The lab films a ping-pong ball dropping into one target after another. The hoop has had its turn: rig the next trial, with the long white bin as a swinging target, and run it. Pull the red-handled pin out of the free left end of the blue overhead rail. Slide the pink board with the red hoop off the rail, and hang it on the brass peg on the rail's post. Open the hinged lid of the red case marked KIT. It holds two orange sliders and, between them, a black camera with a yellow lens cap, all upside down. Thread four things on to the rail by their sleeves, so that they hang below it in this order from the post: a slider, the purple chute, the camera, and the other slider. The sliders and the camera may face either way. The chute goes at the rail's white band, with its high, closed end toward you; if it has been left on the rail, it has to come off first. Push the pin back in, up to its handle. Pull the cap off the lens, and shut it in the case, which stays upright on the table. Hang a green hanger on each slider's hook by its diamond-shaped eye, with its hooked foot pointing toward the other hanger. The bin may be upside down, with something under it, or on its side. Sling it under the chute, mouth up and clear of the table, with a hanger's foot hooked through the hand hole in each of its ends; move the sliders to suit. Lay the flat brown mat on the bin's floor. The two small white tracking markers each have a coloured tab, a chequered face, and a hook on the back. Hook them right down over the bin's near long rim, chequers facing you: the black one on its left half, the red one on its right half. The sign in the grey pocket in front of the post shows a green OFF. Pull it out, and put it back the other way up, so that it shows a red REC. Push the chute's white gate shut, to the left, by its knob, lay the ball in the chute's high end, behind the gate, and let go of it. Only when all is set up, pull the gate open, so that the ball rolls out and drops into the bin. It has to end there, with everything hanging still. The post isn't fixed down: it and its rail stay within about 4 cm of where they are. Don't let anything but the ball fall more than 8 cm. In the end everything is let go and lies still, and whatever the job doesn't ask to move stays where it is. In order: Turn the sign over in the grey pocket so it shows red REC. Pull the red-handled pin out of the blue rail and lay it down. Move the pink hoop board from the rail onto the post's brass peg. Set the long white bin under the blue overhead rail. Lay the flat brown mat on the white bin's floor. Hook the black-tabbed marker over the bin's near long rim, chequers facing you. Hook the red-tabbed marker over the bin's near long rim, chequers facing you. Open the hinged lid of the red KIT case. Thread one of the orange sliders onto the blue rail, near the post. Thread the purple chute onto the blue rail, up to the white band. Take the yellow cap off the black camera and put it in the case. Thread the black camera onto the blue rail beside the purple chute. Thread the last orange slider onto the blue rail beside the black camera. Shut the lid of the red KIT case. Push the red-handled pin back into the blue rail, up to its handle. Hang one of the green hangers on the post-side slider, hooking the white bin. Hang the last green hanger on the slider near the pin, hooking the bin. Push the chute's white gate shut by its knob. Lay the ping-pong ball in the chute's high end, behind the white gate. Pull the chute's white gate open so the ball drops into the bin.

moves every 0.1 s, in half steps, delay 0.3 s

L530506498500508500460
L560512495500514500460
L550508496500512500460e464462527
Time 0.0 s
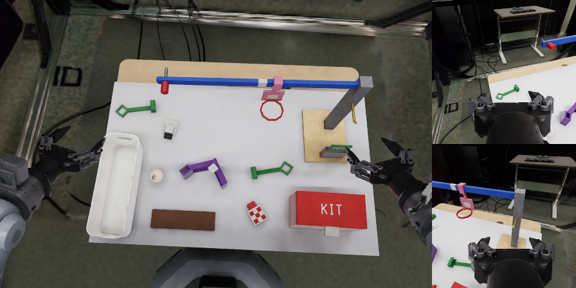C572 R585689314480558579597500524090e617644166 L425688319526558577595500469090e382642174

L552508496500512500461e457452535
L564516491500518502473
L577518488500520500485
L546508495500512500500
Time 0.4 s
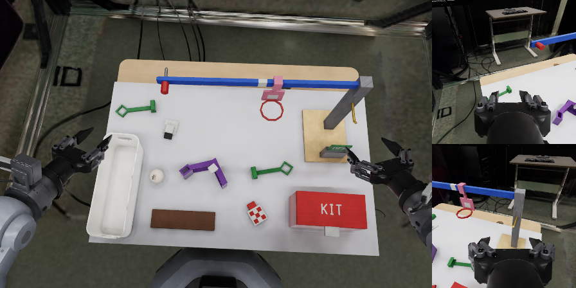C572 R585689314480558579597500524090e617644166 L434690319531558576593500462042e379639178

L546508497500512500500e471472544
L562510495500514500500e466468559
L573518490498518500500
L548510494500512500500
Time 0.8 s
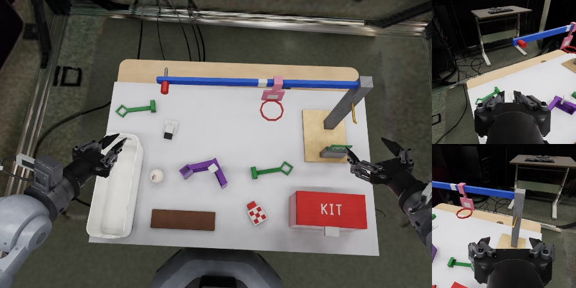C572 R585689314480558579597500524090e617644166 L445692318539558572588500453021e374635185

L546508497502512500500
L558512496500516500500e494506547
L572514493500518500500e496514552
L542508499500510502500
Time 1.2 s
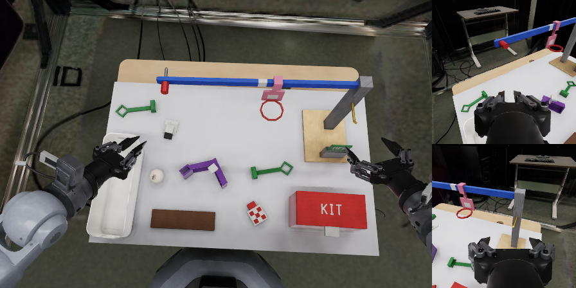C572 R585689314480558579597500524090e617644166 L457694316546558568583500444021e370633194

L546510497500510500500
L560512497502514500500
L574516492500518498500e515538541
L544508499500512500500e505514534
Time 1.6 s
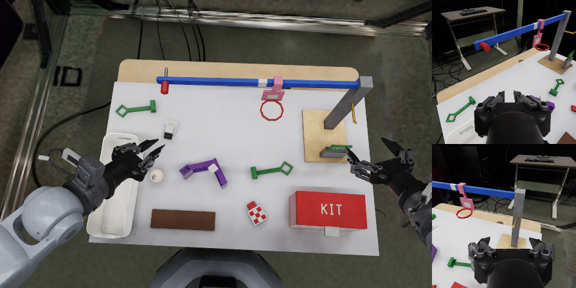C572 R585689314480558579597500524090e617644166 L467696315551558563578500437021e370635201

L542510499500510500500
L558514496500514500500
L576516492500518500500
L544508499500510500500e509516537
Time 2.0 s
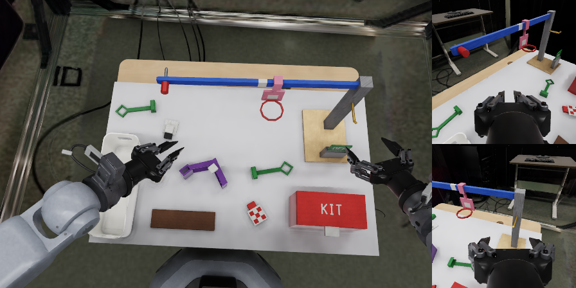C572 R585689314480558579597500524090e617644166 L479699314558557558570501429021e372642208

L546508498500510500500e509512539
L556514498500516502500
L574514494500518498500
L544508499500510500500
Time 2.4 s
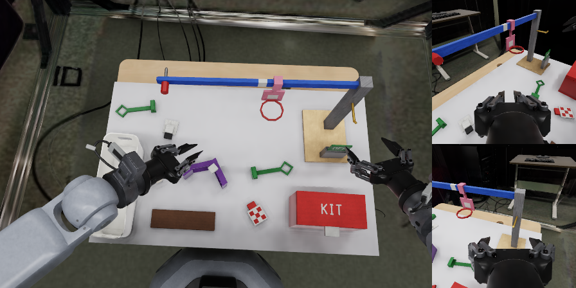C572 R585689314480558579597500524090e617644166 L491701313563557552563500423021e376648214

L544510497500510500500
L558512498500514500500e522518548
L574516494500518500500e529520560
L544512499500512502500
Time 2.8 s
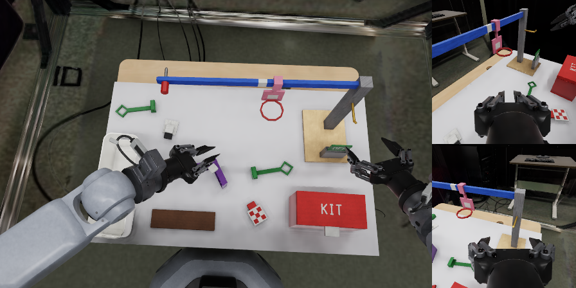C572 R585689314480558579597500524090e617644166 L502703312568557545555501417021e381654221

L544512497500510500500
L558514498500514500500
L576514494500518500500e537518559
L544510501500510500500e518502547
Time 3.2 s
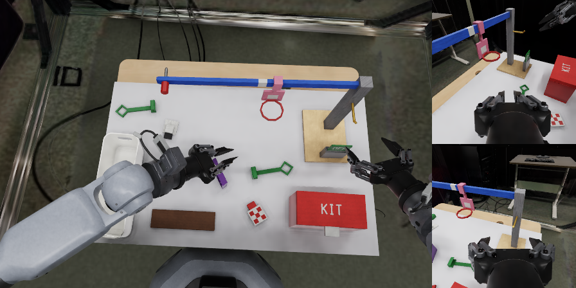C572 R585689314480558579597500524090e617644166 L513705311572557539547501412021e385657229

L544510501500512500500
L558514500500516502500
L574512500502516500500
L542510503502510500500
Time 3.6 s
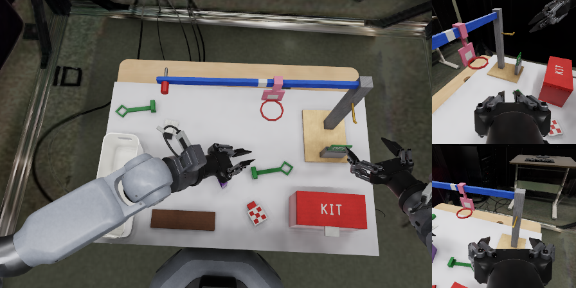C572 R585689314480558579597500524090e617644166 L524707309576557531538500407021e391660238

L542512503500510500500e525498544
L557514506500514502500e539498559
L575512504500518500500
L545508507500510500500
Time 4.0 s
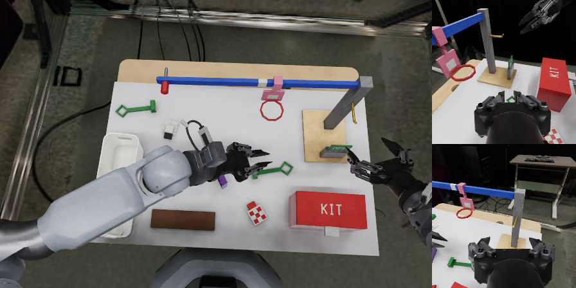C572 R585689314480558579597500524090e617644166 L536710309579557524529501404021e398663246

L543510511502510502500
L559512510502514502500
L575510512500518500500
L541510511500510500500e535488543
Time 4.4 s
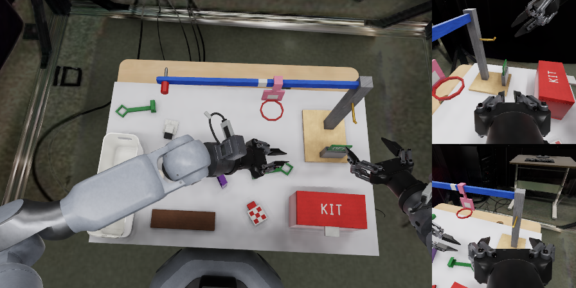C572 R585689314480558579597500524090e617644166 L547711309580557516519501402021e407663255

L538510521502508502500e535484543
L546512523500512502500
L554506526500512500500
L538508525502508502500
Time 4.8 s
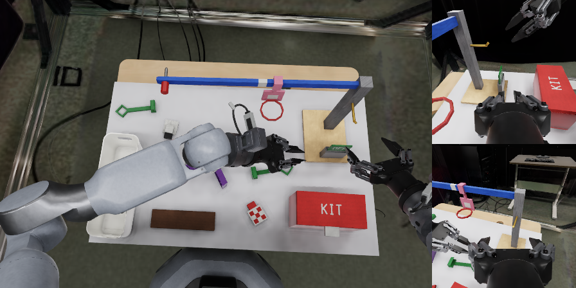C572 R585689314480558579597500524090e617644166 L558713311582557509510501400021e416663264

L519508515
L515504515500504500500
L515504517
L516500521500502500500
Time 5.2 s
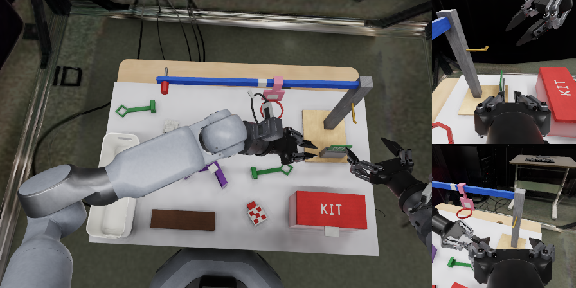C572 R585689314480558579597500524090e617644166 L567714314582557503503502400021e425661271

L513500515e516482523
L511500513502502500500e514480523
L511502513
L511502511500504502500
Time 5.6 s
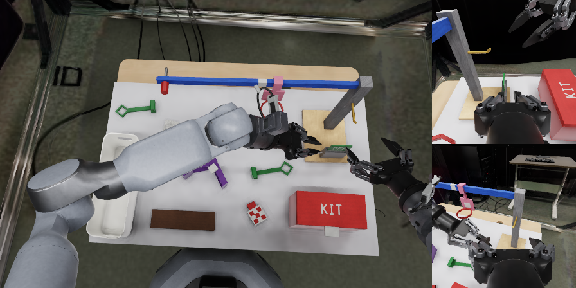C572 R585689314480558579597500524090e617644166 L570714317582557501500501400021e429660273

L511500511
L507500512
L504500504
hold
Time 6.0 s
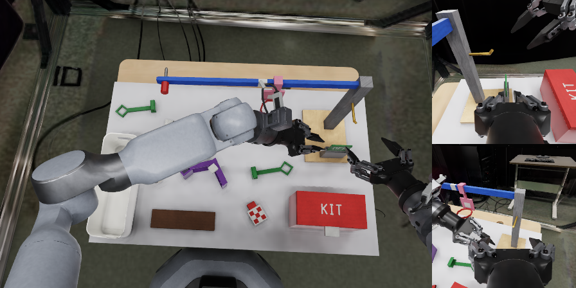C572 R585689314480558579597500524090e617644166 L572715319582557499498502400021e431657277

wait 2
L518514501
L534528501496498500500
L536532501
L530530502
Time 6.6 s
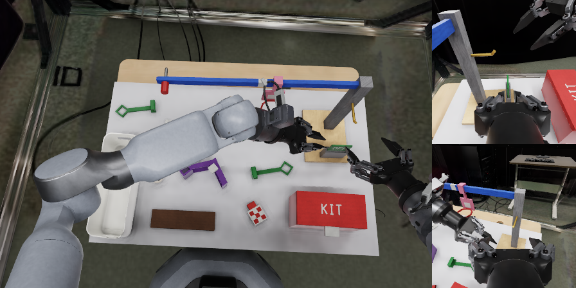C572 R585689314480558579597500524090e617644166 L573714320582557499498502400021e432657277

L524526502
L524524500
L514516501500498500479
L504508500500498500479
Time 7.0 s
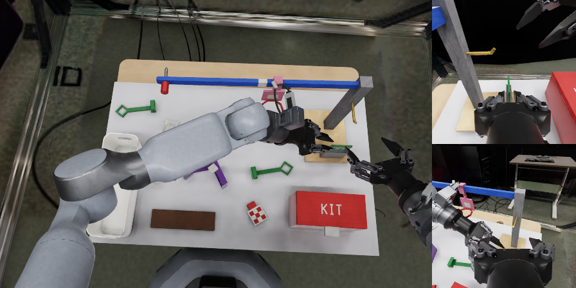C572 R585689314480558579597500524090e617644166 L580720320582557499499500400021e440658277

L498504500500500500489
hold
hold
hold
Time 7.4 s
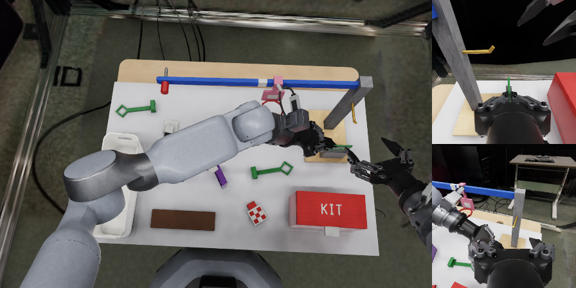C572 R585689314480558579597500524090e617644166 L583722320582557499499500400005e444659277

L498478500
L498454500
L502434502
L502432502
L502432500e484470523
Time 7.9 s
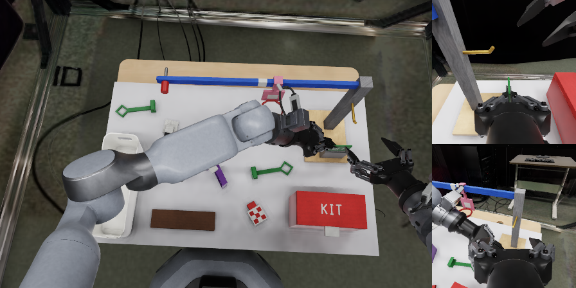C572 R585689314480558579597500524090e617644166 L582720320582558499499500400005e443658278

L502432502e484466525
L500458500
L500484498
hold
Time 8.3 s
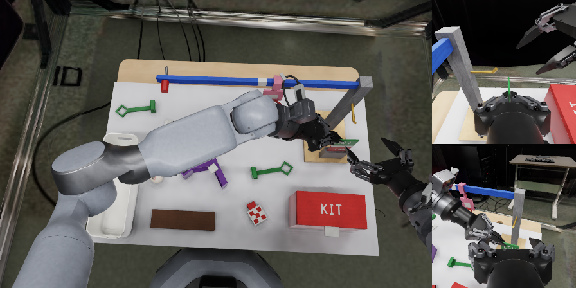C572 R585689314480558579597500524090e617644166 L582708320582558499500499400005e440655280

hold
hold
hold
hold
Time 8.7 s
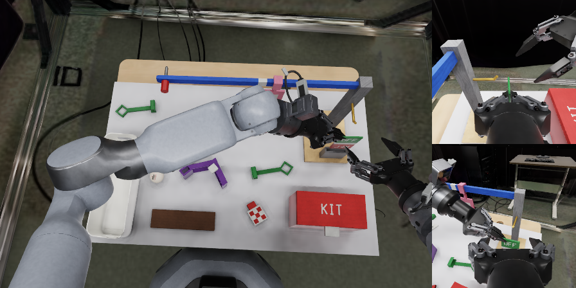C572 R585689314480558579597500524090e617643165 L583704320582557499499500400005e439652282

R475490486506492500482 L484488495492494497496
R450478472512484501482 L465476491483490493496
R456484473510486501487e510456475 L469480494487492493496
R460484475510488499500e512454479 L471476494489492491496
R447480468512482499500 L467472486483490489496e451496490
R437476463514480501500 L455470489481488489496e443494486
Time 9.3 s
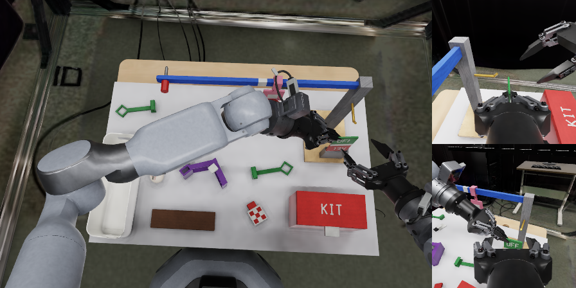C572 R579686311474553581595499531074e616641162 L578702319583555499503493400005e434654280

R462486475510488501500 L471480494492494495496
R460486475510488501500 L475478490489494493496
R450480470512484499500 L467472486483490491496
R439476463514480501500 L453472492483486491496e444494478
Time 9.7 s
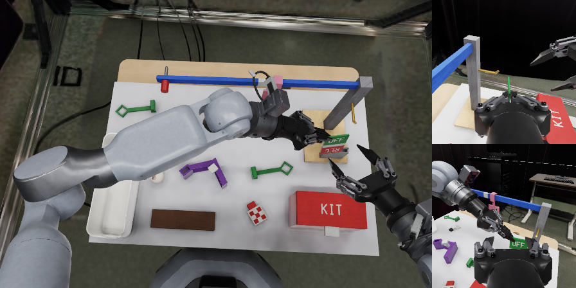C572 R569682305465546582591496541073e616634157 L571697318587550499510482402005e425654277

R458484475508488501500 L473476492489492493496e462484495
R460488475508488501500 L473478490489494493496
R448480470514484501500 L467470488485492491496
R439478463514482501500 L455470491483488491496
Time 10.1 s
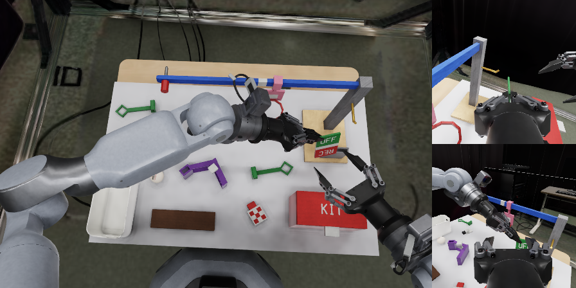C572 R560678300456538581586492551073e614631153 L564693316589545501516471406005e417654273

R460486475508488501500 L473478492489492493496
R460486477508488501500 L467474488485490491496e457482485
R452482472512484499500 L451464486479486488496e440474474
R460486475508488501500 L453474492485490491496
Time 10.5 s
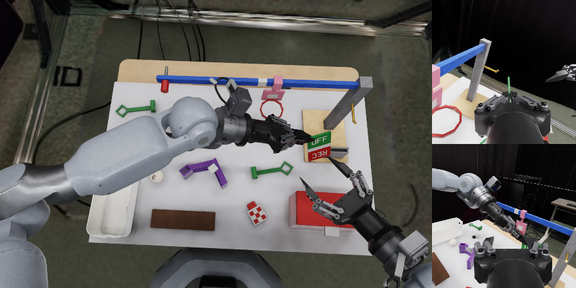C572 R550674294447531579580487559073e613629150 L557688314591541502519461410005e409653269

R483494487 L461470487483490489496
R496500496 L453460484479486488496
L457470491485488491496e454478471
L459466487483488489496e454472471
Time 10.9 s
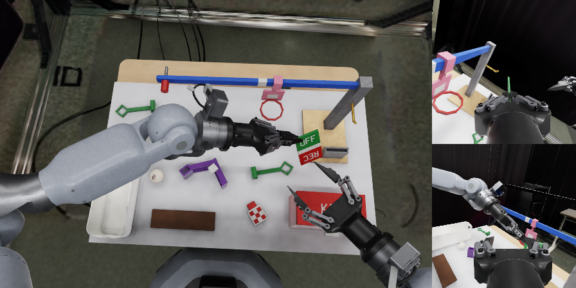C572 R543671290441526576575483564073e612628149 L549682312594534505523448418005e399650264

L451462484479486488496
L457472487483488491496
L465474489485490493496
L467472490485490491496
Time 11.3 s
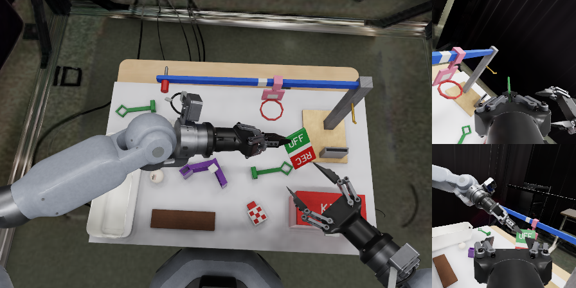C572 R543671290441526576575483564073e612628149 L540675309596528509526435429005e390647257

L465474493487492491496
L473480492489494493496
L484486497496496496496
L488488499496496496496e485482493
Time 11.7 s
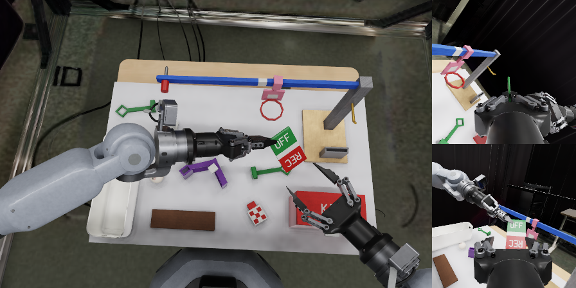C572 R542671290441526576575483564073e612628149 L532670307596524513527425439005e383644250

L488488499496494496496e485482493
L486490497496496498496
L488488495496498496496
L488490497496496496496
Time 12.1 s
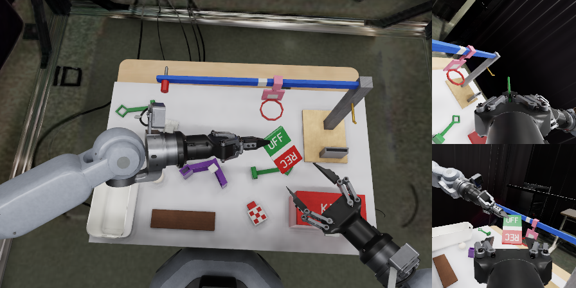C572 R542671290441526576575483564073e612628149 L528668306596521516527422444005e379641246

L488490497496496496496
L490490497496498496496
L494494500
hold
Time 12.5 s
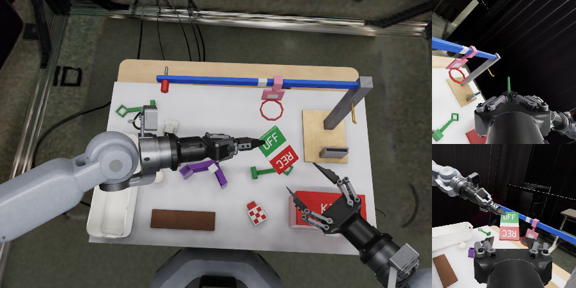C572 R542671290441526576575483564073e612628149 L525666305596520517526419447005e377638244

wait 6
R487506513
R478512524498502500500
R478512522
R481510517
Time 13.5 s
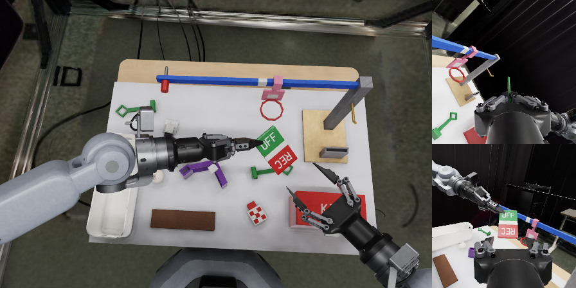C572 R542671290441526576575483564073e612628150 L524665305597519518526418449005e376637243

R485510517
R489508515
R493506511
R495508510
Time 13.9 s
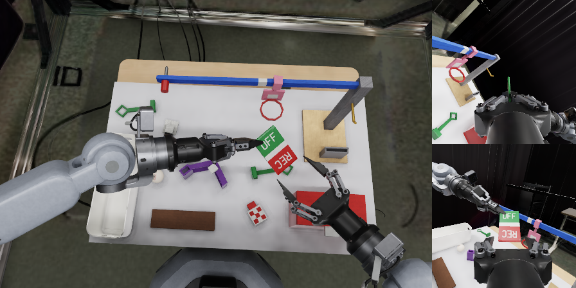C572 R538672294441526577576484563073e615633155 L524665305597519518526418449005e376637243

R495508510
R495508512
R493508513
R497506508
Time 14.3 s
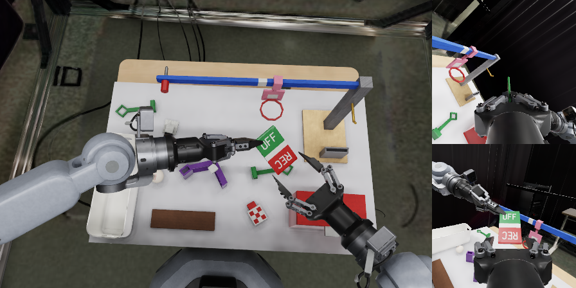C572 R536673297441526577576484563073e616636158 L524665305597519518526418449005e376637243

R500504502500502500460
R502504502498502498460
R500504500498500500460
R500502500500500500460
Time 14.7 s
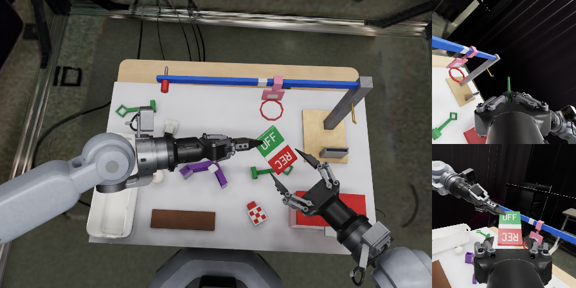C572 R535674298441526577576484563068e616638160 L524665305597519518526418449005e376637243

R502502500500500500460
R502502500500500500460
hold
hold
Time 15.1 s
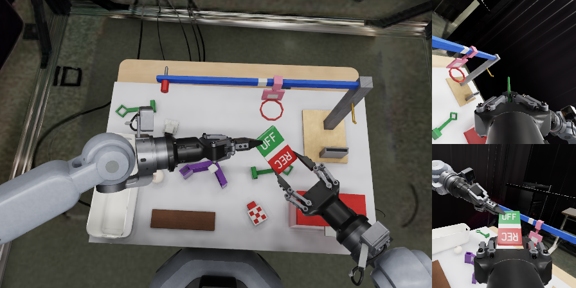C572 R535674299442526577576484563055e616638160 L524665305597519518526418449005e376637243

hold
hold
L500500500500500500514
L500500500500500500511
L500500500500500500508
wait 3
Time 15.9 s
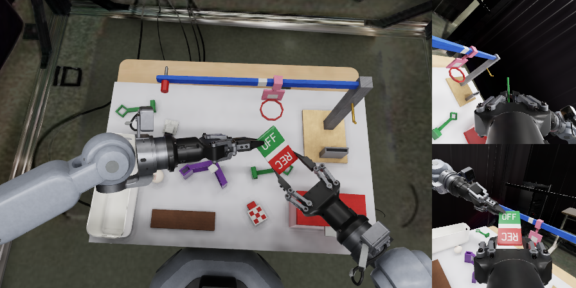C572 R535675299442527577576484563055e616638160 L524665305597519518526418449014e376637243

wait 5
L472494496
L443488490
L454496496
R504504502501496492490 L454500496500498506500
R510508505503492484490 L439500495500500506500
R513508507505492484490 L432500501503498508500
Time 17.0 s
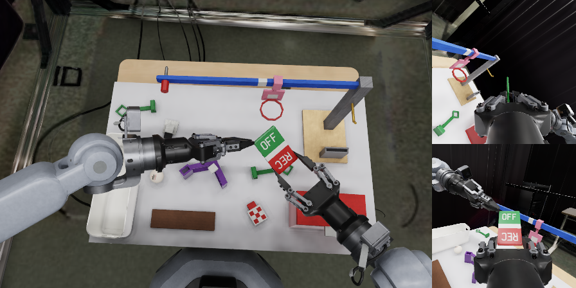C572 R535674299442526577576484563055e617638161 L518664305597519518526418448014e372632239

R517510509507492481490 L434508507503498510500
R519510509508490477490 L430510507505500512500
R519510511508490475490 L423512514505498514500
R513506509505494486490 L451508512503498510500
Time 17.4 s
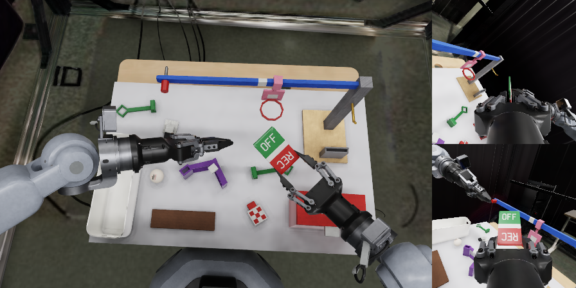C572 R536676299441531574571476566055e620636163 L507663304596522519529420448014e368624233

R513506507505494486490 L453508512503498510500
R517510509507490481490 L439508511505500512500
R519510511506488477490 L421510518505498514500
R515506509505494486490 L451506514503498508500
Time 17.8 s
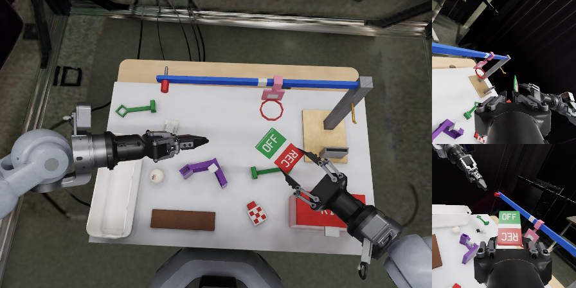C572 R539677300441535572563464569055e624633167 L495665306594529520535423446014e365616228

R513506507505494486490 L451508512503498510500
R517512507506490479490 L437510511505498512500
R521512510508488477490 L419510518505496514500
R513506509505494486490 L451508512503498508500
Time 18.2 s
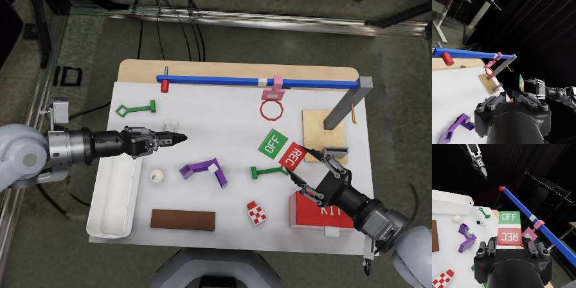C572 R542679302441540570553454571055e627630171 L484666308592534521540427444014e363609224

R513506507505494486490 L451506512503498510500
R515508507507490481490 L437508511505498512500
R519510509506490477490 L419510518505498514500
R513508507505494486490 L449508512503498508500
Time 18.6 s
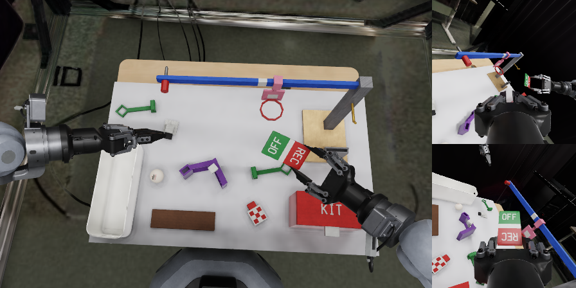C572 R545681303442545568542445572055e630627175 L473667310589540523545432443014e362604220

R513506507505494486490 L449506512503498508500
R517510509506490479490 L437506511505498512500
R519512511506490477490 L419510518505496516500
R513506507505494486490 L451506512503498508500
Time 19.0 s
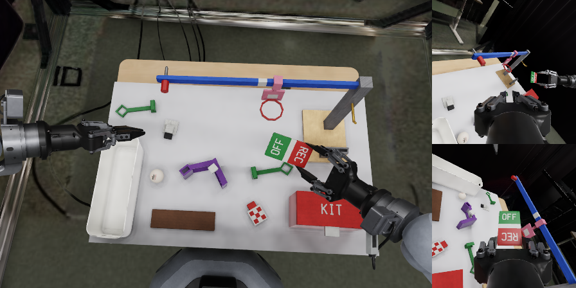C572 R547683304444549566530438572055e632624178 L461669311586545524550436441014e362599217

R513506507505494486490 L451506512503498508500
R517510507506490479490 L437508511505498512500
R521514508506488477490 L419508516505496514500
R514510505503494486490 L449504512503498508500
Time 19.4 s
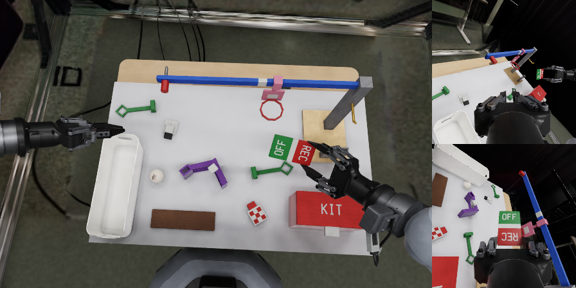C572 R550684305446554565518432571055e634621182 L450670313583550526554442440014e362596215

R512508505503494486490 L449506512503498510500
R515510507507490481490 L437508513505498512500e502478498
R519512509508488477490 L419508516505498514500e502474498
R512510505503494486490 L446508508503498510500
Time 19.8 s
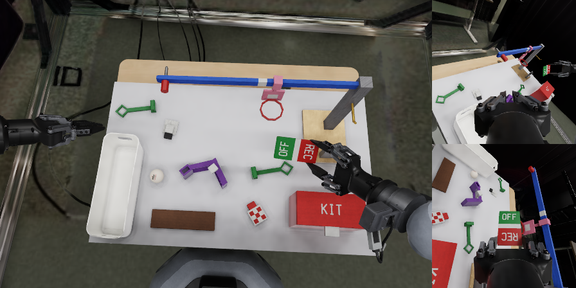C572 R553686307449558564504428569055e636617185 L439671315579555528559447439014e362593213

R512508505503494486490 L449508510503498508500
R517510507506492479490 L436508509503498510500
R519512509508490477490 L421510516505496514500
R510508503503492488490 L451506510503498510500
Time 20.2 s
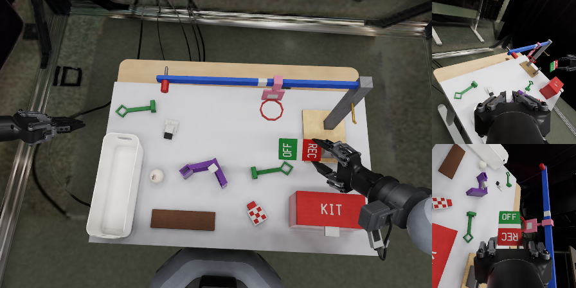C572 R555688308453562563491426566055e638614189 L427672318575559530563453438014e362590212

R514512505505490482490 L450506508503498508500
R525518510508486469490 L436508509503498510500
R527520510509484465490 L448508508503498508500
R527522508509484465490 L478502504
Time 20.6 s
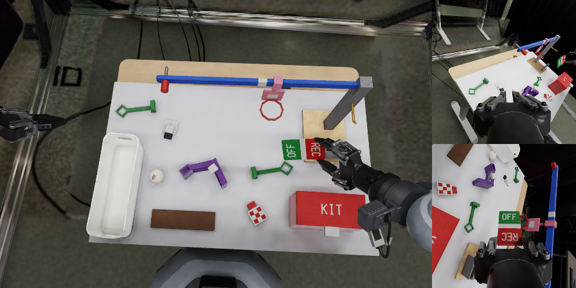C572 R558689310457565563477425562055e639610193 L416674320570563533566459437014e362589212

R527522508510484467490 L496502500
R527522508510484467490
R529522510509484465490
R527522510507482465490
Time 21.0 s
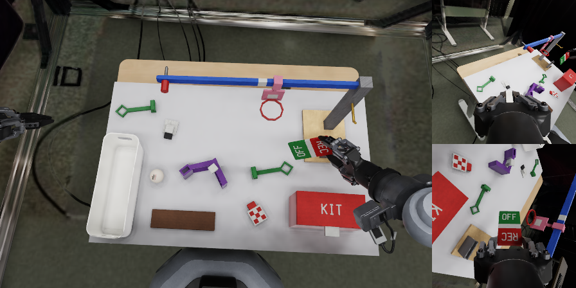C572 R563692312466569564452429552056e640603201 L410674321568565534568463437014e362589212

R527522508507482465490
R529522508509484465490
R529522508509484465490
R529522508509484465490
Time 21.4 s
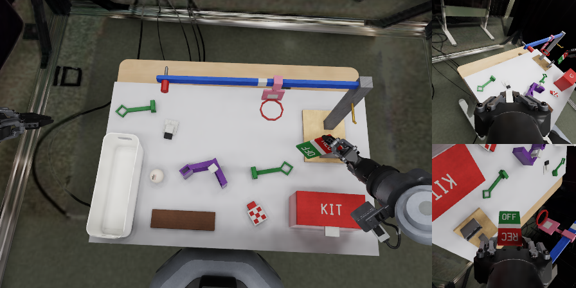C572 R569695315476572565430441540056e640596210 L409675321568565534568463437014e362589212

R529522508509484465490
R527524506507484465490
R527524508507482465490
R527522508508484467490
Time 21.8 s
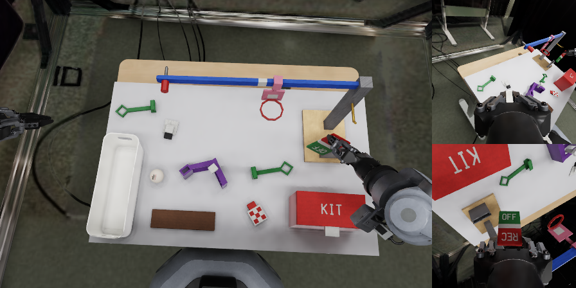C572 R574699318486571569413458526056e639589222 L409675321568566534568463437014e362589212

R520516502504492480490
R514514501503492484490e497510512
R516512505505490482490e501514508
R516512505505492482490
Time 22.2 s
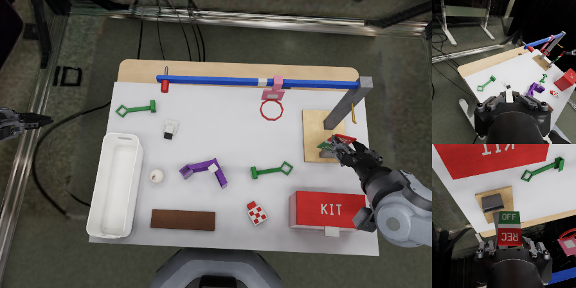C572 R579702320495569572404478514056e635585233 L409675321568566534568463437014e362589212

R514512503505494486490
R510510505505492486490e499512508
R514512503503492484490e502516502
R514510505503494486490 Le502490504
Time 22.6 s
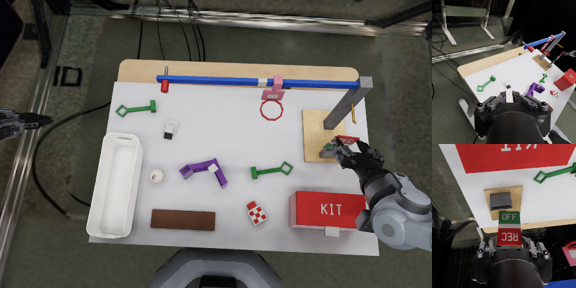C572 R582704321499567574401489508056e635586237 L409675321568566534568463437014e362589212

R510506501501496492490 Le502490504
R504504500
hold
hold
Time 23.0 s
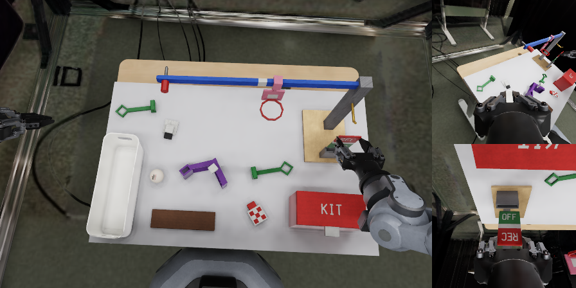C572 R584705321501565576400499503056e634588239 L410675321568565534568462437014e362589212

hold
hold
hold
hold
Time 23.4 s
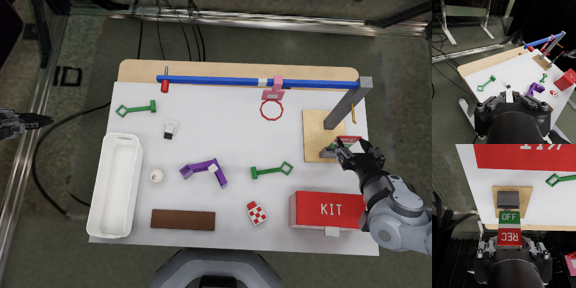C572 R584706321501565576400499502056e634588239 L409675321568566534568463437014e363588212

hold
R502506500498502500505
R506510500494504498500
R504508500494504498500
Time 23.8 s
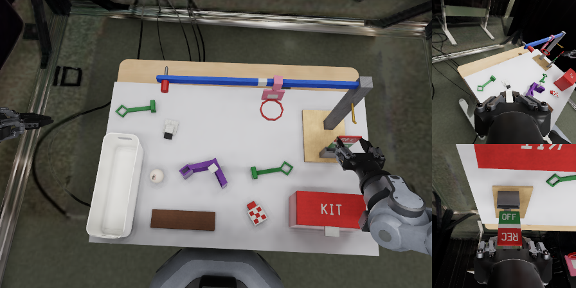C572 R584706321501565576400500502056e634588239 L409675321568566534568463437014e363588213

Re504506496
R498508502e504514496
R500516500
R502512500
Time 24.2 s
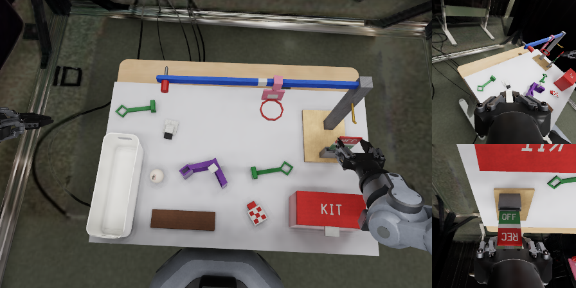C572 R585707321503567574400500504056e634588240 L409675321568566534568463437014e363588213

R500510502
R498512502
R496512500e504518496
R498512500e505522492
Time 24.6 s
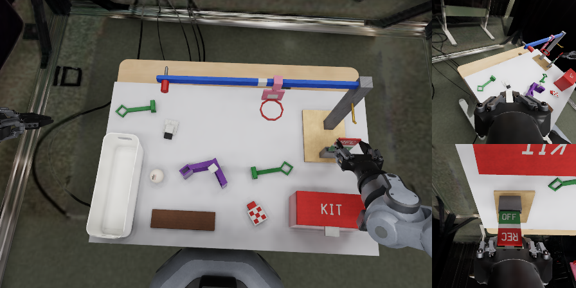C572 R585709321504567574400500504056e634590240 L409675321568566534568463437014e363588213

R502514500
R502514500
R500508500
hold
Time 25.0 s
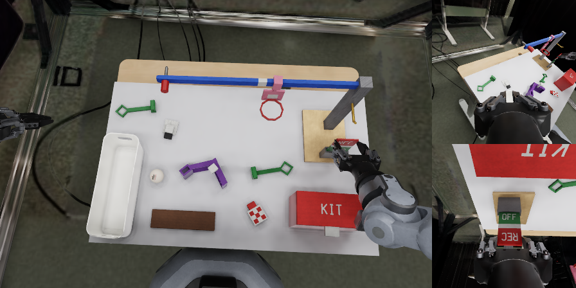C572 R585712321503567574400500504056e634593240 L409675321568566534568463437014e363588213

hold
hold
R500516500
R500530500
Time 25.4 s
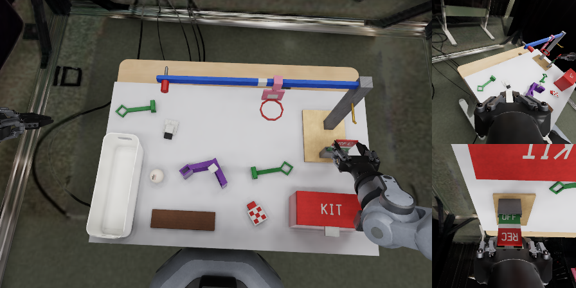C572 R585713321503567574400500504056e634594242 L409675321568566534568463437014e363588213

R500526500
R500520500e504524496
R500520500e505526490
R502520500
R502516500
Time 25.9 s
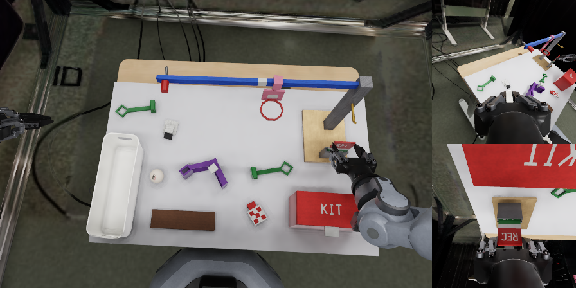C572 R585717321503567574400501504056e633596245 L409675321568566534568463437014e363588213

R500510500
R500510500e503514492
R500512502e504518494
R502512500
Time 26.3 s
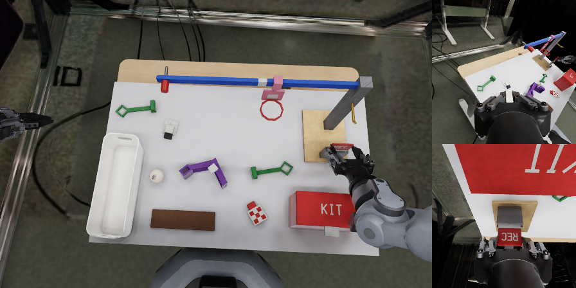C572 R585721321503567574400500504056e633600244 L409675321568566534568463437014e363588213

R500506500
hold
hold
hold
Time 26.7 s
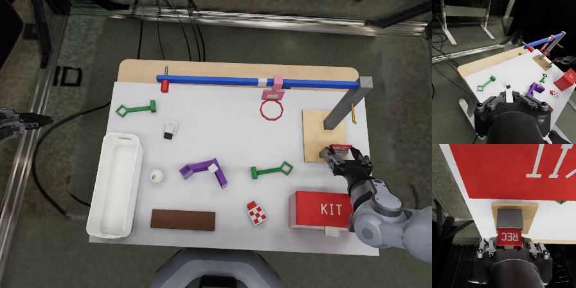C572 R585723321503567574400500504056e633602244 L409675321568566534568463437014e363588213

R500500500502500500514 L508498501505508508522
R500500500502500500511 L518498505509518513522
R500502500500500500508 L533492508513526517516
L539492509513530519500
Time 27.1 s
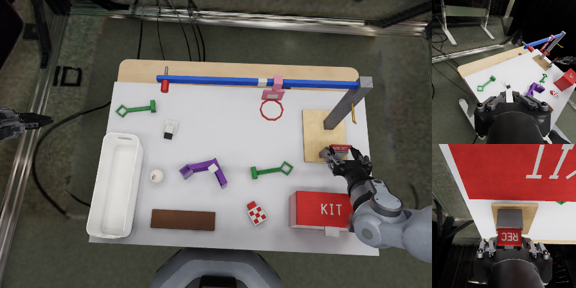C572 R585723321503567574400500504057e633602244 L409675321567566533568464436018e362588213

L539490511515530519500
L539490513517530519500
R499482482 L539492509515532519500
R499464462e524486442 L541490509515532519500
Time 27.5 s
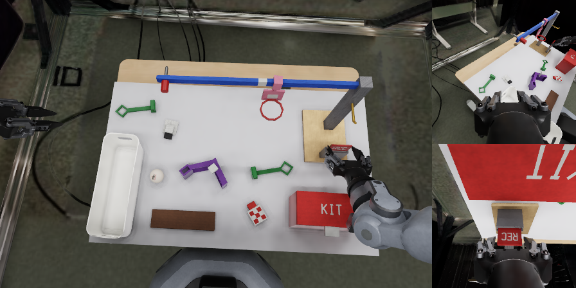C572 R585723321504567574400500504066e633602244 L414675322563573527559479422036e362593214

R505446456498500504500e535480401 L539490511515528517500
R509438461499500510500 L537490509515526517500
R508448477501500508500 L529494506511518511500
R515450489501500510500 L527494506509518509500
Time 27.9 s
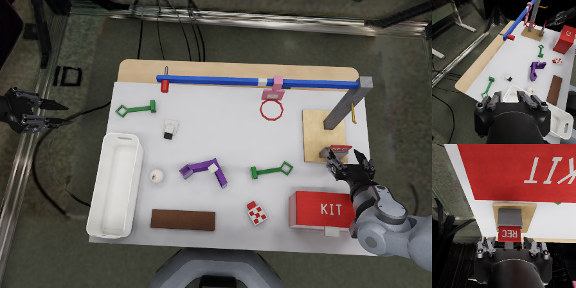C572 R585719317503567574400500504066e636601237 L420674323556579523542496409036e362600218

R522438498499498516500 L523496506509520513500
R534430503501500518500 L529492508511520511500
R533424512503500518500 L529492506511520511500
R533424512501500518500 L529494506511522513500
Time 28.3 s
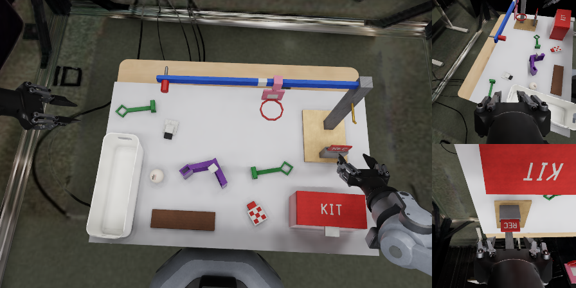C572 R587709312497569573400493502066e640600212 L424674324551583521528507404036e362606221

R535424511501500518500 L531494506511522513500
R539426511503500518500 L529496506509522513500
R541426509501502518500 L529496506509522513500
R539430507501502516500 L529496506511520511500
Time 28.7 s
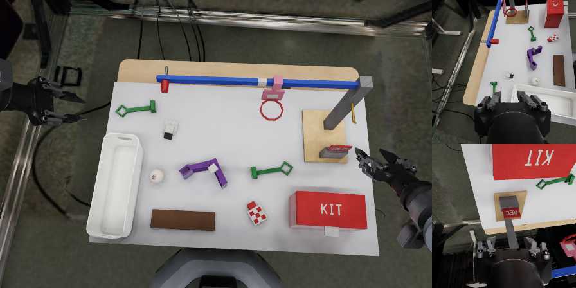C572 R592696312486569571402480500066e637607184 L429673326545587520513516402037e363611225

R537430509501500516500 L533496506513524515500
R537434505499500516500 L535496505514530521500
R529456506503500510500 L543494507516532521500
R514482505 L541494507515532519500
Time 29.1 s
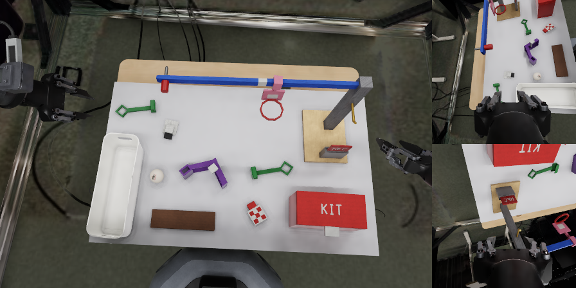C572 R598682312476567571406467499066e633612173 L433673327539590521496524403036e365616230

R506500500e504478504 L540494505514532521500e511498535
Re506474506 L539494507516532521500e511492537
L537496505516532521500
L538498505514530521500
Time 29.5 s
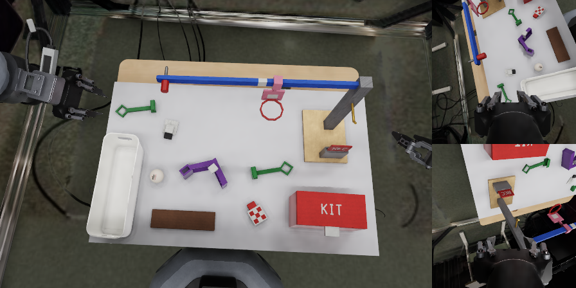C572 R602675313472565571408462499066e631613171 L439672328530593523471531410036e368620237

L540496505516532521500
L540494505516532521500e511488533
Re504478506 L537496505514532521500e511480533
Re505476508 L537496507516532521500
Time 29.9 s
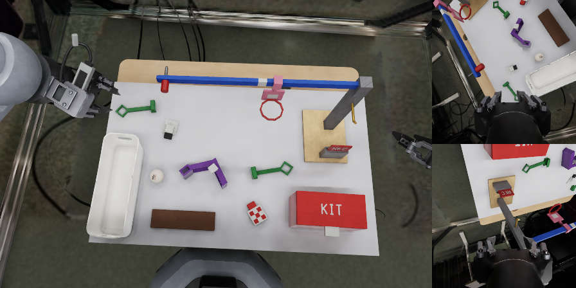C572 R602675313472565571408462498066e632610171 L445671330520594528447534422037e370620244

L537496505516530521500
L538496503514532521500
L538496505514532521500e515482535
L537496505516530521500e513474533
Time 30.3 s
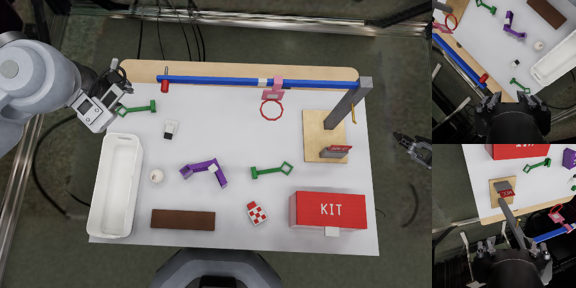C572 R603675313472565571408462499066e632608171 L452670332513593535427532440036e372618250

L535496505516532523500
Re504482506 L538496505516532523500
Re505480508 L537496505516532523500
L534498503514530521500e514474529
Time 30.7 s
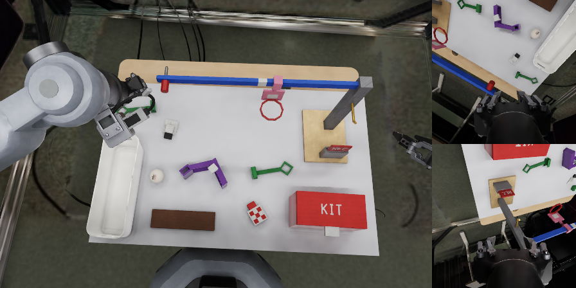C572 R602675313472565571408462499066e632607172 L458670333507590543411525461037e375616257

L524500500507518512500e506464520
L518498503507516512500
L516496505509516511500
L520498500509516511500
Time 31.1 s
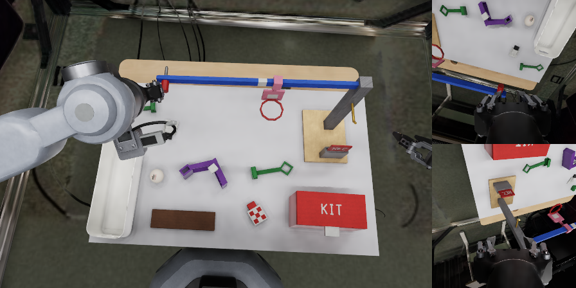C572 R602675313472565571408462499066e633605172 L464669334503586550403514482037e378614262

L518498501507514510500e507474514
L518498501505514510500e507468515
Re502486506 L514496505507514510500
Re502486506 L516498503507514510500
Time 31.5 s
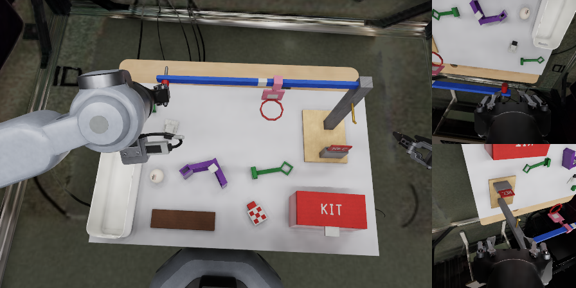C572 R602675313472565571408462499066e633605172 L467669335502584555401508493037e380612264

L512500499504508506500
L506500500e502486506
Le500486504
hold
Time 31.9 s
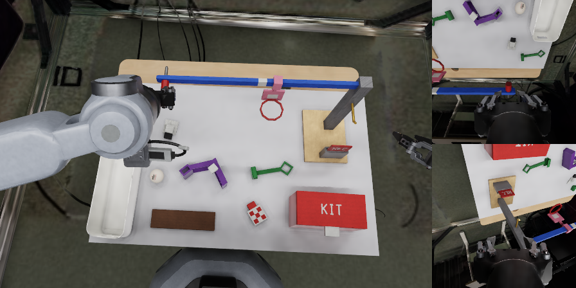C572 R602675313472565571408462499066e633603173 L470669336502582558400502502037e381608267

hold
hold
hold
hold
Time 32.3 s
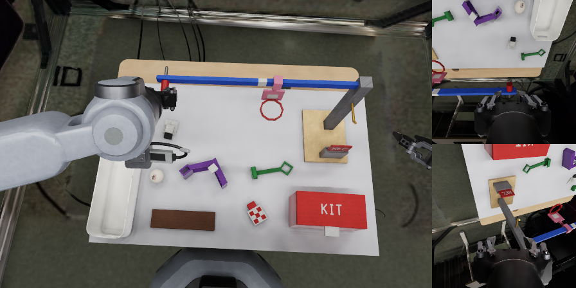C572 R602675313472565571408462499066e633603173 L470669336502581558400501503037e381607267

L499518512
L498536526500502502500
L496544526
L498540522
L500534520
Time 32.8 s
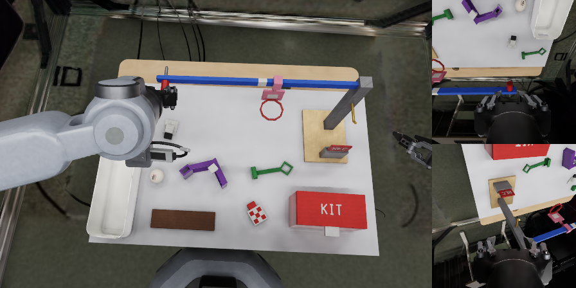C572 R602675313472565571408462499066e633603173 L470670338503581559400501503037e381607267

L500534520e509494509
L501520512500500500463e505490508
L498506506500500502463
L500500502500500500475
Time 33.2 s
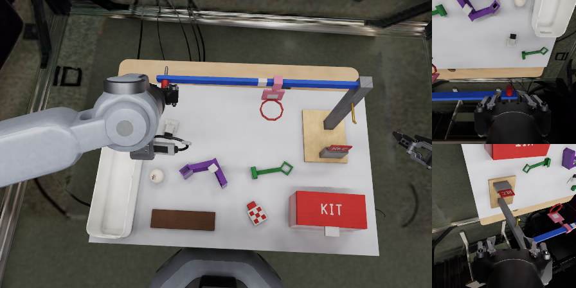C572 R602675313472565571408462499066e633603173 L470677342503581558400501503037e382609268

L502500502500500500484
L502500502500500500484
L502500502500500500484
L501500484
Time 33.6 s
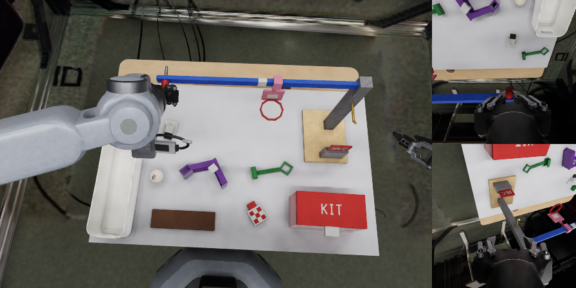C572 R602675313472565571408462499066e633603173 L470679343502581558400500503016e383608269

L499500466
L501502458
L501502462
L500502468
L500502480
L501502484
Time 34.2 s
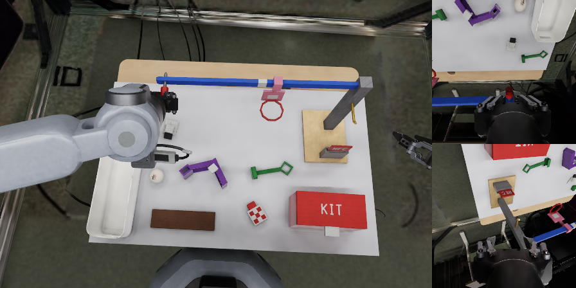C572 R602675313472565571408462499066e633603173 L470679338502581559400500503016e382608268

L501502484e496482498
L501502482e496480498
L499500482
L501500482
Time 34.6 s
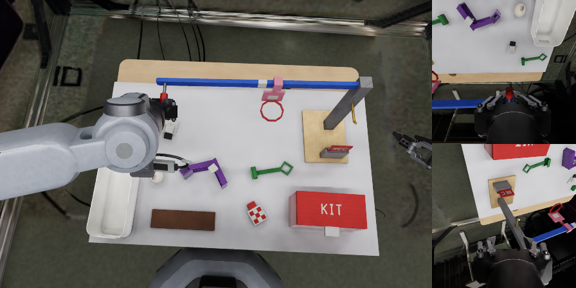C572 R602675313472565571408462499066e633603173 L470679334502581559400500503016e381608267

L501500484
L497500492
L496502496
L496502498
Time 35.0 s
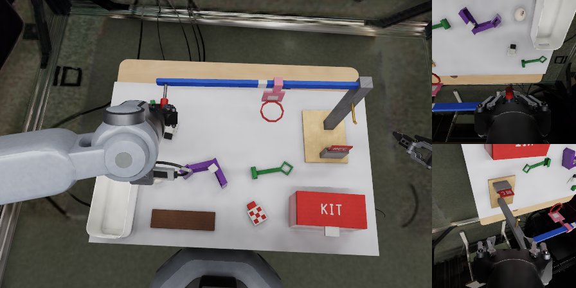C572 R602675313472565571408462499066e633603173 L470679331502581558400500503016e381606266

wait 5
L499526514500506500490
L500552530500512500490
L492550525498508502490
L490548525498508502490
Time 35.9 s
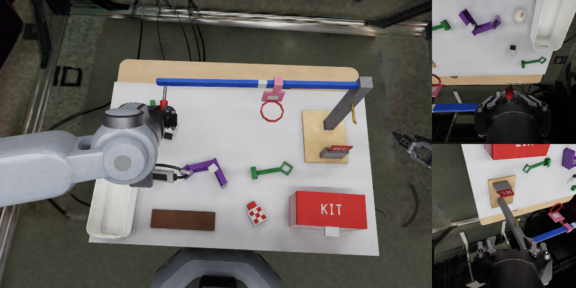C572 R602675313472565571408462499066e633603173 L470680331503581559400501504016e380606266

L496556532498512500490
L491570537496512502490
L492546525498506502490
L496544524498508500490
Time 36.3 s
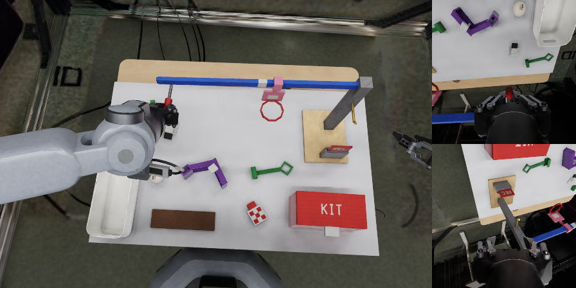C572 R602675313472565571408462499066e633603173 L471689336508581558401501513016e380609265

L502554532500512500490
L493568537498512502490
L498546522498508502490e508522503
L494544527498508502490e508524503
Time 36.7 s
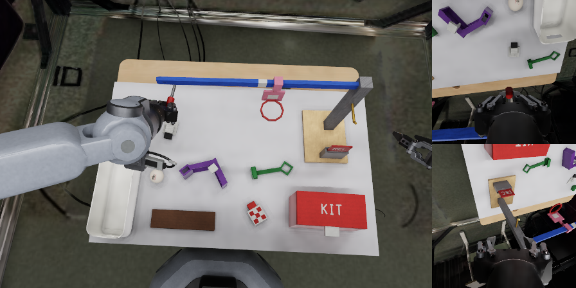C572 R602675313472565571408462499066e633603173 L470699342513581557402501520016e381611266

L502554532498512500490
L495566538498512500490
L494546525498508500490
L492546525498508502490
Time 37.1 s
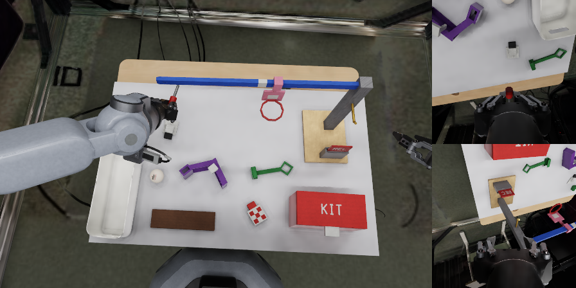C572 R602675313472565571408462499066e633603173 L470709348517582555404500528016e382615267

L500554532500512502490
L497568536498512502490
L494546525498506502490
L492544525500506502490
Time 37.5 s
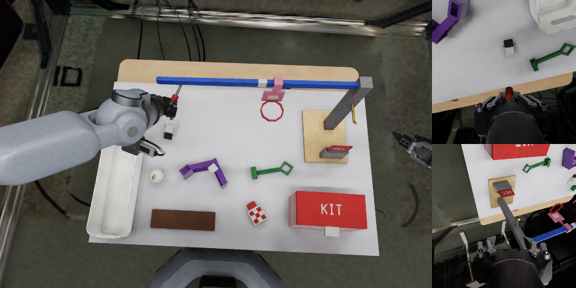C572 R602675313472565571408462499066e633603173 L470719354521582553407501536017e385618269

L500550526500510500490
L496556524498508500490
L495536518e514524505
L497530510e510522501
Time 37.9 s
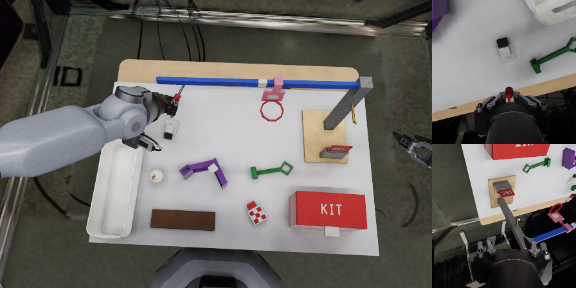C572 R602675313472565571408462499066e633603173 L470729359525582551410500543017e389621272

L502528504
L502526504
L500522502
L500518502
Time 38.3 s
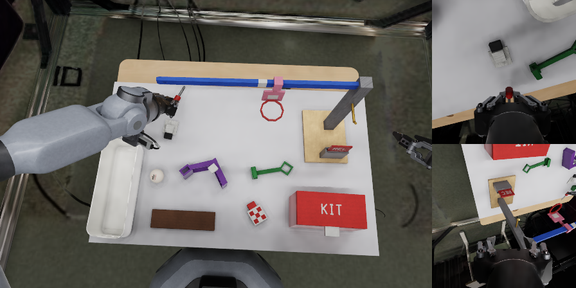C572 R602675313472565571408462499066e633603173 L469737361526583550411501545017e392625274

L502510502
L504510502
L504512502
L504516500
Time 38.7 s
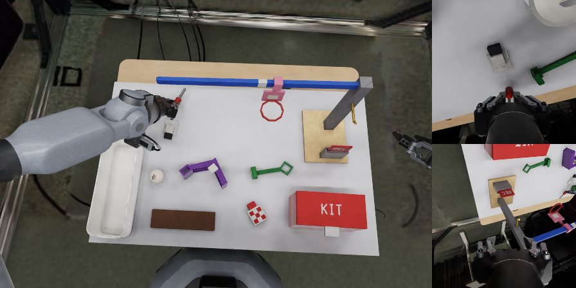C572 R602675313472565571408462499066e633603173 L469741362526583550411501545017e394627274

L502514500
L502508500
hold
hold
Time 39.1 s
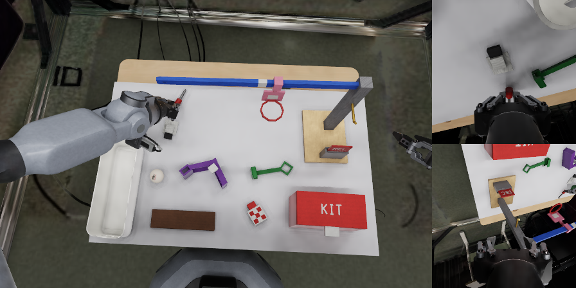C572 R602675313472565571408462499066e633603173 L469743362526583550411501545017e395628275

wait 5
R485492509502490498495 L500500500500502500514
R469486516506480496495 L500500500500502500512
R462480525510472495490 L498500502500500502510
R458476527510466495490
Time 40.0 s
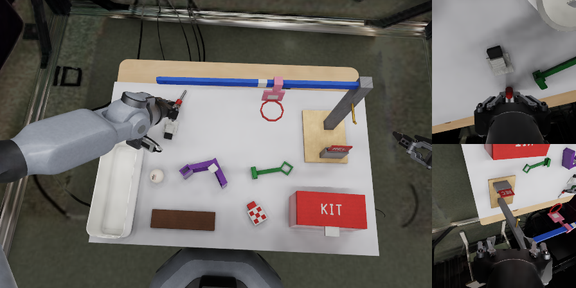C572 R602675313471564571408462497065e633603174 L470744362526583550411501545017e395629275

R456476531510466495490
R456478531512466495490
R456480529512466495490 L493476485
R458482531512466493490 L484454471
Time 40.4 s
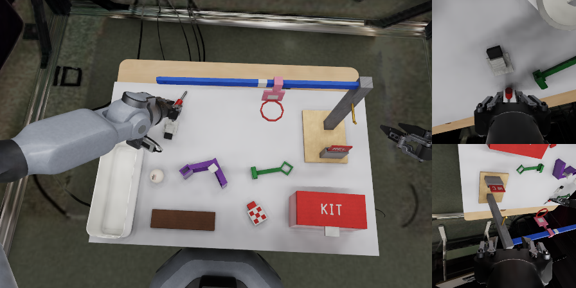C572 R592671318458561567410465475054e636602180 L470744362526583550411500545027e395628275

R462486531512468493491 L477440468500496496500
R466488529510472495494 L477438468499494492500
R476492522506480498500 L482448473500496494500
R477494520506480498500 L476450476499492492500
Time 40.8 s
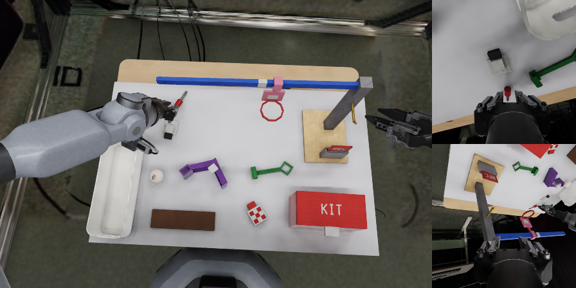C572 R582668323444558559418471450042e639602192 L467739358525583550410500545027e391625272

R475496520508478495500 L472444474499488486500
R474496522508478495500 L460438477501484486500
R485498513506488498500 L479460486501490492500
R487500513506488498500 L483460485499492490500
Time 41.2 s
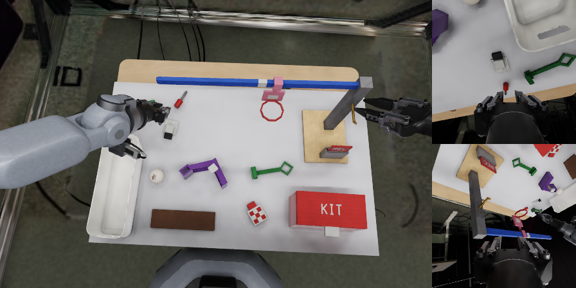C572 R576666326436556552427474437038e640601201 L463730353527582550409505541027e383621266

R477502516506482498500 L472450478499488486500
R469502518506476496500 L454438479501482486500e459480431
R485504511504486496500 L477462486499490490500
R487504513504488498500 L479462484499492490500
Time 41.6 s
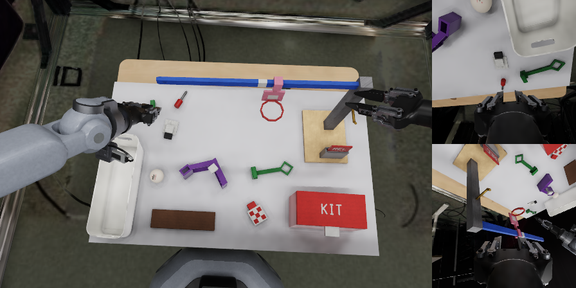C572 R570665330430555545436480426038e641600209 L456720349529580552406514532027e375616256

R479506516506482498500 L470454476499488488500
R471508518506478496500 L456442475499482486500
R487508513504486496500 L479460486499490490500
R485508513504486498500 L477458486501490490500
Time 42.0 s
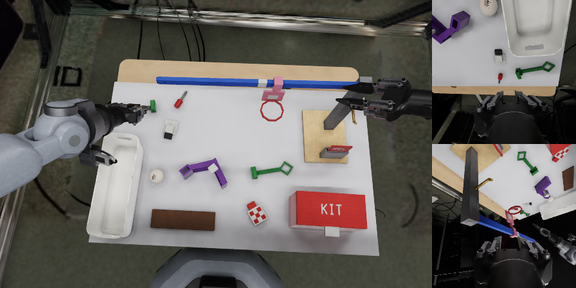C572 R565665333425555538446484417038e640600218 L449711345531578554405522523027e369612246

R479510514506482498500 L470450478499488488500
R469510518506478496500 L456440477499484486500
R485508513504486496500 L477460488501490492500
R485510513504486498500 L475460486501490492500
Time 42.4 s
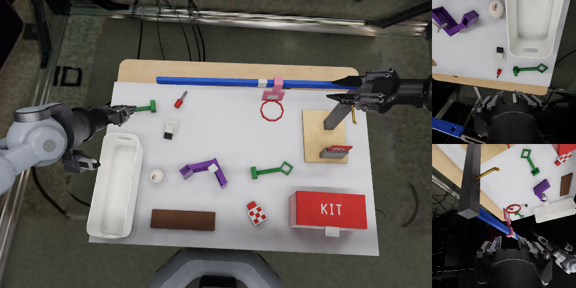C572 R560666335422555530457488410038e639599227 L443702341532576556406530514027e365608236

R481512515506482498500 L470450478499488488500
R471514518506478496500 L456440477499484486500
R485510513504486496500 L477460486499490490500
R487510513504488498500 L477460486499490492500
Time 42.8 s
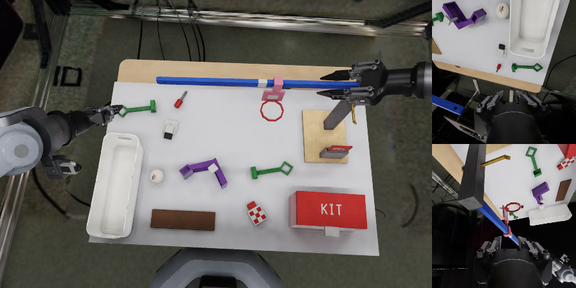C572 R555667338419555522469492405038e636599236 L437694337533574559407538505027e363603225

R481514515506482498500 L470450478499488488500
R471516518508478495500 L456440477501484486500
R483510515504488498500 L473462486499490492500
R491508513502490498500 L475462486499490492500
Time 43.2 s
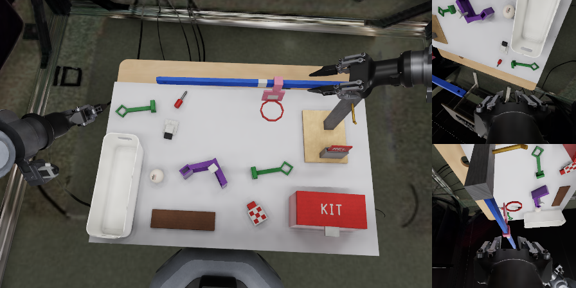C572 R550669340418556513482496402038e632599246 L431685333534572561411545496027e362599215

R489508511504488498500 L470450478499488488500
R481510513506486498500 L456440475499484488500e511466435
R491508509504492498500 L475460486501490492500e507472463
R500504506 L475464484499490492500
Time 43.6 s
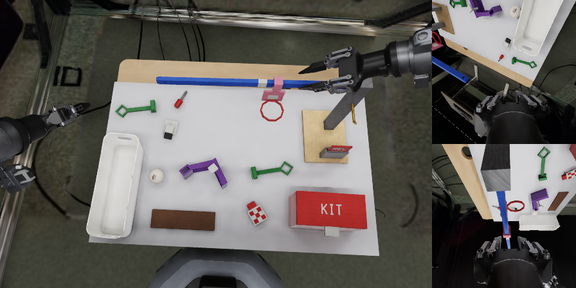C572 R546671343418557506493500400038e628600254 L424676329534570563416552488027e362596204

R504500504 L470460478497488488500
L463454483499488492500
L473462486502490494500
L487478491502494496500
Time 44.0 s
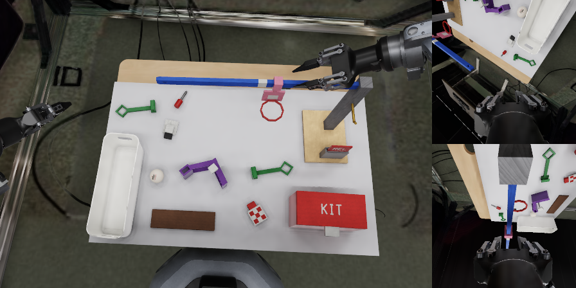C572 R544672344418557503498502400038e625600258 L418667325534568565422559480027e364591194

L489482493500496496500
L489480493500496496500
L483480493500494496500
L487484493
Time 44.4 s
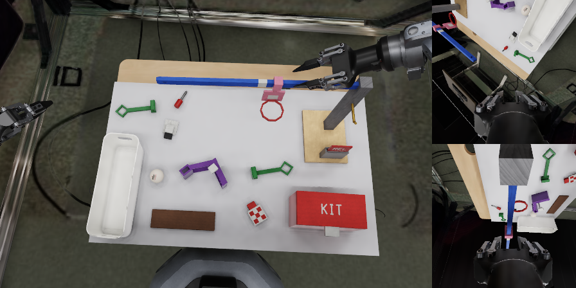C572 R544672344418558503498502400038e625600258 L414661323534566567426563475027e366589187

L490486495500496498500
L490486495e505484490
Re496490504 L490488495500496498500e505484490
Re496490504 L490490495
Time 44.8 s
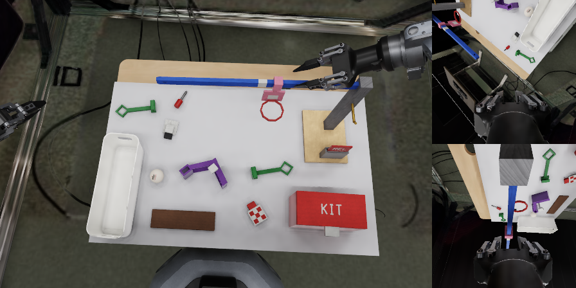C572 R544672344418558503498502400038e625600258 L411658322534565568429565473027e367588184

L494494496
L496496496
hold
hold
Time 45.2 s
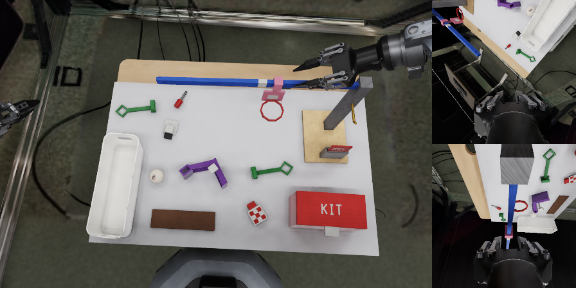C572 R544672344418558503498502400038e625599258 L410655321533565568430566472027e368586182

hold
hold
hold
hold
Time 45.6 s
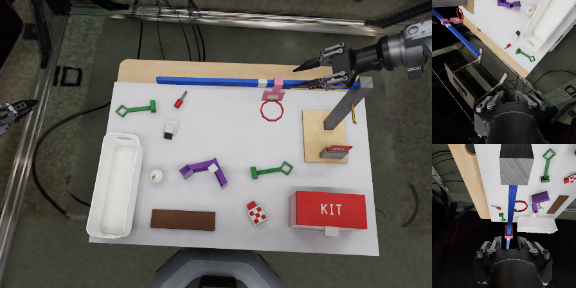C572 R544672344418558503498502400038e625599258 L409655321533565569430566471027e368586182

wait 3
R482514501
R466526503
R462532495
R467530494
R472526496
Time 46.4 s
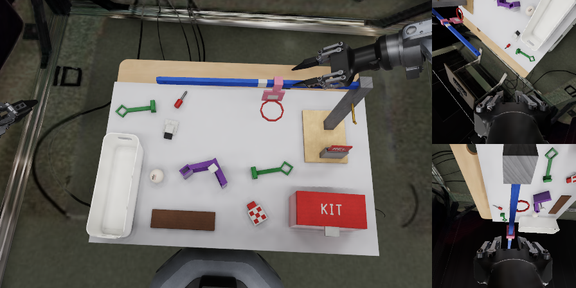C572 R542673345418558504497503400038e625599259 L409655321533565569430566471027e369586182

R471524494
R484516495498498500462
R496510494498500500462
R502506498498500500474
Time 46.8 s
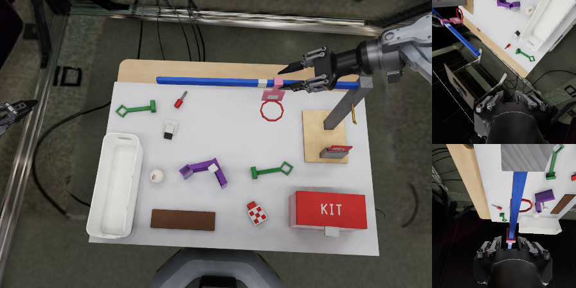C572 R535677346418557504497502400038e623601262 L409655321533565569430566471027e369586182

R502504498498500500480e498492502
R502504498500500500480e498492502
R502504498500500498480
R474502498
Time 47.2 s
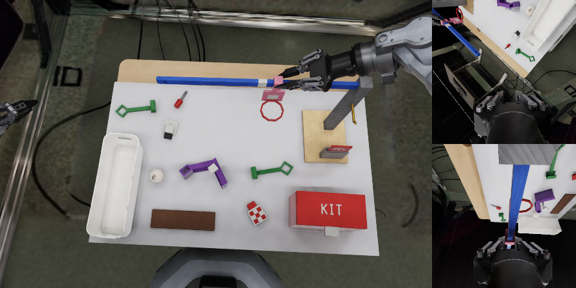C572 R534678345418557503498502400021e622601263 L409655321533565569430566471027e369586182

R444500500496500500490
R422498498
R420498498
R448500496
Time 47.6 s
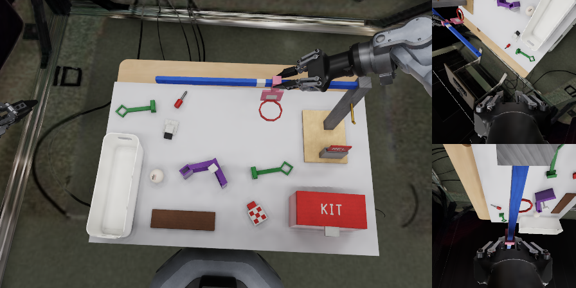C572 R531679346418557503497501400021e621601264 L409655321533565569430566471027e369586182

R445500494e478486524
R436500497e472484528
R445500494
R448502496
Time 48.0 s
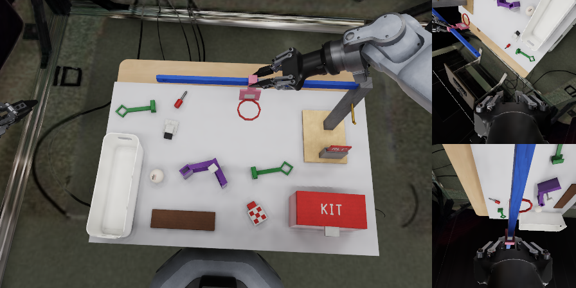C572 R518678346418557503497501400021e617601268 L409655321533565569430566471027e369586182

R438502501
R446500496
R447502494
R438502499
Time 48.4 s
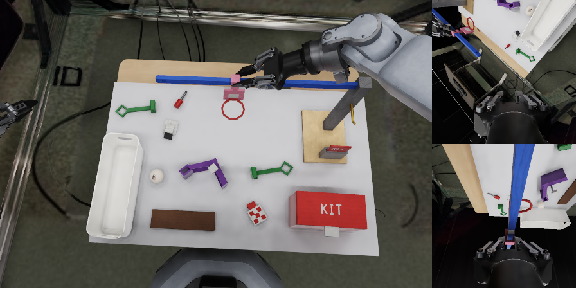C572 R507678346418557503497501400021e612599273 L409655321533565568430566471027e369586182

R443500494
R445502494e468490525
R438502501e460490527
R448500498
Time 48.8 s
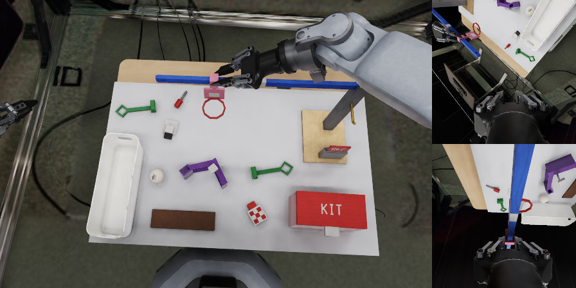C572 R495678346418557502498501400021e607599277 L409655321533565568430566471027e369586182

R452502500
R440502503
R446500498
R450502498
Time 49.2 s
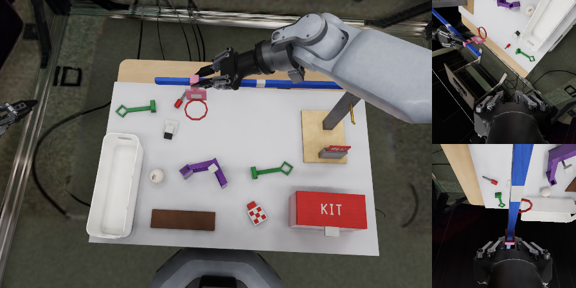C572 R485679346418557502498500400021e601599282 L409655321533565568430566471027e369586182

R440502503
R446502498
R454502500e461492517
R456502503e461490517
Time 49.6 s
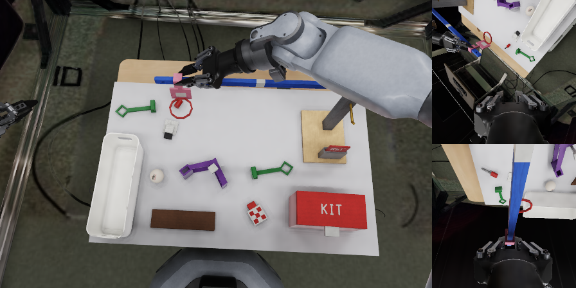C572 R474678347418557502498501400021e595599285 L409655321533565568430566471027e369586182

R454502500
R472502502
R478502502
R478502502
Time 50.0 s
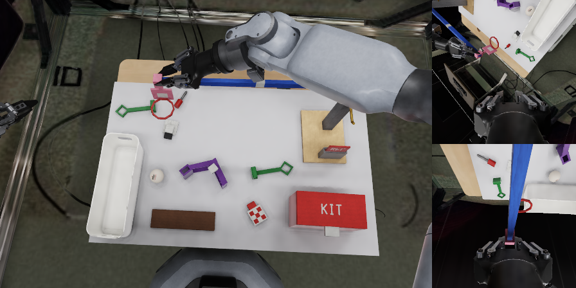C572 R463678347418557502498500400021e587599289 L409655321533565568430566471027e369586182

R476502500
R480500502
R484498501
R486498503
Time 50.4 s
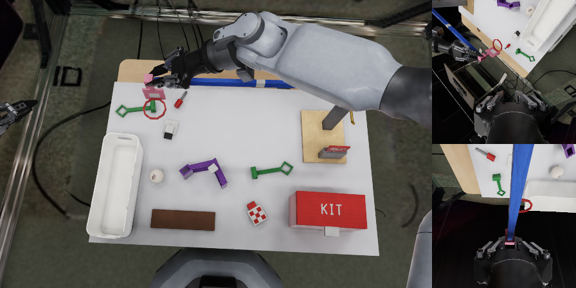C572 R459679347418557502498500400021e584600290 L409655321533565568430566471027e369586182

R484498501
R484500501
R490500501
R496500502
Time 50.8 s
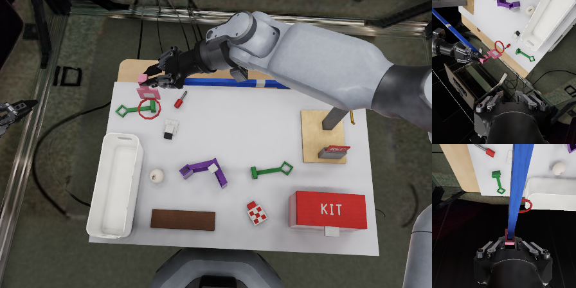C572 R455679347418557502498500400021e581600291 L409655321533565568430566471027e369586182

hold
hold
hold
hold
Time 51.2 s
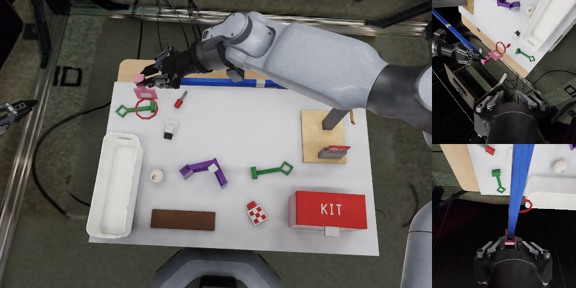C572 R454679347418557502498500400021e580600292 L409655321533565568430566471027e369586182

hold
hold
hold
hold
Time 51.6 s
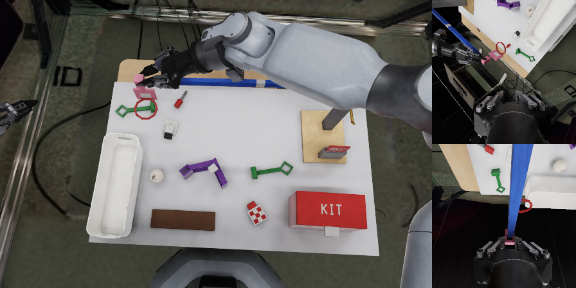C572 R453679347418557502498500400021e580600291 L409655321533565568430566471027e369586182

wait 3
R517480481500506500490
R533460461500512500490
R550460450498516500490
R554468450498518500490
R558476449498518500490
R561484457500518500490
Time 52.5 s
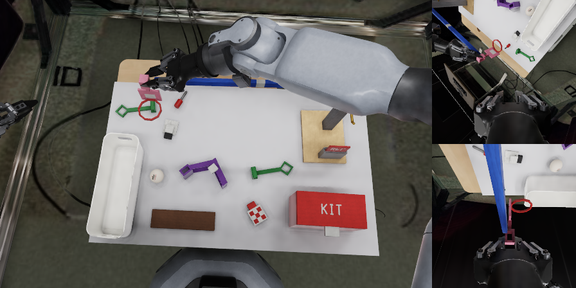C572 R458674344418557508491500400021e588597288 L409655321533565568430566471027e369586182

R565494463498520500490e565480453
R570500467498522500490e562482451
R540498477500512500490
R541502479498512500490
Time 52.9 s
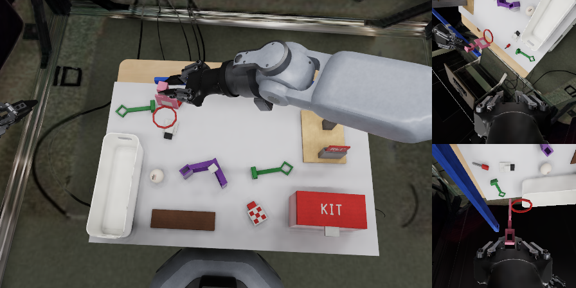C572 R470670337420557520476500403021e603593280 L409655321533565568430566471027e369586182

R557504484500520500490
R575510480498524498490
R541506479498512500490
R541506485500512500490
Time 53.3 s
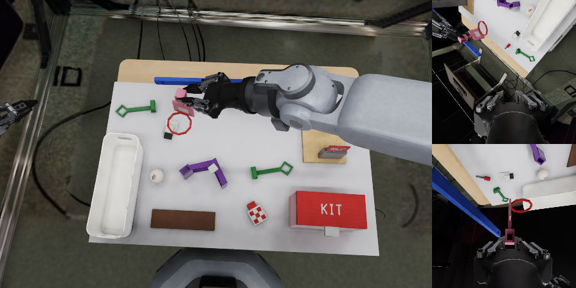C572 R481670333424557530464500407021e611591273 L409655321533565568430566471027e369586182

R559510487500520500490
R575516482498524500490
R541510483498514500490
R541512485498514500490e520498470
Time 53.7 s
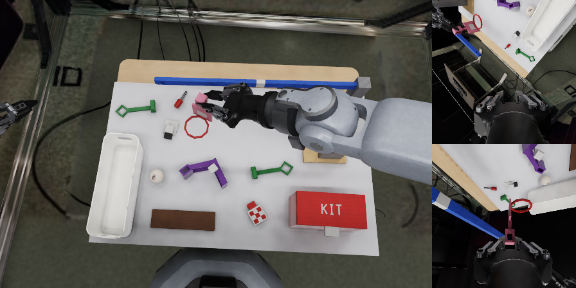C572 R492671331428557540452500412021e619591264 L409655321533565568430566471027e369586182

R557514488500518500490e527498460
R573520486500524500490
R541512489500514500490
R539514487498512500490
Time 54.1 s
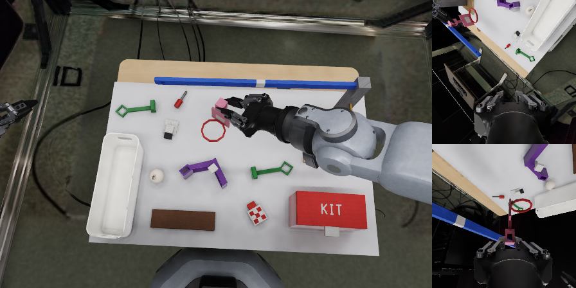C572 R503674329434558549441500420021e626592256 L409655321533565568430566471027e369586182

R558516492498518500490
R573522488498524500490
R541514489500514500490
R539514489500514500490
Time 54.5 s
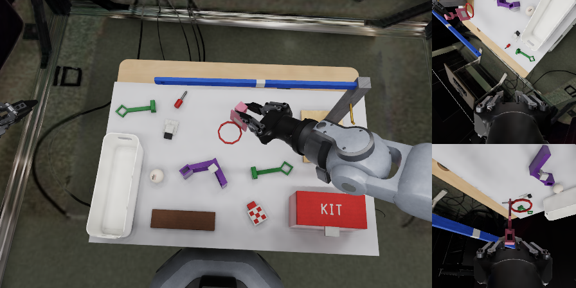C572 R514676328441558557431500428021e630593249 L409655321533565568430566471027e369586182

R558516492500520500490
R573524486498524500490
R541516489498512500490
R539516489498512500490
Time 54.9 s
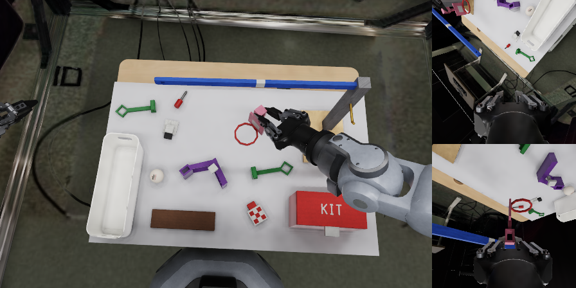C572 R525679328449557564422501438021e634595241 L409655321533565568430566471027e369586182

R558516492500520500490
R573524488498524500490
R569522487498522500490
R571522489500524500490
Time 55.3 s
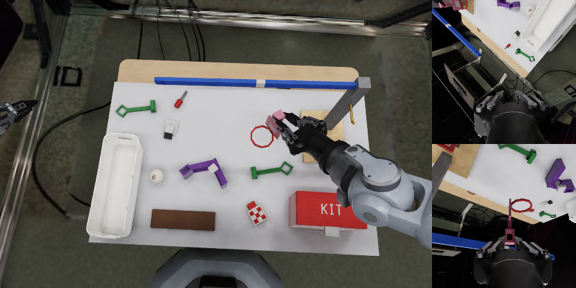C572 R537682327458558570414500448021e637597233 L409655321533565568430566471027e369586182

R571522487500524500490
R571524487498524500490
R571522489498524500490
R569522487498524500490
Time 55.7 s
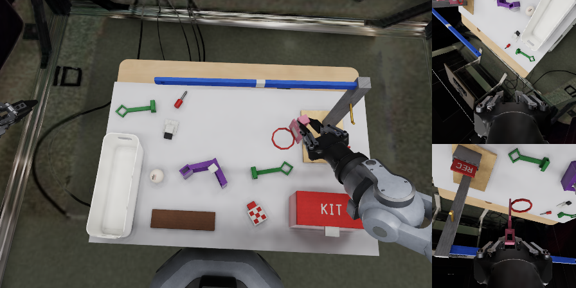C572 R551686325471558576407500464021e639599225 L409655321533565568430566471027e369586182

R571524487500524500490
R565522489500522500490
R557520490498518500490
R546514493498514500490
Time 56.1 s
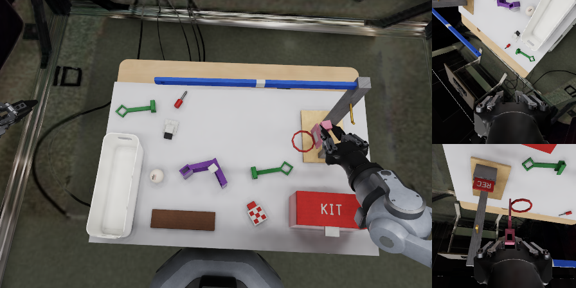C572 R566689324484558580402500480021e640600218 L409655321533565568430566471027e369586182

R528510494498508500490
R522510494500508500490
R524510494500508500490
R523512492498506498490
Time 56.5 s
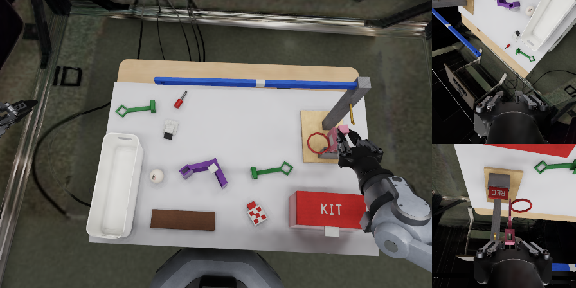C572 R576692323493558581400500492021e640600215 L409655321533565568430566471027e369586182

R520506494500506500490
R518508495500506500490
R518508495498506500490
R518508495
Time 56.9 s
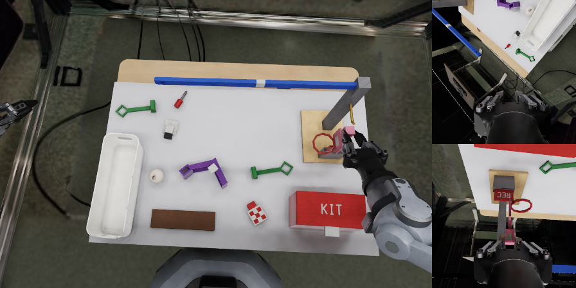C572 R580693322497558582400500496021e640600214 L409655321533565568430566471027e369586182

R518506497500506500490
R512504497e500496504
R502504496
hold
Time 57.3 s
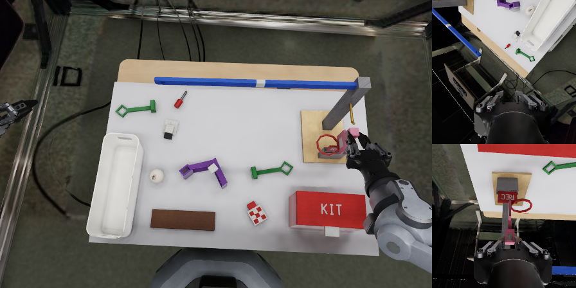C572 R583694322500558582400500500021e641600214 L409655321533565568430566471027e369586182

hold
hold
hold
R499500508
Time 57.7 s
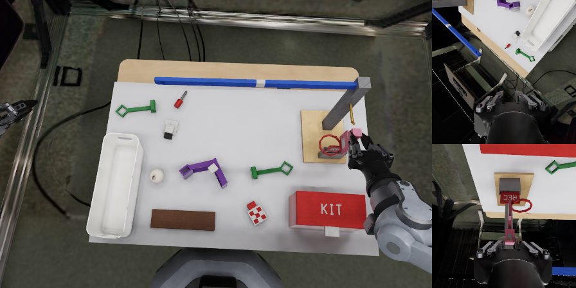C572 R584695321501558582400500502021e640600214 L409655321533565568430566471027e369586182

R499502516
R500500524
R500498524
R500498524
R502498524
R502498524
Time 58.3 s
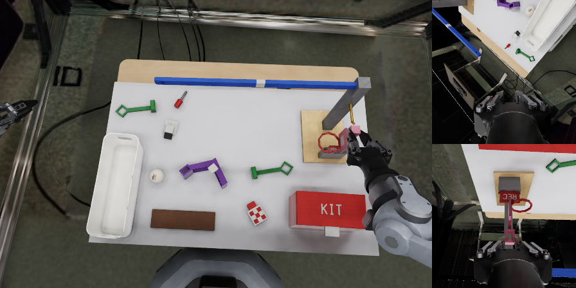C572 R584695324501558581400500502021e640600217 L409655321533565568430566471027e369586182

R502498524
R501498516
R501498514
R501500514
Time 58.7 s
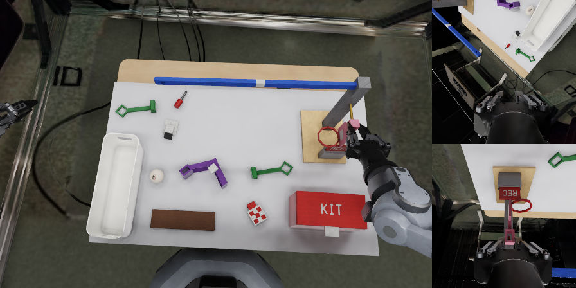C572 R584695328501558581400500502021e640600221 L409655321533565568430566471027e369586182

R499500516
R501506510
R500512506
R502512500
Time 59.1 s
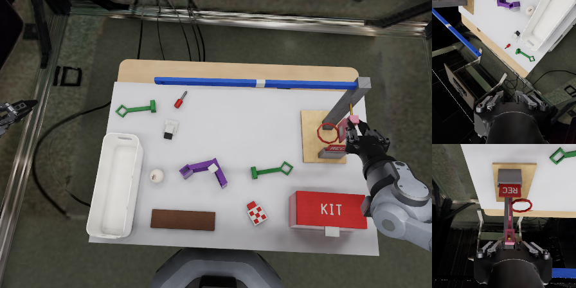C572 R584696331501558581400500502021e639600224 L409655321533565568430566471027e369586182

R500508498
R500504498
hold
hold
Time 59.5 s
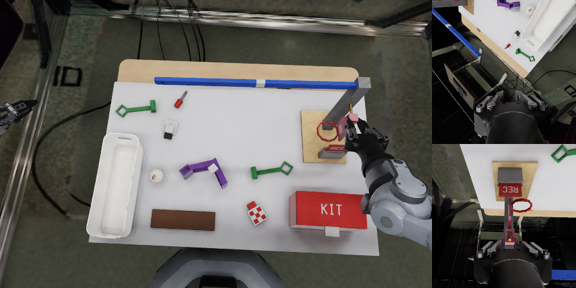C572 R584697332501558582400500502021e639600226 L409655321533565568430566471027e369586182

hold
R500502500498498500514 L513524487503502508500
R500502500498498500509 L524548472507506515500
R502500498500500500507 L528540472503506510500
L526540472501504510500
L526548472505506518500
L539560461505510518500
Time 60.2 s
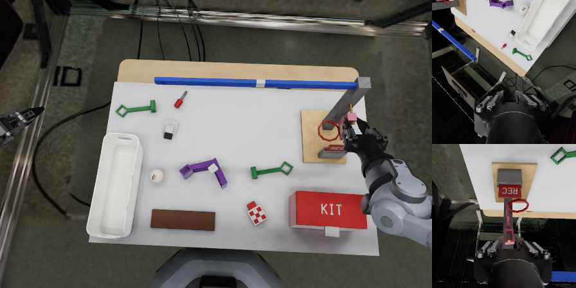C572 R584697332501558581400500501029e639600225 L412660318530565570425562475027e369585180

L539560459505508518500
L537562459505508518500e496476524
L541562459503508518500e493478535
R501490486 L543564457503510518500
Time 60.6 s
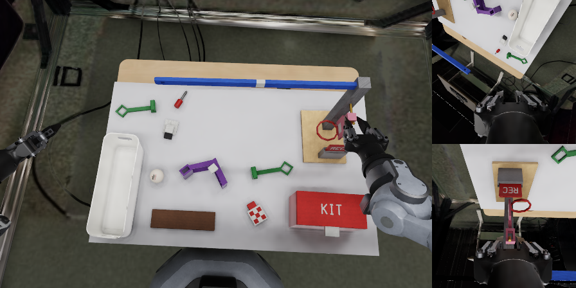C572 R584697332501558582400500501029e639600225 L416669313525565572417552481027e369583181

R500480472 L543562457503510518500
R499474466 L539562457503508518500
R505468463498500504500 L541560459505508516500
R513462463497500510500 L541564457503508516500
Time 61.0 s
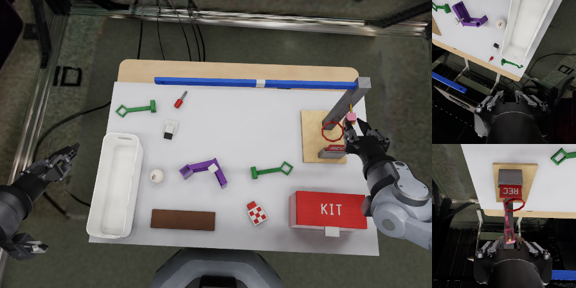C572 R584696330501558581400500501029e639600222 L422680306519564574409540489027e368580187

R517456465497500512500 L539566457503508518500
R528456476495500516500 L541562459503508518500
R537460483494498523500 L539564457503508518500
R547458490494500523500 L535564459503508518500
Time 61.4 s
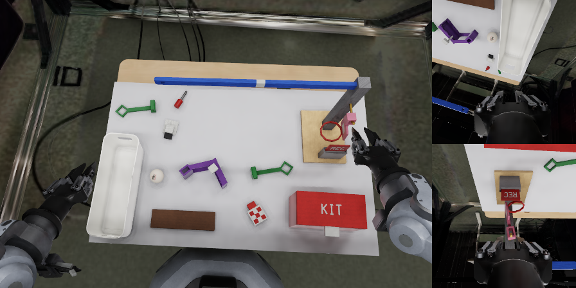C572 R586691321498560580400496500029e640601205 L429691299513562577404527495027e364585199

R551460490494502521500 L535566457503508518500
R544462495495500518500 L531560462503508516500
R540470495497500516500 L527552466501506512500
R534474497497500512500 L520542474501504512500
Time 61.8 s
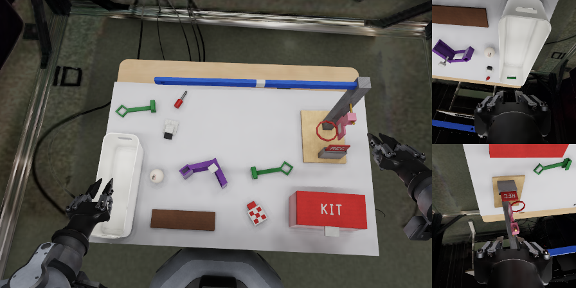C572 R592684316486564575402481498029e637605183 L435702292509560580401512501027e362598215

R522484500498502506500 L515524483500504506500
R516484503500502506500 L511522485500504504500e504530504
R514488497499500508500 L509520487502502506500e506532502
R520488498498500506500 L511520489502502506500
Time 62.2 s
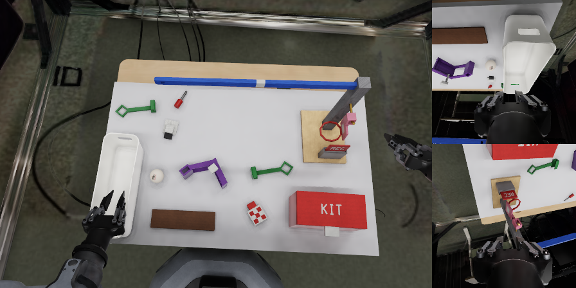C572 R598679314479565573405470498029e634607174 L440711287506559581400503505027e363611226

R516488501498500504500 L509518491500502504500
R512488501498502504500 L507516491500502504500
R512488501500502506500 L507514491502502506500
R512490499500500506500 L509516489
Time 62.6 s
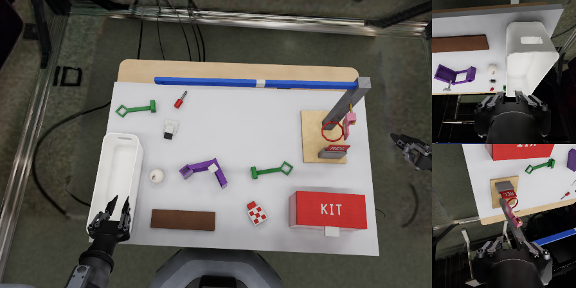C572 R600678313475565572406466498029e633608173 L442714285505558581400500507027e365617227

R514492499 L509516491500504504500
R508492501e502488502 L506510496
R504494502e502486504 L500506496
hold
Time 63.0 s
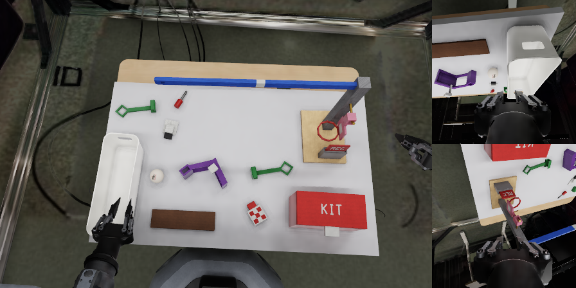C572 R601676313473565571407463499029e632608172 L443716283504557582400496508027e366621229

R498498504
R498498504
R498498504
hold
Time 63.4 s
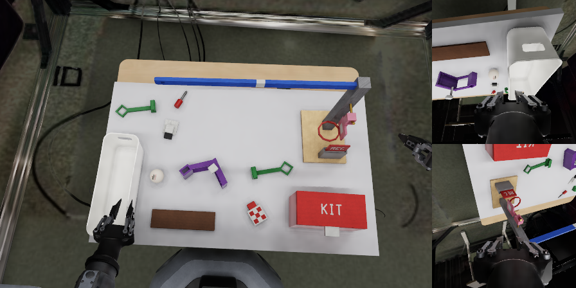C572 R602676312473565571407463499029e632606171 L443717283505557582400496509027e366622229

hold
hold
hold
hold
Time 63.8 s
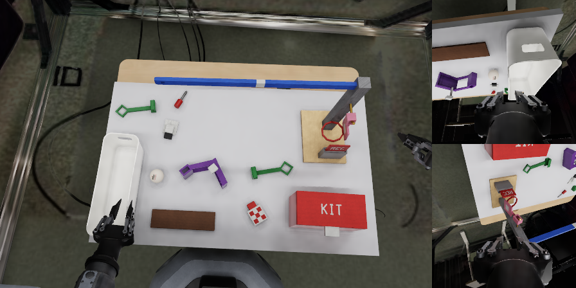C572 R602675313473565571407462499029e632606172 L443717283505557582400495509027e366622229

hold
hold
hold
hold
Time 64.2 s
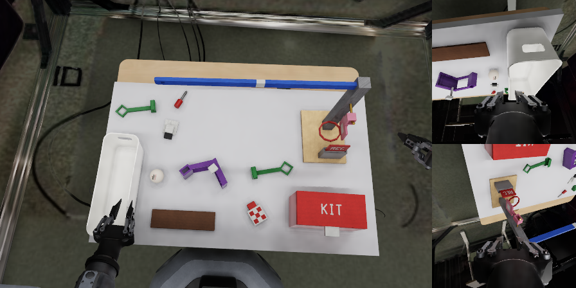C572 R602675313473565571407462499029e633606172 L443717283505557582400495509027e366622229

hold
hold
hold
L501512516
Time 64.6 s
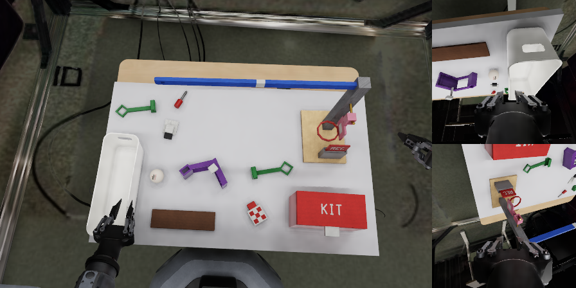C572 R602675313473565571407462499029e633606172 L443717283505557582400495509027e366622229

L502522532
L501524544
L501522542502498500500
L501520536
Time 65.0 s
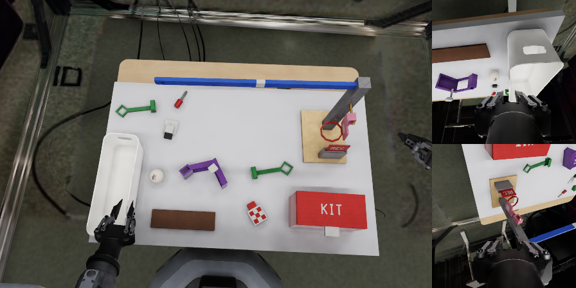C572 R602675313473565571407462499029e633606172 L444719284505558582400496509027e367623230

L501516534e504514498
L498514530e502512494
L498516526
L499510516500500500472
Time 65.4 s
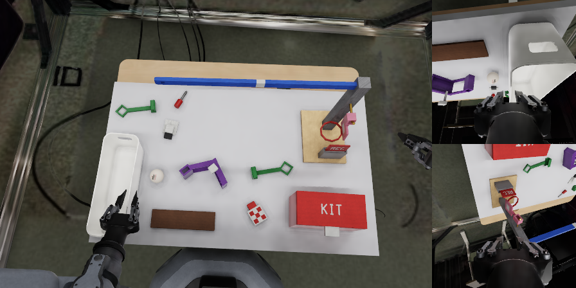C572 R602675313473565571407462499029e633606172 L444724291505557582400496508027e368626233

L499502508500500500472
L498498504500500502483
L496496504
L498496504
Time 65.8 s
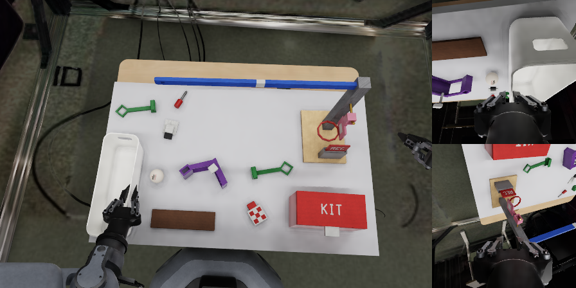C572 R602675313473565571407462499029e633606172 L444727294505557582400496508010e369628233

L498496504
L498476504
L498454502
L500440502
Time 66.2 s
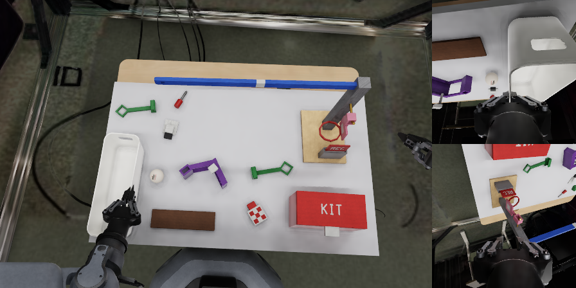C572 R602675313473565571407462499029e633606172 L444727295504557582400496508003e368627232

L502436502
L502436502
L504436502
L502460502
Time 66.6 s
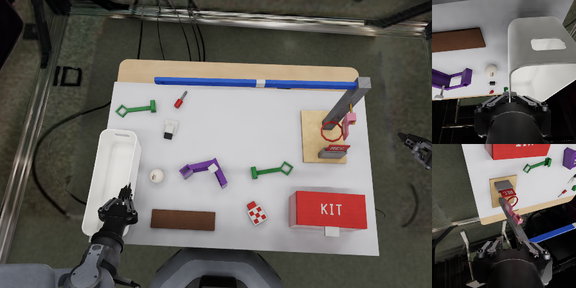C572 R602675313473565571407462499029e633606172 L444718295504558582400495508003e367623230

L502484502
hold
hold
hold
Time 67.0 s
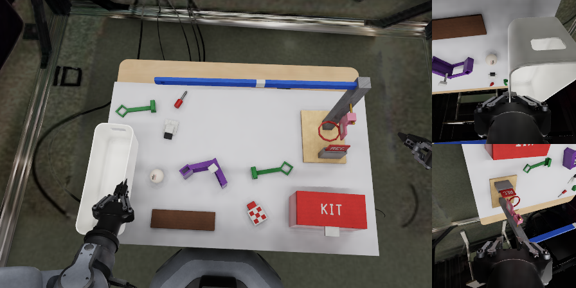C572 R602675313473565571407462499029e633606172 L444709295504557582400496508003e365617228

hold
hold
hold
hold
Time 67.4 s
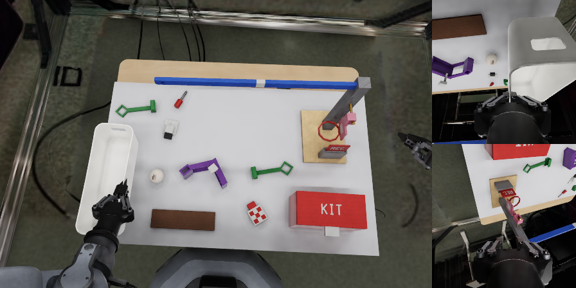C572 R602675313473565571407462499029e633606172 L444709295504557582400496508003e365616228

hold
hold
hold
hold
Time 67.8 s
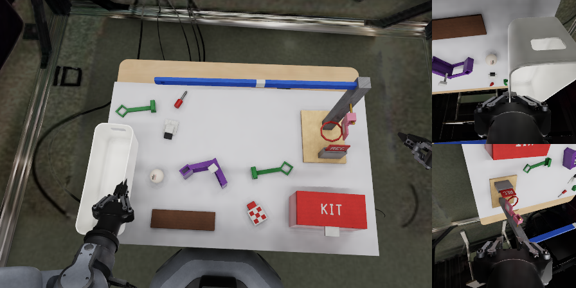C572 R602675313473565571407462499029e633606172 L444709295504557582400496508003e365616228

hold
hold
hold
hold
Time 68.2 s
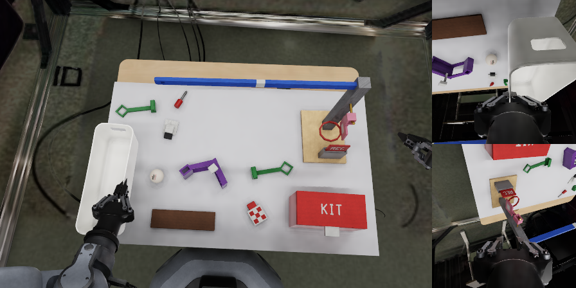C572 R602675313473565571407462499029e633606172 L444709295504557582400496508003e365616228

hold
hold
hold
hold
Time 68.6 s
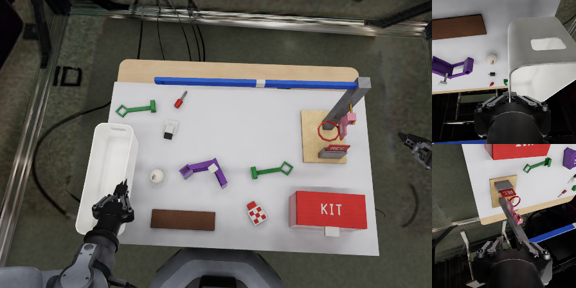C572 R602675313473565571407462499029e633606172 L444709295504557582400496508003e365616228

hold
L523486514500512500498
L548474528500524500498
L532476526502514498498
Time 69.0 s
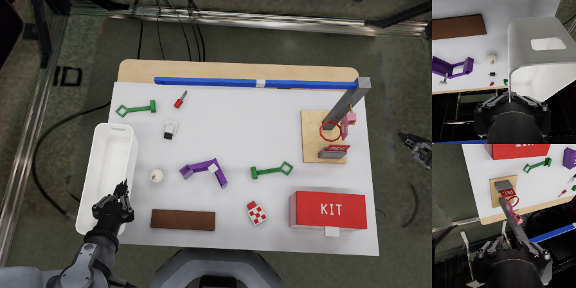C572 R602675313473565571407462499029e633606172 L444709295504557582400496508003e364616228

L532476526502516498498
L548476528500524500498
L547468537502524500498
L553470536500526498498
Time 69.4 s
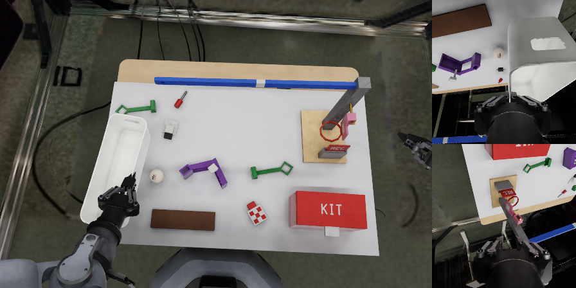C572 R602675313473565571407462499029e633606172 L451705299514557581402496520003e364614227

L555472536500528500498
L545474535504524500498
L547484535502524500498
L559488534500530500498
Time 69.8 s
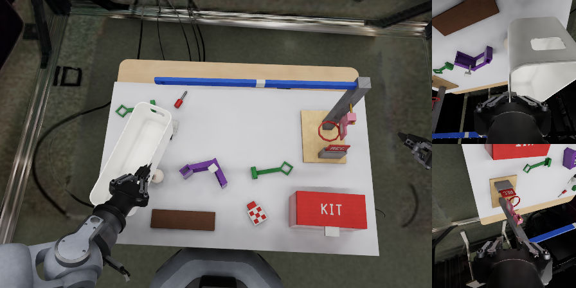C572 R602675313473565571407462499029e633606172 L462701304530558575408497539003e364611227

L548486530502524498498
L546492531502524500498
L558500528500530500498
L546494529502522500498e510526521
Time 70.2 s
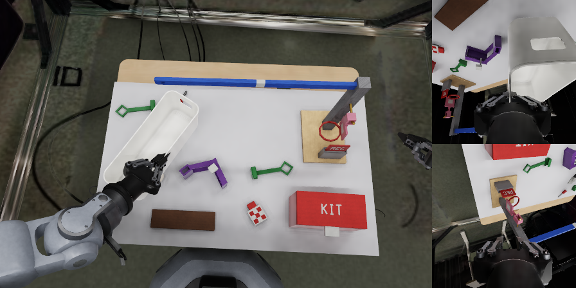C572 R602675313473565571407462499029e633606172 L473697310545558568418497557003e364612230

L544502527502522500498e512530525
L562510521500530498498
L546508523500522500498
L542510525502522500498
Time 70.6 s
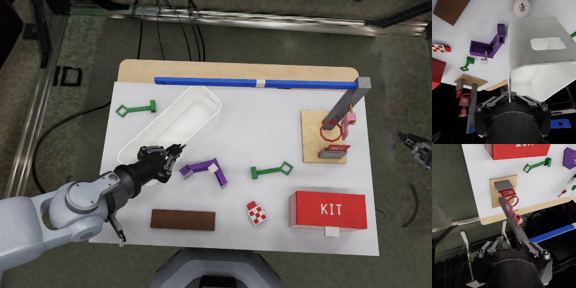C572 R602675313473565571407462499029e633606172 L483697314556558559430496571003e366615235

L558518520500530500498
L546516519500522500498
L544520519502522500498
L555530514500530498498
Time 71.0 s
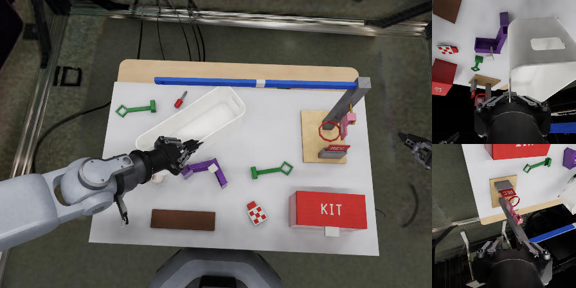C572 R602675313473565571407462499029e633606172 L492699316566558549442497582003e369619241

L549526514500524498498
L541530517500522500498
L553538510500528500498
L549534512500524500498e546536545
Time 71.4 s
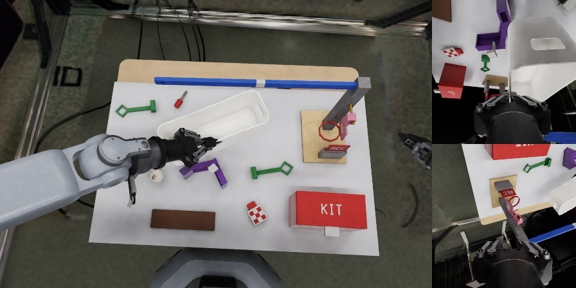C572 R602675313473565571407462499029e633606172 L505704318575557533462497592003e376625252

L543538511500520500498e545534539
L541538509500520500498
L542536503500520500498
L533528508500514500498
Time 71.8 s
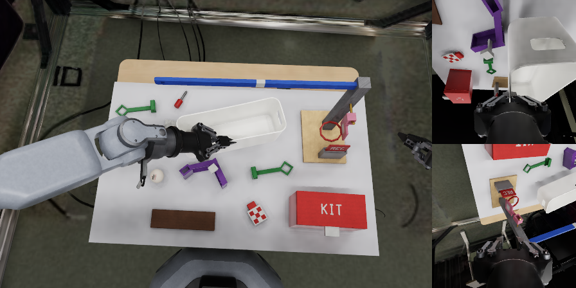C572 R602675313473565571407462499029e633606172 L514710320580558519479497598003e384631262

L517516507500508500498
L514514503500506498498
L516514503500508498498
L520516498498508500498
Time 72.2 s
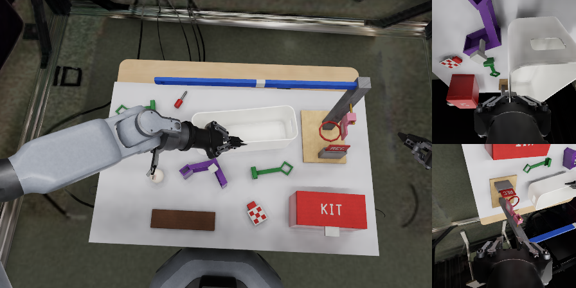C572 R602675313473565571407462499029e633606172 L521716320581558509491497600003e391635268

L516512501498506500498
L514510503500506500498
L514510501500506498498
L514510501500506498498
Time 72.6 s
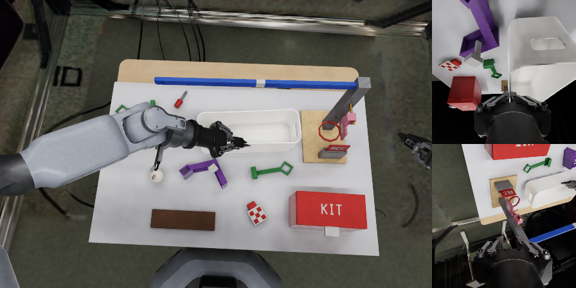C572 R602675313473565571407462499029e633606172 L524719320581558504496497600003e395636271

L512510501500506500498
L508506499
L506500502
L504498500
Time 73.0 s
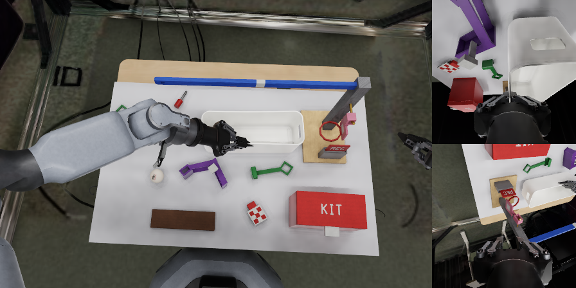C572 R602675313473565571407462499029e633606172 L526721320582558501501497600003e398638273

L504498498
L506498498
L506498498
L504498498
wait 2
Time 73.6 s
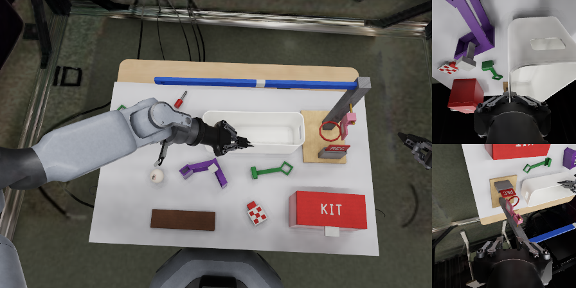C572 R602675313473565571407462499029e633606172 L526722321581558500502497600003e399638273

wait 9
L501508508
L499512514
L497516514
L497516512
L499514508
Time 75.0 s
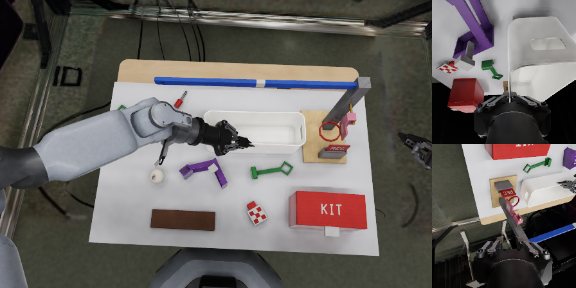C572 R602675313473565571407462499029e633606172 L527722321582557500502497600003e400638274

L500514504
L500516502
L500518500
L498512500
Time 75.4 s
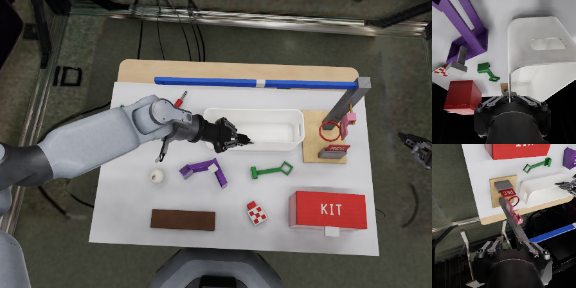C572 R602675313473565571407462499029e633606172 L526724324582557500502497600003e401639275

L498508498
L500504498
L500504498
hold
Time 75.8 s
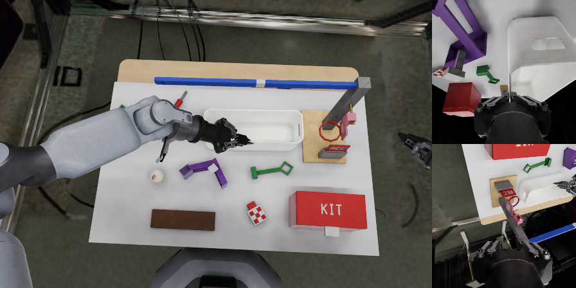C572 R602675313473565571407462499029e633606172 L526726324582557500502497600003e402640275

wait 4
L500500500500500500522
L500500500500500500522
L500500500500500500517
hold
hold
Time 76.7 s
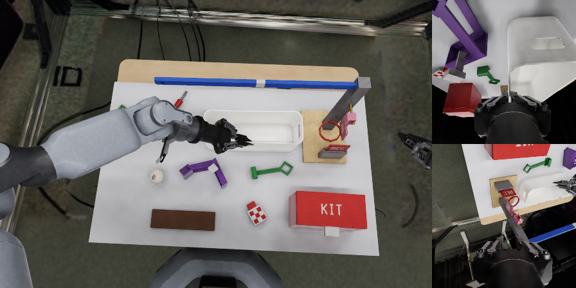C572 R602675313473565571407462499029e633606172 L526726324582558500502497600013e402640275

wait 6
L478486502
L458472501
L438460501
L437456495
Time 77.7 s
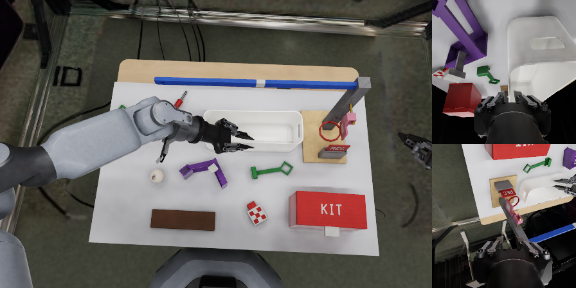C572 R602675313473565571407462499029e633606172 L526726324582557500502497600023e402640275

L437466483500502506540
L436474475501502512540
L444478472501502512533
L443484466501502512515
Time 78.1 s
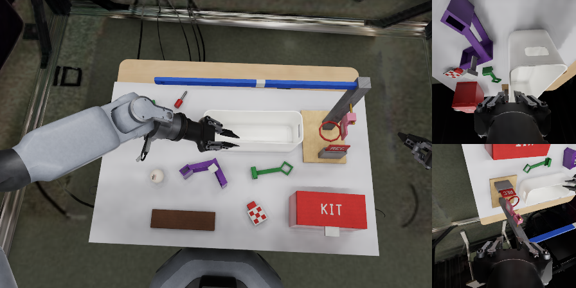C572 R602675313473565571407462499029e633606172 L514720323581558500502497600028e393634270

L441488460499502512505
L439490459499502514500
L441492458499502514500
L441494456499502514500
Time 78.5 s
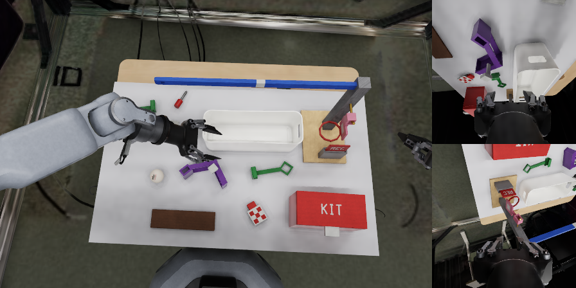C572 R602675313473565571407462499029e633606172 L502716317576565500503497600067e384627265

L441498456499502514500
L443500456499502514500
L442502454499502512500
L442504454499502512500e472482452
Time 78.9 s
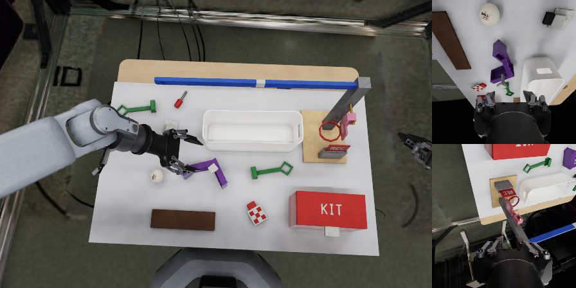C572 R602675313473565571407462499029e633606172 L490715309569573499504498600067e377621257

L442508452499500514500
L446506450499500512500
L448508450499500512500
L448514448499500512500
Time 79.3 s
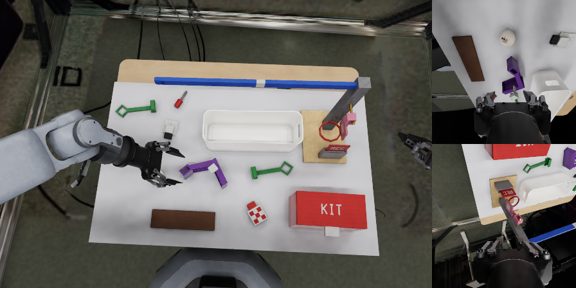C572 R602675313473565571407462499029e633606172 L478716301561579498506498600067e371616249

L450518446499500512500
L450520446497500512500
L454522445497498510500
L460524451499498510500
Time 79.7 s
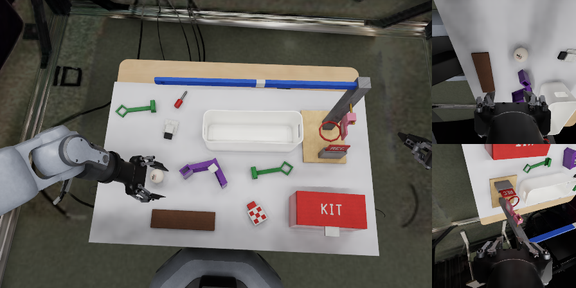C572 R602675313473565571407462499029e633606172 L467718292554584498506499600067e367612241

L466522454499500508500
L475516464498500506500
L484510477
L487510481
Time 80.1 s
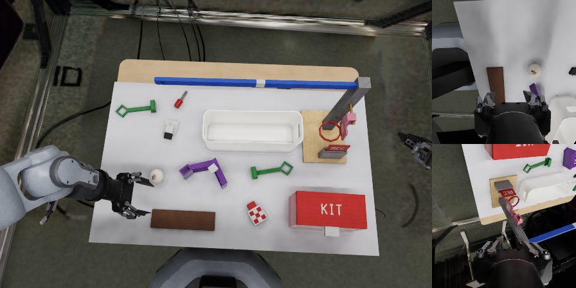C572 R602675313473565571407462499029e633606172 L459723284548588498505499600067e365609234

L485510481498500504500
L485510481
L491508483
L489508485500498502500
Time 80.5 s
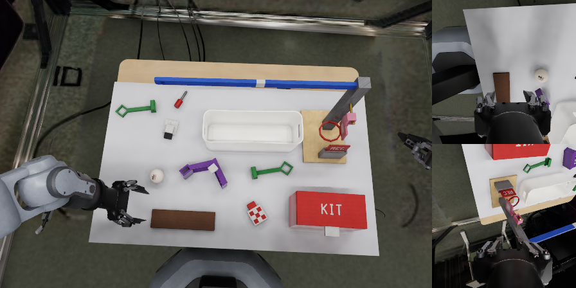C572 R602675313473565571407462499029e633606172 L455725279545589498505500600067e364608231

L489508485
L489506485498500504500
L491506485
L495502490
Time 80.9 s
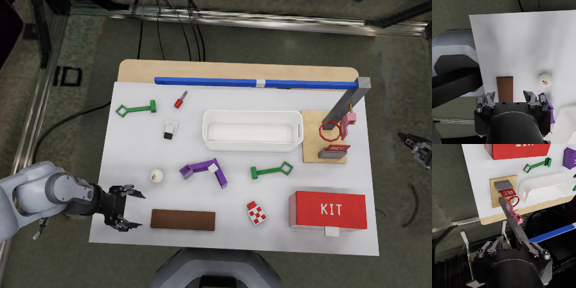C572 R602675313473565571407462499029e633606172 L452727276544590498505500600067e364607230

L496502494
L498502496
L498502496
L498500496
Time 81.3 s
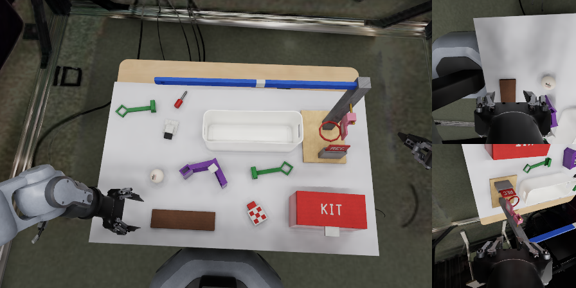C572 R602675313473565571407462499029e633606172 L451728275542591498505500600067e364607229

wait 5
L510520499
L520540498
L524552494
L520554496
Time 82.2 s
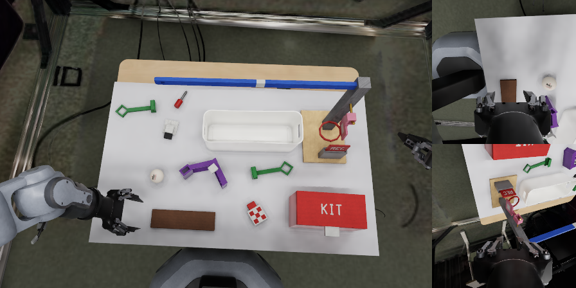C572 R602675313473565571407462499029e633606172 L451728274542591497505501600067e363607229

L518546497
L516538497
L512530499
L508526499
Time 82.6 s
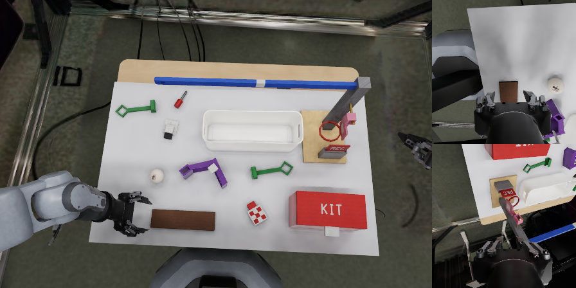C572 R602675313473565571407462499029e633606172 L456737274542591498505500600067e366613235

L506522500
L508522499e510502527
L506514500500498500460e508498523
L500504502500500500460
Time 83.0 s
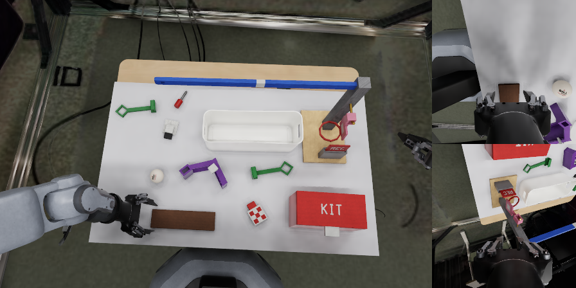C572 R602675313473565571407462499029e633606172 L458743274542591498505500600067e367616239

L500500504500500500460
L500500504500500500460
L500500504500500500460
L500500504500500500460
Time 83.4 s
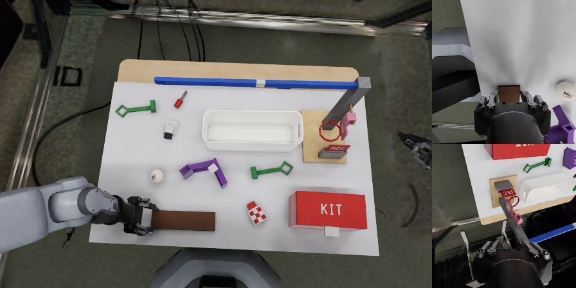C572 R602675313473565571407462499029e633606172 L459745273542591497504501600051e368616242

L500486502
L502470502
L500460502
L502460504
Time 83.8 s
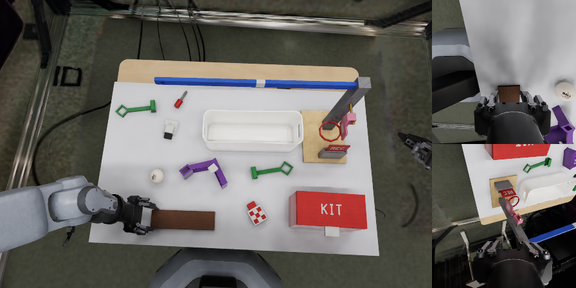C572 R602675313473565571407462499029e633606172 L459745273542591497505501600051e368616242

L500476502
L502490502
hold
hold
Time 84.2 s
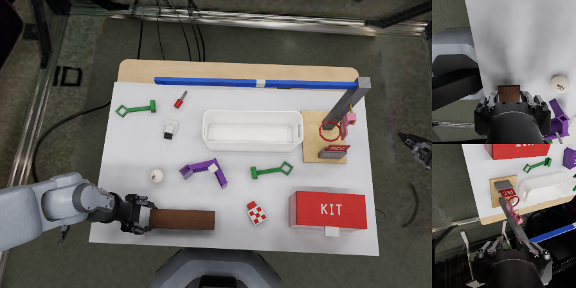C572 R602675313473565571407462499029e633606172 L459738273542591497505501600051e367613240

hold
L500472480500498502490
L501444458502498504490
L525422486504500506490
L546416527505502508490
L555434560506502506490
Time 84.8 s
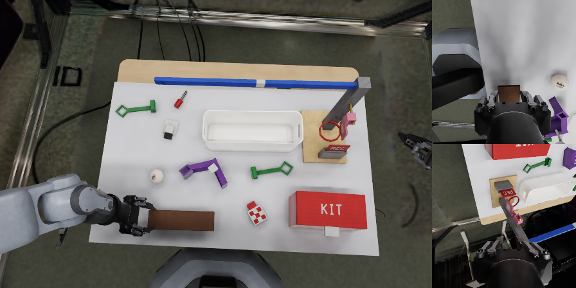C572 R602675313473565571407462499029e633606172 L458735271541591498503501600051e366612238

L547458563504502504490
L537472563504500504490
L522482548
L522486548502500504490e522492550
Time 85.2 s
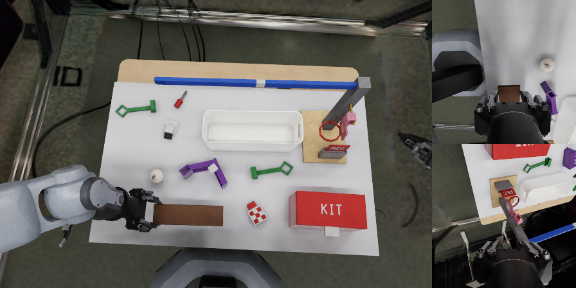C572 R602675313473565571407462499029e633606172 L466721276536593500503499600051e367610240

L524488556500500506490e529490566
L530484574504502506490
L518490549
L520490549502500504490
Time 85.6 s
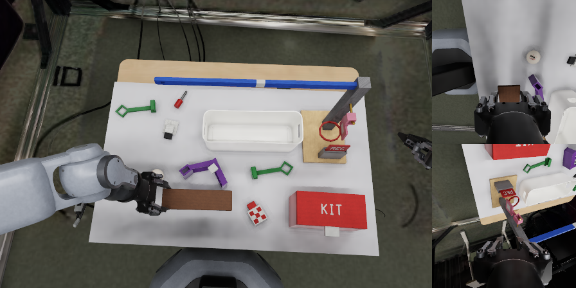C572 R602675313473565571407462499029e633606172 L471717285534594501503498600051e371611249

L524490556502498506490
L534486574504500504490e545482567
L522490550e532474548
L518492553502500506490
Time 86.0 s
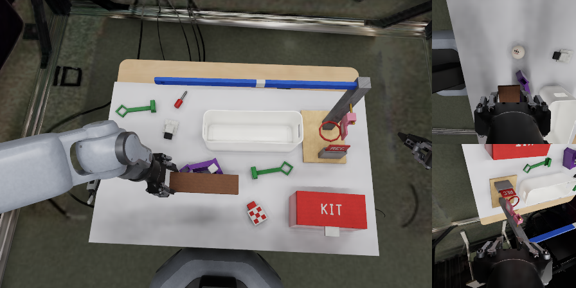C572 R602675313473565571407462499029e633606172 L476715296530595502503497600051e376610260

L526492556502498506490
L537486569504500504490
L522492548e537474539
L524492548502498504490e543466543
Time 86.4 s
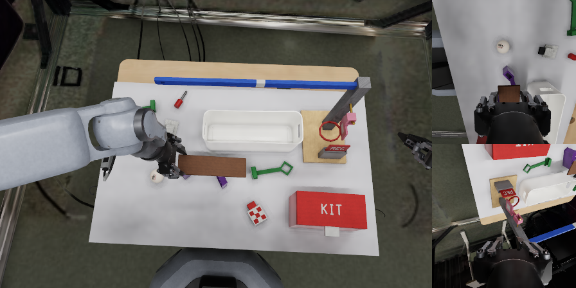C572 R602675313473565571407462499029e633606172 L481713307528596503503496600051e383607270

L528492554503500508490
L539488567502500506490
L526492546
L531492544502498504490e551468534
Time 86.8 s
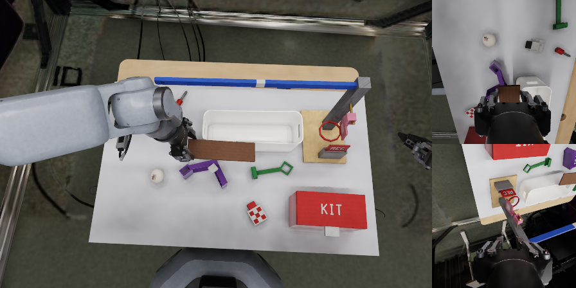C572 R602675313473565571407462499029e633606172 L487711317526597504503495600051e392603278

L541492541502500506490e565460541
L544490547504502506490
L529494540
L516498523e535472517
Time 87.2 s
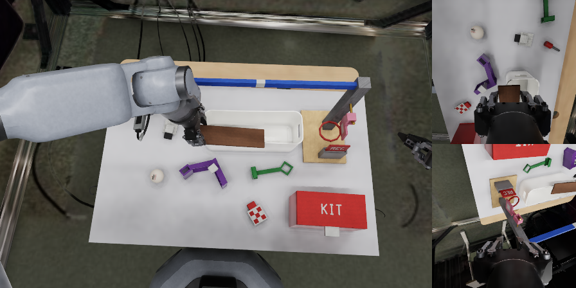C572 R602675313473565571407462499029e633606172 L495709325523597505503494600051e402600286

L519498513502500502490e537464515
L517500511
L523500506
L519500507e533474512
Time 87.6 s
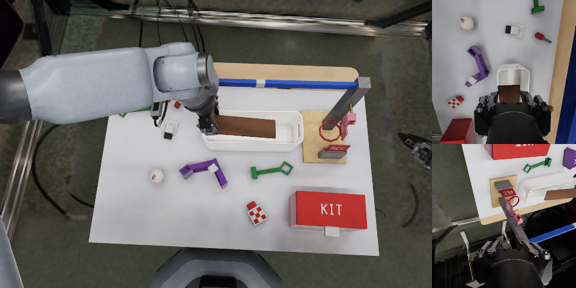C572 R602675313473565571407462499029e633606172 L501708331522597506503493600051e412595291

L518500505e537464511
L511500507
L509502507502500504490
L514500505e533474508
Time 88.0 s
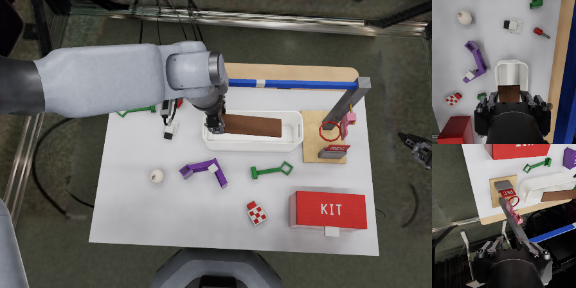C572 R602675313473565571407462499029e633606172 L505708332521598506503493600051e418591294

L512500503e535466505
L500500506
L494502504
hold
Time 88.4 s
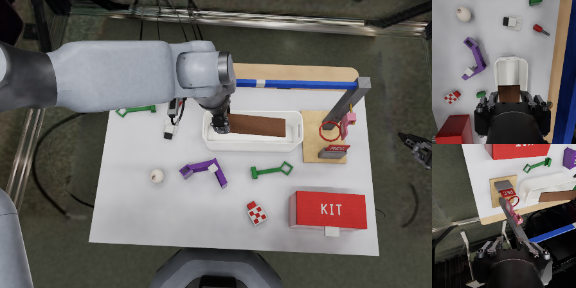C572 R602675313473565571407462499029e633606172 L508708332520598506503493600051e423587295

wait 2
L502524504502500498490
L503546508502500496490
L498564504
L498564506500500496490e521526508
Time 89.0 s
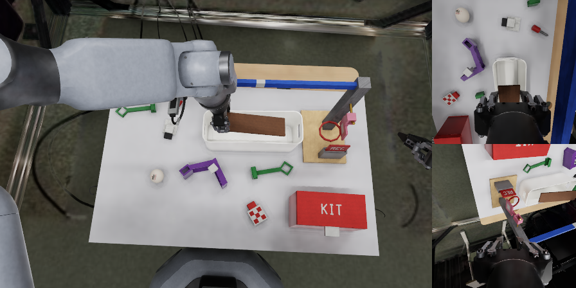C572 R602675313473565571407462499029e633606172 L508708333520598508503492600051e425585295

L500560506e523522508
L492556507
L496540504
L498532502
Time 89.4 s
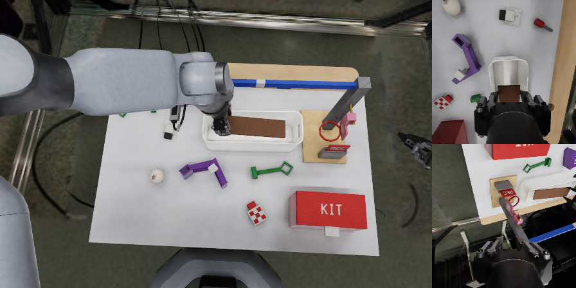C572 R602675313473565571407462499029e633606172 L509719335523597508503491600051e427591297

L500528504
L498528502
L498524502
L498520502
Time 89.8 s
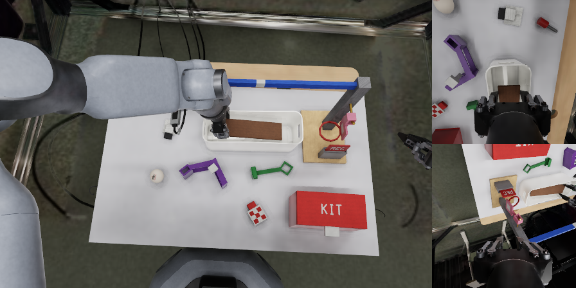C572 R602675313473565571407462499029e633606172 L508727336523597508503491600051e430595298

L500518500
L500518500
L500518500
L500514500
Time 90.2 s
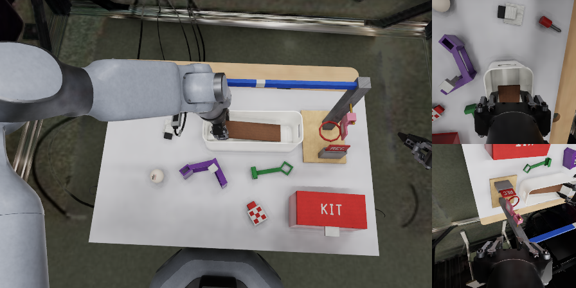C572 R602675313473565571407462499029e633606172 L508731336523597508503491600051e431598298

L498508500
L500504500
hold
hold
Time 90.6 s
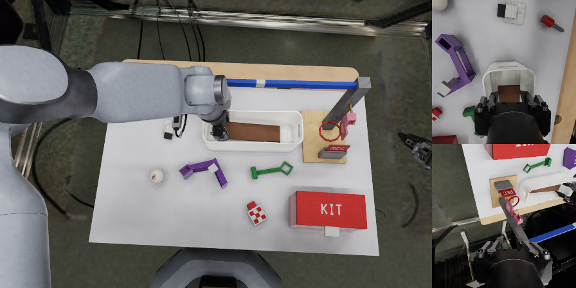C572 R602675313473565571407462499029e633606172 L508733336523597508503491600051e432599298

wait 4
L500500500500500500514
L500500500500500500507
L500500500500500500505
hold
hold
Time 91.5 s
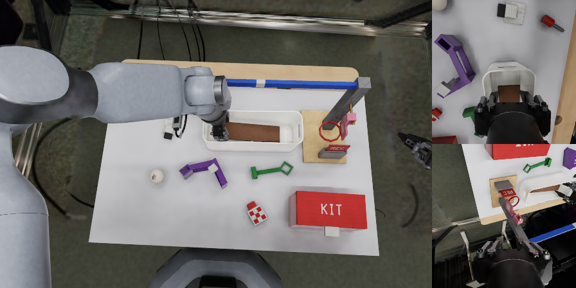C572 R602675313473565571407462499029e633606172 L508734336523597508503491600055e432600298

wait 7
L500472496
L499446492
L499426492
L499424490
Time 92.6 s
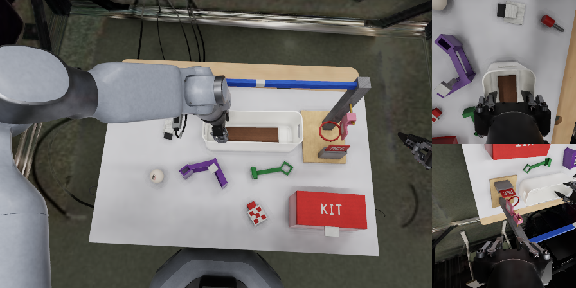C572 R602675313473565571407462499029e633606172 L508733336523597508503491600058e431599298

L499422490
L499420490
L485436483502486498482
L470452478502472496482e456454477
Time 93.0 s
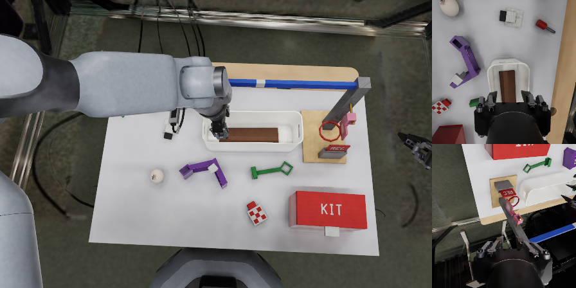C572 R602675313473565571407462499029e633606172 L508720334523597508503491600058e427590297

L457482467498466494488e454468477
L452498474500464496500
L446512472498462496500
L454512469498462494500e460496481
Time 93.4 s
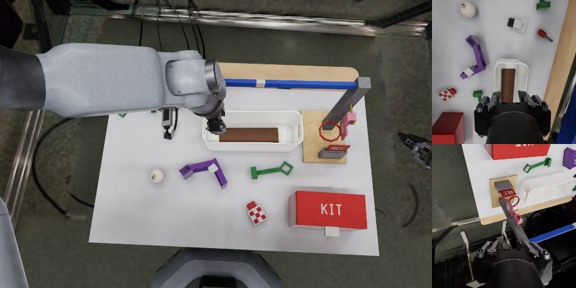C572 R602675313473565571407462499029e633606172 L504709331524596512489490599041e420583293

L456514475498462494500e473488484
L451514484500464498500
L449520492498462496500
L455524493498462494500
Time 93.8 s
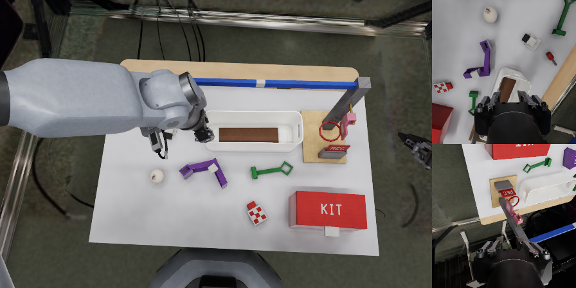C572 R602675313473565571407462499029e633606172 L496710328523596518464492593040e411582289

L456528501500460494500e479514490
L458530503498462494500e483514491
L450534508498462498500
L451534516500460496500
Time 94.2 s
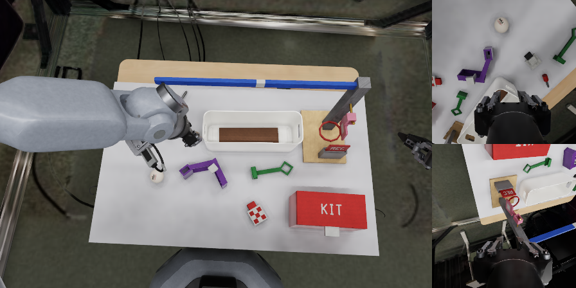C572 R602675313473565571407462499029e633606172 L485714327520595525437493577040e404585286

L455534517500460494500
L454536522500462496500
L471522514500478498500
L477518514500482498500
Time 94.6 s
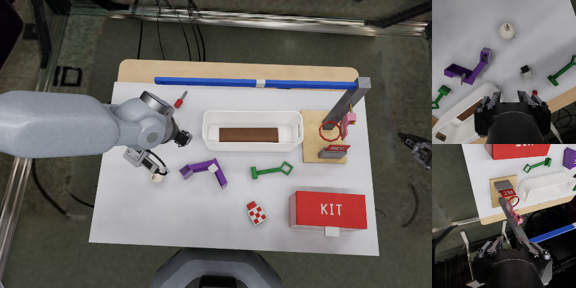C572 R602675313473565571407462499029e633606172 L476721330515594529418496557040e401589285

L477518516500478496500
L473522514500478496500
L479518512500482498500
L488508507500490500500
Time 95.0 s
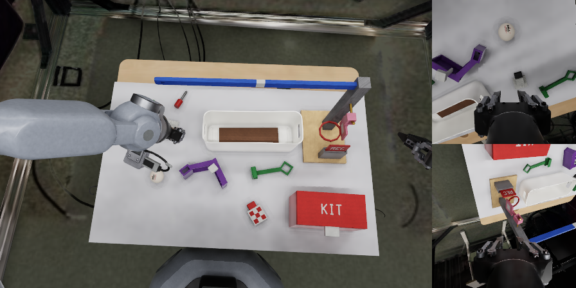C572 R602675313473565571407462499029e633606172 L470726333512594532409498541040e399594284

L492506507500492498500e492514495
L493508509500492498500e492516495
L486510507498490498500
L488508507500490498500
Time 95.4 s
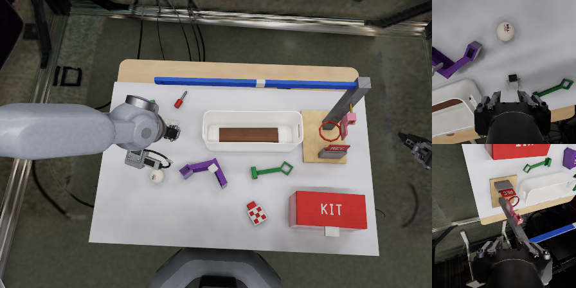C572 R602675313473565571407462499029e633606172 L467729335510594533405499532040e398597283

L487508509500490498500
L488508505500490500500
L492504507
hold
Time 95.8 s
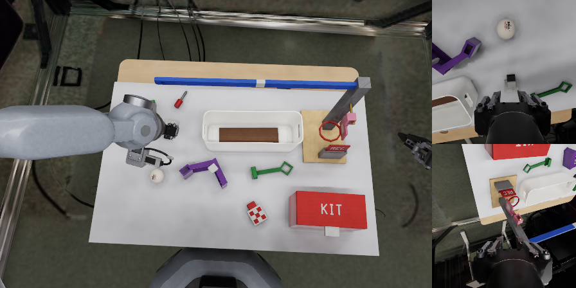C572 R602675313473565571407462499029e633606172 L465731336509594533403500526040e397599283

hold
hold
hold
L502520506
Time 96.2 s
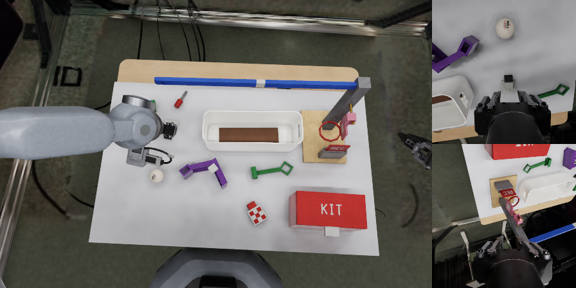C572 R602675313473565571407462499029e633606172 L464732337507594534403499522040e397600283

L503540514
L499546514500500498500
L497540514
L497536512
L501532512
L499520508500498502460
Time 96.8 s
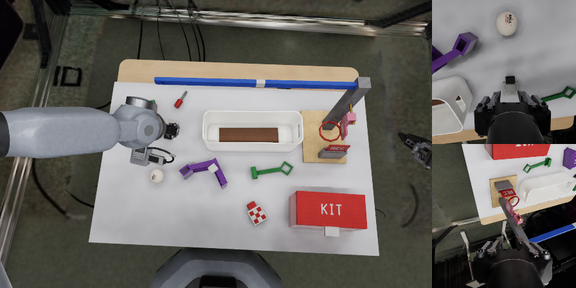C572 R602675313473565571407462499029e633606172 L465738339509594533403501522040e400604285

L496506504500498502460
L500500500500500500472
L500500500500500500478
L498500500500500500478
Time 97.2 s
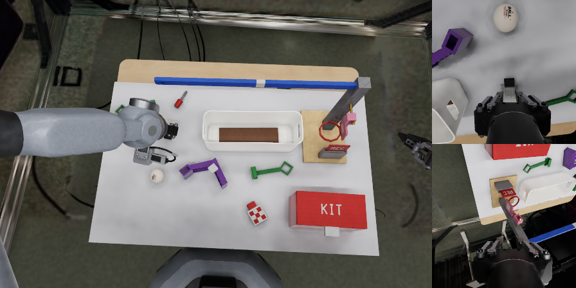C572 R602675313473565571407462499029e633606172 L465743341508594534402500522025e402608286

L498500500500500500478
L498484500
L498470500
L500460502
L502460500
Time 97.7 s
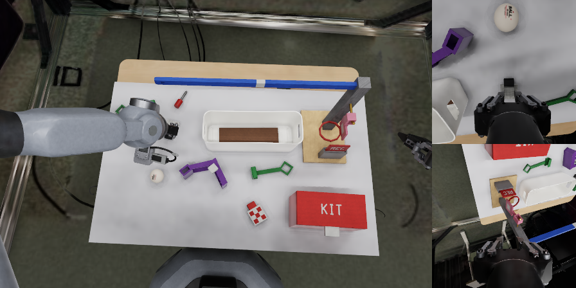C572 R602675313473565571407462499029e633606172 L465743341508594533402500522023e402607286

L502474500e485494491
L500490500e489502493
hold
hold
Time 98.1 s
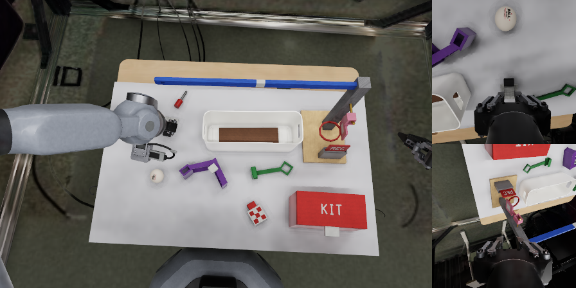C572 R602675313473565571407462499029e633606172 L465736341508594534402500522023e400604285

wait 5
R473500492493498511495 L515480485494492498490
R445498484488498521495 L530458468490484499490
R459496491491498513500 L531462482496490498490
R457496491493496513500 L533462481496492496490
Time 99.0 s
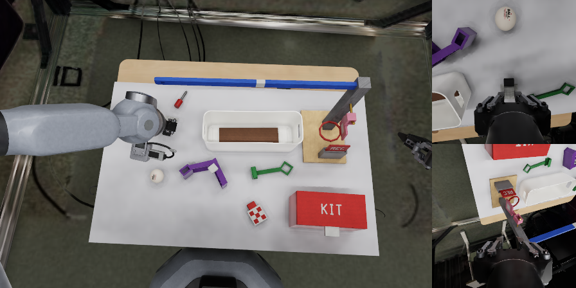C572 R601676312472565570408461499029e633606172 L465736340507594533402501520023e399604284

R445496486489496519500 L532456469492484499490
R433496483486496521500e509482519 L544442469492482497490
R433498483486496521500e510478523 L548442466492484497490
R434500481488496521500 L544444467490484497490
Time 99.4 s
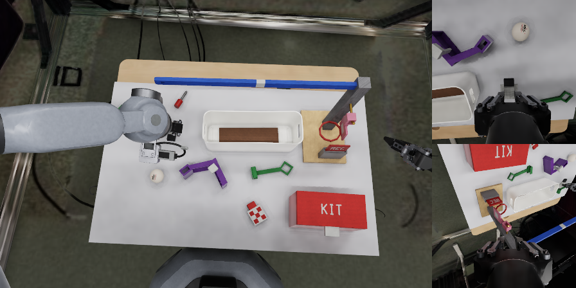C572 R592675310463566565413450501025e633606174 L469729334505596527401502510023e399601284

R436502481486496521500 L544444467490484497490e506494504
R432502479486496521500 L542444469492484499490e506496506
R432502479486496521500 L545446464492482497490
R434502479486496523500 L543446463492484497490
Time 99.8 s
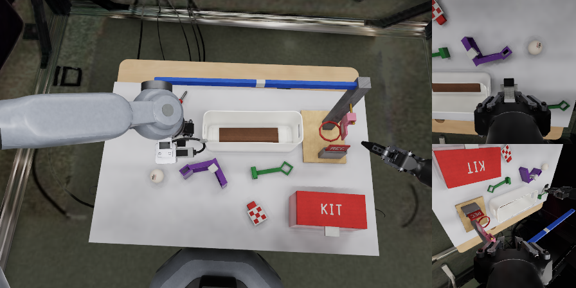C572 R580674307452565559421438504025e635603177 L476719327503598521400504498023e400598285

R434502481486496521500 L542444467492484499490
R434502479486496521500 L541444465490482499490
R434502479486496521500 L544444467490482497490
R434502479486496523500 L542446467492484497490
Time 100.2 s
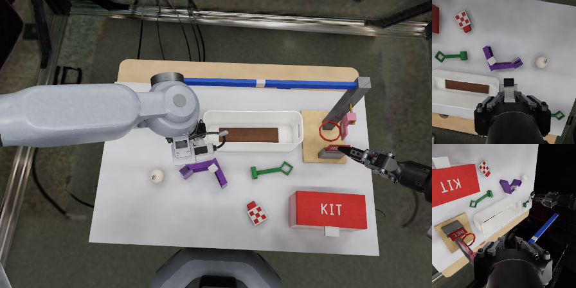C572 R565674303439562550433426510025e637602183 L484707319502599513402504483023e402596286

R432502479486496523500 L542446467492484499490
R434502479486498521500 L541446465492484499490
R434502479486496521500 L542444467492482497490
R432500477484496523500 L539444465490482497490
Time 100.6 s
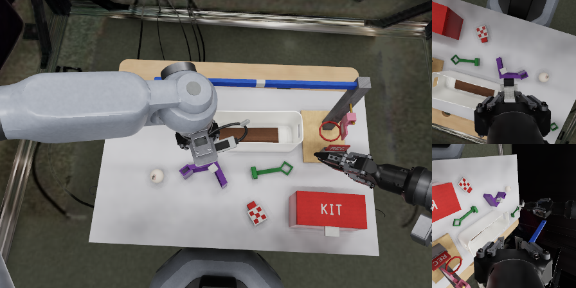C572 R551674299428555543446418516025e639602189 L492697311502600506405503469023e406593288

R436502479484496523500 L538446467490484499490e527458508
R438502481486496521500 L534454473494486498490e529452506
R442504482487498519500 L523464484496488500490
R451504484489498517500 L517474483496490500490
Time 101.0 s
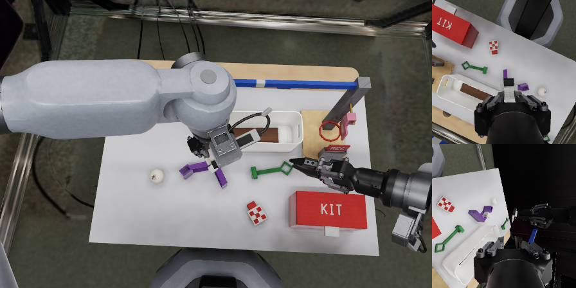C572 R538673295419547535459412524025e640601197 L499686303503600498410502457023e410590290

R461504485489498513500 L517478487496492500490
R479504492494500506500 L510486493e514466499
R483502493496500506500 L504496500e512460495
R479502492494498506500 L496500506
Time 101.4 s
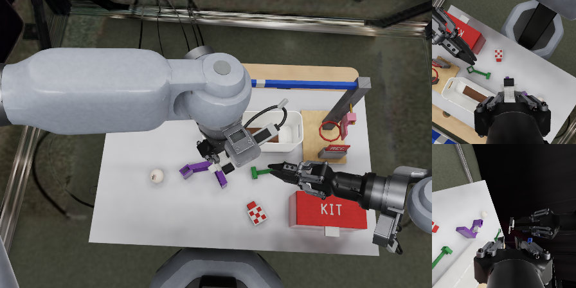C572 R527673292413538530471409531025e641601206 L504680299504600494414500449023e413584291

R479502494494498506500
R484502497496500506500
R486502495496500504500 Le508476495
R486502495494500504500 Le508472495
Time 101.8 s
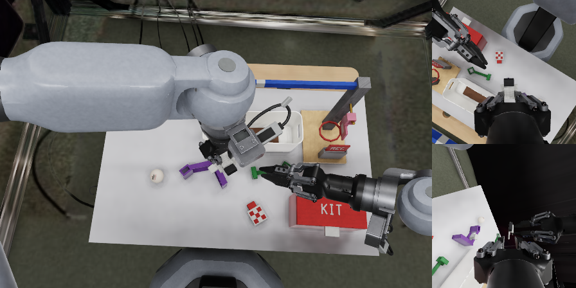C572 R522673291411535528475409533025e641601210 L505679298504600493414500448023e415579290

R486502495494500506500 L498498504
R488502495
R496504496
hold
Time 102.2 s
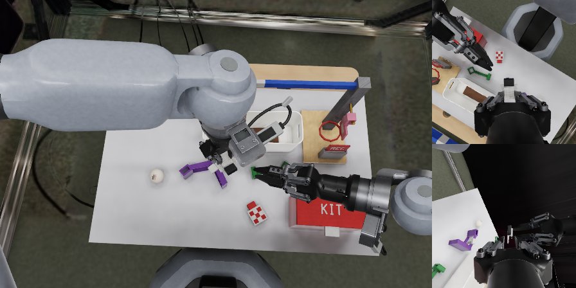C572 R519673290409532527478409536025e641601213 L505678298504600494414500448023e416577290

Re498494506
Re498494506
hold
hold
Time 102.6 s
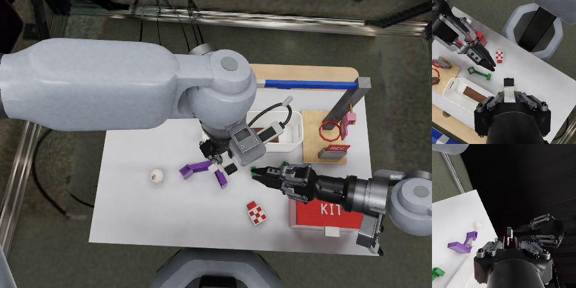C572 R519673290409532527479409537025e640601215 L505678298504600493414500448023e416577290

hold
hold
hold
hold
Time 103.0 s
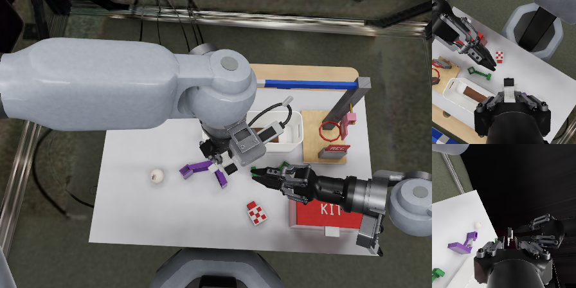C572 R518673290409532527479409537025e640601215 L505678298504600493414500448023e416576290

R480504506502500502500
R467508511
R468514504
R476512506502500500500
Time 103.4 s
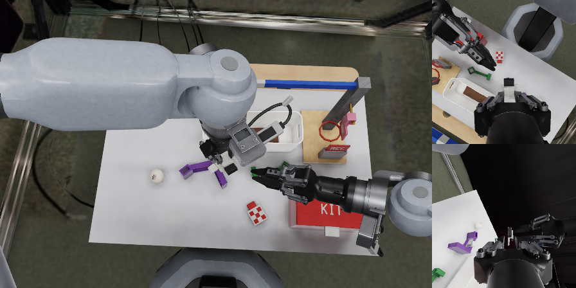C572 R518673290409531527480409536025e640601216 L505678298504600493414500448023e416576290

R480512506
R482512501
R490508501
R490506503
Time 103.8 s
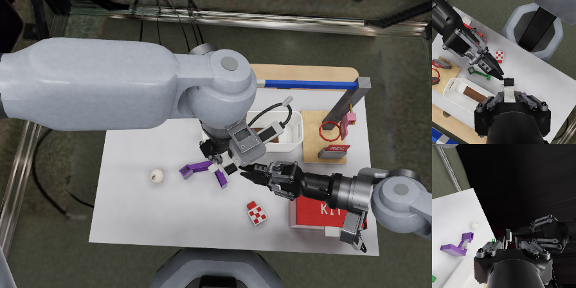C572 R512674292409530528481408535025e639601224 L505678298504600493414500448023e416576290

R488506505e494492527
R488506503e492492531
R490508505
R492506505
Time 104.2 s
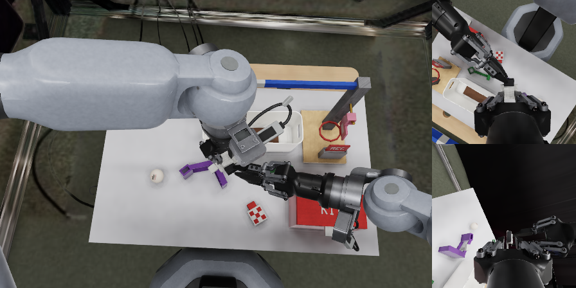C572 R509676293409530528480408535025e638601228 L505678298504600493414500448023e416576290

R496504502500500500475
R500502500500500500475
R502504500500500500485
R502502500500500500492
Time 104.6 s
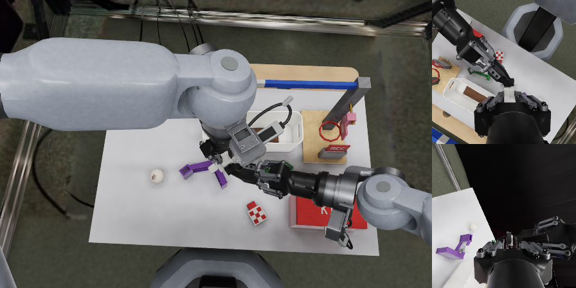C572 R507676293409530528480408534020e637600233 L505678298504600493414500448023e416576290

R502502500500500500492
R502502500500500500492
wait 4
L498502500500500500514
L498502500500500500513
L498500500500500500511
hold
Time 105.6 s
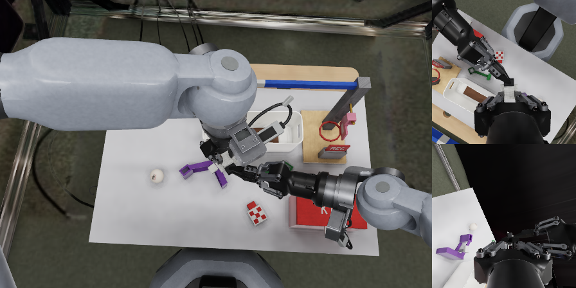C572 R507677293409530528480408534009e637600233 L505678298504600494414500448023e416576290

hold
hold
hold
hold
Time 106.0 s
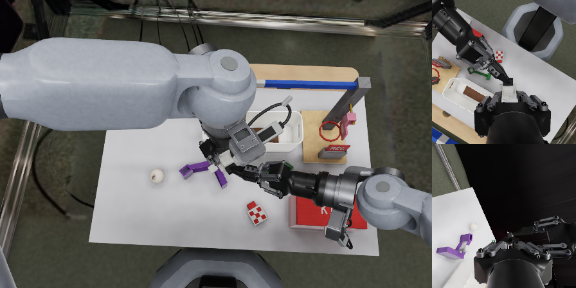C572 R507677293409530528480408534009e637600233 L505678298504600494414500448034e416576290

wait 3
L498470502
L496442504
L501450508
R499508508492504497492 L475470514504492496500
R499518514484508495492 L445476516502486496500e443476460
R497514516486506497492 L443474516502486496500e445472458
R498516520484508495492 L441490515502486498500
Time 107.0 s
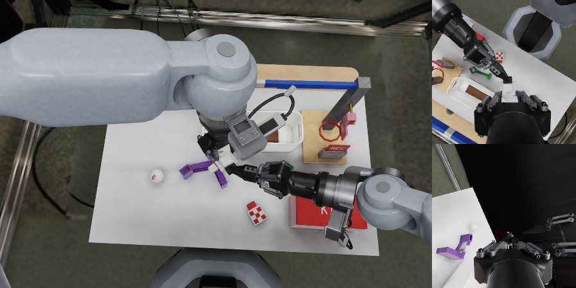C572 R507677294409531528480409536009e637600233 L504670299504600494415500448034e414572287

R500520526479510494492 L433504513502484496500
R498520526479510494492 L425510514502482496500
R498512520490506497492 L452504508502490498500
R497512518490506497492 L455504509502490496500
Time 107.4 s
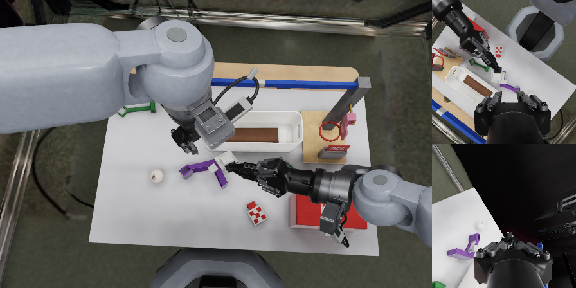C572 R507682296412538528480416550009e636600236 L492667302508600495420504440034e402570280

R500518522482510495492 L441506513502486494500
R498522526479510494492 L425510516500482494500e439516442
R498512520488506495492 L454506507500490496500e467504464
R498512520488506495492 L455504509500490496500
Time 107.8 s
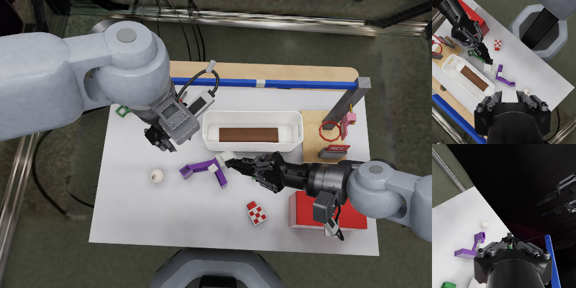C572 R507686299415544528480423561009e634600241 L481668304512599497426507433034e391573272

R500518524482508495492 L441506513502486494500
R498520528479510494492 L425508518501482492500
R500514522488508495492 L453506510500490494500
R498512520490506497492 L453504512500490494500
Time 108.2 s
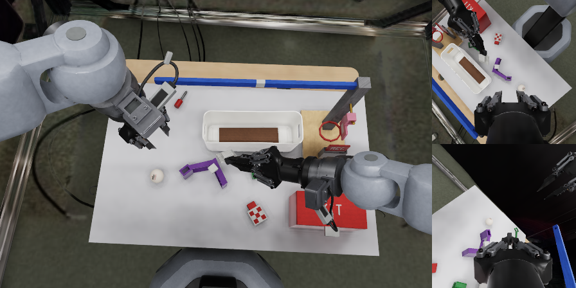C572 R507690302418551527481433572009e632599245 L469669307516599498433510426034e382575263

R500520522482508495492 L441506515499488492500
R498524526479510494492 L425508518499482490500
R500514520488506495492 L451506512500488494500
R499514518488506495492 L451504514499490492500
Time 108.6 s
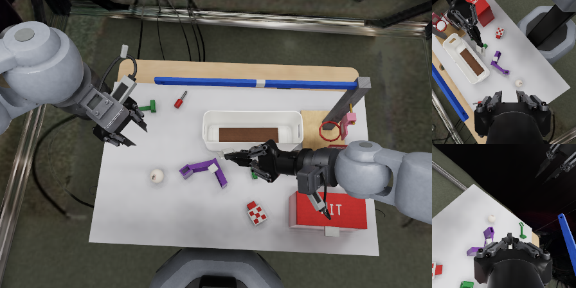C572 R507694306421557525484443580009e630599250 L458671309521598500440513421034e374581252

R500520522482510495492 L439504515501490490500
R496522526479510494492 L423508520499484488500
R500516520488506495492e480494528 L451506512499488492500
R498514520488506497492 L451506514499490492500
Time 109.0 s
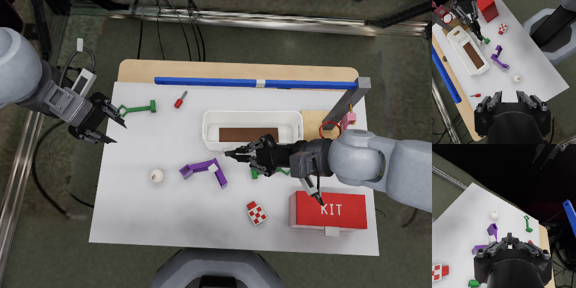C572 R507698309425562521487454588009e627598255 L447672311527596501447516417034e368586242

R500520522482510495492 L439506515499490488500
R500524526479512494492 L423510518499486486500
R499516518486506495492 L449508512499490492500
R499516518486506495492 L451508512497490490500
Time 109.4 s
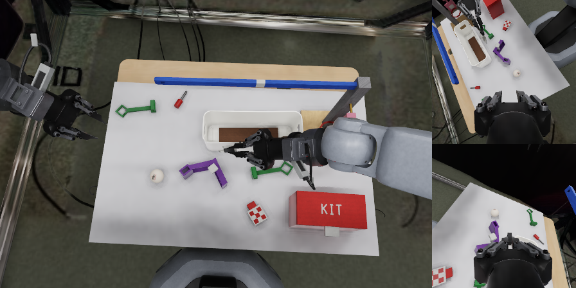C572 R507702312428567517491466593009e623598261 L436672314534594504454520414034e365591234

R498520522484510495492 L445506512499492488500
R496518522484508495492 L433510513499488488500
R499516518486506495492 L449508510499490490500
R499508514494504496492 L468506506498494496500
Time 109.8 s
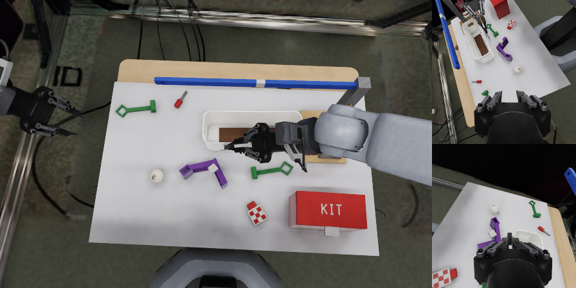C572 R507706315431572513495478598009e619599266 L425673316541591505461523411034e363595228

R499508510494504498492 L474506506498496496500
R497508508492504499492 L476504506500496494500
R497508510494504498492 L472506506500494496500
R497504508496502498492 L478504504500496496500
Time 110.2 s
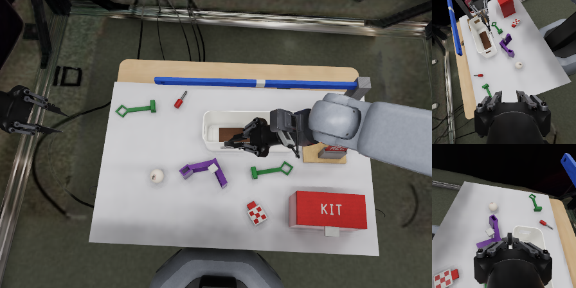C572 R507709318434574509499487599009e616599269 L417674318546588507467525409034e363597224

R496504506494502498492 L482504503
R497504508 L482504503498496496500
R497504508496502498492 L482504503
R498504506496504498492 L482506503500498498500
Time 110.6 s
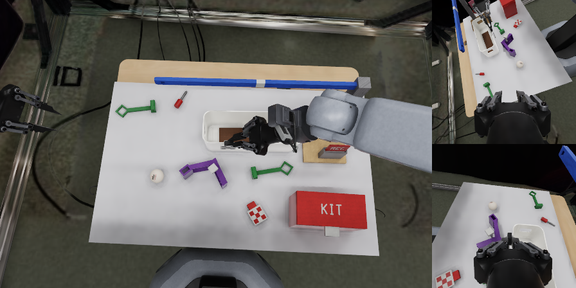C572 R507710319435575507500491600009e614600271 L413675319549587508469526408034e362597223

R496502506 L488504503
R496502504 L492502501
R496500502e492494507 L496502500
R496498502
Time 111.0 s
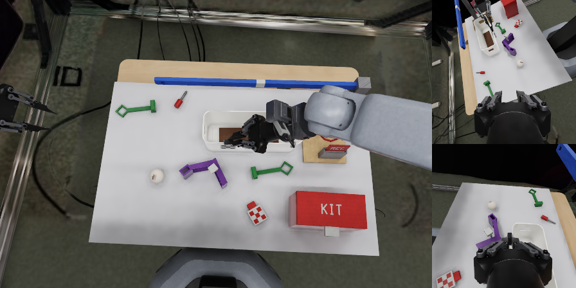C572 R507711320435576506502494600009e613600272 L410675320551586509471527408034e362597223

R498498504
R496496504
R496496502
R498498502
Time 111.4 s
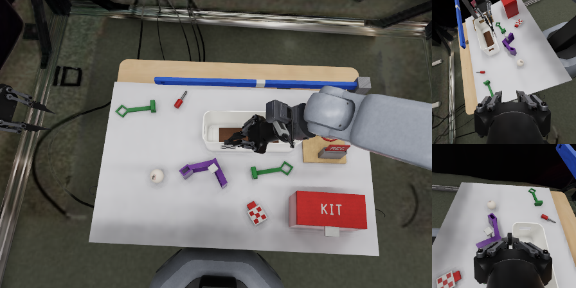C572 R507712320436576506503494600009e613600272 L409675320551586509471527408034e362597223

hold
hold
hold
hold
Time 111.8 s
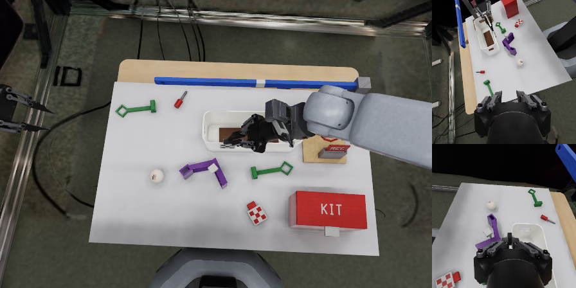C572 R506711320435576506503494600009e612600273 L409675320551586509471526408034e362597223

R500506506498500498492
R499510514496498498492
R501516512
R500520506
R500520498
R500520498
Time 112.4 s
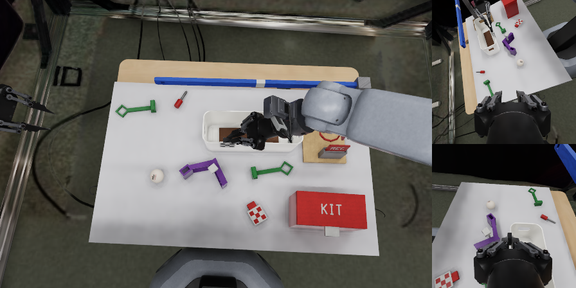C572 R506712322436577505502495600009e611600274 L409675320551586509471526408034e362597223

R502516498
R502516496
R500518498e489498509
R500516496e487496511
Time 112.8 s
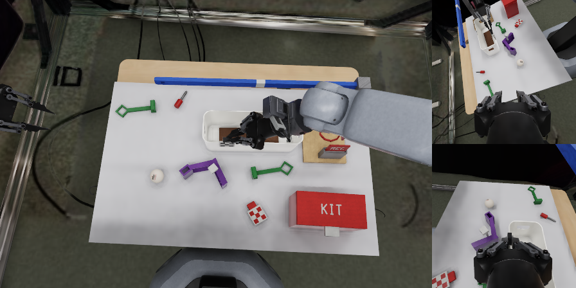C572 R506715322436577504502496600009e609602275 L409675320551586509471526408034e362597223

R502508498
hold
hold
hold
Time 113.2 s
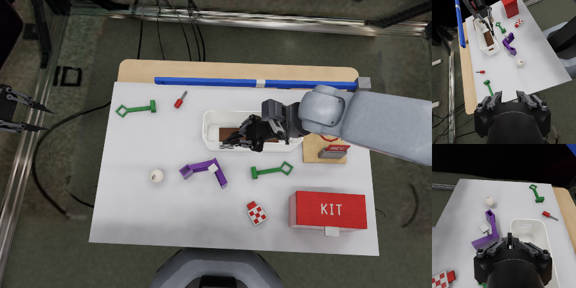C572 R506718322436577504502496600009e608602277 L409675320551586509471526408034e362597223

R500500500500500500514
R500500500500500500513
R500500500500500500511
hold
hold
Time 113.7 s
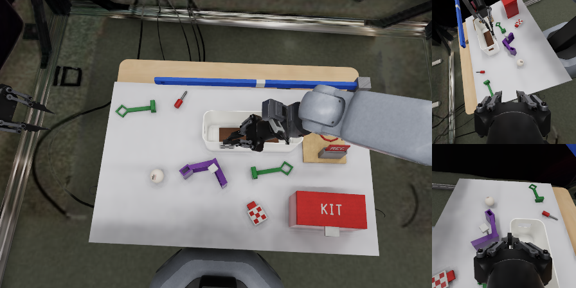C572 R506718322436577504502496600014e608602277 L409675320551586509471526408034e362597223

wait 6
R518480499
R534460497
R547458486496510494500
R550468472493516488500
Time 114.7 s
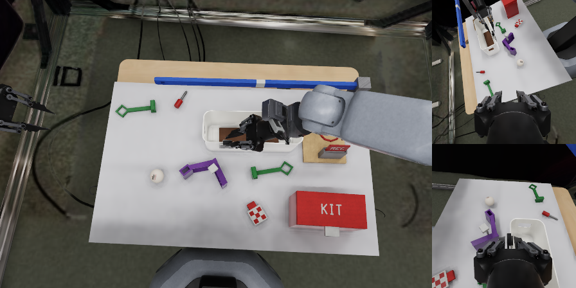C572 R507718322436577504501496600021e609601276 L409675320551586509471526408034e362597223

R533490453491522487537
R520512448489528485537
R511522435485526483527
R513522439487526483509
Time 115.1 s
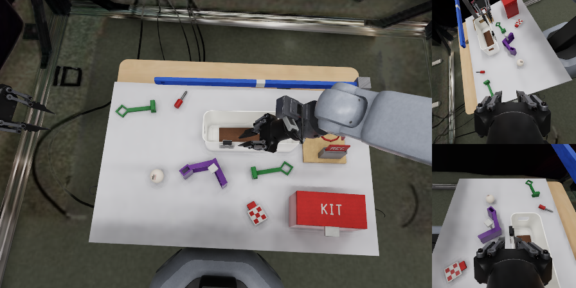C572 R515711319441580507510498599026e615595270 L409675320551586509471526408034e362597223

R512520443489528483500
R512522441487528483500
R509522439487528485500e489492511
R512522441487528485500e479484520
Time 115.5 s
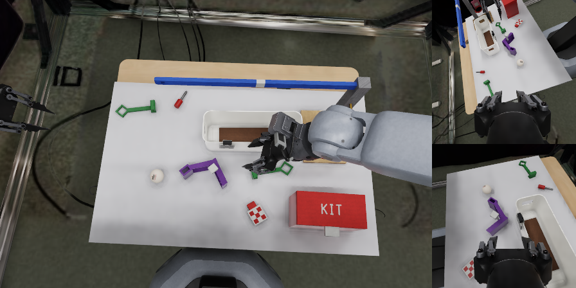C572 R519715310454588512532504595057e617594267 L409675320551586509471526408034e362597223

R514522441487526483500
R516524443487526481500
R511524439487526483500e466494533
R508522441487526483500e457486539
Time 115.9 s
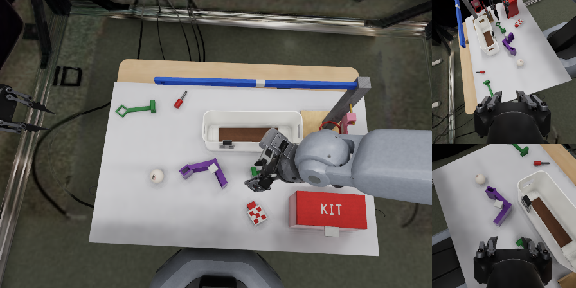C572 R523720299468594513553507585057e615594270 L409675320551586509471526408034e362597223

R516522447489526481500
R512522449489524485500
R503516462491514493500e472498522
R502512470493512492500e470492522
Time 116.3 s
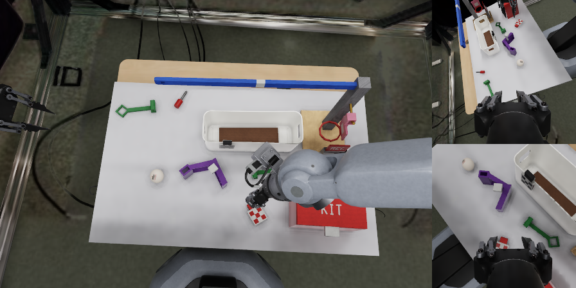C572 R526724289483598509570505571057e609593275 L409675320551586509471526408034e362597223

R510510473495514490500
R506512471493512492500
R504512472494510494500
R501506486498506496500
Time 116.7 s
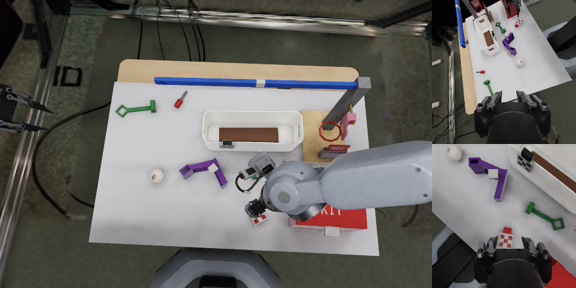C572 R528728282492600506579503561057e604594279 L409675320551586509471526408034e362597223

R499504488498506496500
R499506484496506496500
R499508482496506496500
R501506486496508496500
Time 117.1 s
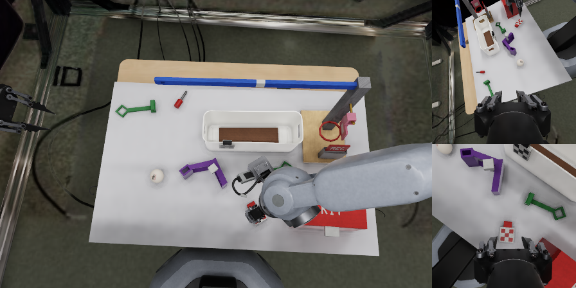C572 R530729278497600503584501555057e602596281 L409675320551586509471526408034e362597223

R501506486496508496500
R499504492
R498502494
R498500496
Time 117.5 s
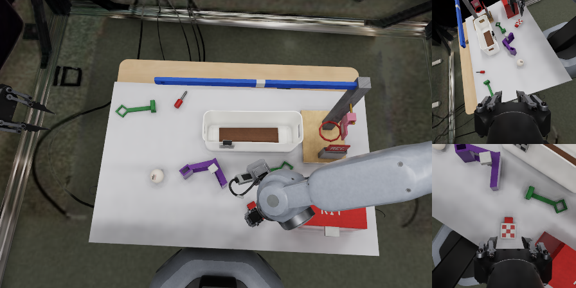C572 R530730275500600500586500550057e600597282 L409675320551586509471526408034e362597223

R498502496
R498500498
hold
hold
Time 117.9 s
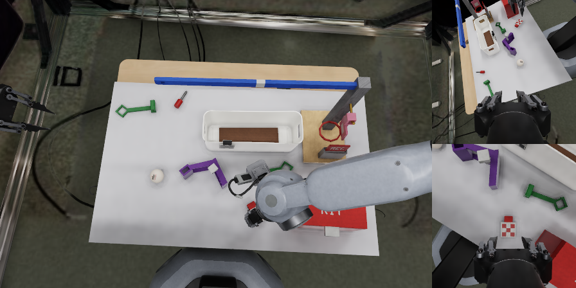C572 R530731275501600500587499549057e599598282 L409675320551586509471526408034e362597223

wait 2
R500522500
R500546498
R504554496
R504548498500500500500
R502540500
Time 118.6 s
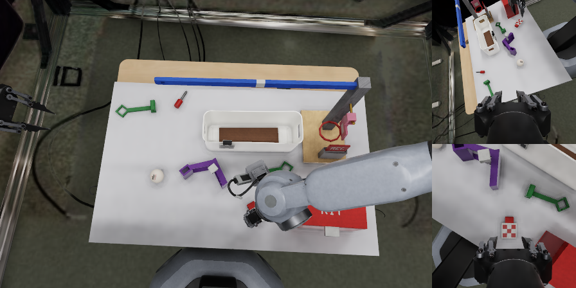C572 R530733275500600500587500549057e599599283 L409675320551586509471526408034e362597223

R502536498e477512512
R502522500500500500460e481500511
R504508502500498500460
R502500504500500500460
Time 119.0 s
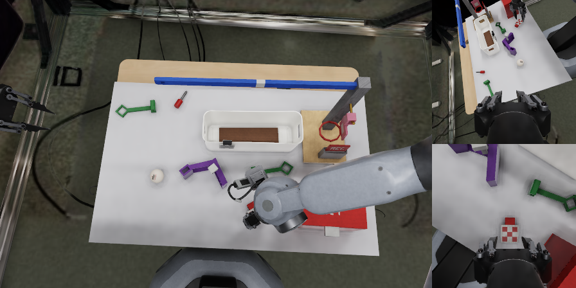C572 R530742274500600500587500549057e597605284 L409675320551586509471526408034e362597223

R502500504500500500460
R502500504500500500460
R502500504502500500460
R502486502
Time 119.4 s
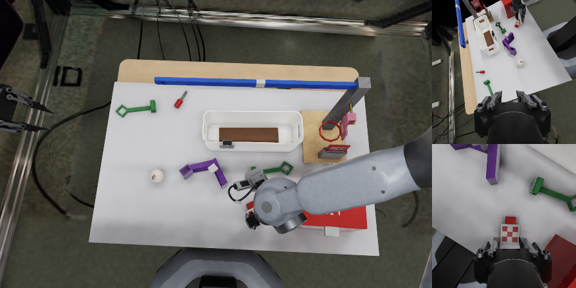C572 R530744274499600500587501550041e595605285 L409675320551586509471526408034e362597223

R502470500
R500462500
R498460500
R498476500
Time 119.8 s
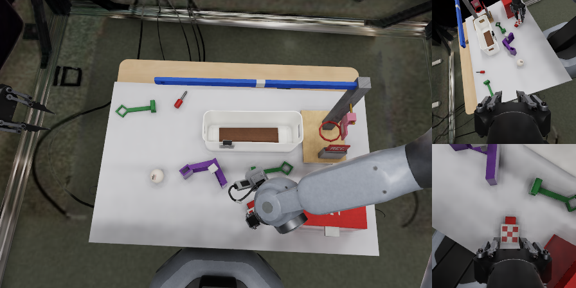C572 R530742274500600500587500550041e595604285 L409675320551586509471526408034e362597223

R498492500
hold
Re494494502
R518474501502498502490 L526496496506506498489
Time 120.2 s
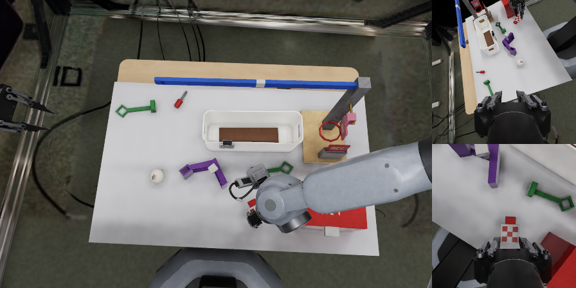C572 R530737275499600500587500550041e597600284 L409675320551586509471526408034e362597223

R534450501504498506490 L550492492512514497489
R530458502504498506490e555468460 L543492491510514497492
R518454505509496509490e557470454 L546490493512514497500
R515440511513494513490 L554488494516518497500
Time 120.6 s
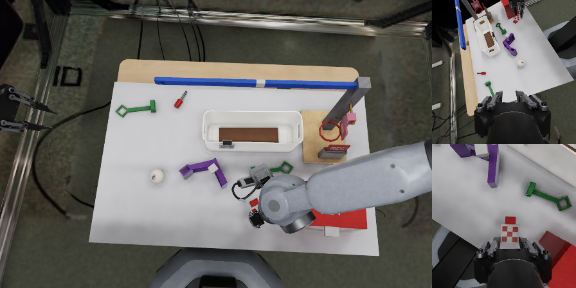C572 R532733275498600502586501550041e599597282 L412675320552585510469529409029e362597223

R517430515513494515490 L563486489516522497500
R511454507509496509490 L542490493510514497500
R505454514511496511490 L542492493512512497500
R502442520513494515490 L554490492516516497500
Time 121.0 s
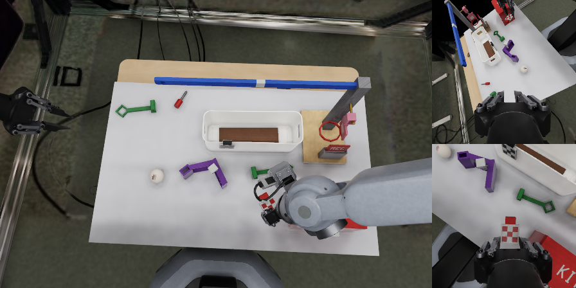C572 R537723277491599509584503553041e612589272 L422674318554583511460538417024e362598222

R504430526515494519490 L565488487516522497500
R501456514511496511490 L541492491510514497500
R499458516511498511490 L543492491510514497500
R494444523515494517490 L556490492516518497500
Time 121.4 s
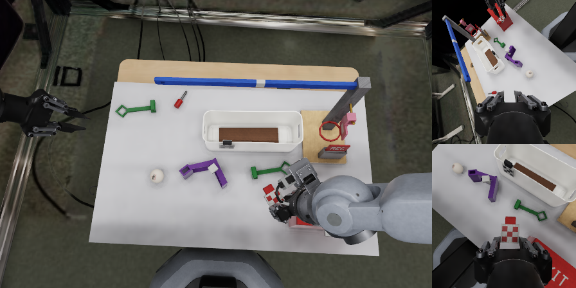C572 R538711281481597517582506557041e622583258 L432672317557581513452546425024e362598221

R496434528517494519490 L567490487516522497500
R494434527517494519490e532490413 L569490485516522497500
R490432531519492519490e526496416 L569490487518522497500
R492436531519492519490 L565490485516520497500
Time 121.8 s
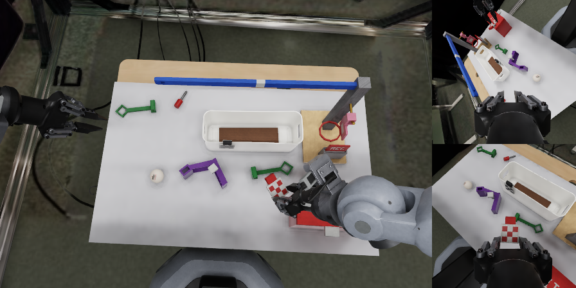C572 R537701285470592525579509561041e631581243 L442670316561578514445554436024e362598222

R492438531517494519490 L567490485516522499500
R490436533517494519490e518530426 L571488487516524497500
R488440533517494519490e511528439 L567488485516522497500e504506524
R492446531515496517490 L565490485516520497500e504510522
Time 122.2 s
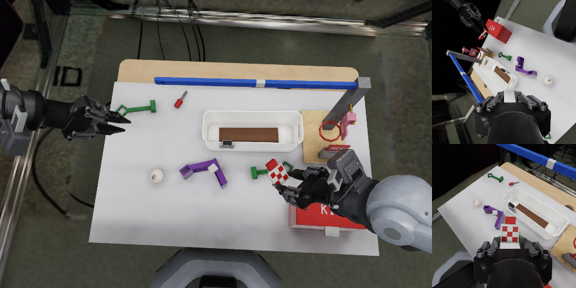C572 R535688291456583535573510567041e637583225 L455668314564575515438562452024e363597225

R494452527513496515490 L573488486518522495500
R494460523513496511490 L565490485516522497500
R499480512506498506490 L563490485516522499500
R500494504 L569488487518522497500
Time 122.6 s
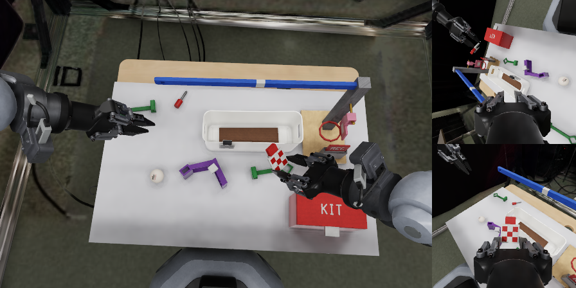C572 R533676297445573541569511572041e640590213 L468666312568572514434568469024e364597230

Re498488504 L565488485516520497500
L563490487516520497500
L569488489518522497500
L563490487514520497500
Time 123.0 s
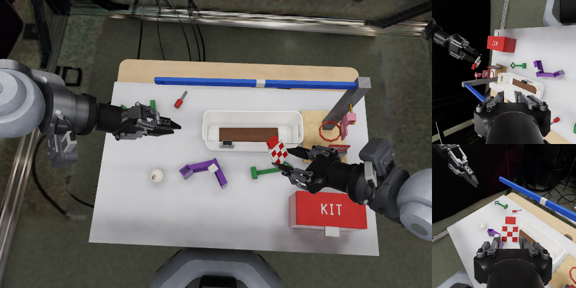C572 R533672299442569543567511573041e640594209 L482663310571569512432572488024e365595237

L563490487516520497500e517510543
L567490489518522497500e520514547
Re498480506 L565488485516520497500
Re497476508 L559488489514518497500
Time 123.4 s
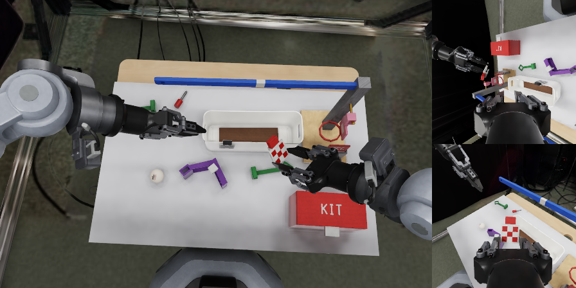C572 R533672299442569543567511573041e640592209 L494661309574566509433574506024e369595246

L555490490514518497500
L550492492514516497500
L538494495510512497500
L522496498506506500500
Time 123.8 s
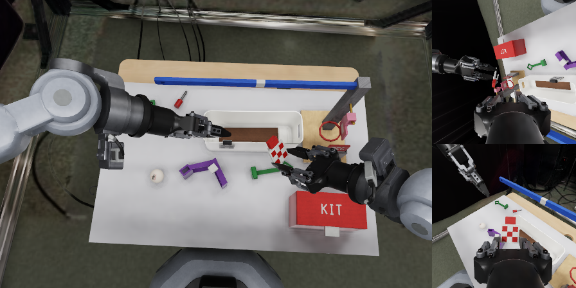C572 R533672299442569543567511573041e640590210 L507659306577564506437574524024e372596254

Re497476508 L518496501504506500500
Re495472510 L518494499506506500500
L520496498506506500500
L518496497504506498500
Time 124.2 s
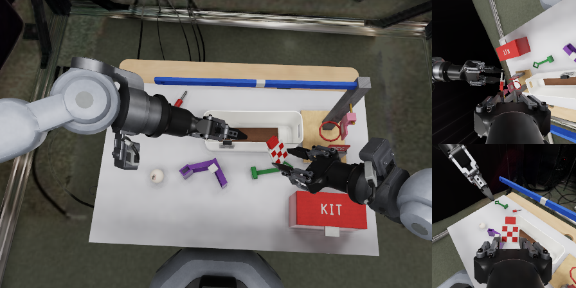C572 R533672299441569543567511573041e640590210 L514658305578562504440573533024e376596260

L516496497504506498500
L512498501
Re497478508 L514498499504504500500e511484513
Re495476508 L512498499e509482511
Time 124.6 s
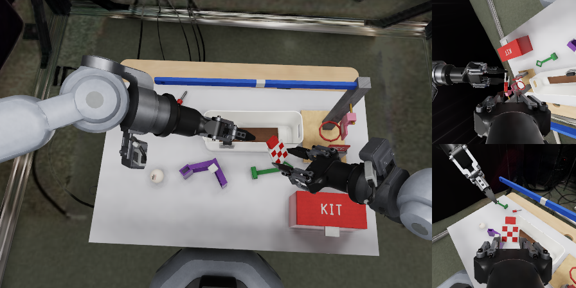C572 R533672299442569543567511573041e639587211 L517658305579562502442572538024e378596263

L504498502
hold
hold
hold
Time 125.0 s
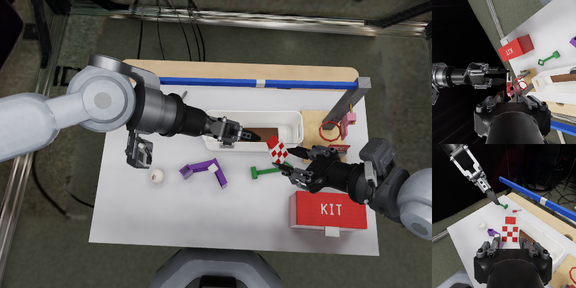C572 R533672299442569543567511573041e639585212 L520657304579561502443572541024e379594265

hold
hold
hold
hold
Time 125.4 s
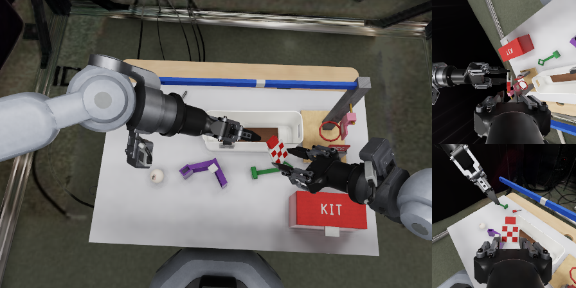C572 R533672299442569543567511573041e639585212 L520657304579561502443572541024e380594265

hold
L516514501502500502500
L528524500
L528524494502500502500
L520522498
L520518496
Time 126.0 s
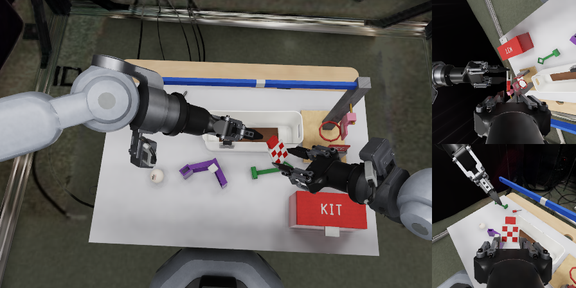C572 R533672299442569543567511573041e639584212 L522658305579562503443571542024e381594267

L518516495
L510512499
L508510499
L510510499
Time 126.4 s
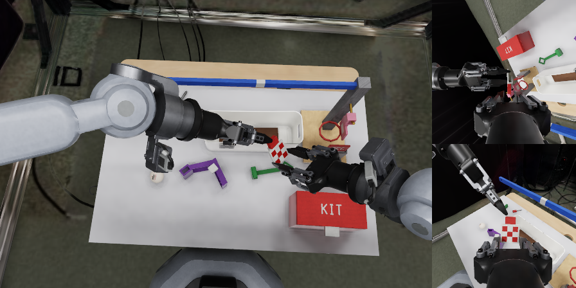C572 R533672299442569543567511573041e639584212 L526662305578562504442570542024e384595271

L512512499
L510514499
L508510499
L504506500500500502476
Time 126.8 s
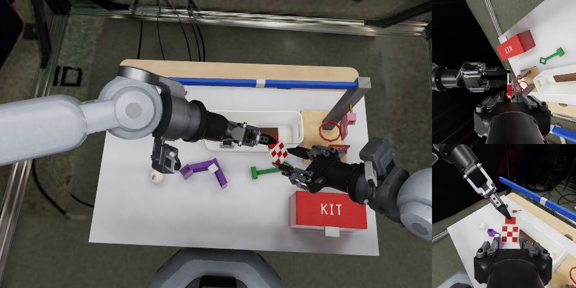C572 R533672299442569543567511573041e639584212 L529663305578562504442570542024e386596273

L500502500500500502476
L500500498500500500486
L500500500500500500492
L500500500500500500492
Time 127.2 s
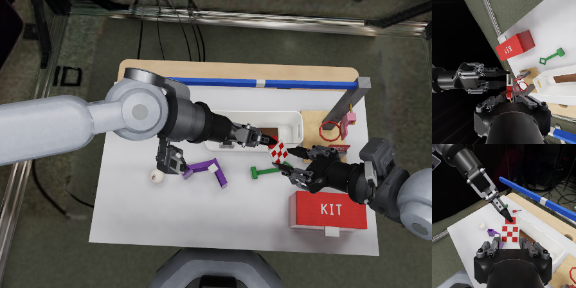C572 R533672299442569543567511573041e639584212 L530665305578563504442570542012e387596274

L500500500500500500492
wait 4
R500500500500500500514
R500500500500500500513
R500500500500500500511
hold
hold
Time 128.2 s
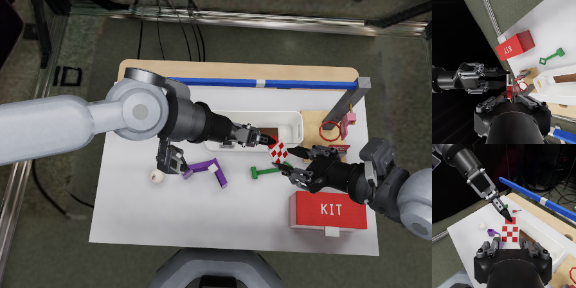C572 R533672299442569543567511573046e639584212 L530665305578563504442570542009e387596274

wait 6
R515480489
R532462475
R547454480506500500500e464376451 L504512504506508502492
R571468491507504491500e449352458 L509526507514514503492
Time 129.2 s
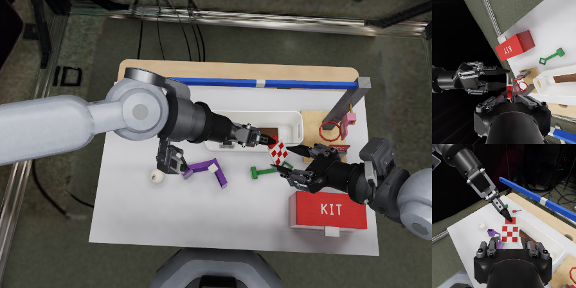C572 R534672299442569543567511573052e638582211 L530665305578563504442569542009e388596275

R560488493503504492500 L506526506512512503492
R552500504506502494500 L506530504510514503492
R563510515509502491500 L511536509516518505492
R570512521509504489500 L511540509516516505492
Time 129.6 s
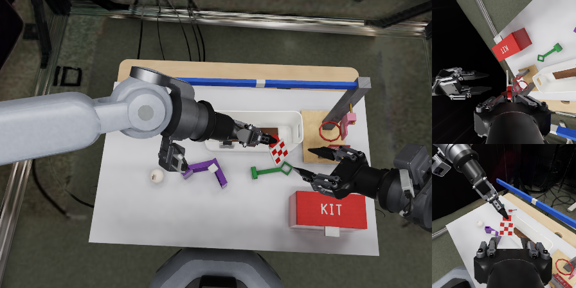C572 R543665296444569546568507573052e633566201 L531668306577563504444566550009e389597276

R568512521509504489500 L511540507516516505492
R570514521511504487500 L509540509516518505492
R568514519509504489500 L511538509516518505492
R568512519509504489500 L509540511516518505492
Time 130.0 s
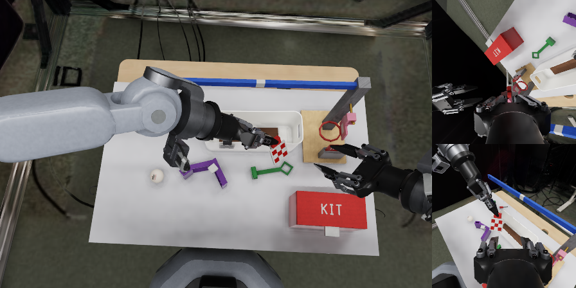C572 R555666299449569551569498572052e629559199 L533674308576565502449557564009e393598280

R572512523509504487500 L511540509516518505492
R568512521509504489500 L509540511516516505492
R568514521511504489500 L511538509516518505492
R572516519511504489500 L511540509517518507492
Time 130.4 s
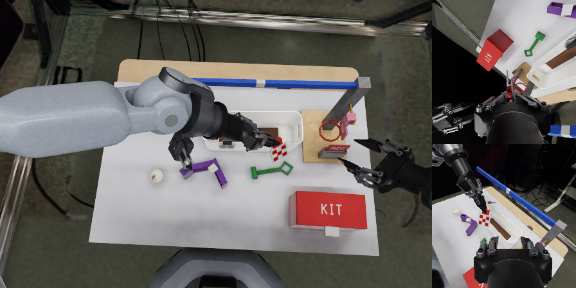C572 R567668302455569556570489570052e628557198 L535681309574567501456548576009e397600283

R568514519509504489500 L511538511516516505492
R568516519507504489500 L511538511518518505492
R568516519509504489500 L509542511518520505492
R563516517509504489500 L509538509516518505492
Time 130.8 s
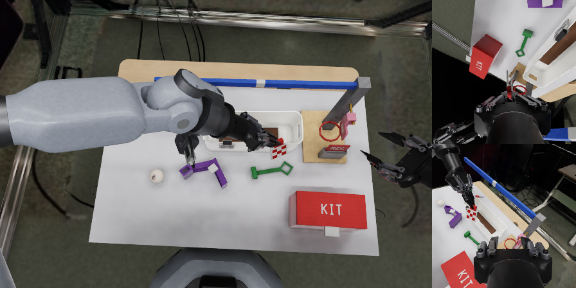C572 R583671307463568564571476567052e628557198 L537689312572570500466535587009e404601287

R559516516507504491500 L509546513519518507492
R553514516507502491500 L513548513521522506492
R539512509506502494500 L509536507514516505492
R514508503 L505532510514512505492
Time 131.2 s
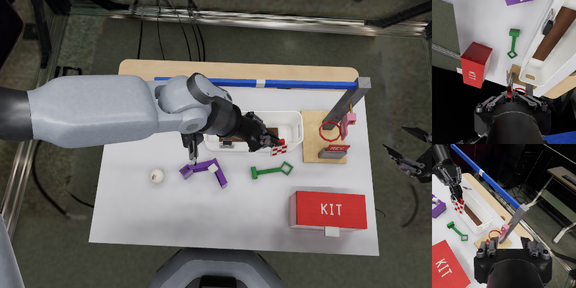C572 R596673312470566569570466563052e628558198 L539696315569572501478521595009e409602290

R500506498 L507532508514514503492
R498504498 L508532503512514503492
R498504498 L504526506510510503492
R498504498 L502514502506506502492
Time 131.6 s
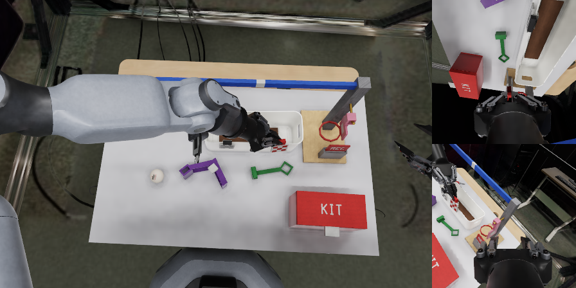C572 R602674313473565572570462561052e629559199 L542703317567574501489508599009e415602293

R498504498 L502512502504506502492
L502516502504508504492
L504516504506508504491
L504516504506506502492e508510503
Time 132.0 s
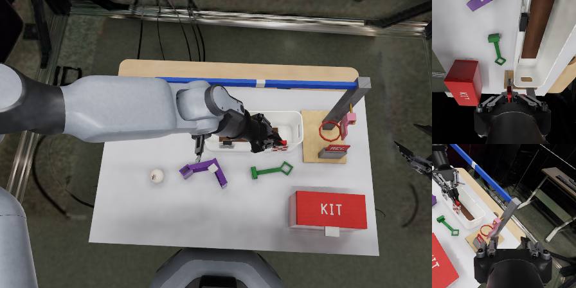C572 R602675313473565572570462561052e629559199 L543707318566575502495502600009e419603295

L502516504506506502492e508512501
L502512500504504502491
L504504500
hold
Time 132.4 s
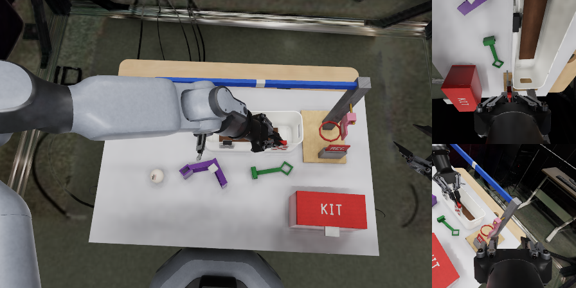C572 R602675313473565571570462561052e629559199 L543710319565576502500497600009e421604295

hold
hold
hold
L498508506
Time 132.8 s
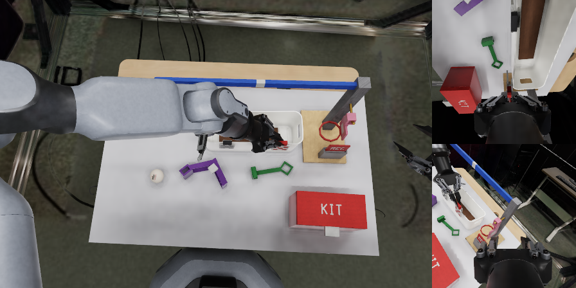C572 R602675313473565571570462561052e629559199 L544711319565576502501496600009e422605296

L499514514498502502491
L499516516
L501514518
L499518510
L500518504
L500512500
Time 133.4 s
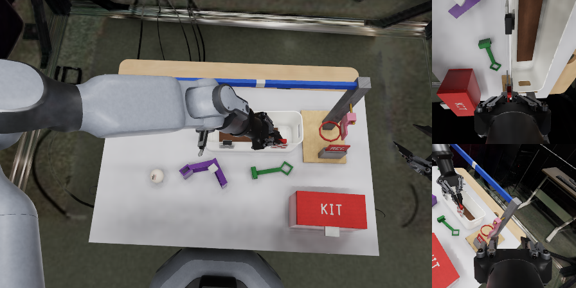C572 R602675313473565571570462561052e629559199 L544713321564577501502497600009e424606296

L500510500
L500512502
L500512500
L500512500
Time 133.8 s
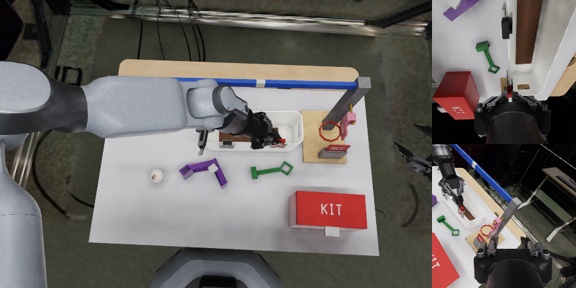C572 R602675313473565571570462561052e629559199 L544716322564577501502497600010e425607296

L502512500
L500512500
L500506500
hold
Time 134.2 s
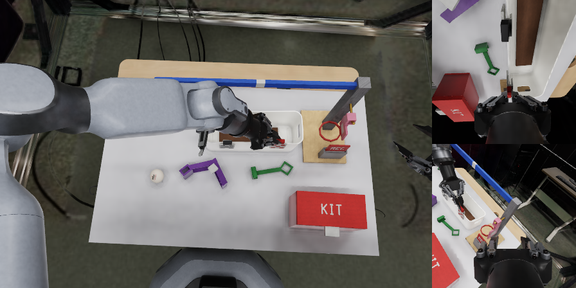C572 R602675313473565571570462561052e629559199 L544718322564577501502497600009e425609296

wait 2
R488512475504492494492 L502500498500500502514
R476522450507484487492 L502500498500500502512
R478522454503490492494 L500500498500500500510
R481522455505490492500
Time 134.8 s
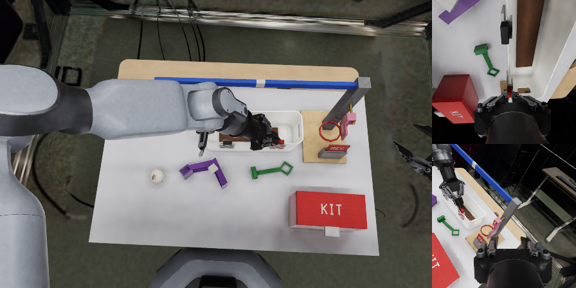C572 R602675313473564572568460561051e629559199 L544720322564577501502497600010e426610296

R476524448509484487500
R471532434507484485500
R483520457503492492500
R481520457503490492500
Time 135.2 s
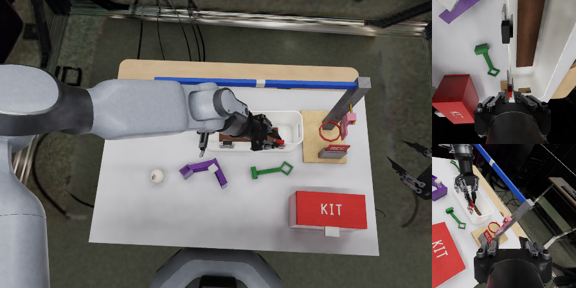C572 R597679304471562573558451565045e628557200 L544720322564577501502497600020e426610296

R478524452509486487500
R471534436509484487500
R479524457504490494500
R483528459503492492500 L488486501
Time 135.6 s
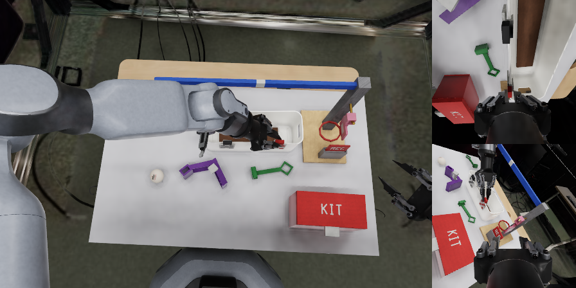C572 R593684294469561573547443567045e628557201 L544720322564577501502497600020e426609296

R478532454509486487500 L476472500e467488492
R469542438507486487500 L470464500e461484489
R485526461503492492500 L486474499
R483528463504492494500 L478474498498498498500
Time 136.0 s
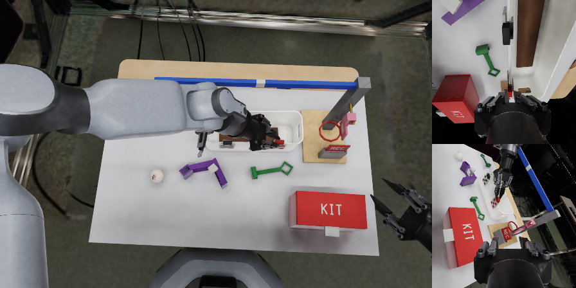C572 R589689285467559573535436568045e630559202 L542718322564577501502497600020e424609296

R481534457509488489500 L462468495
R476548444507486487500 L450464500498494498500
R487530465503492492500 L470476498
R490532469503494492500 L462484495496494498500
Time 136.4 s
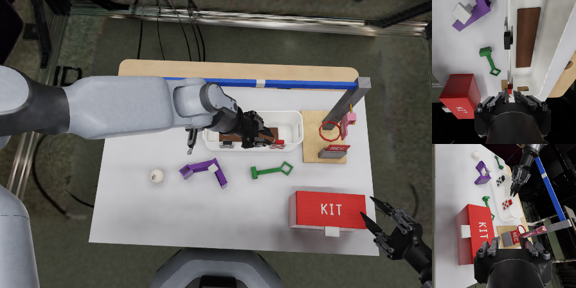C572 R584696276465558574525430567045e633565204 L536713322564577501501497600020e418606294

R487542465507490489500 L445482494496490496500
R480556453505488490500 L428480499494486496500
R492538471503492492500 L456486495496492496500
R494532478502496496500 L458484497496494496500
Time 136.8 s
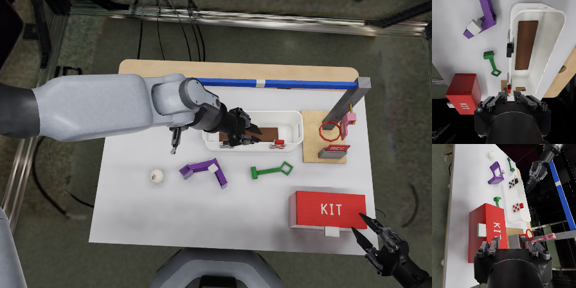C572 R580703268463557573514425565045e636573205 L527708322565576503496499600020e409602290

R495534482504494494500 L443482494496490496500
R490542477504494494500 L428480501496486496500e434498449
R497528486 L456486495496492496500e457504463
R501512492 L458486497496492496500
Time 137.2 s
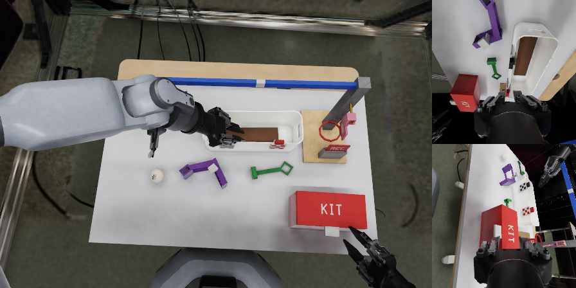C572 R577711262462557573507423564045e639583205 L516705322566575505489503599020e398600284

R504502500 L445482494496490496500
L430480499494486496500
L456486497496492496500
L456486499496492496500
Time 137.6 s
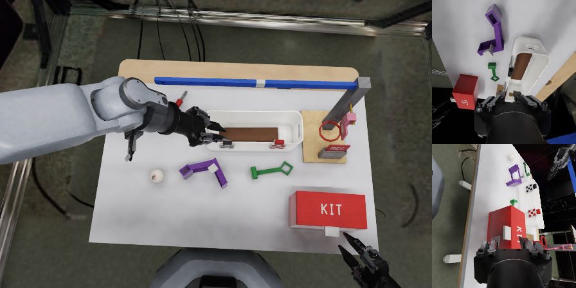C572 R576716259461557573504422563045e640588205 L504702322567574508482506598020e388600275

L444482496496490496500
L428480501496486496500
L454488498496492496500
L454488500496492496500e473508456
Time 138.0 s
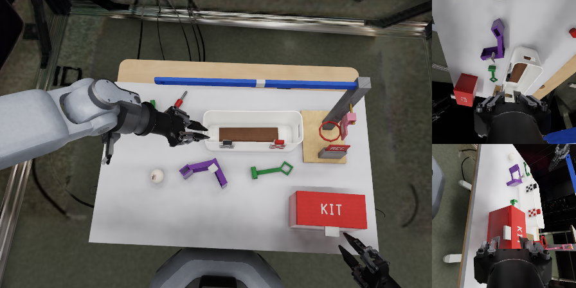C572 R577716259461557573504422563045e640588205 L493699321568572510475510596020e380598266

L442482498496488496500e468508444
L428480501496484496500
L458486497496492498500
L456486499496492498500
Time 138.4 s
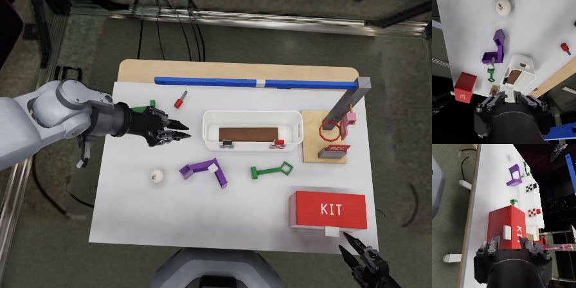C572 R577716259461557573504422563045e640588205 L482696321569571513468514594020e374598256

L442482500496490496500
L424482502494486494500
L450488504496490496500
L450488506498490498500
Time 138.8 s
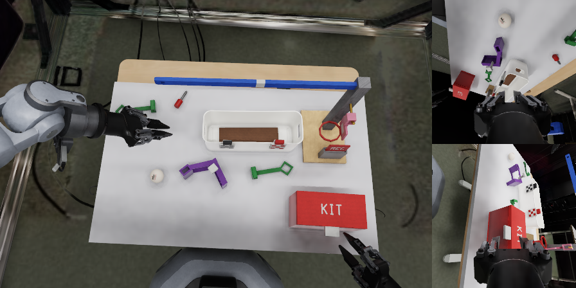C572 R577716259461557573504422563045e640588205 L471692320570570516461518590020e369598246

L442482500496490496500
L424482502496486496500
L448488504498490498500
L450486504496490498500
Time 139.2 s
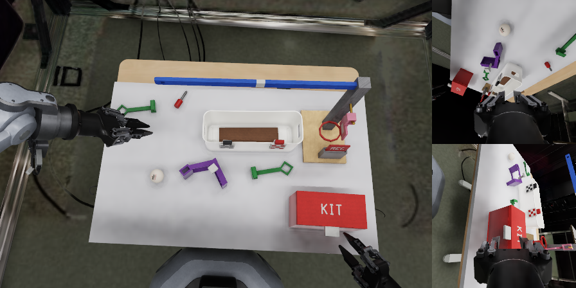C572 R577716259461557573504422563045e640588205 L459689320570569518455522587020e365598237

L440482503496488496500
L422480508496484496500
L448486504496490498500
L450484506498492498500
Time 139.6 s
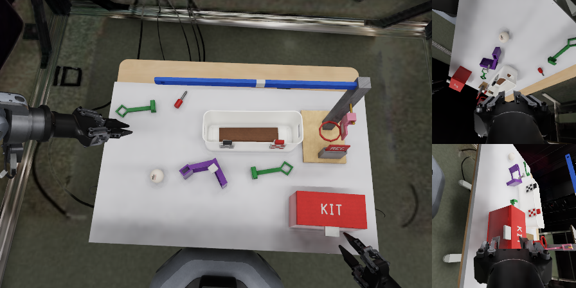C572 R577716259461557573504422563045e640588205 L448686320570568521450526582020e363599228

L440482503496490498500
L422480506496484498500
L448484506498490498500
L448486504498490496500
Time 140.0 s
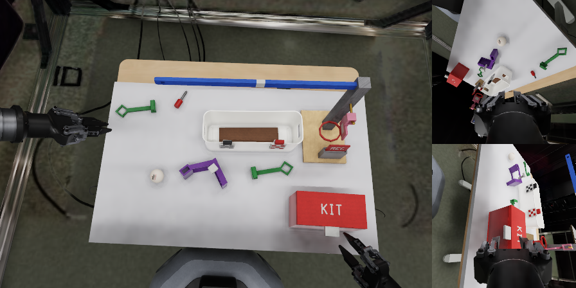C572 R577716259461557573504422563045e640588205 L437683319570567524444530577020e362600221

L442484502496490496500
L436484505496488498500
L448484506498490498500
L470490504500494498500
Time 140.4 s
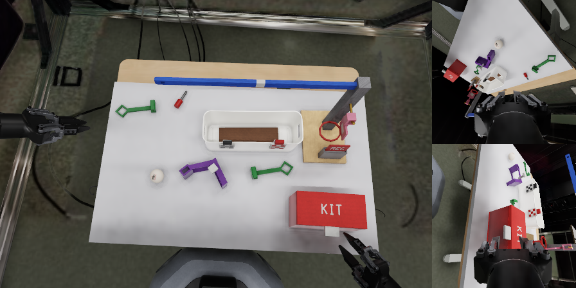C572 R577716259461557573504422563045e640588205 L425680319570566527439534572020e362601215

L474494502500496500500
L476492502498496500500
L472492504e500490496
L478492504500496498500e500490498
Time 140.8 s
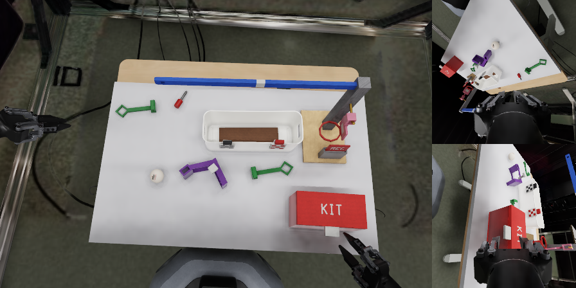C572 R577716259461557573504422563045e640588205 L417678320569566530436536568020e362601211

L482496501
L484498499498496500500
L482496501
L482496501
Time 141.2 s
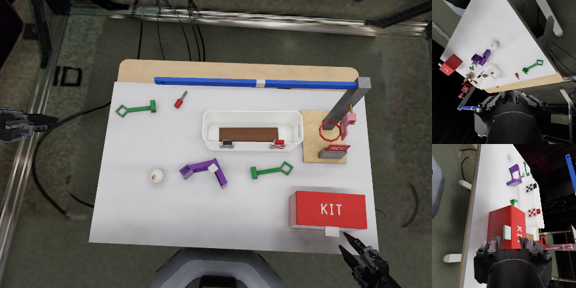C572 R577716259461557573504422563045e640588205 L413676320569566531435538566020e362601211

L486496501500498500500
L492498503
L496498502
hold
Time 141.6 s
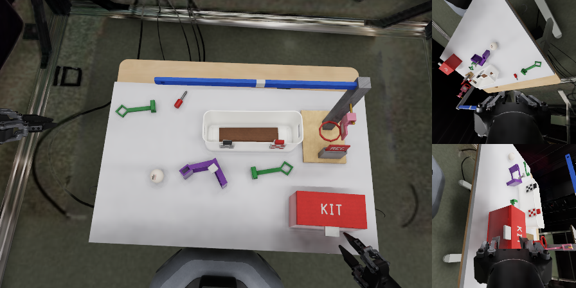C572 R577716259461557573504422563045e640588205 L410676320568566531433538564020e362601210

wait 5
R493510515
R486520529
R483524539
R485524541
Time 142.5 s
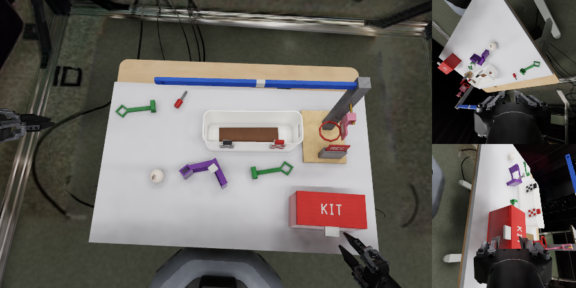C572 R576716259461557573504422563045e640589205 L409676320568566532433538564020e362601210

R488506533498502500500
R494488525494502500500
R497460518488500501500
R499440516482500501500
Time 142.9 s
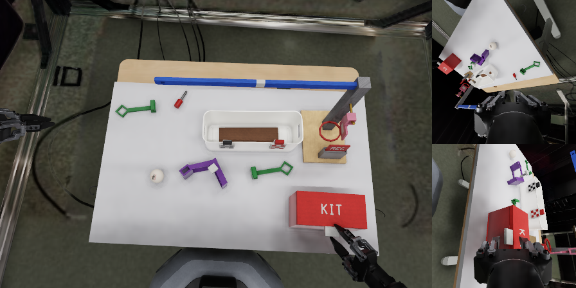C572 R573721265461558572504423564045e640594204 L409676320568566532433538564020e362601210

R498430526482500501500
R494432533482500501500
R495436542482500501500
R498438546482498501500
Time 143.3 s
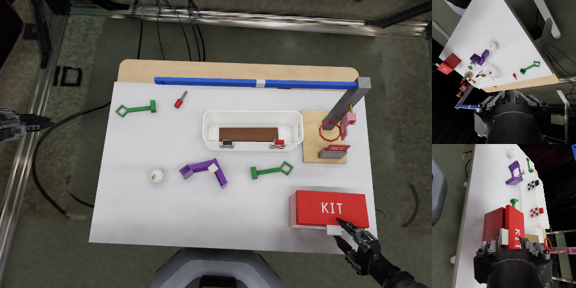C572 R573714268462566565504431572045e639584204 L409676320568566532433538564020e362601210

R498444556484498503500
R501452560484498501500
R503460566482498501500
R505466572482500501500
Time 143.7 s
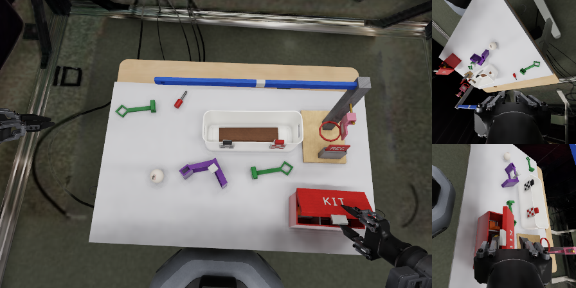C572 R573704274461575554506443582045e635570202 L409676320568566532433538564020e362601210

R504476578484500501500e519550511
R503484572484500501500e523568514
R504492548490500501500
R503496542494500500500
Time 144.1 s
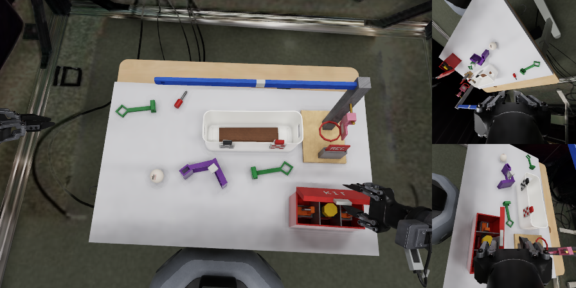C572 R574698286460582541506457590045e635572200 L409676320568566532433538564020e362601210

R502502532490500501500
R503500536492502501500
R504500532494502500500
R502500522
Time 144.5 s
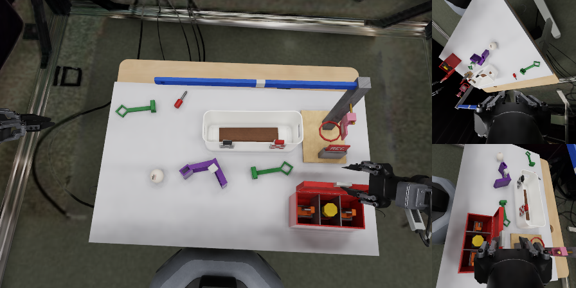C572 R574697294460585533505466594045e639584202 L409676320568566532433538564020e362601210

R502500520498500500500
R501500516496500500500
R500500520496500502500
R502500520496500500500
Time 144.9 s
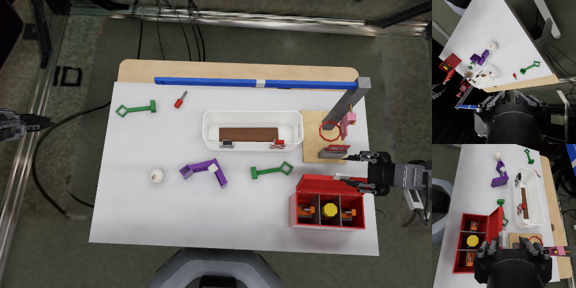C572 R574698299460587530506470595045e640596203 L409676320568566532433538564020e362601210

R502500520
R501496514
R503496508
R502496504
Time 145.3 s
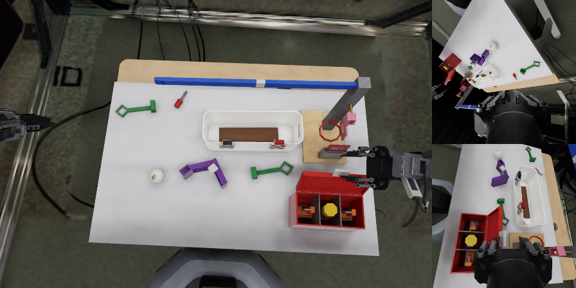C572 R574699301459588526506474596045e640606204 L409676320568566532433538564020e362601210

R500496504
R500496502
R500496502
Re500508500
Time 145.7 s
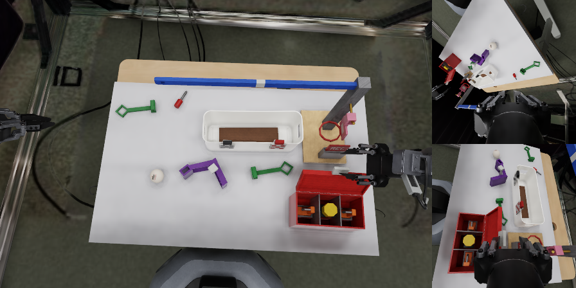C572 R575699303459588526506474596045e640608205 L409676320568566532433538564020e362601210

hold
R498502498
hold
hold
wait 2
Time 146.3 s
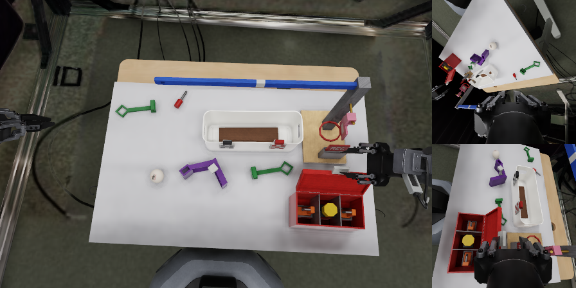C572 R575698303459587527506473596045e640608204 L409676320568566532433538564020e362601210

hold
hold
hold
R507482489
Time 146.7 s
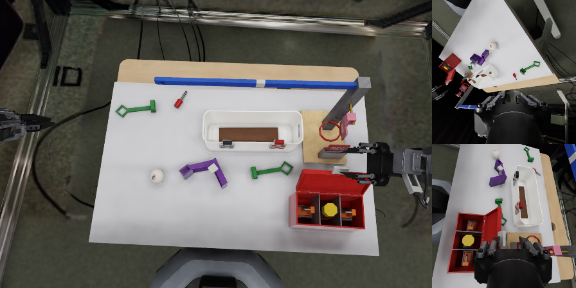C572 R575698303459587527506473596045e640608204 L409676320568566532433538564020e362601210

R515464481
R527460462500500494500
R530468444495500490500e482348495
R521488454493498490500
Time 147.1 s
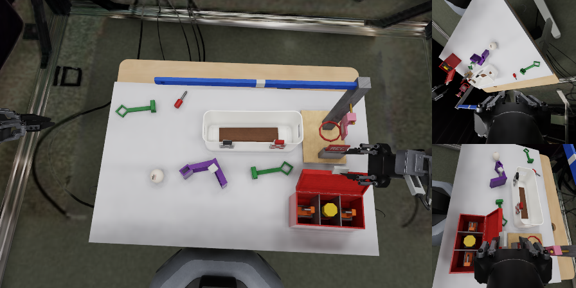C572 R575696302459587527507474596045e640603204 L409676320568566532433538564020e362601210

R513502455491500489485
R515512439489502485485
R515512433489502485489
R516528441485502481500
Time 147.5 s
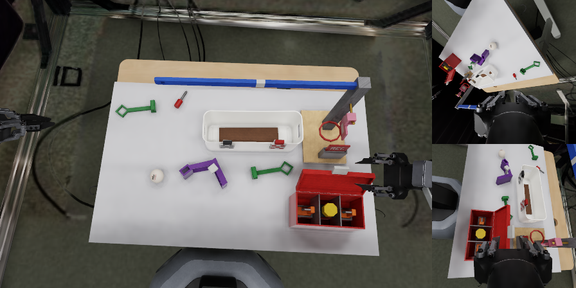C572 R580691293464590524505476597043e638580203 L409676320568566532433538564020e362601210

R520542448482504477500
R509536463487502485500e506514520
R510542477489502487500e512542521
R517548489489502483500
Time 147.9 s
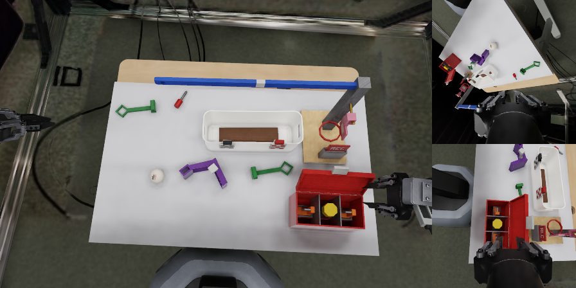C572 R585696281478596516505485599031e636575203 L409676320568566532433538564020e362601210

R509546491489502487500
R506532498493502490500
R506528502496502494500
R502524504496504496500e493436571
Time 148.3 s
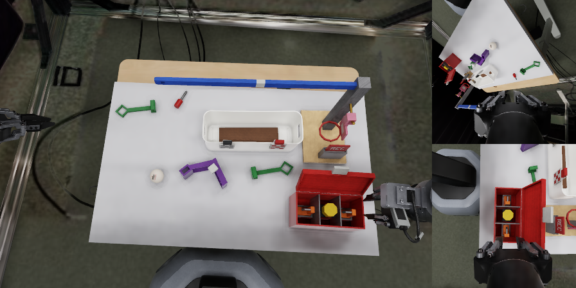C572 R588704276489599508505493600031e639584207 L409676320568566532433538564020e362601210

R497518510498504498500e491354615
R514514505495502492500e490316627
R522518500495504490500e486316627
R522520500495504490500e480316632
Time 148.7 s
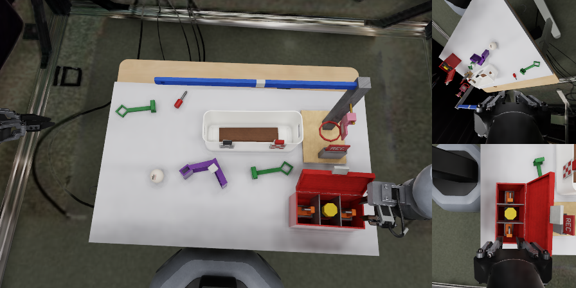C572 R588711276493600503505497600031e640609203 L409676320568566532433538564020e362601210

R522520500495504490500e476316636
R520518500495502492500e472316638
R516514501498502494500e472324629
R516508501498502494500e471330617
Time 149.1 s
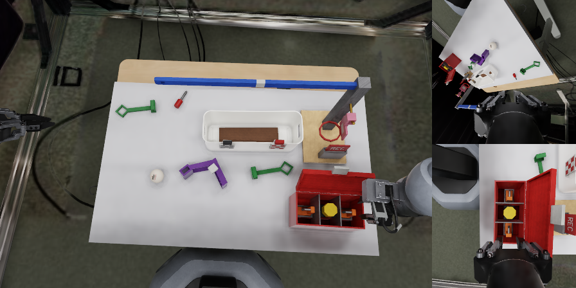C572 R589713276496600502505499600031e641605209 L409676320568566532433538564020e362601210

R518502501e472340604
R524498500500502494500e473354588
R536494497499504492500e475374566
R550490496501506490500e480408534
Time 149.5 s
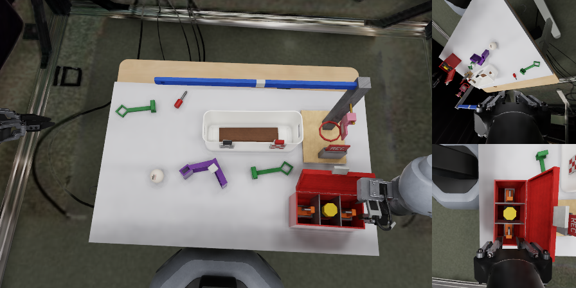C572 R587716277497600500505500600031e640599216 L409676320568566532433538564020e362601210

R540492497502506494500e490454507
R510498497
hold
hold
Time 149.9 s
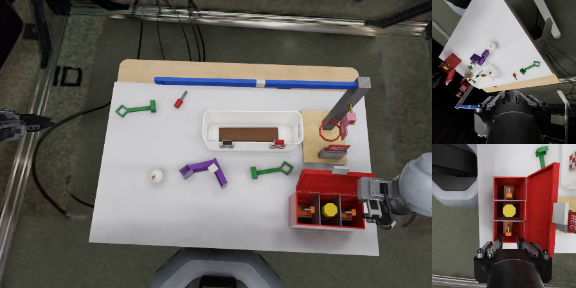C572 R590715277499600500506500600031e637584225 L409676320568566532433538564020e362601210

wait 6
R500520500
R500538500
R502548494
R502546494e488506547
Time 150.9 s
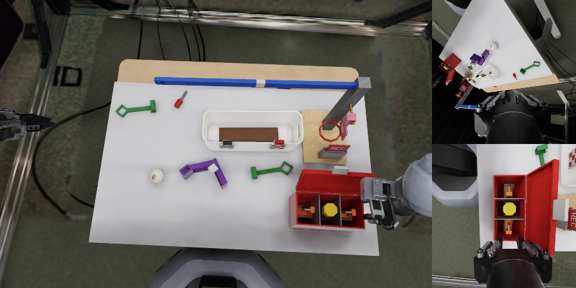C572 R591716277499600501507500600031e637583226 L409676320568566532433538564020e362601210

R500540496e487502545
R502534494
R502532494
R500530496
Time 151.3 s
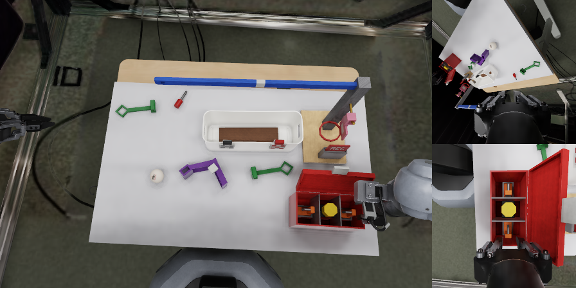C572 R590724277499600501507499600031e635584233 L409676320568566532433538564020e362601210

R500518498498500498470
R500506498498500498470e495498514
R500500500500500500480
R502500498500500500486
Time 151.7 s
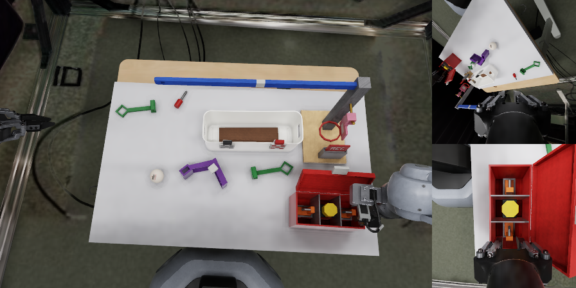C572 R591730276499600500507500600025e634585238 L409676320568566532433538564020e362601210

R500500500500500500486
R500500500500500500486
R500480500
R500458498
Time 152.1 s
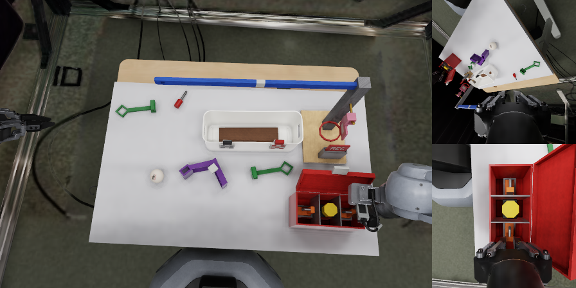C572 R591730277500600500507500600016e634585239 L409676320568566532433538564020e362601210

R498446502
R498444500
R500440502e500460470
R498436502e496456470
R498434500
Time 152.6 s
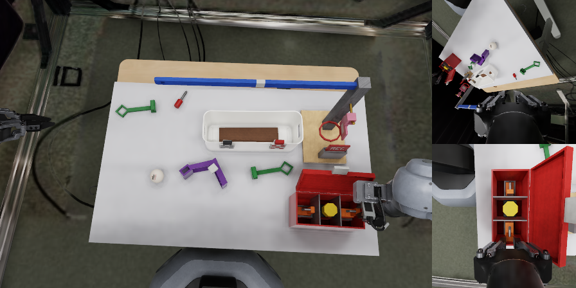C572 R591722276500600499507501600016e635582234 L409676320568566532433538564020e362601210

R498436500
R500464502
R500488502e496488498
Re496494504
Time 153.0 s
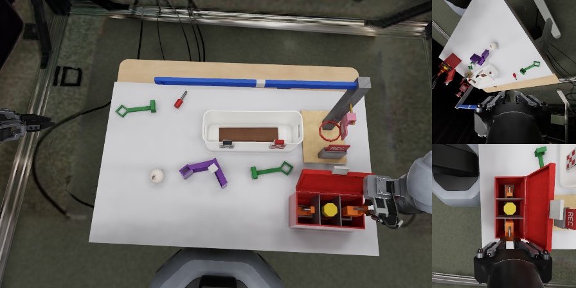C572 R591710276500600499507501600016e634575227 L409676320568566532433538564020e362601210

hold
hold
hold
R471490508504492506490 L512500495495496490517
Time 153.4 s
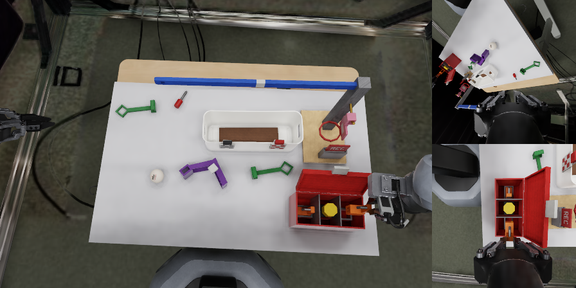C572 R591707276500600500507500600016e634572225 L409676320568566532433538564020e362601210

R443480516509484511490 L523498490489490483517
R457482515507486510490 L515506489489492489511
R457482515507486510490 L517504487491494489500
R445478520509484513490 L523502484487490483500
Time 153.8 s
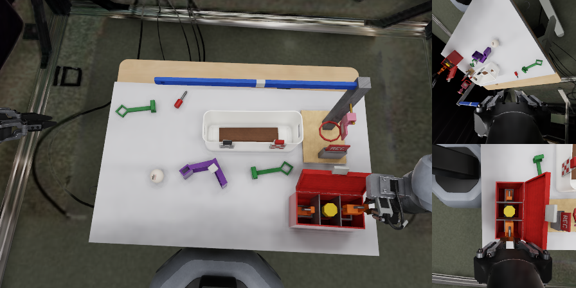C572 R587706277497600501503499600016e634572225 L411675320570563532433542561030e362601210

R434474523511480515490 L525506482485490481500
R434474523513480515490e495492508 L525506482485490481500
R431474521511480515490e495492510 L525506482485488481500
R435474517509480513490 L527504482487490483500
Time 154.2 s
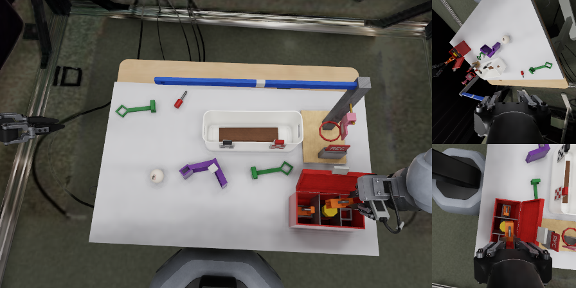C572 R577701280488599506492493599016e634572225 L415675318575558532435554554037e362600209

R433476519511480513490 L527504480485490483500
R433478519511480515490 L529502482485490481500
R433478517509480515490 L527504482485490481500
R435476519509480513490 L525506480485488481500
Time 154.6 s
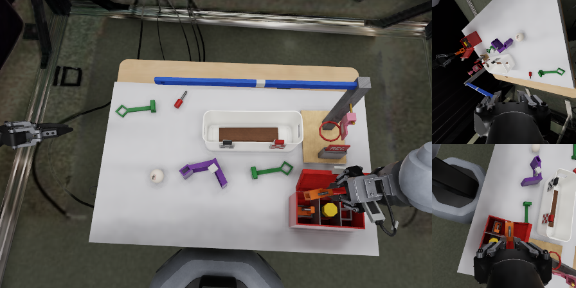C572 R563696285476596512479483596016e633571226 L421675316580551533440567543037e362600208

R435476519511480513490e498508520 L527504480485488481500
R435476519511482513490e500512520 L527504480487490481500
R433476519509482515490 L529504482487490481500e500488502
R431476519509480515490 L527506482485490481500e500488502
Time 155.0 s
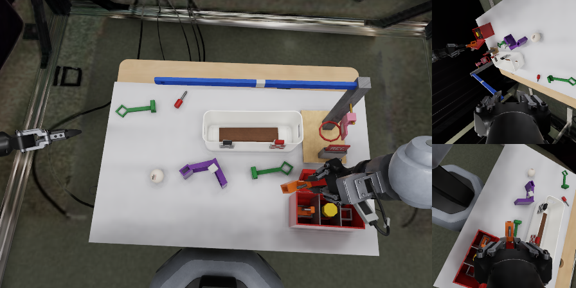C572 R549691289464592514468474591016e632571230 L426674313584542535447579531037e362600208

R435478521511480515490 L529504482485490481500
R435476519511480515490 L529502484487490481500
R435476521509482513490 L529504480485490481500
R437478521509482513490e489512537 L527504482485490481500
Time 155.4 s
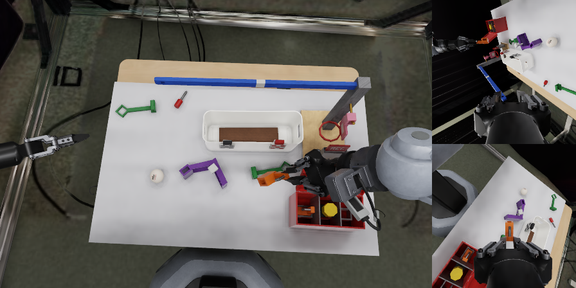C572 R535686293453587515459463583016e631572236 L431674311586534538457588519037e362598207

R435478521511480515490e491518535 L529502482487490481500
R433476521511480515490 L529502482487490481500
R435476521509482513490 L529504482485490481500
R435476521509482513490 L529504482485490481500
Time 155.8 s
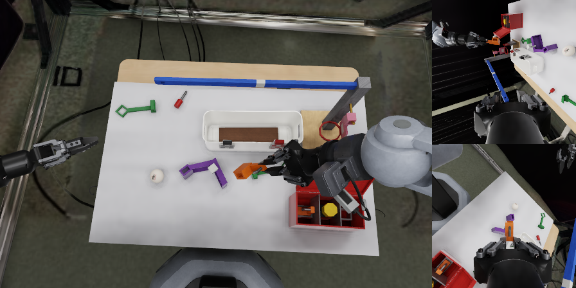C572 R522681296442580514452453574016e628572243 L437674308587525542469595507037e362598207

R436478523511480515490e481518542 L531502482485490481500
R436478523511480515490e483522541 L531502482485490481500
R436478523509482515490 L531502482487490481500
R433474521511482513490 L533502481487490481500
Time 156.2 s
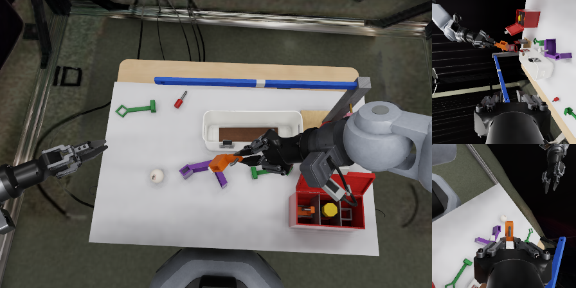C572 R509675300432573510448442563016e624573251 L442673306587518547482598496037e362598207

R435476521511482513490 L533502481485492481500
R435476521511480515490e473524544 L537500479482490475500
R436478523509482515490e473532544 L540500477480486471500
R461488517505490510490 L546504472478486472500
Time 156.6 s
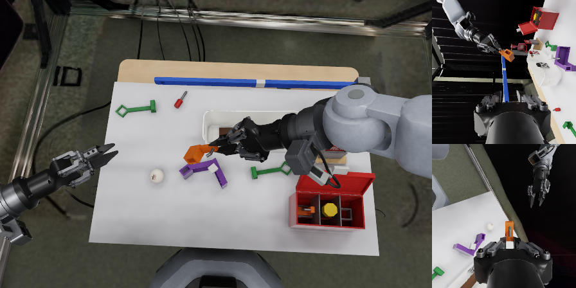C572 R495670304424564506447432551016e619576260 L447673303584511552496599485037e362598209

R486496507 L546500474478486472500
L546500474480486469500
L542500475480486471500
L531504480485492483500
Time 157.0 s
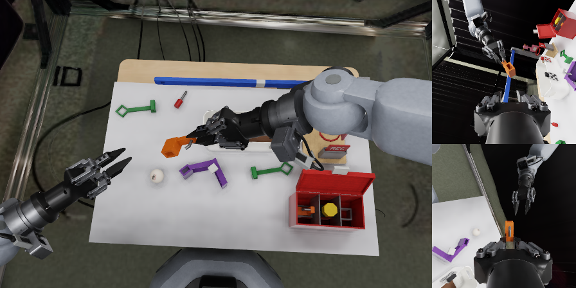C572 R486667307419558501447426542016e615579266 L455673300580502560518595473037e362599213

L525500484489494485500
L521500488489492485500
L525502484489492485500
L519500487491494487500
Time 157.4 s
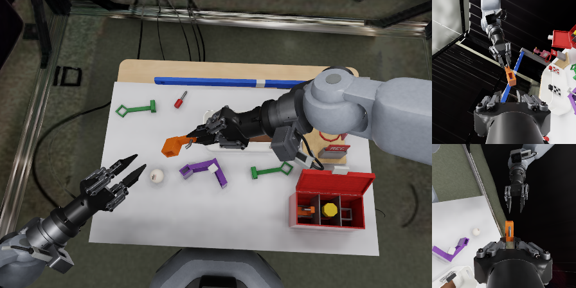C572 R486667307418558501448426542016e615579266 L461672297574497567535587465037e362601220

L513502491493498492500e500510502
L510502493494496494500e500510498
L510498495493494492500
L515498491493496490500
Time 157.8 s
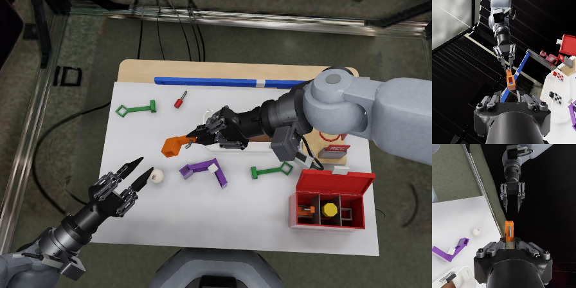C572 R485667307418558501448426542016e615579267 L465672295570494571545581462037e363604225

L515498491493496488500
L510502493496498494500
L506502494
hold
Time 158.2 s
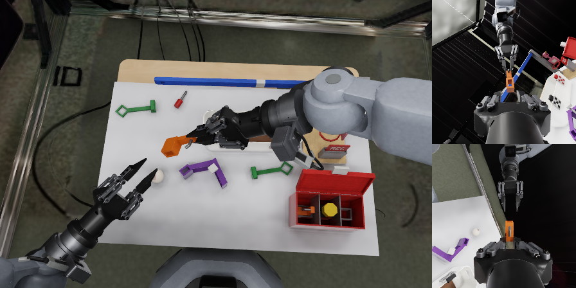C572 R485667307418558501448426542016e615579267 L467672295567493574551577461037e363606226

hold
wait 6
L513500517498498498500
L525500532
L524492524
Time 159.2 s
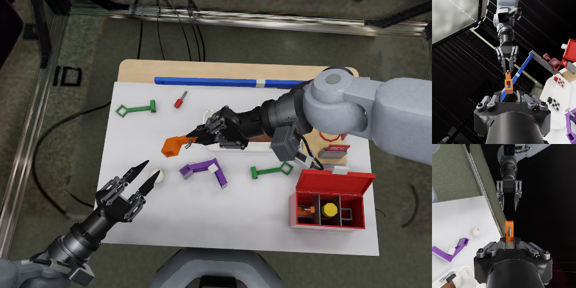C572 R485667307418558501448426542016e615579267 L468672294567493574552575460037e363607227

L520492523
L520498525498500498500
L520494523
L515494519
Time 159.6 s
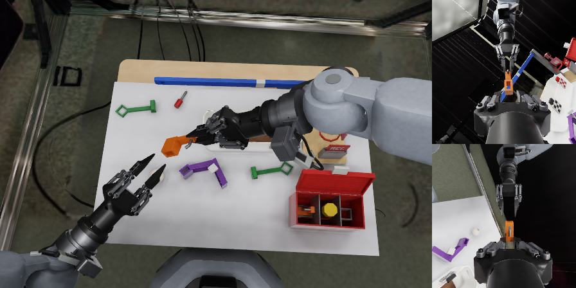C572 R485667307418558501448426542016e615579267 L471673298566494575553575459037e364609230

L515494517
L515494517
L509496511
L509496511
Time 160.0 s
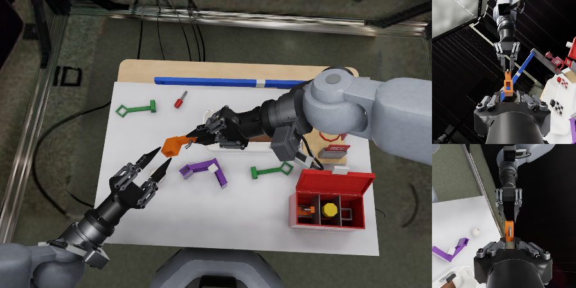C572 R485667307418558501448426542016e615579267 L474673301566495575553574458037e365610232

L511496513
L513496515
L509496513
L505496508502500500463
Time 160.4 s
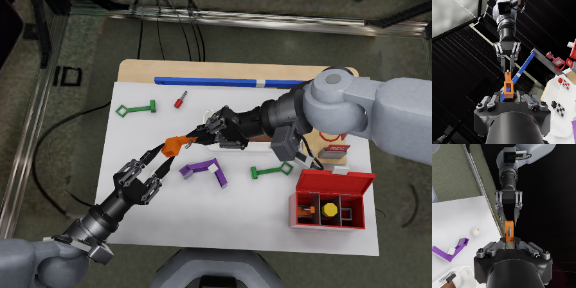C572 R485667307418558501448426542016e615579267 L476672303566495575553574458037e365611234

L502498506502500500463
L502498504500500500475
L502498502500502500480
L502498502500502500480
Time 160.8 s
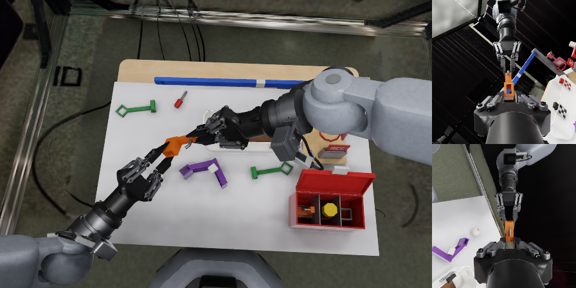C572 R485667307418558501448426542016e615579267 L477672305566494575553574459023e366612236

L502498502502500500480
hold
hold
hold
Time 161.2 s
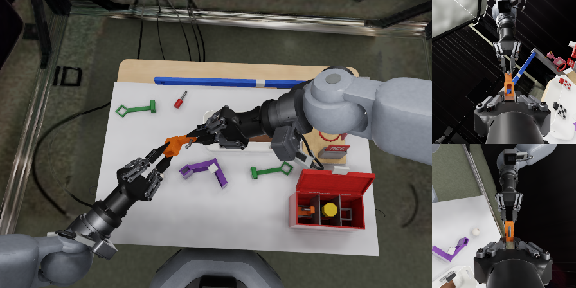C572 R486667307418558501448426542016e615579267 L477672305566494575553574458021e366612236

hold
R500500498500500500514
R500500498500500500513
R500500498500500500511
R502500504
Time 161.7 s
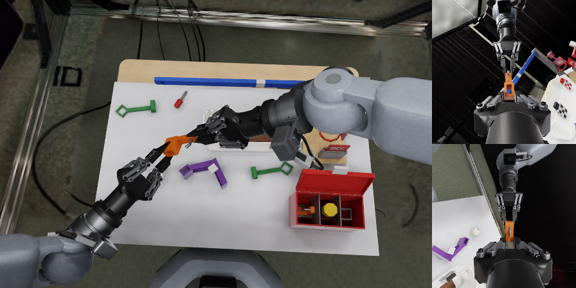C572 R486667307418558501448426542016e615579267 L477672305566494575553574459021e366612236

R502500504
R502500504
R502500504
hold
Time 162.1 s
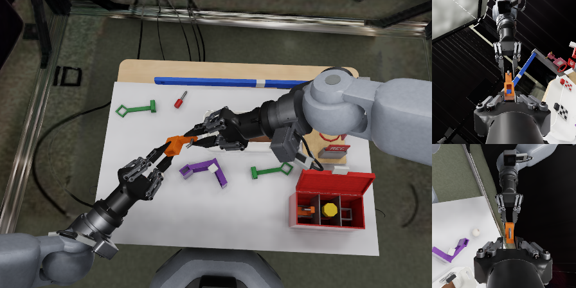C572 R485667307418558500448426542027e615579266 L478672305567494574553574459021e366613236

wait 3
R524484500
R550466500
R538472501
R540486499498504500500 L496500502506504504490
R558490494494508500500 L494500506513508509490
R564488501494510500500e546522440 L493502511515506509490
R562498499492512501500e544530443 L493500513517508511490
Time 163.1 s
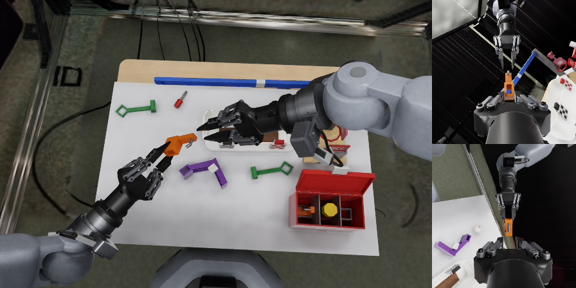C572 R493662308418558501448426542027e620578259 L478672305567493574553575459021e366612236

R564504499490516503500 L495502510519510513490
R570510499490516501500 L491500515521510512490
R544508497494510500500 L493500511513506507490
R542506499494510500500 L495500512513506507490
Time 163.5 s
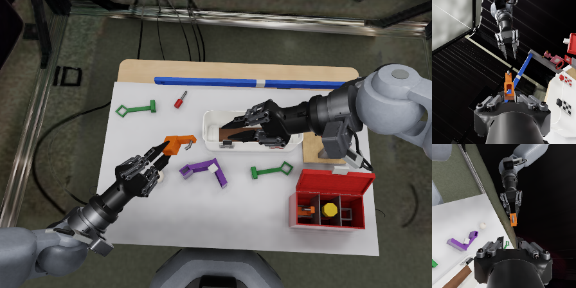C572 R506661308419558506452428550027e628581249 L477672306572491569545582465021e366612236

R558508498490514501500 L497498510519510511490
R572510503490518501500e529538436 L493500515521510512490
R544506503494510500500e519530458 L495500510513506507490
R542506503494510502500 L497498510513508507490
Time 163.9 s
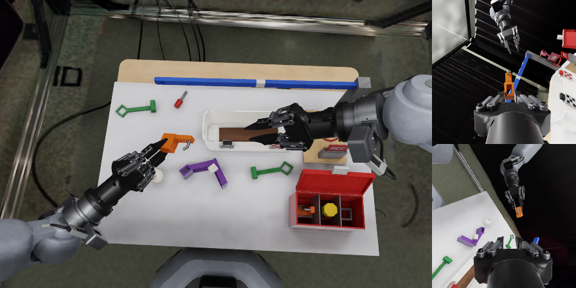C572 R517663308419558510457431558027e633585239 L475672308576489564537588472021e366611237

R558508502492514503500 L497498508519510511490
R575514504490520501500 L491498515523510512490
R544508503494512500500 L495500512515506509490
R544506503494510500500 L497500512513506509490
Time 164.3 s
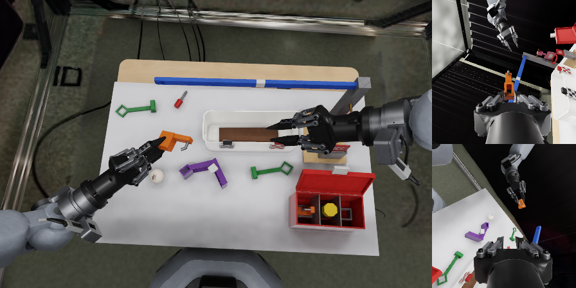C572 R529664309420558514463434565027e637590229 L474673309580487558530593480021e366611238

R560508501490514501500 L499500508517510511490
R575510506490518501500 L493500515521510512490
R544506505494512500500 L495500512515506507490
R546506504494512500500 L495500512513506507490
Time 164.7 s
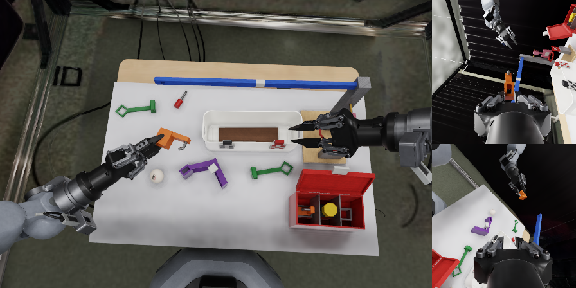C572 R540666309421559519471438572027e639593220 L473673310584487552522597489021e366611239

R560510501492514501500 L497500510517510511490e500506500
R575512506490518501500 L493498515521510512490e500506500
R546508504494512500500 L493500513515506509490
R547506506494512500500 L495502510513506509490
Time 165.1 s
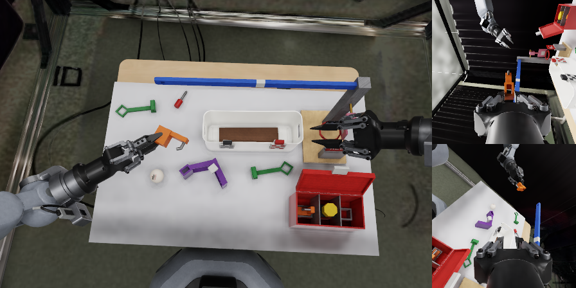C572 R551667310423560523478442578027e640596213 L472673312588487545515599499021e367611240

R560510503492514501500 L497500510517510511490
R577512506490518501500 L493498515521510512490
R548506504494512500500 L495498512515506507490
R547504506494512500500 L495498512515506507490
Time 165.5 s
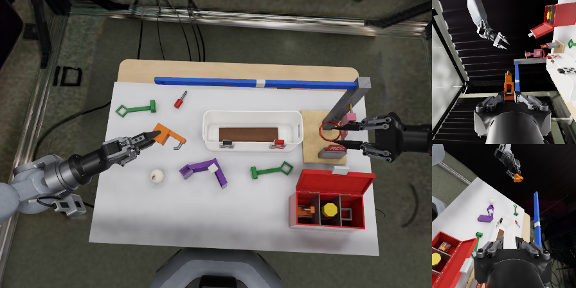C572 R563669310425561527486446583027e641599207 L471674313592489539508599509021e367612240

R558506504492516501500 L497500510519510511490
R577510506492520501500 L493498517521510512490
R548506504494512500500 L497498512513506509490
R549504506494510500500 L495498512515506509490
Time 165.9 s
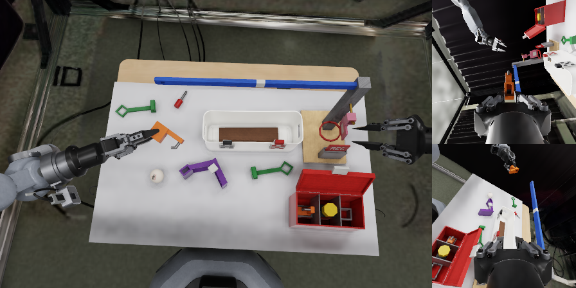C572 R574671311428562531495451587027e640601203 L469674314594491532503598520021e368612242

R561506505492514501500 L495502510519508511490
R575510506492518499500 L493500517521510512490
R546506504494512498500e500492494 L497498512513506507490
R546504504494512500500e500488500 L493496517519508509490
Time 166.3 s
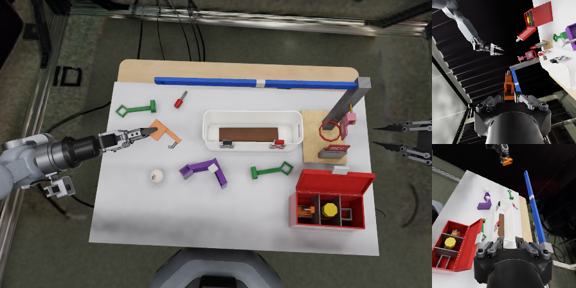C572 R586673312431564534504456590027e640603199 L468674315596495526497595531021e368611243

R558512502492514501500 L491502513527514516490
R546510500494510500500 L493498517519508513490e502504504
R518504501 L493496519519508511490e502504502
L491502513525512516490
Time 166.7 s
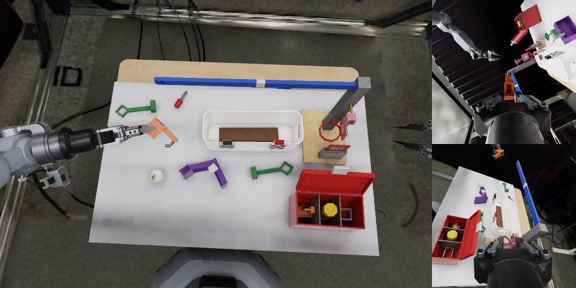C572 R597674312434565538513460591027e640602198 L467675317598499518492589544021e369611245

L488502523532514520490
R496502500 L488496523533516518490
R496502500 L490498523533516518490
L488500523532514520490
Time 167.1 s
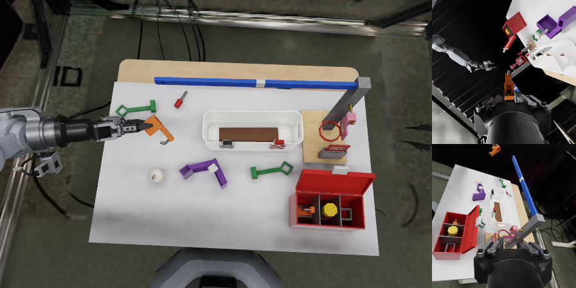C572 R602675313436566539516462591027e640602198 L465676319599508511487580559021e369611247

L490498523531514518490
L490496523531516518490
L490498525532516520490
L490496529533514518490
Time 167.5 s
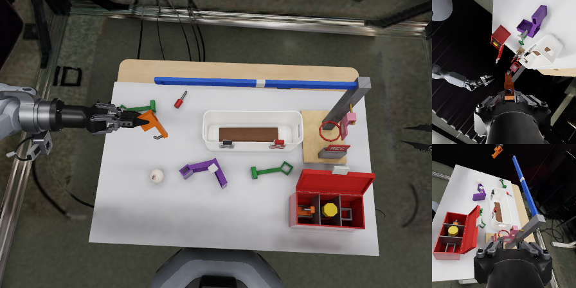C572 R601675313435566539516462591027e640602198 L462677322598520502486562577021e371609250

L492496533531514518490
L493498535532516520490
L493496541534516520490
L493496545531514518490e512496521
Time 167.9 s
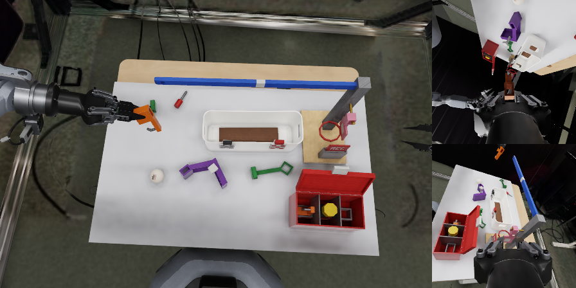C572 R601675313435566539516462591027e640602198 L460677325594533497488542590021e372607253

L496496550529514516490
L500494552527512514490
L499496544521510512490
L499494538513506507490
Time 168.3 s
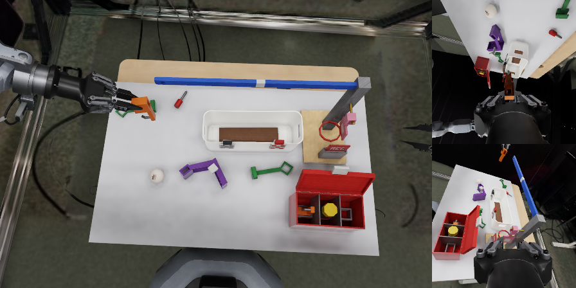C572 R601675313435566539516462591027e640602198 L458678332588546495495520598021e374605257

L500496532508504505490
L502498528508502503490
L502496524506502504490
L502498520506502504490
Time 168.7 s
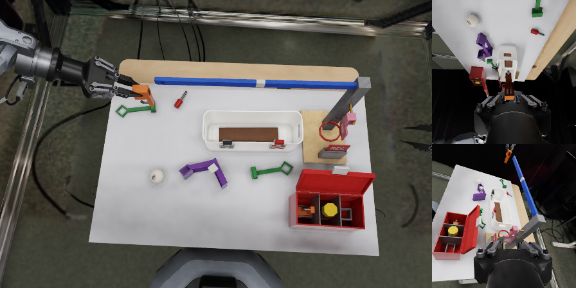C572 R601675313435566539516462591027e640602198 L458678339585553495500508600021e377605261

L502496520506502504490
L502496520506502502490
L504496520
L503498514
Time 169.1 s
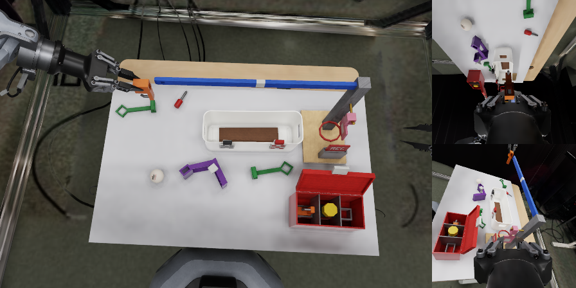C572 R601675313435566539516462591027e640602198 L458678343583555496502504600021e379604264

L502498506
L502498504
L502498504
L502498502
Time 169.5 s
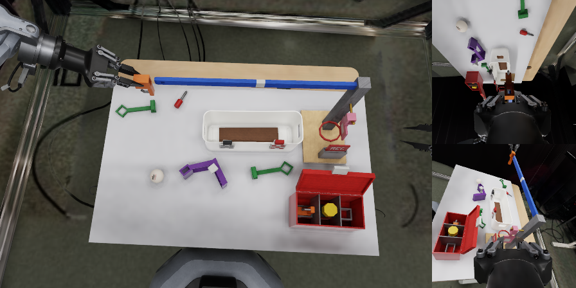C572 R601675313435566539516462591027e640602198 L458678346583556497503502600021e380604266

L502498502
hold
L502500504502500502490
L503500508502500504490
L502500504
hold
L506502500
L512502501
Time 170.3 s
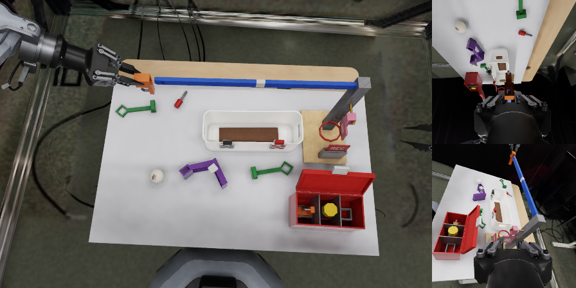C572 R601675313435566539516462591027e640602198 L458678347582557497503501600021e380604266

L516500499
L516500499
L512500499
L512500499
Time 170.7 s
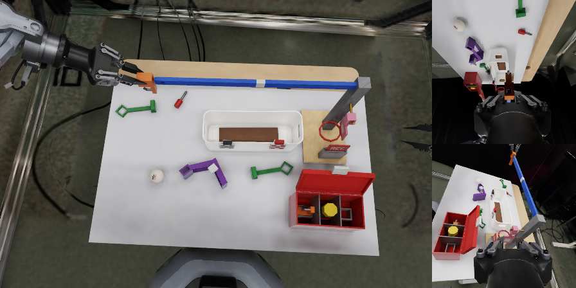C572 R601675313435566539516462591027e640602198 L460678347582557498503500600021e381604267

L514500499
L514500499
L508500499
hold
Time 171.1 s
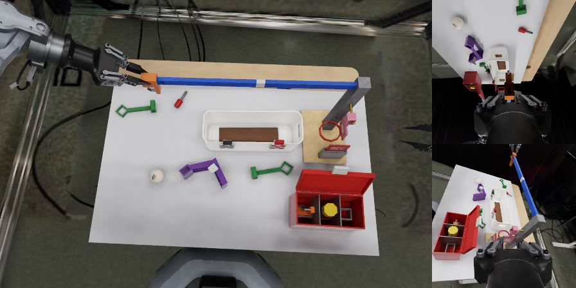C572 R601675313435566539516462591027e640602198 L462678347582557498503501600021e381604267

hold
hold
L518498501
L538498499
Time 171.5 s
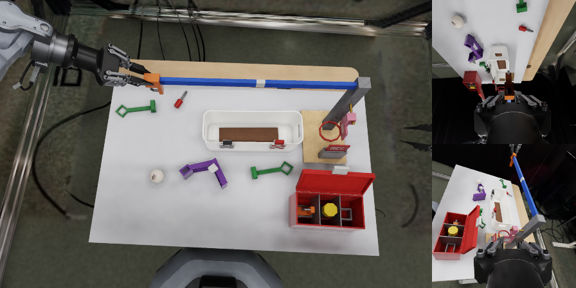C572 R601675313435566539516462591027e640602198 L464678347582557497503501600021e381604267

L562498497
L574496496
L556496496
L554496494
L564496497
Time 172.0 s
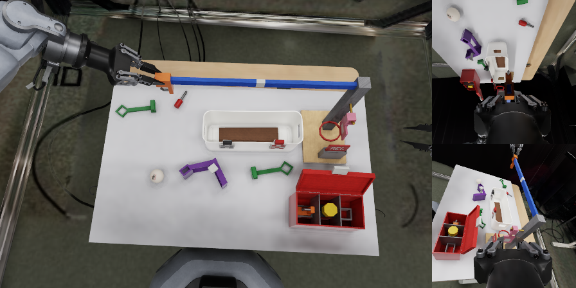C572 R601675313435566539516462591027e640602198 L472678347582558498502501600021e382604269

L562496495
L560496495
L566496499
L562496495
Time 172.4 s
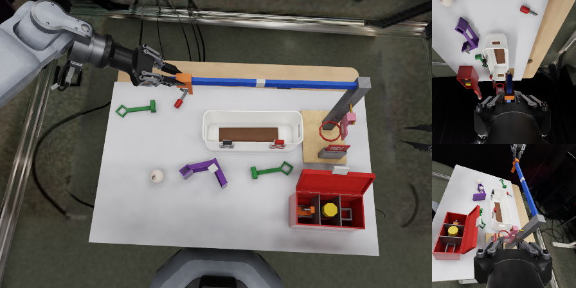C572 R601675313435566539516462591027e640602198 L483678346582558498502501600021e385604272

L560496493
L566494497
L562494493
L562494495e521516518
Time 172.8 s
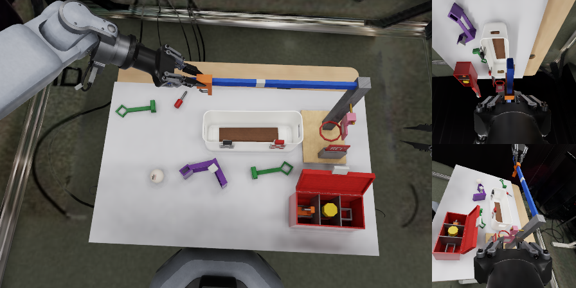C572 R601675313435566539516462591027e640602198 L495678346582558498502500600021e389604276

L568496497e528518520
L564494495
L562494495
L568494497
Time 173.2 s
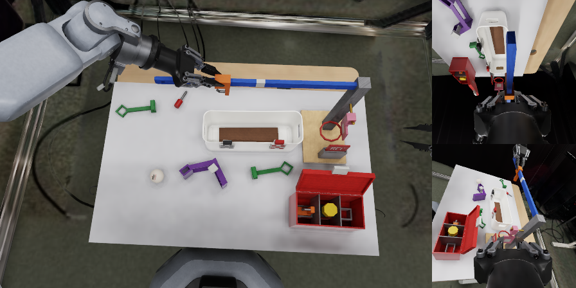C572 R601675313435566539516462591027e640602198 L507678346581558498502501600021e394606280

L562494495
L558494496
L564494499
L570494497
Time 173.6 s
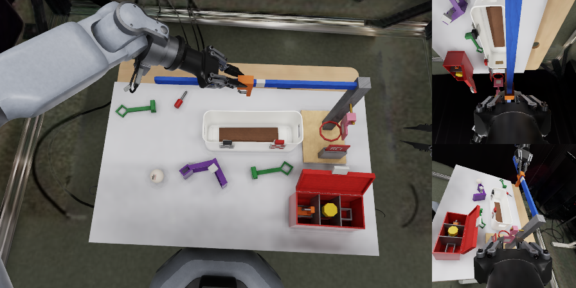C572 R601675313435566539516462591027e640602198 L519678345581558498502500600021e400607284

L562494499
L558494500
L558494500
L560494499
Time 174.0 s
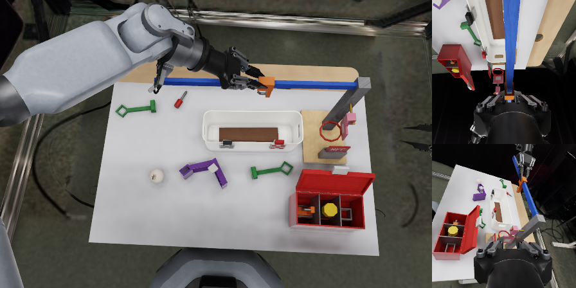C572 R601675313435566539516462591027e640602198 L531678345581558498503500600021e406608288

L560494499
L558494500
L556494500
L536494499
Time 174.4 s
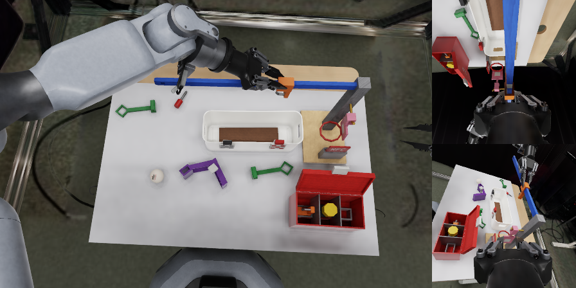C572 R601675313435566539516462591027e640602198 L542678345581558498503500600021e414609292

L532494500
L534494501
L538494499
L526494500e516514503
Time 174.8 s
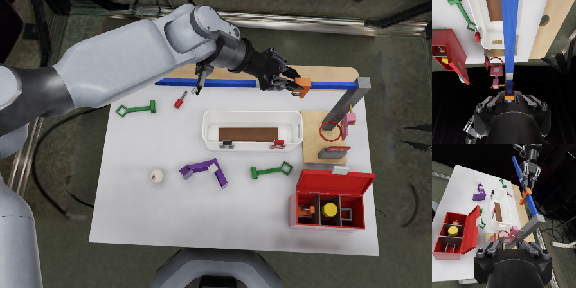C572 R601675313435566539516462591027e640602198 L551678344581558498503500600021e420610294

L520494500e512514501
L520494500
L520496500
L520496500
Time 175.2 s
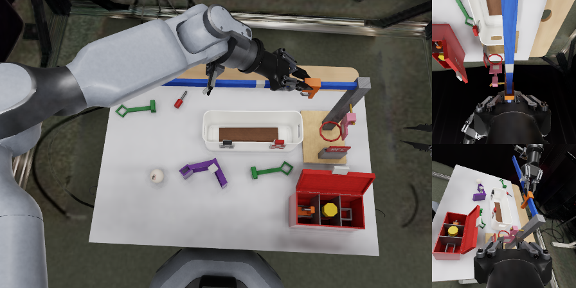C572 R601675313435566539516462591027e640602198 L556678344581558498503500600021e424612296

L518496501
L518498501
L512498501
L506498502
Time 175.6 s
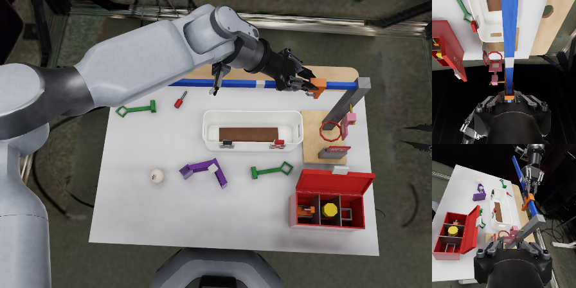C572 R601675313435566539516462591027e640602198 L560678344582558497503500600021e426613296

hold
hold
hold
hold
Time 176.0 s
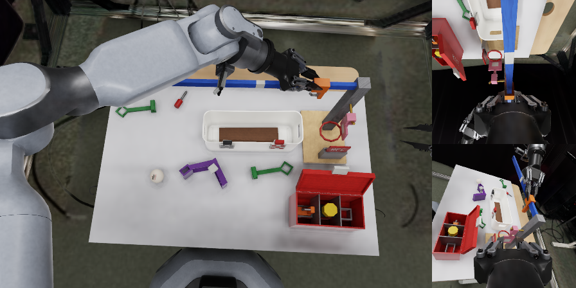C572 R601675313435566539516462591027e640602198 L561678344582558498503500600021e428613296

hold
R474500500504492494507 L502498500500500500514
R448502500509484487507 L500498500500500500511
R426506498513474483505 L500498500500500500509
R423512496515472481500
R448506496509482489500
R451510492509480489500
R445522490513474483500
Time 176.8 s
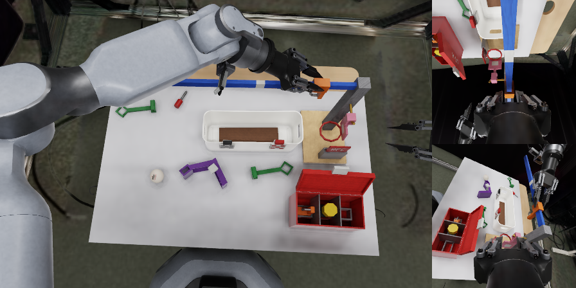C572 R592677313438570535501455589033e640602199 L562678344582557497503501600031e428613296

R427528486515468481500 L476486500
R431532483515470481500 L452470500
R439530483513472483500 L434464503498498500500
R445528484511474483500 L434468499498496498500
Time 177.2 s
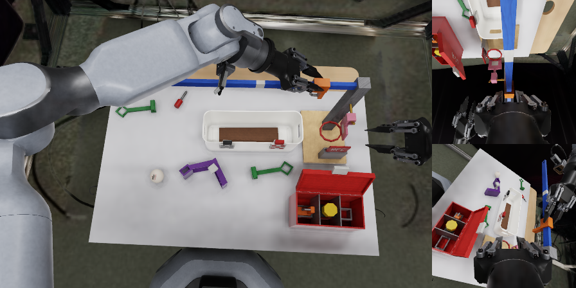C572 R581680312440574532481448584033e640601203 L561677344582557497503501600031e427613296

R457522487507480487500 L446476496
R461520487507482489500 L443486492494494498500
R465522489509482487500 L437488487492490499500
R459522487509482487500 L425492488492488499500
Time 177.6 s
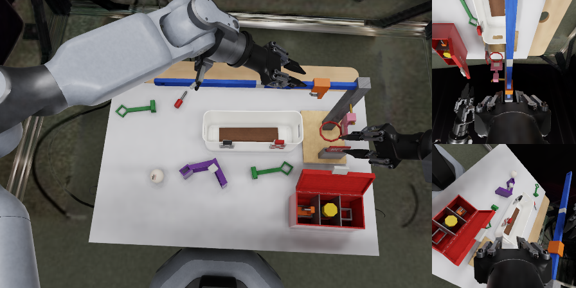C572 R570685310444578528459445573033e641600208 L549672344582557498501501600031e416609293

R471514490505488492500 L453494490494494498500
R473516490503488492500 L455496489494494498500
R469522492507484487500 L443496486492492497500
R459524487509480487500e498510526 L423496492492488499500
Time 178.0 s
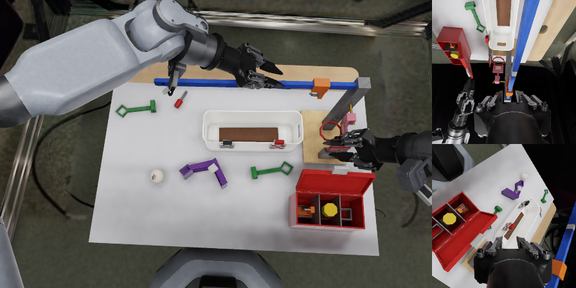C572 R563689308448581527447444564033e641599213 L536670343583556501495506600031e404608287

R473516488506488494500e499512514 L451498492494492498500
R473514490506488494500 L455498489494492498500e462510469
R469518494509484487500 L441498488494490498500
R459522487509480487500 L423500492492488499500
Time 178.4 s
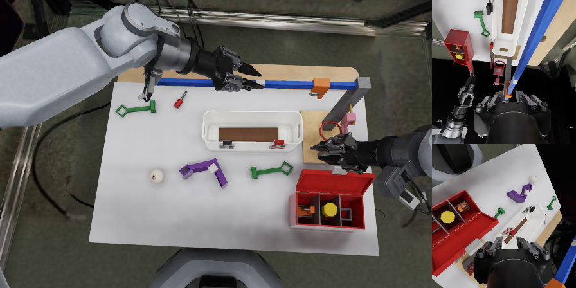C572 R557693307451584525436446555033e640599218 L524669341583556503489511599031e395608281

R473516490505488492500 L451498492494494498500
R475516490505488492500 L453500492494494498500
R471520490507484489500 L441502490494492498500
R461524487507480487500 L423504494492488499500
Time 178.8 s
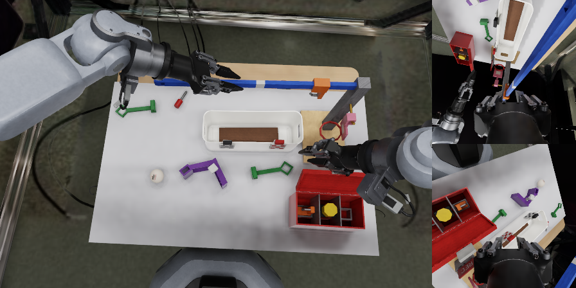C572 R552696306455585526427448545033e640600222 L514668340583555506483515597031e388608274

R473516490505488492500 L451504492494492500500
R473516490505488492500e494514525 L451506492494492500500
R471520490509484489500 L441504490494492498500
R459520489509480487500 L421506496492488501500
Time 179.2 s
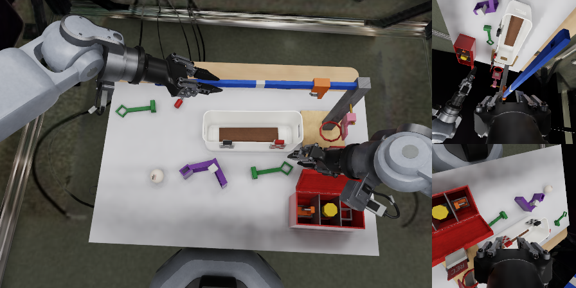C572 R546700305459587525419452534033e638600229 L501668339583554509477520595031e380607266

R473514492505488492500 L450506496494492500500
R473516490505488492500 L451504494496492500500
R471520490507484489500 L439504493494492500500
R461522485509480487500 L423506496492490501500e474506452
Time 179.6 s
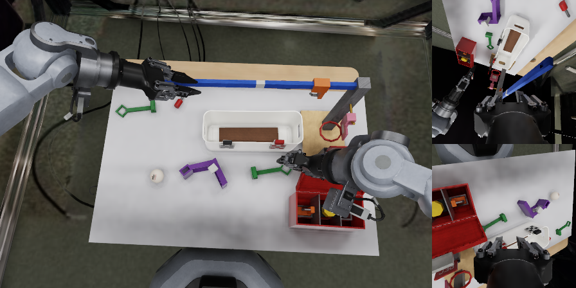C572 R540703303463589526413457522033e636602236 L489669337583555512471524593031e375606258

R477516492505488492500 L450504500496492500500e483508467
R473516488505488492500 L448504500496490500500
R471520492509484487500 L437504495494490500500
R461524485507480487500 L423506496494488500500
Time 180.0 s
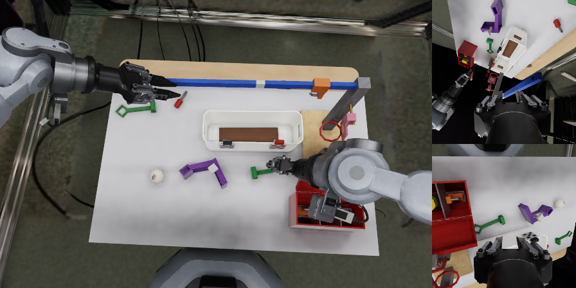C572 R534707302466590528408462510033e633604245 L478669336582556514466527590031e371606251

R475516490505488492500 L448506498496492500500
R477516492505488492500e482520527 L448508498496492500500
R471520490507484489500e475524536 L438506497494492500500
R461522489509482489500 L420508498494488502500
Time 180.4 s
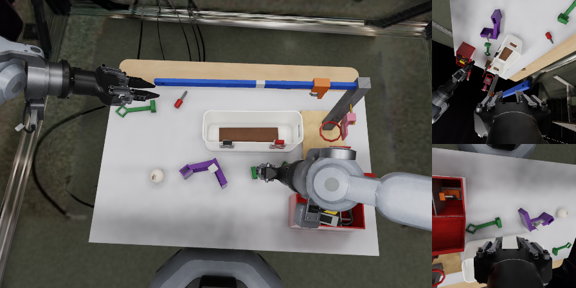C572 R529710301470591529405469499033e629605252 L467670336581556517461530587031e368605244

R475514494507488491500 L446508500496492502500
R477516492505488492500 L446506498496492502500
R471518494509484489500 L436506497494490502500
R463524489509482487500 L418508500494488502500
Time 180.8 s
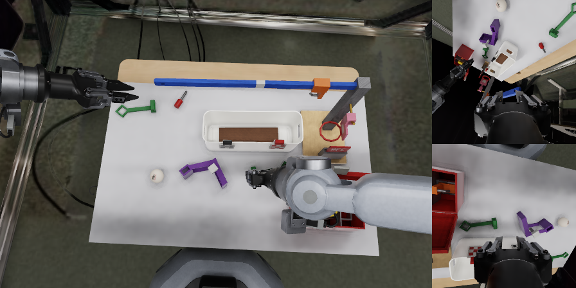C572 R522714299474591531404477487033e622610261 L454671335580557520456533584031e366604238

R477518492505488492500 L446506502496492500500
R477516494505488492500 L446504502496492502500
R476520496509486487500 L436504499496490502500
R463522489509482487500 L418506502496488504500
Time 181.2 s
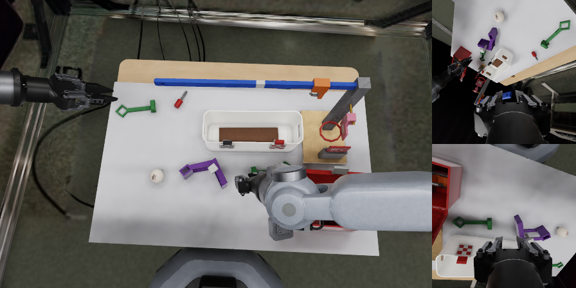C572 R516717298477591534404485475033e615612269 L442672334578559522451535580031e364603233

R477516492505488492500 L444506502496492502500
R484512495504490494500 L446506504496492502500
R484514497505490492500e471520516 L434506501496490502500
R477516494507488491500e463524519 L418508502496488504500
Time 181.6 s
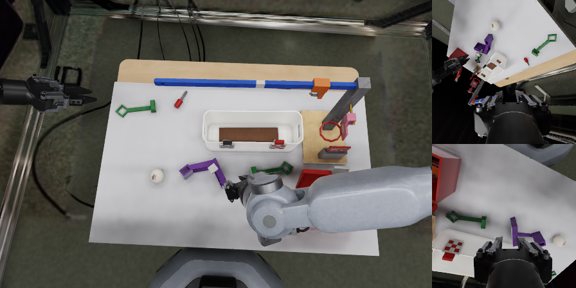C572 R511721297480591536407493465033e607615276 L431672334576560525446536576031e363602229

R484512495504492494500 L444506502496492502500
R496506498 L446504504496492502500
L438506503496492504500
L434506505496490504500
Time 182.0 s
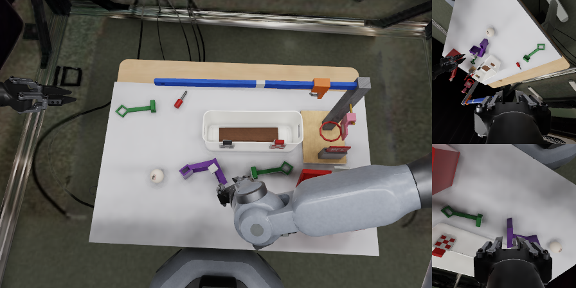C572 R507723296482590539409500458033e601618279 L419673334573562528441537572031e363602227

L444504504496492502500
L468502502
L472504502498496502500
L476504500498496502500
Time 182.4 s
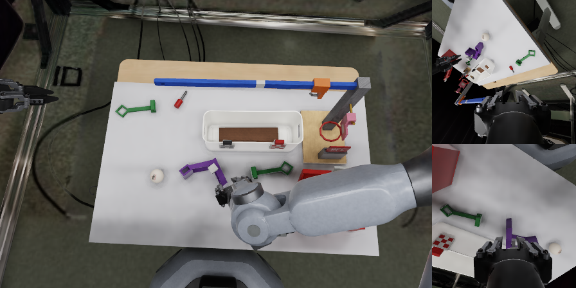C572 R506723296482591539410501457033e600619280 L408674335571564530437538568031e363602226

L474504502
L476502502498496500500
L478502502
L484502501
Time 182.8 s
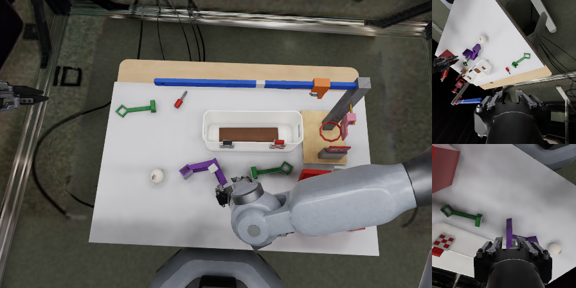C572 R506723296483591539410501457033e600619280 L403675335569565531435538566031e363602226

L484502501500498502500
L484504501e500508496
L486502501498498502500
L490502501
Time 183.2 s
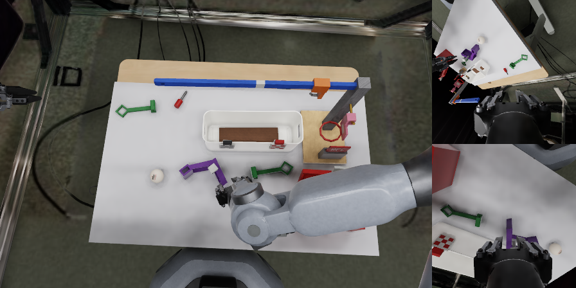C572 R506723296483591538410501457033e600619280 L399675335569566532434538564031e363602226

hold
hold
hold
hold
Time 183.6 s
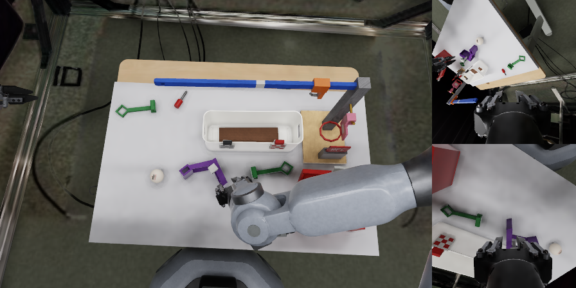C572 R506723296483591538410501457033e600619280 L397675335568566532433538564031e363603226

hold
R495518508
R491538515
R491544517
R493538517500500502500
R493532515
R493530513
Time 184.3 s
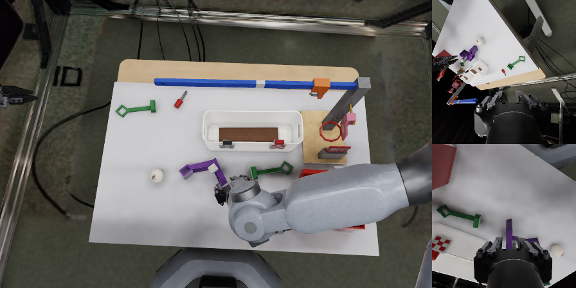C572 R506728297483591538410501457033e598621281 L397675335568567532433538563031e363603226

R495518508500500500467
R496506504502500500467
R496500500502500502478
R496500498500500502485
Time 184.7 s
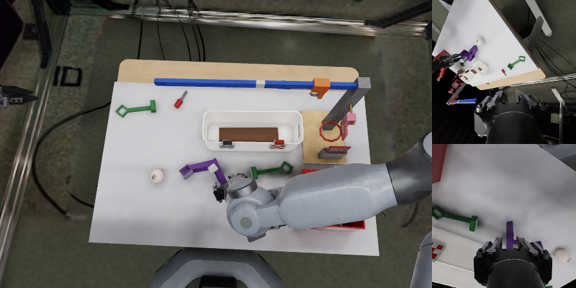C572 R505734300482591538410500457028e596624281 L397675335568567532433538563031e363603226

R498500498500500502485
R498498498500500500485
R500480500
R498460500
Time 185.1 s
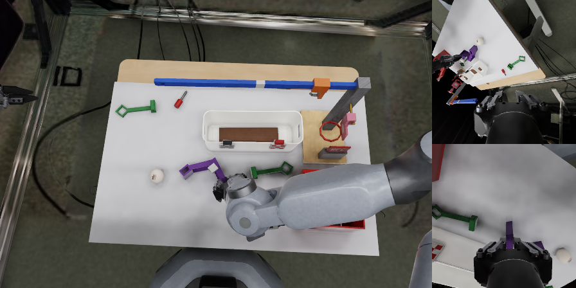C572 R504735300482590539410500457016e596624281 L397675335568567532433538563031e363603226

R496444506
R498442506e520480494
R498464506e515490493
R496484506
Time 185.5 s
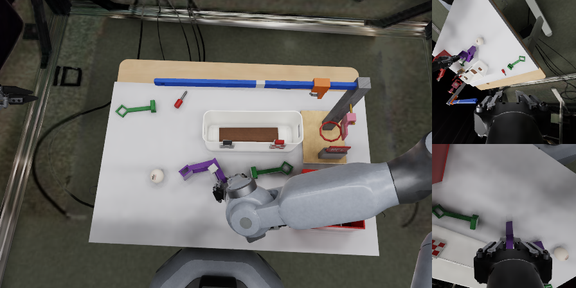C572 R505731299483591538409500458016e597623281 L397675335568567532433538563031e363603226

R500496504
R500496504
R500496504
R500496504
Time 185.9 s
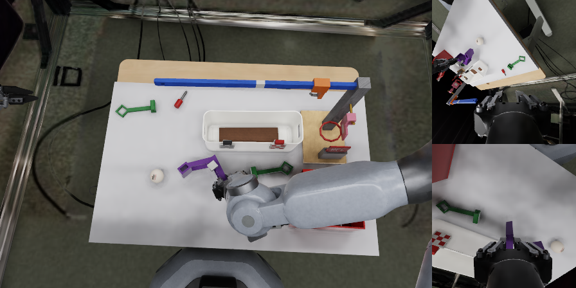C572 R504725300482591538410500457016e599621280 L397675335568567532433538563031e363603226

R500496504
R500498504
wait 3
R494484498495506508490 L529494490507504491506
R490468497489510517490 L559490481515510483506
R492474501493508513490 L541498481509508489500
R492474499493508511490 L541500479507508489500
R489468491489510515490 L557490480513510483500
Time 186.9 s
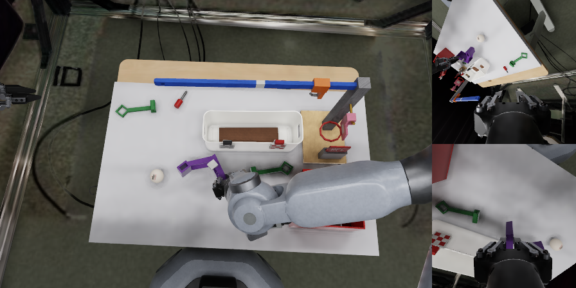C572 R504723300480591537409496460016e600620280 L401674335571562533436538566034e363603225

R488460497489512519490 L564494473513512483500
R488462497489512519490 L564494473513512483500
R488460497489514519490 L566490473515512481500
R488462495489514517490 L566494473513512481500
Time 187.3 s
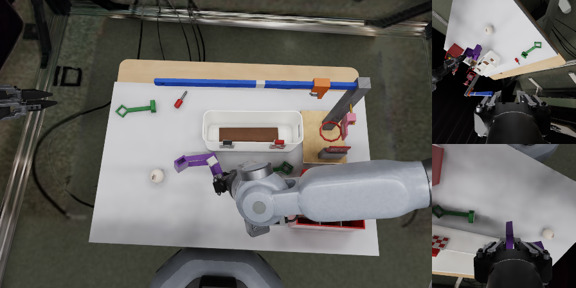C572 R502717299473591532407484467016e606618276 L412672332579551533445539574036e362602224

R486462495487512519490 L566494473513514481500
R486460495487512519490e530504470 L572492472515514481500
R490462499489512517490 L568492475515512483500
R487464491487512519490 L568492473513512483500
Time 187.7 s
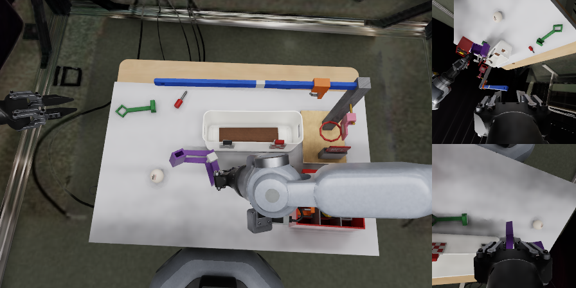C572 R500709298464589528407470477016e612616271 L424670327588537530456537582036e362603224

R487462491487512519490 L570492475515514481500
R487464493489512517490 L568492475513514481500
R487464493487512519490 L568492475513512481500
R487462493487514519490 L568490475515512481500
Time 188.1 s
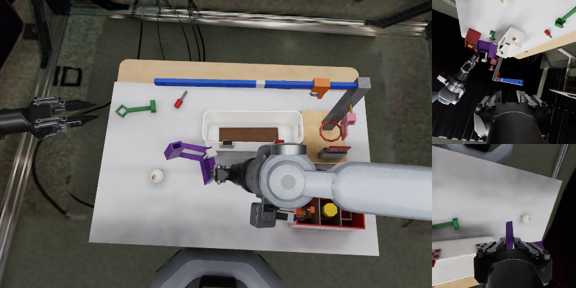C572 R497701298455586524411457488016e617616266 L438667323594522526468532589036e363605227

R490464495489514517490 L568492473513514481500e508536521
R483456491486514523490 L566490475513514481500e510540521
R483450491482516525490 L564488477515512481500
R486446495482518525490 L539494487509506489500
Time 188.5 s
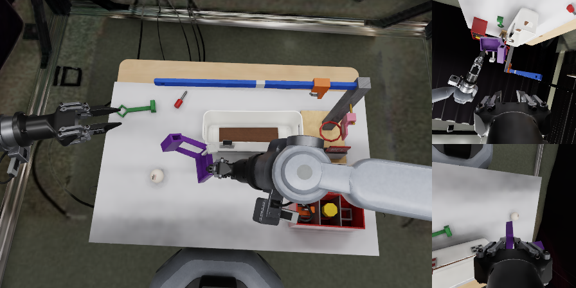C572 R495693297447582522416445501016e621615261 L452665318598507518481526595036e364609232

R483448493484518525490e519514464 L514498495
R490468495489512517490e512516475
R489474493491510515490
R490472495491510515490
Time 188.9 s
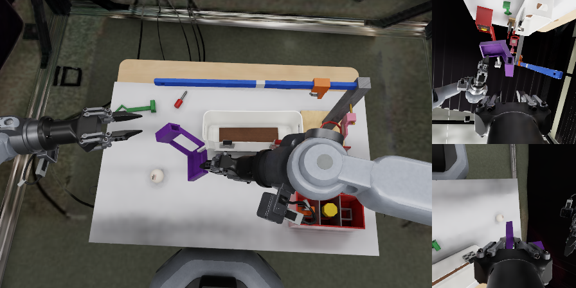C572 R492683296435574520428432517016e625615256 L462664314599496512489520597036e366615236

R491474493491508513490
R494478494491508511490
R496488496494506506490
R496492496496504506490
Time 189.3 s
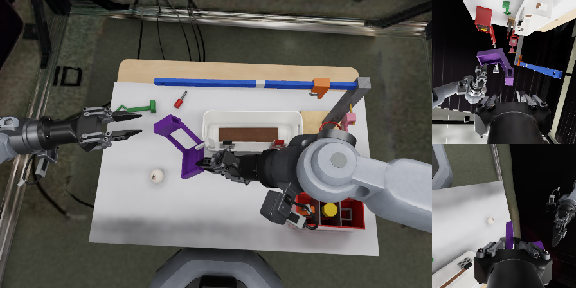C572 R490677296430568520437427525016e628617252 L462664315599496512489520597036e366615236

R494490494494504506490
R496488496494504506490
R494486496495504508490 Le500510494
R496488496495506508490 Le499510492
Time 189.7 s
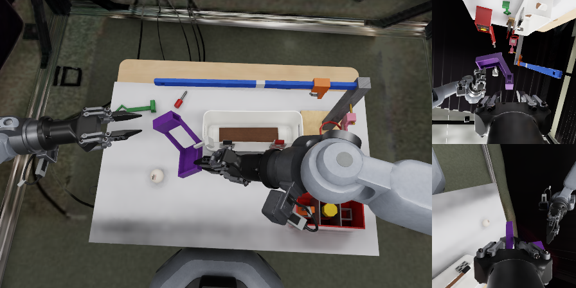C572 R489674295427565521442425531016e629617250 L462664314599496512489520597036e366615235

R496494494496504504490
R498498494
R498500496
hold
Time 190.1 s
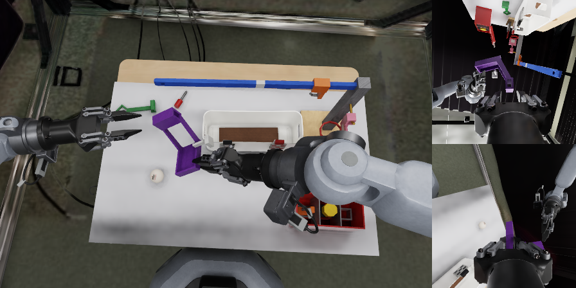C572 R489671295424562521447423535016e629617248 L461664314599496512489519597036e366616235

hold
hold
hold
hold
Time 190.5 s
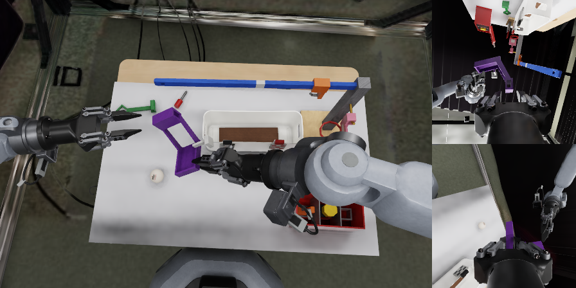C572 R488671295424562521447423535016e630617248 L461663315599496512489519597036e366616235

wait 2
L520498502
L538498505
L532494502
L526494502
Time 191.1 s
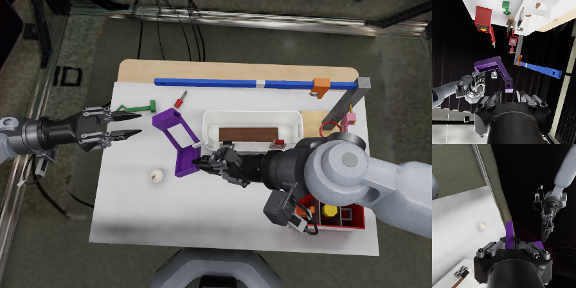C572 R488671295424562521447423536016e630617248 L462664315599496512489520597036e366616235

L527496506502502502500
L526496504
L520496504
L518498503
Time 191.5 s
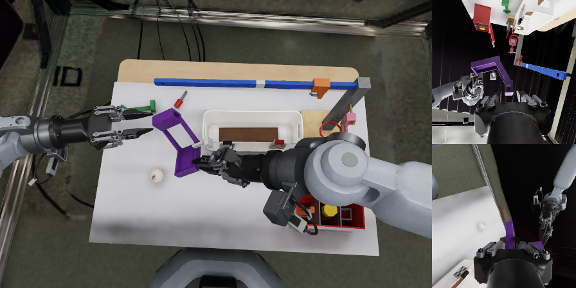C572 R488671295424562521447423536016e629617248 L468664315599497512489520597036e367617236

L518496503
L510496501
L510498501e502512496
L512498503e502514496
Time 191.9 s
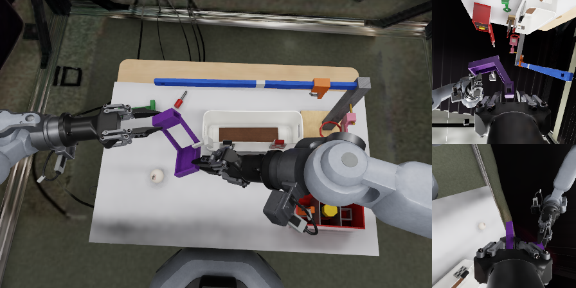C572 R488671295424562521447423536016e629617248 L472663316599497511490519598036e367619238

L516496503
L512498501
L506500500500500500463
L502500500500500500463
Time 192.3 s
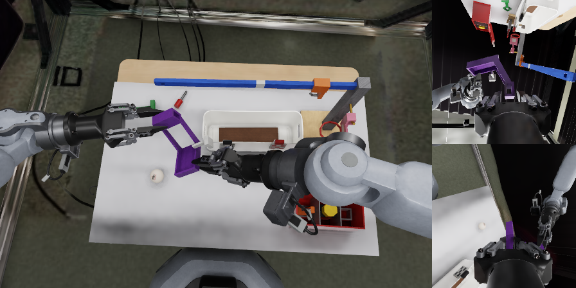C572 R488671295424562521447423536016e629617248 L475663316599497511490519598036e368620238

L500500500500500500475
L500500500500500500479
L500500500500500500479
L500500500500500500479
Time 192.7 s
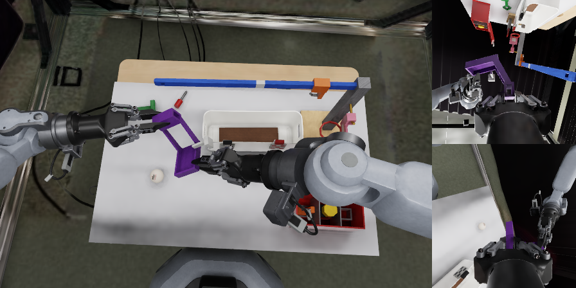C572 R488671295424562521447423536016e629617248 L476663317599497511490519598021e368621238

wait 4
R500500500500500500514
R500500500500500500513
R500500500500500500511
hold
hold
hold
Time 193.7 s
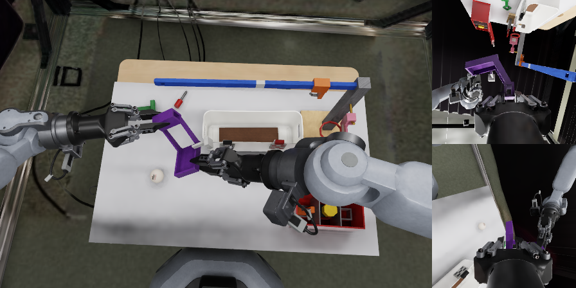C572 R488671295424562521447423536025e629617248 L476663316599497511490519598021e368621238

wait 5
R524482494
R547464488
R540468495
R542476501500502500500 L492502505500502506490
R558478502496504500500 L483504511503504512490
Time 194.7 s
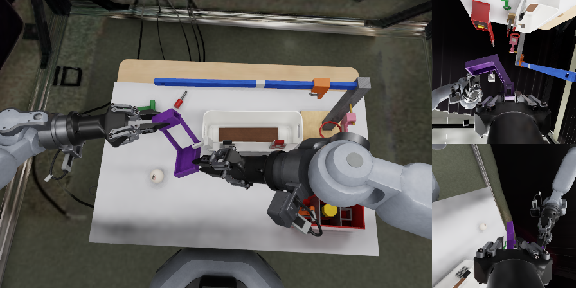C572 R491669293424562520447423536027e631616245 L476663316599497511490519598021e368621238

R567476509498508500500 L477502518505504514490
R565484513498510500500 L472504522507504515490
R569492517496510500500 L470506524508504519490
R574494520494512502500 L468504529508504519490
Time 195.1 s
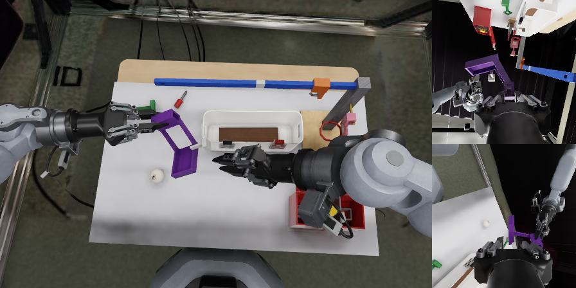C572 R502664293424562521448424539027e636610234 L475664317600502508491518598021e368620239

R552496518496510500500 L477498520505502512490
R550496518498510500500 L478502524505502514490
R560494518496510502500 L476510524505506518490
R576494524494512500500 L471506534508506519490
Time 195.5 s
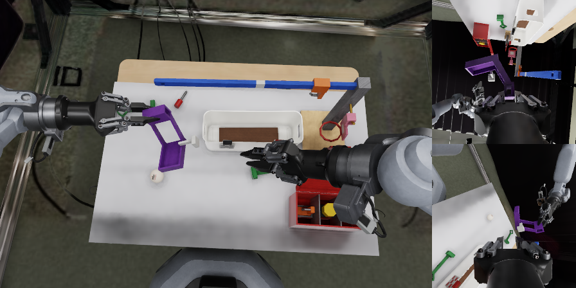C572 R514663295425562524451425544027e639606222 L470665320599513505493513599021e368618240

R551496516496508500500 L480504526507502514490
R552494518498508500500 L480506532507502512490
R561494517496510502500 L475516536505506518490
R576496524496514500500 L471516546506506520490
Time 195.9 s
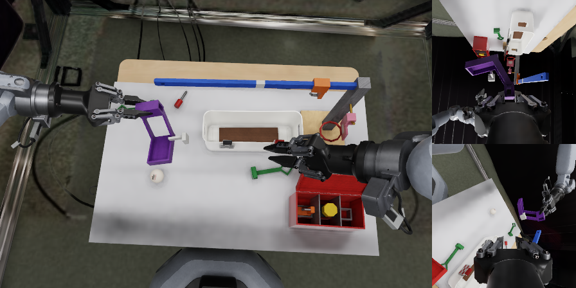C572 R525662298427563526455426550027e641604213 L466667324597524502496510599021e369618243

R551496516498510500500 L479506534505502512490
R551494514498508500500 L481512538505502510490
R561494515496508502500 L479524546505504514490
R578494524494512500500 L480526558505502516490
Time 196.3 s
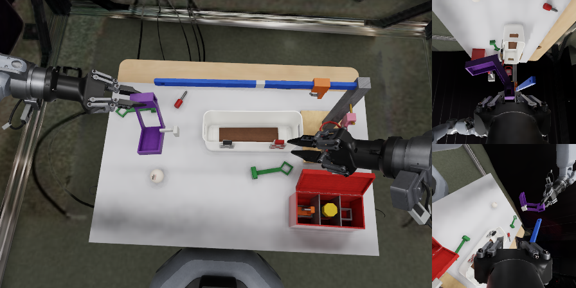C572 R538662302429563530459428556027e641601206 L462670331594535499499505600021e372618249

R552496518496510500500 L483516539503500510490
R552494518498510500500 L486512533502500506490
R561494517496510502500 L489518535502502506490
R578494522496512500500 L491518539502502506490
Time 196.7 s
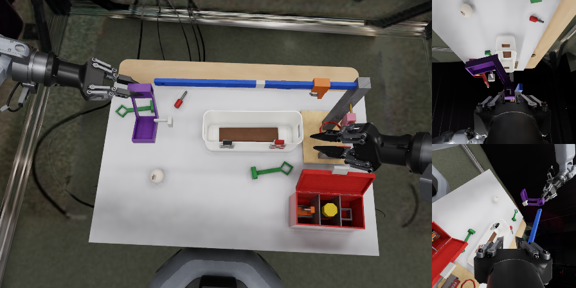C572 R549662304430564532463430561027e640600201 L459674339590543498501502600021e376619256

R553494516498508500500 L492512529
R551494516498510500500 L491504515e503486512
R557494516496510500500 L494500504e498482504
R563494517496510500500e500486494 L494502502
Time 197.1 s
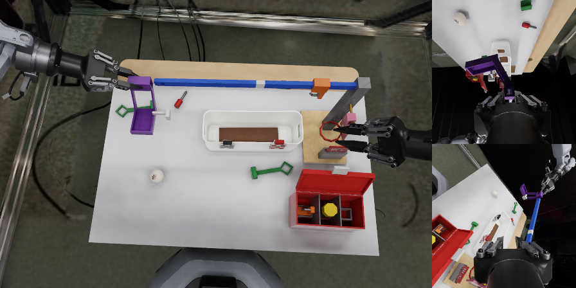C572 R561661307432565534468432565027e640599198 L457678345589546497503501600021e379620261

R551492516498508502500e500486498 L494500502
R533500508 L494498502
R527500506498504500500 L494498502
R525498506498504500500 L496498502
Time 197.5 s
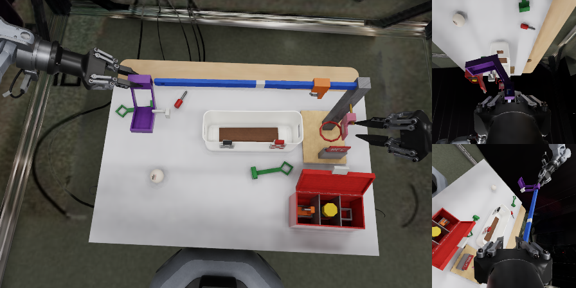C572 R571660310433565536472433569027e640598196 L457678346588547497503501600021e380619263

R525496506498504500500 Le498484502
R520498504 Le498482502
R518498505500504500500 L496504498
R516496505
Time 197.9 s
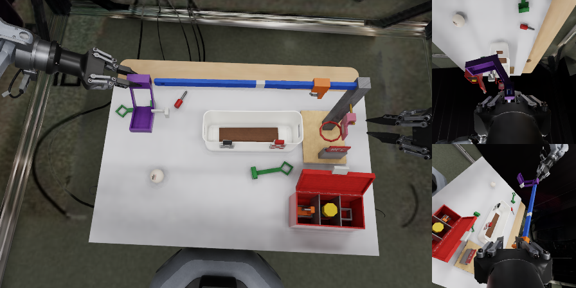C572 R576660312434566537474434571027e640597196 L457678346589546497502501600021e380618263

R516496505
R518498505498502500500
R512498503
R504496504
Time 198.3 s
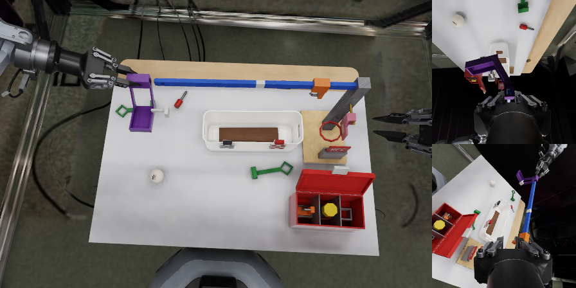C572 R579660312435566538476435572027e640597196 L456678346588547497502501600021e380617263

R500496502 Le498488502
R498496502 Le498490502
R498496502
R498496502
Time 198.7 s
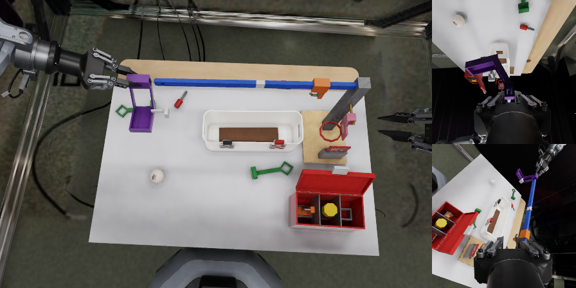C572 R582660313436566538476436573027e640597196 L456678346588547497502501600021e380616263

hold
hold
hold
hold
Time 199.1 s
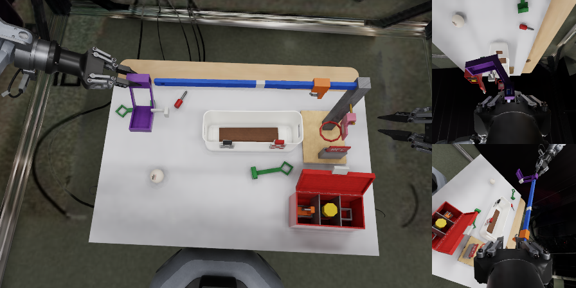C572 R582660313435566538476435573027e640597196 L456678346588547498502501600021e380616263

hold
hold
hold
L508500501
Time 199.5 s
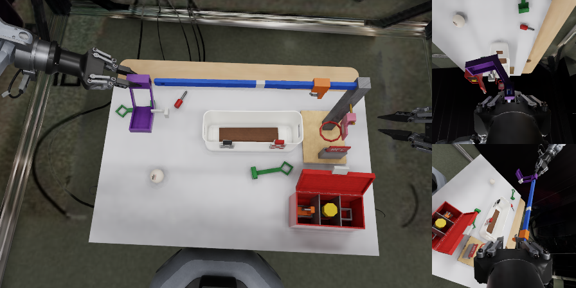C572 R581660313435566538476435572027e640597196 L456678346588547497502501600021e380615263

L514500501502498502490
L520500498
L520500494
L516500497
L516500497
L518500497
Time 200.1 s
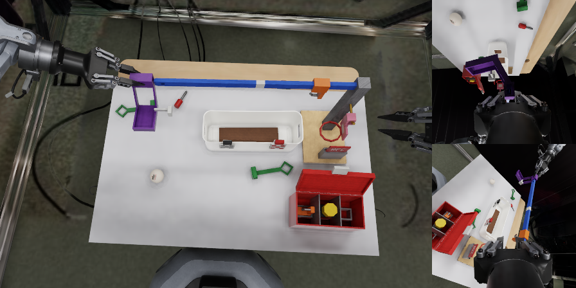C572 R581660313435566538476435572027e640597196 L459678347588547499501500600021e379615263

L520500496
L514500497e505490510
L510500497e505490508
L506500498
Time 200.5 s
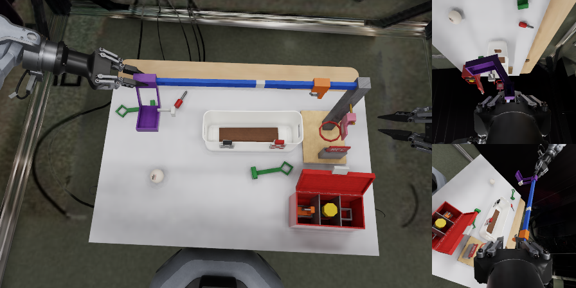C572 R581660313435566538476435572027e640597196 L460678346588548499501500600021e379615263

L506500500
L508500499
L506500500
hold
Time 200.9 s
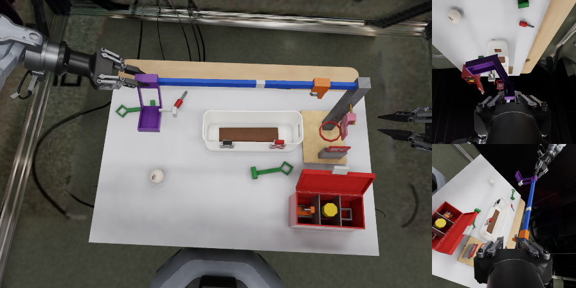C572 R581660313435566538476435572027e640597196 L461678346588548499501500600021e379614264

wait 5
L520498498
L538498499
L552498496
L554498496
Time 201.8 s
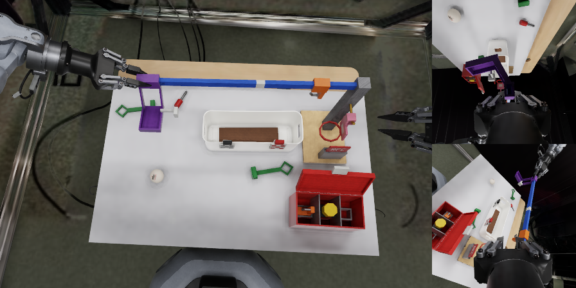C572 R581660313435566538476435572027e640597196 L462678346588548499501500600021e380614264

L564498495
L574498494
L556498494
L554498494
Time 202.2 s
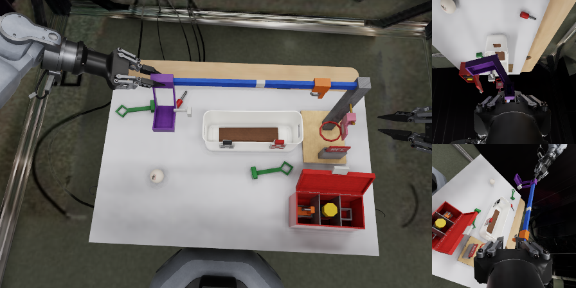C572 R581660313435566538476435572027e640597196 L472678346588548499501500600021e381614266

L562498497
L558496494
L558496492
L564498497
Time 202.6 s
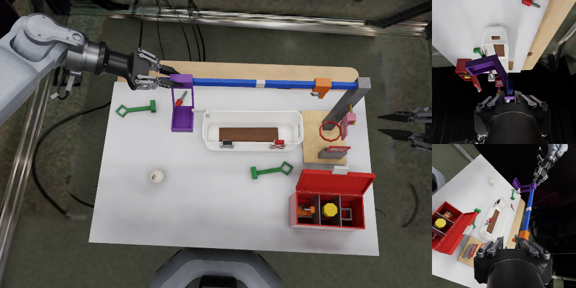C572 R581660313435566538476435572027e640597196 L483678346588548499501500600021e383615268

L558496496
L556496494
L564496497
L558496496
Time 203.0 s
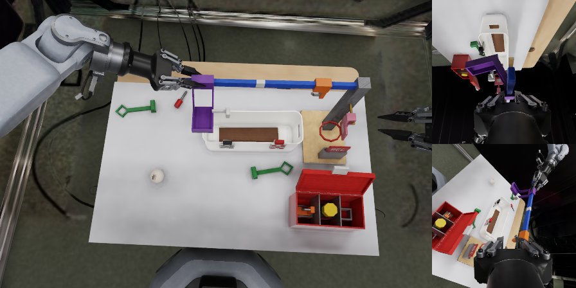C572 R581660313435566538476435572027e640597196 L495678346588548499501500600021e387616272

L556496494
L562496499
L558496496
L548496496
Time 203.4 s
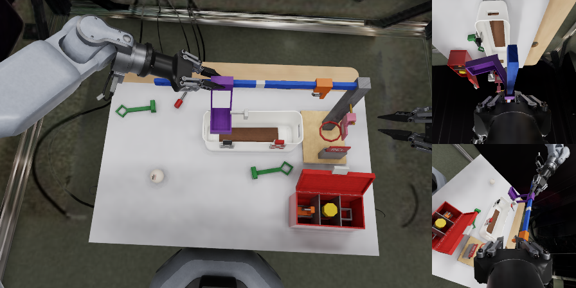C572 R581660313435566538476435572027e640597196 L506678345588548499501500600021e391617276

L542496499
L544496497
L536496497
L524496498
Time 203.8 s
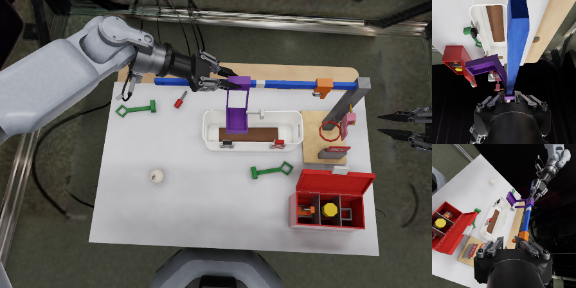C572 R581660313435566538476435572027e640597196 L516678345588548499501500600021e395618279

L520496496e508512503
L518498499e508512503
L522496496
L518498499
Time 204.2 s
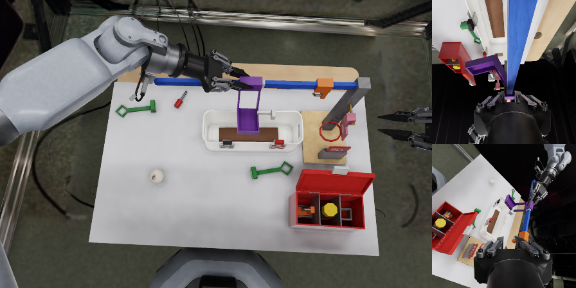C572 R581660313435566538476435572027e640597196 L522678345588548499501500600021e398618281

L518498499
L518498499
L514498499
L506498500
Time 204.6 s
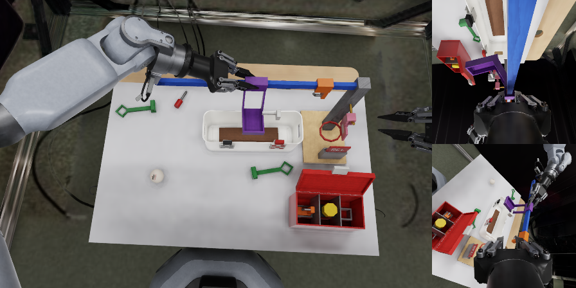C572 R581660313435566538476435572027e640597196 L525678345588548499501500600021e400620282

hold
hold
hold
R499524484492506499519 L502498500500500500514
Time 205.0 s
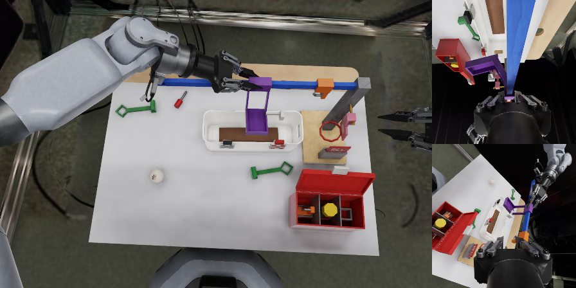C572 R581660313435566538476435572027e640597196 L527678345588548499502500600021e401620283

R498546468482510495519 L502498500500500500511
R498562452475512494513 L502498500500500500509
R496562452476512496500
R497556458480512496500
R497556458480512496500
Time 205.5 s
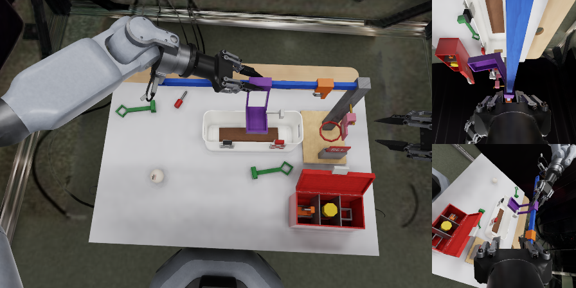C572 R581665310438570536479441578044e640596196 L527678345588548499501500600030e401620283

R498560454477512494500
R499556456478510496500
R499556456480510496500 L482492499
R499562456477512494500 L464482499
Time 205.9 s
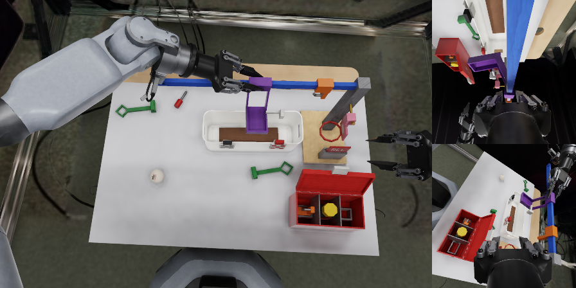C572 R581676302444577530485454588045e639595194 L527678345588548499501500600031e400620282

R495556458478510496500 L458480503
R495554458478510496500 L456478501
R497560454477512494500 L452476496498498500500
R495556456480510496500 L452478500
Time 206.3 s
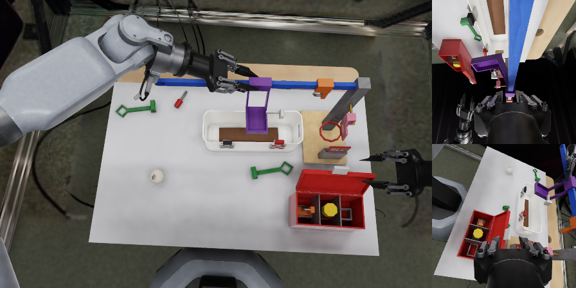C572 R581687294449583523491468594045e639595195 L523676344588548498502500600031e398619281

R495552460480508496500 L447482490496492502500
R497552460480510496500 L438486477494488502500
R497556458480510496500 L430488473492488505500
R498534472488506497500 L460492481496494502500
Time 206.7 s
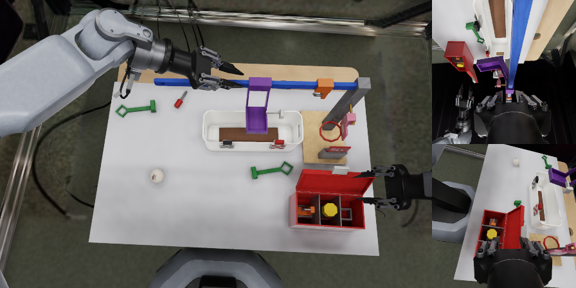C572 R580698287453587514497483598045e640596198 L514672343587549499500502600031e392616277

R498526480490506499500 L463490483496494502500
R500530478488508497500 L444492476494490502500
R498538470486508497500 L426490476492486505500
R498524480492504499500 L457494483496492502500
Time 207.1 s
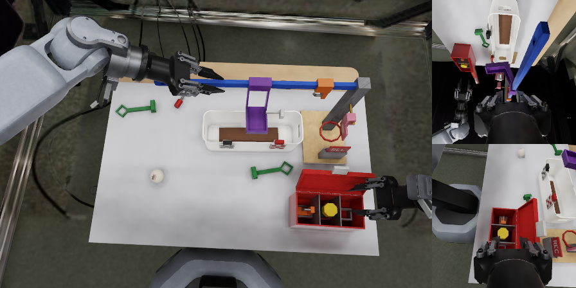C572 R579706281456589507503494600045e640598201 L504671339586551503493506600031e383613268

R501510490 L461492483496494502500
R502504498 L444494478494490502500
R502504498 L424494478492486505500e461492433
R500504496 L457496483496492502500
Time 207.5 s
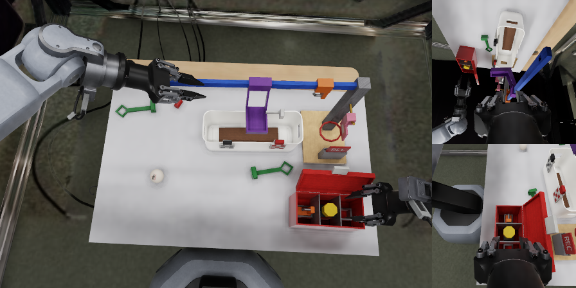C572 R579710277457590503506500600045e640600202 L493669335584553507486509599031e376610259

R500504496 L459496485496492500500
R500502496 L442498480492488503500
L422500480490484505500
L457498487496492500500
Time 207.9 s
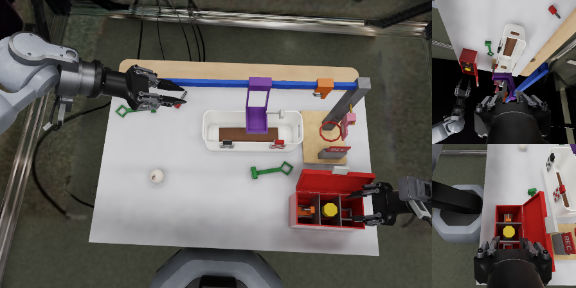C572 R579711277457590503506500600045e640600202 L482668332583555510479513597031e371609250

L457496489496492500500
L442498482492488503500
L422502482490484503500
L455500487496492500500
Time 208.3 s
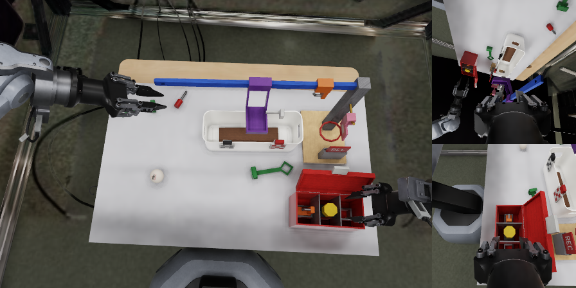C572 R579711277457590503506500600045e640600202 L471668328581557514472517594031e367606241

L455502489494492502500
L443502484492488503500
L423502484492484503500
L453502488494490500500
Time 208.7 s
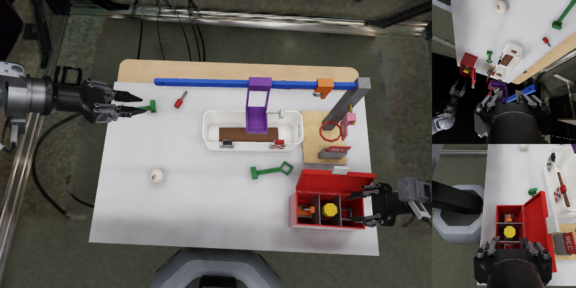C572 R579711277457590503506500600045e640600202 L460668326579559517464521591031e364604232

L455504491494490500500
L439506489492486501500
L419508486490482503500
L449506492494490500500
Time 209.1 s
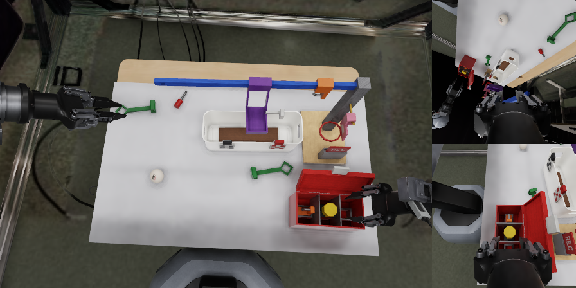C572 R579711277457590503506500600045e640600202 L450668323576561521457524587031e363602225

L452508496494490500500
L437512493492486501500
L419514492490482501500
L450508496494488500500
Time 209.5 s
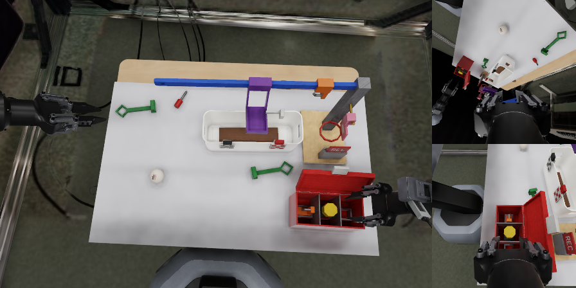C572 R579711277457590503507500600045e640600202 L439669321574563524450528582031e362600218

L450510498494488500500
L444512496492486499500
L434514497492484501500
L446512498492488501500
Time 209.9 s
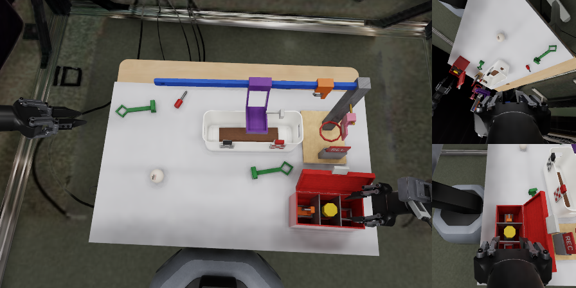C572 R579711277457590503507500600045e640600202 L428671320572564527443532576031e362599213

L470506498496494500500
L474506500498494500500
L474506498496494500500
L470508498496492500500
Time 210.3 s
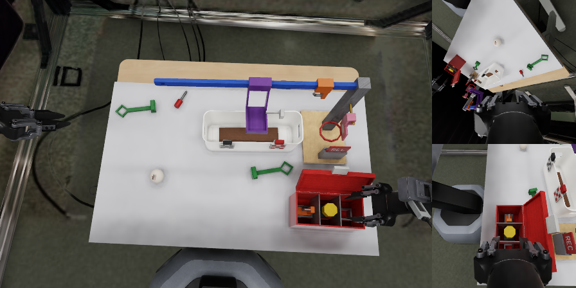C572 R579711277457590503507500600045e640600202 L418673320569565530437535569031e362598211

L474506500498494500500
L478506498498494500500
L480504498e500488500
L480506498498496498500e500488500
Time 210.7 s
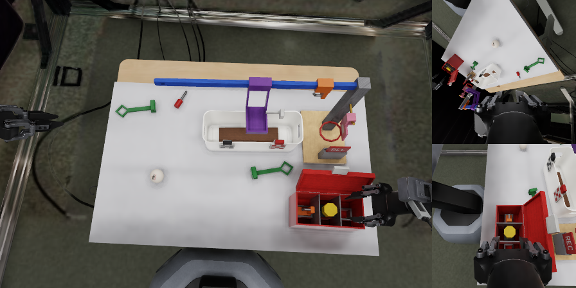C572 R579711277457590503507500600045e640600202 L414674320568566531435537566031e362598210

L478504500498496500500
L484504499
L490500501
L494500500
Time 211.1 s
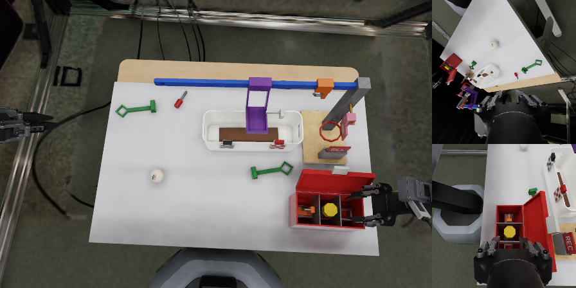C572 R579711277457590503507500600045e640600202 L411675320568566532433538564031e362597210

L494500500
L496500498
L496500498
L496500500
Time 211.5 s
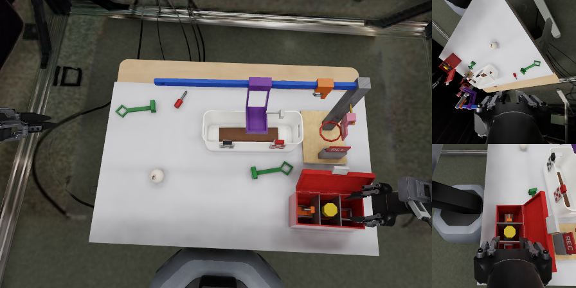C572 R579711277457590503507500600045e640600202 L410675320568566532433538564031e362597210

hold
hold
hold
hold
R492518503
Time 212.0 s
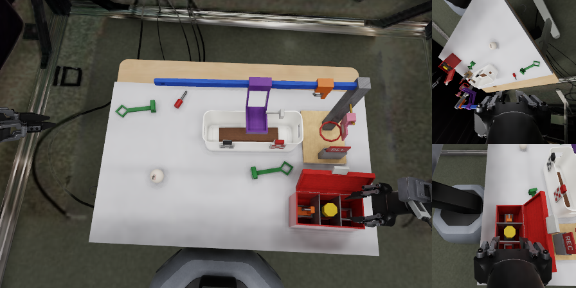C572 R579711277457590503507500600045e640600202 L409675320567566532432538563031e362597210

R484534503
R478542500
R480542502
R482536501
R484532501
R486528501
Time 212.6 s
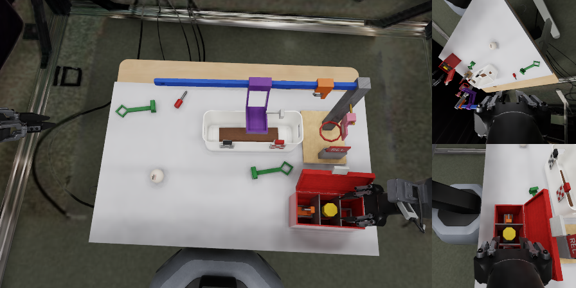C572 R577717277458590503507500600045e641602206 L409675320567566532432538563031e362597210

R486528499
R492516501498498500460
R496506500498498500460
R498500504500500500466
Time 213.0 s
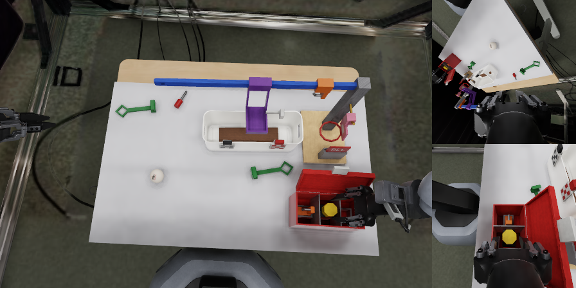C572 R574723278458590503507500600045e641606209 L409675320567566532432538563031e362597210

R498500504500500500469
R498500504500500500469
R498500504500500500469
R498478502
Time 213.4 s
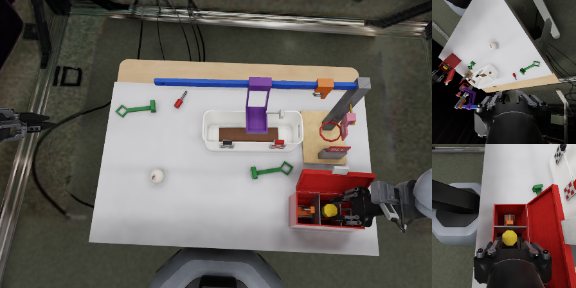C572 R573725277458591502506501600033e640607210 L409675320567566532432538563031e362597210

R500456502
R498440504
R498440504
R498436502
R498434502
R498432504
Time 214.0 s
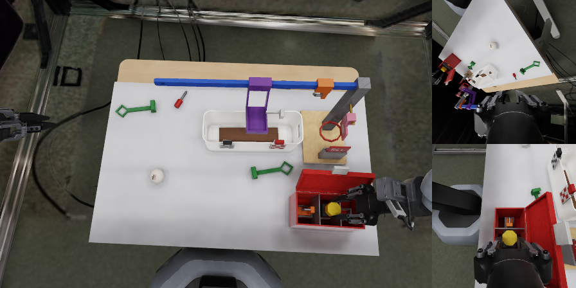C572 R573717277458591501506502600033e641604208 L409675320567566532432538563031e362597210

R498434504
R498458504
R498484502
R498496498
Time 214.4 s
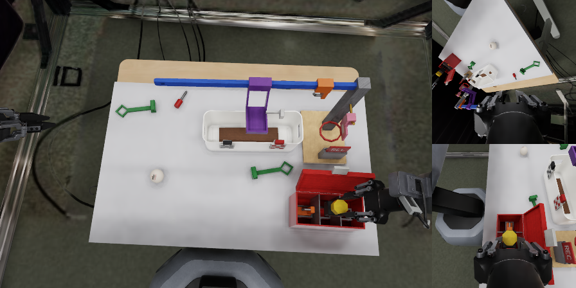C572 R573705277458591501506502600033e641600203 L409675320567566532432538563031e362597210

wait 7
R487486509496504506490 L530500494499504492506
R473474518491508515490 L559500489501508484506
R482480521495504510490 L551504488499506488505
R484480521493504511490 L551504486499506490500
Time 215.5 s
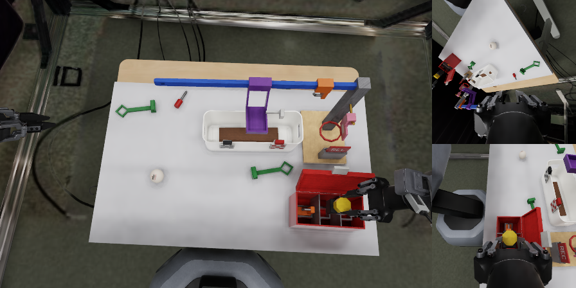C572 R572700277457590501507502600033e640599202 L410675320568566532433538564032e362597210

R474474522489508515490 L563500487501508486500
R468468531489510517490 L579504482501510482500
R483482519495506510490 L549504488499506488500
R481482519495504510490 L547504488499506490500
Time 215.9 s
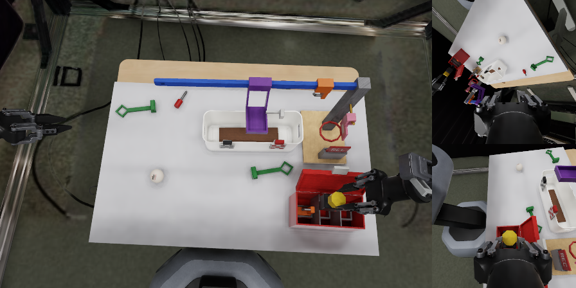C572 R568695281448586498511509599033e641602205 L420675318575559530440544567037e362597212

R474474522489506515490 L561500487501508486500
R468468529489508519490 L579504482501512482500
R483482519495506510490 L549504488499508488500
R483482517493506511490 L547502488499506488500
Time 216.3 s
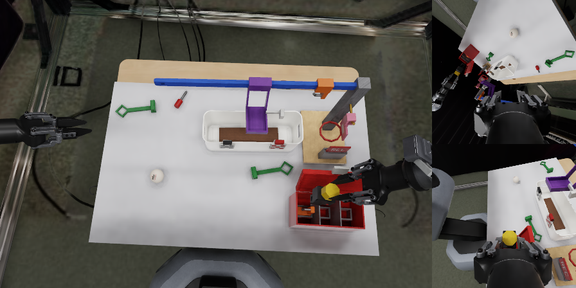C572 R563690284440580495514517598033e641604209 L432675316582551526447548570037e362599215

R472472522489508515490 L559498487501506486500
R468468529487508517490 L577504482501510482500
R481482517493504511490 L549502486501508488500
R481482519495506510490 L547504486499506490500
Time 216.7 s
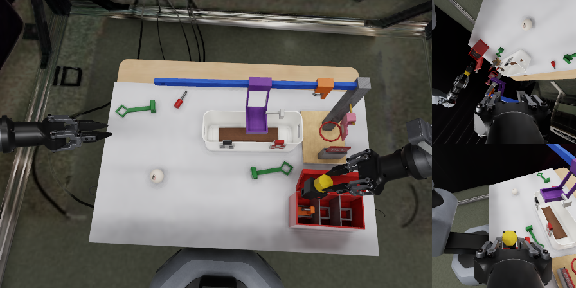C572 R558685288432573493517524595033e640606213 L444675314588543522456553573037e362601220

R474472522491508515490 L559500489501506486500
R468468527487508517490 L579502482501510482500
R481482517493504511490 L547504486499508490500
R481482517493506511490 L545502489499508490500e505530516
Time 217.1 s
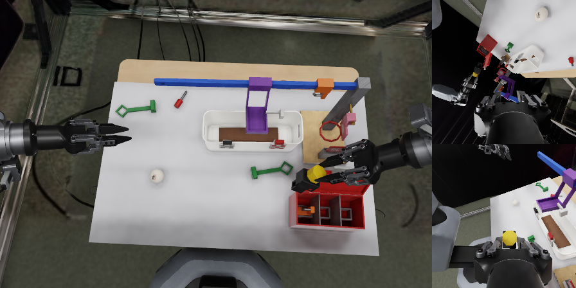C572 R553679292425565492519532593033e640609217 L455675312592534518465556576037e363604224

R472472522489508517490 L559500489501508484500e510540521
R466470527489508519490 L575500484500508480500
R481486515493504511490 L543502491499504490500
R483486515493506511490 L544502493499506490500
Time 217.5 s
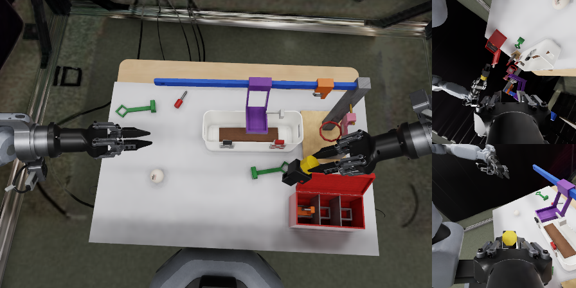C572 R548674296418557492519540589033e639611220 L467675310596525512475558578037e364610230

R473476520489508515490 L559500489501508486500
R468472523487508517490 L577500484501510482500
R479486514493504511490 L543502491499506490500
R485490511494504506490 L543502491499506490500
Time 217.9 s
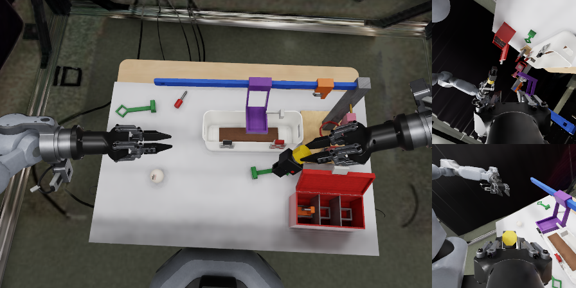C572 R543668300412548493519548586033e639613224 L478675308599515507485559579037e366616235

R483486513493504509490 L556502492501506486500
R477482516491504513490 L575500484500510480500
R487492509495504508490e499492512 L543504491499506488500
R496502502e501486508 L544504493501504490500e523540514
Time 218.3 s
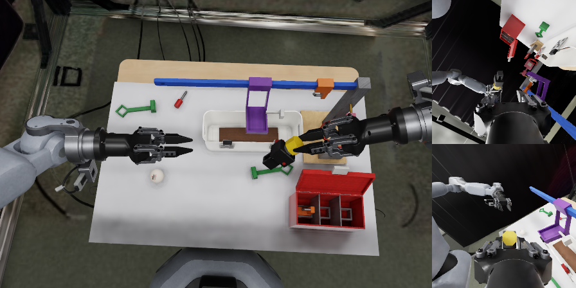C572 R539664303409540494518554582033e638614226 L489675306600506502495560580037e370623241

L550502492501506488500e527546518
L559498487501508486500
L544502495501504490500
L522502498500502494500
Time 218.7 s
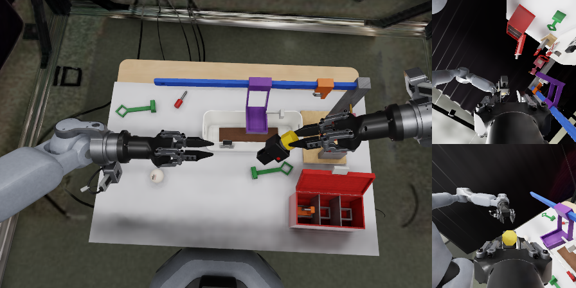C572 R536662305407536495517557580033e637614228 L501675303600496497505559580037e375632247

L518502497500502494500
L520500498500502494500
L524500496500504494500
Re500486506 L518500499
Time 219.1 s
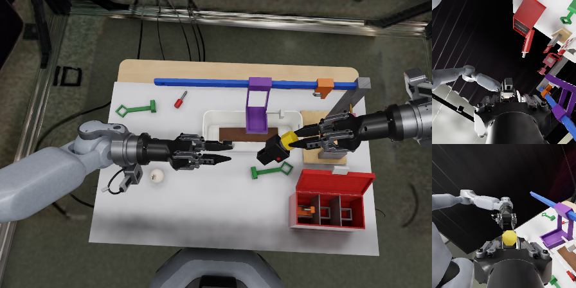C572 R536662305407536495517557580033e637614228 L509675302599489493512558580037e380638251

Re501486508 L514502499500502498500
L514502497502502496500
L514502497
L514502497500502498500
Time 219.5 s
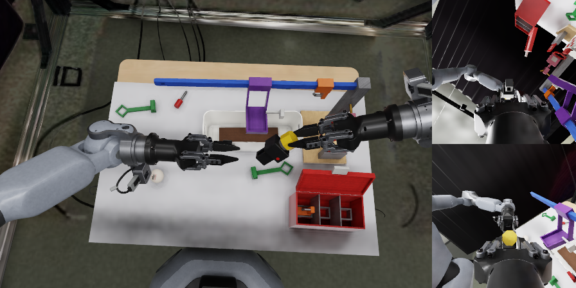C572 R536662305407535495517557580033e638613228 L513675301599486491515558580037e383641253

L510502499
L504502500
hold
hold
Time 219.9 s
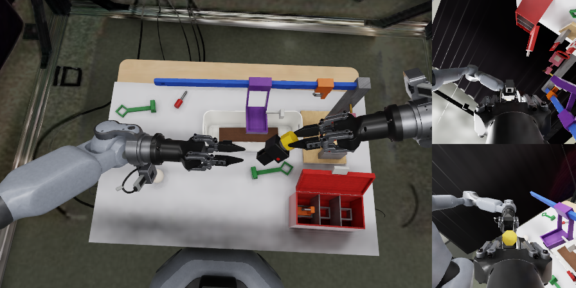C572 R536662305407536495517557580033e638612229 L515675301598484490518557580037e385643254

hold
hold
L520500498500498498500
L536498495502498496500
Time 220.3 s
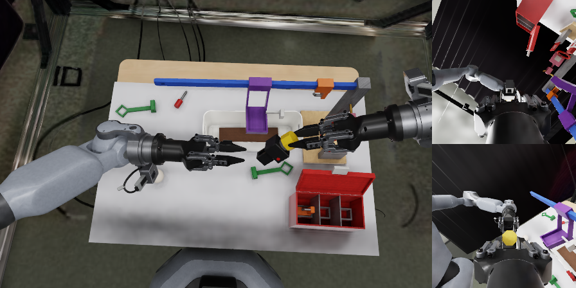C572 R536662305407536495517557580033e638612229 L516675301598484490518557580037e386644254

L537496491
L530496494500500496500
L524496496
L522496496
L514496497
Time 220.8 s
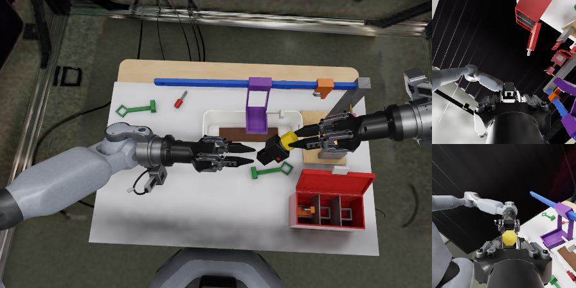C572 R536662305407536495517557580033e638612229 L521675300598482491518556581037e388646255

L514496495
L516496497
L518494495
L518494497
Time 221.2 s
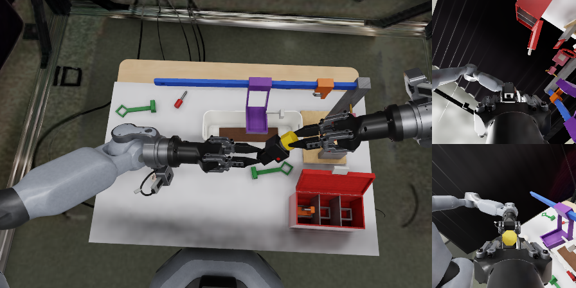C572 R536662305407536495517557580033e638612229 L524674300598481491518556581037e390647256

L512494497
L508496497500500500463
L504498498500500500463
L502498498500500500475
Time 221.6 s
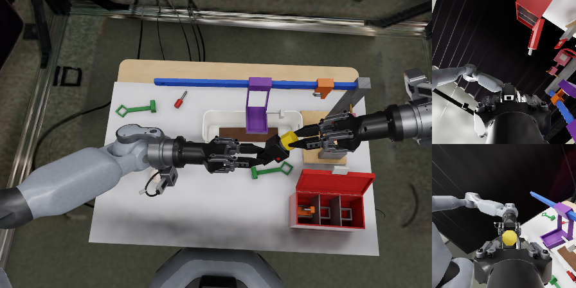C572 R536662305407536495517557580033e638612229 L527674300598481491518556581037e391648257

L502498498500500500479
L500498498500500500479
L500500498500500500479
hold
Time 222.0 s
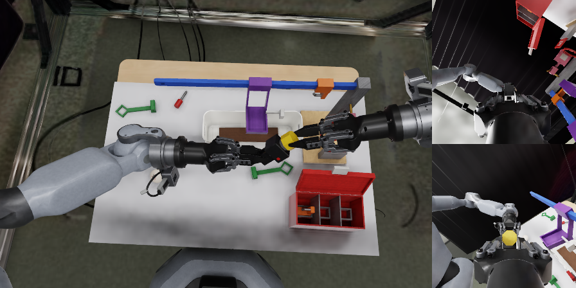C572 R536662305407536495517557580033e638612229 L528674300598481491518556581022e391648257

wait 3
R504494502
R508490505
R513486509
R517486511
R521480512
R525476514
R519486511
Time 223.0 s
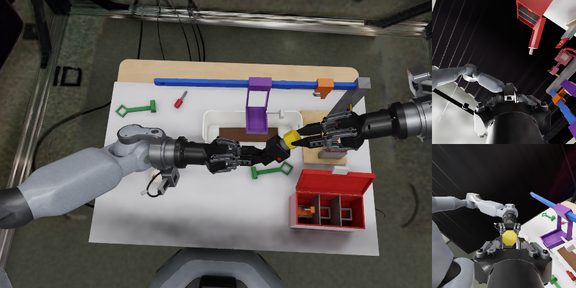C572 R538661305407535494517557580033e638612229 L528673299598481491518556581021e391648257

R510496505
R504502500
R504502500
R504502500
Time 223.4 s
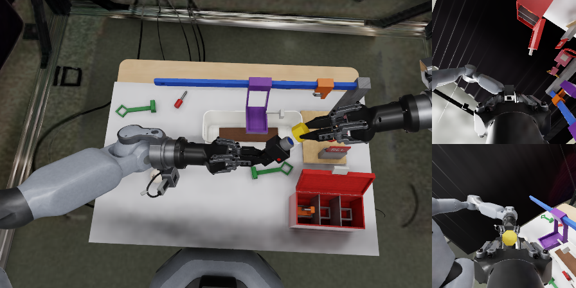C572 R541657307406535495517557580033e638611229 L528674299598481491518556581021e391648257

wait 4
R511520489503496490490 L488500505490496501490
R523540480506492479490 L477500510478492504490
R528550472510488475490 L469502510472490506490
R530556468512488475490 L469500508470490506490
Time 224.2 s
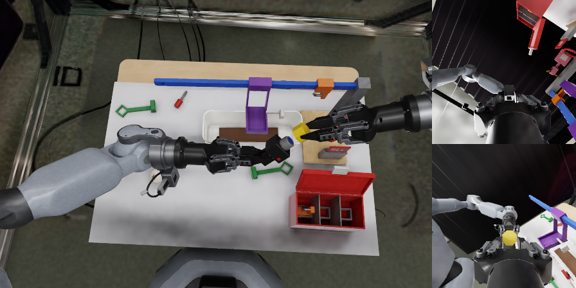C572 R542658307407537494518556581033e638610228 L528673300598481492518558580021e390647256

R522540476509492483490 L476498504478494504490
R522540476509492481490 L476498504478494504490
R526552472510488475490 L473500508472490506490
R520540476509490481490 L474500506478492506490
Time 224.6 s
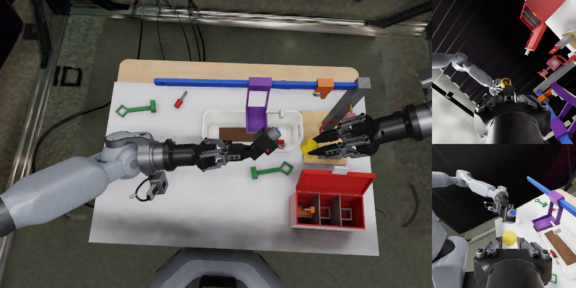C572 R548668302415553491521547586033e639609226 L521674303599485502510572568021e384644252

R520540476509490481490 L476498504478494504490
R528552472512488475490 L473498508474490506490
R520540476509490481490 L476500506480492506490
R518538475509490481490 L478496502478494504490
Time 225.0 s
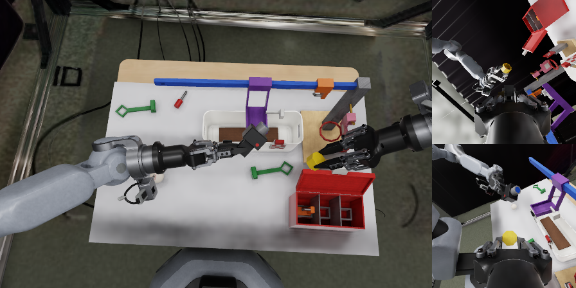C572 R553677297425565490521539590033e639608223 L516675305599489511503583555021e380640248

R528550472512490477490 L473498508472492504490
R518540475509492483490 L474500506478492506490
R518544473507490481490 L478498506478492506490
R526554468510488475490 L474498506472492506490
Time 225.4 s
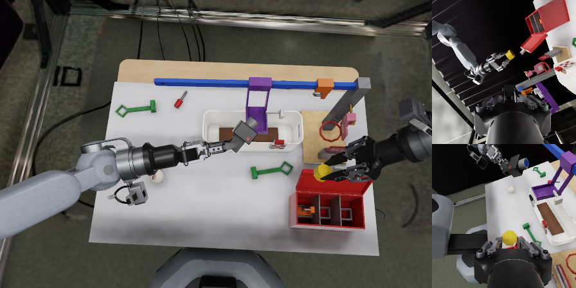C572 R559687293438578491521528594033e640607221 L511675307598496519497592539021e375635244

R520544470507490481490 L476498506480494504490
R520544468507490481490 L477496508480492504490
R528554470510490475490 L473498510472490506490
R518542469505492482490 L476494506480494506490
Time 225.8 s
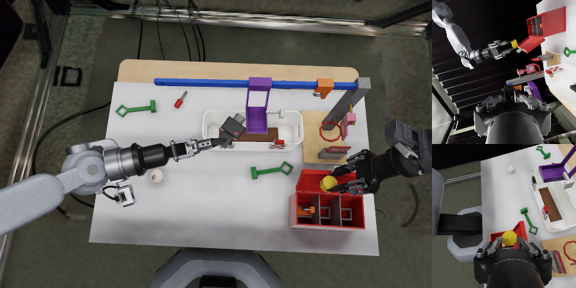C572 R565696288451587493518518597033e640606217 L505676310597504525490597522021e371629240

R516542469505490482490 L478494506480494504490e488482479
R528554470510488477490 L473498510472490506490e488478477
R518544467507490483490 L477498508480492506490
R514538469505492484490 L476494506478492504490
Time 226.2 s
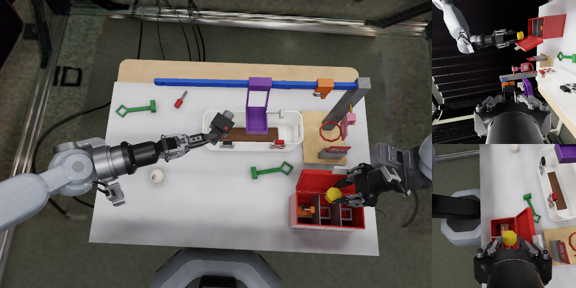C572 R571705284465594496514510599033e640605215 L500676312595512529486599504021e369624236

R518542475507492481490 L469498510468490506490
R508528475503494490490 L461496517467488509490
R499510486 L463494517469488508490
L463496515469488508490
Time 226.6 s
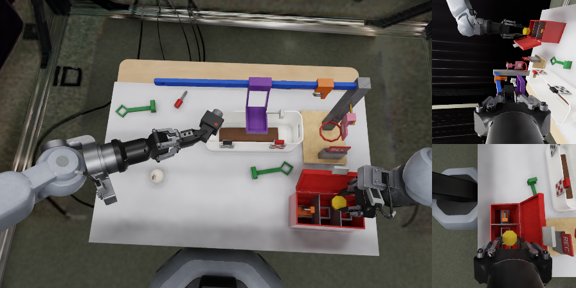C572 R576714280480598501508501600033e640605214 L494677314592522533483597483021e366620233

L463494515466488507490
L463494515466488507490
L461496517467488509490
R498502496 L459496519467488509490
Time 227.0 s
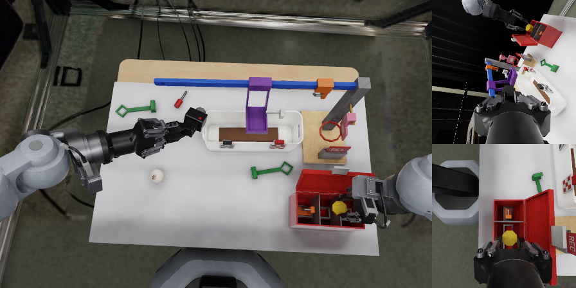C572 R577716278483598501507500600033e640605213 L485677317587536534480588457021e365614230

L460496523469488508490
L458498525469486508490
L458498525467486509490
L462498525467486509490
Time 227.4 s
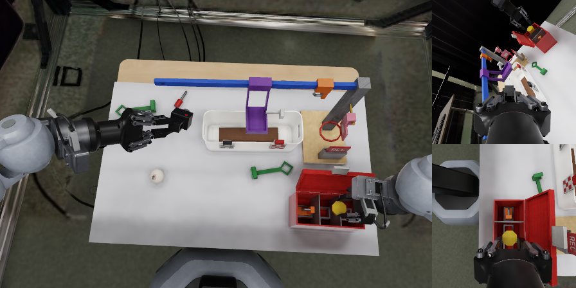C572 R576716277483598501507500600033e640605213 L478677319582549529480572434021e364611229

L464496529467486509490
L466496533467488509490
L467496537466488507490e515530539
L467496543466486507490e520532547
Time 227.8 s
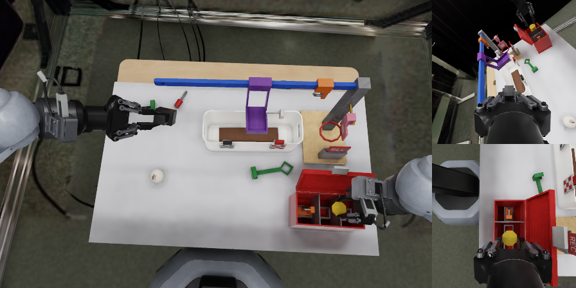C572 R576716277483598501507500600033e640605213 L469678323575562523484551415021e365611232

L469498546466484507490
L476496552468486506490
L482496554474490506490
L488498547480492504490
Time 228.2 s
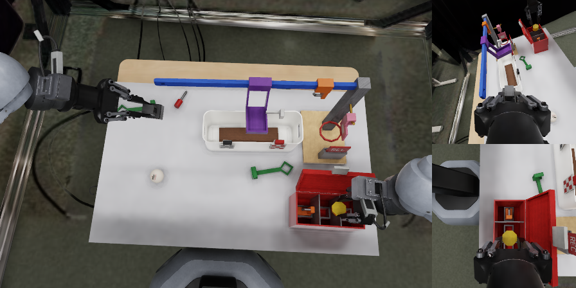C572 R576716277483598501507500600033e640605213 L462679329570571512490526404021e368616240

L493500539486492503490
L496500530490494503490
L500500524492498503490
L500502520494498502490
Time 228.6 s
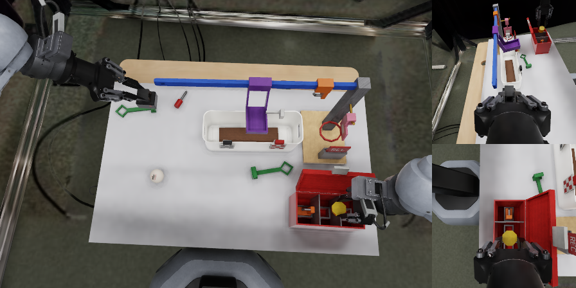C572 R576716277483598501507500600033e640605213 L459678338567574504496509400021e373619251

L499500518494498502490
L499500514494498502490
L501500516496498500490
L499502514496498500490e508484519
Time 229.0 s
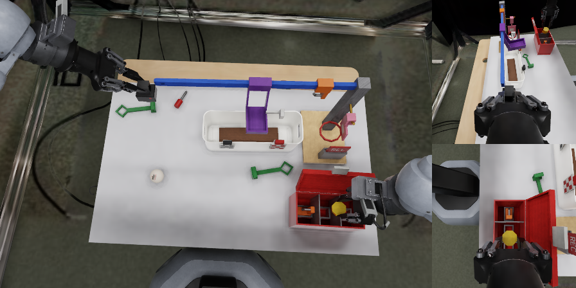C572 R576716277483598501507500600033e640605213 L459678342566575501498503400021e376620257

L499502508e505484514
L498502504
hold
hold
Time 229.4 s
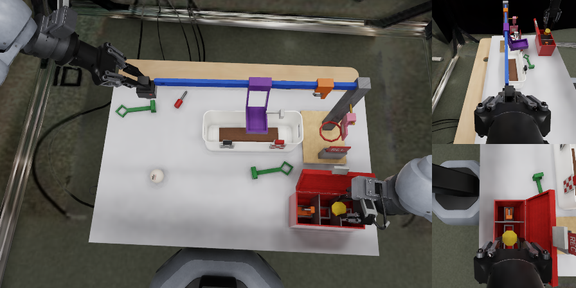C572 R576716277483598501507500600033e640605213 L459678345566575500500500400021e378619260

hold
R496528500 L504500502498500500490
R492556501 L506500506496500498490
R488570497 L504500504
R488568497
R496560494 L508498499
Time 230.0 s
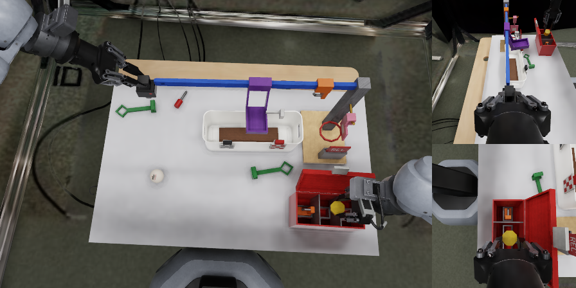C572 R576720278483598502507499600033e640606215 L459678346566575499500499400021e378618261

R494542496 L514498499e500484506
R496520500498500500514 L520498498e503482508
R498506498498500500511 L518500497
R498500500500500500509 L520500498
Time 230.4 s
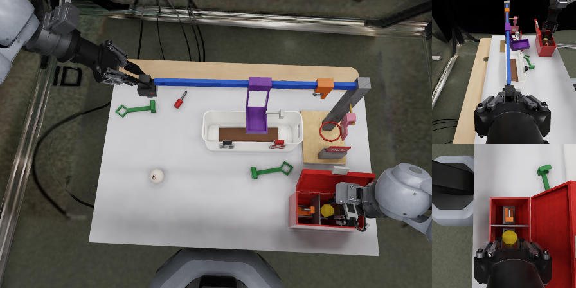C572 R574732278483599501506500600033e639611221 L460678346566575499500498400021e379618262

L522500498
L514500497
L506500498
R504478502
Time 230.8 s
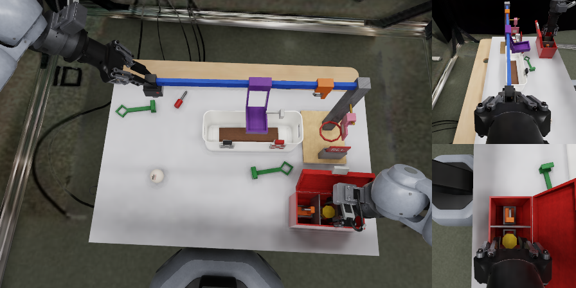C572 R574734277483599501506500600042e639612222 L464678346566575499500498400021e380616263

R506458502
R510446505
R508452505 Le498486502
R508460505 Le498484502
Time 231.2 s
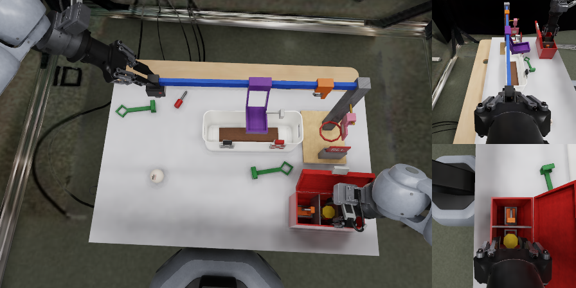C572 R574731277483599500506501600042e639611221 L465678346566575499500498400021e380616263

R506468506
R506474506
R504478506
R504480506
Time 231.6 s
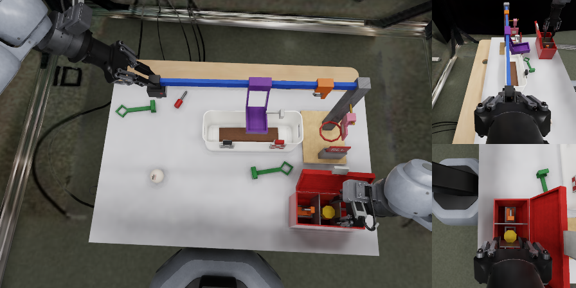C572 R575723277483599500506501600042e640608217 L465678346566575498500498400021e380615264

R504482506
R506482506
R506482504
R504486504 Le498486502
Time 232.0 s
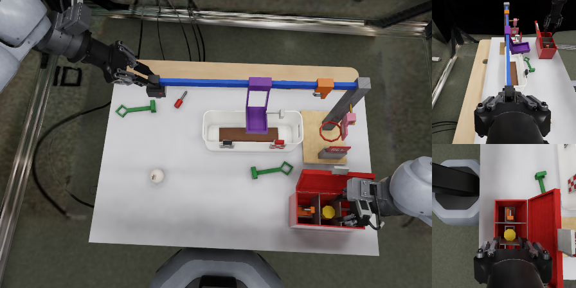C572 R576719277483599500506501600042e640606215 L465678346566575498500498400021e380615264

R502492504 Le498486502
R502496504
R502496504
R502496504
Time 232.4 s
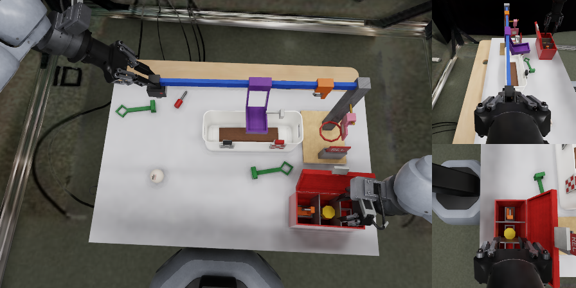C572 R576717277483599500506501600042e640605214 L465678346566575498500498400021e380614264

R502498504
hold
hold
hold
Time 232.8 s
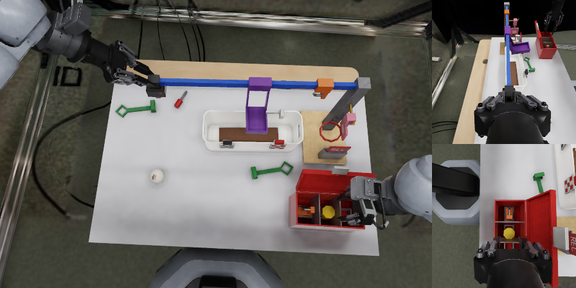C572 R576717277483599501506501600042e640605214 L465678346566575498500498400021e380613264

hold
L526498500
L550498500
L574498496
L580498494
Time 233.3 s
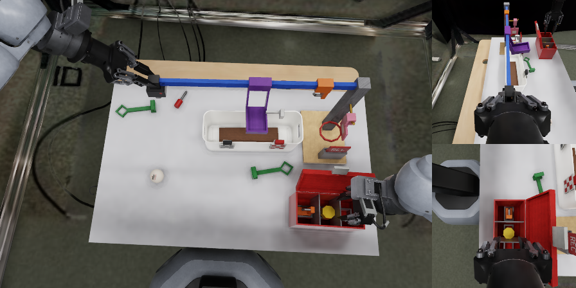C572 R577717277483599501506500600042e640605214 L465678346566575499500498400021e380613264

L556498496
L556498496
L566500499
L560498495
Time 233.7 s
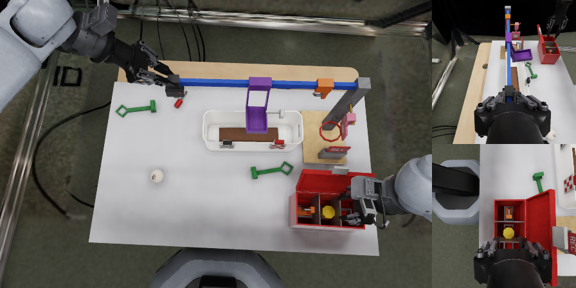C572 R577717277483599501506500600042e640605214 L476678346566575499501498400021e383614268

L558498494
L564498497
L560498493
L550498494
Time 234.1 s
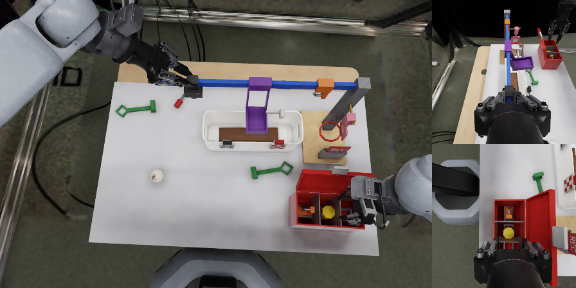C572 R577717277483599501506500600042e640605214 L488678346566575499500498400021e387615272

L546498498
L548498496
L538498497
L526498498
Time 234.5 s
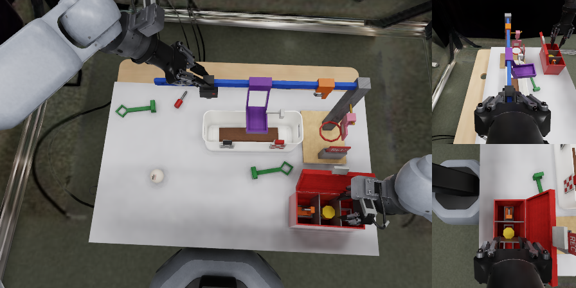C572 R577717277483599501506500600042e640605214 L498678346566575499500498400021e391616276

L522498496
L520500498
L524500496
L522500498e511486511
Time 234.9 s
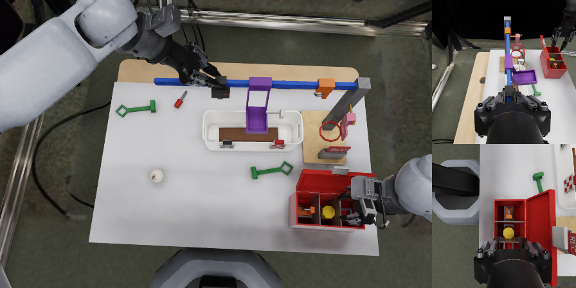C572 R577717277483599501506500600042e640605214 L504678345566575499500498400021e394617279

L520500498e509482511
L516500499
L512500499
L508500499
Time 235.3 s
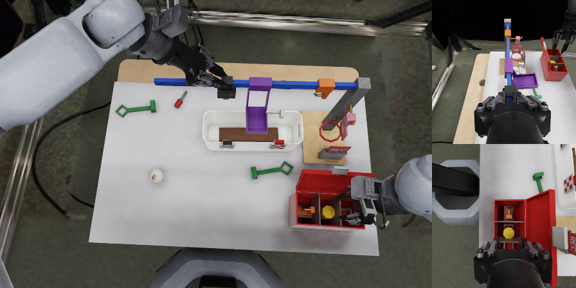C572 R577717277483599501506500600042e640605214 L508678345566575499500498400021e396616280

L504500500
hold
hold
hold
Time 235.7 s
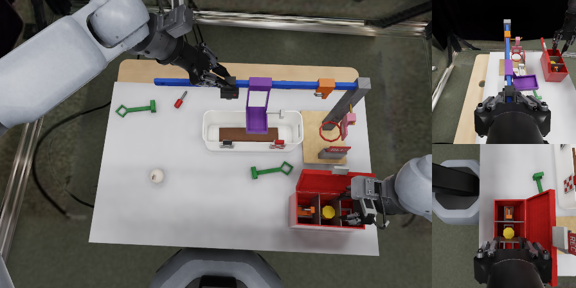C572 R577717277483599501506500600042e640605214 L509678345566575499500498400021e397615281

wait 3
Re501484510
Re500464522
Re496450532
Re493438541
Re489426545
R502496504e484416553
R508496505e480406558
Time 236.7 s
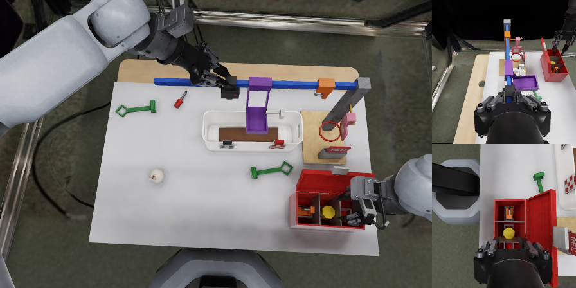C572 R576717277483599500506501600042e640600217 L510678345566575498500498400021e397615281

R514496505e474402558
R520494504e470404556
R524494504502506496500e468414549
R524494504502506496500e467428541
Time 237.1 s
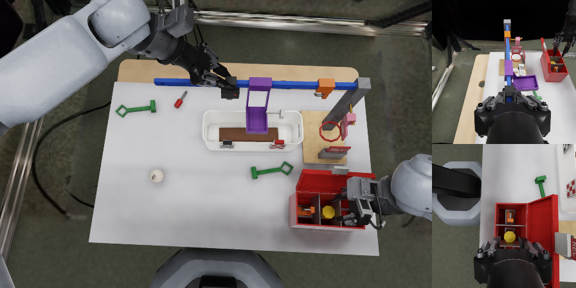C572 R574717277481598500504501600042e638590225 L510678345566575498500498400021e397615281

R522494504502506498500e467434539
R525492506502506498500e463436537
R529492508502506496500e461438535
R533492512504508494500e459440535
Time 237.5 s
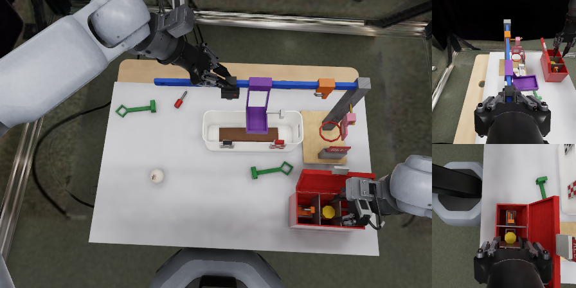C572 R573717276481598499503502600042e632577236 L510678345566575498500498400021e397615281

R521494508504506496500e449440546
R514496503e442442553
R510496501e438446555
R508498503e434450557
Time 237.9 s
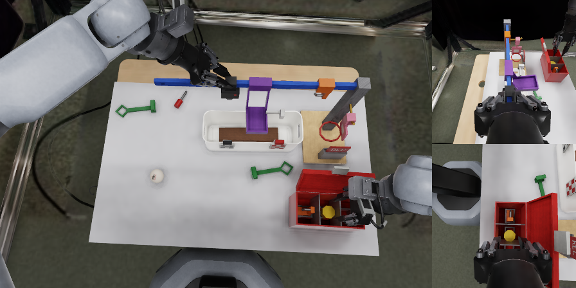C572 R575717277482598500505501600042e626568244 L510678345566575498500498400021e397615281

R506498506e430454559
R504498504e426458560
R504500502e422464560
hold
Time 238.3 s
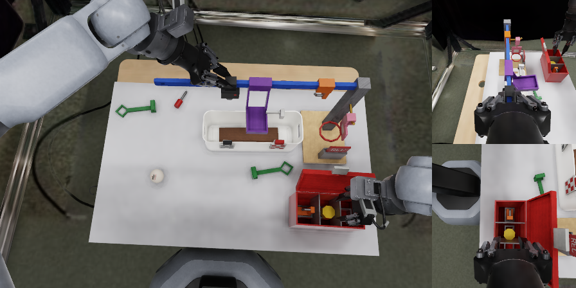C572 R576717277482598500505501600042e617561252 L510678345566575498500498400021e397615281

R504500502
R500498504
R498498504
R500500504
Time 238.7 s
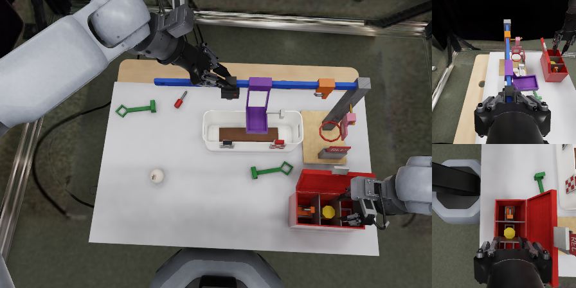C572 R577717277483599500506501600042e609556258 L510678345566575498500498400021e397615281

hold
hold
hold
hold
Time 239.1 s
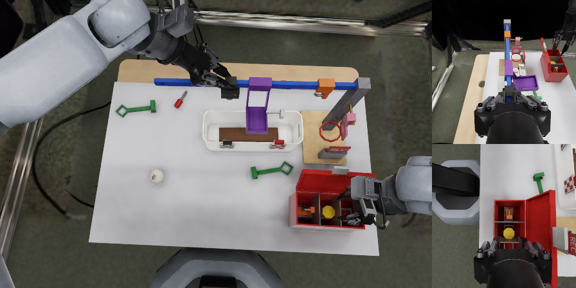C572 R576716277483599500506501600042e607555260 L510678345566575498500498400021e397615281

hold
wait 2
R486500501499500490488 L500500500500500500514
R472498500498500480488 L500500500500500500511
R450496498498496472491e453504544 L500500500500500500509
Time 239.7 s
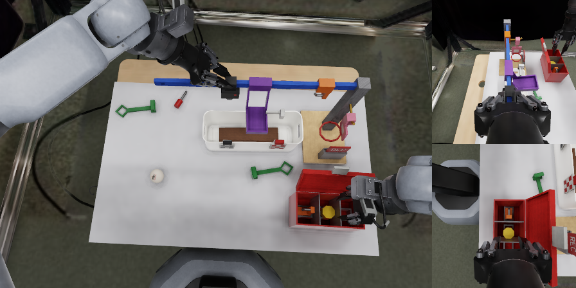C572 R577717277483599501506500600042e606555261 L510678345566575498500498400021e397615281

R446496498498498468500e434510557
R438496499498496468500 Le500482504
R442496500497494466500 Le500480504
R448498500496496472500e376508560 L476482502
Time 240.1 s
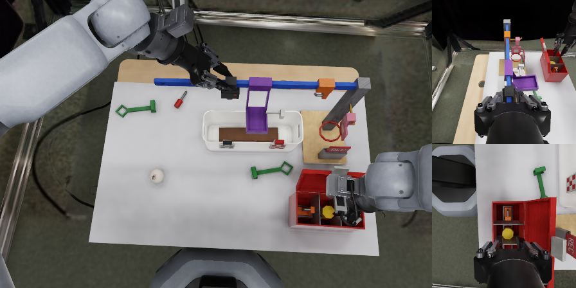C572 R572716278500600500508500600031e597555268 L510678345566575498500498400031e397615281

R454498502498496478500e377502545 L460460501
R479498508501496486500 L442454502502496500500
R490500501 L435464495502494498500
L445476490
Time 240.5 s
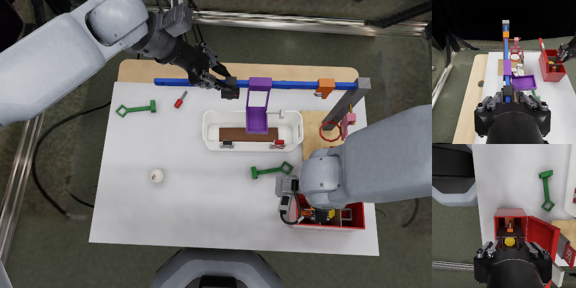C572 R562716278522597498507501600031e578557280 L507676344566575498499498400031e395612280

L445488486500494498500
Re484492499 L440496480502492498500
Re484492499 L428504479502490496500
R502498502 L456504481500494496500
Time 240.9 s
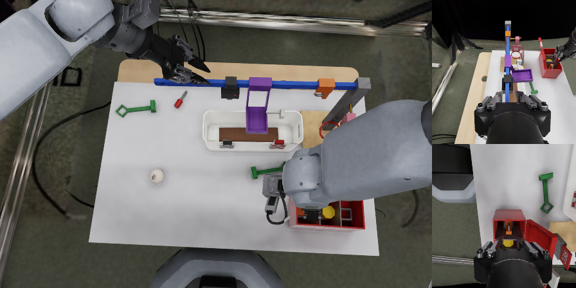C572 R560716278526597498506500600031e570558282 L495670344566575500503498400031e387609273

L457504483500492498500
L446502480500492496500e464486449
L426506480500490496500
L453506484500492498500
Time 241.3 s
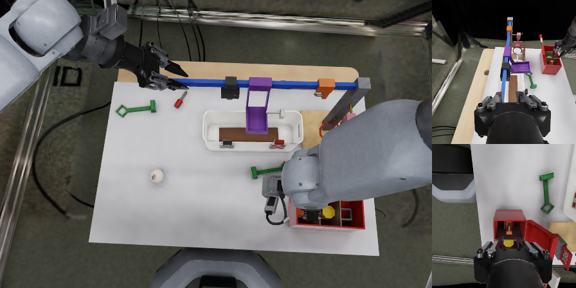C572 R560716278526596498506500600031e569557282 L484670341567574505508499400031e379609264

L457504483500492498500
L446506478500492496500
L428506479500490496500
L455506483500492496500
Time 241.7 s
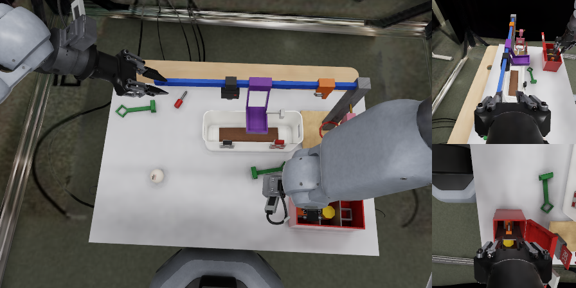C572 R560716278526596498506500600031e569557282 L472670338568573510514500401031e372607254

L456504481500492496500
L446506478500492496500
L428508477500490496500
L457506483500492496500
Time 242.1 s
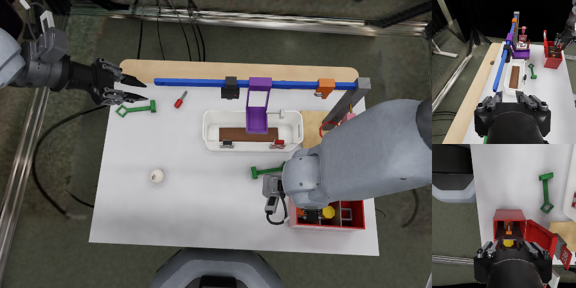C572 R560716278526596498506500600031e568557282 L461671335568572514520500402031e368606244

L457506483500492496500
L448504480500492496500
L428508477498488496500
L455506485500492496500
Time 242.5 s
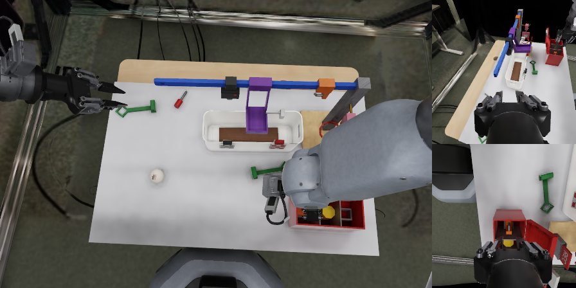C572 R560716278526596498506500600031e568557282 L449672332568571518525501403031e365604234

L453506486500492496500
L442506482500490496500
L424508480500486496500
L453506486500490496500
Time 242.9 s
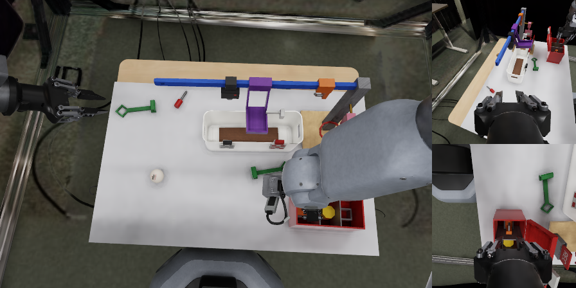C572 R560716278526596498506500600031e568557282 L439673328568570522530501405031e363602225

L453506486500492496500
L449504484500492494500
L437508485500488496500
L451506488500490496500
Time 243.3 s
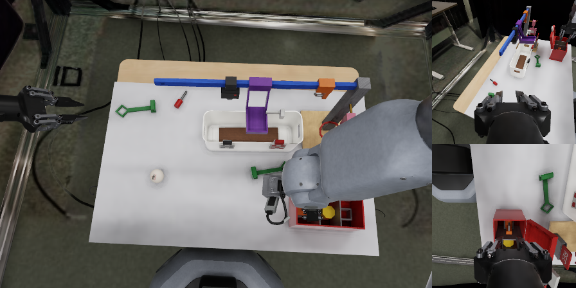C572 R560716278526596498506500600031e568557282 L427673325568569526535501406031e362600218

L475504492500494496500
L480502496
L479502494500496496500
L473502494500492498500
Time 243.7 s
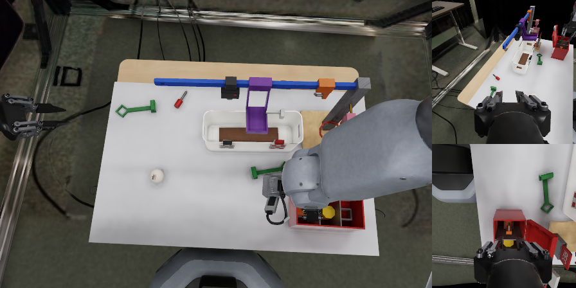C572 R560716278526596498506500600031e568557282 L417674322567568530540500408031e362599212

L479504494500494498500
L486502495
L488502495500496496500
L486502497502494496500
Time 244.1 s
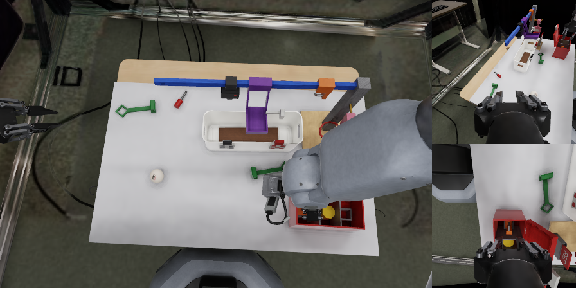C572 R560716278526596498506500600031e568557282 L413674321567568531542500409031e362598210

L486502497e502486494
L488502497e500488498
L492500501
hold
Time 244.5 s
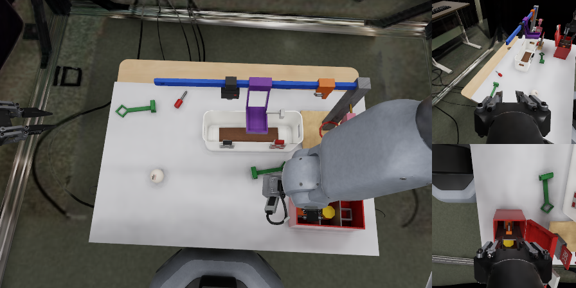C572 R560716278526596498506500600031e568557282 L410675320567567532543500410031e362597209

hold
hold
hold
hold
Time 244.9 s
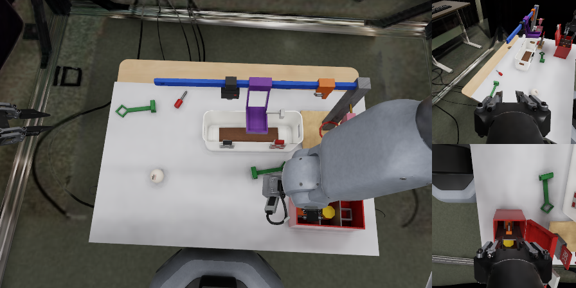C572 R560716278526596498506500600031e568557282 L409675320567567533544500410031e362596209

hold
hold
R506518500
R510536499
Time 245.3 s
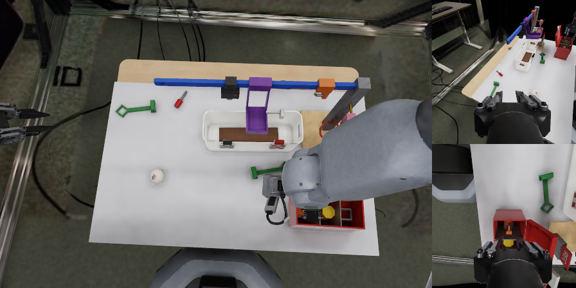C572 R560716278526596498506500600031e568558283 L409675320567566533544500410031e362596209

R512546499498502500500
R512546499
R510540501
R510536499
R508532501
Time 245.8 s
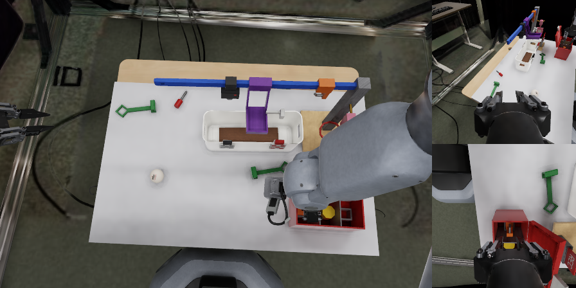C572 R562722278526597498507501600031e569563285 L409675320567566533544500410031e362596209

R508530499
R504518500502500502470
R502506502500500502470
R502502500500500500480
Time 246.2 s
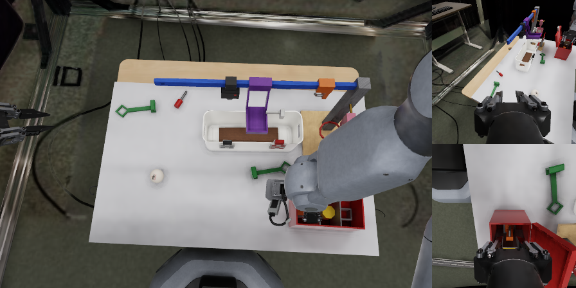C572 R564729278526596497507501600031e569569288 L409675320567566533544500410031e362596209

R502502502500500500486
R502502500500500500486
R502502500500500500486
R500480500
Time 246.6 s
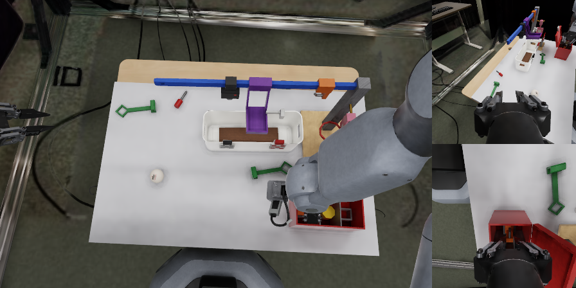C572 R564730278525597498507501600016e569570288 L409675320567566533544500410031e362596209

R500458500
R500444502
R500442502
R498438502
R498434502
R498434502
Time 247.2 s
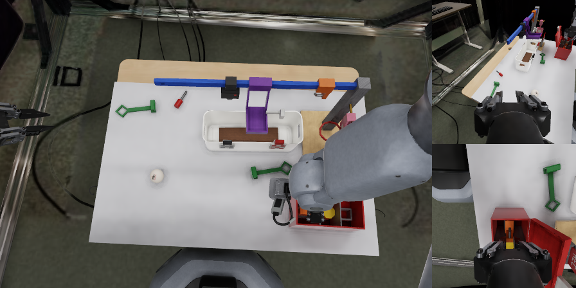C572 R564722278526597497507501600016e570563285 L409675320567566533544500410031e362596209

R498436502
R498462502
R498486504
hold
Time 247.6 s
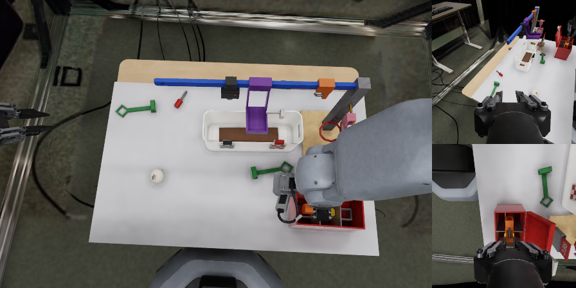C572 R564710278526597497507501600016e571551278 L409675320567566533544500410031e362596209

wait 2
R489488509499502510490 L530494498497502492506
R477482514498502522490 L560486497497506484506
R485486517501502516490 L554492496497506486505
R487486515499504516490 L556492494497508486500
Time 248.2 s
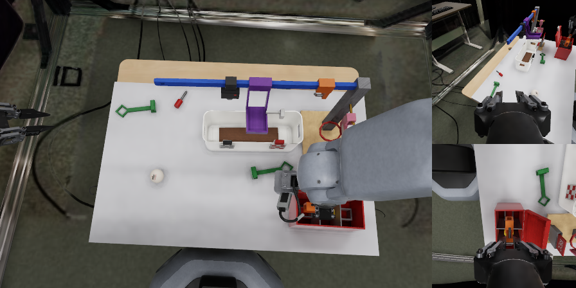C572 R564706278524597497507501600016e572547274 L409675320568566533545500411032e362596209

R477482516498504522490 L566486493497508484500
R478476526500506524490 L580486494496510480500
R487486515501502514490 L550494494497506488500
R487488515499502514490 L550496492497506488500
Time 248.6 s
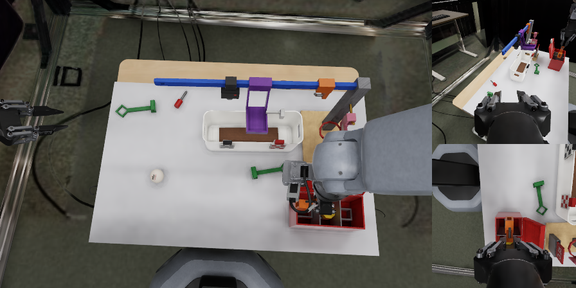C572 R560704279512599495507504600016e578545270 L418672320574560531542494409037e362597211

R477484514498504522490 L564488493497508482500
R476478526500506526490 L580486492496510480500
R487486515499502516490 L550494494497506488500
R489486515499502514490 L550494492497506488500
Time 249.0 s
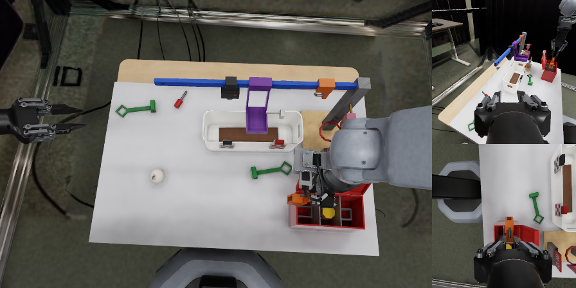C572 R555700283496600494509507599016e586543265 L431669319582550526537488408037e362599214

R479482516498504522490 L564488493497508482500
R476478524500504526490 L580486492496510480500
R489488517501502514490 L550494492497506488500
R487486515499504514490 L550492492497506488500
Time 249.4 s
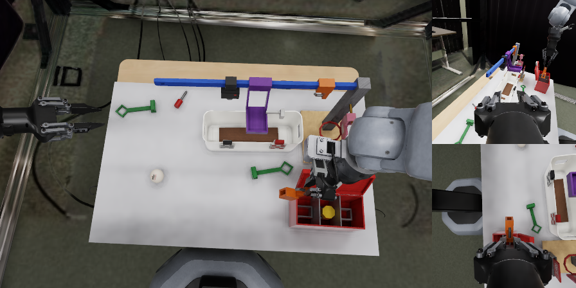C572 R551697285482598492510510599016e593544260 L442666319588541522531483407037e362601219

R477482516498504522490 L564488493497508484500
R476478524498504526490 L581486490496510480500
R489488513499502514490 L550494492497506488500
R487490513499504514490 L548494492497506488500e506526520
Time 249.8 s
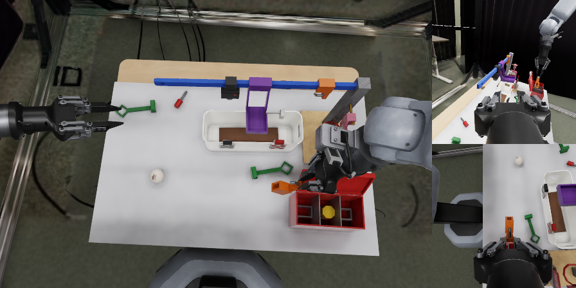C572 R546693288468594492510512599016e599546257 L453663318593532518525478406037e362603223

R477484514498504522490 L562486495497506482500e508534527
R475480520498504526490 L580484492494510478500
R485488513499502516490 L548492492497506488500
R483488513497504516490 L548490494499506488500
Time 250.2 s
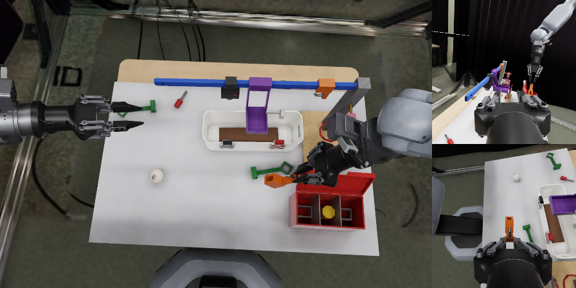C572 R543690291455589492510514598016e605549255 L464661318597522513519474405037e364607229

R475482514496504522490 L560484495497506482500
R475480520498504526490 L578482492496510480500
R468474525498504532490 L574486492496508480500
R462470529497506536490 L574486494496508480500
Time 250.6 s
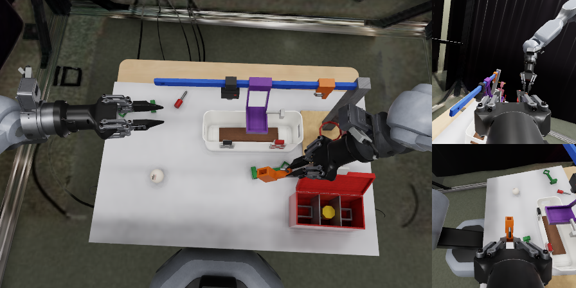C572 R538686294443582491510518598016e610554254 L476658317599511509512471405037e366613235

R462470531495506538490 L546494495497506488500
R464470529495506538490 L516500497e506520504
R464470531497506538490 Le500512494
R462470531497506538490
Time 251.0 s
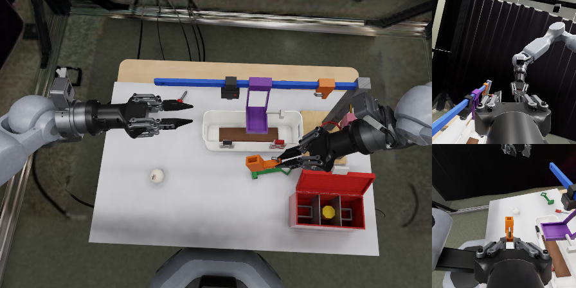C572 R531680298425565491508522597016e616562255 L490654316600498503503468405037e369619242

R462470529497506538490 L504500498
R464470529495506538490 L504500498
R464470529495506538490
R466474529497506536490
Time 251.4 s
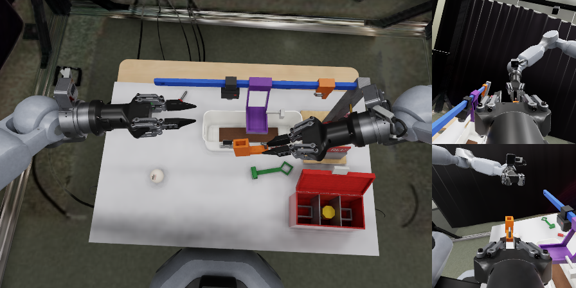C572 R523673304409542493505527596016e619574258 L490654316600497503502468405037e370621242

R479486516498504522490
R481488513497502518490
R477480516500502522490e504548506
R477488514500502520490e504552504
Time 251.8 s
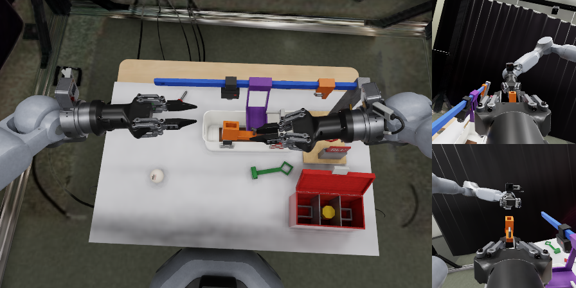C572 R517667309402517496501530595016e620586262 L490654316600497503502468405037e370622243

R485488511499502516490
R493492509499502508490
R492494507499502508490
R488492507499502510490e506532496
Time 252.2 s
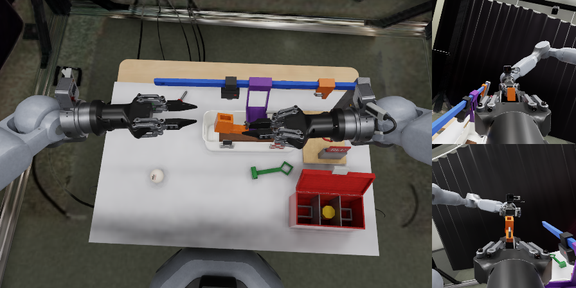C572 R513664311400504497498531595016e620594264 L490654316600497503502468405037e370622243

R486494505499500510490e506538496
R491492509499502510490
R491492509499502510490
R492494505499500508490
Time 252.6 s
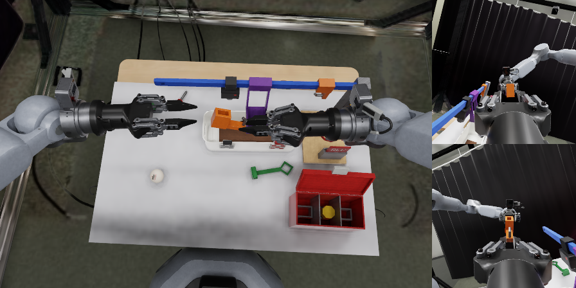C572 R511662313400497498497532595016e620598264 L490654316600497503502468405037e370622243

R494498502e504516496
Re506512494
hold
hold
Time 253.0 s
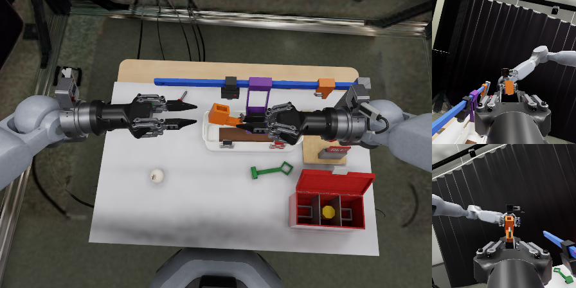C572 R510660314400492498495532595016e620602264 L490654316600497503502468405037e370622243

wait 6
L518500501500498498500
L534500499502496496500
L536496495502496494500
L530498494
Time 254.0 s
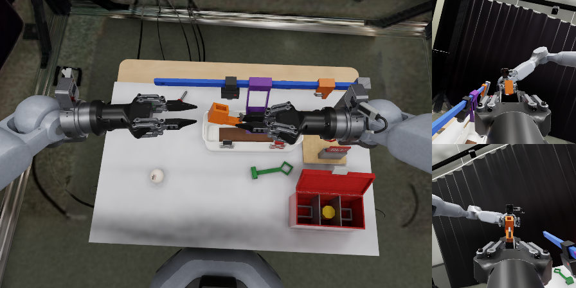C572 R509660314400491498495532595016e621604264 L491655316600497504502467405037e370622243

L524498496
L522496496
L514498499
L514498499
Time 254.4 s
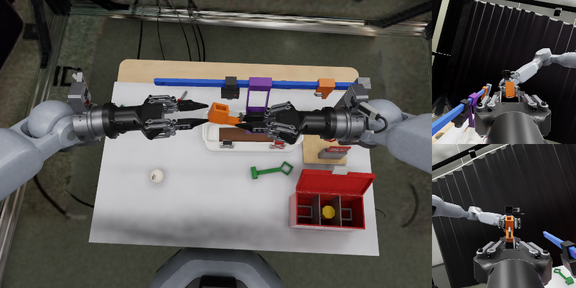C572 R509660314400491498495532595016e621604264 L497654316600495506504468405037e371624244

L516498499
L518498499
L516498499
L510498499
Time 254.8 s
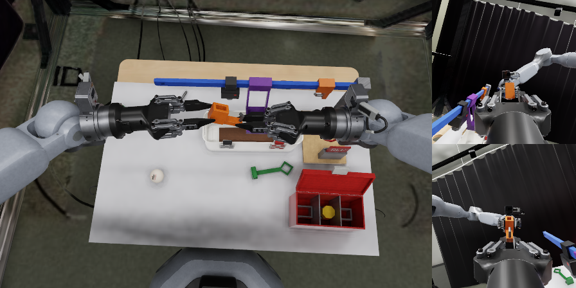C572 R509660314400491498495532595016e621604264 L500654316600495506504468405037e372625245

L506498498502500500463
L502498498502500500463
L502496498500500498475
L502498500500500498480
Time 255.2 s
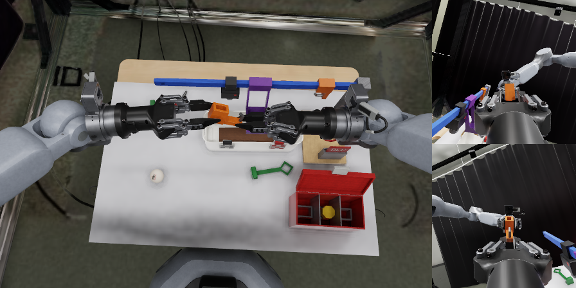C572 R509660314400491498495532595016e621604264 L502654316600495506504468405031e373626246

L502498498500500500480
L500498498500500500480
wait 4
R500500498500500498514
R500500500500500498512
R500500500500500500511
hold
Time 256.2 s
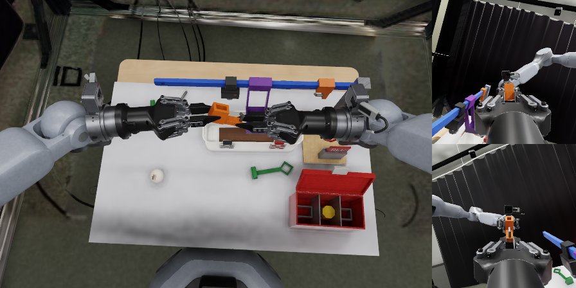C572 R509660314400491498496532595016e621604264 L502654316600494506504468405021e373626246

hold
hold
hold
hold
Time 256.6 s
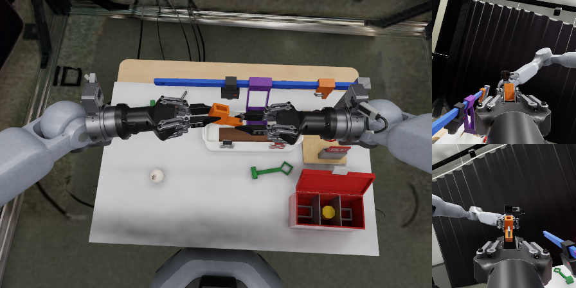C572 R509661314400492498496532594027e621604263 L502654316600494506504468405021e373626246

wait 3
R530502502
R560504501
R549508506
R546510504502504494500 L486500507503502508490
R560508497501504490500e533496453 L471502514505504516490
R568508501501506488500e534496449 L465500519505502516490
R564506503501508486500 L461502521505502518490
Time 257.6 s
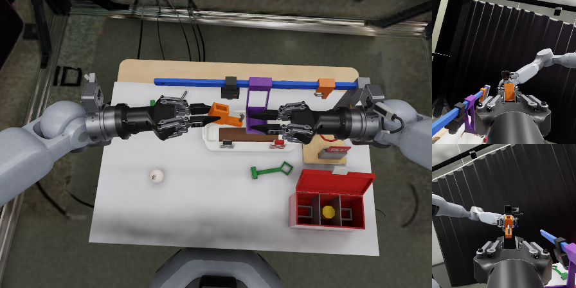C572 R518661314400492498496532595027e624604260 L502654316600495505504468405021e372625246

R566508499503510482500 L457504519506504522490
R574508500504512480500 L452500526506504524490
R574510496502510478500 L452500526506504524490
R572508499502510478500 L452502526506504524490
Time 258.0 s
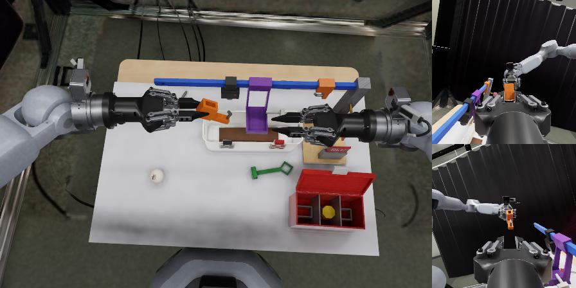C572 R531663314400502503503531595027e629602251 L495655319600508503505472404021e371621246

R572506499502512478500 L450502526506504524490
R572508497502512478500 L452500526508504523490
R572508499504510480500 L452500526508502523490
R572508499504510480500 L452502524506502522490e500496504
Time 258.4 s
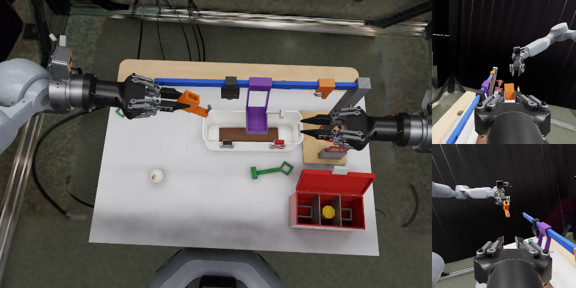C572 R546666314402518511516528595027e635597238 L486656324597525500506476403021e370617246

R572508501502512478500 L454504524506504522490e503498508
R572508501502512478500 L458504525506504522490
R572506501504512478500 L460504525506504524490
R572508499504512480500 L460506525506504524490
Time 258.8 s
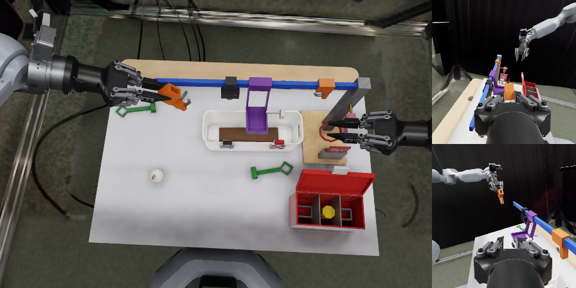C572 R561669313407532519527523594027e639595225 L476657328591541499507482402021e370614247

R572506499504510480500 L464508523506504524490
R572506501504510478500 L465510521504506524490
R572502503504512478500 L467512521504506524490
R570504503504512480500 L470514524506504522490
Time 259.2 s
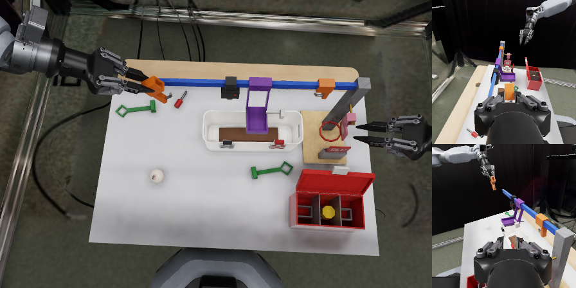C572 R576672312415546527537516591027e640597213 L467659333583556498506487401021e371612250

R568504503504512480500 L470516522506504522490
R570506503504512480500 L470526524506506528490
R568504503504510480500 L470532528507506534490
R542500503503506488500 L485520517504504520490
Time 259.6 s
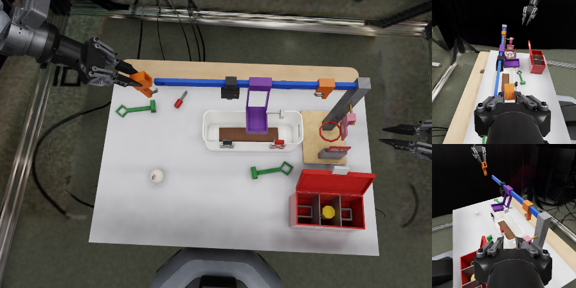C572 R591674312426559534546507588027e640601203 L460661337572569498505492400021e373610254

R514496503 L497524514503504518490
L495540516504504522490e516480527
L503538514504506522490e518478529
L496522506501504512490
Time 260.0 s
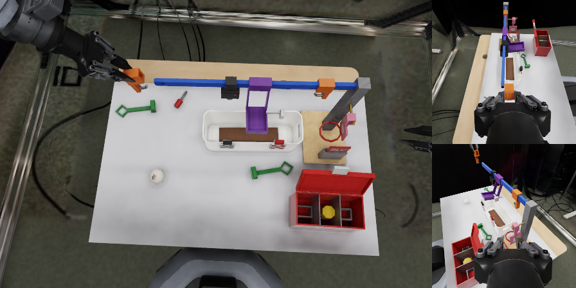C572 R601675312435565539551500586027e640604197 L455666342559581499503497400021e376607260

L504518504501502508490
L506522506501500508490
L512522503501502508490
L508518501500502506490e507484510
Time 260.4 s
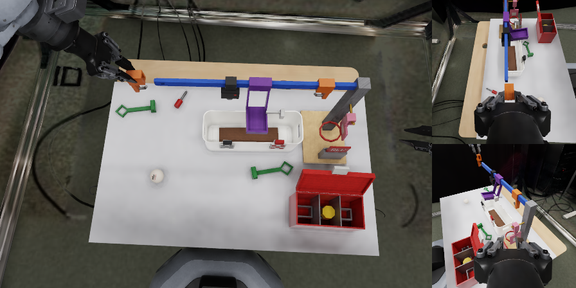C572 R601675312435565539551500586027e640604197 L455672345549587499500499400021e378605264

L506516500500502504490e507482510
L504516500500502506490
L508516499500502506490
L508514501500502506490
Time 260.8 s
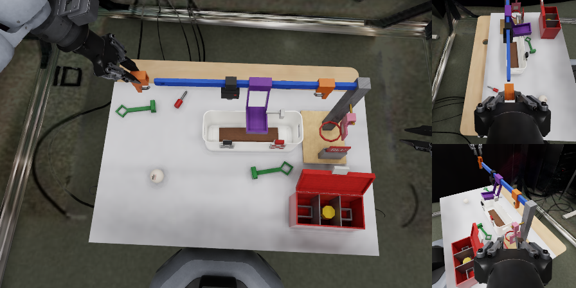C572 R601675312435565539551500586027e640604197 L456675346546589500500500400021e380604266

L506510500
L502504498
L500502498
hold
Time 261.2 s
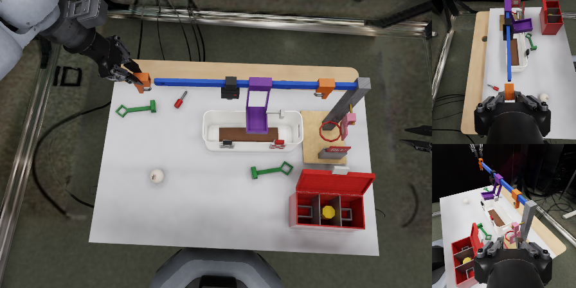C572 R601675312435565539551500586027e640604197 L457678347542591500499500400021e381603267

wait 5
L502502498498502500490
L502504496496504502490
hold
hold
L506500502
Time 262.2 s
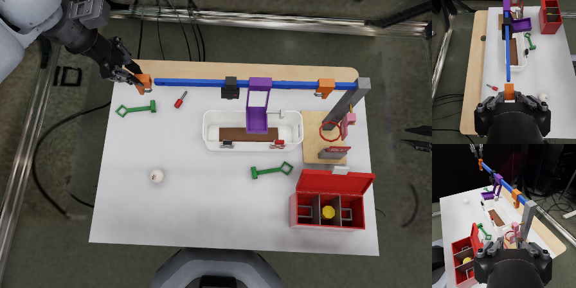C572 R601675312435565539551500586027e640604197 L458679346541591499498499400021e381603268

L514500501
L518500501e509484509
L518500499e507482510
L510500497
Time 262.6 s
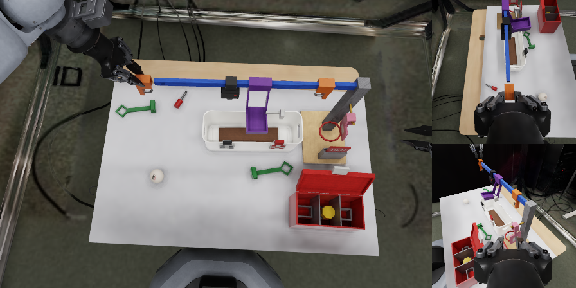C572 R601675312435565539551500586027e640604197 L458679346541591498498499400021e382602269

L512500497
L516500499
L516500499
L510500497
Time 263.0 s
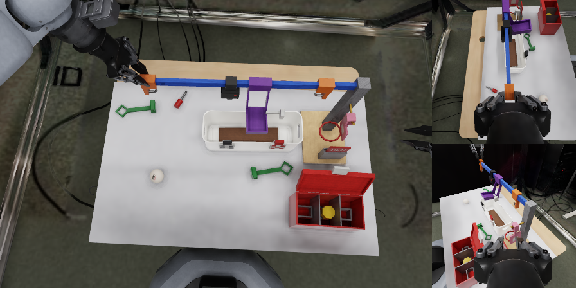C572 R601675312435565539551500586027e640604197 L461679346541591498498499400021e383600270

L504500498e502488502
Le502488502
hold
hold
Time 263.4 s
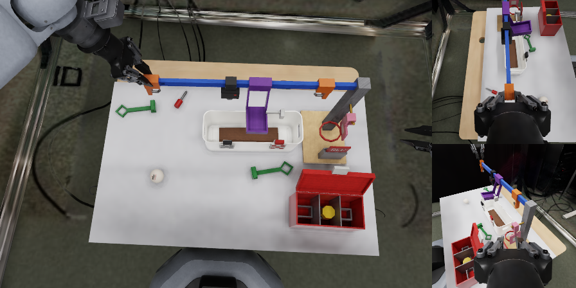C572 R601675312435565539551500586027e640604197 L463679346541591498498499400021e384600271

hold
hold
hold
hold
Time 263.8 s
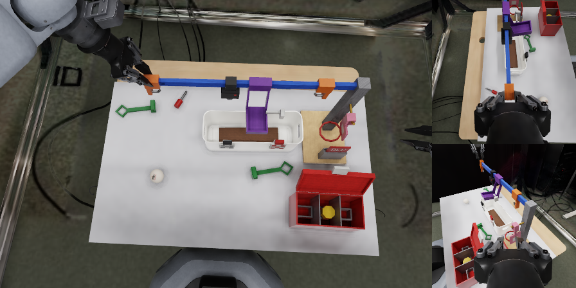C572 R601675312435565539551500586027e640604197 L463679346541591498498499400021e384599271

hold
L518500501
L534498499
L552498498
L558498500
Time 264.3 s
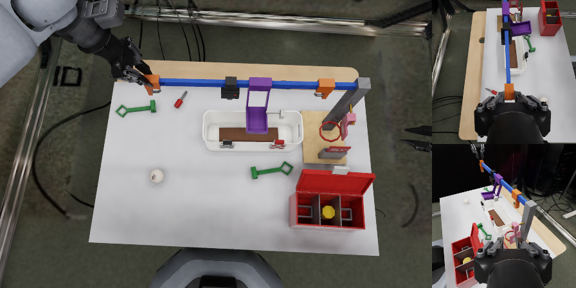C572 R601675312435565539551500586027e640604197 L463679346541591498498499400021e385599272

L568498499
L566498499
L544498499
L536498499
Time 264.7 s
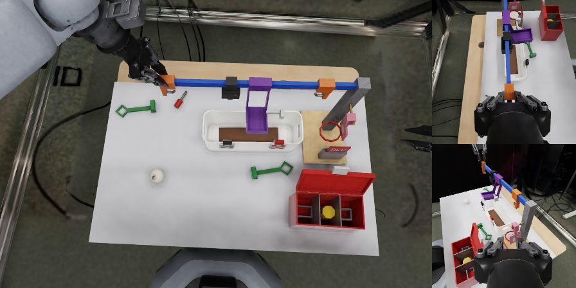C572 R601675312435565539551500586027e640604197 L473679346540591498498499400021e388599275

L534498501e519484517
L538498499e521482516
L524498502
L514498503
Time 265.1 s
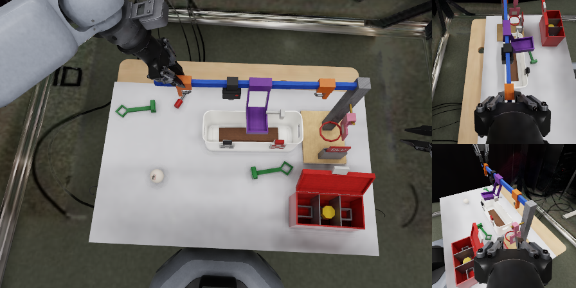C572 R601675312435565539551500586027e640604197 L483679345541591498498498400021e392599279

L512498503
L512498503
L514498503e513482507
L514500503e513478507
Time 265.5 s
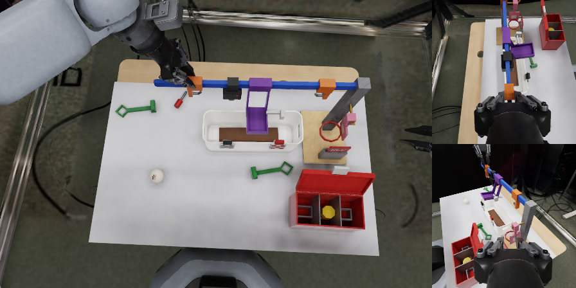C572 R601675312435565539551500586027e640604197 L488679345541591497497499400021e396597282

L512500503
L510500503
L502500504
L498500504e502490502
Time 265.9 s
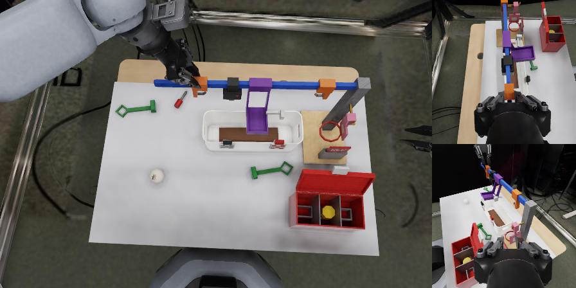C572 R601675312435565539551500586027e640604197 L491679345541591497497498400021e397595283

L496500504e502490500
L496500504
L496500504
hold
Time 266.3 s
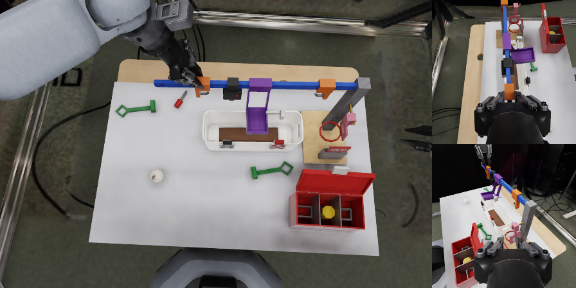C572 R601675312435565539551500586027e640604197 L492679345541591497497498400021e398594283

hold
hold
R485512489495492492517 L498500502500500500514
R470524480493482485517 L498500502500500500511
R450530472492472481512 L500498500500500500509
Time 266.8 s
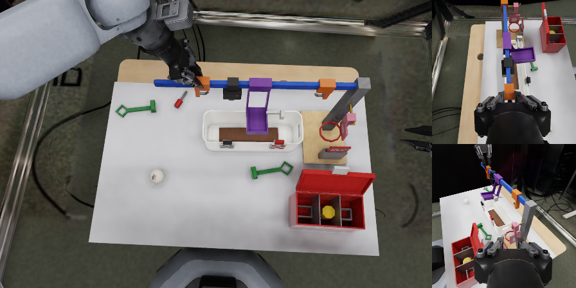C572 R601675312435565539551500586027e640604197 L492679345541591498497499400021e398593283

R443538466490470477500 Le506480502
R441542462490468477500 Le506474502
R441540462490468477500
R443542460488468475500 L490476499
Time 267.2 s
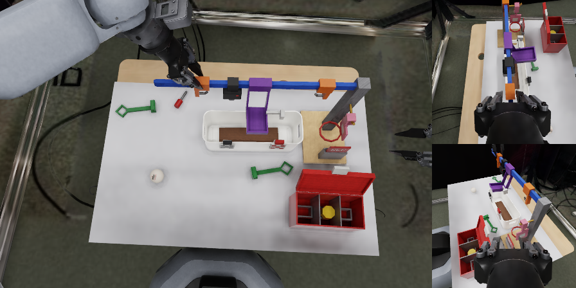C572 R596680308439574528540498592043e640602201 L492679345541591498498499400031e398593283

R441542460490468475500 L478450500
R451536468492474481500 L456444501502494498500
R462530471493480486500 L441454494504492494500e450466454
R474520480493486490500 L449472488502492494500e457472457
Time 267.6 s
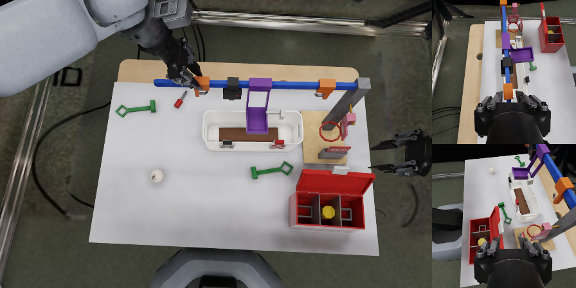C572 R586688301450586510519499598043e641598210 L491676344541591497497498400031e398590282

R485510489496492496500 L447490484502492494500
R496506494 L440502476501490490500
R500506494 L428508475501486488500
R498504496 L457506483501492492500
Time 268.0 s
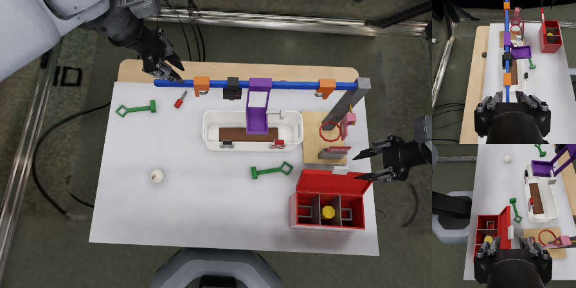C572 R579692297457590501507502600043e640594217 L481668344544590500501500400031e390585275

R498504496 L460506481501492492500
R498504496 L448506476501490490500
L430508475501486488500
L460508481499492492500
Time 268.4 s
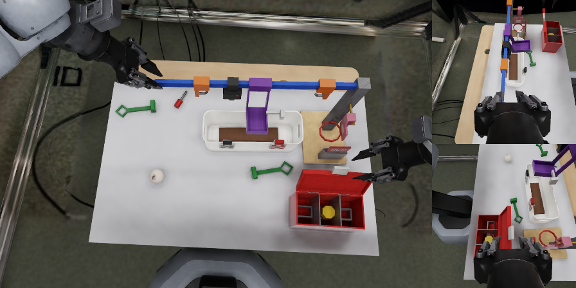C572 R579693297457590501507502600043e640594218 L469669340549587505508501400031e379588264

L460508481499492492500
L448506478501490490500
L428510475501486488500
L460508481501492492500
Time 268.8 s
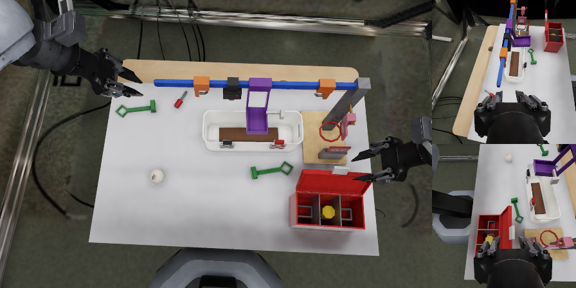C572 R579693297457590500506503600043e640594218 L458670337553584510515502401031e372591252

L462508481501492492500
L452506478501490488500
L430510475501486486500
L459508485501490490500
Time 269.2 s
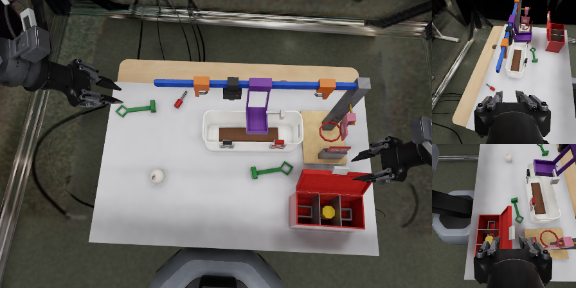C572 R579693297457590500506503600043e640594218 L447671333556581515521503402031e366594240

L459506485501490492500
L450506482501490488500
L434508477501486486500
L459508485499490490500
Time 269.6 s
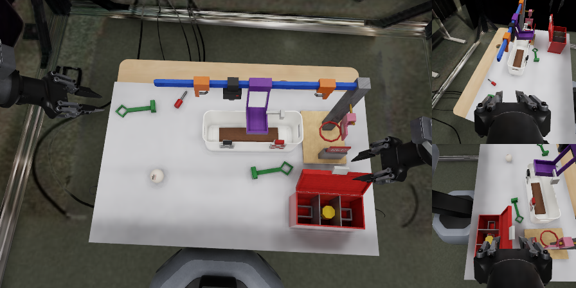C572 R579693297457590500506503600043e640594218 L436672329560577520528503404031e363598229

L461506487501490490500
L457504485503490488500
L444508482501486488500
L459506487501490490500
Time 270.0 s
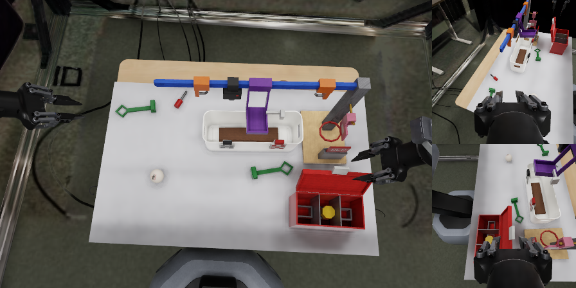C572 R579693297457590500506503600043e640594218 L426673325563574524534502406031e362600219

L479502494501494492500
L484502495500494494500
L486502495500496494500
L482502495501494492500
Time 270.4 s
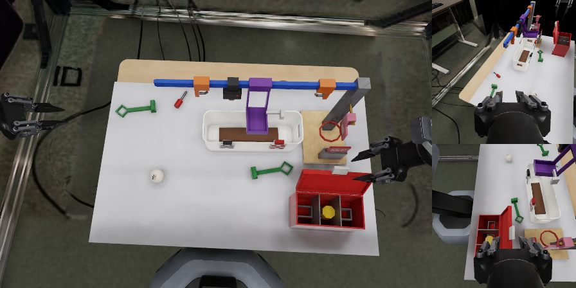C572 R579693297457590500506503600043e640594218 L416674322565570529540502408031e362601212

L486502497501494492500
L488504497500496494500
L492500497502496494500
L490500497502496494500
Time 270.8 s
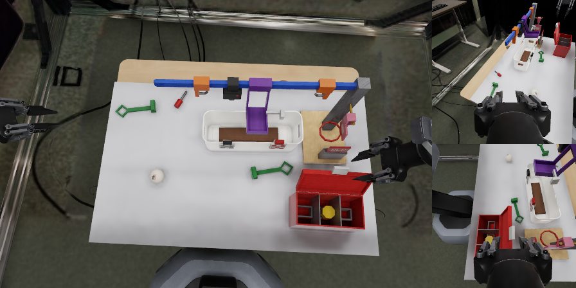C572 R579693297457590500506503600043e640594218 L412675321566569531542501409031e362602209

L490502497502496494500e500492494
L496502500500496494500
hold
L504498504
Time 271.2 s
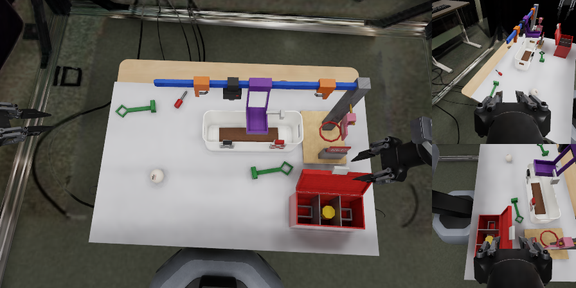C572 R579693297457590500506503600043e640594218 L409675320566567532543501410031e362602207

L506496506
L506498506
L504500504
hold
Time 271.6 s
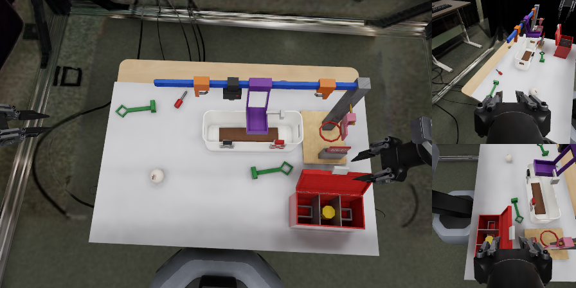C572 R579693297457590500506503600043e640594218 L409675319567567533544500410031e362601207

hold
hold
hold
hold
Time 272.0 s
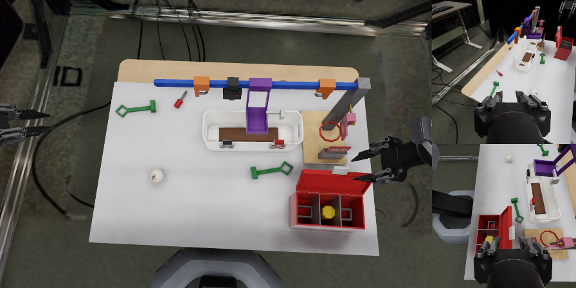C572 R579693297457590500506503600043e640594218 L409675320567566533545499411031e362601207

R492518501
R484536499
R482546495
R480544496
R482544495
R482544495
R488522479506500498500
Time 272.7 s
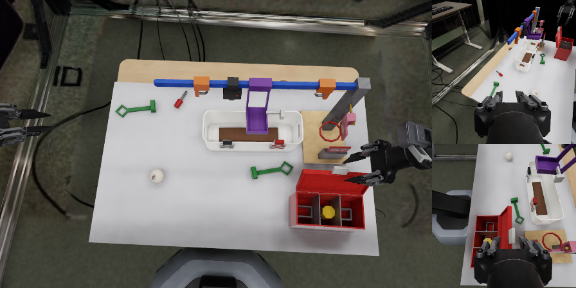C572 R576700297457590501506502600043e639593222 L409675320567566533545499411031e362601207

R495498464512500497500
R494484446516502501500
R493484438520500500500
R491494433522500500500
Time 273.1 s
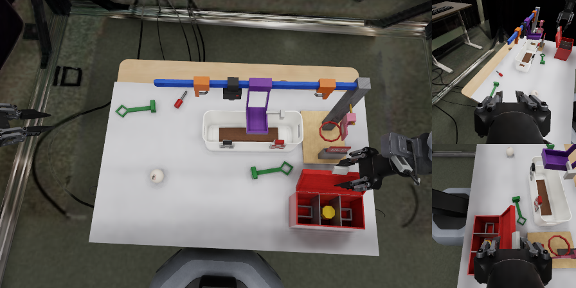C572 R573706294458591503506499600043e639595221 L409675320567566533545499411031e362601207

R489500433524500500500
R487512435524500500500
R487522437524502500500
R489534441524502500500e449528378
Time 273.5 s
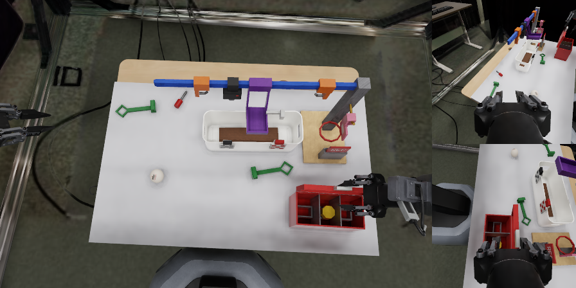C572 R573705282459590517506484599043e639603196 L409675320567566533545499411031e362601207

R492540446520500500500e450516399
R493528464512500501500
R498528476510502501500
R501530484512502499500
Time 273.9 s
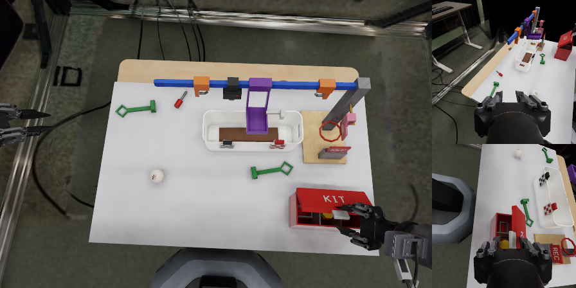C572 R571710271460586533505466594043e631610170 L409675320567566533545499411031e362601207

R502534478508502499500
R501528484508500499500
R503520488
R503516492504502500500
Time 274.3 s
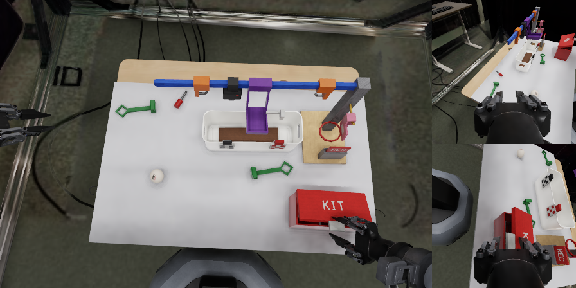C572 R570715267460582541506458590043e627611162 L409675320567566533545499411031e362601207

R504514496
R503518492504502500500
R504516496506500500500
R504518496506500500500
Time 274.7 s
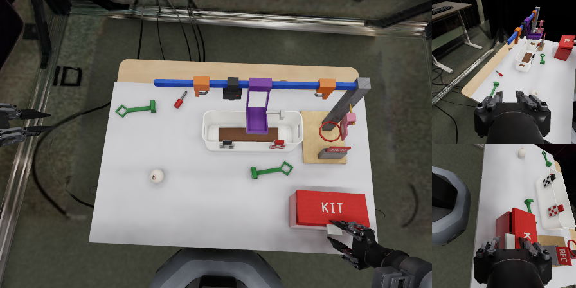C572 R570719265460580544506454589043e625611160 L409675320567566533545499411031e362601207

R506514498
R504508500
R504502502
R506502502
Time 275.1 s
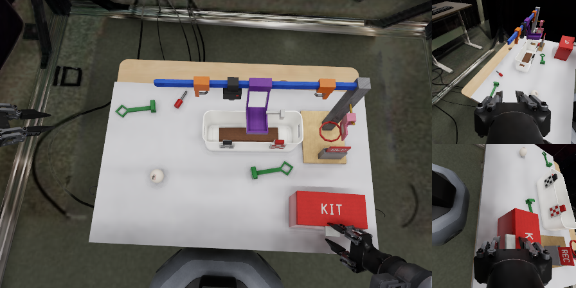C572 R570722264460579547505451587043e625612159 L409675320567566533545499411031e362601207

R506502500
R506502500
R506502500
R504502500
R504502502
R504502500
R504502500
R504502500
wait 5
R511480491 L508508505507508508506
R523458480496502498500 L517518511513518513506
R517436493500502502500 L529524512515524515500
R515426515504502504500 L529528512515522517500
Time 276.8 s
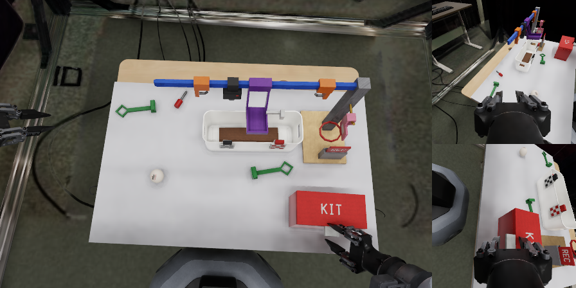C572 R571722264461579547506450587043e624611158 L409676320567566534544501410032e362601208

R511442515 L523522506511516513500
R508446529506500502500 L522518504509516509500
R507444542508502503500 L521522506511518511500
R510440549508504503500 L523524508513518513500
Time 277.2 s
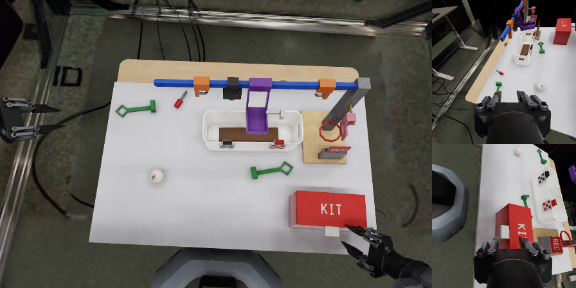C572 R578712263463579548508451587043e619607151 L413680323564570532530515406036e362601212

R502460532506502502500 L516516503507512508500
R503458534506500502500 L518514503507512508500
R507448544506502504500 L517520507511516511500
R514438555508504501500 L523522506511518513500
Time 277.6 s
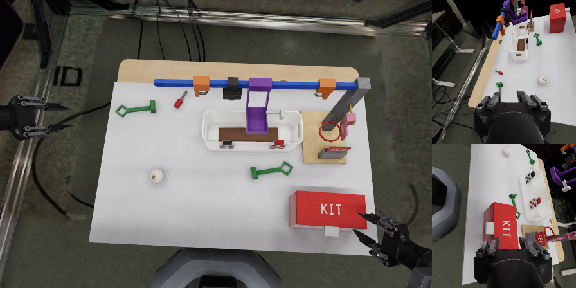C572 R582703270464578552511449585043e618607150 L417683325562572531518525405036e362600216

R505460536506500502500 L516516503507512508500
R501460534506500502500 L518514503507512508500
R505450542506502502500 L517522507509516513500
R510440553508502501500 L527522508513520513500
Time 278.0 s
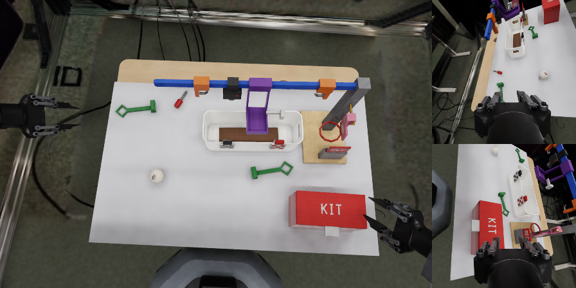C572 R586695277465576555514446583043e619609151 L420686327559575530506533406036e362600220

R503460534506500502500 L518514503509512507500
R505460534506500502500 L516516501507510508500
R507450542506502504500 L517520507509516511500
R512440553508504501500 L527522506511520513500
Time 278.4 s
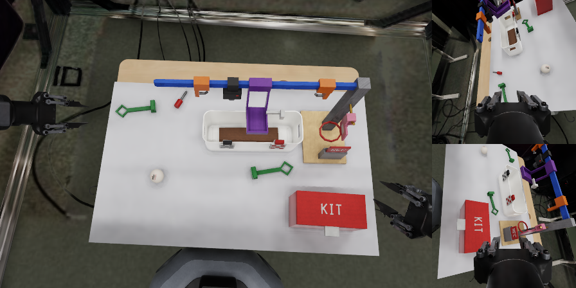C572 R589686285467574559517443581043e621611154 L424690329557577530494540409036e362600224

R502460532 L516516503507512508500
R502460532506500502500 L516516501507512508500
R507452542506502502500 L517520507511514511500
R512442551508502501500 L525522508513518513500
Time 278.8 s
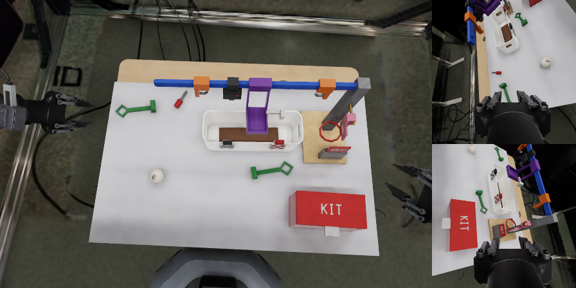C572 R594678292469572562520441578043e623613157 L427693331554579530481545413036e363600228

R500460532 L518516501507512508500
R504460532504500502500 L518514501507512508500
R507452542506502502500 L519520507511516511500
R512440551508502499500 L527522506511520513500
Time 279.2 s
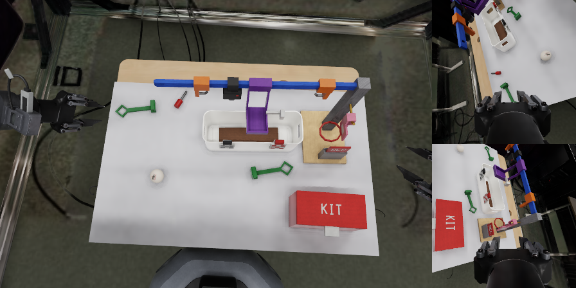C572 R597670300471569566523438575043e626614162 L430696333551581531470550419036e364600231

R502462530 L516516501507512508500
R502460532506500502500 L520518504509516509500e505514516
R507454540506502502500 L525530510515522517500e508516525
R500462532 L527518508511516511500
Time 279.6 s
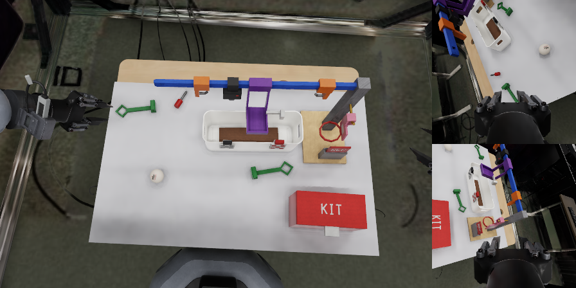C572 R601662307473568569525436573043e629614167 L433699335548582532458553426036e365600235

R491482511 L525520506511516511500
R486496501 L525528514517524517500
R486494501 L537534511517528519500
R484494501 L535534511518528521500
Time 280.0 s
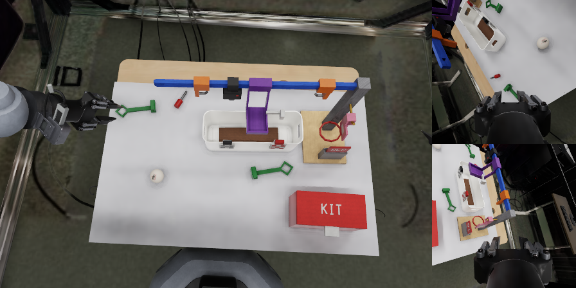C572 R604656313474566571527434570043e631614171 L437703337544583533445555437036e366602239

R484496501 L535534513520528521500
R488496501 L537534513519528519500
R492498501 L535536511517526519500
R494498500 L533536512518526521500
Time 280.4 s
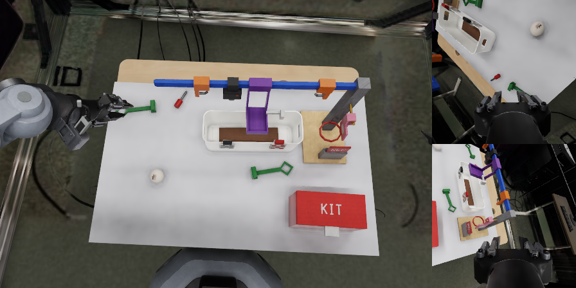C572 R604656313474566571527435571043e631614171 L442708341539584537428553455036e368603245

L533536514520528521500e519524533
L531536514520528521500e518526531
L531534516517526519500
L533532516519526519500
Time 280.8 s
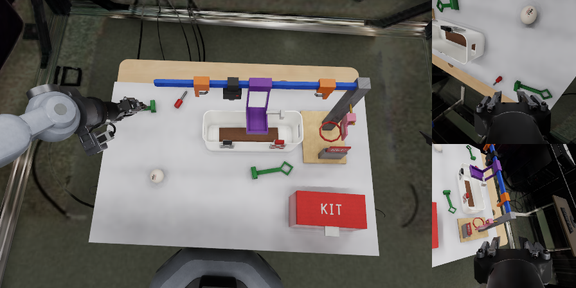C572 R603655313473565571527434571043e631614171 L449716345534584542413545481036e372606254

L531534516520526521500
L531538512518526521500
L531534516519526519500
L527534514517526519500
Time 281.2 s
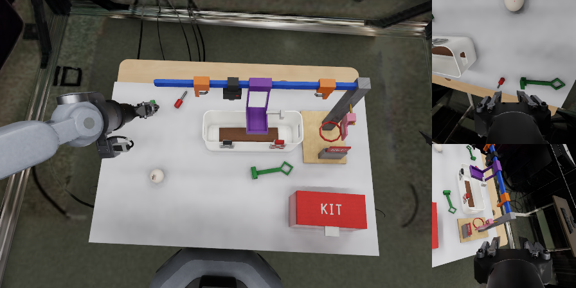C572 R602655313473565571527434571043e631614171 L456722349531582548406533506036e377610261

L514524505509516511500
L515518507509512509500
L511518509511512511500
L516522505509514511500
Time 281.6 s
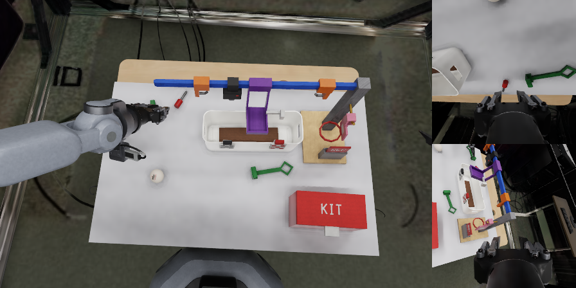C572 R602655313473565571527434571043e631614171 L462728352530579553405518526036e383613268

L510518505509510509500
L504510504504506504500e504512502
L506510502504506504500
L504508506506506506500
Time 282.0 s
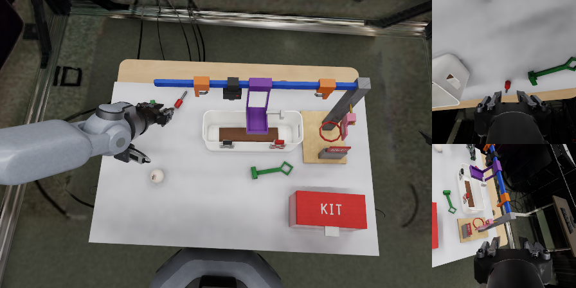C572 R602655313473565571527434571043e631614171 L465731354529578556407509536036e386614271

L508510505506508506500
L508512503506508506500
L504510504504506506500
L502506500
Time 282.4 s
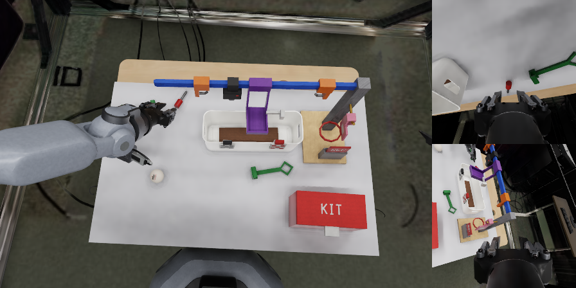C572 R602655313473565571527434571043e631614171 L467732355529577557409504541036e387616272

hold
hold
hold
L503520512500502500500
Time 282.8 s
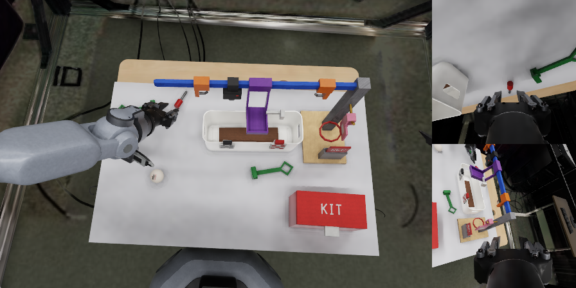C572 R602655313473565571527434571043e631614171 L468734355529576558410501544036e389617274

L506538524498504500500
L506542528
L504534526500502502500
L508530521
L512526521
L507516512500500500464
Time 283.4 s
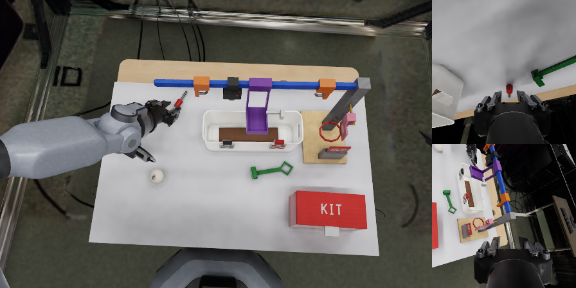C572 R602655313473565571527434571043e631614171 L469740359530577557411501546036e393620277

L502504506500500498463
L500500502500500498475
L500500500500500500484
L500500500500500500484
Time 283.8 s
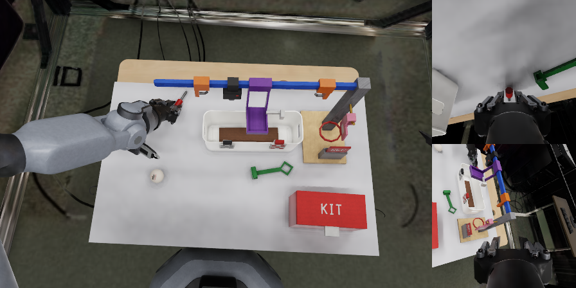C572 R602655313473565571527434571043e631614171 L470744362530577557412500547025e397623279

L500500500500500500484
L502480500
L502460500
L502444502
L502444502
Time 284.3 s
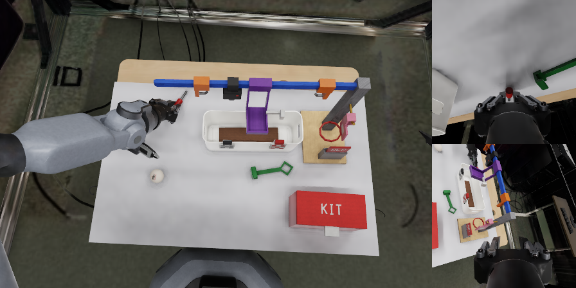C572 R602655313473565571527434571043e631614171 L470744362530577557412500547017e396622279

L502466500
L502486502e491500493
hold
hold
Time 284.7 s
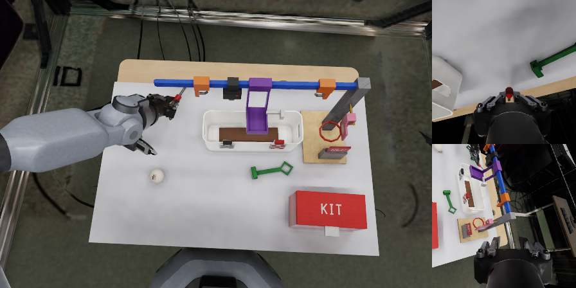C572 R602655313473565571527434571043e631614171 L470735362530577557412500547017e393618278

hold
hold
L498474474500496500490
L498448450502494500490
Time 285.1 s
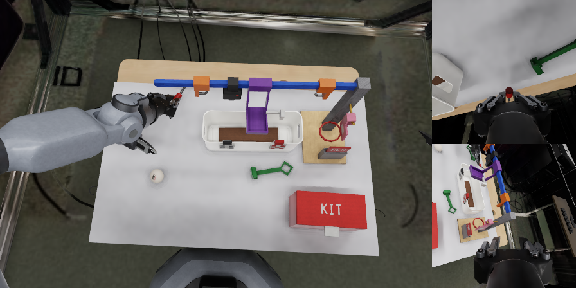C572 R602655313473565571527434571043e631614171 L470734363531577557412501547017e392617276

L505420433504490496490
L509406429504486496490
L513396429506482496490
L517392433508480495490
L515392435508478495490e469494460
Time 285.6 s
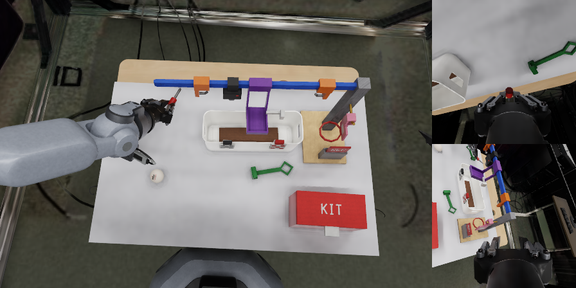C572 R602655313473565571527434571043e631614171 L468724353525576560408499540017e385613271

L514390441510476495490e475500468
L514390443510474493490
L514392441508474493490
L510402451508478495490
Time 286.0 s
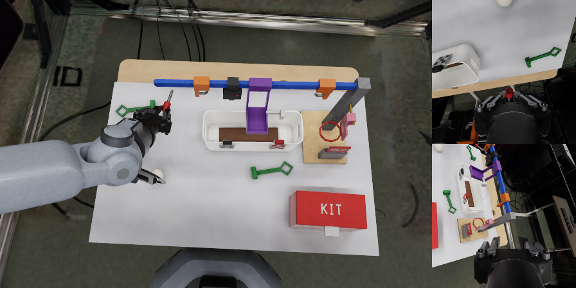C572 R602655313473565571527434571043e631614171 L467703341515572568403498523017e379610263

L513414461508482497490
L514452479506492498490
L516482495e502508502
hold
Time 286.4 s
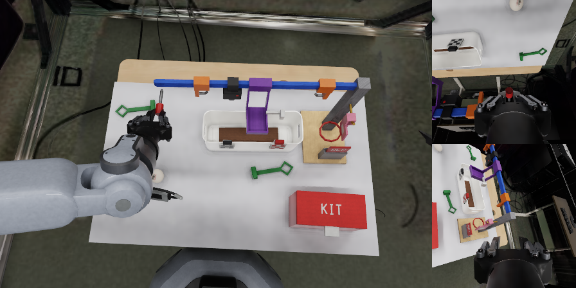C572 R602655313473565571527434571043e631614171 L466683330502568573400499503017e378609262

hold
hold
hold
L500498506
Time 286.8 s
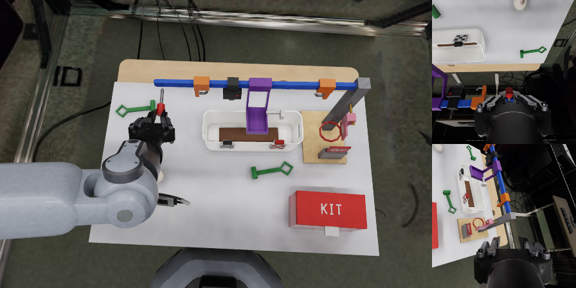C572 R602655313473565571527434571043e631614171 L468679329501567575400500502017e379609264

L501498514498500500490
L501500518
L504496522
L504498520
L504498520
L502500522
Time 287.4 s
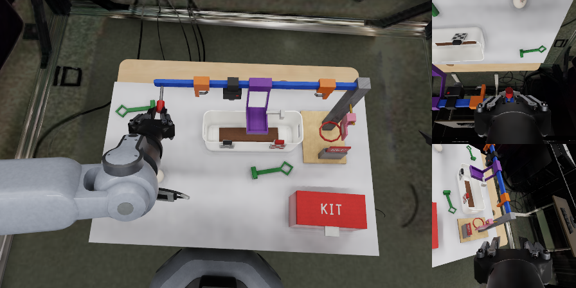C572 R602655313473565571527434571043e631614171 L468679331501567574400500502017e379609264

L504500526
L502500526e505486510
L502500522e505486508
L501500518
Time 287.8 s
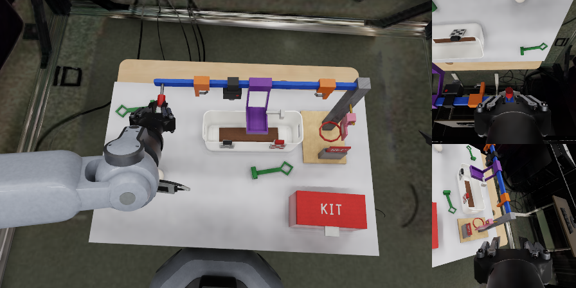C572 R602655313473565571527434571043e631614171 L468679335501567574400500502017e380609265

L503500516
L503500516
L503500516
L503500512
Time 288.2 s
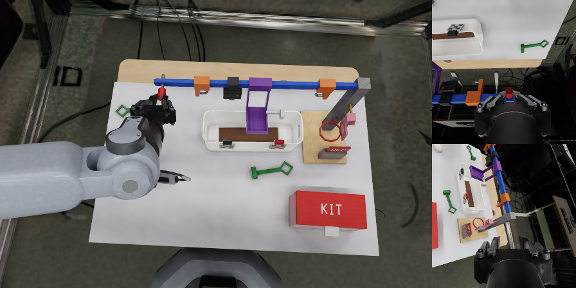C572 R602655313473565571527434571043e631614171 L468679339501567574400500502017e381607266

L502500506
hold
hold
hold
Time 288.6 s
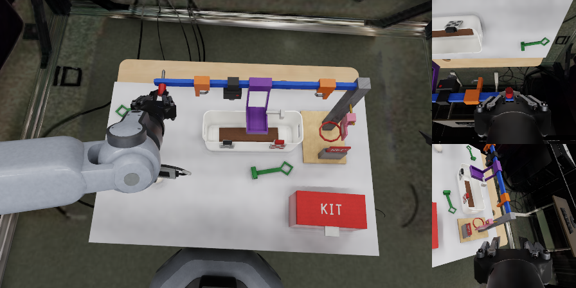C572 R602655313473565571527434571043e631614171 L468679341501567574400500502017e381607267

L502500504
L502500504
hold
hold
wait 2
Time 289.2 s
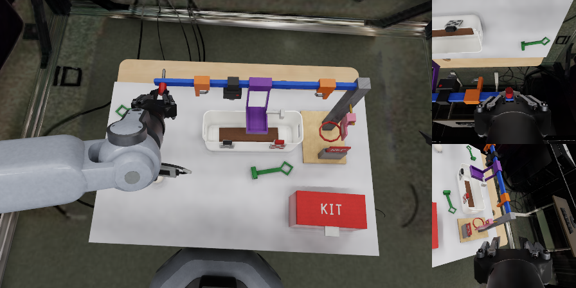C572 R602655313473565571527434571043e631614171 L469679342501567574400500502017e381607267

hold
hold
L500500500500502500514
L500500500500502500512
L500500500500500500510
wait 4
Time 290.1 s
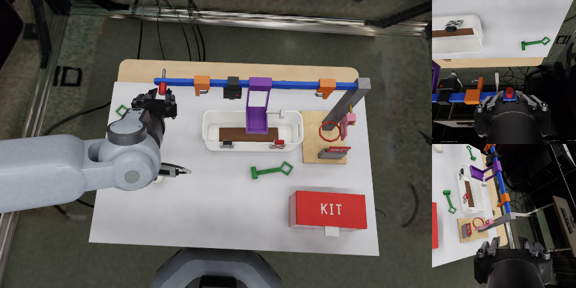C572 R602655313473565571527434571043e631614171 L469679342502567574400500502027e381607267

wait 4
L498482480
L499464460
L492464452494492494500
L485476455489484491500
L474498478485476489500
L471520492481472489500
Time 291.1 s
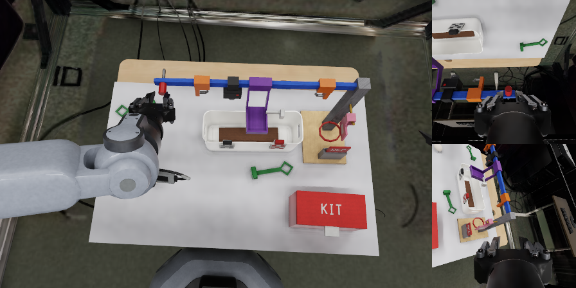C572 R602655313473565571527434571044e631614171 L468676337501568573400500501027e380606266

L468528506481470487500
L472534506481470487500
L471534508483468487500e504490506
L473536508483470485500e504488506
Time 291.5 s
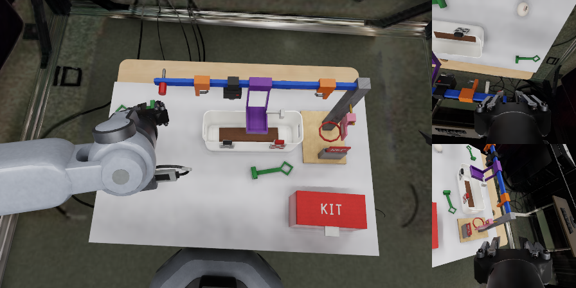C572 R602655313473565571526434571044e631614171 L463677332495577563402507483027e379605265

L471536512483470485500
L469538514483468485500
L471538516483468485500
L473540516483470485500
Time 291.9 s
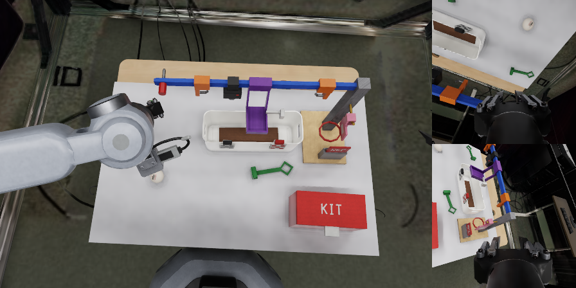C572 R602655313473565571527434571044e631614171 L458684332491586551409513461027e380604266

L477542518485470483500e502502502
L477542518485468483500e502502504
L475542520485468485500
L478542522485470483500
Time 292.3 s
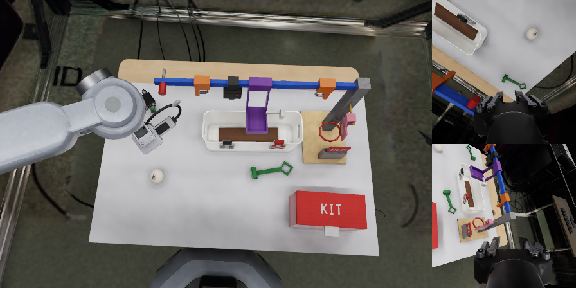C572 R602655313473565571527434571044e631614171 L454692334492592537421517441027e380607266

L480544522485470483500
L480544524487468483500
L482546523487468481500
L480546526487468481500
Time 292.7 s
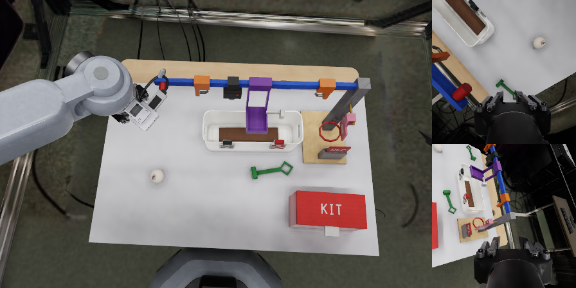C572 R602655313473565571526434571044e631614171 L450701337497597525438518423027e381609266

L480548530487468483500
L482548529487468483500
L480550532487468483500
L479550534487468483500
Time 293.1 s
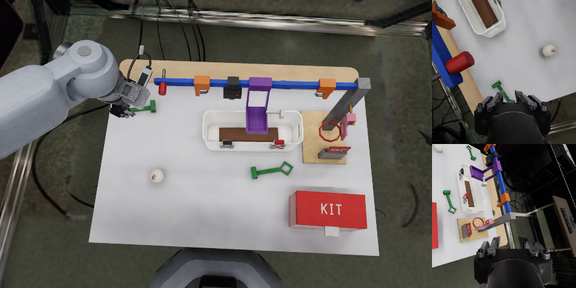C572 R602655313473565571526434571044e631614171 L447710342506599515459516410027e382613267

L481552536487468481500
L480550534489470483500
L484534523493480490500
L489528519493484492500
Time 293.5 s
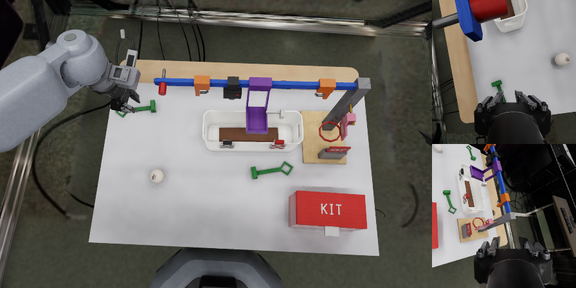C572 R602655313473565571526434571044e631614171 L445719348516598508482511402027e385619269

L496526520493484490500
L489528519493484490500
L489524515495486492500
L493514509498492496500
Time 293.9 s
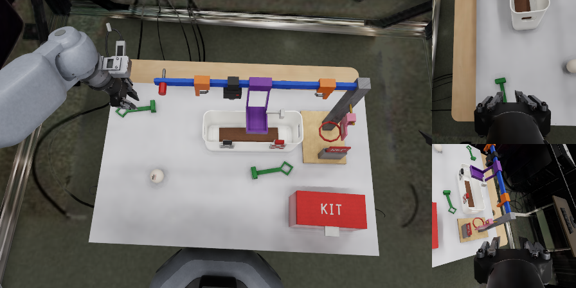C572 R602655313473565571526434571044e631614171 L443726353523597505497506400027e388624271

L496510506498494496500
L499510508498492494500
L495514508498492496500
L495514508498492496500
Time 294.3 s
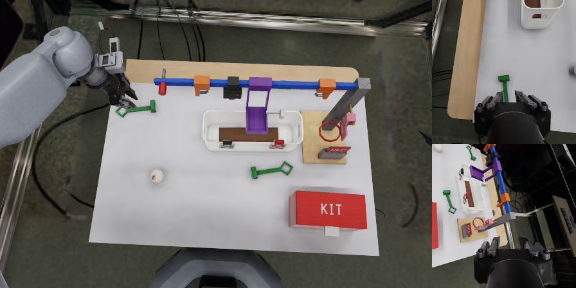C572 R602655313473565571526434571044e631614171 L441730355527596504505503400027e391626272

L499514508498492494500
L496512506498494496500
L496508502
hold
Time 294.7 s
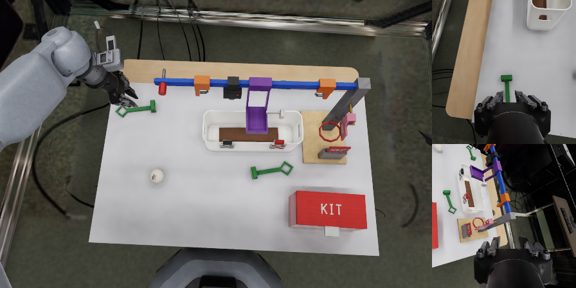C572 R602655313473565571526434571044e631614171 L441732357530595504511501401027e392628273

hold
hold
hold
hold
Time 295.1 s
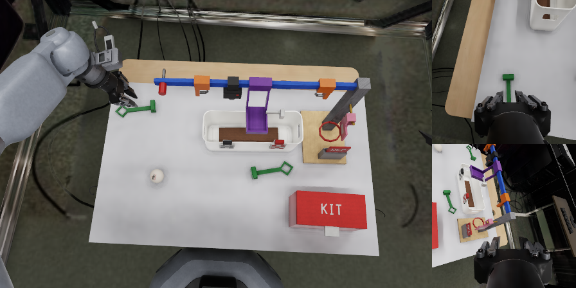C572 R602655313473565571526434571044e631614171 L440733358530595504513500401027e393629273

hold
L504520502
L508540503
L510546501
L506538502
L502528502
L502524500
L502522500
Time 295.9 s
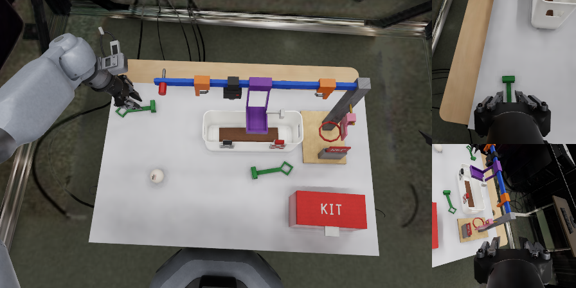C572 R602655313473565571526434571044e631614171 L443739358531595504513500401027e396632275

L502522500
L500514500500500502472
L496506500500500502472
L496500500500500500483
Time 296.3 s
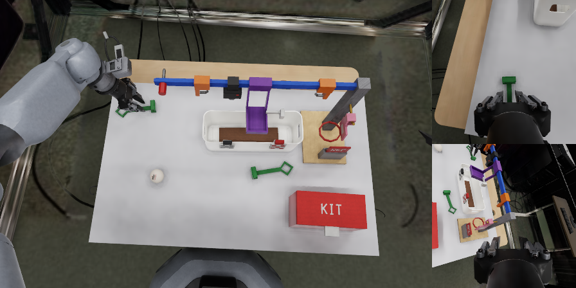C572 R602655313473565571526434571044e631614171 L444744359531595504513500401027e399634275

L498500500500500500490
L498500500500500500490
L498500500500500500490
L498480500
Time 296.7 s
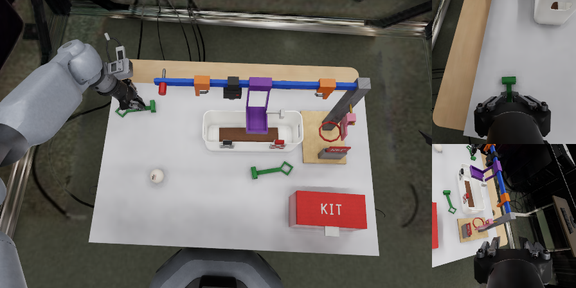C572 R602655313473565571526434571044e631614171 L444745358531595504513500401011e399635276

L498460500
L498446504
L500446504
L502466504
L502486502
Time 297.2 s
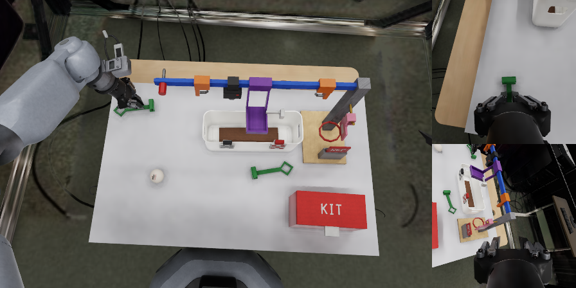C572 R602655313473565571526434571044e631614171 L443741358531595504513500401011e398633275

hold
hold
hold
hold
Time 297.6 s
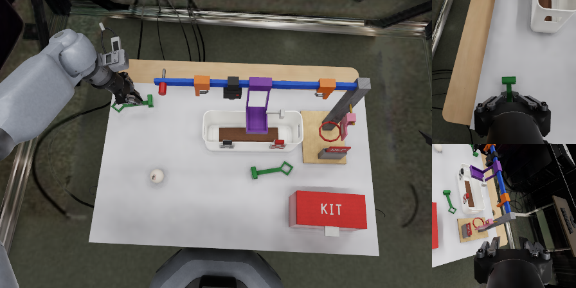C572 R602655313473565571526434571044e631614171 L444735358531595504512500401011e395630275

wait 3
R486506499504490496477 L512492493506508502490
R472512496507480489477 L523486484512518501490
R457520493507474485483 L536482471518528503490
R451522494509470483495 L542480467522534502490
R447522494511466481500 L549480460522536500490
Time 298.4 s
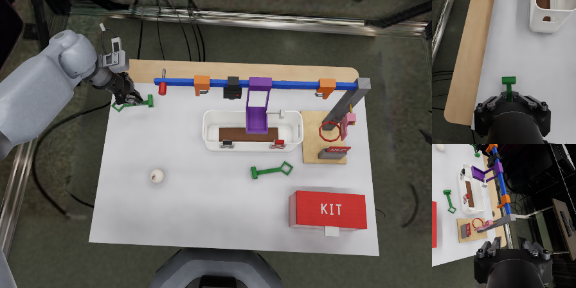C572 R601655313471564571521432570031e631613171 L445734358531595506509503400011e394630273

R449522492509466481500 L547480460520534500490
R447522492509466483500 L547480460520534502490
R449522492511466483500 L547480462522534502490
R449524492511468481500 L547478462522536500490
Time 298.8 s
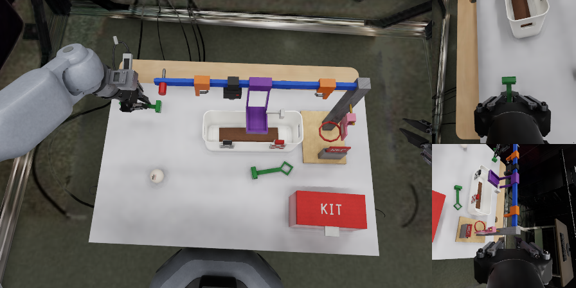C572 R591659312464563568496426567021e632612172 L452730353531594514487519403011e387627268

R449522492509468481500 L545478462522534502490
R445522490509466483500 L543480463520534502490
R449522492511466483500 L549478460520534500490
R449524492509466481500 L543476465522532502490e484500477
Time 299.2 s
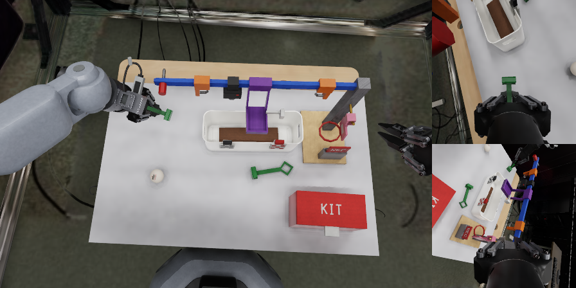C572 R581662311457563564471423557021e634610176 L460725346534592522465534413011e382625263

R447522492509466481500 L545478462522534502490e486502479
R447520492511466483500 L549478462520534500490
R449522490511466483500 L545478462520534500490
R449524492509466481500 L543478463522534500490
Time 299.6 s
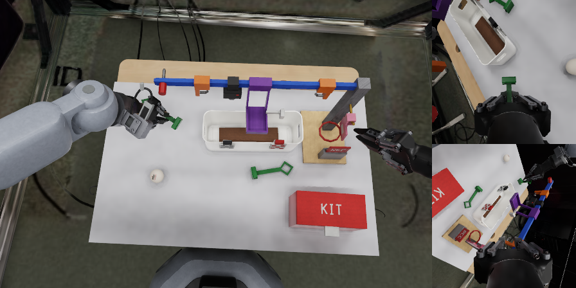C572 R571666310450565558448425540021e636608182 L469721340538588528445546430011e379623259

R447522492509466481500 L541478463522532502490
R449522492509466481500 L543480461520532502490
R449522490509468483500 L545478460520534500490
R449522490511468483500 L543478465522534502490
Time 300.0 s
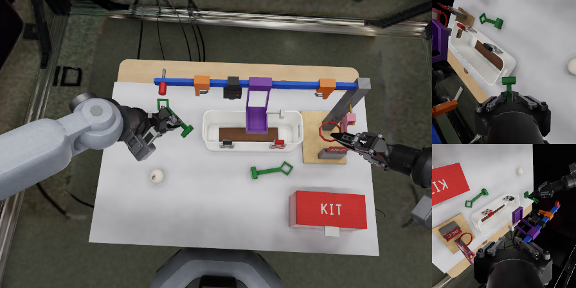C572 R560670309446568550431430519021e639605191 L477716334544584533430555453011e377622256

R449522488511466481500 L541478465522534502490
R449522490509466481500 L545478462520534500490
R447520492509466481500 L539478465520532502490
R449522492511466481500 L541478465522532502490e497508492
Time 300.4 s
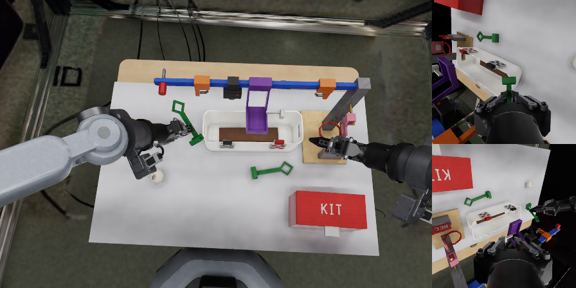C572 R550674308444571543420440496021e640601203 L486711327551579535421559481011e375621255

R451522490511466483500 L543478463522532502490e500508494
R457520489507470485500 L545480462520532500490
R463518493505476486500 L547480464520534500490
R482510497503488492500 L550480466522534502490
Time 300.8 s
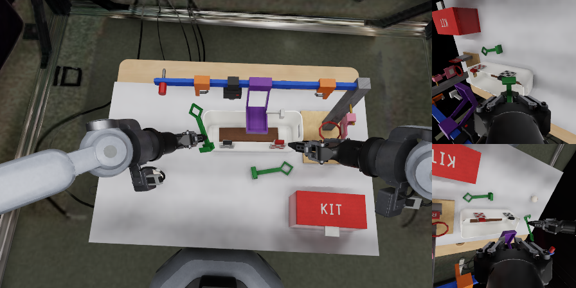C572 R540677307445576535417453472021e640597216 L494707321557574535419558509012e375621254

R496504498 L552480466522532502490
Re498488500 L556482466520532502490
Re498486502 L558482468520534502490
L558484474520532500490
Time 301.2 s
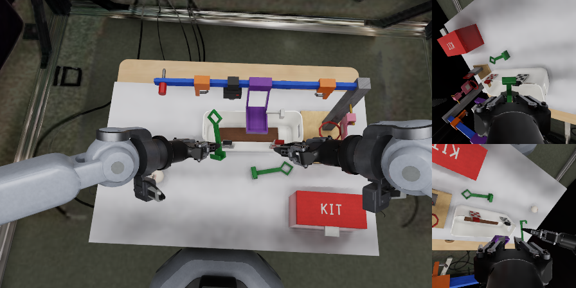C572 R534680306446579530418460459021e639594226 L503703315564570532424553537012e376622255

L551490480516524501490e520518521
L541494485512520501490e519518519
L527496490508512501490
L520500496506508502490
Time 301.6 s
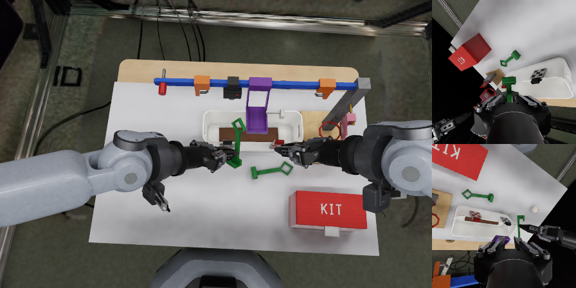C572 R534680306446579531418460459021e638593226 L514699309570566527434545560012e379623259

L522500496504508502490
L522502498504508500490
L518502501504506500490
Re498486504 L516502499504504502490
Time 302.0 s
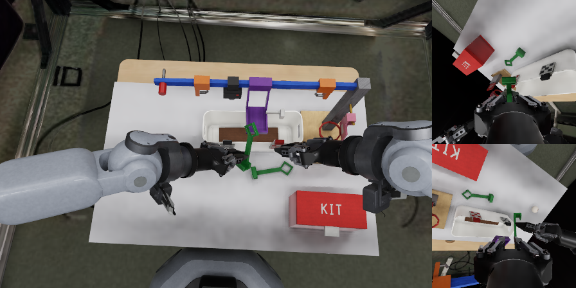C572 R534680306446579531418460459021e638593226 L519698307572565525439541568012e381625262

Re498486504 L516500499504506502490
L518500497504506502490
L512502499
L508502499
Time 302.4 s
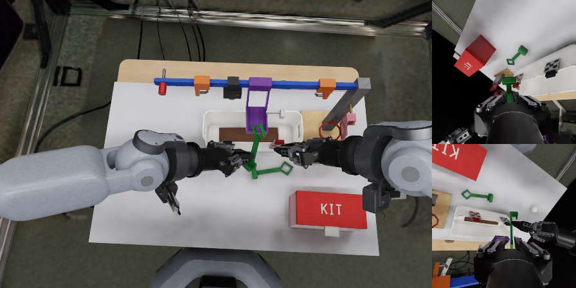C572 R534680306446578531418460459021e638592226 L523698307573564524442539571012e384626264

hold
hold
hold
hold
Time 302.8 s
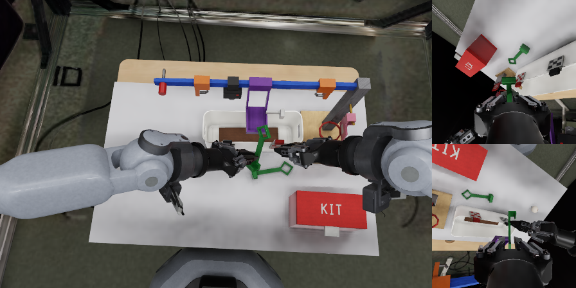C572 R534680306446579531418460459021e638591226 L525698307573564524443538573012e385627266

hold
hold
R488518507
R475534514
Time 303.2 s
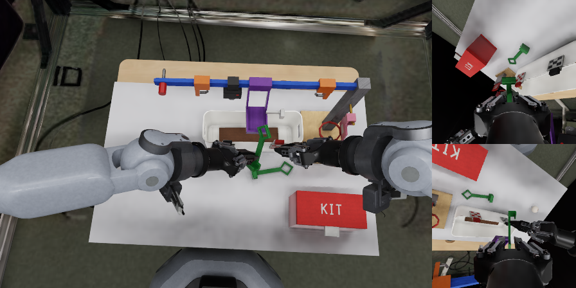C572 R534680306446579531418460459021e638591227 L525698307573564524443538573012e385627266

R475544512498498498500
R481538511
R487530509
R490524507
R492522507
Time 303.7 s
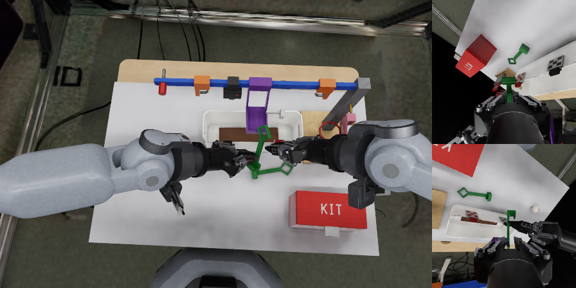C572 R529685309446578530418460458021e636589235 L525698307573564524443538573012e385627266

R492518507
R496512502
R496512502
R496514504
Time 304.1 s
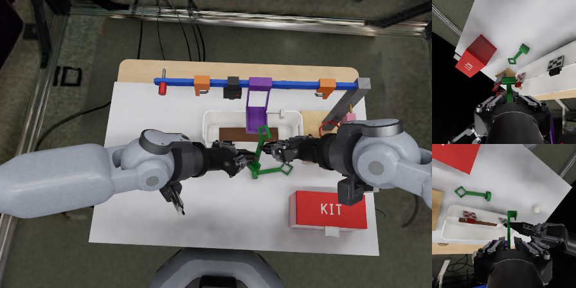C572 R527689310446579530418460458021e633589241 L525698307573564524443538573012e385627266

R494516506
R496514506
R498508504500500498480
R500504502500500500480e496494506
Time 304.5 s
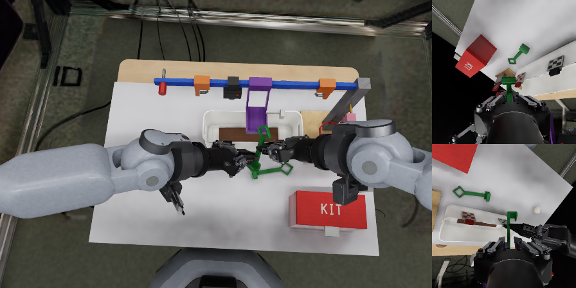C572 R525692311446579530418460458021e632590244 L525698307573564524443538573012e385627266

R500502502500500500488
R502500500500500500495
R502500502500500500495
R500500502500500500495
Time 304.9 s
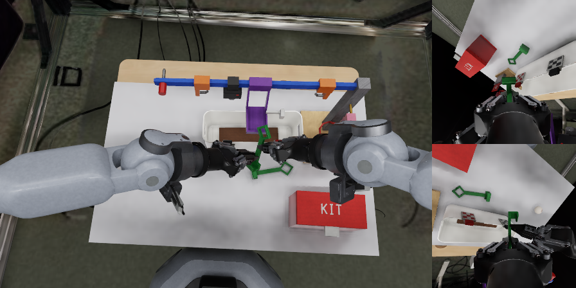C572 R525693311446579530418460458006e631589246 L525698307573565524443538573012e385627266

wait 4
L500500500500502500514
L500500500500502500513
L500500498500500500510
hold
hold
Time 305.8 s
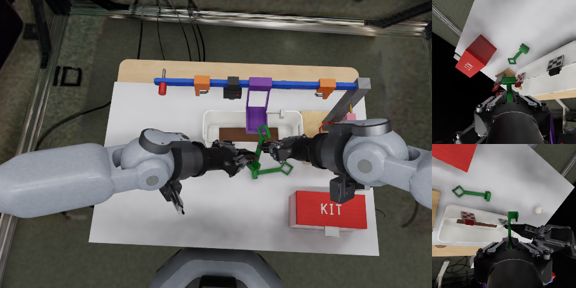C572 R525693311446579530418460458006e631589246 L525698307573564523443538573016e385627266

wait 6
L477482494
L455462487
R522494504504502498495 L439454493500496500500
R545490509508504497495 L440456497502494500500
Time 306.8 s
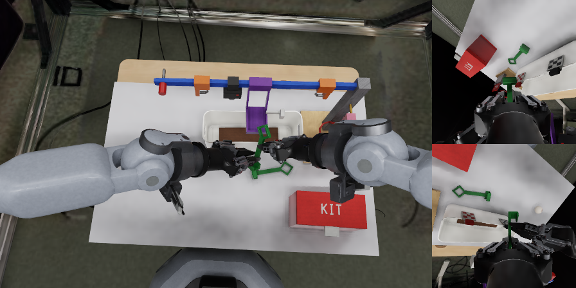C572 R525693311446579530418460458006e631589246 L524698306573564523443538573022e384626265

R551488512508506497495 L446466500502494500500
R555488512508506495495 L444470504500490500500
R563486515512506495495 L437472511500486500500
R569486517512508495495 L431474513502486500500
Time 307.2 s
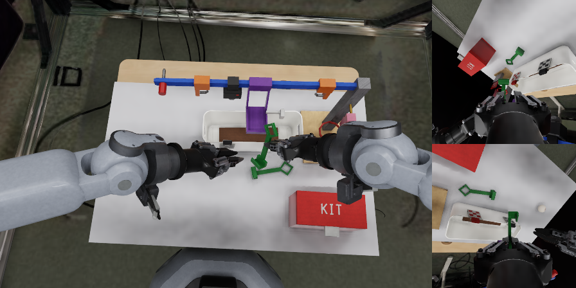C572 R530692313448578533417462458006e633590241 L513690305572565525441538571022e376619256

R569488517512510495495 L433472513502486500500
R568488519514510495495 L431472513500484500500
R567492517514510495495 L433472513500484500500
R564502521516514495495 L431474513502486500500
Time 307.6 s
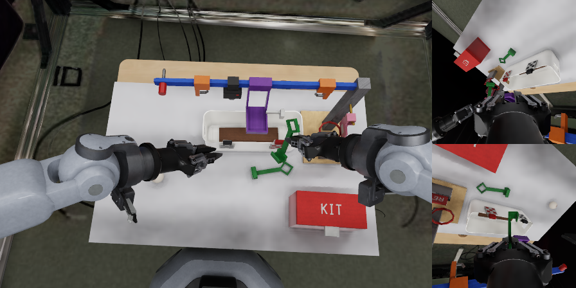C572 R543689316452577542414469460007e638592229 L500686306570565532435538566022e369613244

R562510523516516495495 L431472513502486500500
R560516520514516493495 L429472515500484500500
R552524520514518493495 L433472515500484500500
R544530521514518493495 L431474513502484500500
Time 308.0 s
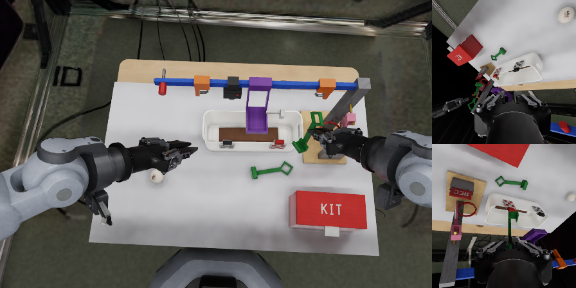C572 R556688320459574554410477464007e640595218 L486681308566565539428538558022e364606231

R539536517514516493495 L431474511502486500500
R527542518514518493495 L429474513500484500500
R517552517509518491495e486490579 L429474515500484502500
R509554515509516491495e479494594 L431474515500486502500
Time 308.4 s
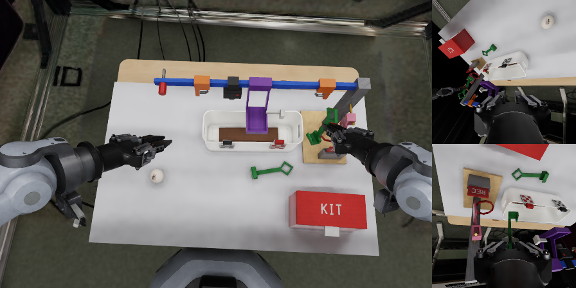C572 R565692326470569566405485473007e640596218 L472676310562564546423539550022e362600218

R507558517509518491495 L431474513502486500500e506462451
R501566514507518491495 L425474516502484500500e508458453
R495566516509516491494 L423478514500484502500
R495556516510514493495 L425478514500484502500
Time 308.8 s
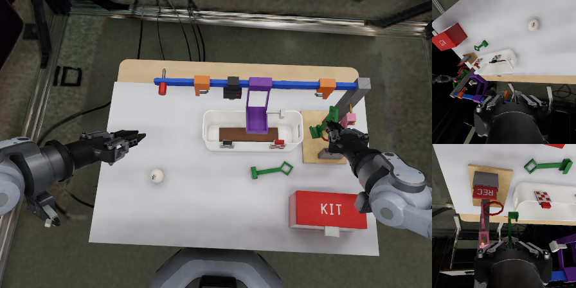C572 R569700331484563576401492486007e637596233 L459671312557565551418539542022e362595206

R493550513506512494495 L427476514500484502500
R493544515506512494495 L427474516500484500500
R495526510504506498495e489546513 L425474516500484500500
R498510502e509532481 L423474516500484502500
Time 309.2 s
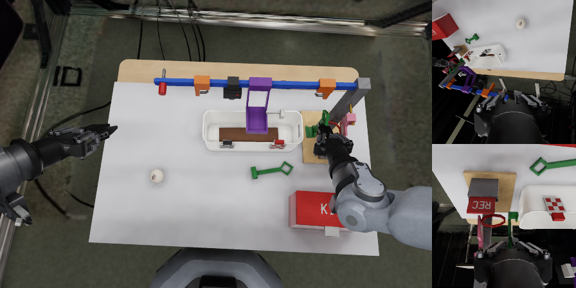C572 R569712334497559581400498498007e630603251 L444667314550565557414539532022e364588197

R508500501 L425474516500484502500
R504498502 L427474516502484500500e512470477
R506500500 L431476513502484500500e513468481
R506500500e510518479 L439482511500488502500
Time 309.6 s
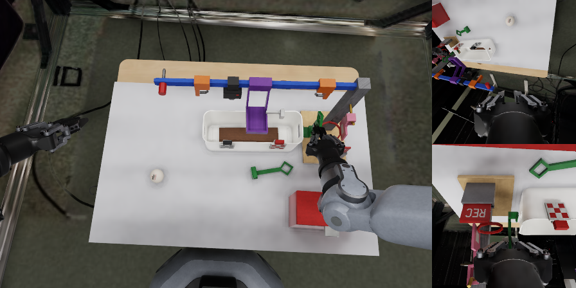C572 R567716335500557582400499501007e627610255 L430662317544565562411539523022e366585190

Re510520477 L453484510500490502500
L472490506500494500500
L476492504500496500500
L476490506500494500500
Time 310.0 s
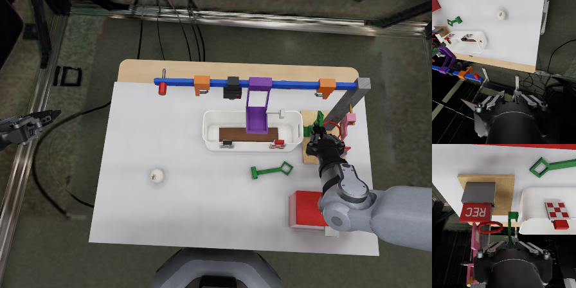C572 R567716335500557582400499501007e628611253 L418658319538565566409539515022e368581186

Re507518483 L472490506500494502500
Re507520481 L478490506
R504502498 L480492506500496500500e504486500
L480492506e504484500
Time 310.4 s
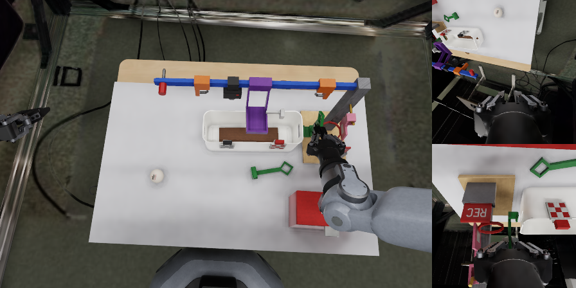C572 R567716336500557582400499501007e628612252 L414657320536565567408539511022e369580185

L482494503500496500500
L480494504
L486496503
Re503512492 L492498503
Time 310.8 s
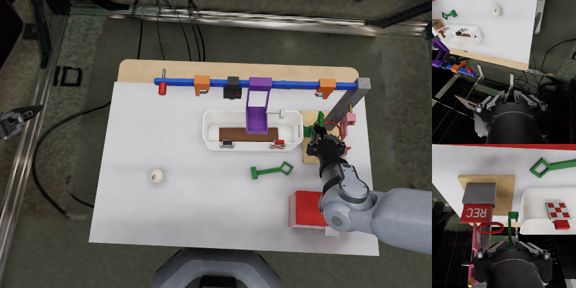C572 R568716335501557582400499501007e629613250 L411656320535565568408539509022e369578185

Re501510492 L496498500
hold
hold
hold
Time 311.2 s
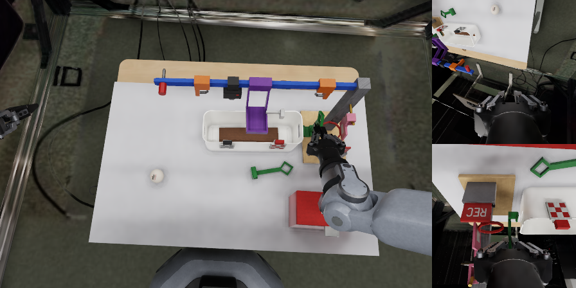C572 R568716335501557582400499501007e630614249 L409655320534565568408539508022e369578184

R490500501
R482502499502498498494
R474502498
R474502498
R476496500
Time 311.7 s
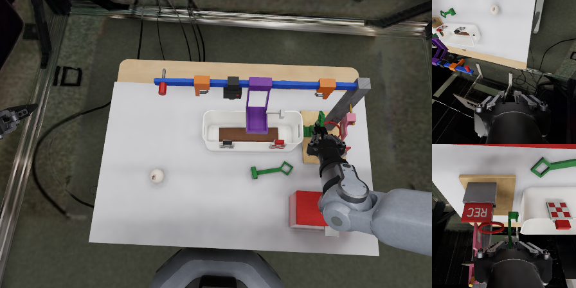C572 R567716336501557582400500502007e629615249 L409655320534565568408539508022e369578184

R476488500
R482478505e502504496
R483470513e504498496
R486472525498502502494
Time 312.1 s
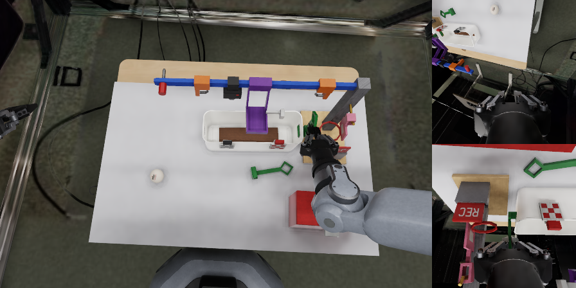C572 R563716335501556583400501501007e628616252 L409655320534565568408539508022e369578184

R484474533
R484478529
R490476525
R492470525500502500494
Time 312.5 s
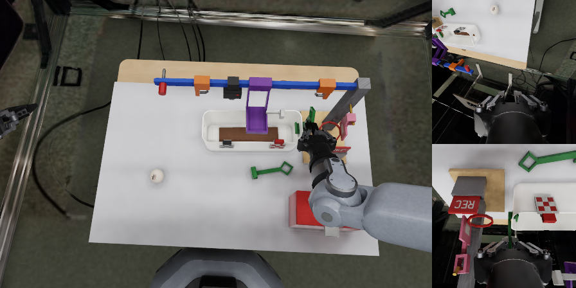C572 R561712338501558582400500502007e628615252 L409655320534565568408539508022e369578184

R490454531
R490452523
R495468512
R500484506
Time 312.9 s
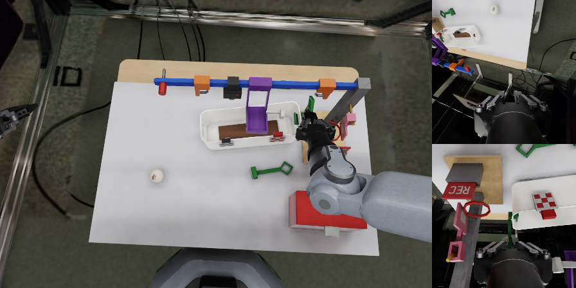C572 R560707343502558582400500503007e627614254 L409655320534565568408539508022e369578184

hold
R500496502
hold
hold
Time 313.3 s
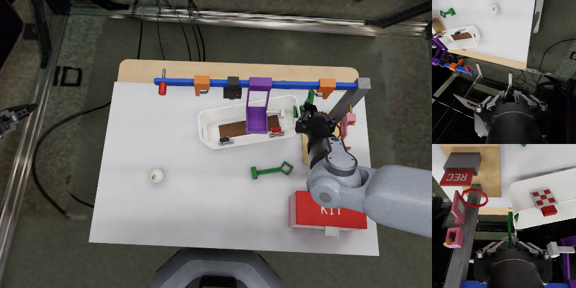C572 R559702345502557582400500502007e627612254 L409655320534565568408539508022e369578184

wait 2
R512500501
R522500500
R520502498
R516506499
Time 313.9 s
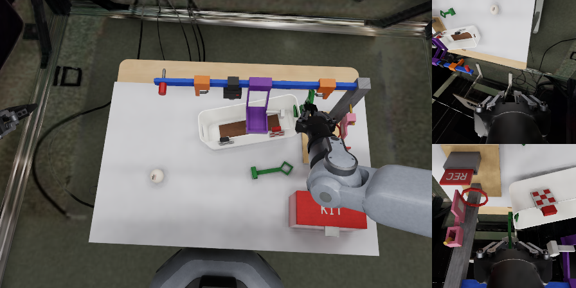C572 R559702345502557582400500502007e627612253 L409655320534565568408539508022e369578184

R514506499
R516506499
R508512499
R504516500
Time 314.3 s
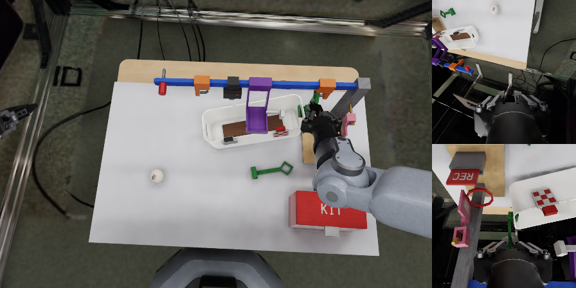C572 R562702345502557582400500502007e629611251 L409655320534565568408539508022e369578184

R500520498
R496516498
R494510498
R496506498
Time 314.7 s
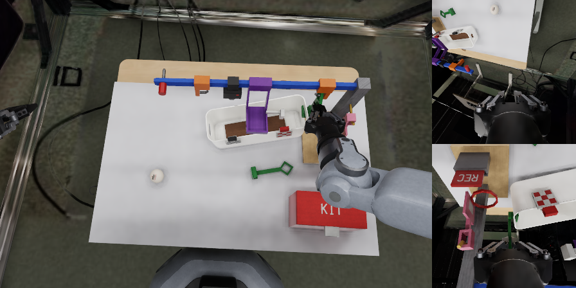C572 R565704345502557582400500503007e629611250 L409655320534565568408539508022e369578184

R494504498
R494504498
R496504498
hold
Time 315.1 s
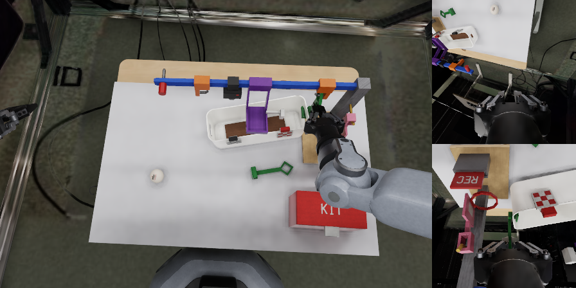C572 R565705345502557582400500503007e629612251 L409655320534565568408539508022e369578184

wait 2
R500502498500500500514
R500502498500500500510
R500500498498500500507
hold
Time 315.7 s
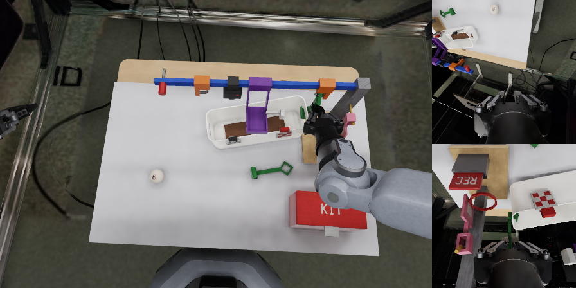C572 R564705345502557582400500503007e629612251 L409655320534565568408539508022e369578184

hold
R502498502
hold
hold
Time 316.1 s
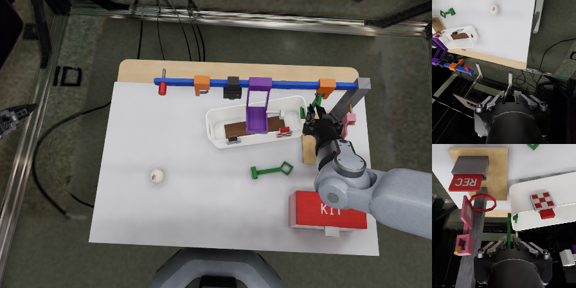C572 R564706345502558582400500502015e629612251 L409655320534565568408539508022e369578184

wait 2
R500484480
R501470458
R493468440492504503500
R487474433484508505500
R480486451479512510532
R479500465473516512532
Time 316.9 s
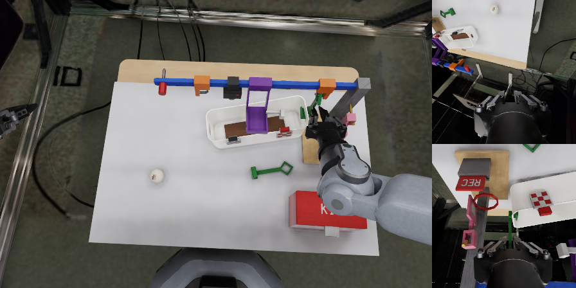C572 R565702340503559581400500504015e631610248 L409655320534565568408539508022e369578184

R480506477471516510523
R478506480473516510506
R482514479473516510500
R482522479473516510500e479490538
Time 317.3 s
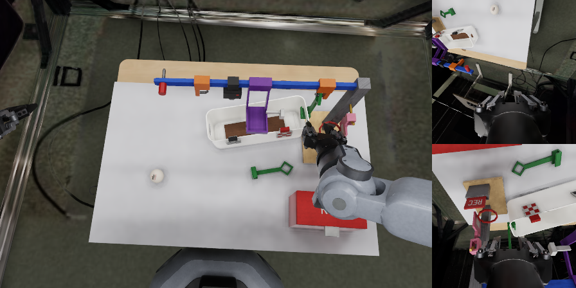C572 R562701329507573568401495515043e631608247 L409655320534565568408539508022e369578184

R485532481473518508500e477492540
R487538481473518508500
R486548477471518508500
R488554475471518508500
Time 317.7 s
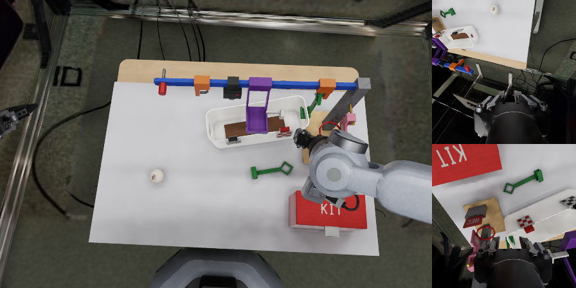C572 R558706323508586550404492529046e628607253 L409655320534565568408539508022e369578184

R486560475471518508500
R488560477471518508500e474510532
R493540486482510505500e482500523
R499532492486508503500
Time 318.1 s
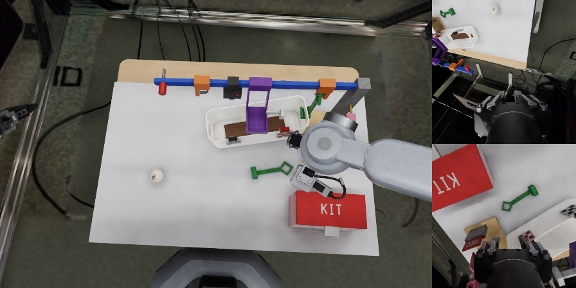C572 R555715318507595529410493542046e624608259 L409655320534565568408539508022e369578184

R495536484484510503500
R493538486484508503500
R493532488486506505500
R498518496494504502500
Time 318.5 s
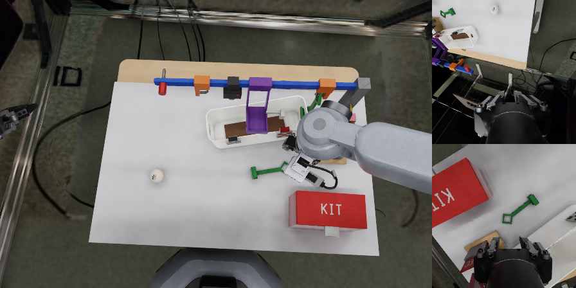C572 R554722315504599516413496550046e621610263 L409655320534565568408539508022e369578184

R498516494494504500500
R493518492492504503500
R495520490492504503500
R497518492494504500500e491500511
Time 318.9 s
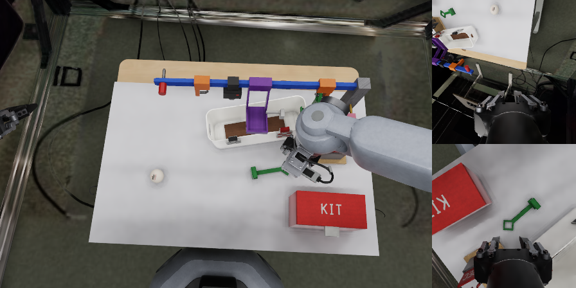C572 R553728313502600507416498555046e619613265 L409655320534565568408539508022e369578184

R493516492494502500500e489500513
R498516494494502500500
R500512496
R498510494
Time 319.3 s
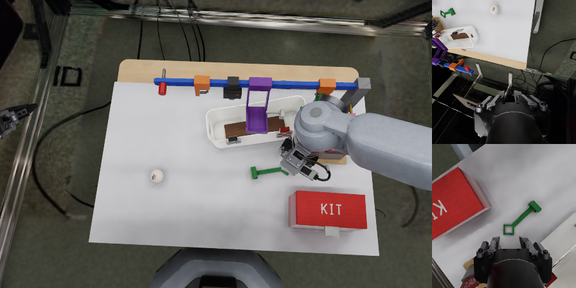C572 R552731311501600502418499557046e617614266 L409655320534565568408539508022e369578184

R496506496
R498504496
R498504496
R498504496
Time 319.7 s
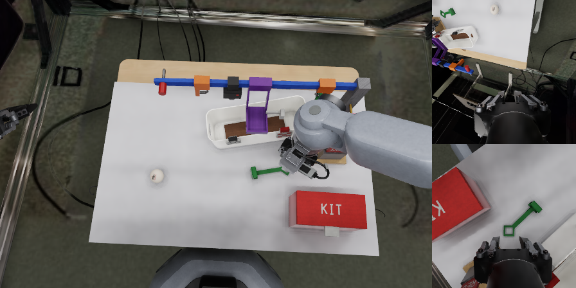C572 R552732311501600501419500558046e617614267 L409655320534565568408539508022e369578184

R498504496
hold
hold
hold
hold
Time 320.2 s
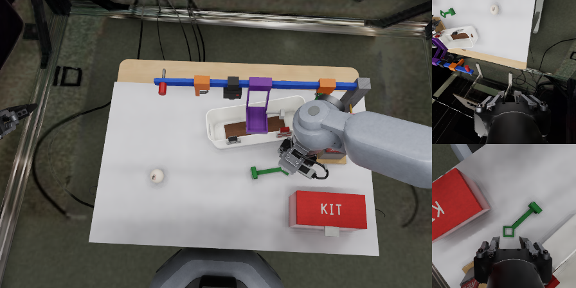C572 R552733311501600500418500558046e616615267 L409655320534565568408539508022e369578184

R500520500
R500540500
R504546498498502500500
R504538500
R504528502
R502522500
R502520502
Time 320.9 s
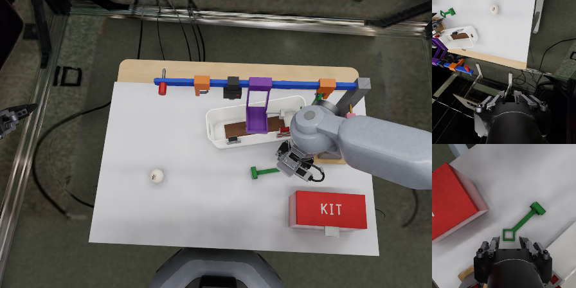C572 R551740310500600500419500559046e615618268 L409655320534565568408539508022e369578184

R500520502
R502512500500498500460
R502504500500498500460
R500502500502500500464
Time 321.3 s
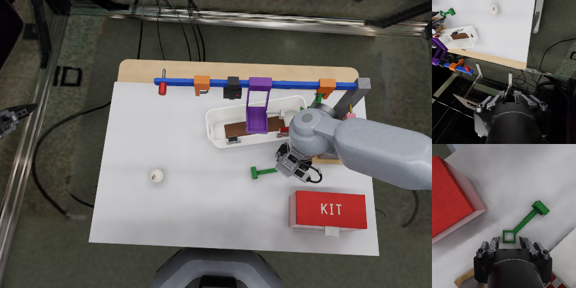C572 R552744311500600499419500559046e613620269 L409655320534565568408539508022e369578184

R502498500500500500471
R504498500500500500471
R504498500500500500471
R504478502
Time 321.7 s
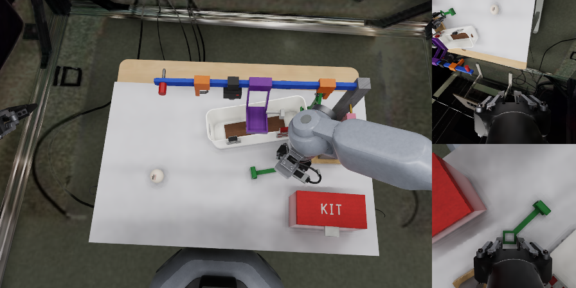C572 R551745311500600500419500558030e613620269 L409655320534565568408539508022e369578184

R504458502
R502446506e512460499
R500444506e510460499
R502466504
R502488502
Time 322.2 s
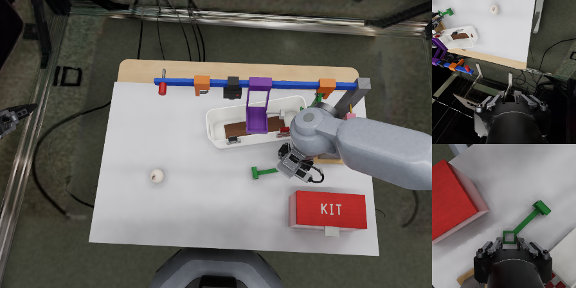C572 R552741310500600499419501558030e614618268 L409655320534565568408539508022e369578184

hold
R502496502
R502496502
R502498502
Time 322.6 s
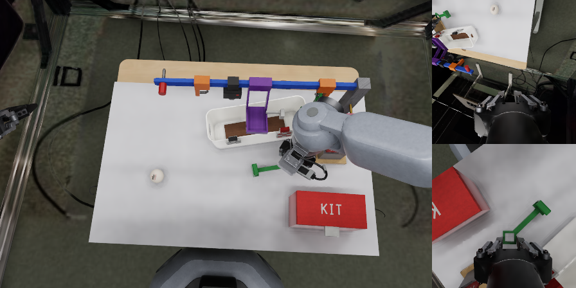C572 R552735310500600500419500558030e616614268 L409655320534565568408539508022e369578184

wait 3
R488488499504490502490 L528512496496500498500
R476478496508480505490 L553522490492500495500
R467474492511474507490 L579528486489506491500
R469474490511474507490 L577530486487506491500
R471476490509476507490 L571528487487504491500e489502535
R471476490508478505490 L573528486489504491500e491500537
R469474490510476505490 L573530484489504491500
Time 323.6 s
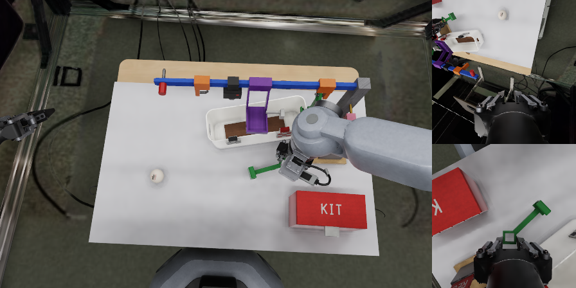C572 R547731310496600505412494547030e617612267 L418659319536568564410542506022e368579188

R469474490511476507490 L573528484487506491500
R471476490509476507490 L571526487487506493500
R471476490508476505490e506480496 L573528486489504493500
R471476490510478505490e504480498 L571528485489504491500
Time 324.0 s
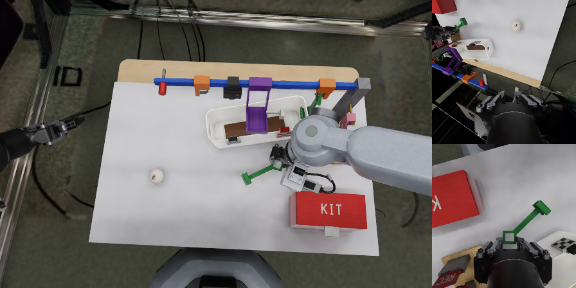C572 R541726309490599512406487531030e619609265 L431665316541570558413548504022e366581195

R471476490510476505490 L571528485489504491500
R471476490509476507490 L571528487487504491500
R471476492509476507490 L573526484489504491500
R473478494510476505490 L569526487489504491500
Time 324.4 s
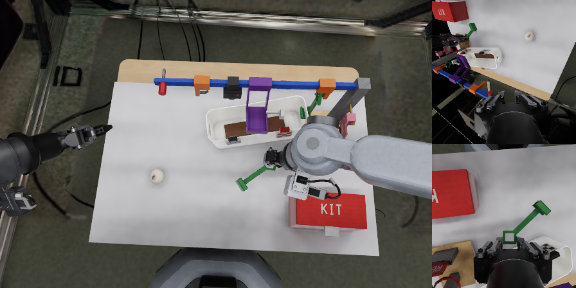C572 R536721307484597517403481514030e620606264 L444670314546572551415553502022e363587203

R469478492510476505490 L573528482487504491500
R471478492508478505490 L569528485487504491500
R471478494508478505490 L569528485489504491500
R472478498511476507490 L569530485489504491500
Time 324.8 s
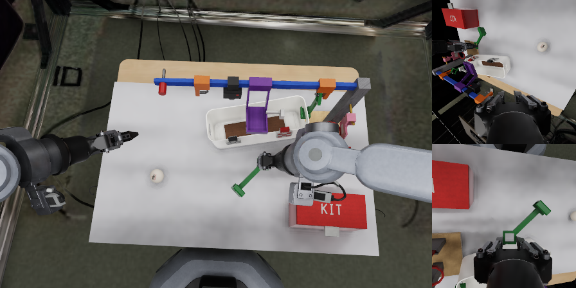C572 R530716306476595520403477496030e622604262 L457676312551573544418558499022e362595212

R474480496508476505490 L565528485487504491500
R470478496510474505490e500484500 L561526487487502493500
R460472499515468509490 L561526489489502493500
R458472499515464509490 L539518489494502494500e508540523
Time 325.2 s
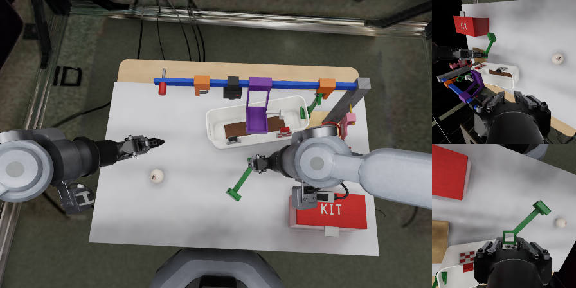C572 R524711306468592522406473478030e623602261 L471681309557573537422562496022e362604221

R460474501513466507490 L512508495e504522504
R460474505513468507490
R459474509515466509490 L504502498
R459474511515466509490 L504502498
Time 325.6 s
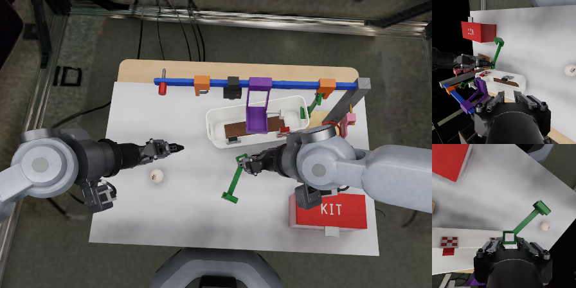C572 R516706306458588523416471455030e623600261 L480685307560573532424565493022e364612228

R461476513515466509490 L504502498
R459478515515466509490
R461480517515468507490e480480524
R459480519517468507490e474478528
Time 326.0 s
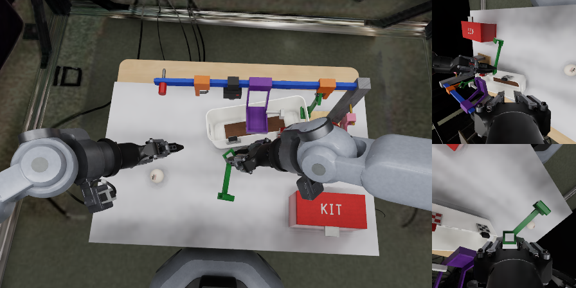C572 R508701307448583520429471436030e623599262 L480685307560573532424565493022e364612228

R461482521517466507490
R463486521515466507490
R462484525515468509490
R462484525515468509490
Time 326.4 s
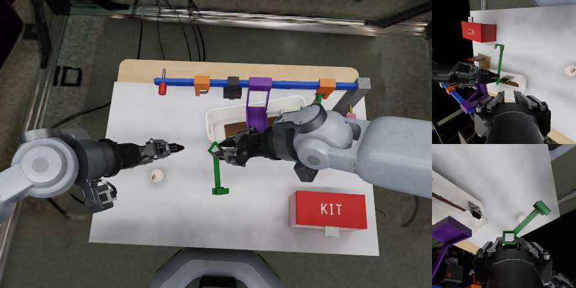C572 R498695310437576514452476416030e618596266 L480685307560573532424565493022e364613228

R464484525515470507490
R477490518510482503490
R481492515508484503490
R479492512506482504490
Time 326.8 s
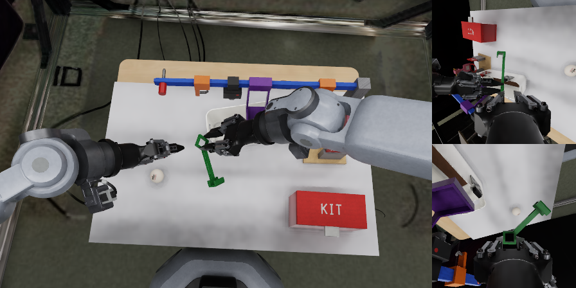C572 R490692313430571506475483405030e614595271 L480685307560573532424565493022e364613228

R479492514508484503490
R481492511508486503490
R488496507504492502490e485490511
R490496507502492502490e485490511
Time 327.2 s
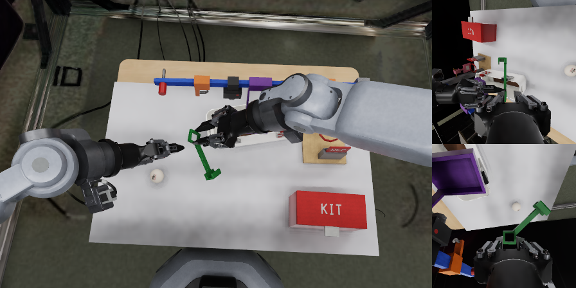C572 R486690316427569501488488401030e609594275 L480685307560573532424565493022e364613228

R490498505502490502490
R489498509504490502490
R486498507506490502490
R490498505504492502490
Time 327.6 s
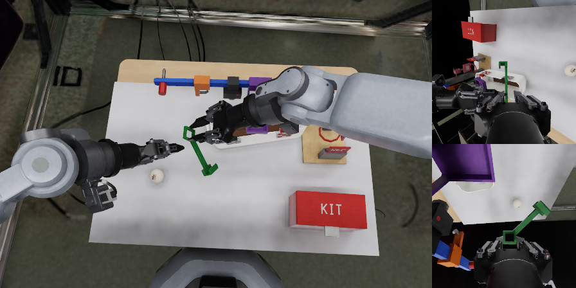C572 R483688317426567498495491401030e607593277 L480685307560573532424565493022e364613228

R494500500
hold
R496502496
R496502496
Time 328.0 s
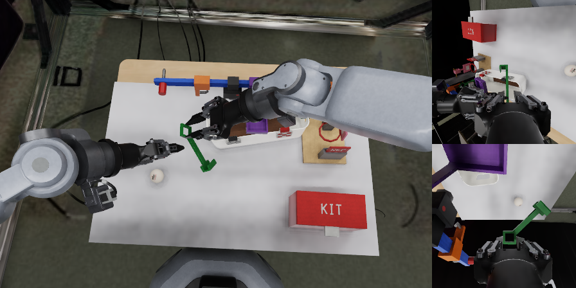C572 R482687318425566495501494400030e604593279 L480685307560573532424565493022e364613228

hold
hold
hold
hold
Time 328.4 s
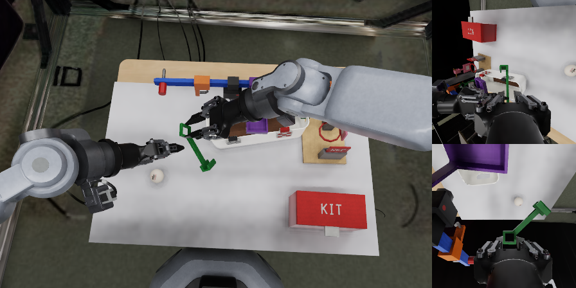C572 R481687318425566495501494400030e604593279 L480685307560573532424565493022e364613228

L513512507
L523524512500502500500
L523524510
L517520511
L515518509
L513516507
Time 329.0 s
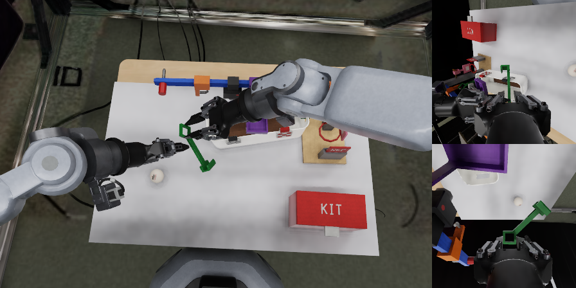C572 R481687318425566495501494400030e604593279 L483688309560573532424565494022e365616231

L506512506
L504510506
L506512506
L508512505
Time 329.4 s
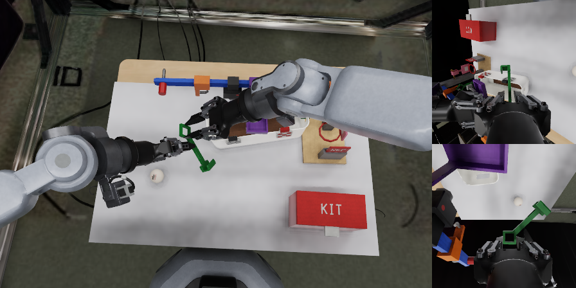C572 R481687318425566495501494400030e604593279 L486691310561573532424565494022e367621234

L508512503
L504508504
L500504502498500502477
L498502502498500502477
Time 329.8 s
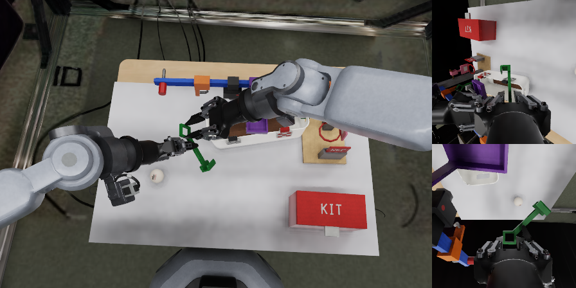C572 R481687318425566495501494400030e604593279 L487693311561573532424565494022e368623236

L500498502500500500487
L500498502500500498494
L500498502500500500494
L500498500500500500494
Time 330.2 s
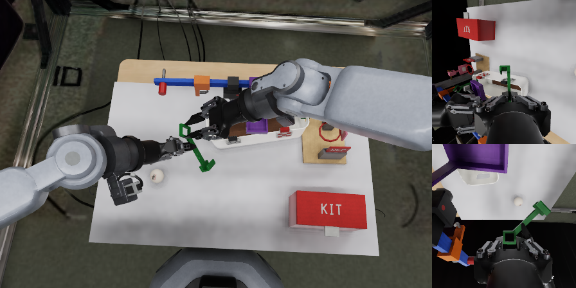C572 R481687318425566495501494400030e604593279 L488694311560574531424564493006e369624237

hold
hold
hold
hold
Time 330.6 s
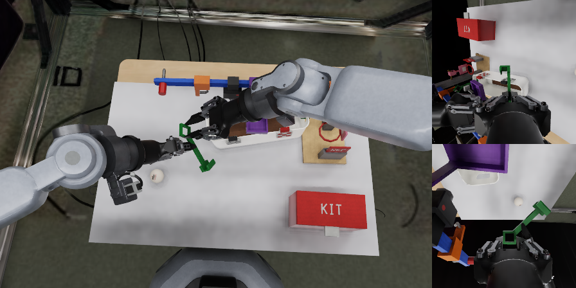C572 R481687318425566495501494400030e604593279 L488694311560574531424565493006e369624237

R500500500500500500514
R502500500500500500513
R502500500500500500511
hold
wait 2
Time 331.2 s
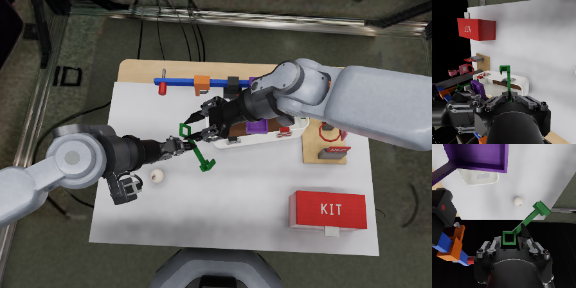C572 R481687318425566495501494400040e604593279 L488694311560574531424565493006e369624237

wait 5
R522480502
R544462505
R537468509
R542478501498506500500 L488500507506498506494
R558482494496508500500 L479498516513494509494
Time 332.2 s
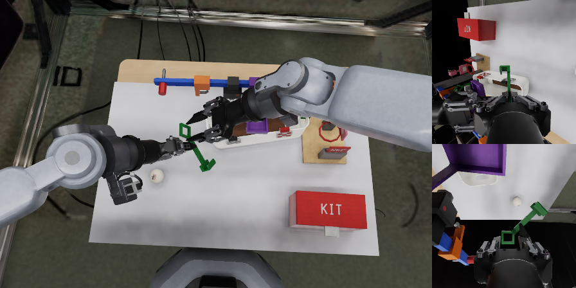C572 R483686318425566494502493400041e605592278 L488694311560574531424565493006e369624237

R568478501496512500500 L479496514513494509494
R566486497496512500500e539478455 L479498512513494511494
R568492495494516500500e538480451 L475500516515492515494
R572496495492516501500 L477500516517492515494
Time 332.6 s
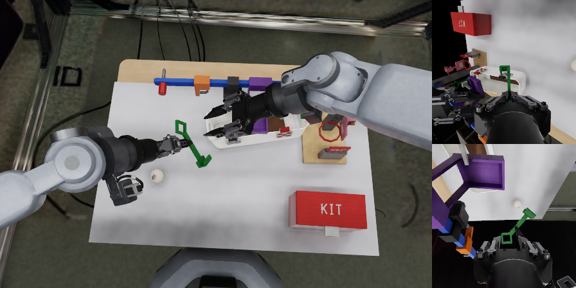C572 R495680319425566497497493400041e614589270 L485693314556574537422562495006e368623236

R548498496496512500500 L489500509511496507494
R548498496496512500500 L492504507511494507494
R560496493494514502500 L485506517515492513494
R576496496492518503500 L493510513515494513494
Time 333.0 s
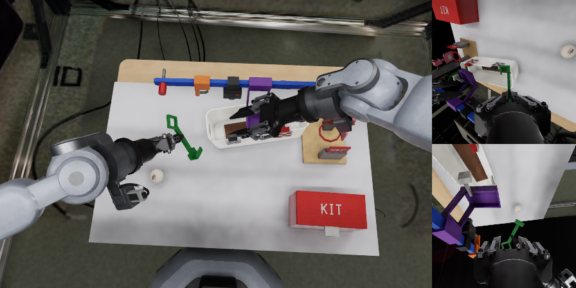C572 R508679318424565502487489401041e622586260 L480693318547574548416555497006e368623235

R548498496494512500500 L499506508511496507494
R546496497496512500500e517492463 L500510506511494509494
R560494495494514500500 L499514514515492513494
R576496496494518500500 L505518512515494511494
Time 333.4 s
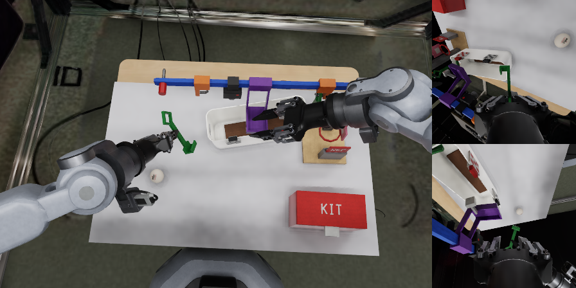C572 R521678317424565507478485404041e629587249 L477694321537572558412548497006e369625236

R548498498496512502500 L502514506509496507494
R546498497496510502500 L503520510509494509494
R560496497494514500500 L505522518515492513494
R576498500494518500500 L511532513515492513494
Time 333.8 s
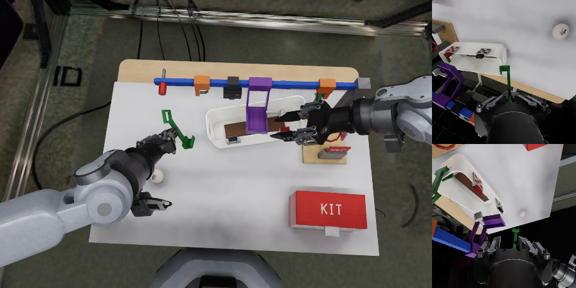C572 R532678317425565512469481407041e634587239 L476696324528568567409541497006e372631239

R550496500496512500500 L509524507509496507494
R552498500496512500500 L511528509509496509494
R562496497496514500500 L509530517515492513494e541560513
R576498498494518500500 L521542512515492513494e551568512
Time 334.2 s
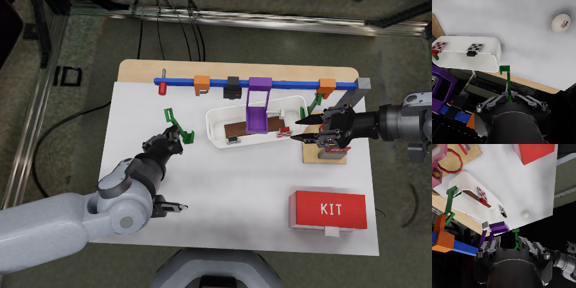C572 R544677316425564517461478411041e637589229 L476700327519563575406533496006e377639243

R550496500496512502500 L513532507509494509494
R550496502496512502500 L517534509509494509494
R564498497494514500500 L519536517515492511494
R578498500494518500500 L527552514515492513494
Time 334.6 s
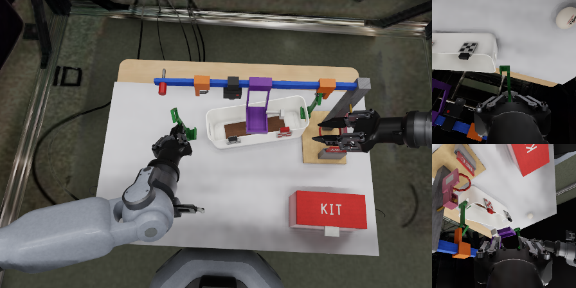C572 R556677315427564522453474416041e640593219 L478704330510556582404526494007e384648245

R552496502496514500500 L515540509509494511494
R552496502496514500500 L515534507507494510494
R562494499496514500500 L515528511511494509494e543544491
R576494500494518502500 L523536508511496509494e551550484
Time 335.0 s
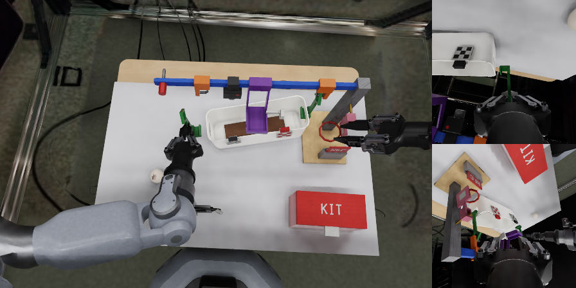C572 R568676314428565526445471422041e640597211 L482711333502548587402519491007e393658247

R552494502496512502500 L510530505506496506494
R552494502498512500500 L504514504
R560494501496514500500 L500502504
R564494501496516500500
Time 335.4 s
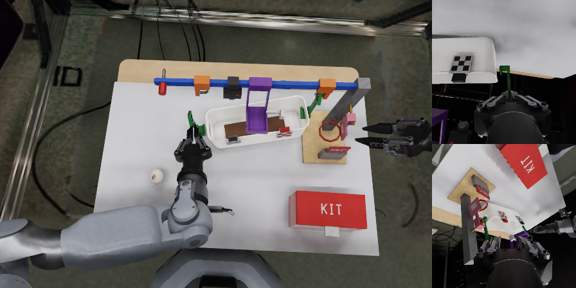C572 R580676313430565530438467429041e641601203 L485716335496542591402514489007e401665247

R552494502496512500500 Le506514479
R530494502498506502500 Le508516475
R526496504500506500500 L500504498
R526498502498506500500
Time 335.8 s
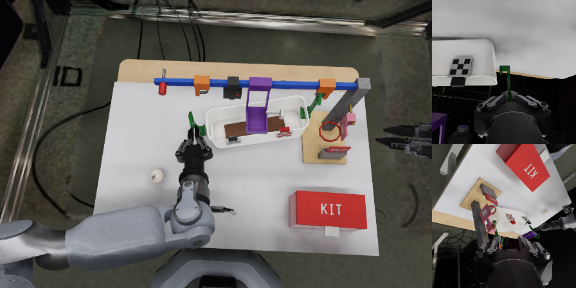C572 R591676312433566534432465436041e640604198 L485717336495541591402513489007e402666246

R526496502498506500500
R522496502500506500500e497510492
R518496501 Le506514475
R516498499498504500500 Le506516473
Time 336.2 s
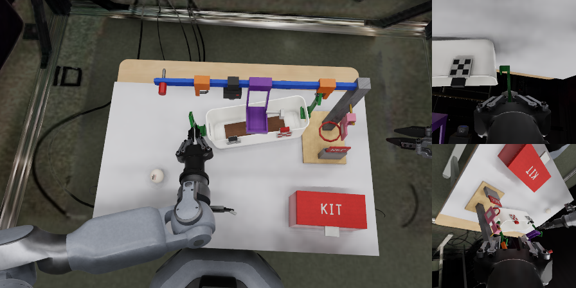C572 R596675312434566536430463439041e640605197 L485717336495541591402514489007e403668243

R516498501 L498502498
R516498503498504500500
R514498503
R508496501
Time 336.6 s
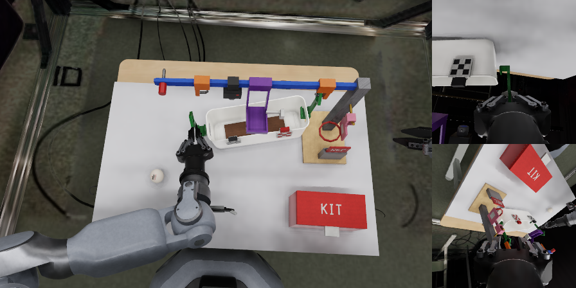C572 R599675312435566537428463441041e640606195 L485717336495541591402514489007e403669241

R504496502 Le505508486
R502498502 Le505508488
R502498502
R502498502
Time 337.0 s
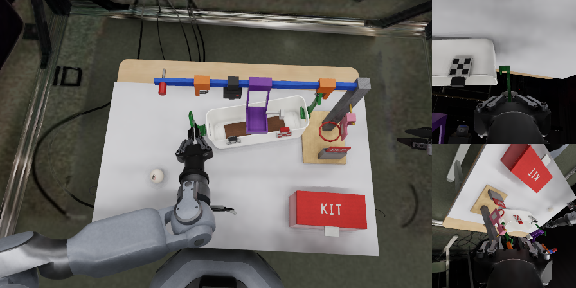C572 R601675312435566537428462442041e640606195 L485717336495541591402513489007e403669240

R500498502
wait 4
L502504500
L504506502500500502494
L502506502
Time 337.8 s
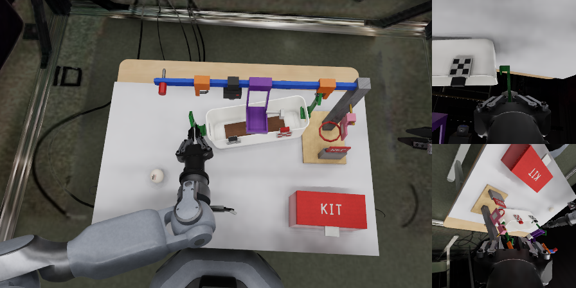C572 R601675312435566538427462442041e640606195 L485717336495541591402513489007e404670239

L498506500
L506502502
L516500503
L522498504e523518490
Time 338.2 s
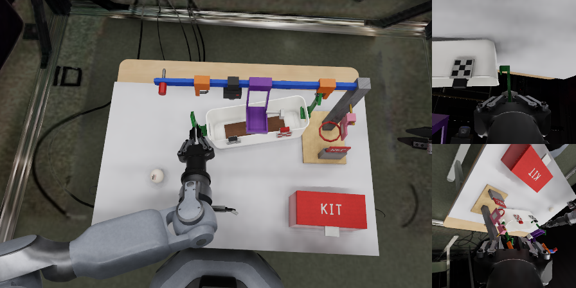C572 R601675312435566538428462442041e640606195 L486718336495541591401513489007e405671239

L520498504e523518486
L510490501
L502478502
L509472513498506506494
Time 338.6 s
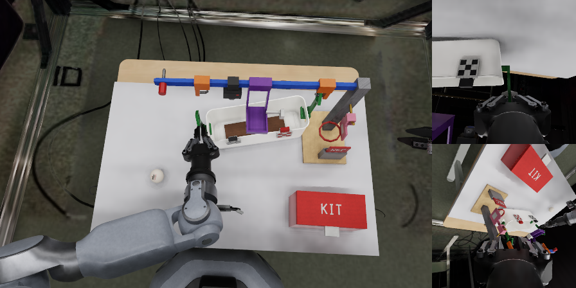C572 R601675312435566538428462442041e640606195 L490717336495541591401513489007e408673239

L516472525499512512494
L519472533501514514494e503496514
L523476534499516514494e505498514
L512486523501508508494
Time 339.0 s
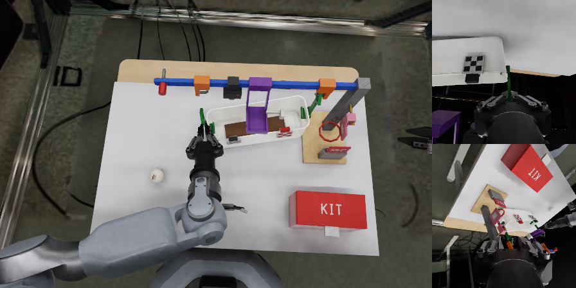C572 R601675312435566538428462442041e640606195 L492714337497542591401509492007e409673239

L506476522500504504494
L508470521500506504494
L506452528
L500452524
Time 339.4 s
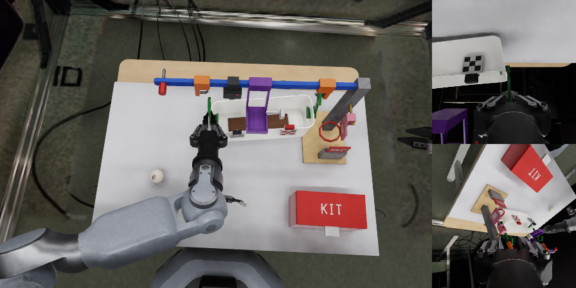C572 R601675312435566538428462442041e640606195 L496710342501543590400501500007e410672242

L497468514
L497484508e504504498
L496498502e504504496
hold
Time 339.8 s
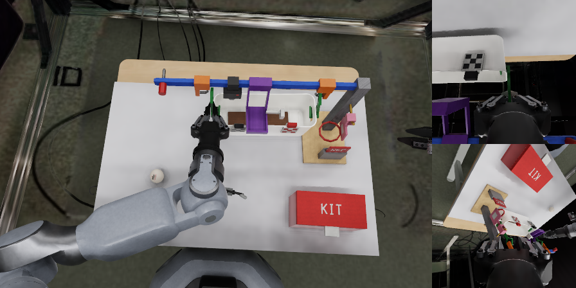C572 R601675312435566538428462442041e640606195 L497703346503542590400500503007e410671245

hold
hold
L490500501
L480500500
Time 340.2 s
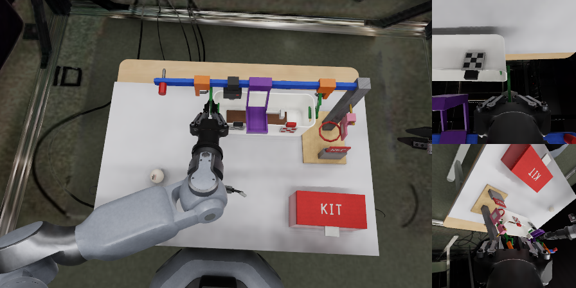C572 R601675312435566538428462442041e640606195 L496702347503542591400500503007e410671245

L480500502
L482502501498500500494
L484504501
L480506502
L488510501
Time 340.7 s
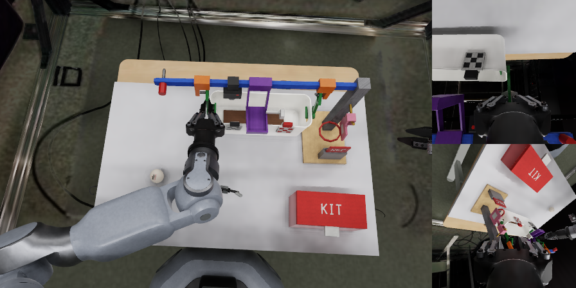C572 R601675312435566538428462442041e640606195 L494702347503542591400500503007e408670244

L494514500
L496516500
L496514500
L498508500
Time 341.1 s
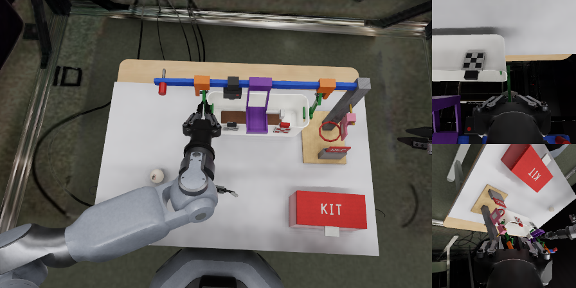C572 R601675312435566538428462442041e640606195 L492703347503543590400501503007e406669244

L498504500e505506492
hold
hold
hold
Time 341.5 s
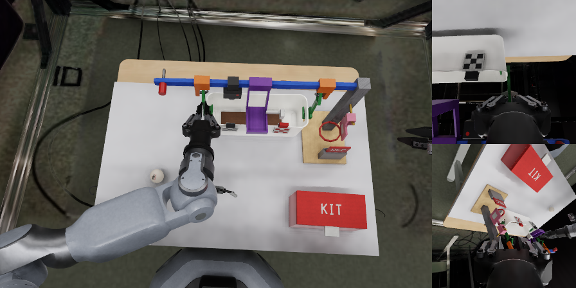C572 R601675312435566538428462442041e640606195 L492705347503543590400500503007e406670243

hold
R475504508500508494476 L498502500500500502514
R449508514497516488476 L498500500500500500509
R423506512497516488482 L500502500500500500507
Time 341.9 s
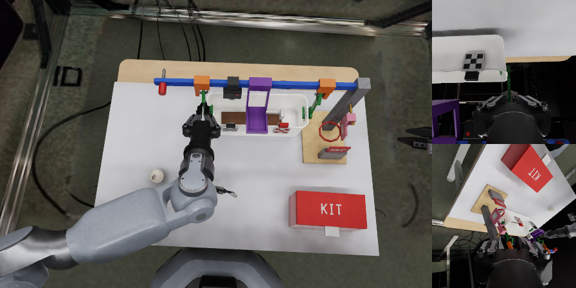C572 R601675312435566538428462442041e639607195 L492705347503543590400501503007e406670242

R421506512497518488495
R426508508497516490500
R428510505497514488500
R427512510495516486500e507464542
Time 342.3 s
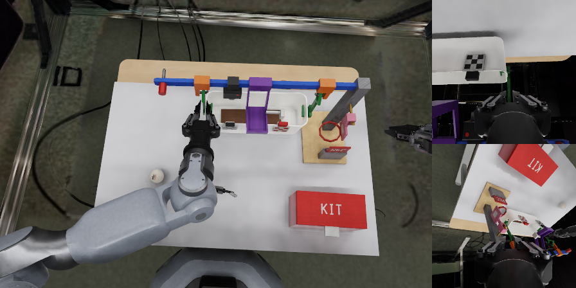C572 R592677316447572544418468453018e639608194 L492705347503543590400500503015e406670242

R426510508495512488500e508456554
R428512505495512488500 L501492482
R429514509495516486500 L499482464
R428512507495514486500 L499480460
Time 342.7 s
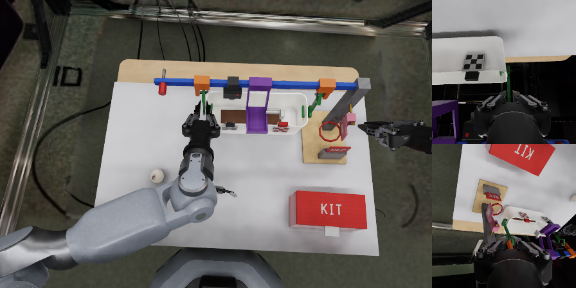C572 R579678319460577549410475466018e640604200 L492705347503543590400500503015e406670242

R430514505495514486500 L483478461496504500500
R431516509495518486500e468420631 L467476462492508503500
R430514507495516488500e456422632 L459474467492510503500
R440512509497514486500 L450474480490514503500
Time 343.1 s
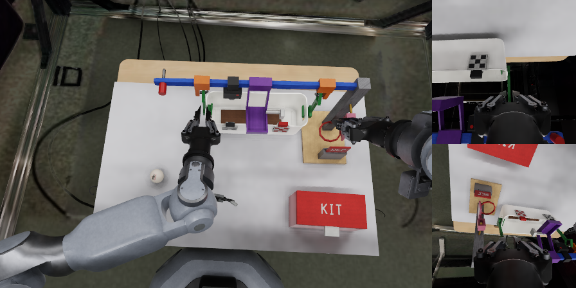C572 R566680323474582551404483478018e639593217 L491702341503543590400500504015e403669240

R441514513497516486500 L435478491486516503500e420434478
R435514511495514486500 L424472502486514505500e418424478
R445510512497512490500 L428468497486510501500
R455508513497512492500 L429464495488508499500
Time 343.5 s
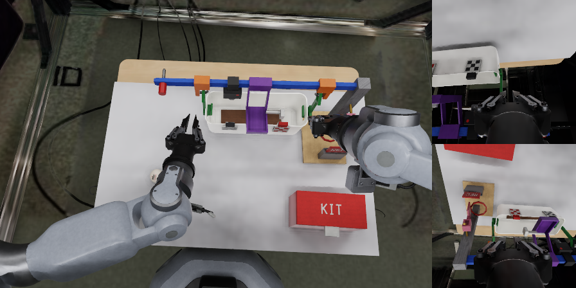C572 R553682325488585551401491492018e630580242 L483699335511551585401499513015e391661236

R461508511497512492500 L429462495490508501500
R475504510500506496500 L429462493490506499500
R492504503 L431458491488504497500
R502504500 L433456491490502495500
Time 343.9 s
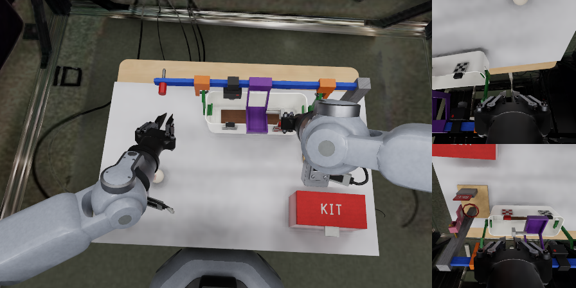C572 R543684327500587549400499502018e618576262 L469695333517560578402501521015e376644231

Re496494502 L437454491491500493500
L437454487491496493500
L439454485491496493500
L442450482493496490500
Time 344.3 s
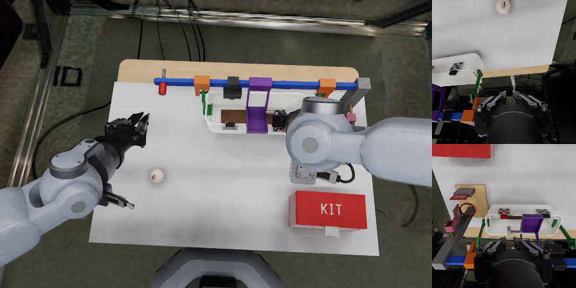C572 R540684328501587549400500503018e614576266 L456688330522566571403508523015e366624225

L442448482495494488500
L446448482495494488500
L448450482495492486500
L453450484499492486500
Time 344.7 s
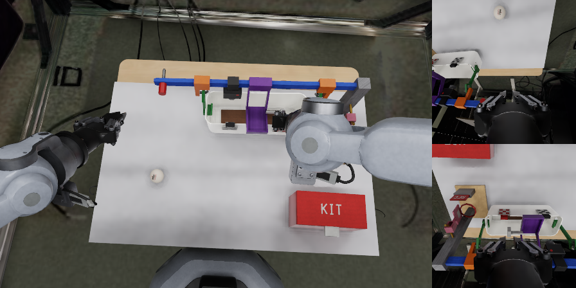C572 R540684328501587549400500503018e613575266 L445679327526569568403517519015e362599217

L457458485499492490500e529400466
L467468486497494492500e526424472
L483484491
L484486495500496496500
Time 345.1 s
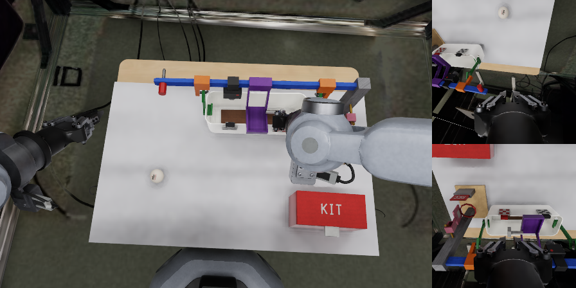C572 R540684328501587549400500503018e613575266 L436669323530567567405529514015e365576209

L484482495500496494500
L480480496500496496500
L484484497500496496500
L486486497
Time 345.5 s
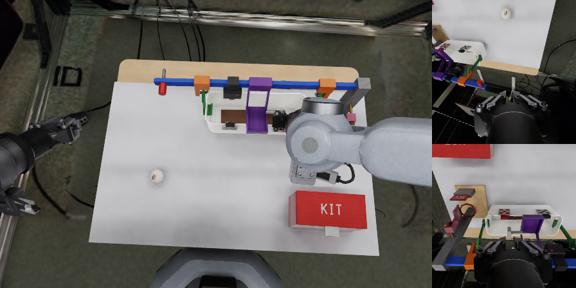C572 R540684328501587549400500503018e613575266 L433665321532567567406533511015e369566205

L488486497502498496500
L488486497
L486488497500496496500
L490492499
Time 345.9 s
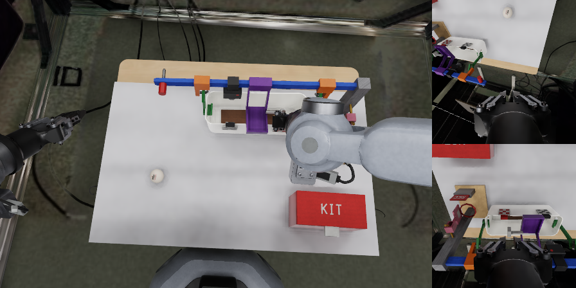C572 R540684328501587549400500503018e613575266 L431662320533566568407536510015e371562202

L494496498
L496498500
hold
hold
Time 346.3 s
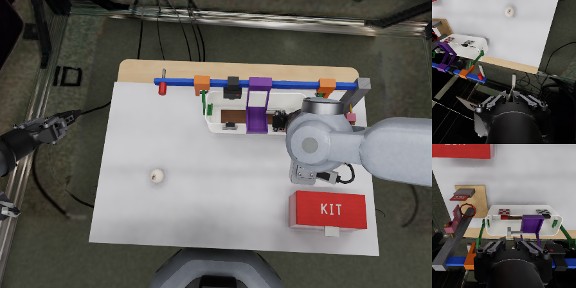C572 R540684328501587549400500503018e613575266 L429661320534565568408539508015e372561200

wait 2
R501514508
R501526516
R503536518
R503538518
R493528513
R483518507
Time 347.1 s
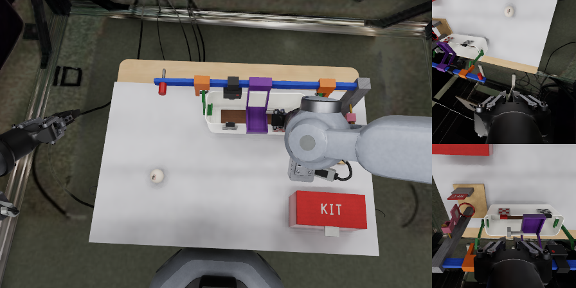C572 R540687330501587550400499503018e612576268 L429660320533565568408538508015e372560200

R470508504
R466504501
R466502501
R470502500
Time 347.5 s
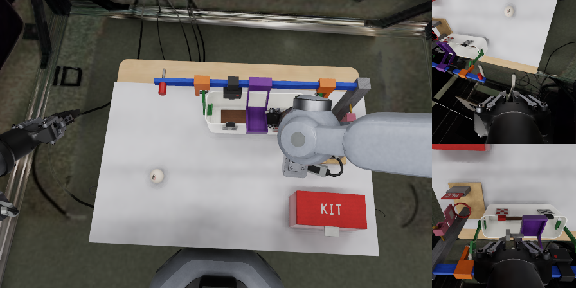C572 R539691332501587550400500503018e609578271 L429660320533565568408538508015e372560200

R487488491
R501474484e505476488
R504458476e512466477
R502450472
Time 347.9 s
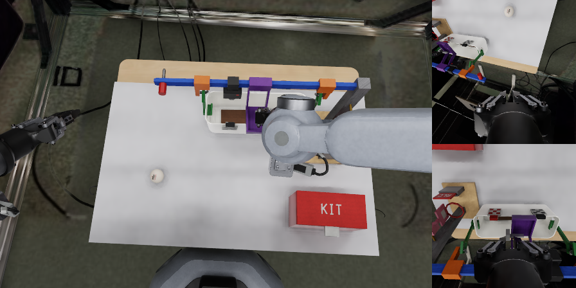C572 R533692333502587549400500503018e605578275 L429660320533565568408538508015e372560200

R500468480
R498486494
hold
hold
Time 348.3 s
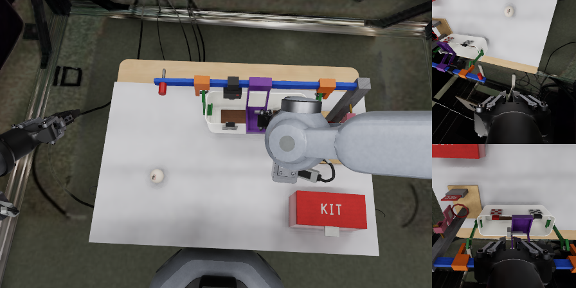C572 R533684328502587549400500504018e606574272 L429660320533565568408538508015e372560200

hold
R477508482502488500540
R453518465506478500540
R462520469504484500532
R463524467502484500513
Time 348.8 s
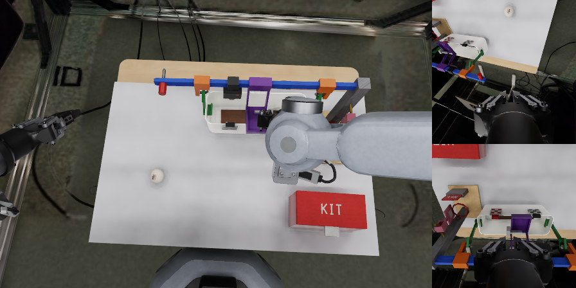C572 R532683328501587550400500502023e606573272 L429660320533565568408538508015e372560200

R451526468506478502500
R445532456504476502500
R445534456504476500500
R441536460504476500500e450510534
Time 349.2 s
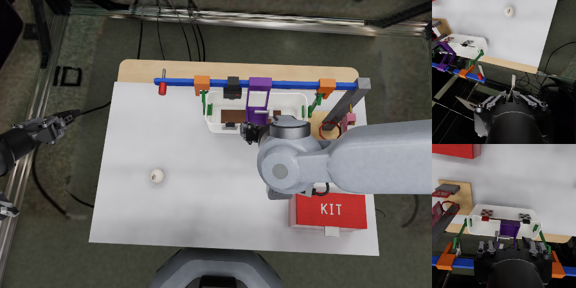C572 R524686323494584554401500489059e603574275 L429660320533565568408538508015e372560200

R445536462502476502500e452510532
R447538468504476502500
R447542468504476502500
R447542468504476502500
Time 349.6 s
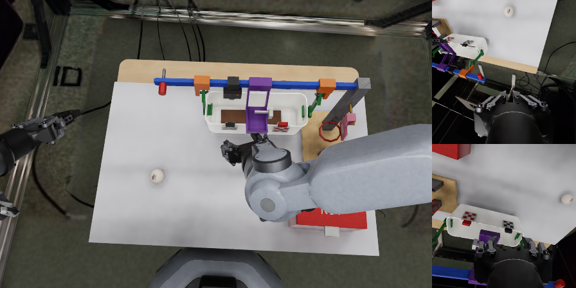C572 R512692315484582555404500473059e595577281 L429660320533565568408538508015e372560200

R450542474504478502500
R446546474502478502500
R448546474502478502500
R448546478504478502500
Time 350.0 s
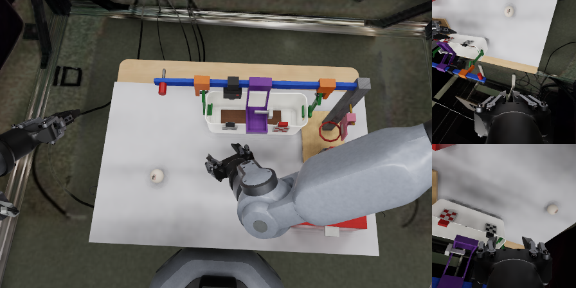C572 R501699310473579555410500457059e587581286 L429660320533565568408538508015e372560200

R446548478504476502500e475556516
R448548478502478504500e487562511
R450550480502480504500
R449552484504478504500
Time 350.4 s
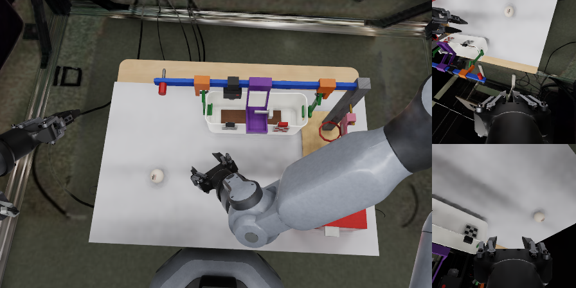C572 R491706306465577552417500444059e579587291 L429660320533565568408538508015e372560200

R451552486502478504500e490562505
R455552489502480504500e502568500
R457546491502482504500
R463540493502484502500
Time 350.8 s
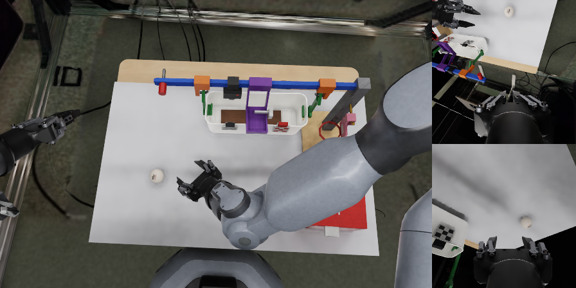C572 R479717302453575547429500430059e574599293 L429660320533565568408538508015e372560200

R469534492502486502500e504550494
R486522495502492500500e523550488
R490518497500498502500
R482514497500496502500
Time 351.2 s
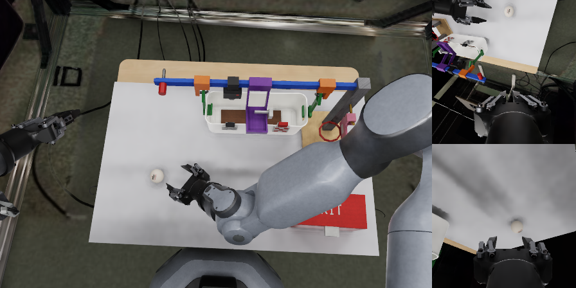C572 R471724301445572542439500421059e572608293 L429660320533565568408538508015e372560200

R482518495500494502500
R486514495500492502500e517538489
R490516495e527542484
R492514499500498502500
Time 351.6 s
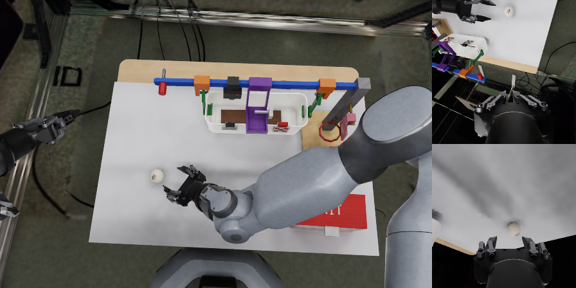C572 R468728300443572541442500419059e574615292 L429660320533565568408538508015e372560200

R486510497
R490512497500496500500
R492508495e511522491
R498504496e515520491
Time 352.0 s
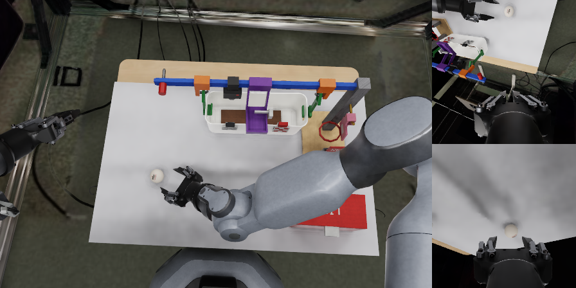C572 R466730300441571539444500417059e577620290 L429660320533565568408538508015e372560200

hold
hold
hold
hold
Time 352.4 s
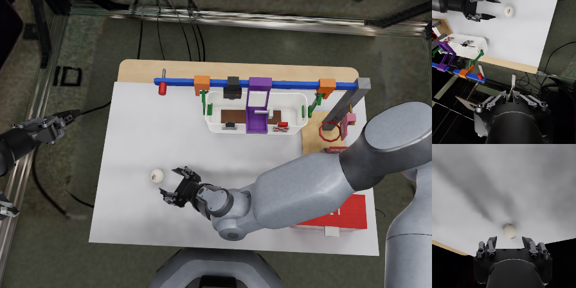C572 R465731299441571538446500416059e577623289 L429660320533565568408538508015e372560200

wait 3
R485516509
R471534516
R465538519
R471534518502500502500e489548487
R475528518e499548482
R481528513
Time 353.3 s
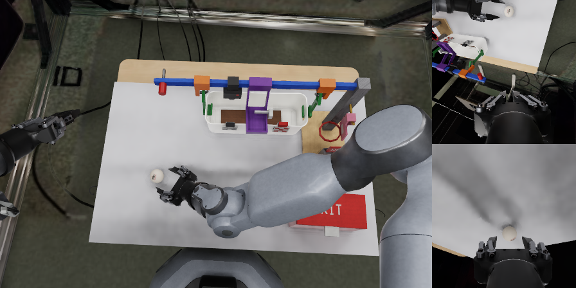C572 R461736301441571538446500416059e575626289 L429660320533565568408538508015e372560200

R487514511500502500494
R492504503500500500494
R498500500500500500488
R498500500500500500488
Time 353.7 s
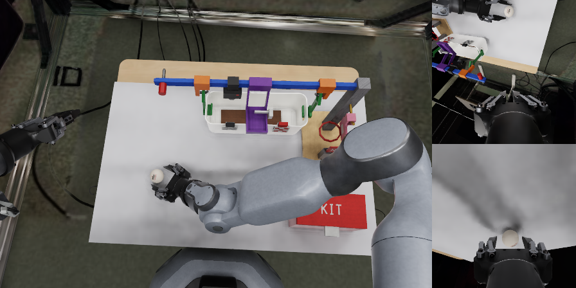C572 R457741304440570538446500416059e573634287 L429660320533565568408538508015e372560200

R498500500500500500488
R498500500500500500488
R498500500500500500488
R498500500500500500488
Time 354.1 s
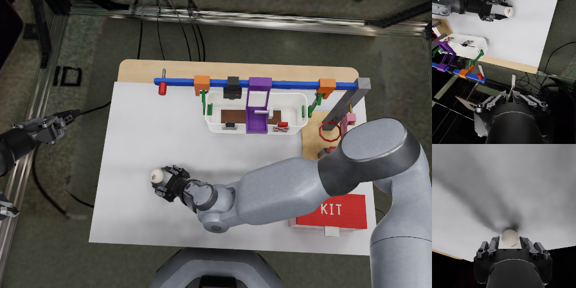C572 R457741304440570538446500416046e572634287 L429660320533565568408538508015e372560200

R500500500500500500488
R500500500500500500494
R500500500500500500494
R500480500500500500494
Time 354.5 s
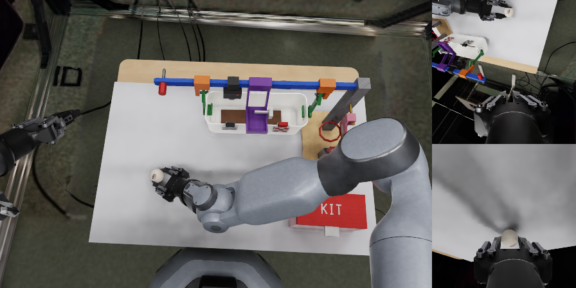C572 R456741304440570538446500416039e572634287 L429660320533565568408538508015e372560200

R500460500500500500504
R500446502e530486498
R500446504e534490495
R500466502
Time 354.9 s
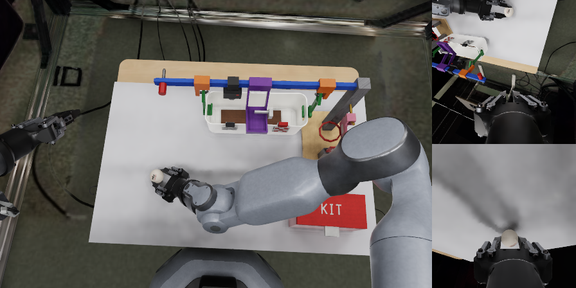C572 R456739304440571538446500416039e573633287 L429660320533565568408538508015e372560200

R498486500
R504498502
R504500504
R502500502
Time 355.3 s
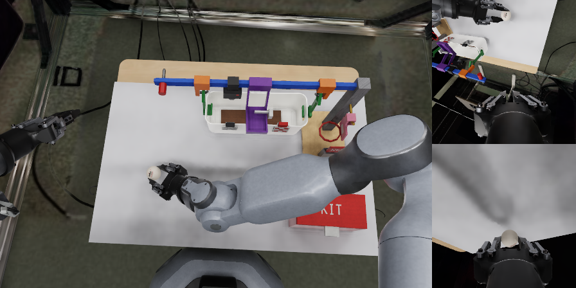C572 R456731304440570538446500416039e576631287 L429660320533565568408538508015e372560200

R502500504
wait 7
R516474505500508500500
R533448510500518502500
R543422511500524504500
R549414508498528506500
R553410514498530506500
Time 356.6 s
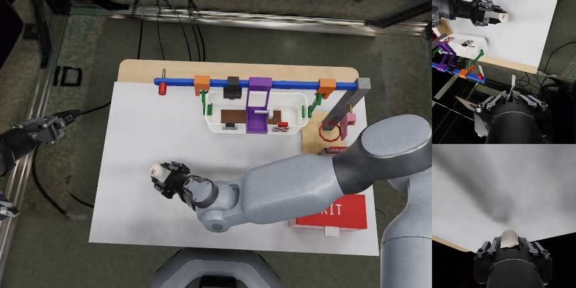C572 R459728306442570541442500419039e579630287 L429660320533565568408538508015e372560200

R557414514498530504500
R562418519500530504500
R566424521500530502500
R572432525498532502500e535460491
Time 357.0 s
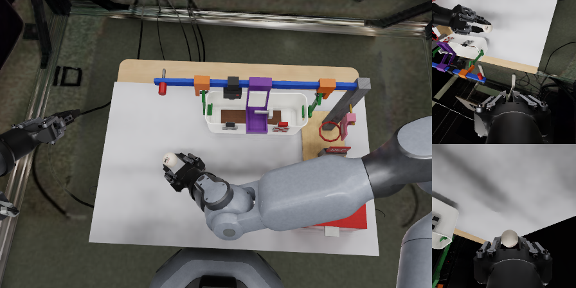C572 R471712310451570553426499433039e589625285 L429660320533565568408538508015e372560200

R574434524498532502500e531456492
R570448523500528500500
R561458517500526500500
R557468516498524500500
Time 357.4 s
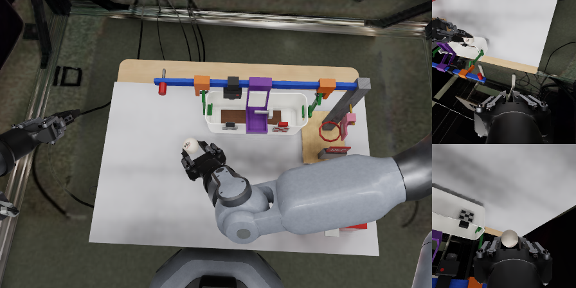C572 R486698315464570562412498452039e597619282 L429660320533565568408538508015e372560200

R558470518498522500500e518460495
R562472519498524500500e516452497
R561474517500522498500
R561482515498522498500
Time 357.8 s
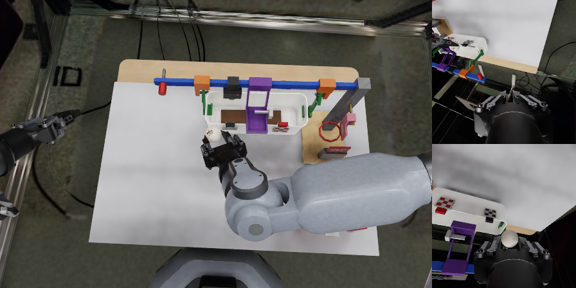C572 R499690319477571567405497469039e602614280 L429660320533565568408538508015e372560200

R555486514498522498500e510460495
R547486514498518498500e502452502
R537488513500514498500
R521494506500508500500
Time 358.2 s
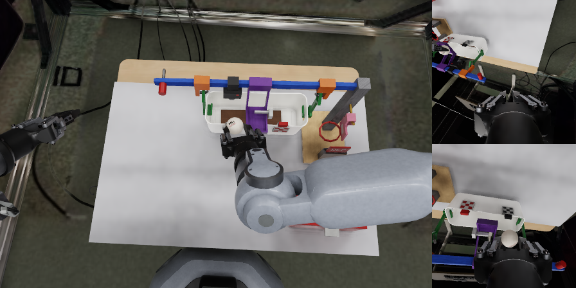C572 R512686323489572568401498486039e606607278 L429660320533565568408538508015e372560200

R518498505498506498500e494468502
R520496504498508498500e492456505
R519494509502508498500
R516500503
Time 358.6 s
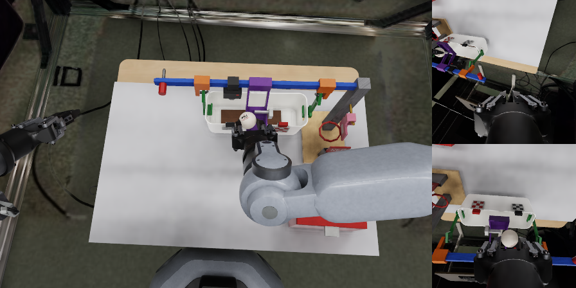C572 R519684325495573568400499495039e606601278 L429660320533565568408538508015e372560200

R514500503500504500500e492466503
R514498503498506500500e488456503
R512494505
R512498503500504498500
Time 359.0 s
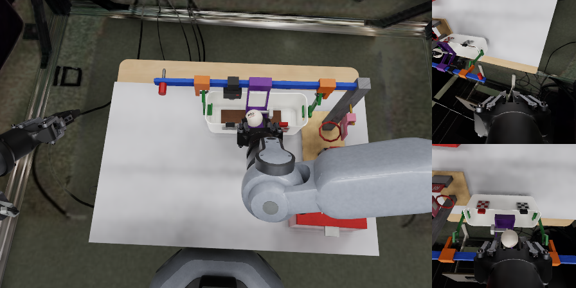C572 R522684326499573568400499499039e605595278 L429660320533565568408538508015e372560200

R510502501e490482503
R504502500e490482505
hold
hold
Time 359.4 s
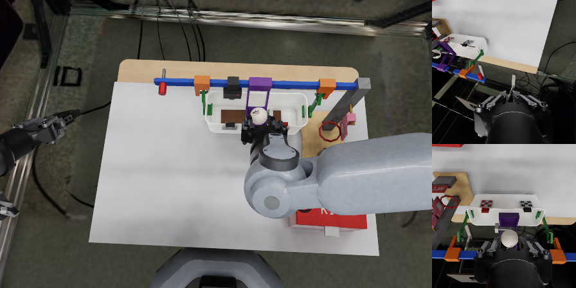C572 R525683327501573568400500502039e605590278 L429660320533565568408538508015e372560200

R498504496
R498504498
R500502498
hold
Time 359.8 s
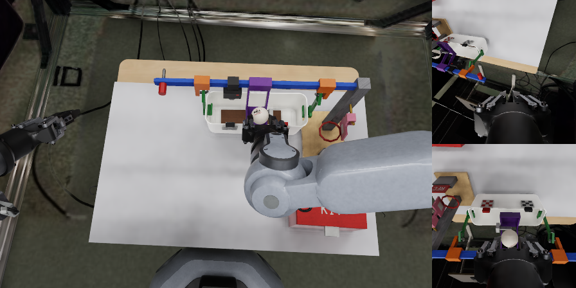C572 R525683327502573568400500503039e604588278 L429660320533565568408538508015e372560200

hold
R498518502
R499536508
R501546510
R501544510e479502516
R500534504e479496514
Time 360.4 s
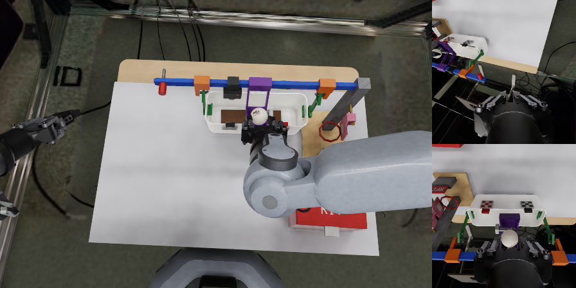C572 R525685327502573568400500503039e603589279 L429660320533565568408538508015e372560200

R502522504
R502510504500500500514
R500506502500500500512
R500502500500500500509
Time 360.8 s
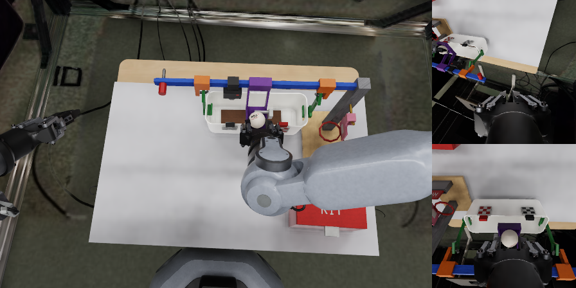C572 R525692328502574568400500503039e599591282 L429660320533565568408538508015e372560200

hold
hold
hold
hold
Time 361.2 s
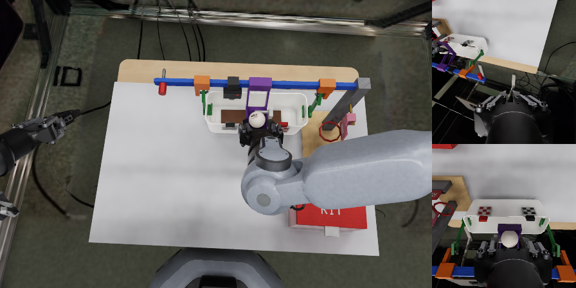C572 R525693329502574568400500503049e599591282 L429660320533565568408538508015e372560200

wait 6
R501480484
R499462466
R497448458
R495448458e497452492
R496468474e494464496
R497486492
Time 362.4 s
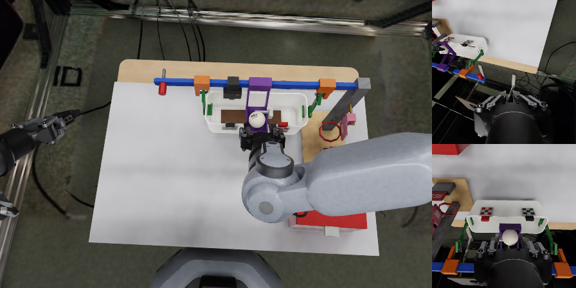C572 R525689324502574568400500503049e600589281 L429660320533565568408538508015e372560200

hold
hold
hold
R513500511492498505494
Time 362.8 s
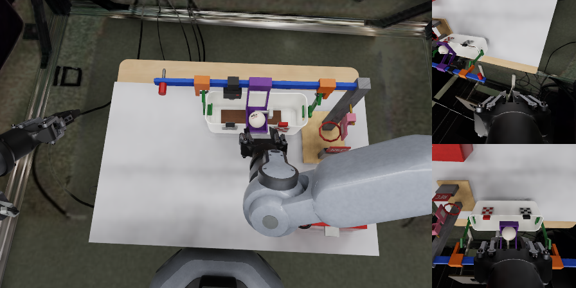C572 R525684320502574568400500503049e600584280 L429660320533565568408538508015e372560200

R524502520485494509494
R534496531485496511488
R530494528487496511488
R526494524491496509488e541486457
R520496521492498507488e526486468
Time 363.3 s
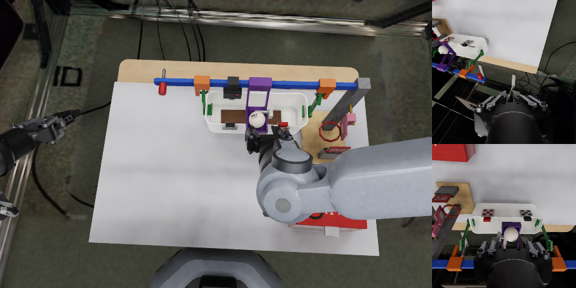C572 R527685322496579562400496499044e608583274 L429660320533565568408538508015e372560200

R515498511494500502488
R513498509496500502488
R511498509494498504492
R515500513492498505495
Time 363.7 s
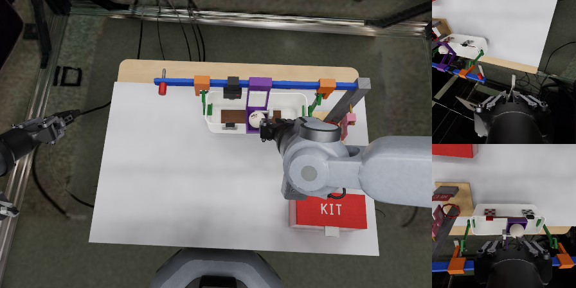C572 R531685325490583556401490497028e616581266 L429660320533565568408538508015e372560200

R515498515494498504500
R513498513494498504500
R509498507
R504498506
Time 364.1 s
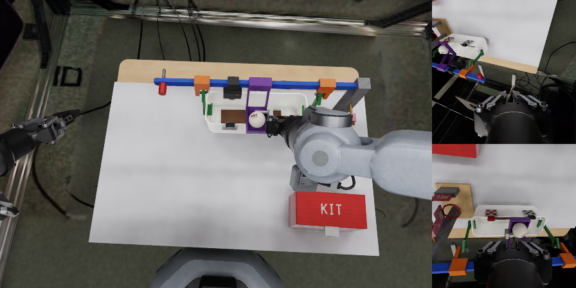C572 R533685327487585551401487495018e619581262 L429660320533565568408538508015e372560200

hold
hold
R499512510
R497524516
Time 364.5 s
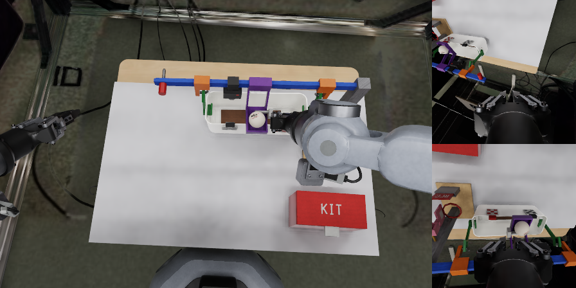C572 R535685328485586550401486495018e620581261 L429660320533565568408538508015e372560200

R495534518
R493536519
R505528514
R517518507
R528510502
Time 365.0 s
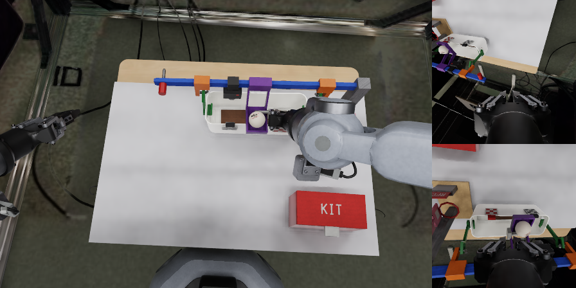C572 R534689331485585550401486495018e619582263 L429660320533565568408538508015e372560200

R534506499
R532502500
R526500500
R514486493
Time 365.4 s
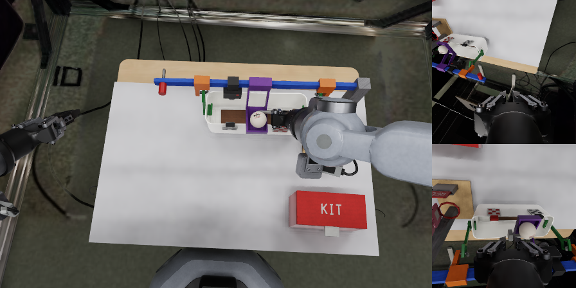C572 R537692332485586550401486495018e619584263 L429660320533565568408538508015e372560200

R503472486e505480486
R500458476e508474477
R506452471
R505470482
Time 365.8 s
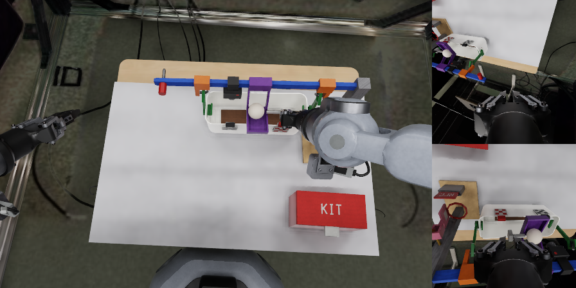C572 R541690331485586549401486495018e623583258 L429660320533565568408538508015e372560200

R500488494
hold
hold
hold
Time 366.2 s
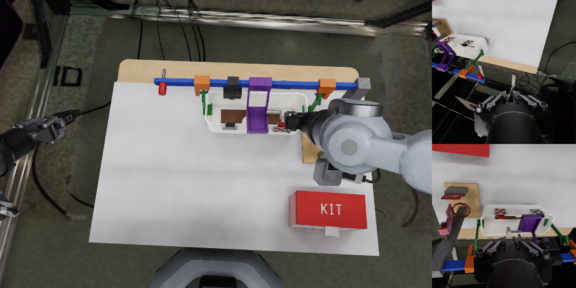C572 R542684327485586550401486495018e625580254 L429660320533565568408538508015e372560200

hold
hold
hold
hold
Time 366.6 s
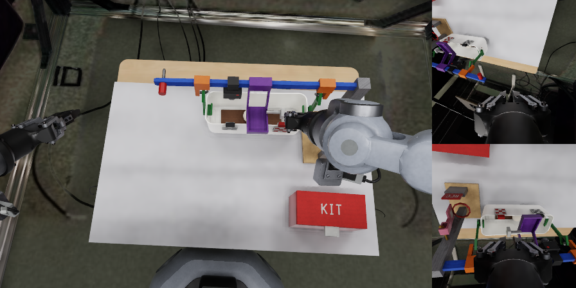C572 R542684327485586550401486495018e625579254 L429660320533565568408538508015e372560200

hold
hold
hold
hold
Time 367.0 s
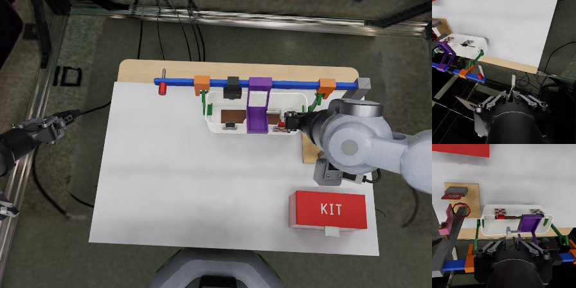C572 R542683327485586550401486495018e625580253 L429660320533565568408538508015e372560200

R529496492502508506540
R557492486503514514540
R549496486503512514532
R549496488503512514513
R559494483503514516500
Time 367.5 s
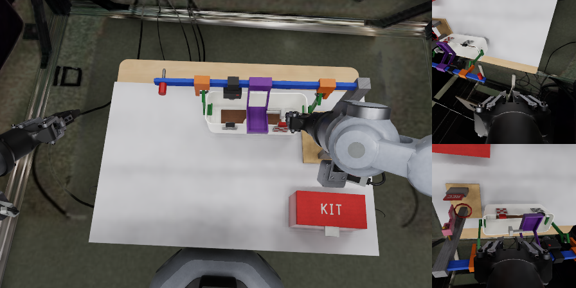C572 R545683327484585551402483498037e628581249 L429660320533565568408538508015e372560200

R573494482503518518500
R543496489503512512500
R545496489503512512500
R557492486503512516500
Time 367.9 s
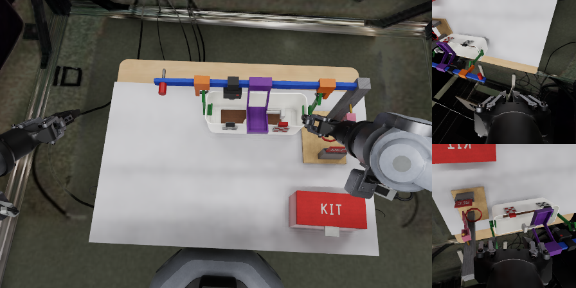C572 R557681324480581555404472507059e637588230 L429660320533565568408538508015e372560200

R573494482504518520500
R548494492503512512500
R547496490503512512500
R559490489505514516500
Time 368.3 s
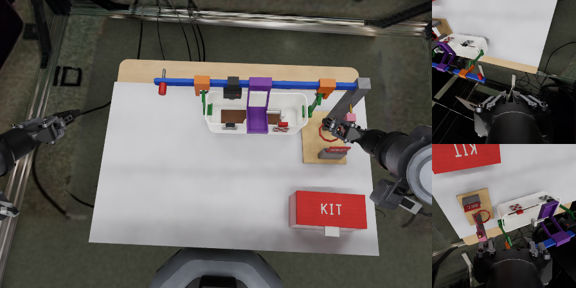C572 R568680321477578558409461515059e640597211 L429660320533565568408538508015e372560200

R577492486505520518500
R550492494503512512500
R550492492503512512500
R556490492505514514500e475548438
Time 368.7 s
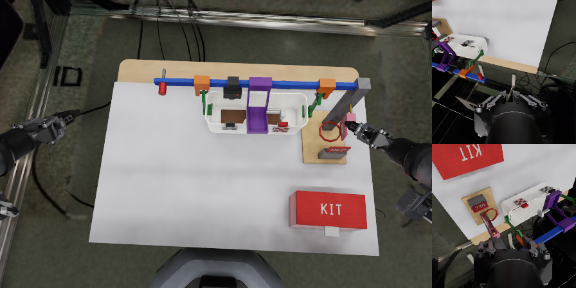C572 R579678318474574562415452523059e639607193 L429660320533565568408538508015e372560200

R563494489503516514500e473546438
R550494492503512512500
R530496498503508508500
R524498496502506506500
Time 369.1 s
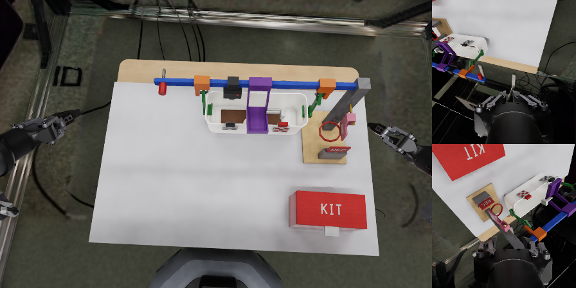C572 R590677316473570566423443529059e635615180 L429660320533565568408538508015e372560200

R524498494500506506500
R528500494500506506500e495494484
R522500496500504504500e497488488
R520502494500504504500
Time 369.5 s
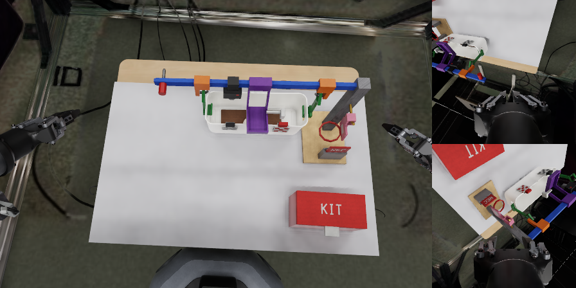C572 R596676315473567569428438532059e632619175 L429660320533565568408538508015e372560200

R516500495500504504500
R518502495500504504500
R516502497500504504500
R514504497e502486496
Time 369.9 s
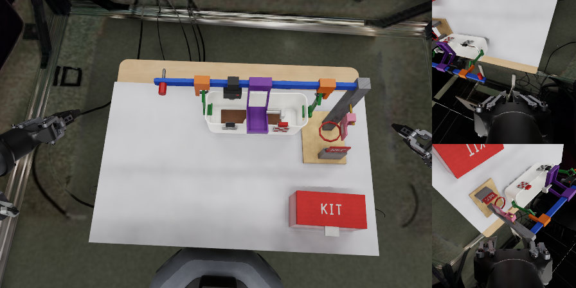C572 R600675314473566570431436533059e631619172 L429660320533565568408538508015e372560200

R506502498e504484498
R504504500
hold
hold
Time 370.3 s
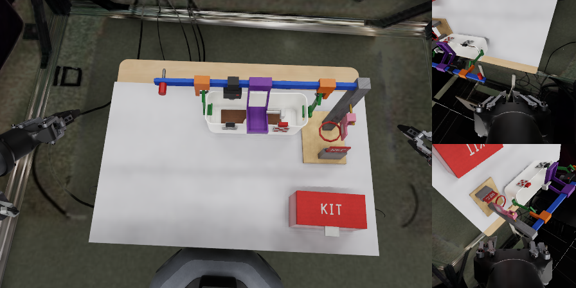C572 R602675313473565571433434534059e630619170 L429660320533565568408538508015e372560200

L500500500500500500540
L500500500500500500540
L500500500500500500533
L500500500500500500514
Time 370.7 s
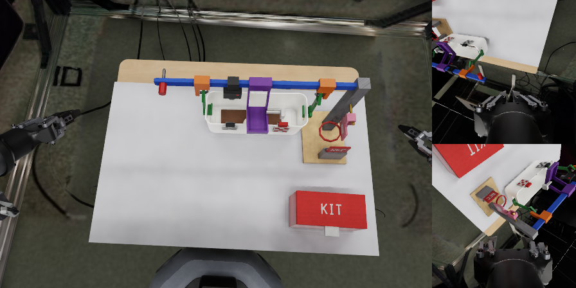C572 R602675313473565571433434534059e630618170 L429660320533565568408538508021e372560200

L500500500500500500505
hold
hold
hold
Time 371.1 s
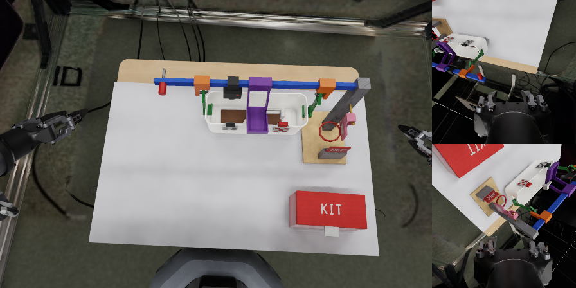C572 R602675313473565571433434535059e630618171 L429660320533565568408538508058e372560200

hold
hold
hold
hold
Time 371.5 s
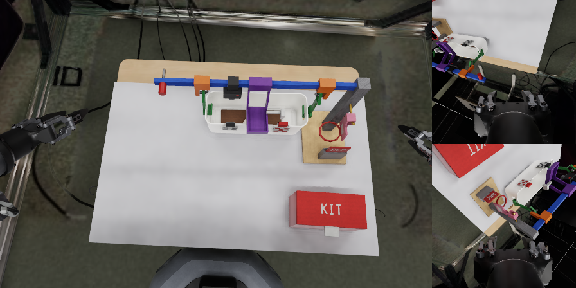C572 R602675313473565571433434535059e630618171 L429660320533565568408538508059e372560200

hold
hold
hold
hold
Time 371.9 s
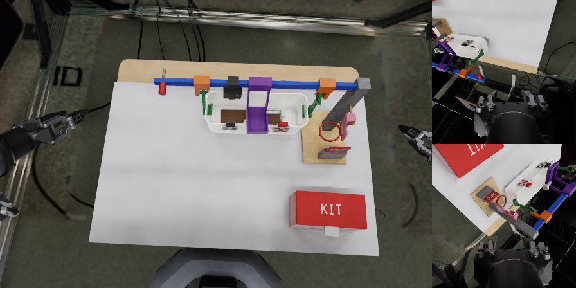C572 R602675313473565571433434535059e630618171 L429660320533565568408538508059e372560200

hold
hold
hold
hold
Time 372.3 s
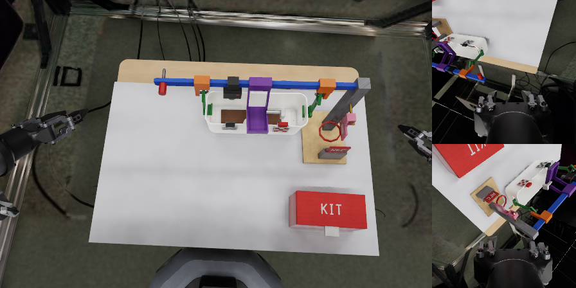C572 R602675313473565571433434535059e630618171 L429660320533565568408538508059e372560200

done
